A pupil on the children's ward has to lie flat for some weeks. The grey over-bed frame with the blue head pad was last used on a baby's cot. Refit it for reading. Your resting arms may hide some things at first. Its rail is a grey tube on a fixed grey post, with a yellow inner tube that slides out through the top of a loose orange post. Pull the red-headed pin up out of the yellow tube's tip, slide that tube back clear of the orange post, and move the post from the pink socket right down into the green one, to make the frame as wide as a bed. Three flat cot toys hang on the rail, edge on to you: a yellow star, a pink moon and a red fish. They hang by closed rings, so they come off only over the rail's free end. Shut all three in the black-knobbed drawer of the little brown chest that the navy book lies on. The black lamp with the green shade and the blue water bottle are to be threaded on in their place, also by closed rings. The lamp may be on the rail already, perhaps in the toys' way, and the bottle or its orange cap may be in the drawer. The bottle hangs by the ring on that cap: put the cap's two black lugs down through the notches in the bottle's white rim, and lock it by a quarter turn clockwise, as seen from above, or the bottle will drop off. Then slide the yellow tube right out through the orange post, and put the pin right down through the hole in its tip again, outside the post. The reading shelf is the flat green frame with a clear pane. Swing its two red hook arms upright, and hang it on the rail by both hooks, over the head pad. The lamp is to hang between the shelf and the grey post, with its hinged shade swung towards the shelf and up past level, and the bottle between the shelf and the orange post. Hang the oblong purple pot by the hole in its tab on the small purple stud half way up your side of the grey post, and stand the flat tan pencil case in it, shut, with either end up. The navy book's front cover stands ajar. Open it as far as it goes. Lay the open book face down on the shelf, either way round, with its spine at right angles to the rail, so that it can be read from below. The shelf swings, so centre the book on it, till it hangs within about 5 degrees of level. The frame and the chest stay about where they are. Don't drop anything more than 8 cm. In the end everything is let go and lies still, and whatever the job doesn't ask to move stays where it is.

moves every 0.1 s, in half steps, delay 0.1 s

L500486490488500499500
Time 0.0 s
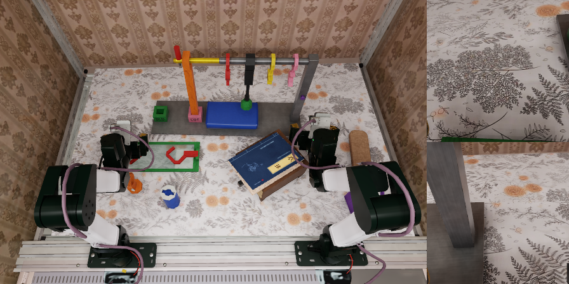C560 R575719388511535593599497489093 L420724388489544589599511506093

L501470478478500499500
L507424485484504499500
L512384503495506497500
L527376516504514493460
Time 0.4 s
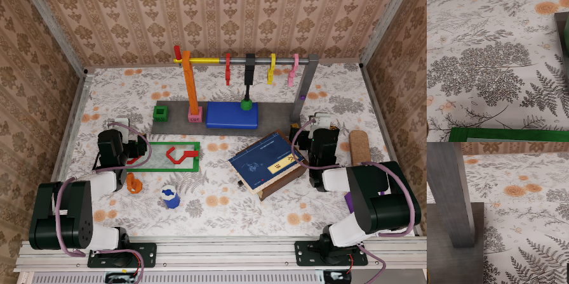C560 R575719388511535593599497489093 L420717386489548587599512506093

L542384523505522487460
L572380546516538481468
L596362570530550476488
L618354572536562473494
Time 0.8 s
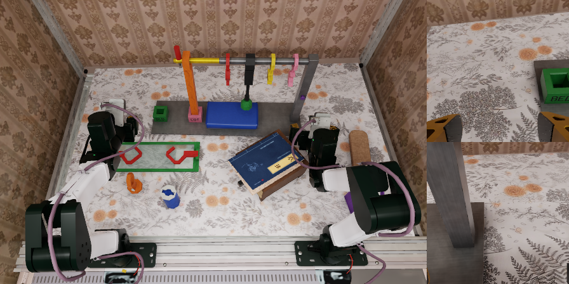C560 R575719388511535593599497489093 L425698392500542591600507497046

L632356569537572471500
L640354552539578471500
L643344541543582472500
L640340526544582475500
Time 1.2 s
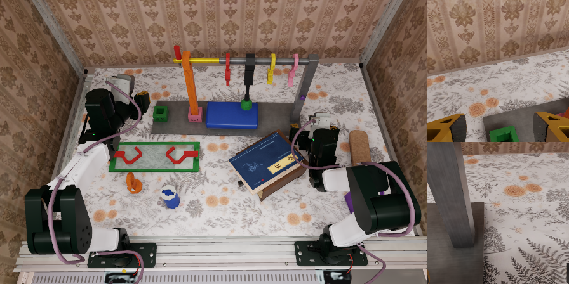C560 R575719388511535593599497489093 L442681403533527590594496467043

L634342514543582479500
L612364501538572484500
L592386491534562487500
L560424486524542491500
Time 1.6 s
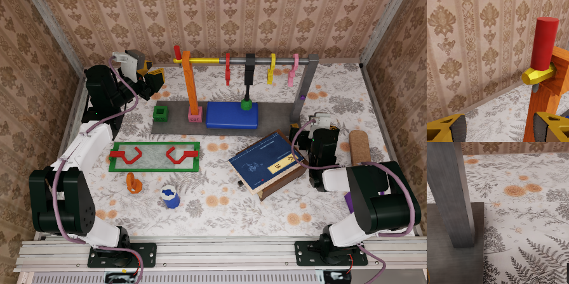C560 R575719388511535593599497489093 L459662407565508576576495436043

L537450488517526496500
L521466488511514496500
L514470491511508498500
L511470494509506498500
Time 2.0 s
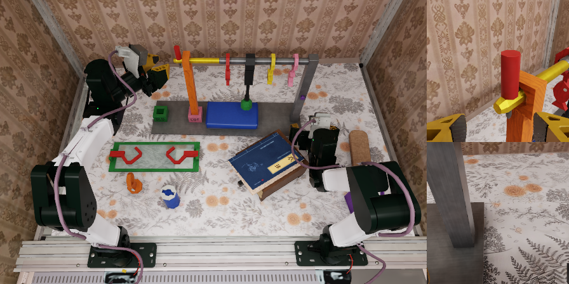C560 R575719388511535593599497489093 L463658406573503569569497427043

L511472494509506498500
L511472494509506498500
L511472494509506498500
L511472494509506498500
L511472494509506498500
L509472496509504498500
L507476497509502498500
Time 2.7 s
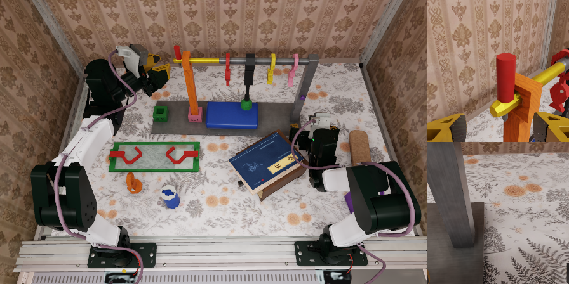C560 R575719388511535593599497489093 L464656406574502567567497426043

L502482498506500499500
L500490500
L500492500
L500492500
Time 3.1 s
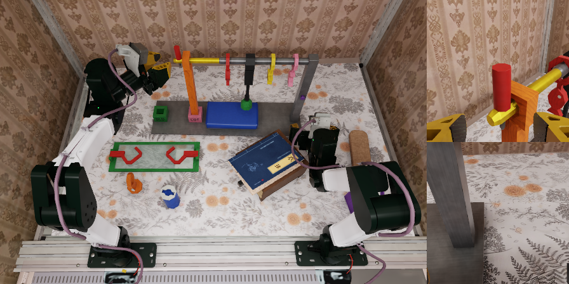C560 R575719388511535593599497489093 L465655406574500567567498426043

L500492500
L500492500
L500492500
L500492500
L498492500
L498494500
L498496500
L498496500
L498496500
L498496500
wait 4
L512496513
L524494521
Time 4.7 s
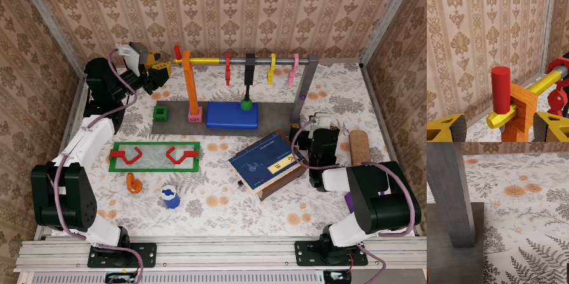C560 R575719388511535593599497489093 L465654406574500567567499426043

L524498523
L524518530
L519534535492498500500
L519534537490498500500
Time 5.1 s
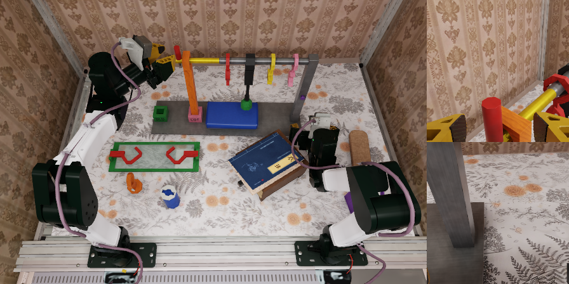C560 R575719388511535593599497489093 L469650407576497565565502424043

L516530532492498500500
L513526527494496501500
L513526525494496501500
L515530526491496502500
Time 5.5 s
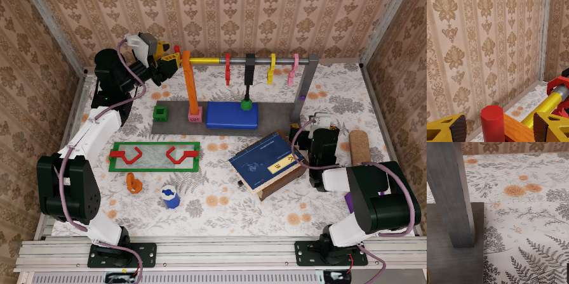C560 R575719388511535593599497489093 L472650409576497565565501424043

L515530528491496502500
L511532527491496502500
L505536524489496502500
L502540521489496502500
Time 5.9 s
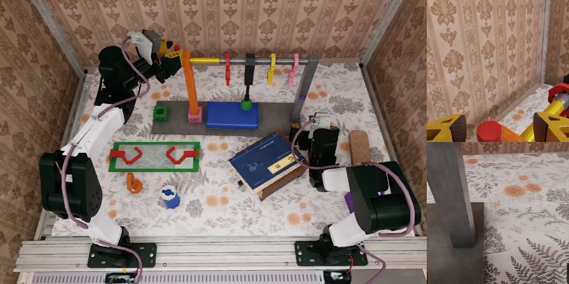C560 R575719388511535593599497489093 L474649411576496565565502424043

L503538517489498502500
L503536517489498502500
L503536517489498502500
L503536517489498502500
L501536515489498502500
L503536515489498502500
L501532513489498502500
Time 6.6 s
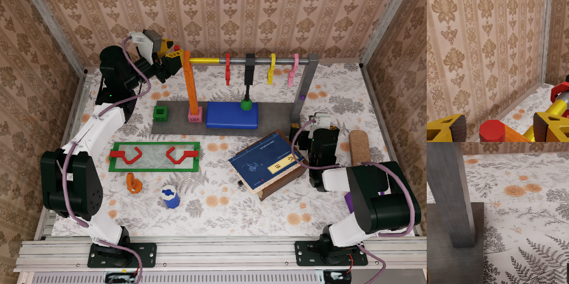C560 R575719388511535593599497489093 L474650412576497565565501424043

L502528511491498502500
L500526510491498502500
L500526510491498502500
L500526510491498502500
L500528510491498502500
L500528510491498502500
L500526508491498502500
L501522506494498501500
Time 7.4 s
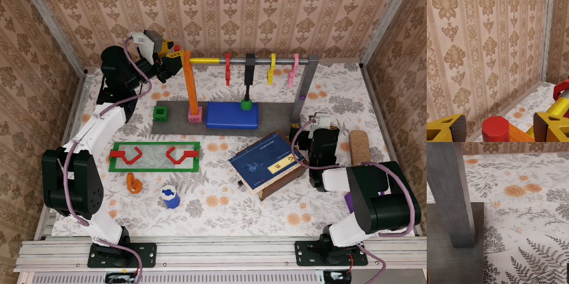C560 R575719388511535593599497489093 L474651412575497566566501425043

L501522504494498501500
L501522504494500501500
L501522504494500501500
L501522504494500501500
L501522504494500501500
L501522504494500501500
L501522504494500501500
L499520504494500501500
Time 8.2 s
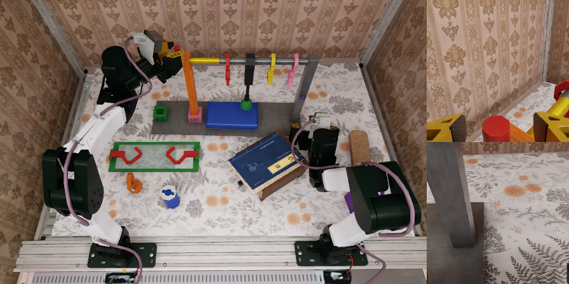C560 R575719388511535593599497489093 L474652413575497566566501425043

L500516502494500501500
L500512500
L500512500
L500512500
L500512500
L500512500
L500512500
L500512500
L500510500
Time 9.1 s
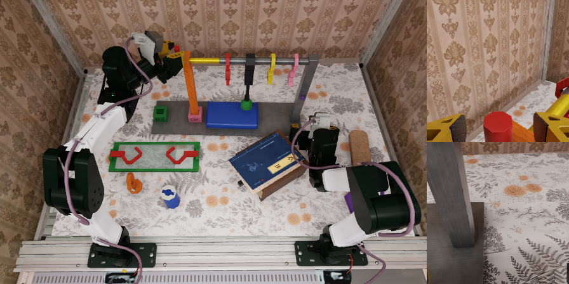C560 R575719388511535593599497489093 L474653413575498566566500425043

L500508500
L500508500
L500506500
L500506500
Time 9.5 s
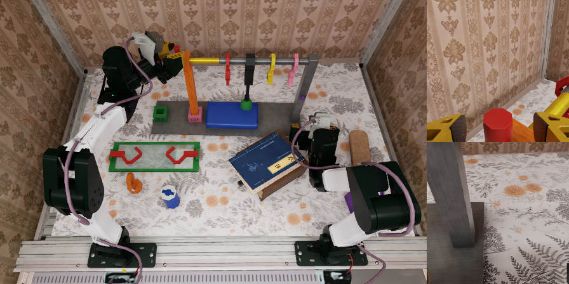C560 R575719388511535593599497489093 L474653413575499566566499425043

L500506500
L500506500
L500506500
L500506500
L500506500
L500506500
L500504500
L500504500
L500504500
L500504500500500500495
L498504500500500500495
L500504500500500500492
L500502500500500500492
L500502500500500500492
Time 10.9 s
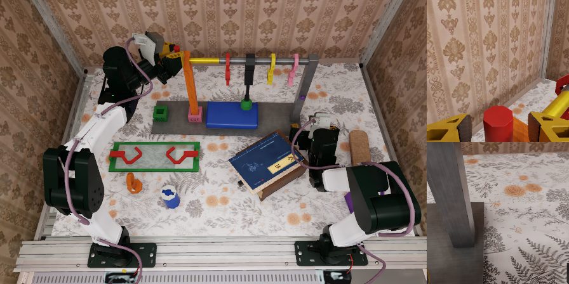C560 R575719388511535593599497489093 L474654413575499566566499425033

L500500500500500500492
L500500500500500500492
L500500500500500500492
L500500500500500500492
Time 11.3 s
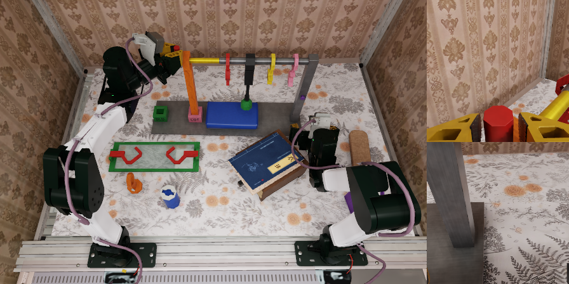C560 R575719388511535593599497489093 L474654413575499566566499425022

L500500500500500500492
L500500500500500500492
L500500500500500500493
L498500500500500500495
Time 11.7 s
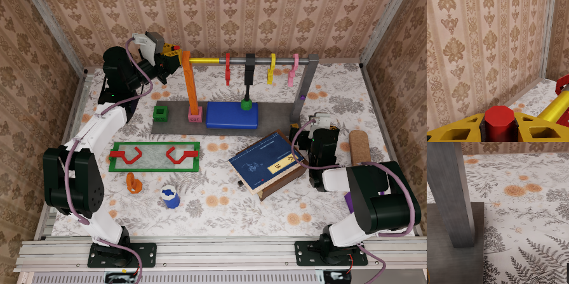C560 R575719388511535593599497489093 L474654413575499566566499425016

L500500500500500500495
L500500500500500500506
hold
hold
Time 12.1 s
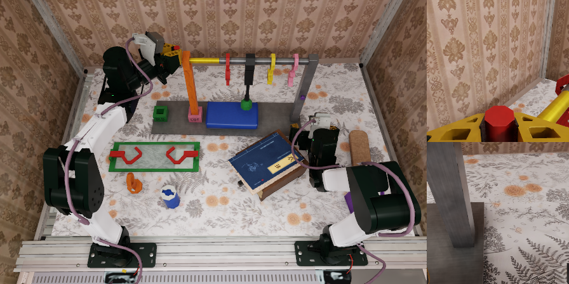C560 R575719388511535593599497489093 L474654413575499566566499425016

hold
L498484500498500502500
L498466498
L500442498
L498418498504500499500
L499410496508500500500
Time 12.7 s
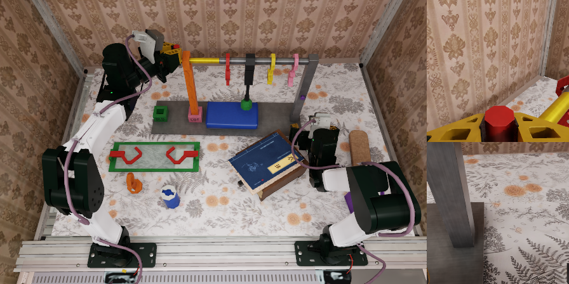C560 R575719388511535593599497489093 L474652414575502566566497425016

L499418494506500499500
L499440494
L499458494
L499470494
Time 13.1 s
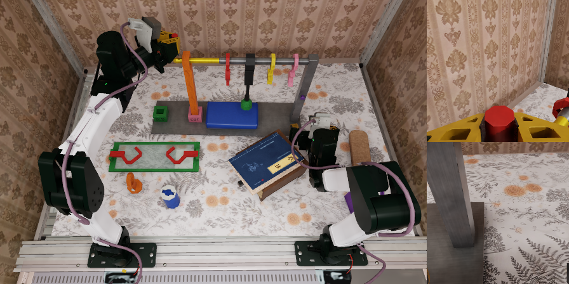C560 R575719388511535593599497489093 L474644414575501566566497425016

L499470494506500499500
L499466494508500500500
L499464494510500500500
L499464494511500498500
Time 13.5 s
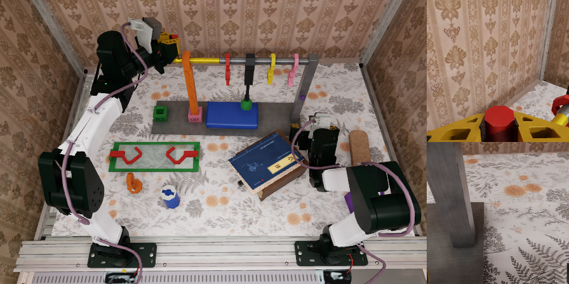C560 R575719388511535593599497489093 L474645414575503566566496425016

L499462494511500498500
L499462494511500498500
L499462494511500498500
L499462494511500498500
L499464494511500498500
L499464494511500498500
L498444489516500499500
L499426487521500498500
L498446491516500499500
L499468494508500500500
L499478496506500499500
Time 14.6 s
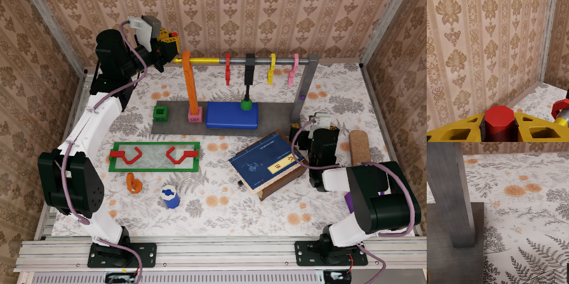C560 R575719388511535593599497489093 L474643414575502566566497425016

L499478494506500499500
L499476494506500499500
L499476494506500499500
L499476494506500499500
L499476494506500499500
L499476494508500500500
L499478496506500499500
L499478496506500499500
L499478496506500499500
L499478496506500499500
L499478496506500499500
L499478496506500499500
L465500472489490502500
L433522449472482506500
L397542419455470509500
L371556403447462511500
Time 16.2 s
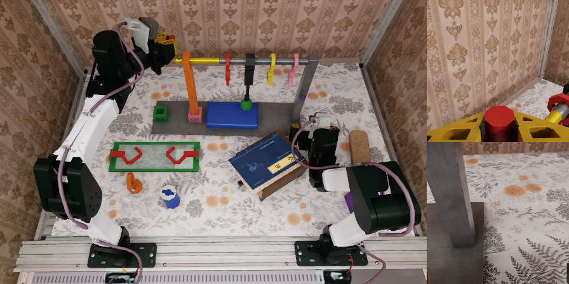C560 R575719388511535593599497489093 L471643410573507569569493428016

L366576400442458512500
L374600399436458513500
L383624397432458512500
L388634392428456511500
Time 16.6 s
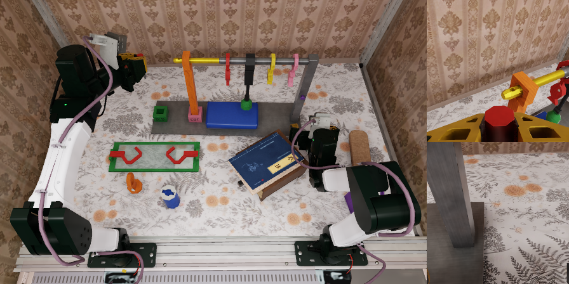C560 R575719388511535593599497489093 L448647393553528580585481450016

L395638388430456512500
L400636385430456512500
L409640382432458512500
L415644382430458512500
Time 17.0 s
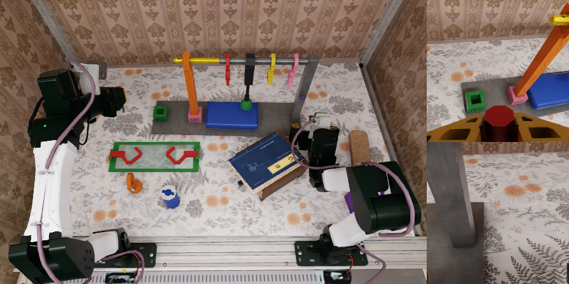C560 R575719388511535593599497489093 L434660380534551579594475475016

L423648381430460510500
L427648382432460510500
L431650383433460508500
L436650386433460506500
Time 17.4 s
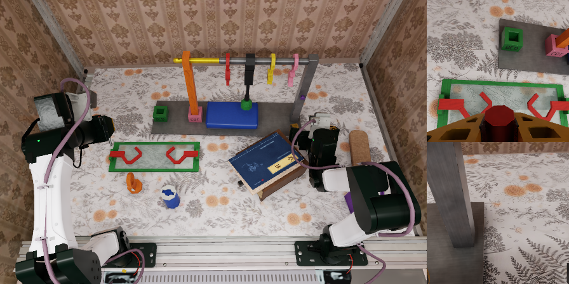C560 R575719388511535593599497489093 L421680363513577563597478507016

L437654392432460504500
L438658399430460501500
L433656410434460500500
L429656419437462499500
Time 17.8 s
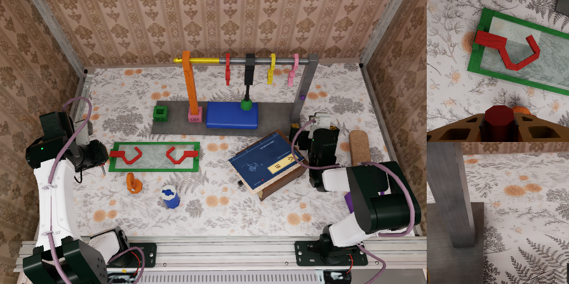C560 R575719388511535593599497489093 L412699352502591542595485528016

L423652428439464497500
L418644442443466498500
L431622461455474499500
L447602470465482499500
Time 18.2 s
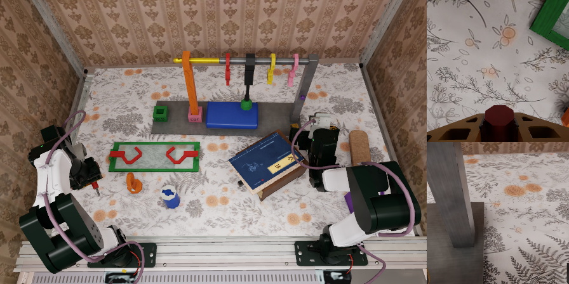C560 R575719388511535593599497489093 L400721344499599511587495549016

L475578474478490497500
L494568470484494497500
L507564469489496496500
L509564469489498496500
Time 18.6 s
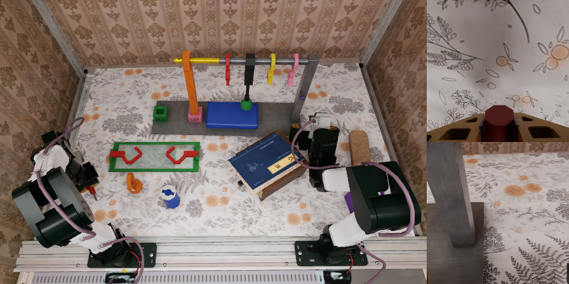C560 R575719388511535593599497489093 L394731344498600503585500553016

L508550473489498496500
L507534475491498496500
L506518483495498497500
L505510487495498497500
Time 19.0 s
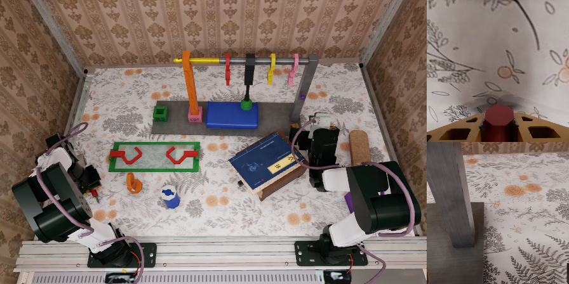C560 R575719388511535593599497489093 L394736344498600503585501553016

L508512483495498495500
L508512481493498494500
L508512481493498494500
L508512481493498494500
L508512481493498494500
L508512481493498494500
L509512479493498494500
L509512479493498494500
L508512481493498494500
L508512481493498494500
L508512481493498494500
L508512481493498494500
L508512481493498494500
L508510483493500496500
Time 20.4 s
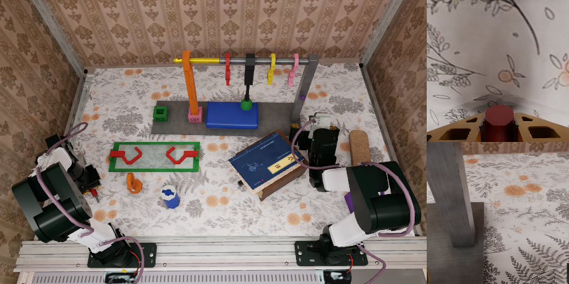C560 R575719388511535593599497489093 L393736344497600503585501553016

L510508484495500497500
L509508486495500497500
L509506486495500497500
L509506488
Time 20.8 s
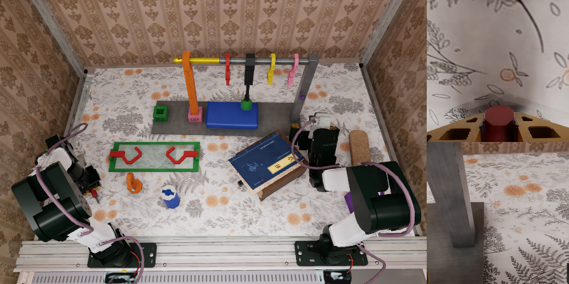C560 R575719388511535593599497489093 L394736343498600502584501553016

L509506488
L507506487
L509506488
L509506488
L509506488
L509506488
L507506487
L506504489
L506502491
L506502493
L506502493
L504502493
L504502493
L506502493
L506502493
L504502493
L504502493
L506502493
R502488492488500499500 L506502493497500497529
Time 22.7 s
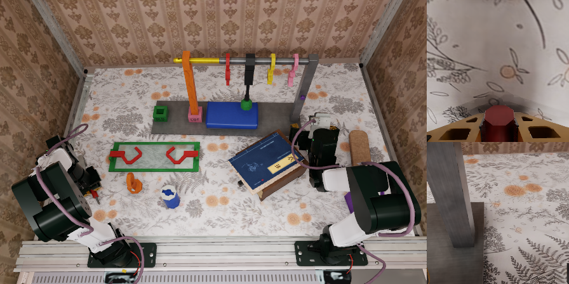C560 R575719388511535593599497489093 L394737343498600502584501553016

R502474482478500497500 L504502493498500498529
R501434484480500498500 L516466473489500494517
R499400494488500497500 L528432455482500488500
R491396492488500497500 L539408453482504488500
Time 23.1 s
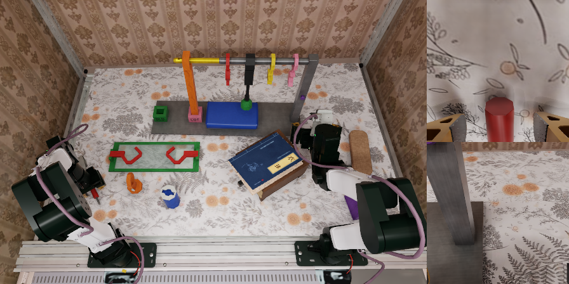C560 R575712387512539591599496489093 L395736341500600499584501554043

R482408488484500497500 L540392466488510491500
R463414484481496494482 L559392474493518496500
R446410482481494494482 L581394474493526496500
R424414484479490493491 L602394481494530499500
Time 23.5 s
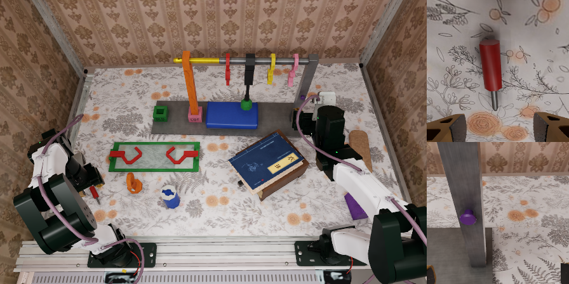C560 R570693388509541591600494493080 L400723338502600495587501549043

R410420483477490493500 L607394488494528499500
R395426474479486493500 L611406497498526502500
R390438468479486491500 L612418503500524502500
R388452458480486490500 L596442492498522502500
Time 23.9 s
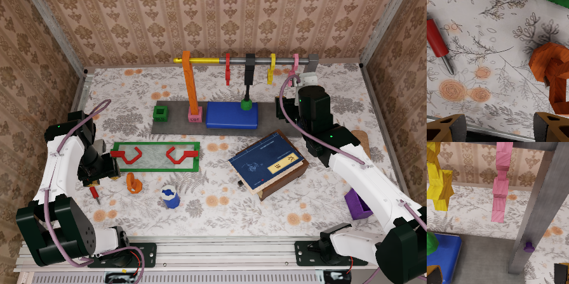C560 R552676387498544590600492506076 L418709341500600496596501529043

R387454453482486488500 L577460484496518501500
R385462445488484491500 L541476478494508501500
R384466438491484492500 L518480481
R373470432498476502500 L504480489
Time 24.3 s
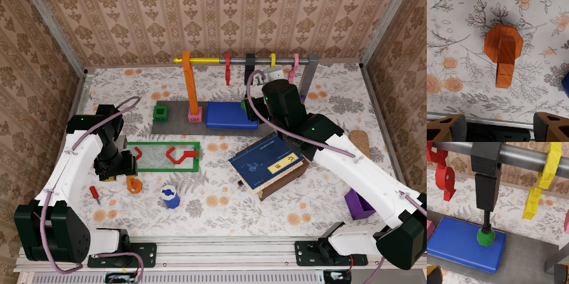C560 R528666379485548586597490522076 L429706340499600494599502517043

R363466432506470511500 L504480493
R363482426509464516500 L503480495
R359492423512462521500 L503480495
R366510418513460525500 L503482495
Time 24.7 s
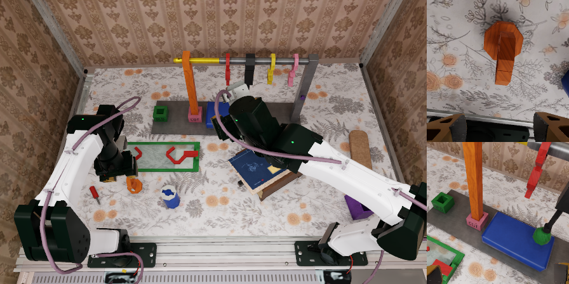C560 R505663365465547581590492543076 L429706340499600493598502518043

R372534411511458523500 L503482495
R385554408510456522500 L503484495
R391552405511452525500 L503486495
R406556412513452527500 L503488495
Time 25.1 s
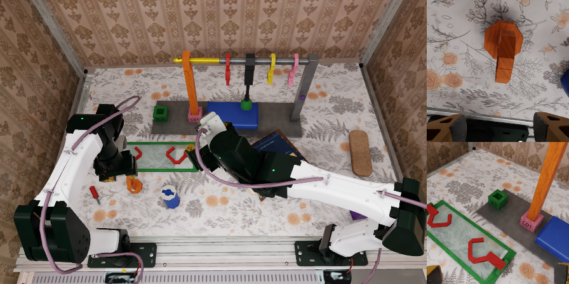C560 R486673350445542572578496562076 L429705339499600493598502518043

R416556417513452527500 L503488497
R430554428512456529500 L503488497
R438554436512458529500 L503488497
R449552444512460529500 L503488497
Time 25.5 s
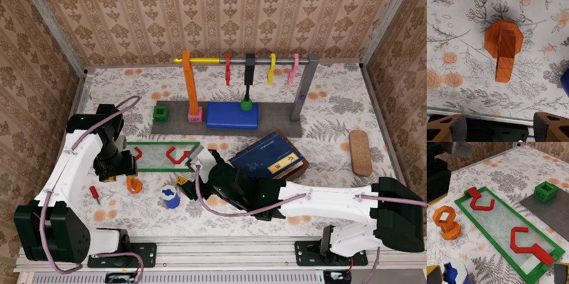C560 R477691336427536557561500579076 L429705339499600493598502518043

R456548450515462528500 L503488497
R464540460514464530500 L503490497
R469536465514464530500 L501492496
R476532470514466530500 L501494496
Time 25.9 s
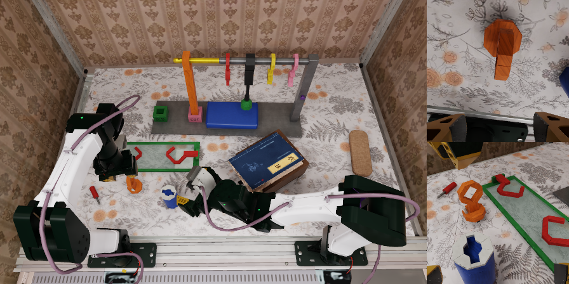C560 R474705330418532547550501587076 L430704339499600493598502518043

R479530473514468530500 L500496498
R489538485513472525500 L500496498
R496546491512474521500 L500496500
R501546496512476519500 L500496500
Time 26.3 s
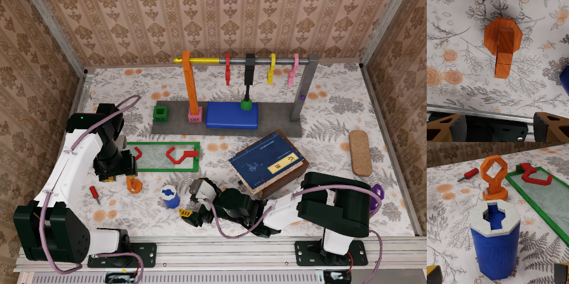C560 R472720327410527535536501593076 L430704339499600492598502518043

R502544498511478517500 L500496500
R498512498511484517500 L500496500
R495484495511488517500 L500496500
R491472496507492514500 L501506523510500500500
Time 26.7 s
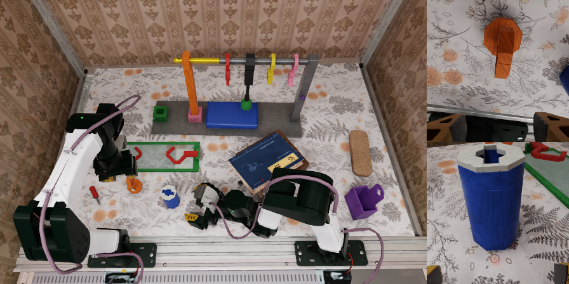C560 R474730327408526530531501595076 L430704339499600492598502518043

R494486501503496505500 L501516545518498500500
R496494501 L501516543516498499500
R496494501 L500514537515500499500
R496496501 L501514525508500500500
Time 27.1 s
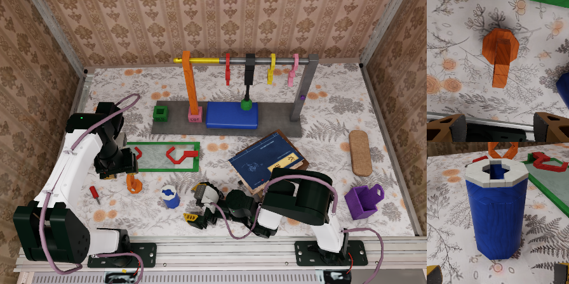C560 R473728327407523529530500595076 L430704342500600497598501519043

R496496501 L500514520506500499500
R496494501 L498514518
R496494501 L499514516
R496494501 L499514516
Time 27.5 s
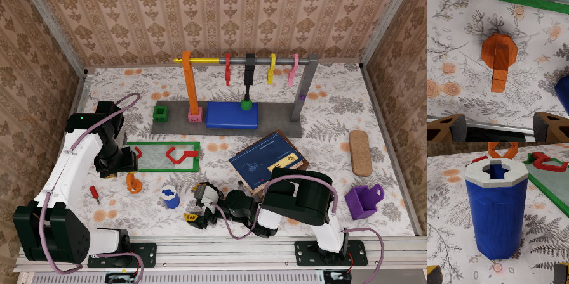C560 R473728327407523529530500595076 L430704342500600498598501519043

R496494501 L499514516
R496494501 L499514516
R496494501 L499514516
R495494503 L499514516
R495492503 L499514512
R495492503 L501514506
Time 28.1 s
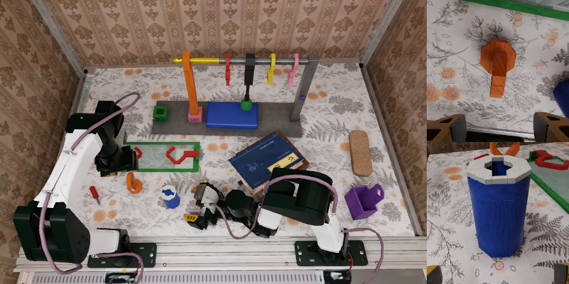C560 R473728327407524528529500596076 L430704344500600501598500519043

R497492503 L500512502
R497492503 L500506500
R497492503 L500504498
R497492503 L500504498
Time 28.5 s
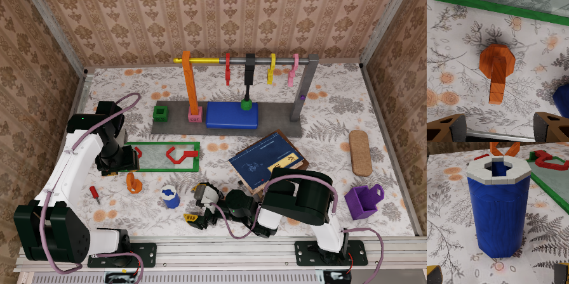C560 R473728327407524528529500596076 L430705345500600501598500519043

R497492503 L500504498
R495492503 L498504498
R496492501 L498504498
R498494502 L500504498
L500504498
L500504498
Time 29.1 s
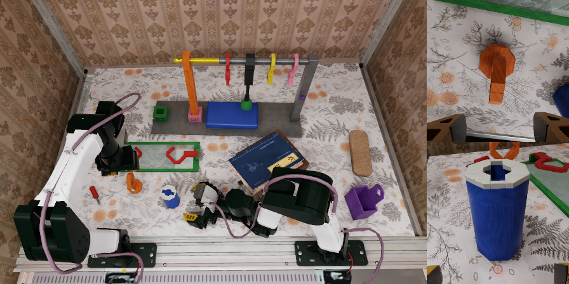C560 R473728327407523528529500596076 L430705345500600501598500519043

R500496500 L498504498
L498504498
L500504498
L500504498
L498504498
L498504498
L501504496
L501504496
L499504496
L498502498
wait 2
R474500509502500502500 L498528498498506502500
R452498516501498504500 L499550496500512502500
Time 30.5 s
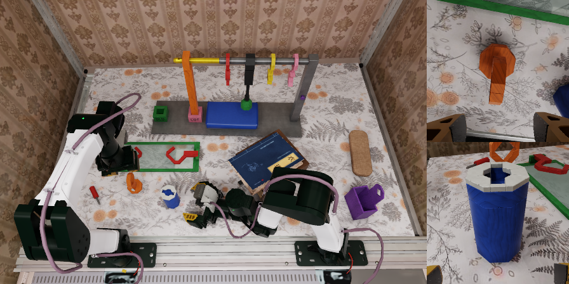C560 R472727327407522528529500596076 L430706345500600501598500519043

R452500514 L499546496500512502500
R459526512 L498542498500516500500
R468552505494498489500 L498534502502518500500
R468556505495498487500 L497534495500518500500
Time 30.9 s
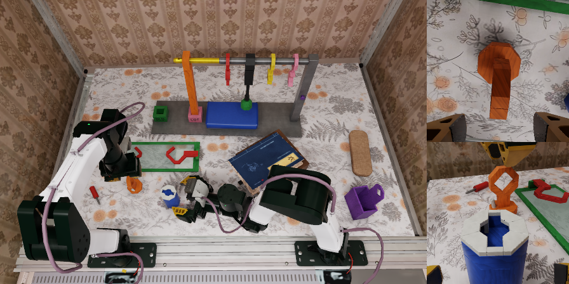C560 R464722331405515528528499596076 L430714343500600498599501513043

R471550504496498489500 L498530498500518500500
R473546500496498491500 L500524502502516500500
R478548499496498491500 L499522504502514500500
R480548498496496489500 L498520502502512500500
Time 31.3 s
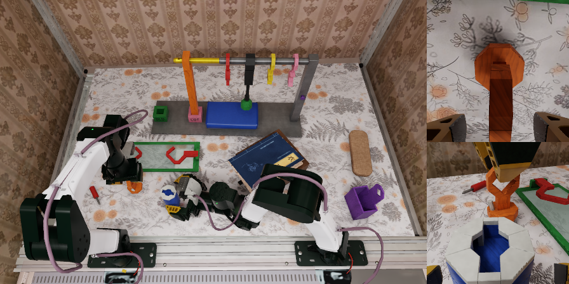C560 R459723332405516528528499596076 L430718342500600498600501508043

R484546497496496489500 L498516502502510500500
R489544494496496491500 L498512502500508500500
R495544493496498491500 L498506502
R502548490494498489500 L499500506502504500500
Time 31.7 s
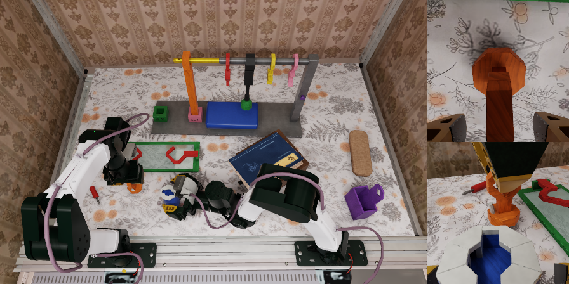C560 R457723333405516527527499596076 L430720342500600498600500504043

R506550489494498489500 L498494508
R509552488495498487500 L500492510504502501500
R509550488494498489500 L500492510
R509550488494498489500 L500492510
R508550490494498489500 L498492510
R508550490494498489500 L498492510
R509550488494498489500 L498492510
R508550490494500489500 L498492508
R508550490494500489500 L500492510
R508550490494500489500 L500492508
R508550490494500489500 L498492508
R508550490494500489500 L498492508
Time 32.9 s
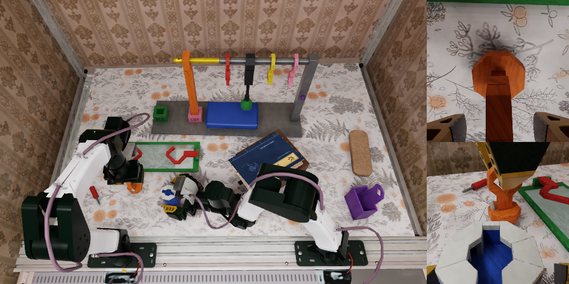C560 R457724333405517527527499596076 L430720342500600499600500504043

R509544494496500489500 L498492508
R509530496497500493500 L498492508
R505514497 L498492508
R502506498 L498492508
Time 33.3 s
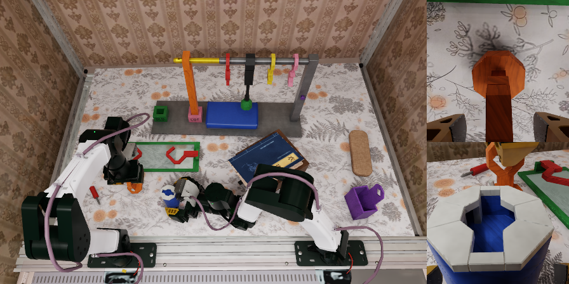C560 R458729332406521527527500596076 L430720342500600499600500504043

R502506498 L498492508
R502506498 L499494506
R502504498
R502504498
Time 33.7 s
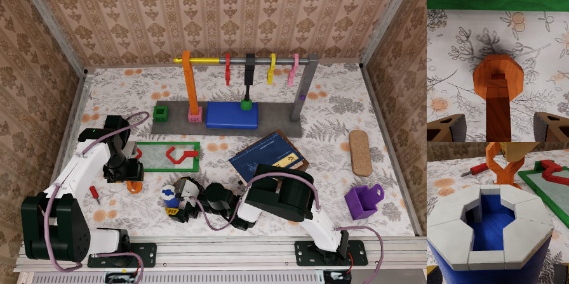C560 R458730332406521527527500596076 L430720343500600500600500503043

R502504498
R502504498
R502504498
R502504498
R502504498
R502504498
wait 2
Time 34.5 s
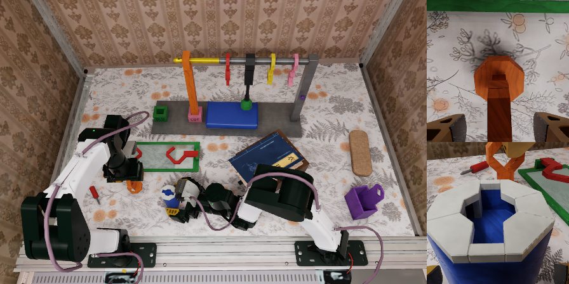C560 R459730332406522527527500596076 L430719344499600501600501503043

hold
hold
R500498500500500500460 L500500498500500500460
R500496500500500500460 L500500498500500500460
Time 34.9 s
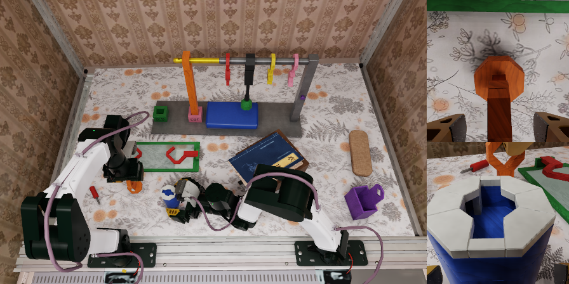C560 R459731332406522527527500596066 L430719344499600501600501503033

R498496500500500500460 L500500498500500500478
R498496500500500502460 L500500498500500500490
R500496502500500502460 L500500498500500500490
R500496500500500500460 L500500498500500500490
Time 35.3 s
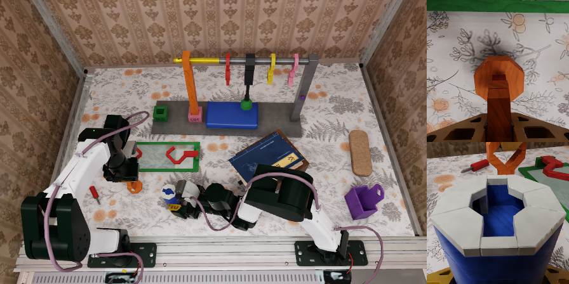C560 R459731332406523526527500596046 L430719344499600501600501503011

hold
R498496500
R498496500
R498496500
hold
R500496502
R500496502
hold
R498496500
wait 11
L498466471488500499490
L496430444475500501490
L502404445477500501490
L506396454484498501490
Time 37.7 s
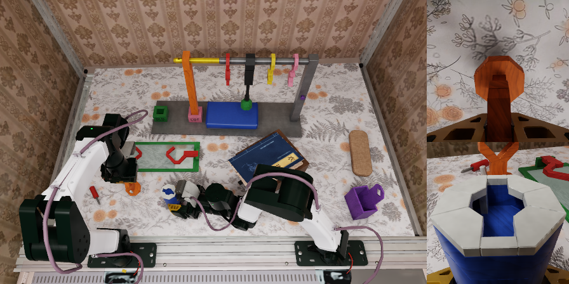C560 R459731332406523526527500596046 L430714341499600497600501503012

L523410460496500499490
L539420461505502497490
L570422451521508490490
L591420446532512482490
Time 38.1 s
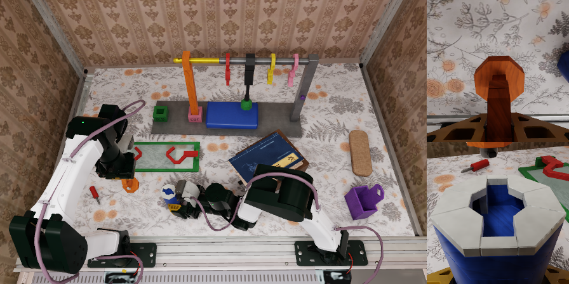C560 R459731332406523526527500596046 L434700337499600501600501499012

L604432436529524480490
L606444437521532480490
L581476458502522492490
L556496479487510505490
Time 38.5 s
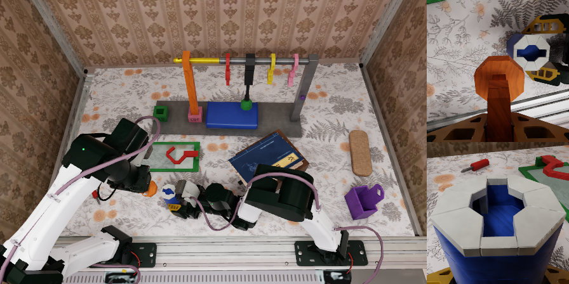C560 R459731332406523526527500596046 L450690327510598516597494476012

L531514500481496512490
L520522512480494516490
L512518511487494512490
L507504506495496505490
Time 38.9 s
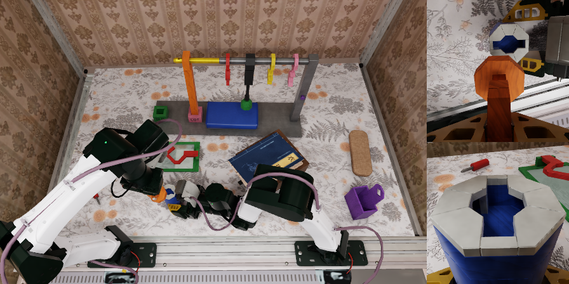C560 R459731332406523526527500596046 L455693325505600506597497474012

L520500521505498495490
L534504540512500490490
L533504538512500490490
L530504533510500492490
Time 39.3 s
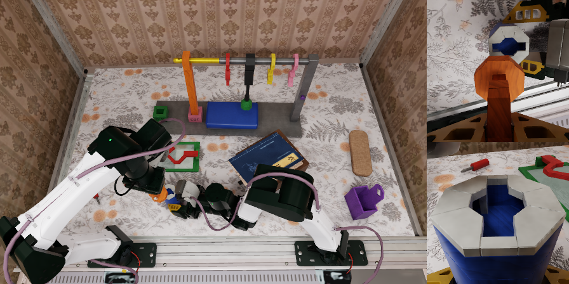C560 R459731332406523526527500596046 L456693327505600507597497475012

L521506525507498495490
L516506520
L515506517
L515506515
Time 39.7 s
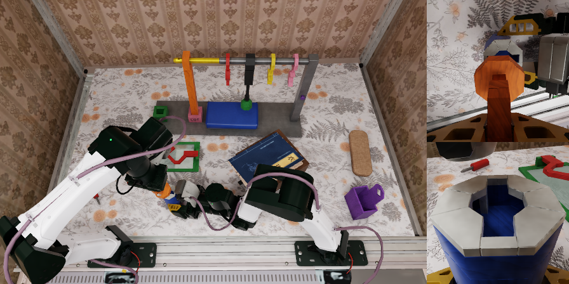C560 R459731332406523526527500596046 L457693328508599509597495474012

L513506515
L513506515
L513506515
L513506515
L513506515
L512506513
L509504508
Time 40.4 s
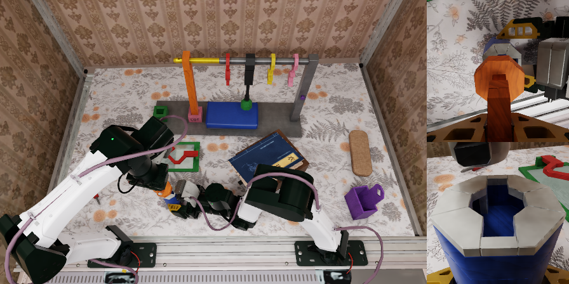C560 R459731332406523526527500596046 L458694329508599510597495475012

L505502505
hold
hold
hold
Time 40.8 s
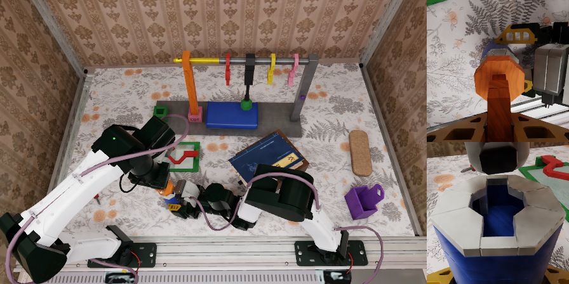C560 R459731332406523526527500596046 L459694330508599511597495475012

hold
L502506500498500502490
L502510500495500503490
L502512500493500505490
L502514500493500505490
L502512500493500505490
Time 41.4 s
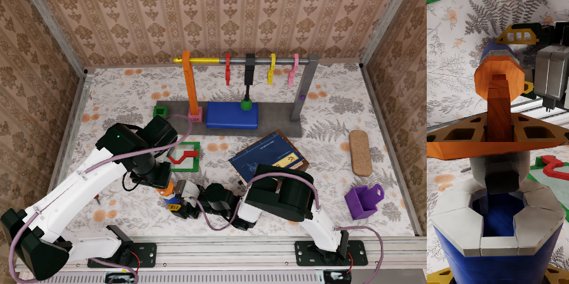C560 R459731332406523526527500596046 L460696331506599508597496475012

L502512500493500505490
L502512500493500505490
L502512500493500505490
L502512500493500505490
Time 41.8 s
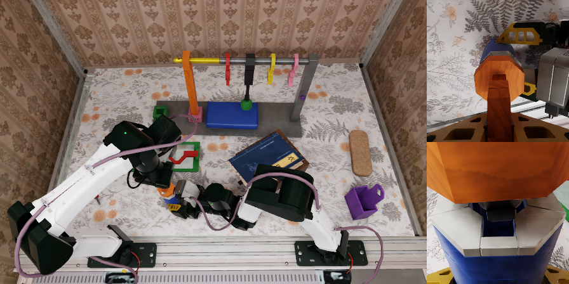C560 R459731332406523526527500596046 L460697331503600505597498475012

L500514500492500507490
L500516500492500507490
L500516500492500507490
L500512500493500505490
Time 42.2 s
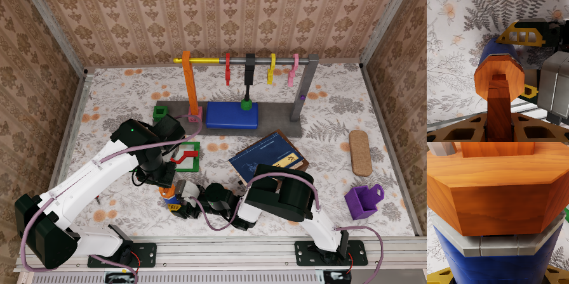C560 R459731332406523526527500596046 L461700332501600502597500475012

L498508500495500505490
L498504498
L498506498
L498506498
L498506500
L498504500
L498504498
L498506498
L498506498
L498504500
L498506500
L498504500
L498504498
L498504500498510502490
L500504500500522500490
L500504500500532500490
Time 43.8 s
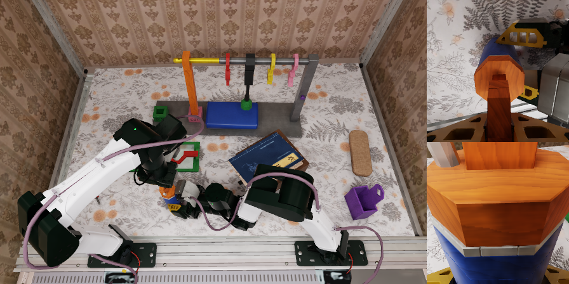C560 R459731332406523526527500596046 L461700332500600501597500474012

L500504500500540502490
L498504500500546502490
L498504500500552502490
L498504500500560502490
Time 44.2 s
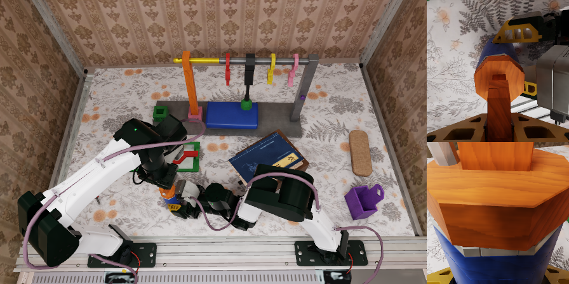C560 R459731332406523526527500596046 L461700331500600501591500458012

L498504500500566502490
L498504500500572502490
L498504500500576502490
L498504500500582502490
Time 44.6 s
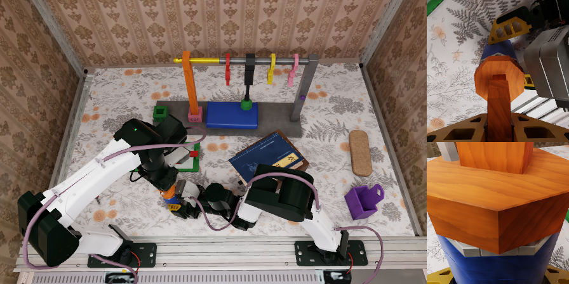C560 R459731332406523526527500596046 L461700331501600501577500436012

L500504500500586502490
L498504500502588502490
L498504500502590502490
L498504500502590502490
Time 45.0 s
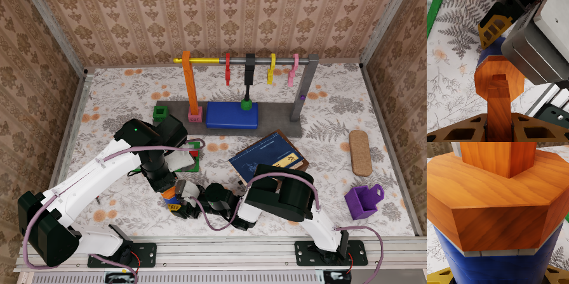C560 R459731332406523526527500596046 L460700331501600501548501412012

L498504500502588502490
L498504500502584502490
L498504498502580502490
L498504498500574502490
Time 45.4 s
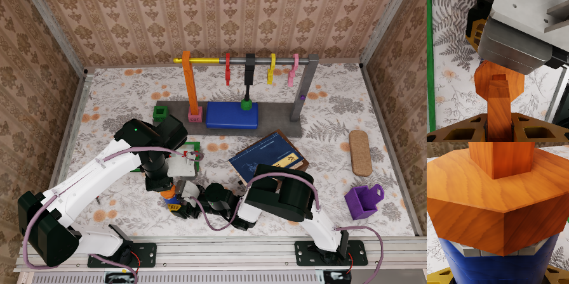C560 R459731332406523526527500596046 L460700331501600501513501401012

L498504498500568502490
L498504498500560502490
L498504498500556502490
L498504498500550502490
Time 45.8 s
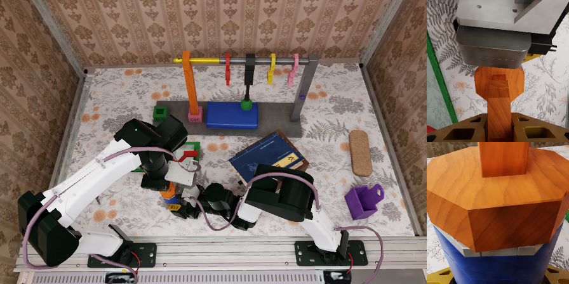C560 R459731332406523526527500596046 L460700331501600501482501402012

L498504498500546502490
L498504498500534502490
L498504498500524502490
L498504498500516502490
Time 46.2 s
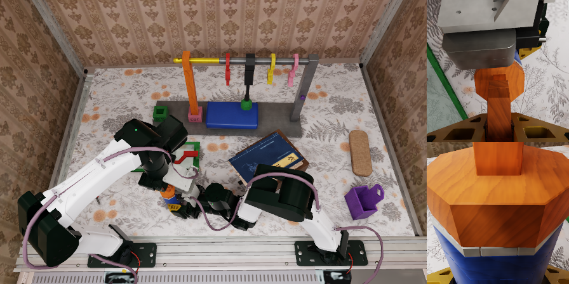C560 R459731332406523526527500596046 L459700331501600501469502405012

L498504498500514500490
L498504498500514500490
L499504496500514500490
L499504496498514502490
L498504498500514500490
L498504498500514500490
L498504498500514502490
L498504498500514500490
L498504498500514500490
L499504496498514502490
R500500500500500502531 L499504496498514500490
R500500500500500502531 L498504498500514500490
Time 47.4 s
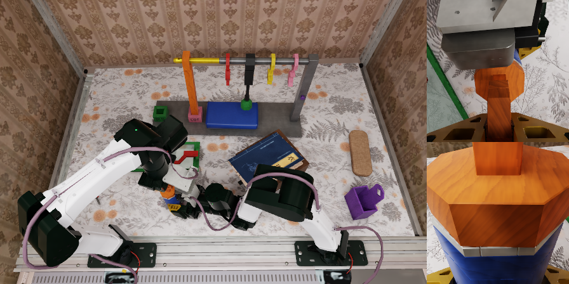C560 R459731332406523526527500596047 L459700331501600501468502405012

R500500500500500502527 L498504498500514500490
L499504496498510502490
R502504500 L499504496498508502490
R502506500 L499504496498508502490
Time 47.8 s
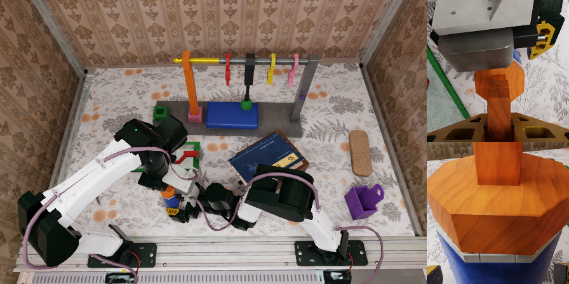C560 R458730332406522527527500596075 L459700331501600501466502406012

R502506500 L498504498498506500490
R522502494 L498504498498506500490
R541496488 L498504498498506500490
R555494483 L499504496498506500490
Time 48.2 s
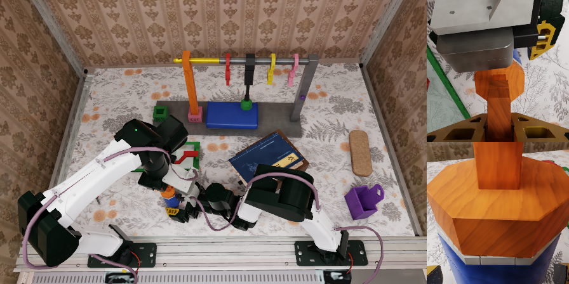C560 R460730331406522526527500596075 L459700331501600501465502406012

R556488485 L499504496498506500490
R550484488 L498504498
R548488488 L497504497
R528488494 L493480492498504502490
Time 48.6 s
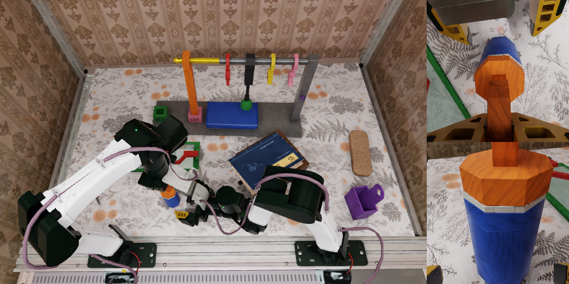C560 R467728329406522526527500596075 L459700331501600501465502406012

R510484500502500502500 L490456490495504503490
R503486505 L490436498500498500490
R503496503 L485424505503490497490
R503496503 L451434508508466493490
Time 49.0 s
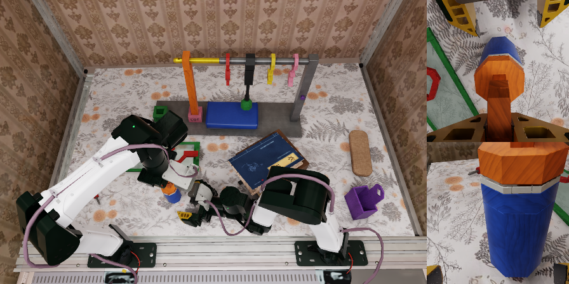C560 R468726328406521526527500596075 L461694334504600506465507407012

R503496503 L419446513510442490490
R505496505 L401452524513422486490
R505496505 L401450532518416483490
R503496503 L409462544512414484490
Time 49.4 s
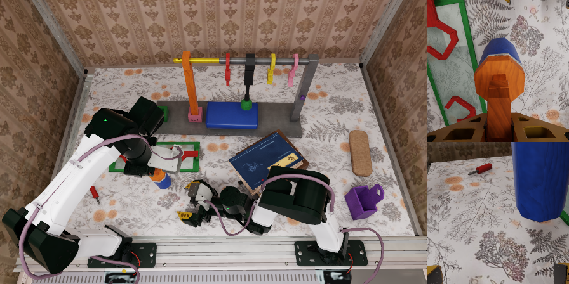C560 R468726328406521526527500596075 L450688339506599514493515401012

R503498503 L418470558509414486490
R500500508495508485500 L422466569512412484490
R495504513490516471500 L424462578514412483490
R488490516487520465500 L423462584514410483490
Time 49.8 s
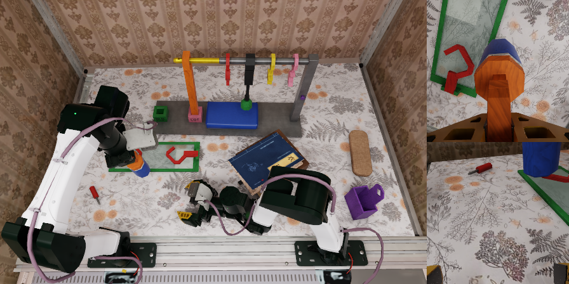C560 R468725328406522527528500596075 L435686347502598519538517409012

R487488512486522462500 L420464585514408483490
R496500509484522458500 L415470582512408482490
R504512511483524453500 L410476579512408482490
R511512515484524452500 L403486571510408484490
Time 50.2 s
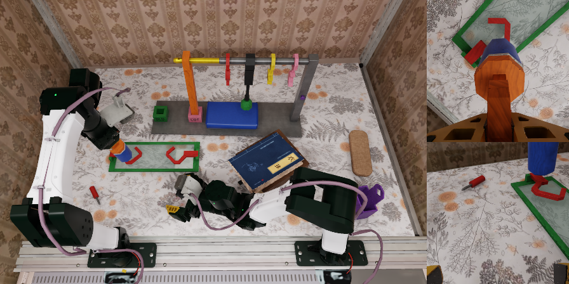C560 R462715330410529533534499594075 L421684360497598521576516437012

R515504517486524452500 L400492565508408483490
R520494521486526452500 L397502554503412484490
R526488522486526452500 L394508547501414484490
R536486524486528450500 L397518533499420485490
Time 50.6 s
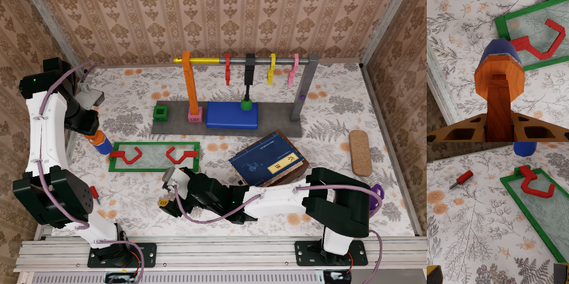C560 R459708332419543539542498591075 L404686369493598517597511477012

R546484526486528450500 L403526522495426485490
R557492531487530446500 L432526514495444487490
R566498535485530444500 L459524512494462489490
R583494542485532446500 L484520509496480491490
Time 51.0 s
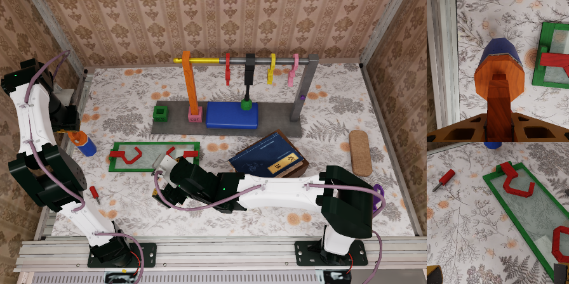C560 R459697336432557546552494585075 L388694374493599508599506513012

R594494549483534445500 L494516509496488491490
R616496562481538445500 L496518509495492493490
R630492571481542445500 L494520509493492492490
R646494572476542448500 L496510507497494493490
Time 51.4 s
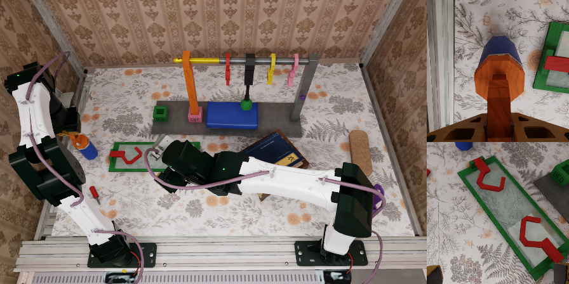C560 R466686343444566550561491579075 L388698375495600504599504515012

R657496568472542451500 L496500507501494494490
R672494565472542457500 L497488505503494497490
R679490561473542466500 L497486503505494497490
R683492551473538472500 L497488503503494497490
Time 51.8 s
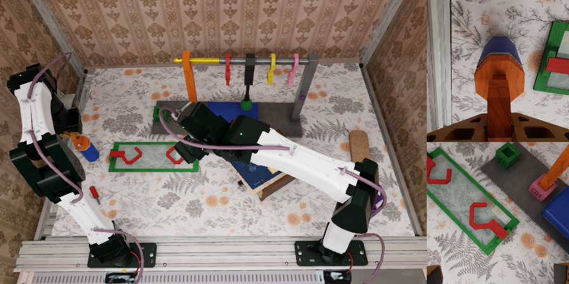C560 R488675359465575556576489563075 L388700375496600502599504516012

R683482541474536480500 L498490502503494497490
R682476531478534489500 L498490502503496497490
R679476524479532493500 L498490502503496497490
R676486519482532498500 L498488502503496497490
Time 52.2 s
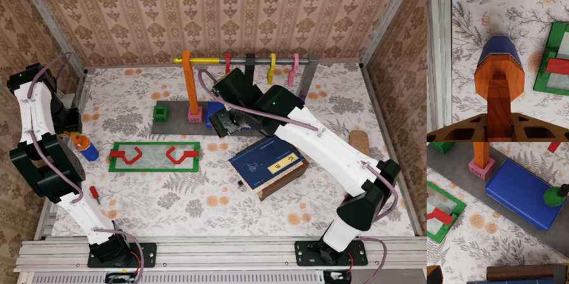C560 R510670369478579557587490548075 L388700375496600502599504516012

R670496518485530501500 L498490502503496497490
R667498515493528505500 L498490502503496497490
R663498514498528508500 L498490502503496497490
R657484519514528511500 L500490502503496497490
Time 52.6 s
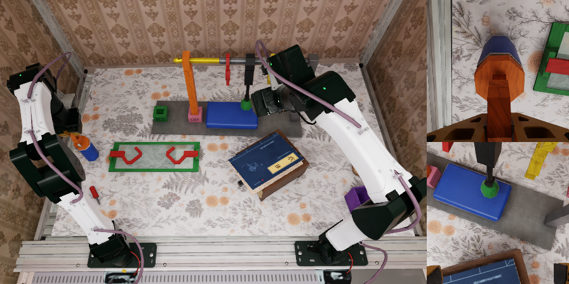C560 R542664377488578561597496525075 L388700375496600502599504516012

R654468527532528515500 L498490502503496497490
R654468506543528511500 L500490502503496497490
R658470487550528507500 L500490502503496497490
R647484445555532500500 L500490502503496497490
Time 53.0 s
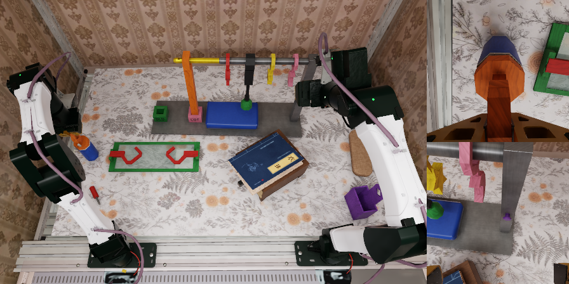C560 R567660378497567574600500505075 L388700375496600502599504516012

R634494416559534494500 L500490502503496497490
R589504411553528493500 L500490502503496497490
R556500422547522492500 L500494498
R522498464530510492500 L503498497
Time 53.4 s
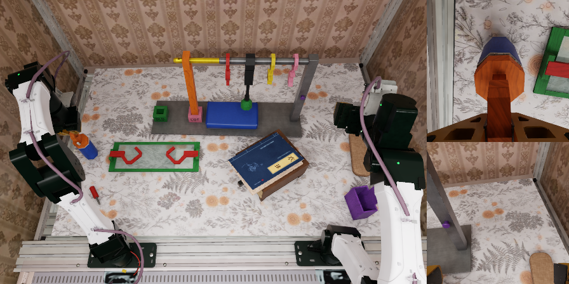C560 R588661363515543589598501483075 L387699376496600504598503517012

R512504492513504497500 L503502495
R509522504494504501500 L507502495
R510552502477504503500 L509502494497502497490
R508554500475502503500 L509502494
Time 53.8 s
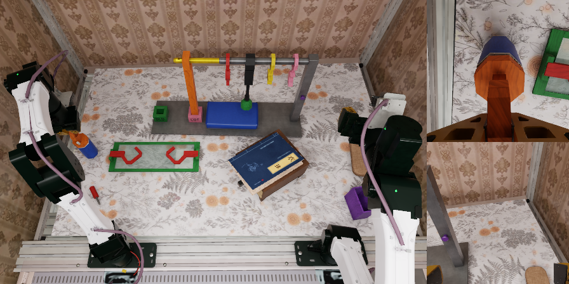C560 R589657359518531594598501481075 L387698376496600505598503518012

R507550497477502503500 L509502494
R507542495481502502500 L509502494497504497490
R508534493484502501500 L508502493
R507534495485502501500 L508502493
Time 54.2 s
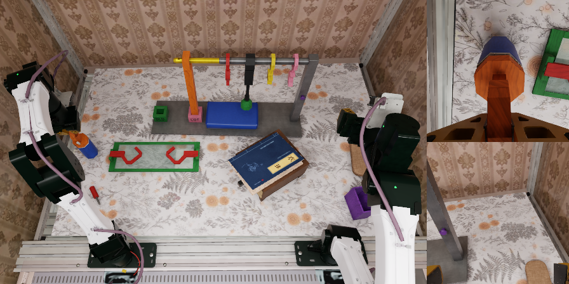C560 R589660359517534592598501481075 L387698376496600505598503518012

R507534495485502501500 L508502493
R507532495485502501500 L508502493
R507532495485502501500 L508502493
R507532495485502501500 L508502493
R507532495485502501500 L505502495
R507532495485502501500 L503502497
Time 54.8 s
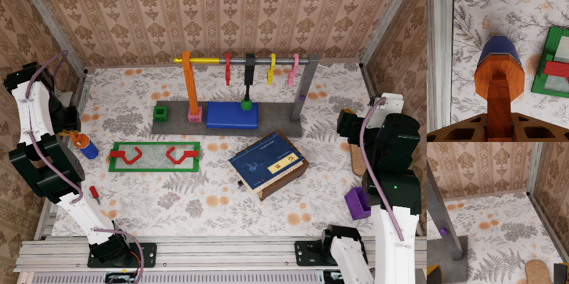C560 R589660359518535592598501481075 L387698376497600504598502518012

R505530497485502501500 L503502497
R502524498490500500500 L502502498
R500514498494500501500 L502502498
R500506498
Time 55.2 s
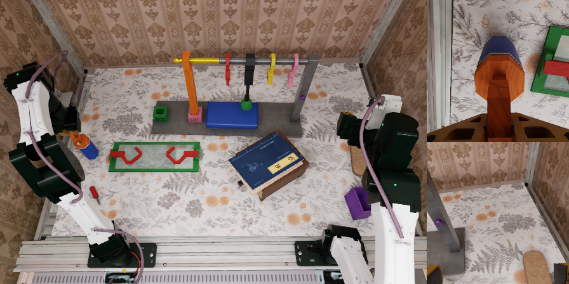C560 R590663359518540590598500480075 L387698376497600504598502518012

R500506498 L502502498
R500504498 L502502498
hold
hold
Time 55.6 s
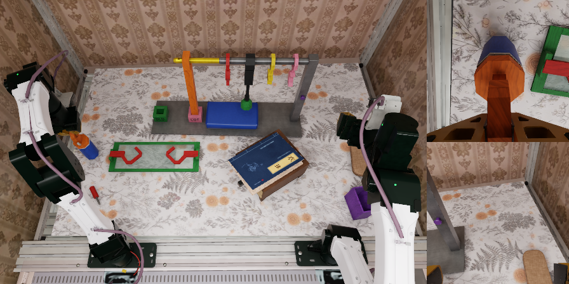C560 R590664359518540590598500480075 L387698376497600504598502517012

hold
L500506498498500498490
L500510498497500497490
L500514500
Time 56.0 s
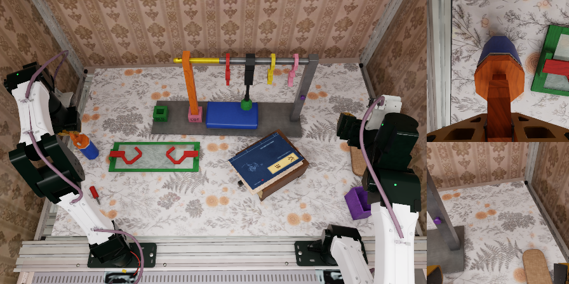C560 R590664359518541590598500480075 L388699376498600503599502517012

L502516500494500499490
L500512500496500499536
L500508500496498499536
L498504498498498500525
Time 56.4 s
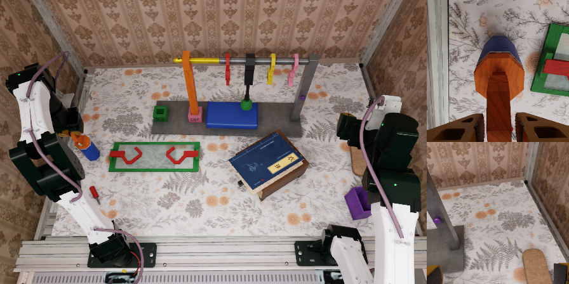C560 R590664359518541589598500480075 L388700376499600502599501517033

L500504498
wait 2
L502476502500498502500
L505448505502498502500
L518420530523488517514
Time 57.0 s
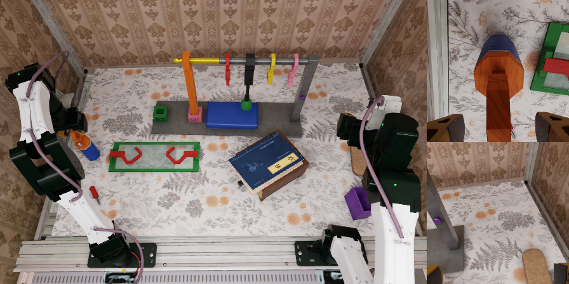C560 R590664359518541589598500480075 L387697376498600502599501517046

L534410550543480530514
L565406559559468531508
L579388572579458531500
L586380578592448522500
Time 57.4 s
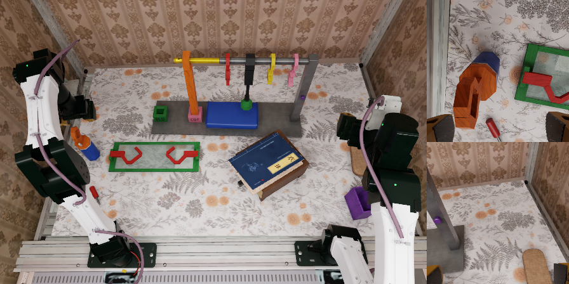C560 R590664359518541589598500480075 L400687382488597520597507522059

L591382583596442510500
L597390584597440494500
L601392581600440481500
L607392574599442466500
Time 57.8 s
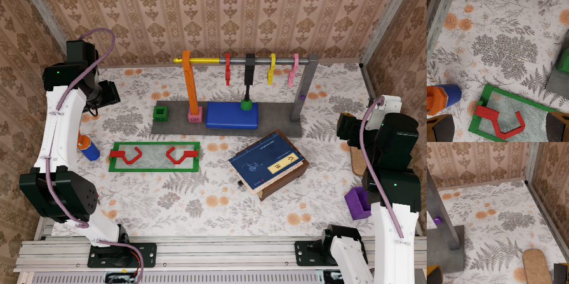C560 R590664359518541589598500480075 L417676390481586547593500538059

L612384569601444456500
L617382564598446443500
L621386557596450433500
L620398550588454423500
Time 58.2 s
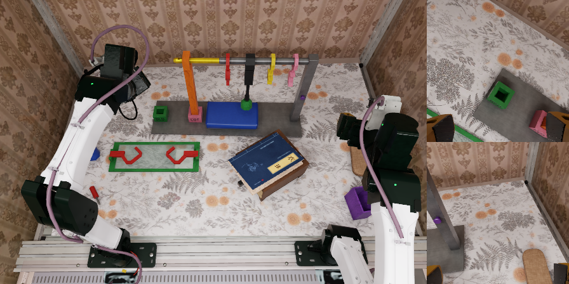C560 R590664359518541589598500480075 L440668397485569571582469548059

L621408544583458418500
L619412538577462408500
L616418533572466403500
L608440529560472400500
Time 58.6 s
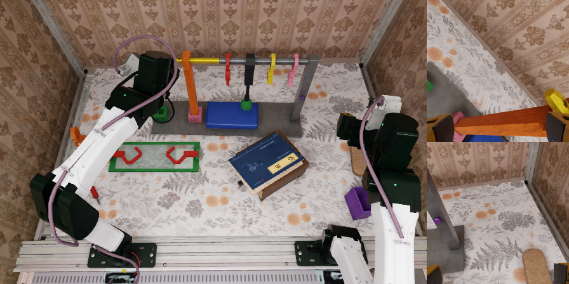C560 R590664359518541589598500480075 L463662400495550586559432543059

L605460526550476398500
L589482525539478406500
L575490522531482411500
L541478519526484434500
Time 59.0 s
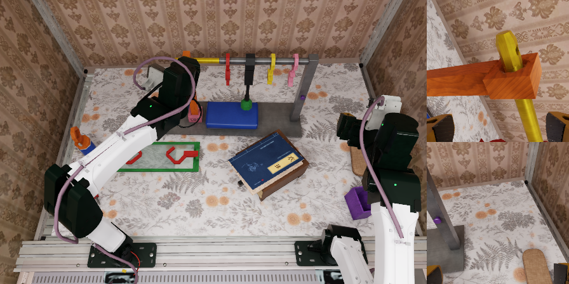C560 R590664359518541589598500480075 L480663402506537593525410535059

L517466516525484452500
L501458515521486470500
L495464513517488479500
L496470511514490484500
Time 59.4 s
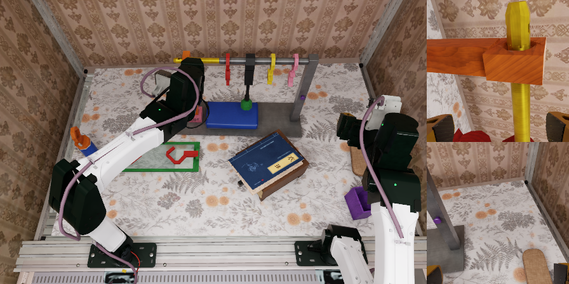C560 R590664359518541589598500480075 L484663403509533594508406532059

L496470511513490486500
L496470511513490486500
L494468511513490488500
L494466511515490489500
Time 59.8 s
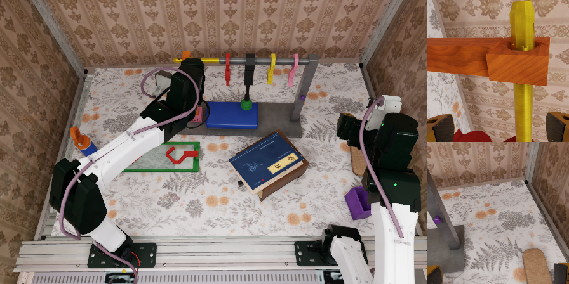C560 R590664359518541589598500480075 L484664403509533594507406533059

L494464509515490489500
L494464509515490489500
L494464509515490489500
L494464509515492489500
L494464509515492489500
L496464509515492487500
L496466509515492487500
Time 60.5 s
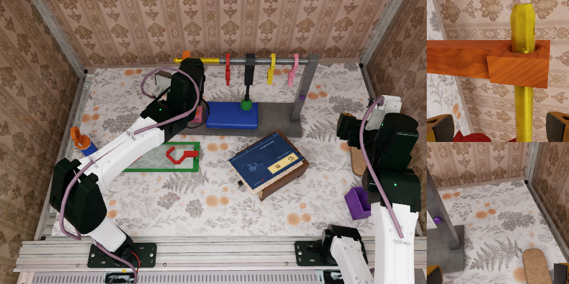C560 R590664359518541589598500480075 L484664404507533594507406533059

L498466510513494488500
L498466508513494488500
L498468508513494488500
L496450511520490484500
L495432515527488477500
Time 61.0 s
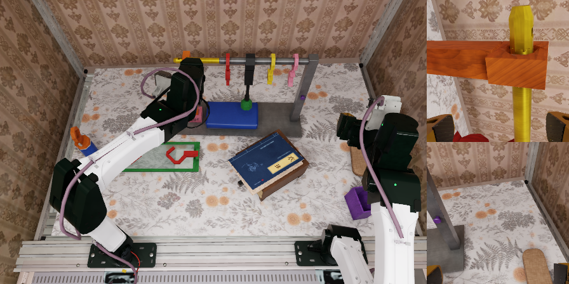C560 R590664359518541589598500480075 L483664404507533594506405532059

L497452512520492484500
L501476506510498492500
L500484502505498495500
L499484504505498495500
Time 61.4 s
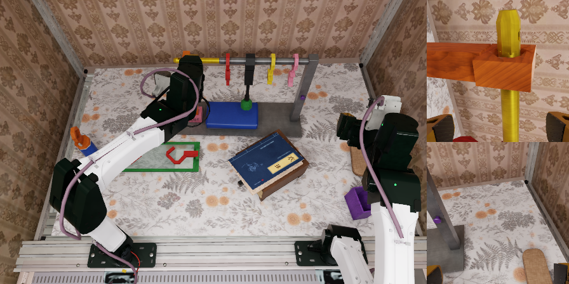C560 R590664359518541589598500480075 L483662404506530595503404529059

L501484504505498495500
L501484504505498495500
L499484504505498495500
L500482502506498493500
L500482502508498493500
L500482502508498493500
L500482502508498493500
L500482502508498493500
L500482502508498493500
L500482502508498493500
L500482502505498495500
L500484502505498495500
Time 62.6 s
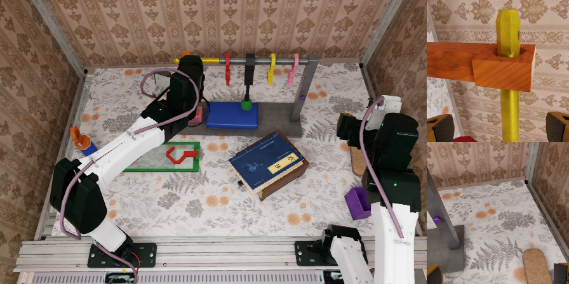C560 R590664359518541589598500480075 L483661405507529596502404529059

L500488502
L500488502
L500488502
L498488502
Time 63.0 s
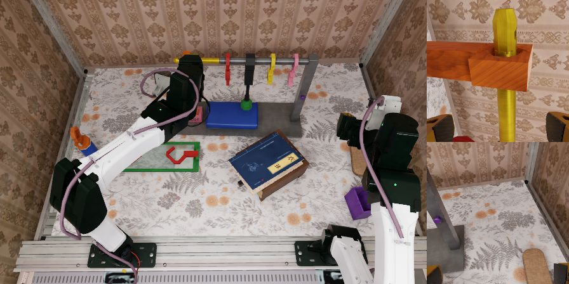C560 R590664359518541589598500480075 L483661405507528596502404528059

L498490502
L498490502
L498490502
L498490502
L500490500
L498492500
L498492500
L498492500
L500494500
L500494500
L498494500
L498494500
L500494500
L500494500
L500494500
L500494500
L502492521
L504490538505500497500
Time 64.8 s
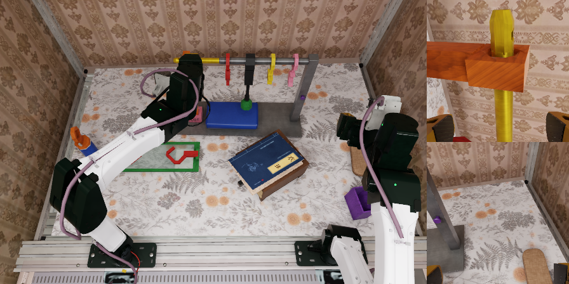C560 R590664359518541589598500480075 L483661405506527596501404527059

L504490546
L503498546
L501500541
L505498536
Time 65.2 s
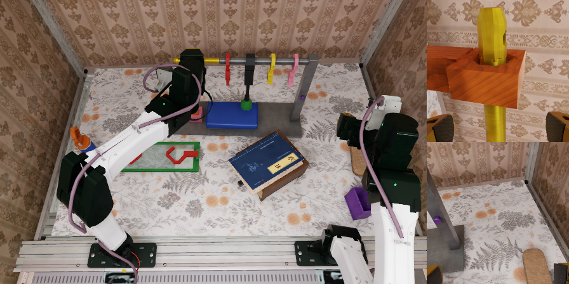C560 R590664359518541589598500480075 L484660411504526597499403526059

L505500532
L506502528
L506500522
L504498517
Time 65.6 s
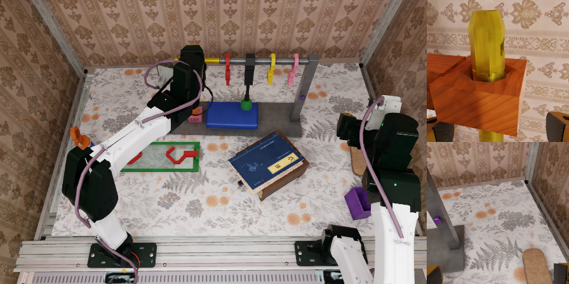C560 R590664359518541589598500480075 L484661414505526597499403526059

L504496511
L502502511
L500510508499504504500
L498514508497504505500
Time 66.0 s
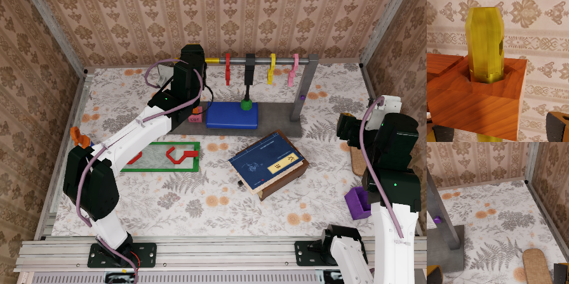C560 R590664359518541589598500480075 L485661414505525597498403525059

L499518506497504505500
L501518506497504505500
L501518506497506505500
L501518506497506505500
L501518506495506505500
L499518506495504505500
L499520506494504507500
L499518506494504507500
L499518506495504505500
L499518506495504505500
L499520506494504507500
L499518506494504507500
L501518506495506505500
L500530510492508510500
L497542512489510514500
L498530510492506510500
L500516502497504505500
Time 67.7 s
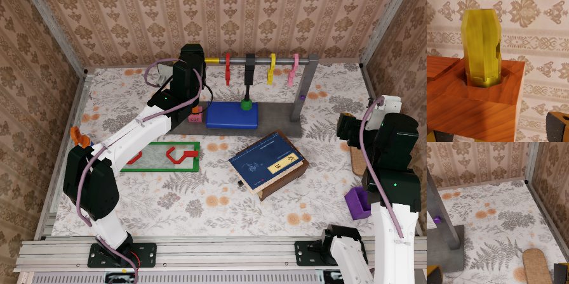C560 R590664359518541589598500480076 L484661415506525597499403525059

L502514500497502503500
L504514501497504503500
L502514500497504503500
L502514500497504503500
L502514500497504503500
L502514500497504503500
L502514500497504503500
L504514501497504503500
L502512500497504505500
L502510500
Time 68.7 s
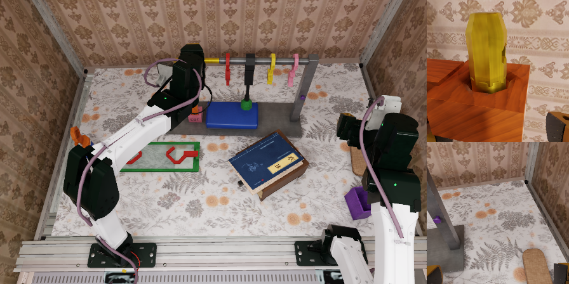C560 R590664359518541589598500480076 L484661415506525597499403526059

L502510500
L500510500
L500510500
L500510500
L500510500
L500510500
L500508500
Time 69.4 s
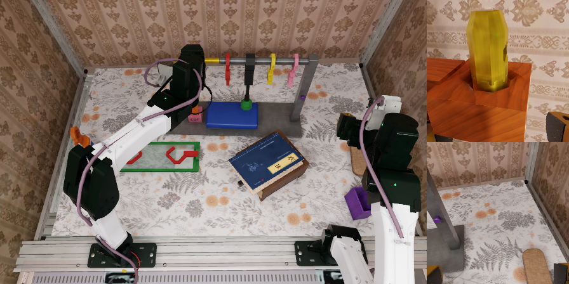C560 R590664359518541589598500480076 L484662415506526596500403526059

L500506502
L500504502
L498504502
L498504502
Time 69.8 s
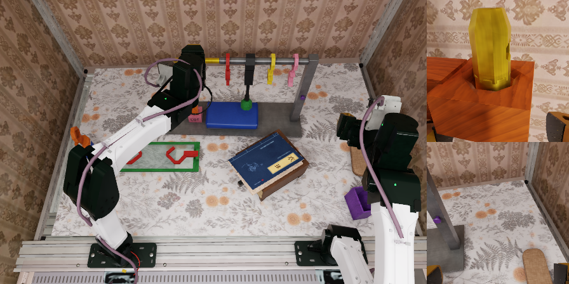C560 R590664359518541589598500480076 L485662415507526596501403526059

L498504502
L498504502
L498504502
L498504502
L498504502
L498504502
L498504502498498500460
L500504500498498500460
L500504500498500500460
L500504500498500500479
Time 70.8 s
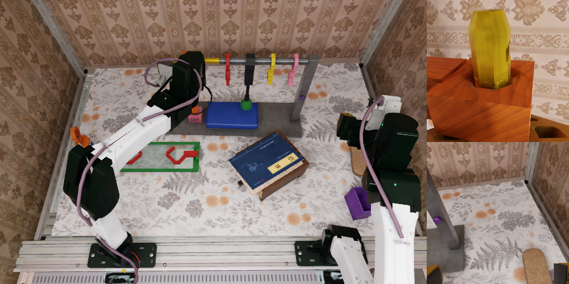C560 R590664359518541589598500480076 L484663415507527596501404527016

L502500500500500498486
L500500500500500500485
L500500500500498500485
L520500500
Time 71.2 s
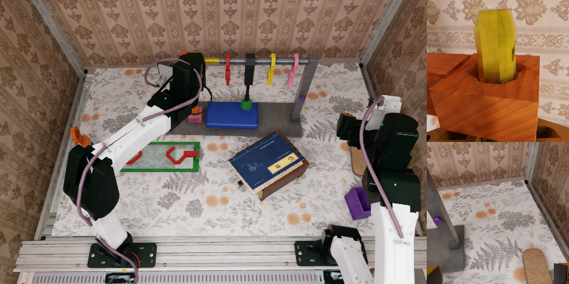C560 R590664359518541589598500480076 L484663415507527596501404527016

L541500499500496500490
L555498500
L559498500500496498490
L549496500
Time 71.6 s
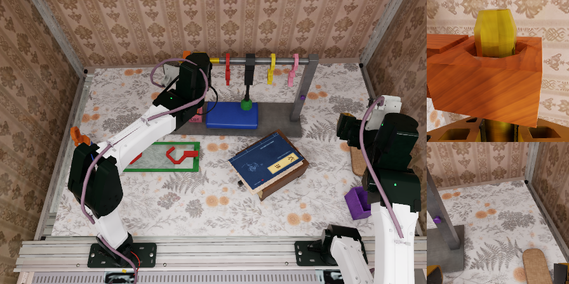C560 R590664359518541589598500480076 L489663415507527596501404527016

L536496502500498498490
L526496502
L524498503
L524496501
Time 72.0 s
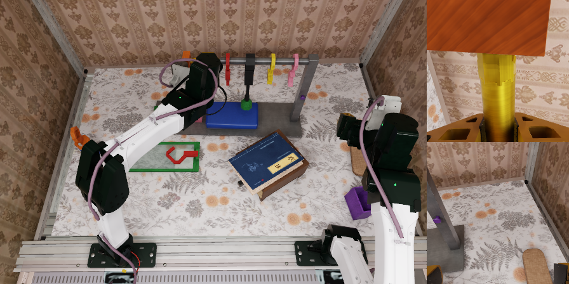C560 R590664359518541589598500480076 L494663414507527596501404527016

L528498502
L528498502
L529498500
L524498501
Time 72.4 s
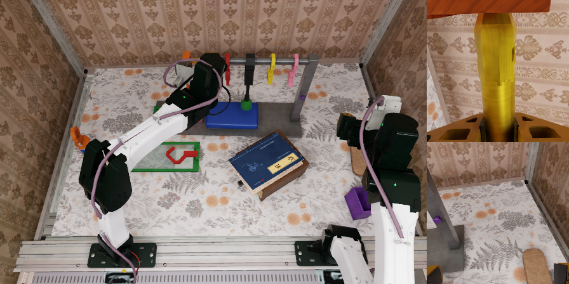C560 R590664359518541589598500480076 L497663414507527596501404527016

L520498502
L516498501
L512498503
L512498503
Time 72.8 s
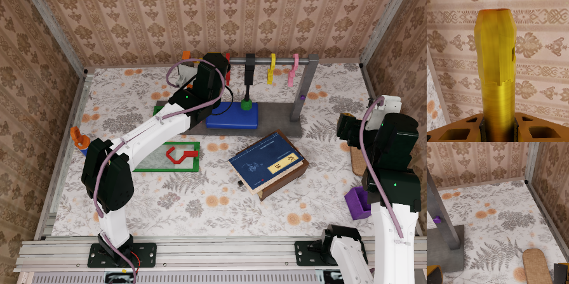C560 R590664359518541589598500480076 L498663414507527596501404527016

L512498503
L512498503
L512498503
L512498503
L510498502
L510498502
L510498502
L510498502
L510498502
L510498502500500500525
L510498502500500500525
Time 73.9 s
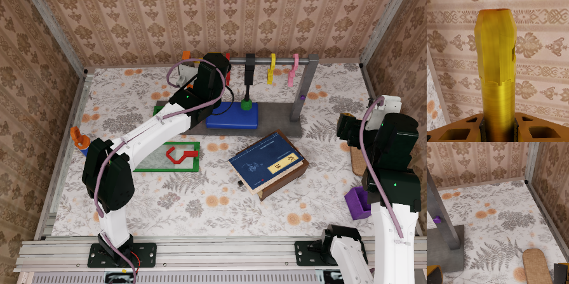C560 R590664359518541589598500480076 L498663414507527596501404527018

L510498502500500500520
L505490497
L503482495
L503480495
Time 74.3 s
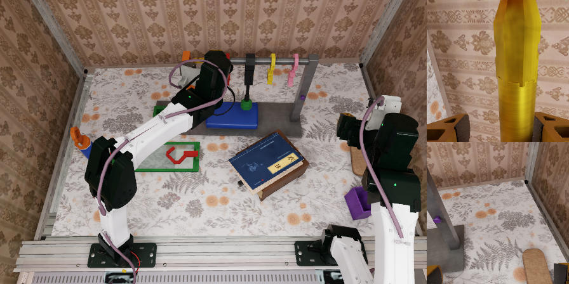C560 R590664359518541589598500480076 L499665415506528596502404528039

L481480494
L463480492
L451480490
L450478487
L451474490
L459474489
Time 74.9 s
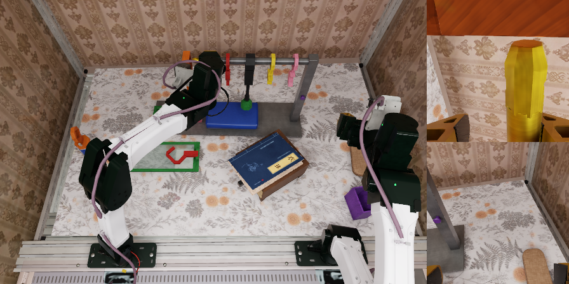C560 R590664359518541589598500480076 L495666415506529596502404529039

L464474488
L464474488
L466474489
L466476489
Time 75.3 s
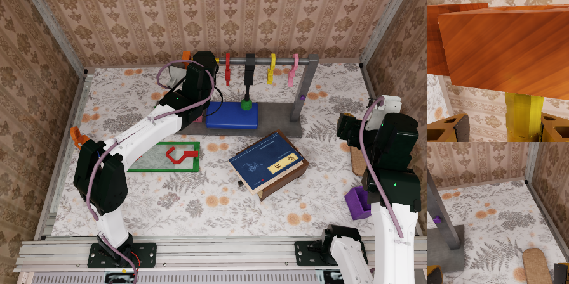C560 R590664359518541589598500480076 L491666415507529595502404529039

L470476489
L476476489
L485476493
L491476496
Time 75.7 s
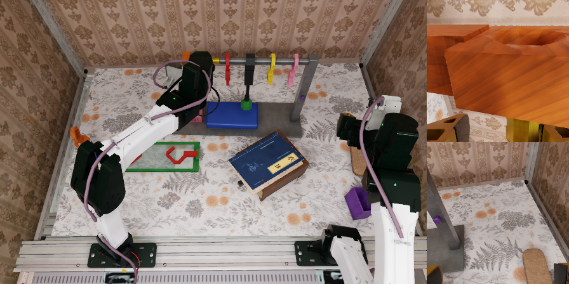C560 R590664359518541589598500480076 L489666415507529596502404529039

L489476496
L489476496
L489476496
L489476496
L491476494
L493476494
L495476493
L495476493
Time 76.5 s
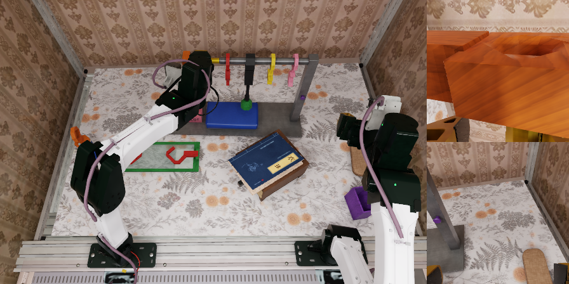C560 R590664359518541589598500480076 L489666416507529596502404529039

L495476493
L495476493
L495478495
L495480495
L497486497
L498494498
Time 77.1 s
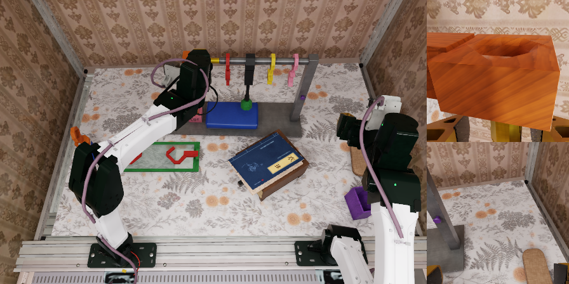C560 R590664359518541589598500480076 L488664415507527596501404527039

L498496500
hold
hold
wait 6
L500500500500500500461
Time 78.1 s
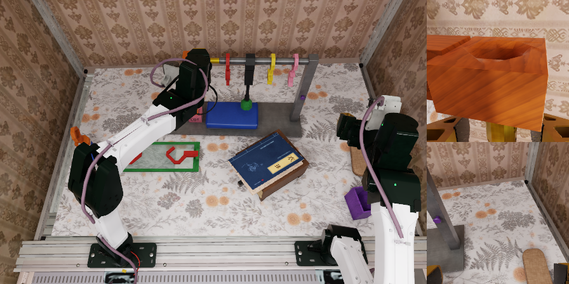C560 R590664359518541589598500480076 L488663415507527596501404527039

L500500500500500500461
L500500500500500500483
L500502500500500500485
L500502498500500500485
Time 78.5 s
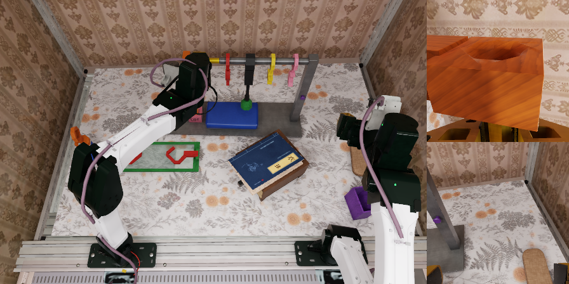C560 R590664359518541589598500480076 L488663415507527596501404527016

L500502498500500500485
L522502501
L538502502
L550502505
L548502506
L550502505
L546502506
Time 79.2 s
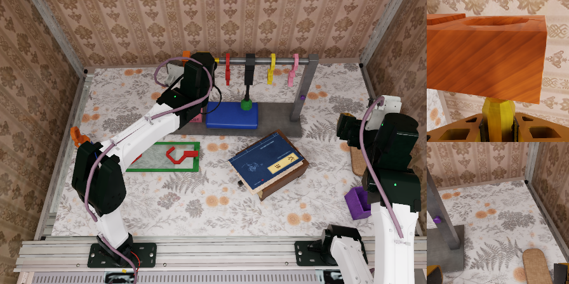C560 R590664359518541589598500480076 L491663415506528596501404528016

L548502506
L546502506
L544502505
L540502506
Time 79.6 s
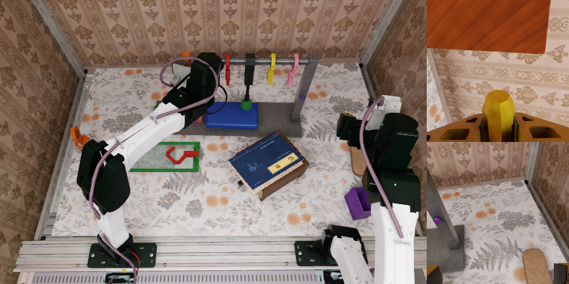C560 R590664359518541589598500480076 L495663415506528596501404528016

L533502507
L529502506
L522502503
L518500500
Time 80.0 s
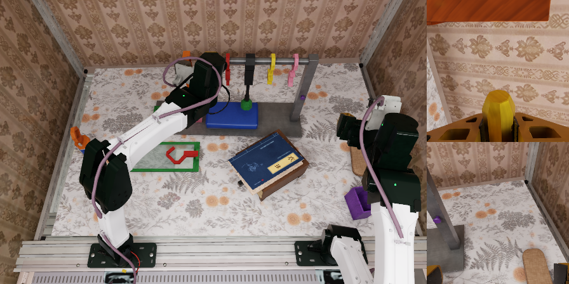C560 R590664359518541589598500480076 L496663415506528596501404528016

L518500500
L518500500
L518500500
L518500500
L518500500
L518500500
L516500501
L512500501
L506500501
L504500501
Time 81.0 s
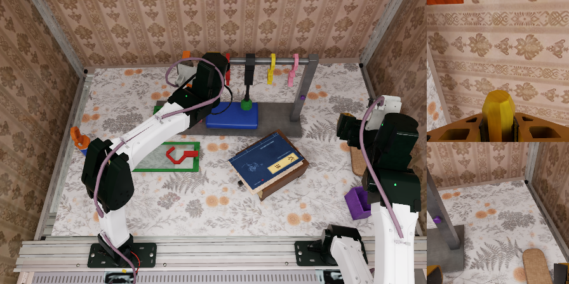C560 R590664359518541589598500480076 L498663415506528596501404528016

L504500501
L504500501
L504500501
L504500501
L504500501
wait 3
L502500500500500498539
L502500500500500498539
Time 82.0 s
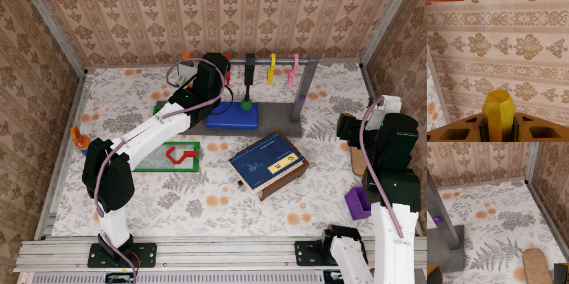C560 R590664359518541589598500480076 L498663414506527596501404527021

L500504502500500500528
L486512507
L479516510495496505500
L478520510493496505500
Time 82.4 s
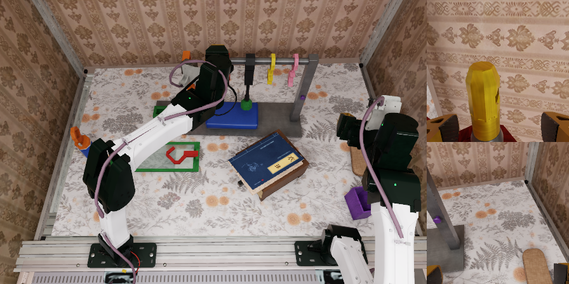C560 R590664359518541589598500480076 L501660413509523597499403524053

L478520510492496507500
L472514480492496507500
L466508450491496506500
L456516429491498521500
L444516418492502535500
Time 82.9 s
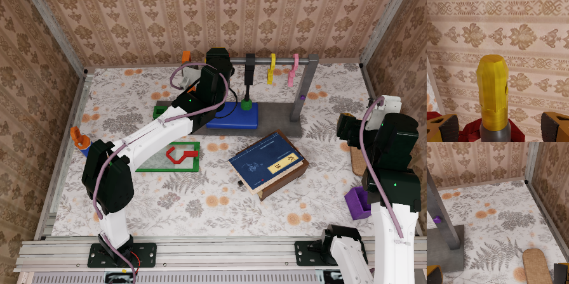C560 R590664359518541589598500480076 L502661410509524597501403524053

L434520437499506551500
L433528459507508563500
L442544473509510572500
L451552479512512576500
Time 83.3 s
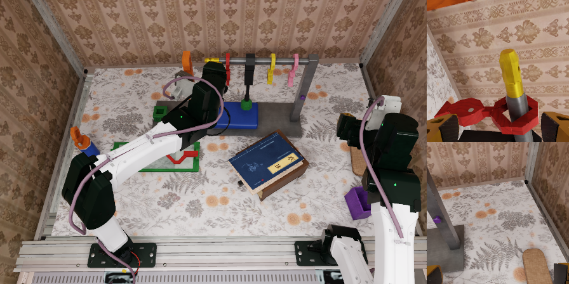C560 R590664359518541589598500480076 L497664400509524597522405521053

L457560481511514580500
L458564479511514584500
L459574481510516586500
L460584485508516588500
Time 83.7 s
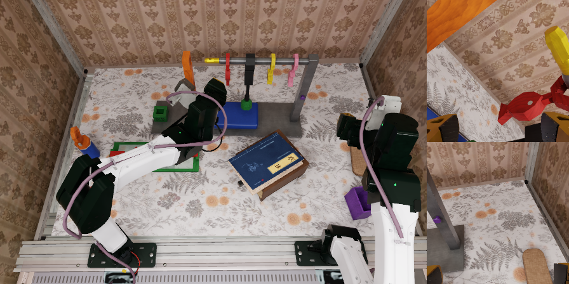C560 R590664359518541589598500480076 L494676396509522597559420513053

L455590492510516588500
L451592500512518586500
L436610511509518590500
L424630521504516595500
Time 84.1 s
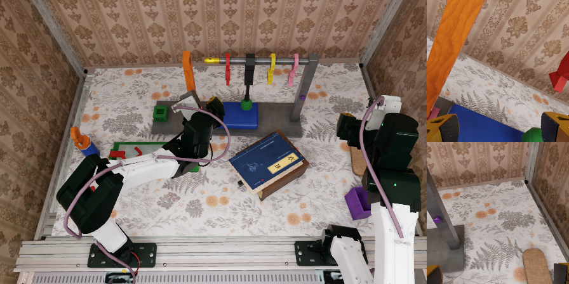C560 R590664359518541589598500480076 L490689393509520598587450502053

L423620524500514584500
L432596520498512569500
L456554513499510543500
L472530506499508524500
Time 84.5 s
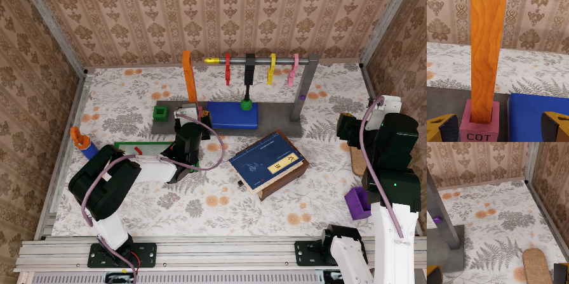C560 R590664359518541589598500480076 L481706396506521598599488497053

L479538502488506518500
L478560499478504518500
L476562499476502515500
L476562499476500515500
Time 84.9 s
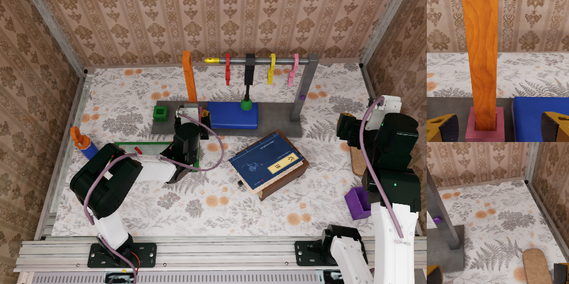C560 R590664359518541589598500480076 L481705397507519598600494494053

L474554498479500512500
L473550500481500510500
L475548501481500510500
L475548501481500510500
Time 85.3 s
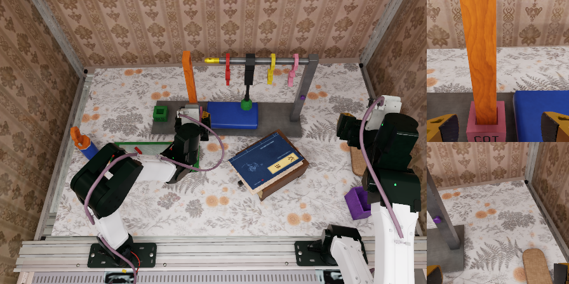C560 R590664359518541589598500480076 L481707397507521597600496494053

L473548500481500510500
L475546501482498508500
L473546500482498508500
L473546500482498508500
L475546501482498508500
L475546501484498509500
L475546501484500509500
L475544501484500509500
L475542501484500507500
L473540500484498507500
L473542500484498507500
L473540500484498507500
L473540500484498507500
L475542501484498507500
L475540501484498507500
L475540501484498507500
L475542501484500507500
L475542501484500507500
L500500500500500500500
hold
L496502501
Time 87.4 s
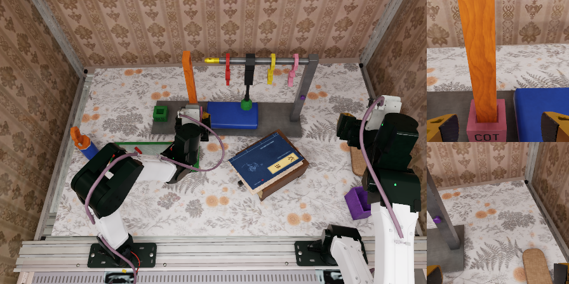C560 R590664359518541589598500480076 L481707397508521597600497493053

L491508504
L468536507486496507500
L433582508466492515500
L415606506457490519500
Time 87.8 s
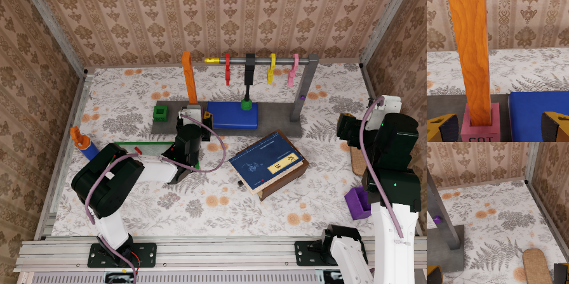C560 R590664359518541589598500480076 L482707397508520598600496493053

L424600502459492518500
L448584493466496513500
L470568485472500508500
L474562486474500507500
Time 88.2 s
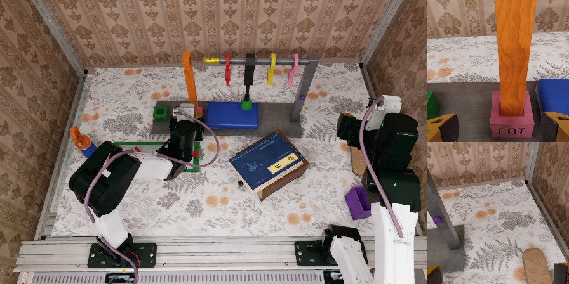C560 R590664359518541589598500480076 L475712399503528596600501497053

L476558487476500505500
L476554487479500504500
L476552487479500504500
L474552486481498504500
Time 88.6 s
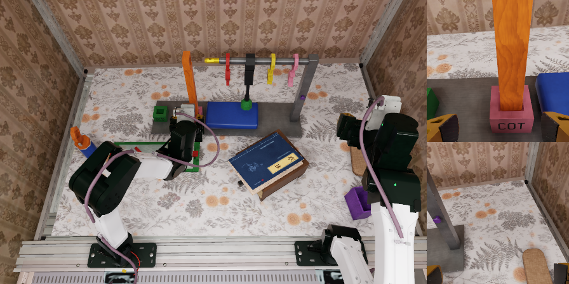C560 R590664359518541589598500480076 L475713398503530595600502496053

L474552488481498504500
L474552488481498504500
L474552488481498504500
L476552487481500504500
L474552488481500504500
L474552488481498504500
L474552486481498504500
L474552486481498504500
L500500500500500500500
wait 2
L489508504
L483510504496496501500
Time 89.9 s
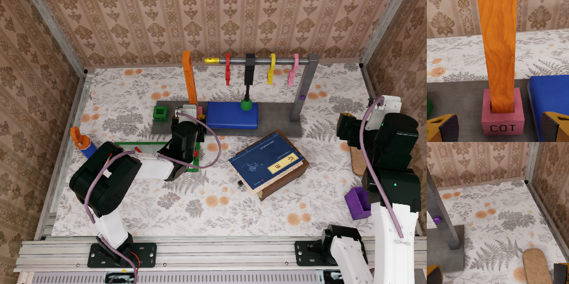C560 R590664359518541589598500480076 L477712398505528596600501494053

L488510499
L497510495497500497500
L502510492
L502512492
L497514493
L488514497495498497500
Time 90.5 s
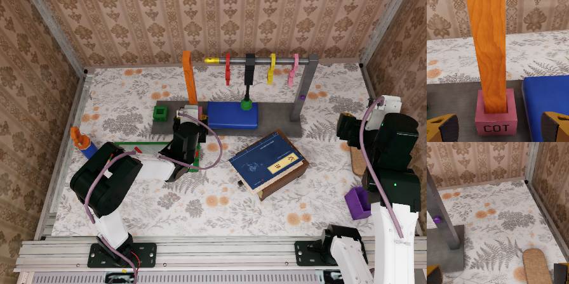C560 R590664359518541589598500480076 L479711397507527596600501493053

L486516499495496497500
L486516499494496499500
L486516499494496499500
L486516499494496499500
L486516499494496499500
L486516499494496499500
L486516499494496499500
L486516499494496499500
L488516497494498499500
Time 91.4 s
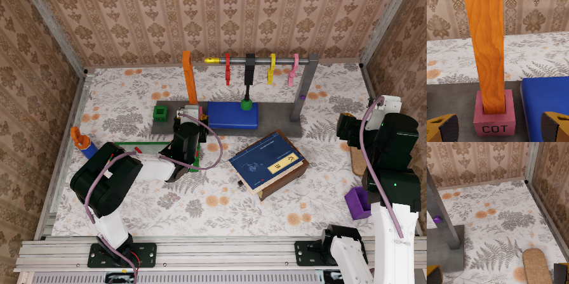C560 R590664359518541589598500480076 L479711397507527596600499493053

L491516496
L491516496
L491516496495500503500
L491516496495500503500
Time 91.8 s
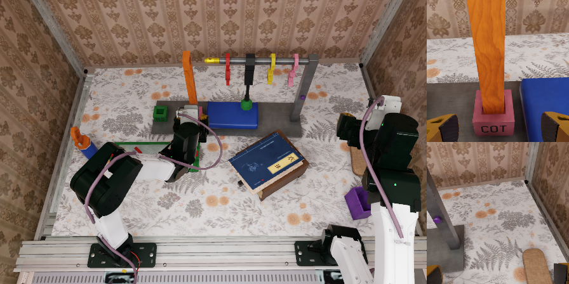C560 R590664359518541589598500480076 L479711397507527596600498493053

L491516496495500503500
L491516496495500503500
L491516496495500503500
L491516496495500503500
L491516496495500503500
L493512496
L497508497
L500506498
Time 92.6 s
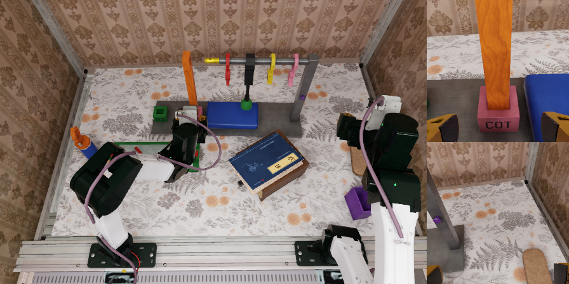C560 R590664359518541589598500480076 L478712397506528596600499494053

L500506498
L502504498
L502504498
L502504498
L502504498
L502504498
L500504498
L502504498
L500504498
L506506522
L509508545502500498500
L511514564
L516506571505502497500
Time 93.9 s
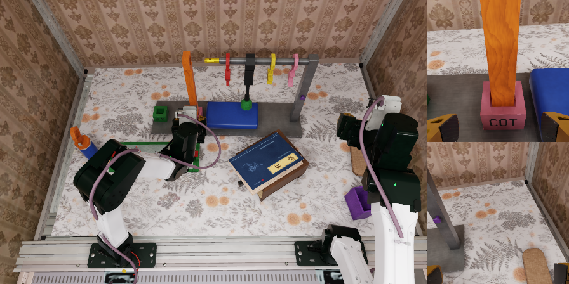C560 R590664359518541589598500480076 L477718401503531595600501496053

L518494567509504494500
L519486563511504494500
L520484551511504494500
L519480547513504497500
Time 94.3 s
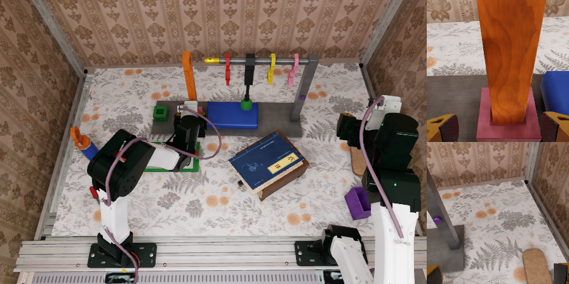C560 R590664359518541589598500480076 L477722408503533594600500497053

L517474543513504497500
L518472541513504497500
L516472538513504497500
L517472534513504497500
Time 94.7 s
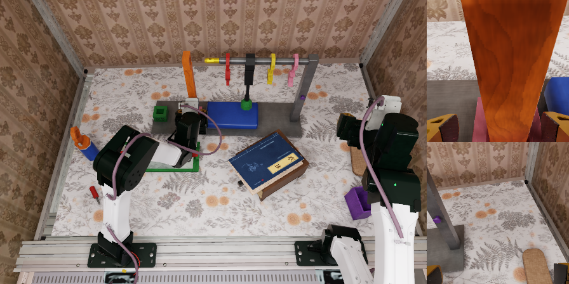C560 R590664359518541589598500480076 L477724412503533594600500497053

L515472528513504497500
L514468521513504497500
L513470517511504498500
L510474512511504498500
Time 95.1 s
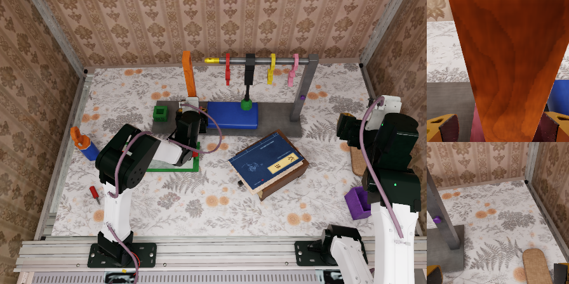C560 R590664359518541589598500480076 L477725413504533594600500496053

L508478510510504500500
L508478510510504500500
L508478510508504500500
L508478510508504500500
L508480510508502500500
L506480509508502500500
L506480509508502500500
L509480508508504500500
L508480510508504500500
L508480510508502500500
L508480510508502500500
L508478510508502500500
L509480508508504500500
L509480508508504500500
L514466513513506499500
L517454518518506500500
L512468513513504499500
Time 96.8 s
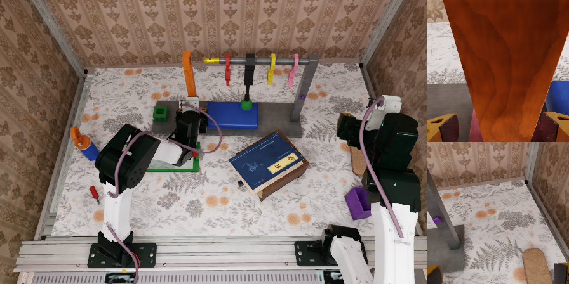C560 R590664359518541589598500480076 L478724414504532595600500496053

L505482507506502499500
L505486507
L505486507506500499500
L505486507506500499500
L505486507506502499500
L507486508506502499500
L507486508506502499500
L507486508506502499500
L507486508506502499500
L507486508506502499500
L507486508506502499500
L505486507
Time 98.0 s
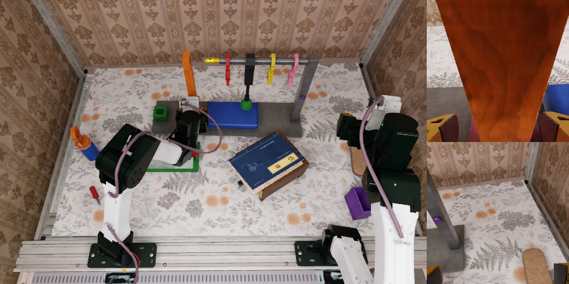C560 R590664359518541589598500480076 L478724414504531595600500495053

L505488505
L503488505
L503490505
L503492505
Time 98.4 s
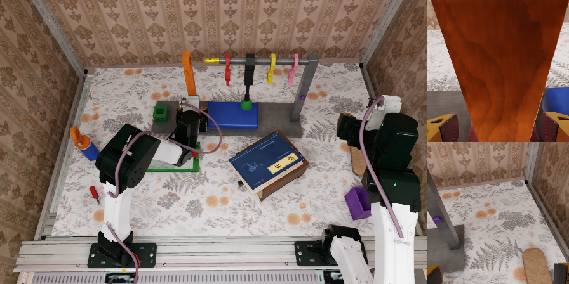C560 R590664359518541589598500480076 L478723414505530595600500495053

L503492505
L503492505
L503492505
L503492505
L503492505
L503492505
L502494502
L502496502
L502496502
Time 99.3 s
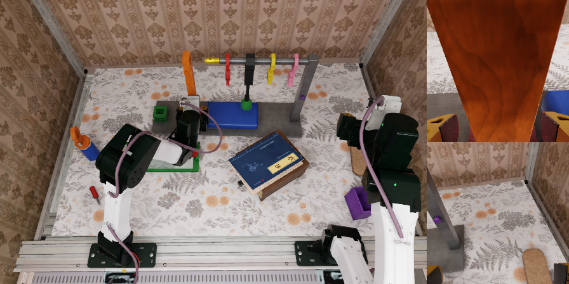C560 R590664359518541589598500480076 L478722414505529596600500495053

hold
L502496502
L502496502
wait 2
L500500500500500500460
L500500500500500500460
L500500500500500500466
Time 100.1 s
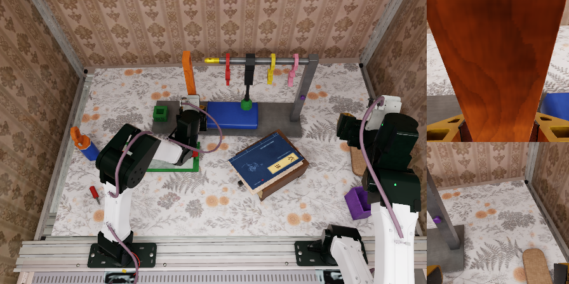C560 R590664359518541589598500480076 L478722415505529596600500495029

L500500500500500500478
L500500500500500500477
L500500500500500500477
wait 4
L498474498
L498448498
L498422498500500498490
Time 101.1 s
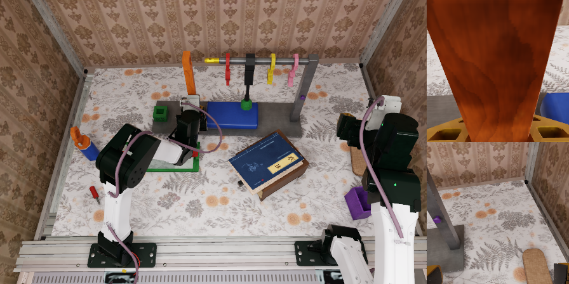C560 R590664359518541589598500480076 L479722415505529596600500495024

L498398498503500497490
L498386498507500495490
L499390496507498495490
L499420496
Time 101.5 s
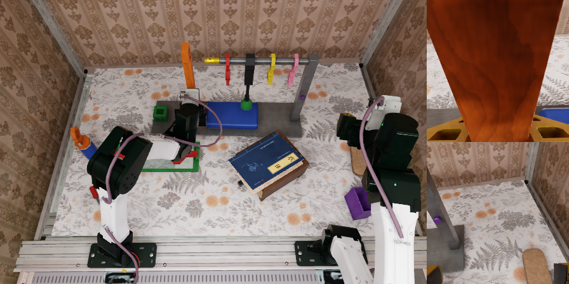C560 R590664359518541589598500480076 L479713415506529596600500494024

L497450493
L497472493
L497478493500498500490
L499480496
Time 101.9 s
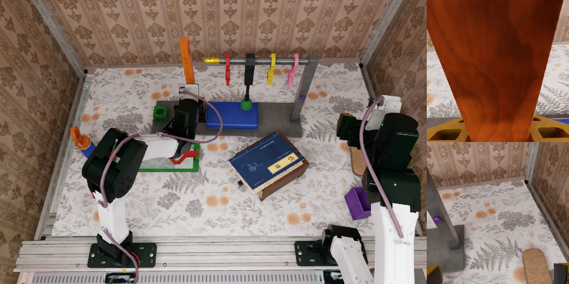C560 R590664359518541589598500480076 L479710415506529595600500494024

L499480496500498500490
L499480496
L499478496
L498476498
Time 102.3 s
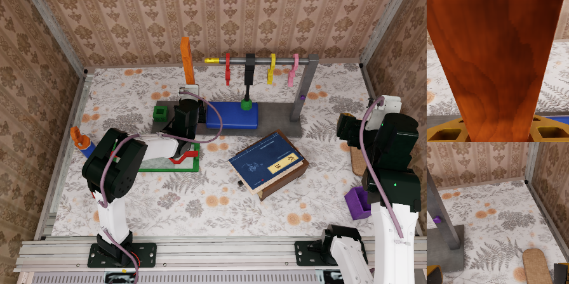C560 R590664359518541589598500480076 L479710415506530595600500494024

L500474498
L500474498
L500474498
L500474498
L500474498
L500474498
L500474498
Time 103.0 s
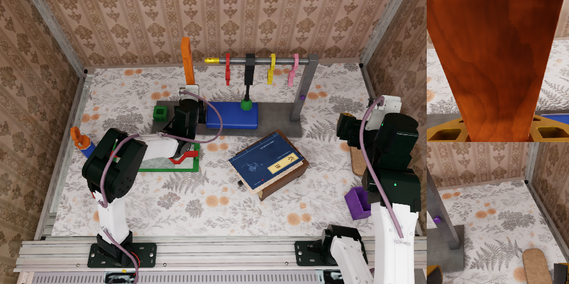C560 R590664359518541589598500480076 L479711415505531595600501494024

L498474498
L496474499505498497490
L496476499505498497490
L498482500
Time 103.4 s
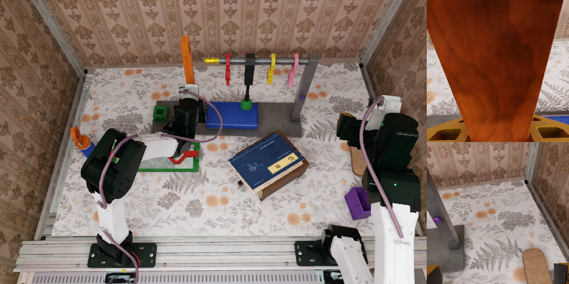C560 R590664359518541589598500480076 L479710415505531595600501494024

L498486500
L498486500
L498486500
L498486500
L498486500
L498486500
L498486500
L496486501
L496486501
L498486500
L500488500
L500488500
L498488500
L498488500
L498488500
L498490500
L498490500
L498490500
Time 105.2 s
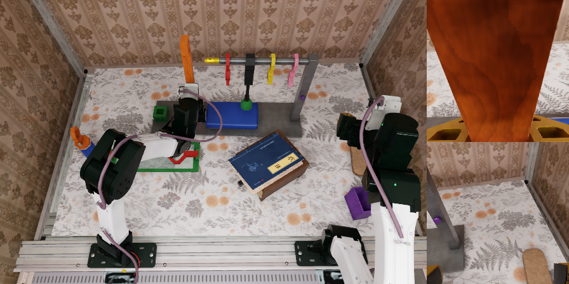C560 R590664359518541589598500480076 L478709415505530595600500494024

L498492500
L498494500
L498494500
L498494500
L498494500
L498494500
L500494500
L500496500
hold
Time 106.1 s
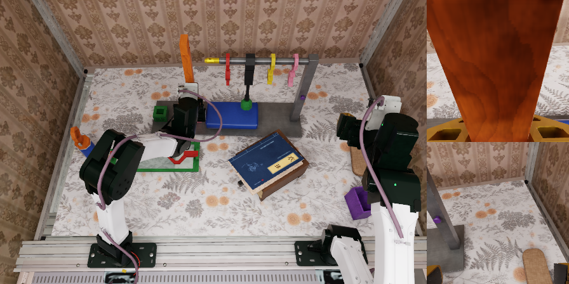C560 R590664359518541589598500480076 L478708415505530595600500494024

L470504498500502498490
L442510496498506498490
L444512494498506498490
L433516496498506500490
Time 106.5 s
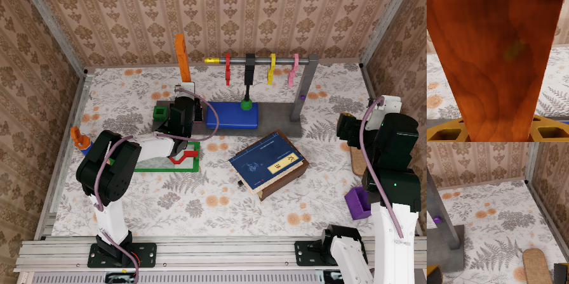C560 R590664359518541589598500480076 L474707415504530595600499495024

L437516497500510500490
L448516493502512500490
L437510497504510501490
L435506498504510499490
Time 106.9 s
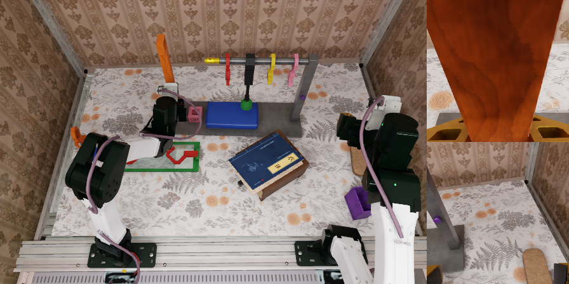C560 R590664359518541589598500480076 L460709416503532595600500497024

L444504496504512499490
L444516496504510501490
L452528494502508502490
L467532493502508502490
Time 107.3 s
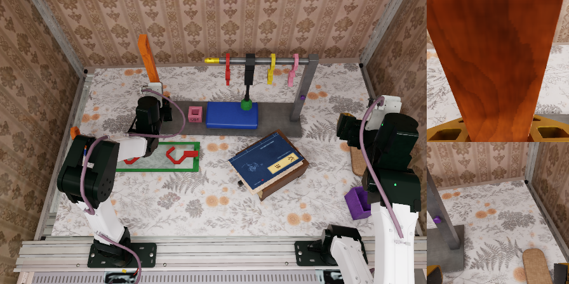C560 R590664359518541589598500480076 L448709416502532595600500498024

L485544493500510502490
L502550492502510500490
L508560491500510500490
L508566491498508502490
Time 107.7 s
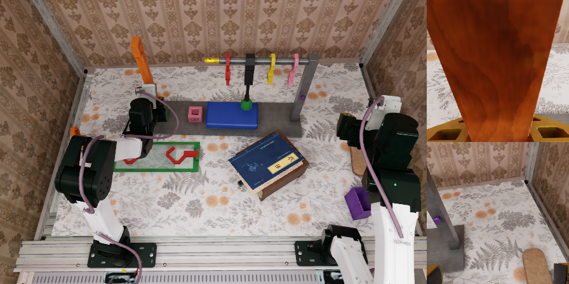C560 R590664359518541589598500480076 L445710417502529596600499498024

L506560491495508503490
L506548491496508501490
L507522497502508500490
L508504502506506499490
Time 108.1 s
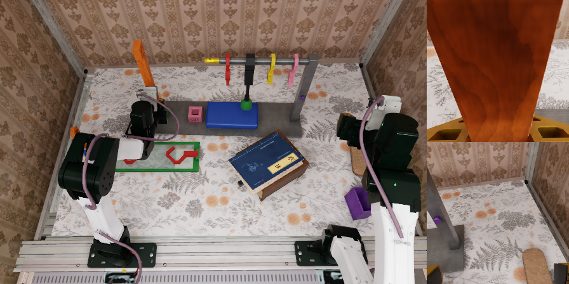C560 R590664359518541589598500480076 L445712417502530595600500498024

L508506502504506501490
L506510499504506501490
L506510499502506500490
L506510499502506500490
L506510499502506500490
L506510499502506500490
L506510499502506500490
L506510499502506500490
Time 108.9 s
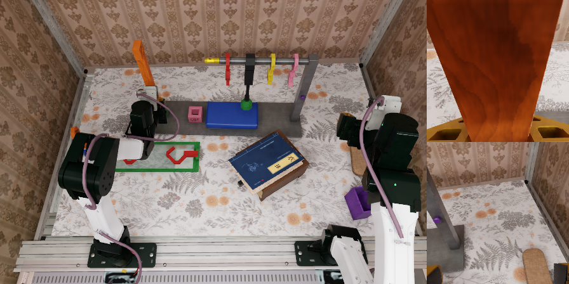C560 R590664359518541589598500480076 L446712417503529596600500497024

L504514499
L502518498
L498522498
L499524496
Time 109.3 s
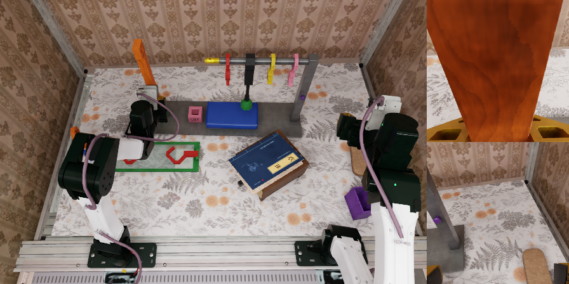C560 R590664359518541589598500480076 L446710417505526596600499495024

L499526496
L497526495
L497540493494500501490
L496554491489502502490
L495540493492500500490
L497522493494500501490
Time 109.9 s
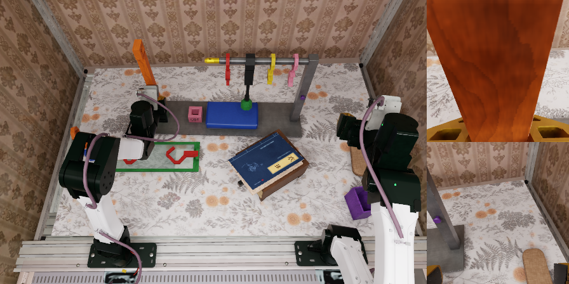C560 R590664359518541589598500480076 L447711417505526596600499495024

L497516495
L497516495
L497516495
L497516495
L497516495
L497516495
L497516495
L497514495
L497514495
L498512498
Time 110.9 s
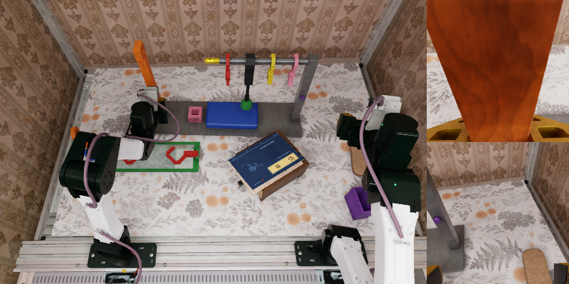C560 R590664359518541589598500480076 L446712417505527596600499495024

L498510498
L498510498
L498510498
L498510498
L500510498
L500510498
L500508498
L500508498
L500508498
L500508498
L500506500
L500506500
L500506500
L500506500
L500506500
L500506500
L500506500
L500506500
L500510500
L500516500
L500518500496500501490
L500514500
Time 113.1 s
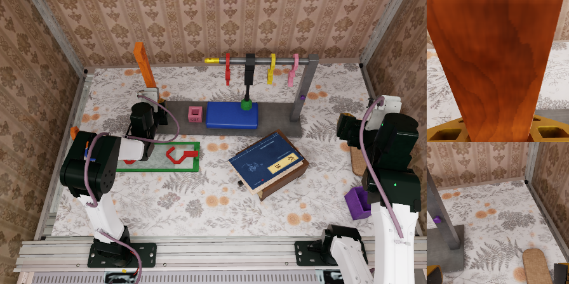C560 R590664359518541589598500480076 L446714417505528596600500495024

L500510500
L500510500498500500490
L500512500
L500510500498500502490
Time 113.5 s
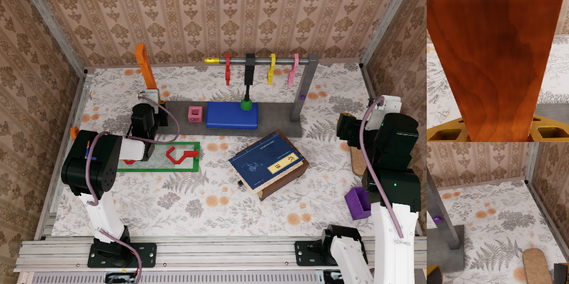C560 R590664359518541589598500480076 L446716417505530595600500495024

L500514500
L500518500
L500520500
L502518502502500498490
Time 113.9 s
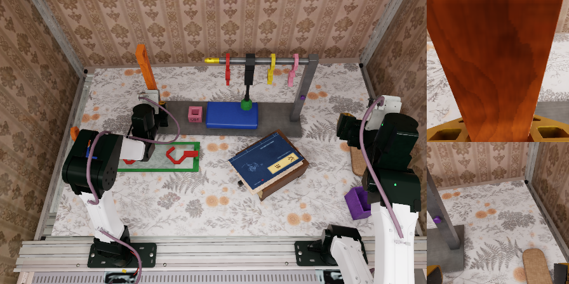C560 R590664359518541589598500480076 L446717417505530595600500495024

L500518500
L500516500
L500514500
L500510500
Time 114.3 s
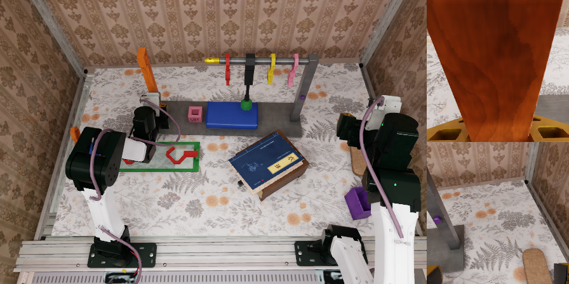C560 R590664359518541589598500480076 L446721417505530595600500495024

L500510500
L502510500
L502508500
L502506500
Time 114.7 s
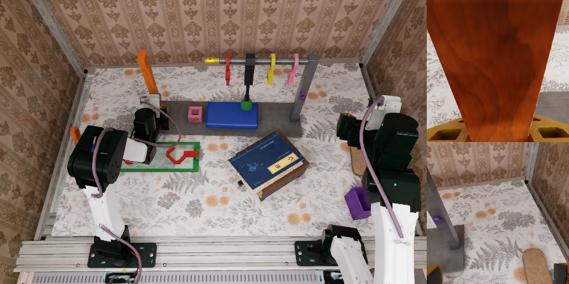C560 R590664359518541589598500480076 L446722417505530595600500495024

L500506500
L500506500
L500506500
L500506500
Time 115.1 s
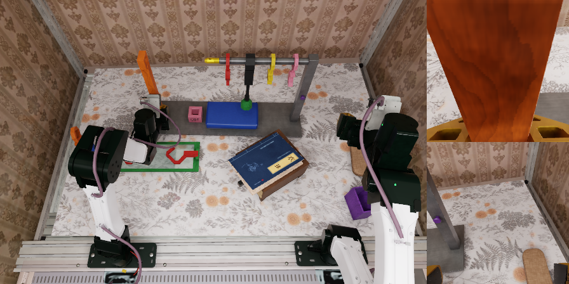C560 R590664359518541589598500480076 L446722417505529596600500495024

L500506500
L502506500
L502504500
L500504500
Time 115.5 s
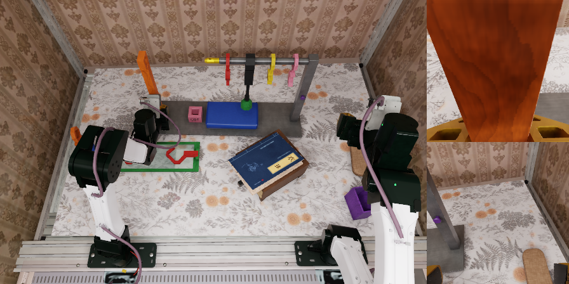C560 R590664359518541589598500480076 L446722417505528596600500495024

L500504500
L500506500
L502506500
L502504500500500500533
L502504500500500500533
L500504500500500500527
hold
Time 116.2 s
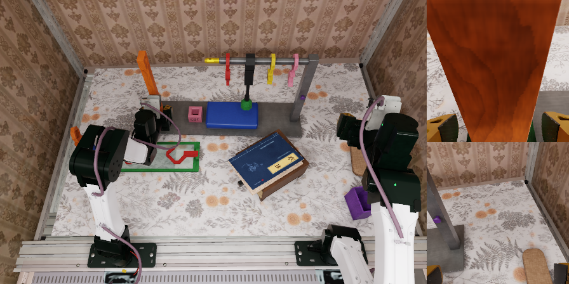C560 R590664359518541589598500480076 L446723417505529596600500495055

L502496500
hold
hold
L502482474
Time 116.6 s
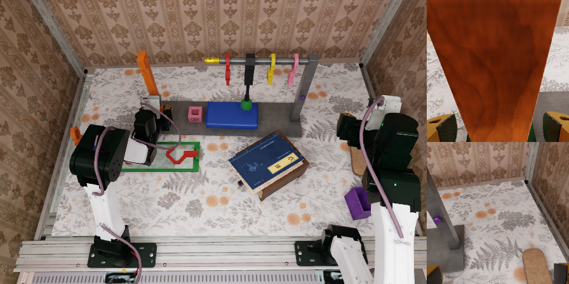C560 R590664359518541589598500480076 L446723417505528596600500495055

L503466446502502498500
L508450426509504498500
L514422427519504496500
L540418427524510495494
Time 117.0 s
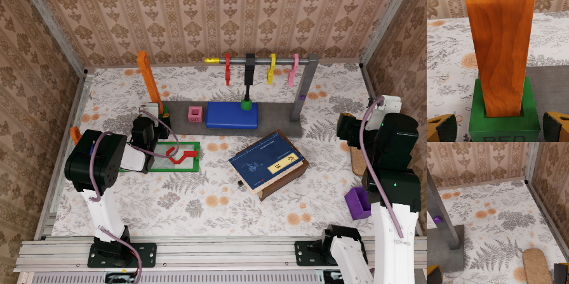C560 R590664359518541589598500480076 L445724408506531595600500494056

L560432421524514495494
L583448407522524494500
L595456398522530492500
L601458393520534492500
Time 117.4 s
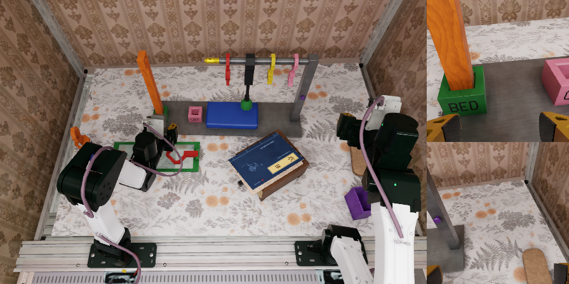C560 R590664359518541589598500480076 L456720393518526595598499482051

L603456391521536490500
L603454391519540490500
L601458391517542489500
L601466391514544493500
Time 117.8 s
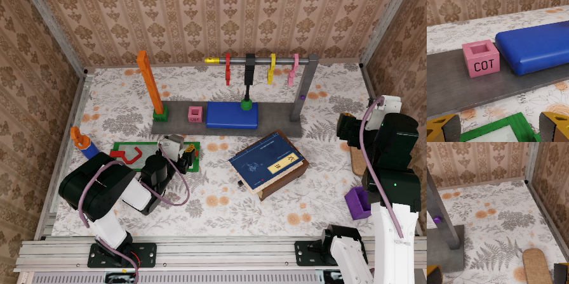C560 R590664359518541589598500480076 L475720371543522587590498456051

L601472389509546494500
L602484387505548497500
L600494386502550502500
L601502389499550504500
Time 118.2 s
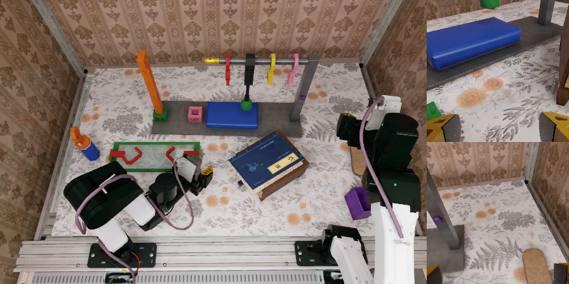C560 R590664359518541589598500480076 L490720355563521575577498436051

L601510389496550507500
L584514412498542510500
L571516435497532512500
L544514466498518510500
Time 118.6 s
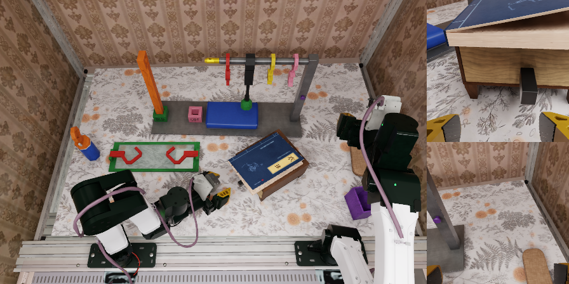C560 R590664359518541589598500480076 L504720338580522557558498419051

L525512481498510508500
L512510490500506508500
L510508492500504508500
L512506492501504506500
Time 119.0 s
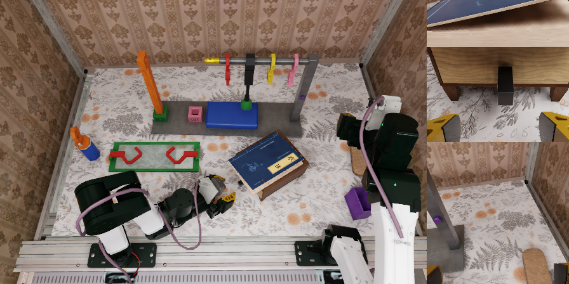C560 R590664359518541589598500480076 L507721336582523553555498416051

L512506492501504506500
L511504494501504506500
L511504494501504506500
L511502494501504506500
L511502494501504504500
L511502494501504504500
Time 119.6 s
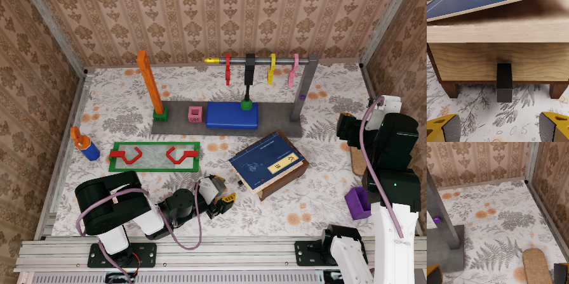C560 R590664359518541589598500480076 L507722335581524553555498416051

L511500494
L511500494
L511500494
L526502503501504504500
L536506512501504504500
L536504512502506502500
L532508511501506504500
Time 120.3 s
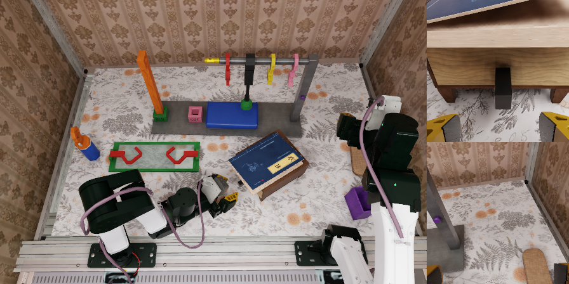C560 R590664359518541589598500480076 L509722336582524552554498416051

L529506508501506504500
L530502513
L526500514
L522504511
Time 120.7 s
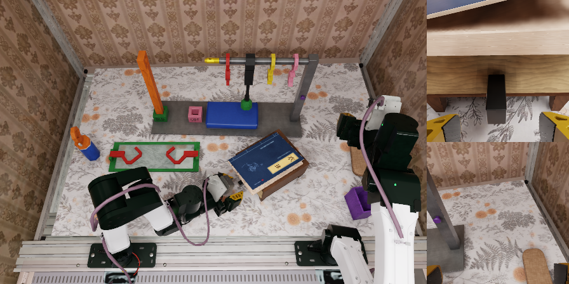C560 R590664359518541589598500480076 L513723338583524550553498415051

L520506512
L522508513
L522506513
L518504510
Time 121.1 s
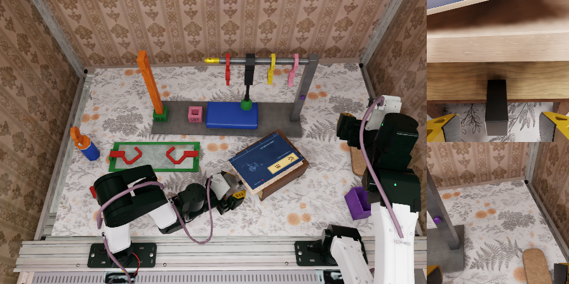C560 R590664359518541589598500480076 L515725339583525550552498415051

L515500507
L509500504
L509498504
L509498504
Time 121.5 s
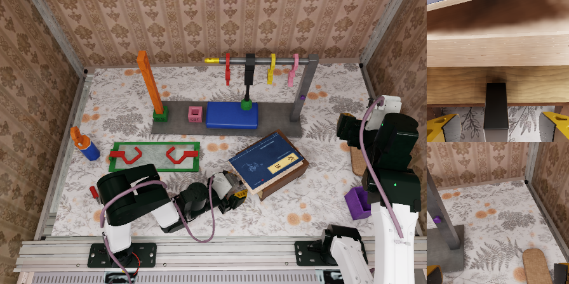C560 R590664359518541589598500480076 L516725339583525550552498415051

L509498504
L509498504
L509498504
L509498504
L507500504
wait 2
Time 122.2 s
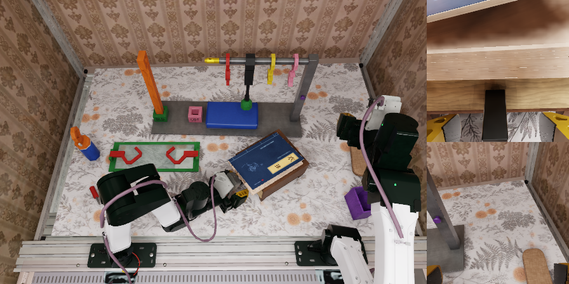C560 R590664359518541589598500480076 L517725340583525550552499415051

hold
hold
hold
L500496500500500500492
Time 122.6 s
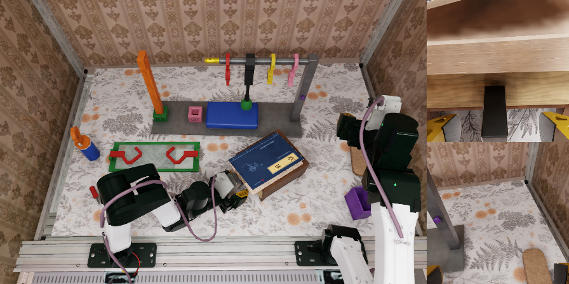C560 R590664359518541589598500480076 L517725340583526550552499414051

L500494500500500498492
L500494500500500498484
L500492500502500498484
L500492500502500498484
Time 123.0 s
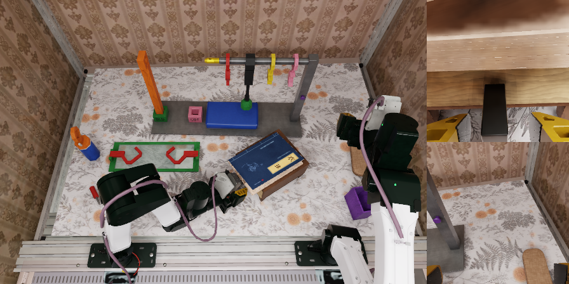C560 R590664359518541589598500480076 L517726340583527550552499414034

L500492500500500498484
L500492500500500498485
L500492500500500498488
L503492497500502498490
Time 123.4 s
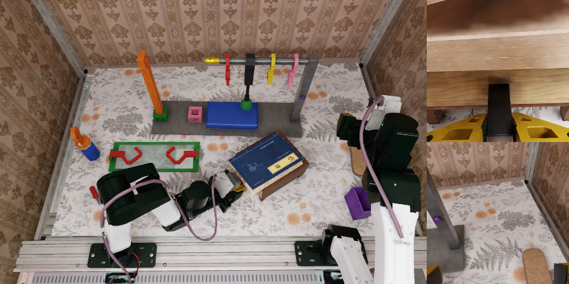C560 R590664359518541589598500480076 L517726340582527550552500415014

L503492497500502498495
L503492497500502498495
L465512474493502513495
L426530454484502529490
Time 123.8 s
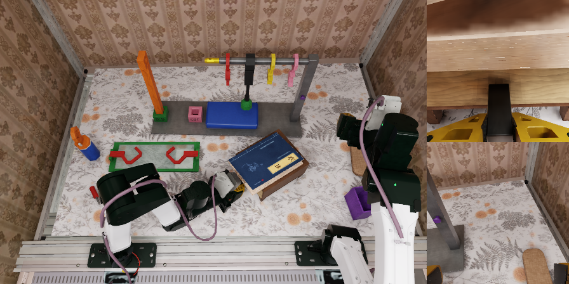C560 R590664359518541589598500480076 L517726340582527550552500415014

L399536437480500537490
L390544431477500540490
L395556437477500542490
L398566439474498546490
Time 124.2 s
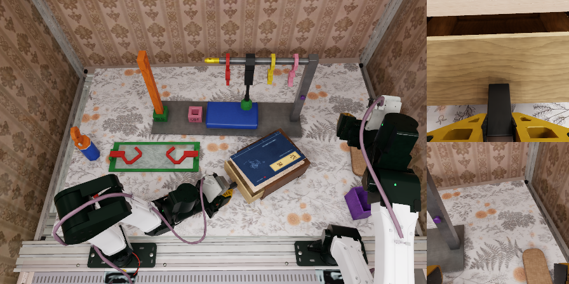C560 R590664359518541589598500480076 L506722334580535549552500414014

L400576440473498548490
L399586437473498549490
L400588440473498548490
L404586441474498546490
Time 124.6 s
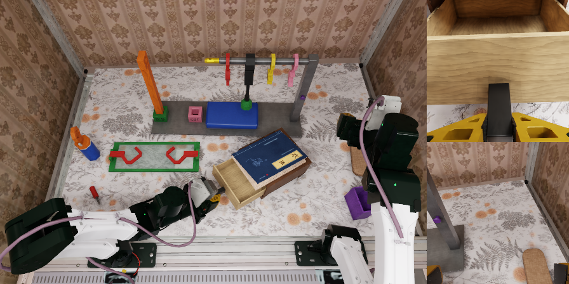C560 R590664359518541589598500480076 L497718329578541547552500415014

L411582446474500544490
L415580447477500542490
L430584456477500540490
L444586464478500536490
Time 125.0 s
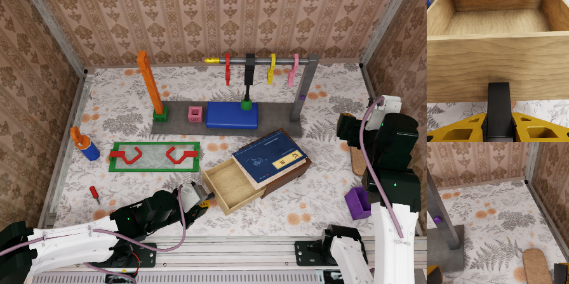C560 R590664359518541589598500480076 L489717324576546546552500415014

L463576474481500531490
L476562480484500525490
L477556483487500524490
L479550483487500522490
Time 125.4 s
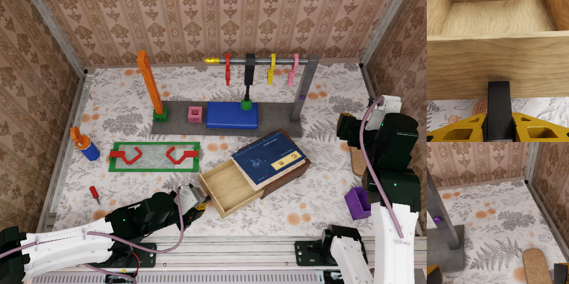C560 R590664359518541589598500480076 L487719323574551545552500415014

L481544484488500518490
L481542484488500516490
L481542484490500516490
L481542484490500516490
L481542486490500516490
L481542486490500516490
L483540486490500516490
L483540484490500516490
L483540484490498516490
L483540486490498516490
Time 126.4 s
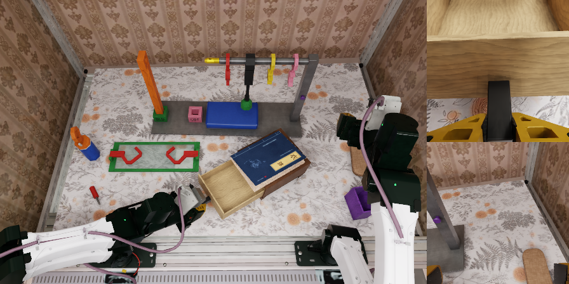C560 R590664359518541589598500480076 L487720323573552544552500415014

L483540486490500516490
L483538486490500516490
L483538486490500516490
L483538486490500516490
L483538486490500516490
L483538486491500514490
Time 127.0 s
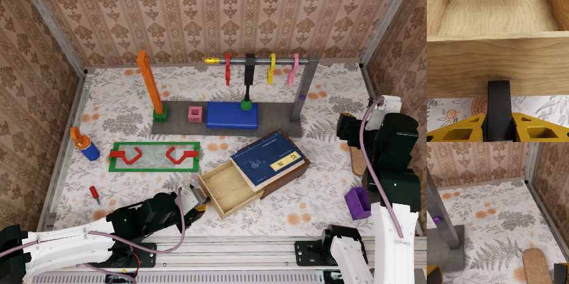C560 R590664359518541589598500480076 L486721323572553544552500415014

L484534488491500514490
L486528489493500513490
L486526491494500511490
L488524491494500509490
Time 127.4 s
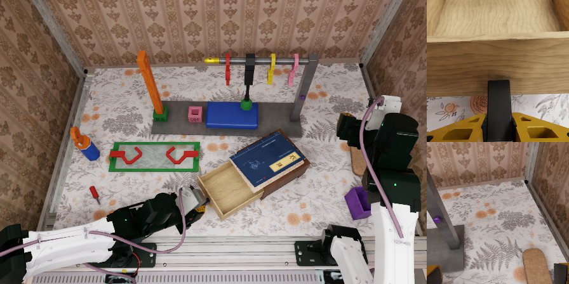C560 R590664359518541589598500480076 L486722322571555544552500415014

L490522492494500509490
L490520492494500507490
L490520492496500507490
L490520492496500507490
L490520492494500507490
L490520492494500507490
L490520492494500507490
L490520492496500507490
L490520492496500507490
L489520494496500507490
L491520494494500507490
L491520494494500507490
L491518494494500507490
L491518494496500507490
L491516494497500505490
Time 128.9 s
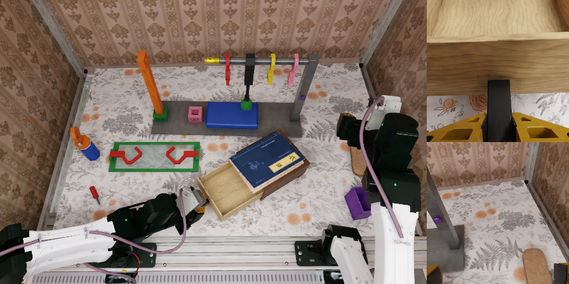C560 R590664359518541589598500480076 L485723322570556543552500415014

L491514494497500505490
L491514494497500505490
L491516494497500505490
L491518494496500507490
L491518494496500507490
L491516494497500505490
L491516494497500505531
L491514494497500505531
L495510497497500503522
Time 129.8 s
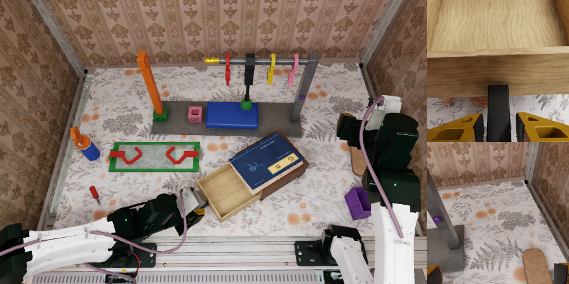C560 R590664359518541589598500480076 L484725321569559542552500415032

hold
L506494501
L508490502502500492500
L498464500501498496500
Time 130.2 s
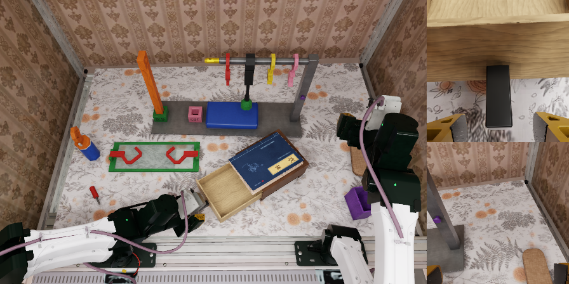C560 R590664359518541589598500480076 L483727321566563541552501415043

L489440496500498500500
L499404504506496493500
L510384512509496486500
L527382545516484481500
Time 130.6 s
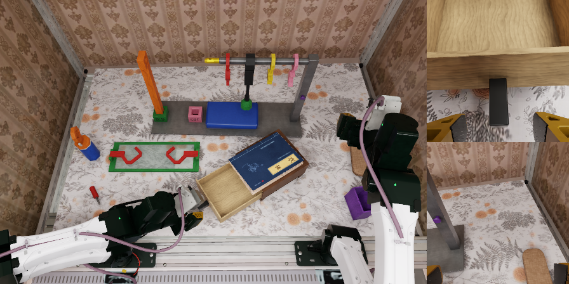C560 R590664359518541589598500480076 L483716320568561541551500414043

L541374576526472475500
L555354608536462467500
L565338628542456458500
L562328642545450452500
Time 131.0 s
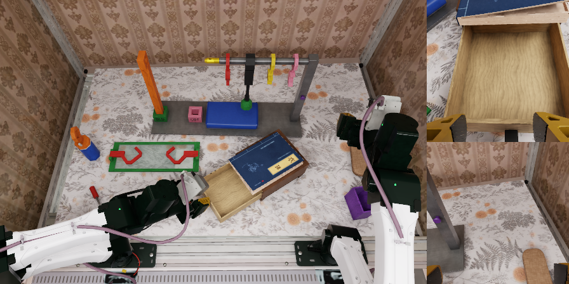C560 R590664359518541589598500480076 L489704328566555551558504419043

L557326643547450453500
L549328643546448455500
L541336644546446457500
L532346648546442457500
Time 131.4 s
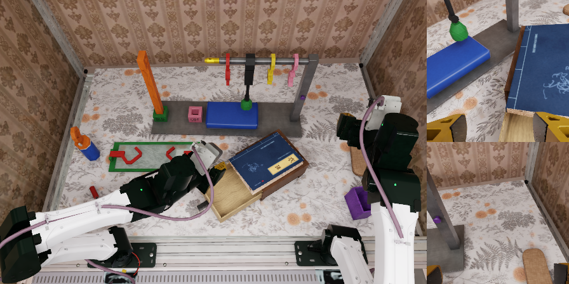C560 R590664359518541589598500480076 L499688347559539571575508434043

L523354650546440457500
L514364652546438457500
L506372653546434455500
L498392651544434456500
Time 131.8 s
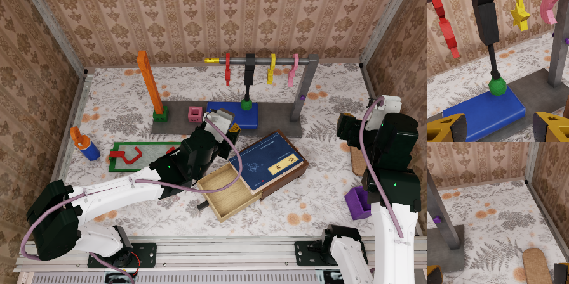C560 R590664359518541589598500480076 L507676370542521588589508456043

L493414648542434458500
L481436625537442463500
L475450599532450466500
L471452557524466472500
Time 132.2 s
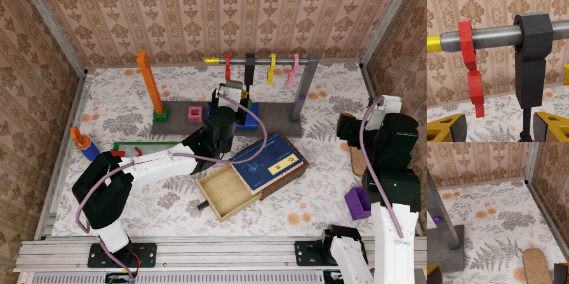C560 R590664359518541589598500480076 L511671394515504599599502485043

L473448529521478476500
L474466507511486488500
L478490499502490500500
L480492500502492502500
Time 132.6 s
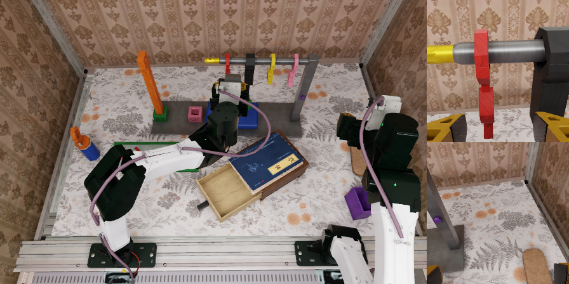C560 R590664359518541589598500480076 L510670397510500600600499490043

L482492500502492500500
L482486500502492498500
L482484500505492497500
L482482498505492497500
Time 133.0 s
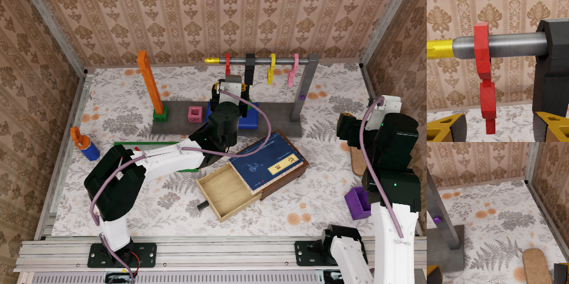C560 R590664359518541589598500480076 L510672397509502600600501491043

L482480498505494495500
L484480501505494495500
L482480500505494495500
L484480499505494495500
L484480499505494495500
L484480499505494495500
L484480501505494495500
L484480501505494495500
L484480499505494495500
L476468499510490492500
L466456497513488488500
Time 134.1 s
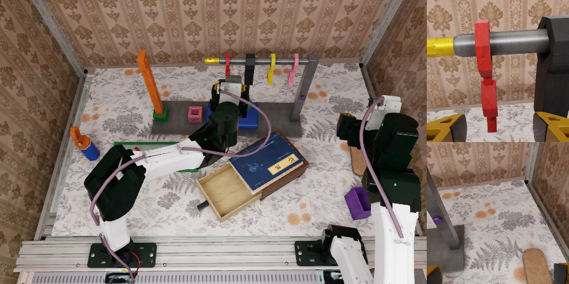C560 R590664359518541589598500480076 L510672397509502600600501491043

L478468499510492492500
L490480498506498493500
L490482498506498493500
L490480498506498493500
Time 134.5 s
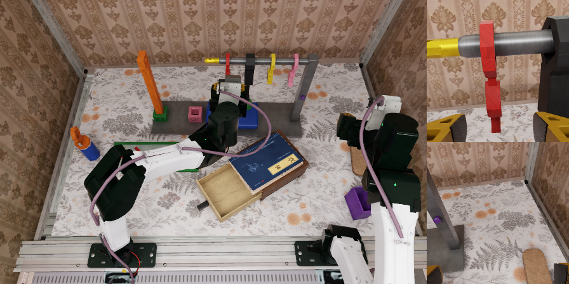C560 R590664359518541589598500480076 L509672397507502600600502493043

L490480498506498493500
L490480498506498493500
L490480500506498493500
L490480498506498493500
L490482498506498493500
L490482498506498493500
L490482498506498493500
L490480498506498493500
L490482498506498493500
L490482498506498493500
L490482498506498493500
L490482498506498493500
L492482498506498493500
L492484498505498495500
L492488500
L494494501
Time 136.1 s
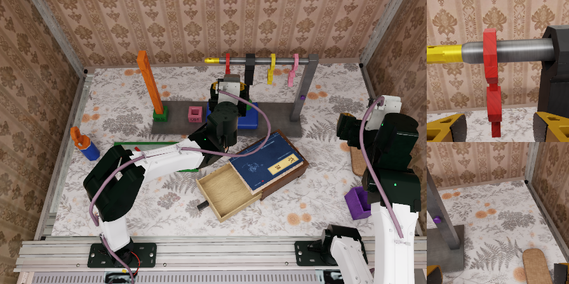C560 R590664359518541589598500480076 L509670397507500600600500493043

L494496501
L494496501
L494496501
L494496519
L495494534
L497494534
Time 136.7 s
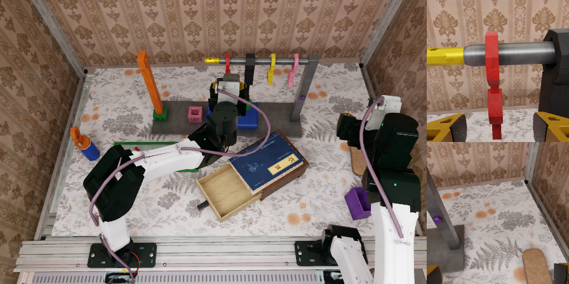C560 R590664359518541589598500480076 L508670398506500600600500494043

L504494538
L516500538
L522508540
L525520536497506503500
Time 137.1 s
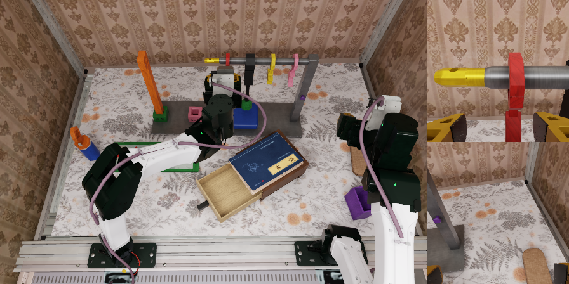C560 R590664359518541589598500480076 L505665402503497600600497497043

L524528532495506505500
L524530530494506507500
L523526534495506505500
L523526534495506505500
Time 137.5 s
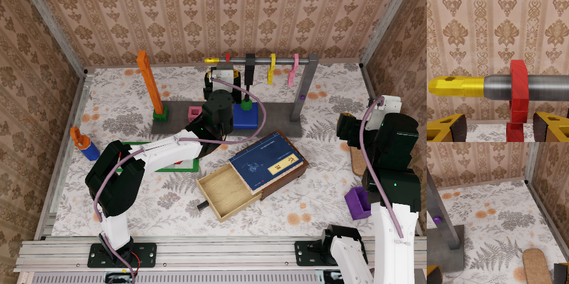C560 R590664359518541589598500480076 L505665405503497600600496497043

L522528533494506507500
L523530527492506507500
L524530521492506507500
L525530518492506507500
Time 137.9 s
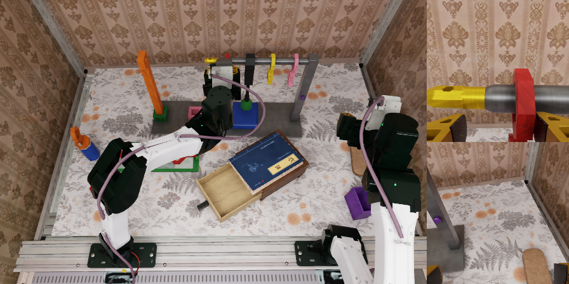C560 R590664359518541589598500480076 L505665407503496600600496497043

L525534518492506509500
L525534516492506509500
L523534515492506509500
L523534515492506509500
L523534515492506509500
L523534515492506509500
L523534515492506509500
L520532512492506507500
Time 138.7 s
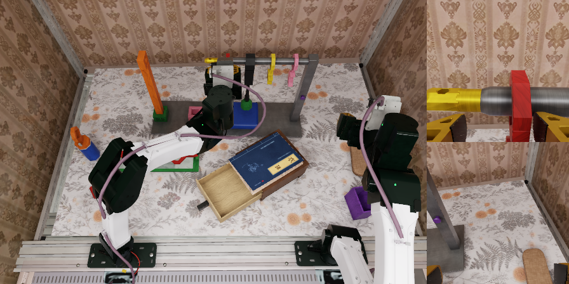C560 R590664359518541589598500480076 L506665408504497600600496496043

L512522509495504505500
L505506505
L502496502
L500496502
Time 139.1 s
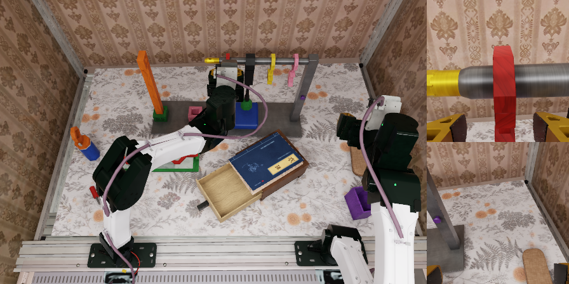C560 R590664359518541589598500480076 L508669409506500600600500494043

hold
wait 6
L500498502500500498460
L502498500500500498460
L500500500500500500479
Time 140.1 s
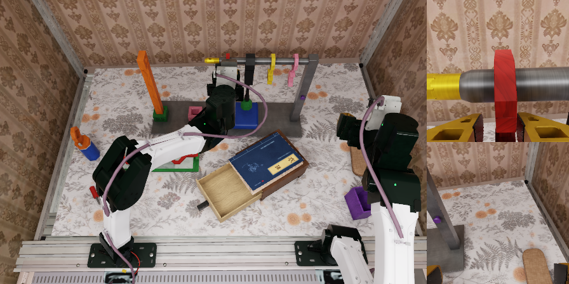C560 R590664359518541589598500480076 L507669409506500600600499494015

L500500500500500500492
L500500500500500500492
L502500500500500500492
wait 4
L494494499
L486486497
L472488496
L458492495
L448492495
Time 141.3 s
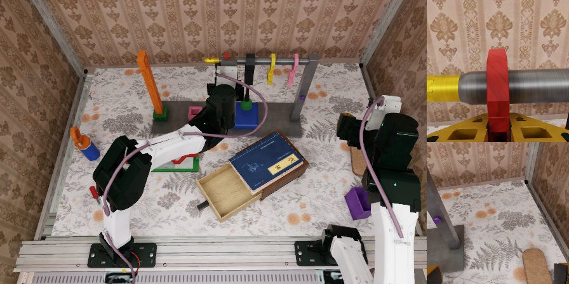C560 R590664359518541589598500480076 L507669410506499600600499494009

L438496493
L440494493
L442494494
L444494492
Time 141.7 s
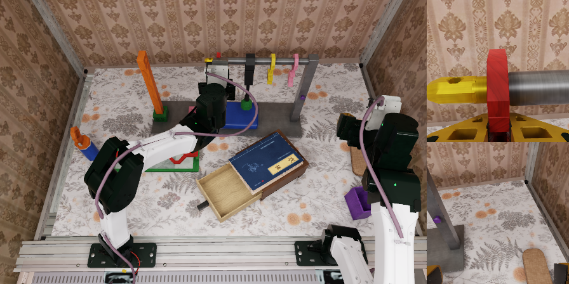C560 R590664359518541589598500480076 L501669410506500600600500494009

L445492490
L445492490
L445492490
L445492490
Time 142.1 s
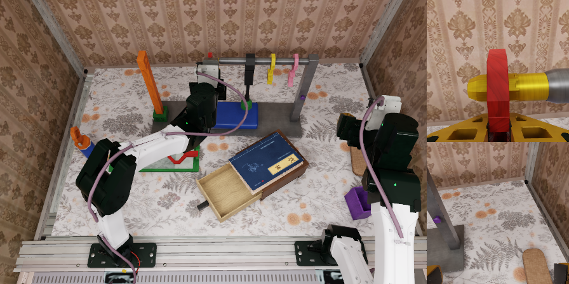C560 R590664359518541589598500480076 L495669411507501600600500493009

L447492491
L455492488
L464490488
L473484484505502497492
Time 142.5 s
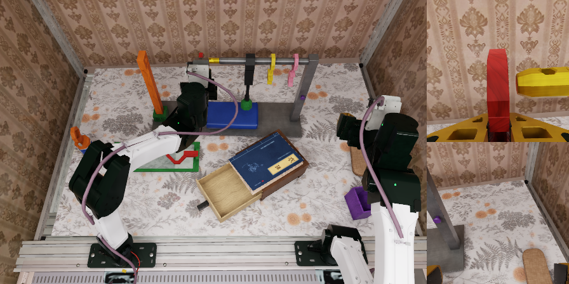C560 R590664359518541589598500480076 L488670412505502600600501495009

L473478482505504495492
L471472482508502493492
L476472480508502493492
L484474480508502493492
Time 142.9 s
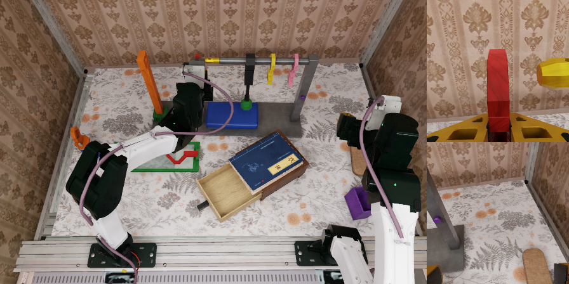C560 R590664359518541589598500480076 L485671412505503600600502495009

L491474484508502493492
L494474489508500493492
L494474489508500493492
L494472489508500493492
L494472489508500493492
L494472489508500493492
L494472489508500493492
L494472489508500493492
L494474489508500493492
L494474491508500493492
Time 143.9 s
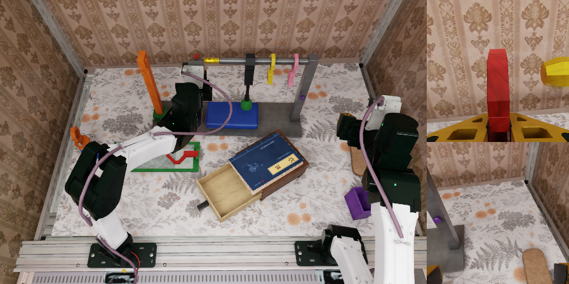C560 R590664359518541589598500480076 L485671412506503600600502494009

L494480491507500495492
L495488493
L497492493
L497494493
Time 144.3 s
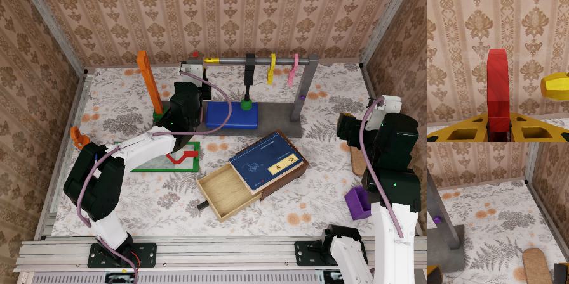C560 R590664359518541589598500480076 L485669412506501600600500494009

L497494493
L495494493
L497494493
L497496493
L495494493
L497494493
L497496493
L497496493
R467490528505478487500 L492498461
R435482556509458475500 L490500430
R406464576517438461500 L483526406487502503492
R392450583520426453500 L490542396476504507492
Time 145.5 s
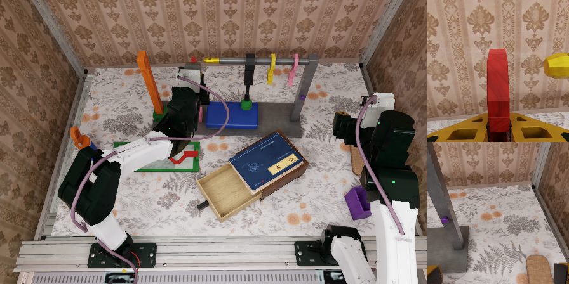C560 R585663362511539591599494490076 L484670406507502600600501493009

R393438579525422448500 L493572400459508512492
R394424574530420445500 L495606409441510516492
R393426571530418445500 L502604423436510513492
R392434565528416445500 L509590428435510507492
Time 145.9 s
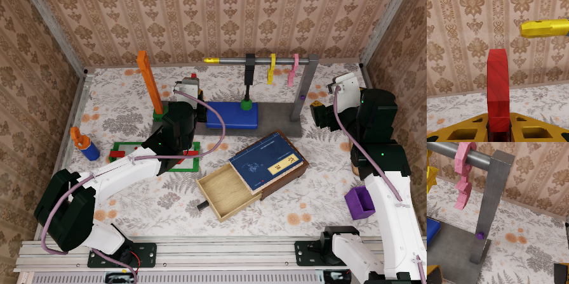C560 R571662375486538592593473526076 L483673392512515598599501487009

R389456562522414445500 L514576425436510503492
R388478556516412446500 L514556423439508497492
R384506547507410450500 L511548419439504497492
R382530536496410452500 L508550416439502499492
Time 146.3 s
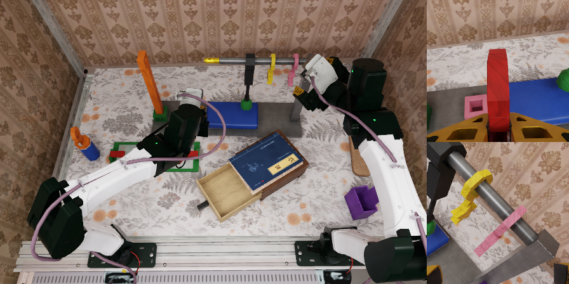C560 R556655388460537584566448554076 L486682382518542589598497482009

R378542537494410454500 L507554411434498500492
R376546543495410456500 L504558407432494504492
R394544535499424465500 L501556400429490505492
R414542520500438473500 L499560398428486509492
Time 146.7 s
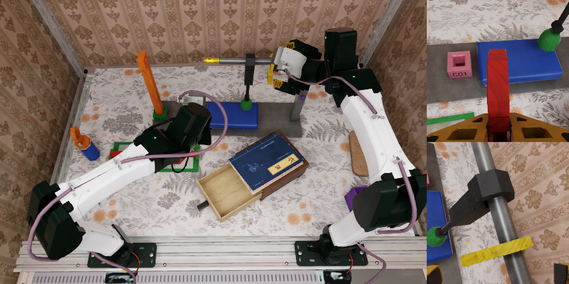C560 R539658400440549563526437573076 L489684371521563575598487483009

R446534495495458485500 L493564390423480514492
R467518483495472493500 L488558385423476516492
R482514478492482498500 L483550378421468518492
R484512480492488500500 L479546371420462520492
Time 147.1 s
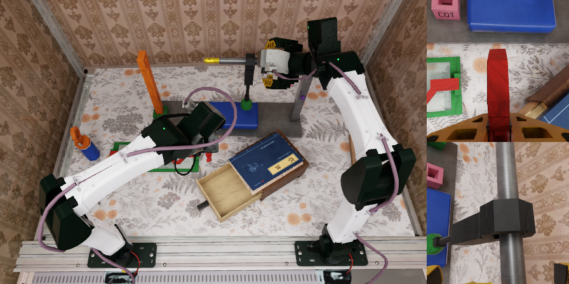C560 R532662403434554553506434575076 L493687357517585550598482496009

R485510483492490500500 L477546368419452524492
R487510485491492502500 L475548366418446528492
R485508485491492502500 L477556377424438531492
R487508485491492502500 L477562387428434532492
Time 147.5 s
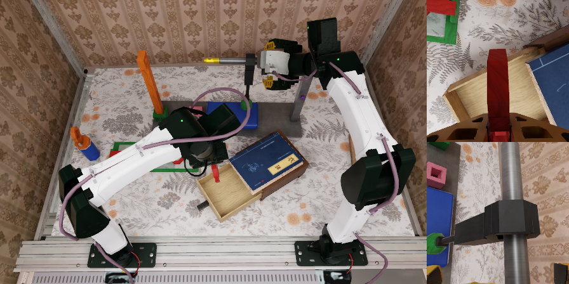C560 R532662403434554552505434575076 L496690344510596526597485518009

R487508485491492502500 L490580420444440525492
R487508485491492502500 L506594452462446516492
R486508487491492502500 L503594468475464513492
R487508485491492502500 L495596474483478513492
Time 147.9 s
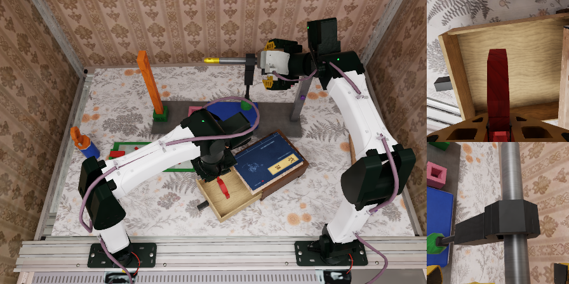C560 R532662403434554552505434575076 L498699337503600504589496546009

R487508485491492502500 L492570480489490514492
R484508486491492502500 L491546484491494512492
R486490497503492505500 L490522488494498509492
R488472508515494505500 L484512488496500509492
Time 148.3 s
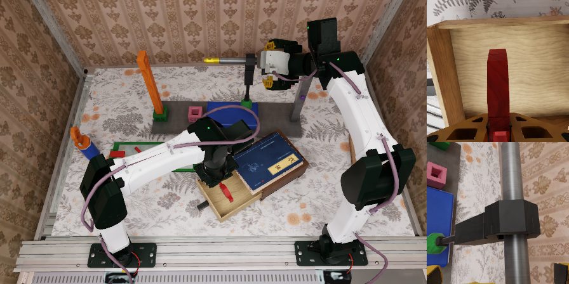C560 R532662403434554552505434575076 L499706336504600502585496552009

R489474506515494505500 L479514485493500513492
R489478504511494504500 L477514485493500513492
R490486498507494504500 L477514483493500513492
R491492494503494503500 L477514483493500515492
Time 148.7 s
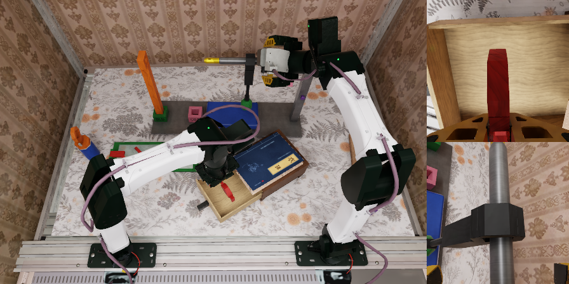C560 R532660405434551555506430571076 L500706337505600503585494552009

R491492492503494503500 L475514482493500515492
R490494490502494502500 L475514482493500515492
R490496490502492502500 L475514482493500515492
R490496490502494502500 L475514482493500515492
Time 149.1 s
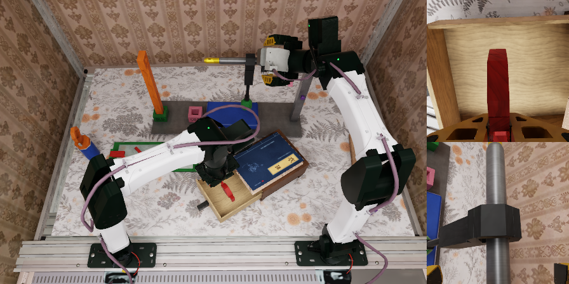C560 R532659405434550556506429570076 L500706337505600503585494552009

R492496490502494502500 L475514482493500515492
R490496490500494502500 L477514483493500513492
R492496490500494502500 L477514483493500513492
R490496490500494502500 L479512485493500513492
R492496490500494502500 L483510486494502511492
R492496490500494502500 L484508488494502509492
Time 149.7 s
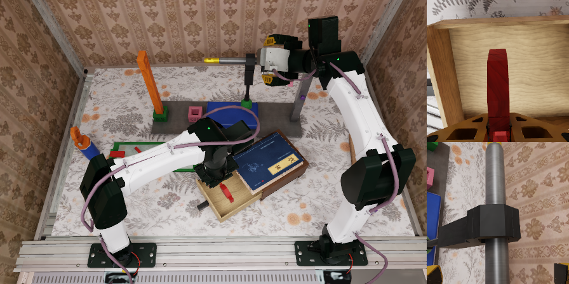C560 R532659405434550556506429570076 L499706336503600502585496552009

R492496490500494502500 L486508489494502509492
R490496490499494504500 L486508489494502509492
R490496490499494504500 L486508489494502509492
R492498490500494502500 L486508489496502509492
R492498490500494502500 L486508489496502509492
R492498490500494502500 L488508491496500507492
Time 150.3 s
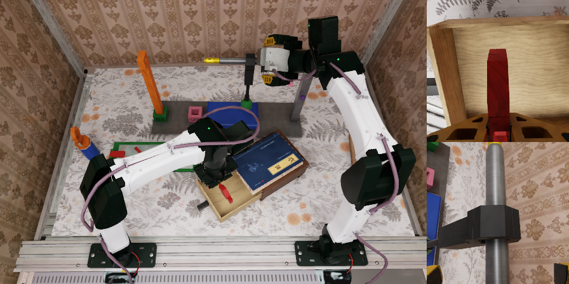C560 R532659405433550556506429570076 L498706336502600501585497552009

R492496490500494502500 L490508492496500507492
R492498490499494504500 L489508494496500507492
R492496490499494504500 L489508494496500507492
R494498491 L491508492497500505492
R494498491 L491508494497500505492
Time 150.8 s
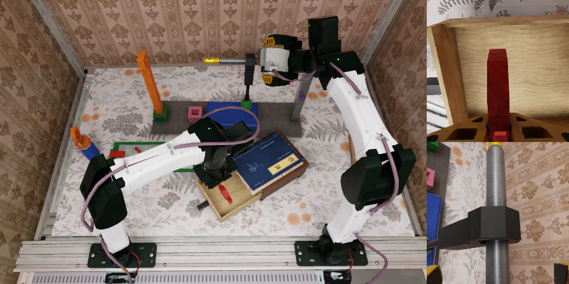C560 R532659405433549555505429570076 L498706335502600501585498552009

R492498490 L491508494497500505492
R492498490 L491508494497500505492
R492498490 L491508494497500505492
R493498492 L491508494497500505492
R494498491 L491508494497500505492
R494498491 L493506494
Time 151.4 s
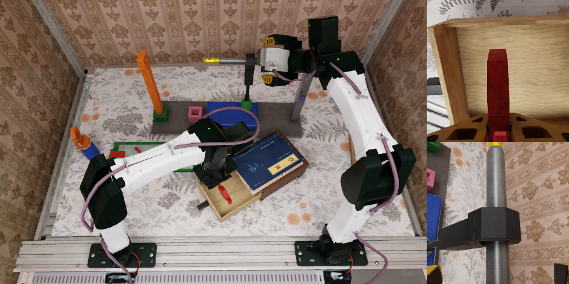C560 R531659405433549555505429570076 L498707335501600501585499552009

R492498490 L497504497
R492498490 L498504498
R492498490 L498504498
R493498492 L498504498
R493498492 L498504498
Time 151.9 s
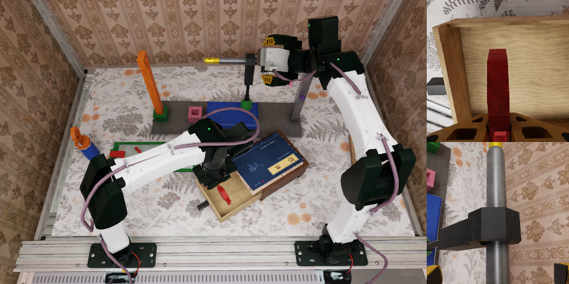C560 R531659405432549555505429570076 L497707335500600500585500552009

R495498493 L498504498
R495500493 L498504498
R495500493 L498504498
R495500493 L498504498
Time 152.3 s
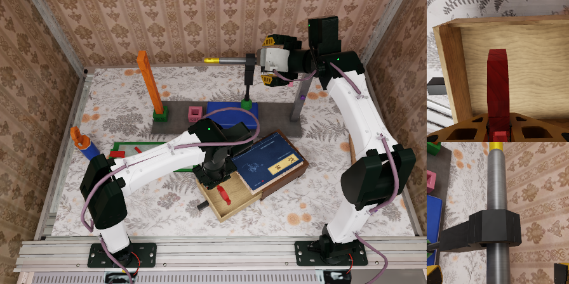C560 R531659404432549554505429570076 L497707335500600500585500552009

R497500495
R497500495
R499500496
R486508507 L502518502
R476514517502500500500 L505530503500500498492
R475516519 L507530506
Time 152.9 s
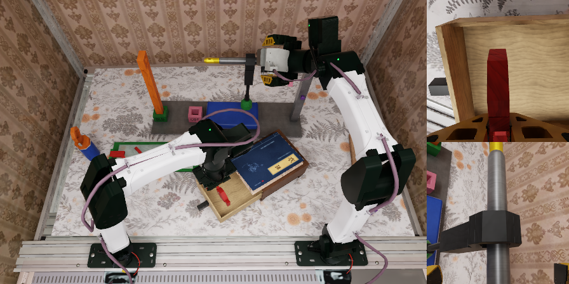C560 R531659404431548554505429570076 L496709334498600499585502552009

R471524522 L514526509503500495492
R476538526494504499500 L518520512506500491492
R480546528490504498500 L518520512506500493492
R482550529488506499500 L516518510506500493492
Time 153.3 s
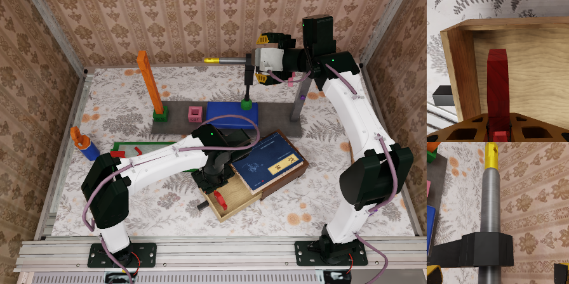C560 R526657405429546554503426567076 L494713333495600497585506552009

R486544528490506500500 L520514512506500491492
R484534525492508500500 L521514515506500489492
R484532525492506498500 L521514515506500489492
R482536527492506498500 L523514515506500489492
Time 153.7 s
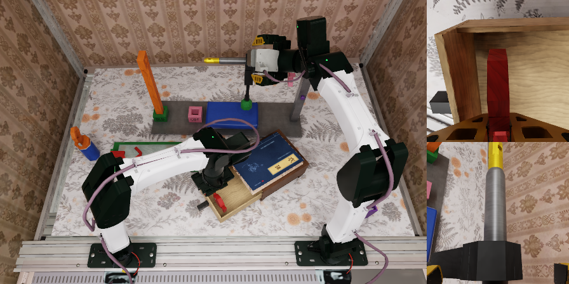C560 R524660407429546553503427568076 L494716333494600497585506552009

R486534526492506498500 L523512515506500489492
R493524523494508499500 L523508515506500489492
R496516520496508499500 L521504515506500491492
R498514518498508500500 L519500514506500491492
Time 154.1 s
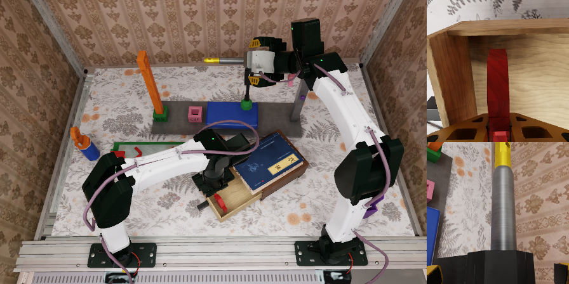C560 R523663408430548552503428570076 L495718333495600497585505552009

R496514518496506499500 L519500514506500491492
R497514516496506501500 L517498514506500491492
R497516516496506501500 L517498514506500491492
R497516516496506501500 L518498512506500491492
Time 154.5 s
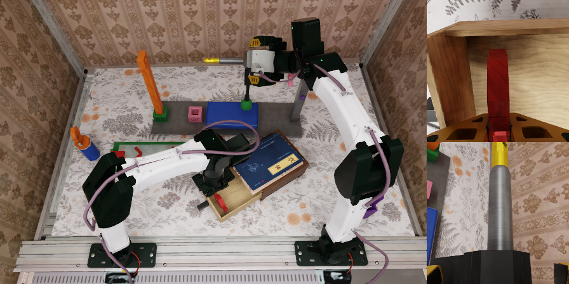C560 R523662408430547553503428569076 L495718333495600497585505552009

R497516514494506499500 L517498514506500491492
R497518514494506499500 L517498514506500491492
R497518514494506499500 L518498512506500491492
R497520514494506499500 L518498512506500491492
R497518514494506499500 L518498512506500493492
R497520514494506499500 L518498512506500491492
R497520514494506499500 L526496520509500488492
R497520514494506499500 L537494528512500482492
R497518514494506499500 L524496520509500488492
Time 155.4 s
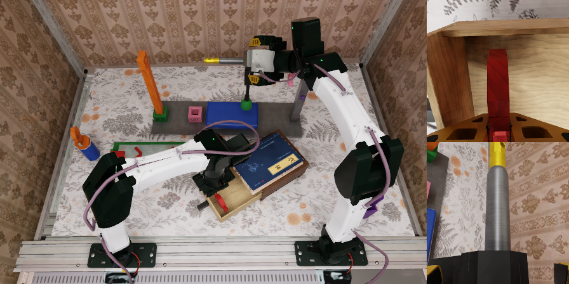C560 R523662408430547553503427569076 L496718333497600498585504552009

R497520514494506499500 L510498508503500495492
R497518512494504499500 L507498508
R497514512494504501500 L507498508
R498514510494504501500 L507498508
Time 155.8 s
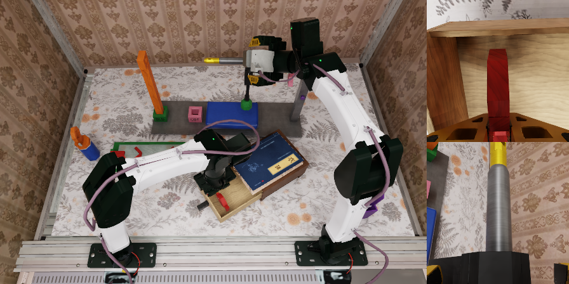C560 R522663409430548553504428569076 L496718334498600499585503552009

R498514510496504501500 L507498508
R498512510 L507498508
R498512510 L507498506
R498514510 L507498506
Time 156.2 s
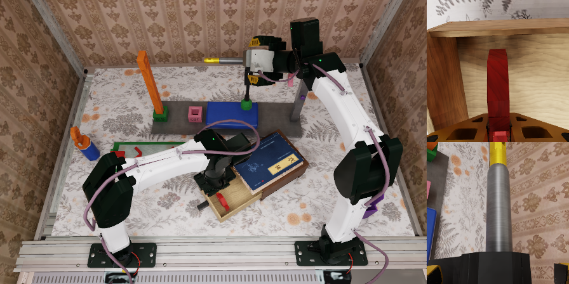C560 R522663409430547554504428569076 L496718334498600499585503552009

R498514508 L507498506
R498514508 L507498506
R498514508496504499500 L507498506
R498514508494504499500 L507498506
R498514508496504499500 L507498506
R498514508 L507498506
R497524514492506498500 L505498505
R496534518488506497500 L505498505
R497522512492504498500 L503498503
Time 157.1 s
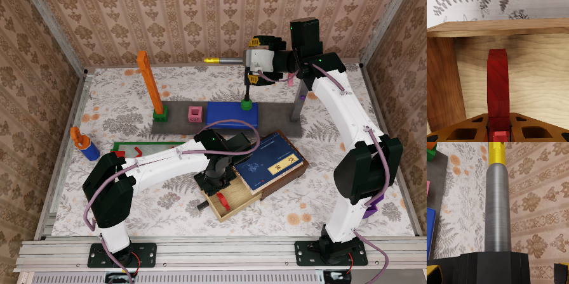C560 R522663409430548554504428569076 L497718334498600499586502552009

R499508506496502499500 L503498503
L503498503
R502496500 L503498503
R502496500 L503498503
R502496500 L503498503
R502496500 L502498500
R502496500 L502498500
R500496500
hold
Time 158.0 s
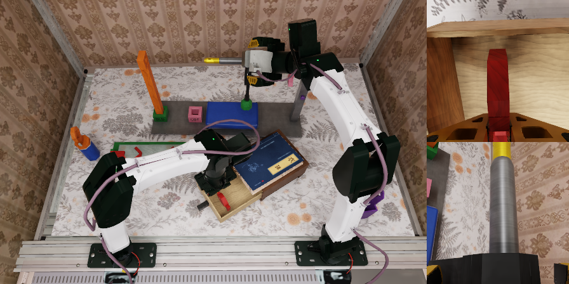C560 R522665410431549553504429570076 L497718334499600499586502552009

hold
hold
hold
hold
hold
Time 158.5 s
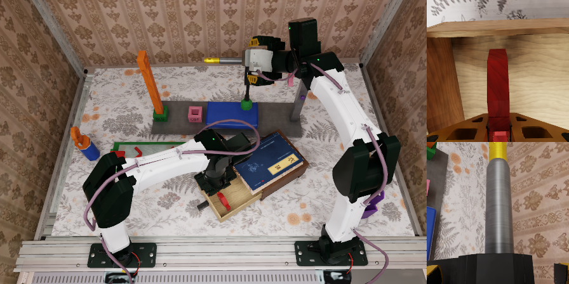C560 R522664410431548554504429570076 L497718334499600499586502552009

R500504500
R500504500498500500460 L502498500500500500517
R500504500500500500460 L502498500500500500517
R500504500500500500460 L502498500500500500513
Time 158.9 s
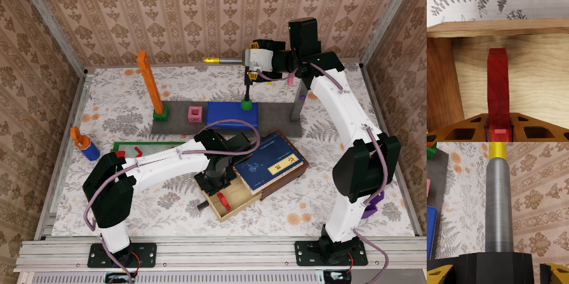C560 R522664410431549554505429570051 L497718334499600499586502552018

R500504502500500500460
R500504502500500500460
R500504500500500500460
hold
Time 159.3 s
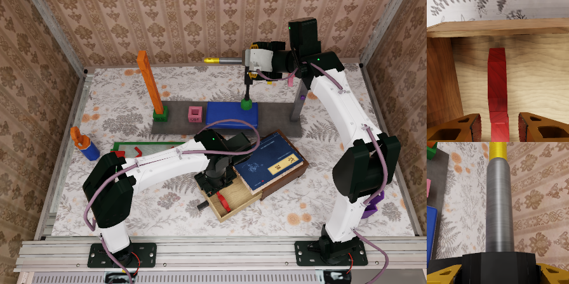C560 R522664410431549554505429571046 L497718334499600499586501552024

R500504502
L496474499
R500504502 L496450499
L493450496
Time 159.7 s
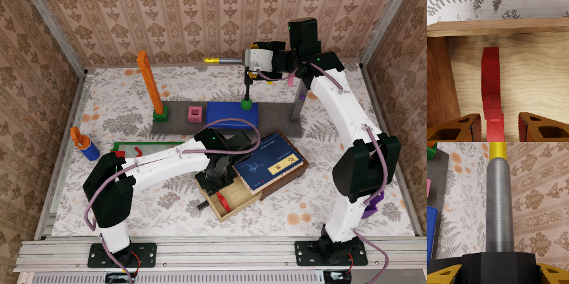C560 R522664410431549554505429571046 L498716335500600500586499552024

L487452493497500503500
L482460490497500505500
L486456491
L486466491
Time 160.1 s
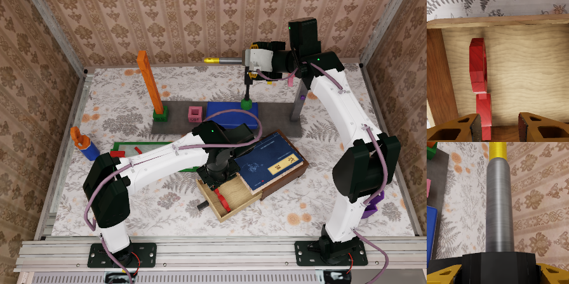C560 R522664410431549554505429571046 L500709336503600502585497552024

L482472488497500505500
L478478487496500507500
L480478488496500507500
L482476490497500505500
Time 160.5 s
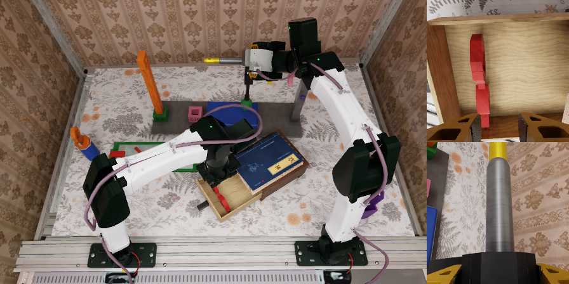C560 R522664410431549554505429571046 L500704336503600502585496552024

L482480490497500505500
L482486490497500505500
L482492490497500505500
L484494490497500505500
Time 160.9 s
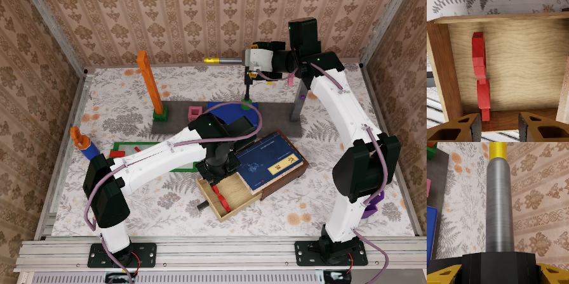C560 R522664410431549554505429571046 L500702336503600502585496552024

L484494490497500505500
L482500488496500507500
L478504487496500509500
L476506487494500509500
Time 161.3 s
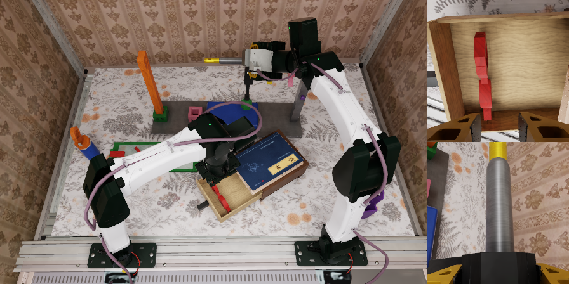C560 R522664410431549554505429570046 L500702336503600502585497552024

L478506487496500509500
L478506487496500509500
L478504487496500509500
L478506489496500509500
L478506489496500509500
L478506489496500507500
L478504489496500507500
L478506489496500507500
L480506488496500507500
L480506488496500507500
L480506488496500507500
L478506489496500507500
L478506489496500507500
L480504490496500507500
L480504490496500507500
L480504490496500507500
L482504490496500507500
L482504490496500507500
R494498501 L482504490496500507500
R489492502 L482504490497500505500
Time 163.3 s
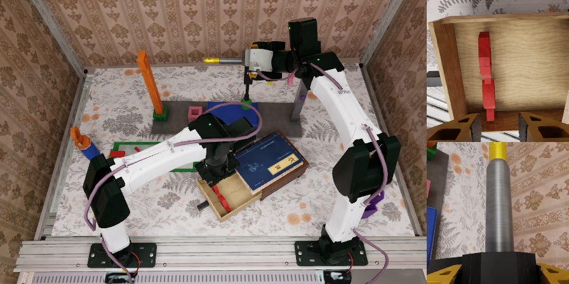C560 R522664410431549554505429570046 L499703336502600501585498552024

R477492503 L484504490497500505500
R466490505 L485502493497500505500
R459488508 L487500493
R458488507 L487500493
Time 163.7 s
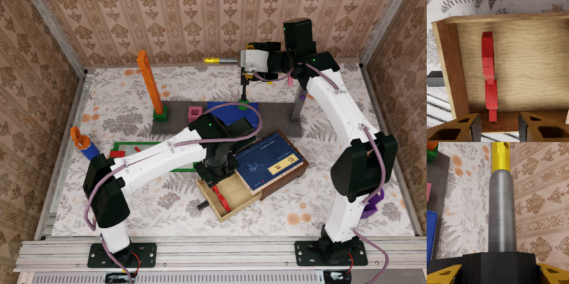C560 R518664410431549553504429570046 L499703335501600501586499552024

R459488508 L489500494
R459490508 L489500494
R459490508 L489500494
R459488508 L489500494
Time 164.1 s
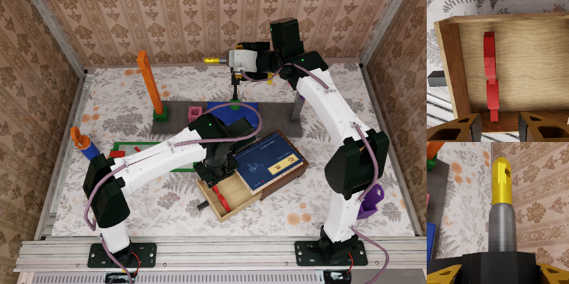C560 R511665410431549553503429570046 L498703335500600500586499552024

R460488506 L489500494
R462490506 L489500494
R464490507 L489500494
R462488506 L491500496
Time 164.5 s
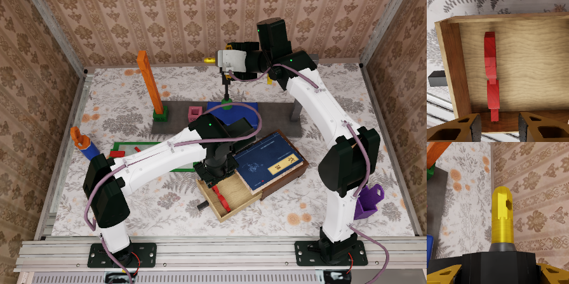C560 R504665411431549553503429570046 L498703335500600500586500552024

R462488506 L493500496
R464488507 L495500497
R466488507 L497500497
R468486505500504502490 L497500497
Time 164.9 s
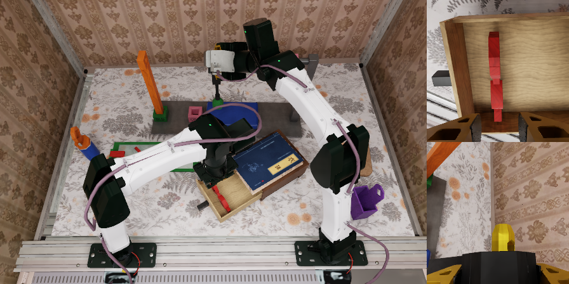C560 R497665412430548553503428570046 L498703335499600500586501552024

R469486504 L496498499
R469486504
R466484505
R467484503
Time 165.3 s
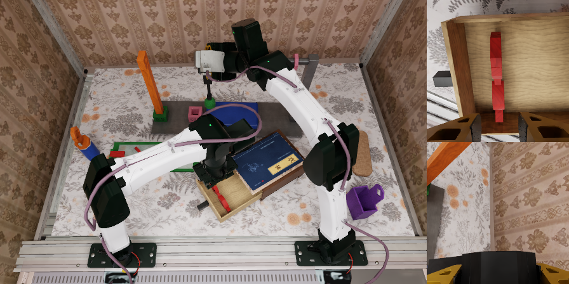C560 R490665412430548553503428569046 L497703335499600499586501552024

R482486500496506501490
R487486501496506501490 L498496498
R490484500496506499490 L500496500
R487480501 L500496500
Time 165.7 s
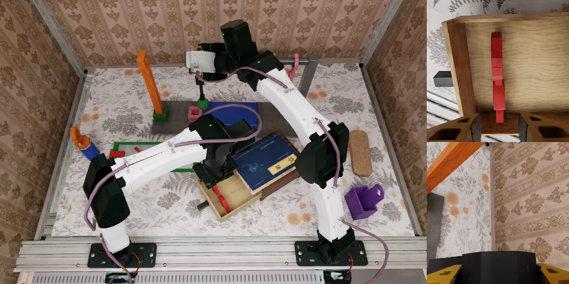C560 R485666413430548553504428570046 L497704334498600499586502552024

R492480498 L500496500
R493476492 L500496500
R492470490 L500496500
R490464492 L500496500
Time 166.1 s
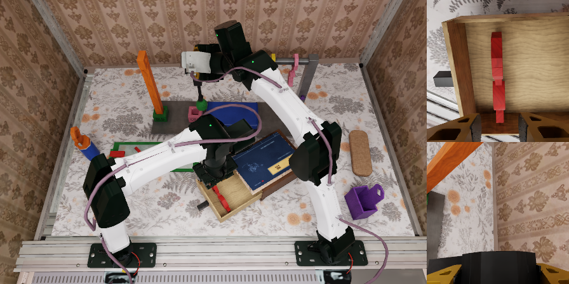C560 R482668414432550553503430571046 L497704334498600499586502552024

R485466493 L500496500
R490470492 L500496500
R498472491 L500496500
R504472493
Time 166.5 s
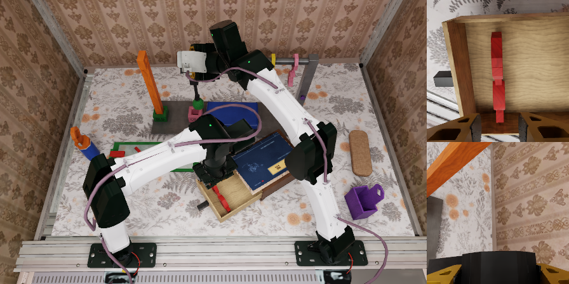C560 R480667414432550554503429570046 L497703334499600499586502552024

R506468493
R506466493
R504466493
R504466493
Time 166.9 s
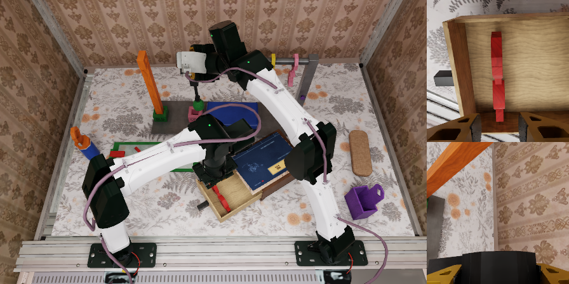C560 R480668414432551554503430571046 L497703334499600499586501552024

R504466493
R503468495
R504468493
R504468493
R504468493
R504466493
R504466493
R498420481519500518490
R490372471536500530490
R492358449540500535490
R495326436543500538490
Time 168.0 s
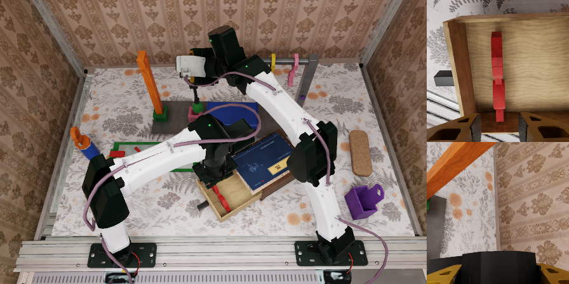C560 R479670413432549555505428569046 L497703334499600499586501552024

R499328418536496534490
R502336413530496531490
R534368409518498520490
R565398406508502512490
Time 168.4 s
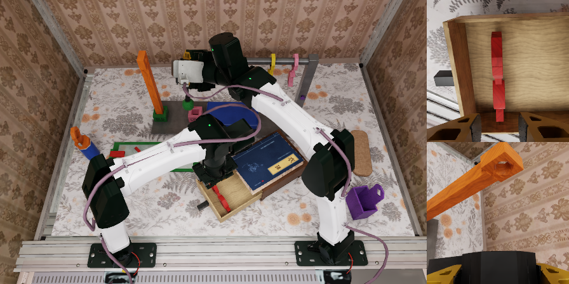C560 R476660402427537557510423563046 L497703334499600499586501552024

R599404392499500504490
R619400382496498501490
R633394377496498501490
R641398377496498501490
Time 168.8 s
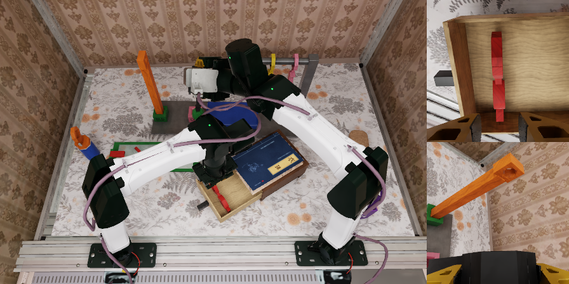C560 R490650385427539556509424564046 L497703334499600499586501552024

R646398382496502501490
R644400383494502499490
R642412389492502498490
R644416392490502498490
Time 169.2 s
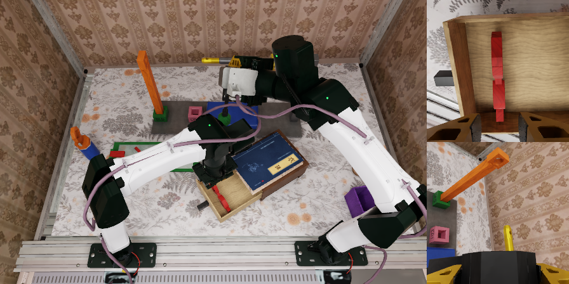C560 R509639374430540559513426566046 L497703334499600499586501552024

R648422399492502498490 L508466510513508497540
R648430403492502500490 L516434520526516493540
R646450421496502499490 L538386533545526483540
R640470438498502500490 L556354536558534478529
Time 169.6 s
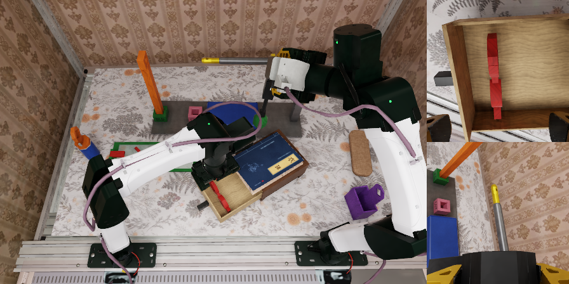C560 R534629368437544564520429567046 L499699336501600505587497549068

R631506461498502500490 L572340544569536474519
R621528479502500498490 L583340552576536471505
R606550484504496499490 L600342566584530469500
R597562486507496497490 L622340579594524463500
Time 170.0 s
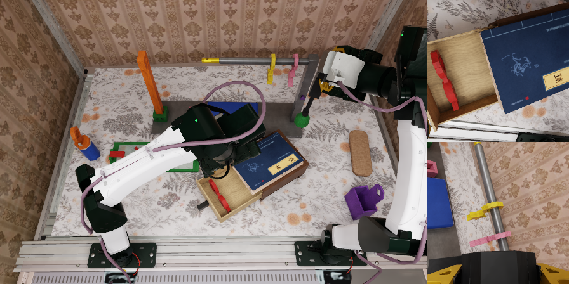C560 R562633370448547571528431567046 L510674339521592533591470527091

R590564480509496496490 L629358587597518468500
R585556477514496493490 L631382587597514476500
R560530476520492492490 L618418587589506486500
R540510478522490492490 L607434582584502489500
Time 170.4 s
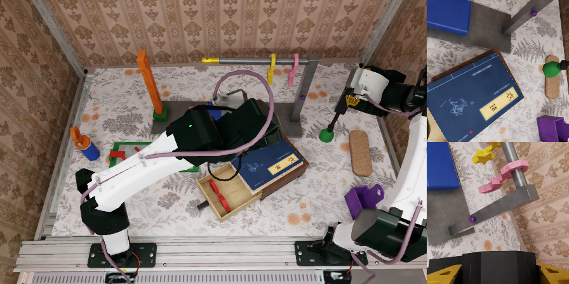C560 R583652372454554571533436569046 L523655347537568563589454498091

R507482479524486495490 L592452577577496492500
R488468479521486498490 L585462573571492493500
R478462481518486500490 L575464571567488492500
R478462479516488503490 L566466573563486491500
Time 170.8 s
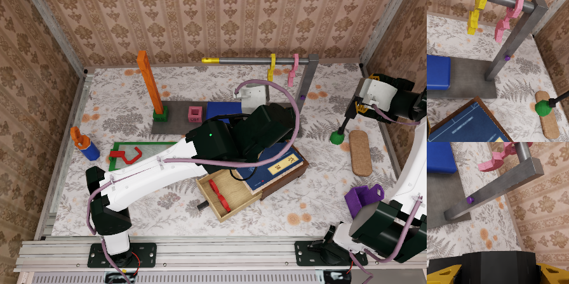C560 R589656371455552573530432567046 L533651357537543582590460480091

R478464479514490503490 L558480574559482494500
R480464479511492504490 L552486574554480495500
R480466479511492504490 L545496577552478497500
R480466479511492504490 L533502583549474498500
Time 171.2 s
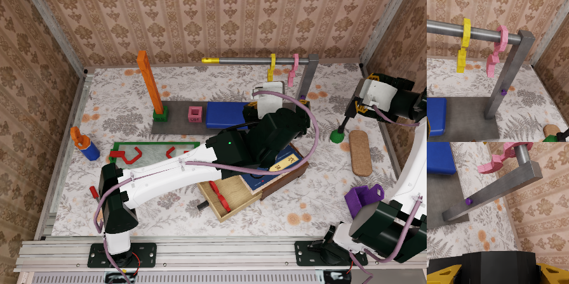C560 R588656371455552573529431567046 L540652364533526591592469475091

R480466479511492504490 L525504591547470498500
R480466479511492504490 L521504594546468497500
R480466479511494504490 L518524606542466505500
R480468479509494504490 L516542618536464514500
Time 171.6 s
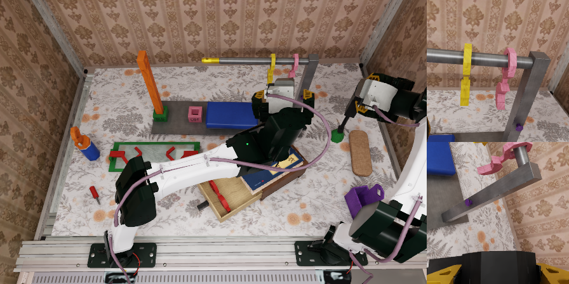C560 R588655371454550573528430566046 L544659379520508598597483482091

R481472482507496504490 L512536607530468513500
R487478485505496503490 L505520591525472507500
R488482487 L499492551519482496500
R488482487 L499472524517490487500
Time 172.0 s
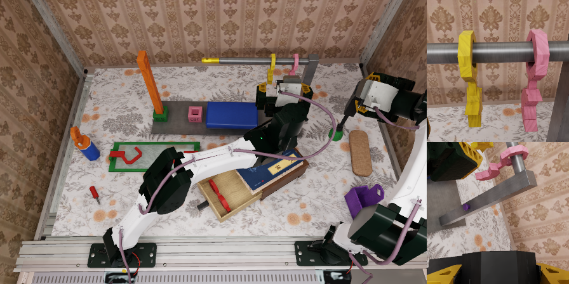C560 R587653371453549574528429565046 L546669393507502600600498493091

R491484492502498502490 L507486506508498491500
R497484497500500500490 L514508501502502500500
R495484497 L514510501
R495484497 L514508503
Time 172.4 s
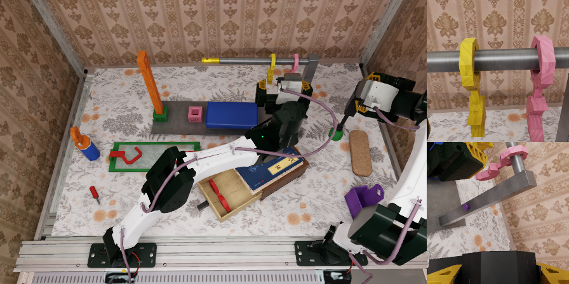C560 R587653371453549574528429565046 L546668394505501600600500495091

R495488497 L511504504
R495488497 L511502506503500495500
R497488497 L511500504504500493500
R497488497 L511500504504500493500
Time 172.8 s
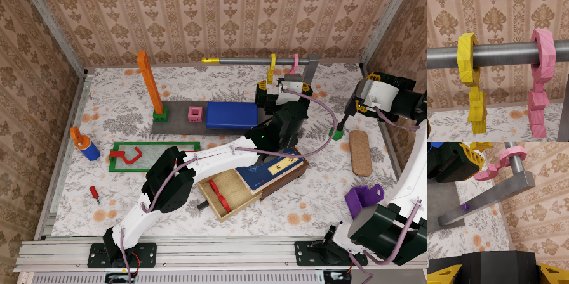C560 R587653371453549574528429564046 L546669394505502600600502495091

R497488497 L511498504506500491500
R495488497 L511498504506500491500
R495488497 L511498506506500491500
R495492495 L511498504504500491500
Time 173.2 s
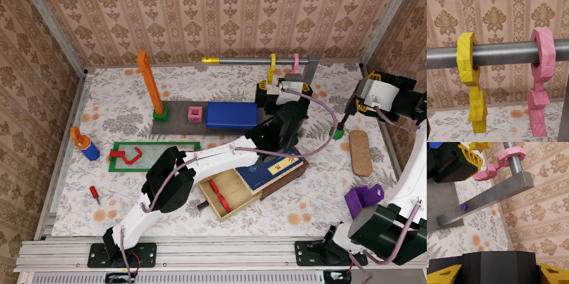C560 R587652371454548574528428564046 L546669394505502600600503495091

R497496495 L511498506504500491500
R497496495 L511498504504500491500
R495496497 L511498504506500489500
R495496497 L511500506506500489500
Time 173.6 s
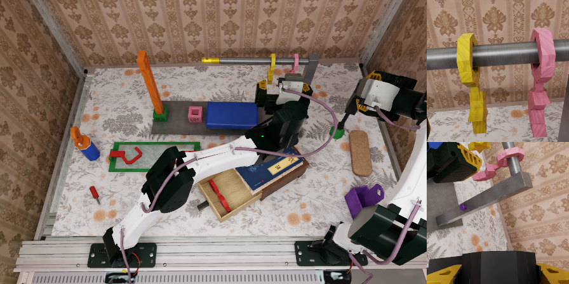C560 R588652371454548574527428564046 L546669394505502600600503495091

R495496495 L511500506506500489500
R497496495 L511500504506500489500
R497496495 L511500504506500489500
R495496497 L511500504506500489500
R495496497 L511500504506500489500
R495496497 L511500504506500489500
R497496495 L516496510508502483500
R497496495 L520492512511502478500
R497496495 L509490504507502485500
R495496497 L497488497501500494500
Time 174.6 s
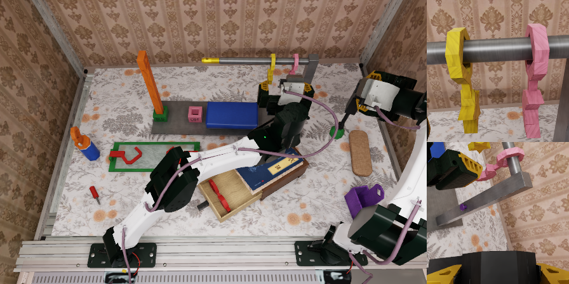C560 R588652371454548574527428564046 L548671395505500600600501495091

R495496497 L493486494
R497496497 L493486496
R497498495 L493486496
R497500495 L493486496
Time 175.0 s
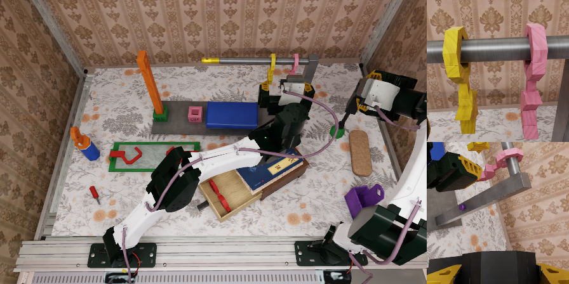C560 R587651371454548575527428563046 L548671395505500600600500495091

R497500495 L495486497
R497500497 L495486497
R497500497 L493486496
R497500497 L495486497
R497500497 L493486496
R497500497 L495486497
R497500497 L495486497
R497500495 L495486497
R497500497 L495486497
R498500498 L493486496
L493486496
L495486497
L495486497
L493486496
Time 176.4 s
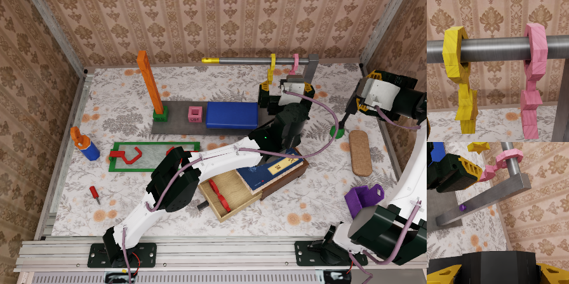C560 R587651370454548574527428564046 L548671395505500600600500495091

L493486496
L495486497
L495486497
L489476496
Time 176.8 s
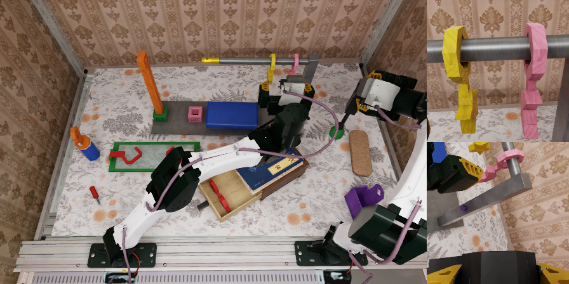C560 R587651370453549574528429564046 L548671395505500600600500495091

L485466493503502495500
L489476496
L493486496501500496500
L495480497
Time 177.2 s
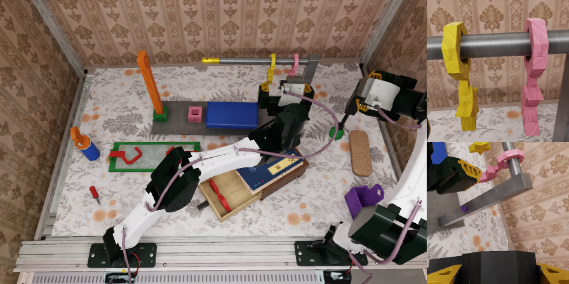C560 R587651370453549574528429565046 L548672395505501600600501495091

L495478497
L495478497
L495478497
L495478497
L495478497
L495478497
L495478497
L495478497
L494480499
L494480499
L495482497
L494484499
L496486499
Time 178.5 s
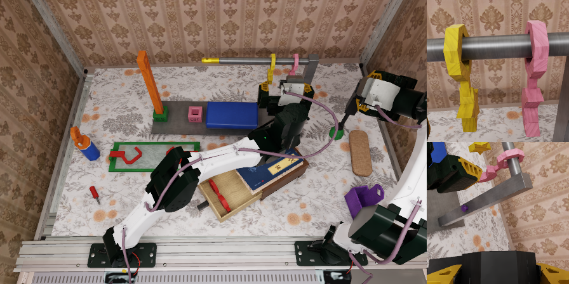C560 R587651370453549574528429565046 L548671395505500600600501495091

L496486499
L496486499
L496486499
L496486499
L496486499
L496486499
L496488499
L498492500
hold
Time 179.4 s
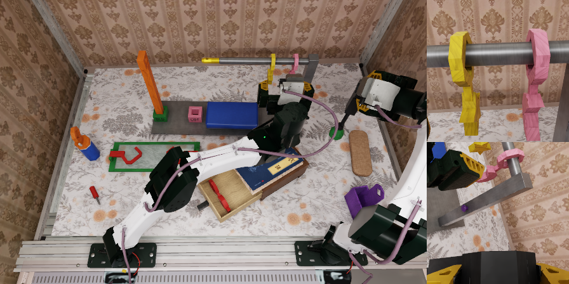C560 R587651370453549574528429565046 L547670395505500600600500495091

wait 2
L503502517
L505502534
L508502530
L510520539
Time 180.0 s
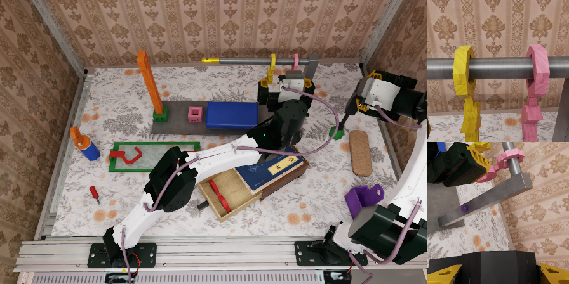C560 R587651370453549574528429565046 L547664396505498600600496495091

L515552544496502511500
L521566543493504515500
L525574538493504515500
L525574534492504517500
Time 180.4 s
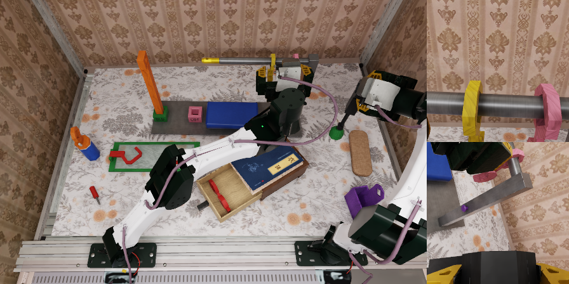C560 R587651370453549574528429565046 L545660400504496600600492496091

L526570532493504515500
L526568532493504513500
L523568534493504513500
L521570535493504515500
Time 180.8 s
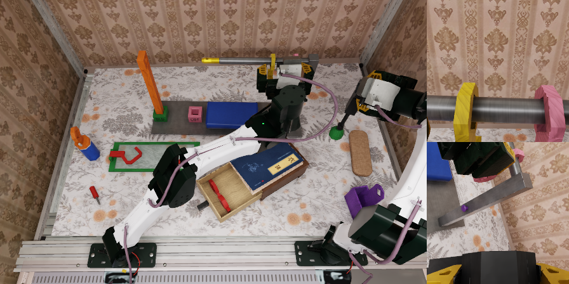C560 R587651370453549574528429565046 L546660403504496600600493496091

L520570529493504515500
L520570523493504515500
L521568519493504513500
L523568517493504513500
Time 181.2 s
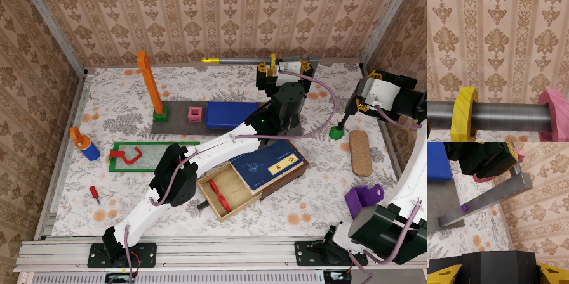C560 R587651370453549574528429565046 L546661404504496600600494496091

L521568517493504513500
L521566517493504513500
L521568517493504513500
L521568517493504513500
L519566516493502513500
L519566516493502513500
L519566516493502513500
L519566516494502511500
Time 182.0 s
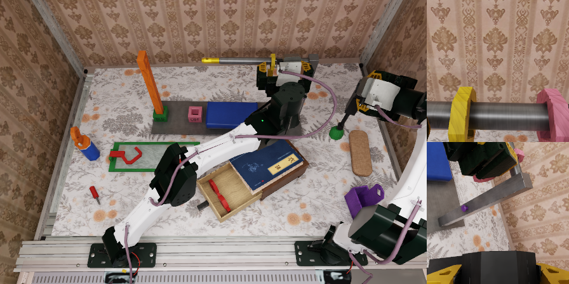C560 R587651370453549574528429565046 L546661404505497600600494495091

L519566516494502511500
L517562516494502511500
L514550513496502509500
L512542513496502507500
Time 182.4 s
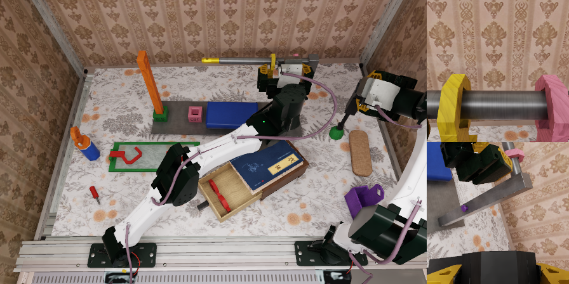C560 R587651370453549574528429565046 L547664405505498600600496495091

L512542513496502507500
L512542513496502507500
L512542511496502507500
L512542513496502507500
L510538510496502507500
L507530508497502505500
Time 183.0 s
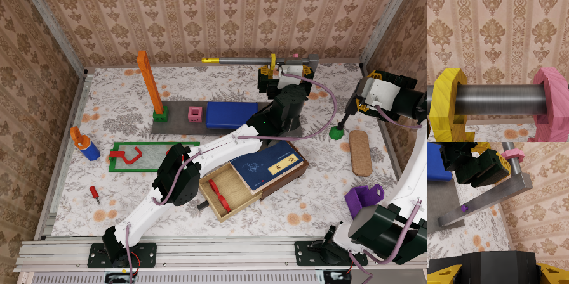C560 R587651370453549574528429565046 L548666405505498600600497495091

L507526508
L507526508
L507526506
L505526505
L505526505
L505526505
L505526507
L505526505
L505526505
L505526505
L509538508496500507500
L510552512496500509500
L506538509496500507500
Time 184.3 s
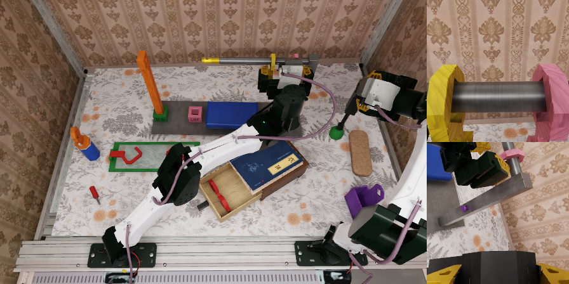C560 R587651370453549574528429565046 L549667406506499600600498494091

L501514504500500502500
hold
hold
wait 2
L500500500500500500460
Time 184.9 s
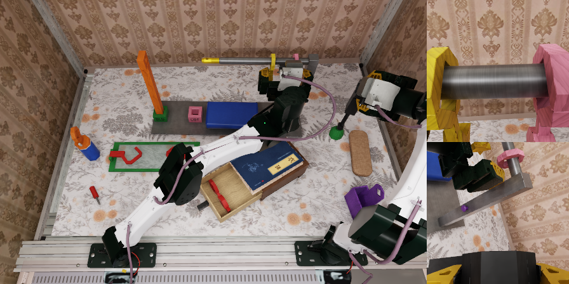C560 R587651370453549574528429565046 L549670406506500600600499494091

L500500500500500500460
L500500500500500500460
L500500500500500500460
L500500500500500500460
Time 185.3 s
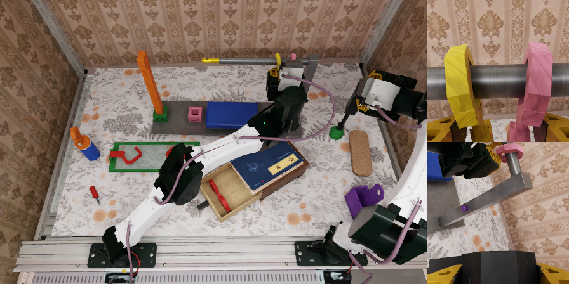C560 R587651370453549574528429565046 L549670406506500600600499494034

L500500500500500500476
L500500500500500500480
L500500500500500500480
L500500500500500500480
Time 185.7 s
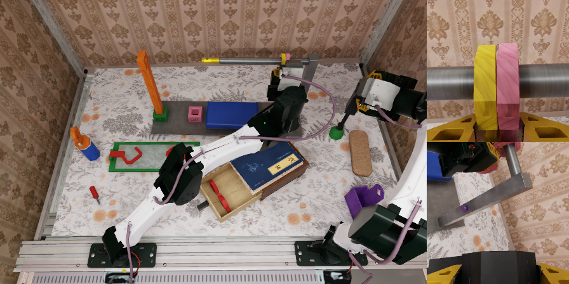C560 R587651370453549574528429565046 L549669406506500600600499494021

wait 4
L488488499503500497490
L474474498506502493490
L462470498506502489490
L449466497506500489490
L445464498506498489490
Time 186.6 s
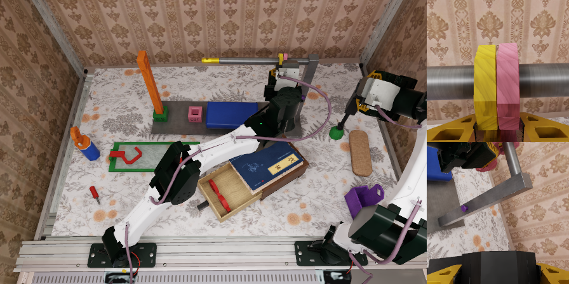C560 R587651370453549574528429565046 L546670407508499600600498492021

L445464498506496489490
L446462497506496489490
L446460497509498488490
L444460496509498488490
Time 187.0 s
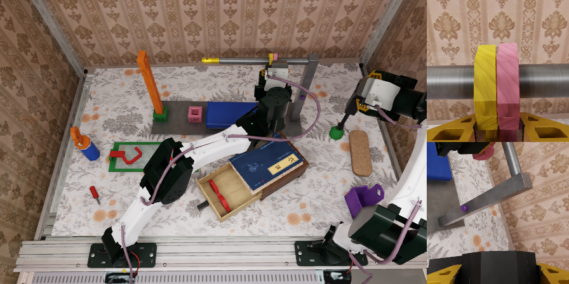C560 R587651370453549574528429565046 L539670407507498600600497493021

L444460496508498490490
L446460497506498489490
L446460497506500491490
L446460495508500491490
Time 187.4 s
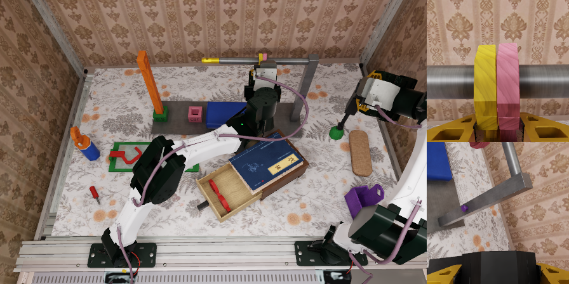C560 R587651370453549574528429565046 L532670408506498600600497494021

L446460495508500490490
L448460495508500490490
L448460495508500490490
L448460495508500490490
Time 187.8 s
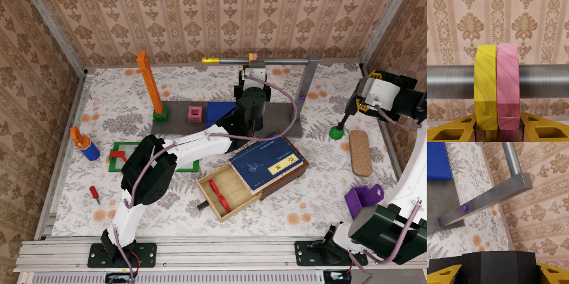C560 R587651370453549574528429565046 L525670408506498600600497494021

L446460495508500490490
L446460495508500491490
L446460495508500491490
L448460495508500490490
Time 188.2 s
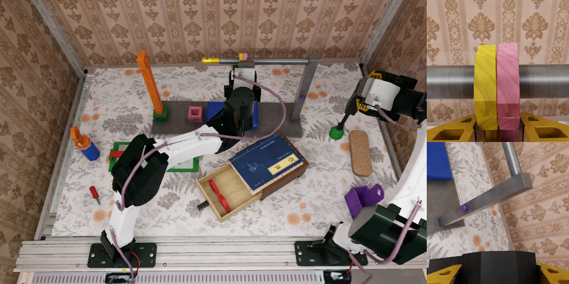C560 R587651370453549574528429565046 L518670409506498600600497494021

L448460495508502490490
L448460495508502490490
L446460493510502490490
L448460493510500490490
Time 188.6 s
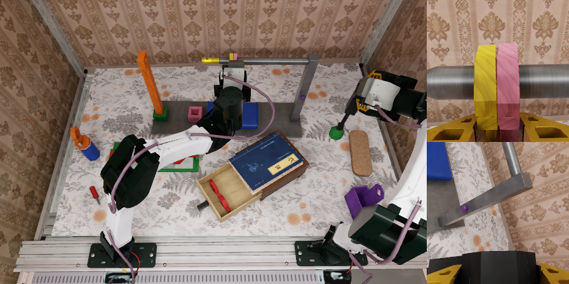C560 R587651370453549574528429565046 L511670409506498600600498494021

L450460493510500490490
L450460493510500490490
L448460493510502490490
L448460493510502492490
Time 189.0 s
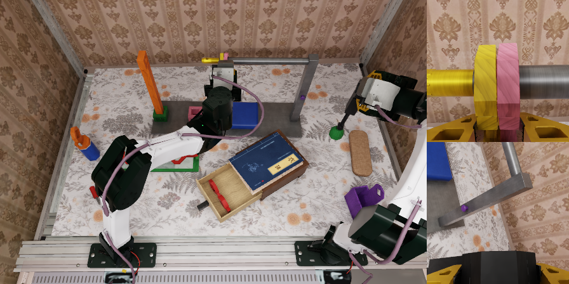C560 R587651370453549574528429565046 L505670410506498600600497494021

L448458493510502492490
L451458492510502490490
L453458490510502490490
L453458490510502490490
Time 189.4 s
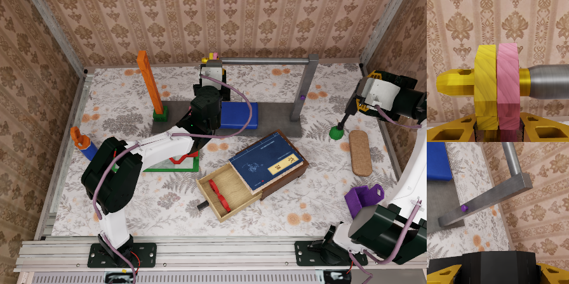C560 R587651370453549574528429565046 L496670411505498600600498495021

L455458490512502490490
L453458490512502490490
L453458490512502490490
L453458488512502490490
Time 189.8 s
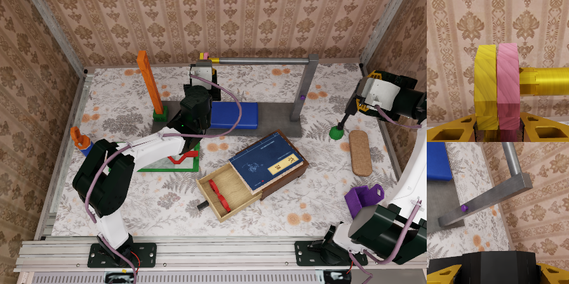C560 R587651370453549574528429565046 L489670411505499600600499495021

L455456488512504490490
L455456488512504490490
L457456489514504491490
L468458487512502490490
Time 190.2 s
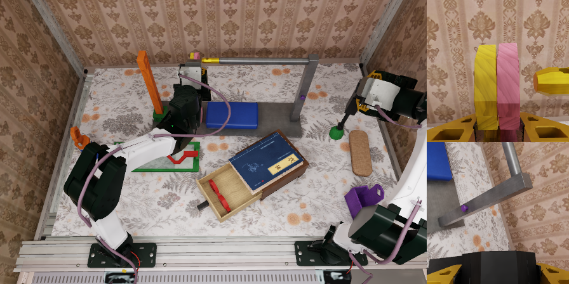C560 R587651370453549574528429565046 L483669411505498600600499495021

L483458486512502490490
L493458486512504490490
L496470489509502494490
L496476491505502495490
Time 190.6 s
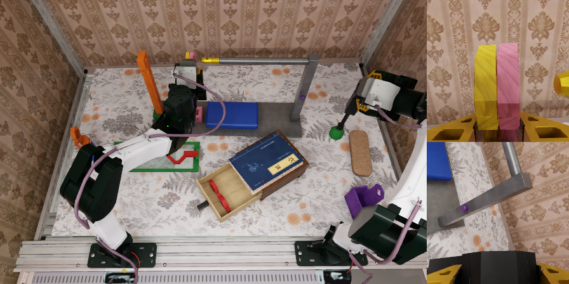C560 R587651370453549574528429565046 L481669412506498600600499494021

L496482491503500497490
L497488493500500498490
L497492495498500500490
L499498496
L499496496498500500490
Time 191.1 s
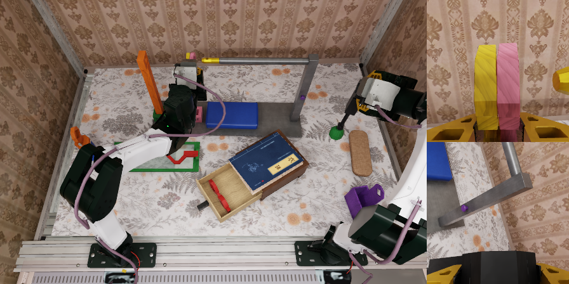C560 R587651370453549574528429565046 L481670411506499600600499494021

L499492496
L499490496
L499488496
L499486496
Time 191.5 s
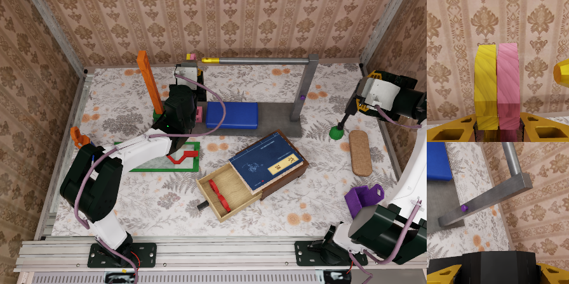C560 R587651370453549574528429565046 L481671411506501600600500494021

L499486496
L499484496
L499486496
L499486496
L499484496
L499486496
L499484496
L499484496
L499486496
L495486464
L492488433502502498490
L486514405489502502490
L488526391481502504490
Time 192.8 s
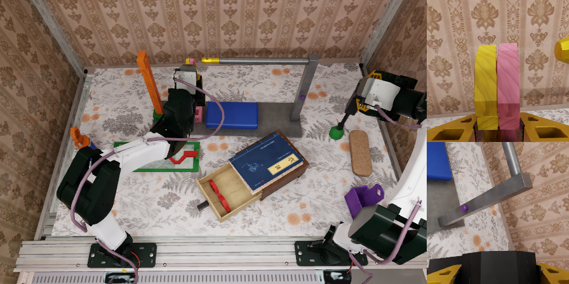C560 R587651370453549574528429565046 L480674407507504600600502493021

L497550389464504507490
L501580388448506511490
L509578400443508506490
L512568406445506500490
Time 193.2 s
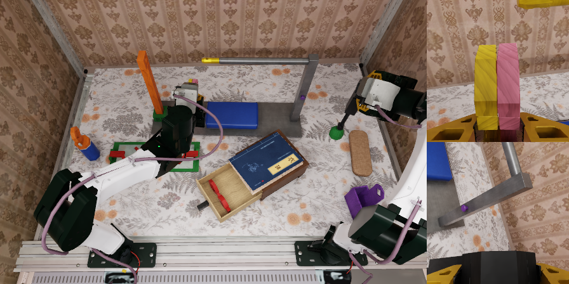C560 R587651370453549574528429565046 L482679391513519597599503486021

L511558412444504496490
L514544415444504494490
L516534415443500490490
L514534413441498489490
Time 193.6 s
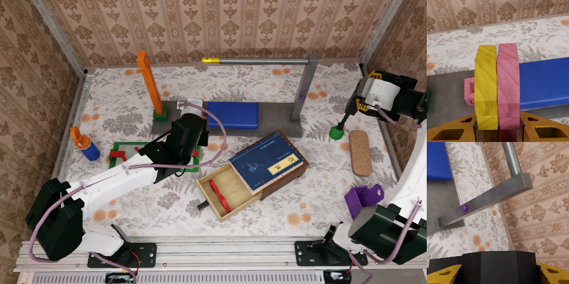C560 R587651370453549574528429565046 L485689378517546587598499482021

L511540408436494492490
L508548406431490496490
L506546403427484497490
L503550398422480500490
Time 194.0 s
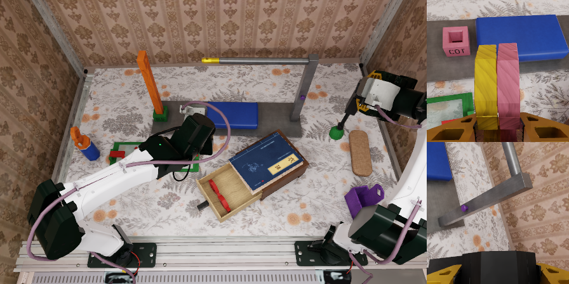C560 R587651370453549574528429565046 L489693367519569570598488485021

L497542391418470501490
L494532386418464501490
L492524384420454503490
L491518379419448507490
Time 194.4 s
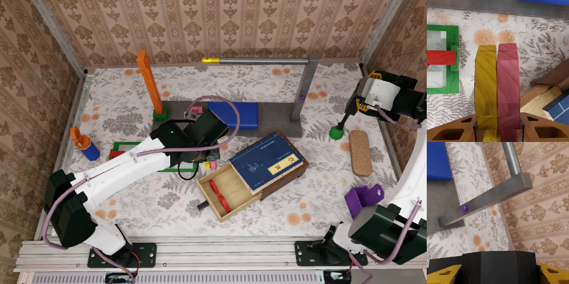C560 R587651370453549574528429565046 L492697355516589543598481503021

L499512381425440508490
L505508380430434510490
L524524409451442502490
L540544439466450495490
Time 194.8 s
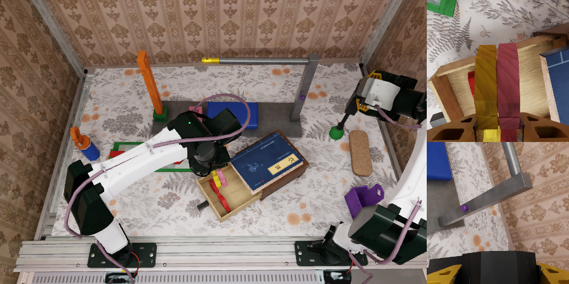C560 R587651370453549574528429565046 L497698342511598515593484533021

L528558465480466498490
L516570481489478502490
L506554489493488503490
L504534493497494503490
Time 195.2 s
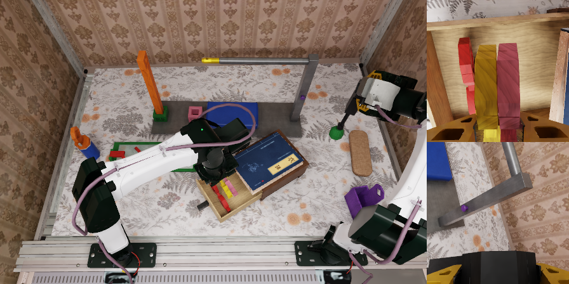C560 R587651370453549574528429565046 L501705338512599507586487550021

L501508496500498500490
L497496497502500500490
L493498494
L491498492
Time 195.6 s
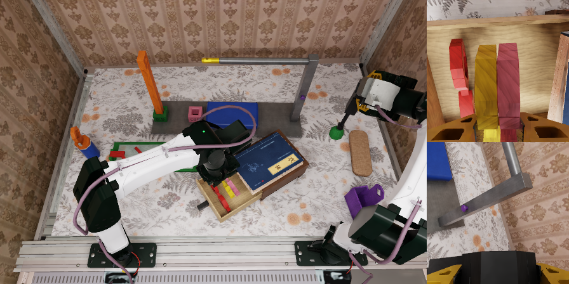C560 R587651370453549574528429565046 L502706338513599508584485551021

L491500492
L491498492
L491498492
L491498492
L491500492
L491500492
L491500492
L491500492
L491500492
L491500492
L493498492
L495498495
L495496497
L495496497
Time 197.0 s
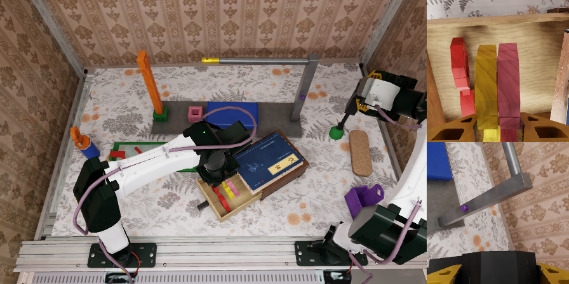C560 R587651370453549574528429565046 L502706338513599507585485551021

L495496497
L497494497
L496494499
L496494499
L496494499
L496494499
L496494499
L500512502
L505526503502500498490
L505530505
L507530506
L511526506503500497490
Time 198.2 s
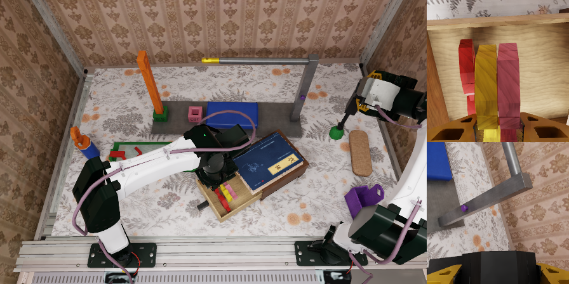C560 R587651370453549574528429565046 L501710337511599506585487551021

L509528506
L509524506502500498490
L510522508
L512520509
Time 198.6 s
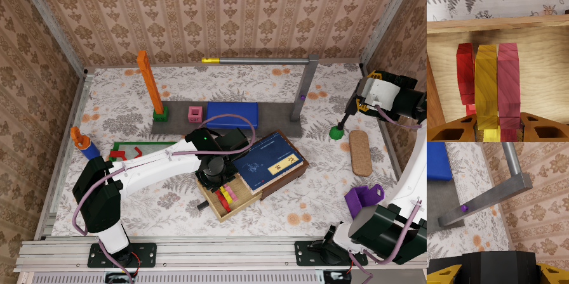C560 R587651370453549574528429565046 L501713337512599507585487551021

L512526509
L510530508
L510530508
L509526506
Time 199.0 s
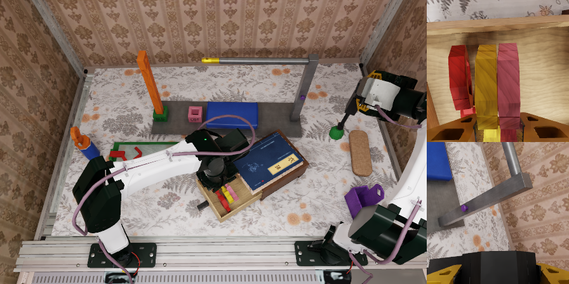C560 R587651370453549574528429565046 L502714337513599507585485551021

L509524506
L507524506
L505522505
L505522505
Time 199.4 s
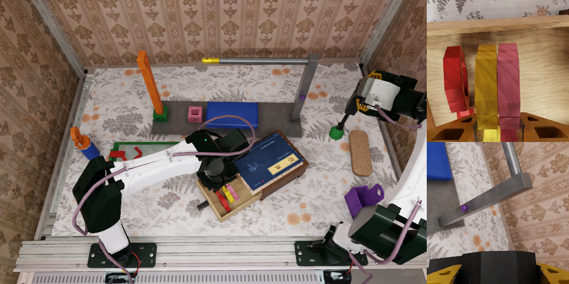C560 R587651370453549574528429565046 L502714338514599508585484551021

L505522505
L505524505
L505524503
L503522503
L503518503
L502518502
L502518502
L502518502
L502518502
L502518502
L502516502
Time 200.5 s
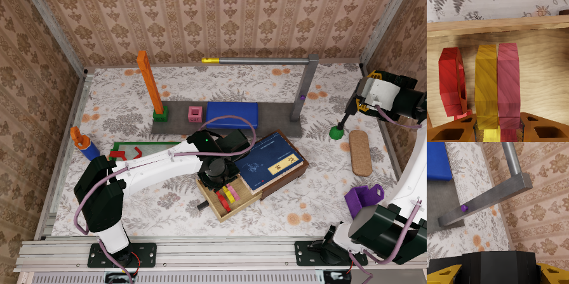C560 R587651370453549574528429565046 L503716338513599508585485551021

L502510502
L502504502
hold
hold
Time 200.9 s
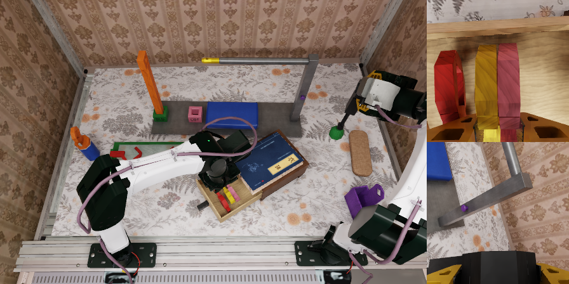C560 R587651370453549574528429565046 L503717338513599507585486551021

L500502502500500500514
L500500502500500500511
L500502502500500500509
hold
hold
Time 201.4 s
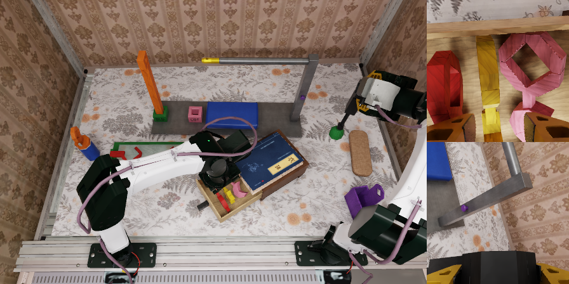C560 R587651370453549574528429565046 L503717338513599507585485551032

hold
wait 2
L489462496
L480422490502500498500
L478396487508506493500
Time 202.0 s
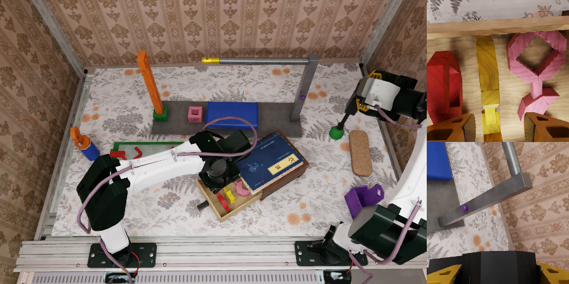C560 R587651370454549574528429565046 L503717338512599507585486551032

L477374485511512488500
L475390482527536481519
L478420479538558475519
L468454469547576479510
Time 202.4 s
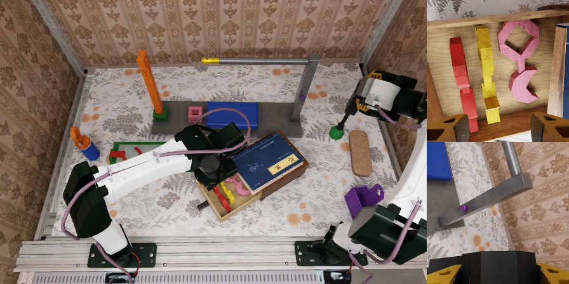C560 R587651370454549574528429565046 L501704336520597512587477544044

L468472469553582483500
L476476477559586482500
L482476480561586480500
L481482482565584481500
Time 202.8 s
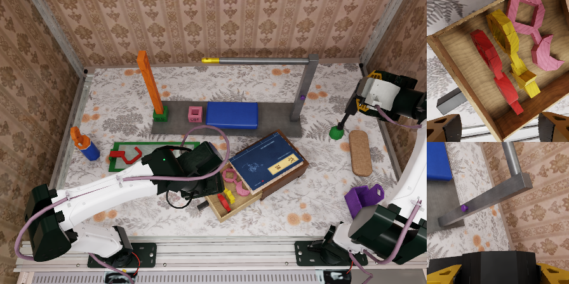C560 R587651370454549574528429565046 L492704328531593520594467504049

L483486482569584484500
L487492485573582485500
L490494488575580485500
L490502490576578488500
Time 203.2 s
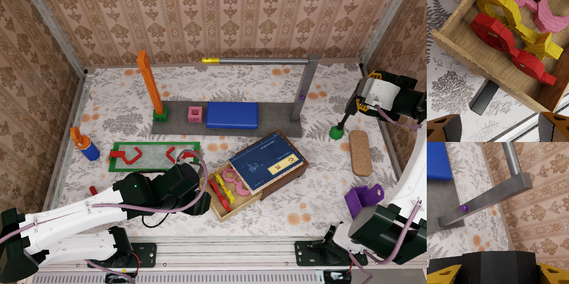C560 R587651370454549574528429565046 L483710321546584529583470453049

L490506490578576488500
L496510491575568492500
L501510494571562493500
L514490503553542491500
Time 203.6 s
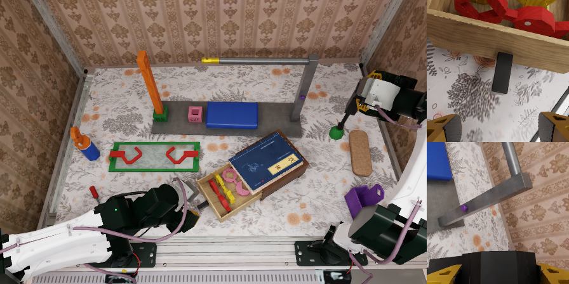C560 R587651370454549574528429565046 L477718317556576534564487424049

L520472510535526487500
L518468510520514492500
L507482504509508498500
L505486503506504499500
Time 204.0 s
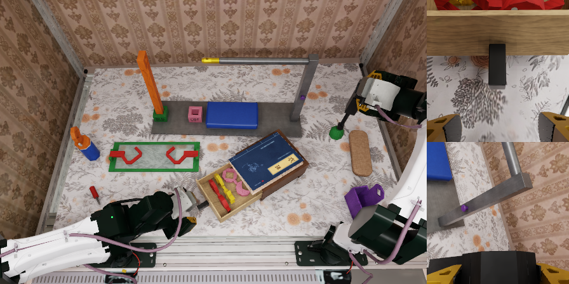C560 R587651370454549574528429565046 L477720316559572536553498416049

L505484503505504497500
L507482504505504497500
L507480504505504495500
L508480502505504495500
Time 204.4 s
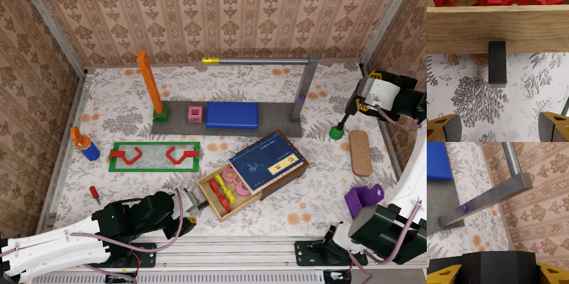C560 R587651370454549574528429565046 L477721316559573536553499415049

L507478504506504493500
L507478504506504493500
L507478504506504493500
L508478502506504493500
L508478502506504493500
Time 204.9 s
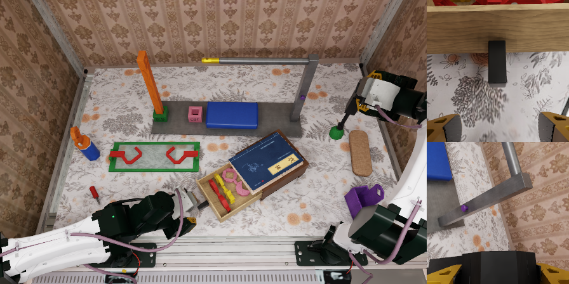C560 R587651370454549574528429565046 L477721316558573536553499415049

L508482502505502495500
L508482502503502495500
L507482504503502495500
L507480504503502495500
L528484514506502489500
L545488520508502483500
L546486522508502481500
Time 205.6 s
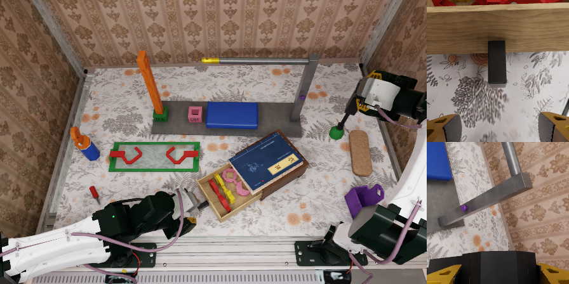C560 R587651370454549574528429565046 L477721317558573536552500415049

L544494524508502483500
L538494522507502485500
L536494522507502485500
L532486515507502485500
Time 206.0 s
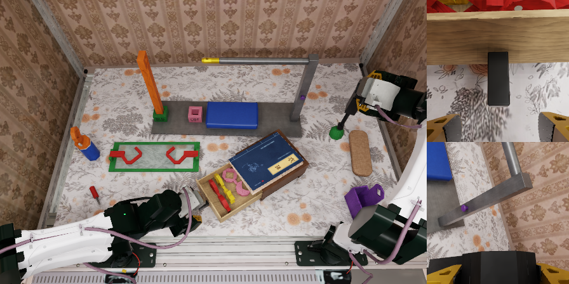C560 R587651370454549574528429565046 L480725319558573536553500415049

L530488513507502487500
L530486513505504487500
L528492512504504489500
L526494514504502489500
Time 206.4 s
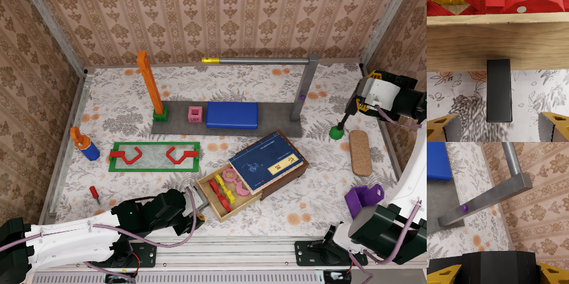C560 R587651370454549574528429565046 L482727320557574536553501415049

L524490511505502487500
L523486509505502487500
L521482509505502487500
L517478508504502489500
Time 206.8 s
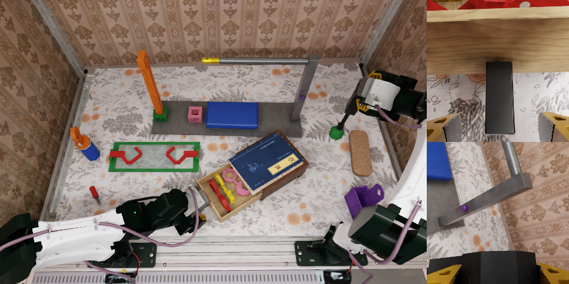C560 R587651370454549574528429565046 L483729321557574537553501415049

L511478504504502491500
L511478504504504491500
L511480504504502491500
L511480504502502490500
L511480504502502490500
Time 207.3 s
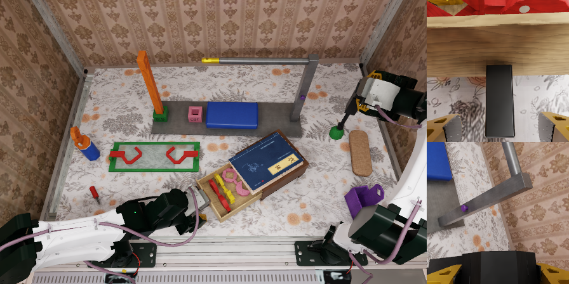C560 R587651370454549574528429565046 L483729321557573537553501415049

L511480504502502490500
L512478503502502490500
L512480503502504490500
L512480503502504490500
L512480503502504490500
L512478503502502490500
L512480503502502490500
L512482503504502493500
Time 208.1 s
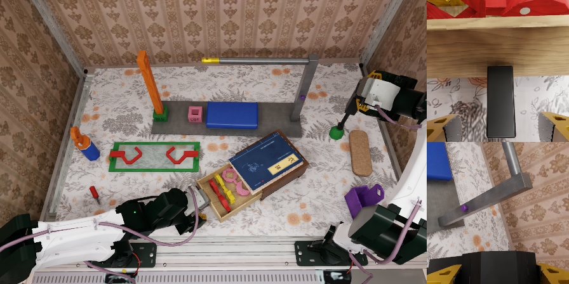C560 R587651370454549574528429565046 L483728321558573537553501415049

L510484502504502493500
L510484502502502492500
L510484502502502492500
L510484502502502492500
L510484502504502493500
L509484504504502493500
L509486504503502495500
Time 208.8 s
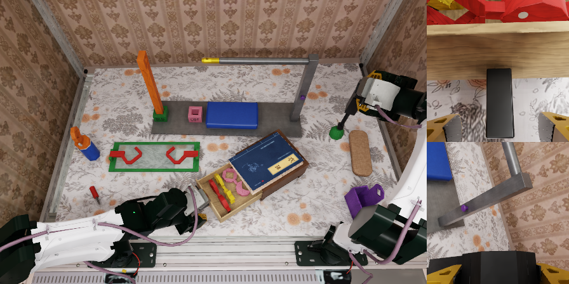C560 R587651370454549574528429565046 L484728321559572537553500415049

L507488504
L508488502
L508488502
L508488502
L508488502
L508488502
L508490502
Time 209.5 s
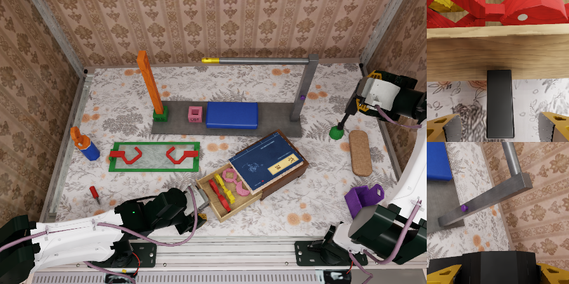C560 R587651370454549574528429565046 L484727321559572537552501415049

L508490502
L508492502
L508492502
L508492502
L508492502
L508492502
L507492504
L505492503
L506494501
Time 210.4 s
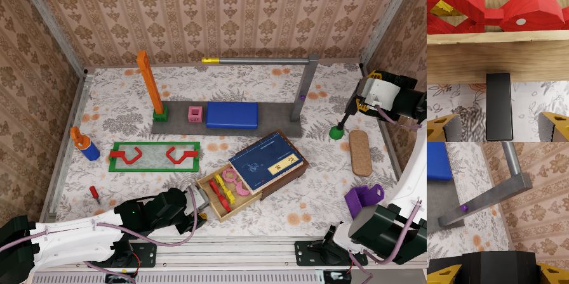C560 R587651370454549574528429565046 L484727321560571537552501415049

L503494503
L503494503
L503496503
L503496503
L503496503
L503496503500500498492
L503496503500500498492
L502496502500500498484
L502498502500498500484
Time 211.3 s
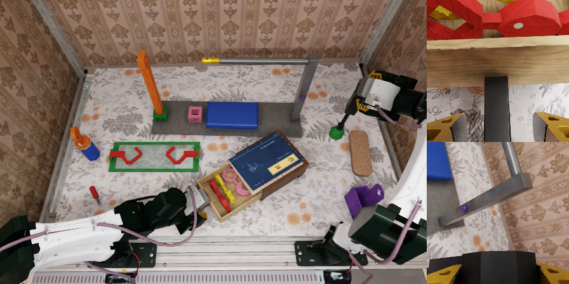C560 R587651370454549574528429565046 L484727321560571537552500414040

L502498502500498500484
L500498502500498500484
L502498502500498500485
L502498502500498500488
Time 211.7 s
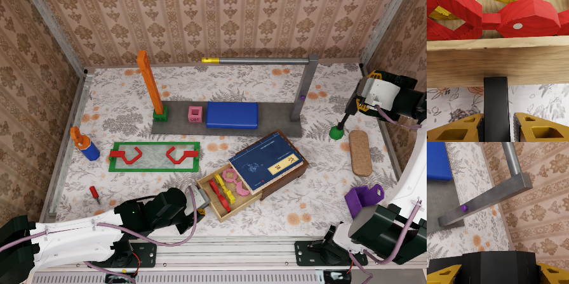C560 R587651370454549574528429565046 L484727321560571537552500414016

L502498500498500500490
L502498500498500500495
L502498500498500500495
L531480517508500481495
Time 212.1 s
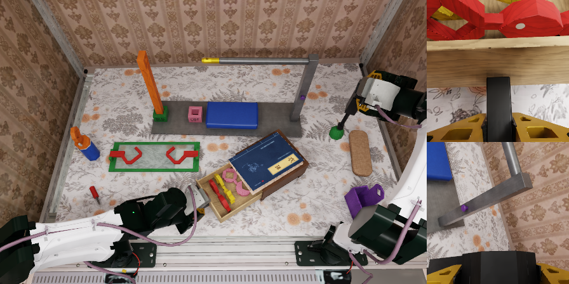C560 R587651370454549574528429565046 L484727321560571537552501415014

L560462533518500463490
L571462540524500456490
L575458543527500452490
L573448542527500451490
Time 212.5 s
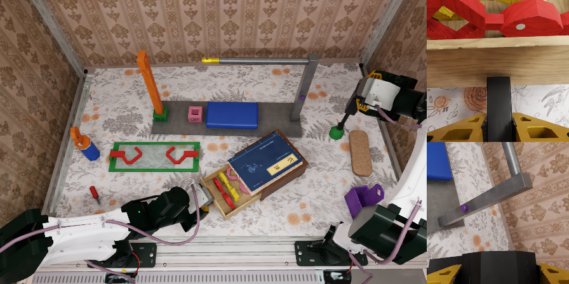C560 R587651370454549574528429565046 L489729324565565539552500415014

L573440540529500449490
L573432540530500447490
L573426540530500445490
L573416542533500442490
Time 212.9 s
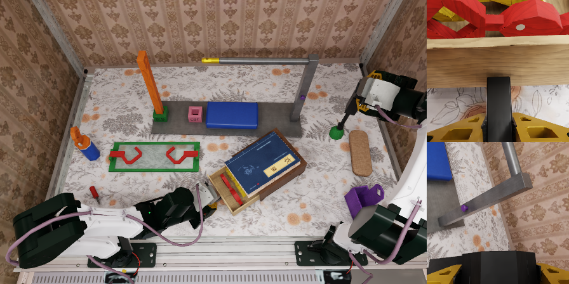C560 R587651370454549574528429565046 L496731328570557543552500415014

L575410543533500440490
L575406543533500440490
L577400543534500438490
L579402543533500442490
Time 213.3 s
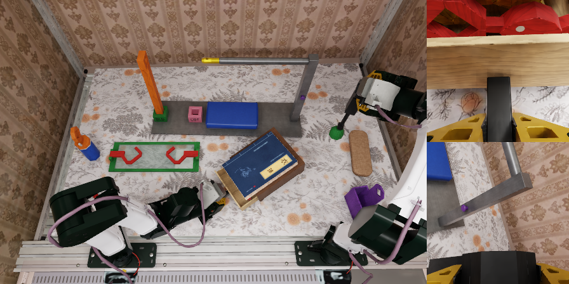C560 R587651370454549574528429565046 L502732332575547546552500415014

L580408546533500444490
L577420543524500456490
L569436539517500469490
L562440534513500476490
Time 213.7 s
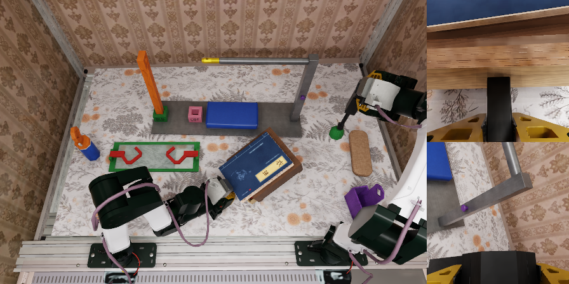C560 R587651370454549574528429565046 L510731337580535549552500415014

L560446533513500478490
L546452524510502480490
L537456520510500482490
L522468511507500485490
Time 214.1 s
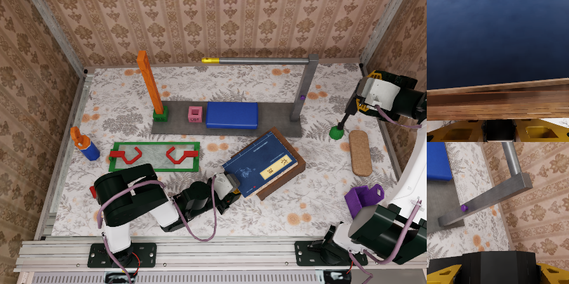C560 R587651370454549574528429565046 L516727340582530550552500415014

L505486503504500493490
L498494498503500495490
L498494498
L498494500
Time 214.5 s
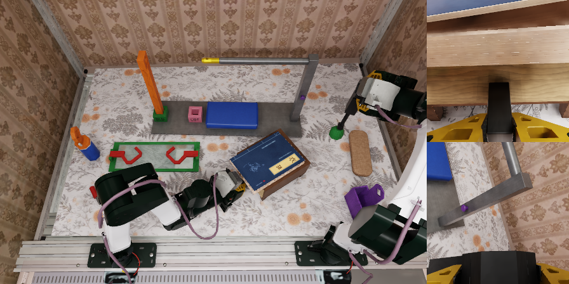C560 R587651370454549574528429565046 L517726341582528550552500415014

L500494498
L500494498
L498494500
L498494500
L498494498
L500494498
L498494500
L500494498
L498494500
L498494500
R497500516520494494490 L498494500503500495531
R491498533539490488490 L498494498503500495531
R469498532546490487490 L471496482501500496523
R443480527548492488490 L442504465
R408454517546494496490 L426506455
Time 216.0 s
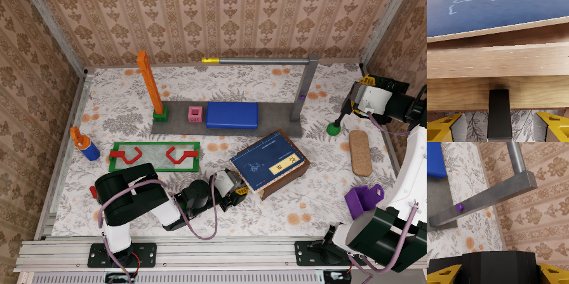C560 R583657374451542577523421557046 L514726339582528550552500415044

R391442513543498501490 L433490459
R376440514535502509490 L462480478504500493500
R374442516527506516490 L482482488504500493500
R375444522518508522490 L493486494503500495500
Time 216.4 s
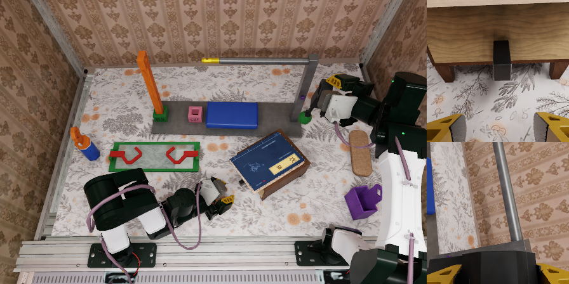C560 R562653373443530576519414548046 L506726335582529550552500415044

R378446527513512523490 L493490494
R379440531509514524490 L479470514502492490540
R376440537507514524490 L466446534505482485540
R374440543504514521490 L451418555508486471529
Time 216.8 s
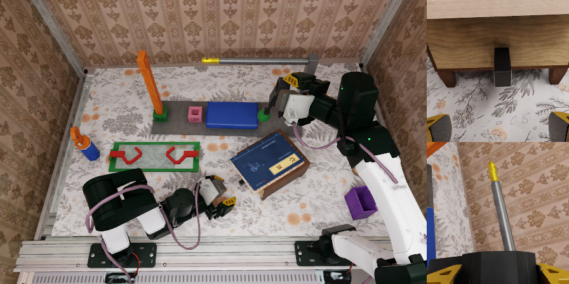C560 R535650372434525571521416550046 L506724336582525551553499415072

R374430543508514520490 L440408569508490463510
R375436541505512515490 L433408582509494465505
R373452540500510510490 L440396579514498464500
R373472547493508505490 L443392576515500468500
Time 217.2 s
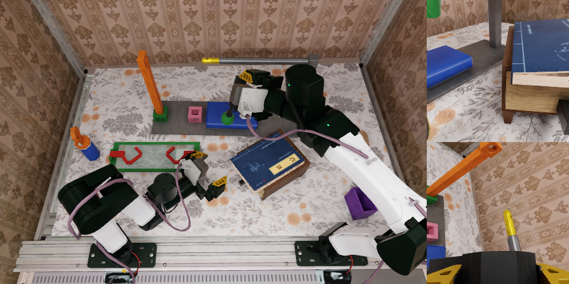C560 R506648376429528565520420556046 L494708353578507562563496422092

R373492549488506497490 L445396576514502472500
R382524553480500488490 L442398578513502478500
R389550552474494478490 L439406575510502484500
R417566574472494476490 L439412573504500489500
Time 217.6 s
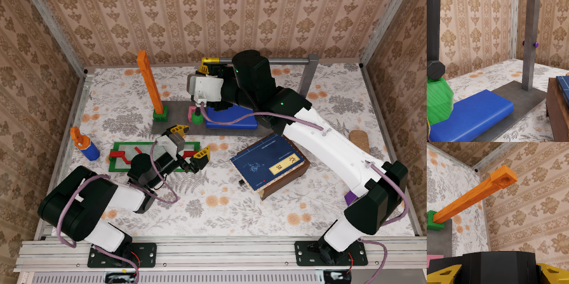C560 R485650382428536559514424563046 L484692367574490566566497425092

R439574593474494476490 L441418573502500492500
R474580603476496479490 L441414575501498494500
R503582611480498479490 L439410577503494495500
R532566599487500483490 L453428559
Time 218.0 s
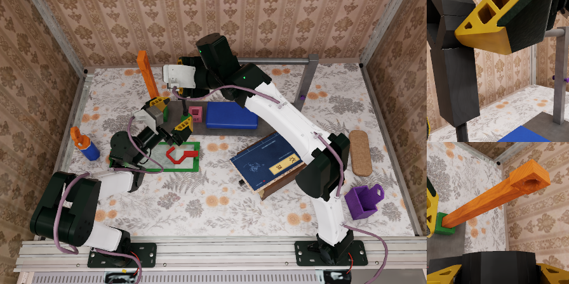C560 R473662397430551550504432573046 L472674381570478568570502429092

R540546582494502489490 L468448544494498499500
R537502549506498499490 L487482524488502499500
R528460531518496510490 L497502512486502499500
R520456521520498510490 L499512506484502497500
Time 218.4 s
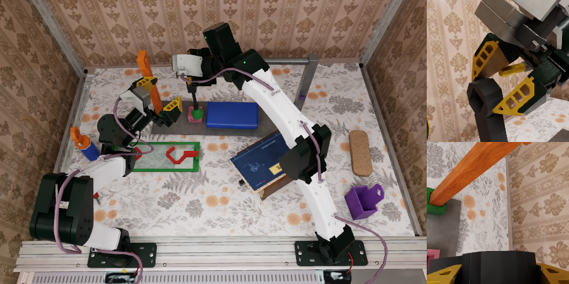C560 R477669410433556549502435576046 L466664388568475569572505431092

R521458519517502508490 L499508506486502497500
R519458518515504505490 L496512509487498495500
R519458518515506505490 L493518513487496495500
R519458518515506505490 L493516513487496495500
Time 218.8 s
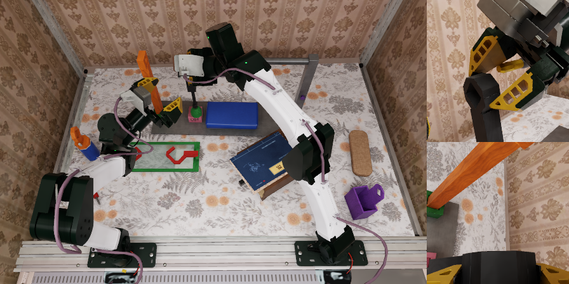C560 R478669410431554548501434575046 L467665388569476568571504430092

R517458518515506505490 L493516513489496496500
R517458516515506505490 L493516513489496496500
R517458516513506505490 L493516513489496496500
R515460515513506505490 L493516513489496496500
R516458514513506505490 L493516513489496496500
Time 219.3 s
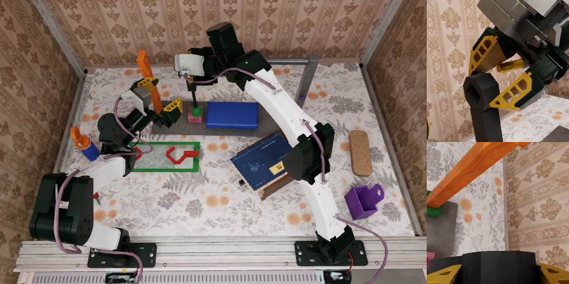C560 R478669410431553549501434575046 L467665388569476568571504430092

R516460514513506505490 L493516513488496497500
R516458514513506505490 L494514511490496498500
R516458514513506505490 L496512509492496498500
R517458514513506505490 L496508507494496499500
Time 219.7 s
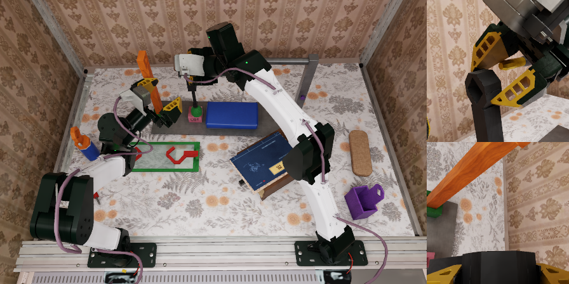C560 R478669410431553549501434575046 L466666388568477569571501430092

R516458514513504505490 L498508508494498499500
R516458514513506505490 L499508506494498499500
R516458514513506505490 L499510506494498499500
R516458514513506505490 L499508506
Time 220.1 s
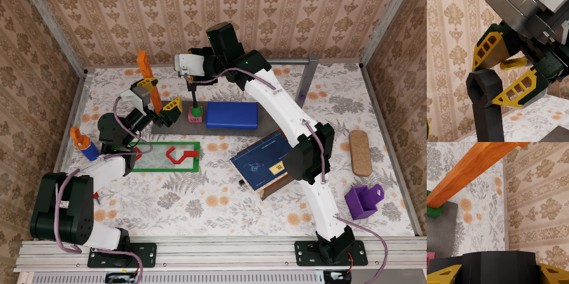C560 R478669410431553549501434575046 L466666388568477570572501430092

R516458514513506505490 L499508506
R516458514513506505490 L499508506
R516460514513504505490 L499508506
R512462511513504505490 L499508506
R507466504512502503490 L499508506
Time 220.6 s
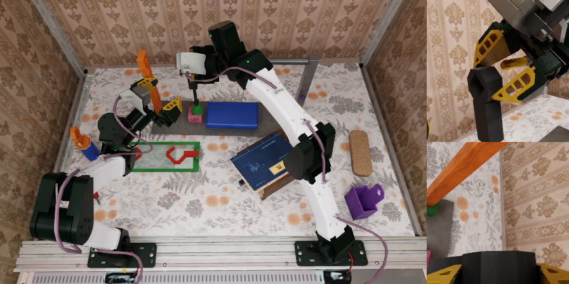C560 R479668412431552550503433574046 L466666389568477570572500431092

R502474498510502502490 L499506504
R500480498506500501490 L500504502
R498486498
R498486498
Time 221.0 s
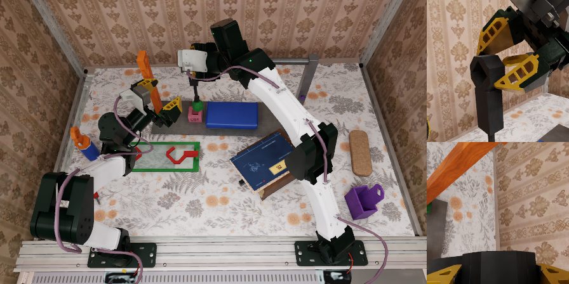C560 R480666412431550552504431572046 L466667389567479571572499431092

R498486500
R498484498
R498484498
R498484498
R498484498
R498484498
R498484500
R498486498
R498492498
hold
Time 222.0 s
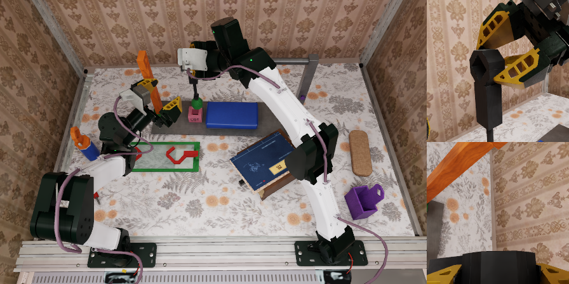C560 R480664413431549553504430571046 L466667389567479571572499431092

hold
R505500497
R511502496
R517502496
R519500498
R522496503502502500490
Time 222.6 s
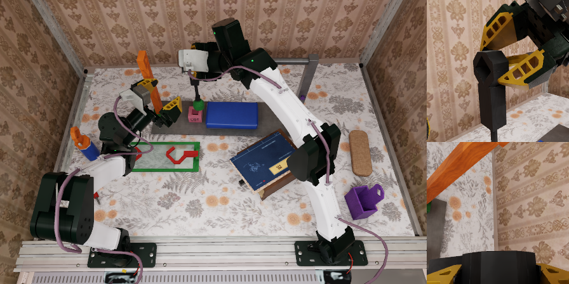C560 R481664411431550552504430571046 L466667389567479571572499431092

R520498502
R518502500
R518502500
R518500500502500500490
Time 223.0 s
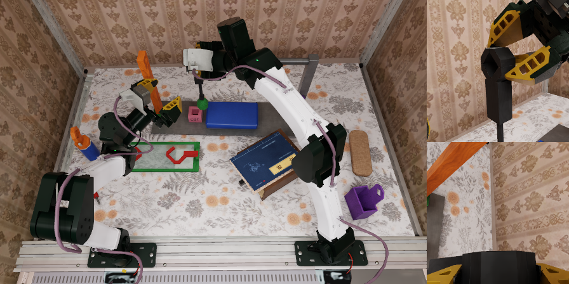C560 R484664412432550554504430571046 L466667389567479571572499431092

R516500501
R510500500
R504500501
hold
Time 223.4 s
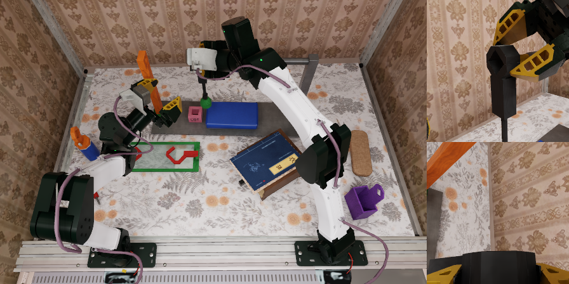C560 R487663412433549555505429570046 L466667389567479571572499431092

R500506498
R500506498
R500506498
R500504498
hold
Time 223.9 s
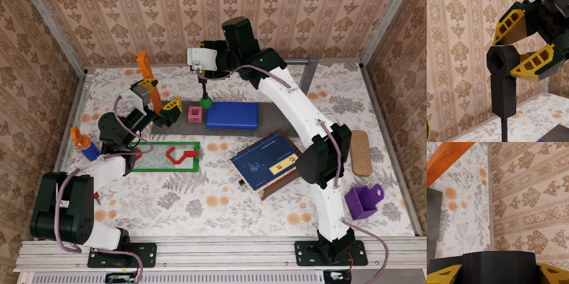C560 R487663412433549555505429570046 L466667389567479571572499431092

hold
hold
hold
hold
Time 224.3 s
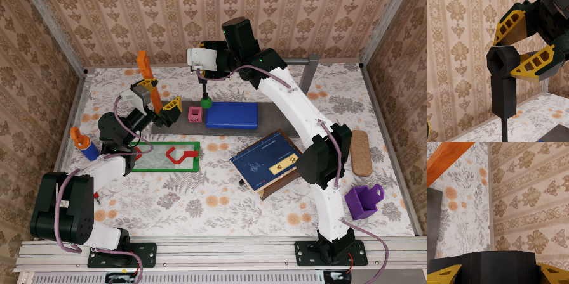C560 R487663412433549555505429570046 L466667389567479571572499431092

hold
hold
hold
hold
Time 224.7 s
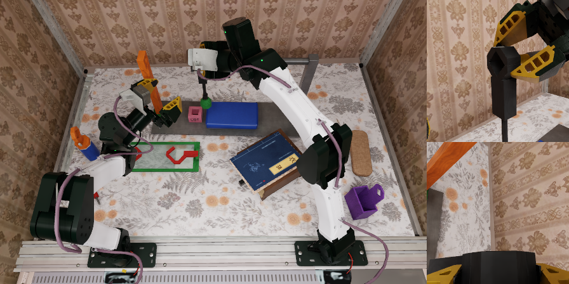C560 R487663412432549554505429570046 L466667389567479571572499431092

hold
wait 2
R510502500
R518502500
R529502500500502498490
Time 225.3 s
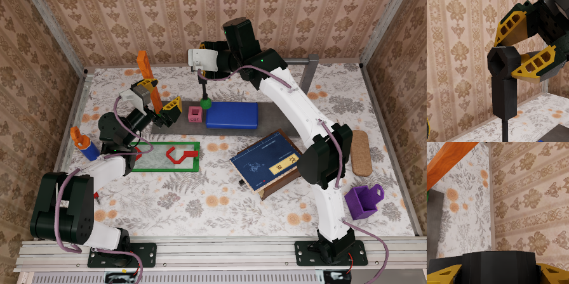C560 R487664411432549554504429571046 L466667389567479571572499431092

R536496502
R543496499
R547496498
R533498499
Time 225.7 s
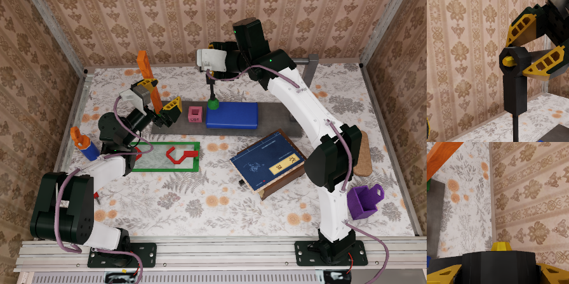C560 R494664411433550555505429571046 L466667389567479571572499431092

R529498500
R523500499
R523506497
R521502498
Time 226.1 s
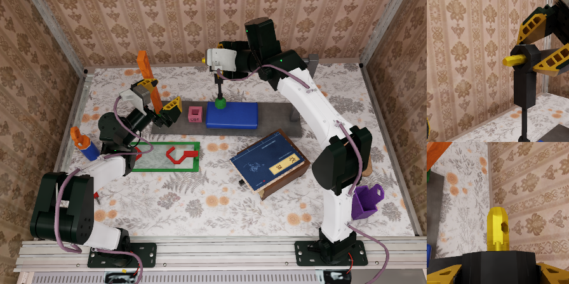C560 R500664411433550555505429570046 L466667389567479571572499431092

R518500500
R515500499
R515502499
R515502499
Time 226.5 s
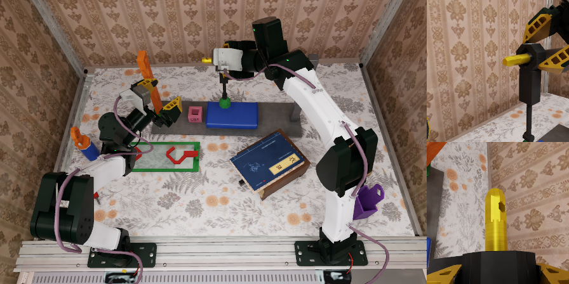C560 R504663411433549555505429570046 L466667389567479571572499431092

R515504499
R509504498
R504504499
hold
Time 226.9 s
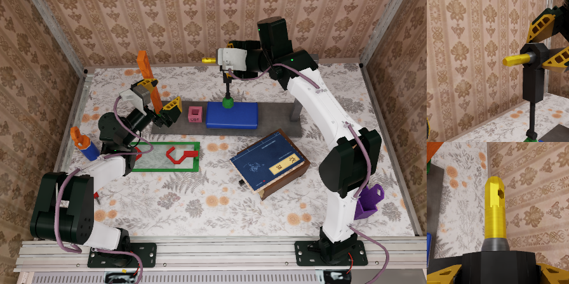C560 R506663411433549555505429570046 L466667389567479571572499431092

R498504500
R498504500
R498504500
R498504500
R500504500
R500504500
R500504500
R500504500
R500504500
R500504500
R500504500
R500504500 L518524530479492485492
R500504500 L534546560455486470492
R500504502 L558562572439484458484
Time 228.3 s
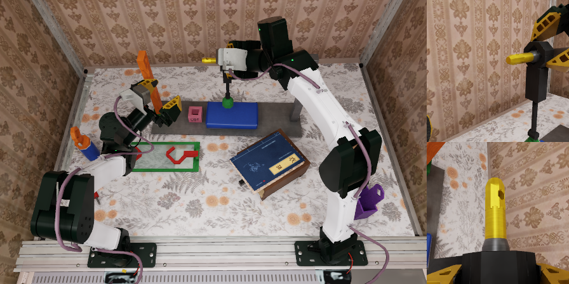C560 R506663411432549555505428570046 L466669391565480573574494433087

R500504502 L569558568435484451484
R500504500 L574556557438480448484
R500504500 L577558551438478446484
R500504502 L583570540438474444484
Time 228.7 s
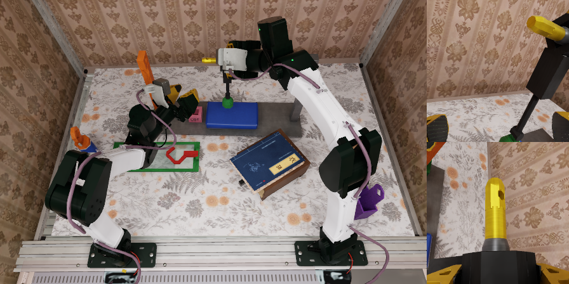C560 R506663411432549555505429570046 L480680400558493581572458445064

R500504502 L587576533438472444484
R500504502 L592582518440468444484
R500504502 L594584508442464445484
R500504502 L596584490448466446484
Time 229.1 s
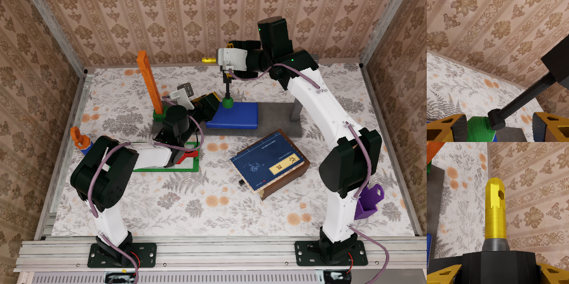C560 R506663411432549555505429570046 L497694404549508587562427472039

R500504500 L597582478454468449484
L577566476464472458484
R500504500 L558548478473476466485
L526520491485482476488
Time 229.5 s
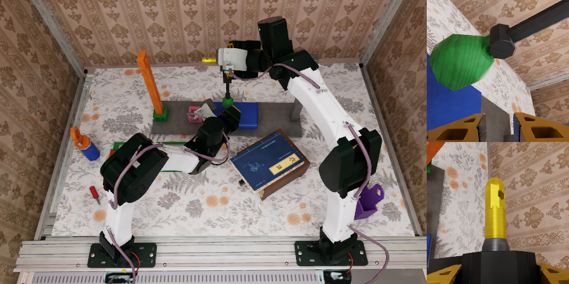C560 R506663411432549555505429570046 L514708399542520589548412498015

L508502502493486484491
L501484506501492488495
L503472505504498489500
L505472503504502491500
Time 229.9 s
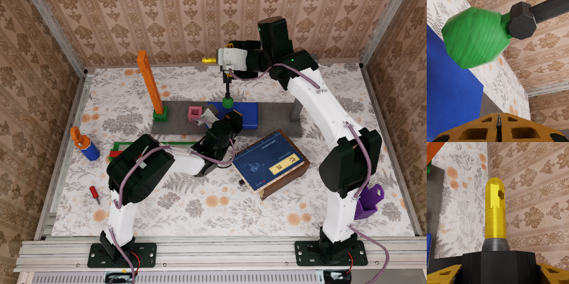C560 R506663411432549555505429570046 L515710399537522590541409505000

L506474501506502493500
L508474500506502493500
L510474500506502493500
L508474500506502493500
L508474502506502493500
L508474502506502493500
L508474500506502493500
L508474500506502493500
L508474500505502495500
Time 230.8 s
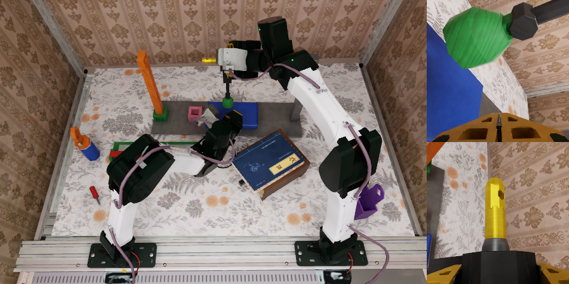C560 R506663411432549555505429570046 L515710399537522590540408506000

L508474502505502495500
L508474502505502495500
L508474502505502495500
L512458501510504492500
L518442500513506488500
L512460501510504492500
L506478501505502495500
L504480501505502495500
L504480501505502495500
L506478499505502495500
L506478499505502495500
L506478499505502495500
L506478499505502495500
L506478499505502495500
L504480501505502495500
L504480501505502495500
L504480501505502495500
L504480501505502495500
L504480499505502495500
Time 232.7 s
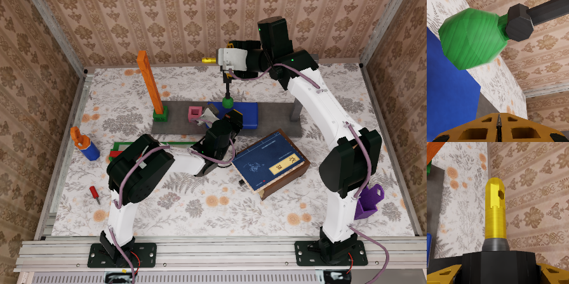C560 R506663411432549555505429570046 L515709399538521590539408505000

L504482499
L504486499
L502488500
L502488500
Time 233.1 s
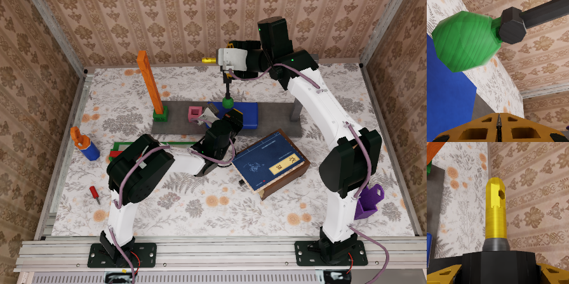C560 R506663411432549555505429570046 L515708399538520590538408504000

L502490500
L502490500
L502490500
L502490500
L502490500
L502490500
L502490498
L502492498
L502492500
L500492500
L500492500
L502492500
L502492498
L502492498
L500492500
L500492500
L502492500
L502492498
L502492498
L500492500
L500492500
L500492500
L502492498
L504488499
L505482497502502500500
L502488498
L500496500
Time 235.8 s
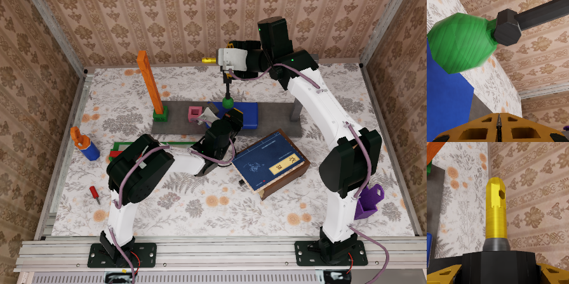C560 R506663411432549555505429570046 L515707399538518591537407503000

hold
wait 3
L510502519
L518504541502502500500
L529508555
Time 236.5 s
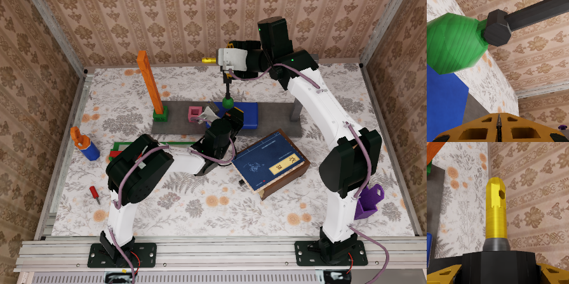C560 R506663411432549555505429570046 L518702400540515591534406500000

L528536561497502505500
L522564558494502511500
L523572556491502514500
L506588540490502516500
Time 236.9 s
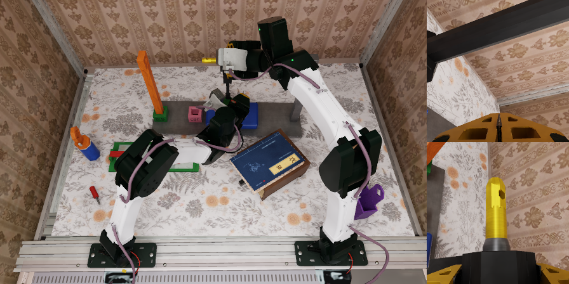C560 R506663411432549555505429570046 L522699409541509591530405496000

L487602524490504518500
L467614509496504538500
L456614503505506552500
L449602499512506566500
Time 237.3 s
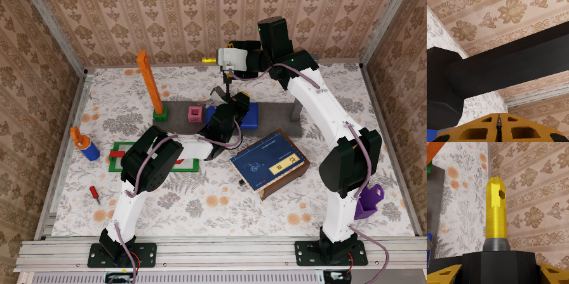C560 R506663411432549555505429570046 L521704413542510590537407494000

L445588498519506576500
L436570503520506578500
L429552505524504577500
L423536508525502575500
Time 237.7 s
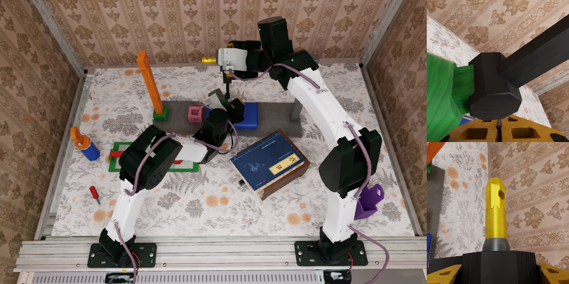C560 R506663411432549555505429570046 L517711412544513589562424481000

L425512506528504571500
L434486504531506566500
L440468502533508564500
L445462500534508562500
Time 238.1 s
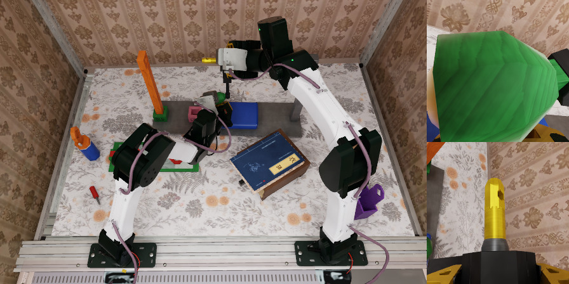C560 R506663411432549555505428569046 L506714413541517590585456470000

L449462499531510564500
L455460499530508562500
L459462499528508559500
L470482498517504543500
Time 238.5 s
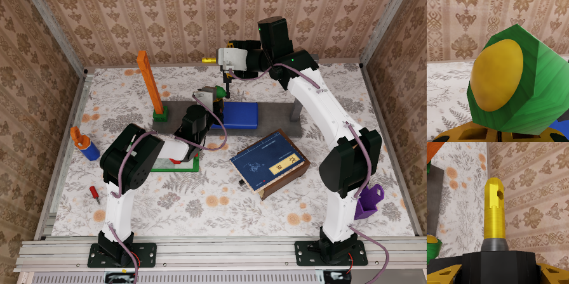C560 R506663411432549555505428569046 L501709414541514590591483461000

L476494497509502526500
L483496503503498513500
L487498505501494504500
L487498505500494502500
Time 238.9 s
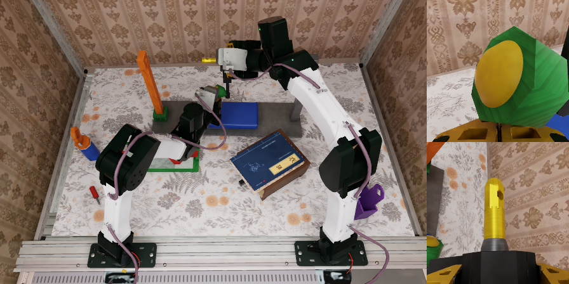C560 R506663411432549555505428569046 L499708414542515590591498458000

L487498505500494502500
L489498506
L489498506
L489498506
L489498506
L489498506
L489498504
L489498504
L489498504
L491496504
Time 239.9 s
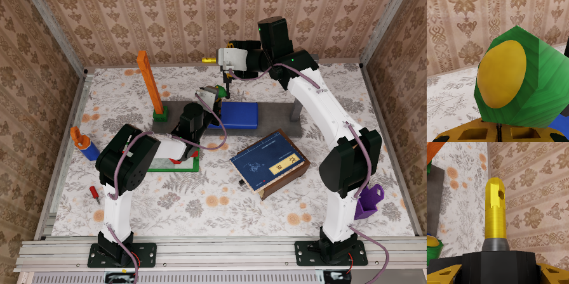C560 R506663411432549555505428570046 L499708414541515590591499459000

L491496504
L491496504
L493496503
L493496503
L496496501
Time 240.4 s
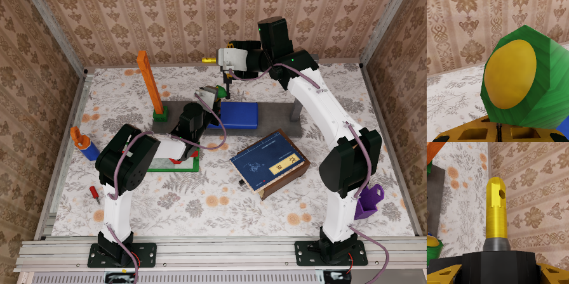C560 R506663411432549555505429570046 L499708414540516590591499459000

L496494501
L496494501
L496494501
L498494502
L498494502
L498494502
L498494502
L498494502
L498496502
L497502485
L496508469505498497500
L490510453502498498500
L489510445
R499496504 L495512446
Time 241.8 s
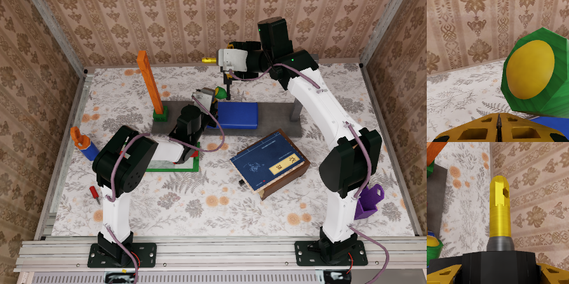C560 R506664410432550554504429571046 L495708412537515592593499462000

R499494504 L503512449498506500500
R497494503 L506516454498506500500
R497494503 L506518460496506499500
R499494504 L508520463496506499500
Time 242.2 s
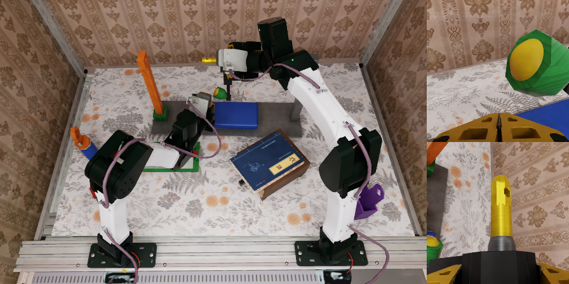C560 R506664410433550554504430571046 L493706407537514592593499463000

R499494504 L508522463496506499500
R499494506 L508522461496506499500
R499494504 L508522463496506499500
R499494504 L511520470496506499500
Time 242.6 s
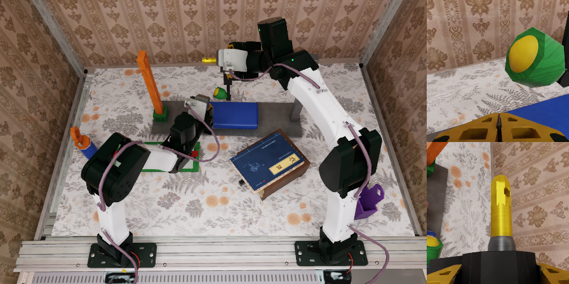C560 R506664410433550554504430571046 L492706404537514592593499463000

R499494504 L511522476496506499500
R499494506 L513524478496506499500
R497494503 L513526478496506501500
R499494504 L513528478496506501500
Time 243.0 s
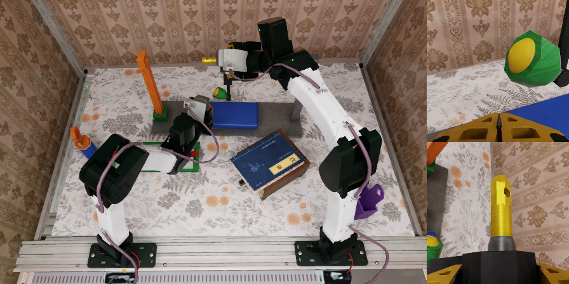C560 R506664410433550554504430571046 L491705403537513592593499463000

R497494503 L513528478496506501500
R499494504 L513528478496506501500
R499494504 L513528478496506501500
R499494504 L513528478496506501500
R499494504 L512524482496506501500
R499494504 L509520486
R499494504 L509520488
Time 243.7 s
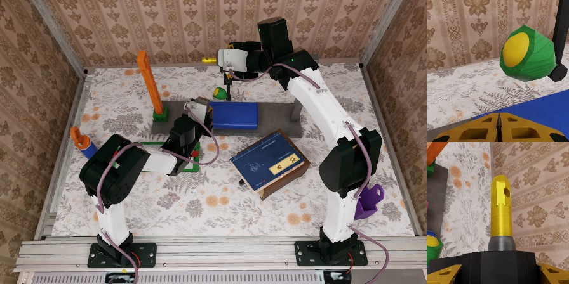C560 R506664410433550554504430571046 L492706402538513592593499462000

R499494504 L509522488
R499494504 L509520488
R497494503 L509520488
R497494503 L509522488496504501500
R499494504 L509522488496504501500
R499494504 L509522488496504501500
R499494504 L509522488496504501500
R499494504 L509522488496504501500
R497494503 L508520490
R497494503 L506516493
R499494504 L503512497
R499494504 L503512497
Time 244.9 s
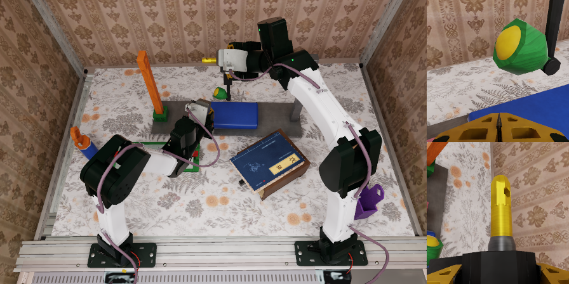C560 R506664410433550554504430571046 L493706401539514591592499461000

R499494504 L502512498
R499494504 L502512498
R497494503 L502512498
R497494503 L502512498
R499494504 L502512498
R499494504 L502512498
R499494504 L502512498
R497494503 L502512498
R499494504 L502510498
R516494501 L465512492498490500540
R535494497 L426512484498480500540
R561494493 L386510469496470501530
R585490487504504501490 L360488464500462498507
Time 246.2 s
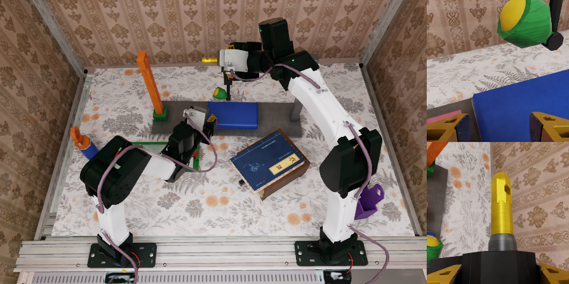C560 R508664410431549553505430571046 L486714396535521591593501464042

R605492486502506498490 L351466462505464495500
R607492486501506496490 L354468456503470497500
R601492485 L356490447494478501500
R598496480501502496490 L362508438485484503500
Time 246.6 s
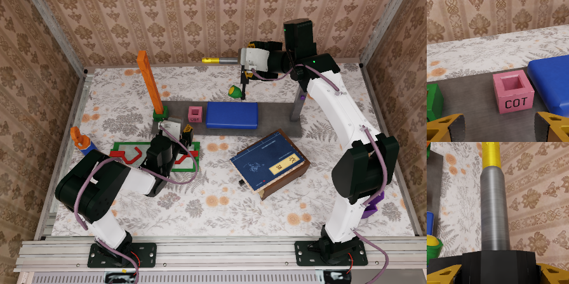C560 R522664410433548556509430570046 L465712388521521596598501479045

R596498480501502494490 L368530427474488505500
R596498480501502494490 L377548416466492507500
R586496480501500494490 L385546414467496503500
R582492481501500494490 L392540411467498499500
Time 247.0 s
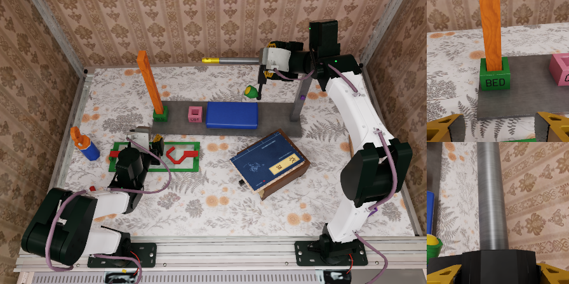C560 R535664410433547557510430570046 L441711378509525596600500491045

R583492483504502493490 L401530416475500495500
R585490487504502493490 L409526419479502493500
R578484488508496491490 L411516430485502493500
R576480490508488491490 L409506440491500494500
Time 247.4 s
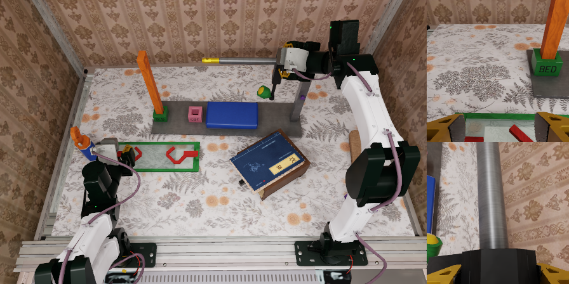C560 R548664409433547557510430570046 L416707366497525597600497504045

R553478491508488491490 L395482465505496505500
R524480493507488495490 L382454489521492517500
R506480493509490496490 L401460512519496518500
R499480494509492498490 L421460526519498518500
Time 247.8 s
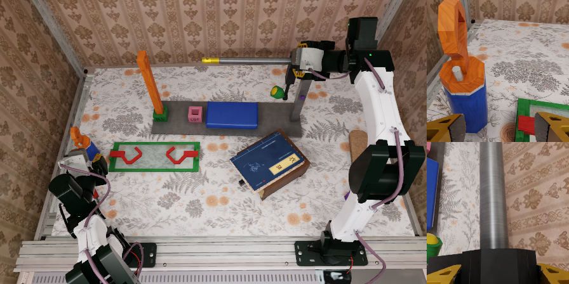C560 R555664409434549556507429570046 L395711360483527595598494519045

R499480494506494499490 L457446528518506520500
R499480494506494501490 L475434521520506523500
R499488494502494500490 L485448511513504517500
R500496492 L492470507504502509500
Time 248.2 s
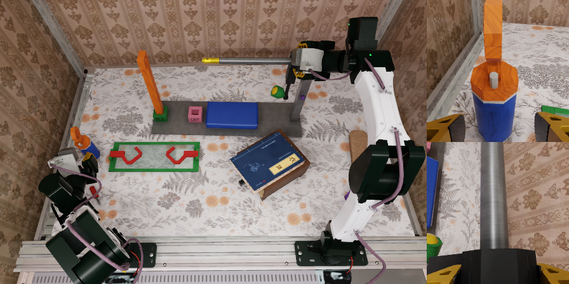C560 R555664409434549556506428570046 L391709362483523596598496518045

R500496492 L493478505503500507500
R500496492 L493476505503500507500
R500496492 L491478504503500507500
R500496492 L491478502
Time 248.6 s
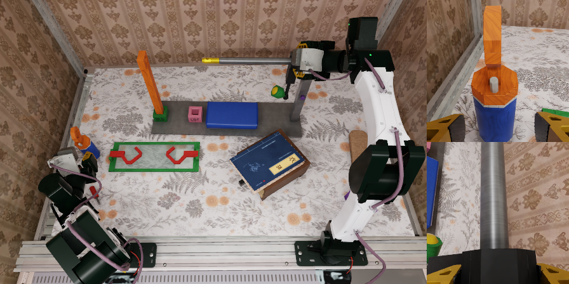C560 R555664409434549556506428569046 L391708362483522596598497518045

R500496492 L491480504
R497496493 L491480504
R495498493 L491480504
R495498495 L491480504
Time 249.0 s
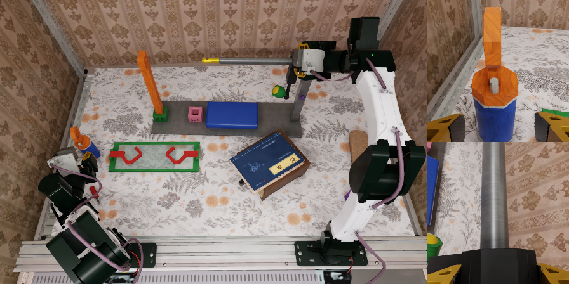C560 R555663408433549556505427568046 L391708362483522596598497518045

R495498495 L491480504
R495498495 L491480504
R495498495 L491480504
R495498495 L491480504
R495498495 L491480504
R495498495 L491480504
R497500495 L491480504
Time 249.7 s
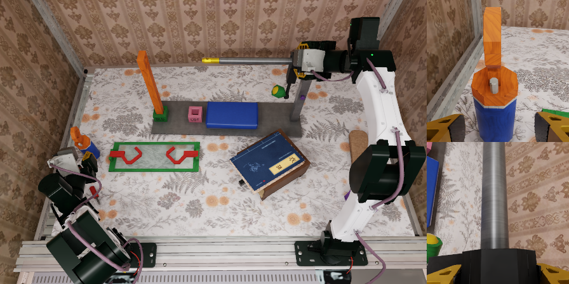C560 R555663408433548556504427568046 L391708362483522596598497518045

R497500497 L491480504
L493480505
L491480504
L493482505
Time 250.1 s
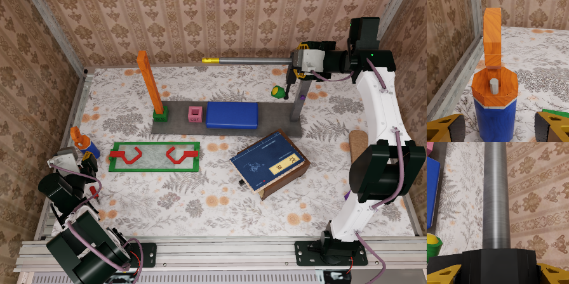C560 R555663408432548555504428569046 L391708362483522596598497518045

L493482503
L493482503
L493484503
L493486503
L493486503
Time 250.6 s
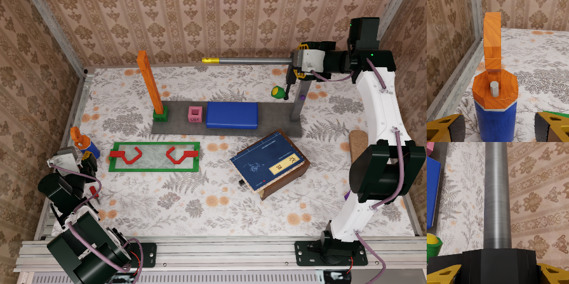C560 R555664408432549555505428569046 L391707362483521596598498518045

L493486503
R502500500 L493486503
R504502499 L493486503
R504502499498500500528 L493486503
R504502499498500500528 L493490503
R504502499500500500524 L496498501
R504504501 L498504500
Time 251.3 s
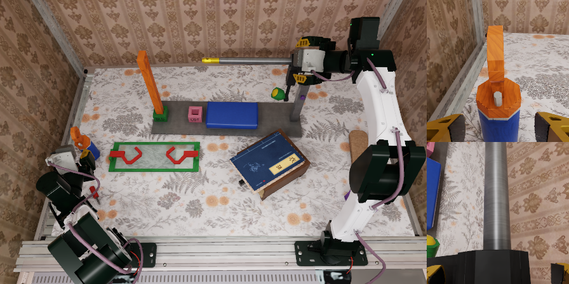C560 R555663408432548555505428569072 L390705363482519597598500518045

R506506501 L500506498
R506506501 L500506498
R517498487496502499500 L500504500
R528490473494500501500 L500504500
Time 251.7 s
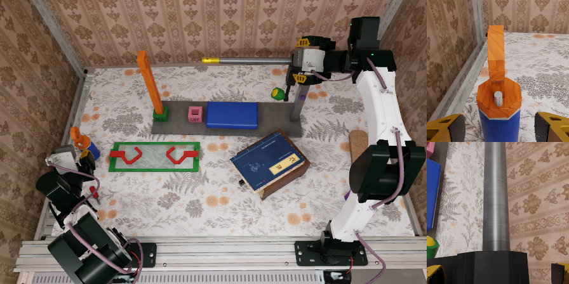C560 R555663408432548555505428569072 L390705363482520596598500518045

R528488473 L500504498
R535478471500500498500 L500504500
R537472469503500497500 L500504500
R533474468
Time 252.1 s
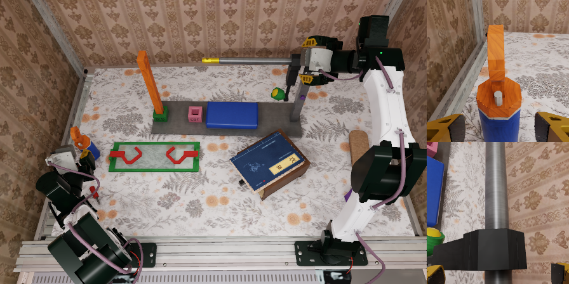C560 R559661405432549554505429570072 L390705363483520596598500518045

R527474471
R518482471
R515482470
R514482474
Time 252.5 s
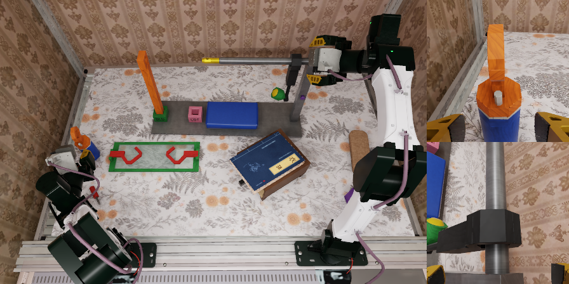C560 R563660403432549555505429570072 L390705363483520596598500518045

R509484477
R504484480
R504484482
R503484484
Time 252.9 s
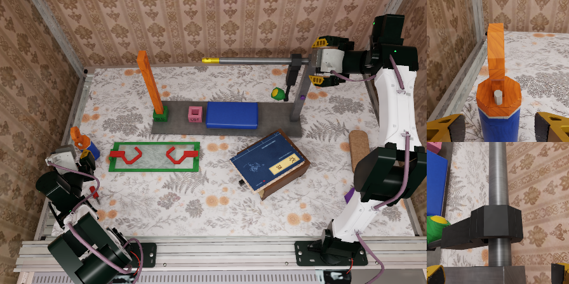C560 R564659402432549554505429570072 L390705363483520596598500518045

R503484484
R505484485
R505484485
R505484485
R505486487
R505486487
R503486488
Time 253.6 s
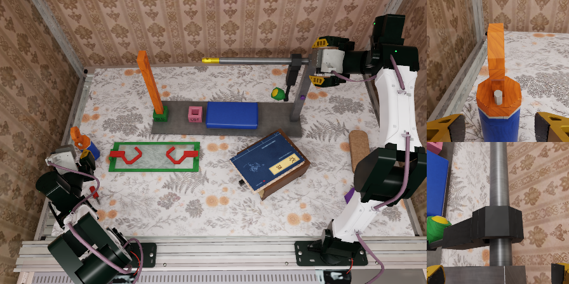C560 R564659402432549554505429570072 L390705363483520596598500518045

R502490490
R502492490
R502492490
R504492491
R504492491
R504492491
R502492490
R502492492
R502492492
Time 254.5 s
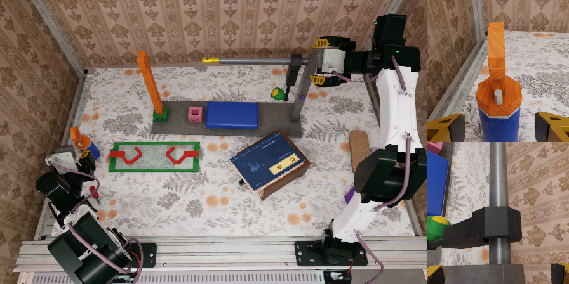C560 R564658401432549554505429570072 L390706363483520596598500518045

R501496494
R503496495
R503498495
R501496496
R501496496
R501496496
R501496496
R501496496
R501496496
R501496496
R501496496
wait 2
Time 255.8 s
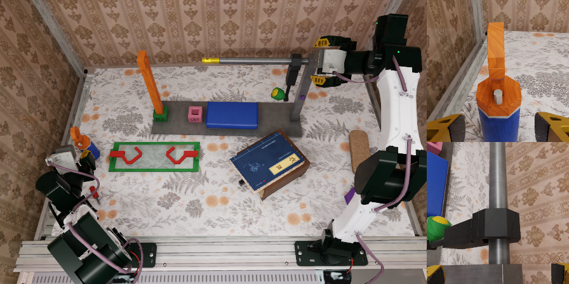C560 R564657400432549555504428569072 L390706363483520596598500518045

hold
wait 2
L492496519502500502500
L484492535505498503500
L484486535507498506500
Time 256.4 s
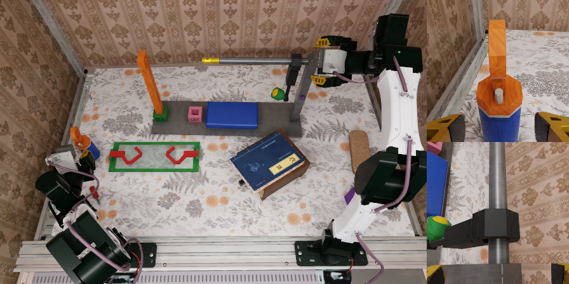C560 R564657400432549555504428569072 L389707364483522596598498518045

L490482537509498508500
L492480535509498508500
L494488536507498504500
L494490529505498503500
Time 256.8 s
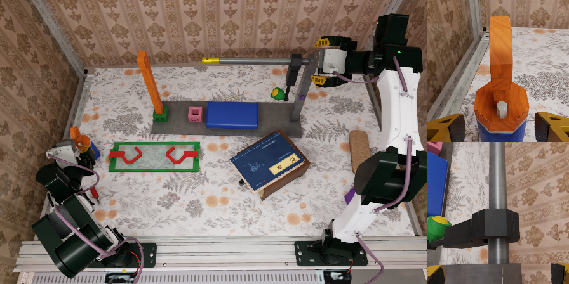C560 R564657400432549555504428569072 L388708369485523596599499516045

L493488525507496504500
L493484523507496504500
L495486523507496504500
L495486523507496504500
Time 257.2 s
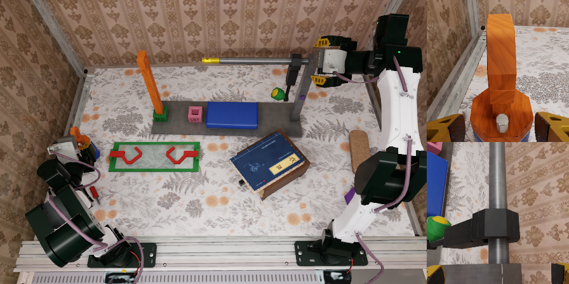C560 R564657400432549555504428569072 L388710372485524596599499515045

L495486523507496504500
L494486517508496502500
L496484511508494502500
L496484507508494502500
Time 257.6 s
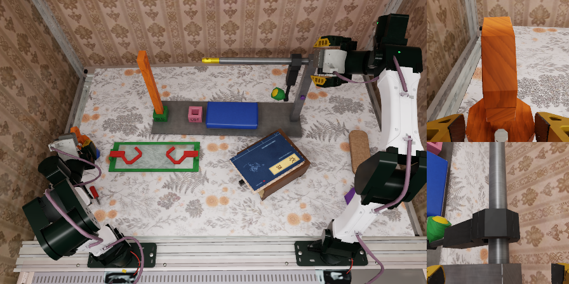C560 R564657400432549555504428569072 L387710375486524596599499515045

L497484505508496502500
L499484506508496502500
L499486506508496502500
L497486505506496501500
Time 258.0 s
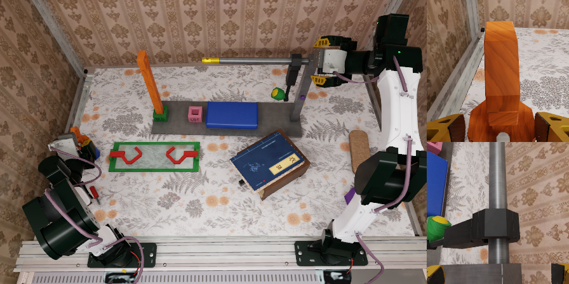C560 R564657400432549555504428569072 L387710375485523596599499515045

L499488504506496501500
L499488504506496501500
L499488504506496501500
L499488504506496501500
L499488504506496501500
L499488504506496501500
L499490504506496501500
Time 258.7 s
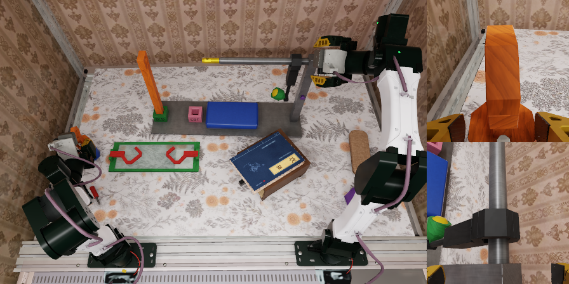C560 R564657400432549555504428569072 L387709375485523596599499516045

L500494502
hold
hold
L502504498
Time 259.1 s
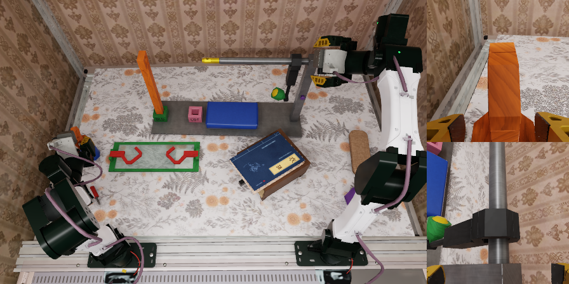C560 R564657400432549555504428569072 L387707376484520597599500517045

L502506498
L502506498
L503506497
L503506497
L503506497
L503506497
L503506497
L502506498
L502506498
L503506497
L502506498
L502506498
L502506498
L503506497498500500460
L503506497498500500460
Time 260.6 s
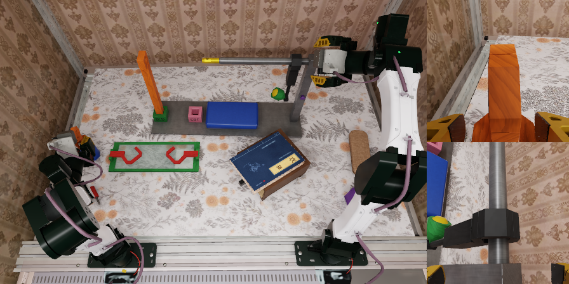C560 R564657400432549555504428569072 L387707376483520597599499517034

L502506498498500500477
L501506496498500500490
L503506497498500500490
L503506497498502500490
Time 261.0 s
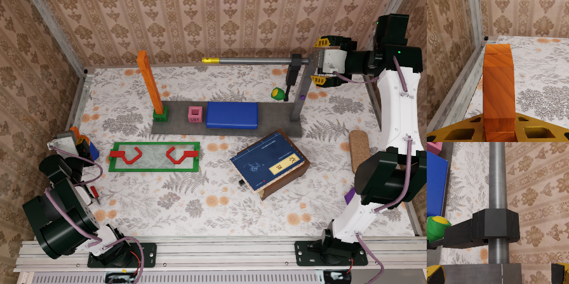C560 R564657400432549555504428569072 L387707376483520597599500517012

L503506497
L503508497
L501508496
L501506496
L501506496
L501506496
L501506496
L501506496
L501506496
L501506496
L502506498
L502506498
L504506499
L508508491486500491490
L514510484475500482490
L510488484477498483490
L503466488482498488490
L504444499491494494490
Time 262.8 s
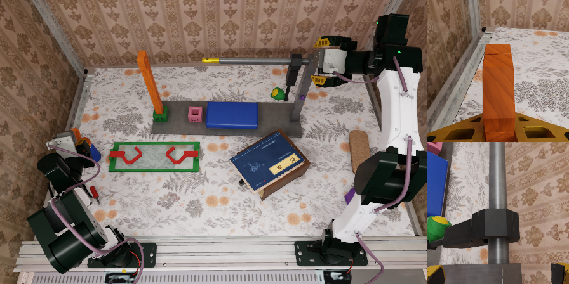C560 R564657400432549555504428569072 L388707374484527595598496517012

L509426506500492502490
L549424519505494505490
L586428529509496508490
L615428537509498506490
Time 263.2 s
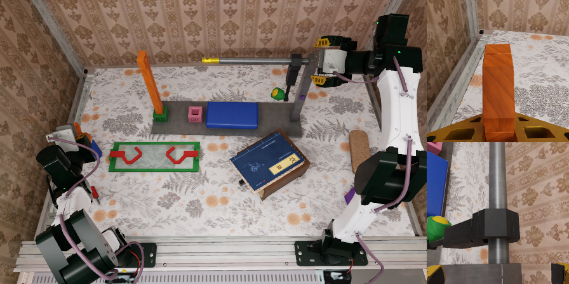C560 R564657400432549555504428569072 L395699375485528595598497517012

L618426540511496506490
L613430545509492506490
L610430552507490504490
L611426556507490504490
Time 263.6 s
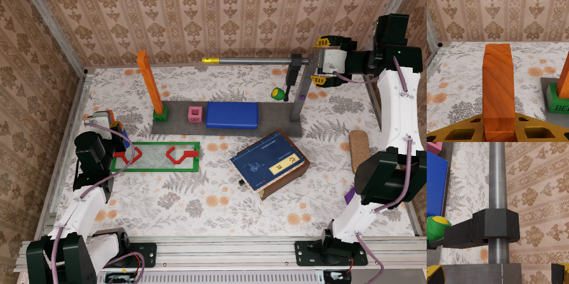C560 R564657400432549555504428569072 L424693383495527596600501505012

L614428559506490501490
L618428560506490501490
L620428560506492501490
L621432567504494501490
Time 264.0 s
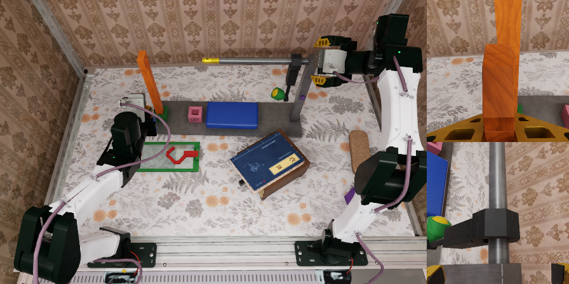C560 R564657400432549555504428569072 L446687392500528596600503499012

L620436569502496500490
L612440577500498500490
L606446580498500500490
L581454562500500500490
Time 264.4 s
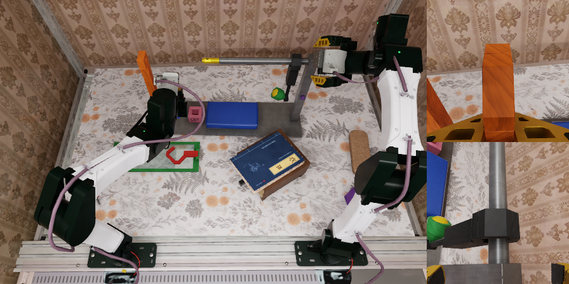C560 R564657400432549555504428569072 L469680404504528596600504495012

L561462542
L546472516
L541476507502494498490
L524476503502494498490
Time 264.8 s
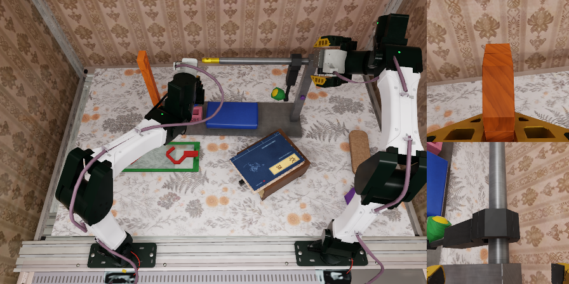C560 R564657400432549555504428569072 L481678411506530595600505492012

L507476504503494497490
L500452510514492491490
L501428515524494485490
L501428515524494485490
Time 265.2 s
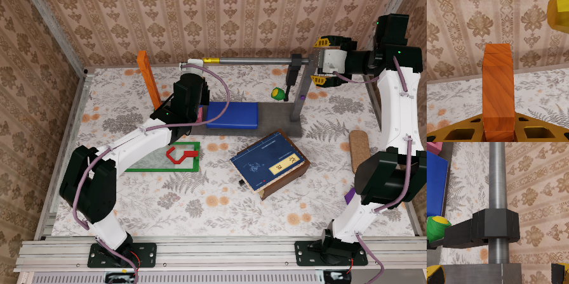C560 R564657400432549555504428569072 L484678410506530595600505492012

L501432513521494486490
L500442510519494490490
L498446510516494491490
L498448510514494491490
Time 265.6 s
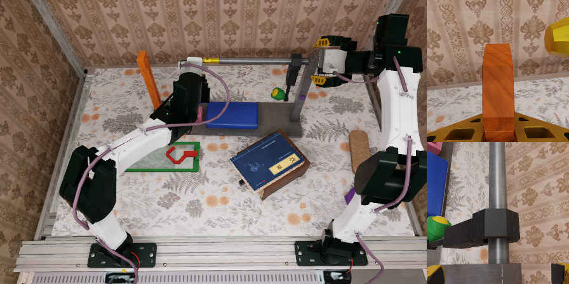C560 R564657400432549555504428569072 L484676411507526596600503492012

L498450508514496493490
L498450508514496493490
L500452508514496493490
L498450508514494491490
L498450508514494491490
L498452508514496493490
L500452508514496493490
L500452508514496493490
L498452508514496493490
L500452508514496493490
L500500500500500500490
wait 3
L501472504507498495490
L500422510521494488490
L499394514528490484490
L499396514528490484490
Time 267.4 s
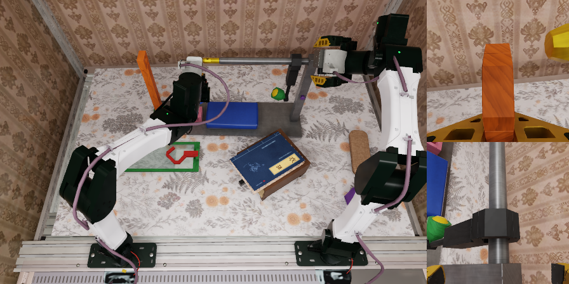C560 R564657400432549555504428569072 L484675411506525597600502493012

L500408510526492485490
L499434506519494490490
L499448504514496493490
L500450502514496493490
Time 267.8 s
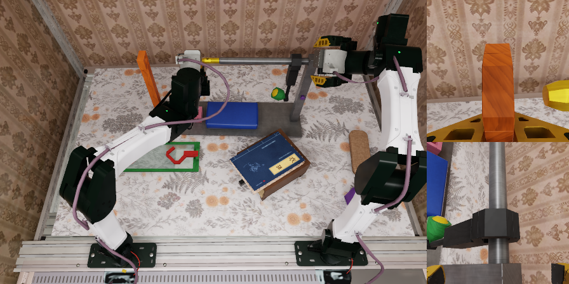C560 R564657400432549555504428569072 L484669412505519598600499495012

L502450502514496493490
L502450502514496493490
L502450502514496493490
L502450502514496493490
L502450502514496493490
L502454502512498492490
L500464502509498494490
L498480502
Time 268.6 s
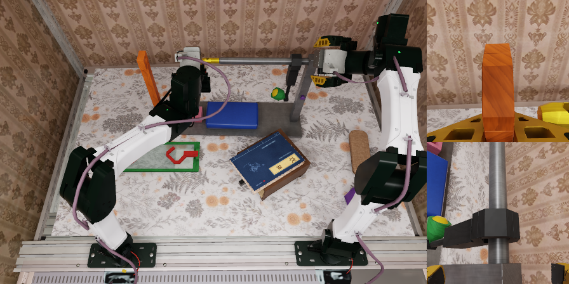C560 R564657400432549555504428569072 L484665413504515599600497496012

L498490500
L498492500
L500492500
L500492500
L500492500
L500492500
L500492500
L500494500
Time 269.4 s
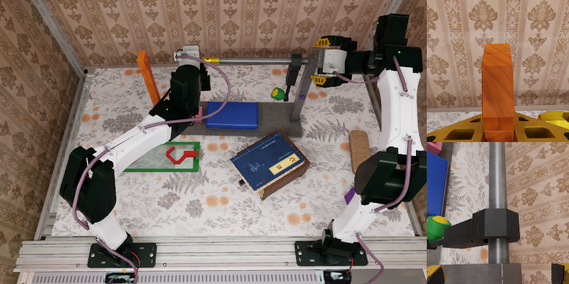C560 R564657400432549555504428569072 L484663413504514599600496497012

L500496500
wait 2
L500512498497502503490
L501538496491504506490
L501552494486506509490
L501552494486506509490
L501550494486504509490
L499550494486504509490
L499550494486504509490
L499550494486504509490
L499550494486504509490
L499550494486504509490
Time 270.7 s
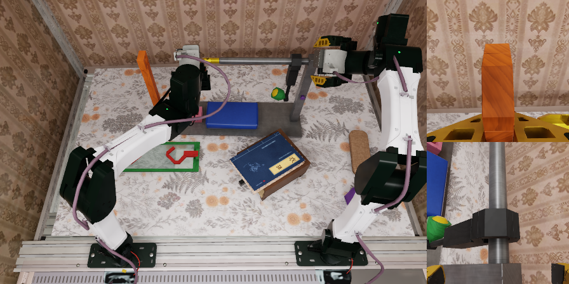C560 R564657400432549555504428569072 L484663413504514599600496497012

L499548494486504507490
L499536496491504506490
L498518498495502503490
L498508500
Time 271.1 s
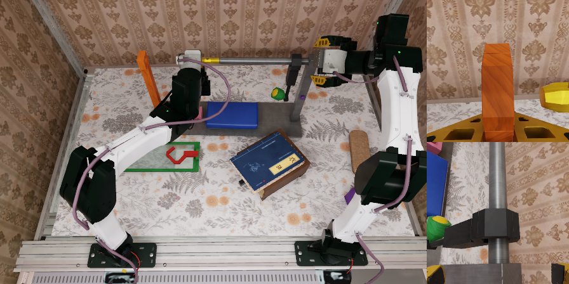C560 R564657400432549555504428569072 L484669412505519598600499495012

L498504500
L498504500
L498504500
L498504500
L498504500
L498504502
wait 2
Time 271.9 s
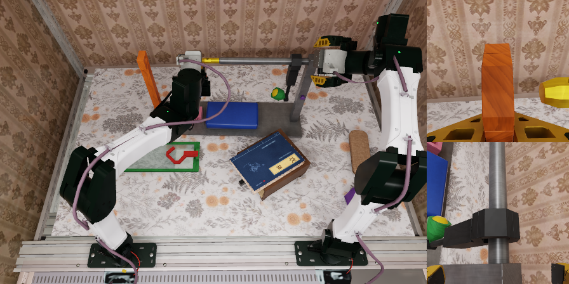C560 R564657400432549555504428569072 L484669412505519598600499495012

hold
L506502499
L511502498
L515500499
L519502498
L523502499
L522500501
L520496502
L520490502
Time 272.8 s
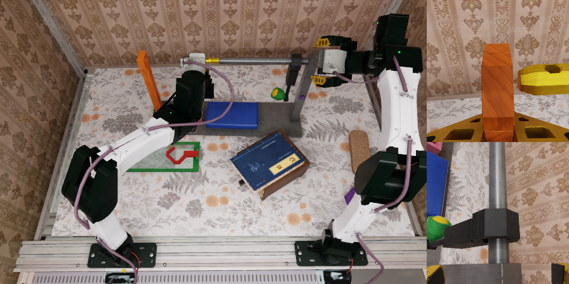C560 R564657400432549555504428569072 L488672411507521597600500492012

L520484502503494497490
L522478503503494497490
L520478502503496495490
L520478502503500495490
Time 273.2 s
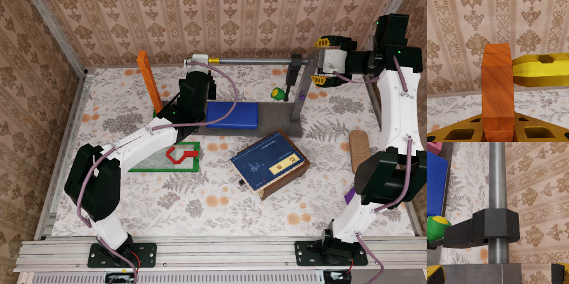C560 R564657400432549555504428569072 L488672411504522597600502495012

L518478502503500495490
L518478502503500495490
L518478502503500495490
L518478502506500493490
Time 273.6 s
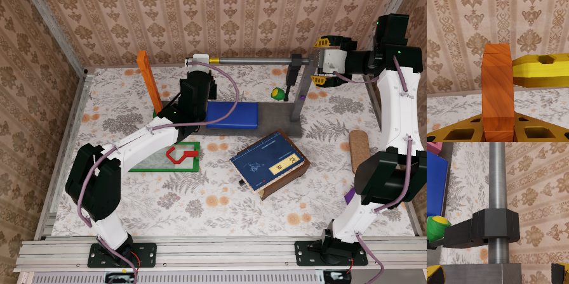C560 R564657400432549555504428569072 L488672411504522597600502495012

L518478502506500493490
L518478502506500493490
L518478502506500493490
L518478502506500493490
L518478502506500493490
L518478502506502493490
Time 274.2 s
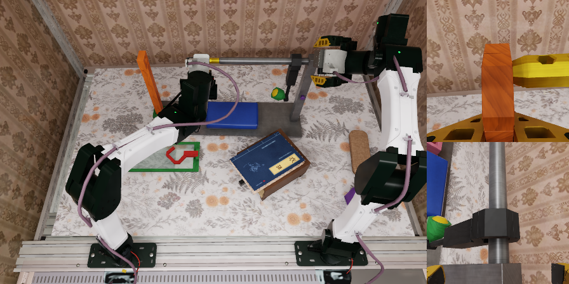C560 R564657400432549555504428569072 L489672411504522597600502496012

L512482503503502495490
L502488502
L495494505
L492498507
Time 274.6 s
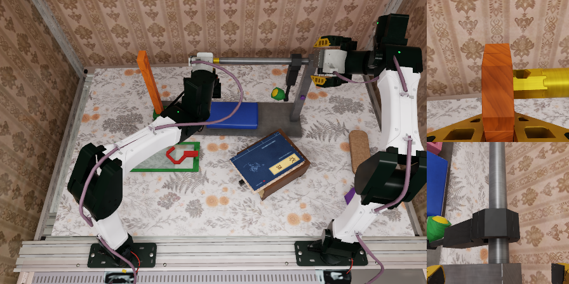C560 R564657400432549555504428569072 L492670411506520598600500494012

L492498507
L492498507
L492498507
L492498507
L493498505
L493498505
L495500505
L493500505
L493500505
L493500503
L493500503
L495500503
L493500503
L503498505
L513498505
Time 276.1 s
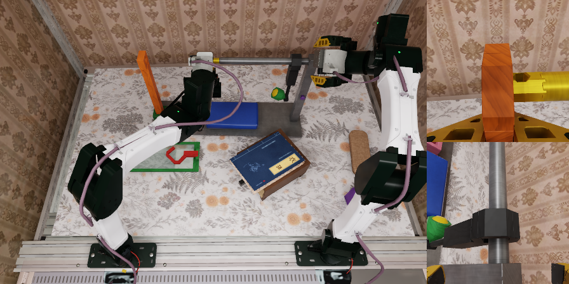C560 R564657400432549555504428569072 L492669411506520598600500494012

L530500504500496500490
L544506497497494503490
L550508494497494503490
L542506493498496502490
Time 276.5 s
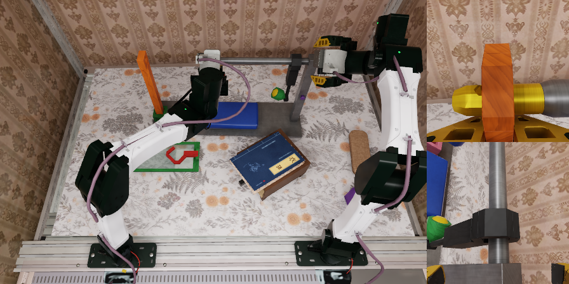C560 R564657400432549555504428569072 L499669412507519598600499493012

L528506496500494502490
L515504499500494502490
L510504500500492502490
L508504500500492502490
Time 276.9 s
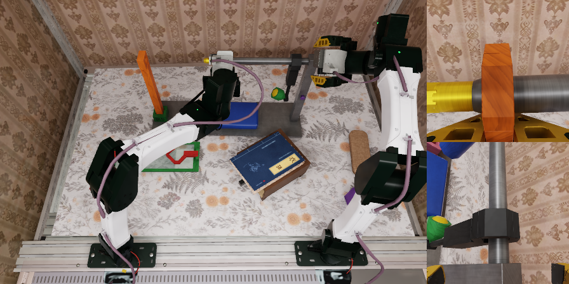C560 R564657400432549555504428569072 L506669411508519598600498492012

L507506497497492503490
L507506497497494503490
L505506497497494503490
L506508499497494503490
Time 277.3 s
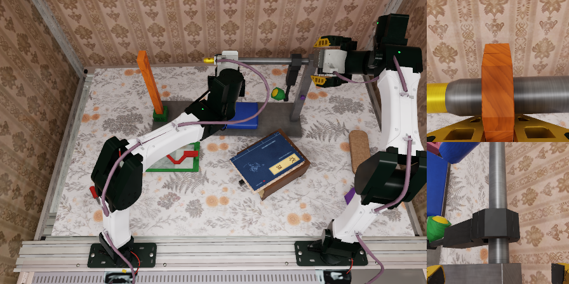C560 R564657400432549555504428569072 L509669410508519598600498492012

L502508498497492503490
L498508500499492504490
L492508498499494504490
L488508499499494504490
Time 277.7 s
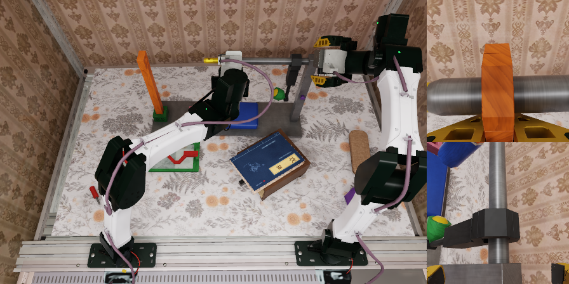C560 R564657400432549555504428569072 L511669410508519598600498492012

L487508501499494504490
L487508501499494504490
L487508501499494504490
L487508501499494504490
L487508501499494504490
L489508502499494504490
L492508500497496503490
L494508501
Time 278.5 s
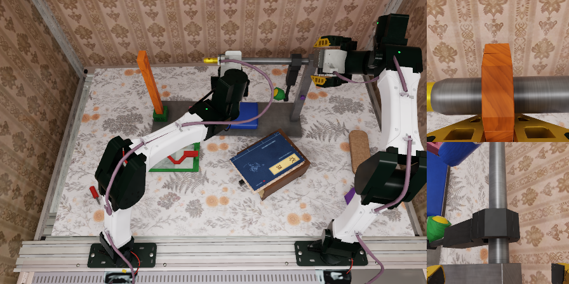C560 R564657400432549555504428569072 L510669410506519598600498494012

L496508501
L496508499
L496508501
L496506501
L496508501
L496506501
L496506499
L496506501
L496506501
L496506501
L496506501
L498510500
L498514500
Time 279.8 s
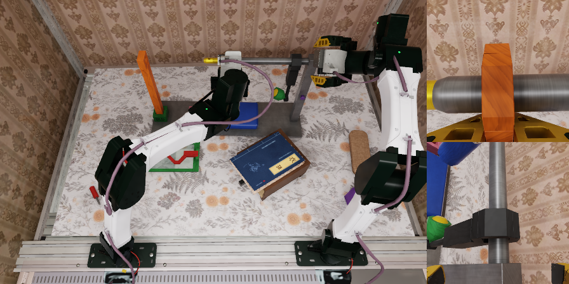C560 R564657400432549555504428569072 L510669410506520598600499494012

L498512500500498502533
L498512500500498502533
L500512500500500502524
L502512500
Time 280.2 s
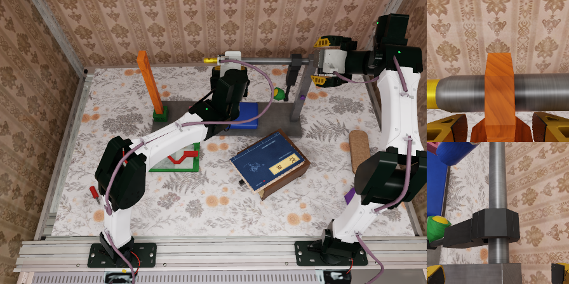C560 R564657400432549555504428569072 L510669410505519598600499495042

L502512500
L502512500
L502512500
L494506470498498502500
L486498440
L486490413500498500517
L489464399503498495517
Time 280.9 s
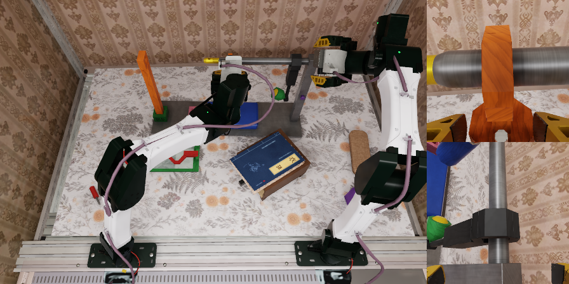C560 R564657400432549555504428569072 L510673407504522598600502496047

L481444426506492464509
L475448456505486440500
L463468482498482424500
L459482491496480415500
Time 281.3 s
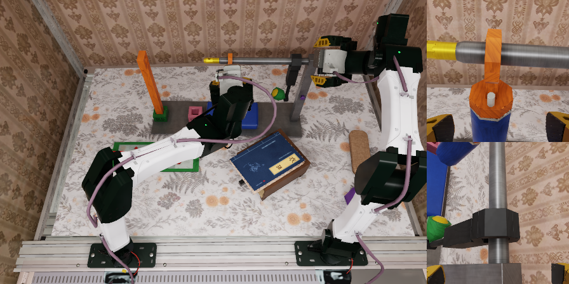C560 R564657400432549555504428569072 L511667396506519598599486497059

L456482495495482409500
L452480496493482407500
L451466500494482403500
L457456501495484401500
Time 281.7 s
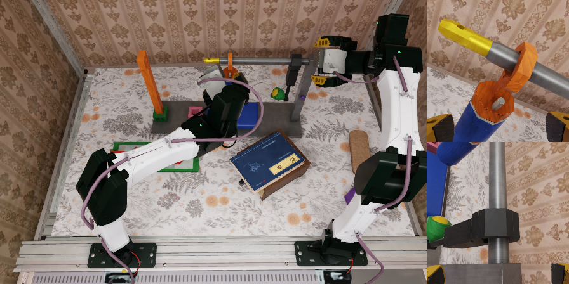C560 R564657400432549555504428569072 L506665396503518598584446507059

L460464504490488402500
L464474507486490405500
L468484516485490407500
L471486522485486409500
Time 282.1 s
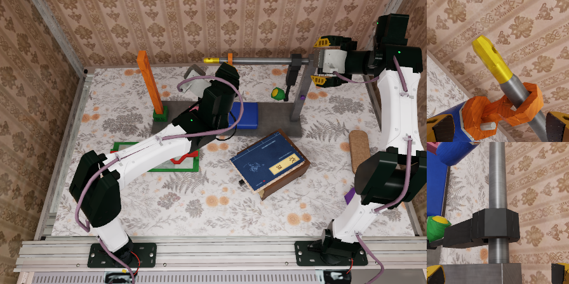C560 R564657400432549555504428569072 L501661399503520598549414516059

L477488522485488417500
L485492521483490425500
L494502511486496450500
L499512504487500473500
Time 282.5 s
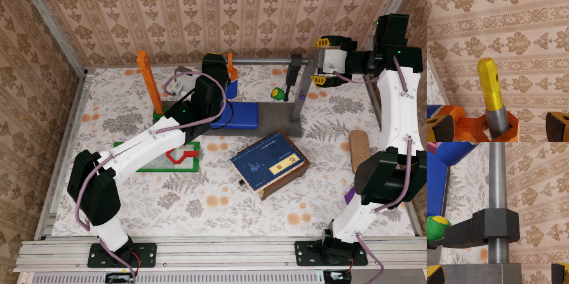C560 R564657400432549555504428569072 L496657403504522598505402521059

L502520500488502489500
L500520500488504497500
L500516500489504502500
L500514500491504502500
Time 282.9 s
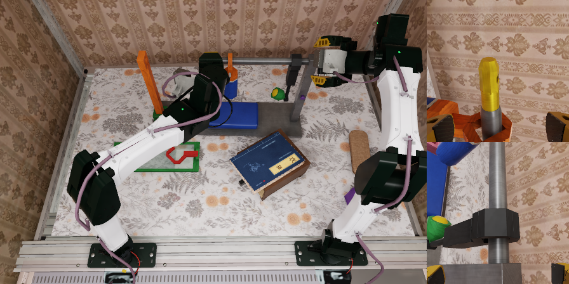C560 R564657400432549555504428569072 L497658403505523597499403523059

L500512502493504505500
L500512502493504505500
L500512502493504505500
L498512502493504505500
L498512502493504505500
L498512502493504505500
L498512502493502505500
L498512502493502505500
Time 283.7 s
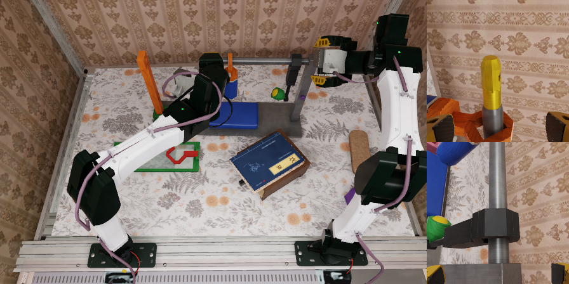C560 R564657400432549555504428569072 L497659403506524597499403524059

L498510502495502503500
L500508502495502503500
L500508502495502503500
L500508502495502503500
L498508502495502503500
L498508502495502503500
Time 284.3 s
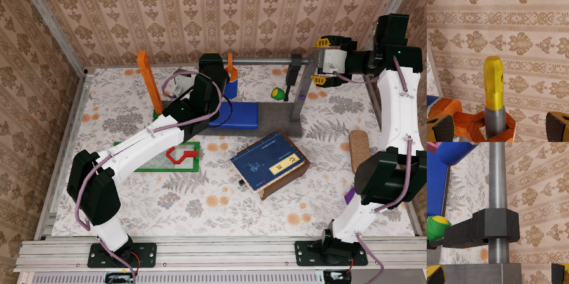C560 R564657400432549555504428569072 L497659403506525597499403525059

L500508502
L500506500
L500504500
L500504500
L500504500
L500504500
hold
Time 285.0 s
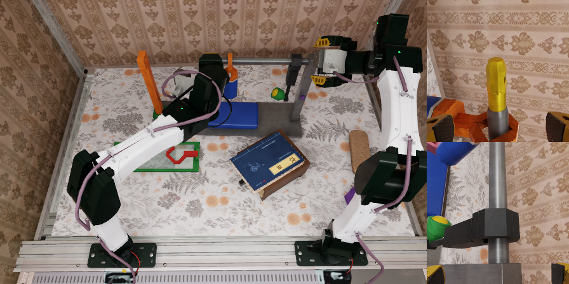C560 R564657400432549555504428569072 L497659403506526596500403526059

hold
hold
hold
hold
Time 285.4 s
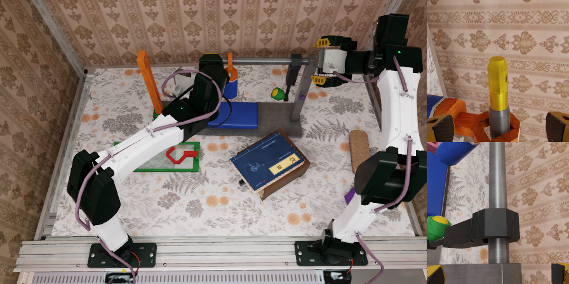C560 R564657400432549555504428569072 L497660403506527596501404527059

hold
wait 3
L502502519
L504504531
L506508540
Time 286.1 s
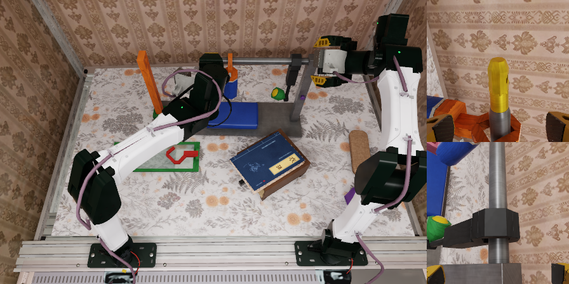C560 R564657400432549555504428569072 L497660405506527596500404527059

L506508530
L508504522
L507500516
L506500518
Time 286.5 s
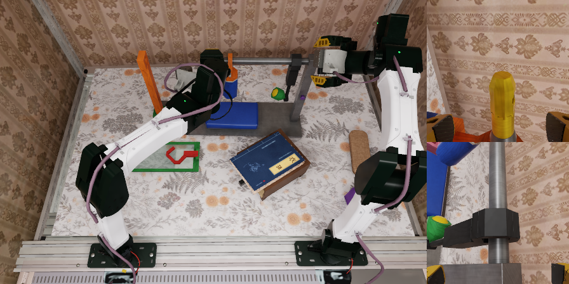C560 R564657400432549555504428569072 L497662410505528596500404528059

L504500517
L504502519
L506500518
L505496515
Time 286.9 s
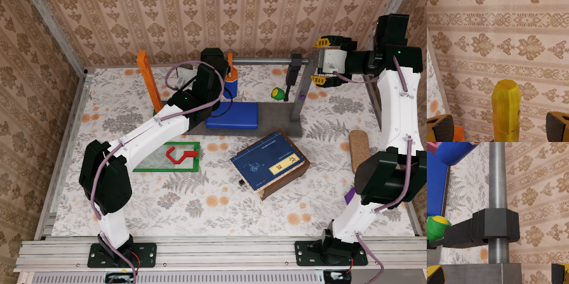C560 R564657400432549555504428569072 L497663413505529596500404529059

L506492509
L505490505
L503490503
L503492503
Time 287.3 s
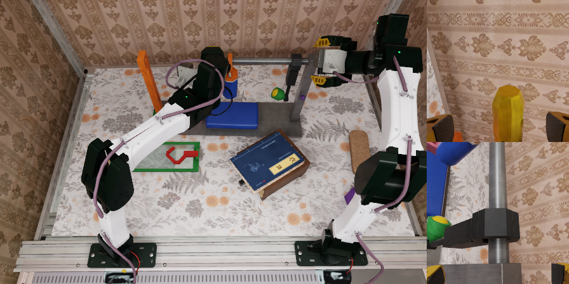C560 R564657400432549555504428569072 L497664414506529596500404529059

L503492503
L503492503
L503492503
L503492503
L503492503
L503492503
L503492503
L503492503
L503492503
L502492500
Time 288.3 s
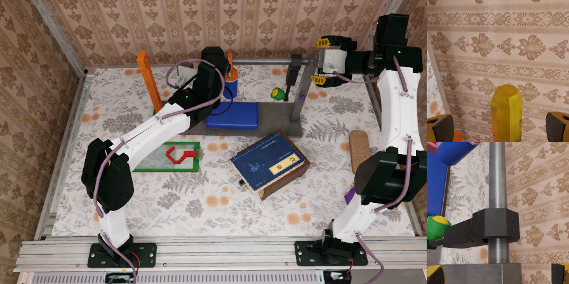C560 R564657400432549555504428569072 L498664414506528596501404528059

L502494500502500498460
L500496500502500498460
L500498500502500500460
L500500498500500500480
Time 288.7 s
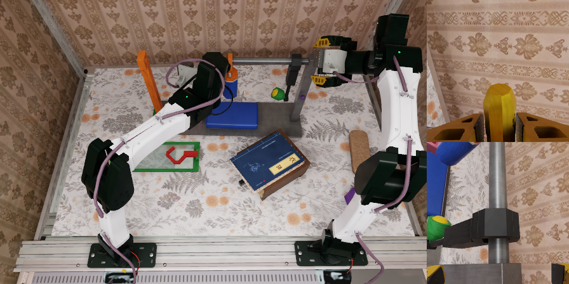C560 R564657400432549555504428569072 L498663414506527596501404527018

L500500498500500500485
L500500498500500500485
L500500498500500500485
L476500497500502498490
L452498494500504498490
L429498495
L411500497
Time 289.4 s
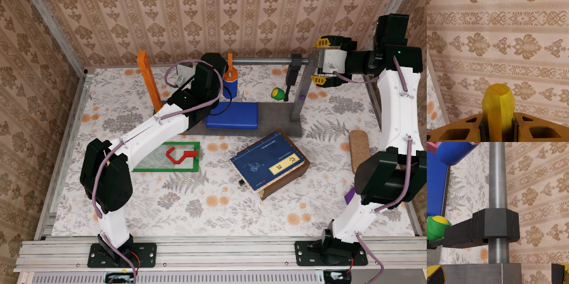C560 R564657400432549555504428569072 L496663414507526596501403526016

L411500497
L413500496
L417502497
L423502496498500500490
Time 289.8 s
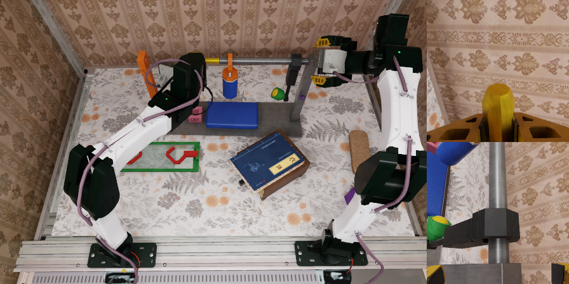C560 R564657400432549555504428569072 L484663415507526596501403526016

L434502494
L448502493
L454502494
L459502493
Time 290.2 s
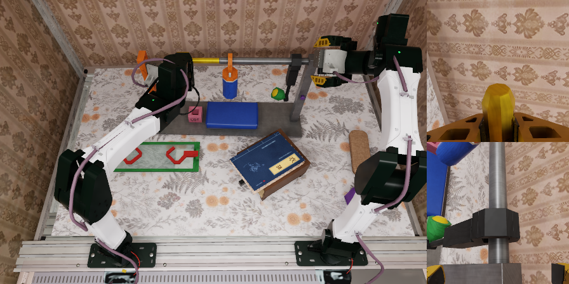C560 R564657400432549555504428569072 L476663416507526596501404526016

L459502493
L459502493
L460502494
L467502493
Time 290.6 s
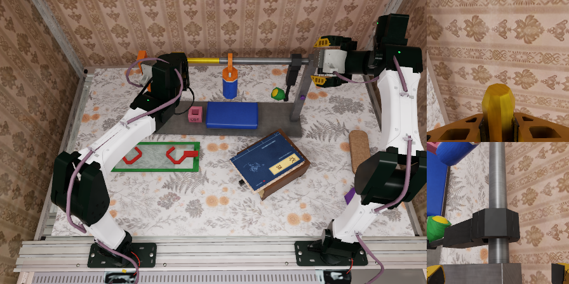C560 R564657400432549555504428569072 L473663416507526596501404526016

L473502492
L477502491
L482502496500498500490
L484502501
L484502501
L484502501
L484502501
L484502501
L484502501
L484502501
L484502501
L484502501
L484502501
L484502501
L484502501
L484502501
L484502501
L484502501500498500525
L484502501500498500525
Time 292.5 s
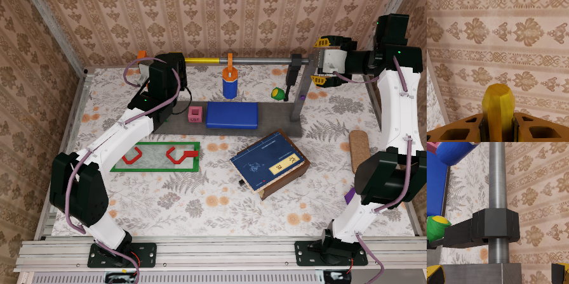C560 R564657400432549555504428569072 L471663416507527596501404527018

L484502501500498500520
L495502497
L499502494
L499502494
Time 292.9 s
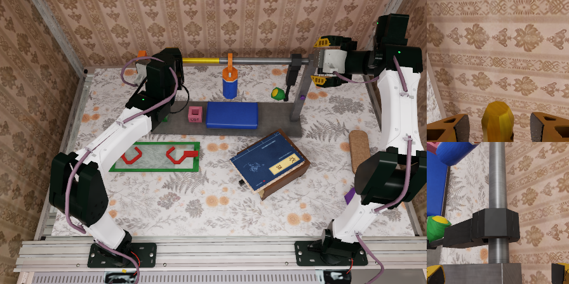C560 R564657400432549555504428569072 L469663417506527596501404527039

L528502496500496500500
L554502497500492502500
L579502496500492502500
L592500491500494500500
L557502490498492500500
L543502491497490497500
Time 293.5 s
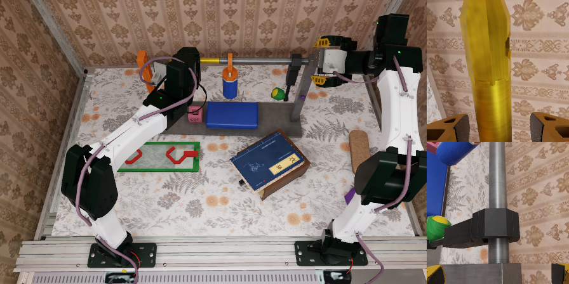C560 R564657400432549555504428569072 L483662417508525597503403525039

L539506490497490497500
L543508491495492497500
L544512487494496499500
L535514487494496501500
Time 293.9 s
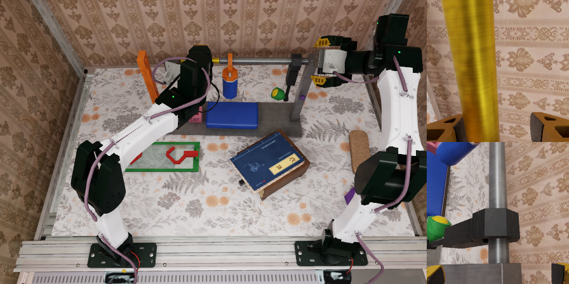C560 R564657400432549555504428569072 L492661417508523597501403523039

L525514489494494501500
L522514490494492501500
L521514490492494500500
L519514490492494500500
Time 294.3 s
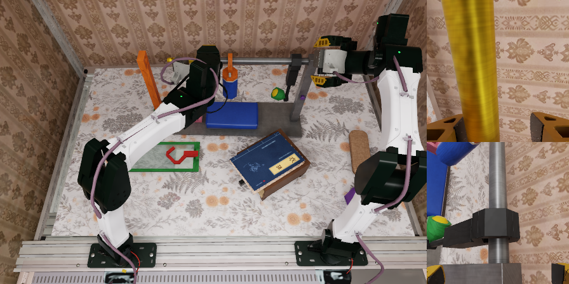C560 R564657400432549555504428569072 L495661416507523597501403523039

L515514489492494500500
L512516490494494501500
L508518490494494501500
L504518491494494501500
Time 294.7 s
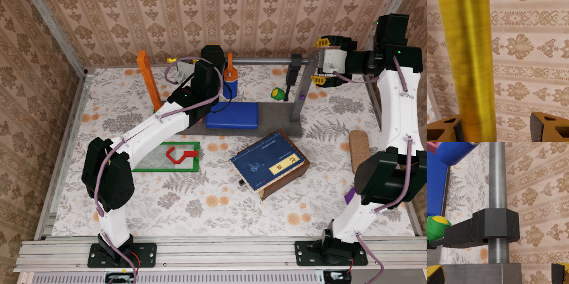C560 R564657400432549555504428569072 L498661416507523597501403523039

L498514489494496501500
L495512487492498500500
L497514487492498500500
L497514487492498500500
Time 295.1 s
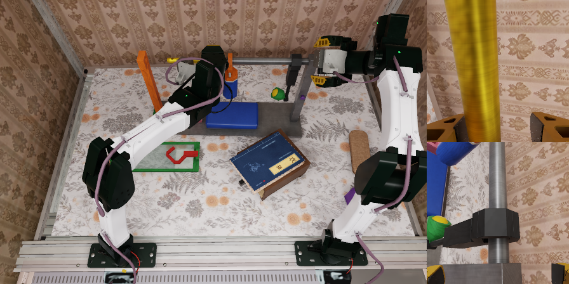C560 R564657400432549555504428569072 L498661416507524597501403524039

L497512487492498500500
L497512487494498501500
L497512487494498501500
L497510487494498499500
L497510487494498501500
L497510487494498501500
L497510487494498501500
L497510487494498501500
L497510487494498499500
L497510487494498499500
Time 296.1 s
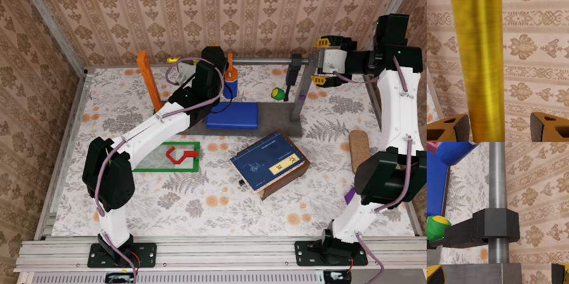C560 R564657400432549555504428569072 L498662416507525597501403525039

L496506489
L498504489
L498502489
L498502489
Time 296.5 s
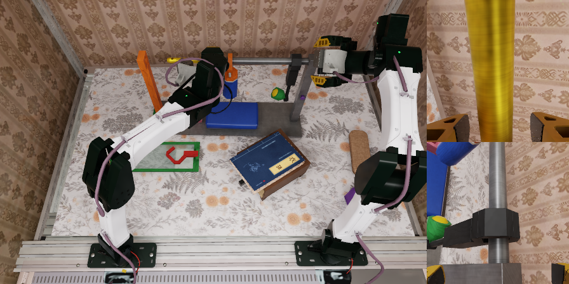C560 R564657400432549555504428569072 L498663416506526596501403526039

L498502489
L498500489
L498500489
L498500489
L498500489
L498500489
L498500491
L497498493
L495496495
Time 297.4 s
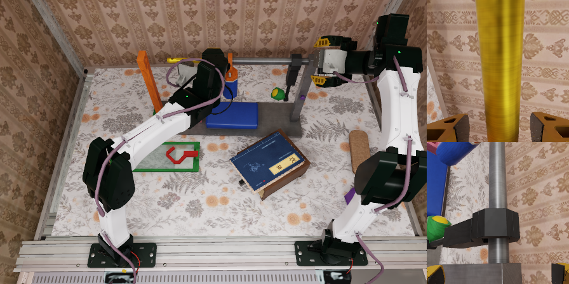C560 R564657400432549555504428569072 L498663415507527596501404527039

L493496494
L495494495
L495494495
L493494496502498500461
L493494496502498500461
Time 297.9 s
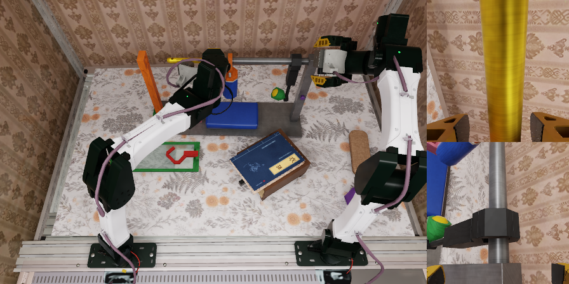C560 R564657400432549555504428569072 L498663415507527596500404527029

L493496496500498502483
L493500494500498502486
L493500494500498502486
L493500494500498502486
L471498494498502502490
L448498493498504500490
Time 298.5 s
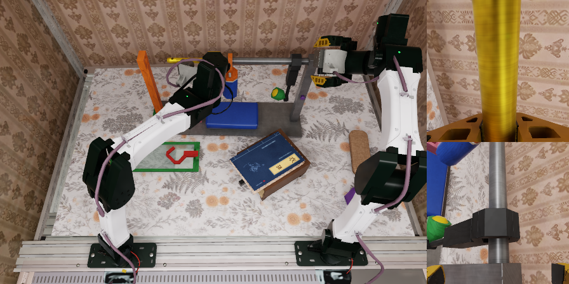C560 R564657400432549555504428569072 L498663415507526596500403526016

L428498493
L424500492
L430500493
L434500492
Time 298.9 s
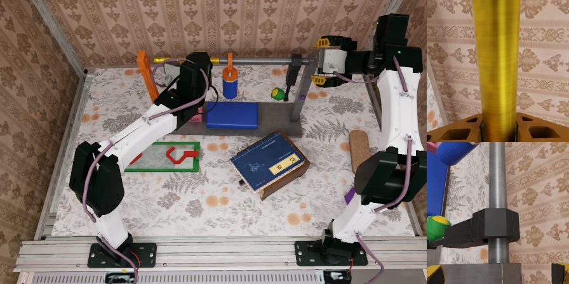C560 R564657400432549555504428569072 L487663416507526596500403526016

L437500491
L445500490498502502490
L453502490
L468502489
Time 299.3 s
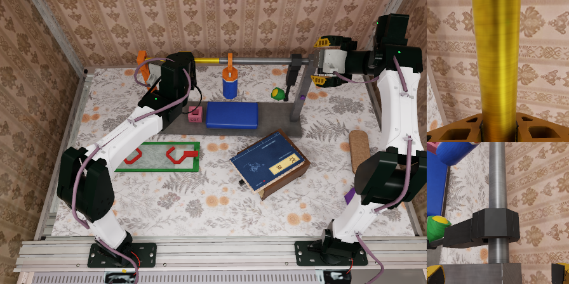C560 R564657400432549555504428569072 L477663417507526596500403526016

L470502489
L474502488
L474502488
L474502488
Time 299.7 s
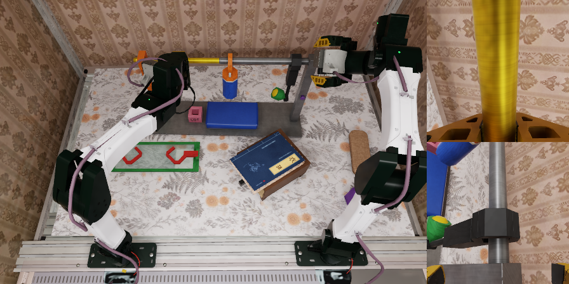C560 R564657400432549555504428569072 L473663417507526596500403526016

L476502489
L478502487
L484502486
L488502487
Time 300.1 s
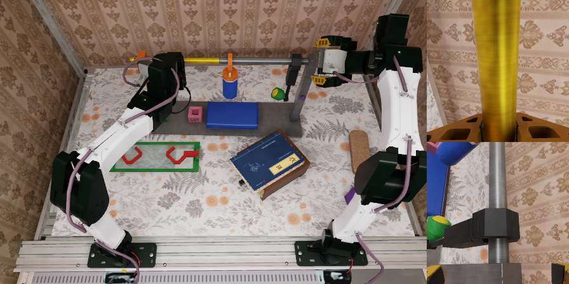C560 R564657400432549555504428569072 L470663417507526596500403526015

L491502492498500502490
L493500494
L493500494
L493500494
L493500494
L493500494
L493500494
L493500494
L493500494
L493500494
L493500494
L493500494
L493500494
L493500494
L493500494
L487500495
L480500496498498502490
L480500496
L478500495
L473502494
L473500494
L473500494
L473500494
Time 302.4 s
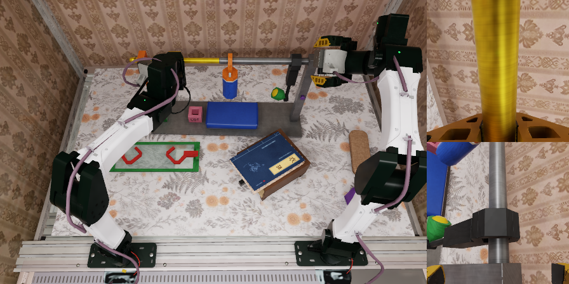C560 R564657400432549555504428569072 L470663417508526596500403526015

L473502494
L473502494
L473502494
L473500494
L473502494
L473502494
L473502494
L473500494
L473500494
L473502494
L473502494
R481492514521512478488 L473502494498498502540
R459482528545522454488 L473502494498498502540
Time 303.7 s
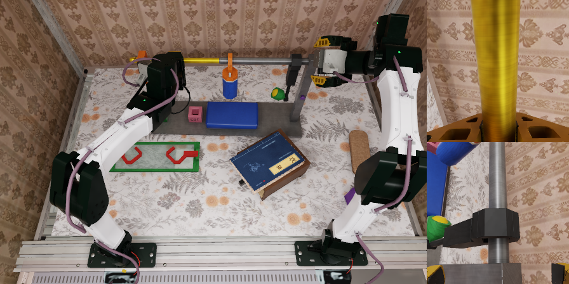C560 R565657400433549556504428569070 L470663417508526596500403526020

R428472519558528449493 L471506465493496505529
R408444509570530451500 L474506441491498506500
R416436511572536468500 L462530412476498517495
R426440519569540482500 L450546399466498527495
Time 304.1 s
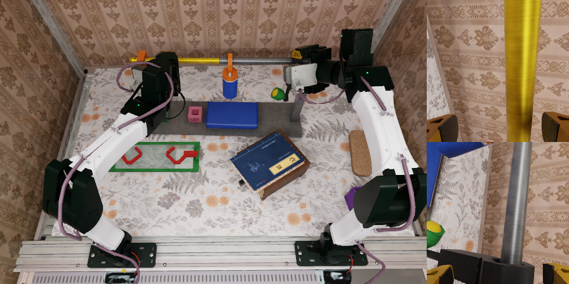C560 R549660398447551567488417554061 L466665411506531595503405531053

R433448529564542495500 L429562393454500541500
R436450533562542505500 L409576389446502554500
R432450532559538513500 L389586386438506560500
R431448528555534518500 L375590385433510565500
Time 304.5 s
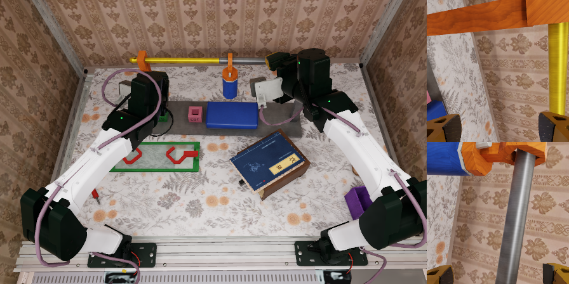C560 R533663398458539582485408536061 L457670394500548588517413547050

R440450530548530523500 L371596385427514562500
R447466536540526523500 L382602383422520559500
R474476533527522518500 L396608384415528551500
R495476525519518514500 L402610385413532545500
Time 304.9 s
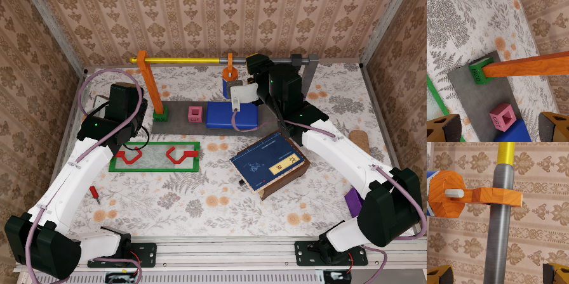C560 R520662401462523590491403521061 L437680379485570570539439569050

R507466514517514514500 L409618389409536534500
R506466509516512514500 L415624390407540523500
R505474507512510511500 L425628392408546511500
R503478507510508508500 L434630396408548501500
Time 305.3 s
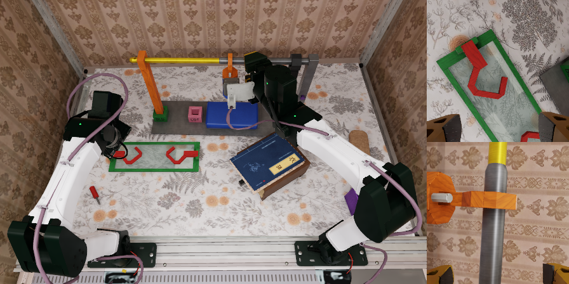C560 R520661402465519592494402517061 L421695365477589540554478581050

R501480504510506508500 L443624396414552484500
R501480504510506508500 L446616398420554471500
R501482504509506508500 L440606399431554459500
R501482504509506508500 L437596403441556451500
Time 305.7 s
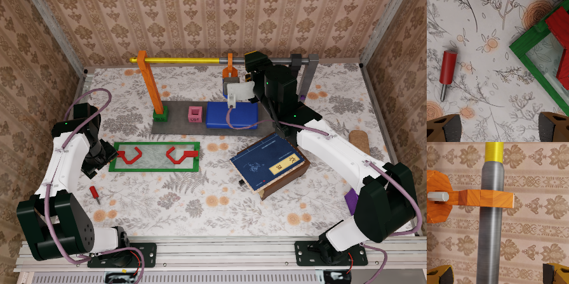C560 R520660403466518592494402517061 L407713351484599506567506574050

R501484504509506508500 L450572420458550450500
R501484504509506508500 L465552435474544451500
R501484504509506508500 L495530458484536462500
R501484504509506508500 L512516472490526471500
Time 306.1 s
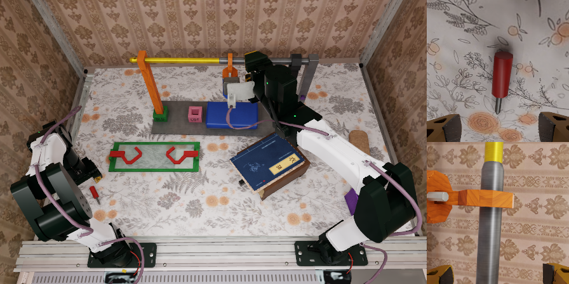C560 R520660403466518592494402517061 L395724341500599488579507561050

R501500504502504502500 L505506505503518486500
R499516504493502496500 L491502533517510497500
R498518502493500496500 L491502531515506499500
R498516502493500496500 L492502527513504499500
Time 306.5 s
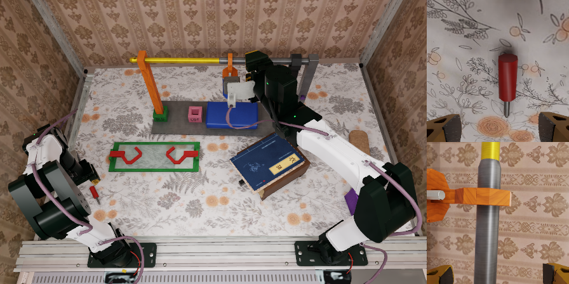C560 R521660403467517593495402516061 L393725341502599489584504555050

R498512502495500497500 L499500516507504495500
R498508502 L502500511505502495500
R498508502 L502500509503502495500
R498508502 L504500509503502495500
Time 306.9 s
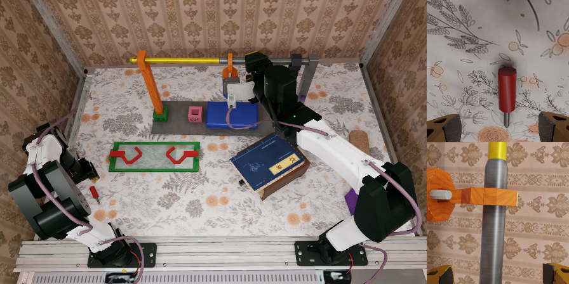C560 R521661403467519592494402518061 L392725343500600492584504554050

R498506502 L505500507503502495500
R498506502 L503500507503502495500
R498506502 L503500507503502495500
R498506502 L503500507504502493500
R498506502 L503500507504502493500
R498504502 L503500507504502493500
L505500507503502495500
R498494502 L505500507503502495500
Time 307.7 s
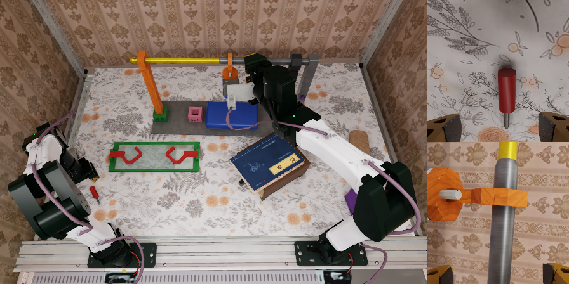C560 R521663403467521592493402520061 L392725343500600492584504554050

R498490502 L503500507503502495500
R498488502 L503500507
R498488500 L503500505
R498488500 L501500504
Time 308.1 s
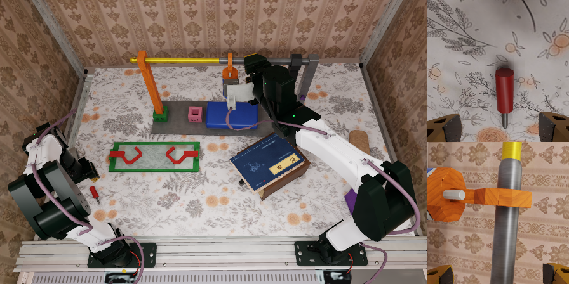C560 R521663403467522592492402520061 L393725343501600493584503554050

R490482516503500503500 L501520506
R485476534505500503500 L500540508505500497500
R481482543505500503500 L506556501501500496500
R483490539 L512560492497500493500
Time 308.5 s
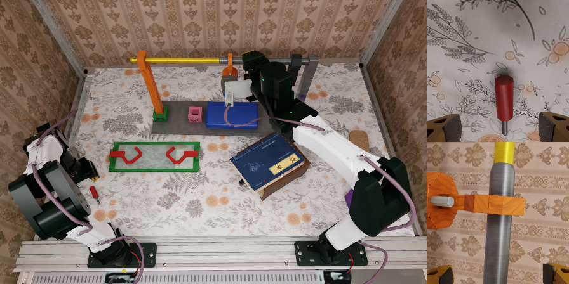C560 R519662406467521592493402520061 L392727344500600495584503553050

R489494530 L512552492495500493500
R490490527505500503500 L509544496497498493500
R493486523507500504500 L509540498497498493500
R493484523507500504500 L509538498497498493500
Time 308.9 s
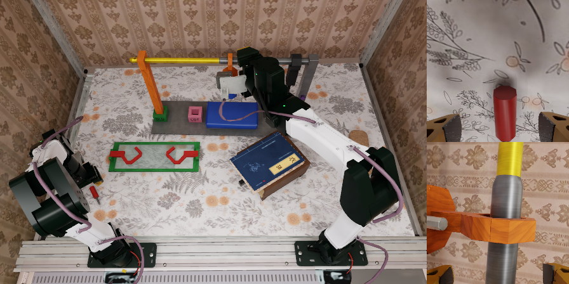C560 R516664411467523592492403521061 L393733343500600494584503553050

R493482521507500504500 L509536496497498493500
R496476518509500506500 L509530496497498493500
R499474512509500506500 L509524496497498493500
R500476508509498506500 L509518496495498493500
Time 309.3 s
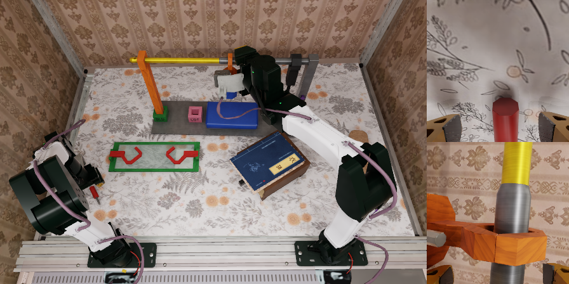C560 R515665413467523592492403521061 L393735343500600495584503553050

R501480506507500504500 L509516496495498493500
R503486505505500503500 L509514496495498493500
R505492505 L509512498497498493500
R503492505 L509512498497498493500
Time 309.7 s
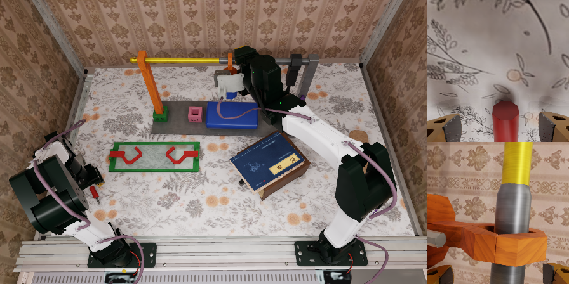C560 R515665413467523592492403521061 L393736343500600495584503553050

R503492505 L509512498497498493500
R503492505 L509512498497498493500
R503492505 L509512498497498493500
R503492505 L507510497497500493500
R503496503 L505508497
R503500503 L505504497
R504504501
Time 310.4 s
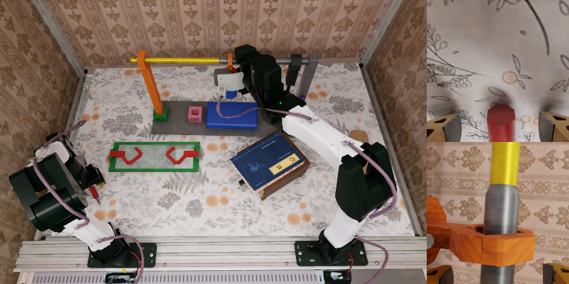C560 R515664413467521592493402519061 L393737343502600494584501554050

R506506501
R504506501
R506506501
R504506501
R506508501
R506506501
R504506501498500500495 L500502498498500500495
R506508501498500500495 L500502498498500500495
R506506501498500500492 L500500498500500500492
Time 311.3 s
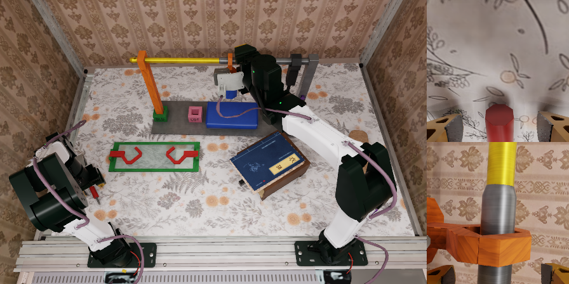C560 R515663413467520592493402519056 L394737343503600494584501554045

R506506501498500500492 L500500500500500500492
R504508501498500500492 L500498500500500500492
R504506501498500500492 L500498500500500500492
R504506501498500500492 L498498500500500500492
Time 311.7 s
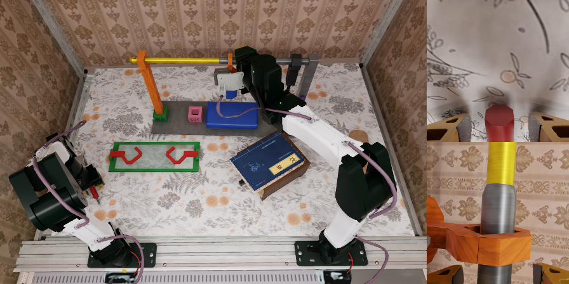C560 R515663413467520592493402519046 L394737343503600494584501554035

R504506501498500500492 L498498500500500500492
R504506501498500500492 L500498500500500500492
R504506501498500500492 L500498500500500500492
R504506501498500500492 L500498500500500500492
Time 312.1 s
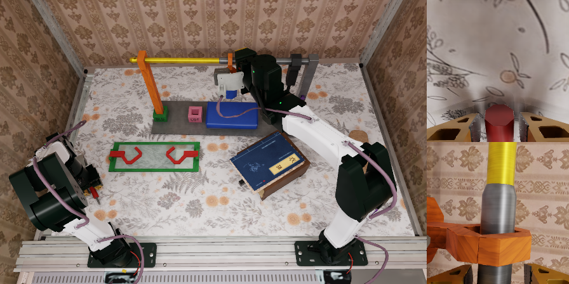C560 R515663413467520592493402519032 L394737343503600494584501554022

R504506501498500500495 L500498500500500500492
R502506500 L500498500500500500492
R500506498 L500498500500500500493
R500506500 L500498500500500500493
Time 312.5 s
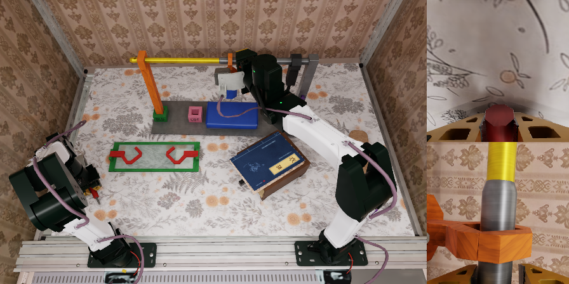C560 R515664413467520592493402519028 L394737343503600494584501554016

R500506500 L500498500500500500495
R500506498 L500498500500500500495
R494504501 L500498500500500500506
R485504501
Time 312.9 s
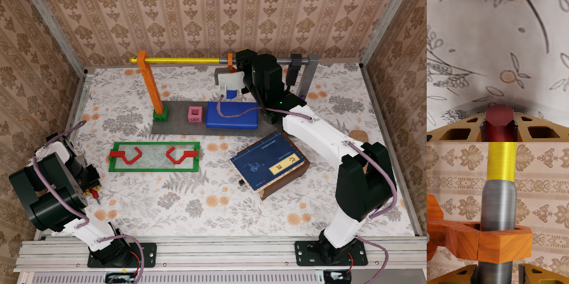C560 R515664413467520592493402519028 L394737343503600494584501554015

R479504502
R473502500
R473494500
R469492500
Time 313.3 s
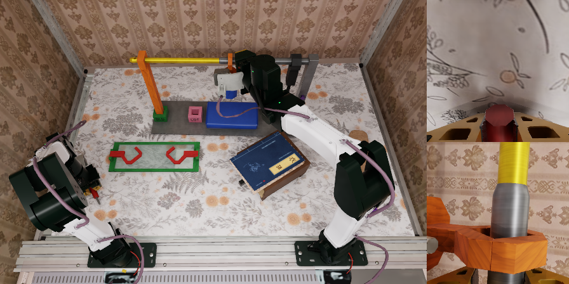C560 R514665414467521592493402520028 L394737343503600494584501554015

R459494499
R455494499
R447496497
R442496496498500498500
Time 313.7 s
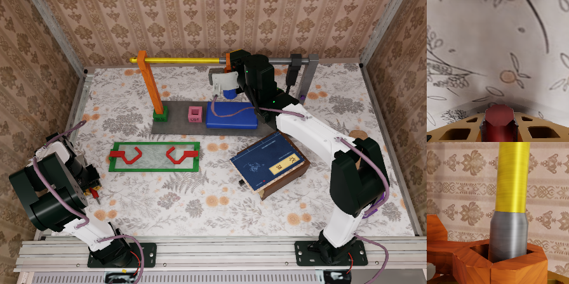C560 R511665415467521592493402520028 L394737343503600494584501554015

R435498496
R436500494495500497500
R438506495495500495500
R444506496493502494500
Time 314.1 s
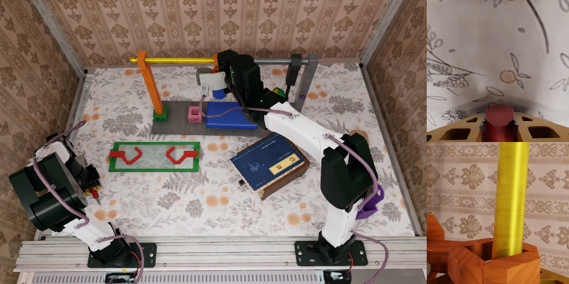C560 R502665415466521592493402519028 L394737343503600494584501554015

R444508494493502494500
R442510492493502494500
R440514491493502492500
R440514491493502492500
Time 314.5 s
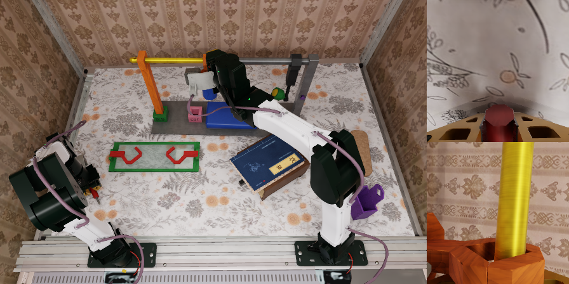C560 R494666416467522592492402521028 L394737343503600494584501554015

R440516491491502492500
R441520489492500490500
R443524488490500490500
R443528488490500488500
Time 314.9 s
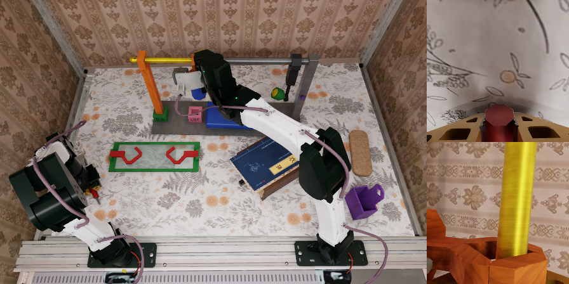C560 R486666417468523592491403521028 L394737343503600494584501554015

R441530487488502487500
R441534487489502485500
R440534485488500487500
R440536485488500487500
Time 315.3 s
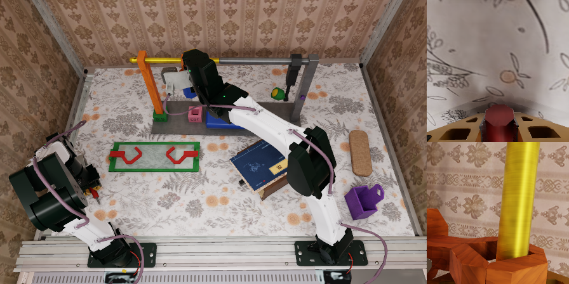C560 R478666418469524592490403522028 L394737343503600494584501554016

R436532484490498490500
R434528486492498490500
R436528484492498490500
R440528483492498490500
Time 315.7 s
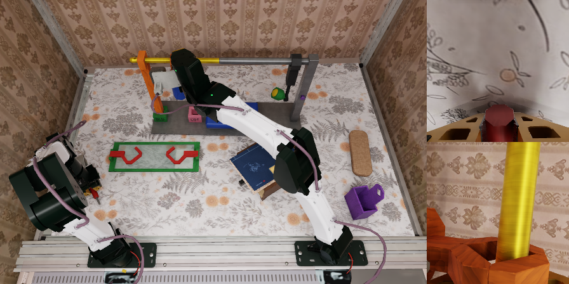C560 R469666418469524592490403522028 L394737343503600494584501554016

R455528482492498490500
R471528482492500490500
R483528482492500488500
R483520484495500493500
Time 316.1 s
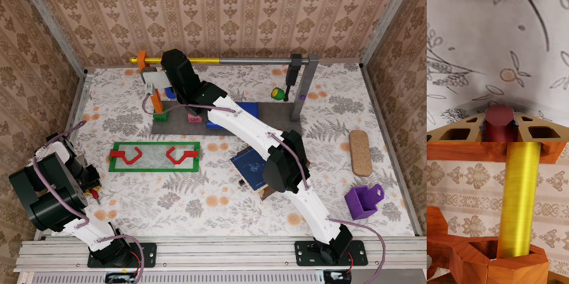C560 R465666418469525592490403523028 L394737343503600494584501554016

R481512484499498496500
R481506486500498498500
R480502488502498500500
R478496487503498503500
R478490489507498506500
R475486491507498508500
R476488489507498506500
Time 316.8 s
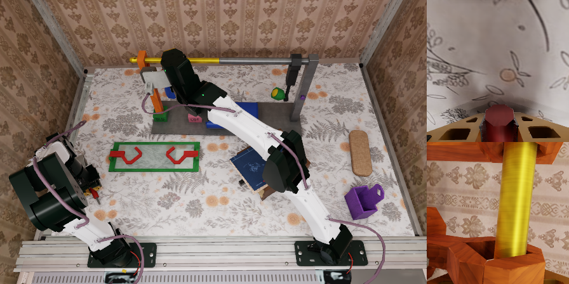C560 R465665418468524592491403522028 L394737343503600494584501554016

R478494489505498503500
R478494489
R480496488
R480498488
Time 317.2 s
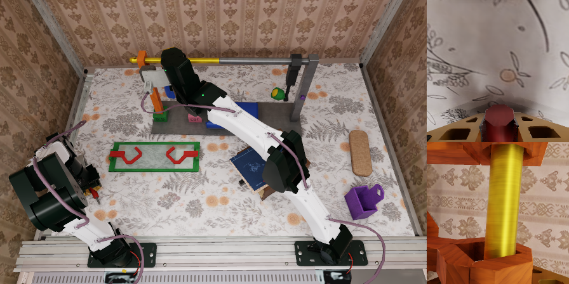C560 R465664419468522592492402521028 L394737343503600494584501554016

R480500488
R480500488
R480500488
R480502488
R480502488
R480502488
R480502488
R480502488
R482502490
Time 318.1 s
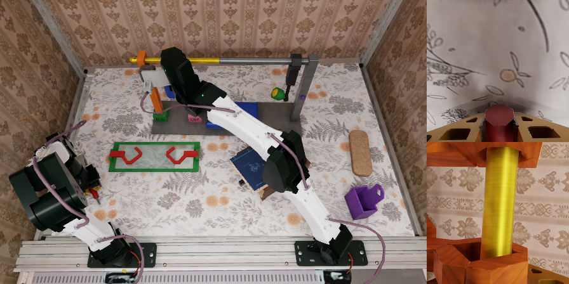C560 R464664418468521592493402520028 L394737343503600494584501554016

R487504493
R495504497
R496502499
R496502499
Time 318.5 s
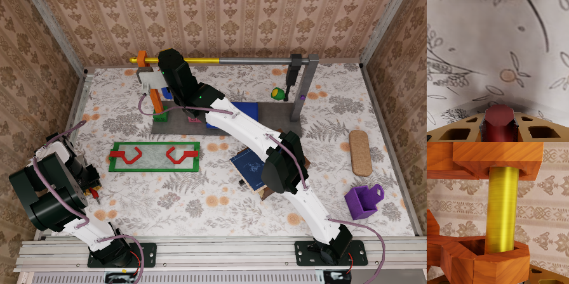C560 R463664417467521592493402520028 L394737343503600494584501554016

R496502499
R497502497
R497500497
R496502499
R496502499
R496502499
R497502497
R497500497
R514490474502500500525 L500468508504500499500
R531478449502500502525 L503434517507500497500
R547478424498500502513 L501418574531508496500
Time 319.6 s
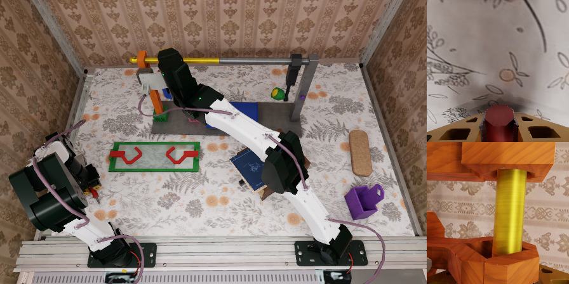C560 R463667417467521592493402520046 L394735344503600495584500554016

R556458412497498503500 L505420622554516495500
R540502388475484501500 L517428651568528490500
R530540380457474501500 L527426671578538490500
R530568380436474505500 L533410679586546492500
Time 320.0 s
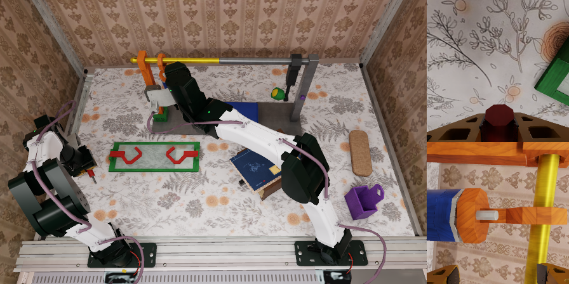C560 R468671403465529589488404527053 L394722360506598518587486547016

R532590380417474505500 L538396678588550492500
R525598391409482507500 L546382665587554494500
R519604400400488507500 L552372656589556496500
R524604409399496505500 L562364642589560496500
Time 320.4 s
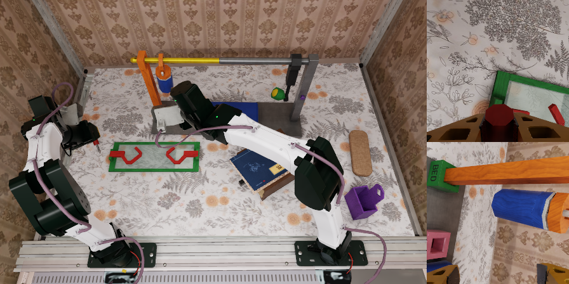C560 R469685389455556570486418556053 L399707382518584551593469519016

R521598419397502505500 L569356629588562498500
R527612430396510500500 L574348612590564501500
R533628431395514494500 L579346599589566505500
R535634430398520490500 L584346577589568507500
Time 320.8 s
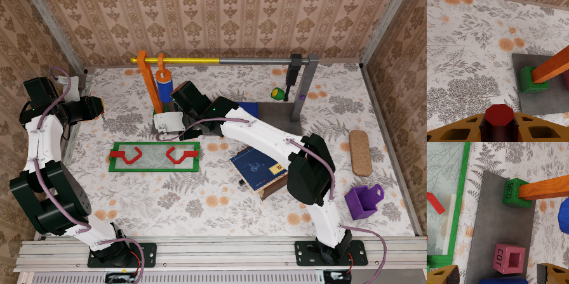C560 R469699380452578540489449585053 L409686397536559572592466482016

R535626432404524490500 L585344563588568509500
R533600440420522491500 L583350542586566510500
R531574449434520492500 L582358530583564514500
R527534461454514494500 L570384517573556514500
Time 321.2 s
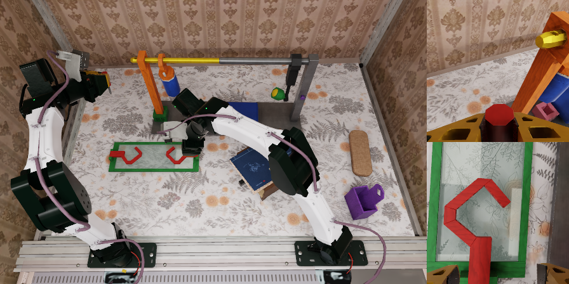C560 R471720373458590511496486599053 L421664404557532575582481446016

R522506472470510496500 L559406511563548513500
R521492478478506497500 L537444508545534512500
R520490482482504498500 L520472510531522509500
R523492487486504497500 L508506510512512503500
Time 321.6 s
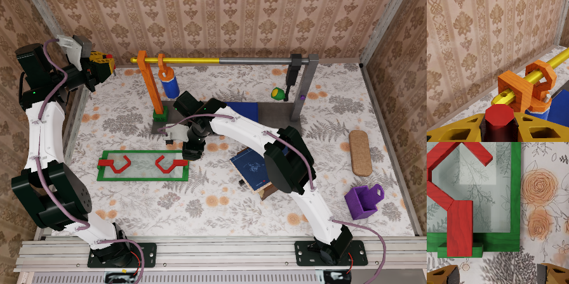C560 R471723371459591505501495600053 L429650404571517568570499428016

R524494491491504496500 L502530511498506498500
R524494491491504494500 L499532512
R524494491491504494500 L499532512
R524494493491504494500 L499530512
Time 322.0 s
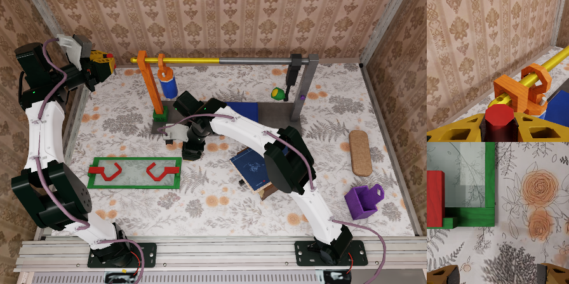C560 R471723371459591504501496600053 L429650403572517567568500427016

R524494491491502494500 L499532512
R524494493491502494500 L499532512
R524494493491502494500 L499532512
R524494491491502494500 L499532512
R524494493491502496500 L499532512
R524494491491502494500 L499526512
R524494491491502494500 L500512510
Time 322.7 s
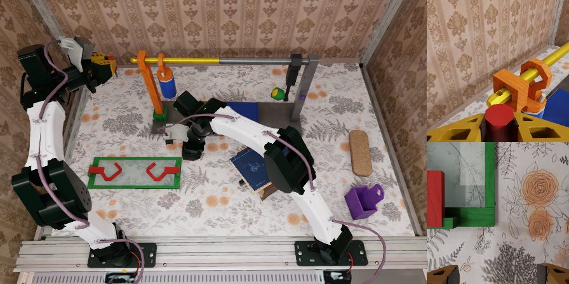C560 R471723371459591504501496600053 L429653404573517566568497426016

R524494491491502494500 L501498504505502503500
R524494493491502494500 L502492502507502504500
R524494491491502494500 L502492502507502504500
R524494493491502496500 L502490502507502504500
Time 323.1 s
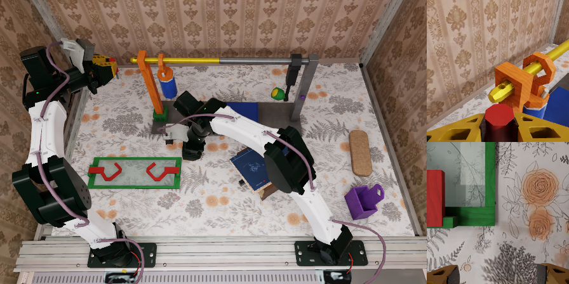C560 R472723371459591504501496600053 L429655405573518566567496426016

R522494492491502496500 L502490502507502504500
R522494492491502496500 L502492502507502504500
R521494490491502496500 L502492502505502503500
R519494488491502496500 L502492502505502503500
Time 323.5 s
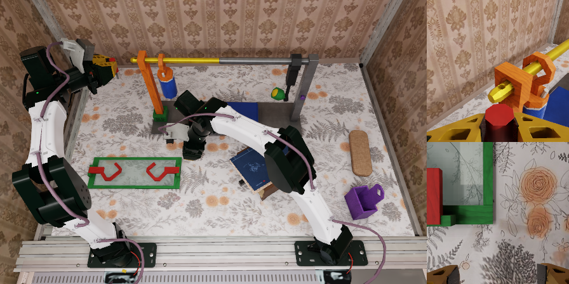C560 R472723372459591504502496600053 L429655404573518566567497426016

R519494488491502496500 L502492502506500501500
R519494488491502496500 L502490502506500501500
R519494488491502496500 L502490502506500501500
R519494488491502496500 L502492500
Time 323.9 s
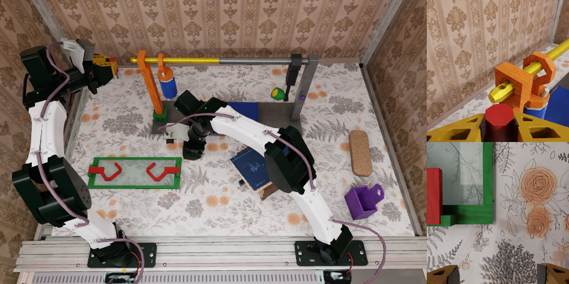C560 R472723372459591504502496600053 L429655405573518566567497426016

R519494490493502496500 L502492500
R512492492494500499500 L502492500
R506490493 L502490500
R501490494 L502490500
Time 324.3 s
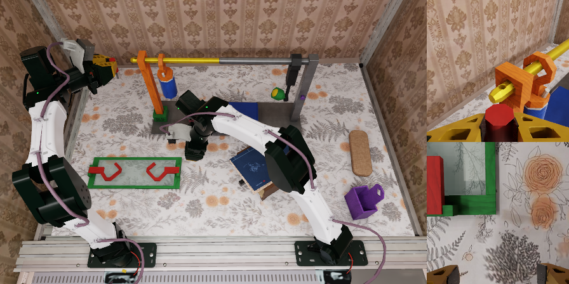C560 R474724371461592502503499600053 L429655405573518566567497426016

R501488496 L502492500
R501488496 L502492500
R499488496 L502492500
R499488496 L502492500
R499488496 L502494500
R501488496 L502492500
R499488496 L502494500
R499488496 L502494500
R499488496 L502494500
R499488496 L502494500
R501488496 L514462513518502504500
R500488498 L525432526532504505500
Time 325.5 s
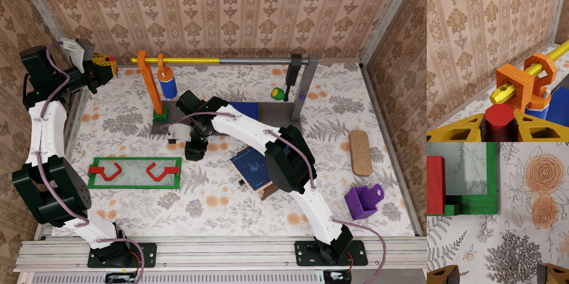C560 R474724371461592502502499600053 L429654405573517566567499426016

R500488498 L534416532538502502500
R500488500 L535408536541498499500
R500488500 L534420540528496492500
R500488500 L530438541515494487500
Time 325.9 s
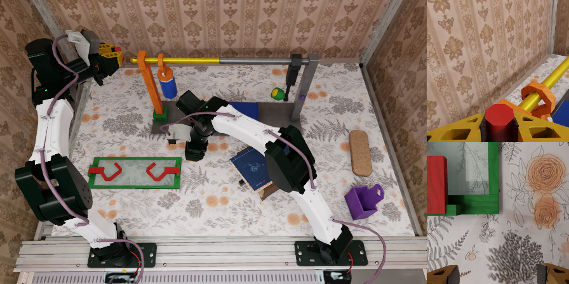C560 R474724371461592501502500600053 L436647408576508564563509423016

R500488500 L517458536507492487500
R500488500 L511472533494490491500
R500488500 L508476528487490493500
R500488500 L508480528483490494500
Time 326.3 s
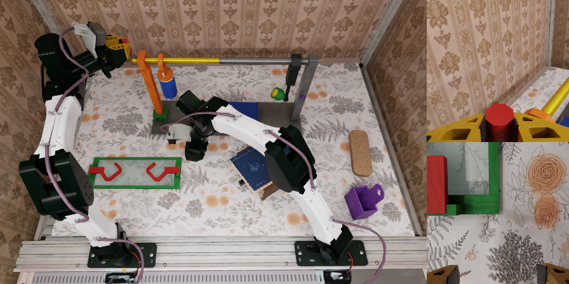C560 R474724371461592501502500600053 L441643412578503563563507422016

R500488500 L506492522481490494500
R500490500 L498510518484490497500
R500490500 L492518517488490497500
R500490500 L491520514492490498500
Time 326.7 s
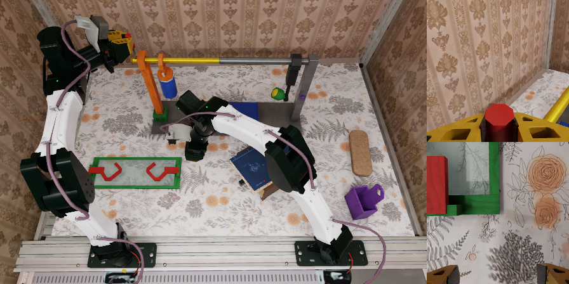C560 R474724370461592501502500600053 L443642413578504563563503422016

R500490500 L491524514494490499500
R500490500 L491526512494490501500
R500490502 L491516512496492501500
R500490500 L492504510500492500500
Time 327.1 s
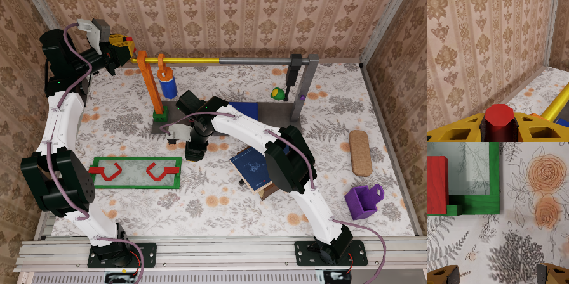C560 R474724370461592501502500600053 L443645413577506563564500423016

R500490500 L494502511500492500500
R500490502 L494502511500492500500
R500490502 L494500511500492500500
R500490500 L494500511500492500500
R500490502 L492500510500492500500
R500490502 L492500510500492500500
R500490500 L494500511500492500500
R500490502 L492500510500492500500
R500490502 L494500511500492500500
R500490502 L494500511500492500500
R500490500 L492500510500492500500
R500490500 L488500518500488502500
R500490500 L482500525500482502500
R500490500 L488500516500488502500
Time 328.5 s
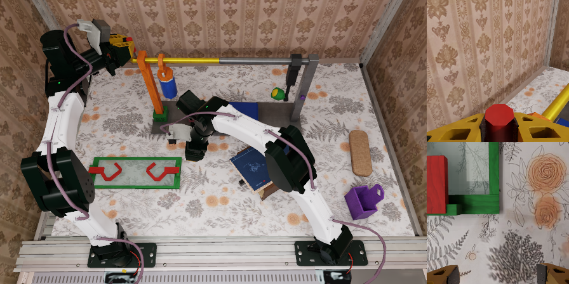C560 R474724371461592501502500600053 L443645414577506564564500423016

R500490500 L496500507500496500500
R500492500 L499500504
R500494500 L497500505
L497500505
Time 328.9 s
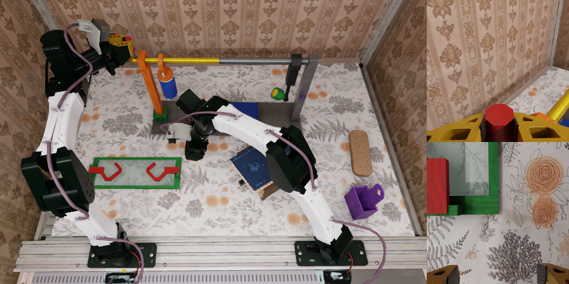C560 R474722371460592501502499600053 L442645414575506565565500424016

L497500505
L497500505
L497500505
L497500505
L497500505
L497500505
L497500505
L497498503
L500496502
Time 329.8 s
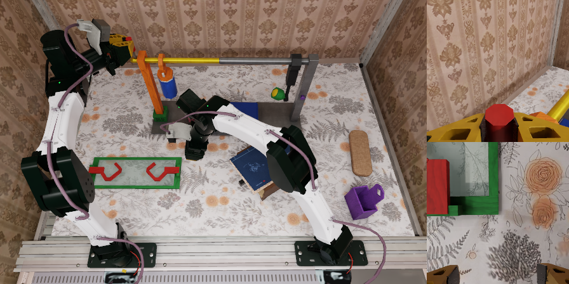C560 R474722371460592501502499600053 L442646414575506565565499424016

L500496502
L500496502
L500496502
L500496502
L500496502
L500496502
L500496502
L500494500
L500494500
L500494500
L500494500
L500494500
L500494498
L500494498
L500494498
L500494498
L500494498
L500500498
L500504498500498500500
L500508498498498500500
L500514498
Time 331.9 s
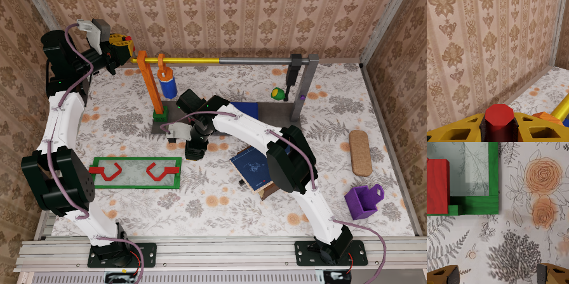C560 R474722371460592501502499600053 L442646415575506566566500425016

L503518497494500499500
L503520497494500499500
L503526497494500499500
L501530496494500499500
L501532496496500499500
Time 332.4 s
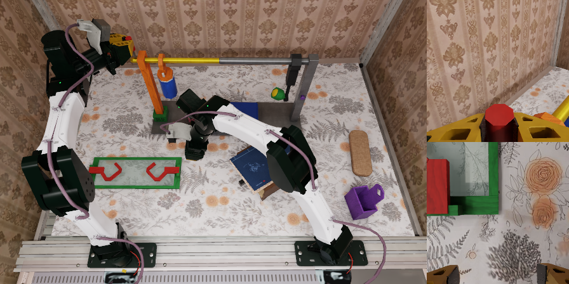C560 R474722371460592501502499600053 L442646415575506566567500425016

L501528496500500500500
L500526498
L498526498
L498526500496496501500
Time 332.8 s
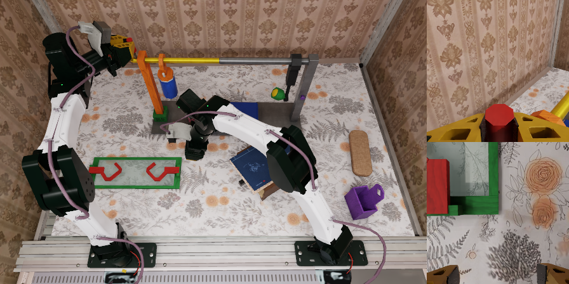C560 R474722371460592501502499600053 L442647415576505565565500424016

L498526500494496501500
L498526500493496503500
L496526499493496503500
L498526500493496503500
L498526500493496503500
L498526500493496503500
L496526499493496503500
L498526500493496503500
L498526500494496501500
L498526500494496501500
L498526500493496503500
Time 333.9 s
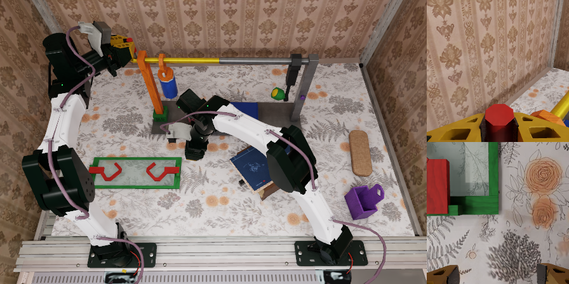C560 R474722371460592501502499600053 L442647415576504565565501424016

L496526501494496501500
L498526502494496501500
L498526502493496503500
L498526500493496503500
L498526500494496501500
L498526502494496501500
L498526502493496503500
L496524499494496501500
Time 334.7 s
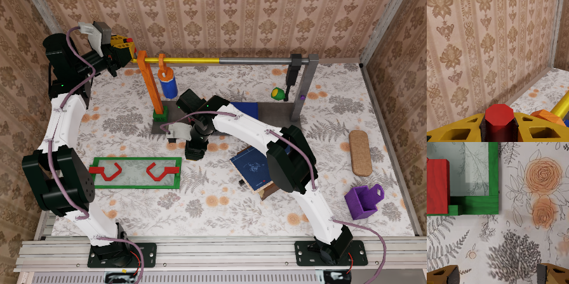C560 R474722371460592501502499600053 L442647415576504565565501424016

L494522499494498501500
L492522498494498499500
L490520498
L492520498
L492520498
L494520499
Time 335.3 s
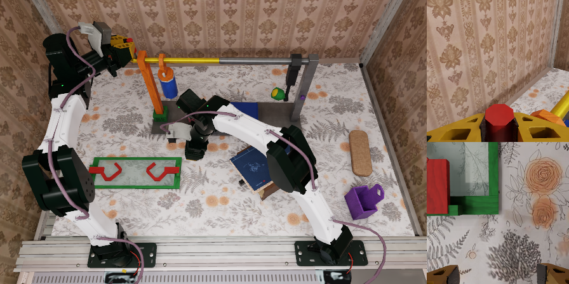C560 R474722371460592501502499600053 L442647415576504565565501424016

L492520498
L494520499
L494520499
L494520499
L492520498
L492520498
L494520499494498499500
L494520499494498499500
L494520499494498499500
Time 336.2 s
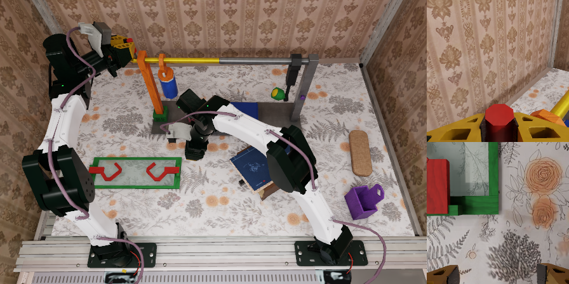C560 R474722371460592501502499600053 L442647415576504565565502424016

L494518499492498498500
L494520499492498498500
L495518497494498499500
L495516495494498499500
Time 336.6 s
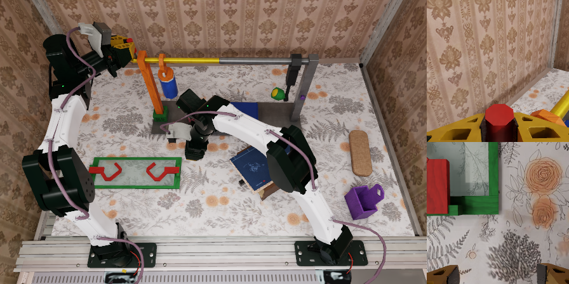C560 R474722371460592501502499600053 L442647415576503565565502424015

L493516494
L493514492
L493512492
L495504493
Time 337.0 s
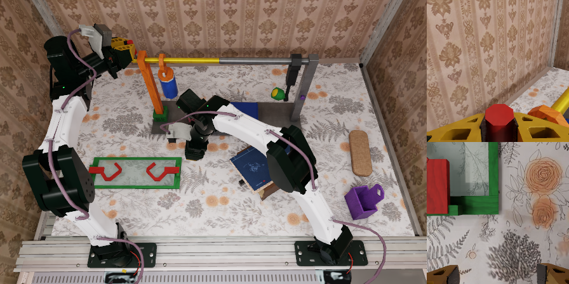C560 R474722371460592501502499600053 L442649415576504565565501424015

L496500491
L496500491
L496500491
L496498491
L496496491
L496496491
L496494491
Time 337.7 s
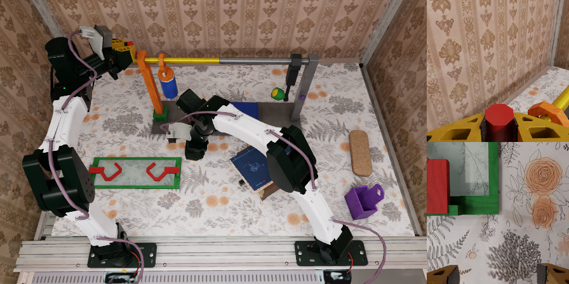C560 R474722371460592501502499600053 L442650415575504565566500424016

L496494491
L496494491
L496494491
L497494493
L495496495
L492498498
L490500500
L489502502500498500500
L489508502
L489514504498498500500
L491518504496498499500
L493520505
L493518505496500499500
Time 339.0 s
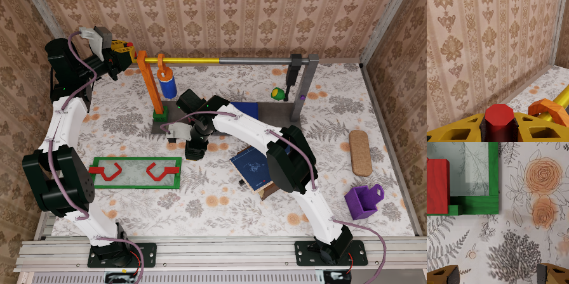C560 R474722371460592501502499600053 L441651415575505566566499425016

L493520505
L495522505494500499500
L495522505
L495522505
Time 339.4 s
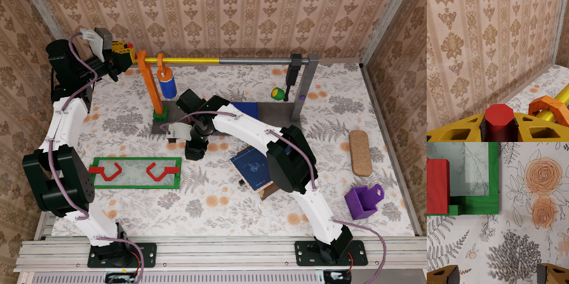C560 R474722371460592501502499600053 L441652415574506566567498425016

L495518503
L495518503
L495518503
L495516503
L495516503
L495516503
L495516503
L495516503
L495516503
L497514503
L497514503
L497514503
L497512503
L497512503
L497512503
L497514503
L497512503
L497512503
L497512503
L497512503
R476500480 L497512503498502500525
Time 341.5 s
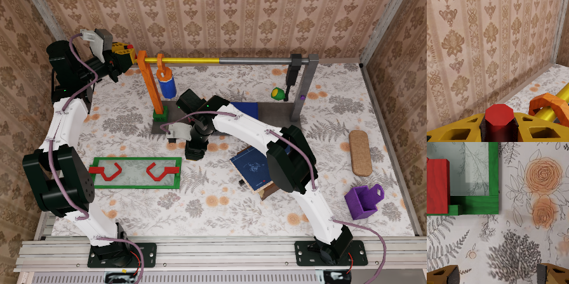C560 R474722371460592501502499600053 L441653415574506567567497426016

R453502461 L497512503498502500525
R429500440499500504500 L482504480498502500515
R410500423501502506500 L473490455
R416500433503504507500 L457486442497494495511
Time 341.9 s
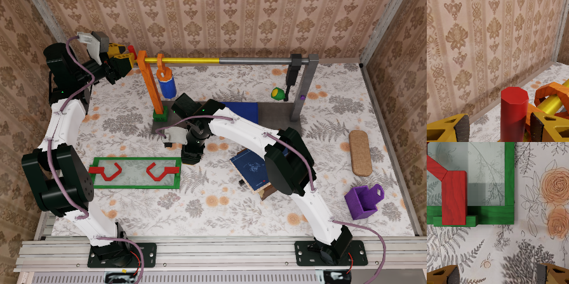C560 R468722362460592498500502600053 L436658414573508567568493427039

R430500456505508507500 L449472434498484491511
R455502488505510505500 L464478439486470479506
R474502509505510503500 L473494453474458468500
R481504521507510504500 L479520465461448461500
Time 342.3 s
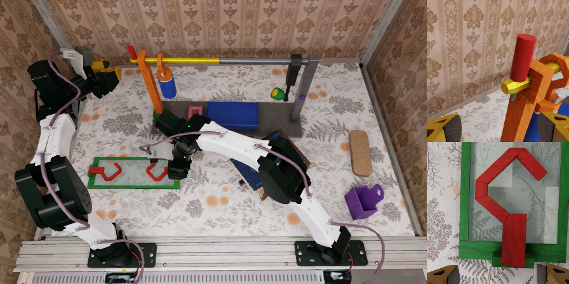C560 R461722354459591497498503600053 L427661406566511574575480436050

R480504518507508504500 L473536474454442457500
R480504518507508504500 L472556469445436460500
R480504518507506504500 L473576464435434460500
R480504518507506504500 L476590452430432463500
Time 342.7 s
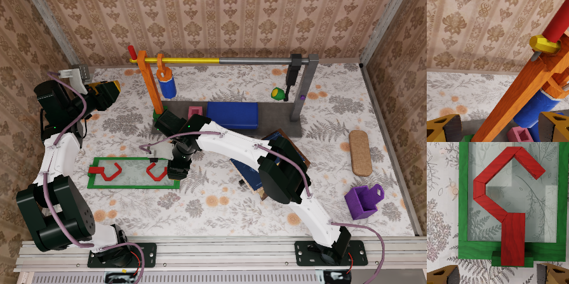C560 R461722354459591497500503600053 L423672400547522585581450468050

R480502518507506504500 L479598444429432467500
R480502518507506504500 L479594436432430473500
R480502518507506504500 L475588433437428480500
R480502518507506504500 L470578428441426489500
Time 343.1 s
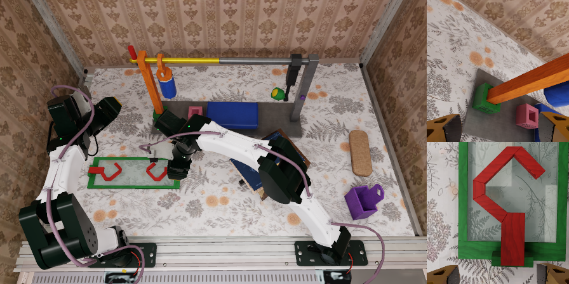C560 R461722354459591497500503600053 L419691390523552582571433523050

R480502518507506504500 L467576425444426496500
R480502516507504504500 L461574422441424506500
R485500511505502503500 L457572421442424512500
R491498506 L454558419445424519500
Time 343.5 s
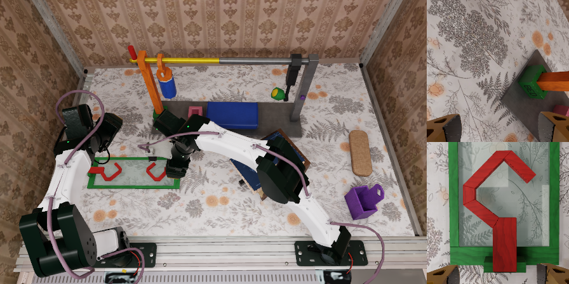C560 R460723356459591500502501600053 L416703381503574568557443559050

R493496505 L450546420447424526500
R493496503 L447538423448426534500
R493496503 L446524427450430541500
R494498501 L447518433455436546500
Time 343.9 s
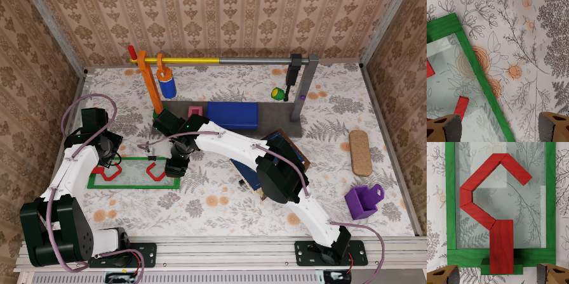C560 R460723356459591501503501600053 L410716368478590538536472589050

R496498501 L448518436457440548500
R495498503 L453516443459448548500
R495498503 L457510452463458549500
R494498501 L467492471477474540500
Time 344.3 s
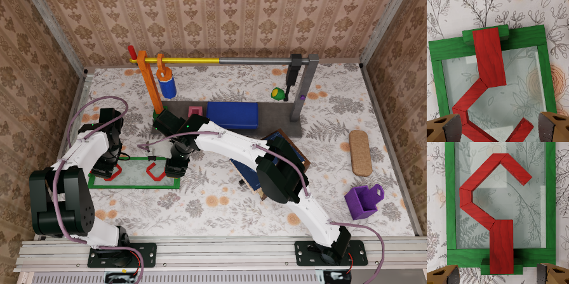C560 R460723356459591501503501600053 L404725359456590505512500599050

R494498501 L479474485489486530500
R495498503 L487468514508496522500
R498498508502502502500 L492474537519500516500
R496498507 L494478538517502514500
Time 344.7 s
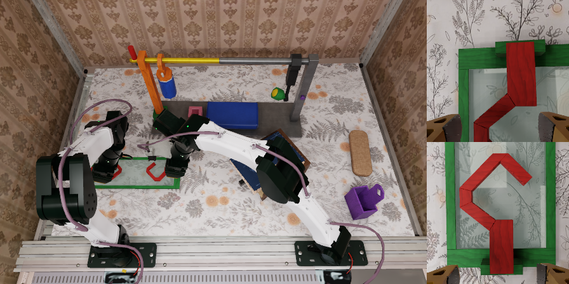C560 R460723356459591501503501600053 L401727357449586494501507600050

R497498503 L495478534516504514500
R497498503 L495478525511504515500
L496478520509504514500
L497478516507504514500
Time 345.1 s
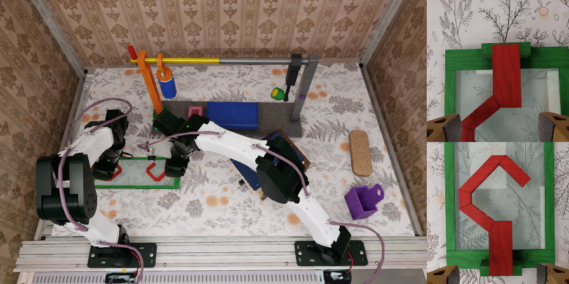C560 R460723356458591501503500600053 L401727359449586498501503600050

L495478513505504513500
L495478513505504513500
L495478513505504513500
L495478513505504513500
L496478511505504513500
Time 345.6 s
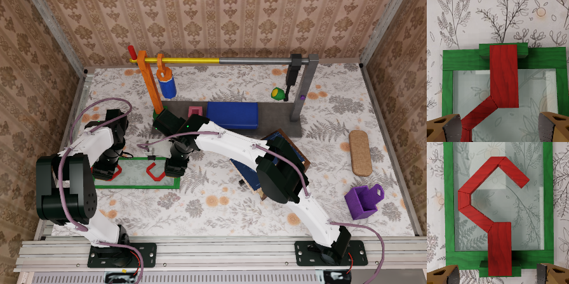C560 R459722357458591501503500600053 L401727359449586499501502600050

L496478511505504513500
L497478512503502513500
L497480512504502511500
L497480512504502511500
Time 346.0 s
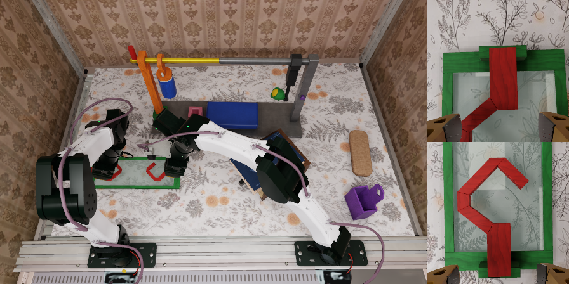C560 R459722357458591501503500600053 L401726359447585499501502600050

L498480510504502509500
L498480510504502509500
L498482510504502509500
L498482510504504509500
L498480510504504509500
L498482510504504509500
L498482510504504509500
L498482510504504509500
R523526489494500478500 L488500510504502509500
R544552475486500458500 L478520508504502509500
R541564472486500450500 L467534499500502508500
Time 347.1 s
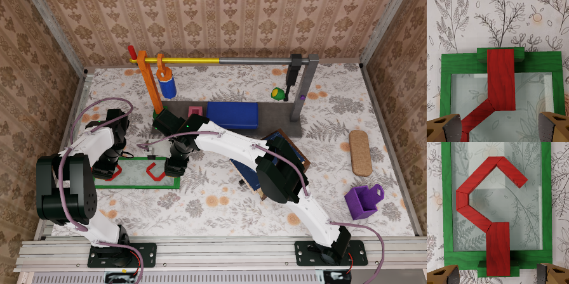C560 R459723357460592502504500600053 L401726360447585500501500600050

R537570469485500448500 L462542488494504507500
R529560471489498455500 L460540494494504507500
R519548469492498461500 L463538500497504505500
R523530468492498470500 L474524507497506505500
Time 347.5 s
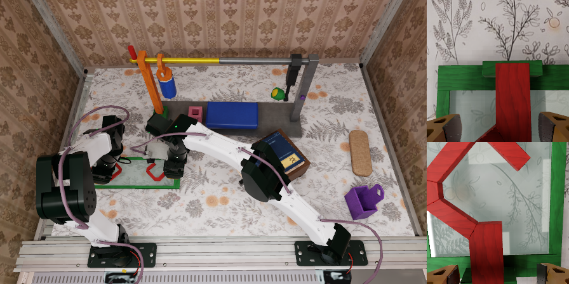C560 R460732359476597500505501600053 L396733358446584499500501600050

R527516471493498476500 L484512507499506506500
R511504486498498491500 L491500512501506506500
R483496503505498505500 L492494517501504506500
R481498504505498505500 L493494513499504506500
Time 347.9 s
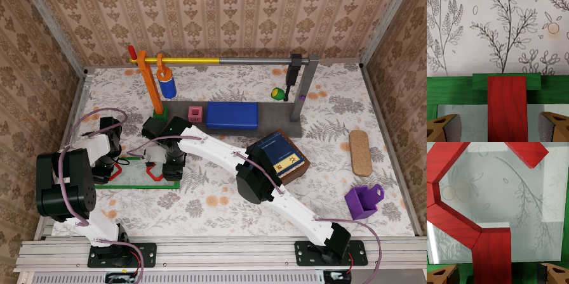C560 R460735358481598500505501600053 L394734359446584501501500600050

R484498501505498505500 L494494511499504506500
R491500496 L494494511499504506500
R498506491 L494494511499504506500
R503504488 L494494511499504506500
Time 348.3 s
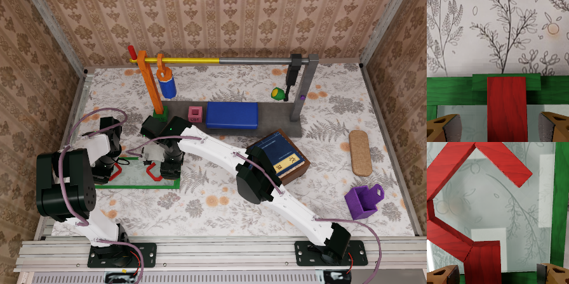C560 R458734359478598502505499600053 L394735359446584500501500600050

R503498488 L494494511499504506500
R500492490 L494494511
R500490490 L496492511
R500490490 L498492510
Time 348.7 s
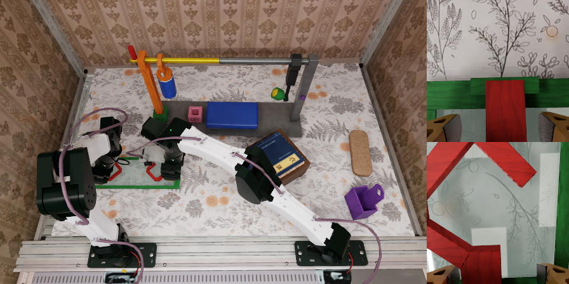C560 R458736359478598502505499600053 L394735360444583500502501600050

R501490488 L499494506
R501490488 L499496506
R500490490 L499496504
R500490490 L499496506
R500490490 L499496506
R500490490 L499496506
R500490490 L501496506
R500490490 L501496504
R500490490
R500490490
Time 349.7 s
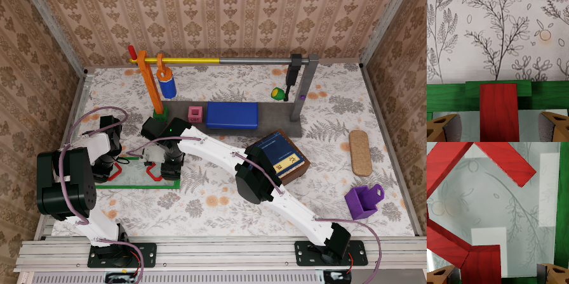C560 R458736359478598502505499600053 L393734360444583501502500600050

R500490490
R500484482498496498500
R500478473497496495500
R500484482498498498500
R506504489
R516522491496500491500
R516520491496500491500
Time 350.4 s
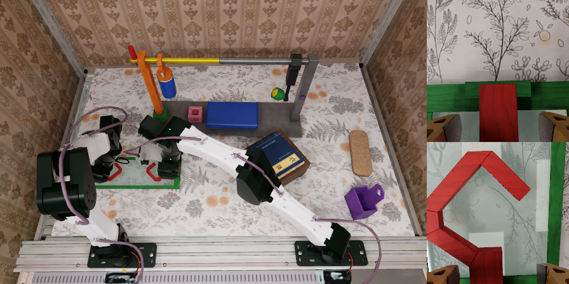C560 R456732359476597503504498600053 L393734361444583501502500600050

R515518489496500491500
R512512490495500493500
R512512490495500493500
R512512490495498493500
R510512490495498493500
R510512490495498493500
R510512490497498495500
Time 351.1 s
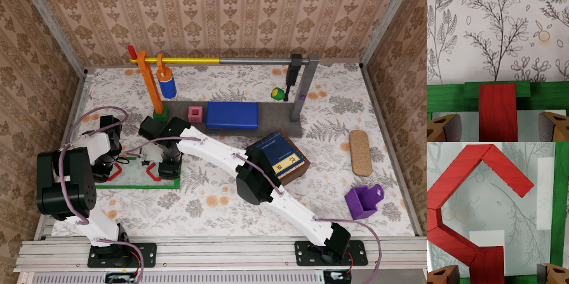C560 R456733359476597503505498600053 L393734361444583501502500600050

R510512490497498495500
R513512488495498493500
R505494495
R501490494
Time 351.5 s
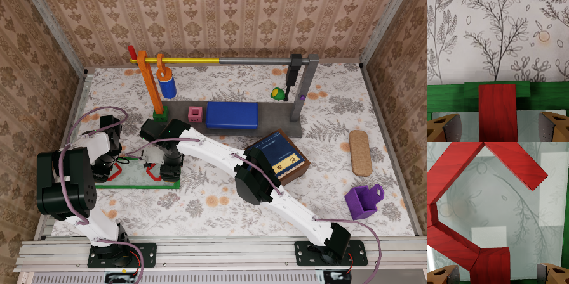C560 R457736358479598502504499600053 L393734361444583501502500600050

R503492495
R504492493
R503492495
R504494493
R504494493
R506496493
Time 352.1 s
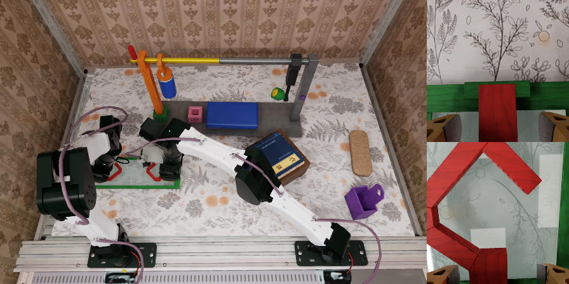C560 R457735358478598502504499600053 L393734361444583501502500600050

R508496493
R508496493
R506498493
R506498491
R506496491
R506496493
R506496493
R506496493
R506498491
R506500491
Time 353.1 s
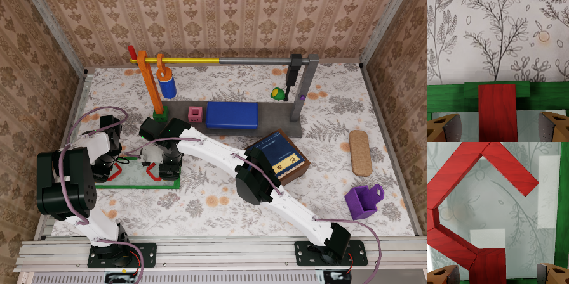C560 R457734358478597502504499600053 L393734361444583501502500600050

R511500486497498495500
R514500481495496493500
R513500486495498493500
R505492497498500498500
R502492498
R507500495
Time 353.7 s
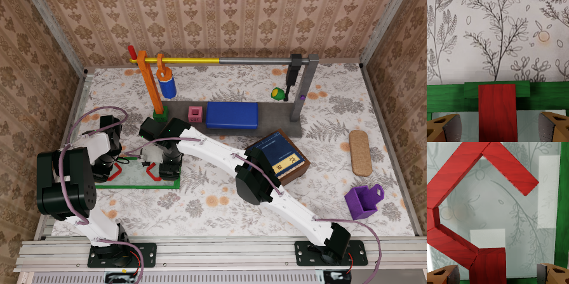C560 R456734359477597503504498600053 L393734361444583501502500600050

R512510490495498493500
R512512490495498493500
R513512488495498493500
R513512488495498493500
R513512488495498493500
R513512488495498493500
R515512487495498493500
R513512488495498493500
R510508490497498493500
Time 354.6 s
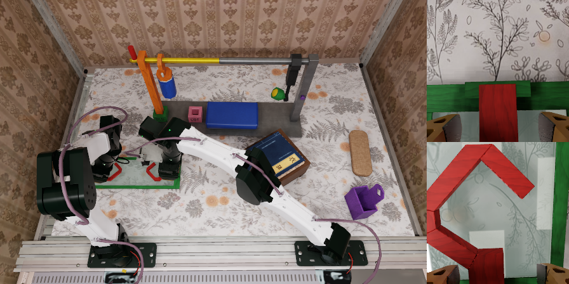C560 R457735358478598502504499600053 L393734360444583501502500600050

R506498493
R505498495
R505498497
R505498497
R507498497
R505498497
R505498497
R505498495
R505498497
R505498497
R507498495
R505496497
R505498495
R505498495
R505498497
R505498497
R505498497
R505498497498500498460 L500500500500500500460
R505498497498500498460 L500500500500500500460
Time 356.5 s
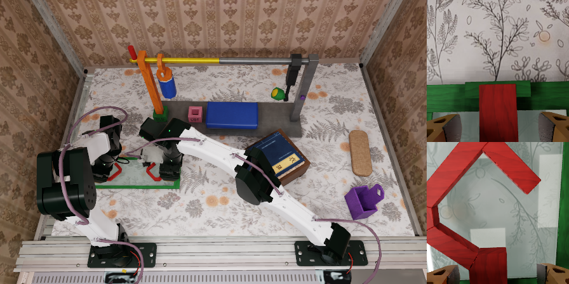C560 R457735358478598502504499600033 L393734360443582500502501600032

R505498497498500498467 L500500502502500498469
R503498495498500500479 L504508501503498497479
R503498495498500500479 L504506501503498497479
R503498495498500500479 L506506501503498497479
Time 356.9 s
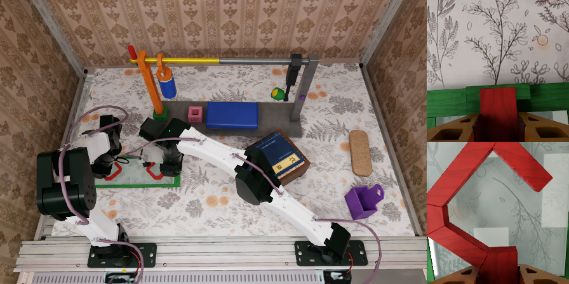C560 R457735358478598502504499600022 L393733361442582501503502600022

R506498493 L504506501
R506498493 L504506501
R503484495498500502490 L506492501504498493490
R503470495498500508490 L510476502503498486490
R496458499499500514490 L511466498502500482490
R487448501501500523490 L512458492500500480490
R475436511505500536490 L507458487497498475490
R470428518508500547490 L508462481494498470490
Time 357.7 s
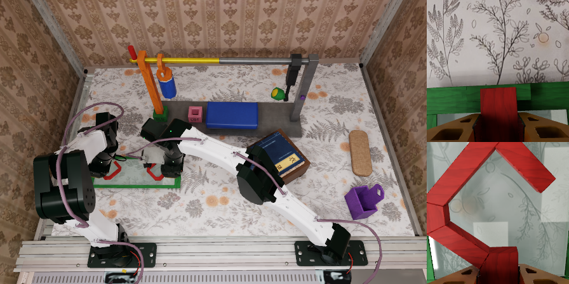C560 R458734357476597501503500600022 L394730360448585499503503600022

R471424520510500551490 L510472482493498466490
R471418522513498554490 L507478479493498464490
R470418524513498554490 L507490479491498463490
R472420527515500554490 L506498481490498463490
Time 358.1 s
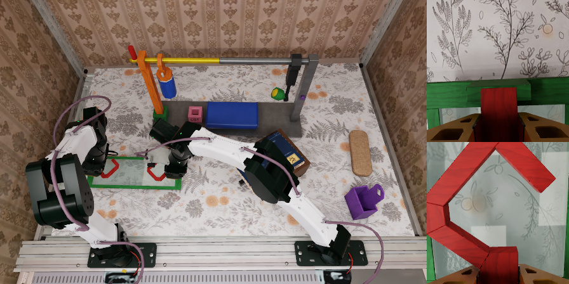C560 R458733355463593499503502600022 L395726358462593497503505600022

R474420527515500554490 L505498485491498463490
R478420528515500554490 L507498487492498461490
R478416528515500554490 L504500489492498461490
R480416528515500552490 L504502489494498462490
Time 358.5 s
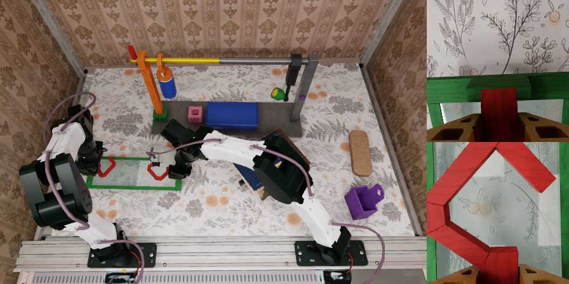C560 R458732355448585499503502600022 L395724358479598496503505600022

R480416526515500552490 L504502489493498464490
R482418525515500552490 L504500489493498464490
R486418526517500553490 L506498491494498462490
R486414526517500553490 L504498493494498462490
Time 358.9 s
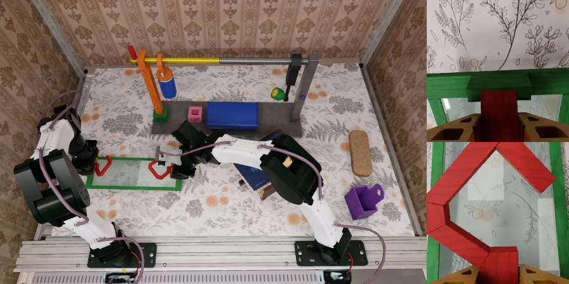C560 R459731355433575499503503600022 L395723357498600495504505600022

R486412526517500553490 L503496495494496462490
R488412526519500553490 L501496494495496464490
R491414525519500553490 L501496494496496462490
R493414523519500553490 L501494494496494462490
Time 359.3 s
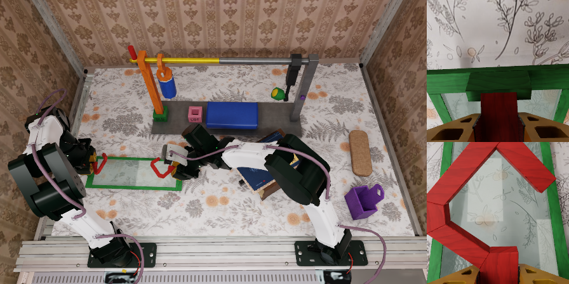C560 R460730354424564500503503600022 L395722358513599494505506600022

R491414525519500545490 L499496496496496472490
R488416526519500535490 L501500496497496483490
R491426525517500524490 L496504501499496494490
R493436521515500517490 L493508505503496497490
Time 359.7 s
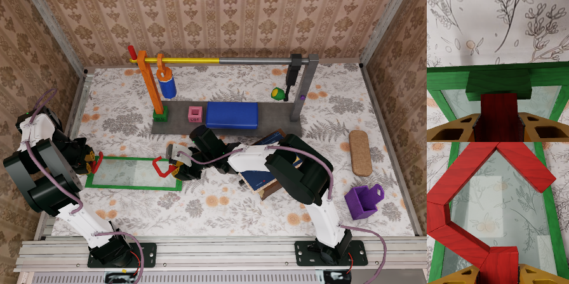C560 R460729355417556501503503600022 L395722358523597493505506600022

R494442519513500515490 L488510508504496499490
R496448520512502513490 L485512513506496501490
R496452518510502510490 L482516517507496504490
R499458516509502508490 L477518520509496504490
R499460516509502506490 L477518522511496506490
R499460516509502508490 L477518522511496506490
R499460516509502508490 L477518520509496506490
R498460518509502508490 L477518520509496506490
R499460516509502508490 L477518520509496506490
R499458516509502508490 L479518520509496506490
R499460516509502508490 L477518520509496506490
R499460516509502508490 L477518520509496504490
R499460516509502508490 L477518520509496504490
R499460516509502508490 L479518520509496506490
R499460516509502508490 L479518520509496506490
R499460516509502506490 L477518520509496504490
R499462516507502506490 L479518520509496504490
R499470514507502506490 L480518518509496504490
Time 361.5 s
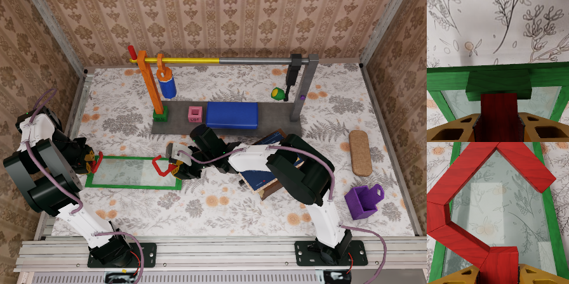C560 R460727355416555501503502600022 L394722358523597494505505600022

R497480512 L480518516507496504490
R498484510 L480518516507496504490
R500484510 L480516516507496504490
R500484510 L480516516507496504490
R498484510 L480518516507496504490
R498484510 L480516516507496504490
R500484510 L480516516507496504490
R500484510 L480518516507496504490
R500484510 L480516516507496504490
R500484510 L480516516507496504490
R498484510 L480516516507496504490
R498496510 L482526517507496504490
R498508508504502501490 L483534515507496504490
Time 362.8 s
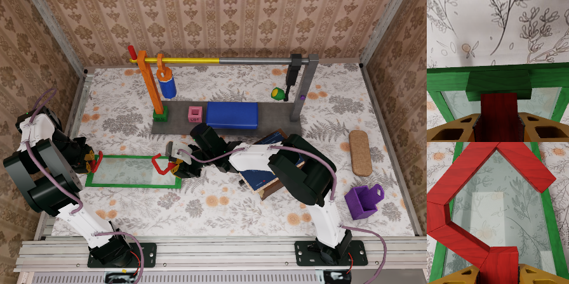C560 R460725355416554502503502600022 L394722359523597495505504600022

R498520508 L485542513505496503490
R498528508 L487544512505496503490
R499528506502502500523 L487536512505496503523
R499530504500500500523 L488526510505496503523
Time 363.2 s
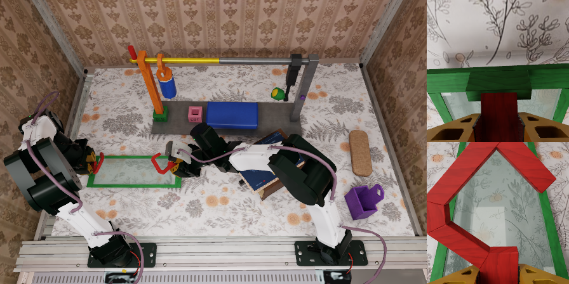C560 R459725356415553503504500600023 L394725360522597496505503600023

R500532502500500498520 L488520508503496503520
R497532497 L498518502
R496532491 L505516497
R494532491 L507516495497498495500
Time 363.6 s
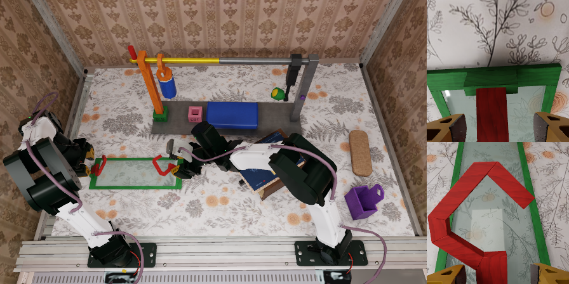C560 R460725358415553505506500600044 L391726361519598499504500600044

R494532491 L507516495497498493500
R521522488497498497500 L501486496499498496500
R546512487495500495500 L494458499
R557496494493522492540 L488440510528512502540
R551472503493540492540 L486434517555526510540
R529474496487560493524 L496444507572542517525
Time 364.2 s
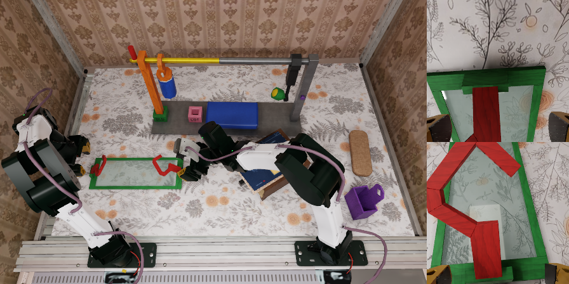C560 R468723359418555513515500599083 L388720362515599507505492600082

R517492489477576491505 L504452511583554524506
R513522470470584485500 L507462514582564530500
R515538458465588482500 L507466514581568534500
R525542458470592479500 L507466516577570541500
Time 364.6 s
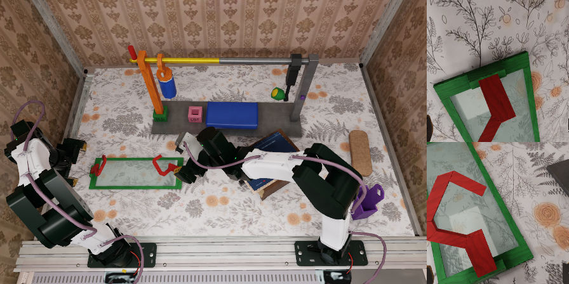C560 R468718356428560536548507587088 L388715357508593537528463588088

R533540462474596476500 L509462514576572547500
R528530467487596477500 L509460516572572554500
R520518472498596479500 L509460516571572560500
R515520477507592479500 L509464516567572568500
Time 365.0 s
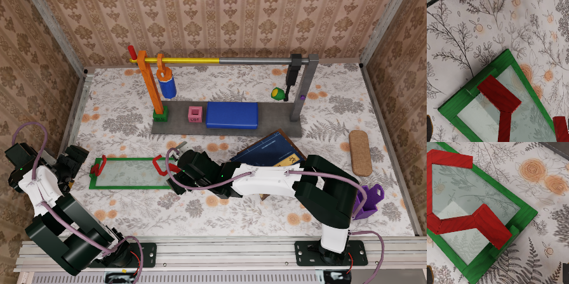C560 R469718350449568553577509563088 L389713353504582557555450568088

R519540478512588474500 L511468517564572573500
R522548482516580471500 L512470519561570580500
R521544486523572468500 L512474519559568586500
R510538490528562473500 L517486516553566587500
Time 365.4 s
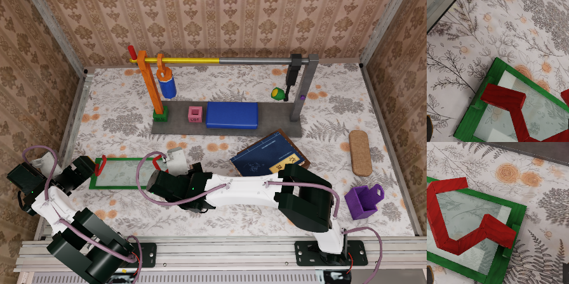C560 R464715347476567571595504530088 L390714351499567574583459538088

R502538492532552476500 L519496514547562588500
R497546495534544475500 L523504515540558582500
R492550498536536475500 L525506516537554577500
R507548497528524473500 L517492518530540560500
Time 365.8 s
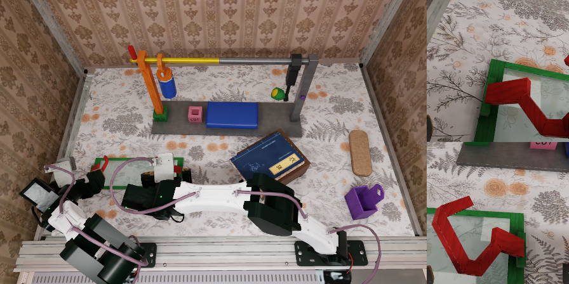C560 R458715348495557582600502504088 L394719350498556583598485512088

R522544490518514473500 L508480518526530542500
R516532491511508486500 L509478514516520520500
R493524492508504502500 L519490506508516502500
R491528492506502501500 L522494505507514497500
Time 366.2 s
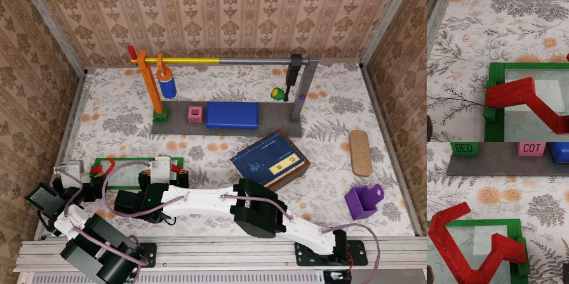C560 R457717349504552585600500496088 L394721350497552585600500503088

R493530492507500497500 L520492504507514497500
R496532491506500493500 L517490508508514500500
R498532489506500491500 L517488508508514500500
R501532488504500491500 L516486510510514500500
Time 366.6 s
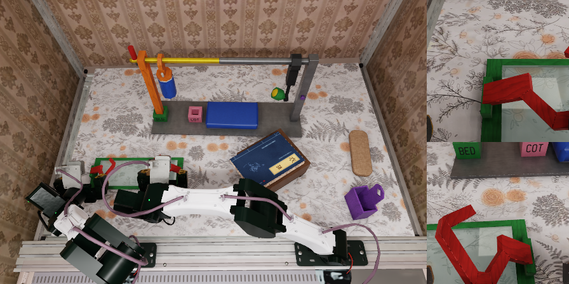C560 R456716349502552586600503495088 L395722349498553585600499502088

R501532488504500491500 L514486509510512500500
R500532490504498489500 L514484509510512500500
R500534490504498489500 L514484509510512500500
R501532488504498489500 L514484509510512500500
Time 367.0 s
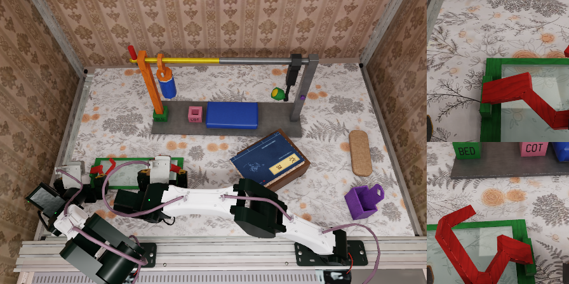C560 R456716350502551586600504495088 L395722349499553584600499502088

R503534488504498489500 L514484509510512500500
R503534488504498489500 L514484509510512500500
R504534489505498487500 L512486509510512500500
R505534487505498487500 L511488506508510502500
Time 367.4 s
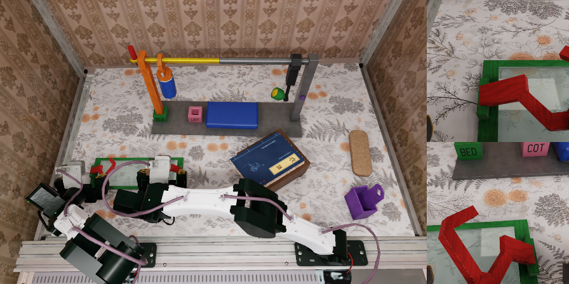C560 R456716350502551586600505495088 L396721350501552585600499500088

R505534487505498487500 L505492505506506501500
R506534489505498487500 L501494504
R506534489505498485500 L501494504
R506536489505498485500 L499494504
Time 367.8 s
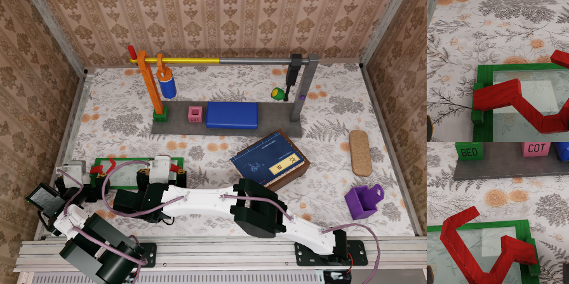C560 R456716350501551586600506495088 L397721350503551586600498498088

R507534487505498485500 L499494504
R507534487505498485500 L499494504
R507534487503498484500 L499494504
R508534490505500485500 L499494504
R508534490505498485500 L499494504
R506534489505498485500 L499494504
R506534489505498485500 L497496503
R507534487505498485500 L498496502
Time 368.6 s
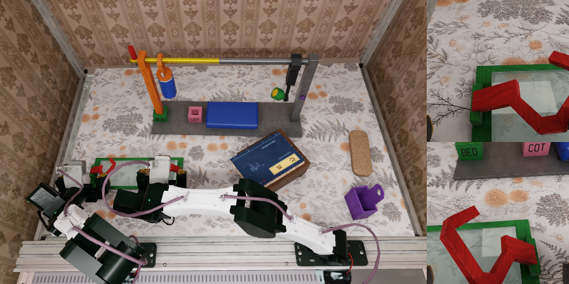C560 R456716350501551586600506495088 L397721350504550586600498497088

R507534487505498485500 L498496502
R507534487505500485500 L498496502
R508534490503500484500 L496496501
R512550482507498477500 L496496501
R515566477508498471500 L496496501
R510550484507498479500 L495496503
R506532489503498486500 L496496501
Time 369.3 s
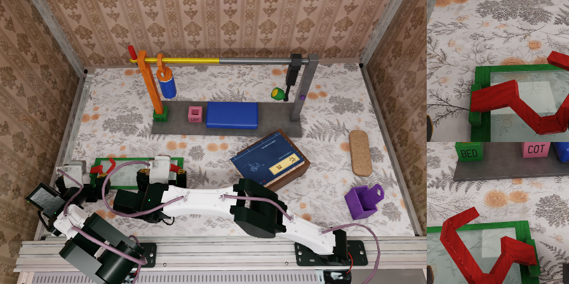C560 R456716350501551586600506495088 L397721350504550586600498497088

R506532491503498486500 L496496501
R506534489503498486500 L496496501
R505534487503498486500 L496496501
R505534487503498486500 L495496503
R507534487503498486500 L497496503
R507534487503498486500 L498496502
R505534487503498486500 L498496502
R505534487503498486500 L498496502
R505534487503498486500 L498496502
R507534487503498486500 L498496502
R505534485503498486500 L498496502
R508534490503498486500 L498496502
R508534490503498486500 L498496502
R508534490503498486500
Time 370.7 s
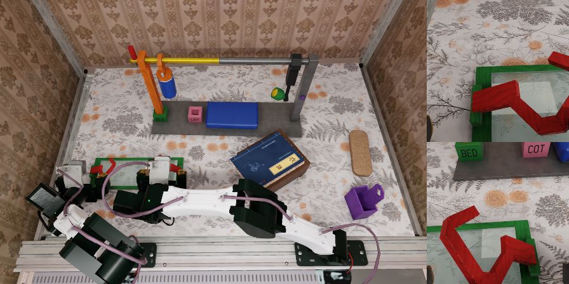C560 R456717350502550586600505495088 L397721350504550587600498497088

R506530491503498486500
R504528491503498488500
R504526491503498488500
R504526491503500488500
R504526491503500488500
R502526492502498490500
R502526492502498490500
R502526492502498490500
R504526491503498488500
R504526491503500488500
R504526493502500490500
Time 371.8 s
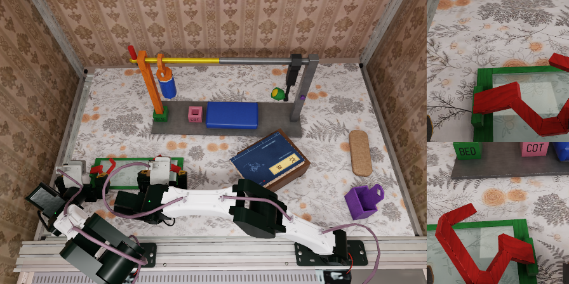C560 R456717349502550586600504495088 L397720350503549587600499497088

R503526495502500490500
R503522495502500490500
R503520495502500492500
R503520495502500492500
R503520495502500492500
R503520495502500492500
R503522495502500492500
R503520495502500492500
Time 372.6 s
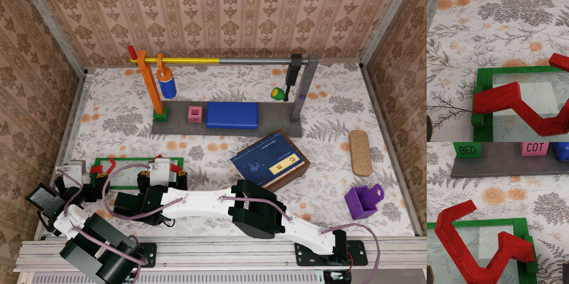C560 R456718349502550587600503495088 L397720350503549587600499497088

R503514497501500494500
R504506499
R504504499
R504504499
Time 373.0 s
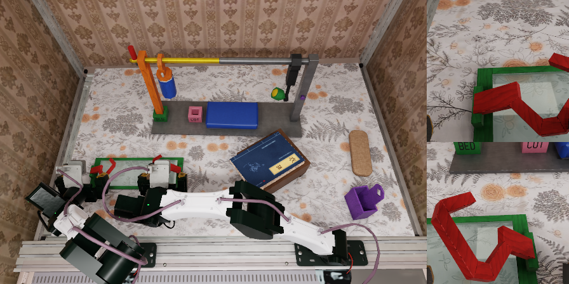C560 R456720349503549587600502496088 L397720350503549587600499497088

R504504499
R504504499
R504504499
R491516512501500506500 L503506503502504519505
R480528526503498517500 L509514504504506540505
R488538538503498515500 L516528510503508542500
R493536541502498511500 L524550513498508530500
R500522549502498509500 L514552519495502515500
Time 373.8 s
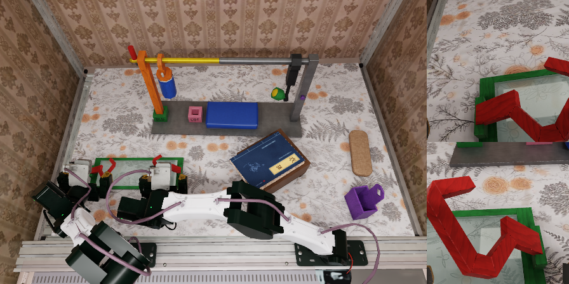C560 R456725349501549587600504497088 L399720352500546589599514492092

R502516549501498506500 L507548524494498507500
R499508535 L503546525496496501500
R491492523501496506500 L501544523495494497500
R487486512498496508500 L499530514498492500500
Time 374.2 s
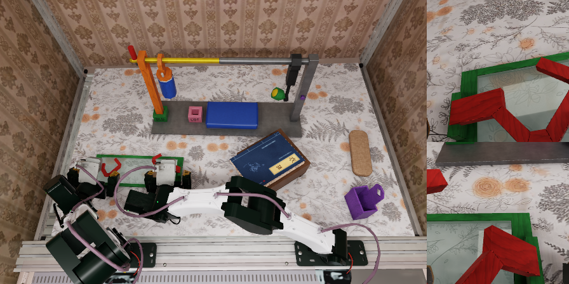C560 R457730355502548588600503496088 L402726357504549587598516487092

R490488508499496506500 L497520505498492502500
R503488507497498497500 L498510498500492500500
R511488504494498489500 L502512492499494496500
R512488503494498491500 L504514491497496495500
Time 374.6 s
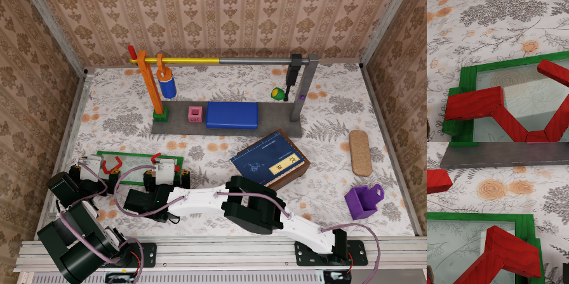C560 R457730355501547588600504497088 L401727359503548588598517488092

R509486504495498493500 L504516489497496495500
R503484505 L506516489497496495500
R501484506 L506516489497496495500
R501484506 L506516489497496495500
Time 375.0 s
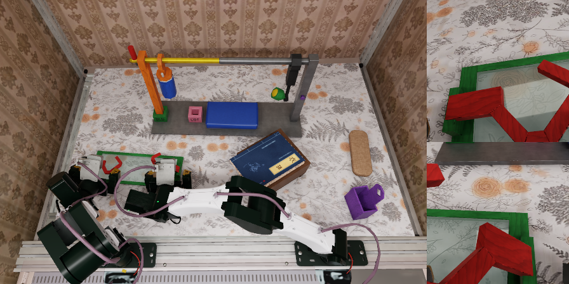C560 R458730355502548588600501497088 L401727359503548588598516488092

R501484506 L506516489497496497500
R501484506 L506516489497498497500
R501482506 L506516489497496497500
R501484506 L506516489497496497500
R499484506 L506516489497498497500
R499484506 L504516489497496497500
R499484506 L506518489495496497500
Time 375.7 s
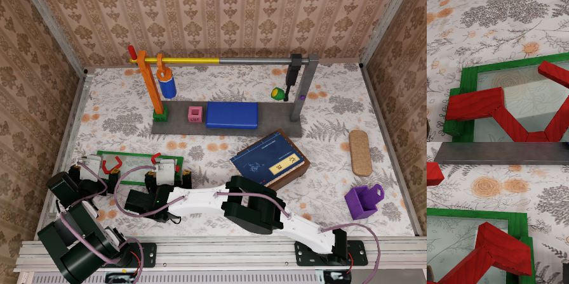C560 R458730355503548588600500497088 L401727359503548588598517488092

R499482506 L506518489495498495500
R499482506 L504518489495496495500
R499484506 L519512469485498485500
R497482505 L534508448475498474500
R497484505 L526484444476496477500
R497484505 L519472449480494479500
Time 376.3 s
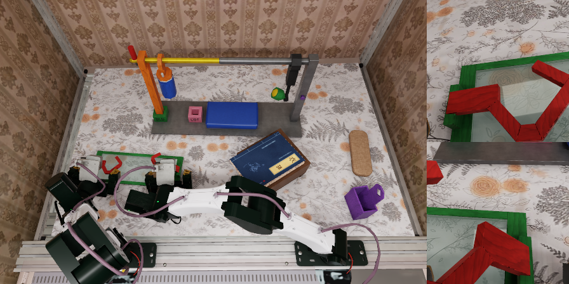C560 R458730355503548588600499497088 L402722356502549587598515490092

R496482507 L512484462480478467460
R497482505 L508498473481460453460
R497482505 L502516480476442440477
R497482505 L493522484473430435500
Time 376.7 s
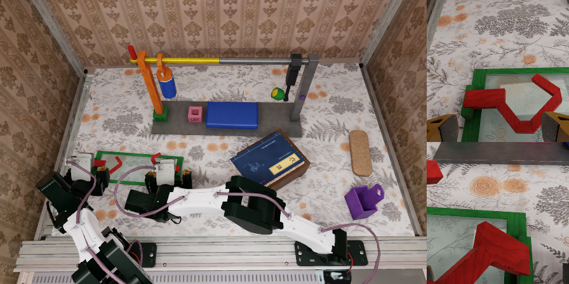C560 R458730355503548588600498497088 L402715354498550586600505500053

R497482505 L487530485467420436500
R496482507 L480540479460412440500
R497482505 L476542477458406448500
R495482505 L471542471456402458500
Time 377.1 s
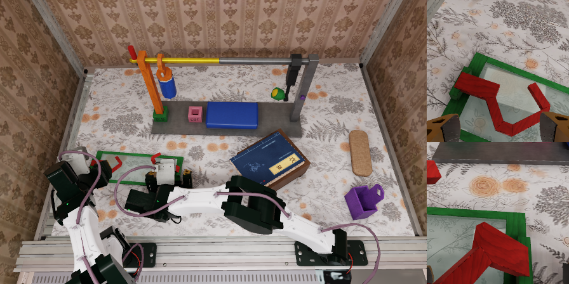C560 R459730355503548588600498497088 L402715355488562578593480530051

R495482503 L468542467454400468500
R495482503 L467536464454398478500
R495482503 L468528467453398492500
R495482503 L471526465451398502500
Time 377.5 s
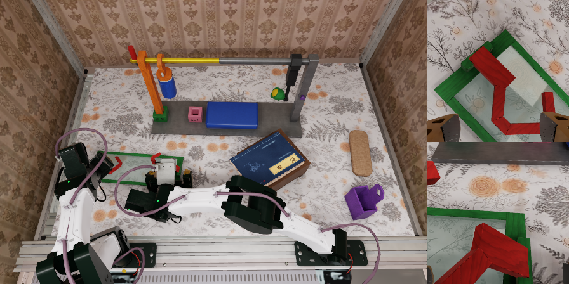C560 R459730355503548588600498497088 L401718356474579556570475567051

R495482503 L478524477451402510500
R495482503 L483522484453404519500
R495482503 L491518494458414526500
R495482503 L495516495460424532500
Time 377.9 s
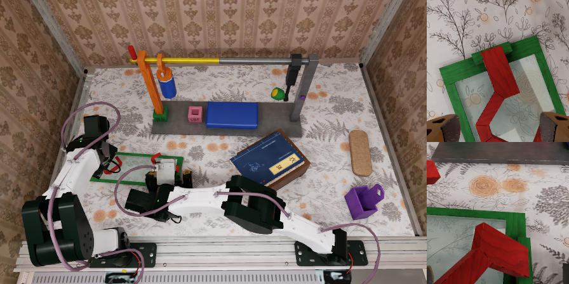C560 R459731355503549587600498497088 L402720363459588526537490592051

R495482503 L489510475467446530500
R498484502 L481506455474464525500
R498484502 L476506458488478520500
R498486502 L478508481498486518500
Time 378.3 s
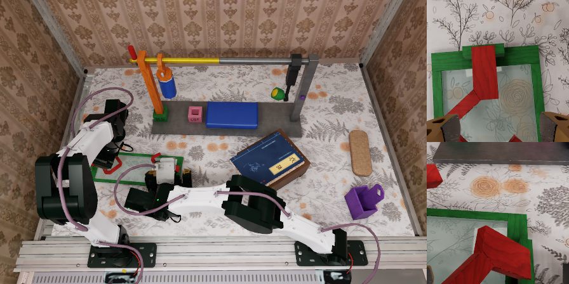C560 R458730356503549587600499498088 L403722368450586509514498599051

R498486502 L481510486497492516500
R498486502 L483510484495494515500
R498486502 L485512476489496514500
R498486502 L484512472487496514500
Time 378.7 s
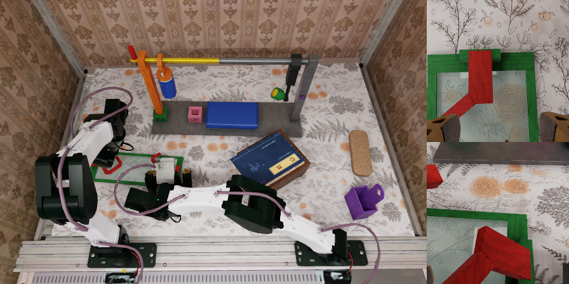C560 R458730356503549587600499498088 L403721369449585511511494599051

R498486502 L484514470487496514500
R498486502 L484514470487496514500
R498490500 L484514470485496513500
R500494500 L484514470485496513500
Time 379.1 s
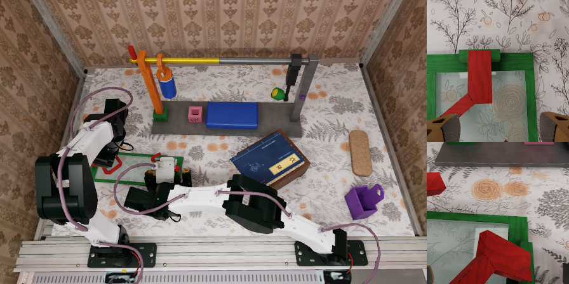C560 R458729356502549587600500498088 L403721369449585511511493599051

L484514470485496513500
L484514470485498513500
L484512470485498513500
L484514470485498513500
L484514470485498513500
L484514470485498513500
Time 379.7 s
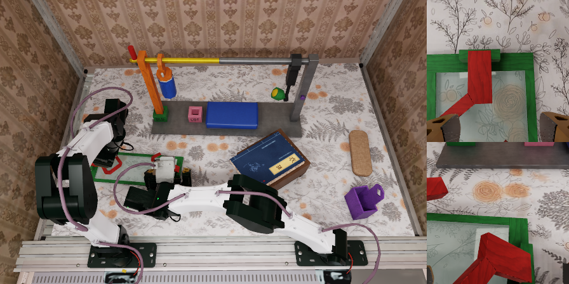C560 R458728356502549587600500498088 L403721369449585511511493599051

L484514470485498513500
L484514470485498513500
L486514470485498513500
L491512476488498510500
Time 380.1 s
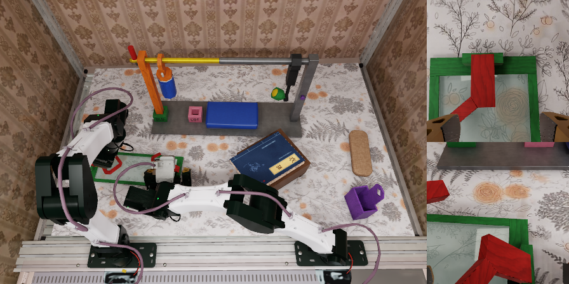C560 R458728356502549587600500498088 L402721368447584510510495599051

L494510482491498506500
L497506485491498504500
L499508485491500502500
L499508485491500502500
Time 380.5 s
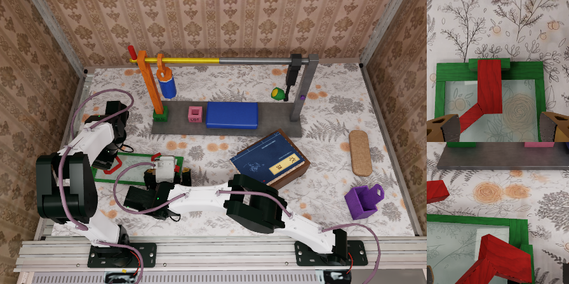C560 R458728356502549587600500498088 L401722368445583508510496599051

L499506485491500502500
L499506485491500502500
L501506486491500502500
L501506486491500502500
L501506486491500502500
L501506486492500500500
L501506486492500500500
L501506486494500501500
L501506486494500501500
L501506486494500501500
L501504486494500501500
L501504488494500501500
L501504488494500501500
L500504490494500501500
R495504503498506498500 L490524490
R494510509499510496500 L482544490
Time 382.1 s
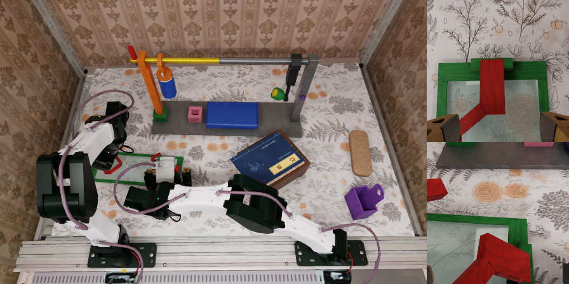C560 R458728356502549587600500498088 L401723367445583507510498599051

R492510509499510496500 L481540492
R494528509499512496500 L476538499
R502546509498514491500 L474530507502502500500
R502548509499514494500 L476528507
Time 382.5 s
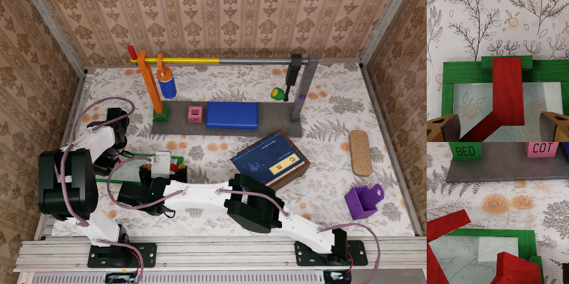C560 R455724358504549587600503494088 L398729364444583504509501600051

R507542506499512494500 L478526508500504500500
R512536503500508492500 L480524508
R508532500502506492500 L480522506498504500500
R506534501502504492500 L483522504
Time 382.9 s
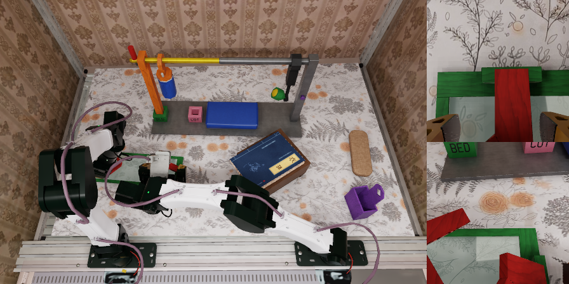C560 R455725358506550586600503491088 L396732364444583504509502600051

R504534501501504494500 L489516506
R504534501501504494500 L491510504
R504534501501504494500 L493506505
R504530501501504494500 L494502511502504498500
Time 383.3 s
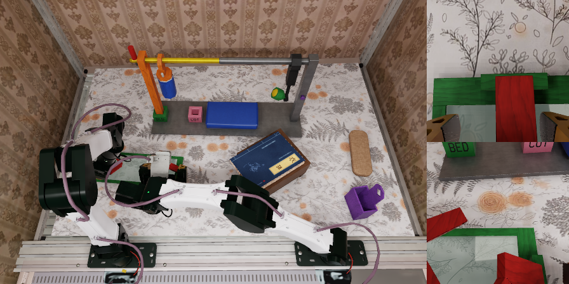C560 R455725358507550586600502491088 L395734364444583503510503600051

R506528499501504494500 L493498513504502499500
R508526500501504494500 L494494517
R508526500503504495500 L494492517506502499500
R508526500503504495500 L494492517
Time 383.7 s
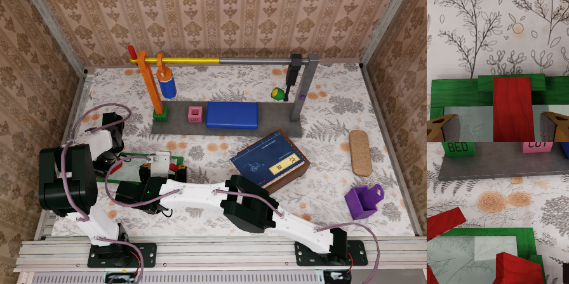C560 R455725358507550586600502491088 L395734365444583504510502599051

R506526499503504495500 L492494517
R508526500503504495500 L492492517
R506526499503504495500 L492494517
R506526499503504495500 L493494515
R508526500503504495500 L495494515
R506526499503504495500 L495494515
R506526499503504495500 L495494515
R506526499503504495500 L493494515
R508526500501504494500 L495494515
R508526500501504494500 L495494513
R506524499501504494500 L496494511
R506524501503502495500 L496494511
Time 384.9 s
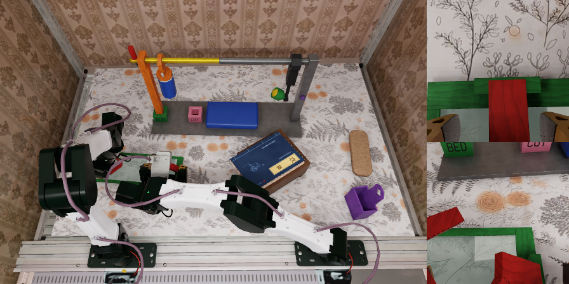C560 R456725358507550586599502490088 L395734365444583505510501599051

R504524501503502495500 L496494511
R504524501503502495500 L496494511
R504524501503502495500 L497494512
R504524501503502495500 L500494510
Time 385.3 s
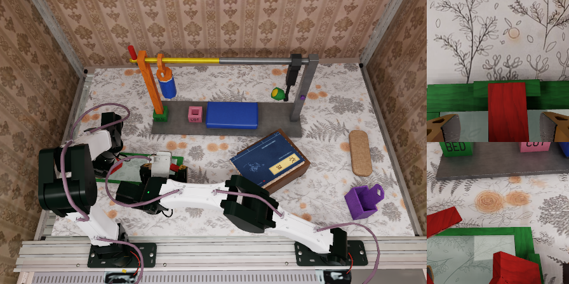C560 R456725358508550586599502490088 L394734365444583505510501599051

R504524501503502495500 L500494510
R504524501503502495500 L500494508
R504524501 L502494509
R502520500 L502494509
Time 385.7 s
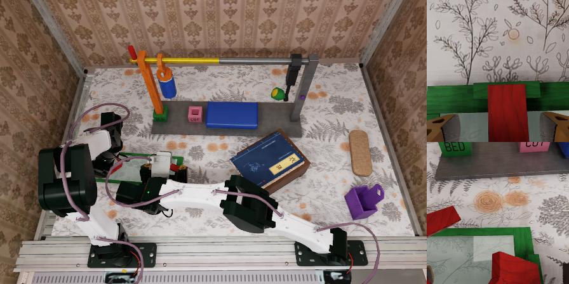C560 R456726358508550586599501490088 L394734365444582505511501599051

R500510500 L502494509
L502494509
L502494511
L502496509
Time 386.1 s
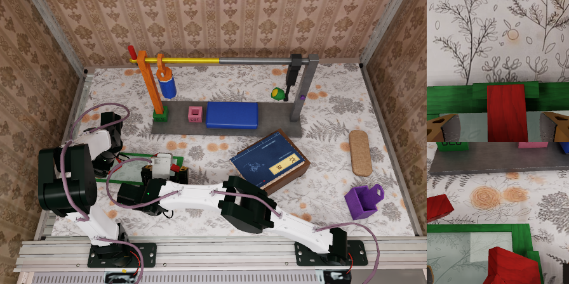C560 R456728358509550586599500489088 L394734366444582505511501599051

L501498506
hold
hold
hold
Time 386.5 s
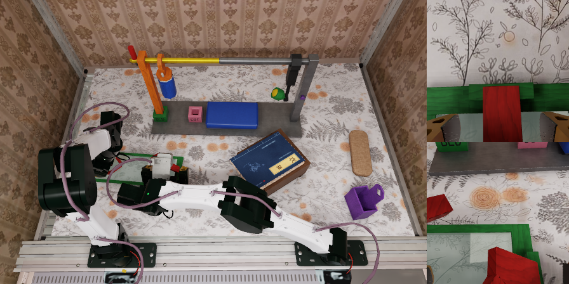C560 R456728358510549587599500489088 L394733366444582506511500599051

hold
R498496500
R498496500
R498496500 L502498500500500500460
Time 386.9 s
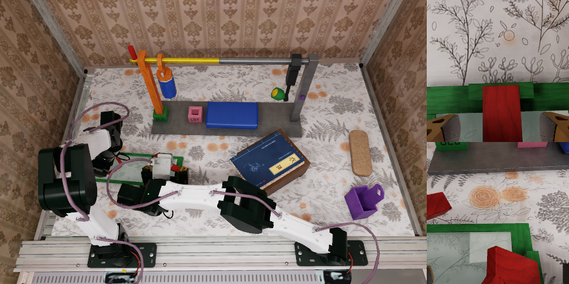C560 R457728358510549587599500489088 L394734366444583506511500599051

R498496500 L502498500500500500460
R498496500 L502500500500500500468
R498496500 L502502498500498500480
R498496500 L502502498500498500480
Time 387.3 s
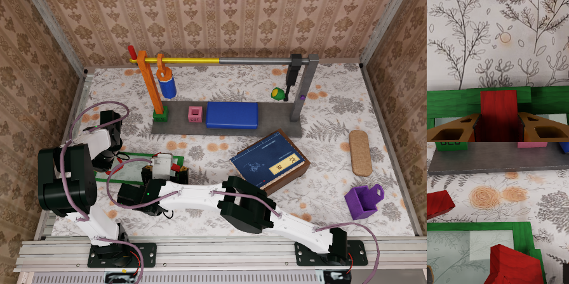C560 R456728358510549587599500489088 L394733367444582506511500599022

L502502498500500500480
R509494498500500500460
R519492496500500500460
R528492496500500500460 L503502497
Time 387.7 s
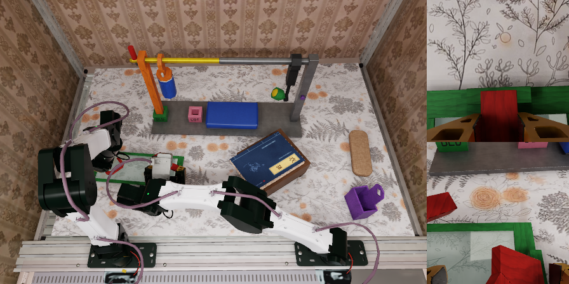C560 R457729358510549587599499489059 L394733367444582506511500599022

R530486494500500502460 L503502497
R519470496500500510461 L503502497
R509468498498500518481 L503502497
R498468498498498520493 L505502497
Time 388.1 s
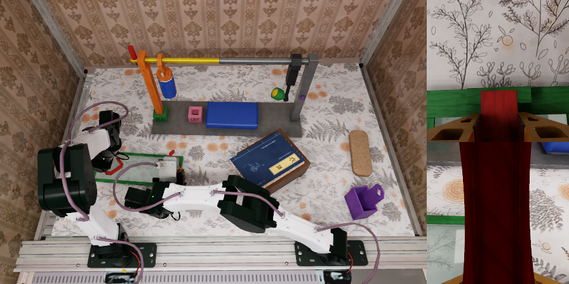C560 R463731358514547587599492488008 L393733367444582506511500599022

R502468498496498518493 L505502497
R509470498497498514493 L503502497
R511470498496498511494 L503502497
R511470498496498509493 L503502497
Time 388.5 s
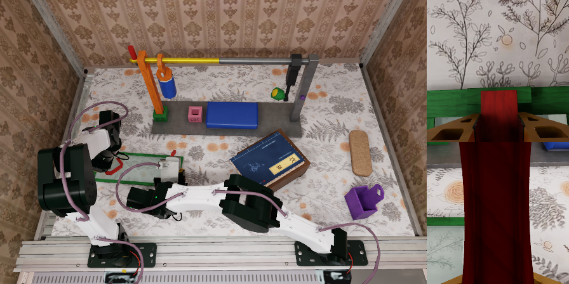C560 R463731357512547587599497488008 L393733367444583506511500599022

R511470498495498505493 L503502497
R511468498495498505493 L503502497
R511468498495498503493 L503502497
R511470498495500503493 L503502497
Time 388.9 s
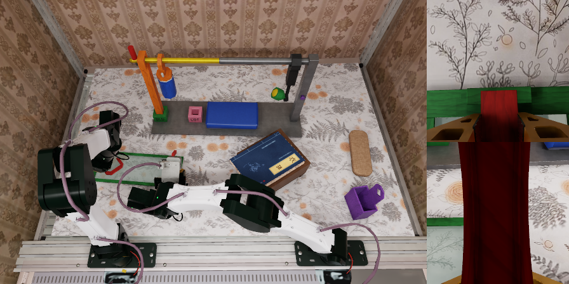C560 R463731357511547587599498488008 L393733367444583506511500599022

R511468498 L503502497
R511468498 L503502497
R511468498 L503502497
R506472499 L503502497
R502476500 L503502497
R502476500 L503502497
R502476500 L503502497
R502476500495498505493
R502476500497498505493
R500476500497498505493
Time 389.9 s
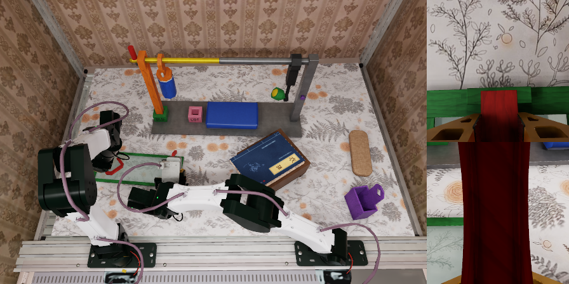C560 R464731357511547587599498488008 L394733367444582506511500599022

R500476500497498505493
R502476500497500505493
R500476500497498505493
R500476500497498505493
R500476500497498505493
R500476500497498505493
R500476502497498505493
R500476500497498505493
R500478500497498505493
R500476502497500505493
R500466502497500505493 L498490498498500498490
R500456502497500505493 L499478496497500497490
R500448502497498505493 L499470496
R500440502497498505493 L499460496494500499490
R499444504498500508493 L504458491489500485490
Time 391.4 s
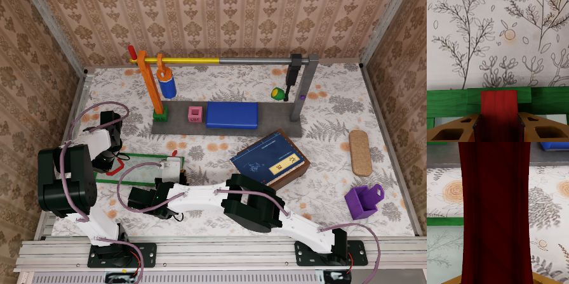C560 R464730357512548587599496489008 L394733366445583505510500599022

R500448508498500508493 L509456486485502472490
R499452512502500511493 L513460486483502464490
R499452516503500513493 L518464483482502459490
R506456522505500515493 L524468491483502457490
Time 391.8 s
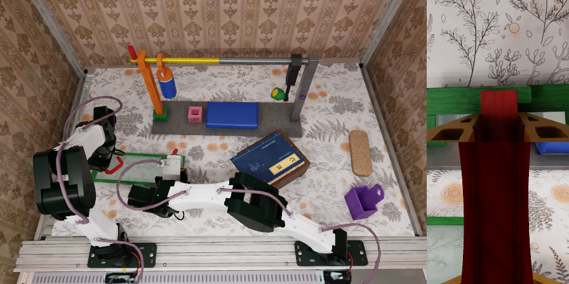C560 R465727356512550586599494490008 L395730365455589502510503599022

R509460524505500515493 L532472495483502455490
R512466529505500515493 L535476497485502456490
R514470532505500515493 L535484499483502455490
R517474534505500515493 L538488502483502455490
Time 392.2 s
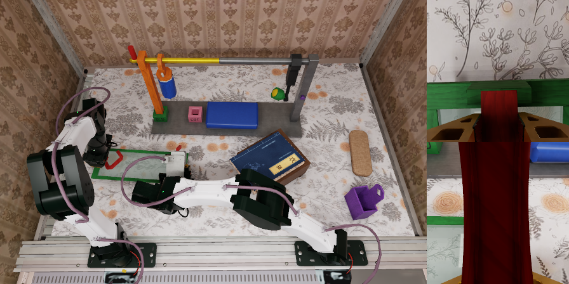C560 R469725358512550586599494490008 L399726367473596500509503600022

R517476534505502515493 L540488502483502453490
R517474536507500516493 L540484502483502453490
R517472536507500516493 L538484502483502453490
R517472534507500516493 L540484502483502453490
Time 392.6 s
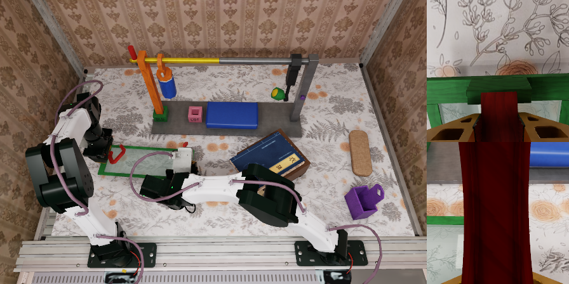C560 R474726361512550586599494490008 L404725370493600498510503599022

R515470534507500516493 L536484502483502453490
R514470532507500516493 L535482499484502452490
R512470531507500516493 L533480497486500452490
R508470528507500514493 L529480496486500452490
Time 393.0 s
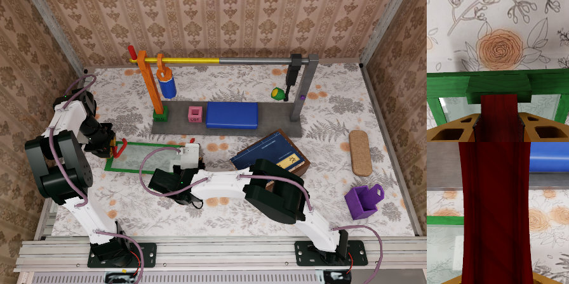C560 R479725365512551585599495490008 L409724373515599495510504599022

R507470526507500514493 L526478495486500452490
R503472523507500514493 L522478494486502450490
R500472520507500514493 L518478492486500450490
R494472517507500514493 L515478489488502463490
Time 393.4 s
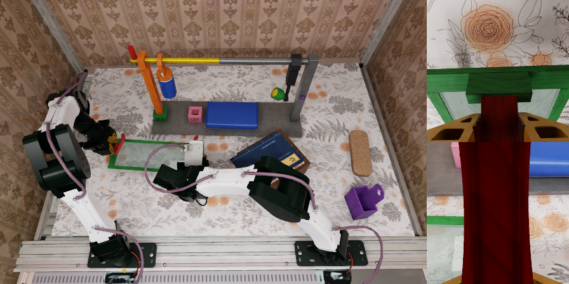C560 R482725367511551585599495490008 L411723375534594493510504599022

R493472515507502514493 L513480486489502473490
R493472513507502514493 L508484491493502484490
R494472511508502512493 L505490495496504489490
R496472511506502511493 L504492501498504491490
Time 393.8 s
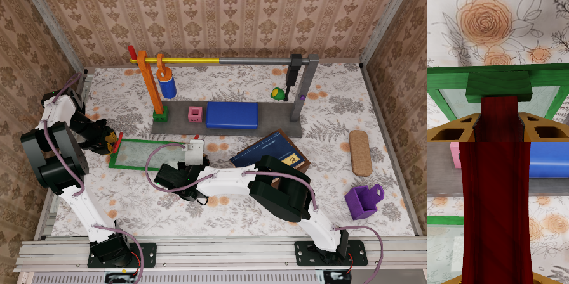C560 R482725367511551585599495490008 L411723375539592492510504599022

R496474511506502511493 L501496504502504492490
R498474510506502509493 L498498510503504495490
R498474510506502509493 L495502513505504495490
R498474510506502509493 L495502515507504495490
R498474510506502509493 L495502515507504495490
R498476510506502509493 L495502515507504495490
R498476510504502509493 L495502515505504495490
R498482508505502507493 L495502515505504495490
R498486508505502507493 L495502513505504497490
R498488508505502507493 L495498513505504497490
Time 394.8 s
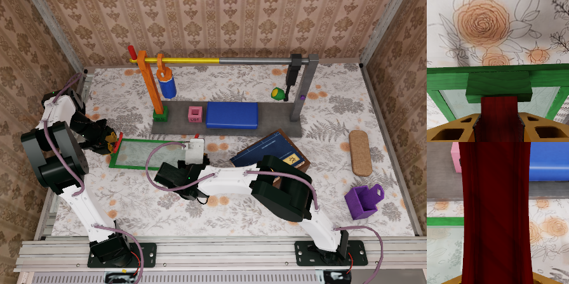C560 R482724367511551586599496490008 L411723376539592493510504599022

R496486507505502507493 L494498511505504497490
R496486507505502507493 L494498511505504497490
R496486507505502507493 L494498511505504497490
R496488507505502507493 L494498511505504497490
R496488507505502507493 L494498511505504497490
R496488507505502507493 L494496511504504499490
R497488505503502507493 L494494509
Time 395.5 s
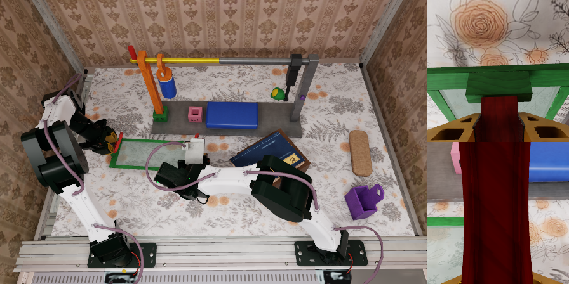C560 R482724367511550586599496489008 L411724376540591493510503599022

R497490503503500507493 L494494507
R497492503 L495496505
R498492502 L495496503
R498494502 L493496503
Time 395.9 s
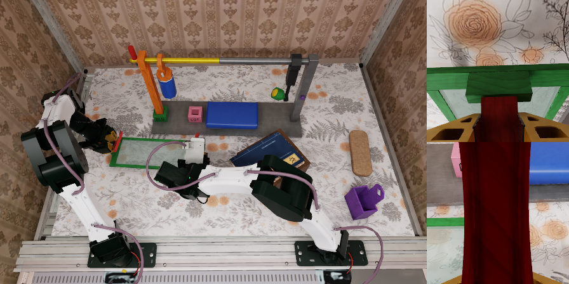C560 R482723368511549586599498489008 L411723377541591494511502599022

R498494502 L493498503
R498494502 L493498503
R498494502 L494498501
R498494502 L494498501
R496494501 L494498501
R496494501 L494498501
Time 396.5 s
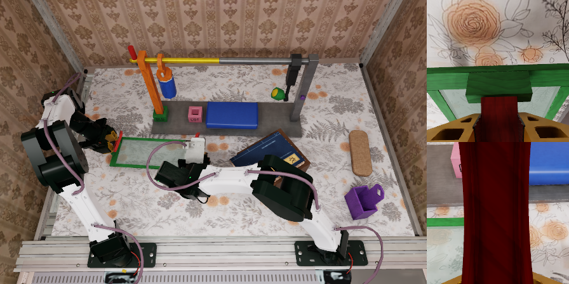C560 R482723368511549586599498489008 L411723377541591494511502599022

R496494501 L494498501
R496496501 L494498501
R496496499 L494498501
R496496499 L494500501
R496496499 L496500501
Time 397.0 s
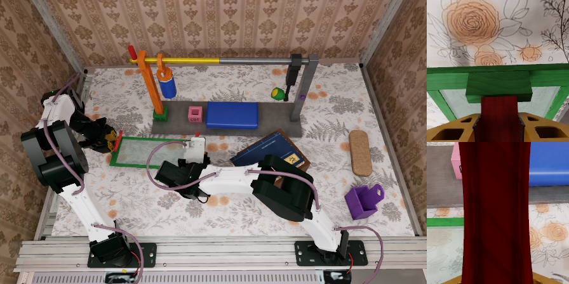C560 R482723368511549586599498489008 L411723377541591494511502599022

R496498499 L496502501
R496498499 L496502501
R496508499 L498512498500502500490
R498518500 L501522494
R498526500500500500493 L502530492498500500490
R498534500 L504538489497500497490
R498540500 L504542489
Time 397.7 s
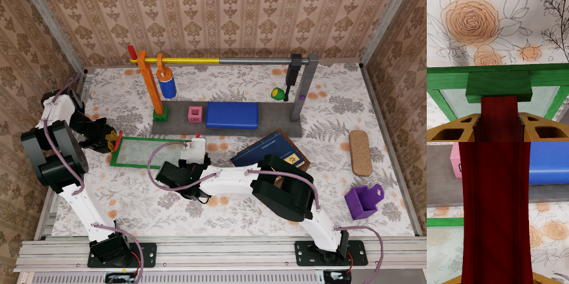C560 R482724368510549587599498489008 L411723377542591494511502599022

R498546502 L504544491
R495542503 L500534498498500502526
R491536502 L495524505501500504526
R491534502 L485494501497500503521
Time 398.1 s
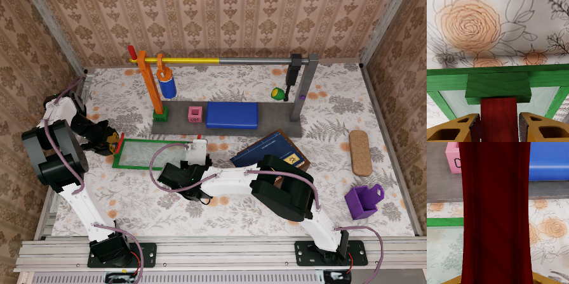C560 R483726368511549586599497489008 L411726377543590495512500599035

R489532502 L482462488490494500500
R487532501 L473440490490492500500
R487532501 L475432484490492498500
R487532501 L488432479508500502529
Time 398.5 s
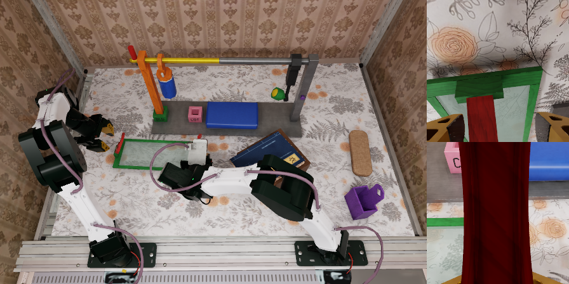C560 R484726368511549586599497489008 L406720382539592501515493599046

R487532501 L503432476527508506529
R487532501 L514430474550520515516
R490530500 L516422483573528524500
R492522500 L517432485578534527500
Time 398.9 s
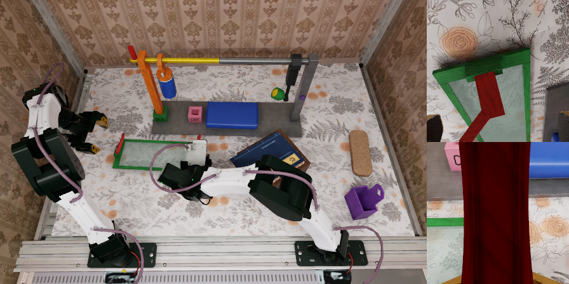C560 R483728368511549586599497489008 L404711379534593512524479595075

R492508498 L520448484578536527500
R496502499 L521466480573538530500
R497504497 L519474478571540532500
R497504497 L516476481572540538500
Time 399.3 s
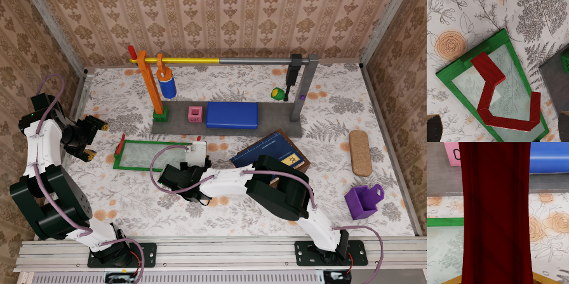C560 R483729368511549586599497489008 L407704371524589538548454575075

R496504499 L516478483573540540500
R496504499 L516488483570542544500
R497504497 L513492486570542548500
R497504497 L512496492568542553500
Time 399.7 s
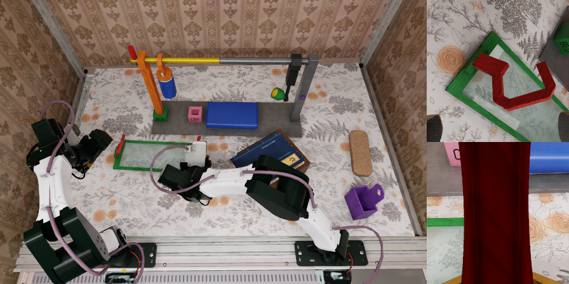C560 R483729368511549586599497489008 L409704364517579559572449547075

R496504499 L511498496567542557500
R497504497 L509496504567540561500
R497504497 L506496511564540565500
R497504497 L508502518558538564500
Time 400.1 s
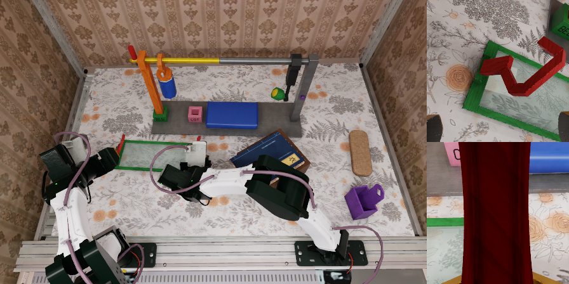C560 R483729368511549586599497489008 L410709359510565575592465518075

R496504499 L511506523554536563500
R497504497 L515510528546532555500
R497504497 L516510532539530547500
R496504499 L514494530532522531500
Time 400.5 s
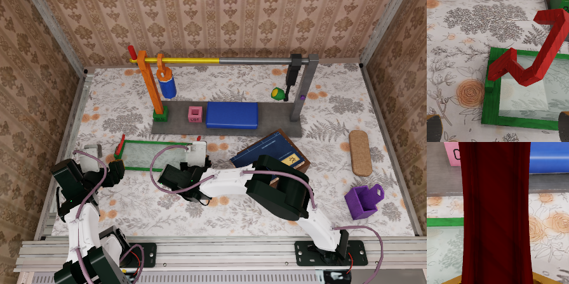C560 R483729368511549586599497489008 L411717359507553585600495495075

R496504499 L510484522525512518500
R497504497 L512488511512506503500
R497504497 L516496499503502495500
R497504497 L517498497500500490500
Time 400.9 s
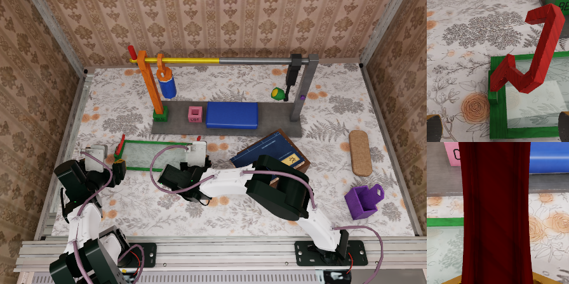C560 R483729368511549586599497489008 L411718361507550586599504490075

R496502499 L515498497500500490500
R496504499 L513496499502500490500
R496502499 L512492503504500491500
R497502497 L512490503506498491500
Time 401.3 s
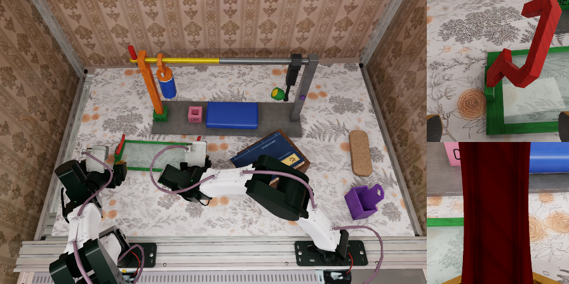C560 R483729368511549586599498489008 L411719361508552585599503489075

R497502497 L512490503506498491500
L512490503506498491500
L512490503506498491500
L512490503506498491500
L512490503506498491500
L510492502504498491500
L506496501502498490500
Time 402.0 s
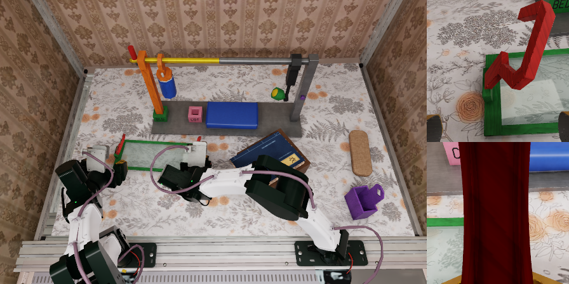C560 R483730368511549586599498489008 L412718361508551586599503488075

L504500501502498492500
L504502501501498494500
hold
hold
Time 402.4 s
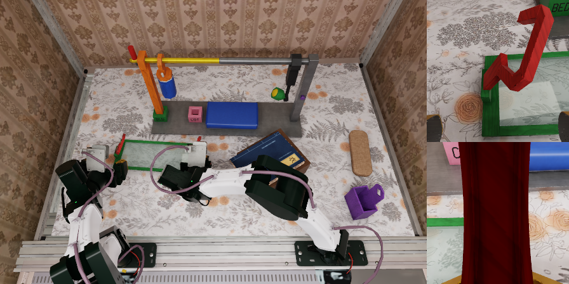C560 R483730368511549586599498489008 L412717361509550586599502489075

hold
hold
L500498520510498500500
L495494542517496506500
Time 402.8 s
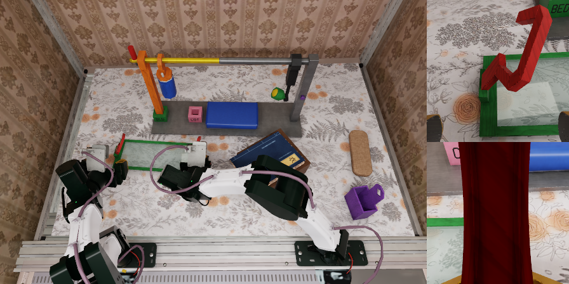C560 R482730369511549586599499489008 L413717361509550586599501489075

L497504553515496505500
L497510553511496504500
L498512549509494504500
L496506546511494504500
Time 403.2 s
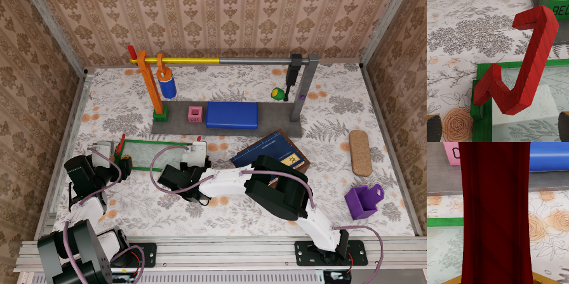C560 R482730368511549586599498489008 L415721367510548587599501488075

L497508542508496502500
L494508538506496501500
L493500531506496501500
L493494531508496502500
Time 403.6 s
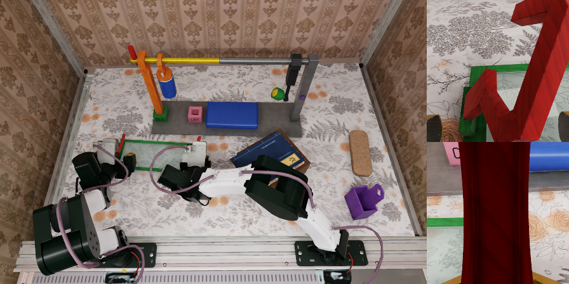C560 R482730368511549586599498489008 L416726371510549586599500488075

L491490533507496504500
L493492533507498504500
L492490535507498504500
L491484533508498502500
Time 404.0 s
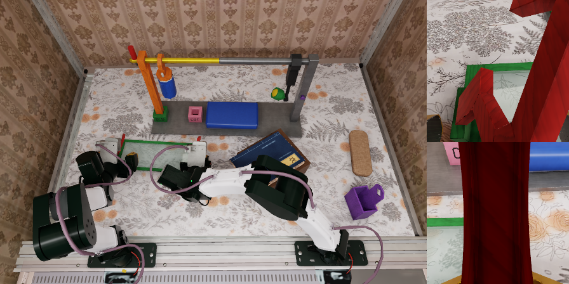C560 R482730368511549586599498489008 L417729373510550586599499489075

L490480529508498502500
L489480522507498504500
L490488516503498503500
L492496510500498502500
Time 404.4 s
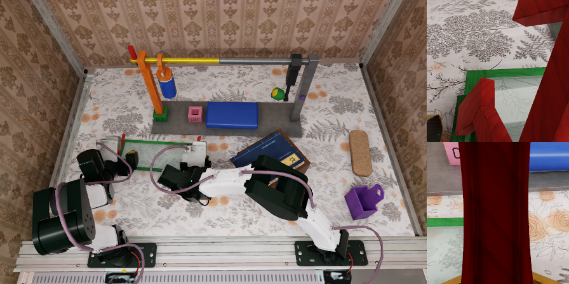C560 R482730368511549586599498489008 L417728375510549586599499489075

L492496510
L492496510
L492496510
L492496510
L492496510
L492496510
L494498509
L495502505
L498504500
L498504500
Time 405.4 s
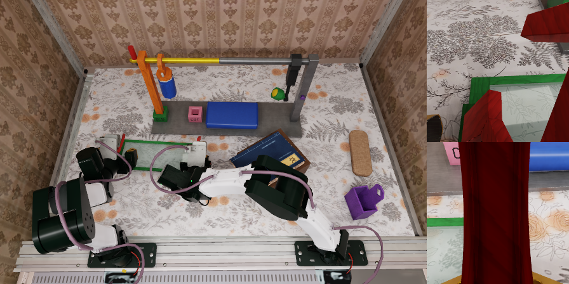C560 R482730368511549586599498489008 L416727376509549587599500489075

L498504500
L498504500
L498504498
L498504498
L500506498
L500504498
L498504498
L498504498
L492504500498500500460
L484504501498500500460
L487504501498500500460
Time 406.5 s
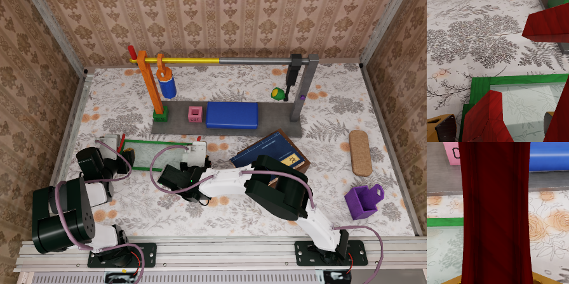C560 R482730368511549586599498489008 L415727377508549587600500490037

L486504499498502500464
L490506498498504500473
R496500501 L509510494497512495493
R496500501 L503510495497510495493
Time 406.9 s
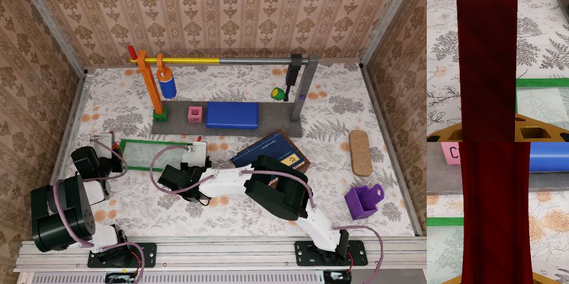C560 R483730368512549586599497488008 L411727377504548588600503493008

R496500501 L499510496495508493493
R496500501 L497510497495508495493
R496500501 L497510495495506495493
L497510495
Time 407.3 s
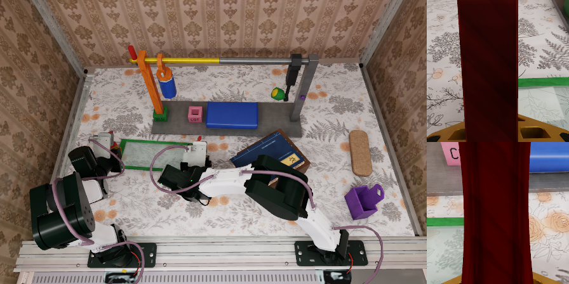C560 R483730369512549586599497488008 L410727378508548587600501491008

L499510494
L499510494
L499510494
L499510494
L499510494
L499510494
L501510494
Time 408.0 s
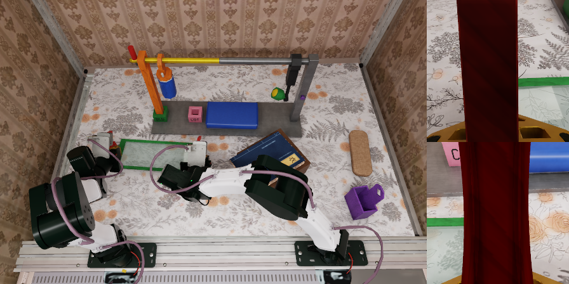C560 R483730369511549587599498488008 L410727378509548587600500490008

L501510494
L501508494
L501510494
L501510494
L501510494
L501510494
L501510494
L501510494
L503508495
L501508494
R502470498 L505494487492500498493
R504440499498500498493 L508480481486500497493
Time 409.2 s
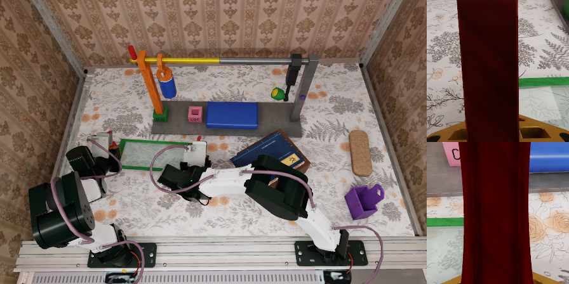C560 R483730369511549586599498488008 L410727378510548587599499490008

R504418499 L511470476483500494493
R519392498502502490493 L514442481487502493493
R529378496503502486493 L515422485491502492493
R533372499505504487493 L519410486491502492493
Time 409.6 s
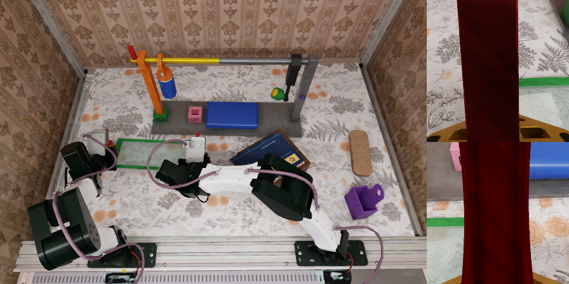C560 R482721368510553584599498490008 L409718376508552585600498491008

R535370499507504485493 L521406486493502492493
R558386498506504483493 L535412489493500494493
R579402496504502480493 L548418488493498494493
R587408506508502491493 L568436490493496496493
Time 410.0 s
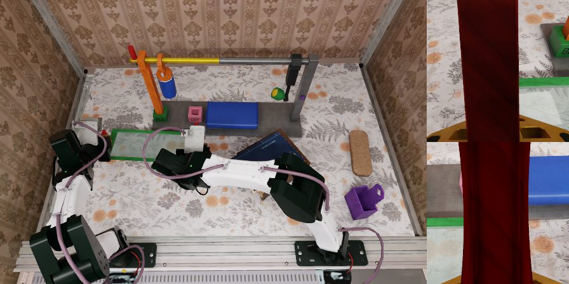C560 R483707368509553584599499490008 L411704376509552585600498491008

R581412515513500505493 L580450489492494498493
R566428518516500510493 L568470488492494498493
R563432522518500512493 L564474489494492501493
R564430524518500512493 L566474488494492501493
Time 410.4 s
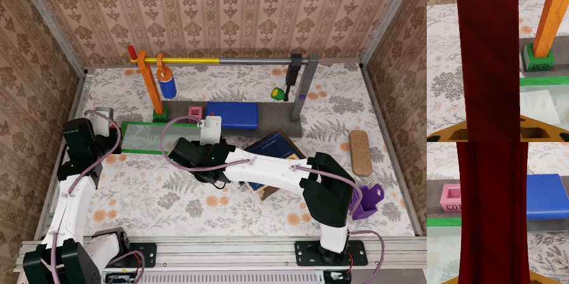C560 R496698369508553585600499491008 L423694377509553584600499491008

R563430522518500512493 L566478488494492501493
R567424521518500510493 L566480488494492501493
R569426521518500510493 L566488489491492502493
R568432519516502512493 L564494489489492502493
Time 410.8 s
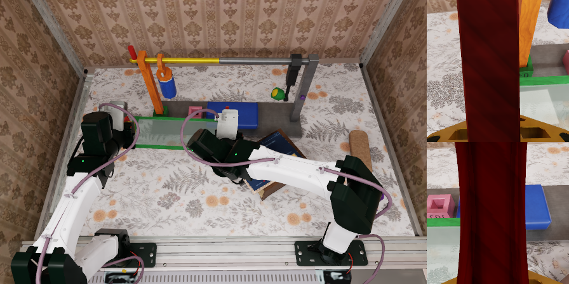C560 R506693370507552585600500492008 L433689377507553585600501491008

R572430519516502512493 L565494491489492502493
R573430520516500512493 L564492489489492504493
R568434517518500512493 L558490488491492504493
R570430517518500510493 L558488488491492504493
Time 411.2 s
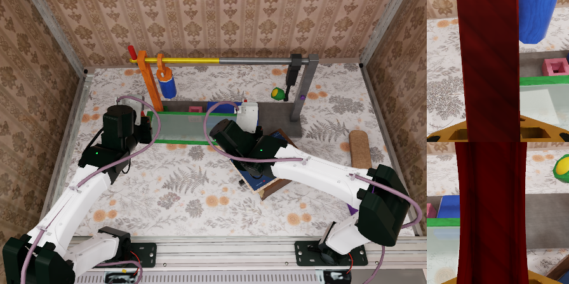C560 R519688372507552585600499492008 L446685379506553585600501492008

R572430519518500510493 L558488486491490506493
R568434519516498510493 L554492487491490506493
R568434527516498510493 L554492495492490507493
R566434537517498508493 L551492503492490507493
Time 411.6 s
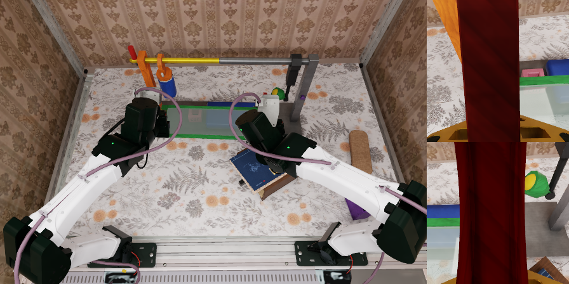C560 R532682374506551586600499493008 L460679380506552585600501492008

R555438538519498508493 L542496505492492509493
R540434553520498510493 L529500518491494506493
R524430569524498511493 L518504530491496506493
R513432585524498511493 L509508543491496504493
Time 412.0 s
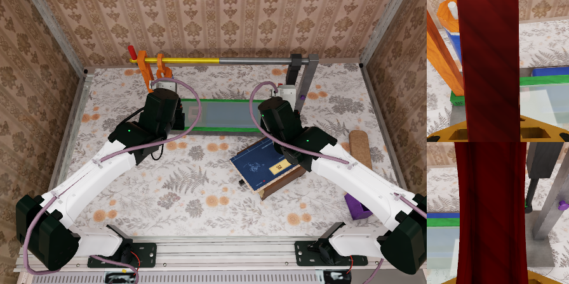C560 R541680378506552585600499493008 L468676384505553585600502492008

R500434594525498509493 L499516551491496506493
R490436576525498509493 L489516532491496506493
R491436572524500511493 L489514530493498505493
R494432566526500512493 L492508529495500505493
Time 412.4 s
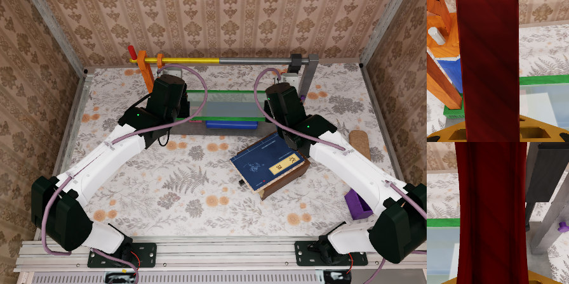C560 R543680387506553585600499494008 L470677392504555584600502494008

R494430568526500512493 L494506529495500505493
R495434554526500512493 L492510517495500505493
R493434541526500512493 L491510502495500505493
R493444531523500509493 L494502501500500502493
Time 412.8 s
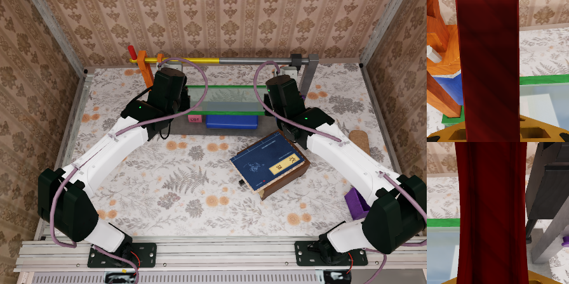C560 R543680392506553584600498494008 L470677397504555583600502494008

R496452528521502509493 L495494503504500501493
R497458526519502508493 L497490505506500499493
R497462524517502506494 L498486510509500498493
R499468522515502505493 L499482512511500498493
R499474522511502504493 L501478515513500497493
R500482518510502502493 L503474515513500495493
R500484518510502502493 L503474515515500495493
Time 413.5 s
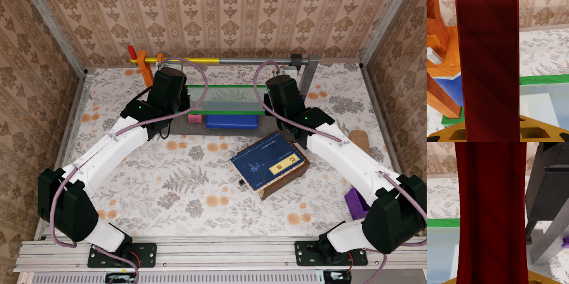C560 R543679392506553585600498494008 L470677397504555583600502494008

R500484518510502502493 L503474515515498495493
R500484518508502502493 L503474515513500495493
R501484516508502502493 L503476513513500495493
R501486516507502504493 L503476513513500495493
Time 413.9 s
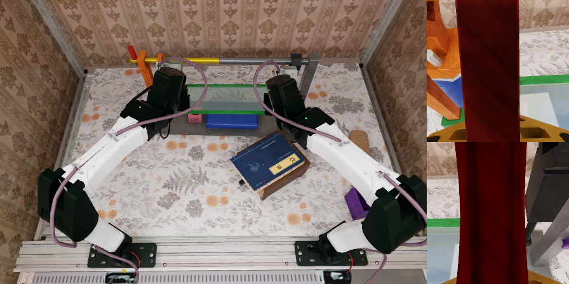C560 R543679392506552585600498494008 L470676397505555584600501494008

R501486516507502504493 L503476513513498495493
R501486516508502502493 L503476513513498495493
R501484516508500502493 L503476513513500495493
R501484516508500502493 L503476513513500495493
R501486516507502504493 L503476513513500495493
R501484516507502504493 L503476513513500495493
R501486516508500502493 L503476513513498495493
R499486516507500504493 L504478511513500495493
R501486516507500504493 L504478511513500497493
R499486516507500504493 L504478511513500497493
R499488516505500503493 L504480511511500496493
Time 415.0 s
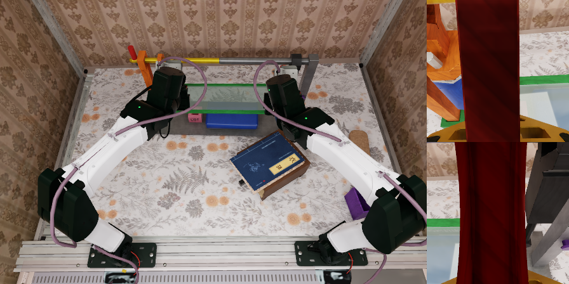C560 R543679392506552585600498494008 L470676398505554584600501494008

R499488516505500503493 L504480511511498496493
R499488516505500503493 L504480511511498496493
R499488516505500503493 L504480511511500496493
R499488516505500503493 L504480511511500496493
R499488514505500503493 L504480511511500496493
R499488512505500503493 L504480509511500496493
R500488508505502503494 L505480507511500496493
R501490506 L505482505511500496493
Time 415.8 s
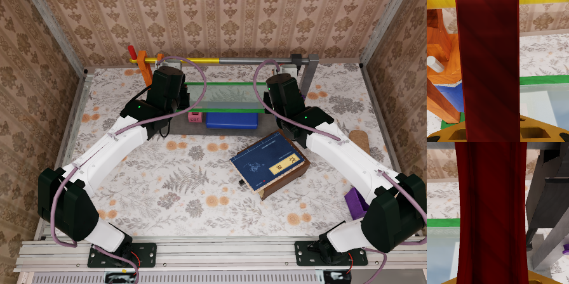C560 R543679393506551586600498494008 L470676399505553585600500494008

R501492506 L505484505509500498493
R501492506 L505484505509500498493
R499492504 L505484503509500498493
R499492504 L505484503509500498493
R499492504 L505484503509500498493
R501494504 L505484503509500498493
R501492504 L505484503509500498493
R499494504 L503486503509500498493
R499496504 L503486503507500497493
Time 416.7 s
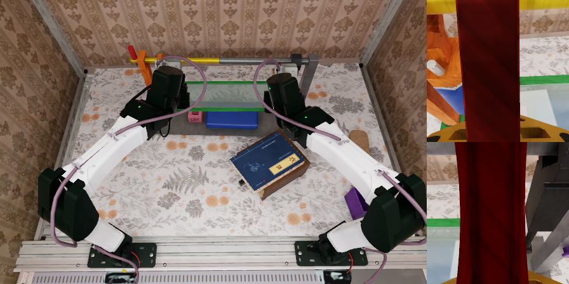C560 R543678394506550586600498494008 L470675399505552585600500494008

R500496502 L502488502507500497493
L502488500
L504488501
L502488500
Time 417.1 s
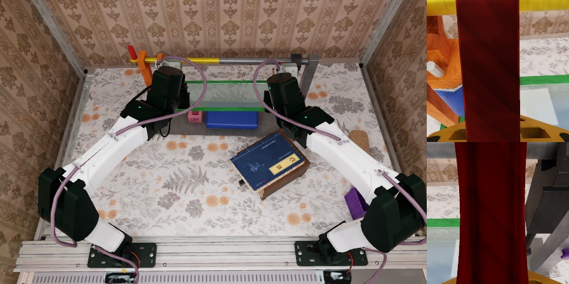C560 R543678394506550587600498494008 L470675399505552585600500494008

L502488500
L502488500
L502488500
L502488500
L504480499507500497493
L504474499509498496493
L500484498505498497493
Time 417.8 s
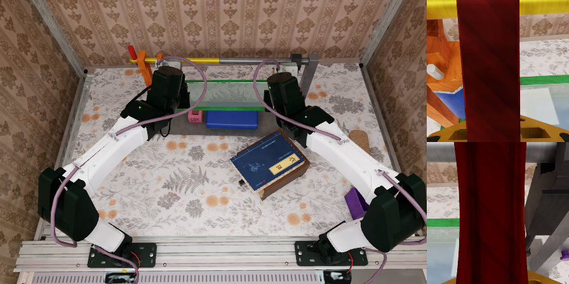C560 R543677394506549587600498494008 L470675399505551586600500494008

L498492500502498498493
L498492500
L498492498
L498492498
L498494498
L498494498
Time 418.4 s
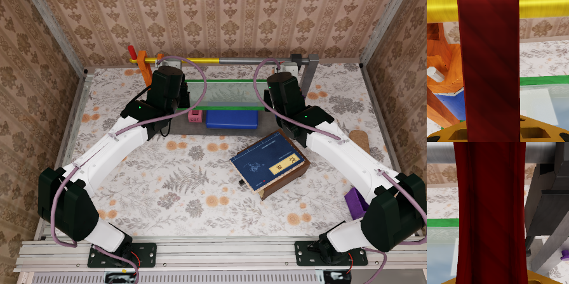C560 R543677394506549587600498494008 L470674400505550586600500494008

L498494498
L498494498
L498496498
L498496498
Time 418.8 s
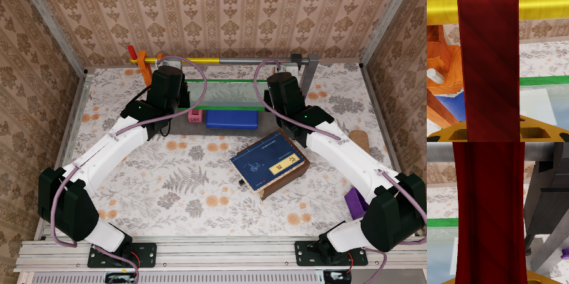C560 R543677394507550587600499493008 L470674400505550586600501494008

L498496498
L498496498
L498496498
L498496498
R500498510 L499494506
R500496520 L499492516
R500496531 L500492527
R501494535 L505492534
R505496536 L510494539
R505496536 L512498541
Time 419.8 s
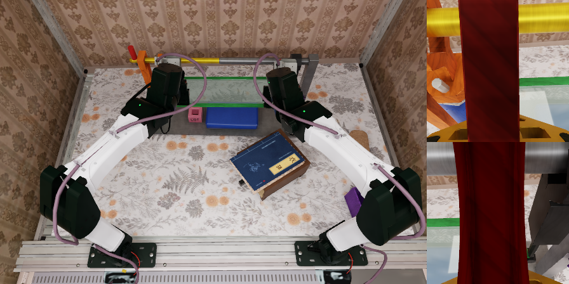C560 R543678398506551586600500493008 L470673403503549587600501495008

R504494538 L512498541
R504492540 L509496543
R504492540505498497494 L509494543
R504492540505498497494 L509494543
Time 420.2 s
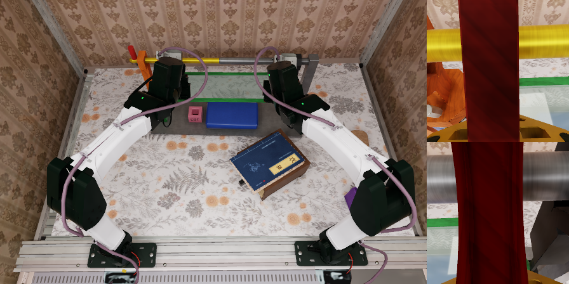C560 R543678403506551586600501493008 L470674407504549587600501495008

R502498537505498495494 L508500541
R503502535505498495493 L507508536
R501520523503498495493 L505526526
R503528513501498494493 L506534518496502499493
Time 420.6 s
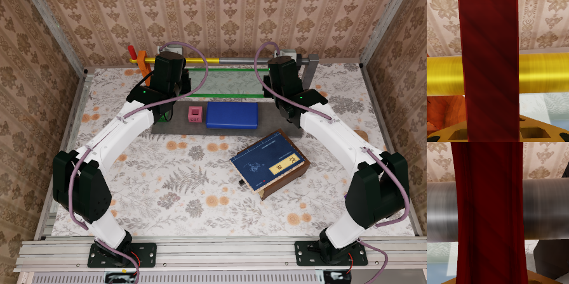C560 R544679407505552585600501493008 L471674412504550587600501495008

R505532507502498492493 L506540511
R505536503500498492494 L506542509494502499493
R506542501500498492494 L505550507494502501493
R504540501500498492493 L505548507494502501493
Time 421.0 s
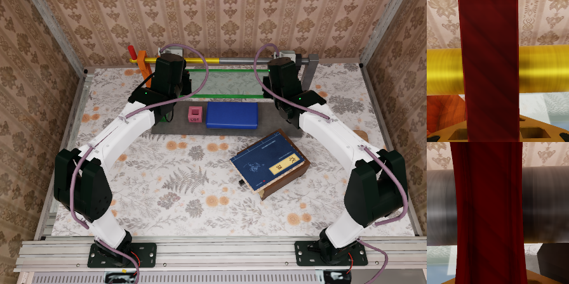C560 R544681408505551586600501493008 L471676412504549587600501495008

R504542501500498492493 L505548505494502501493
R504534501500500492493 L505540505494502501493
R504526501500498492494 L503534505494502501493
R503514503501498494493 L505520507496502499493
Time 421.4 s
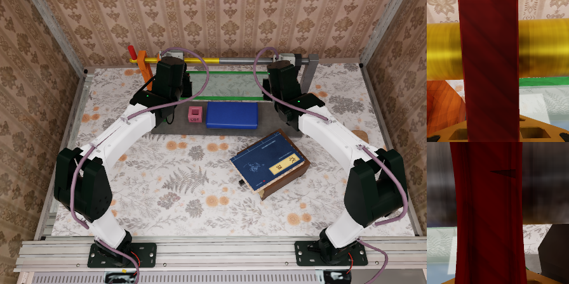C560 R544683408505551586600501493008 L471679412504549587600501495008

R501504506503498495494 L506508509498502498493
R501504506503498495493 L506510509
R501504506503500495494 L506510509
R501504506503498495493 L504510509
R501504506503498495494 L506510509
R501504506503498495493 L506510509
R501504506503500495493 L504510509
R501504506503500495493 L504510509
R501504504503498495494 L505510507
R501506504 L505510507
R499506504 L507510508
R501506504 L505510507
R501506504 L505512507
R501506504 L505512507
R501506504503498495520 L505512507496502499519
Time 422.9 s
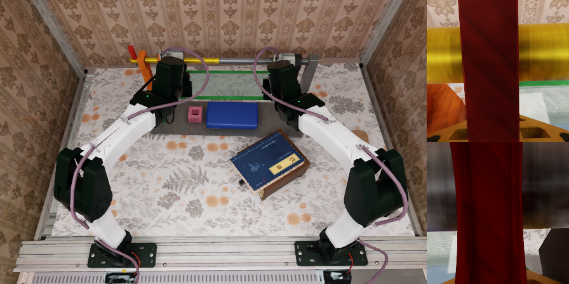C560 R544683408506551586600501493008 L471678413504548588600500495008

R501506504503498495520 L505512507496502499519
R502508502502498492515 L505512507496502499515
R505522495495496487500 L505514505
R506530491490496481500 L503516505494502499500
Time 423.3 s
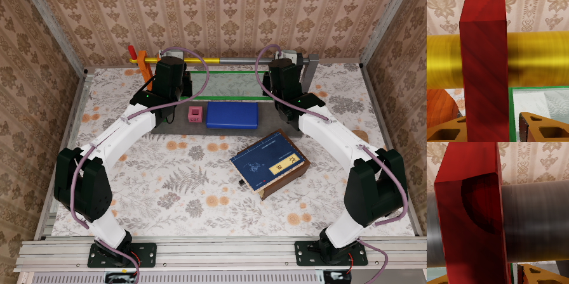C560 R543680410504546589599508492026 L471678413505547588600500495025

R506532489490496481500 L503516505494502499500
R510526461484496478500 L504500482
R514520434481496475500 L503482458496502499500
R516518414477496473500 L500472441
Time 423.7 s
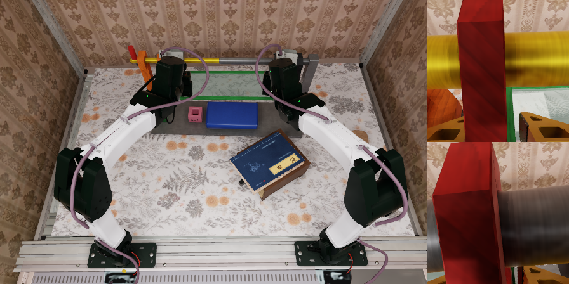C560 R543679410504546589599509491026 L471678413505547588600500495025

R519518400476496470500 L495466427
R525530395472498467500 L501476420493506505515
R531548394469498465500 L507496422489510512515
R567552388470506467500 L539534414485528530508
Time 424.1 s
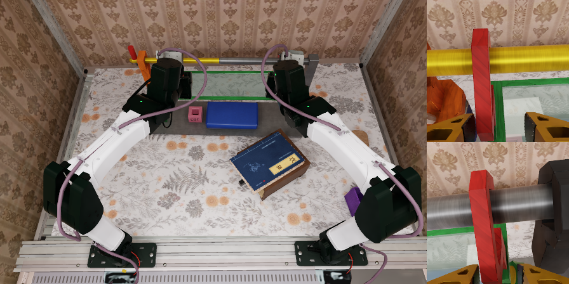C560 R544672401503545589599511491026 L473669405509543590600498491036

R597548382474512470500 L566556410486546548500
R618540370477508473500 L583568401489558561500
R626536368479502475500 L583566397492566564500
R626540368478496477500 L576558394498568565500
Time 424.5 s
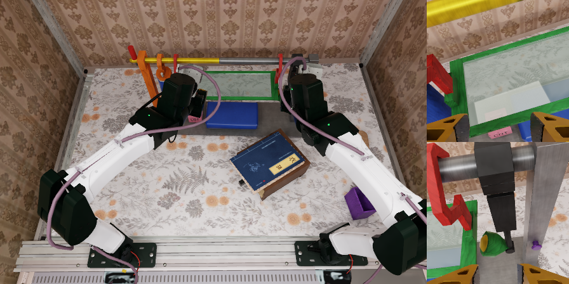C560 R556669386508546588598511485026 L485675392520548585594516469040

R612546370474490476500 L570550390501572564500
R604548377475488474500 L567550388505574562500
R599550380473488474500 L564554385505574560500
R581558397471490471500 L556558381509576561500
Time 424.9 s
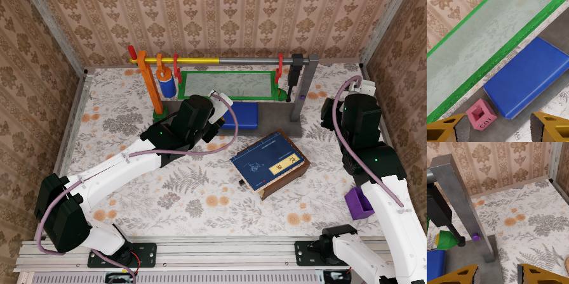C560 R582662366517539590596514476026 L499682374536553577564545438040

R559566414467488472500 L552556380512576558500
R519578449464480476500 L544554379515578556500
R496584471463478480500 L538552379517578555500
R481582484465478482500 L532550378520578551500
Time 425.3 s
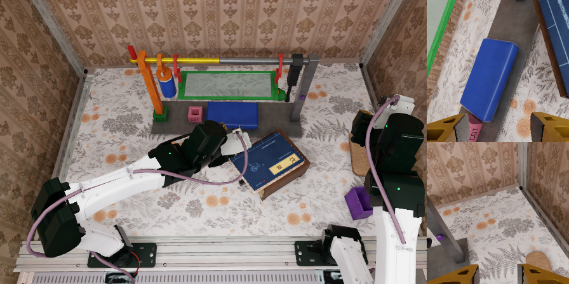C560 R592659357522537590596510472026 L508690356549558565523564426040

R483578486466482485500 L526550377520578549500
R487574485468484485500 L520550377523580548500
R489572485468486485500 L514550378525580546500
R489572485470486485500 L506552378525580544500
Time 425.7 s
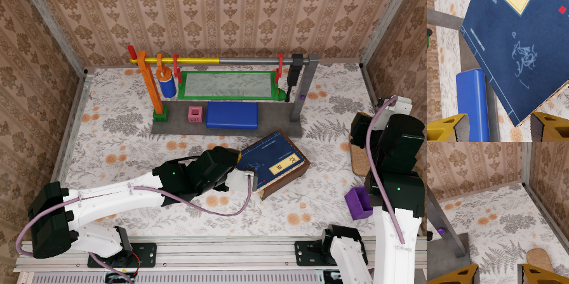C560 R591660357521538590596509474026 L512696340557562553484572433040

R488570487471486484500 L501552380528580541500
R490570488471486484500 L518534418522564531500
R491570486471486484500 L538516455516548520500
R491570486471488484500 L544506493508528512500
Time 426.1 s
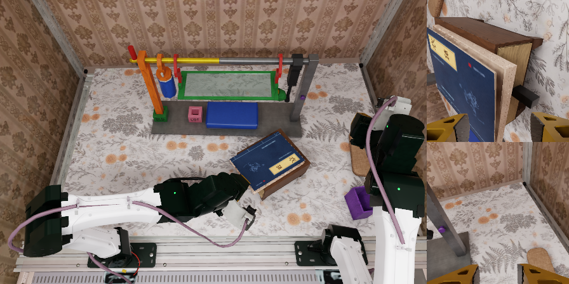C560 R591660356520539590596509475026 L514702325563566540450574455040

R490570488470488485500 L549502508503516507500
R493570486470488485500 L542496513500508502500
R493570486470488485500 L536492514
R491570486470488485500 L532494513
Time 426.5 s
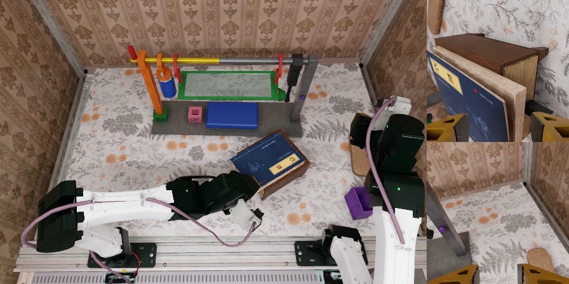C560 R591660356520539590596509475026 L520703326563567538444574463040

R490570488470488485500 L530496513
R490568488470488485500 L523498509494502501500
R493568486471488484500 L513500505494502501500
R496546501481488482500 L504512499493502503500
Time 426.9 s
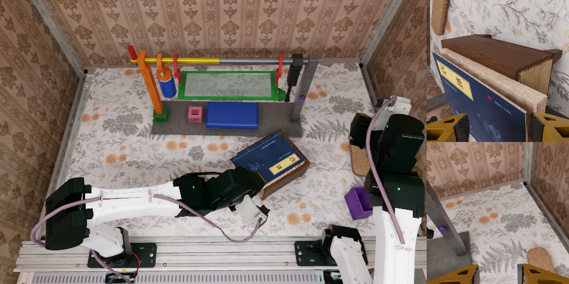C560 R590660356520539590596509475026 L524702328564567538444574463040

R499526516492490480500 L498526498492502507500
R499526516492490480500 L498526498492502507500
R497530514490490481500 L497526497492502509500
R496540507485490483500 L495526497492502509500
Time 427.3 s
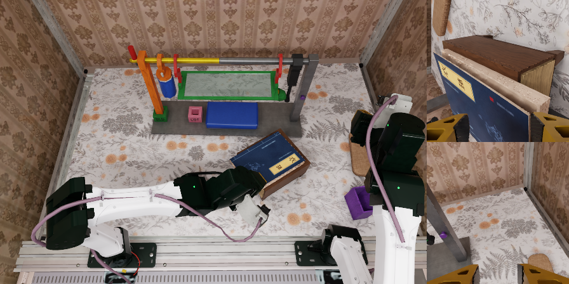C560 R591658358520536591596509475026 L524702328564567538444574463040

R495544503483490482500 L495524497492500509500
R496546501481490482500 L495524497492500507500
R496548501481490482500 L495524497492500507500
R496548501481490482500 L495524497492500507500
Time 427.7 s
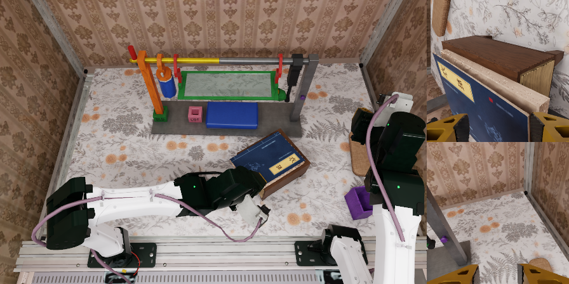C560 R591657359520534592596509475026 L524702328564567538444575464040

R496548501481490482500 L495524497492500509500
R494550499479490483500 L495524497492500509500
R494550499479490483500 L495522497494500507500
R494550499479490483500 L495518497494500507500
R496550499479490483500 L492518498494500507500
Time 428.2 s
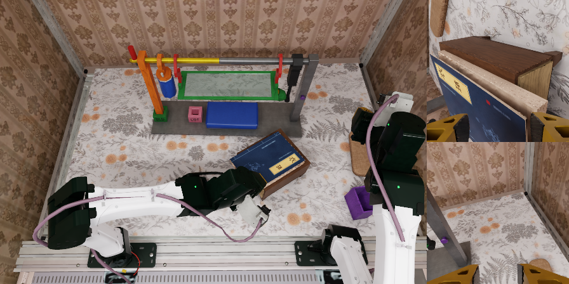C560 R591657359520534592596509475026 L524703328564567537443574463040

R496550499479490483500 L494516499494500507500
R494550499479490483500 L495516497494500507500
R492550500479490483500 L493516496494500507500
R492550498479490483500 L492516498494500507500
R496550499479490481500 L494516499494500507500
R496550499479490481500 L495516497494500507500
R496550499479490481500 L493518496494500507500
R494550499479490483500 L495516497494500507500
R500500500500500500500 L500500500500500500500
R500500500
hold
R496504499497496493500
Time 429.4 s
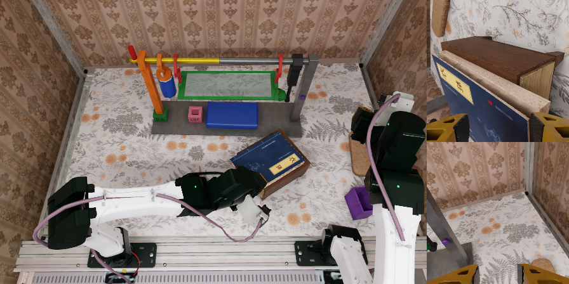C560 R591657359520533592596512475026 L525703328564567538444574464040

R496506499496496491500 L496504499
R497506497494494489500 L494508499497500503500
R497508497494494489500 L492516498494500507500
R497508497494494489500 L490520498492500509500
R497508497494494489500 L490520498492500509500
R497508497494494489500 L490520498492500509500
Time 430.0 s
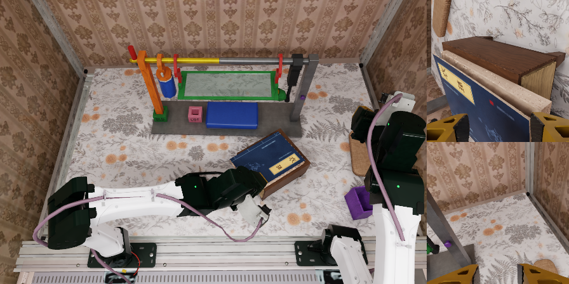C560 R591657359520533592596514474026 L525703328564567538444575463040

R497508497494494489500 L491518496494500509500
R497508497494496489500 L491520496494500509500
R497508497494496489500 L491518496494500509500
R498508498494496489500 L491518496494500509500
R500508498494496489500 L491518496494500509500
R500506498494496489500 L491518496494500509500
R498506498494496489500 L491518496494500509500
R498508498494496489500 L491516496494500507500
R497508497494496489500 L495512497495500505500
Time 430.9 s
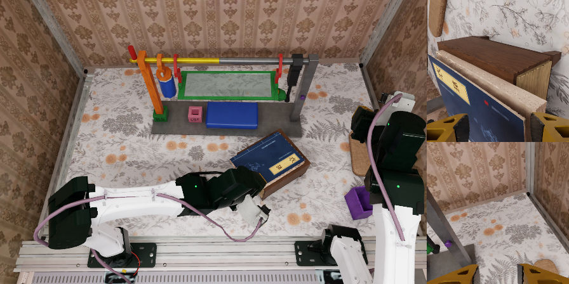C560 R591657359520533592596514475026 L524704328563568537443573463040

R498508498494496489500 L496504499
R498508498494496489500
R500506498494496489500
R498506498494496489500
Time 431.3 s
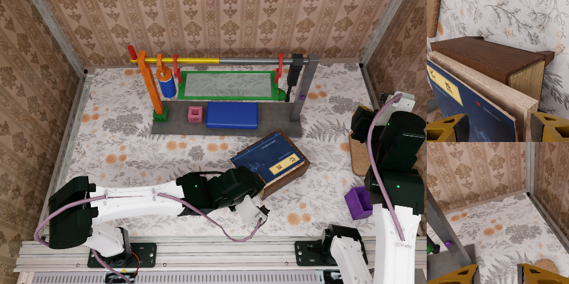C560 R591657359520533592596514475026 L524705328562570536442572462040

R497524497487492483500
R495562493472484467500
R495598487457476454500
R495614485451476453500
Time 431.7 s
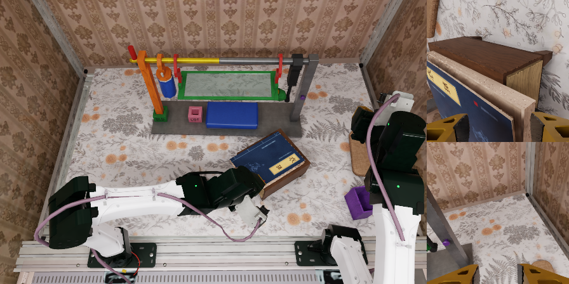C560 R591658359520534592597508476026 L523705328562570536441571462040

R495600485457480464500
R497572485467486474500 L502496500
R497554487475490482500 L502496500
R496550489477492485500 L504496501
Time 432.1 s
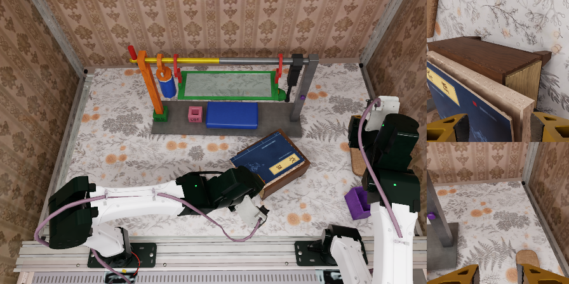C560 R591665358519541589598493482026 L523706328562570535441571461040

R496550489478494487500 L502496500
R498550489478494489500 L502496500
R498550489478494489500
R498550489480494490500
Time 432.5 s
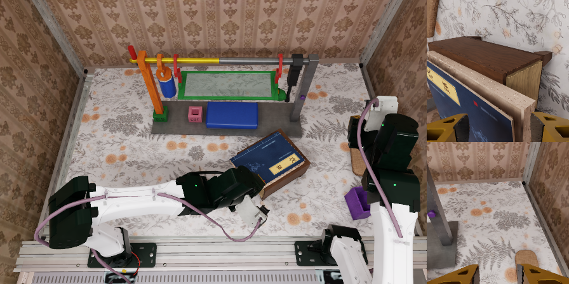C560 R590665359519541589598492483026 L523705328562570535441571461040

R499548487480496490500
R501548488480496490500
R501548488480496490500
R499548487480496490500
R499548487480496490500
R499548487480496490500
R500500500500500500500
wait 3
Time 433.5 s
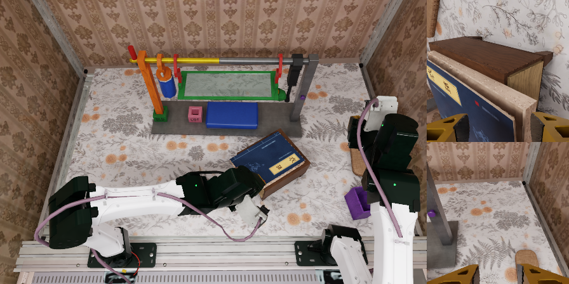C560 R590665359518541589598492483026 L523705328562570536442571461040

R500498500502502502500
R500494500504506511500
R500490500505508515500
R500490500503506513500
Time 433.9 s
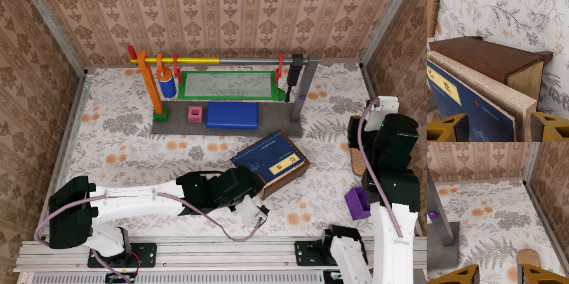C560 R590665359519541589598495482026 L523705328562570535442571461040

R498490500503504507500
R500490500
R500492498
R498492500
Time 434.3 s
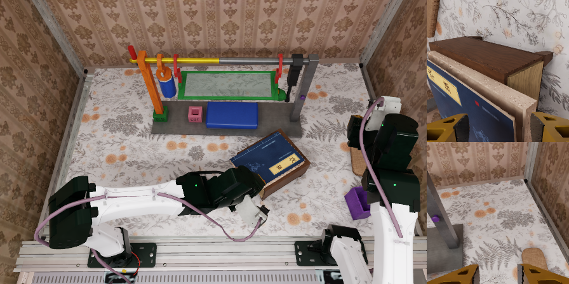C560 R590665359518541589598500480026 L523705328562570535442571461040

R498492500
R498492500
R500492500
R500492498
R500492500
R500492500
R500492500
R500492500
R500492500
R500492498
R500496498
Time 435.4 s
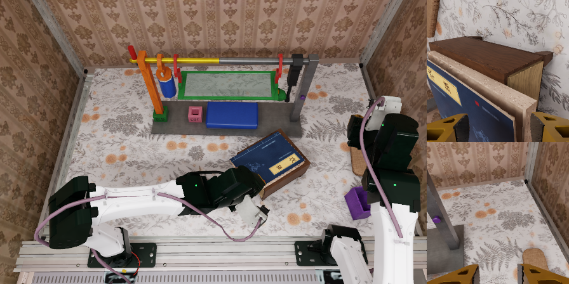C560 R590664359518541590598500480026 L523705328562570535442571461040

hold
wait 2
L499500506
L499502512
L499502512
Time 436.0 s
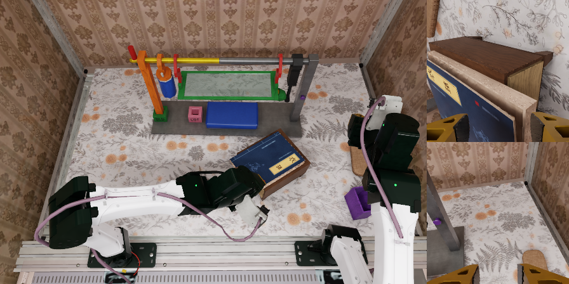C560 R590664359518540590598500480026 L523705328562570536442571461040

L499502514500498500500
L501502515
L501502513
L500504508
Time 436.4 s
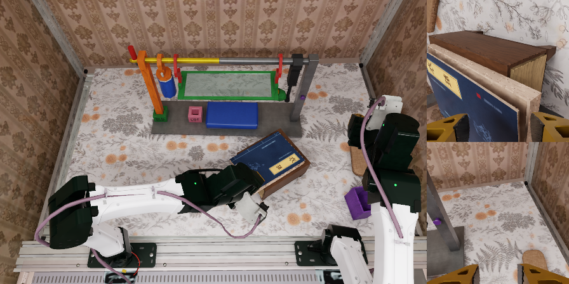C560 R590664359518540590598500480026 L523705330561570537443571460040

L502504502
L504504501
L504504501
L504504501
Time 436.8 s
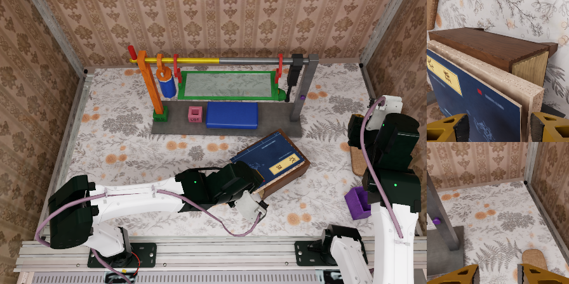C560 R590664358519541590598500480026 L523705331561570537443571459040

L504504501
L504502501
hold
hold
hold
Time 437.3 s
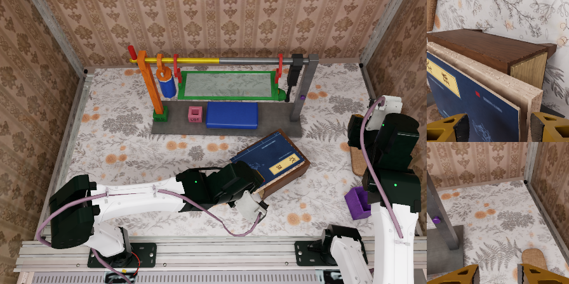C560 R590664358519541589598500480026 L523705331561570536442571460040

hold
L505496503
L511494506
L509494506
L509498506
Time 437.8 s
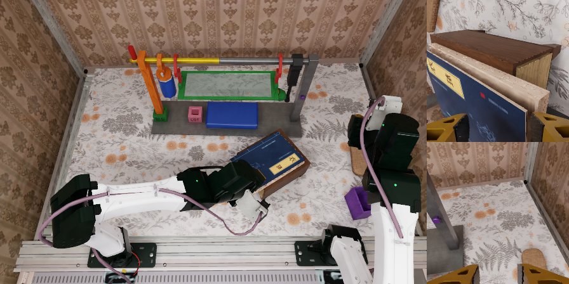C560 R590664358519541589598500480026 L524705331562570536442571460040

L507498506
L510498508
L510496508
L509500508
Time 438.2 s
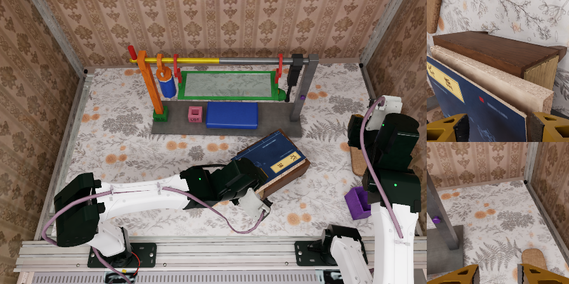C560 R590664358519541589598500480026 L526704332562570536442571460040

L507504508
L503504505
L503502503
hold
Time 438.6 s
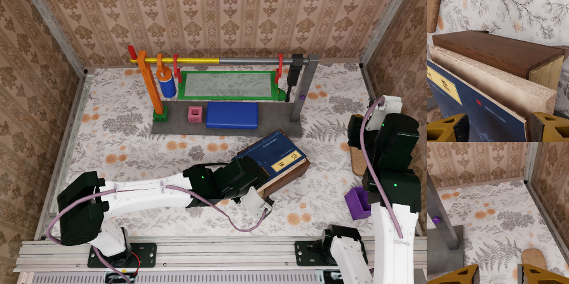C560 R590664358519541589598500480026 L527705333561570536442571460040

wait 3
L502488502500498500500
L503476503500494498500
L505458507500490490500
L504446511500488482500
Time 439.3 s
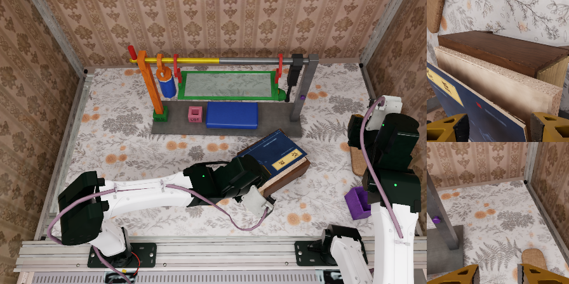C560 R590664358519541589598500480026 L528703333562570536443572460040

L497450514497482465500
L494444517497478448500
L487440522497476438500
L487442524493474435500
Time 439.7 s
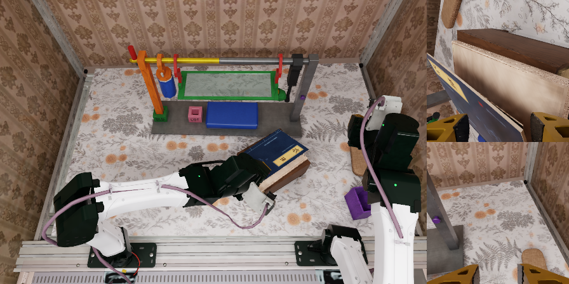C560 R590664358519541589598500480026 L528700335567563539453577456040

L489444522493474435500
L490444520492476433500
L488440518492476431500
L486434519493476429500
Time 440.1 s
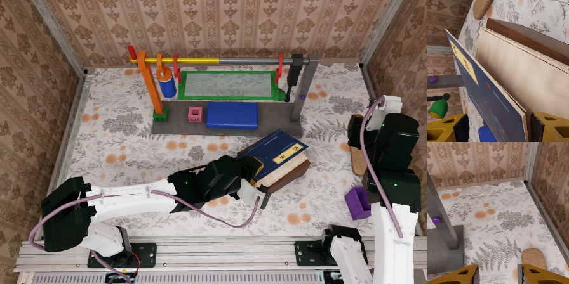C560 R590664358519541589598500480026 L526697337576547545478584450040

L490438518497480430500
L493446521500484433500
L492448519506488434500
L492450519509490437500
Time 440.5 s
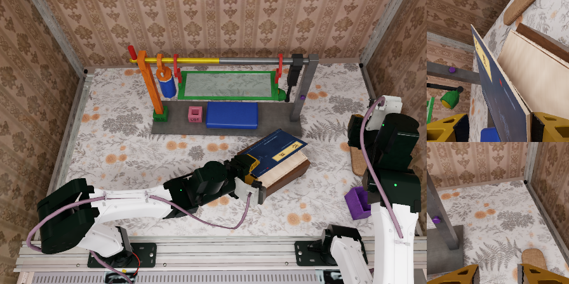C560 R590664358519541589598500480026 L525694339582528550503585447040

L492474509509492447492
L490490498510494453492
L490504490508496461484
L489510483508496463484
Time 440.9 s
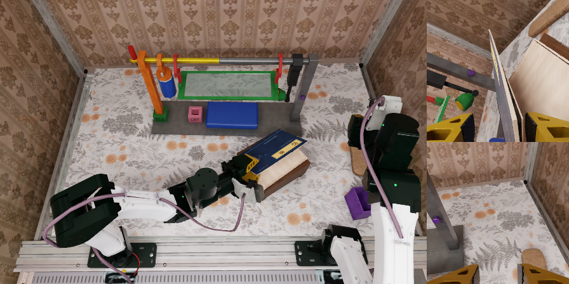C560 R590664358519541589598500480026 L526696341585511552519585451030

L488494487507496469484
L486478487503496474487
L486466491503496478490
L483474492502496482493
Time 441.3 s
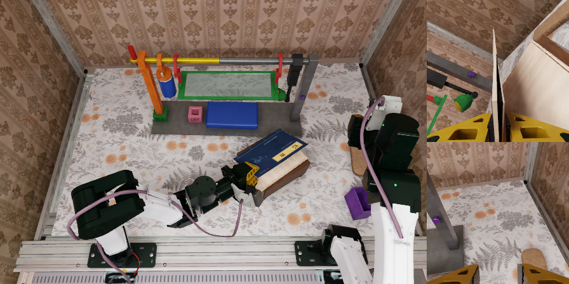C560 R590664358519541589598500480026 L527699340585502553526585454007

L486482491499496485495
L486482491499496487500
L486484491499496487500
L486484491499498487496
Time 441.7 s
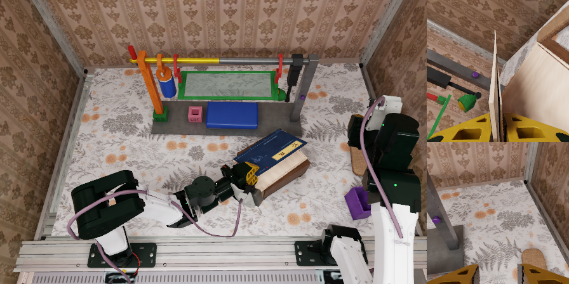C560 R590664358519541589598500480026 L526698341585501553528585454005

L486484491501498488496
L486484491501498488496
L490482492500498490496
L495480493502498490496
L493480492502498490496
L493480492500498490496
L493480494500498490496
L493480494502498490496
L493480492502498490496
L493480492502498490496
L493480492500498490496
L493480492502498490496
L493480492502498490496
L493480492500498490496
L493480492500498490496
L493480492502498490496
L493480492502498490496
L492474482502498490496
L491468467503498488496
L486464460503496488496
L481462455501496486496
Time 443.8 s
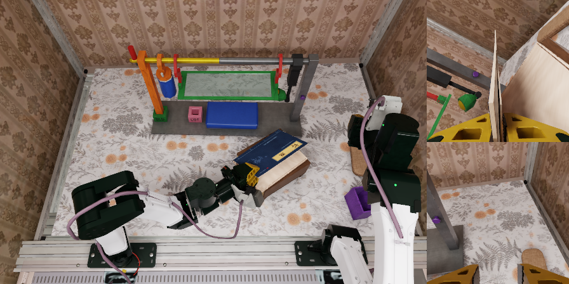C560 R590664358519541589598500480026 L527698339584501554528584454005

L477464456501496488496
L476468460501496488496
L478474471500496490496
L477478473500496492496
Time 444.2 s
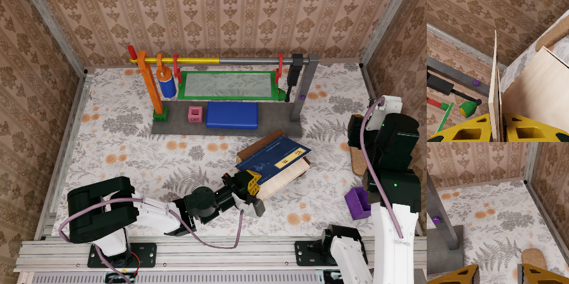C560 R590664358519541589598500480026 L527696333585499553529584455005

L477480475500496492496
L477480473500496492496
L478482477500496492497
L479484485500496492497
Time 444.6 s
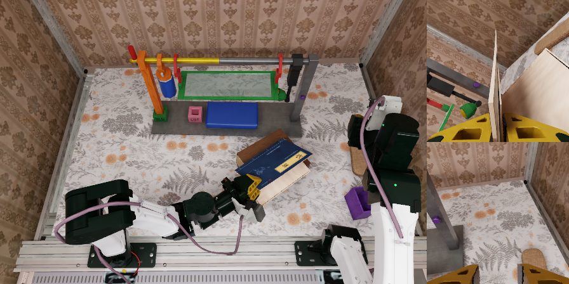C560 R590664358519541589598500480026 L527695329585498553530584455005

L478484489500496492497
L479488491499496494497
L481494494499496496497
L481498494
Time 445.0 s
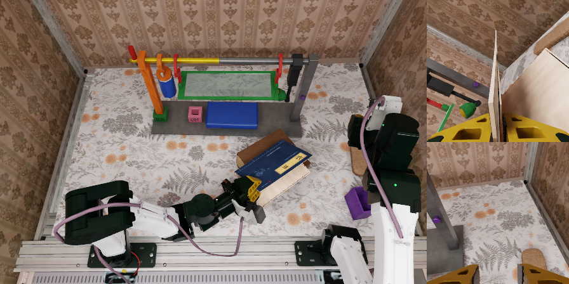C560 R590664358519541589598500480026 L527695329585499553530584455005

L481498494
L481496494
L481496494
L481496494
L483496494
L483496494
L485492495
L487488495499498494497
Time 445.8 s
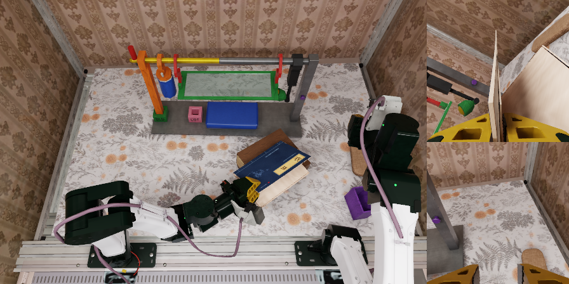C560 R590664358519541589598500480026 L526696329585500553529584455005

L487488495499498494497
L487488495499498494497
L487486495499498494497
L487486495499498494497
L491486496499498494497
L493486496499498494497
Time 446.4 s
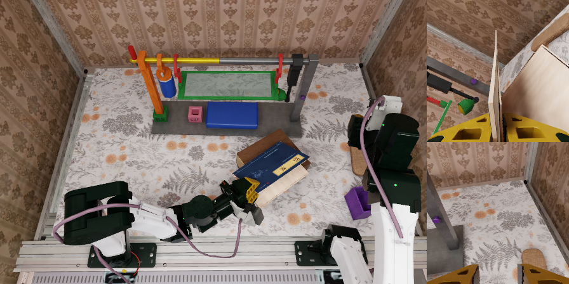C560 R590664358519541589598500480026 L525697328584500554529584455005

L492486498499498494497
L492486498499498494497
L492486498499500494497
L492486498499500494497
L492486498499500494497
L492486498499500494497
L492486498499500494497
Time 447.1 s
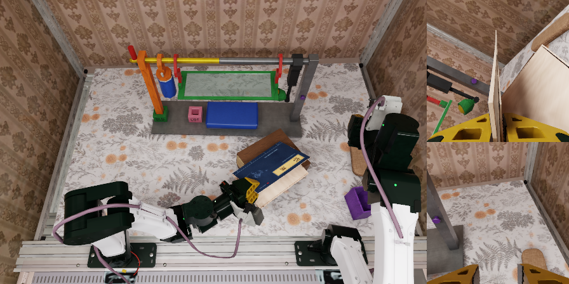C560 R590664358519541589598500480026 L525697328584500554529584455005

L494486499499500494497
L496488499499500494497
L498490500
L498492500
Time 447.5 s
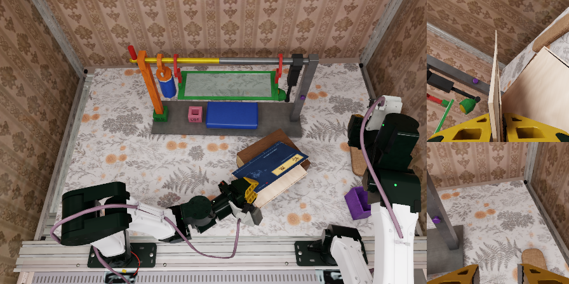C560 R590664358519541589598500480026 L524696328584499554530584455005

L498492500
L498492500
L498492500
L498492500
L500492500
L500492500
L500492500
L500492498
L500492500501500496537
L500492500501500496537
L500494500500500498524
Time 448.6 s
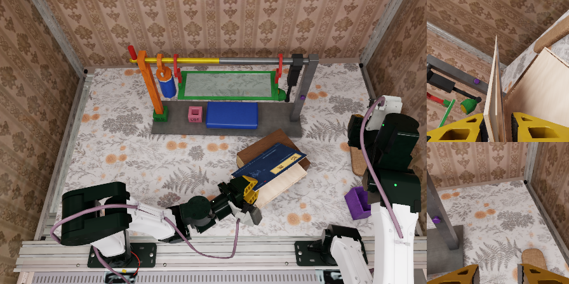C560 R590664358519541589598500480026 L524695328584498554531584455027

hold
L500504500
L502506498
L498526510482498519500
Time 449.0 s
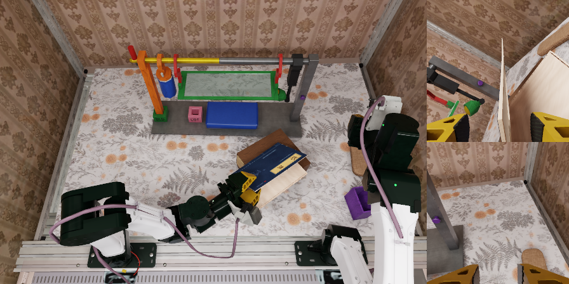C560 R590664358519541589598500480026 L524694328584496554532583455040

L493542521465496531500
L489524530451496526500
L488506538445496517500
L483502539437498499500
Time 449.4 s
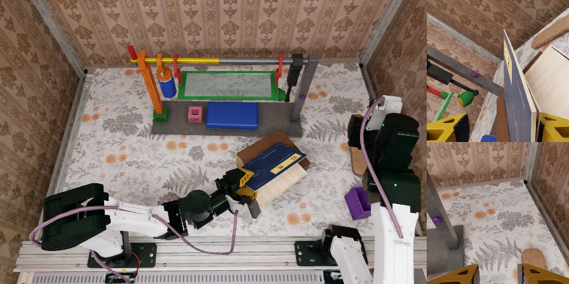C560 R590664358519541589598500480026 L522690332583507556532576444040

L479504539431498487500
L477508540427498478500
L479506541424498472500
L477502542423496467500
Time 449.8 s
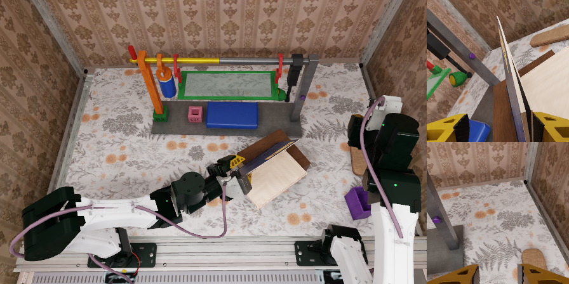C560 R590664358519541589598500480026 L516688339582513556544551426040

L477500542424496465500
L476488544430498454500
L476476544436500445500
L478486544436500445500
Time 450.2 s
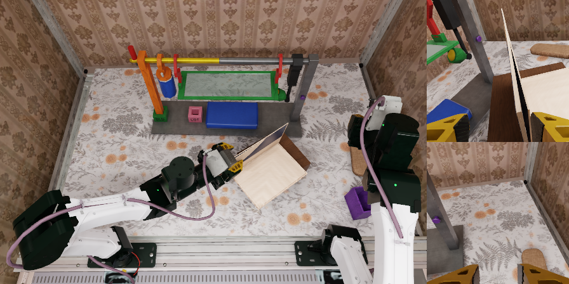C560 R590664358519541589598500480026 L511686347581514557555518418040

L479498542436500447500
L479514541435502451500
L481532539434504453500
L484538537434506453500
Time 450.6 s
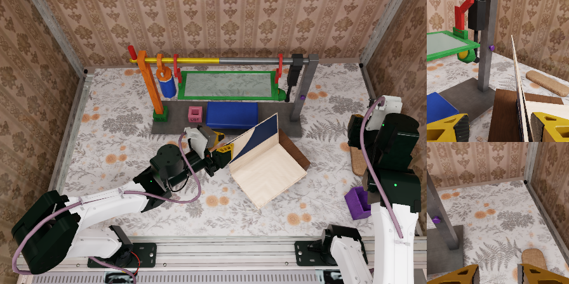C560 R590664358519541589598500480026 L505682356581506558557475422040

L482534535437506452500
L483536531439506452500
L484542529437504452500
L487558524434504455500
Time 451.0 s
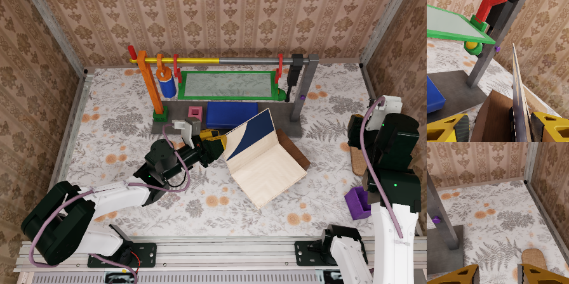C560 R590664358519541589598500480026 L502685362582503558549444433040

L489568522431504459500
L493562515442504467500
L496554511451502473500
L497544503461502479500
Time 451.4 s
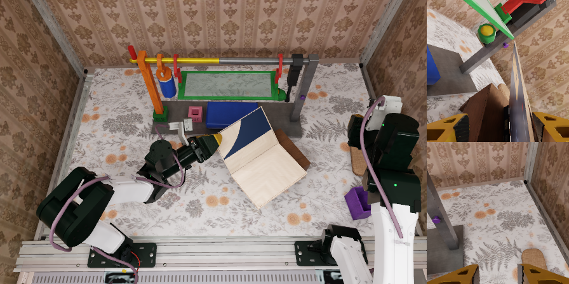C560 R590664358519541589598500480026 L499693366582504558536418455040

L499542504467502483500
L497548505468502487500
L496554507468502489500
L495554505468502489500
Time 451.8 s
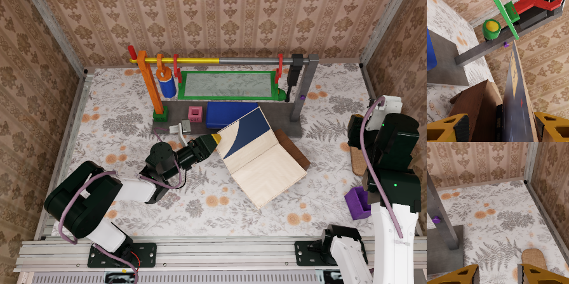C560 R590664358519541589598500480026 L499696366582503557527409467040

L495552505470502489500
L497542503477502493500
L500532502484502497500
L498542502482500506500
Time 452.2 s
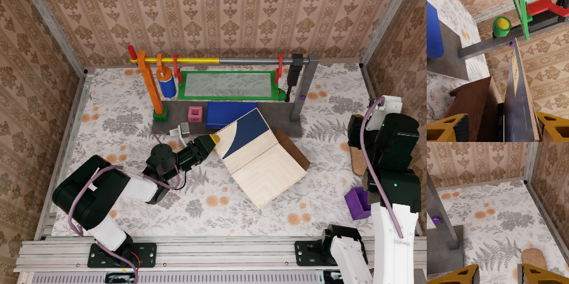C560 R590664358519541589598500480026 L498699367582504557520405478040

L498558502477498513500
L498560502478498516500
L498556502480500516500
L498548502483500513500
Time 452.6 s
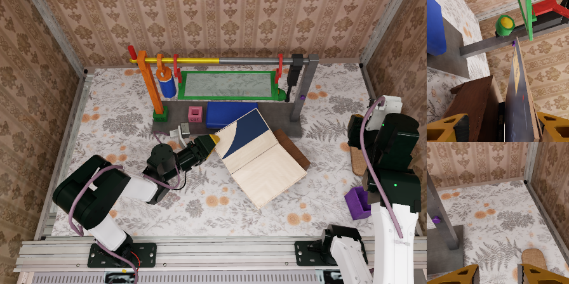C560 R590664358519541589598500480026 L498701367582507557521404482040

L498542502485500511500
L498538502487500512500
L498538502488500510500
L498536502488500510500
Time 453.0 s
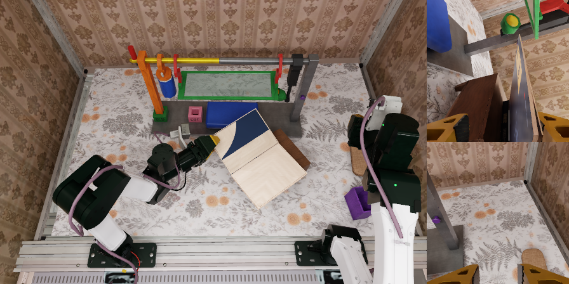C560 R590664358519541589598500480026 L498702367582508557522404483040

L498536502490500510500
L498534502490500510500
L498534502490500510500
L498534502490500510500
L498534502490500510500
L498534502490500510500
L498532502490500510500
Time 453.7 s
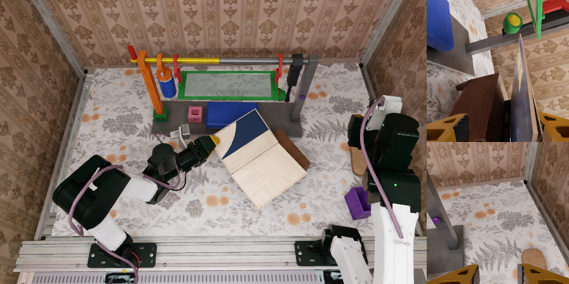C560 R590664358519541589598500480026 L498703367582510557522404484040

L498526502492500507500
L500524502494500507500
L500520502494500507500
L500520502494500507500
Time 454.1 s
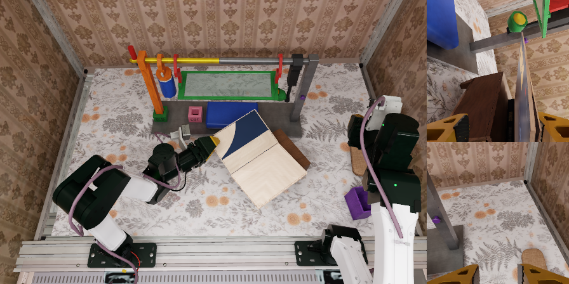C560 R590664358519541589598500480026 L498704367582511557523404485040

L500520502494500507500
L500518502495500505500
L500518502497500505500
L500514502
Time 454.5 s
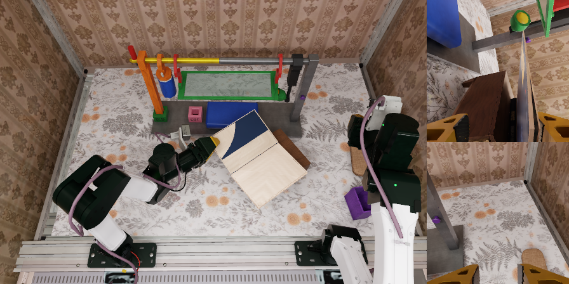C560 R590664358519541589598500480026 L498705367582512557524404486040

L500514502
L500514502
L500514502
L500514502
L500514502
L500514502
L500514502
L500514502
L500512502
L500510502
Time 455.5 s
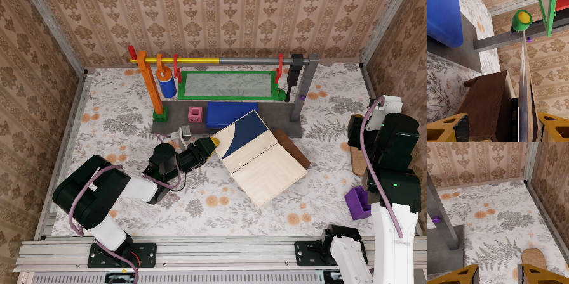C560 R590664358519541589598500480026 L498705367581513557525404487040

L502508502
L502508502
L502508502
L502508502
L502508502
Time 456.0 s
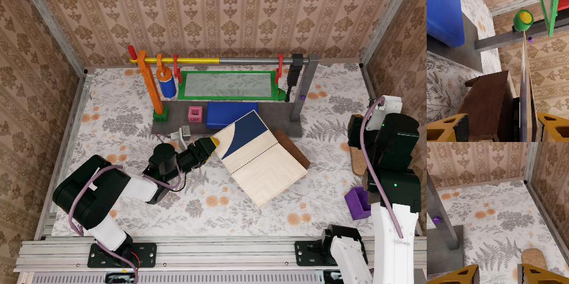C560 R590664358519541589598500480026 L498706367581514556525404487040

L502504502
hold
hold
hold
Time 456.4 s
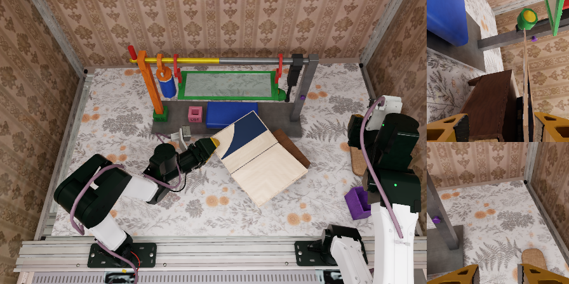C560 R590664358519541589598500480026 L498707367581515556526404488040

L504478499506500501540
L507460497509500504540
L511440496516500503525
L513420497522502503506
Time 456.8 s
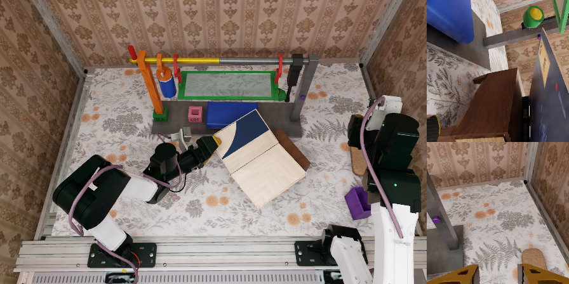C560 R590664358519541589598500480026 L498707366581518556529405489080

L515430497521502498500
L511450496515500497500
L509472498509500498500
L506478499507500497500
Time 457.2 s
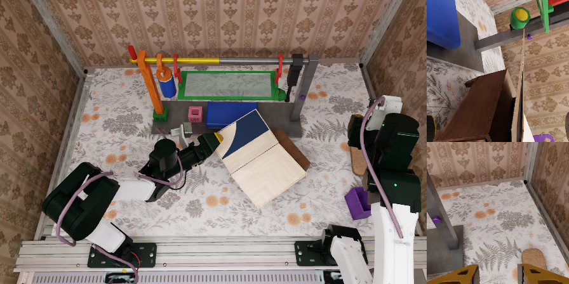C560 R590664358519541589598500480026 L499703366581518556532407484084

L508478500507500495500
L508474500509500496500
L508472502509500494500
L508472502509500494500
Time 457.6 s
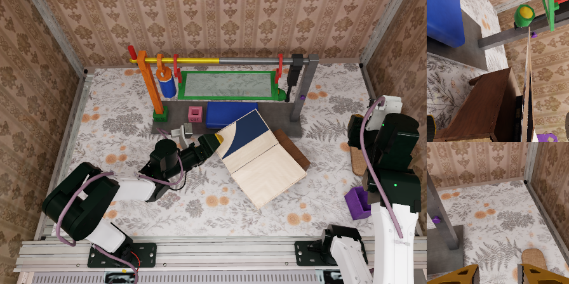C560 R590664358519541589598500480026 L499703366581519556533407484084

L508470502508500493500
L508472502508500493500
L508470502508500493500
L508470502509500494500
L508470502509500494500
L508468502509500494500
L508470502508500493500
L508470502508498493500
L508468502510498492500
L508466502510500492500
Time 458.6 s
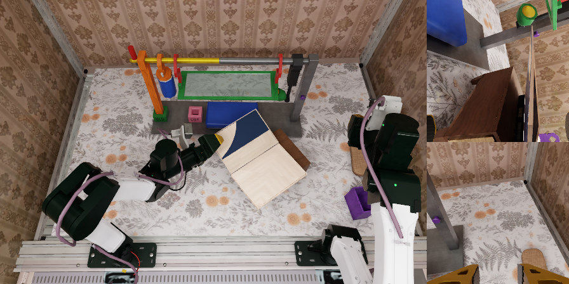C560 R590664358519541589598500480026 L499704366581520556534407484084

L508466500510500492500
L486478479507502497500
L464492458506502501500
L445490443509502504500
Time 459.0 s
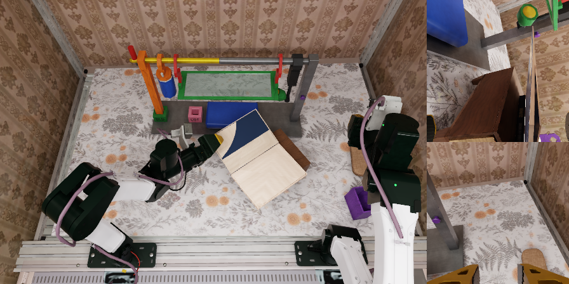C560 R590664358519541589598500480026 L498704365580520556534407485084

L437488442513502507500
L449482440531506517500
L462486430549512531500
L474492419563516542500
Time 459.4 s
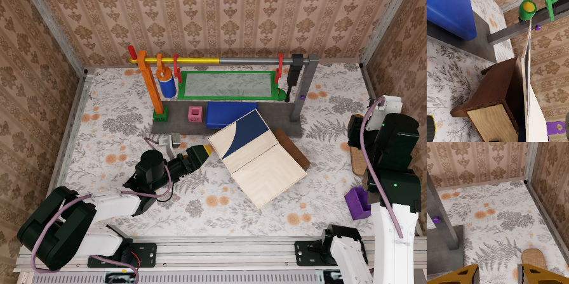C560 R590664358519541589598500480026 L489703357579521558540411477084

L479494416573518548500
L485492425574516546500
L485494437569514541500
L487500465547506530500
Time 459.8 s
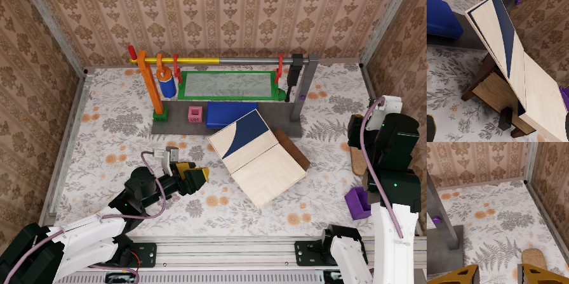C560 R590664358519541589598500480026 L486701344581518555551434445084

L490508481529502518500
L495496497517498508500
L500480502513498499500
L502476500511498494500
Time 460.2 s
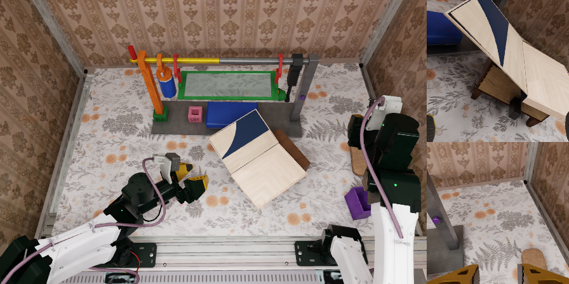C560 R590664358519541589598500480026 L485702341581519556556449435084

L502474500509498494500
L502474500508498491500
L502474498508500491500
L504474499508500491500
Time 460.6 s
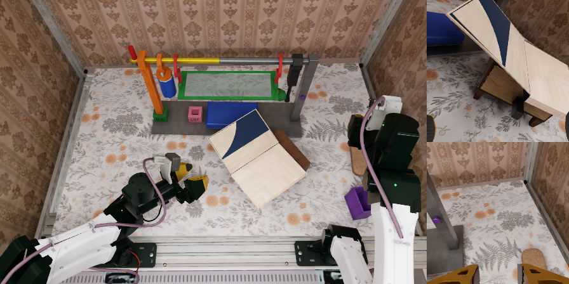C560 R590664358519541589598500480026 L485702341581519556557449435084

L502474498508500491500
L502474498508500491500
L504474499508500491500
L504474499508500491500
L502474498508500491500
L502474498508500491500
L502472498508500491500
L502474498508500491500
L526448502497492467492
L548424506486486440492
L568428496467484423484
L571430495453482414484
L566426486446480407484
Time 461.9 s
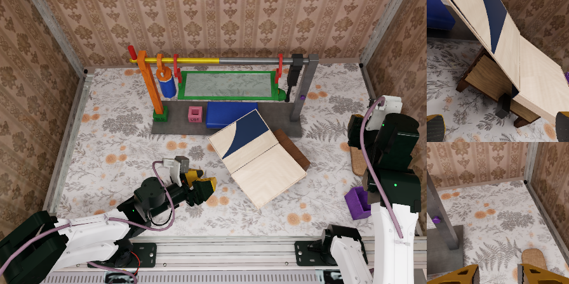C560 R590664358519541589598500480026 L495707338581521554552432449064

L566420479442478400484
L560440466435482404484
L557454455430484407486
L546460455432486416492
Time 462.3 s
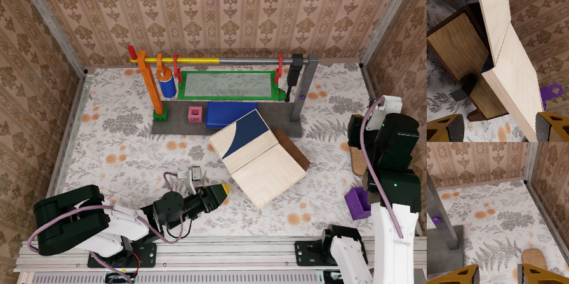C560 R590664358519541589598500480026 L506710330583517554533408478041

L538462457437486421500
L521448480457486435500
L509442498474488447500
L500450508487490466500
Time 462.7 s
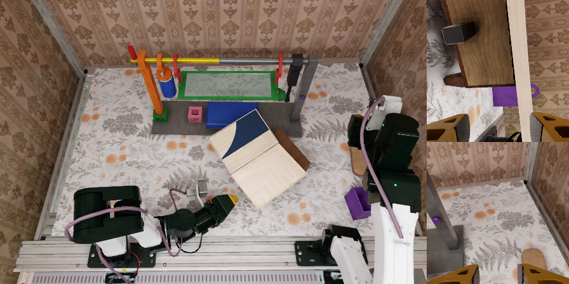C560 R590664358519541589598500480026 L510713324584515553517401501039

L501472506491492484500
L501480504494494489500
L502478502494496489500
L502474502497496487500
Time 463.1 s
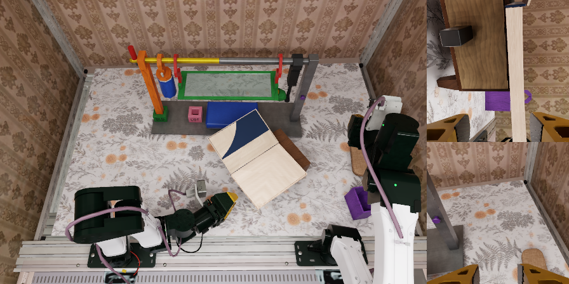C560 R590664358519541589598500480026 L510712324583514555514401504039

L502472502497496485500
L502470500497496485500
L502470502497496485500
L502470500497498485500
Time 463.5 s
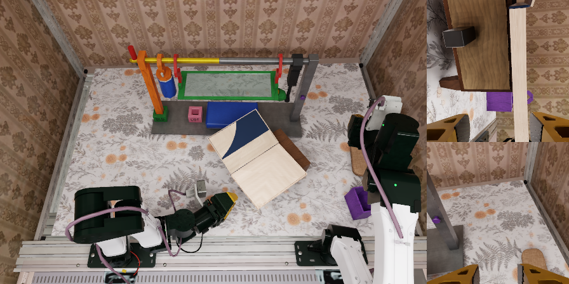C560 R590664358519541589598500480026 L510713325582515555514401505039

L502470500497498485500
L502470500497498485500
L502470500497498485500
L502470500497498485500
L502470498497498485500
L502470500497498485500
L502474500499498487500
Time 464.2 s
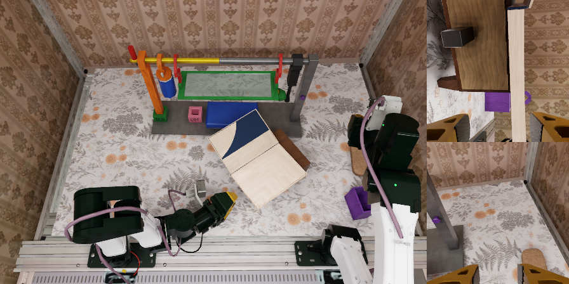C560 R590664358519541589598500480026 L510712325582514555512401506039

L502478500500498490500
L502478500500498490500
L502478500500498490500
L502478498500498490500
L502478498500500490500
L502478498500500490500
L504478499500500490500
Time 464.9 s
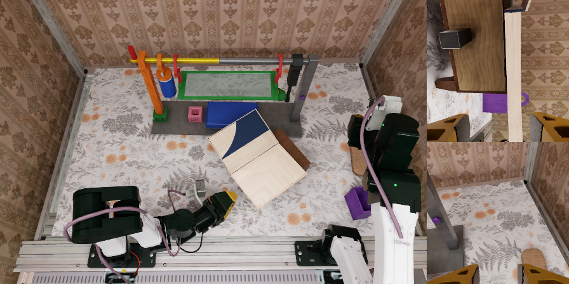C560 R590664358519541589598500480026 L510712325582513556512401506039

L504478499500500490500
L504478499500500490500
L504478499500500490500
L505466497499500484500
L507454497500498480500
L505470497501500486500
L500490498501500496500
hold
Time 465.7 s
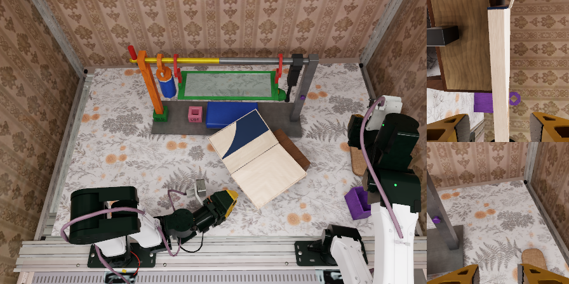C560 R590664358519541589598500480026 L510709325582510556508401507039

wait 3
L510502508
L525502516
L536502524
L539510527
L527518518
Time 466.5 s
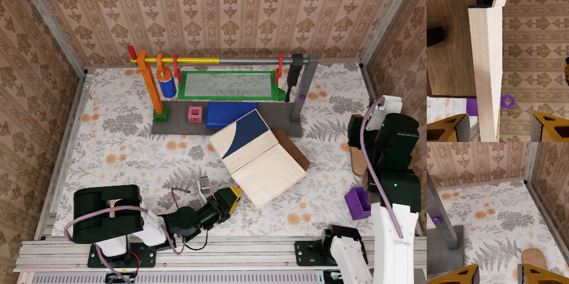C560 R590664358519541589598500480026 L514707327582507557504400506039

L524524511500502508500
L524526511500504508500
L526526514500504508500
L520524512500504508500
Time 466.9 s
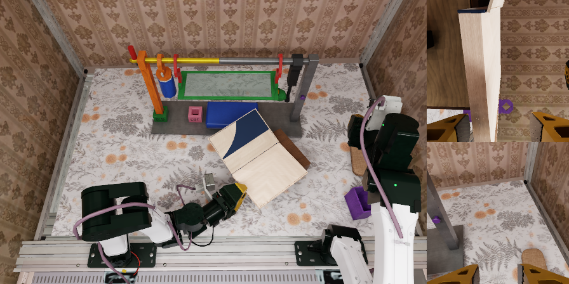C560 R590664358519541589598500480026 L517707329581507558504400506039

L518522510500504508500
L519524508500504508500
L520526510500504508500
L520526512500504510500
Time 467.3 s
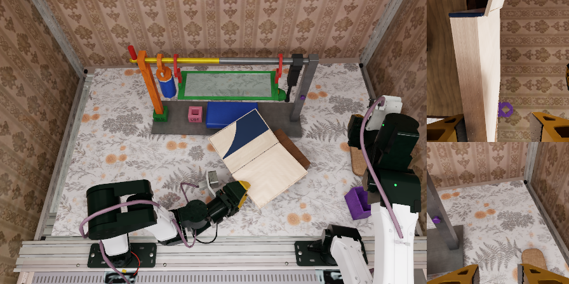C560 R590664358519541589598500480026 L520707331581506558503400506039

L514524509500504510500
L509524504500504510500
L506528501500504510500
L506526501500504510500
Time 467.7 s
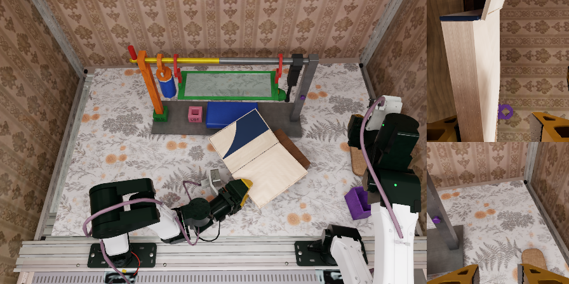C560 R590664358519541589598500480026 L521707332581506558503400506039

L506526501500504510500
L506526501500504510500
L506526501500502510500
L506526501500502510500
L504522501500502508500
L504518501501502506500
L504516501501502506500
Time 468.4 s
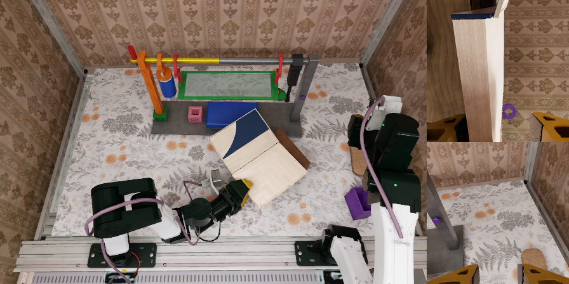C560 R590664358519541589598500480026 L521708332582508557505400506039

L504516501501502506500
L504514501501502506500
L502512500501502506500
L502512500501502506500
L502512500501502506500
L504512501
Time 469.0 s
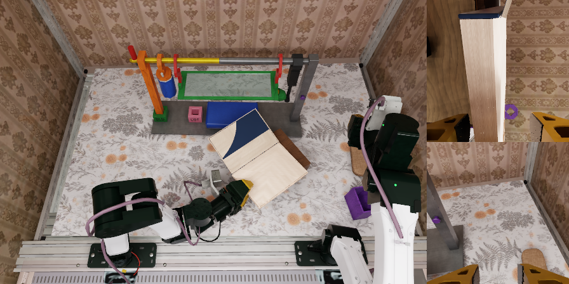C560 R590664358519541589598500480026 L521709332581508557505400507039

L502512500
L502510500
L502510500
L502510502
L502510500
L502510502
L502510500
L502510500
L502510500
L502510500
L503514503501502506500
L505520503502504509500
L503514503501502506500
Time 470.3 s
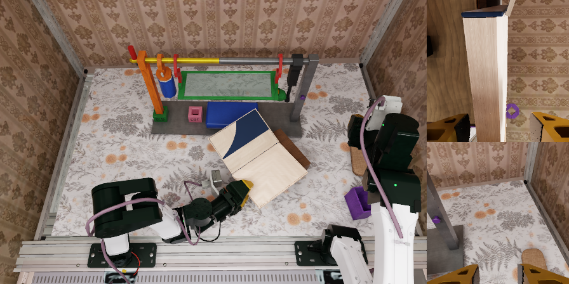C560 R590664358519541589598500480026 L522709332582509557506400507039

L500508500501500504500
L500506498
L500504498
L500506498
L500504500
L500506500
L500504500
L500504498
L500504498
L500504500
L500504500
L500504500
L500504498
L500504498
L500504498502500502462
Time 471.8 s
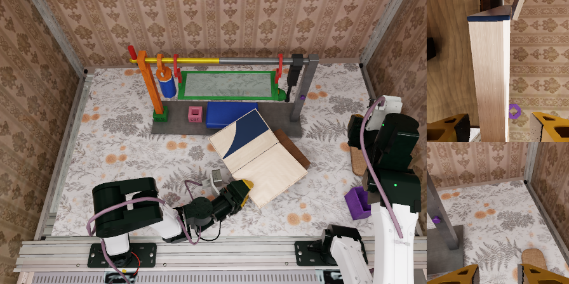C560 R590664358519541589598500480026 L522710333582509557507400507039

L500504500502500502462
L500504500502500502484
L500510500499500504490
L500510498499500504490
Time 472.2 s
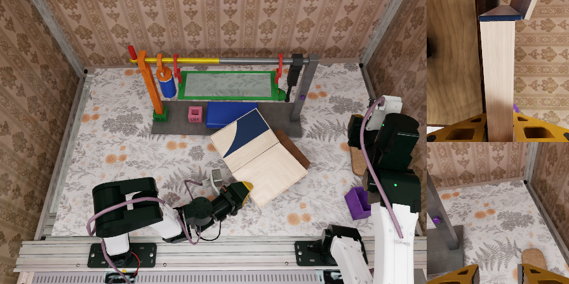C560 R590664358519541589598500480026 L522709333582508557506400506011

L500510498501500504490
L500510498
L500510498
L498510500
L498510500
L500510500
L498510498
L500510498
L498510500
L498510500
L498510500
L500510498
L498510500
L498510500
L488514491496498518490
L475520482493496533490
L470500477495494534490
L467488472496496530490
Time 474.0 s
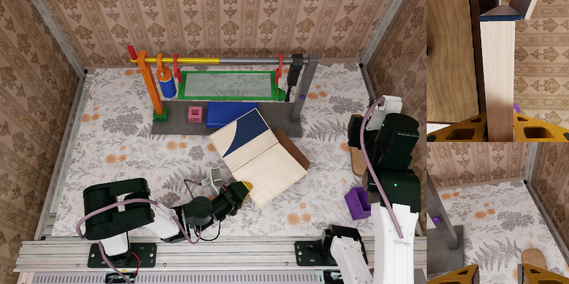C560 R590664358519541589598500480026 L521707332581512557510401507011

L468470479505494526490
L470452485512492521490
L474440498533488529490
L479430512552486536490
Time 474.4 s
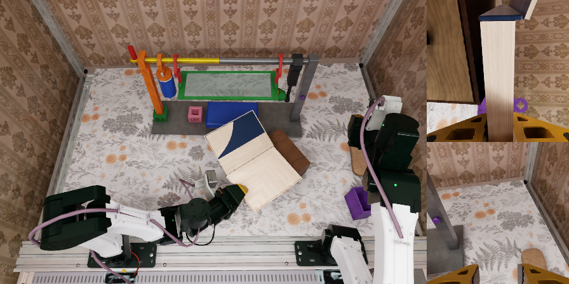C560 R590664358519541589598500480026 L517702327579521558522403506011

L483430521565484542490
L484432525572484546490
L484434525573482550490
L480438528574480555490
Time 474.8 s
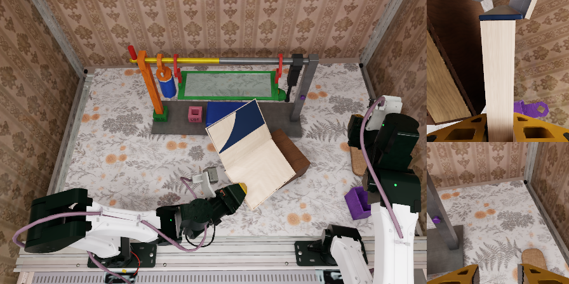C560 R590664358519541589598500480026 L516696328572521566545414477011

L475448529573478561490
L476456528570478566490
L477458524567478568490
L475456523567478570490
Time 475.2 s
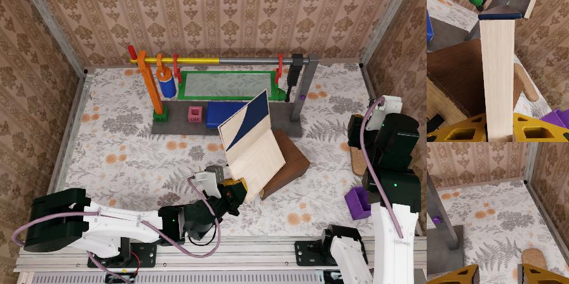C560 R590664358519541589598500480026 L515692331563518575567439458011

L473458521563478571490
L475456519561478570490
L477432520558476555490
L477408520555474540490
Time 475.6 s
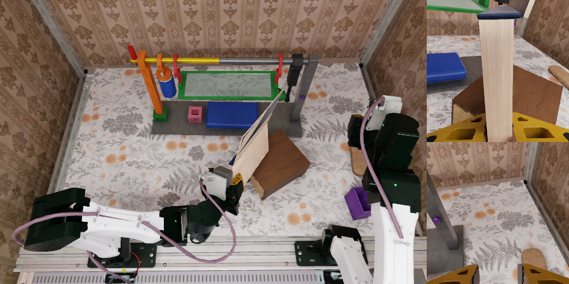C560 R590664358519541589598500480026 L512690334552514584585481451011

L471402522551472540490
L466400525549470539490
L460410524544468544490
L454416525541466548490
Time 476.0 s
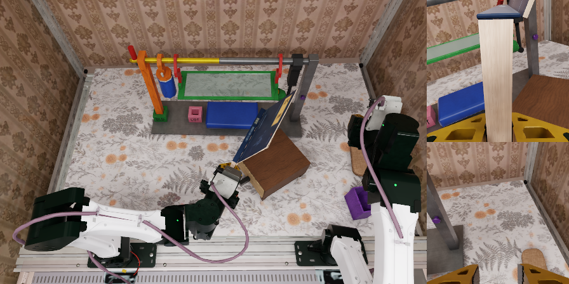C560 R590664358519541589598500480026 L509682337541506591589519458011

L447420528538466551490
L443422529533466554490
L436424533531466558490
L431422534528466559490
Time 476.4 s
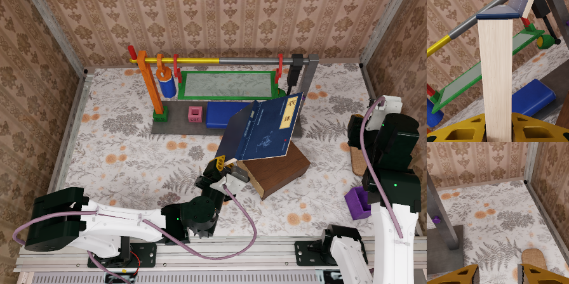C560 R590664358519541589598500480026 L503677340529500596580556476011

L425422537526466561490
L420426540523464564490
L422434539518466559490
L427440536515468554490
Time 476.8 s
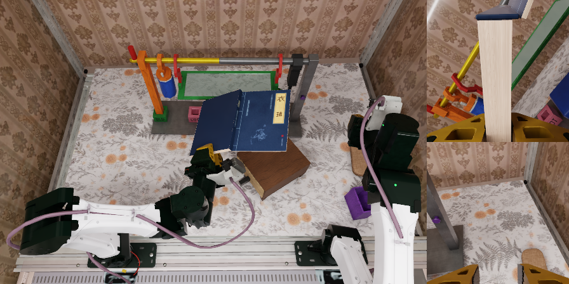C560 R590664358519541589598500480026 L494672347515496599554584495011

L448450522510480531490
L467460509508488512490
L493490503502498509490
L510518502499502514490
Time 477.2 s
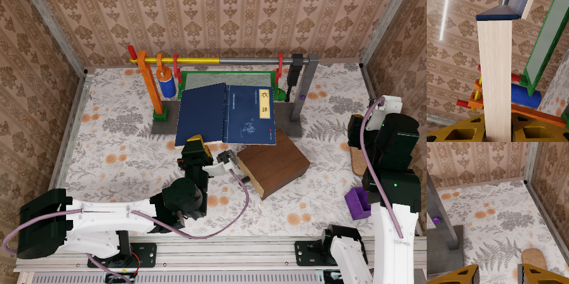C560 R590664358519541589598500480026 L487669351506495600532595503011

L510518502498502510490
L508516502498502508490
L504508501
hold
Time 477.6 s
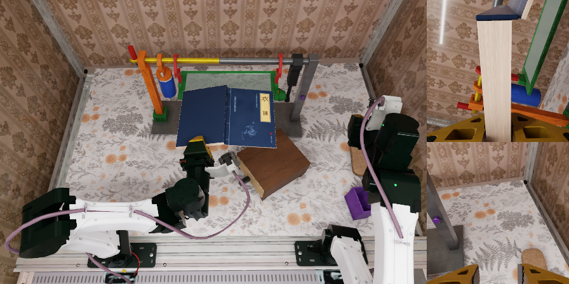C560 R590664358519541589598500480026 L488671351506496600527596502011

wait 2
L511512517500506502490
L521522535499510506490
L520526549499510506490
L518522551499508504490
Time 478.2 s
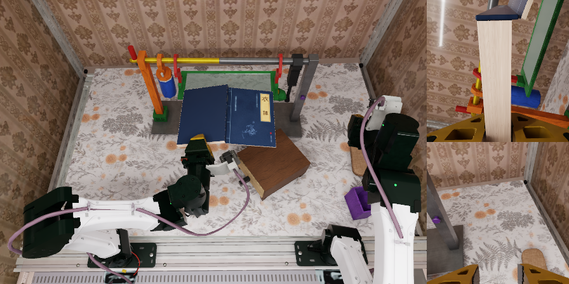C560 R590664358519541589598500480026 L489674355506497600521598501011

L512514548500506498490
L509506543499504494490
L509496535502504490490
L510488529503504486490
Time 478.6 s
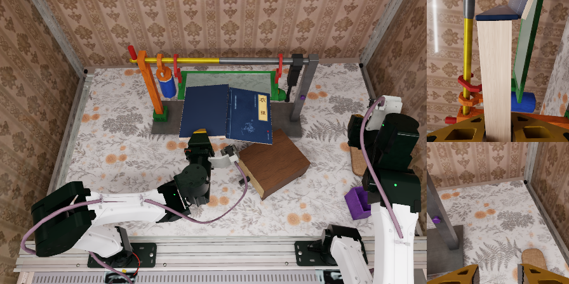C560 R590664358519541589598500480026 L488679362507500600515599499011

L511482527503504486490
L511478525503502484490
L510480522503502484490
L508480518505502485490
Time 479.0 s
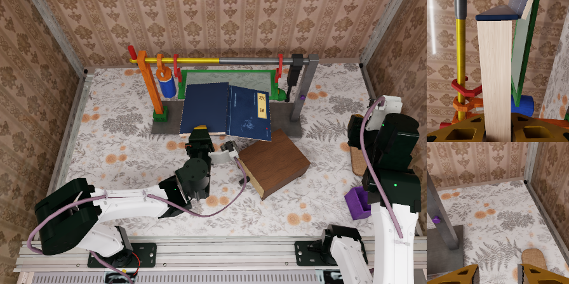C560 R590664358519541589598500480026 L489681366507501600514599498011

L508480512505502485490
L507478508505502487490
L501470504505500485490
L496464501506496483490
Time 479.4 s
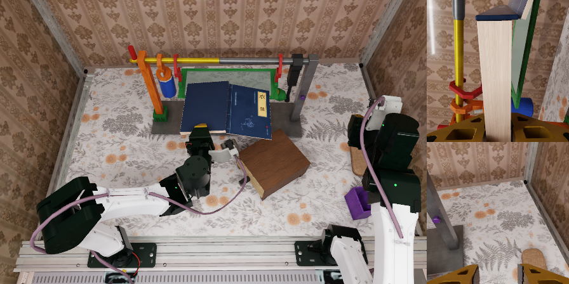C560 R590664358519541589598500480026 L489681367507501600515599498011

L495464503506496483490
L495464503506496483490
L498464502506498483490
L496464501506498483490
L496464501506498483490
L495464503506498483490
L495464503506496483490
L496464501506498483490
L496464501506498483490
L495464503506498483490
L495464503506496483490
L496464501506498483490
L496464501506498483490
L491446502510496473490
L487430503514494464490
L491448502510496473490
L496468501505498485490
L496470501505498485490
L496470501505498485490
L494470501505498485490
L494470501505498485490
L494470501505498485490
L494470501505498485490
L494470501505498485490
L496470501505498485490
L496470501505498485490
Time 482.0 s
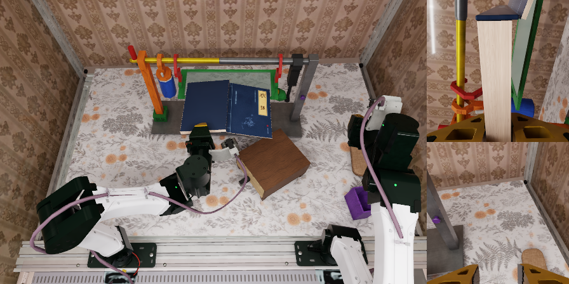C560 R590664358519541589598500480026 L489680367507500600516599499011

L496474501505498487490
L496478501504498489490
L496478501504498491490
L496480501504498491490
L496478501504498491490
L496478501504498491490
L496478501504498491490
L496478499504498491490
L496480499504498491490
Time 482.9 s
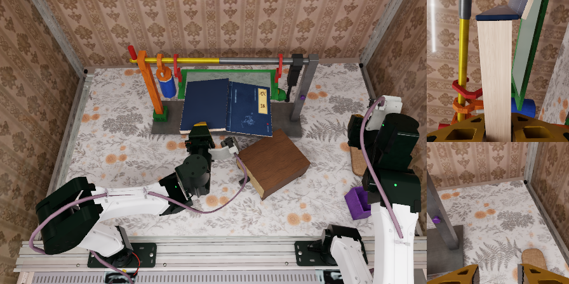C560 R590664358519541589598500480026 L489679367507500600518598499011

L498482500504498491490
L498486500504498493490
L498486500504498493490
L500486500504498493490
L498486500504498493490
L498486500504498493490
L498486500504498493490
L498486500504498493490
L498486500504498493490
L498486500504498493490
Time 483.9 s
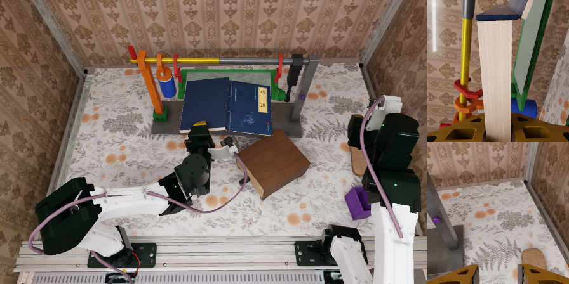C560 R590664358519541589598500480026 L489678367507499600519598500011

L500488500503500495490
L500494500
hold
hold
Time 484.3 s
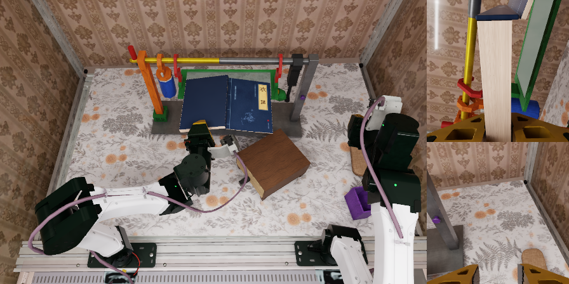C560 R590664358519541589598500480026 L489677367506498600521598501011

hold
hold
hold
hold
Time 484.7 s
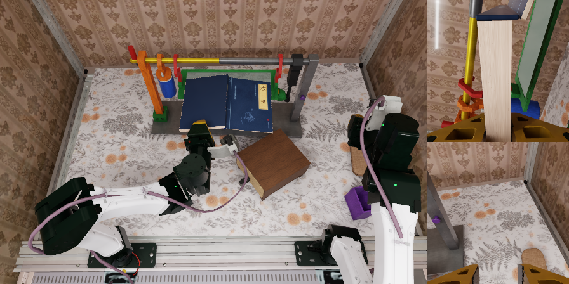C560 R590664358519541589598500480026 L489677367506497600522598501011

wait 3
L505498515
L510496531501502504490
L511494543501504506490
L519502547499506512490
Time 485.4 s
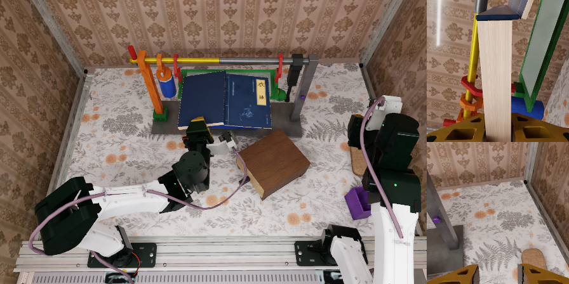C560 R590664358519541589598500480026 L487675370504496600524597503011

L525514546499506516490
L527522547496506520490
L526524549496506518490
L524522552497508516490
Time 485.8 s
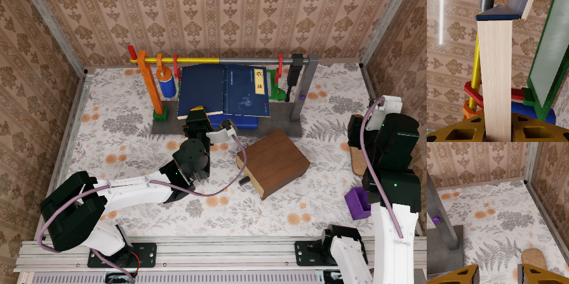C560 R590664358519541589598500480026 L487673377503495600522597504011

L523524554495508515490
L526528553495508513490
L527528536495508513490
L528532533493510513490
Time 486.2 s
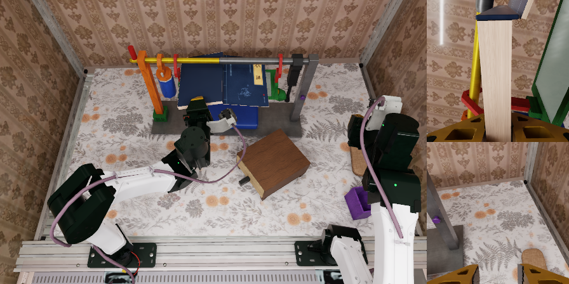C560 R590664358519541589598500480026 L488673386502495600521598505011

L526530532493510513490
L523526536494508511490
L520530529494506511490
L522536523493506513490
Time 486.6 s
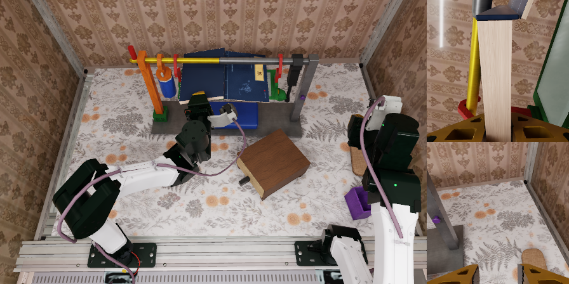C560 R590664358519541589598500480026 L488672390503494600521598505011

L522538521491506512490
L521534525491506512490
L519530527494506511490
L517534526492506510490
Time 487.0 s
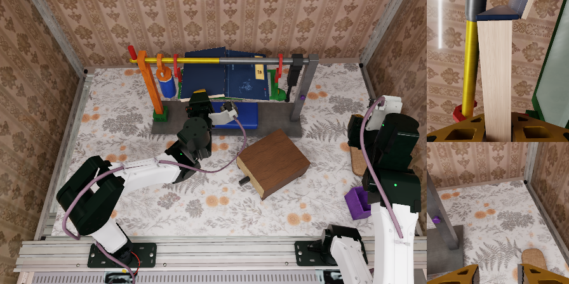C560 R590664358519541589598500480026 L489673392503494600520598505011

L518538520491506512490
L519536514491506512490
L521534509492506510490
L519534508492506510490
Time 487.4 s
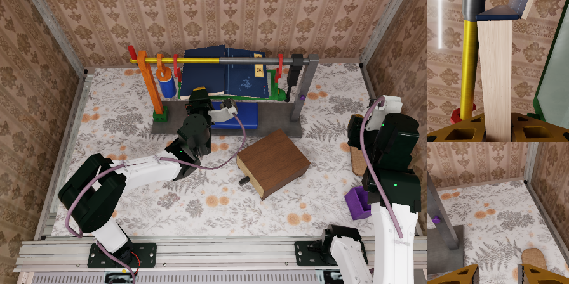C560 R590664358519541589598500480026 L489673393504494600520598505011

L519534508492506510490
L519534508492506510490
L519534508492506510490
L517534508492504510490
L515532507492504510490
L509522504494502509490
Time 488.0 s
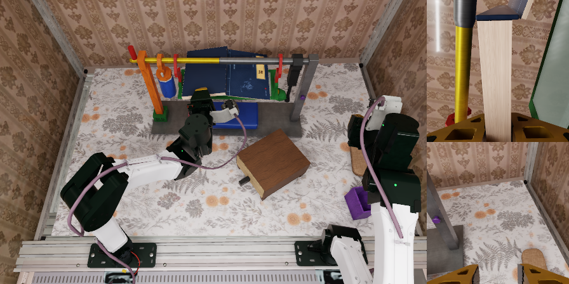C560 R590664358519541589598500480026 L490676394505496600518598503011

L506512501497502505490
L506508501
L504508501
L504508501
L504508501
L503508503
L504508501
L503508503
L503506503
L503506503
L503506503
L502518500500500502490
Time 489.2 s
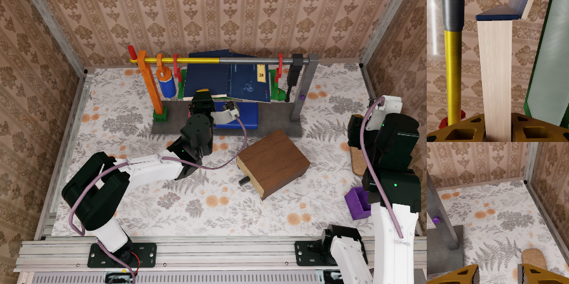C560 R590664358519541589598500480026 L490677394506498600516599501011

L500528500502500500490
L498536498
L495538495
L493538492
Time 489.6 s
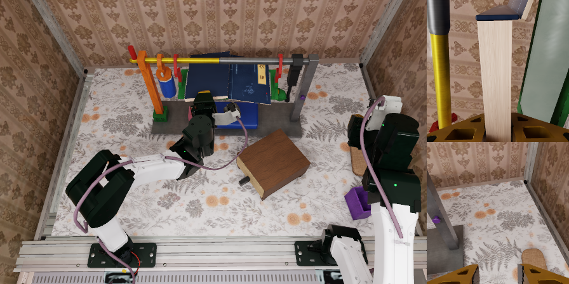C560 R590664358519541589598500480026 L491680395506498600515599501011

L493540492
L493532492
L491534492
L492536490502500500490
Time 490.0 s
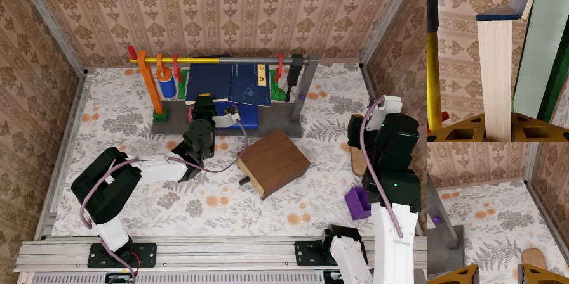C560 R590664358519541589598500480026 L491683395506497600517598502011

L492536490
L492532490
L491528492
L495516493500500502490
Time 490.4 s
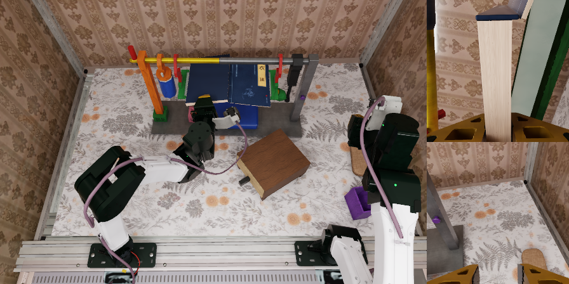C560 R590664358519541589598500480026 L491684395506495600519598504011

L497506495502500500490
L497506495
L497506495
L497506495
L497508495
L497508495
L497508495
L497508495
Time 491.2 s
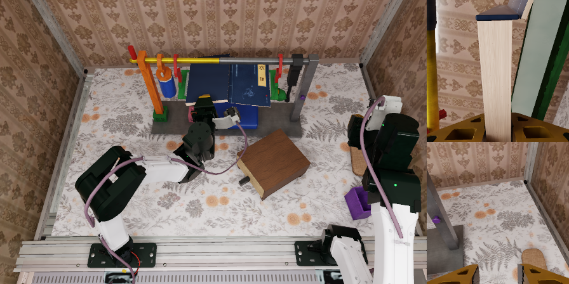C560 R590664358519541589598500480026 L491684395506494600519598505011

L497508495
L497510495
L498508498
L498504498
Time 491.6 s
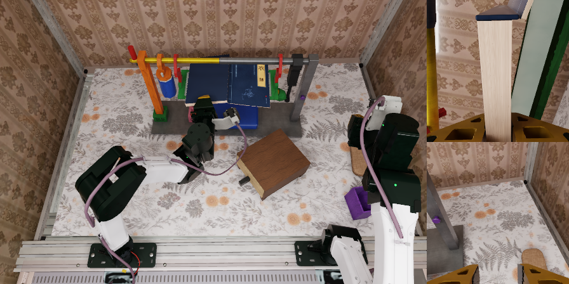C560 R590664358519541589598500480026 L491684395506494600519598505011

L500504498
L500504498
L500504498
L500504498
L500504498
L500504498
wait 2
L498504500
L498504500498498500536
L500504500498498500536
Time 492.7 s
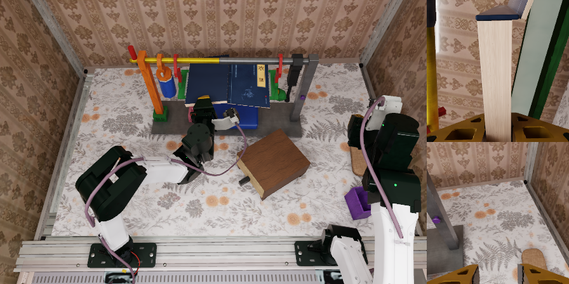C560 R590664358519541589598500480026 L491684394506493600519598505015

L500504500498498502526
L498508502
L498510502
L498510502495498503500
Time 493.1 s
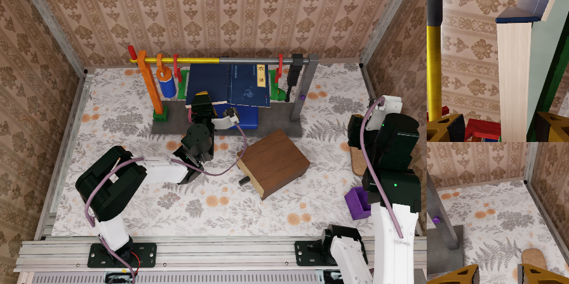C560 R590664358519541589598500480026 L491683394506492599521598507045

L498510502495498503500
L495504487
L492498470498496502500
L489498457496496501500
L488490450
L486480452
L485484456500494500500
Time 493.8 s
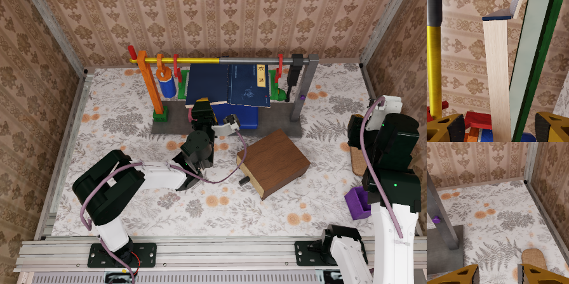C560 R590664358519541589598500480026 L491685389507493600520598505045

L484492452498494502500
L486496450498494502500
L485494456498494502500
L486492462498492500500
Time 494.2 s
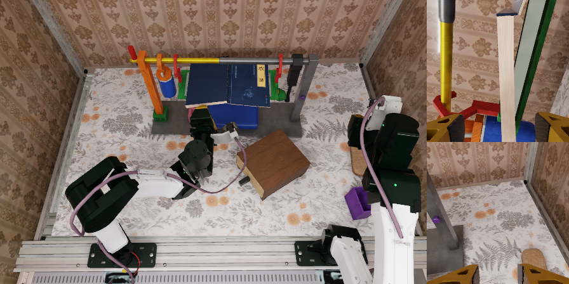C560 R590664358519541589598500480026 L491684382507493599521598506045

L484494468498492502500
L486496470498494502500
L485496474498494502500
L487496477498494502500
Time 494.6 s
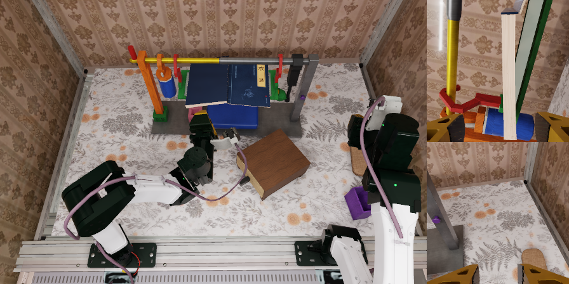C560 R590664358519541589598500480026 L490684377506493600521598506045

L487496483
L488496487
L493500494497498505500
L498504498497500505500
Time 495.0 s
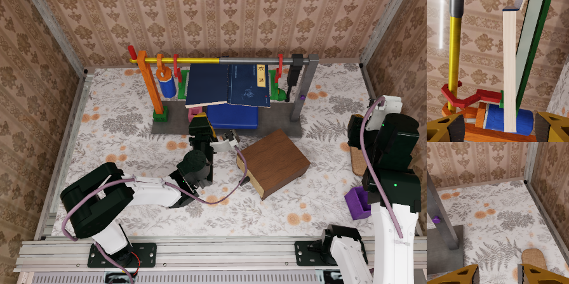C560 R590664358519541589598500480026 L490684376505492600522597506045

L498506498497500505500
L498506498497500505500
L498506498496500507500
L498506498496500507500
L498508498496500507500
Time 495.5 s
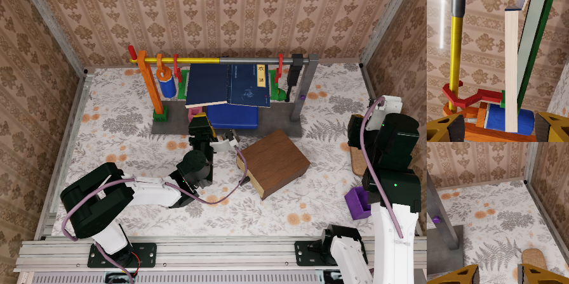C560 R590664358519541589598500480026 L490684376505492600522597507045

L498508498497500505500
L498508498495500505500
L498508498494500507500
L498510498494500507500
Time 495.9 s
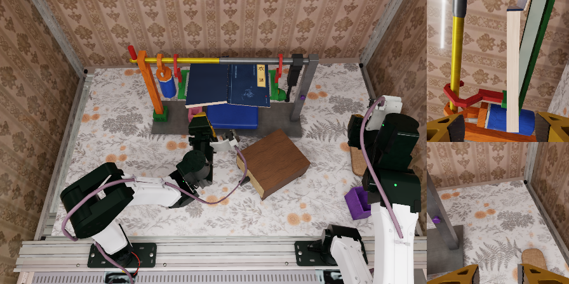C560 R590664358519541589598500480026 L490683376505492600522597507045

L498510498494500507500
L498510498494500507500
L498510498494500507500
L498510498494500507500
L498510498494500507500
L498508498494500507500
L498508498497500505500
L500504500
L500504500
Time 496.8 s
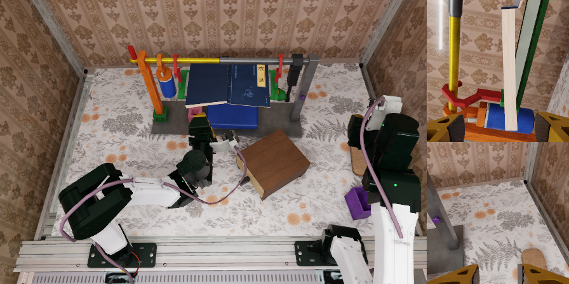C560 R590664358519541589598500480026 L489684376505493600520598506045

hold
hold
R514526474488520516540 L475512501484498499500
R529552449477540532540 L450520504470496498500
R539572431468558542525 L426500501468494479500
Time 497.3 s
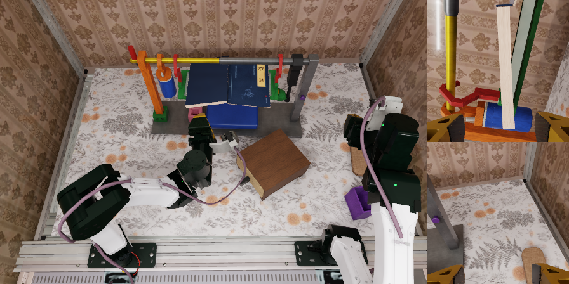C560 R591665358520543588597502477056 L488684375505496600519598503045

R543580423465566550506 L416486502469492465500
R544576417466574546500 L415484496470490457500
R545570414468578544500 L417484495471490453500
R544570409468582536500 L418480491472490451500
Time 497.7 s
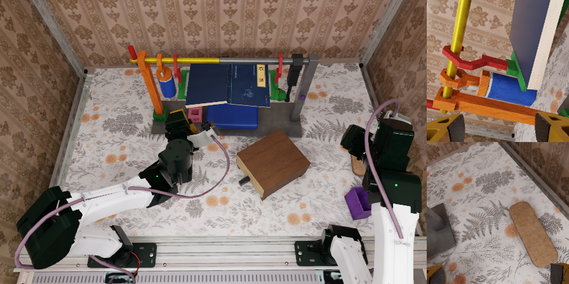C560 R595676349531561573585517450071 L474678374500507600537593494045

R544576409462586533500 L415472488474488447500
R540574406460586524500 L412472481475486444500
R537568404459588518500 L407478474473484443500
R531556404463586512500 L405486467470484438500
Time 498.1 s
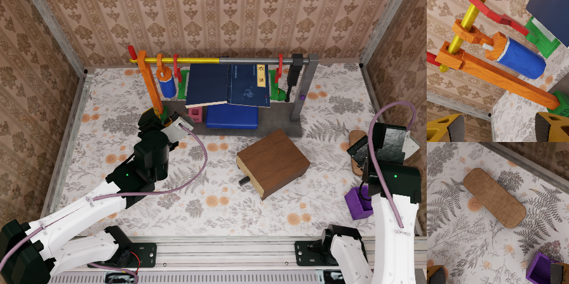C560 R600687339542577547557518420071 L459672372496517598560579489045

R524550409463586509500 L402490461467482434500
R516538417467578503500 L398496452465478423500
R510530424468570497500 L395500445465476415500
R509512439477550495500 L391502446471470408500
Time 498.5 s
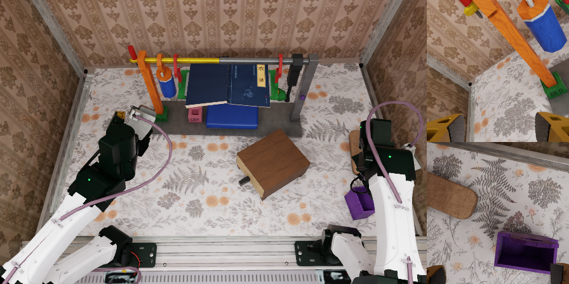C560 R603696330548586517523507403071 L440668366490530595584554491045

R510500451483532492500 L392500448477464407500
R511490459488520491500 L417502460483468417500
R508490463487512493500 L441504471489474428500
R507490467487508493500 L483500486494490450500
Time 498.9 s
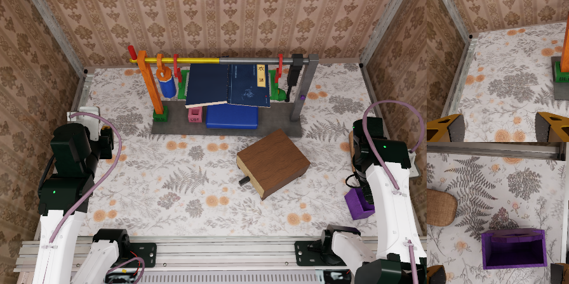C560 R603698328549587507508503400071 L418668359481544588598516513045

R507490469485506493500 L507494495498502469500
R504490472489504496500 L516470514511506486500
R501488476493502496500 L506452528521504496500
R501490476493500496500 L500452527520502500500
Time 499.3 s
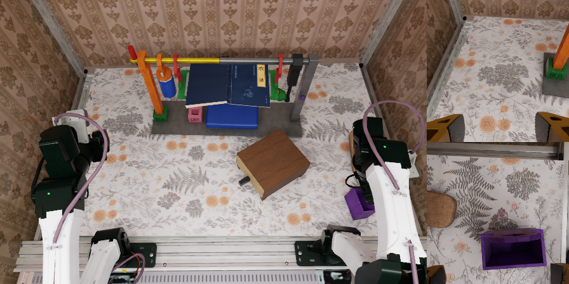C560 R603698328549587506507503400071 L416670357485549586599501516045

R501490476493500496500 L499452524520500500500
R501490476493502496500 L500458520516500499500
R501492476490502498500 L498462518515500499500
R501492478490502498500 L499464516515500499500
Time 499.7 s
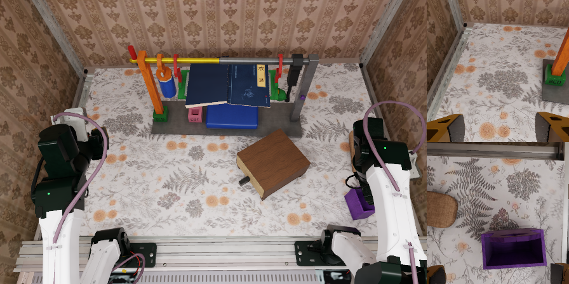C560 R603698328550587507507504400071 L416668358485546587599501516045

R503492478490502498500 L499464516515500499500
R501492476490502498500 L501464516515500499500
R501492476490502498500 L501466516513500499500
R501494476490502498500 L499468516513500499500
R501492476490502498500 L499466516513500499500
R501494476490502498500 L499466516513500499500
R501494476490502498500 L501466516512500501500
R501494476490502498500 L501466516512500501500
R501494476490502498500 L499466516513500499500
R501492476490502498500 L499466516513500499500
R503494478490502498500 L499466516513500499500
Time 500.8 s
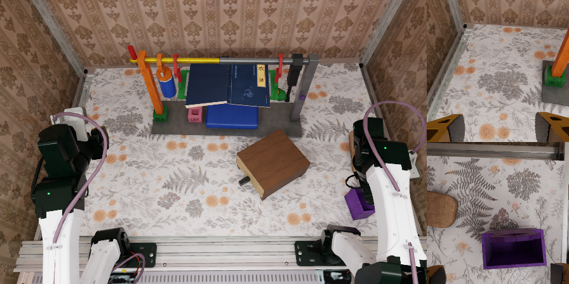C560 R603698327550587507507504400071 L416668358485546588599501516045

R502494480492502498500 L501466516512500501500
R502496482493502496500 L501466516512500501500
R502496482493502496500 L499468514512500501500
R504496482493502496500 L499470512510500500500
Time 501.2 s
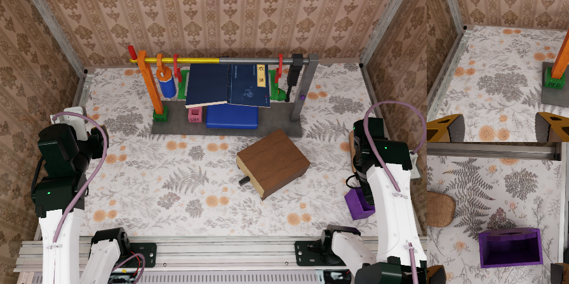C560 R603697327549587507507503400071 L416667359485545588599501516045

R504496482493502496500 L499472512510500500500
R503496484493502496500 L500472510510500500500
R503496484493502496500 L500472510510500500500
R503496484493502496500 L500472510510500500500
R503496484493502496500 L500472510510500500500
R503496484493502496500 L500474510508500500500
R503496486495500497500 L500474510508500500500
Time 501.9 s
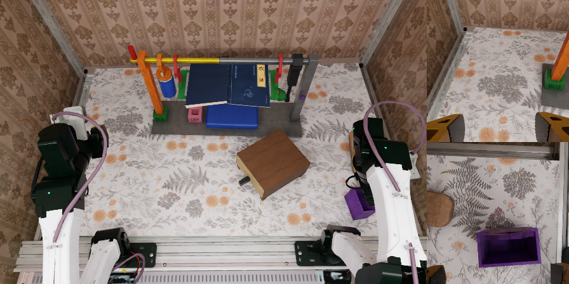C560 R603697326550587506507502400071 L416667359485545588599501516045

R504498491 L500474510508500500500
R503500495 L500474510508500500500
R503500497 L500474510508500500500
R501500496 L500476508508500500500
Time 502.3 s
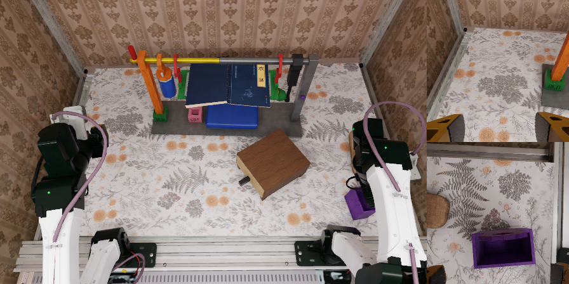C560 R603697325550586504507501400071 L416666359485544588599501516045

R501500496 L499480506508500500500
R501500496 L499488504
L500492502
L502494500
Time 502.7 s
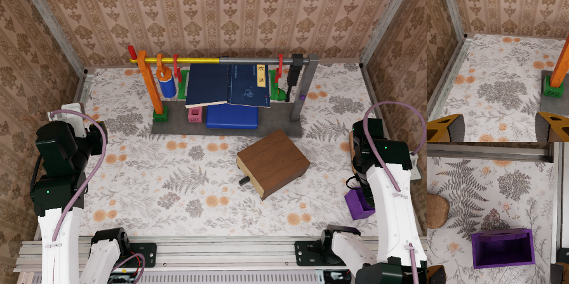C560 R603697325550586504507501400071 L416664360485542590599500516045

L500496500
hold
hold
hold
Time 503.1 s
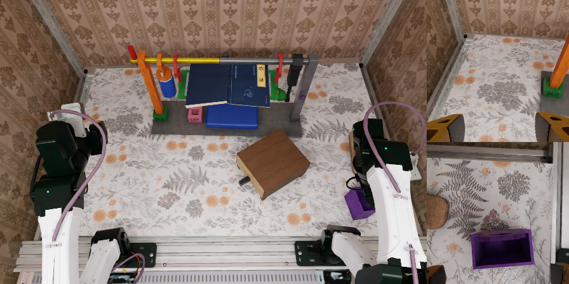C560 R603697325551586504507501400071 L416664360485541590599500516045

hold
R510520500502496500500
R518540502504494501500
R515540505504494501500
R516542512504492501500
R515538517504490501500
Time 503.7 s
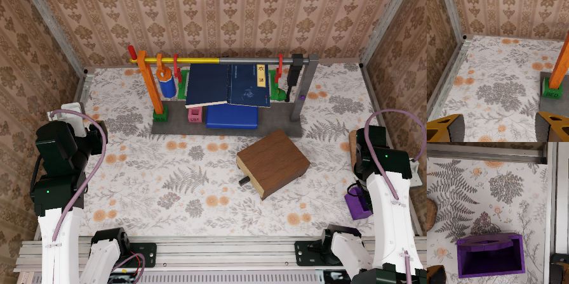C560 R605701322551586503508499400071 L416664360486541590599500516045

R516540514503492503500
R513536515503492503500
R510532519505492503500
R506530518505492503500
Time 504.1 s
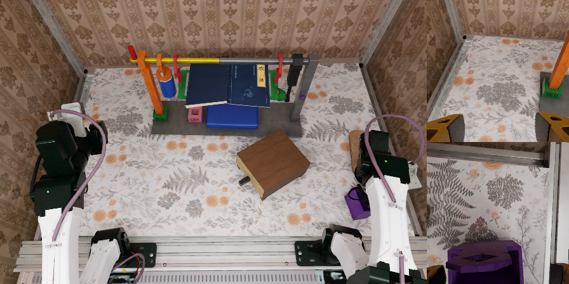C560 R607705321552585502510497401071 L416664360486541590599500516045

R507528516505492505500
R505526515507494506500
R503522515507496506500
R499516516507496506500
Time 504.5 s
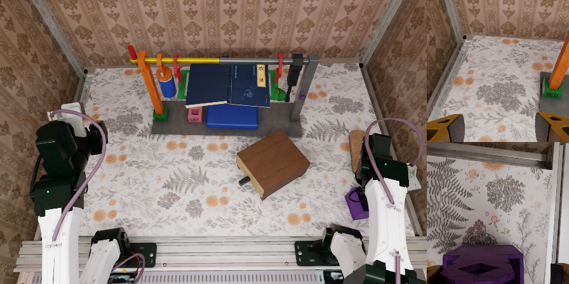C560 R609708321552585503512496401071 L416664360486541590599500516045

R499510522507496506500
R500506527507498506500
R501506525507498506500
R501504525509498504500
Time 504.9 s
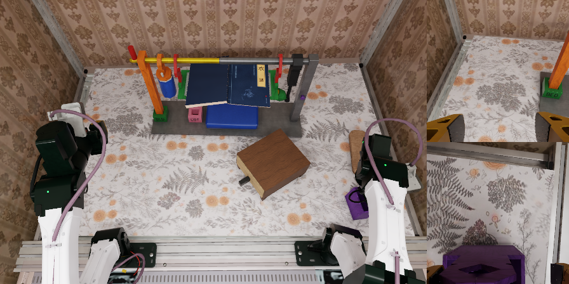C560 R609708321552585503513496401071 L416664360486541590599500516045

R499502524511498504500
R499502524509498504500
R499504524509498504500
R499504522509498504500
R501504523509500504500
R501504523507500506500
R499506522507498506500
R499504522509498504500
R499502522509498504500
R499504522509498504500
R499504522509498504500
R500506537513498507500
R500510549516498510500
R501506535513498507500
R499502514505500503500
R500500508
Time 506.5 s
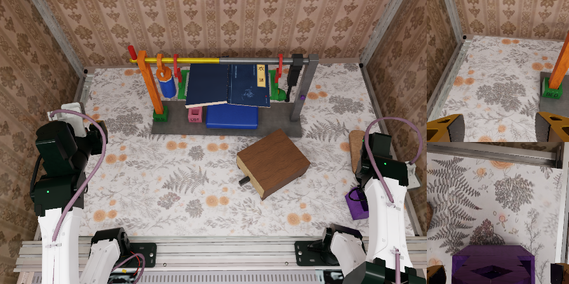C560 R609709323551586505513498401071 L416664360486541590599500516046

R500500508
R502500511
R502500511
R502500511
R502500511
R502500511
R502500511
R502500511
R500500510
R500500508
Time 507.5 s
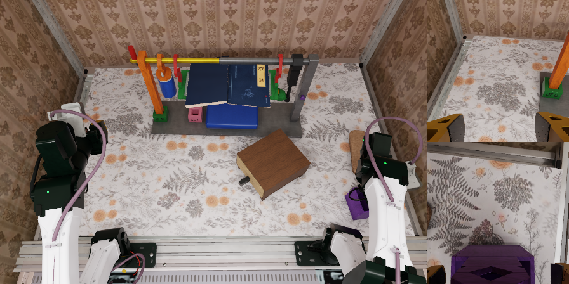C560 R609709323551586505513498401071 L416664360486541590599500516046

R500500510
R500498510
R500498510
R500498510
R500498510
R500498510
R500498510
R500498510
R500498508
R501498506
R499498504
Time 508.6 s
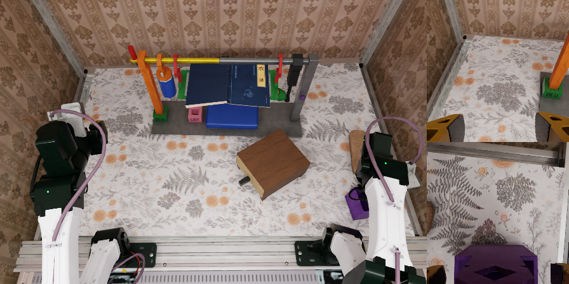C560 R609709324550586506513499401071 L416664360486541590599500516046

hold
hold
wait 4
R500500500502498500460
R500500500502498500460
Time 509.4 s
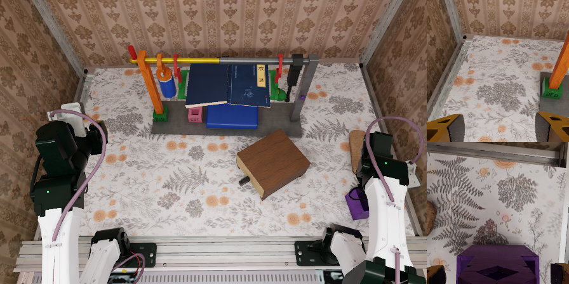C560 R609708324550586507513500401062 L416664360486541590599500516046

R500502500500500500460
R500502500500500500460
R500502500500500500460
R500502500500500500460
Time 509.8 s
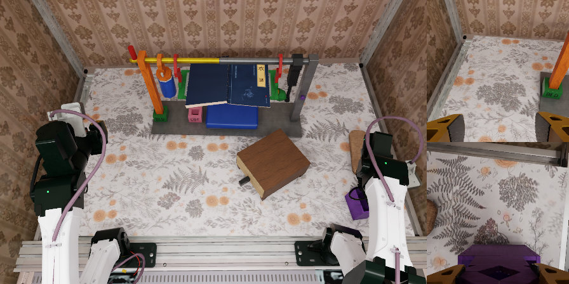C560 R609709324550586507514500401044 L416664360486541590599500516046

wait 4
R500470498
R500440498498500502490
R498420518498490500490
R496424530494480501490
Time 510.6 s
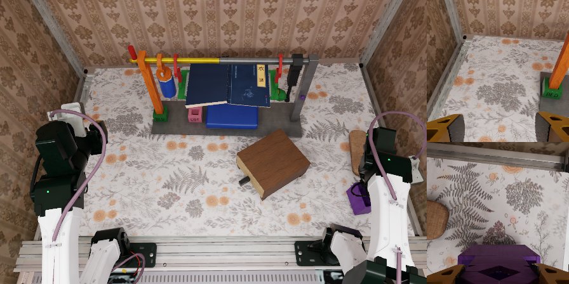C560 R609702327551586511514504401044 L416664360486541590599500516046

R487450581500454498490
R480468633509432496490
R469482655509416496490
R467482665511410494490
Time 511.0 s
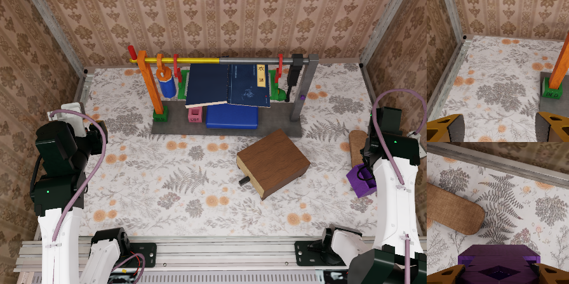C560 R608695340548585521534504406044 L416664360486541590599500516046

R461482663510406492490
R456482660510404492490
R450484659508404491490
R444486656510404492490
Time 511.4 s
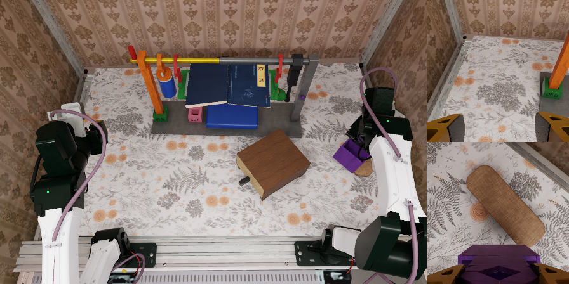C560 R603695362534586539570504429044 L416664360486541590599500516046

R441488651510404490490
R438490646510406490490
R448510610508426491490
R459532575508444493490
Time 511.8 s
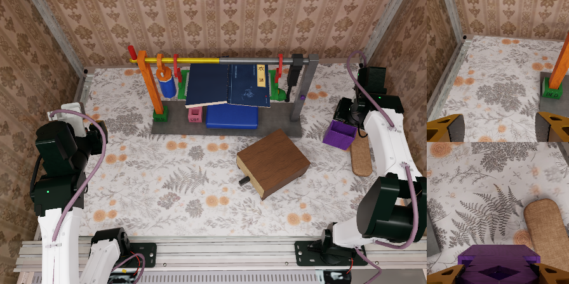C560 R597697383517585549594501465044 L416664360486541590599500516046

R472544533503466497490
R481552514500478498490
R484558507500486500490
R486560507502490500490
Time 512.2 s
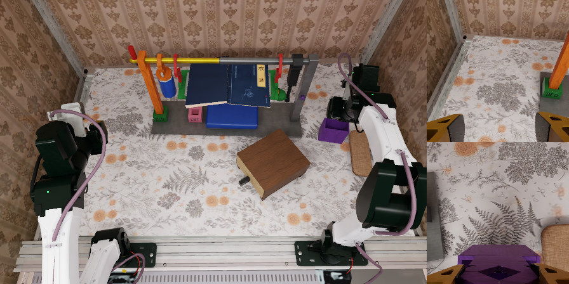C560 R594702388511585551598499480044 L416664360486541590599500516046

R487542512504492501490
R487522514506494501490
R489506502502496502490
R490504488497496503490
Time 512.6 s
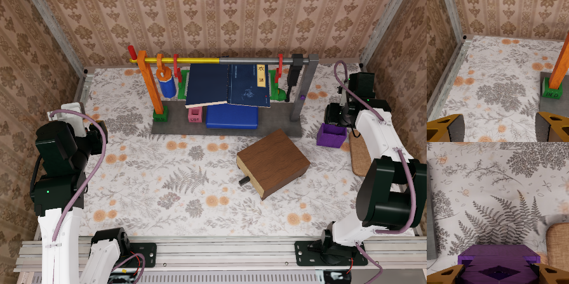C560 R594708388511586550598498481044 L416664360486541590599500516046

R491506486495496503490
R491506486
R488504487
R490504488
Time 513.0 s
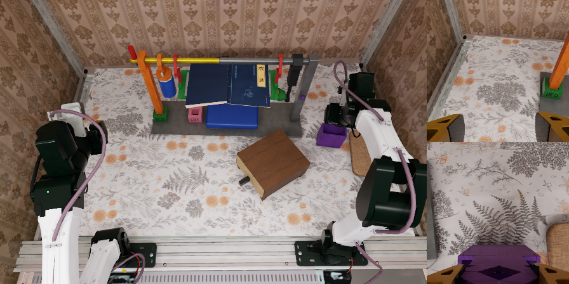C560 R594708387511586550598498481044 L416664360486541590599500516046

R490504490
R490502490
R490502490
R490502490
R490502490
R490502490
R490502490
R490502490
R491502492
R491502492
R491502492
R491502492
R491502492
R491502492
R491502492
R493502492
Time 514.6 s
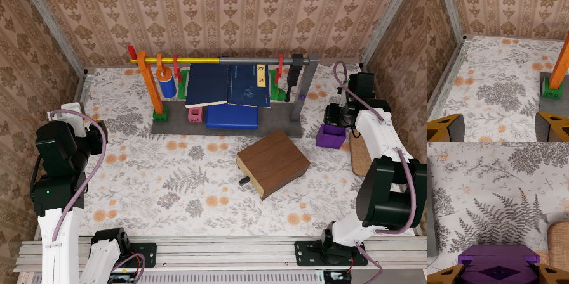C560 R593708387510586549598499482044 L416664360486541590599500516046

R495502493
R495500493
R497498495
R497498495
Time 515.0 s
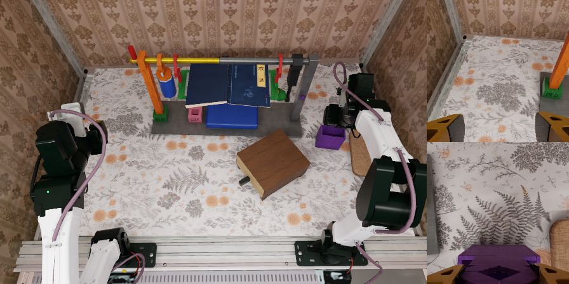C560 R593709386509587549598499483044 L416664360486541590599500516046

R497498495
R497498495
R497498495
R499496496
R498496498
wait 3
R498498500502500500540
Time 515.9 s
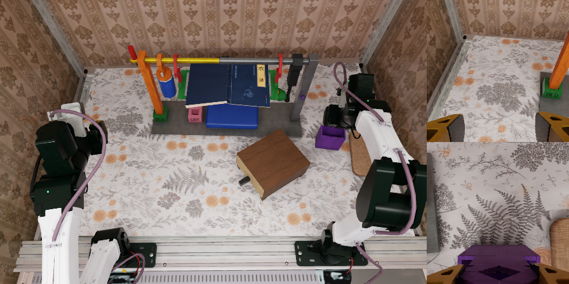C560 R593708386509587549599499483044 L416664360486541590599500516046

R498500500502500500540
R498500500502500500537
R500500502500500500506
hold
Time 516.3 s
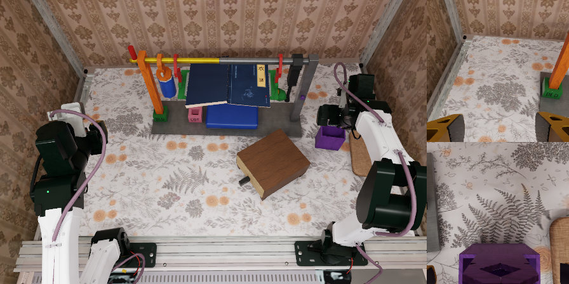C560 R593708386509587549599499483085 L416664360486541590599500516046

hold
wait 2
R502464511532500495500
R503428517564500489500
R502418511579500486500
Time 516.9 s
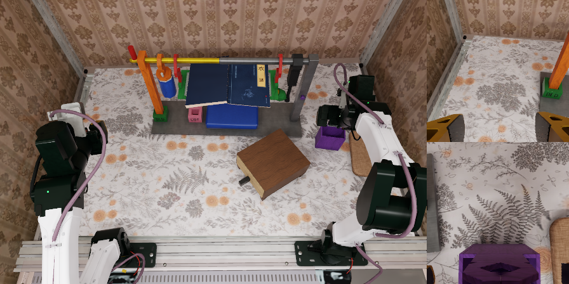C560 R593708385510585553599499483086 L416664360486541590599500516046

R503412517585500485500
R504428519581500487500
R503446515574500489500
R501452513568500488500
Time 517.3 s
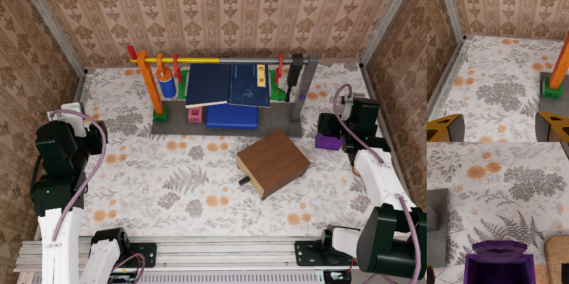C560 R592702381513562577599500483086 L416664360486541590599500516046

R502448511568500488500
R504446511568500490500
R502446509566502489500
R502450509561502491500
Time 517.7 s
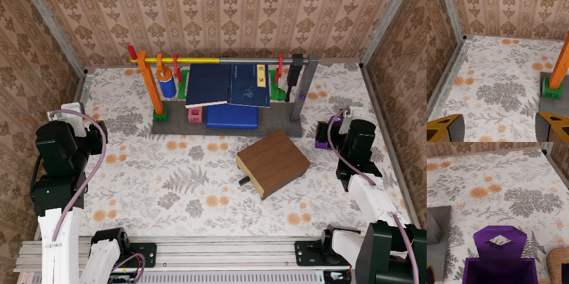C560 R591704378515543589599500483086 L416664360486541590599500516046

R503452507557502492500
R505460505551502492500
R504474501544502493500
R504486499538502494500
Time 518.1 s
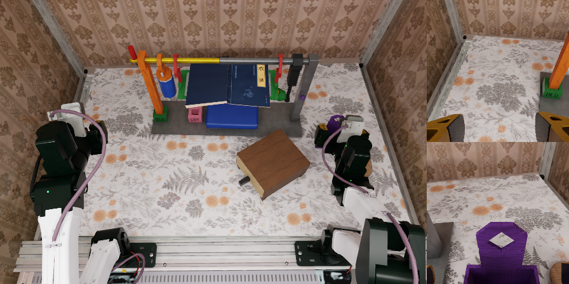C560 R591705377516526595599500484086 L416664360486541590599500516046

R505488497534502495500
R503472503531502496500
R505458505529502496500
R505462507521502498500
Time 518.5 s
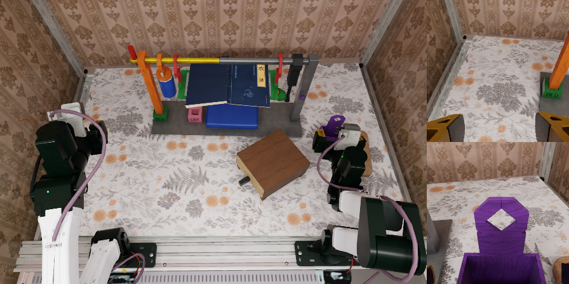C560 R591709376516519597599500484086 L416664360486541590599500516046

R505482505511502498500
R505494503
R505494503
R505492503506502499500
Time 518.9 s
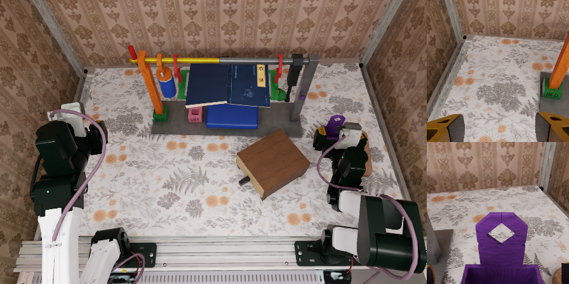C560 R591707377516516597599500484086 L416664360486541590599500516046

R505492503506502499500
R505490503506502499500
R505490503506502499500
R505490503506502499500
R505490503506502499500
R505490503506502499500
R505490503506502499500
R503488503506502499500
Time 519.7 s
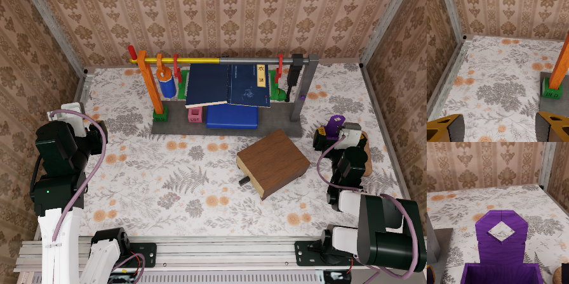C560 R591707377516516597599500484086 L416664360486541590599500516046

R502488502506502499500
R502490500
R504492501
R504496501
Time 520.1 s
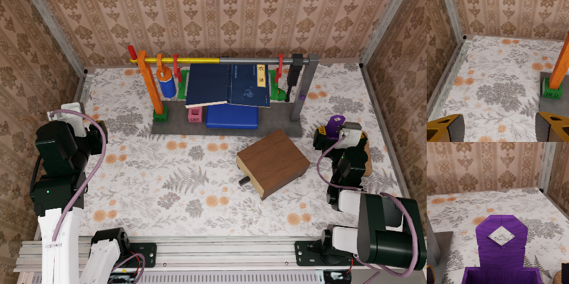C560 R591706377516514598599500484086 L416664360486541590599500516046

R504496501
R504496501
R504496499
R504496501
R504496501
R504496501
R504496499
R504496501
R504498501
R508492522504502501482
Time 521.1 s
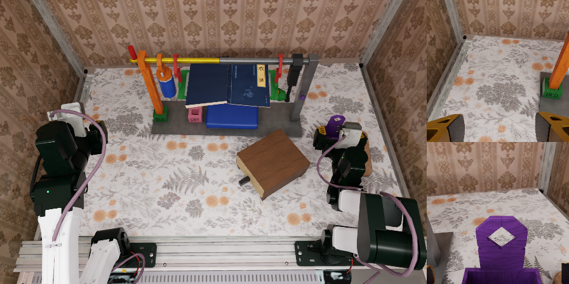C560 R591706377516514598599500484086 L416664360486541590599500516046

R510490539504502501482
R512484550506504499490
R510470539511504498500
R509470535513504499500
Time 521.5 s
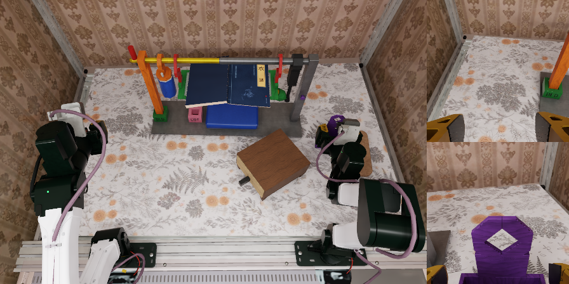C560 R592709382516516597599500484069 L416664360486541590599500516046

R508476530510504500500
R509482535508504500500
R508482530508504500500
R508480528508504500500
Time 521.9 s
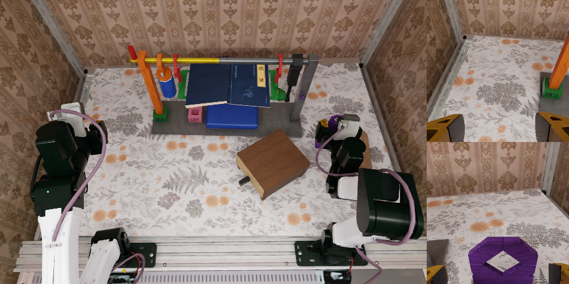C560 R592708386516515598599500484069 L416664360486541590599500516046

R508480520508504500500
R507480516506504499500
R505486507
R503492503502504500500
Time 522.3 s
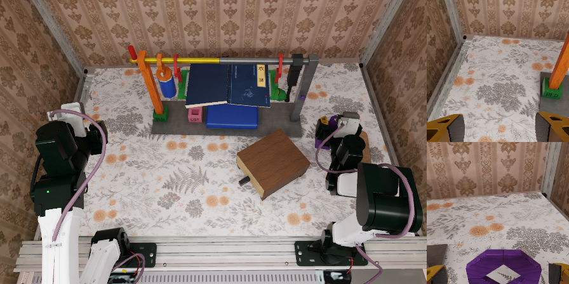C560 R593708387516514598599500484069 L416664360486541590599500516046

R504498499
hold
R504498501
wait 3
R504500499500504502460
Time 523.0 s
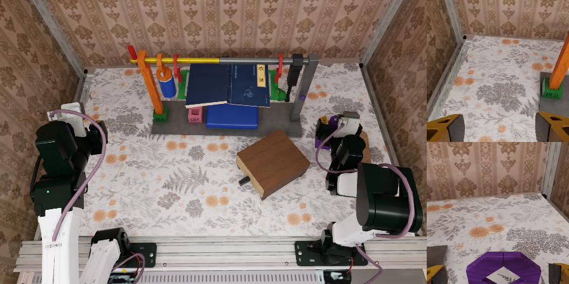C560 R593707387516513598599500484069 L416664360486541590599500516046

R502500500500502502460
R502500500500502500460
R502500500500502500460
R500500500500502500460
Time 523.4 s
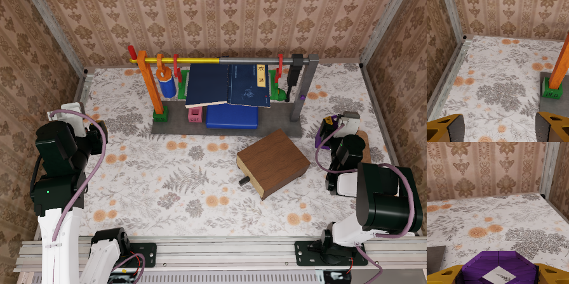C560 R593707387517513598599500483044 L416664360486541590599500516046

R500500500500502502460
hold
hold
hold
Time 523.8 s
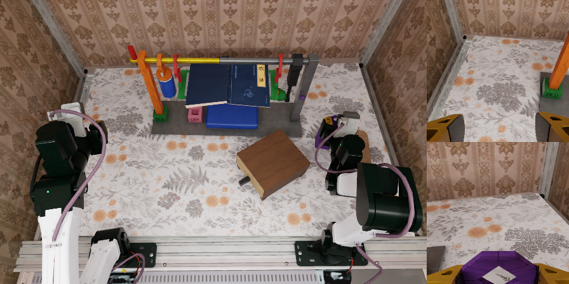C560 R593707387518513598598500482044 L416664360486541590599500516046

hold
R501504494485500503490
R501506486470500506490
R500478490472504504490
R499452496481506502490
R475452511486504499490
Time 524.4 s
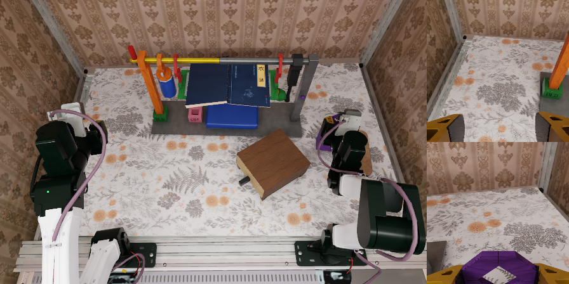C560 R593704386518520596598499482044 L416664360486541590599500516046

R453462519488500499490
R451476520490500500490
R447482517490500500490
R445482519492500500490
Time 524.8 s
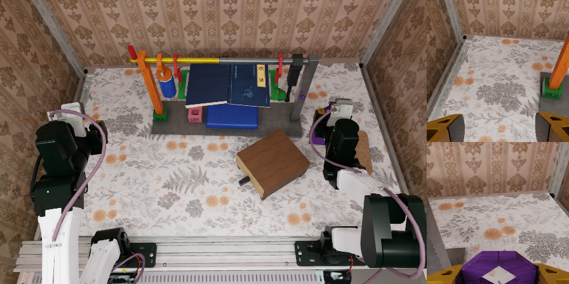C560 R584698389515523596599497485044 L416664360486541590599500516046

R432482522492496500490
R453486519
R455496517494498501490
R452500516493496503490
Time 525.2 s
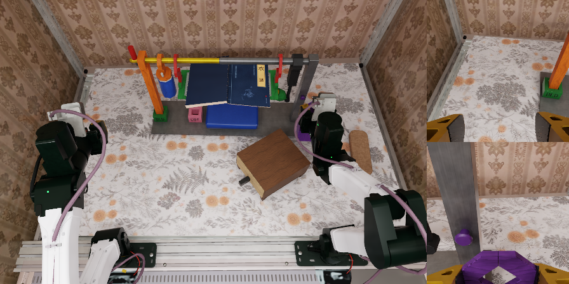C560 R573696392511526596599496490044 L416664360486541590599500516046

R461514518489498502490
R478526518487500503490
R503538515485504503490
R507540514485504503490
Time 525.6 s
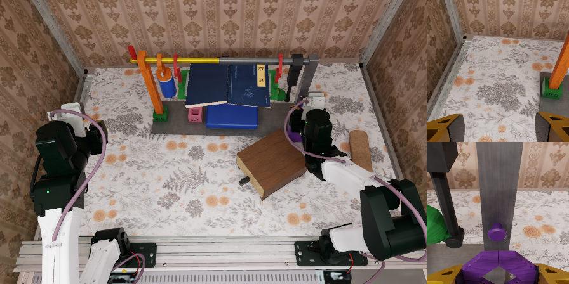C560 R566700394508531595600496493044 L416664360486541590599500516046

R508526512489504502490
R504506509495502503490
R504492509
R501466516511500506490
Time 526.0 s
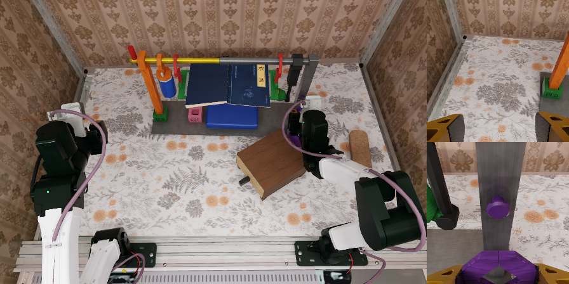C560 R566705394508536593600495493044 L416664360486541590599500516046

R495444522523498509490
R495444522523498509490
R495448522521498509490
R497458516515498505490
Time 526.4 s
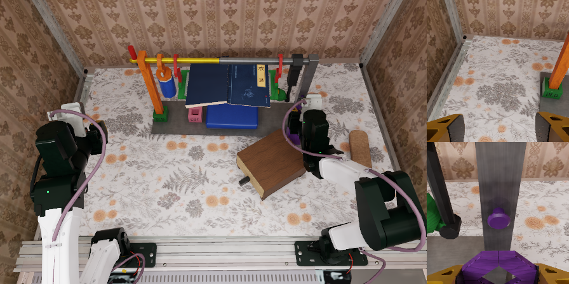C560 R566703395508533594600497493044 L416664360486541590599500516046

R499466514513498505490
R499468514511498504490
R499470514511498504490
R499472512509498504490
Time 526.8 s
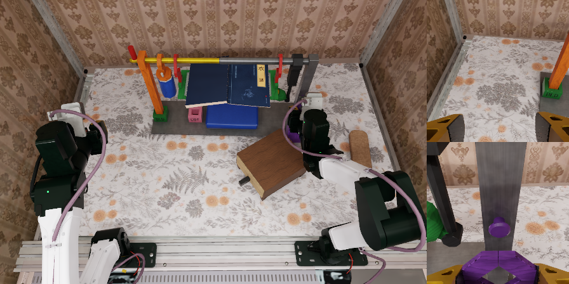C560 R566702395508531595600498493044 L416664360486541590599500516046

R499474512509498504490
R499474512507498504490
R499474512507498504490
R499474512507498504490
R499474512507498504490
R499474512507498504490
R500478510507498504490
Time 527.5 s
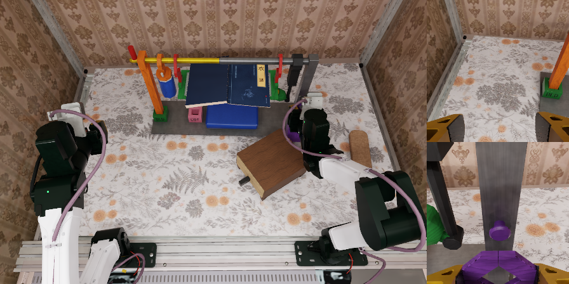C560 R565700396507529595600498493044 L416664360486541590599500516046

R501484506505500503490
R502492502
R502494502
R502494502
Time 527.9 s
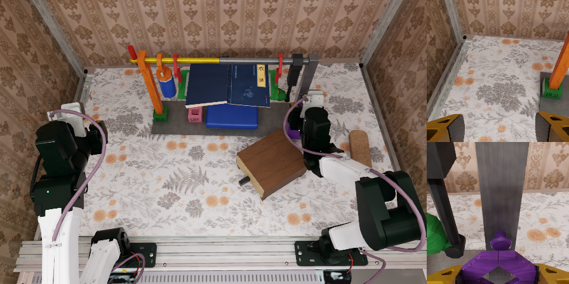C560 R565699397507528596600499493044 L416664360486541590599500516046

R502492502
R502492502
R502492502
R502492502
R502494502
R502494502
R500494502
R500496502
R500496502
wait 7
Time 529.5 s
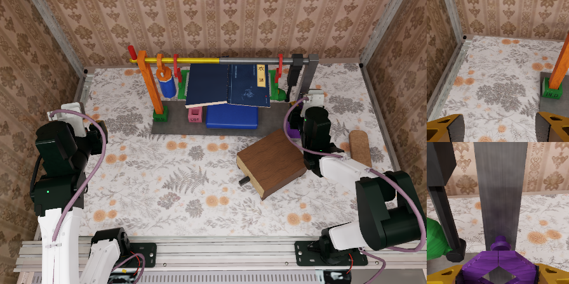C560 R565698397507527596600500493044 L416664360486541590599500516046

hold
R501498506498500500490
R502498511496498501490
R503498515492498500490
R504510509490498500490
R503526507482498498490
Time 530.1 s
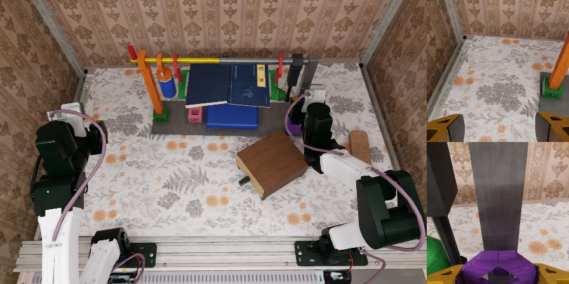C560 R566694400506524597600501493044 L416664360486541590599500516046

R501538504476498499490
R501540504476498499490
R502536498480498498490
R501536494482498498490
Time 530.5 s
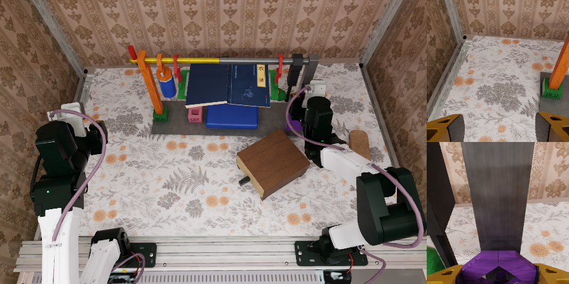C560 R566694402506528596600501494044 L416664360486541590599500516046

R502536492484500497490
R502532492486500497490
R502528492488500497490
R502526492488500497490
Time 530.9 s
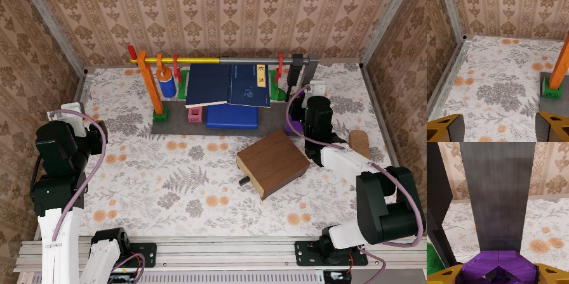C560 R566695402506529595600501494044 L416664360486541590599500516046

R502526492488500497490
R502526492488500497490
R502526492488500497490
R502526492488500497490
R501522494490500498490
R501516496492500498490
R500510498
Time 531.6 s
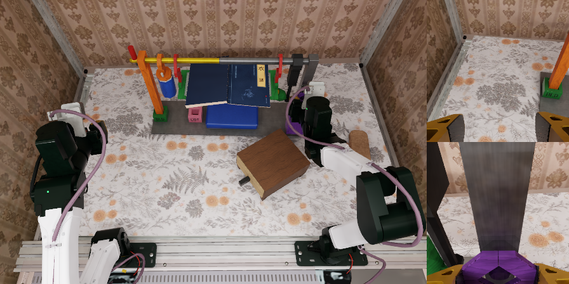C560 R566697401506533594600500494044 L416664360486541590599500516046

R500506498
hold
hold
hold
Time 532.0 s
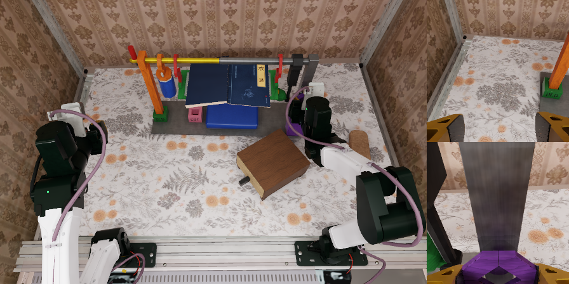C560 R566698401506534594600500494044 L416664360486541590599500516046

R499502504
R501500506
R500500508
R502498511
R502500511
R502502511
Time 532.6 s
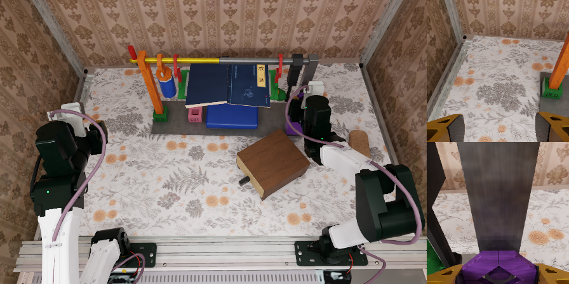C560 R566698402506534594600500494044 L416664360486541590599500516046

R500504508
R501504506
R501504506
R501504504
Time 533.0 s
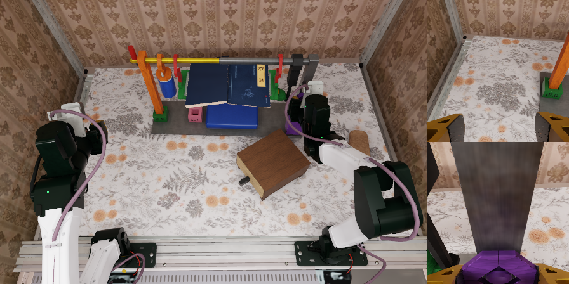C560 R566700403506536593600499494044 L416664360486541590599500516046

R499504504
R499504504
R500504502506498501490
R500506502506498501490
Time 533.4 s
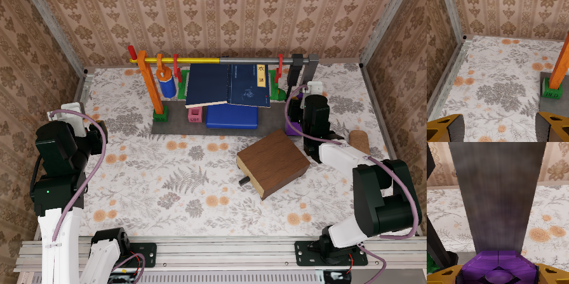C560 R566701403506536593600499494044 L416664360486541590599500516046

R500506502506498501490
R500506502506498501490
R500506502506498501490
R500506502506498499490
R500506502506498499490
R500506502
R500506502
R500506502
R500506502
R500506502
R500506502
R500506502
R500506502
R500506502506498501518
R500506502506498501518
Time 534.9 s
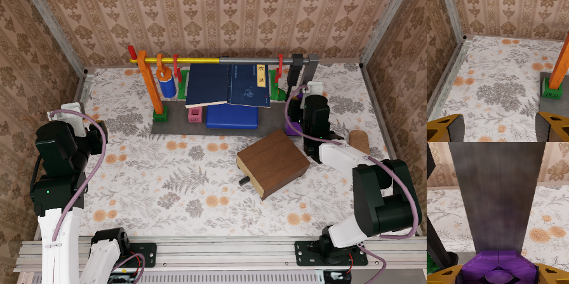C560 R566701403506536593600500494044 L416664360486541590599500516046

R500506502506498499516
R500508498
R501508496
R501510494
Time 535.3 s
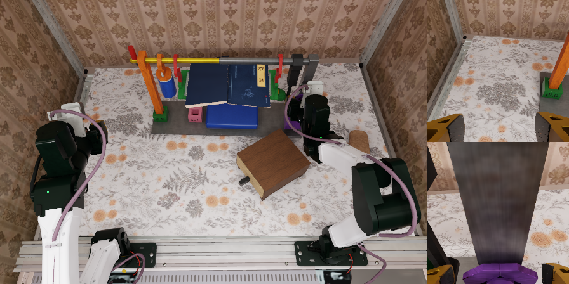C560 R566700404505534594600500494060 L416664360486541590599500516046

R502504472
R502498451498500498500
R502494451
R498476453
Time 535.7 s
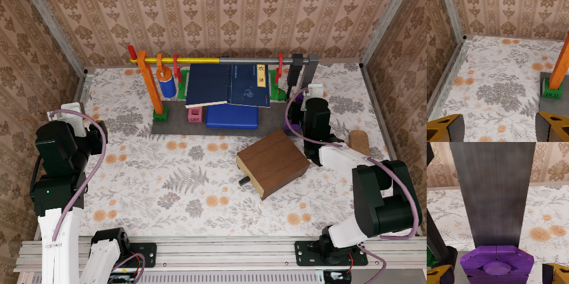C560 R567701401505534594600500494060 L416664360486541590599500516046

R496480454502500500500
R496496450
R497508458
R498510463494500499500
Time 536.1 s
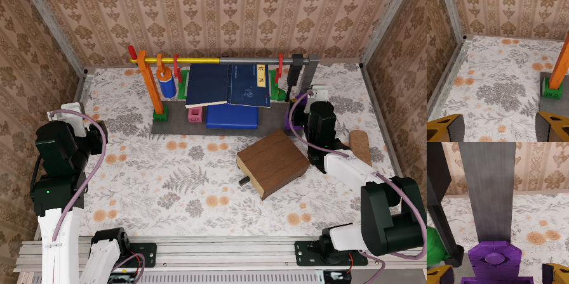C560 R567695397505530595600501495060 L416664360486541590599500516046

R498512463494502499500
R498512461494502499500
R498506463494502499500
R501506467494504499500
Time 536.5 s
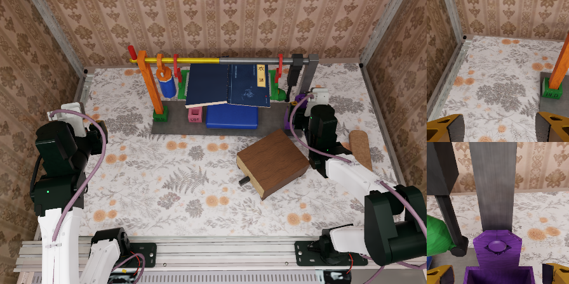C560 R566695394504530595600501496060 L416664360486541590599500516046

R502512474494504499500
R503516478494504499500
R502524482493504496500
R501526486491504496500
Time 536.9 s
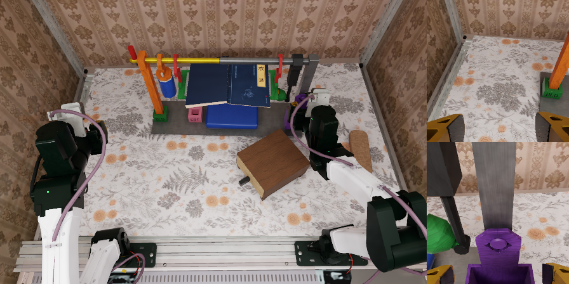C560 R566694393504530595600502496060 L416664360486541590599500516046

R501526486491504496500
R501524486493502496500
R501524486492502498500
R501522486492502498500
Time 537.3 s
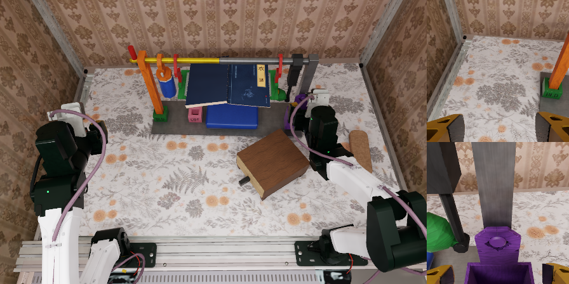C560 R566694392504531595600501495060 L416664360486541590599500516046

R501522486492502498500
R501522486492502498500
R501522488493502496500
R501522488493502496500
R501520488494502499500
R501520488494502499500
R501518488495502497500
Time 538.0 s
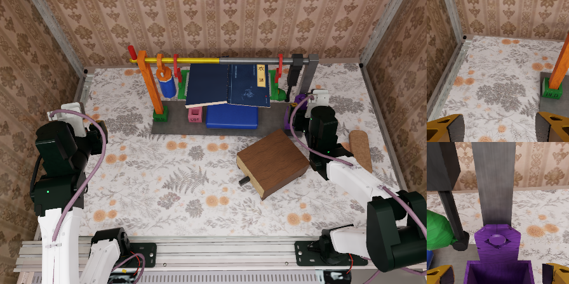C560 R566695392504532595600501495060 L416664360486541590599500516046

R500516490495502497500
R500516490495502497500
R500516490
R500516490
R500516490
R502514490
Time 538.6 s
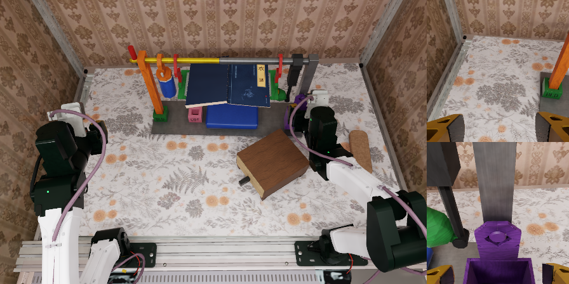C560 R566695392504532595600501495060 L416664360486541590599500516046

R502512492
R502510492
R502510492
R502510492
R502510492
R502510492
R501508494
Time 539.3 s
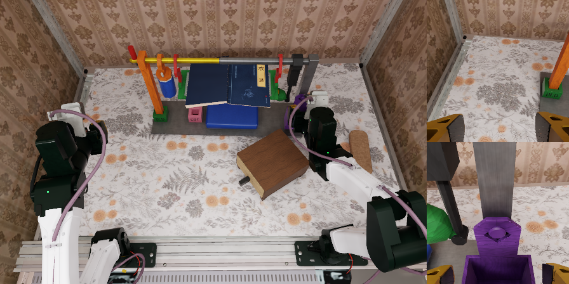C560 R566696391505533594600500495060 L416664360486541590599500516046

R501502496
hold
R500496498
R500496498
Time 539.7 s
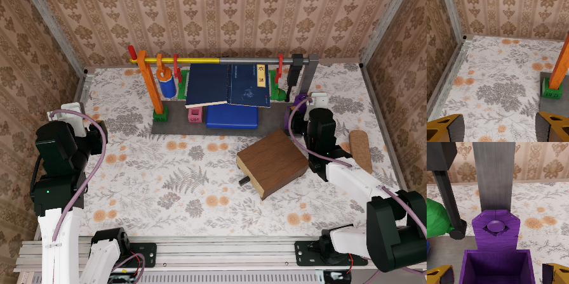C560 R566698391505535594600499494060 L416664360486541590599500516046

R500496498
R500496498
R500496498
R500494500
R500494500
R500492500
R519506490481502494527
R539518482462502488527
R554516479450504485514
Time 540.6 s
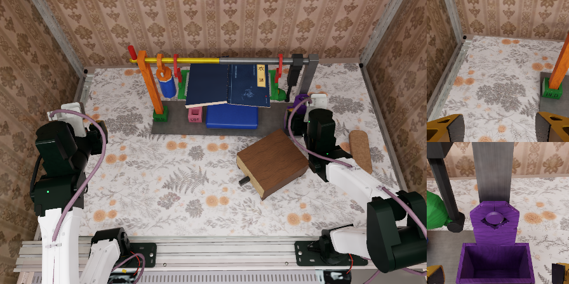C560 R567700389506540592600498494079 L416664360486541590599500516046

R561508482448504485500
R562522477439502487500
R565544473431500489500
R572562468421500495500
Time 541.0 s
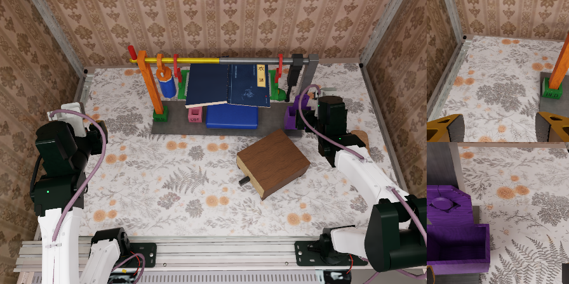C560 R577700388516559579599489489086 L416664360486541590599500516046

R576570461416498499500
R577570457415498506500
R577568455414498512500
R579570454413500522500
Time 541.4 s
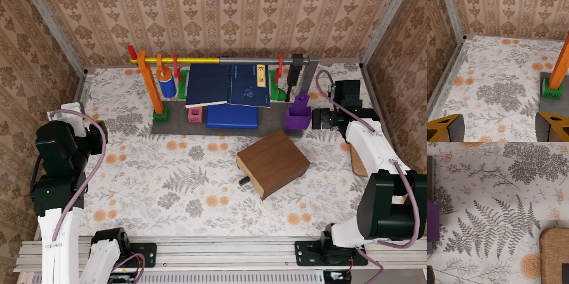C560 R594708385521586547598483489086 L416664360486541590599500516046

R582572450412500528500
R584572459419502536500
R584568469426502539500
R569560476441500538500
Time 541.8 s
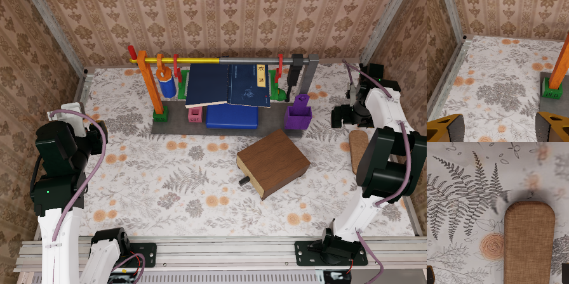C560 R609717385514598516598487488086 L416664360486541590599500516046

R554550475449500536500
R519530469463496529500
R495516468475496523500
R479504465482496517500
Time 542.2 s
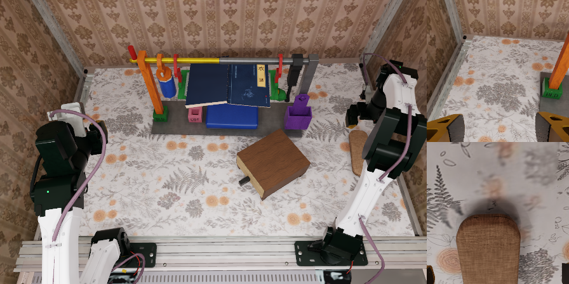C560 R621724385505600497599495487086 L416664360486541590599500516046

R482500472487496512500
R486500479490498510500
R486500479490498510500
R488500479492498510500
R488500479492498510500
R488500479492498510500
R486500479490498510500
R486500479490498510500
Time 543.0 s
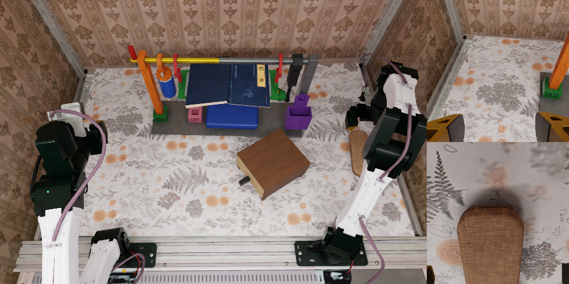C560 R621724384504600495599495487086 L416664360486541590599500516046

R487500483492498509500
R489500485494498509500
R490500488494498509500
R490500488494498509500
R488500487494498509500
R490500488494500509500
R490500488494500509500
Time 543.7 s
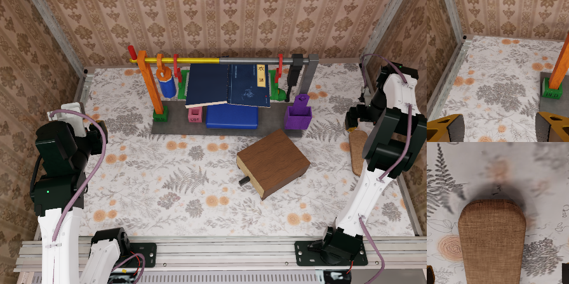C560 R620724383503600494599496488086 L416664360486541590599500516046

R490500488494500509500
R490500488494500507500
R490500490494500507500
R492502490496500507500
R493502492496500507500
R493500492497500505500
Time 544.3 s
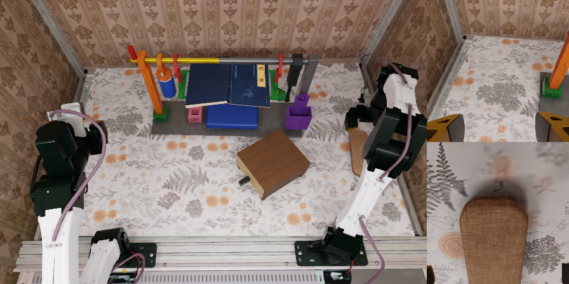C560 R620724383502600493599497488086 L416664360486541590599500516046

R493502492497500505500
R495502493497500505500
R495500493497500505500
R493502492497500505500
R493502492497500505500
R493502492497500505500
R495500493497500505500
R495500493497500505500
R495502493497500505500
R497502493
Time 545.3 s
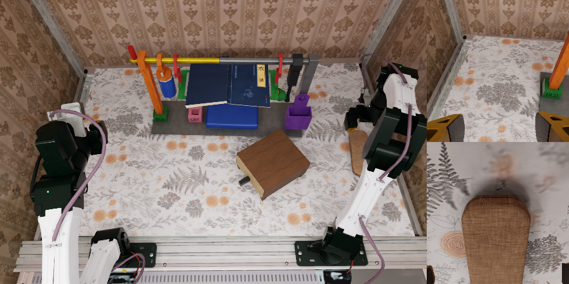C560 R619724383502600492599497488086 L416664360486541590599500516046

R497500495
R498526491
R496548489
R496548489
R500546492502502502500
R502540498504502501500
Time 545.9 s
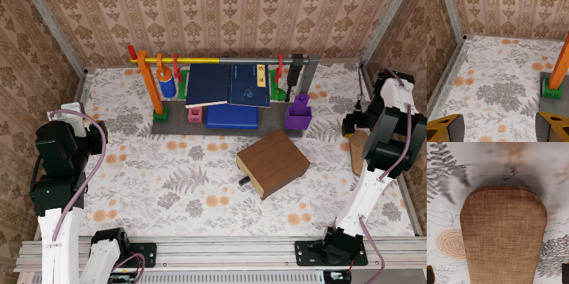C560 R618729379499599488599499488086 L416664360486541590599500516046

R501540496
R504534501504504501500
R505530505506504499500
R507526508506504499500
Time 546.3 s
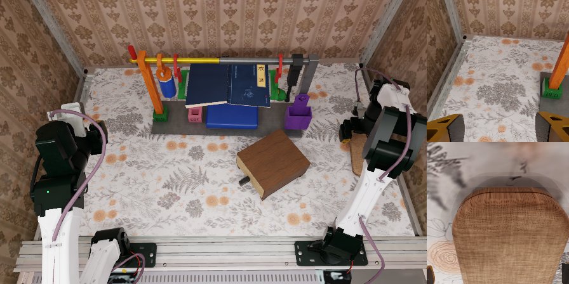C560 R617735377499599487599500488086 L416664360486541590599500516046

R505526503504504501500
R505522503
R505518503
R506516501
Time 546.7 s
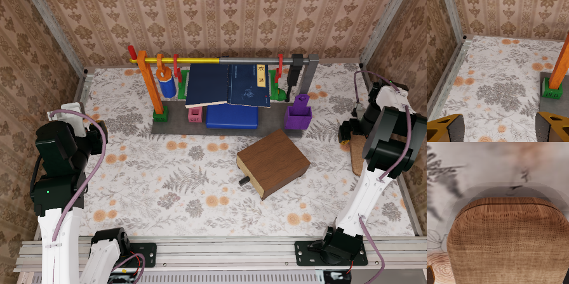C560 R617737378499599488599499488086 L416664360486541590599500516046

R509508508504504499500
R509504514506504499500
R510504512506504499500
R510504512506504499500
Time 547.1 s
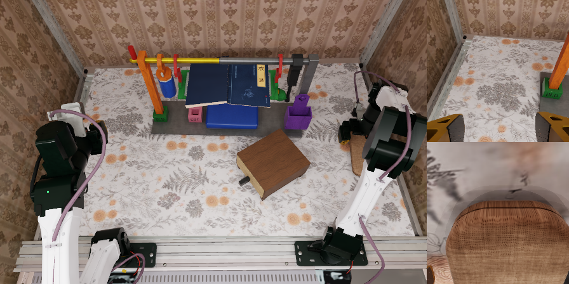C560 R617737378499599489599499488086 L416664360486541590599500516046

R510504510506504499500
R508504510506504499500
R508504510504504501500
R507504508
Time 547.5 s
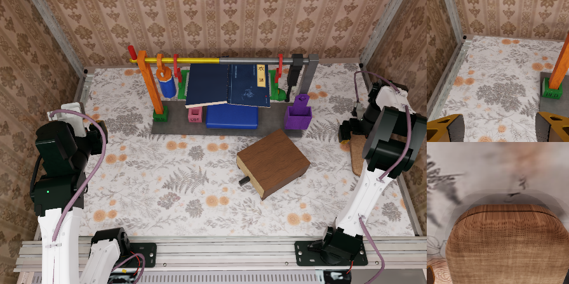C560 R617737379500599489599499488086 L416664360486541590599500516046

R507504508
R507504508
R507504508
R507504508
R507502508
R507504508
R505502507
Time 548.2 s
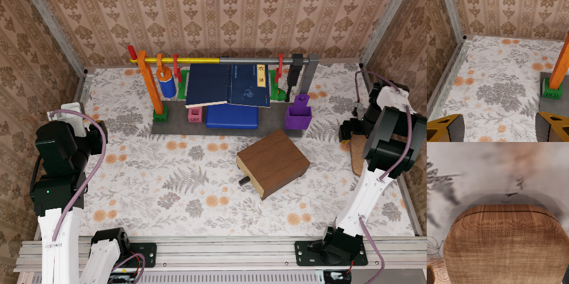C560 R618737379499599490599500487086 L416664360486541590599500516046

R505504507
R505504507
R505504507
R505504507
R505504507
R503504505
R502506502
R500506500
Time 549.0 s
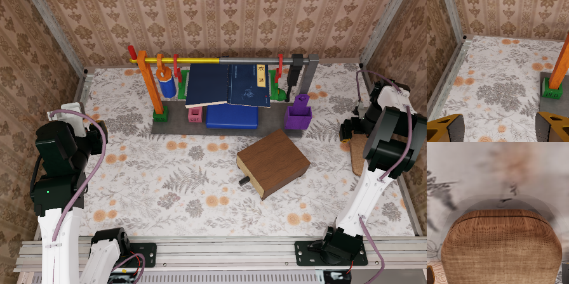C560 R618737379499600491599499487086 L416664360486541590599500516046

R500504500
R500504500
R500504500
R498504498
R498504498
R498504498
R498504498
R498504498500500500460
R498504498500500500460
R498504498500500500460
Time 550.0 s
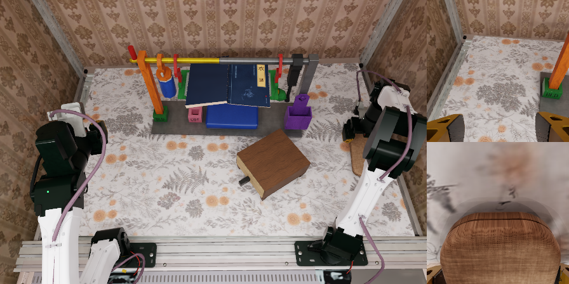C560 R619737380500600492599499486058 L416664360486541590599500516046

R498504498500500500460
R498504498500500500460
R498504498500500500460
R498504498
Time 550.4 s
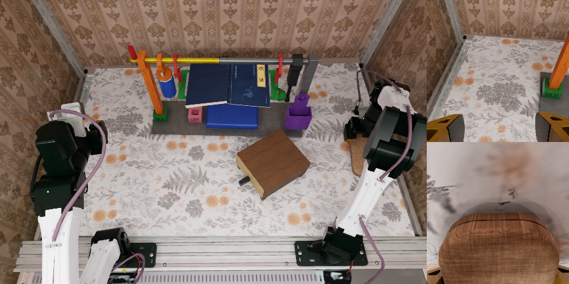C560 R619737380500600492599499486058 L416664360486541590599500516046

R498504498
R498504498
R498504498
R498504498
R497504495
R497504495
R497504495
R497504495
R497504495
R497504495
R497504495
R497504495
R498466498
R500428500502500498490
R498406510512498490490
R493390515520496484490
R470364524541494472490
R454346535560490460490
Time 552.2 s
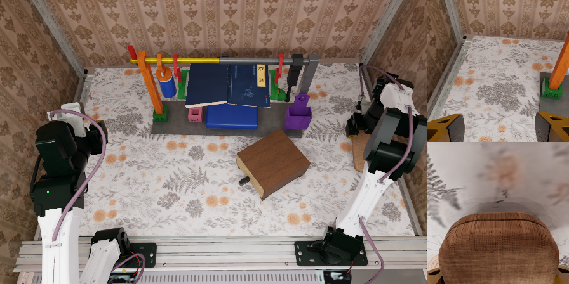C560 R619728382504600500599497486058 L416664360486541590599500516046

R428338542575488457490
R419334554585488455490
R420334557592492462490
R420332557595494467490
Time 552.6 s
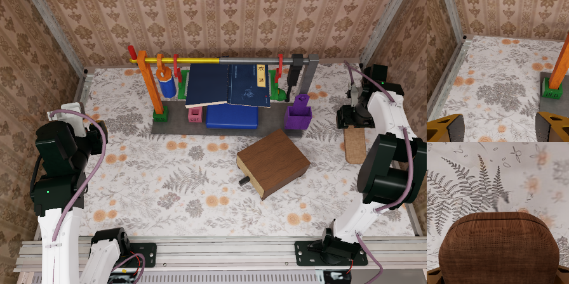C560 R602709384518592535598484493058 L416664360486541590599500516046

R419328554599498476490
R417318552604498483490
R416306548612500493490
R417292544618500501490
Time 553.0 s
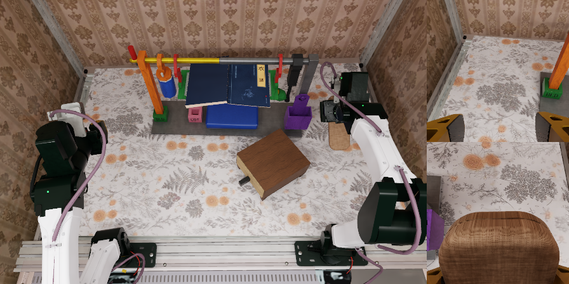C560 R588694388520573566598480493058 L416664360486541590599500516046

R423286533621500509490
R429280524621500516490
R443284508618500523490
R450288493615498527490
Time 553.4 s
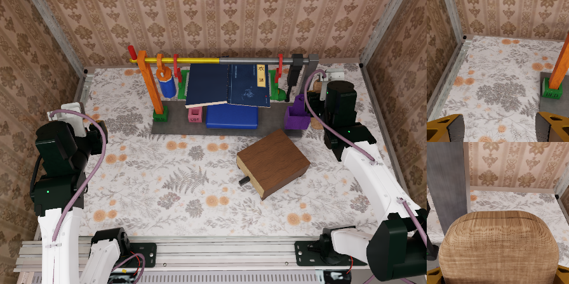C560 R574676392512538592599488492058 L416664360486541590599500516046

R463324492598498527490
R471356494584498526490
R489396502563502520490
R502428511546504514490
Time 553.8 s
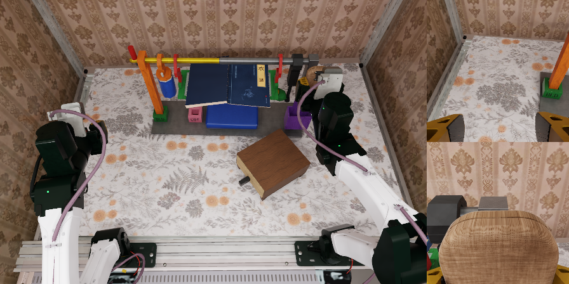C560 R566664393506506600600500494058 L416664360486541590599500516046

R506450518535506509490
R508460518529506506490
R509470508529506506490
R511474498533506507490
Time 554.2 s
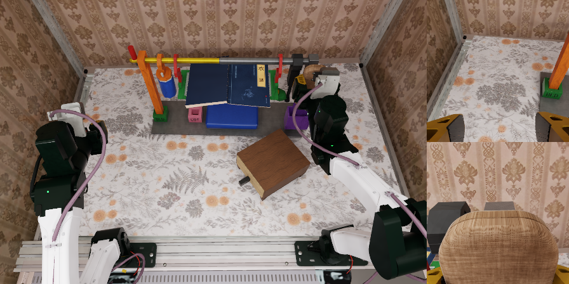C560 R565667396506500600600503494058 L416664360486541590599500516046

R511464494533506507490
R511446494531506507490
R506470499512502503490
R503512505491500496490
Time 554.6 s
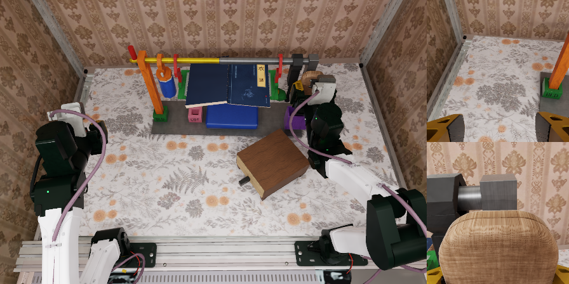C560 R565673397506499600600503494058 L416664360486541590599500516046

R503516505489502496490
R501508504493502496490
R502488502
R502472500508500500490
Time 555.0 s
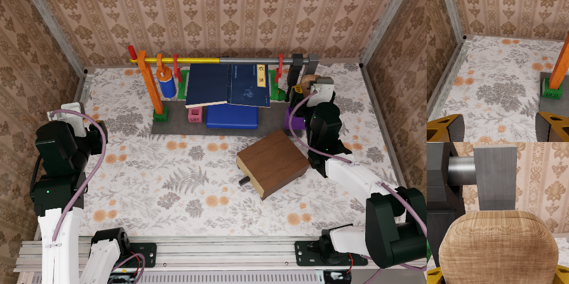C560 R566678397506507600600501494058 L416664360486541590599500516046

R502466500510500500490
R500466502510500500490
R500466500510502500490
R500464500510502500490
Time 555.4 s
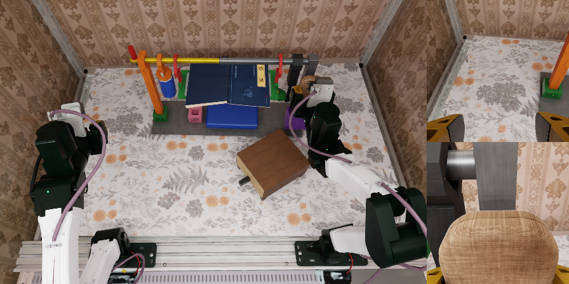C560 R566679397506508600600501494058 L416664360486541590599500516046

R502464500510502500490
R502464502512502501490
R500462502512502501490
R500462502512502501490
R502462500512502501490
R502442500518502500490
R502424500524502501490
R500444500518502500490
R500464502512502501490
R502462502512502501490
R500462502512502501490
R500462502512502501490
R500462502512502501490
R502462502512502501490
R502462502512502501490
R500462502512500501490
R500462502512502501490
R500462502512502501490
R502462502512502501490
R500462502512500501490
R500462502512500501490
R500462500512502501490
R500462502512502501490
R502462502512502501490
R500462502512500501490
R500462502512500501490
R500462502512502501490
R502462502512502501490
R502462500512502501490
R502442500518502500490
R502424500524502501490
R502444500518502500490
R500464502512502501490
R500464502512502501490
R500462502512502501490
R502462502512500501490
R500462502512500501490
R500462502512502501490
R500462502512502501490
R502462502512502501490
R500462502512500501490
R500462502512500501490
R500462502512502501490
R500462502512502501490
R502462502512502501490
R500462502512500501490
R500462502512500501490
R500462502512502501490
R500462502512502501490
R502462502512502501490
R500462502512500501490
R500462502512500501490
R500462502512502501490
R502462502512502501490
R505462505512502501490
R503460505512502501490
R503460505512502501490
R503460505512502501490
R503460503512502501490
R503460505512502501490
R503462505512502501490
R503462505512502501490
R503462505512502501490
R503462505512502501490
R503460505512502501490
R503462505512502501490
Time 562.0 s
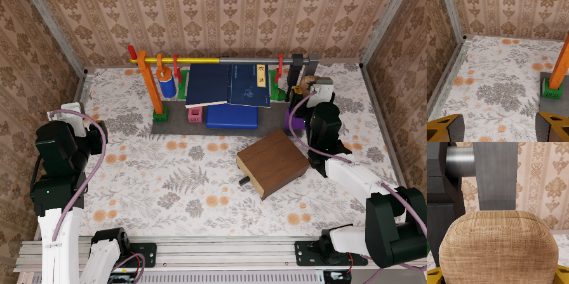C560 R566679397506508599600501494058 L416664360486541590599500516046

R503464503512500501490
R503470503510500500490
R503472503508500500490
R500472502508500500490
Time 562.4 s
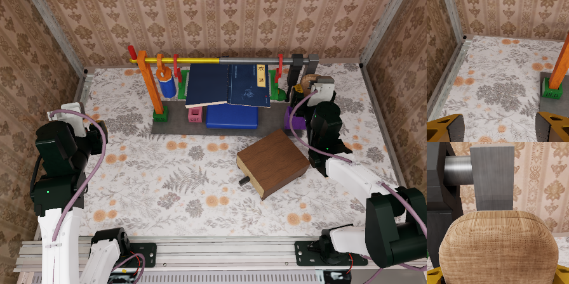C560 R566678397507507600600501493058 L416664360486541590599500516046

R500472502508500500490
R500472502508500500490
R498472502508500500490
R498472502508500500490
R500472502508500500490
R500472502508500500490
R498472502508500500490
R500472502508500500490
R497474505508500500490
R496474511510500500490
R496476511510500500490
R496476511512500501490
R497480505514500501490
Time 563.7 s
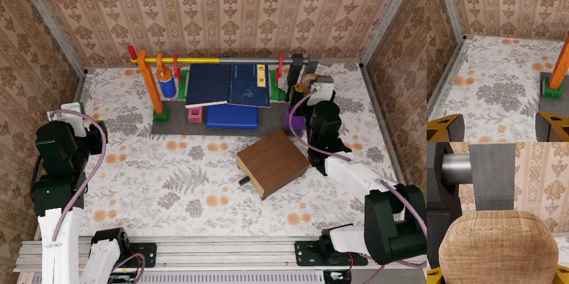C560 R566678398507507600600501493058 L416664360486541590599500516046

R497484503514500501490
R498488500512500501490
R498496498512500501490
R498506498512500501490
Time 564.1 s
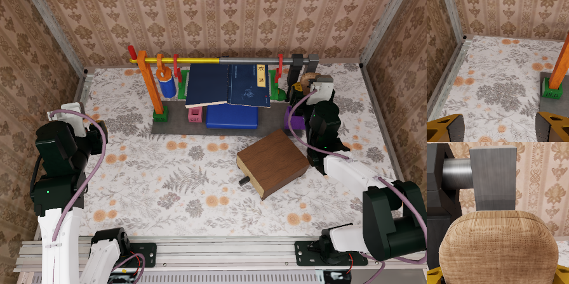C560 R566678399507504600600502493058 L416664360486541590599500516046

R497516497512500501490
R498526500508500500490
R498536502
R496542501
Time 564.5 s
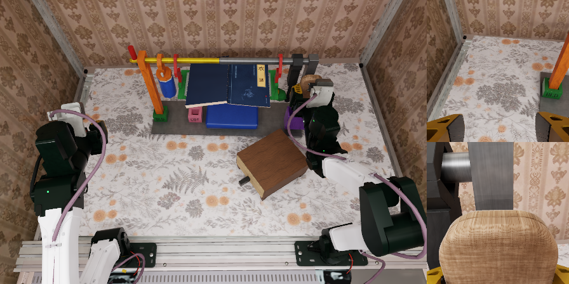C560 R566679399507500600600503493059 L416664360486541590599500516046

R496548499
R496556499
R496558499494500499490
R496554499492500498490
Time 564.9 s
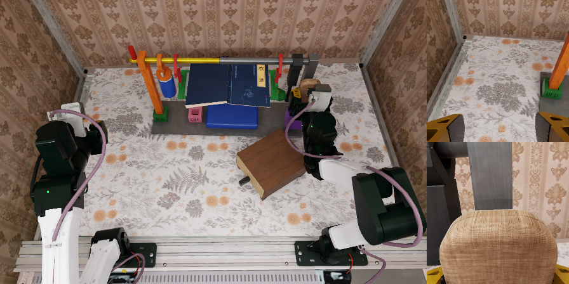C560 R566685399507498600600503493059 L416664360486541590599500516046

R497536497
R497530495
R497530495
R497536495
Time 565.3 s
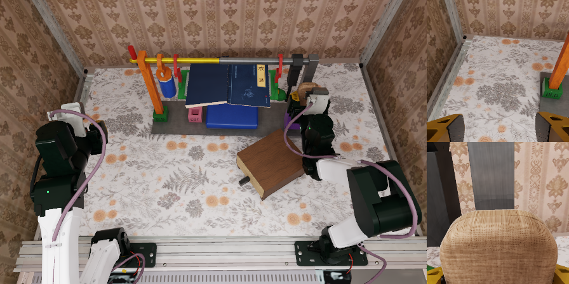C560 R566688399507499600600503493059 L416664360486541590599500516046

R497540495
R497538495495500497490
R497538495491500496490
R497536497490498498490
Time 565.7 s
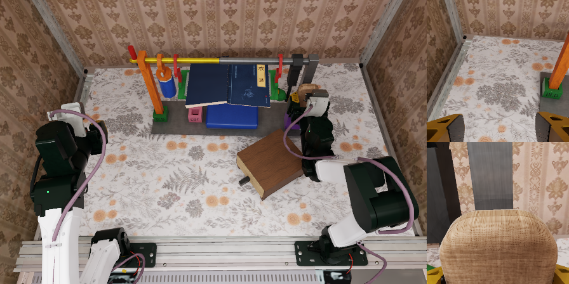C560 R566689399507496600600504493059 L416664360486541590599500516046

R497538497488498497490
R497540497484500497490
R497538497486500497490
R497536497487500495490
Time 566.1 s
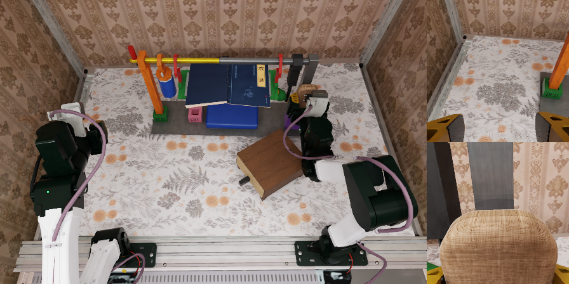C560 R566690399507497600600503493059 L416664360486541590599500516046

R497536497487500495490
R497534497486500497490
R497534497486500497490
R497532497488498497490
R497530497489498496490
R497528497491500496490
R497528495490500498490
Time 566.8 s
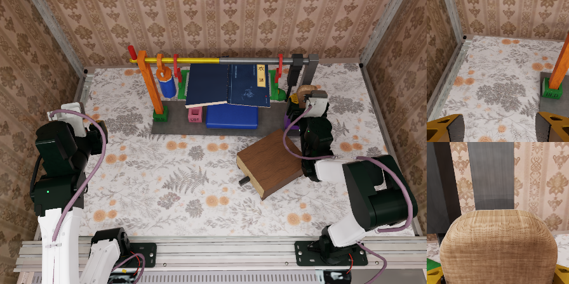C560 R566691399507499600600503493059 L416664360486541590599500516046

R497526495490500498490
R497526495490500498490
R497526495491500496490
R497524495491498496490
R497524495490498498490
R497524495490500498490
R497524495492500498490
R497522495493500496490
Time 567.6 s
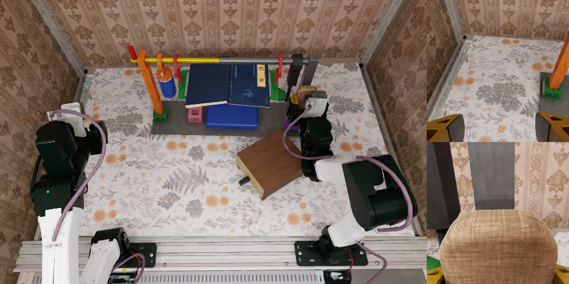C560 R566692399507500600600503493059 L416664360486541590599500516046

R497520495493500496490
R497520495492500498490
R497520495492498498490
R497520495492498498490
R497518495495500497490
R497518495495500497490
R497518495494500499490
R497518495494500499490
R497518495494500499490
R497518495495498497490
R497518495495498497490
R497516495494498499490
R497516495494500499490
R497516495494500499490
R497516495495500497490
R499516496495500497490
R499516496494500499490
R497516495494498499490
R497522495493498496490
R497528495493500496490
R497532493493500496490
R497536493493500496490
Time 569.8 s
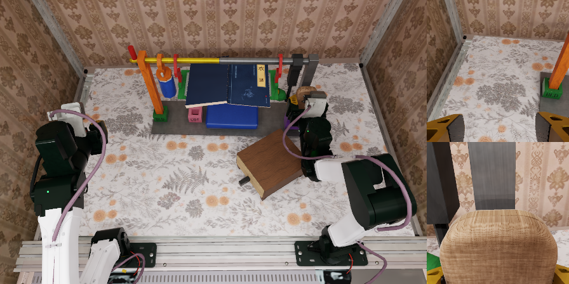C560 R566694400507501600600502493059 L416664360486541590599500516046

R500534492493500496490
R498526491
R497514493
R497506493
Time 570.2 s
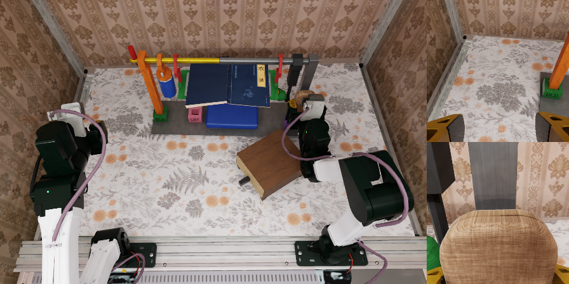C560 R566698399507506600600501493059 L416664360486541590599500516046

R499502494
R499500494
R499500494
R497500493
R497500493
R497500493
R499500494
R499500494
R499500494
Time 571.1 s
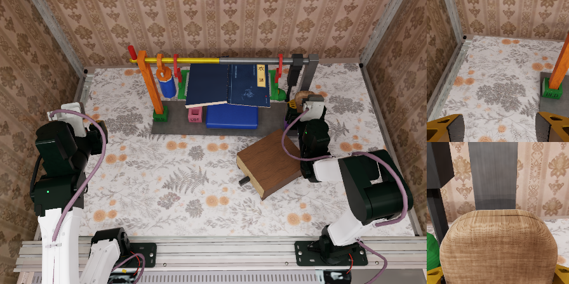C560 R566699399507506600600501493059 L416664360486541590599500516046

R499500494
R499500494
R499500496
R499500496
R501500496
R501500496
R501500496
R499500496
R499500496
R499500496
hold
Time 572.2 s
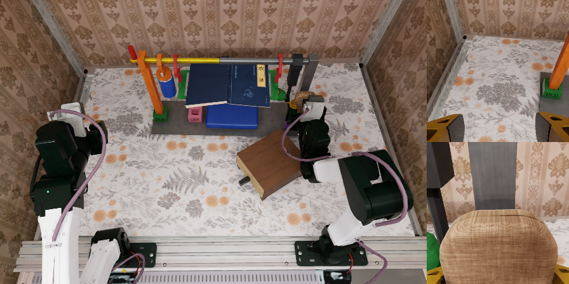C560 R566699399507505600600501493059 L416664360486541590599500516046

R501502496500500498521
R501502496500500498521
R501502496500500498518
R499506496
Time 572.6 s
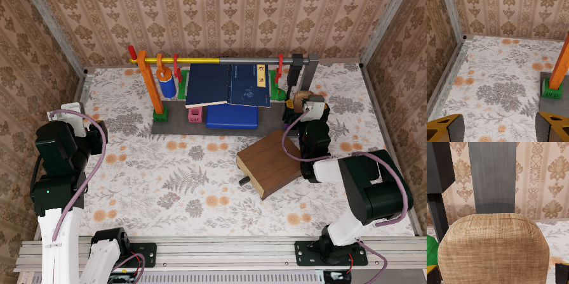C560 R566698399507504600600501493078 L416664360486541590599500516046

R499510496
R499510496
R500504471
R498500444
R500510424493502496500
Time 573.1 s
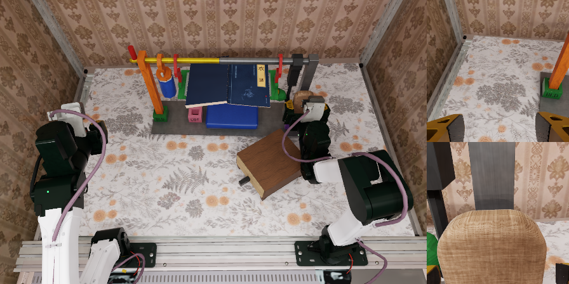C560 R566700396507505600600501493078 L416664360486541590599500516046

R501514420487504495500
R512532425473506492500
R522548427462508488500
R529524441463508490500
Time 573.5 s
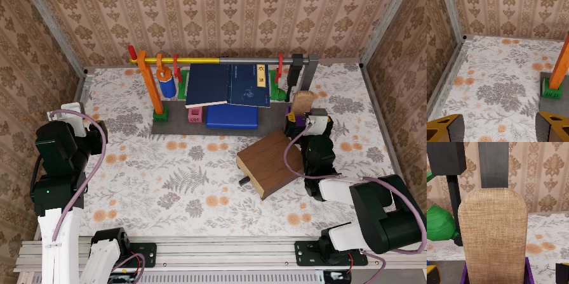C560 R567697384507507599600500493078 L416664360486541590599500516046

R529504451467504491500
R530496455467502493500
R529488459466502495500
R532482458466500497500
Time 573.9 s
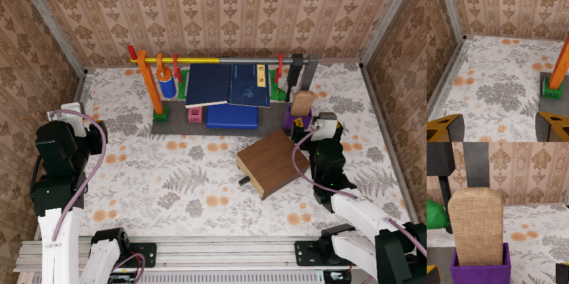C560 R571693377510513599600498490078 L416664360486541590599500516046

R528482453464500496500
R530488445462500498500
R529488441459498499500
R531488433456500503500
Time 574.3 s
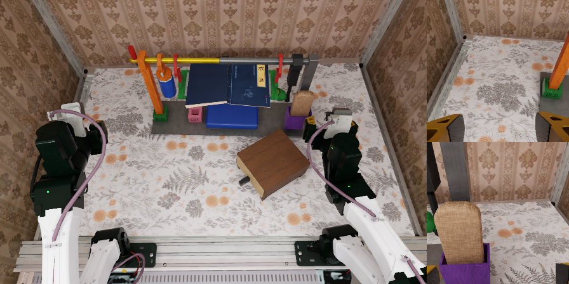C560 R576684372513521597599496488078 L416664360486541590599500516046

R530484429456500505500
R530476429457500509500
R533468429459502512500
R532462435462504514500
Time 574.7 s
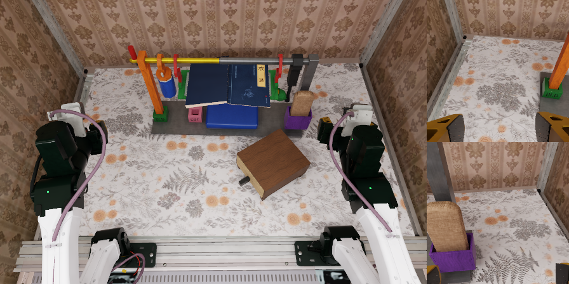C560 R584675364516533593599497484078 L416664360486541590599500516046

R527460442466504515500
R509486457471498512500
R496516471474494509500
R492524490485494505500
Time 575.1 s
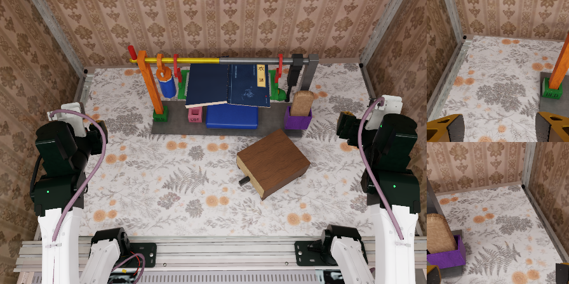C560 R590663358520540590598500478078 L416664360486541590599500516046

R499502504500498500500
R501492504
R502492502
hold
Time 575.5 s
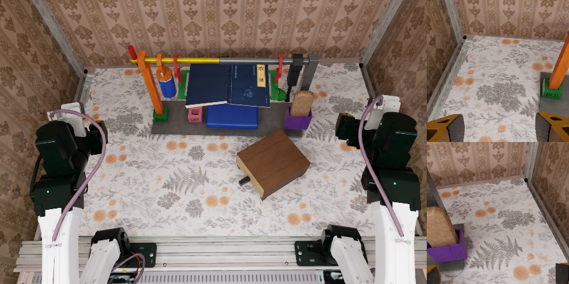C560 R590664359519541589598500480078 L416664360486541590599500516046

hold
R500502498
R501504496
R498504498
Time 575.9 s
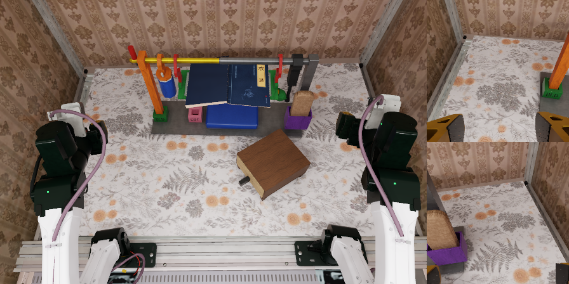C560 R590664359519540590598500480078 L416664360486541590599500516046

R498504498
R501504496
R501504496
R500504498
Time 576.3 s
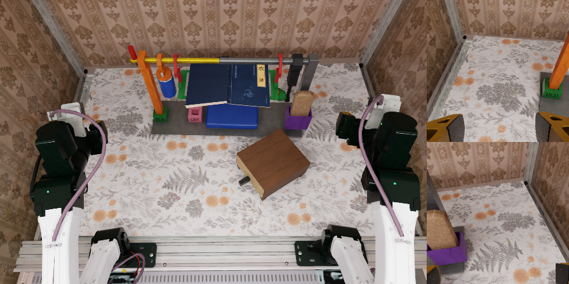C560 R590664359519540590598500480078 L416664360486541590599500516046

R498504498
R498504498
R500504498
R500504498
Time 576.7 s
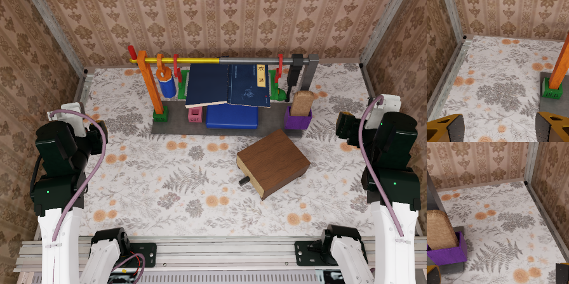C560 R590664359519540590598500480078 L416664360486541590599500516046

R499504496
R499504496
R498504498
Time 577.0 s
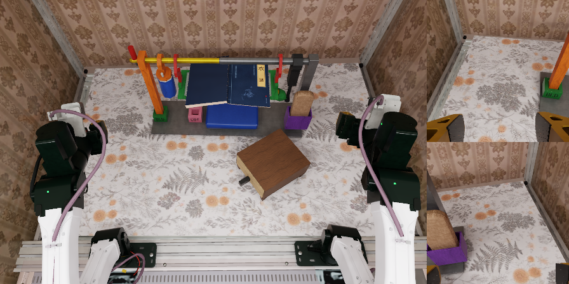C560 R590664359519540590598500480078 L416664360486541590599500516046

R498504498
R501504496
R501504496
R498504498
R498504498
done
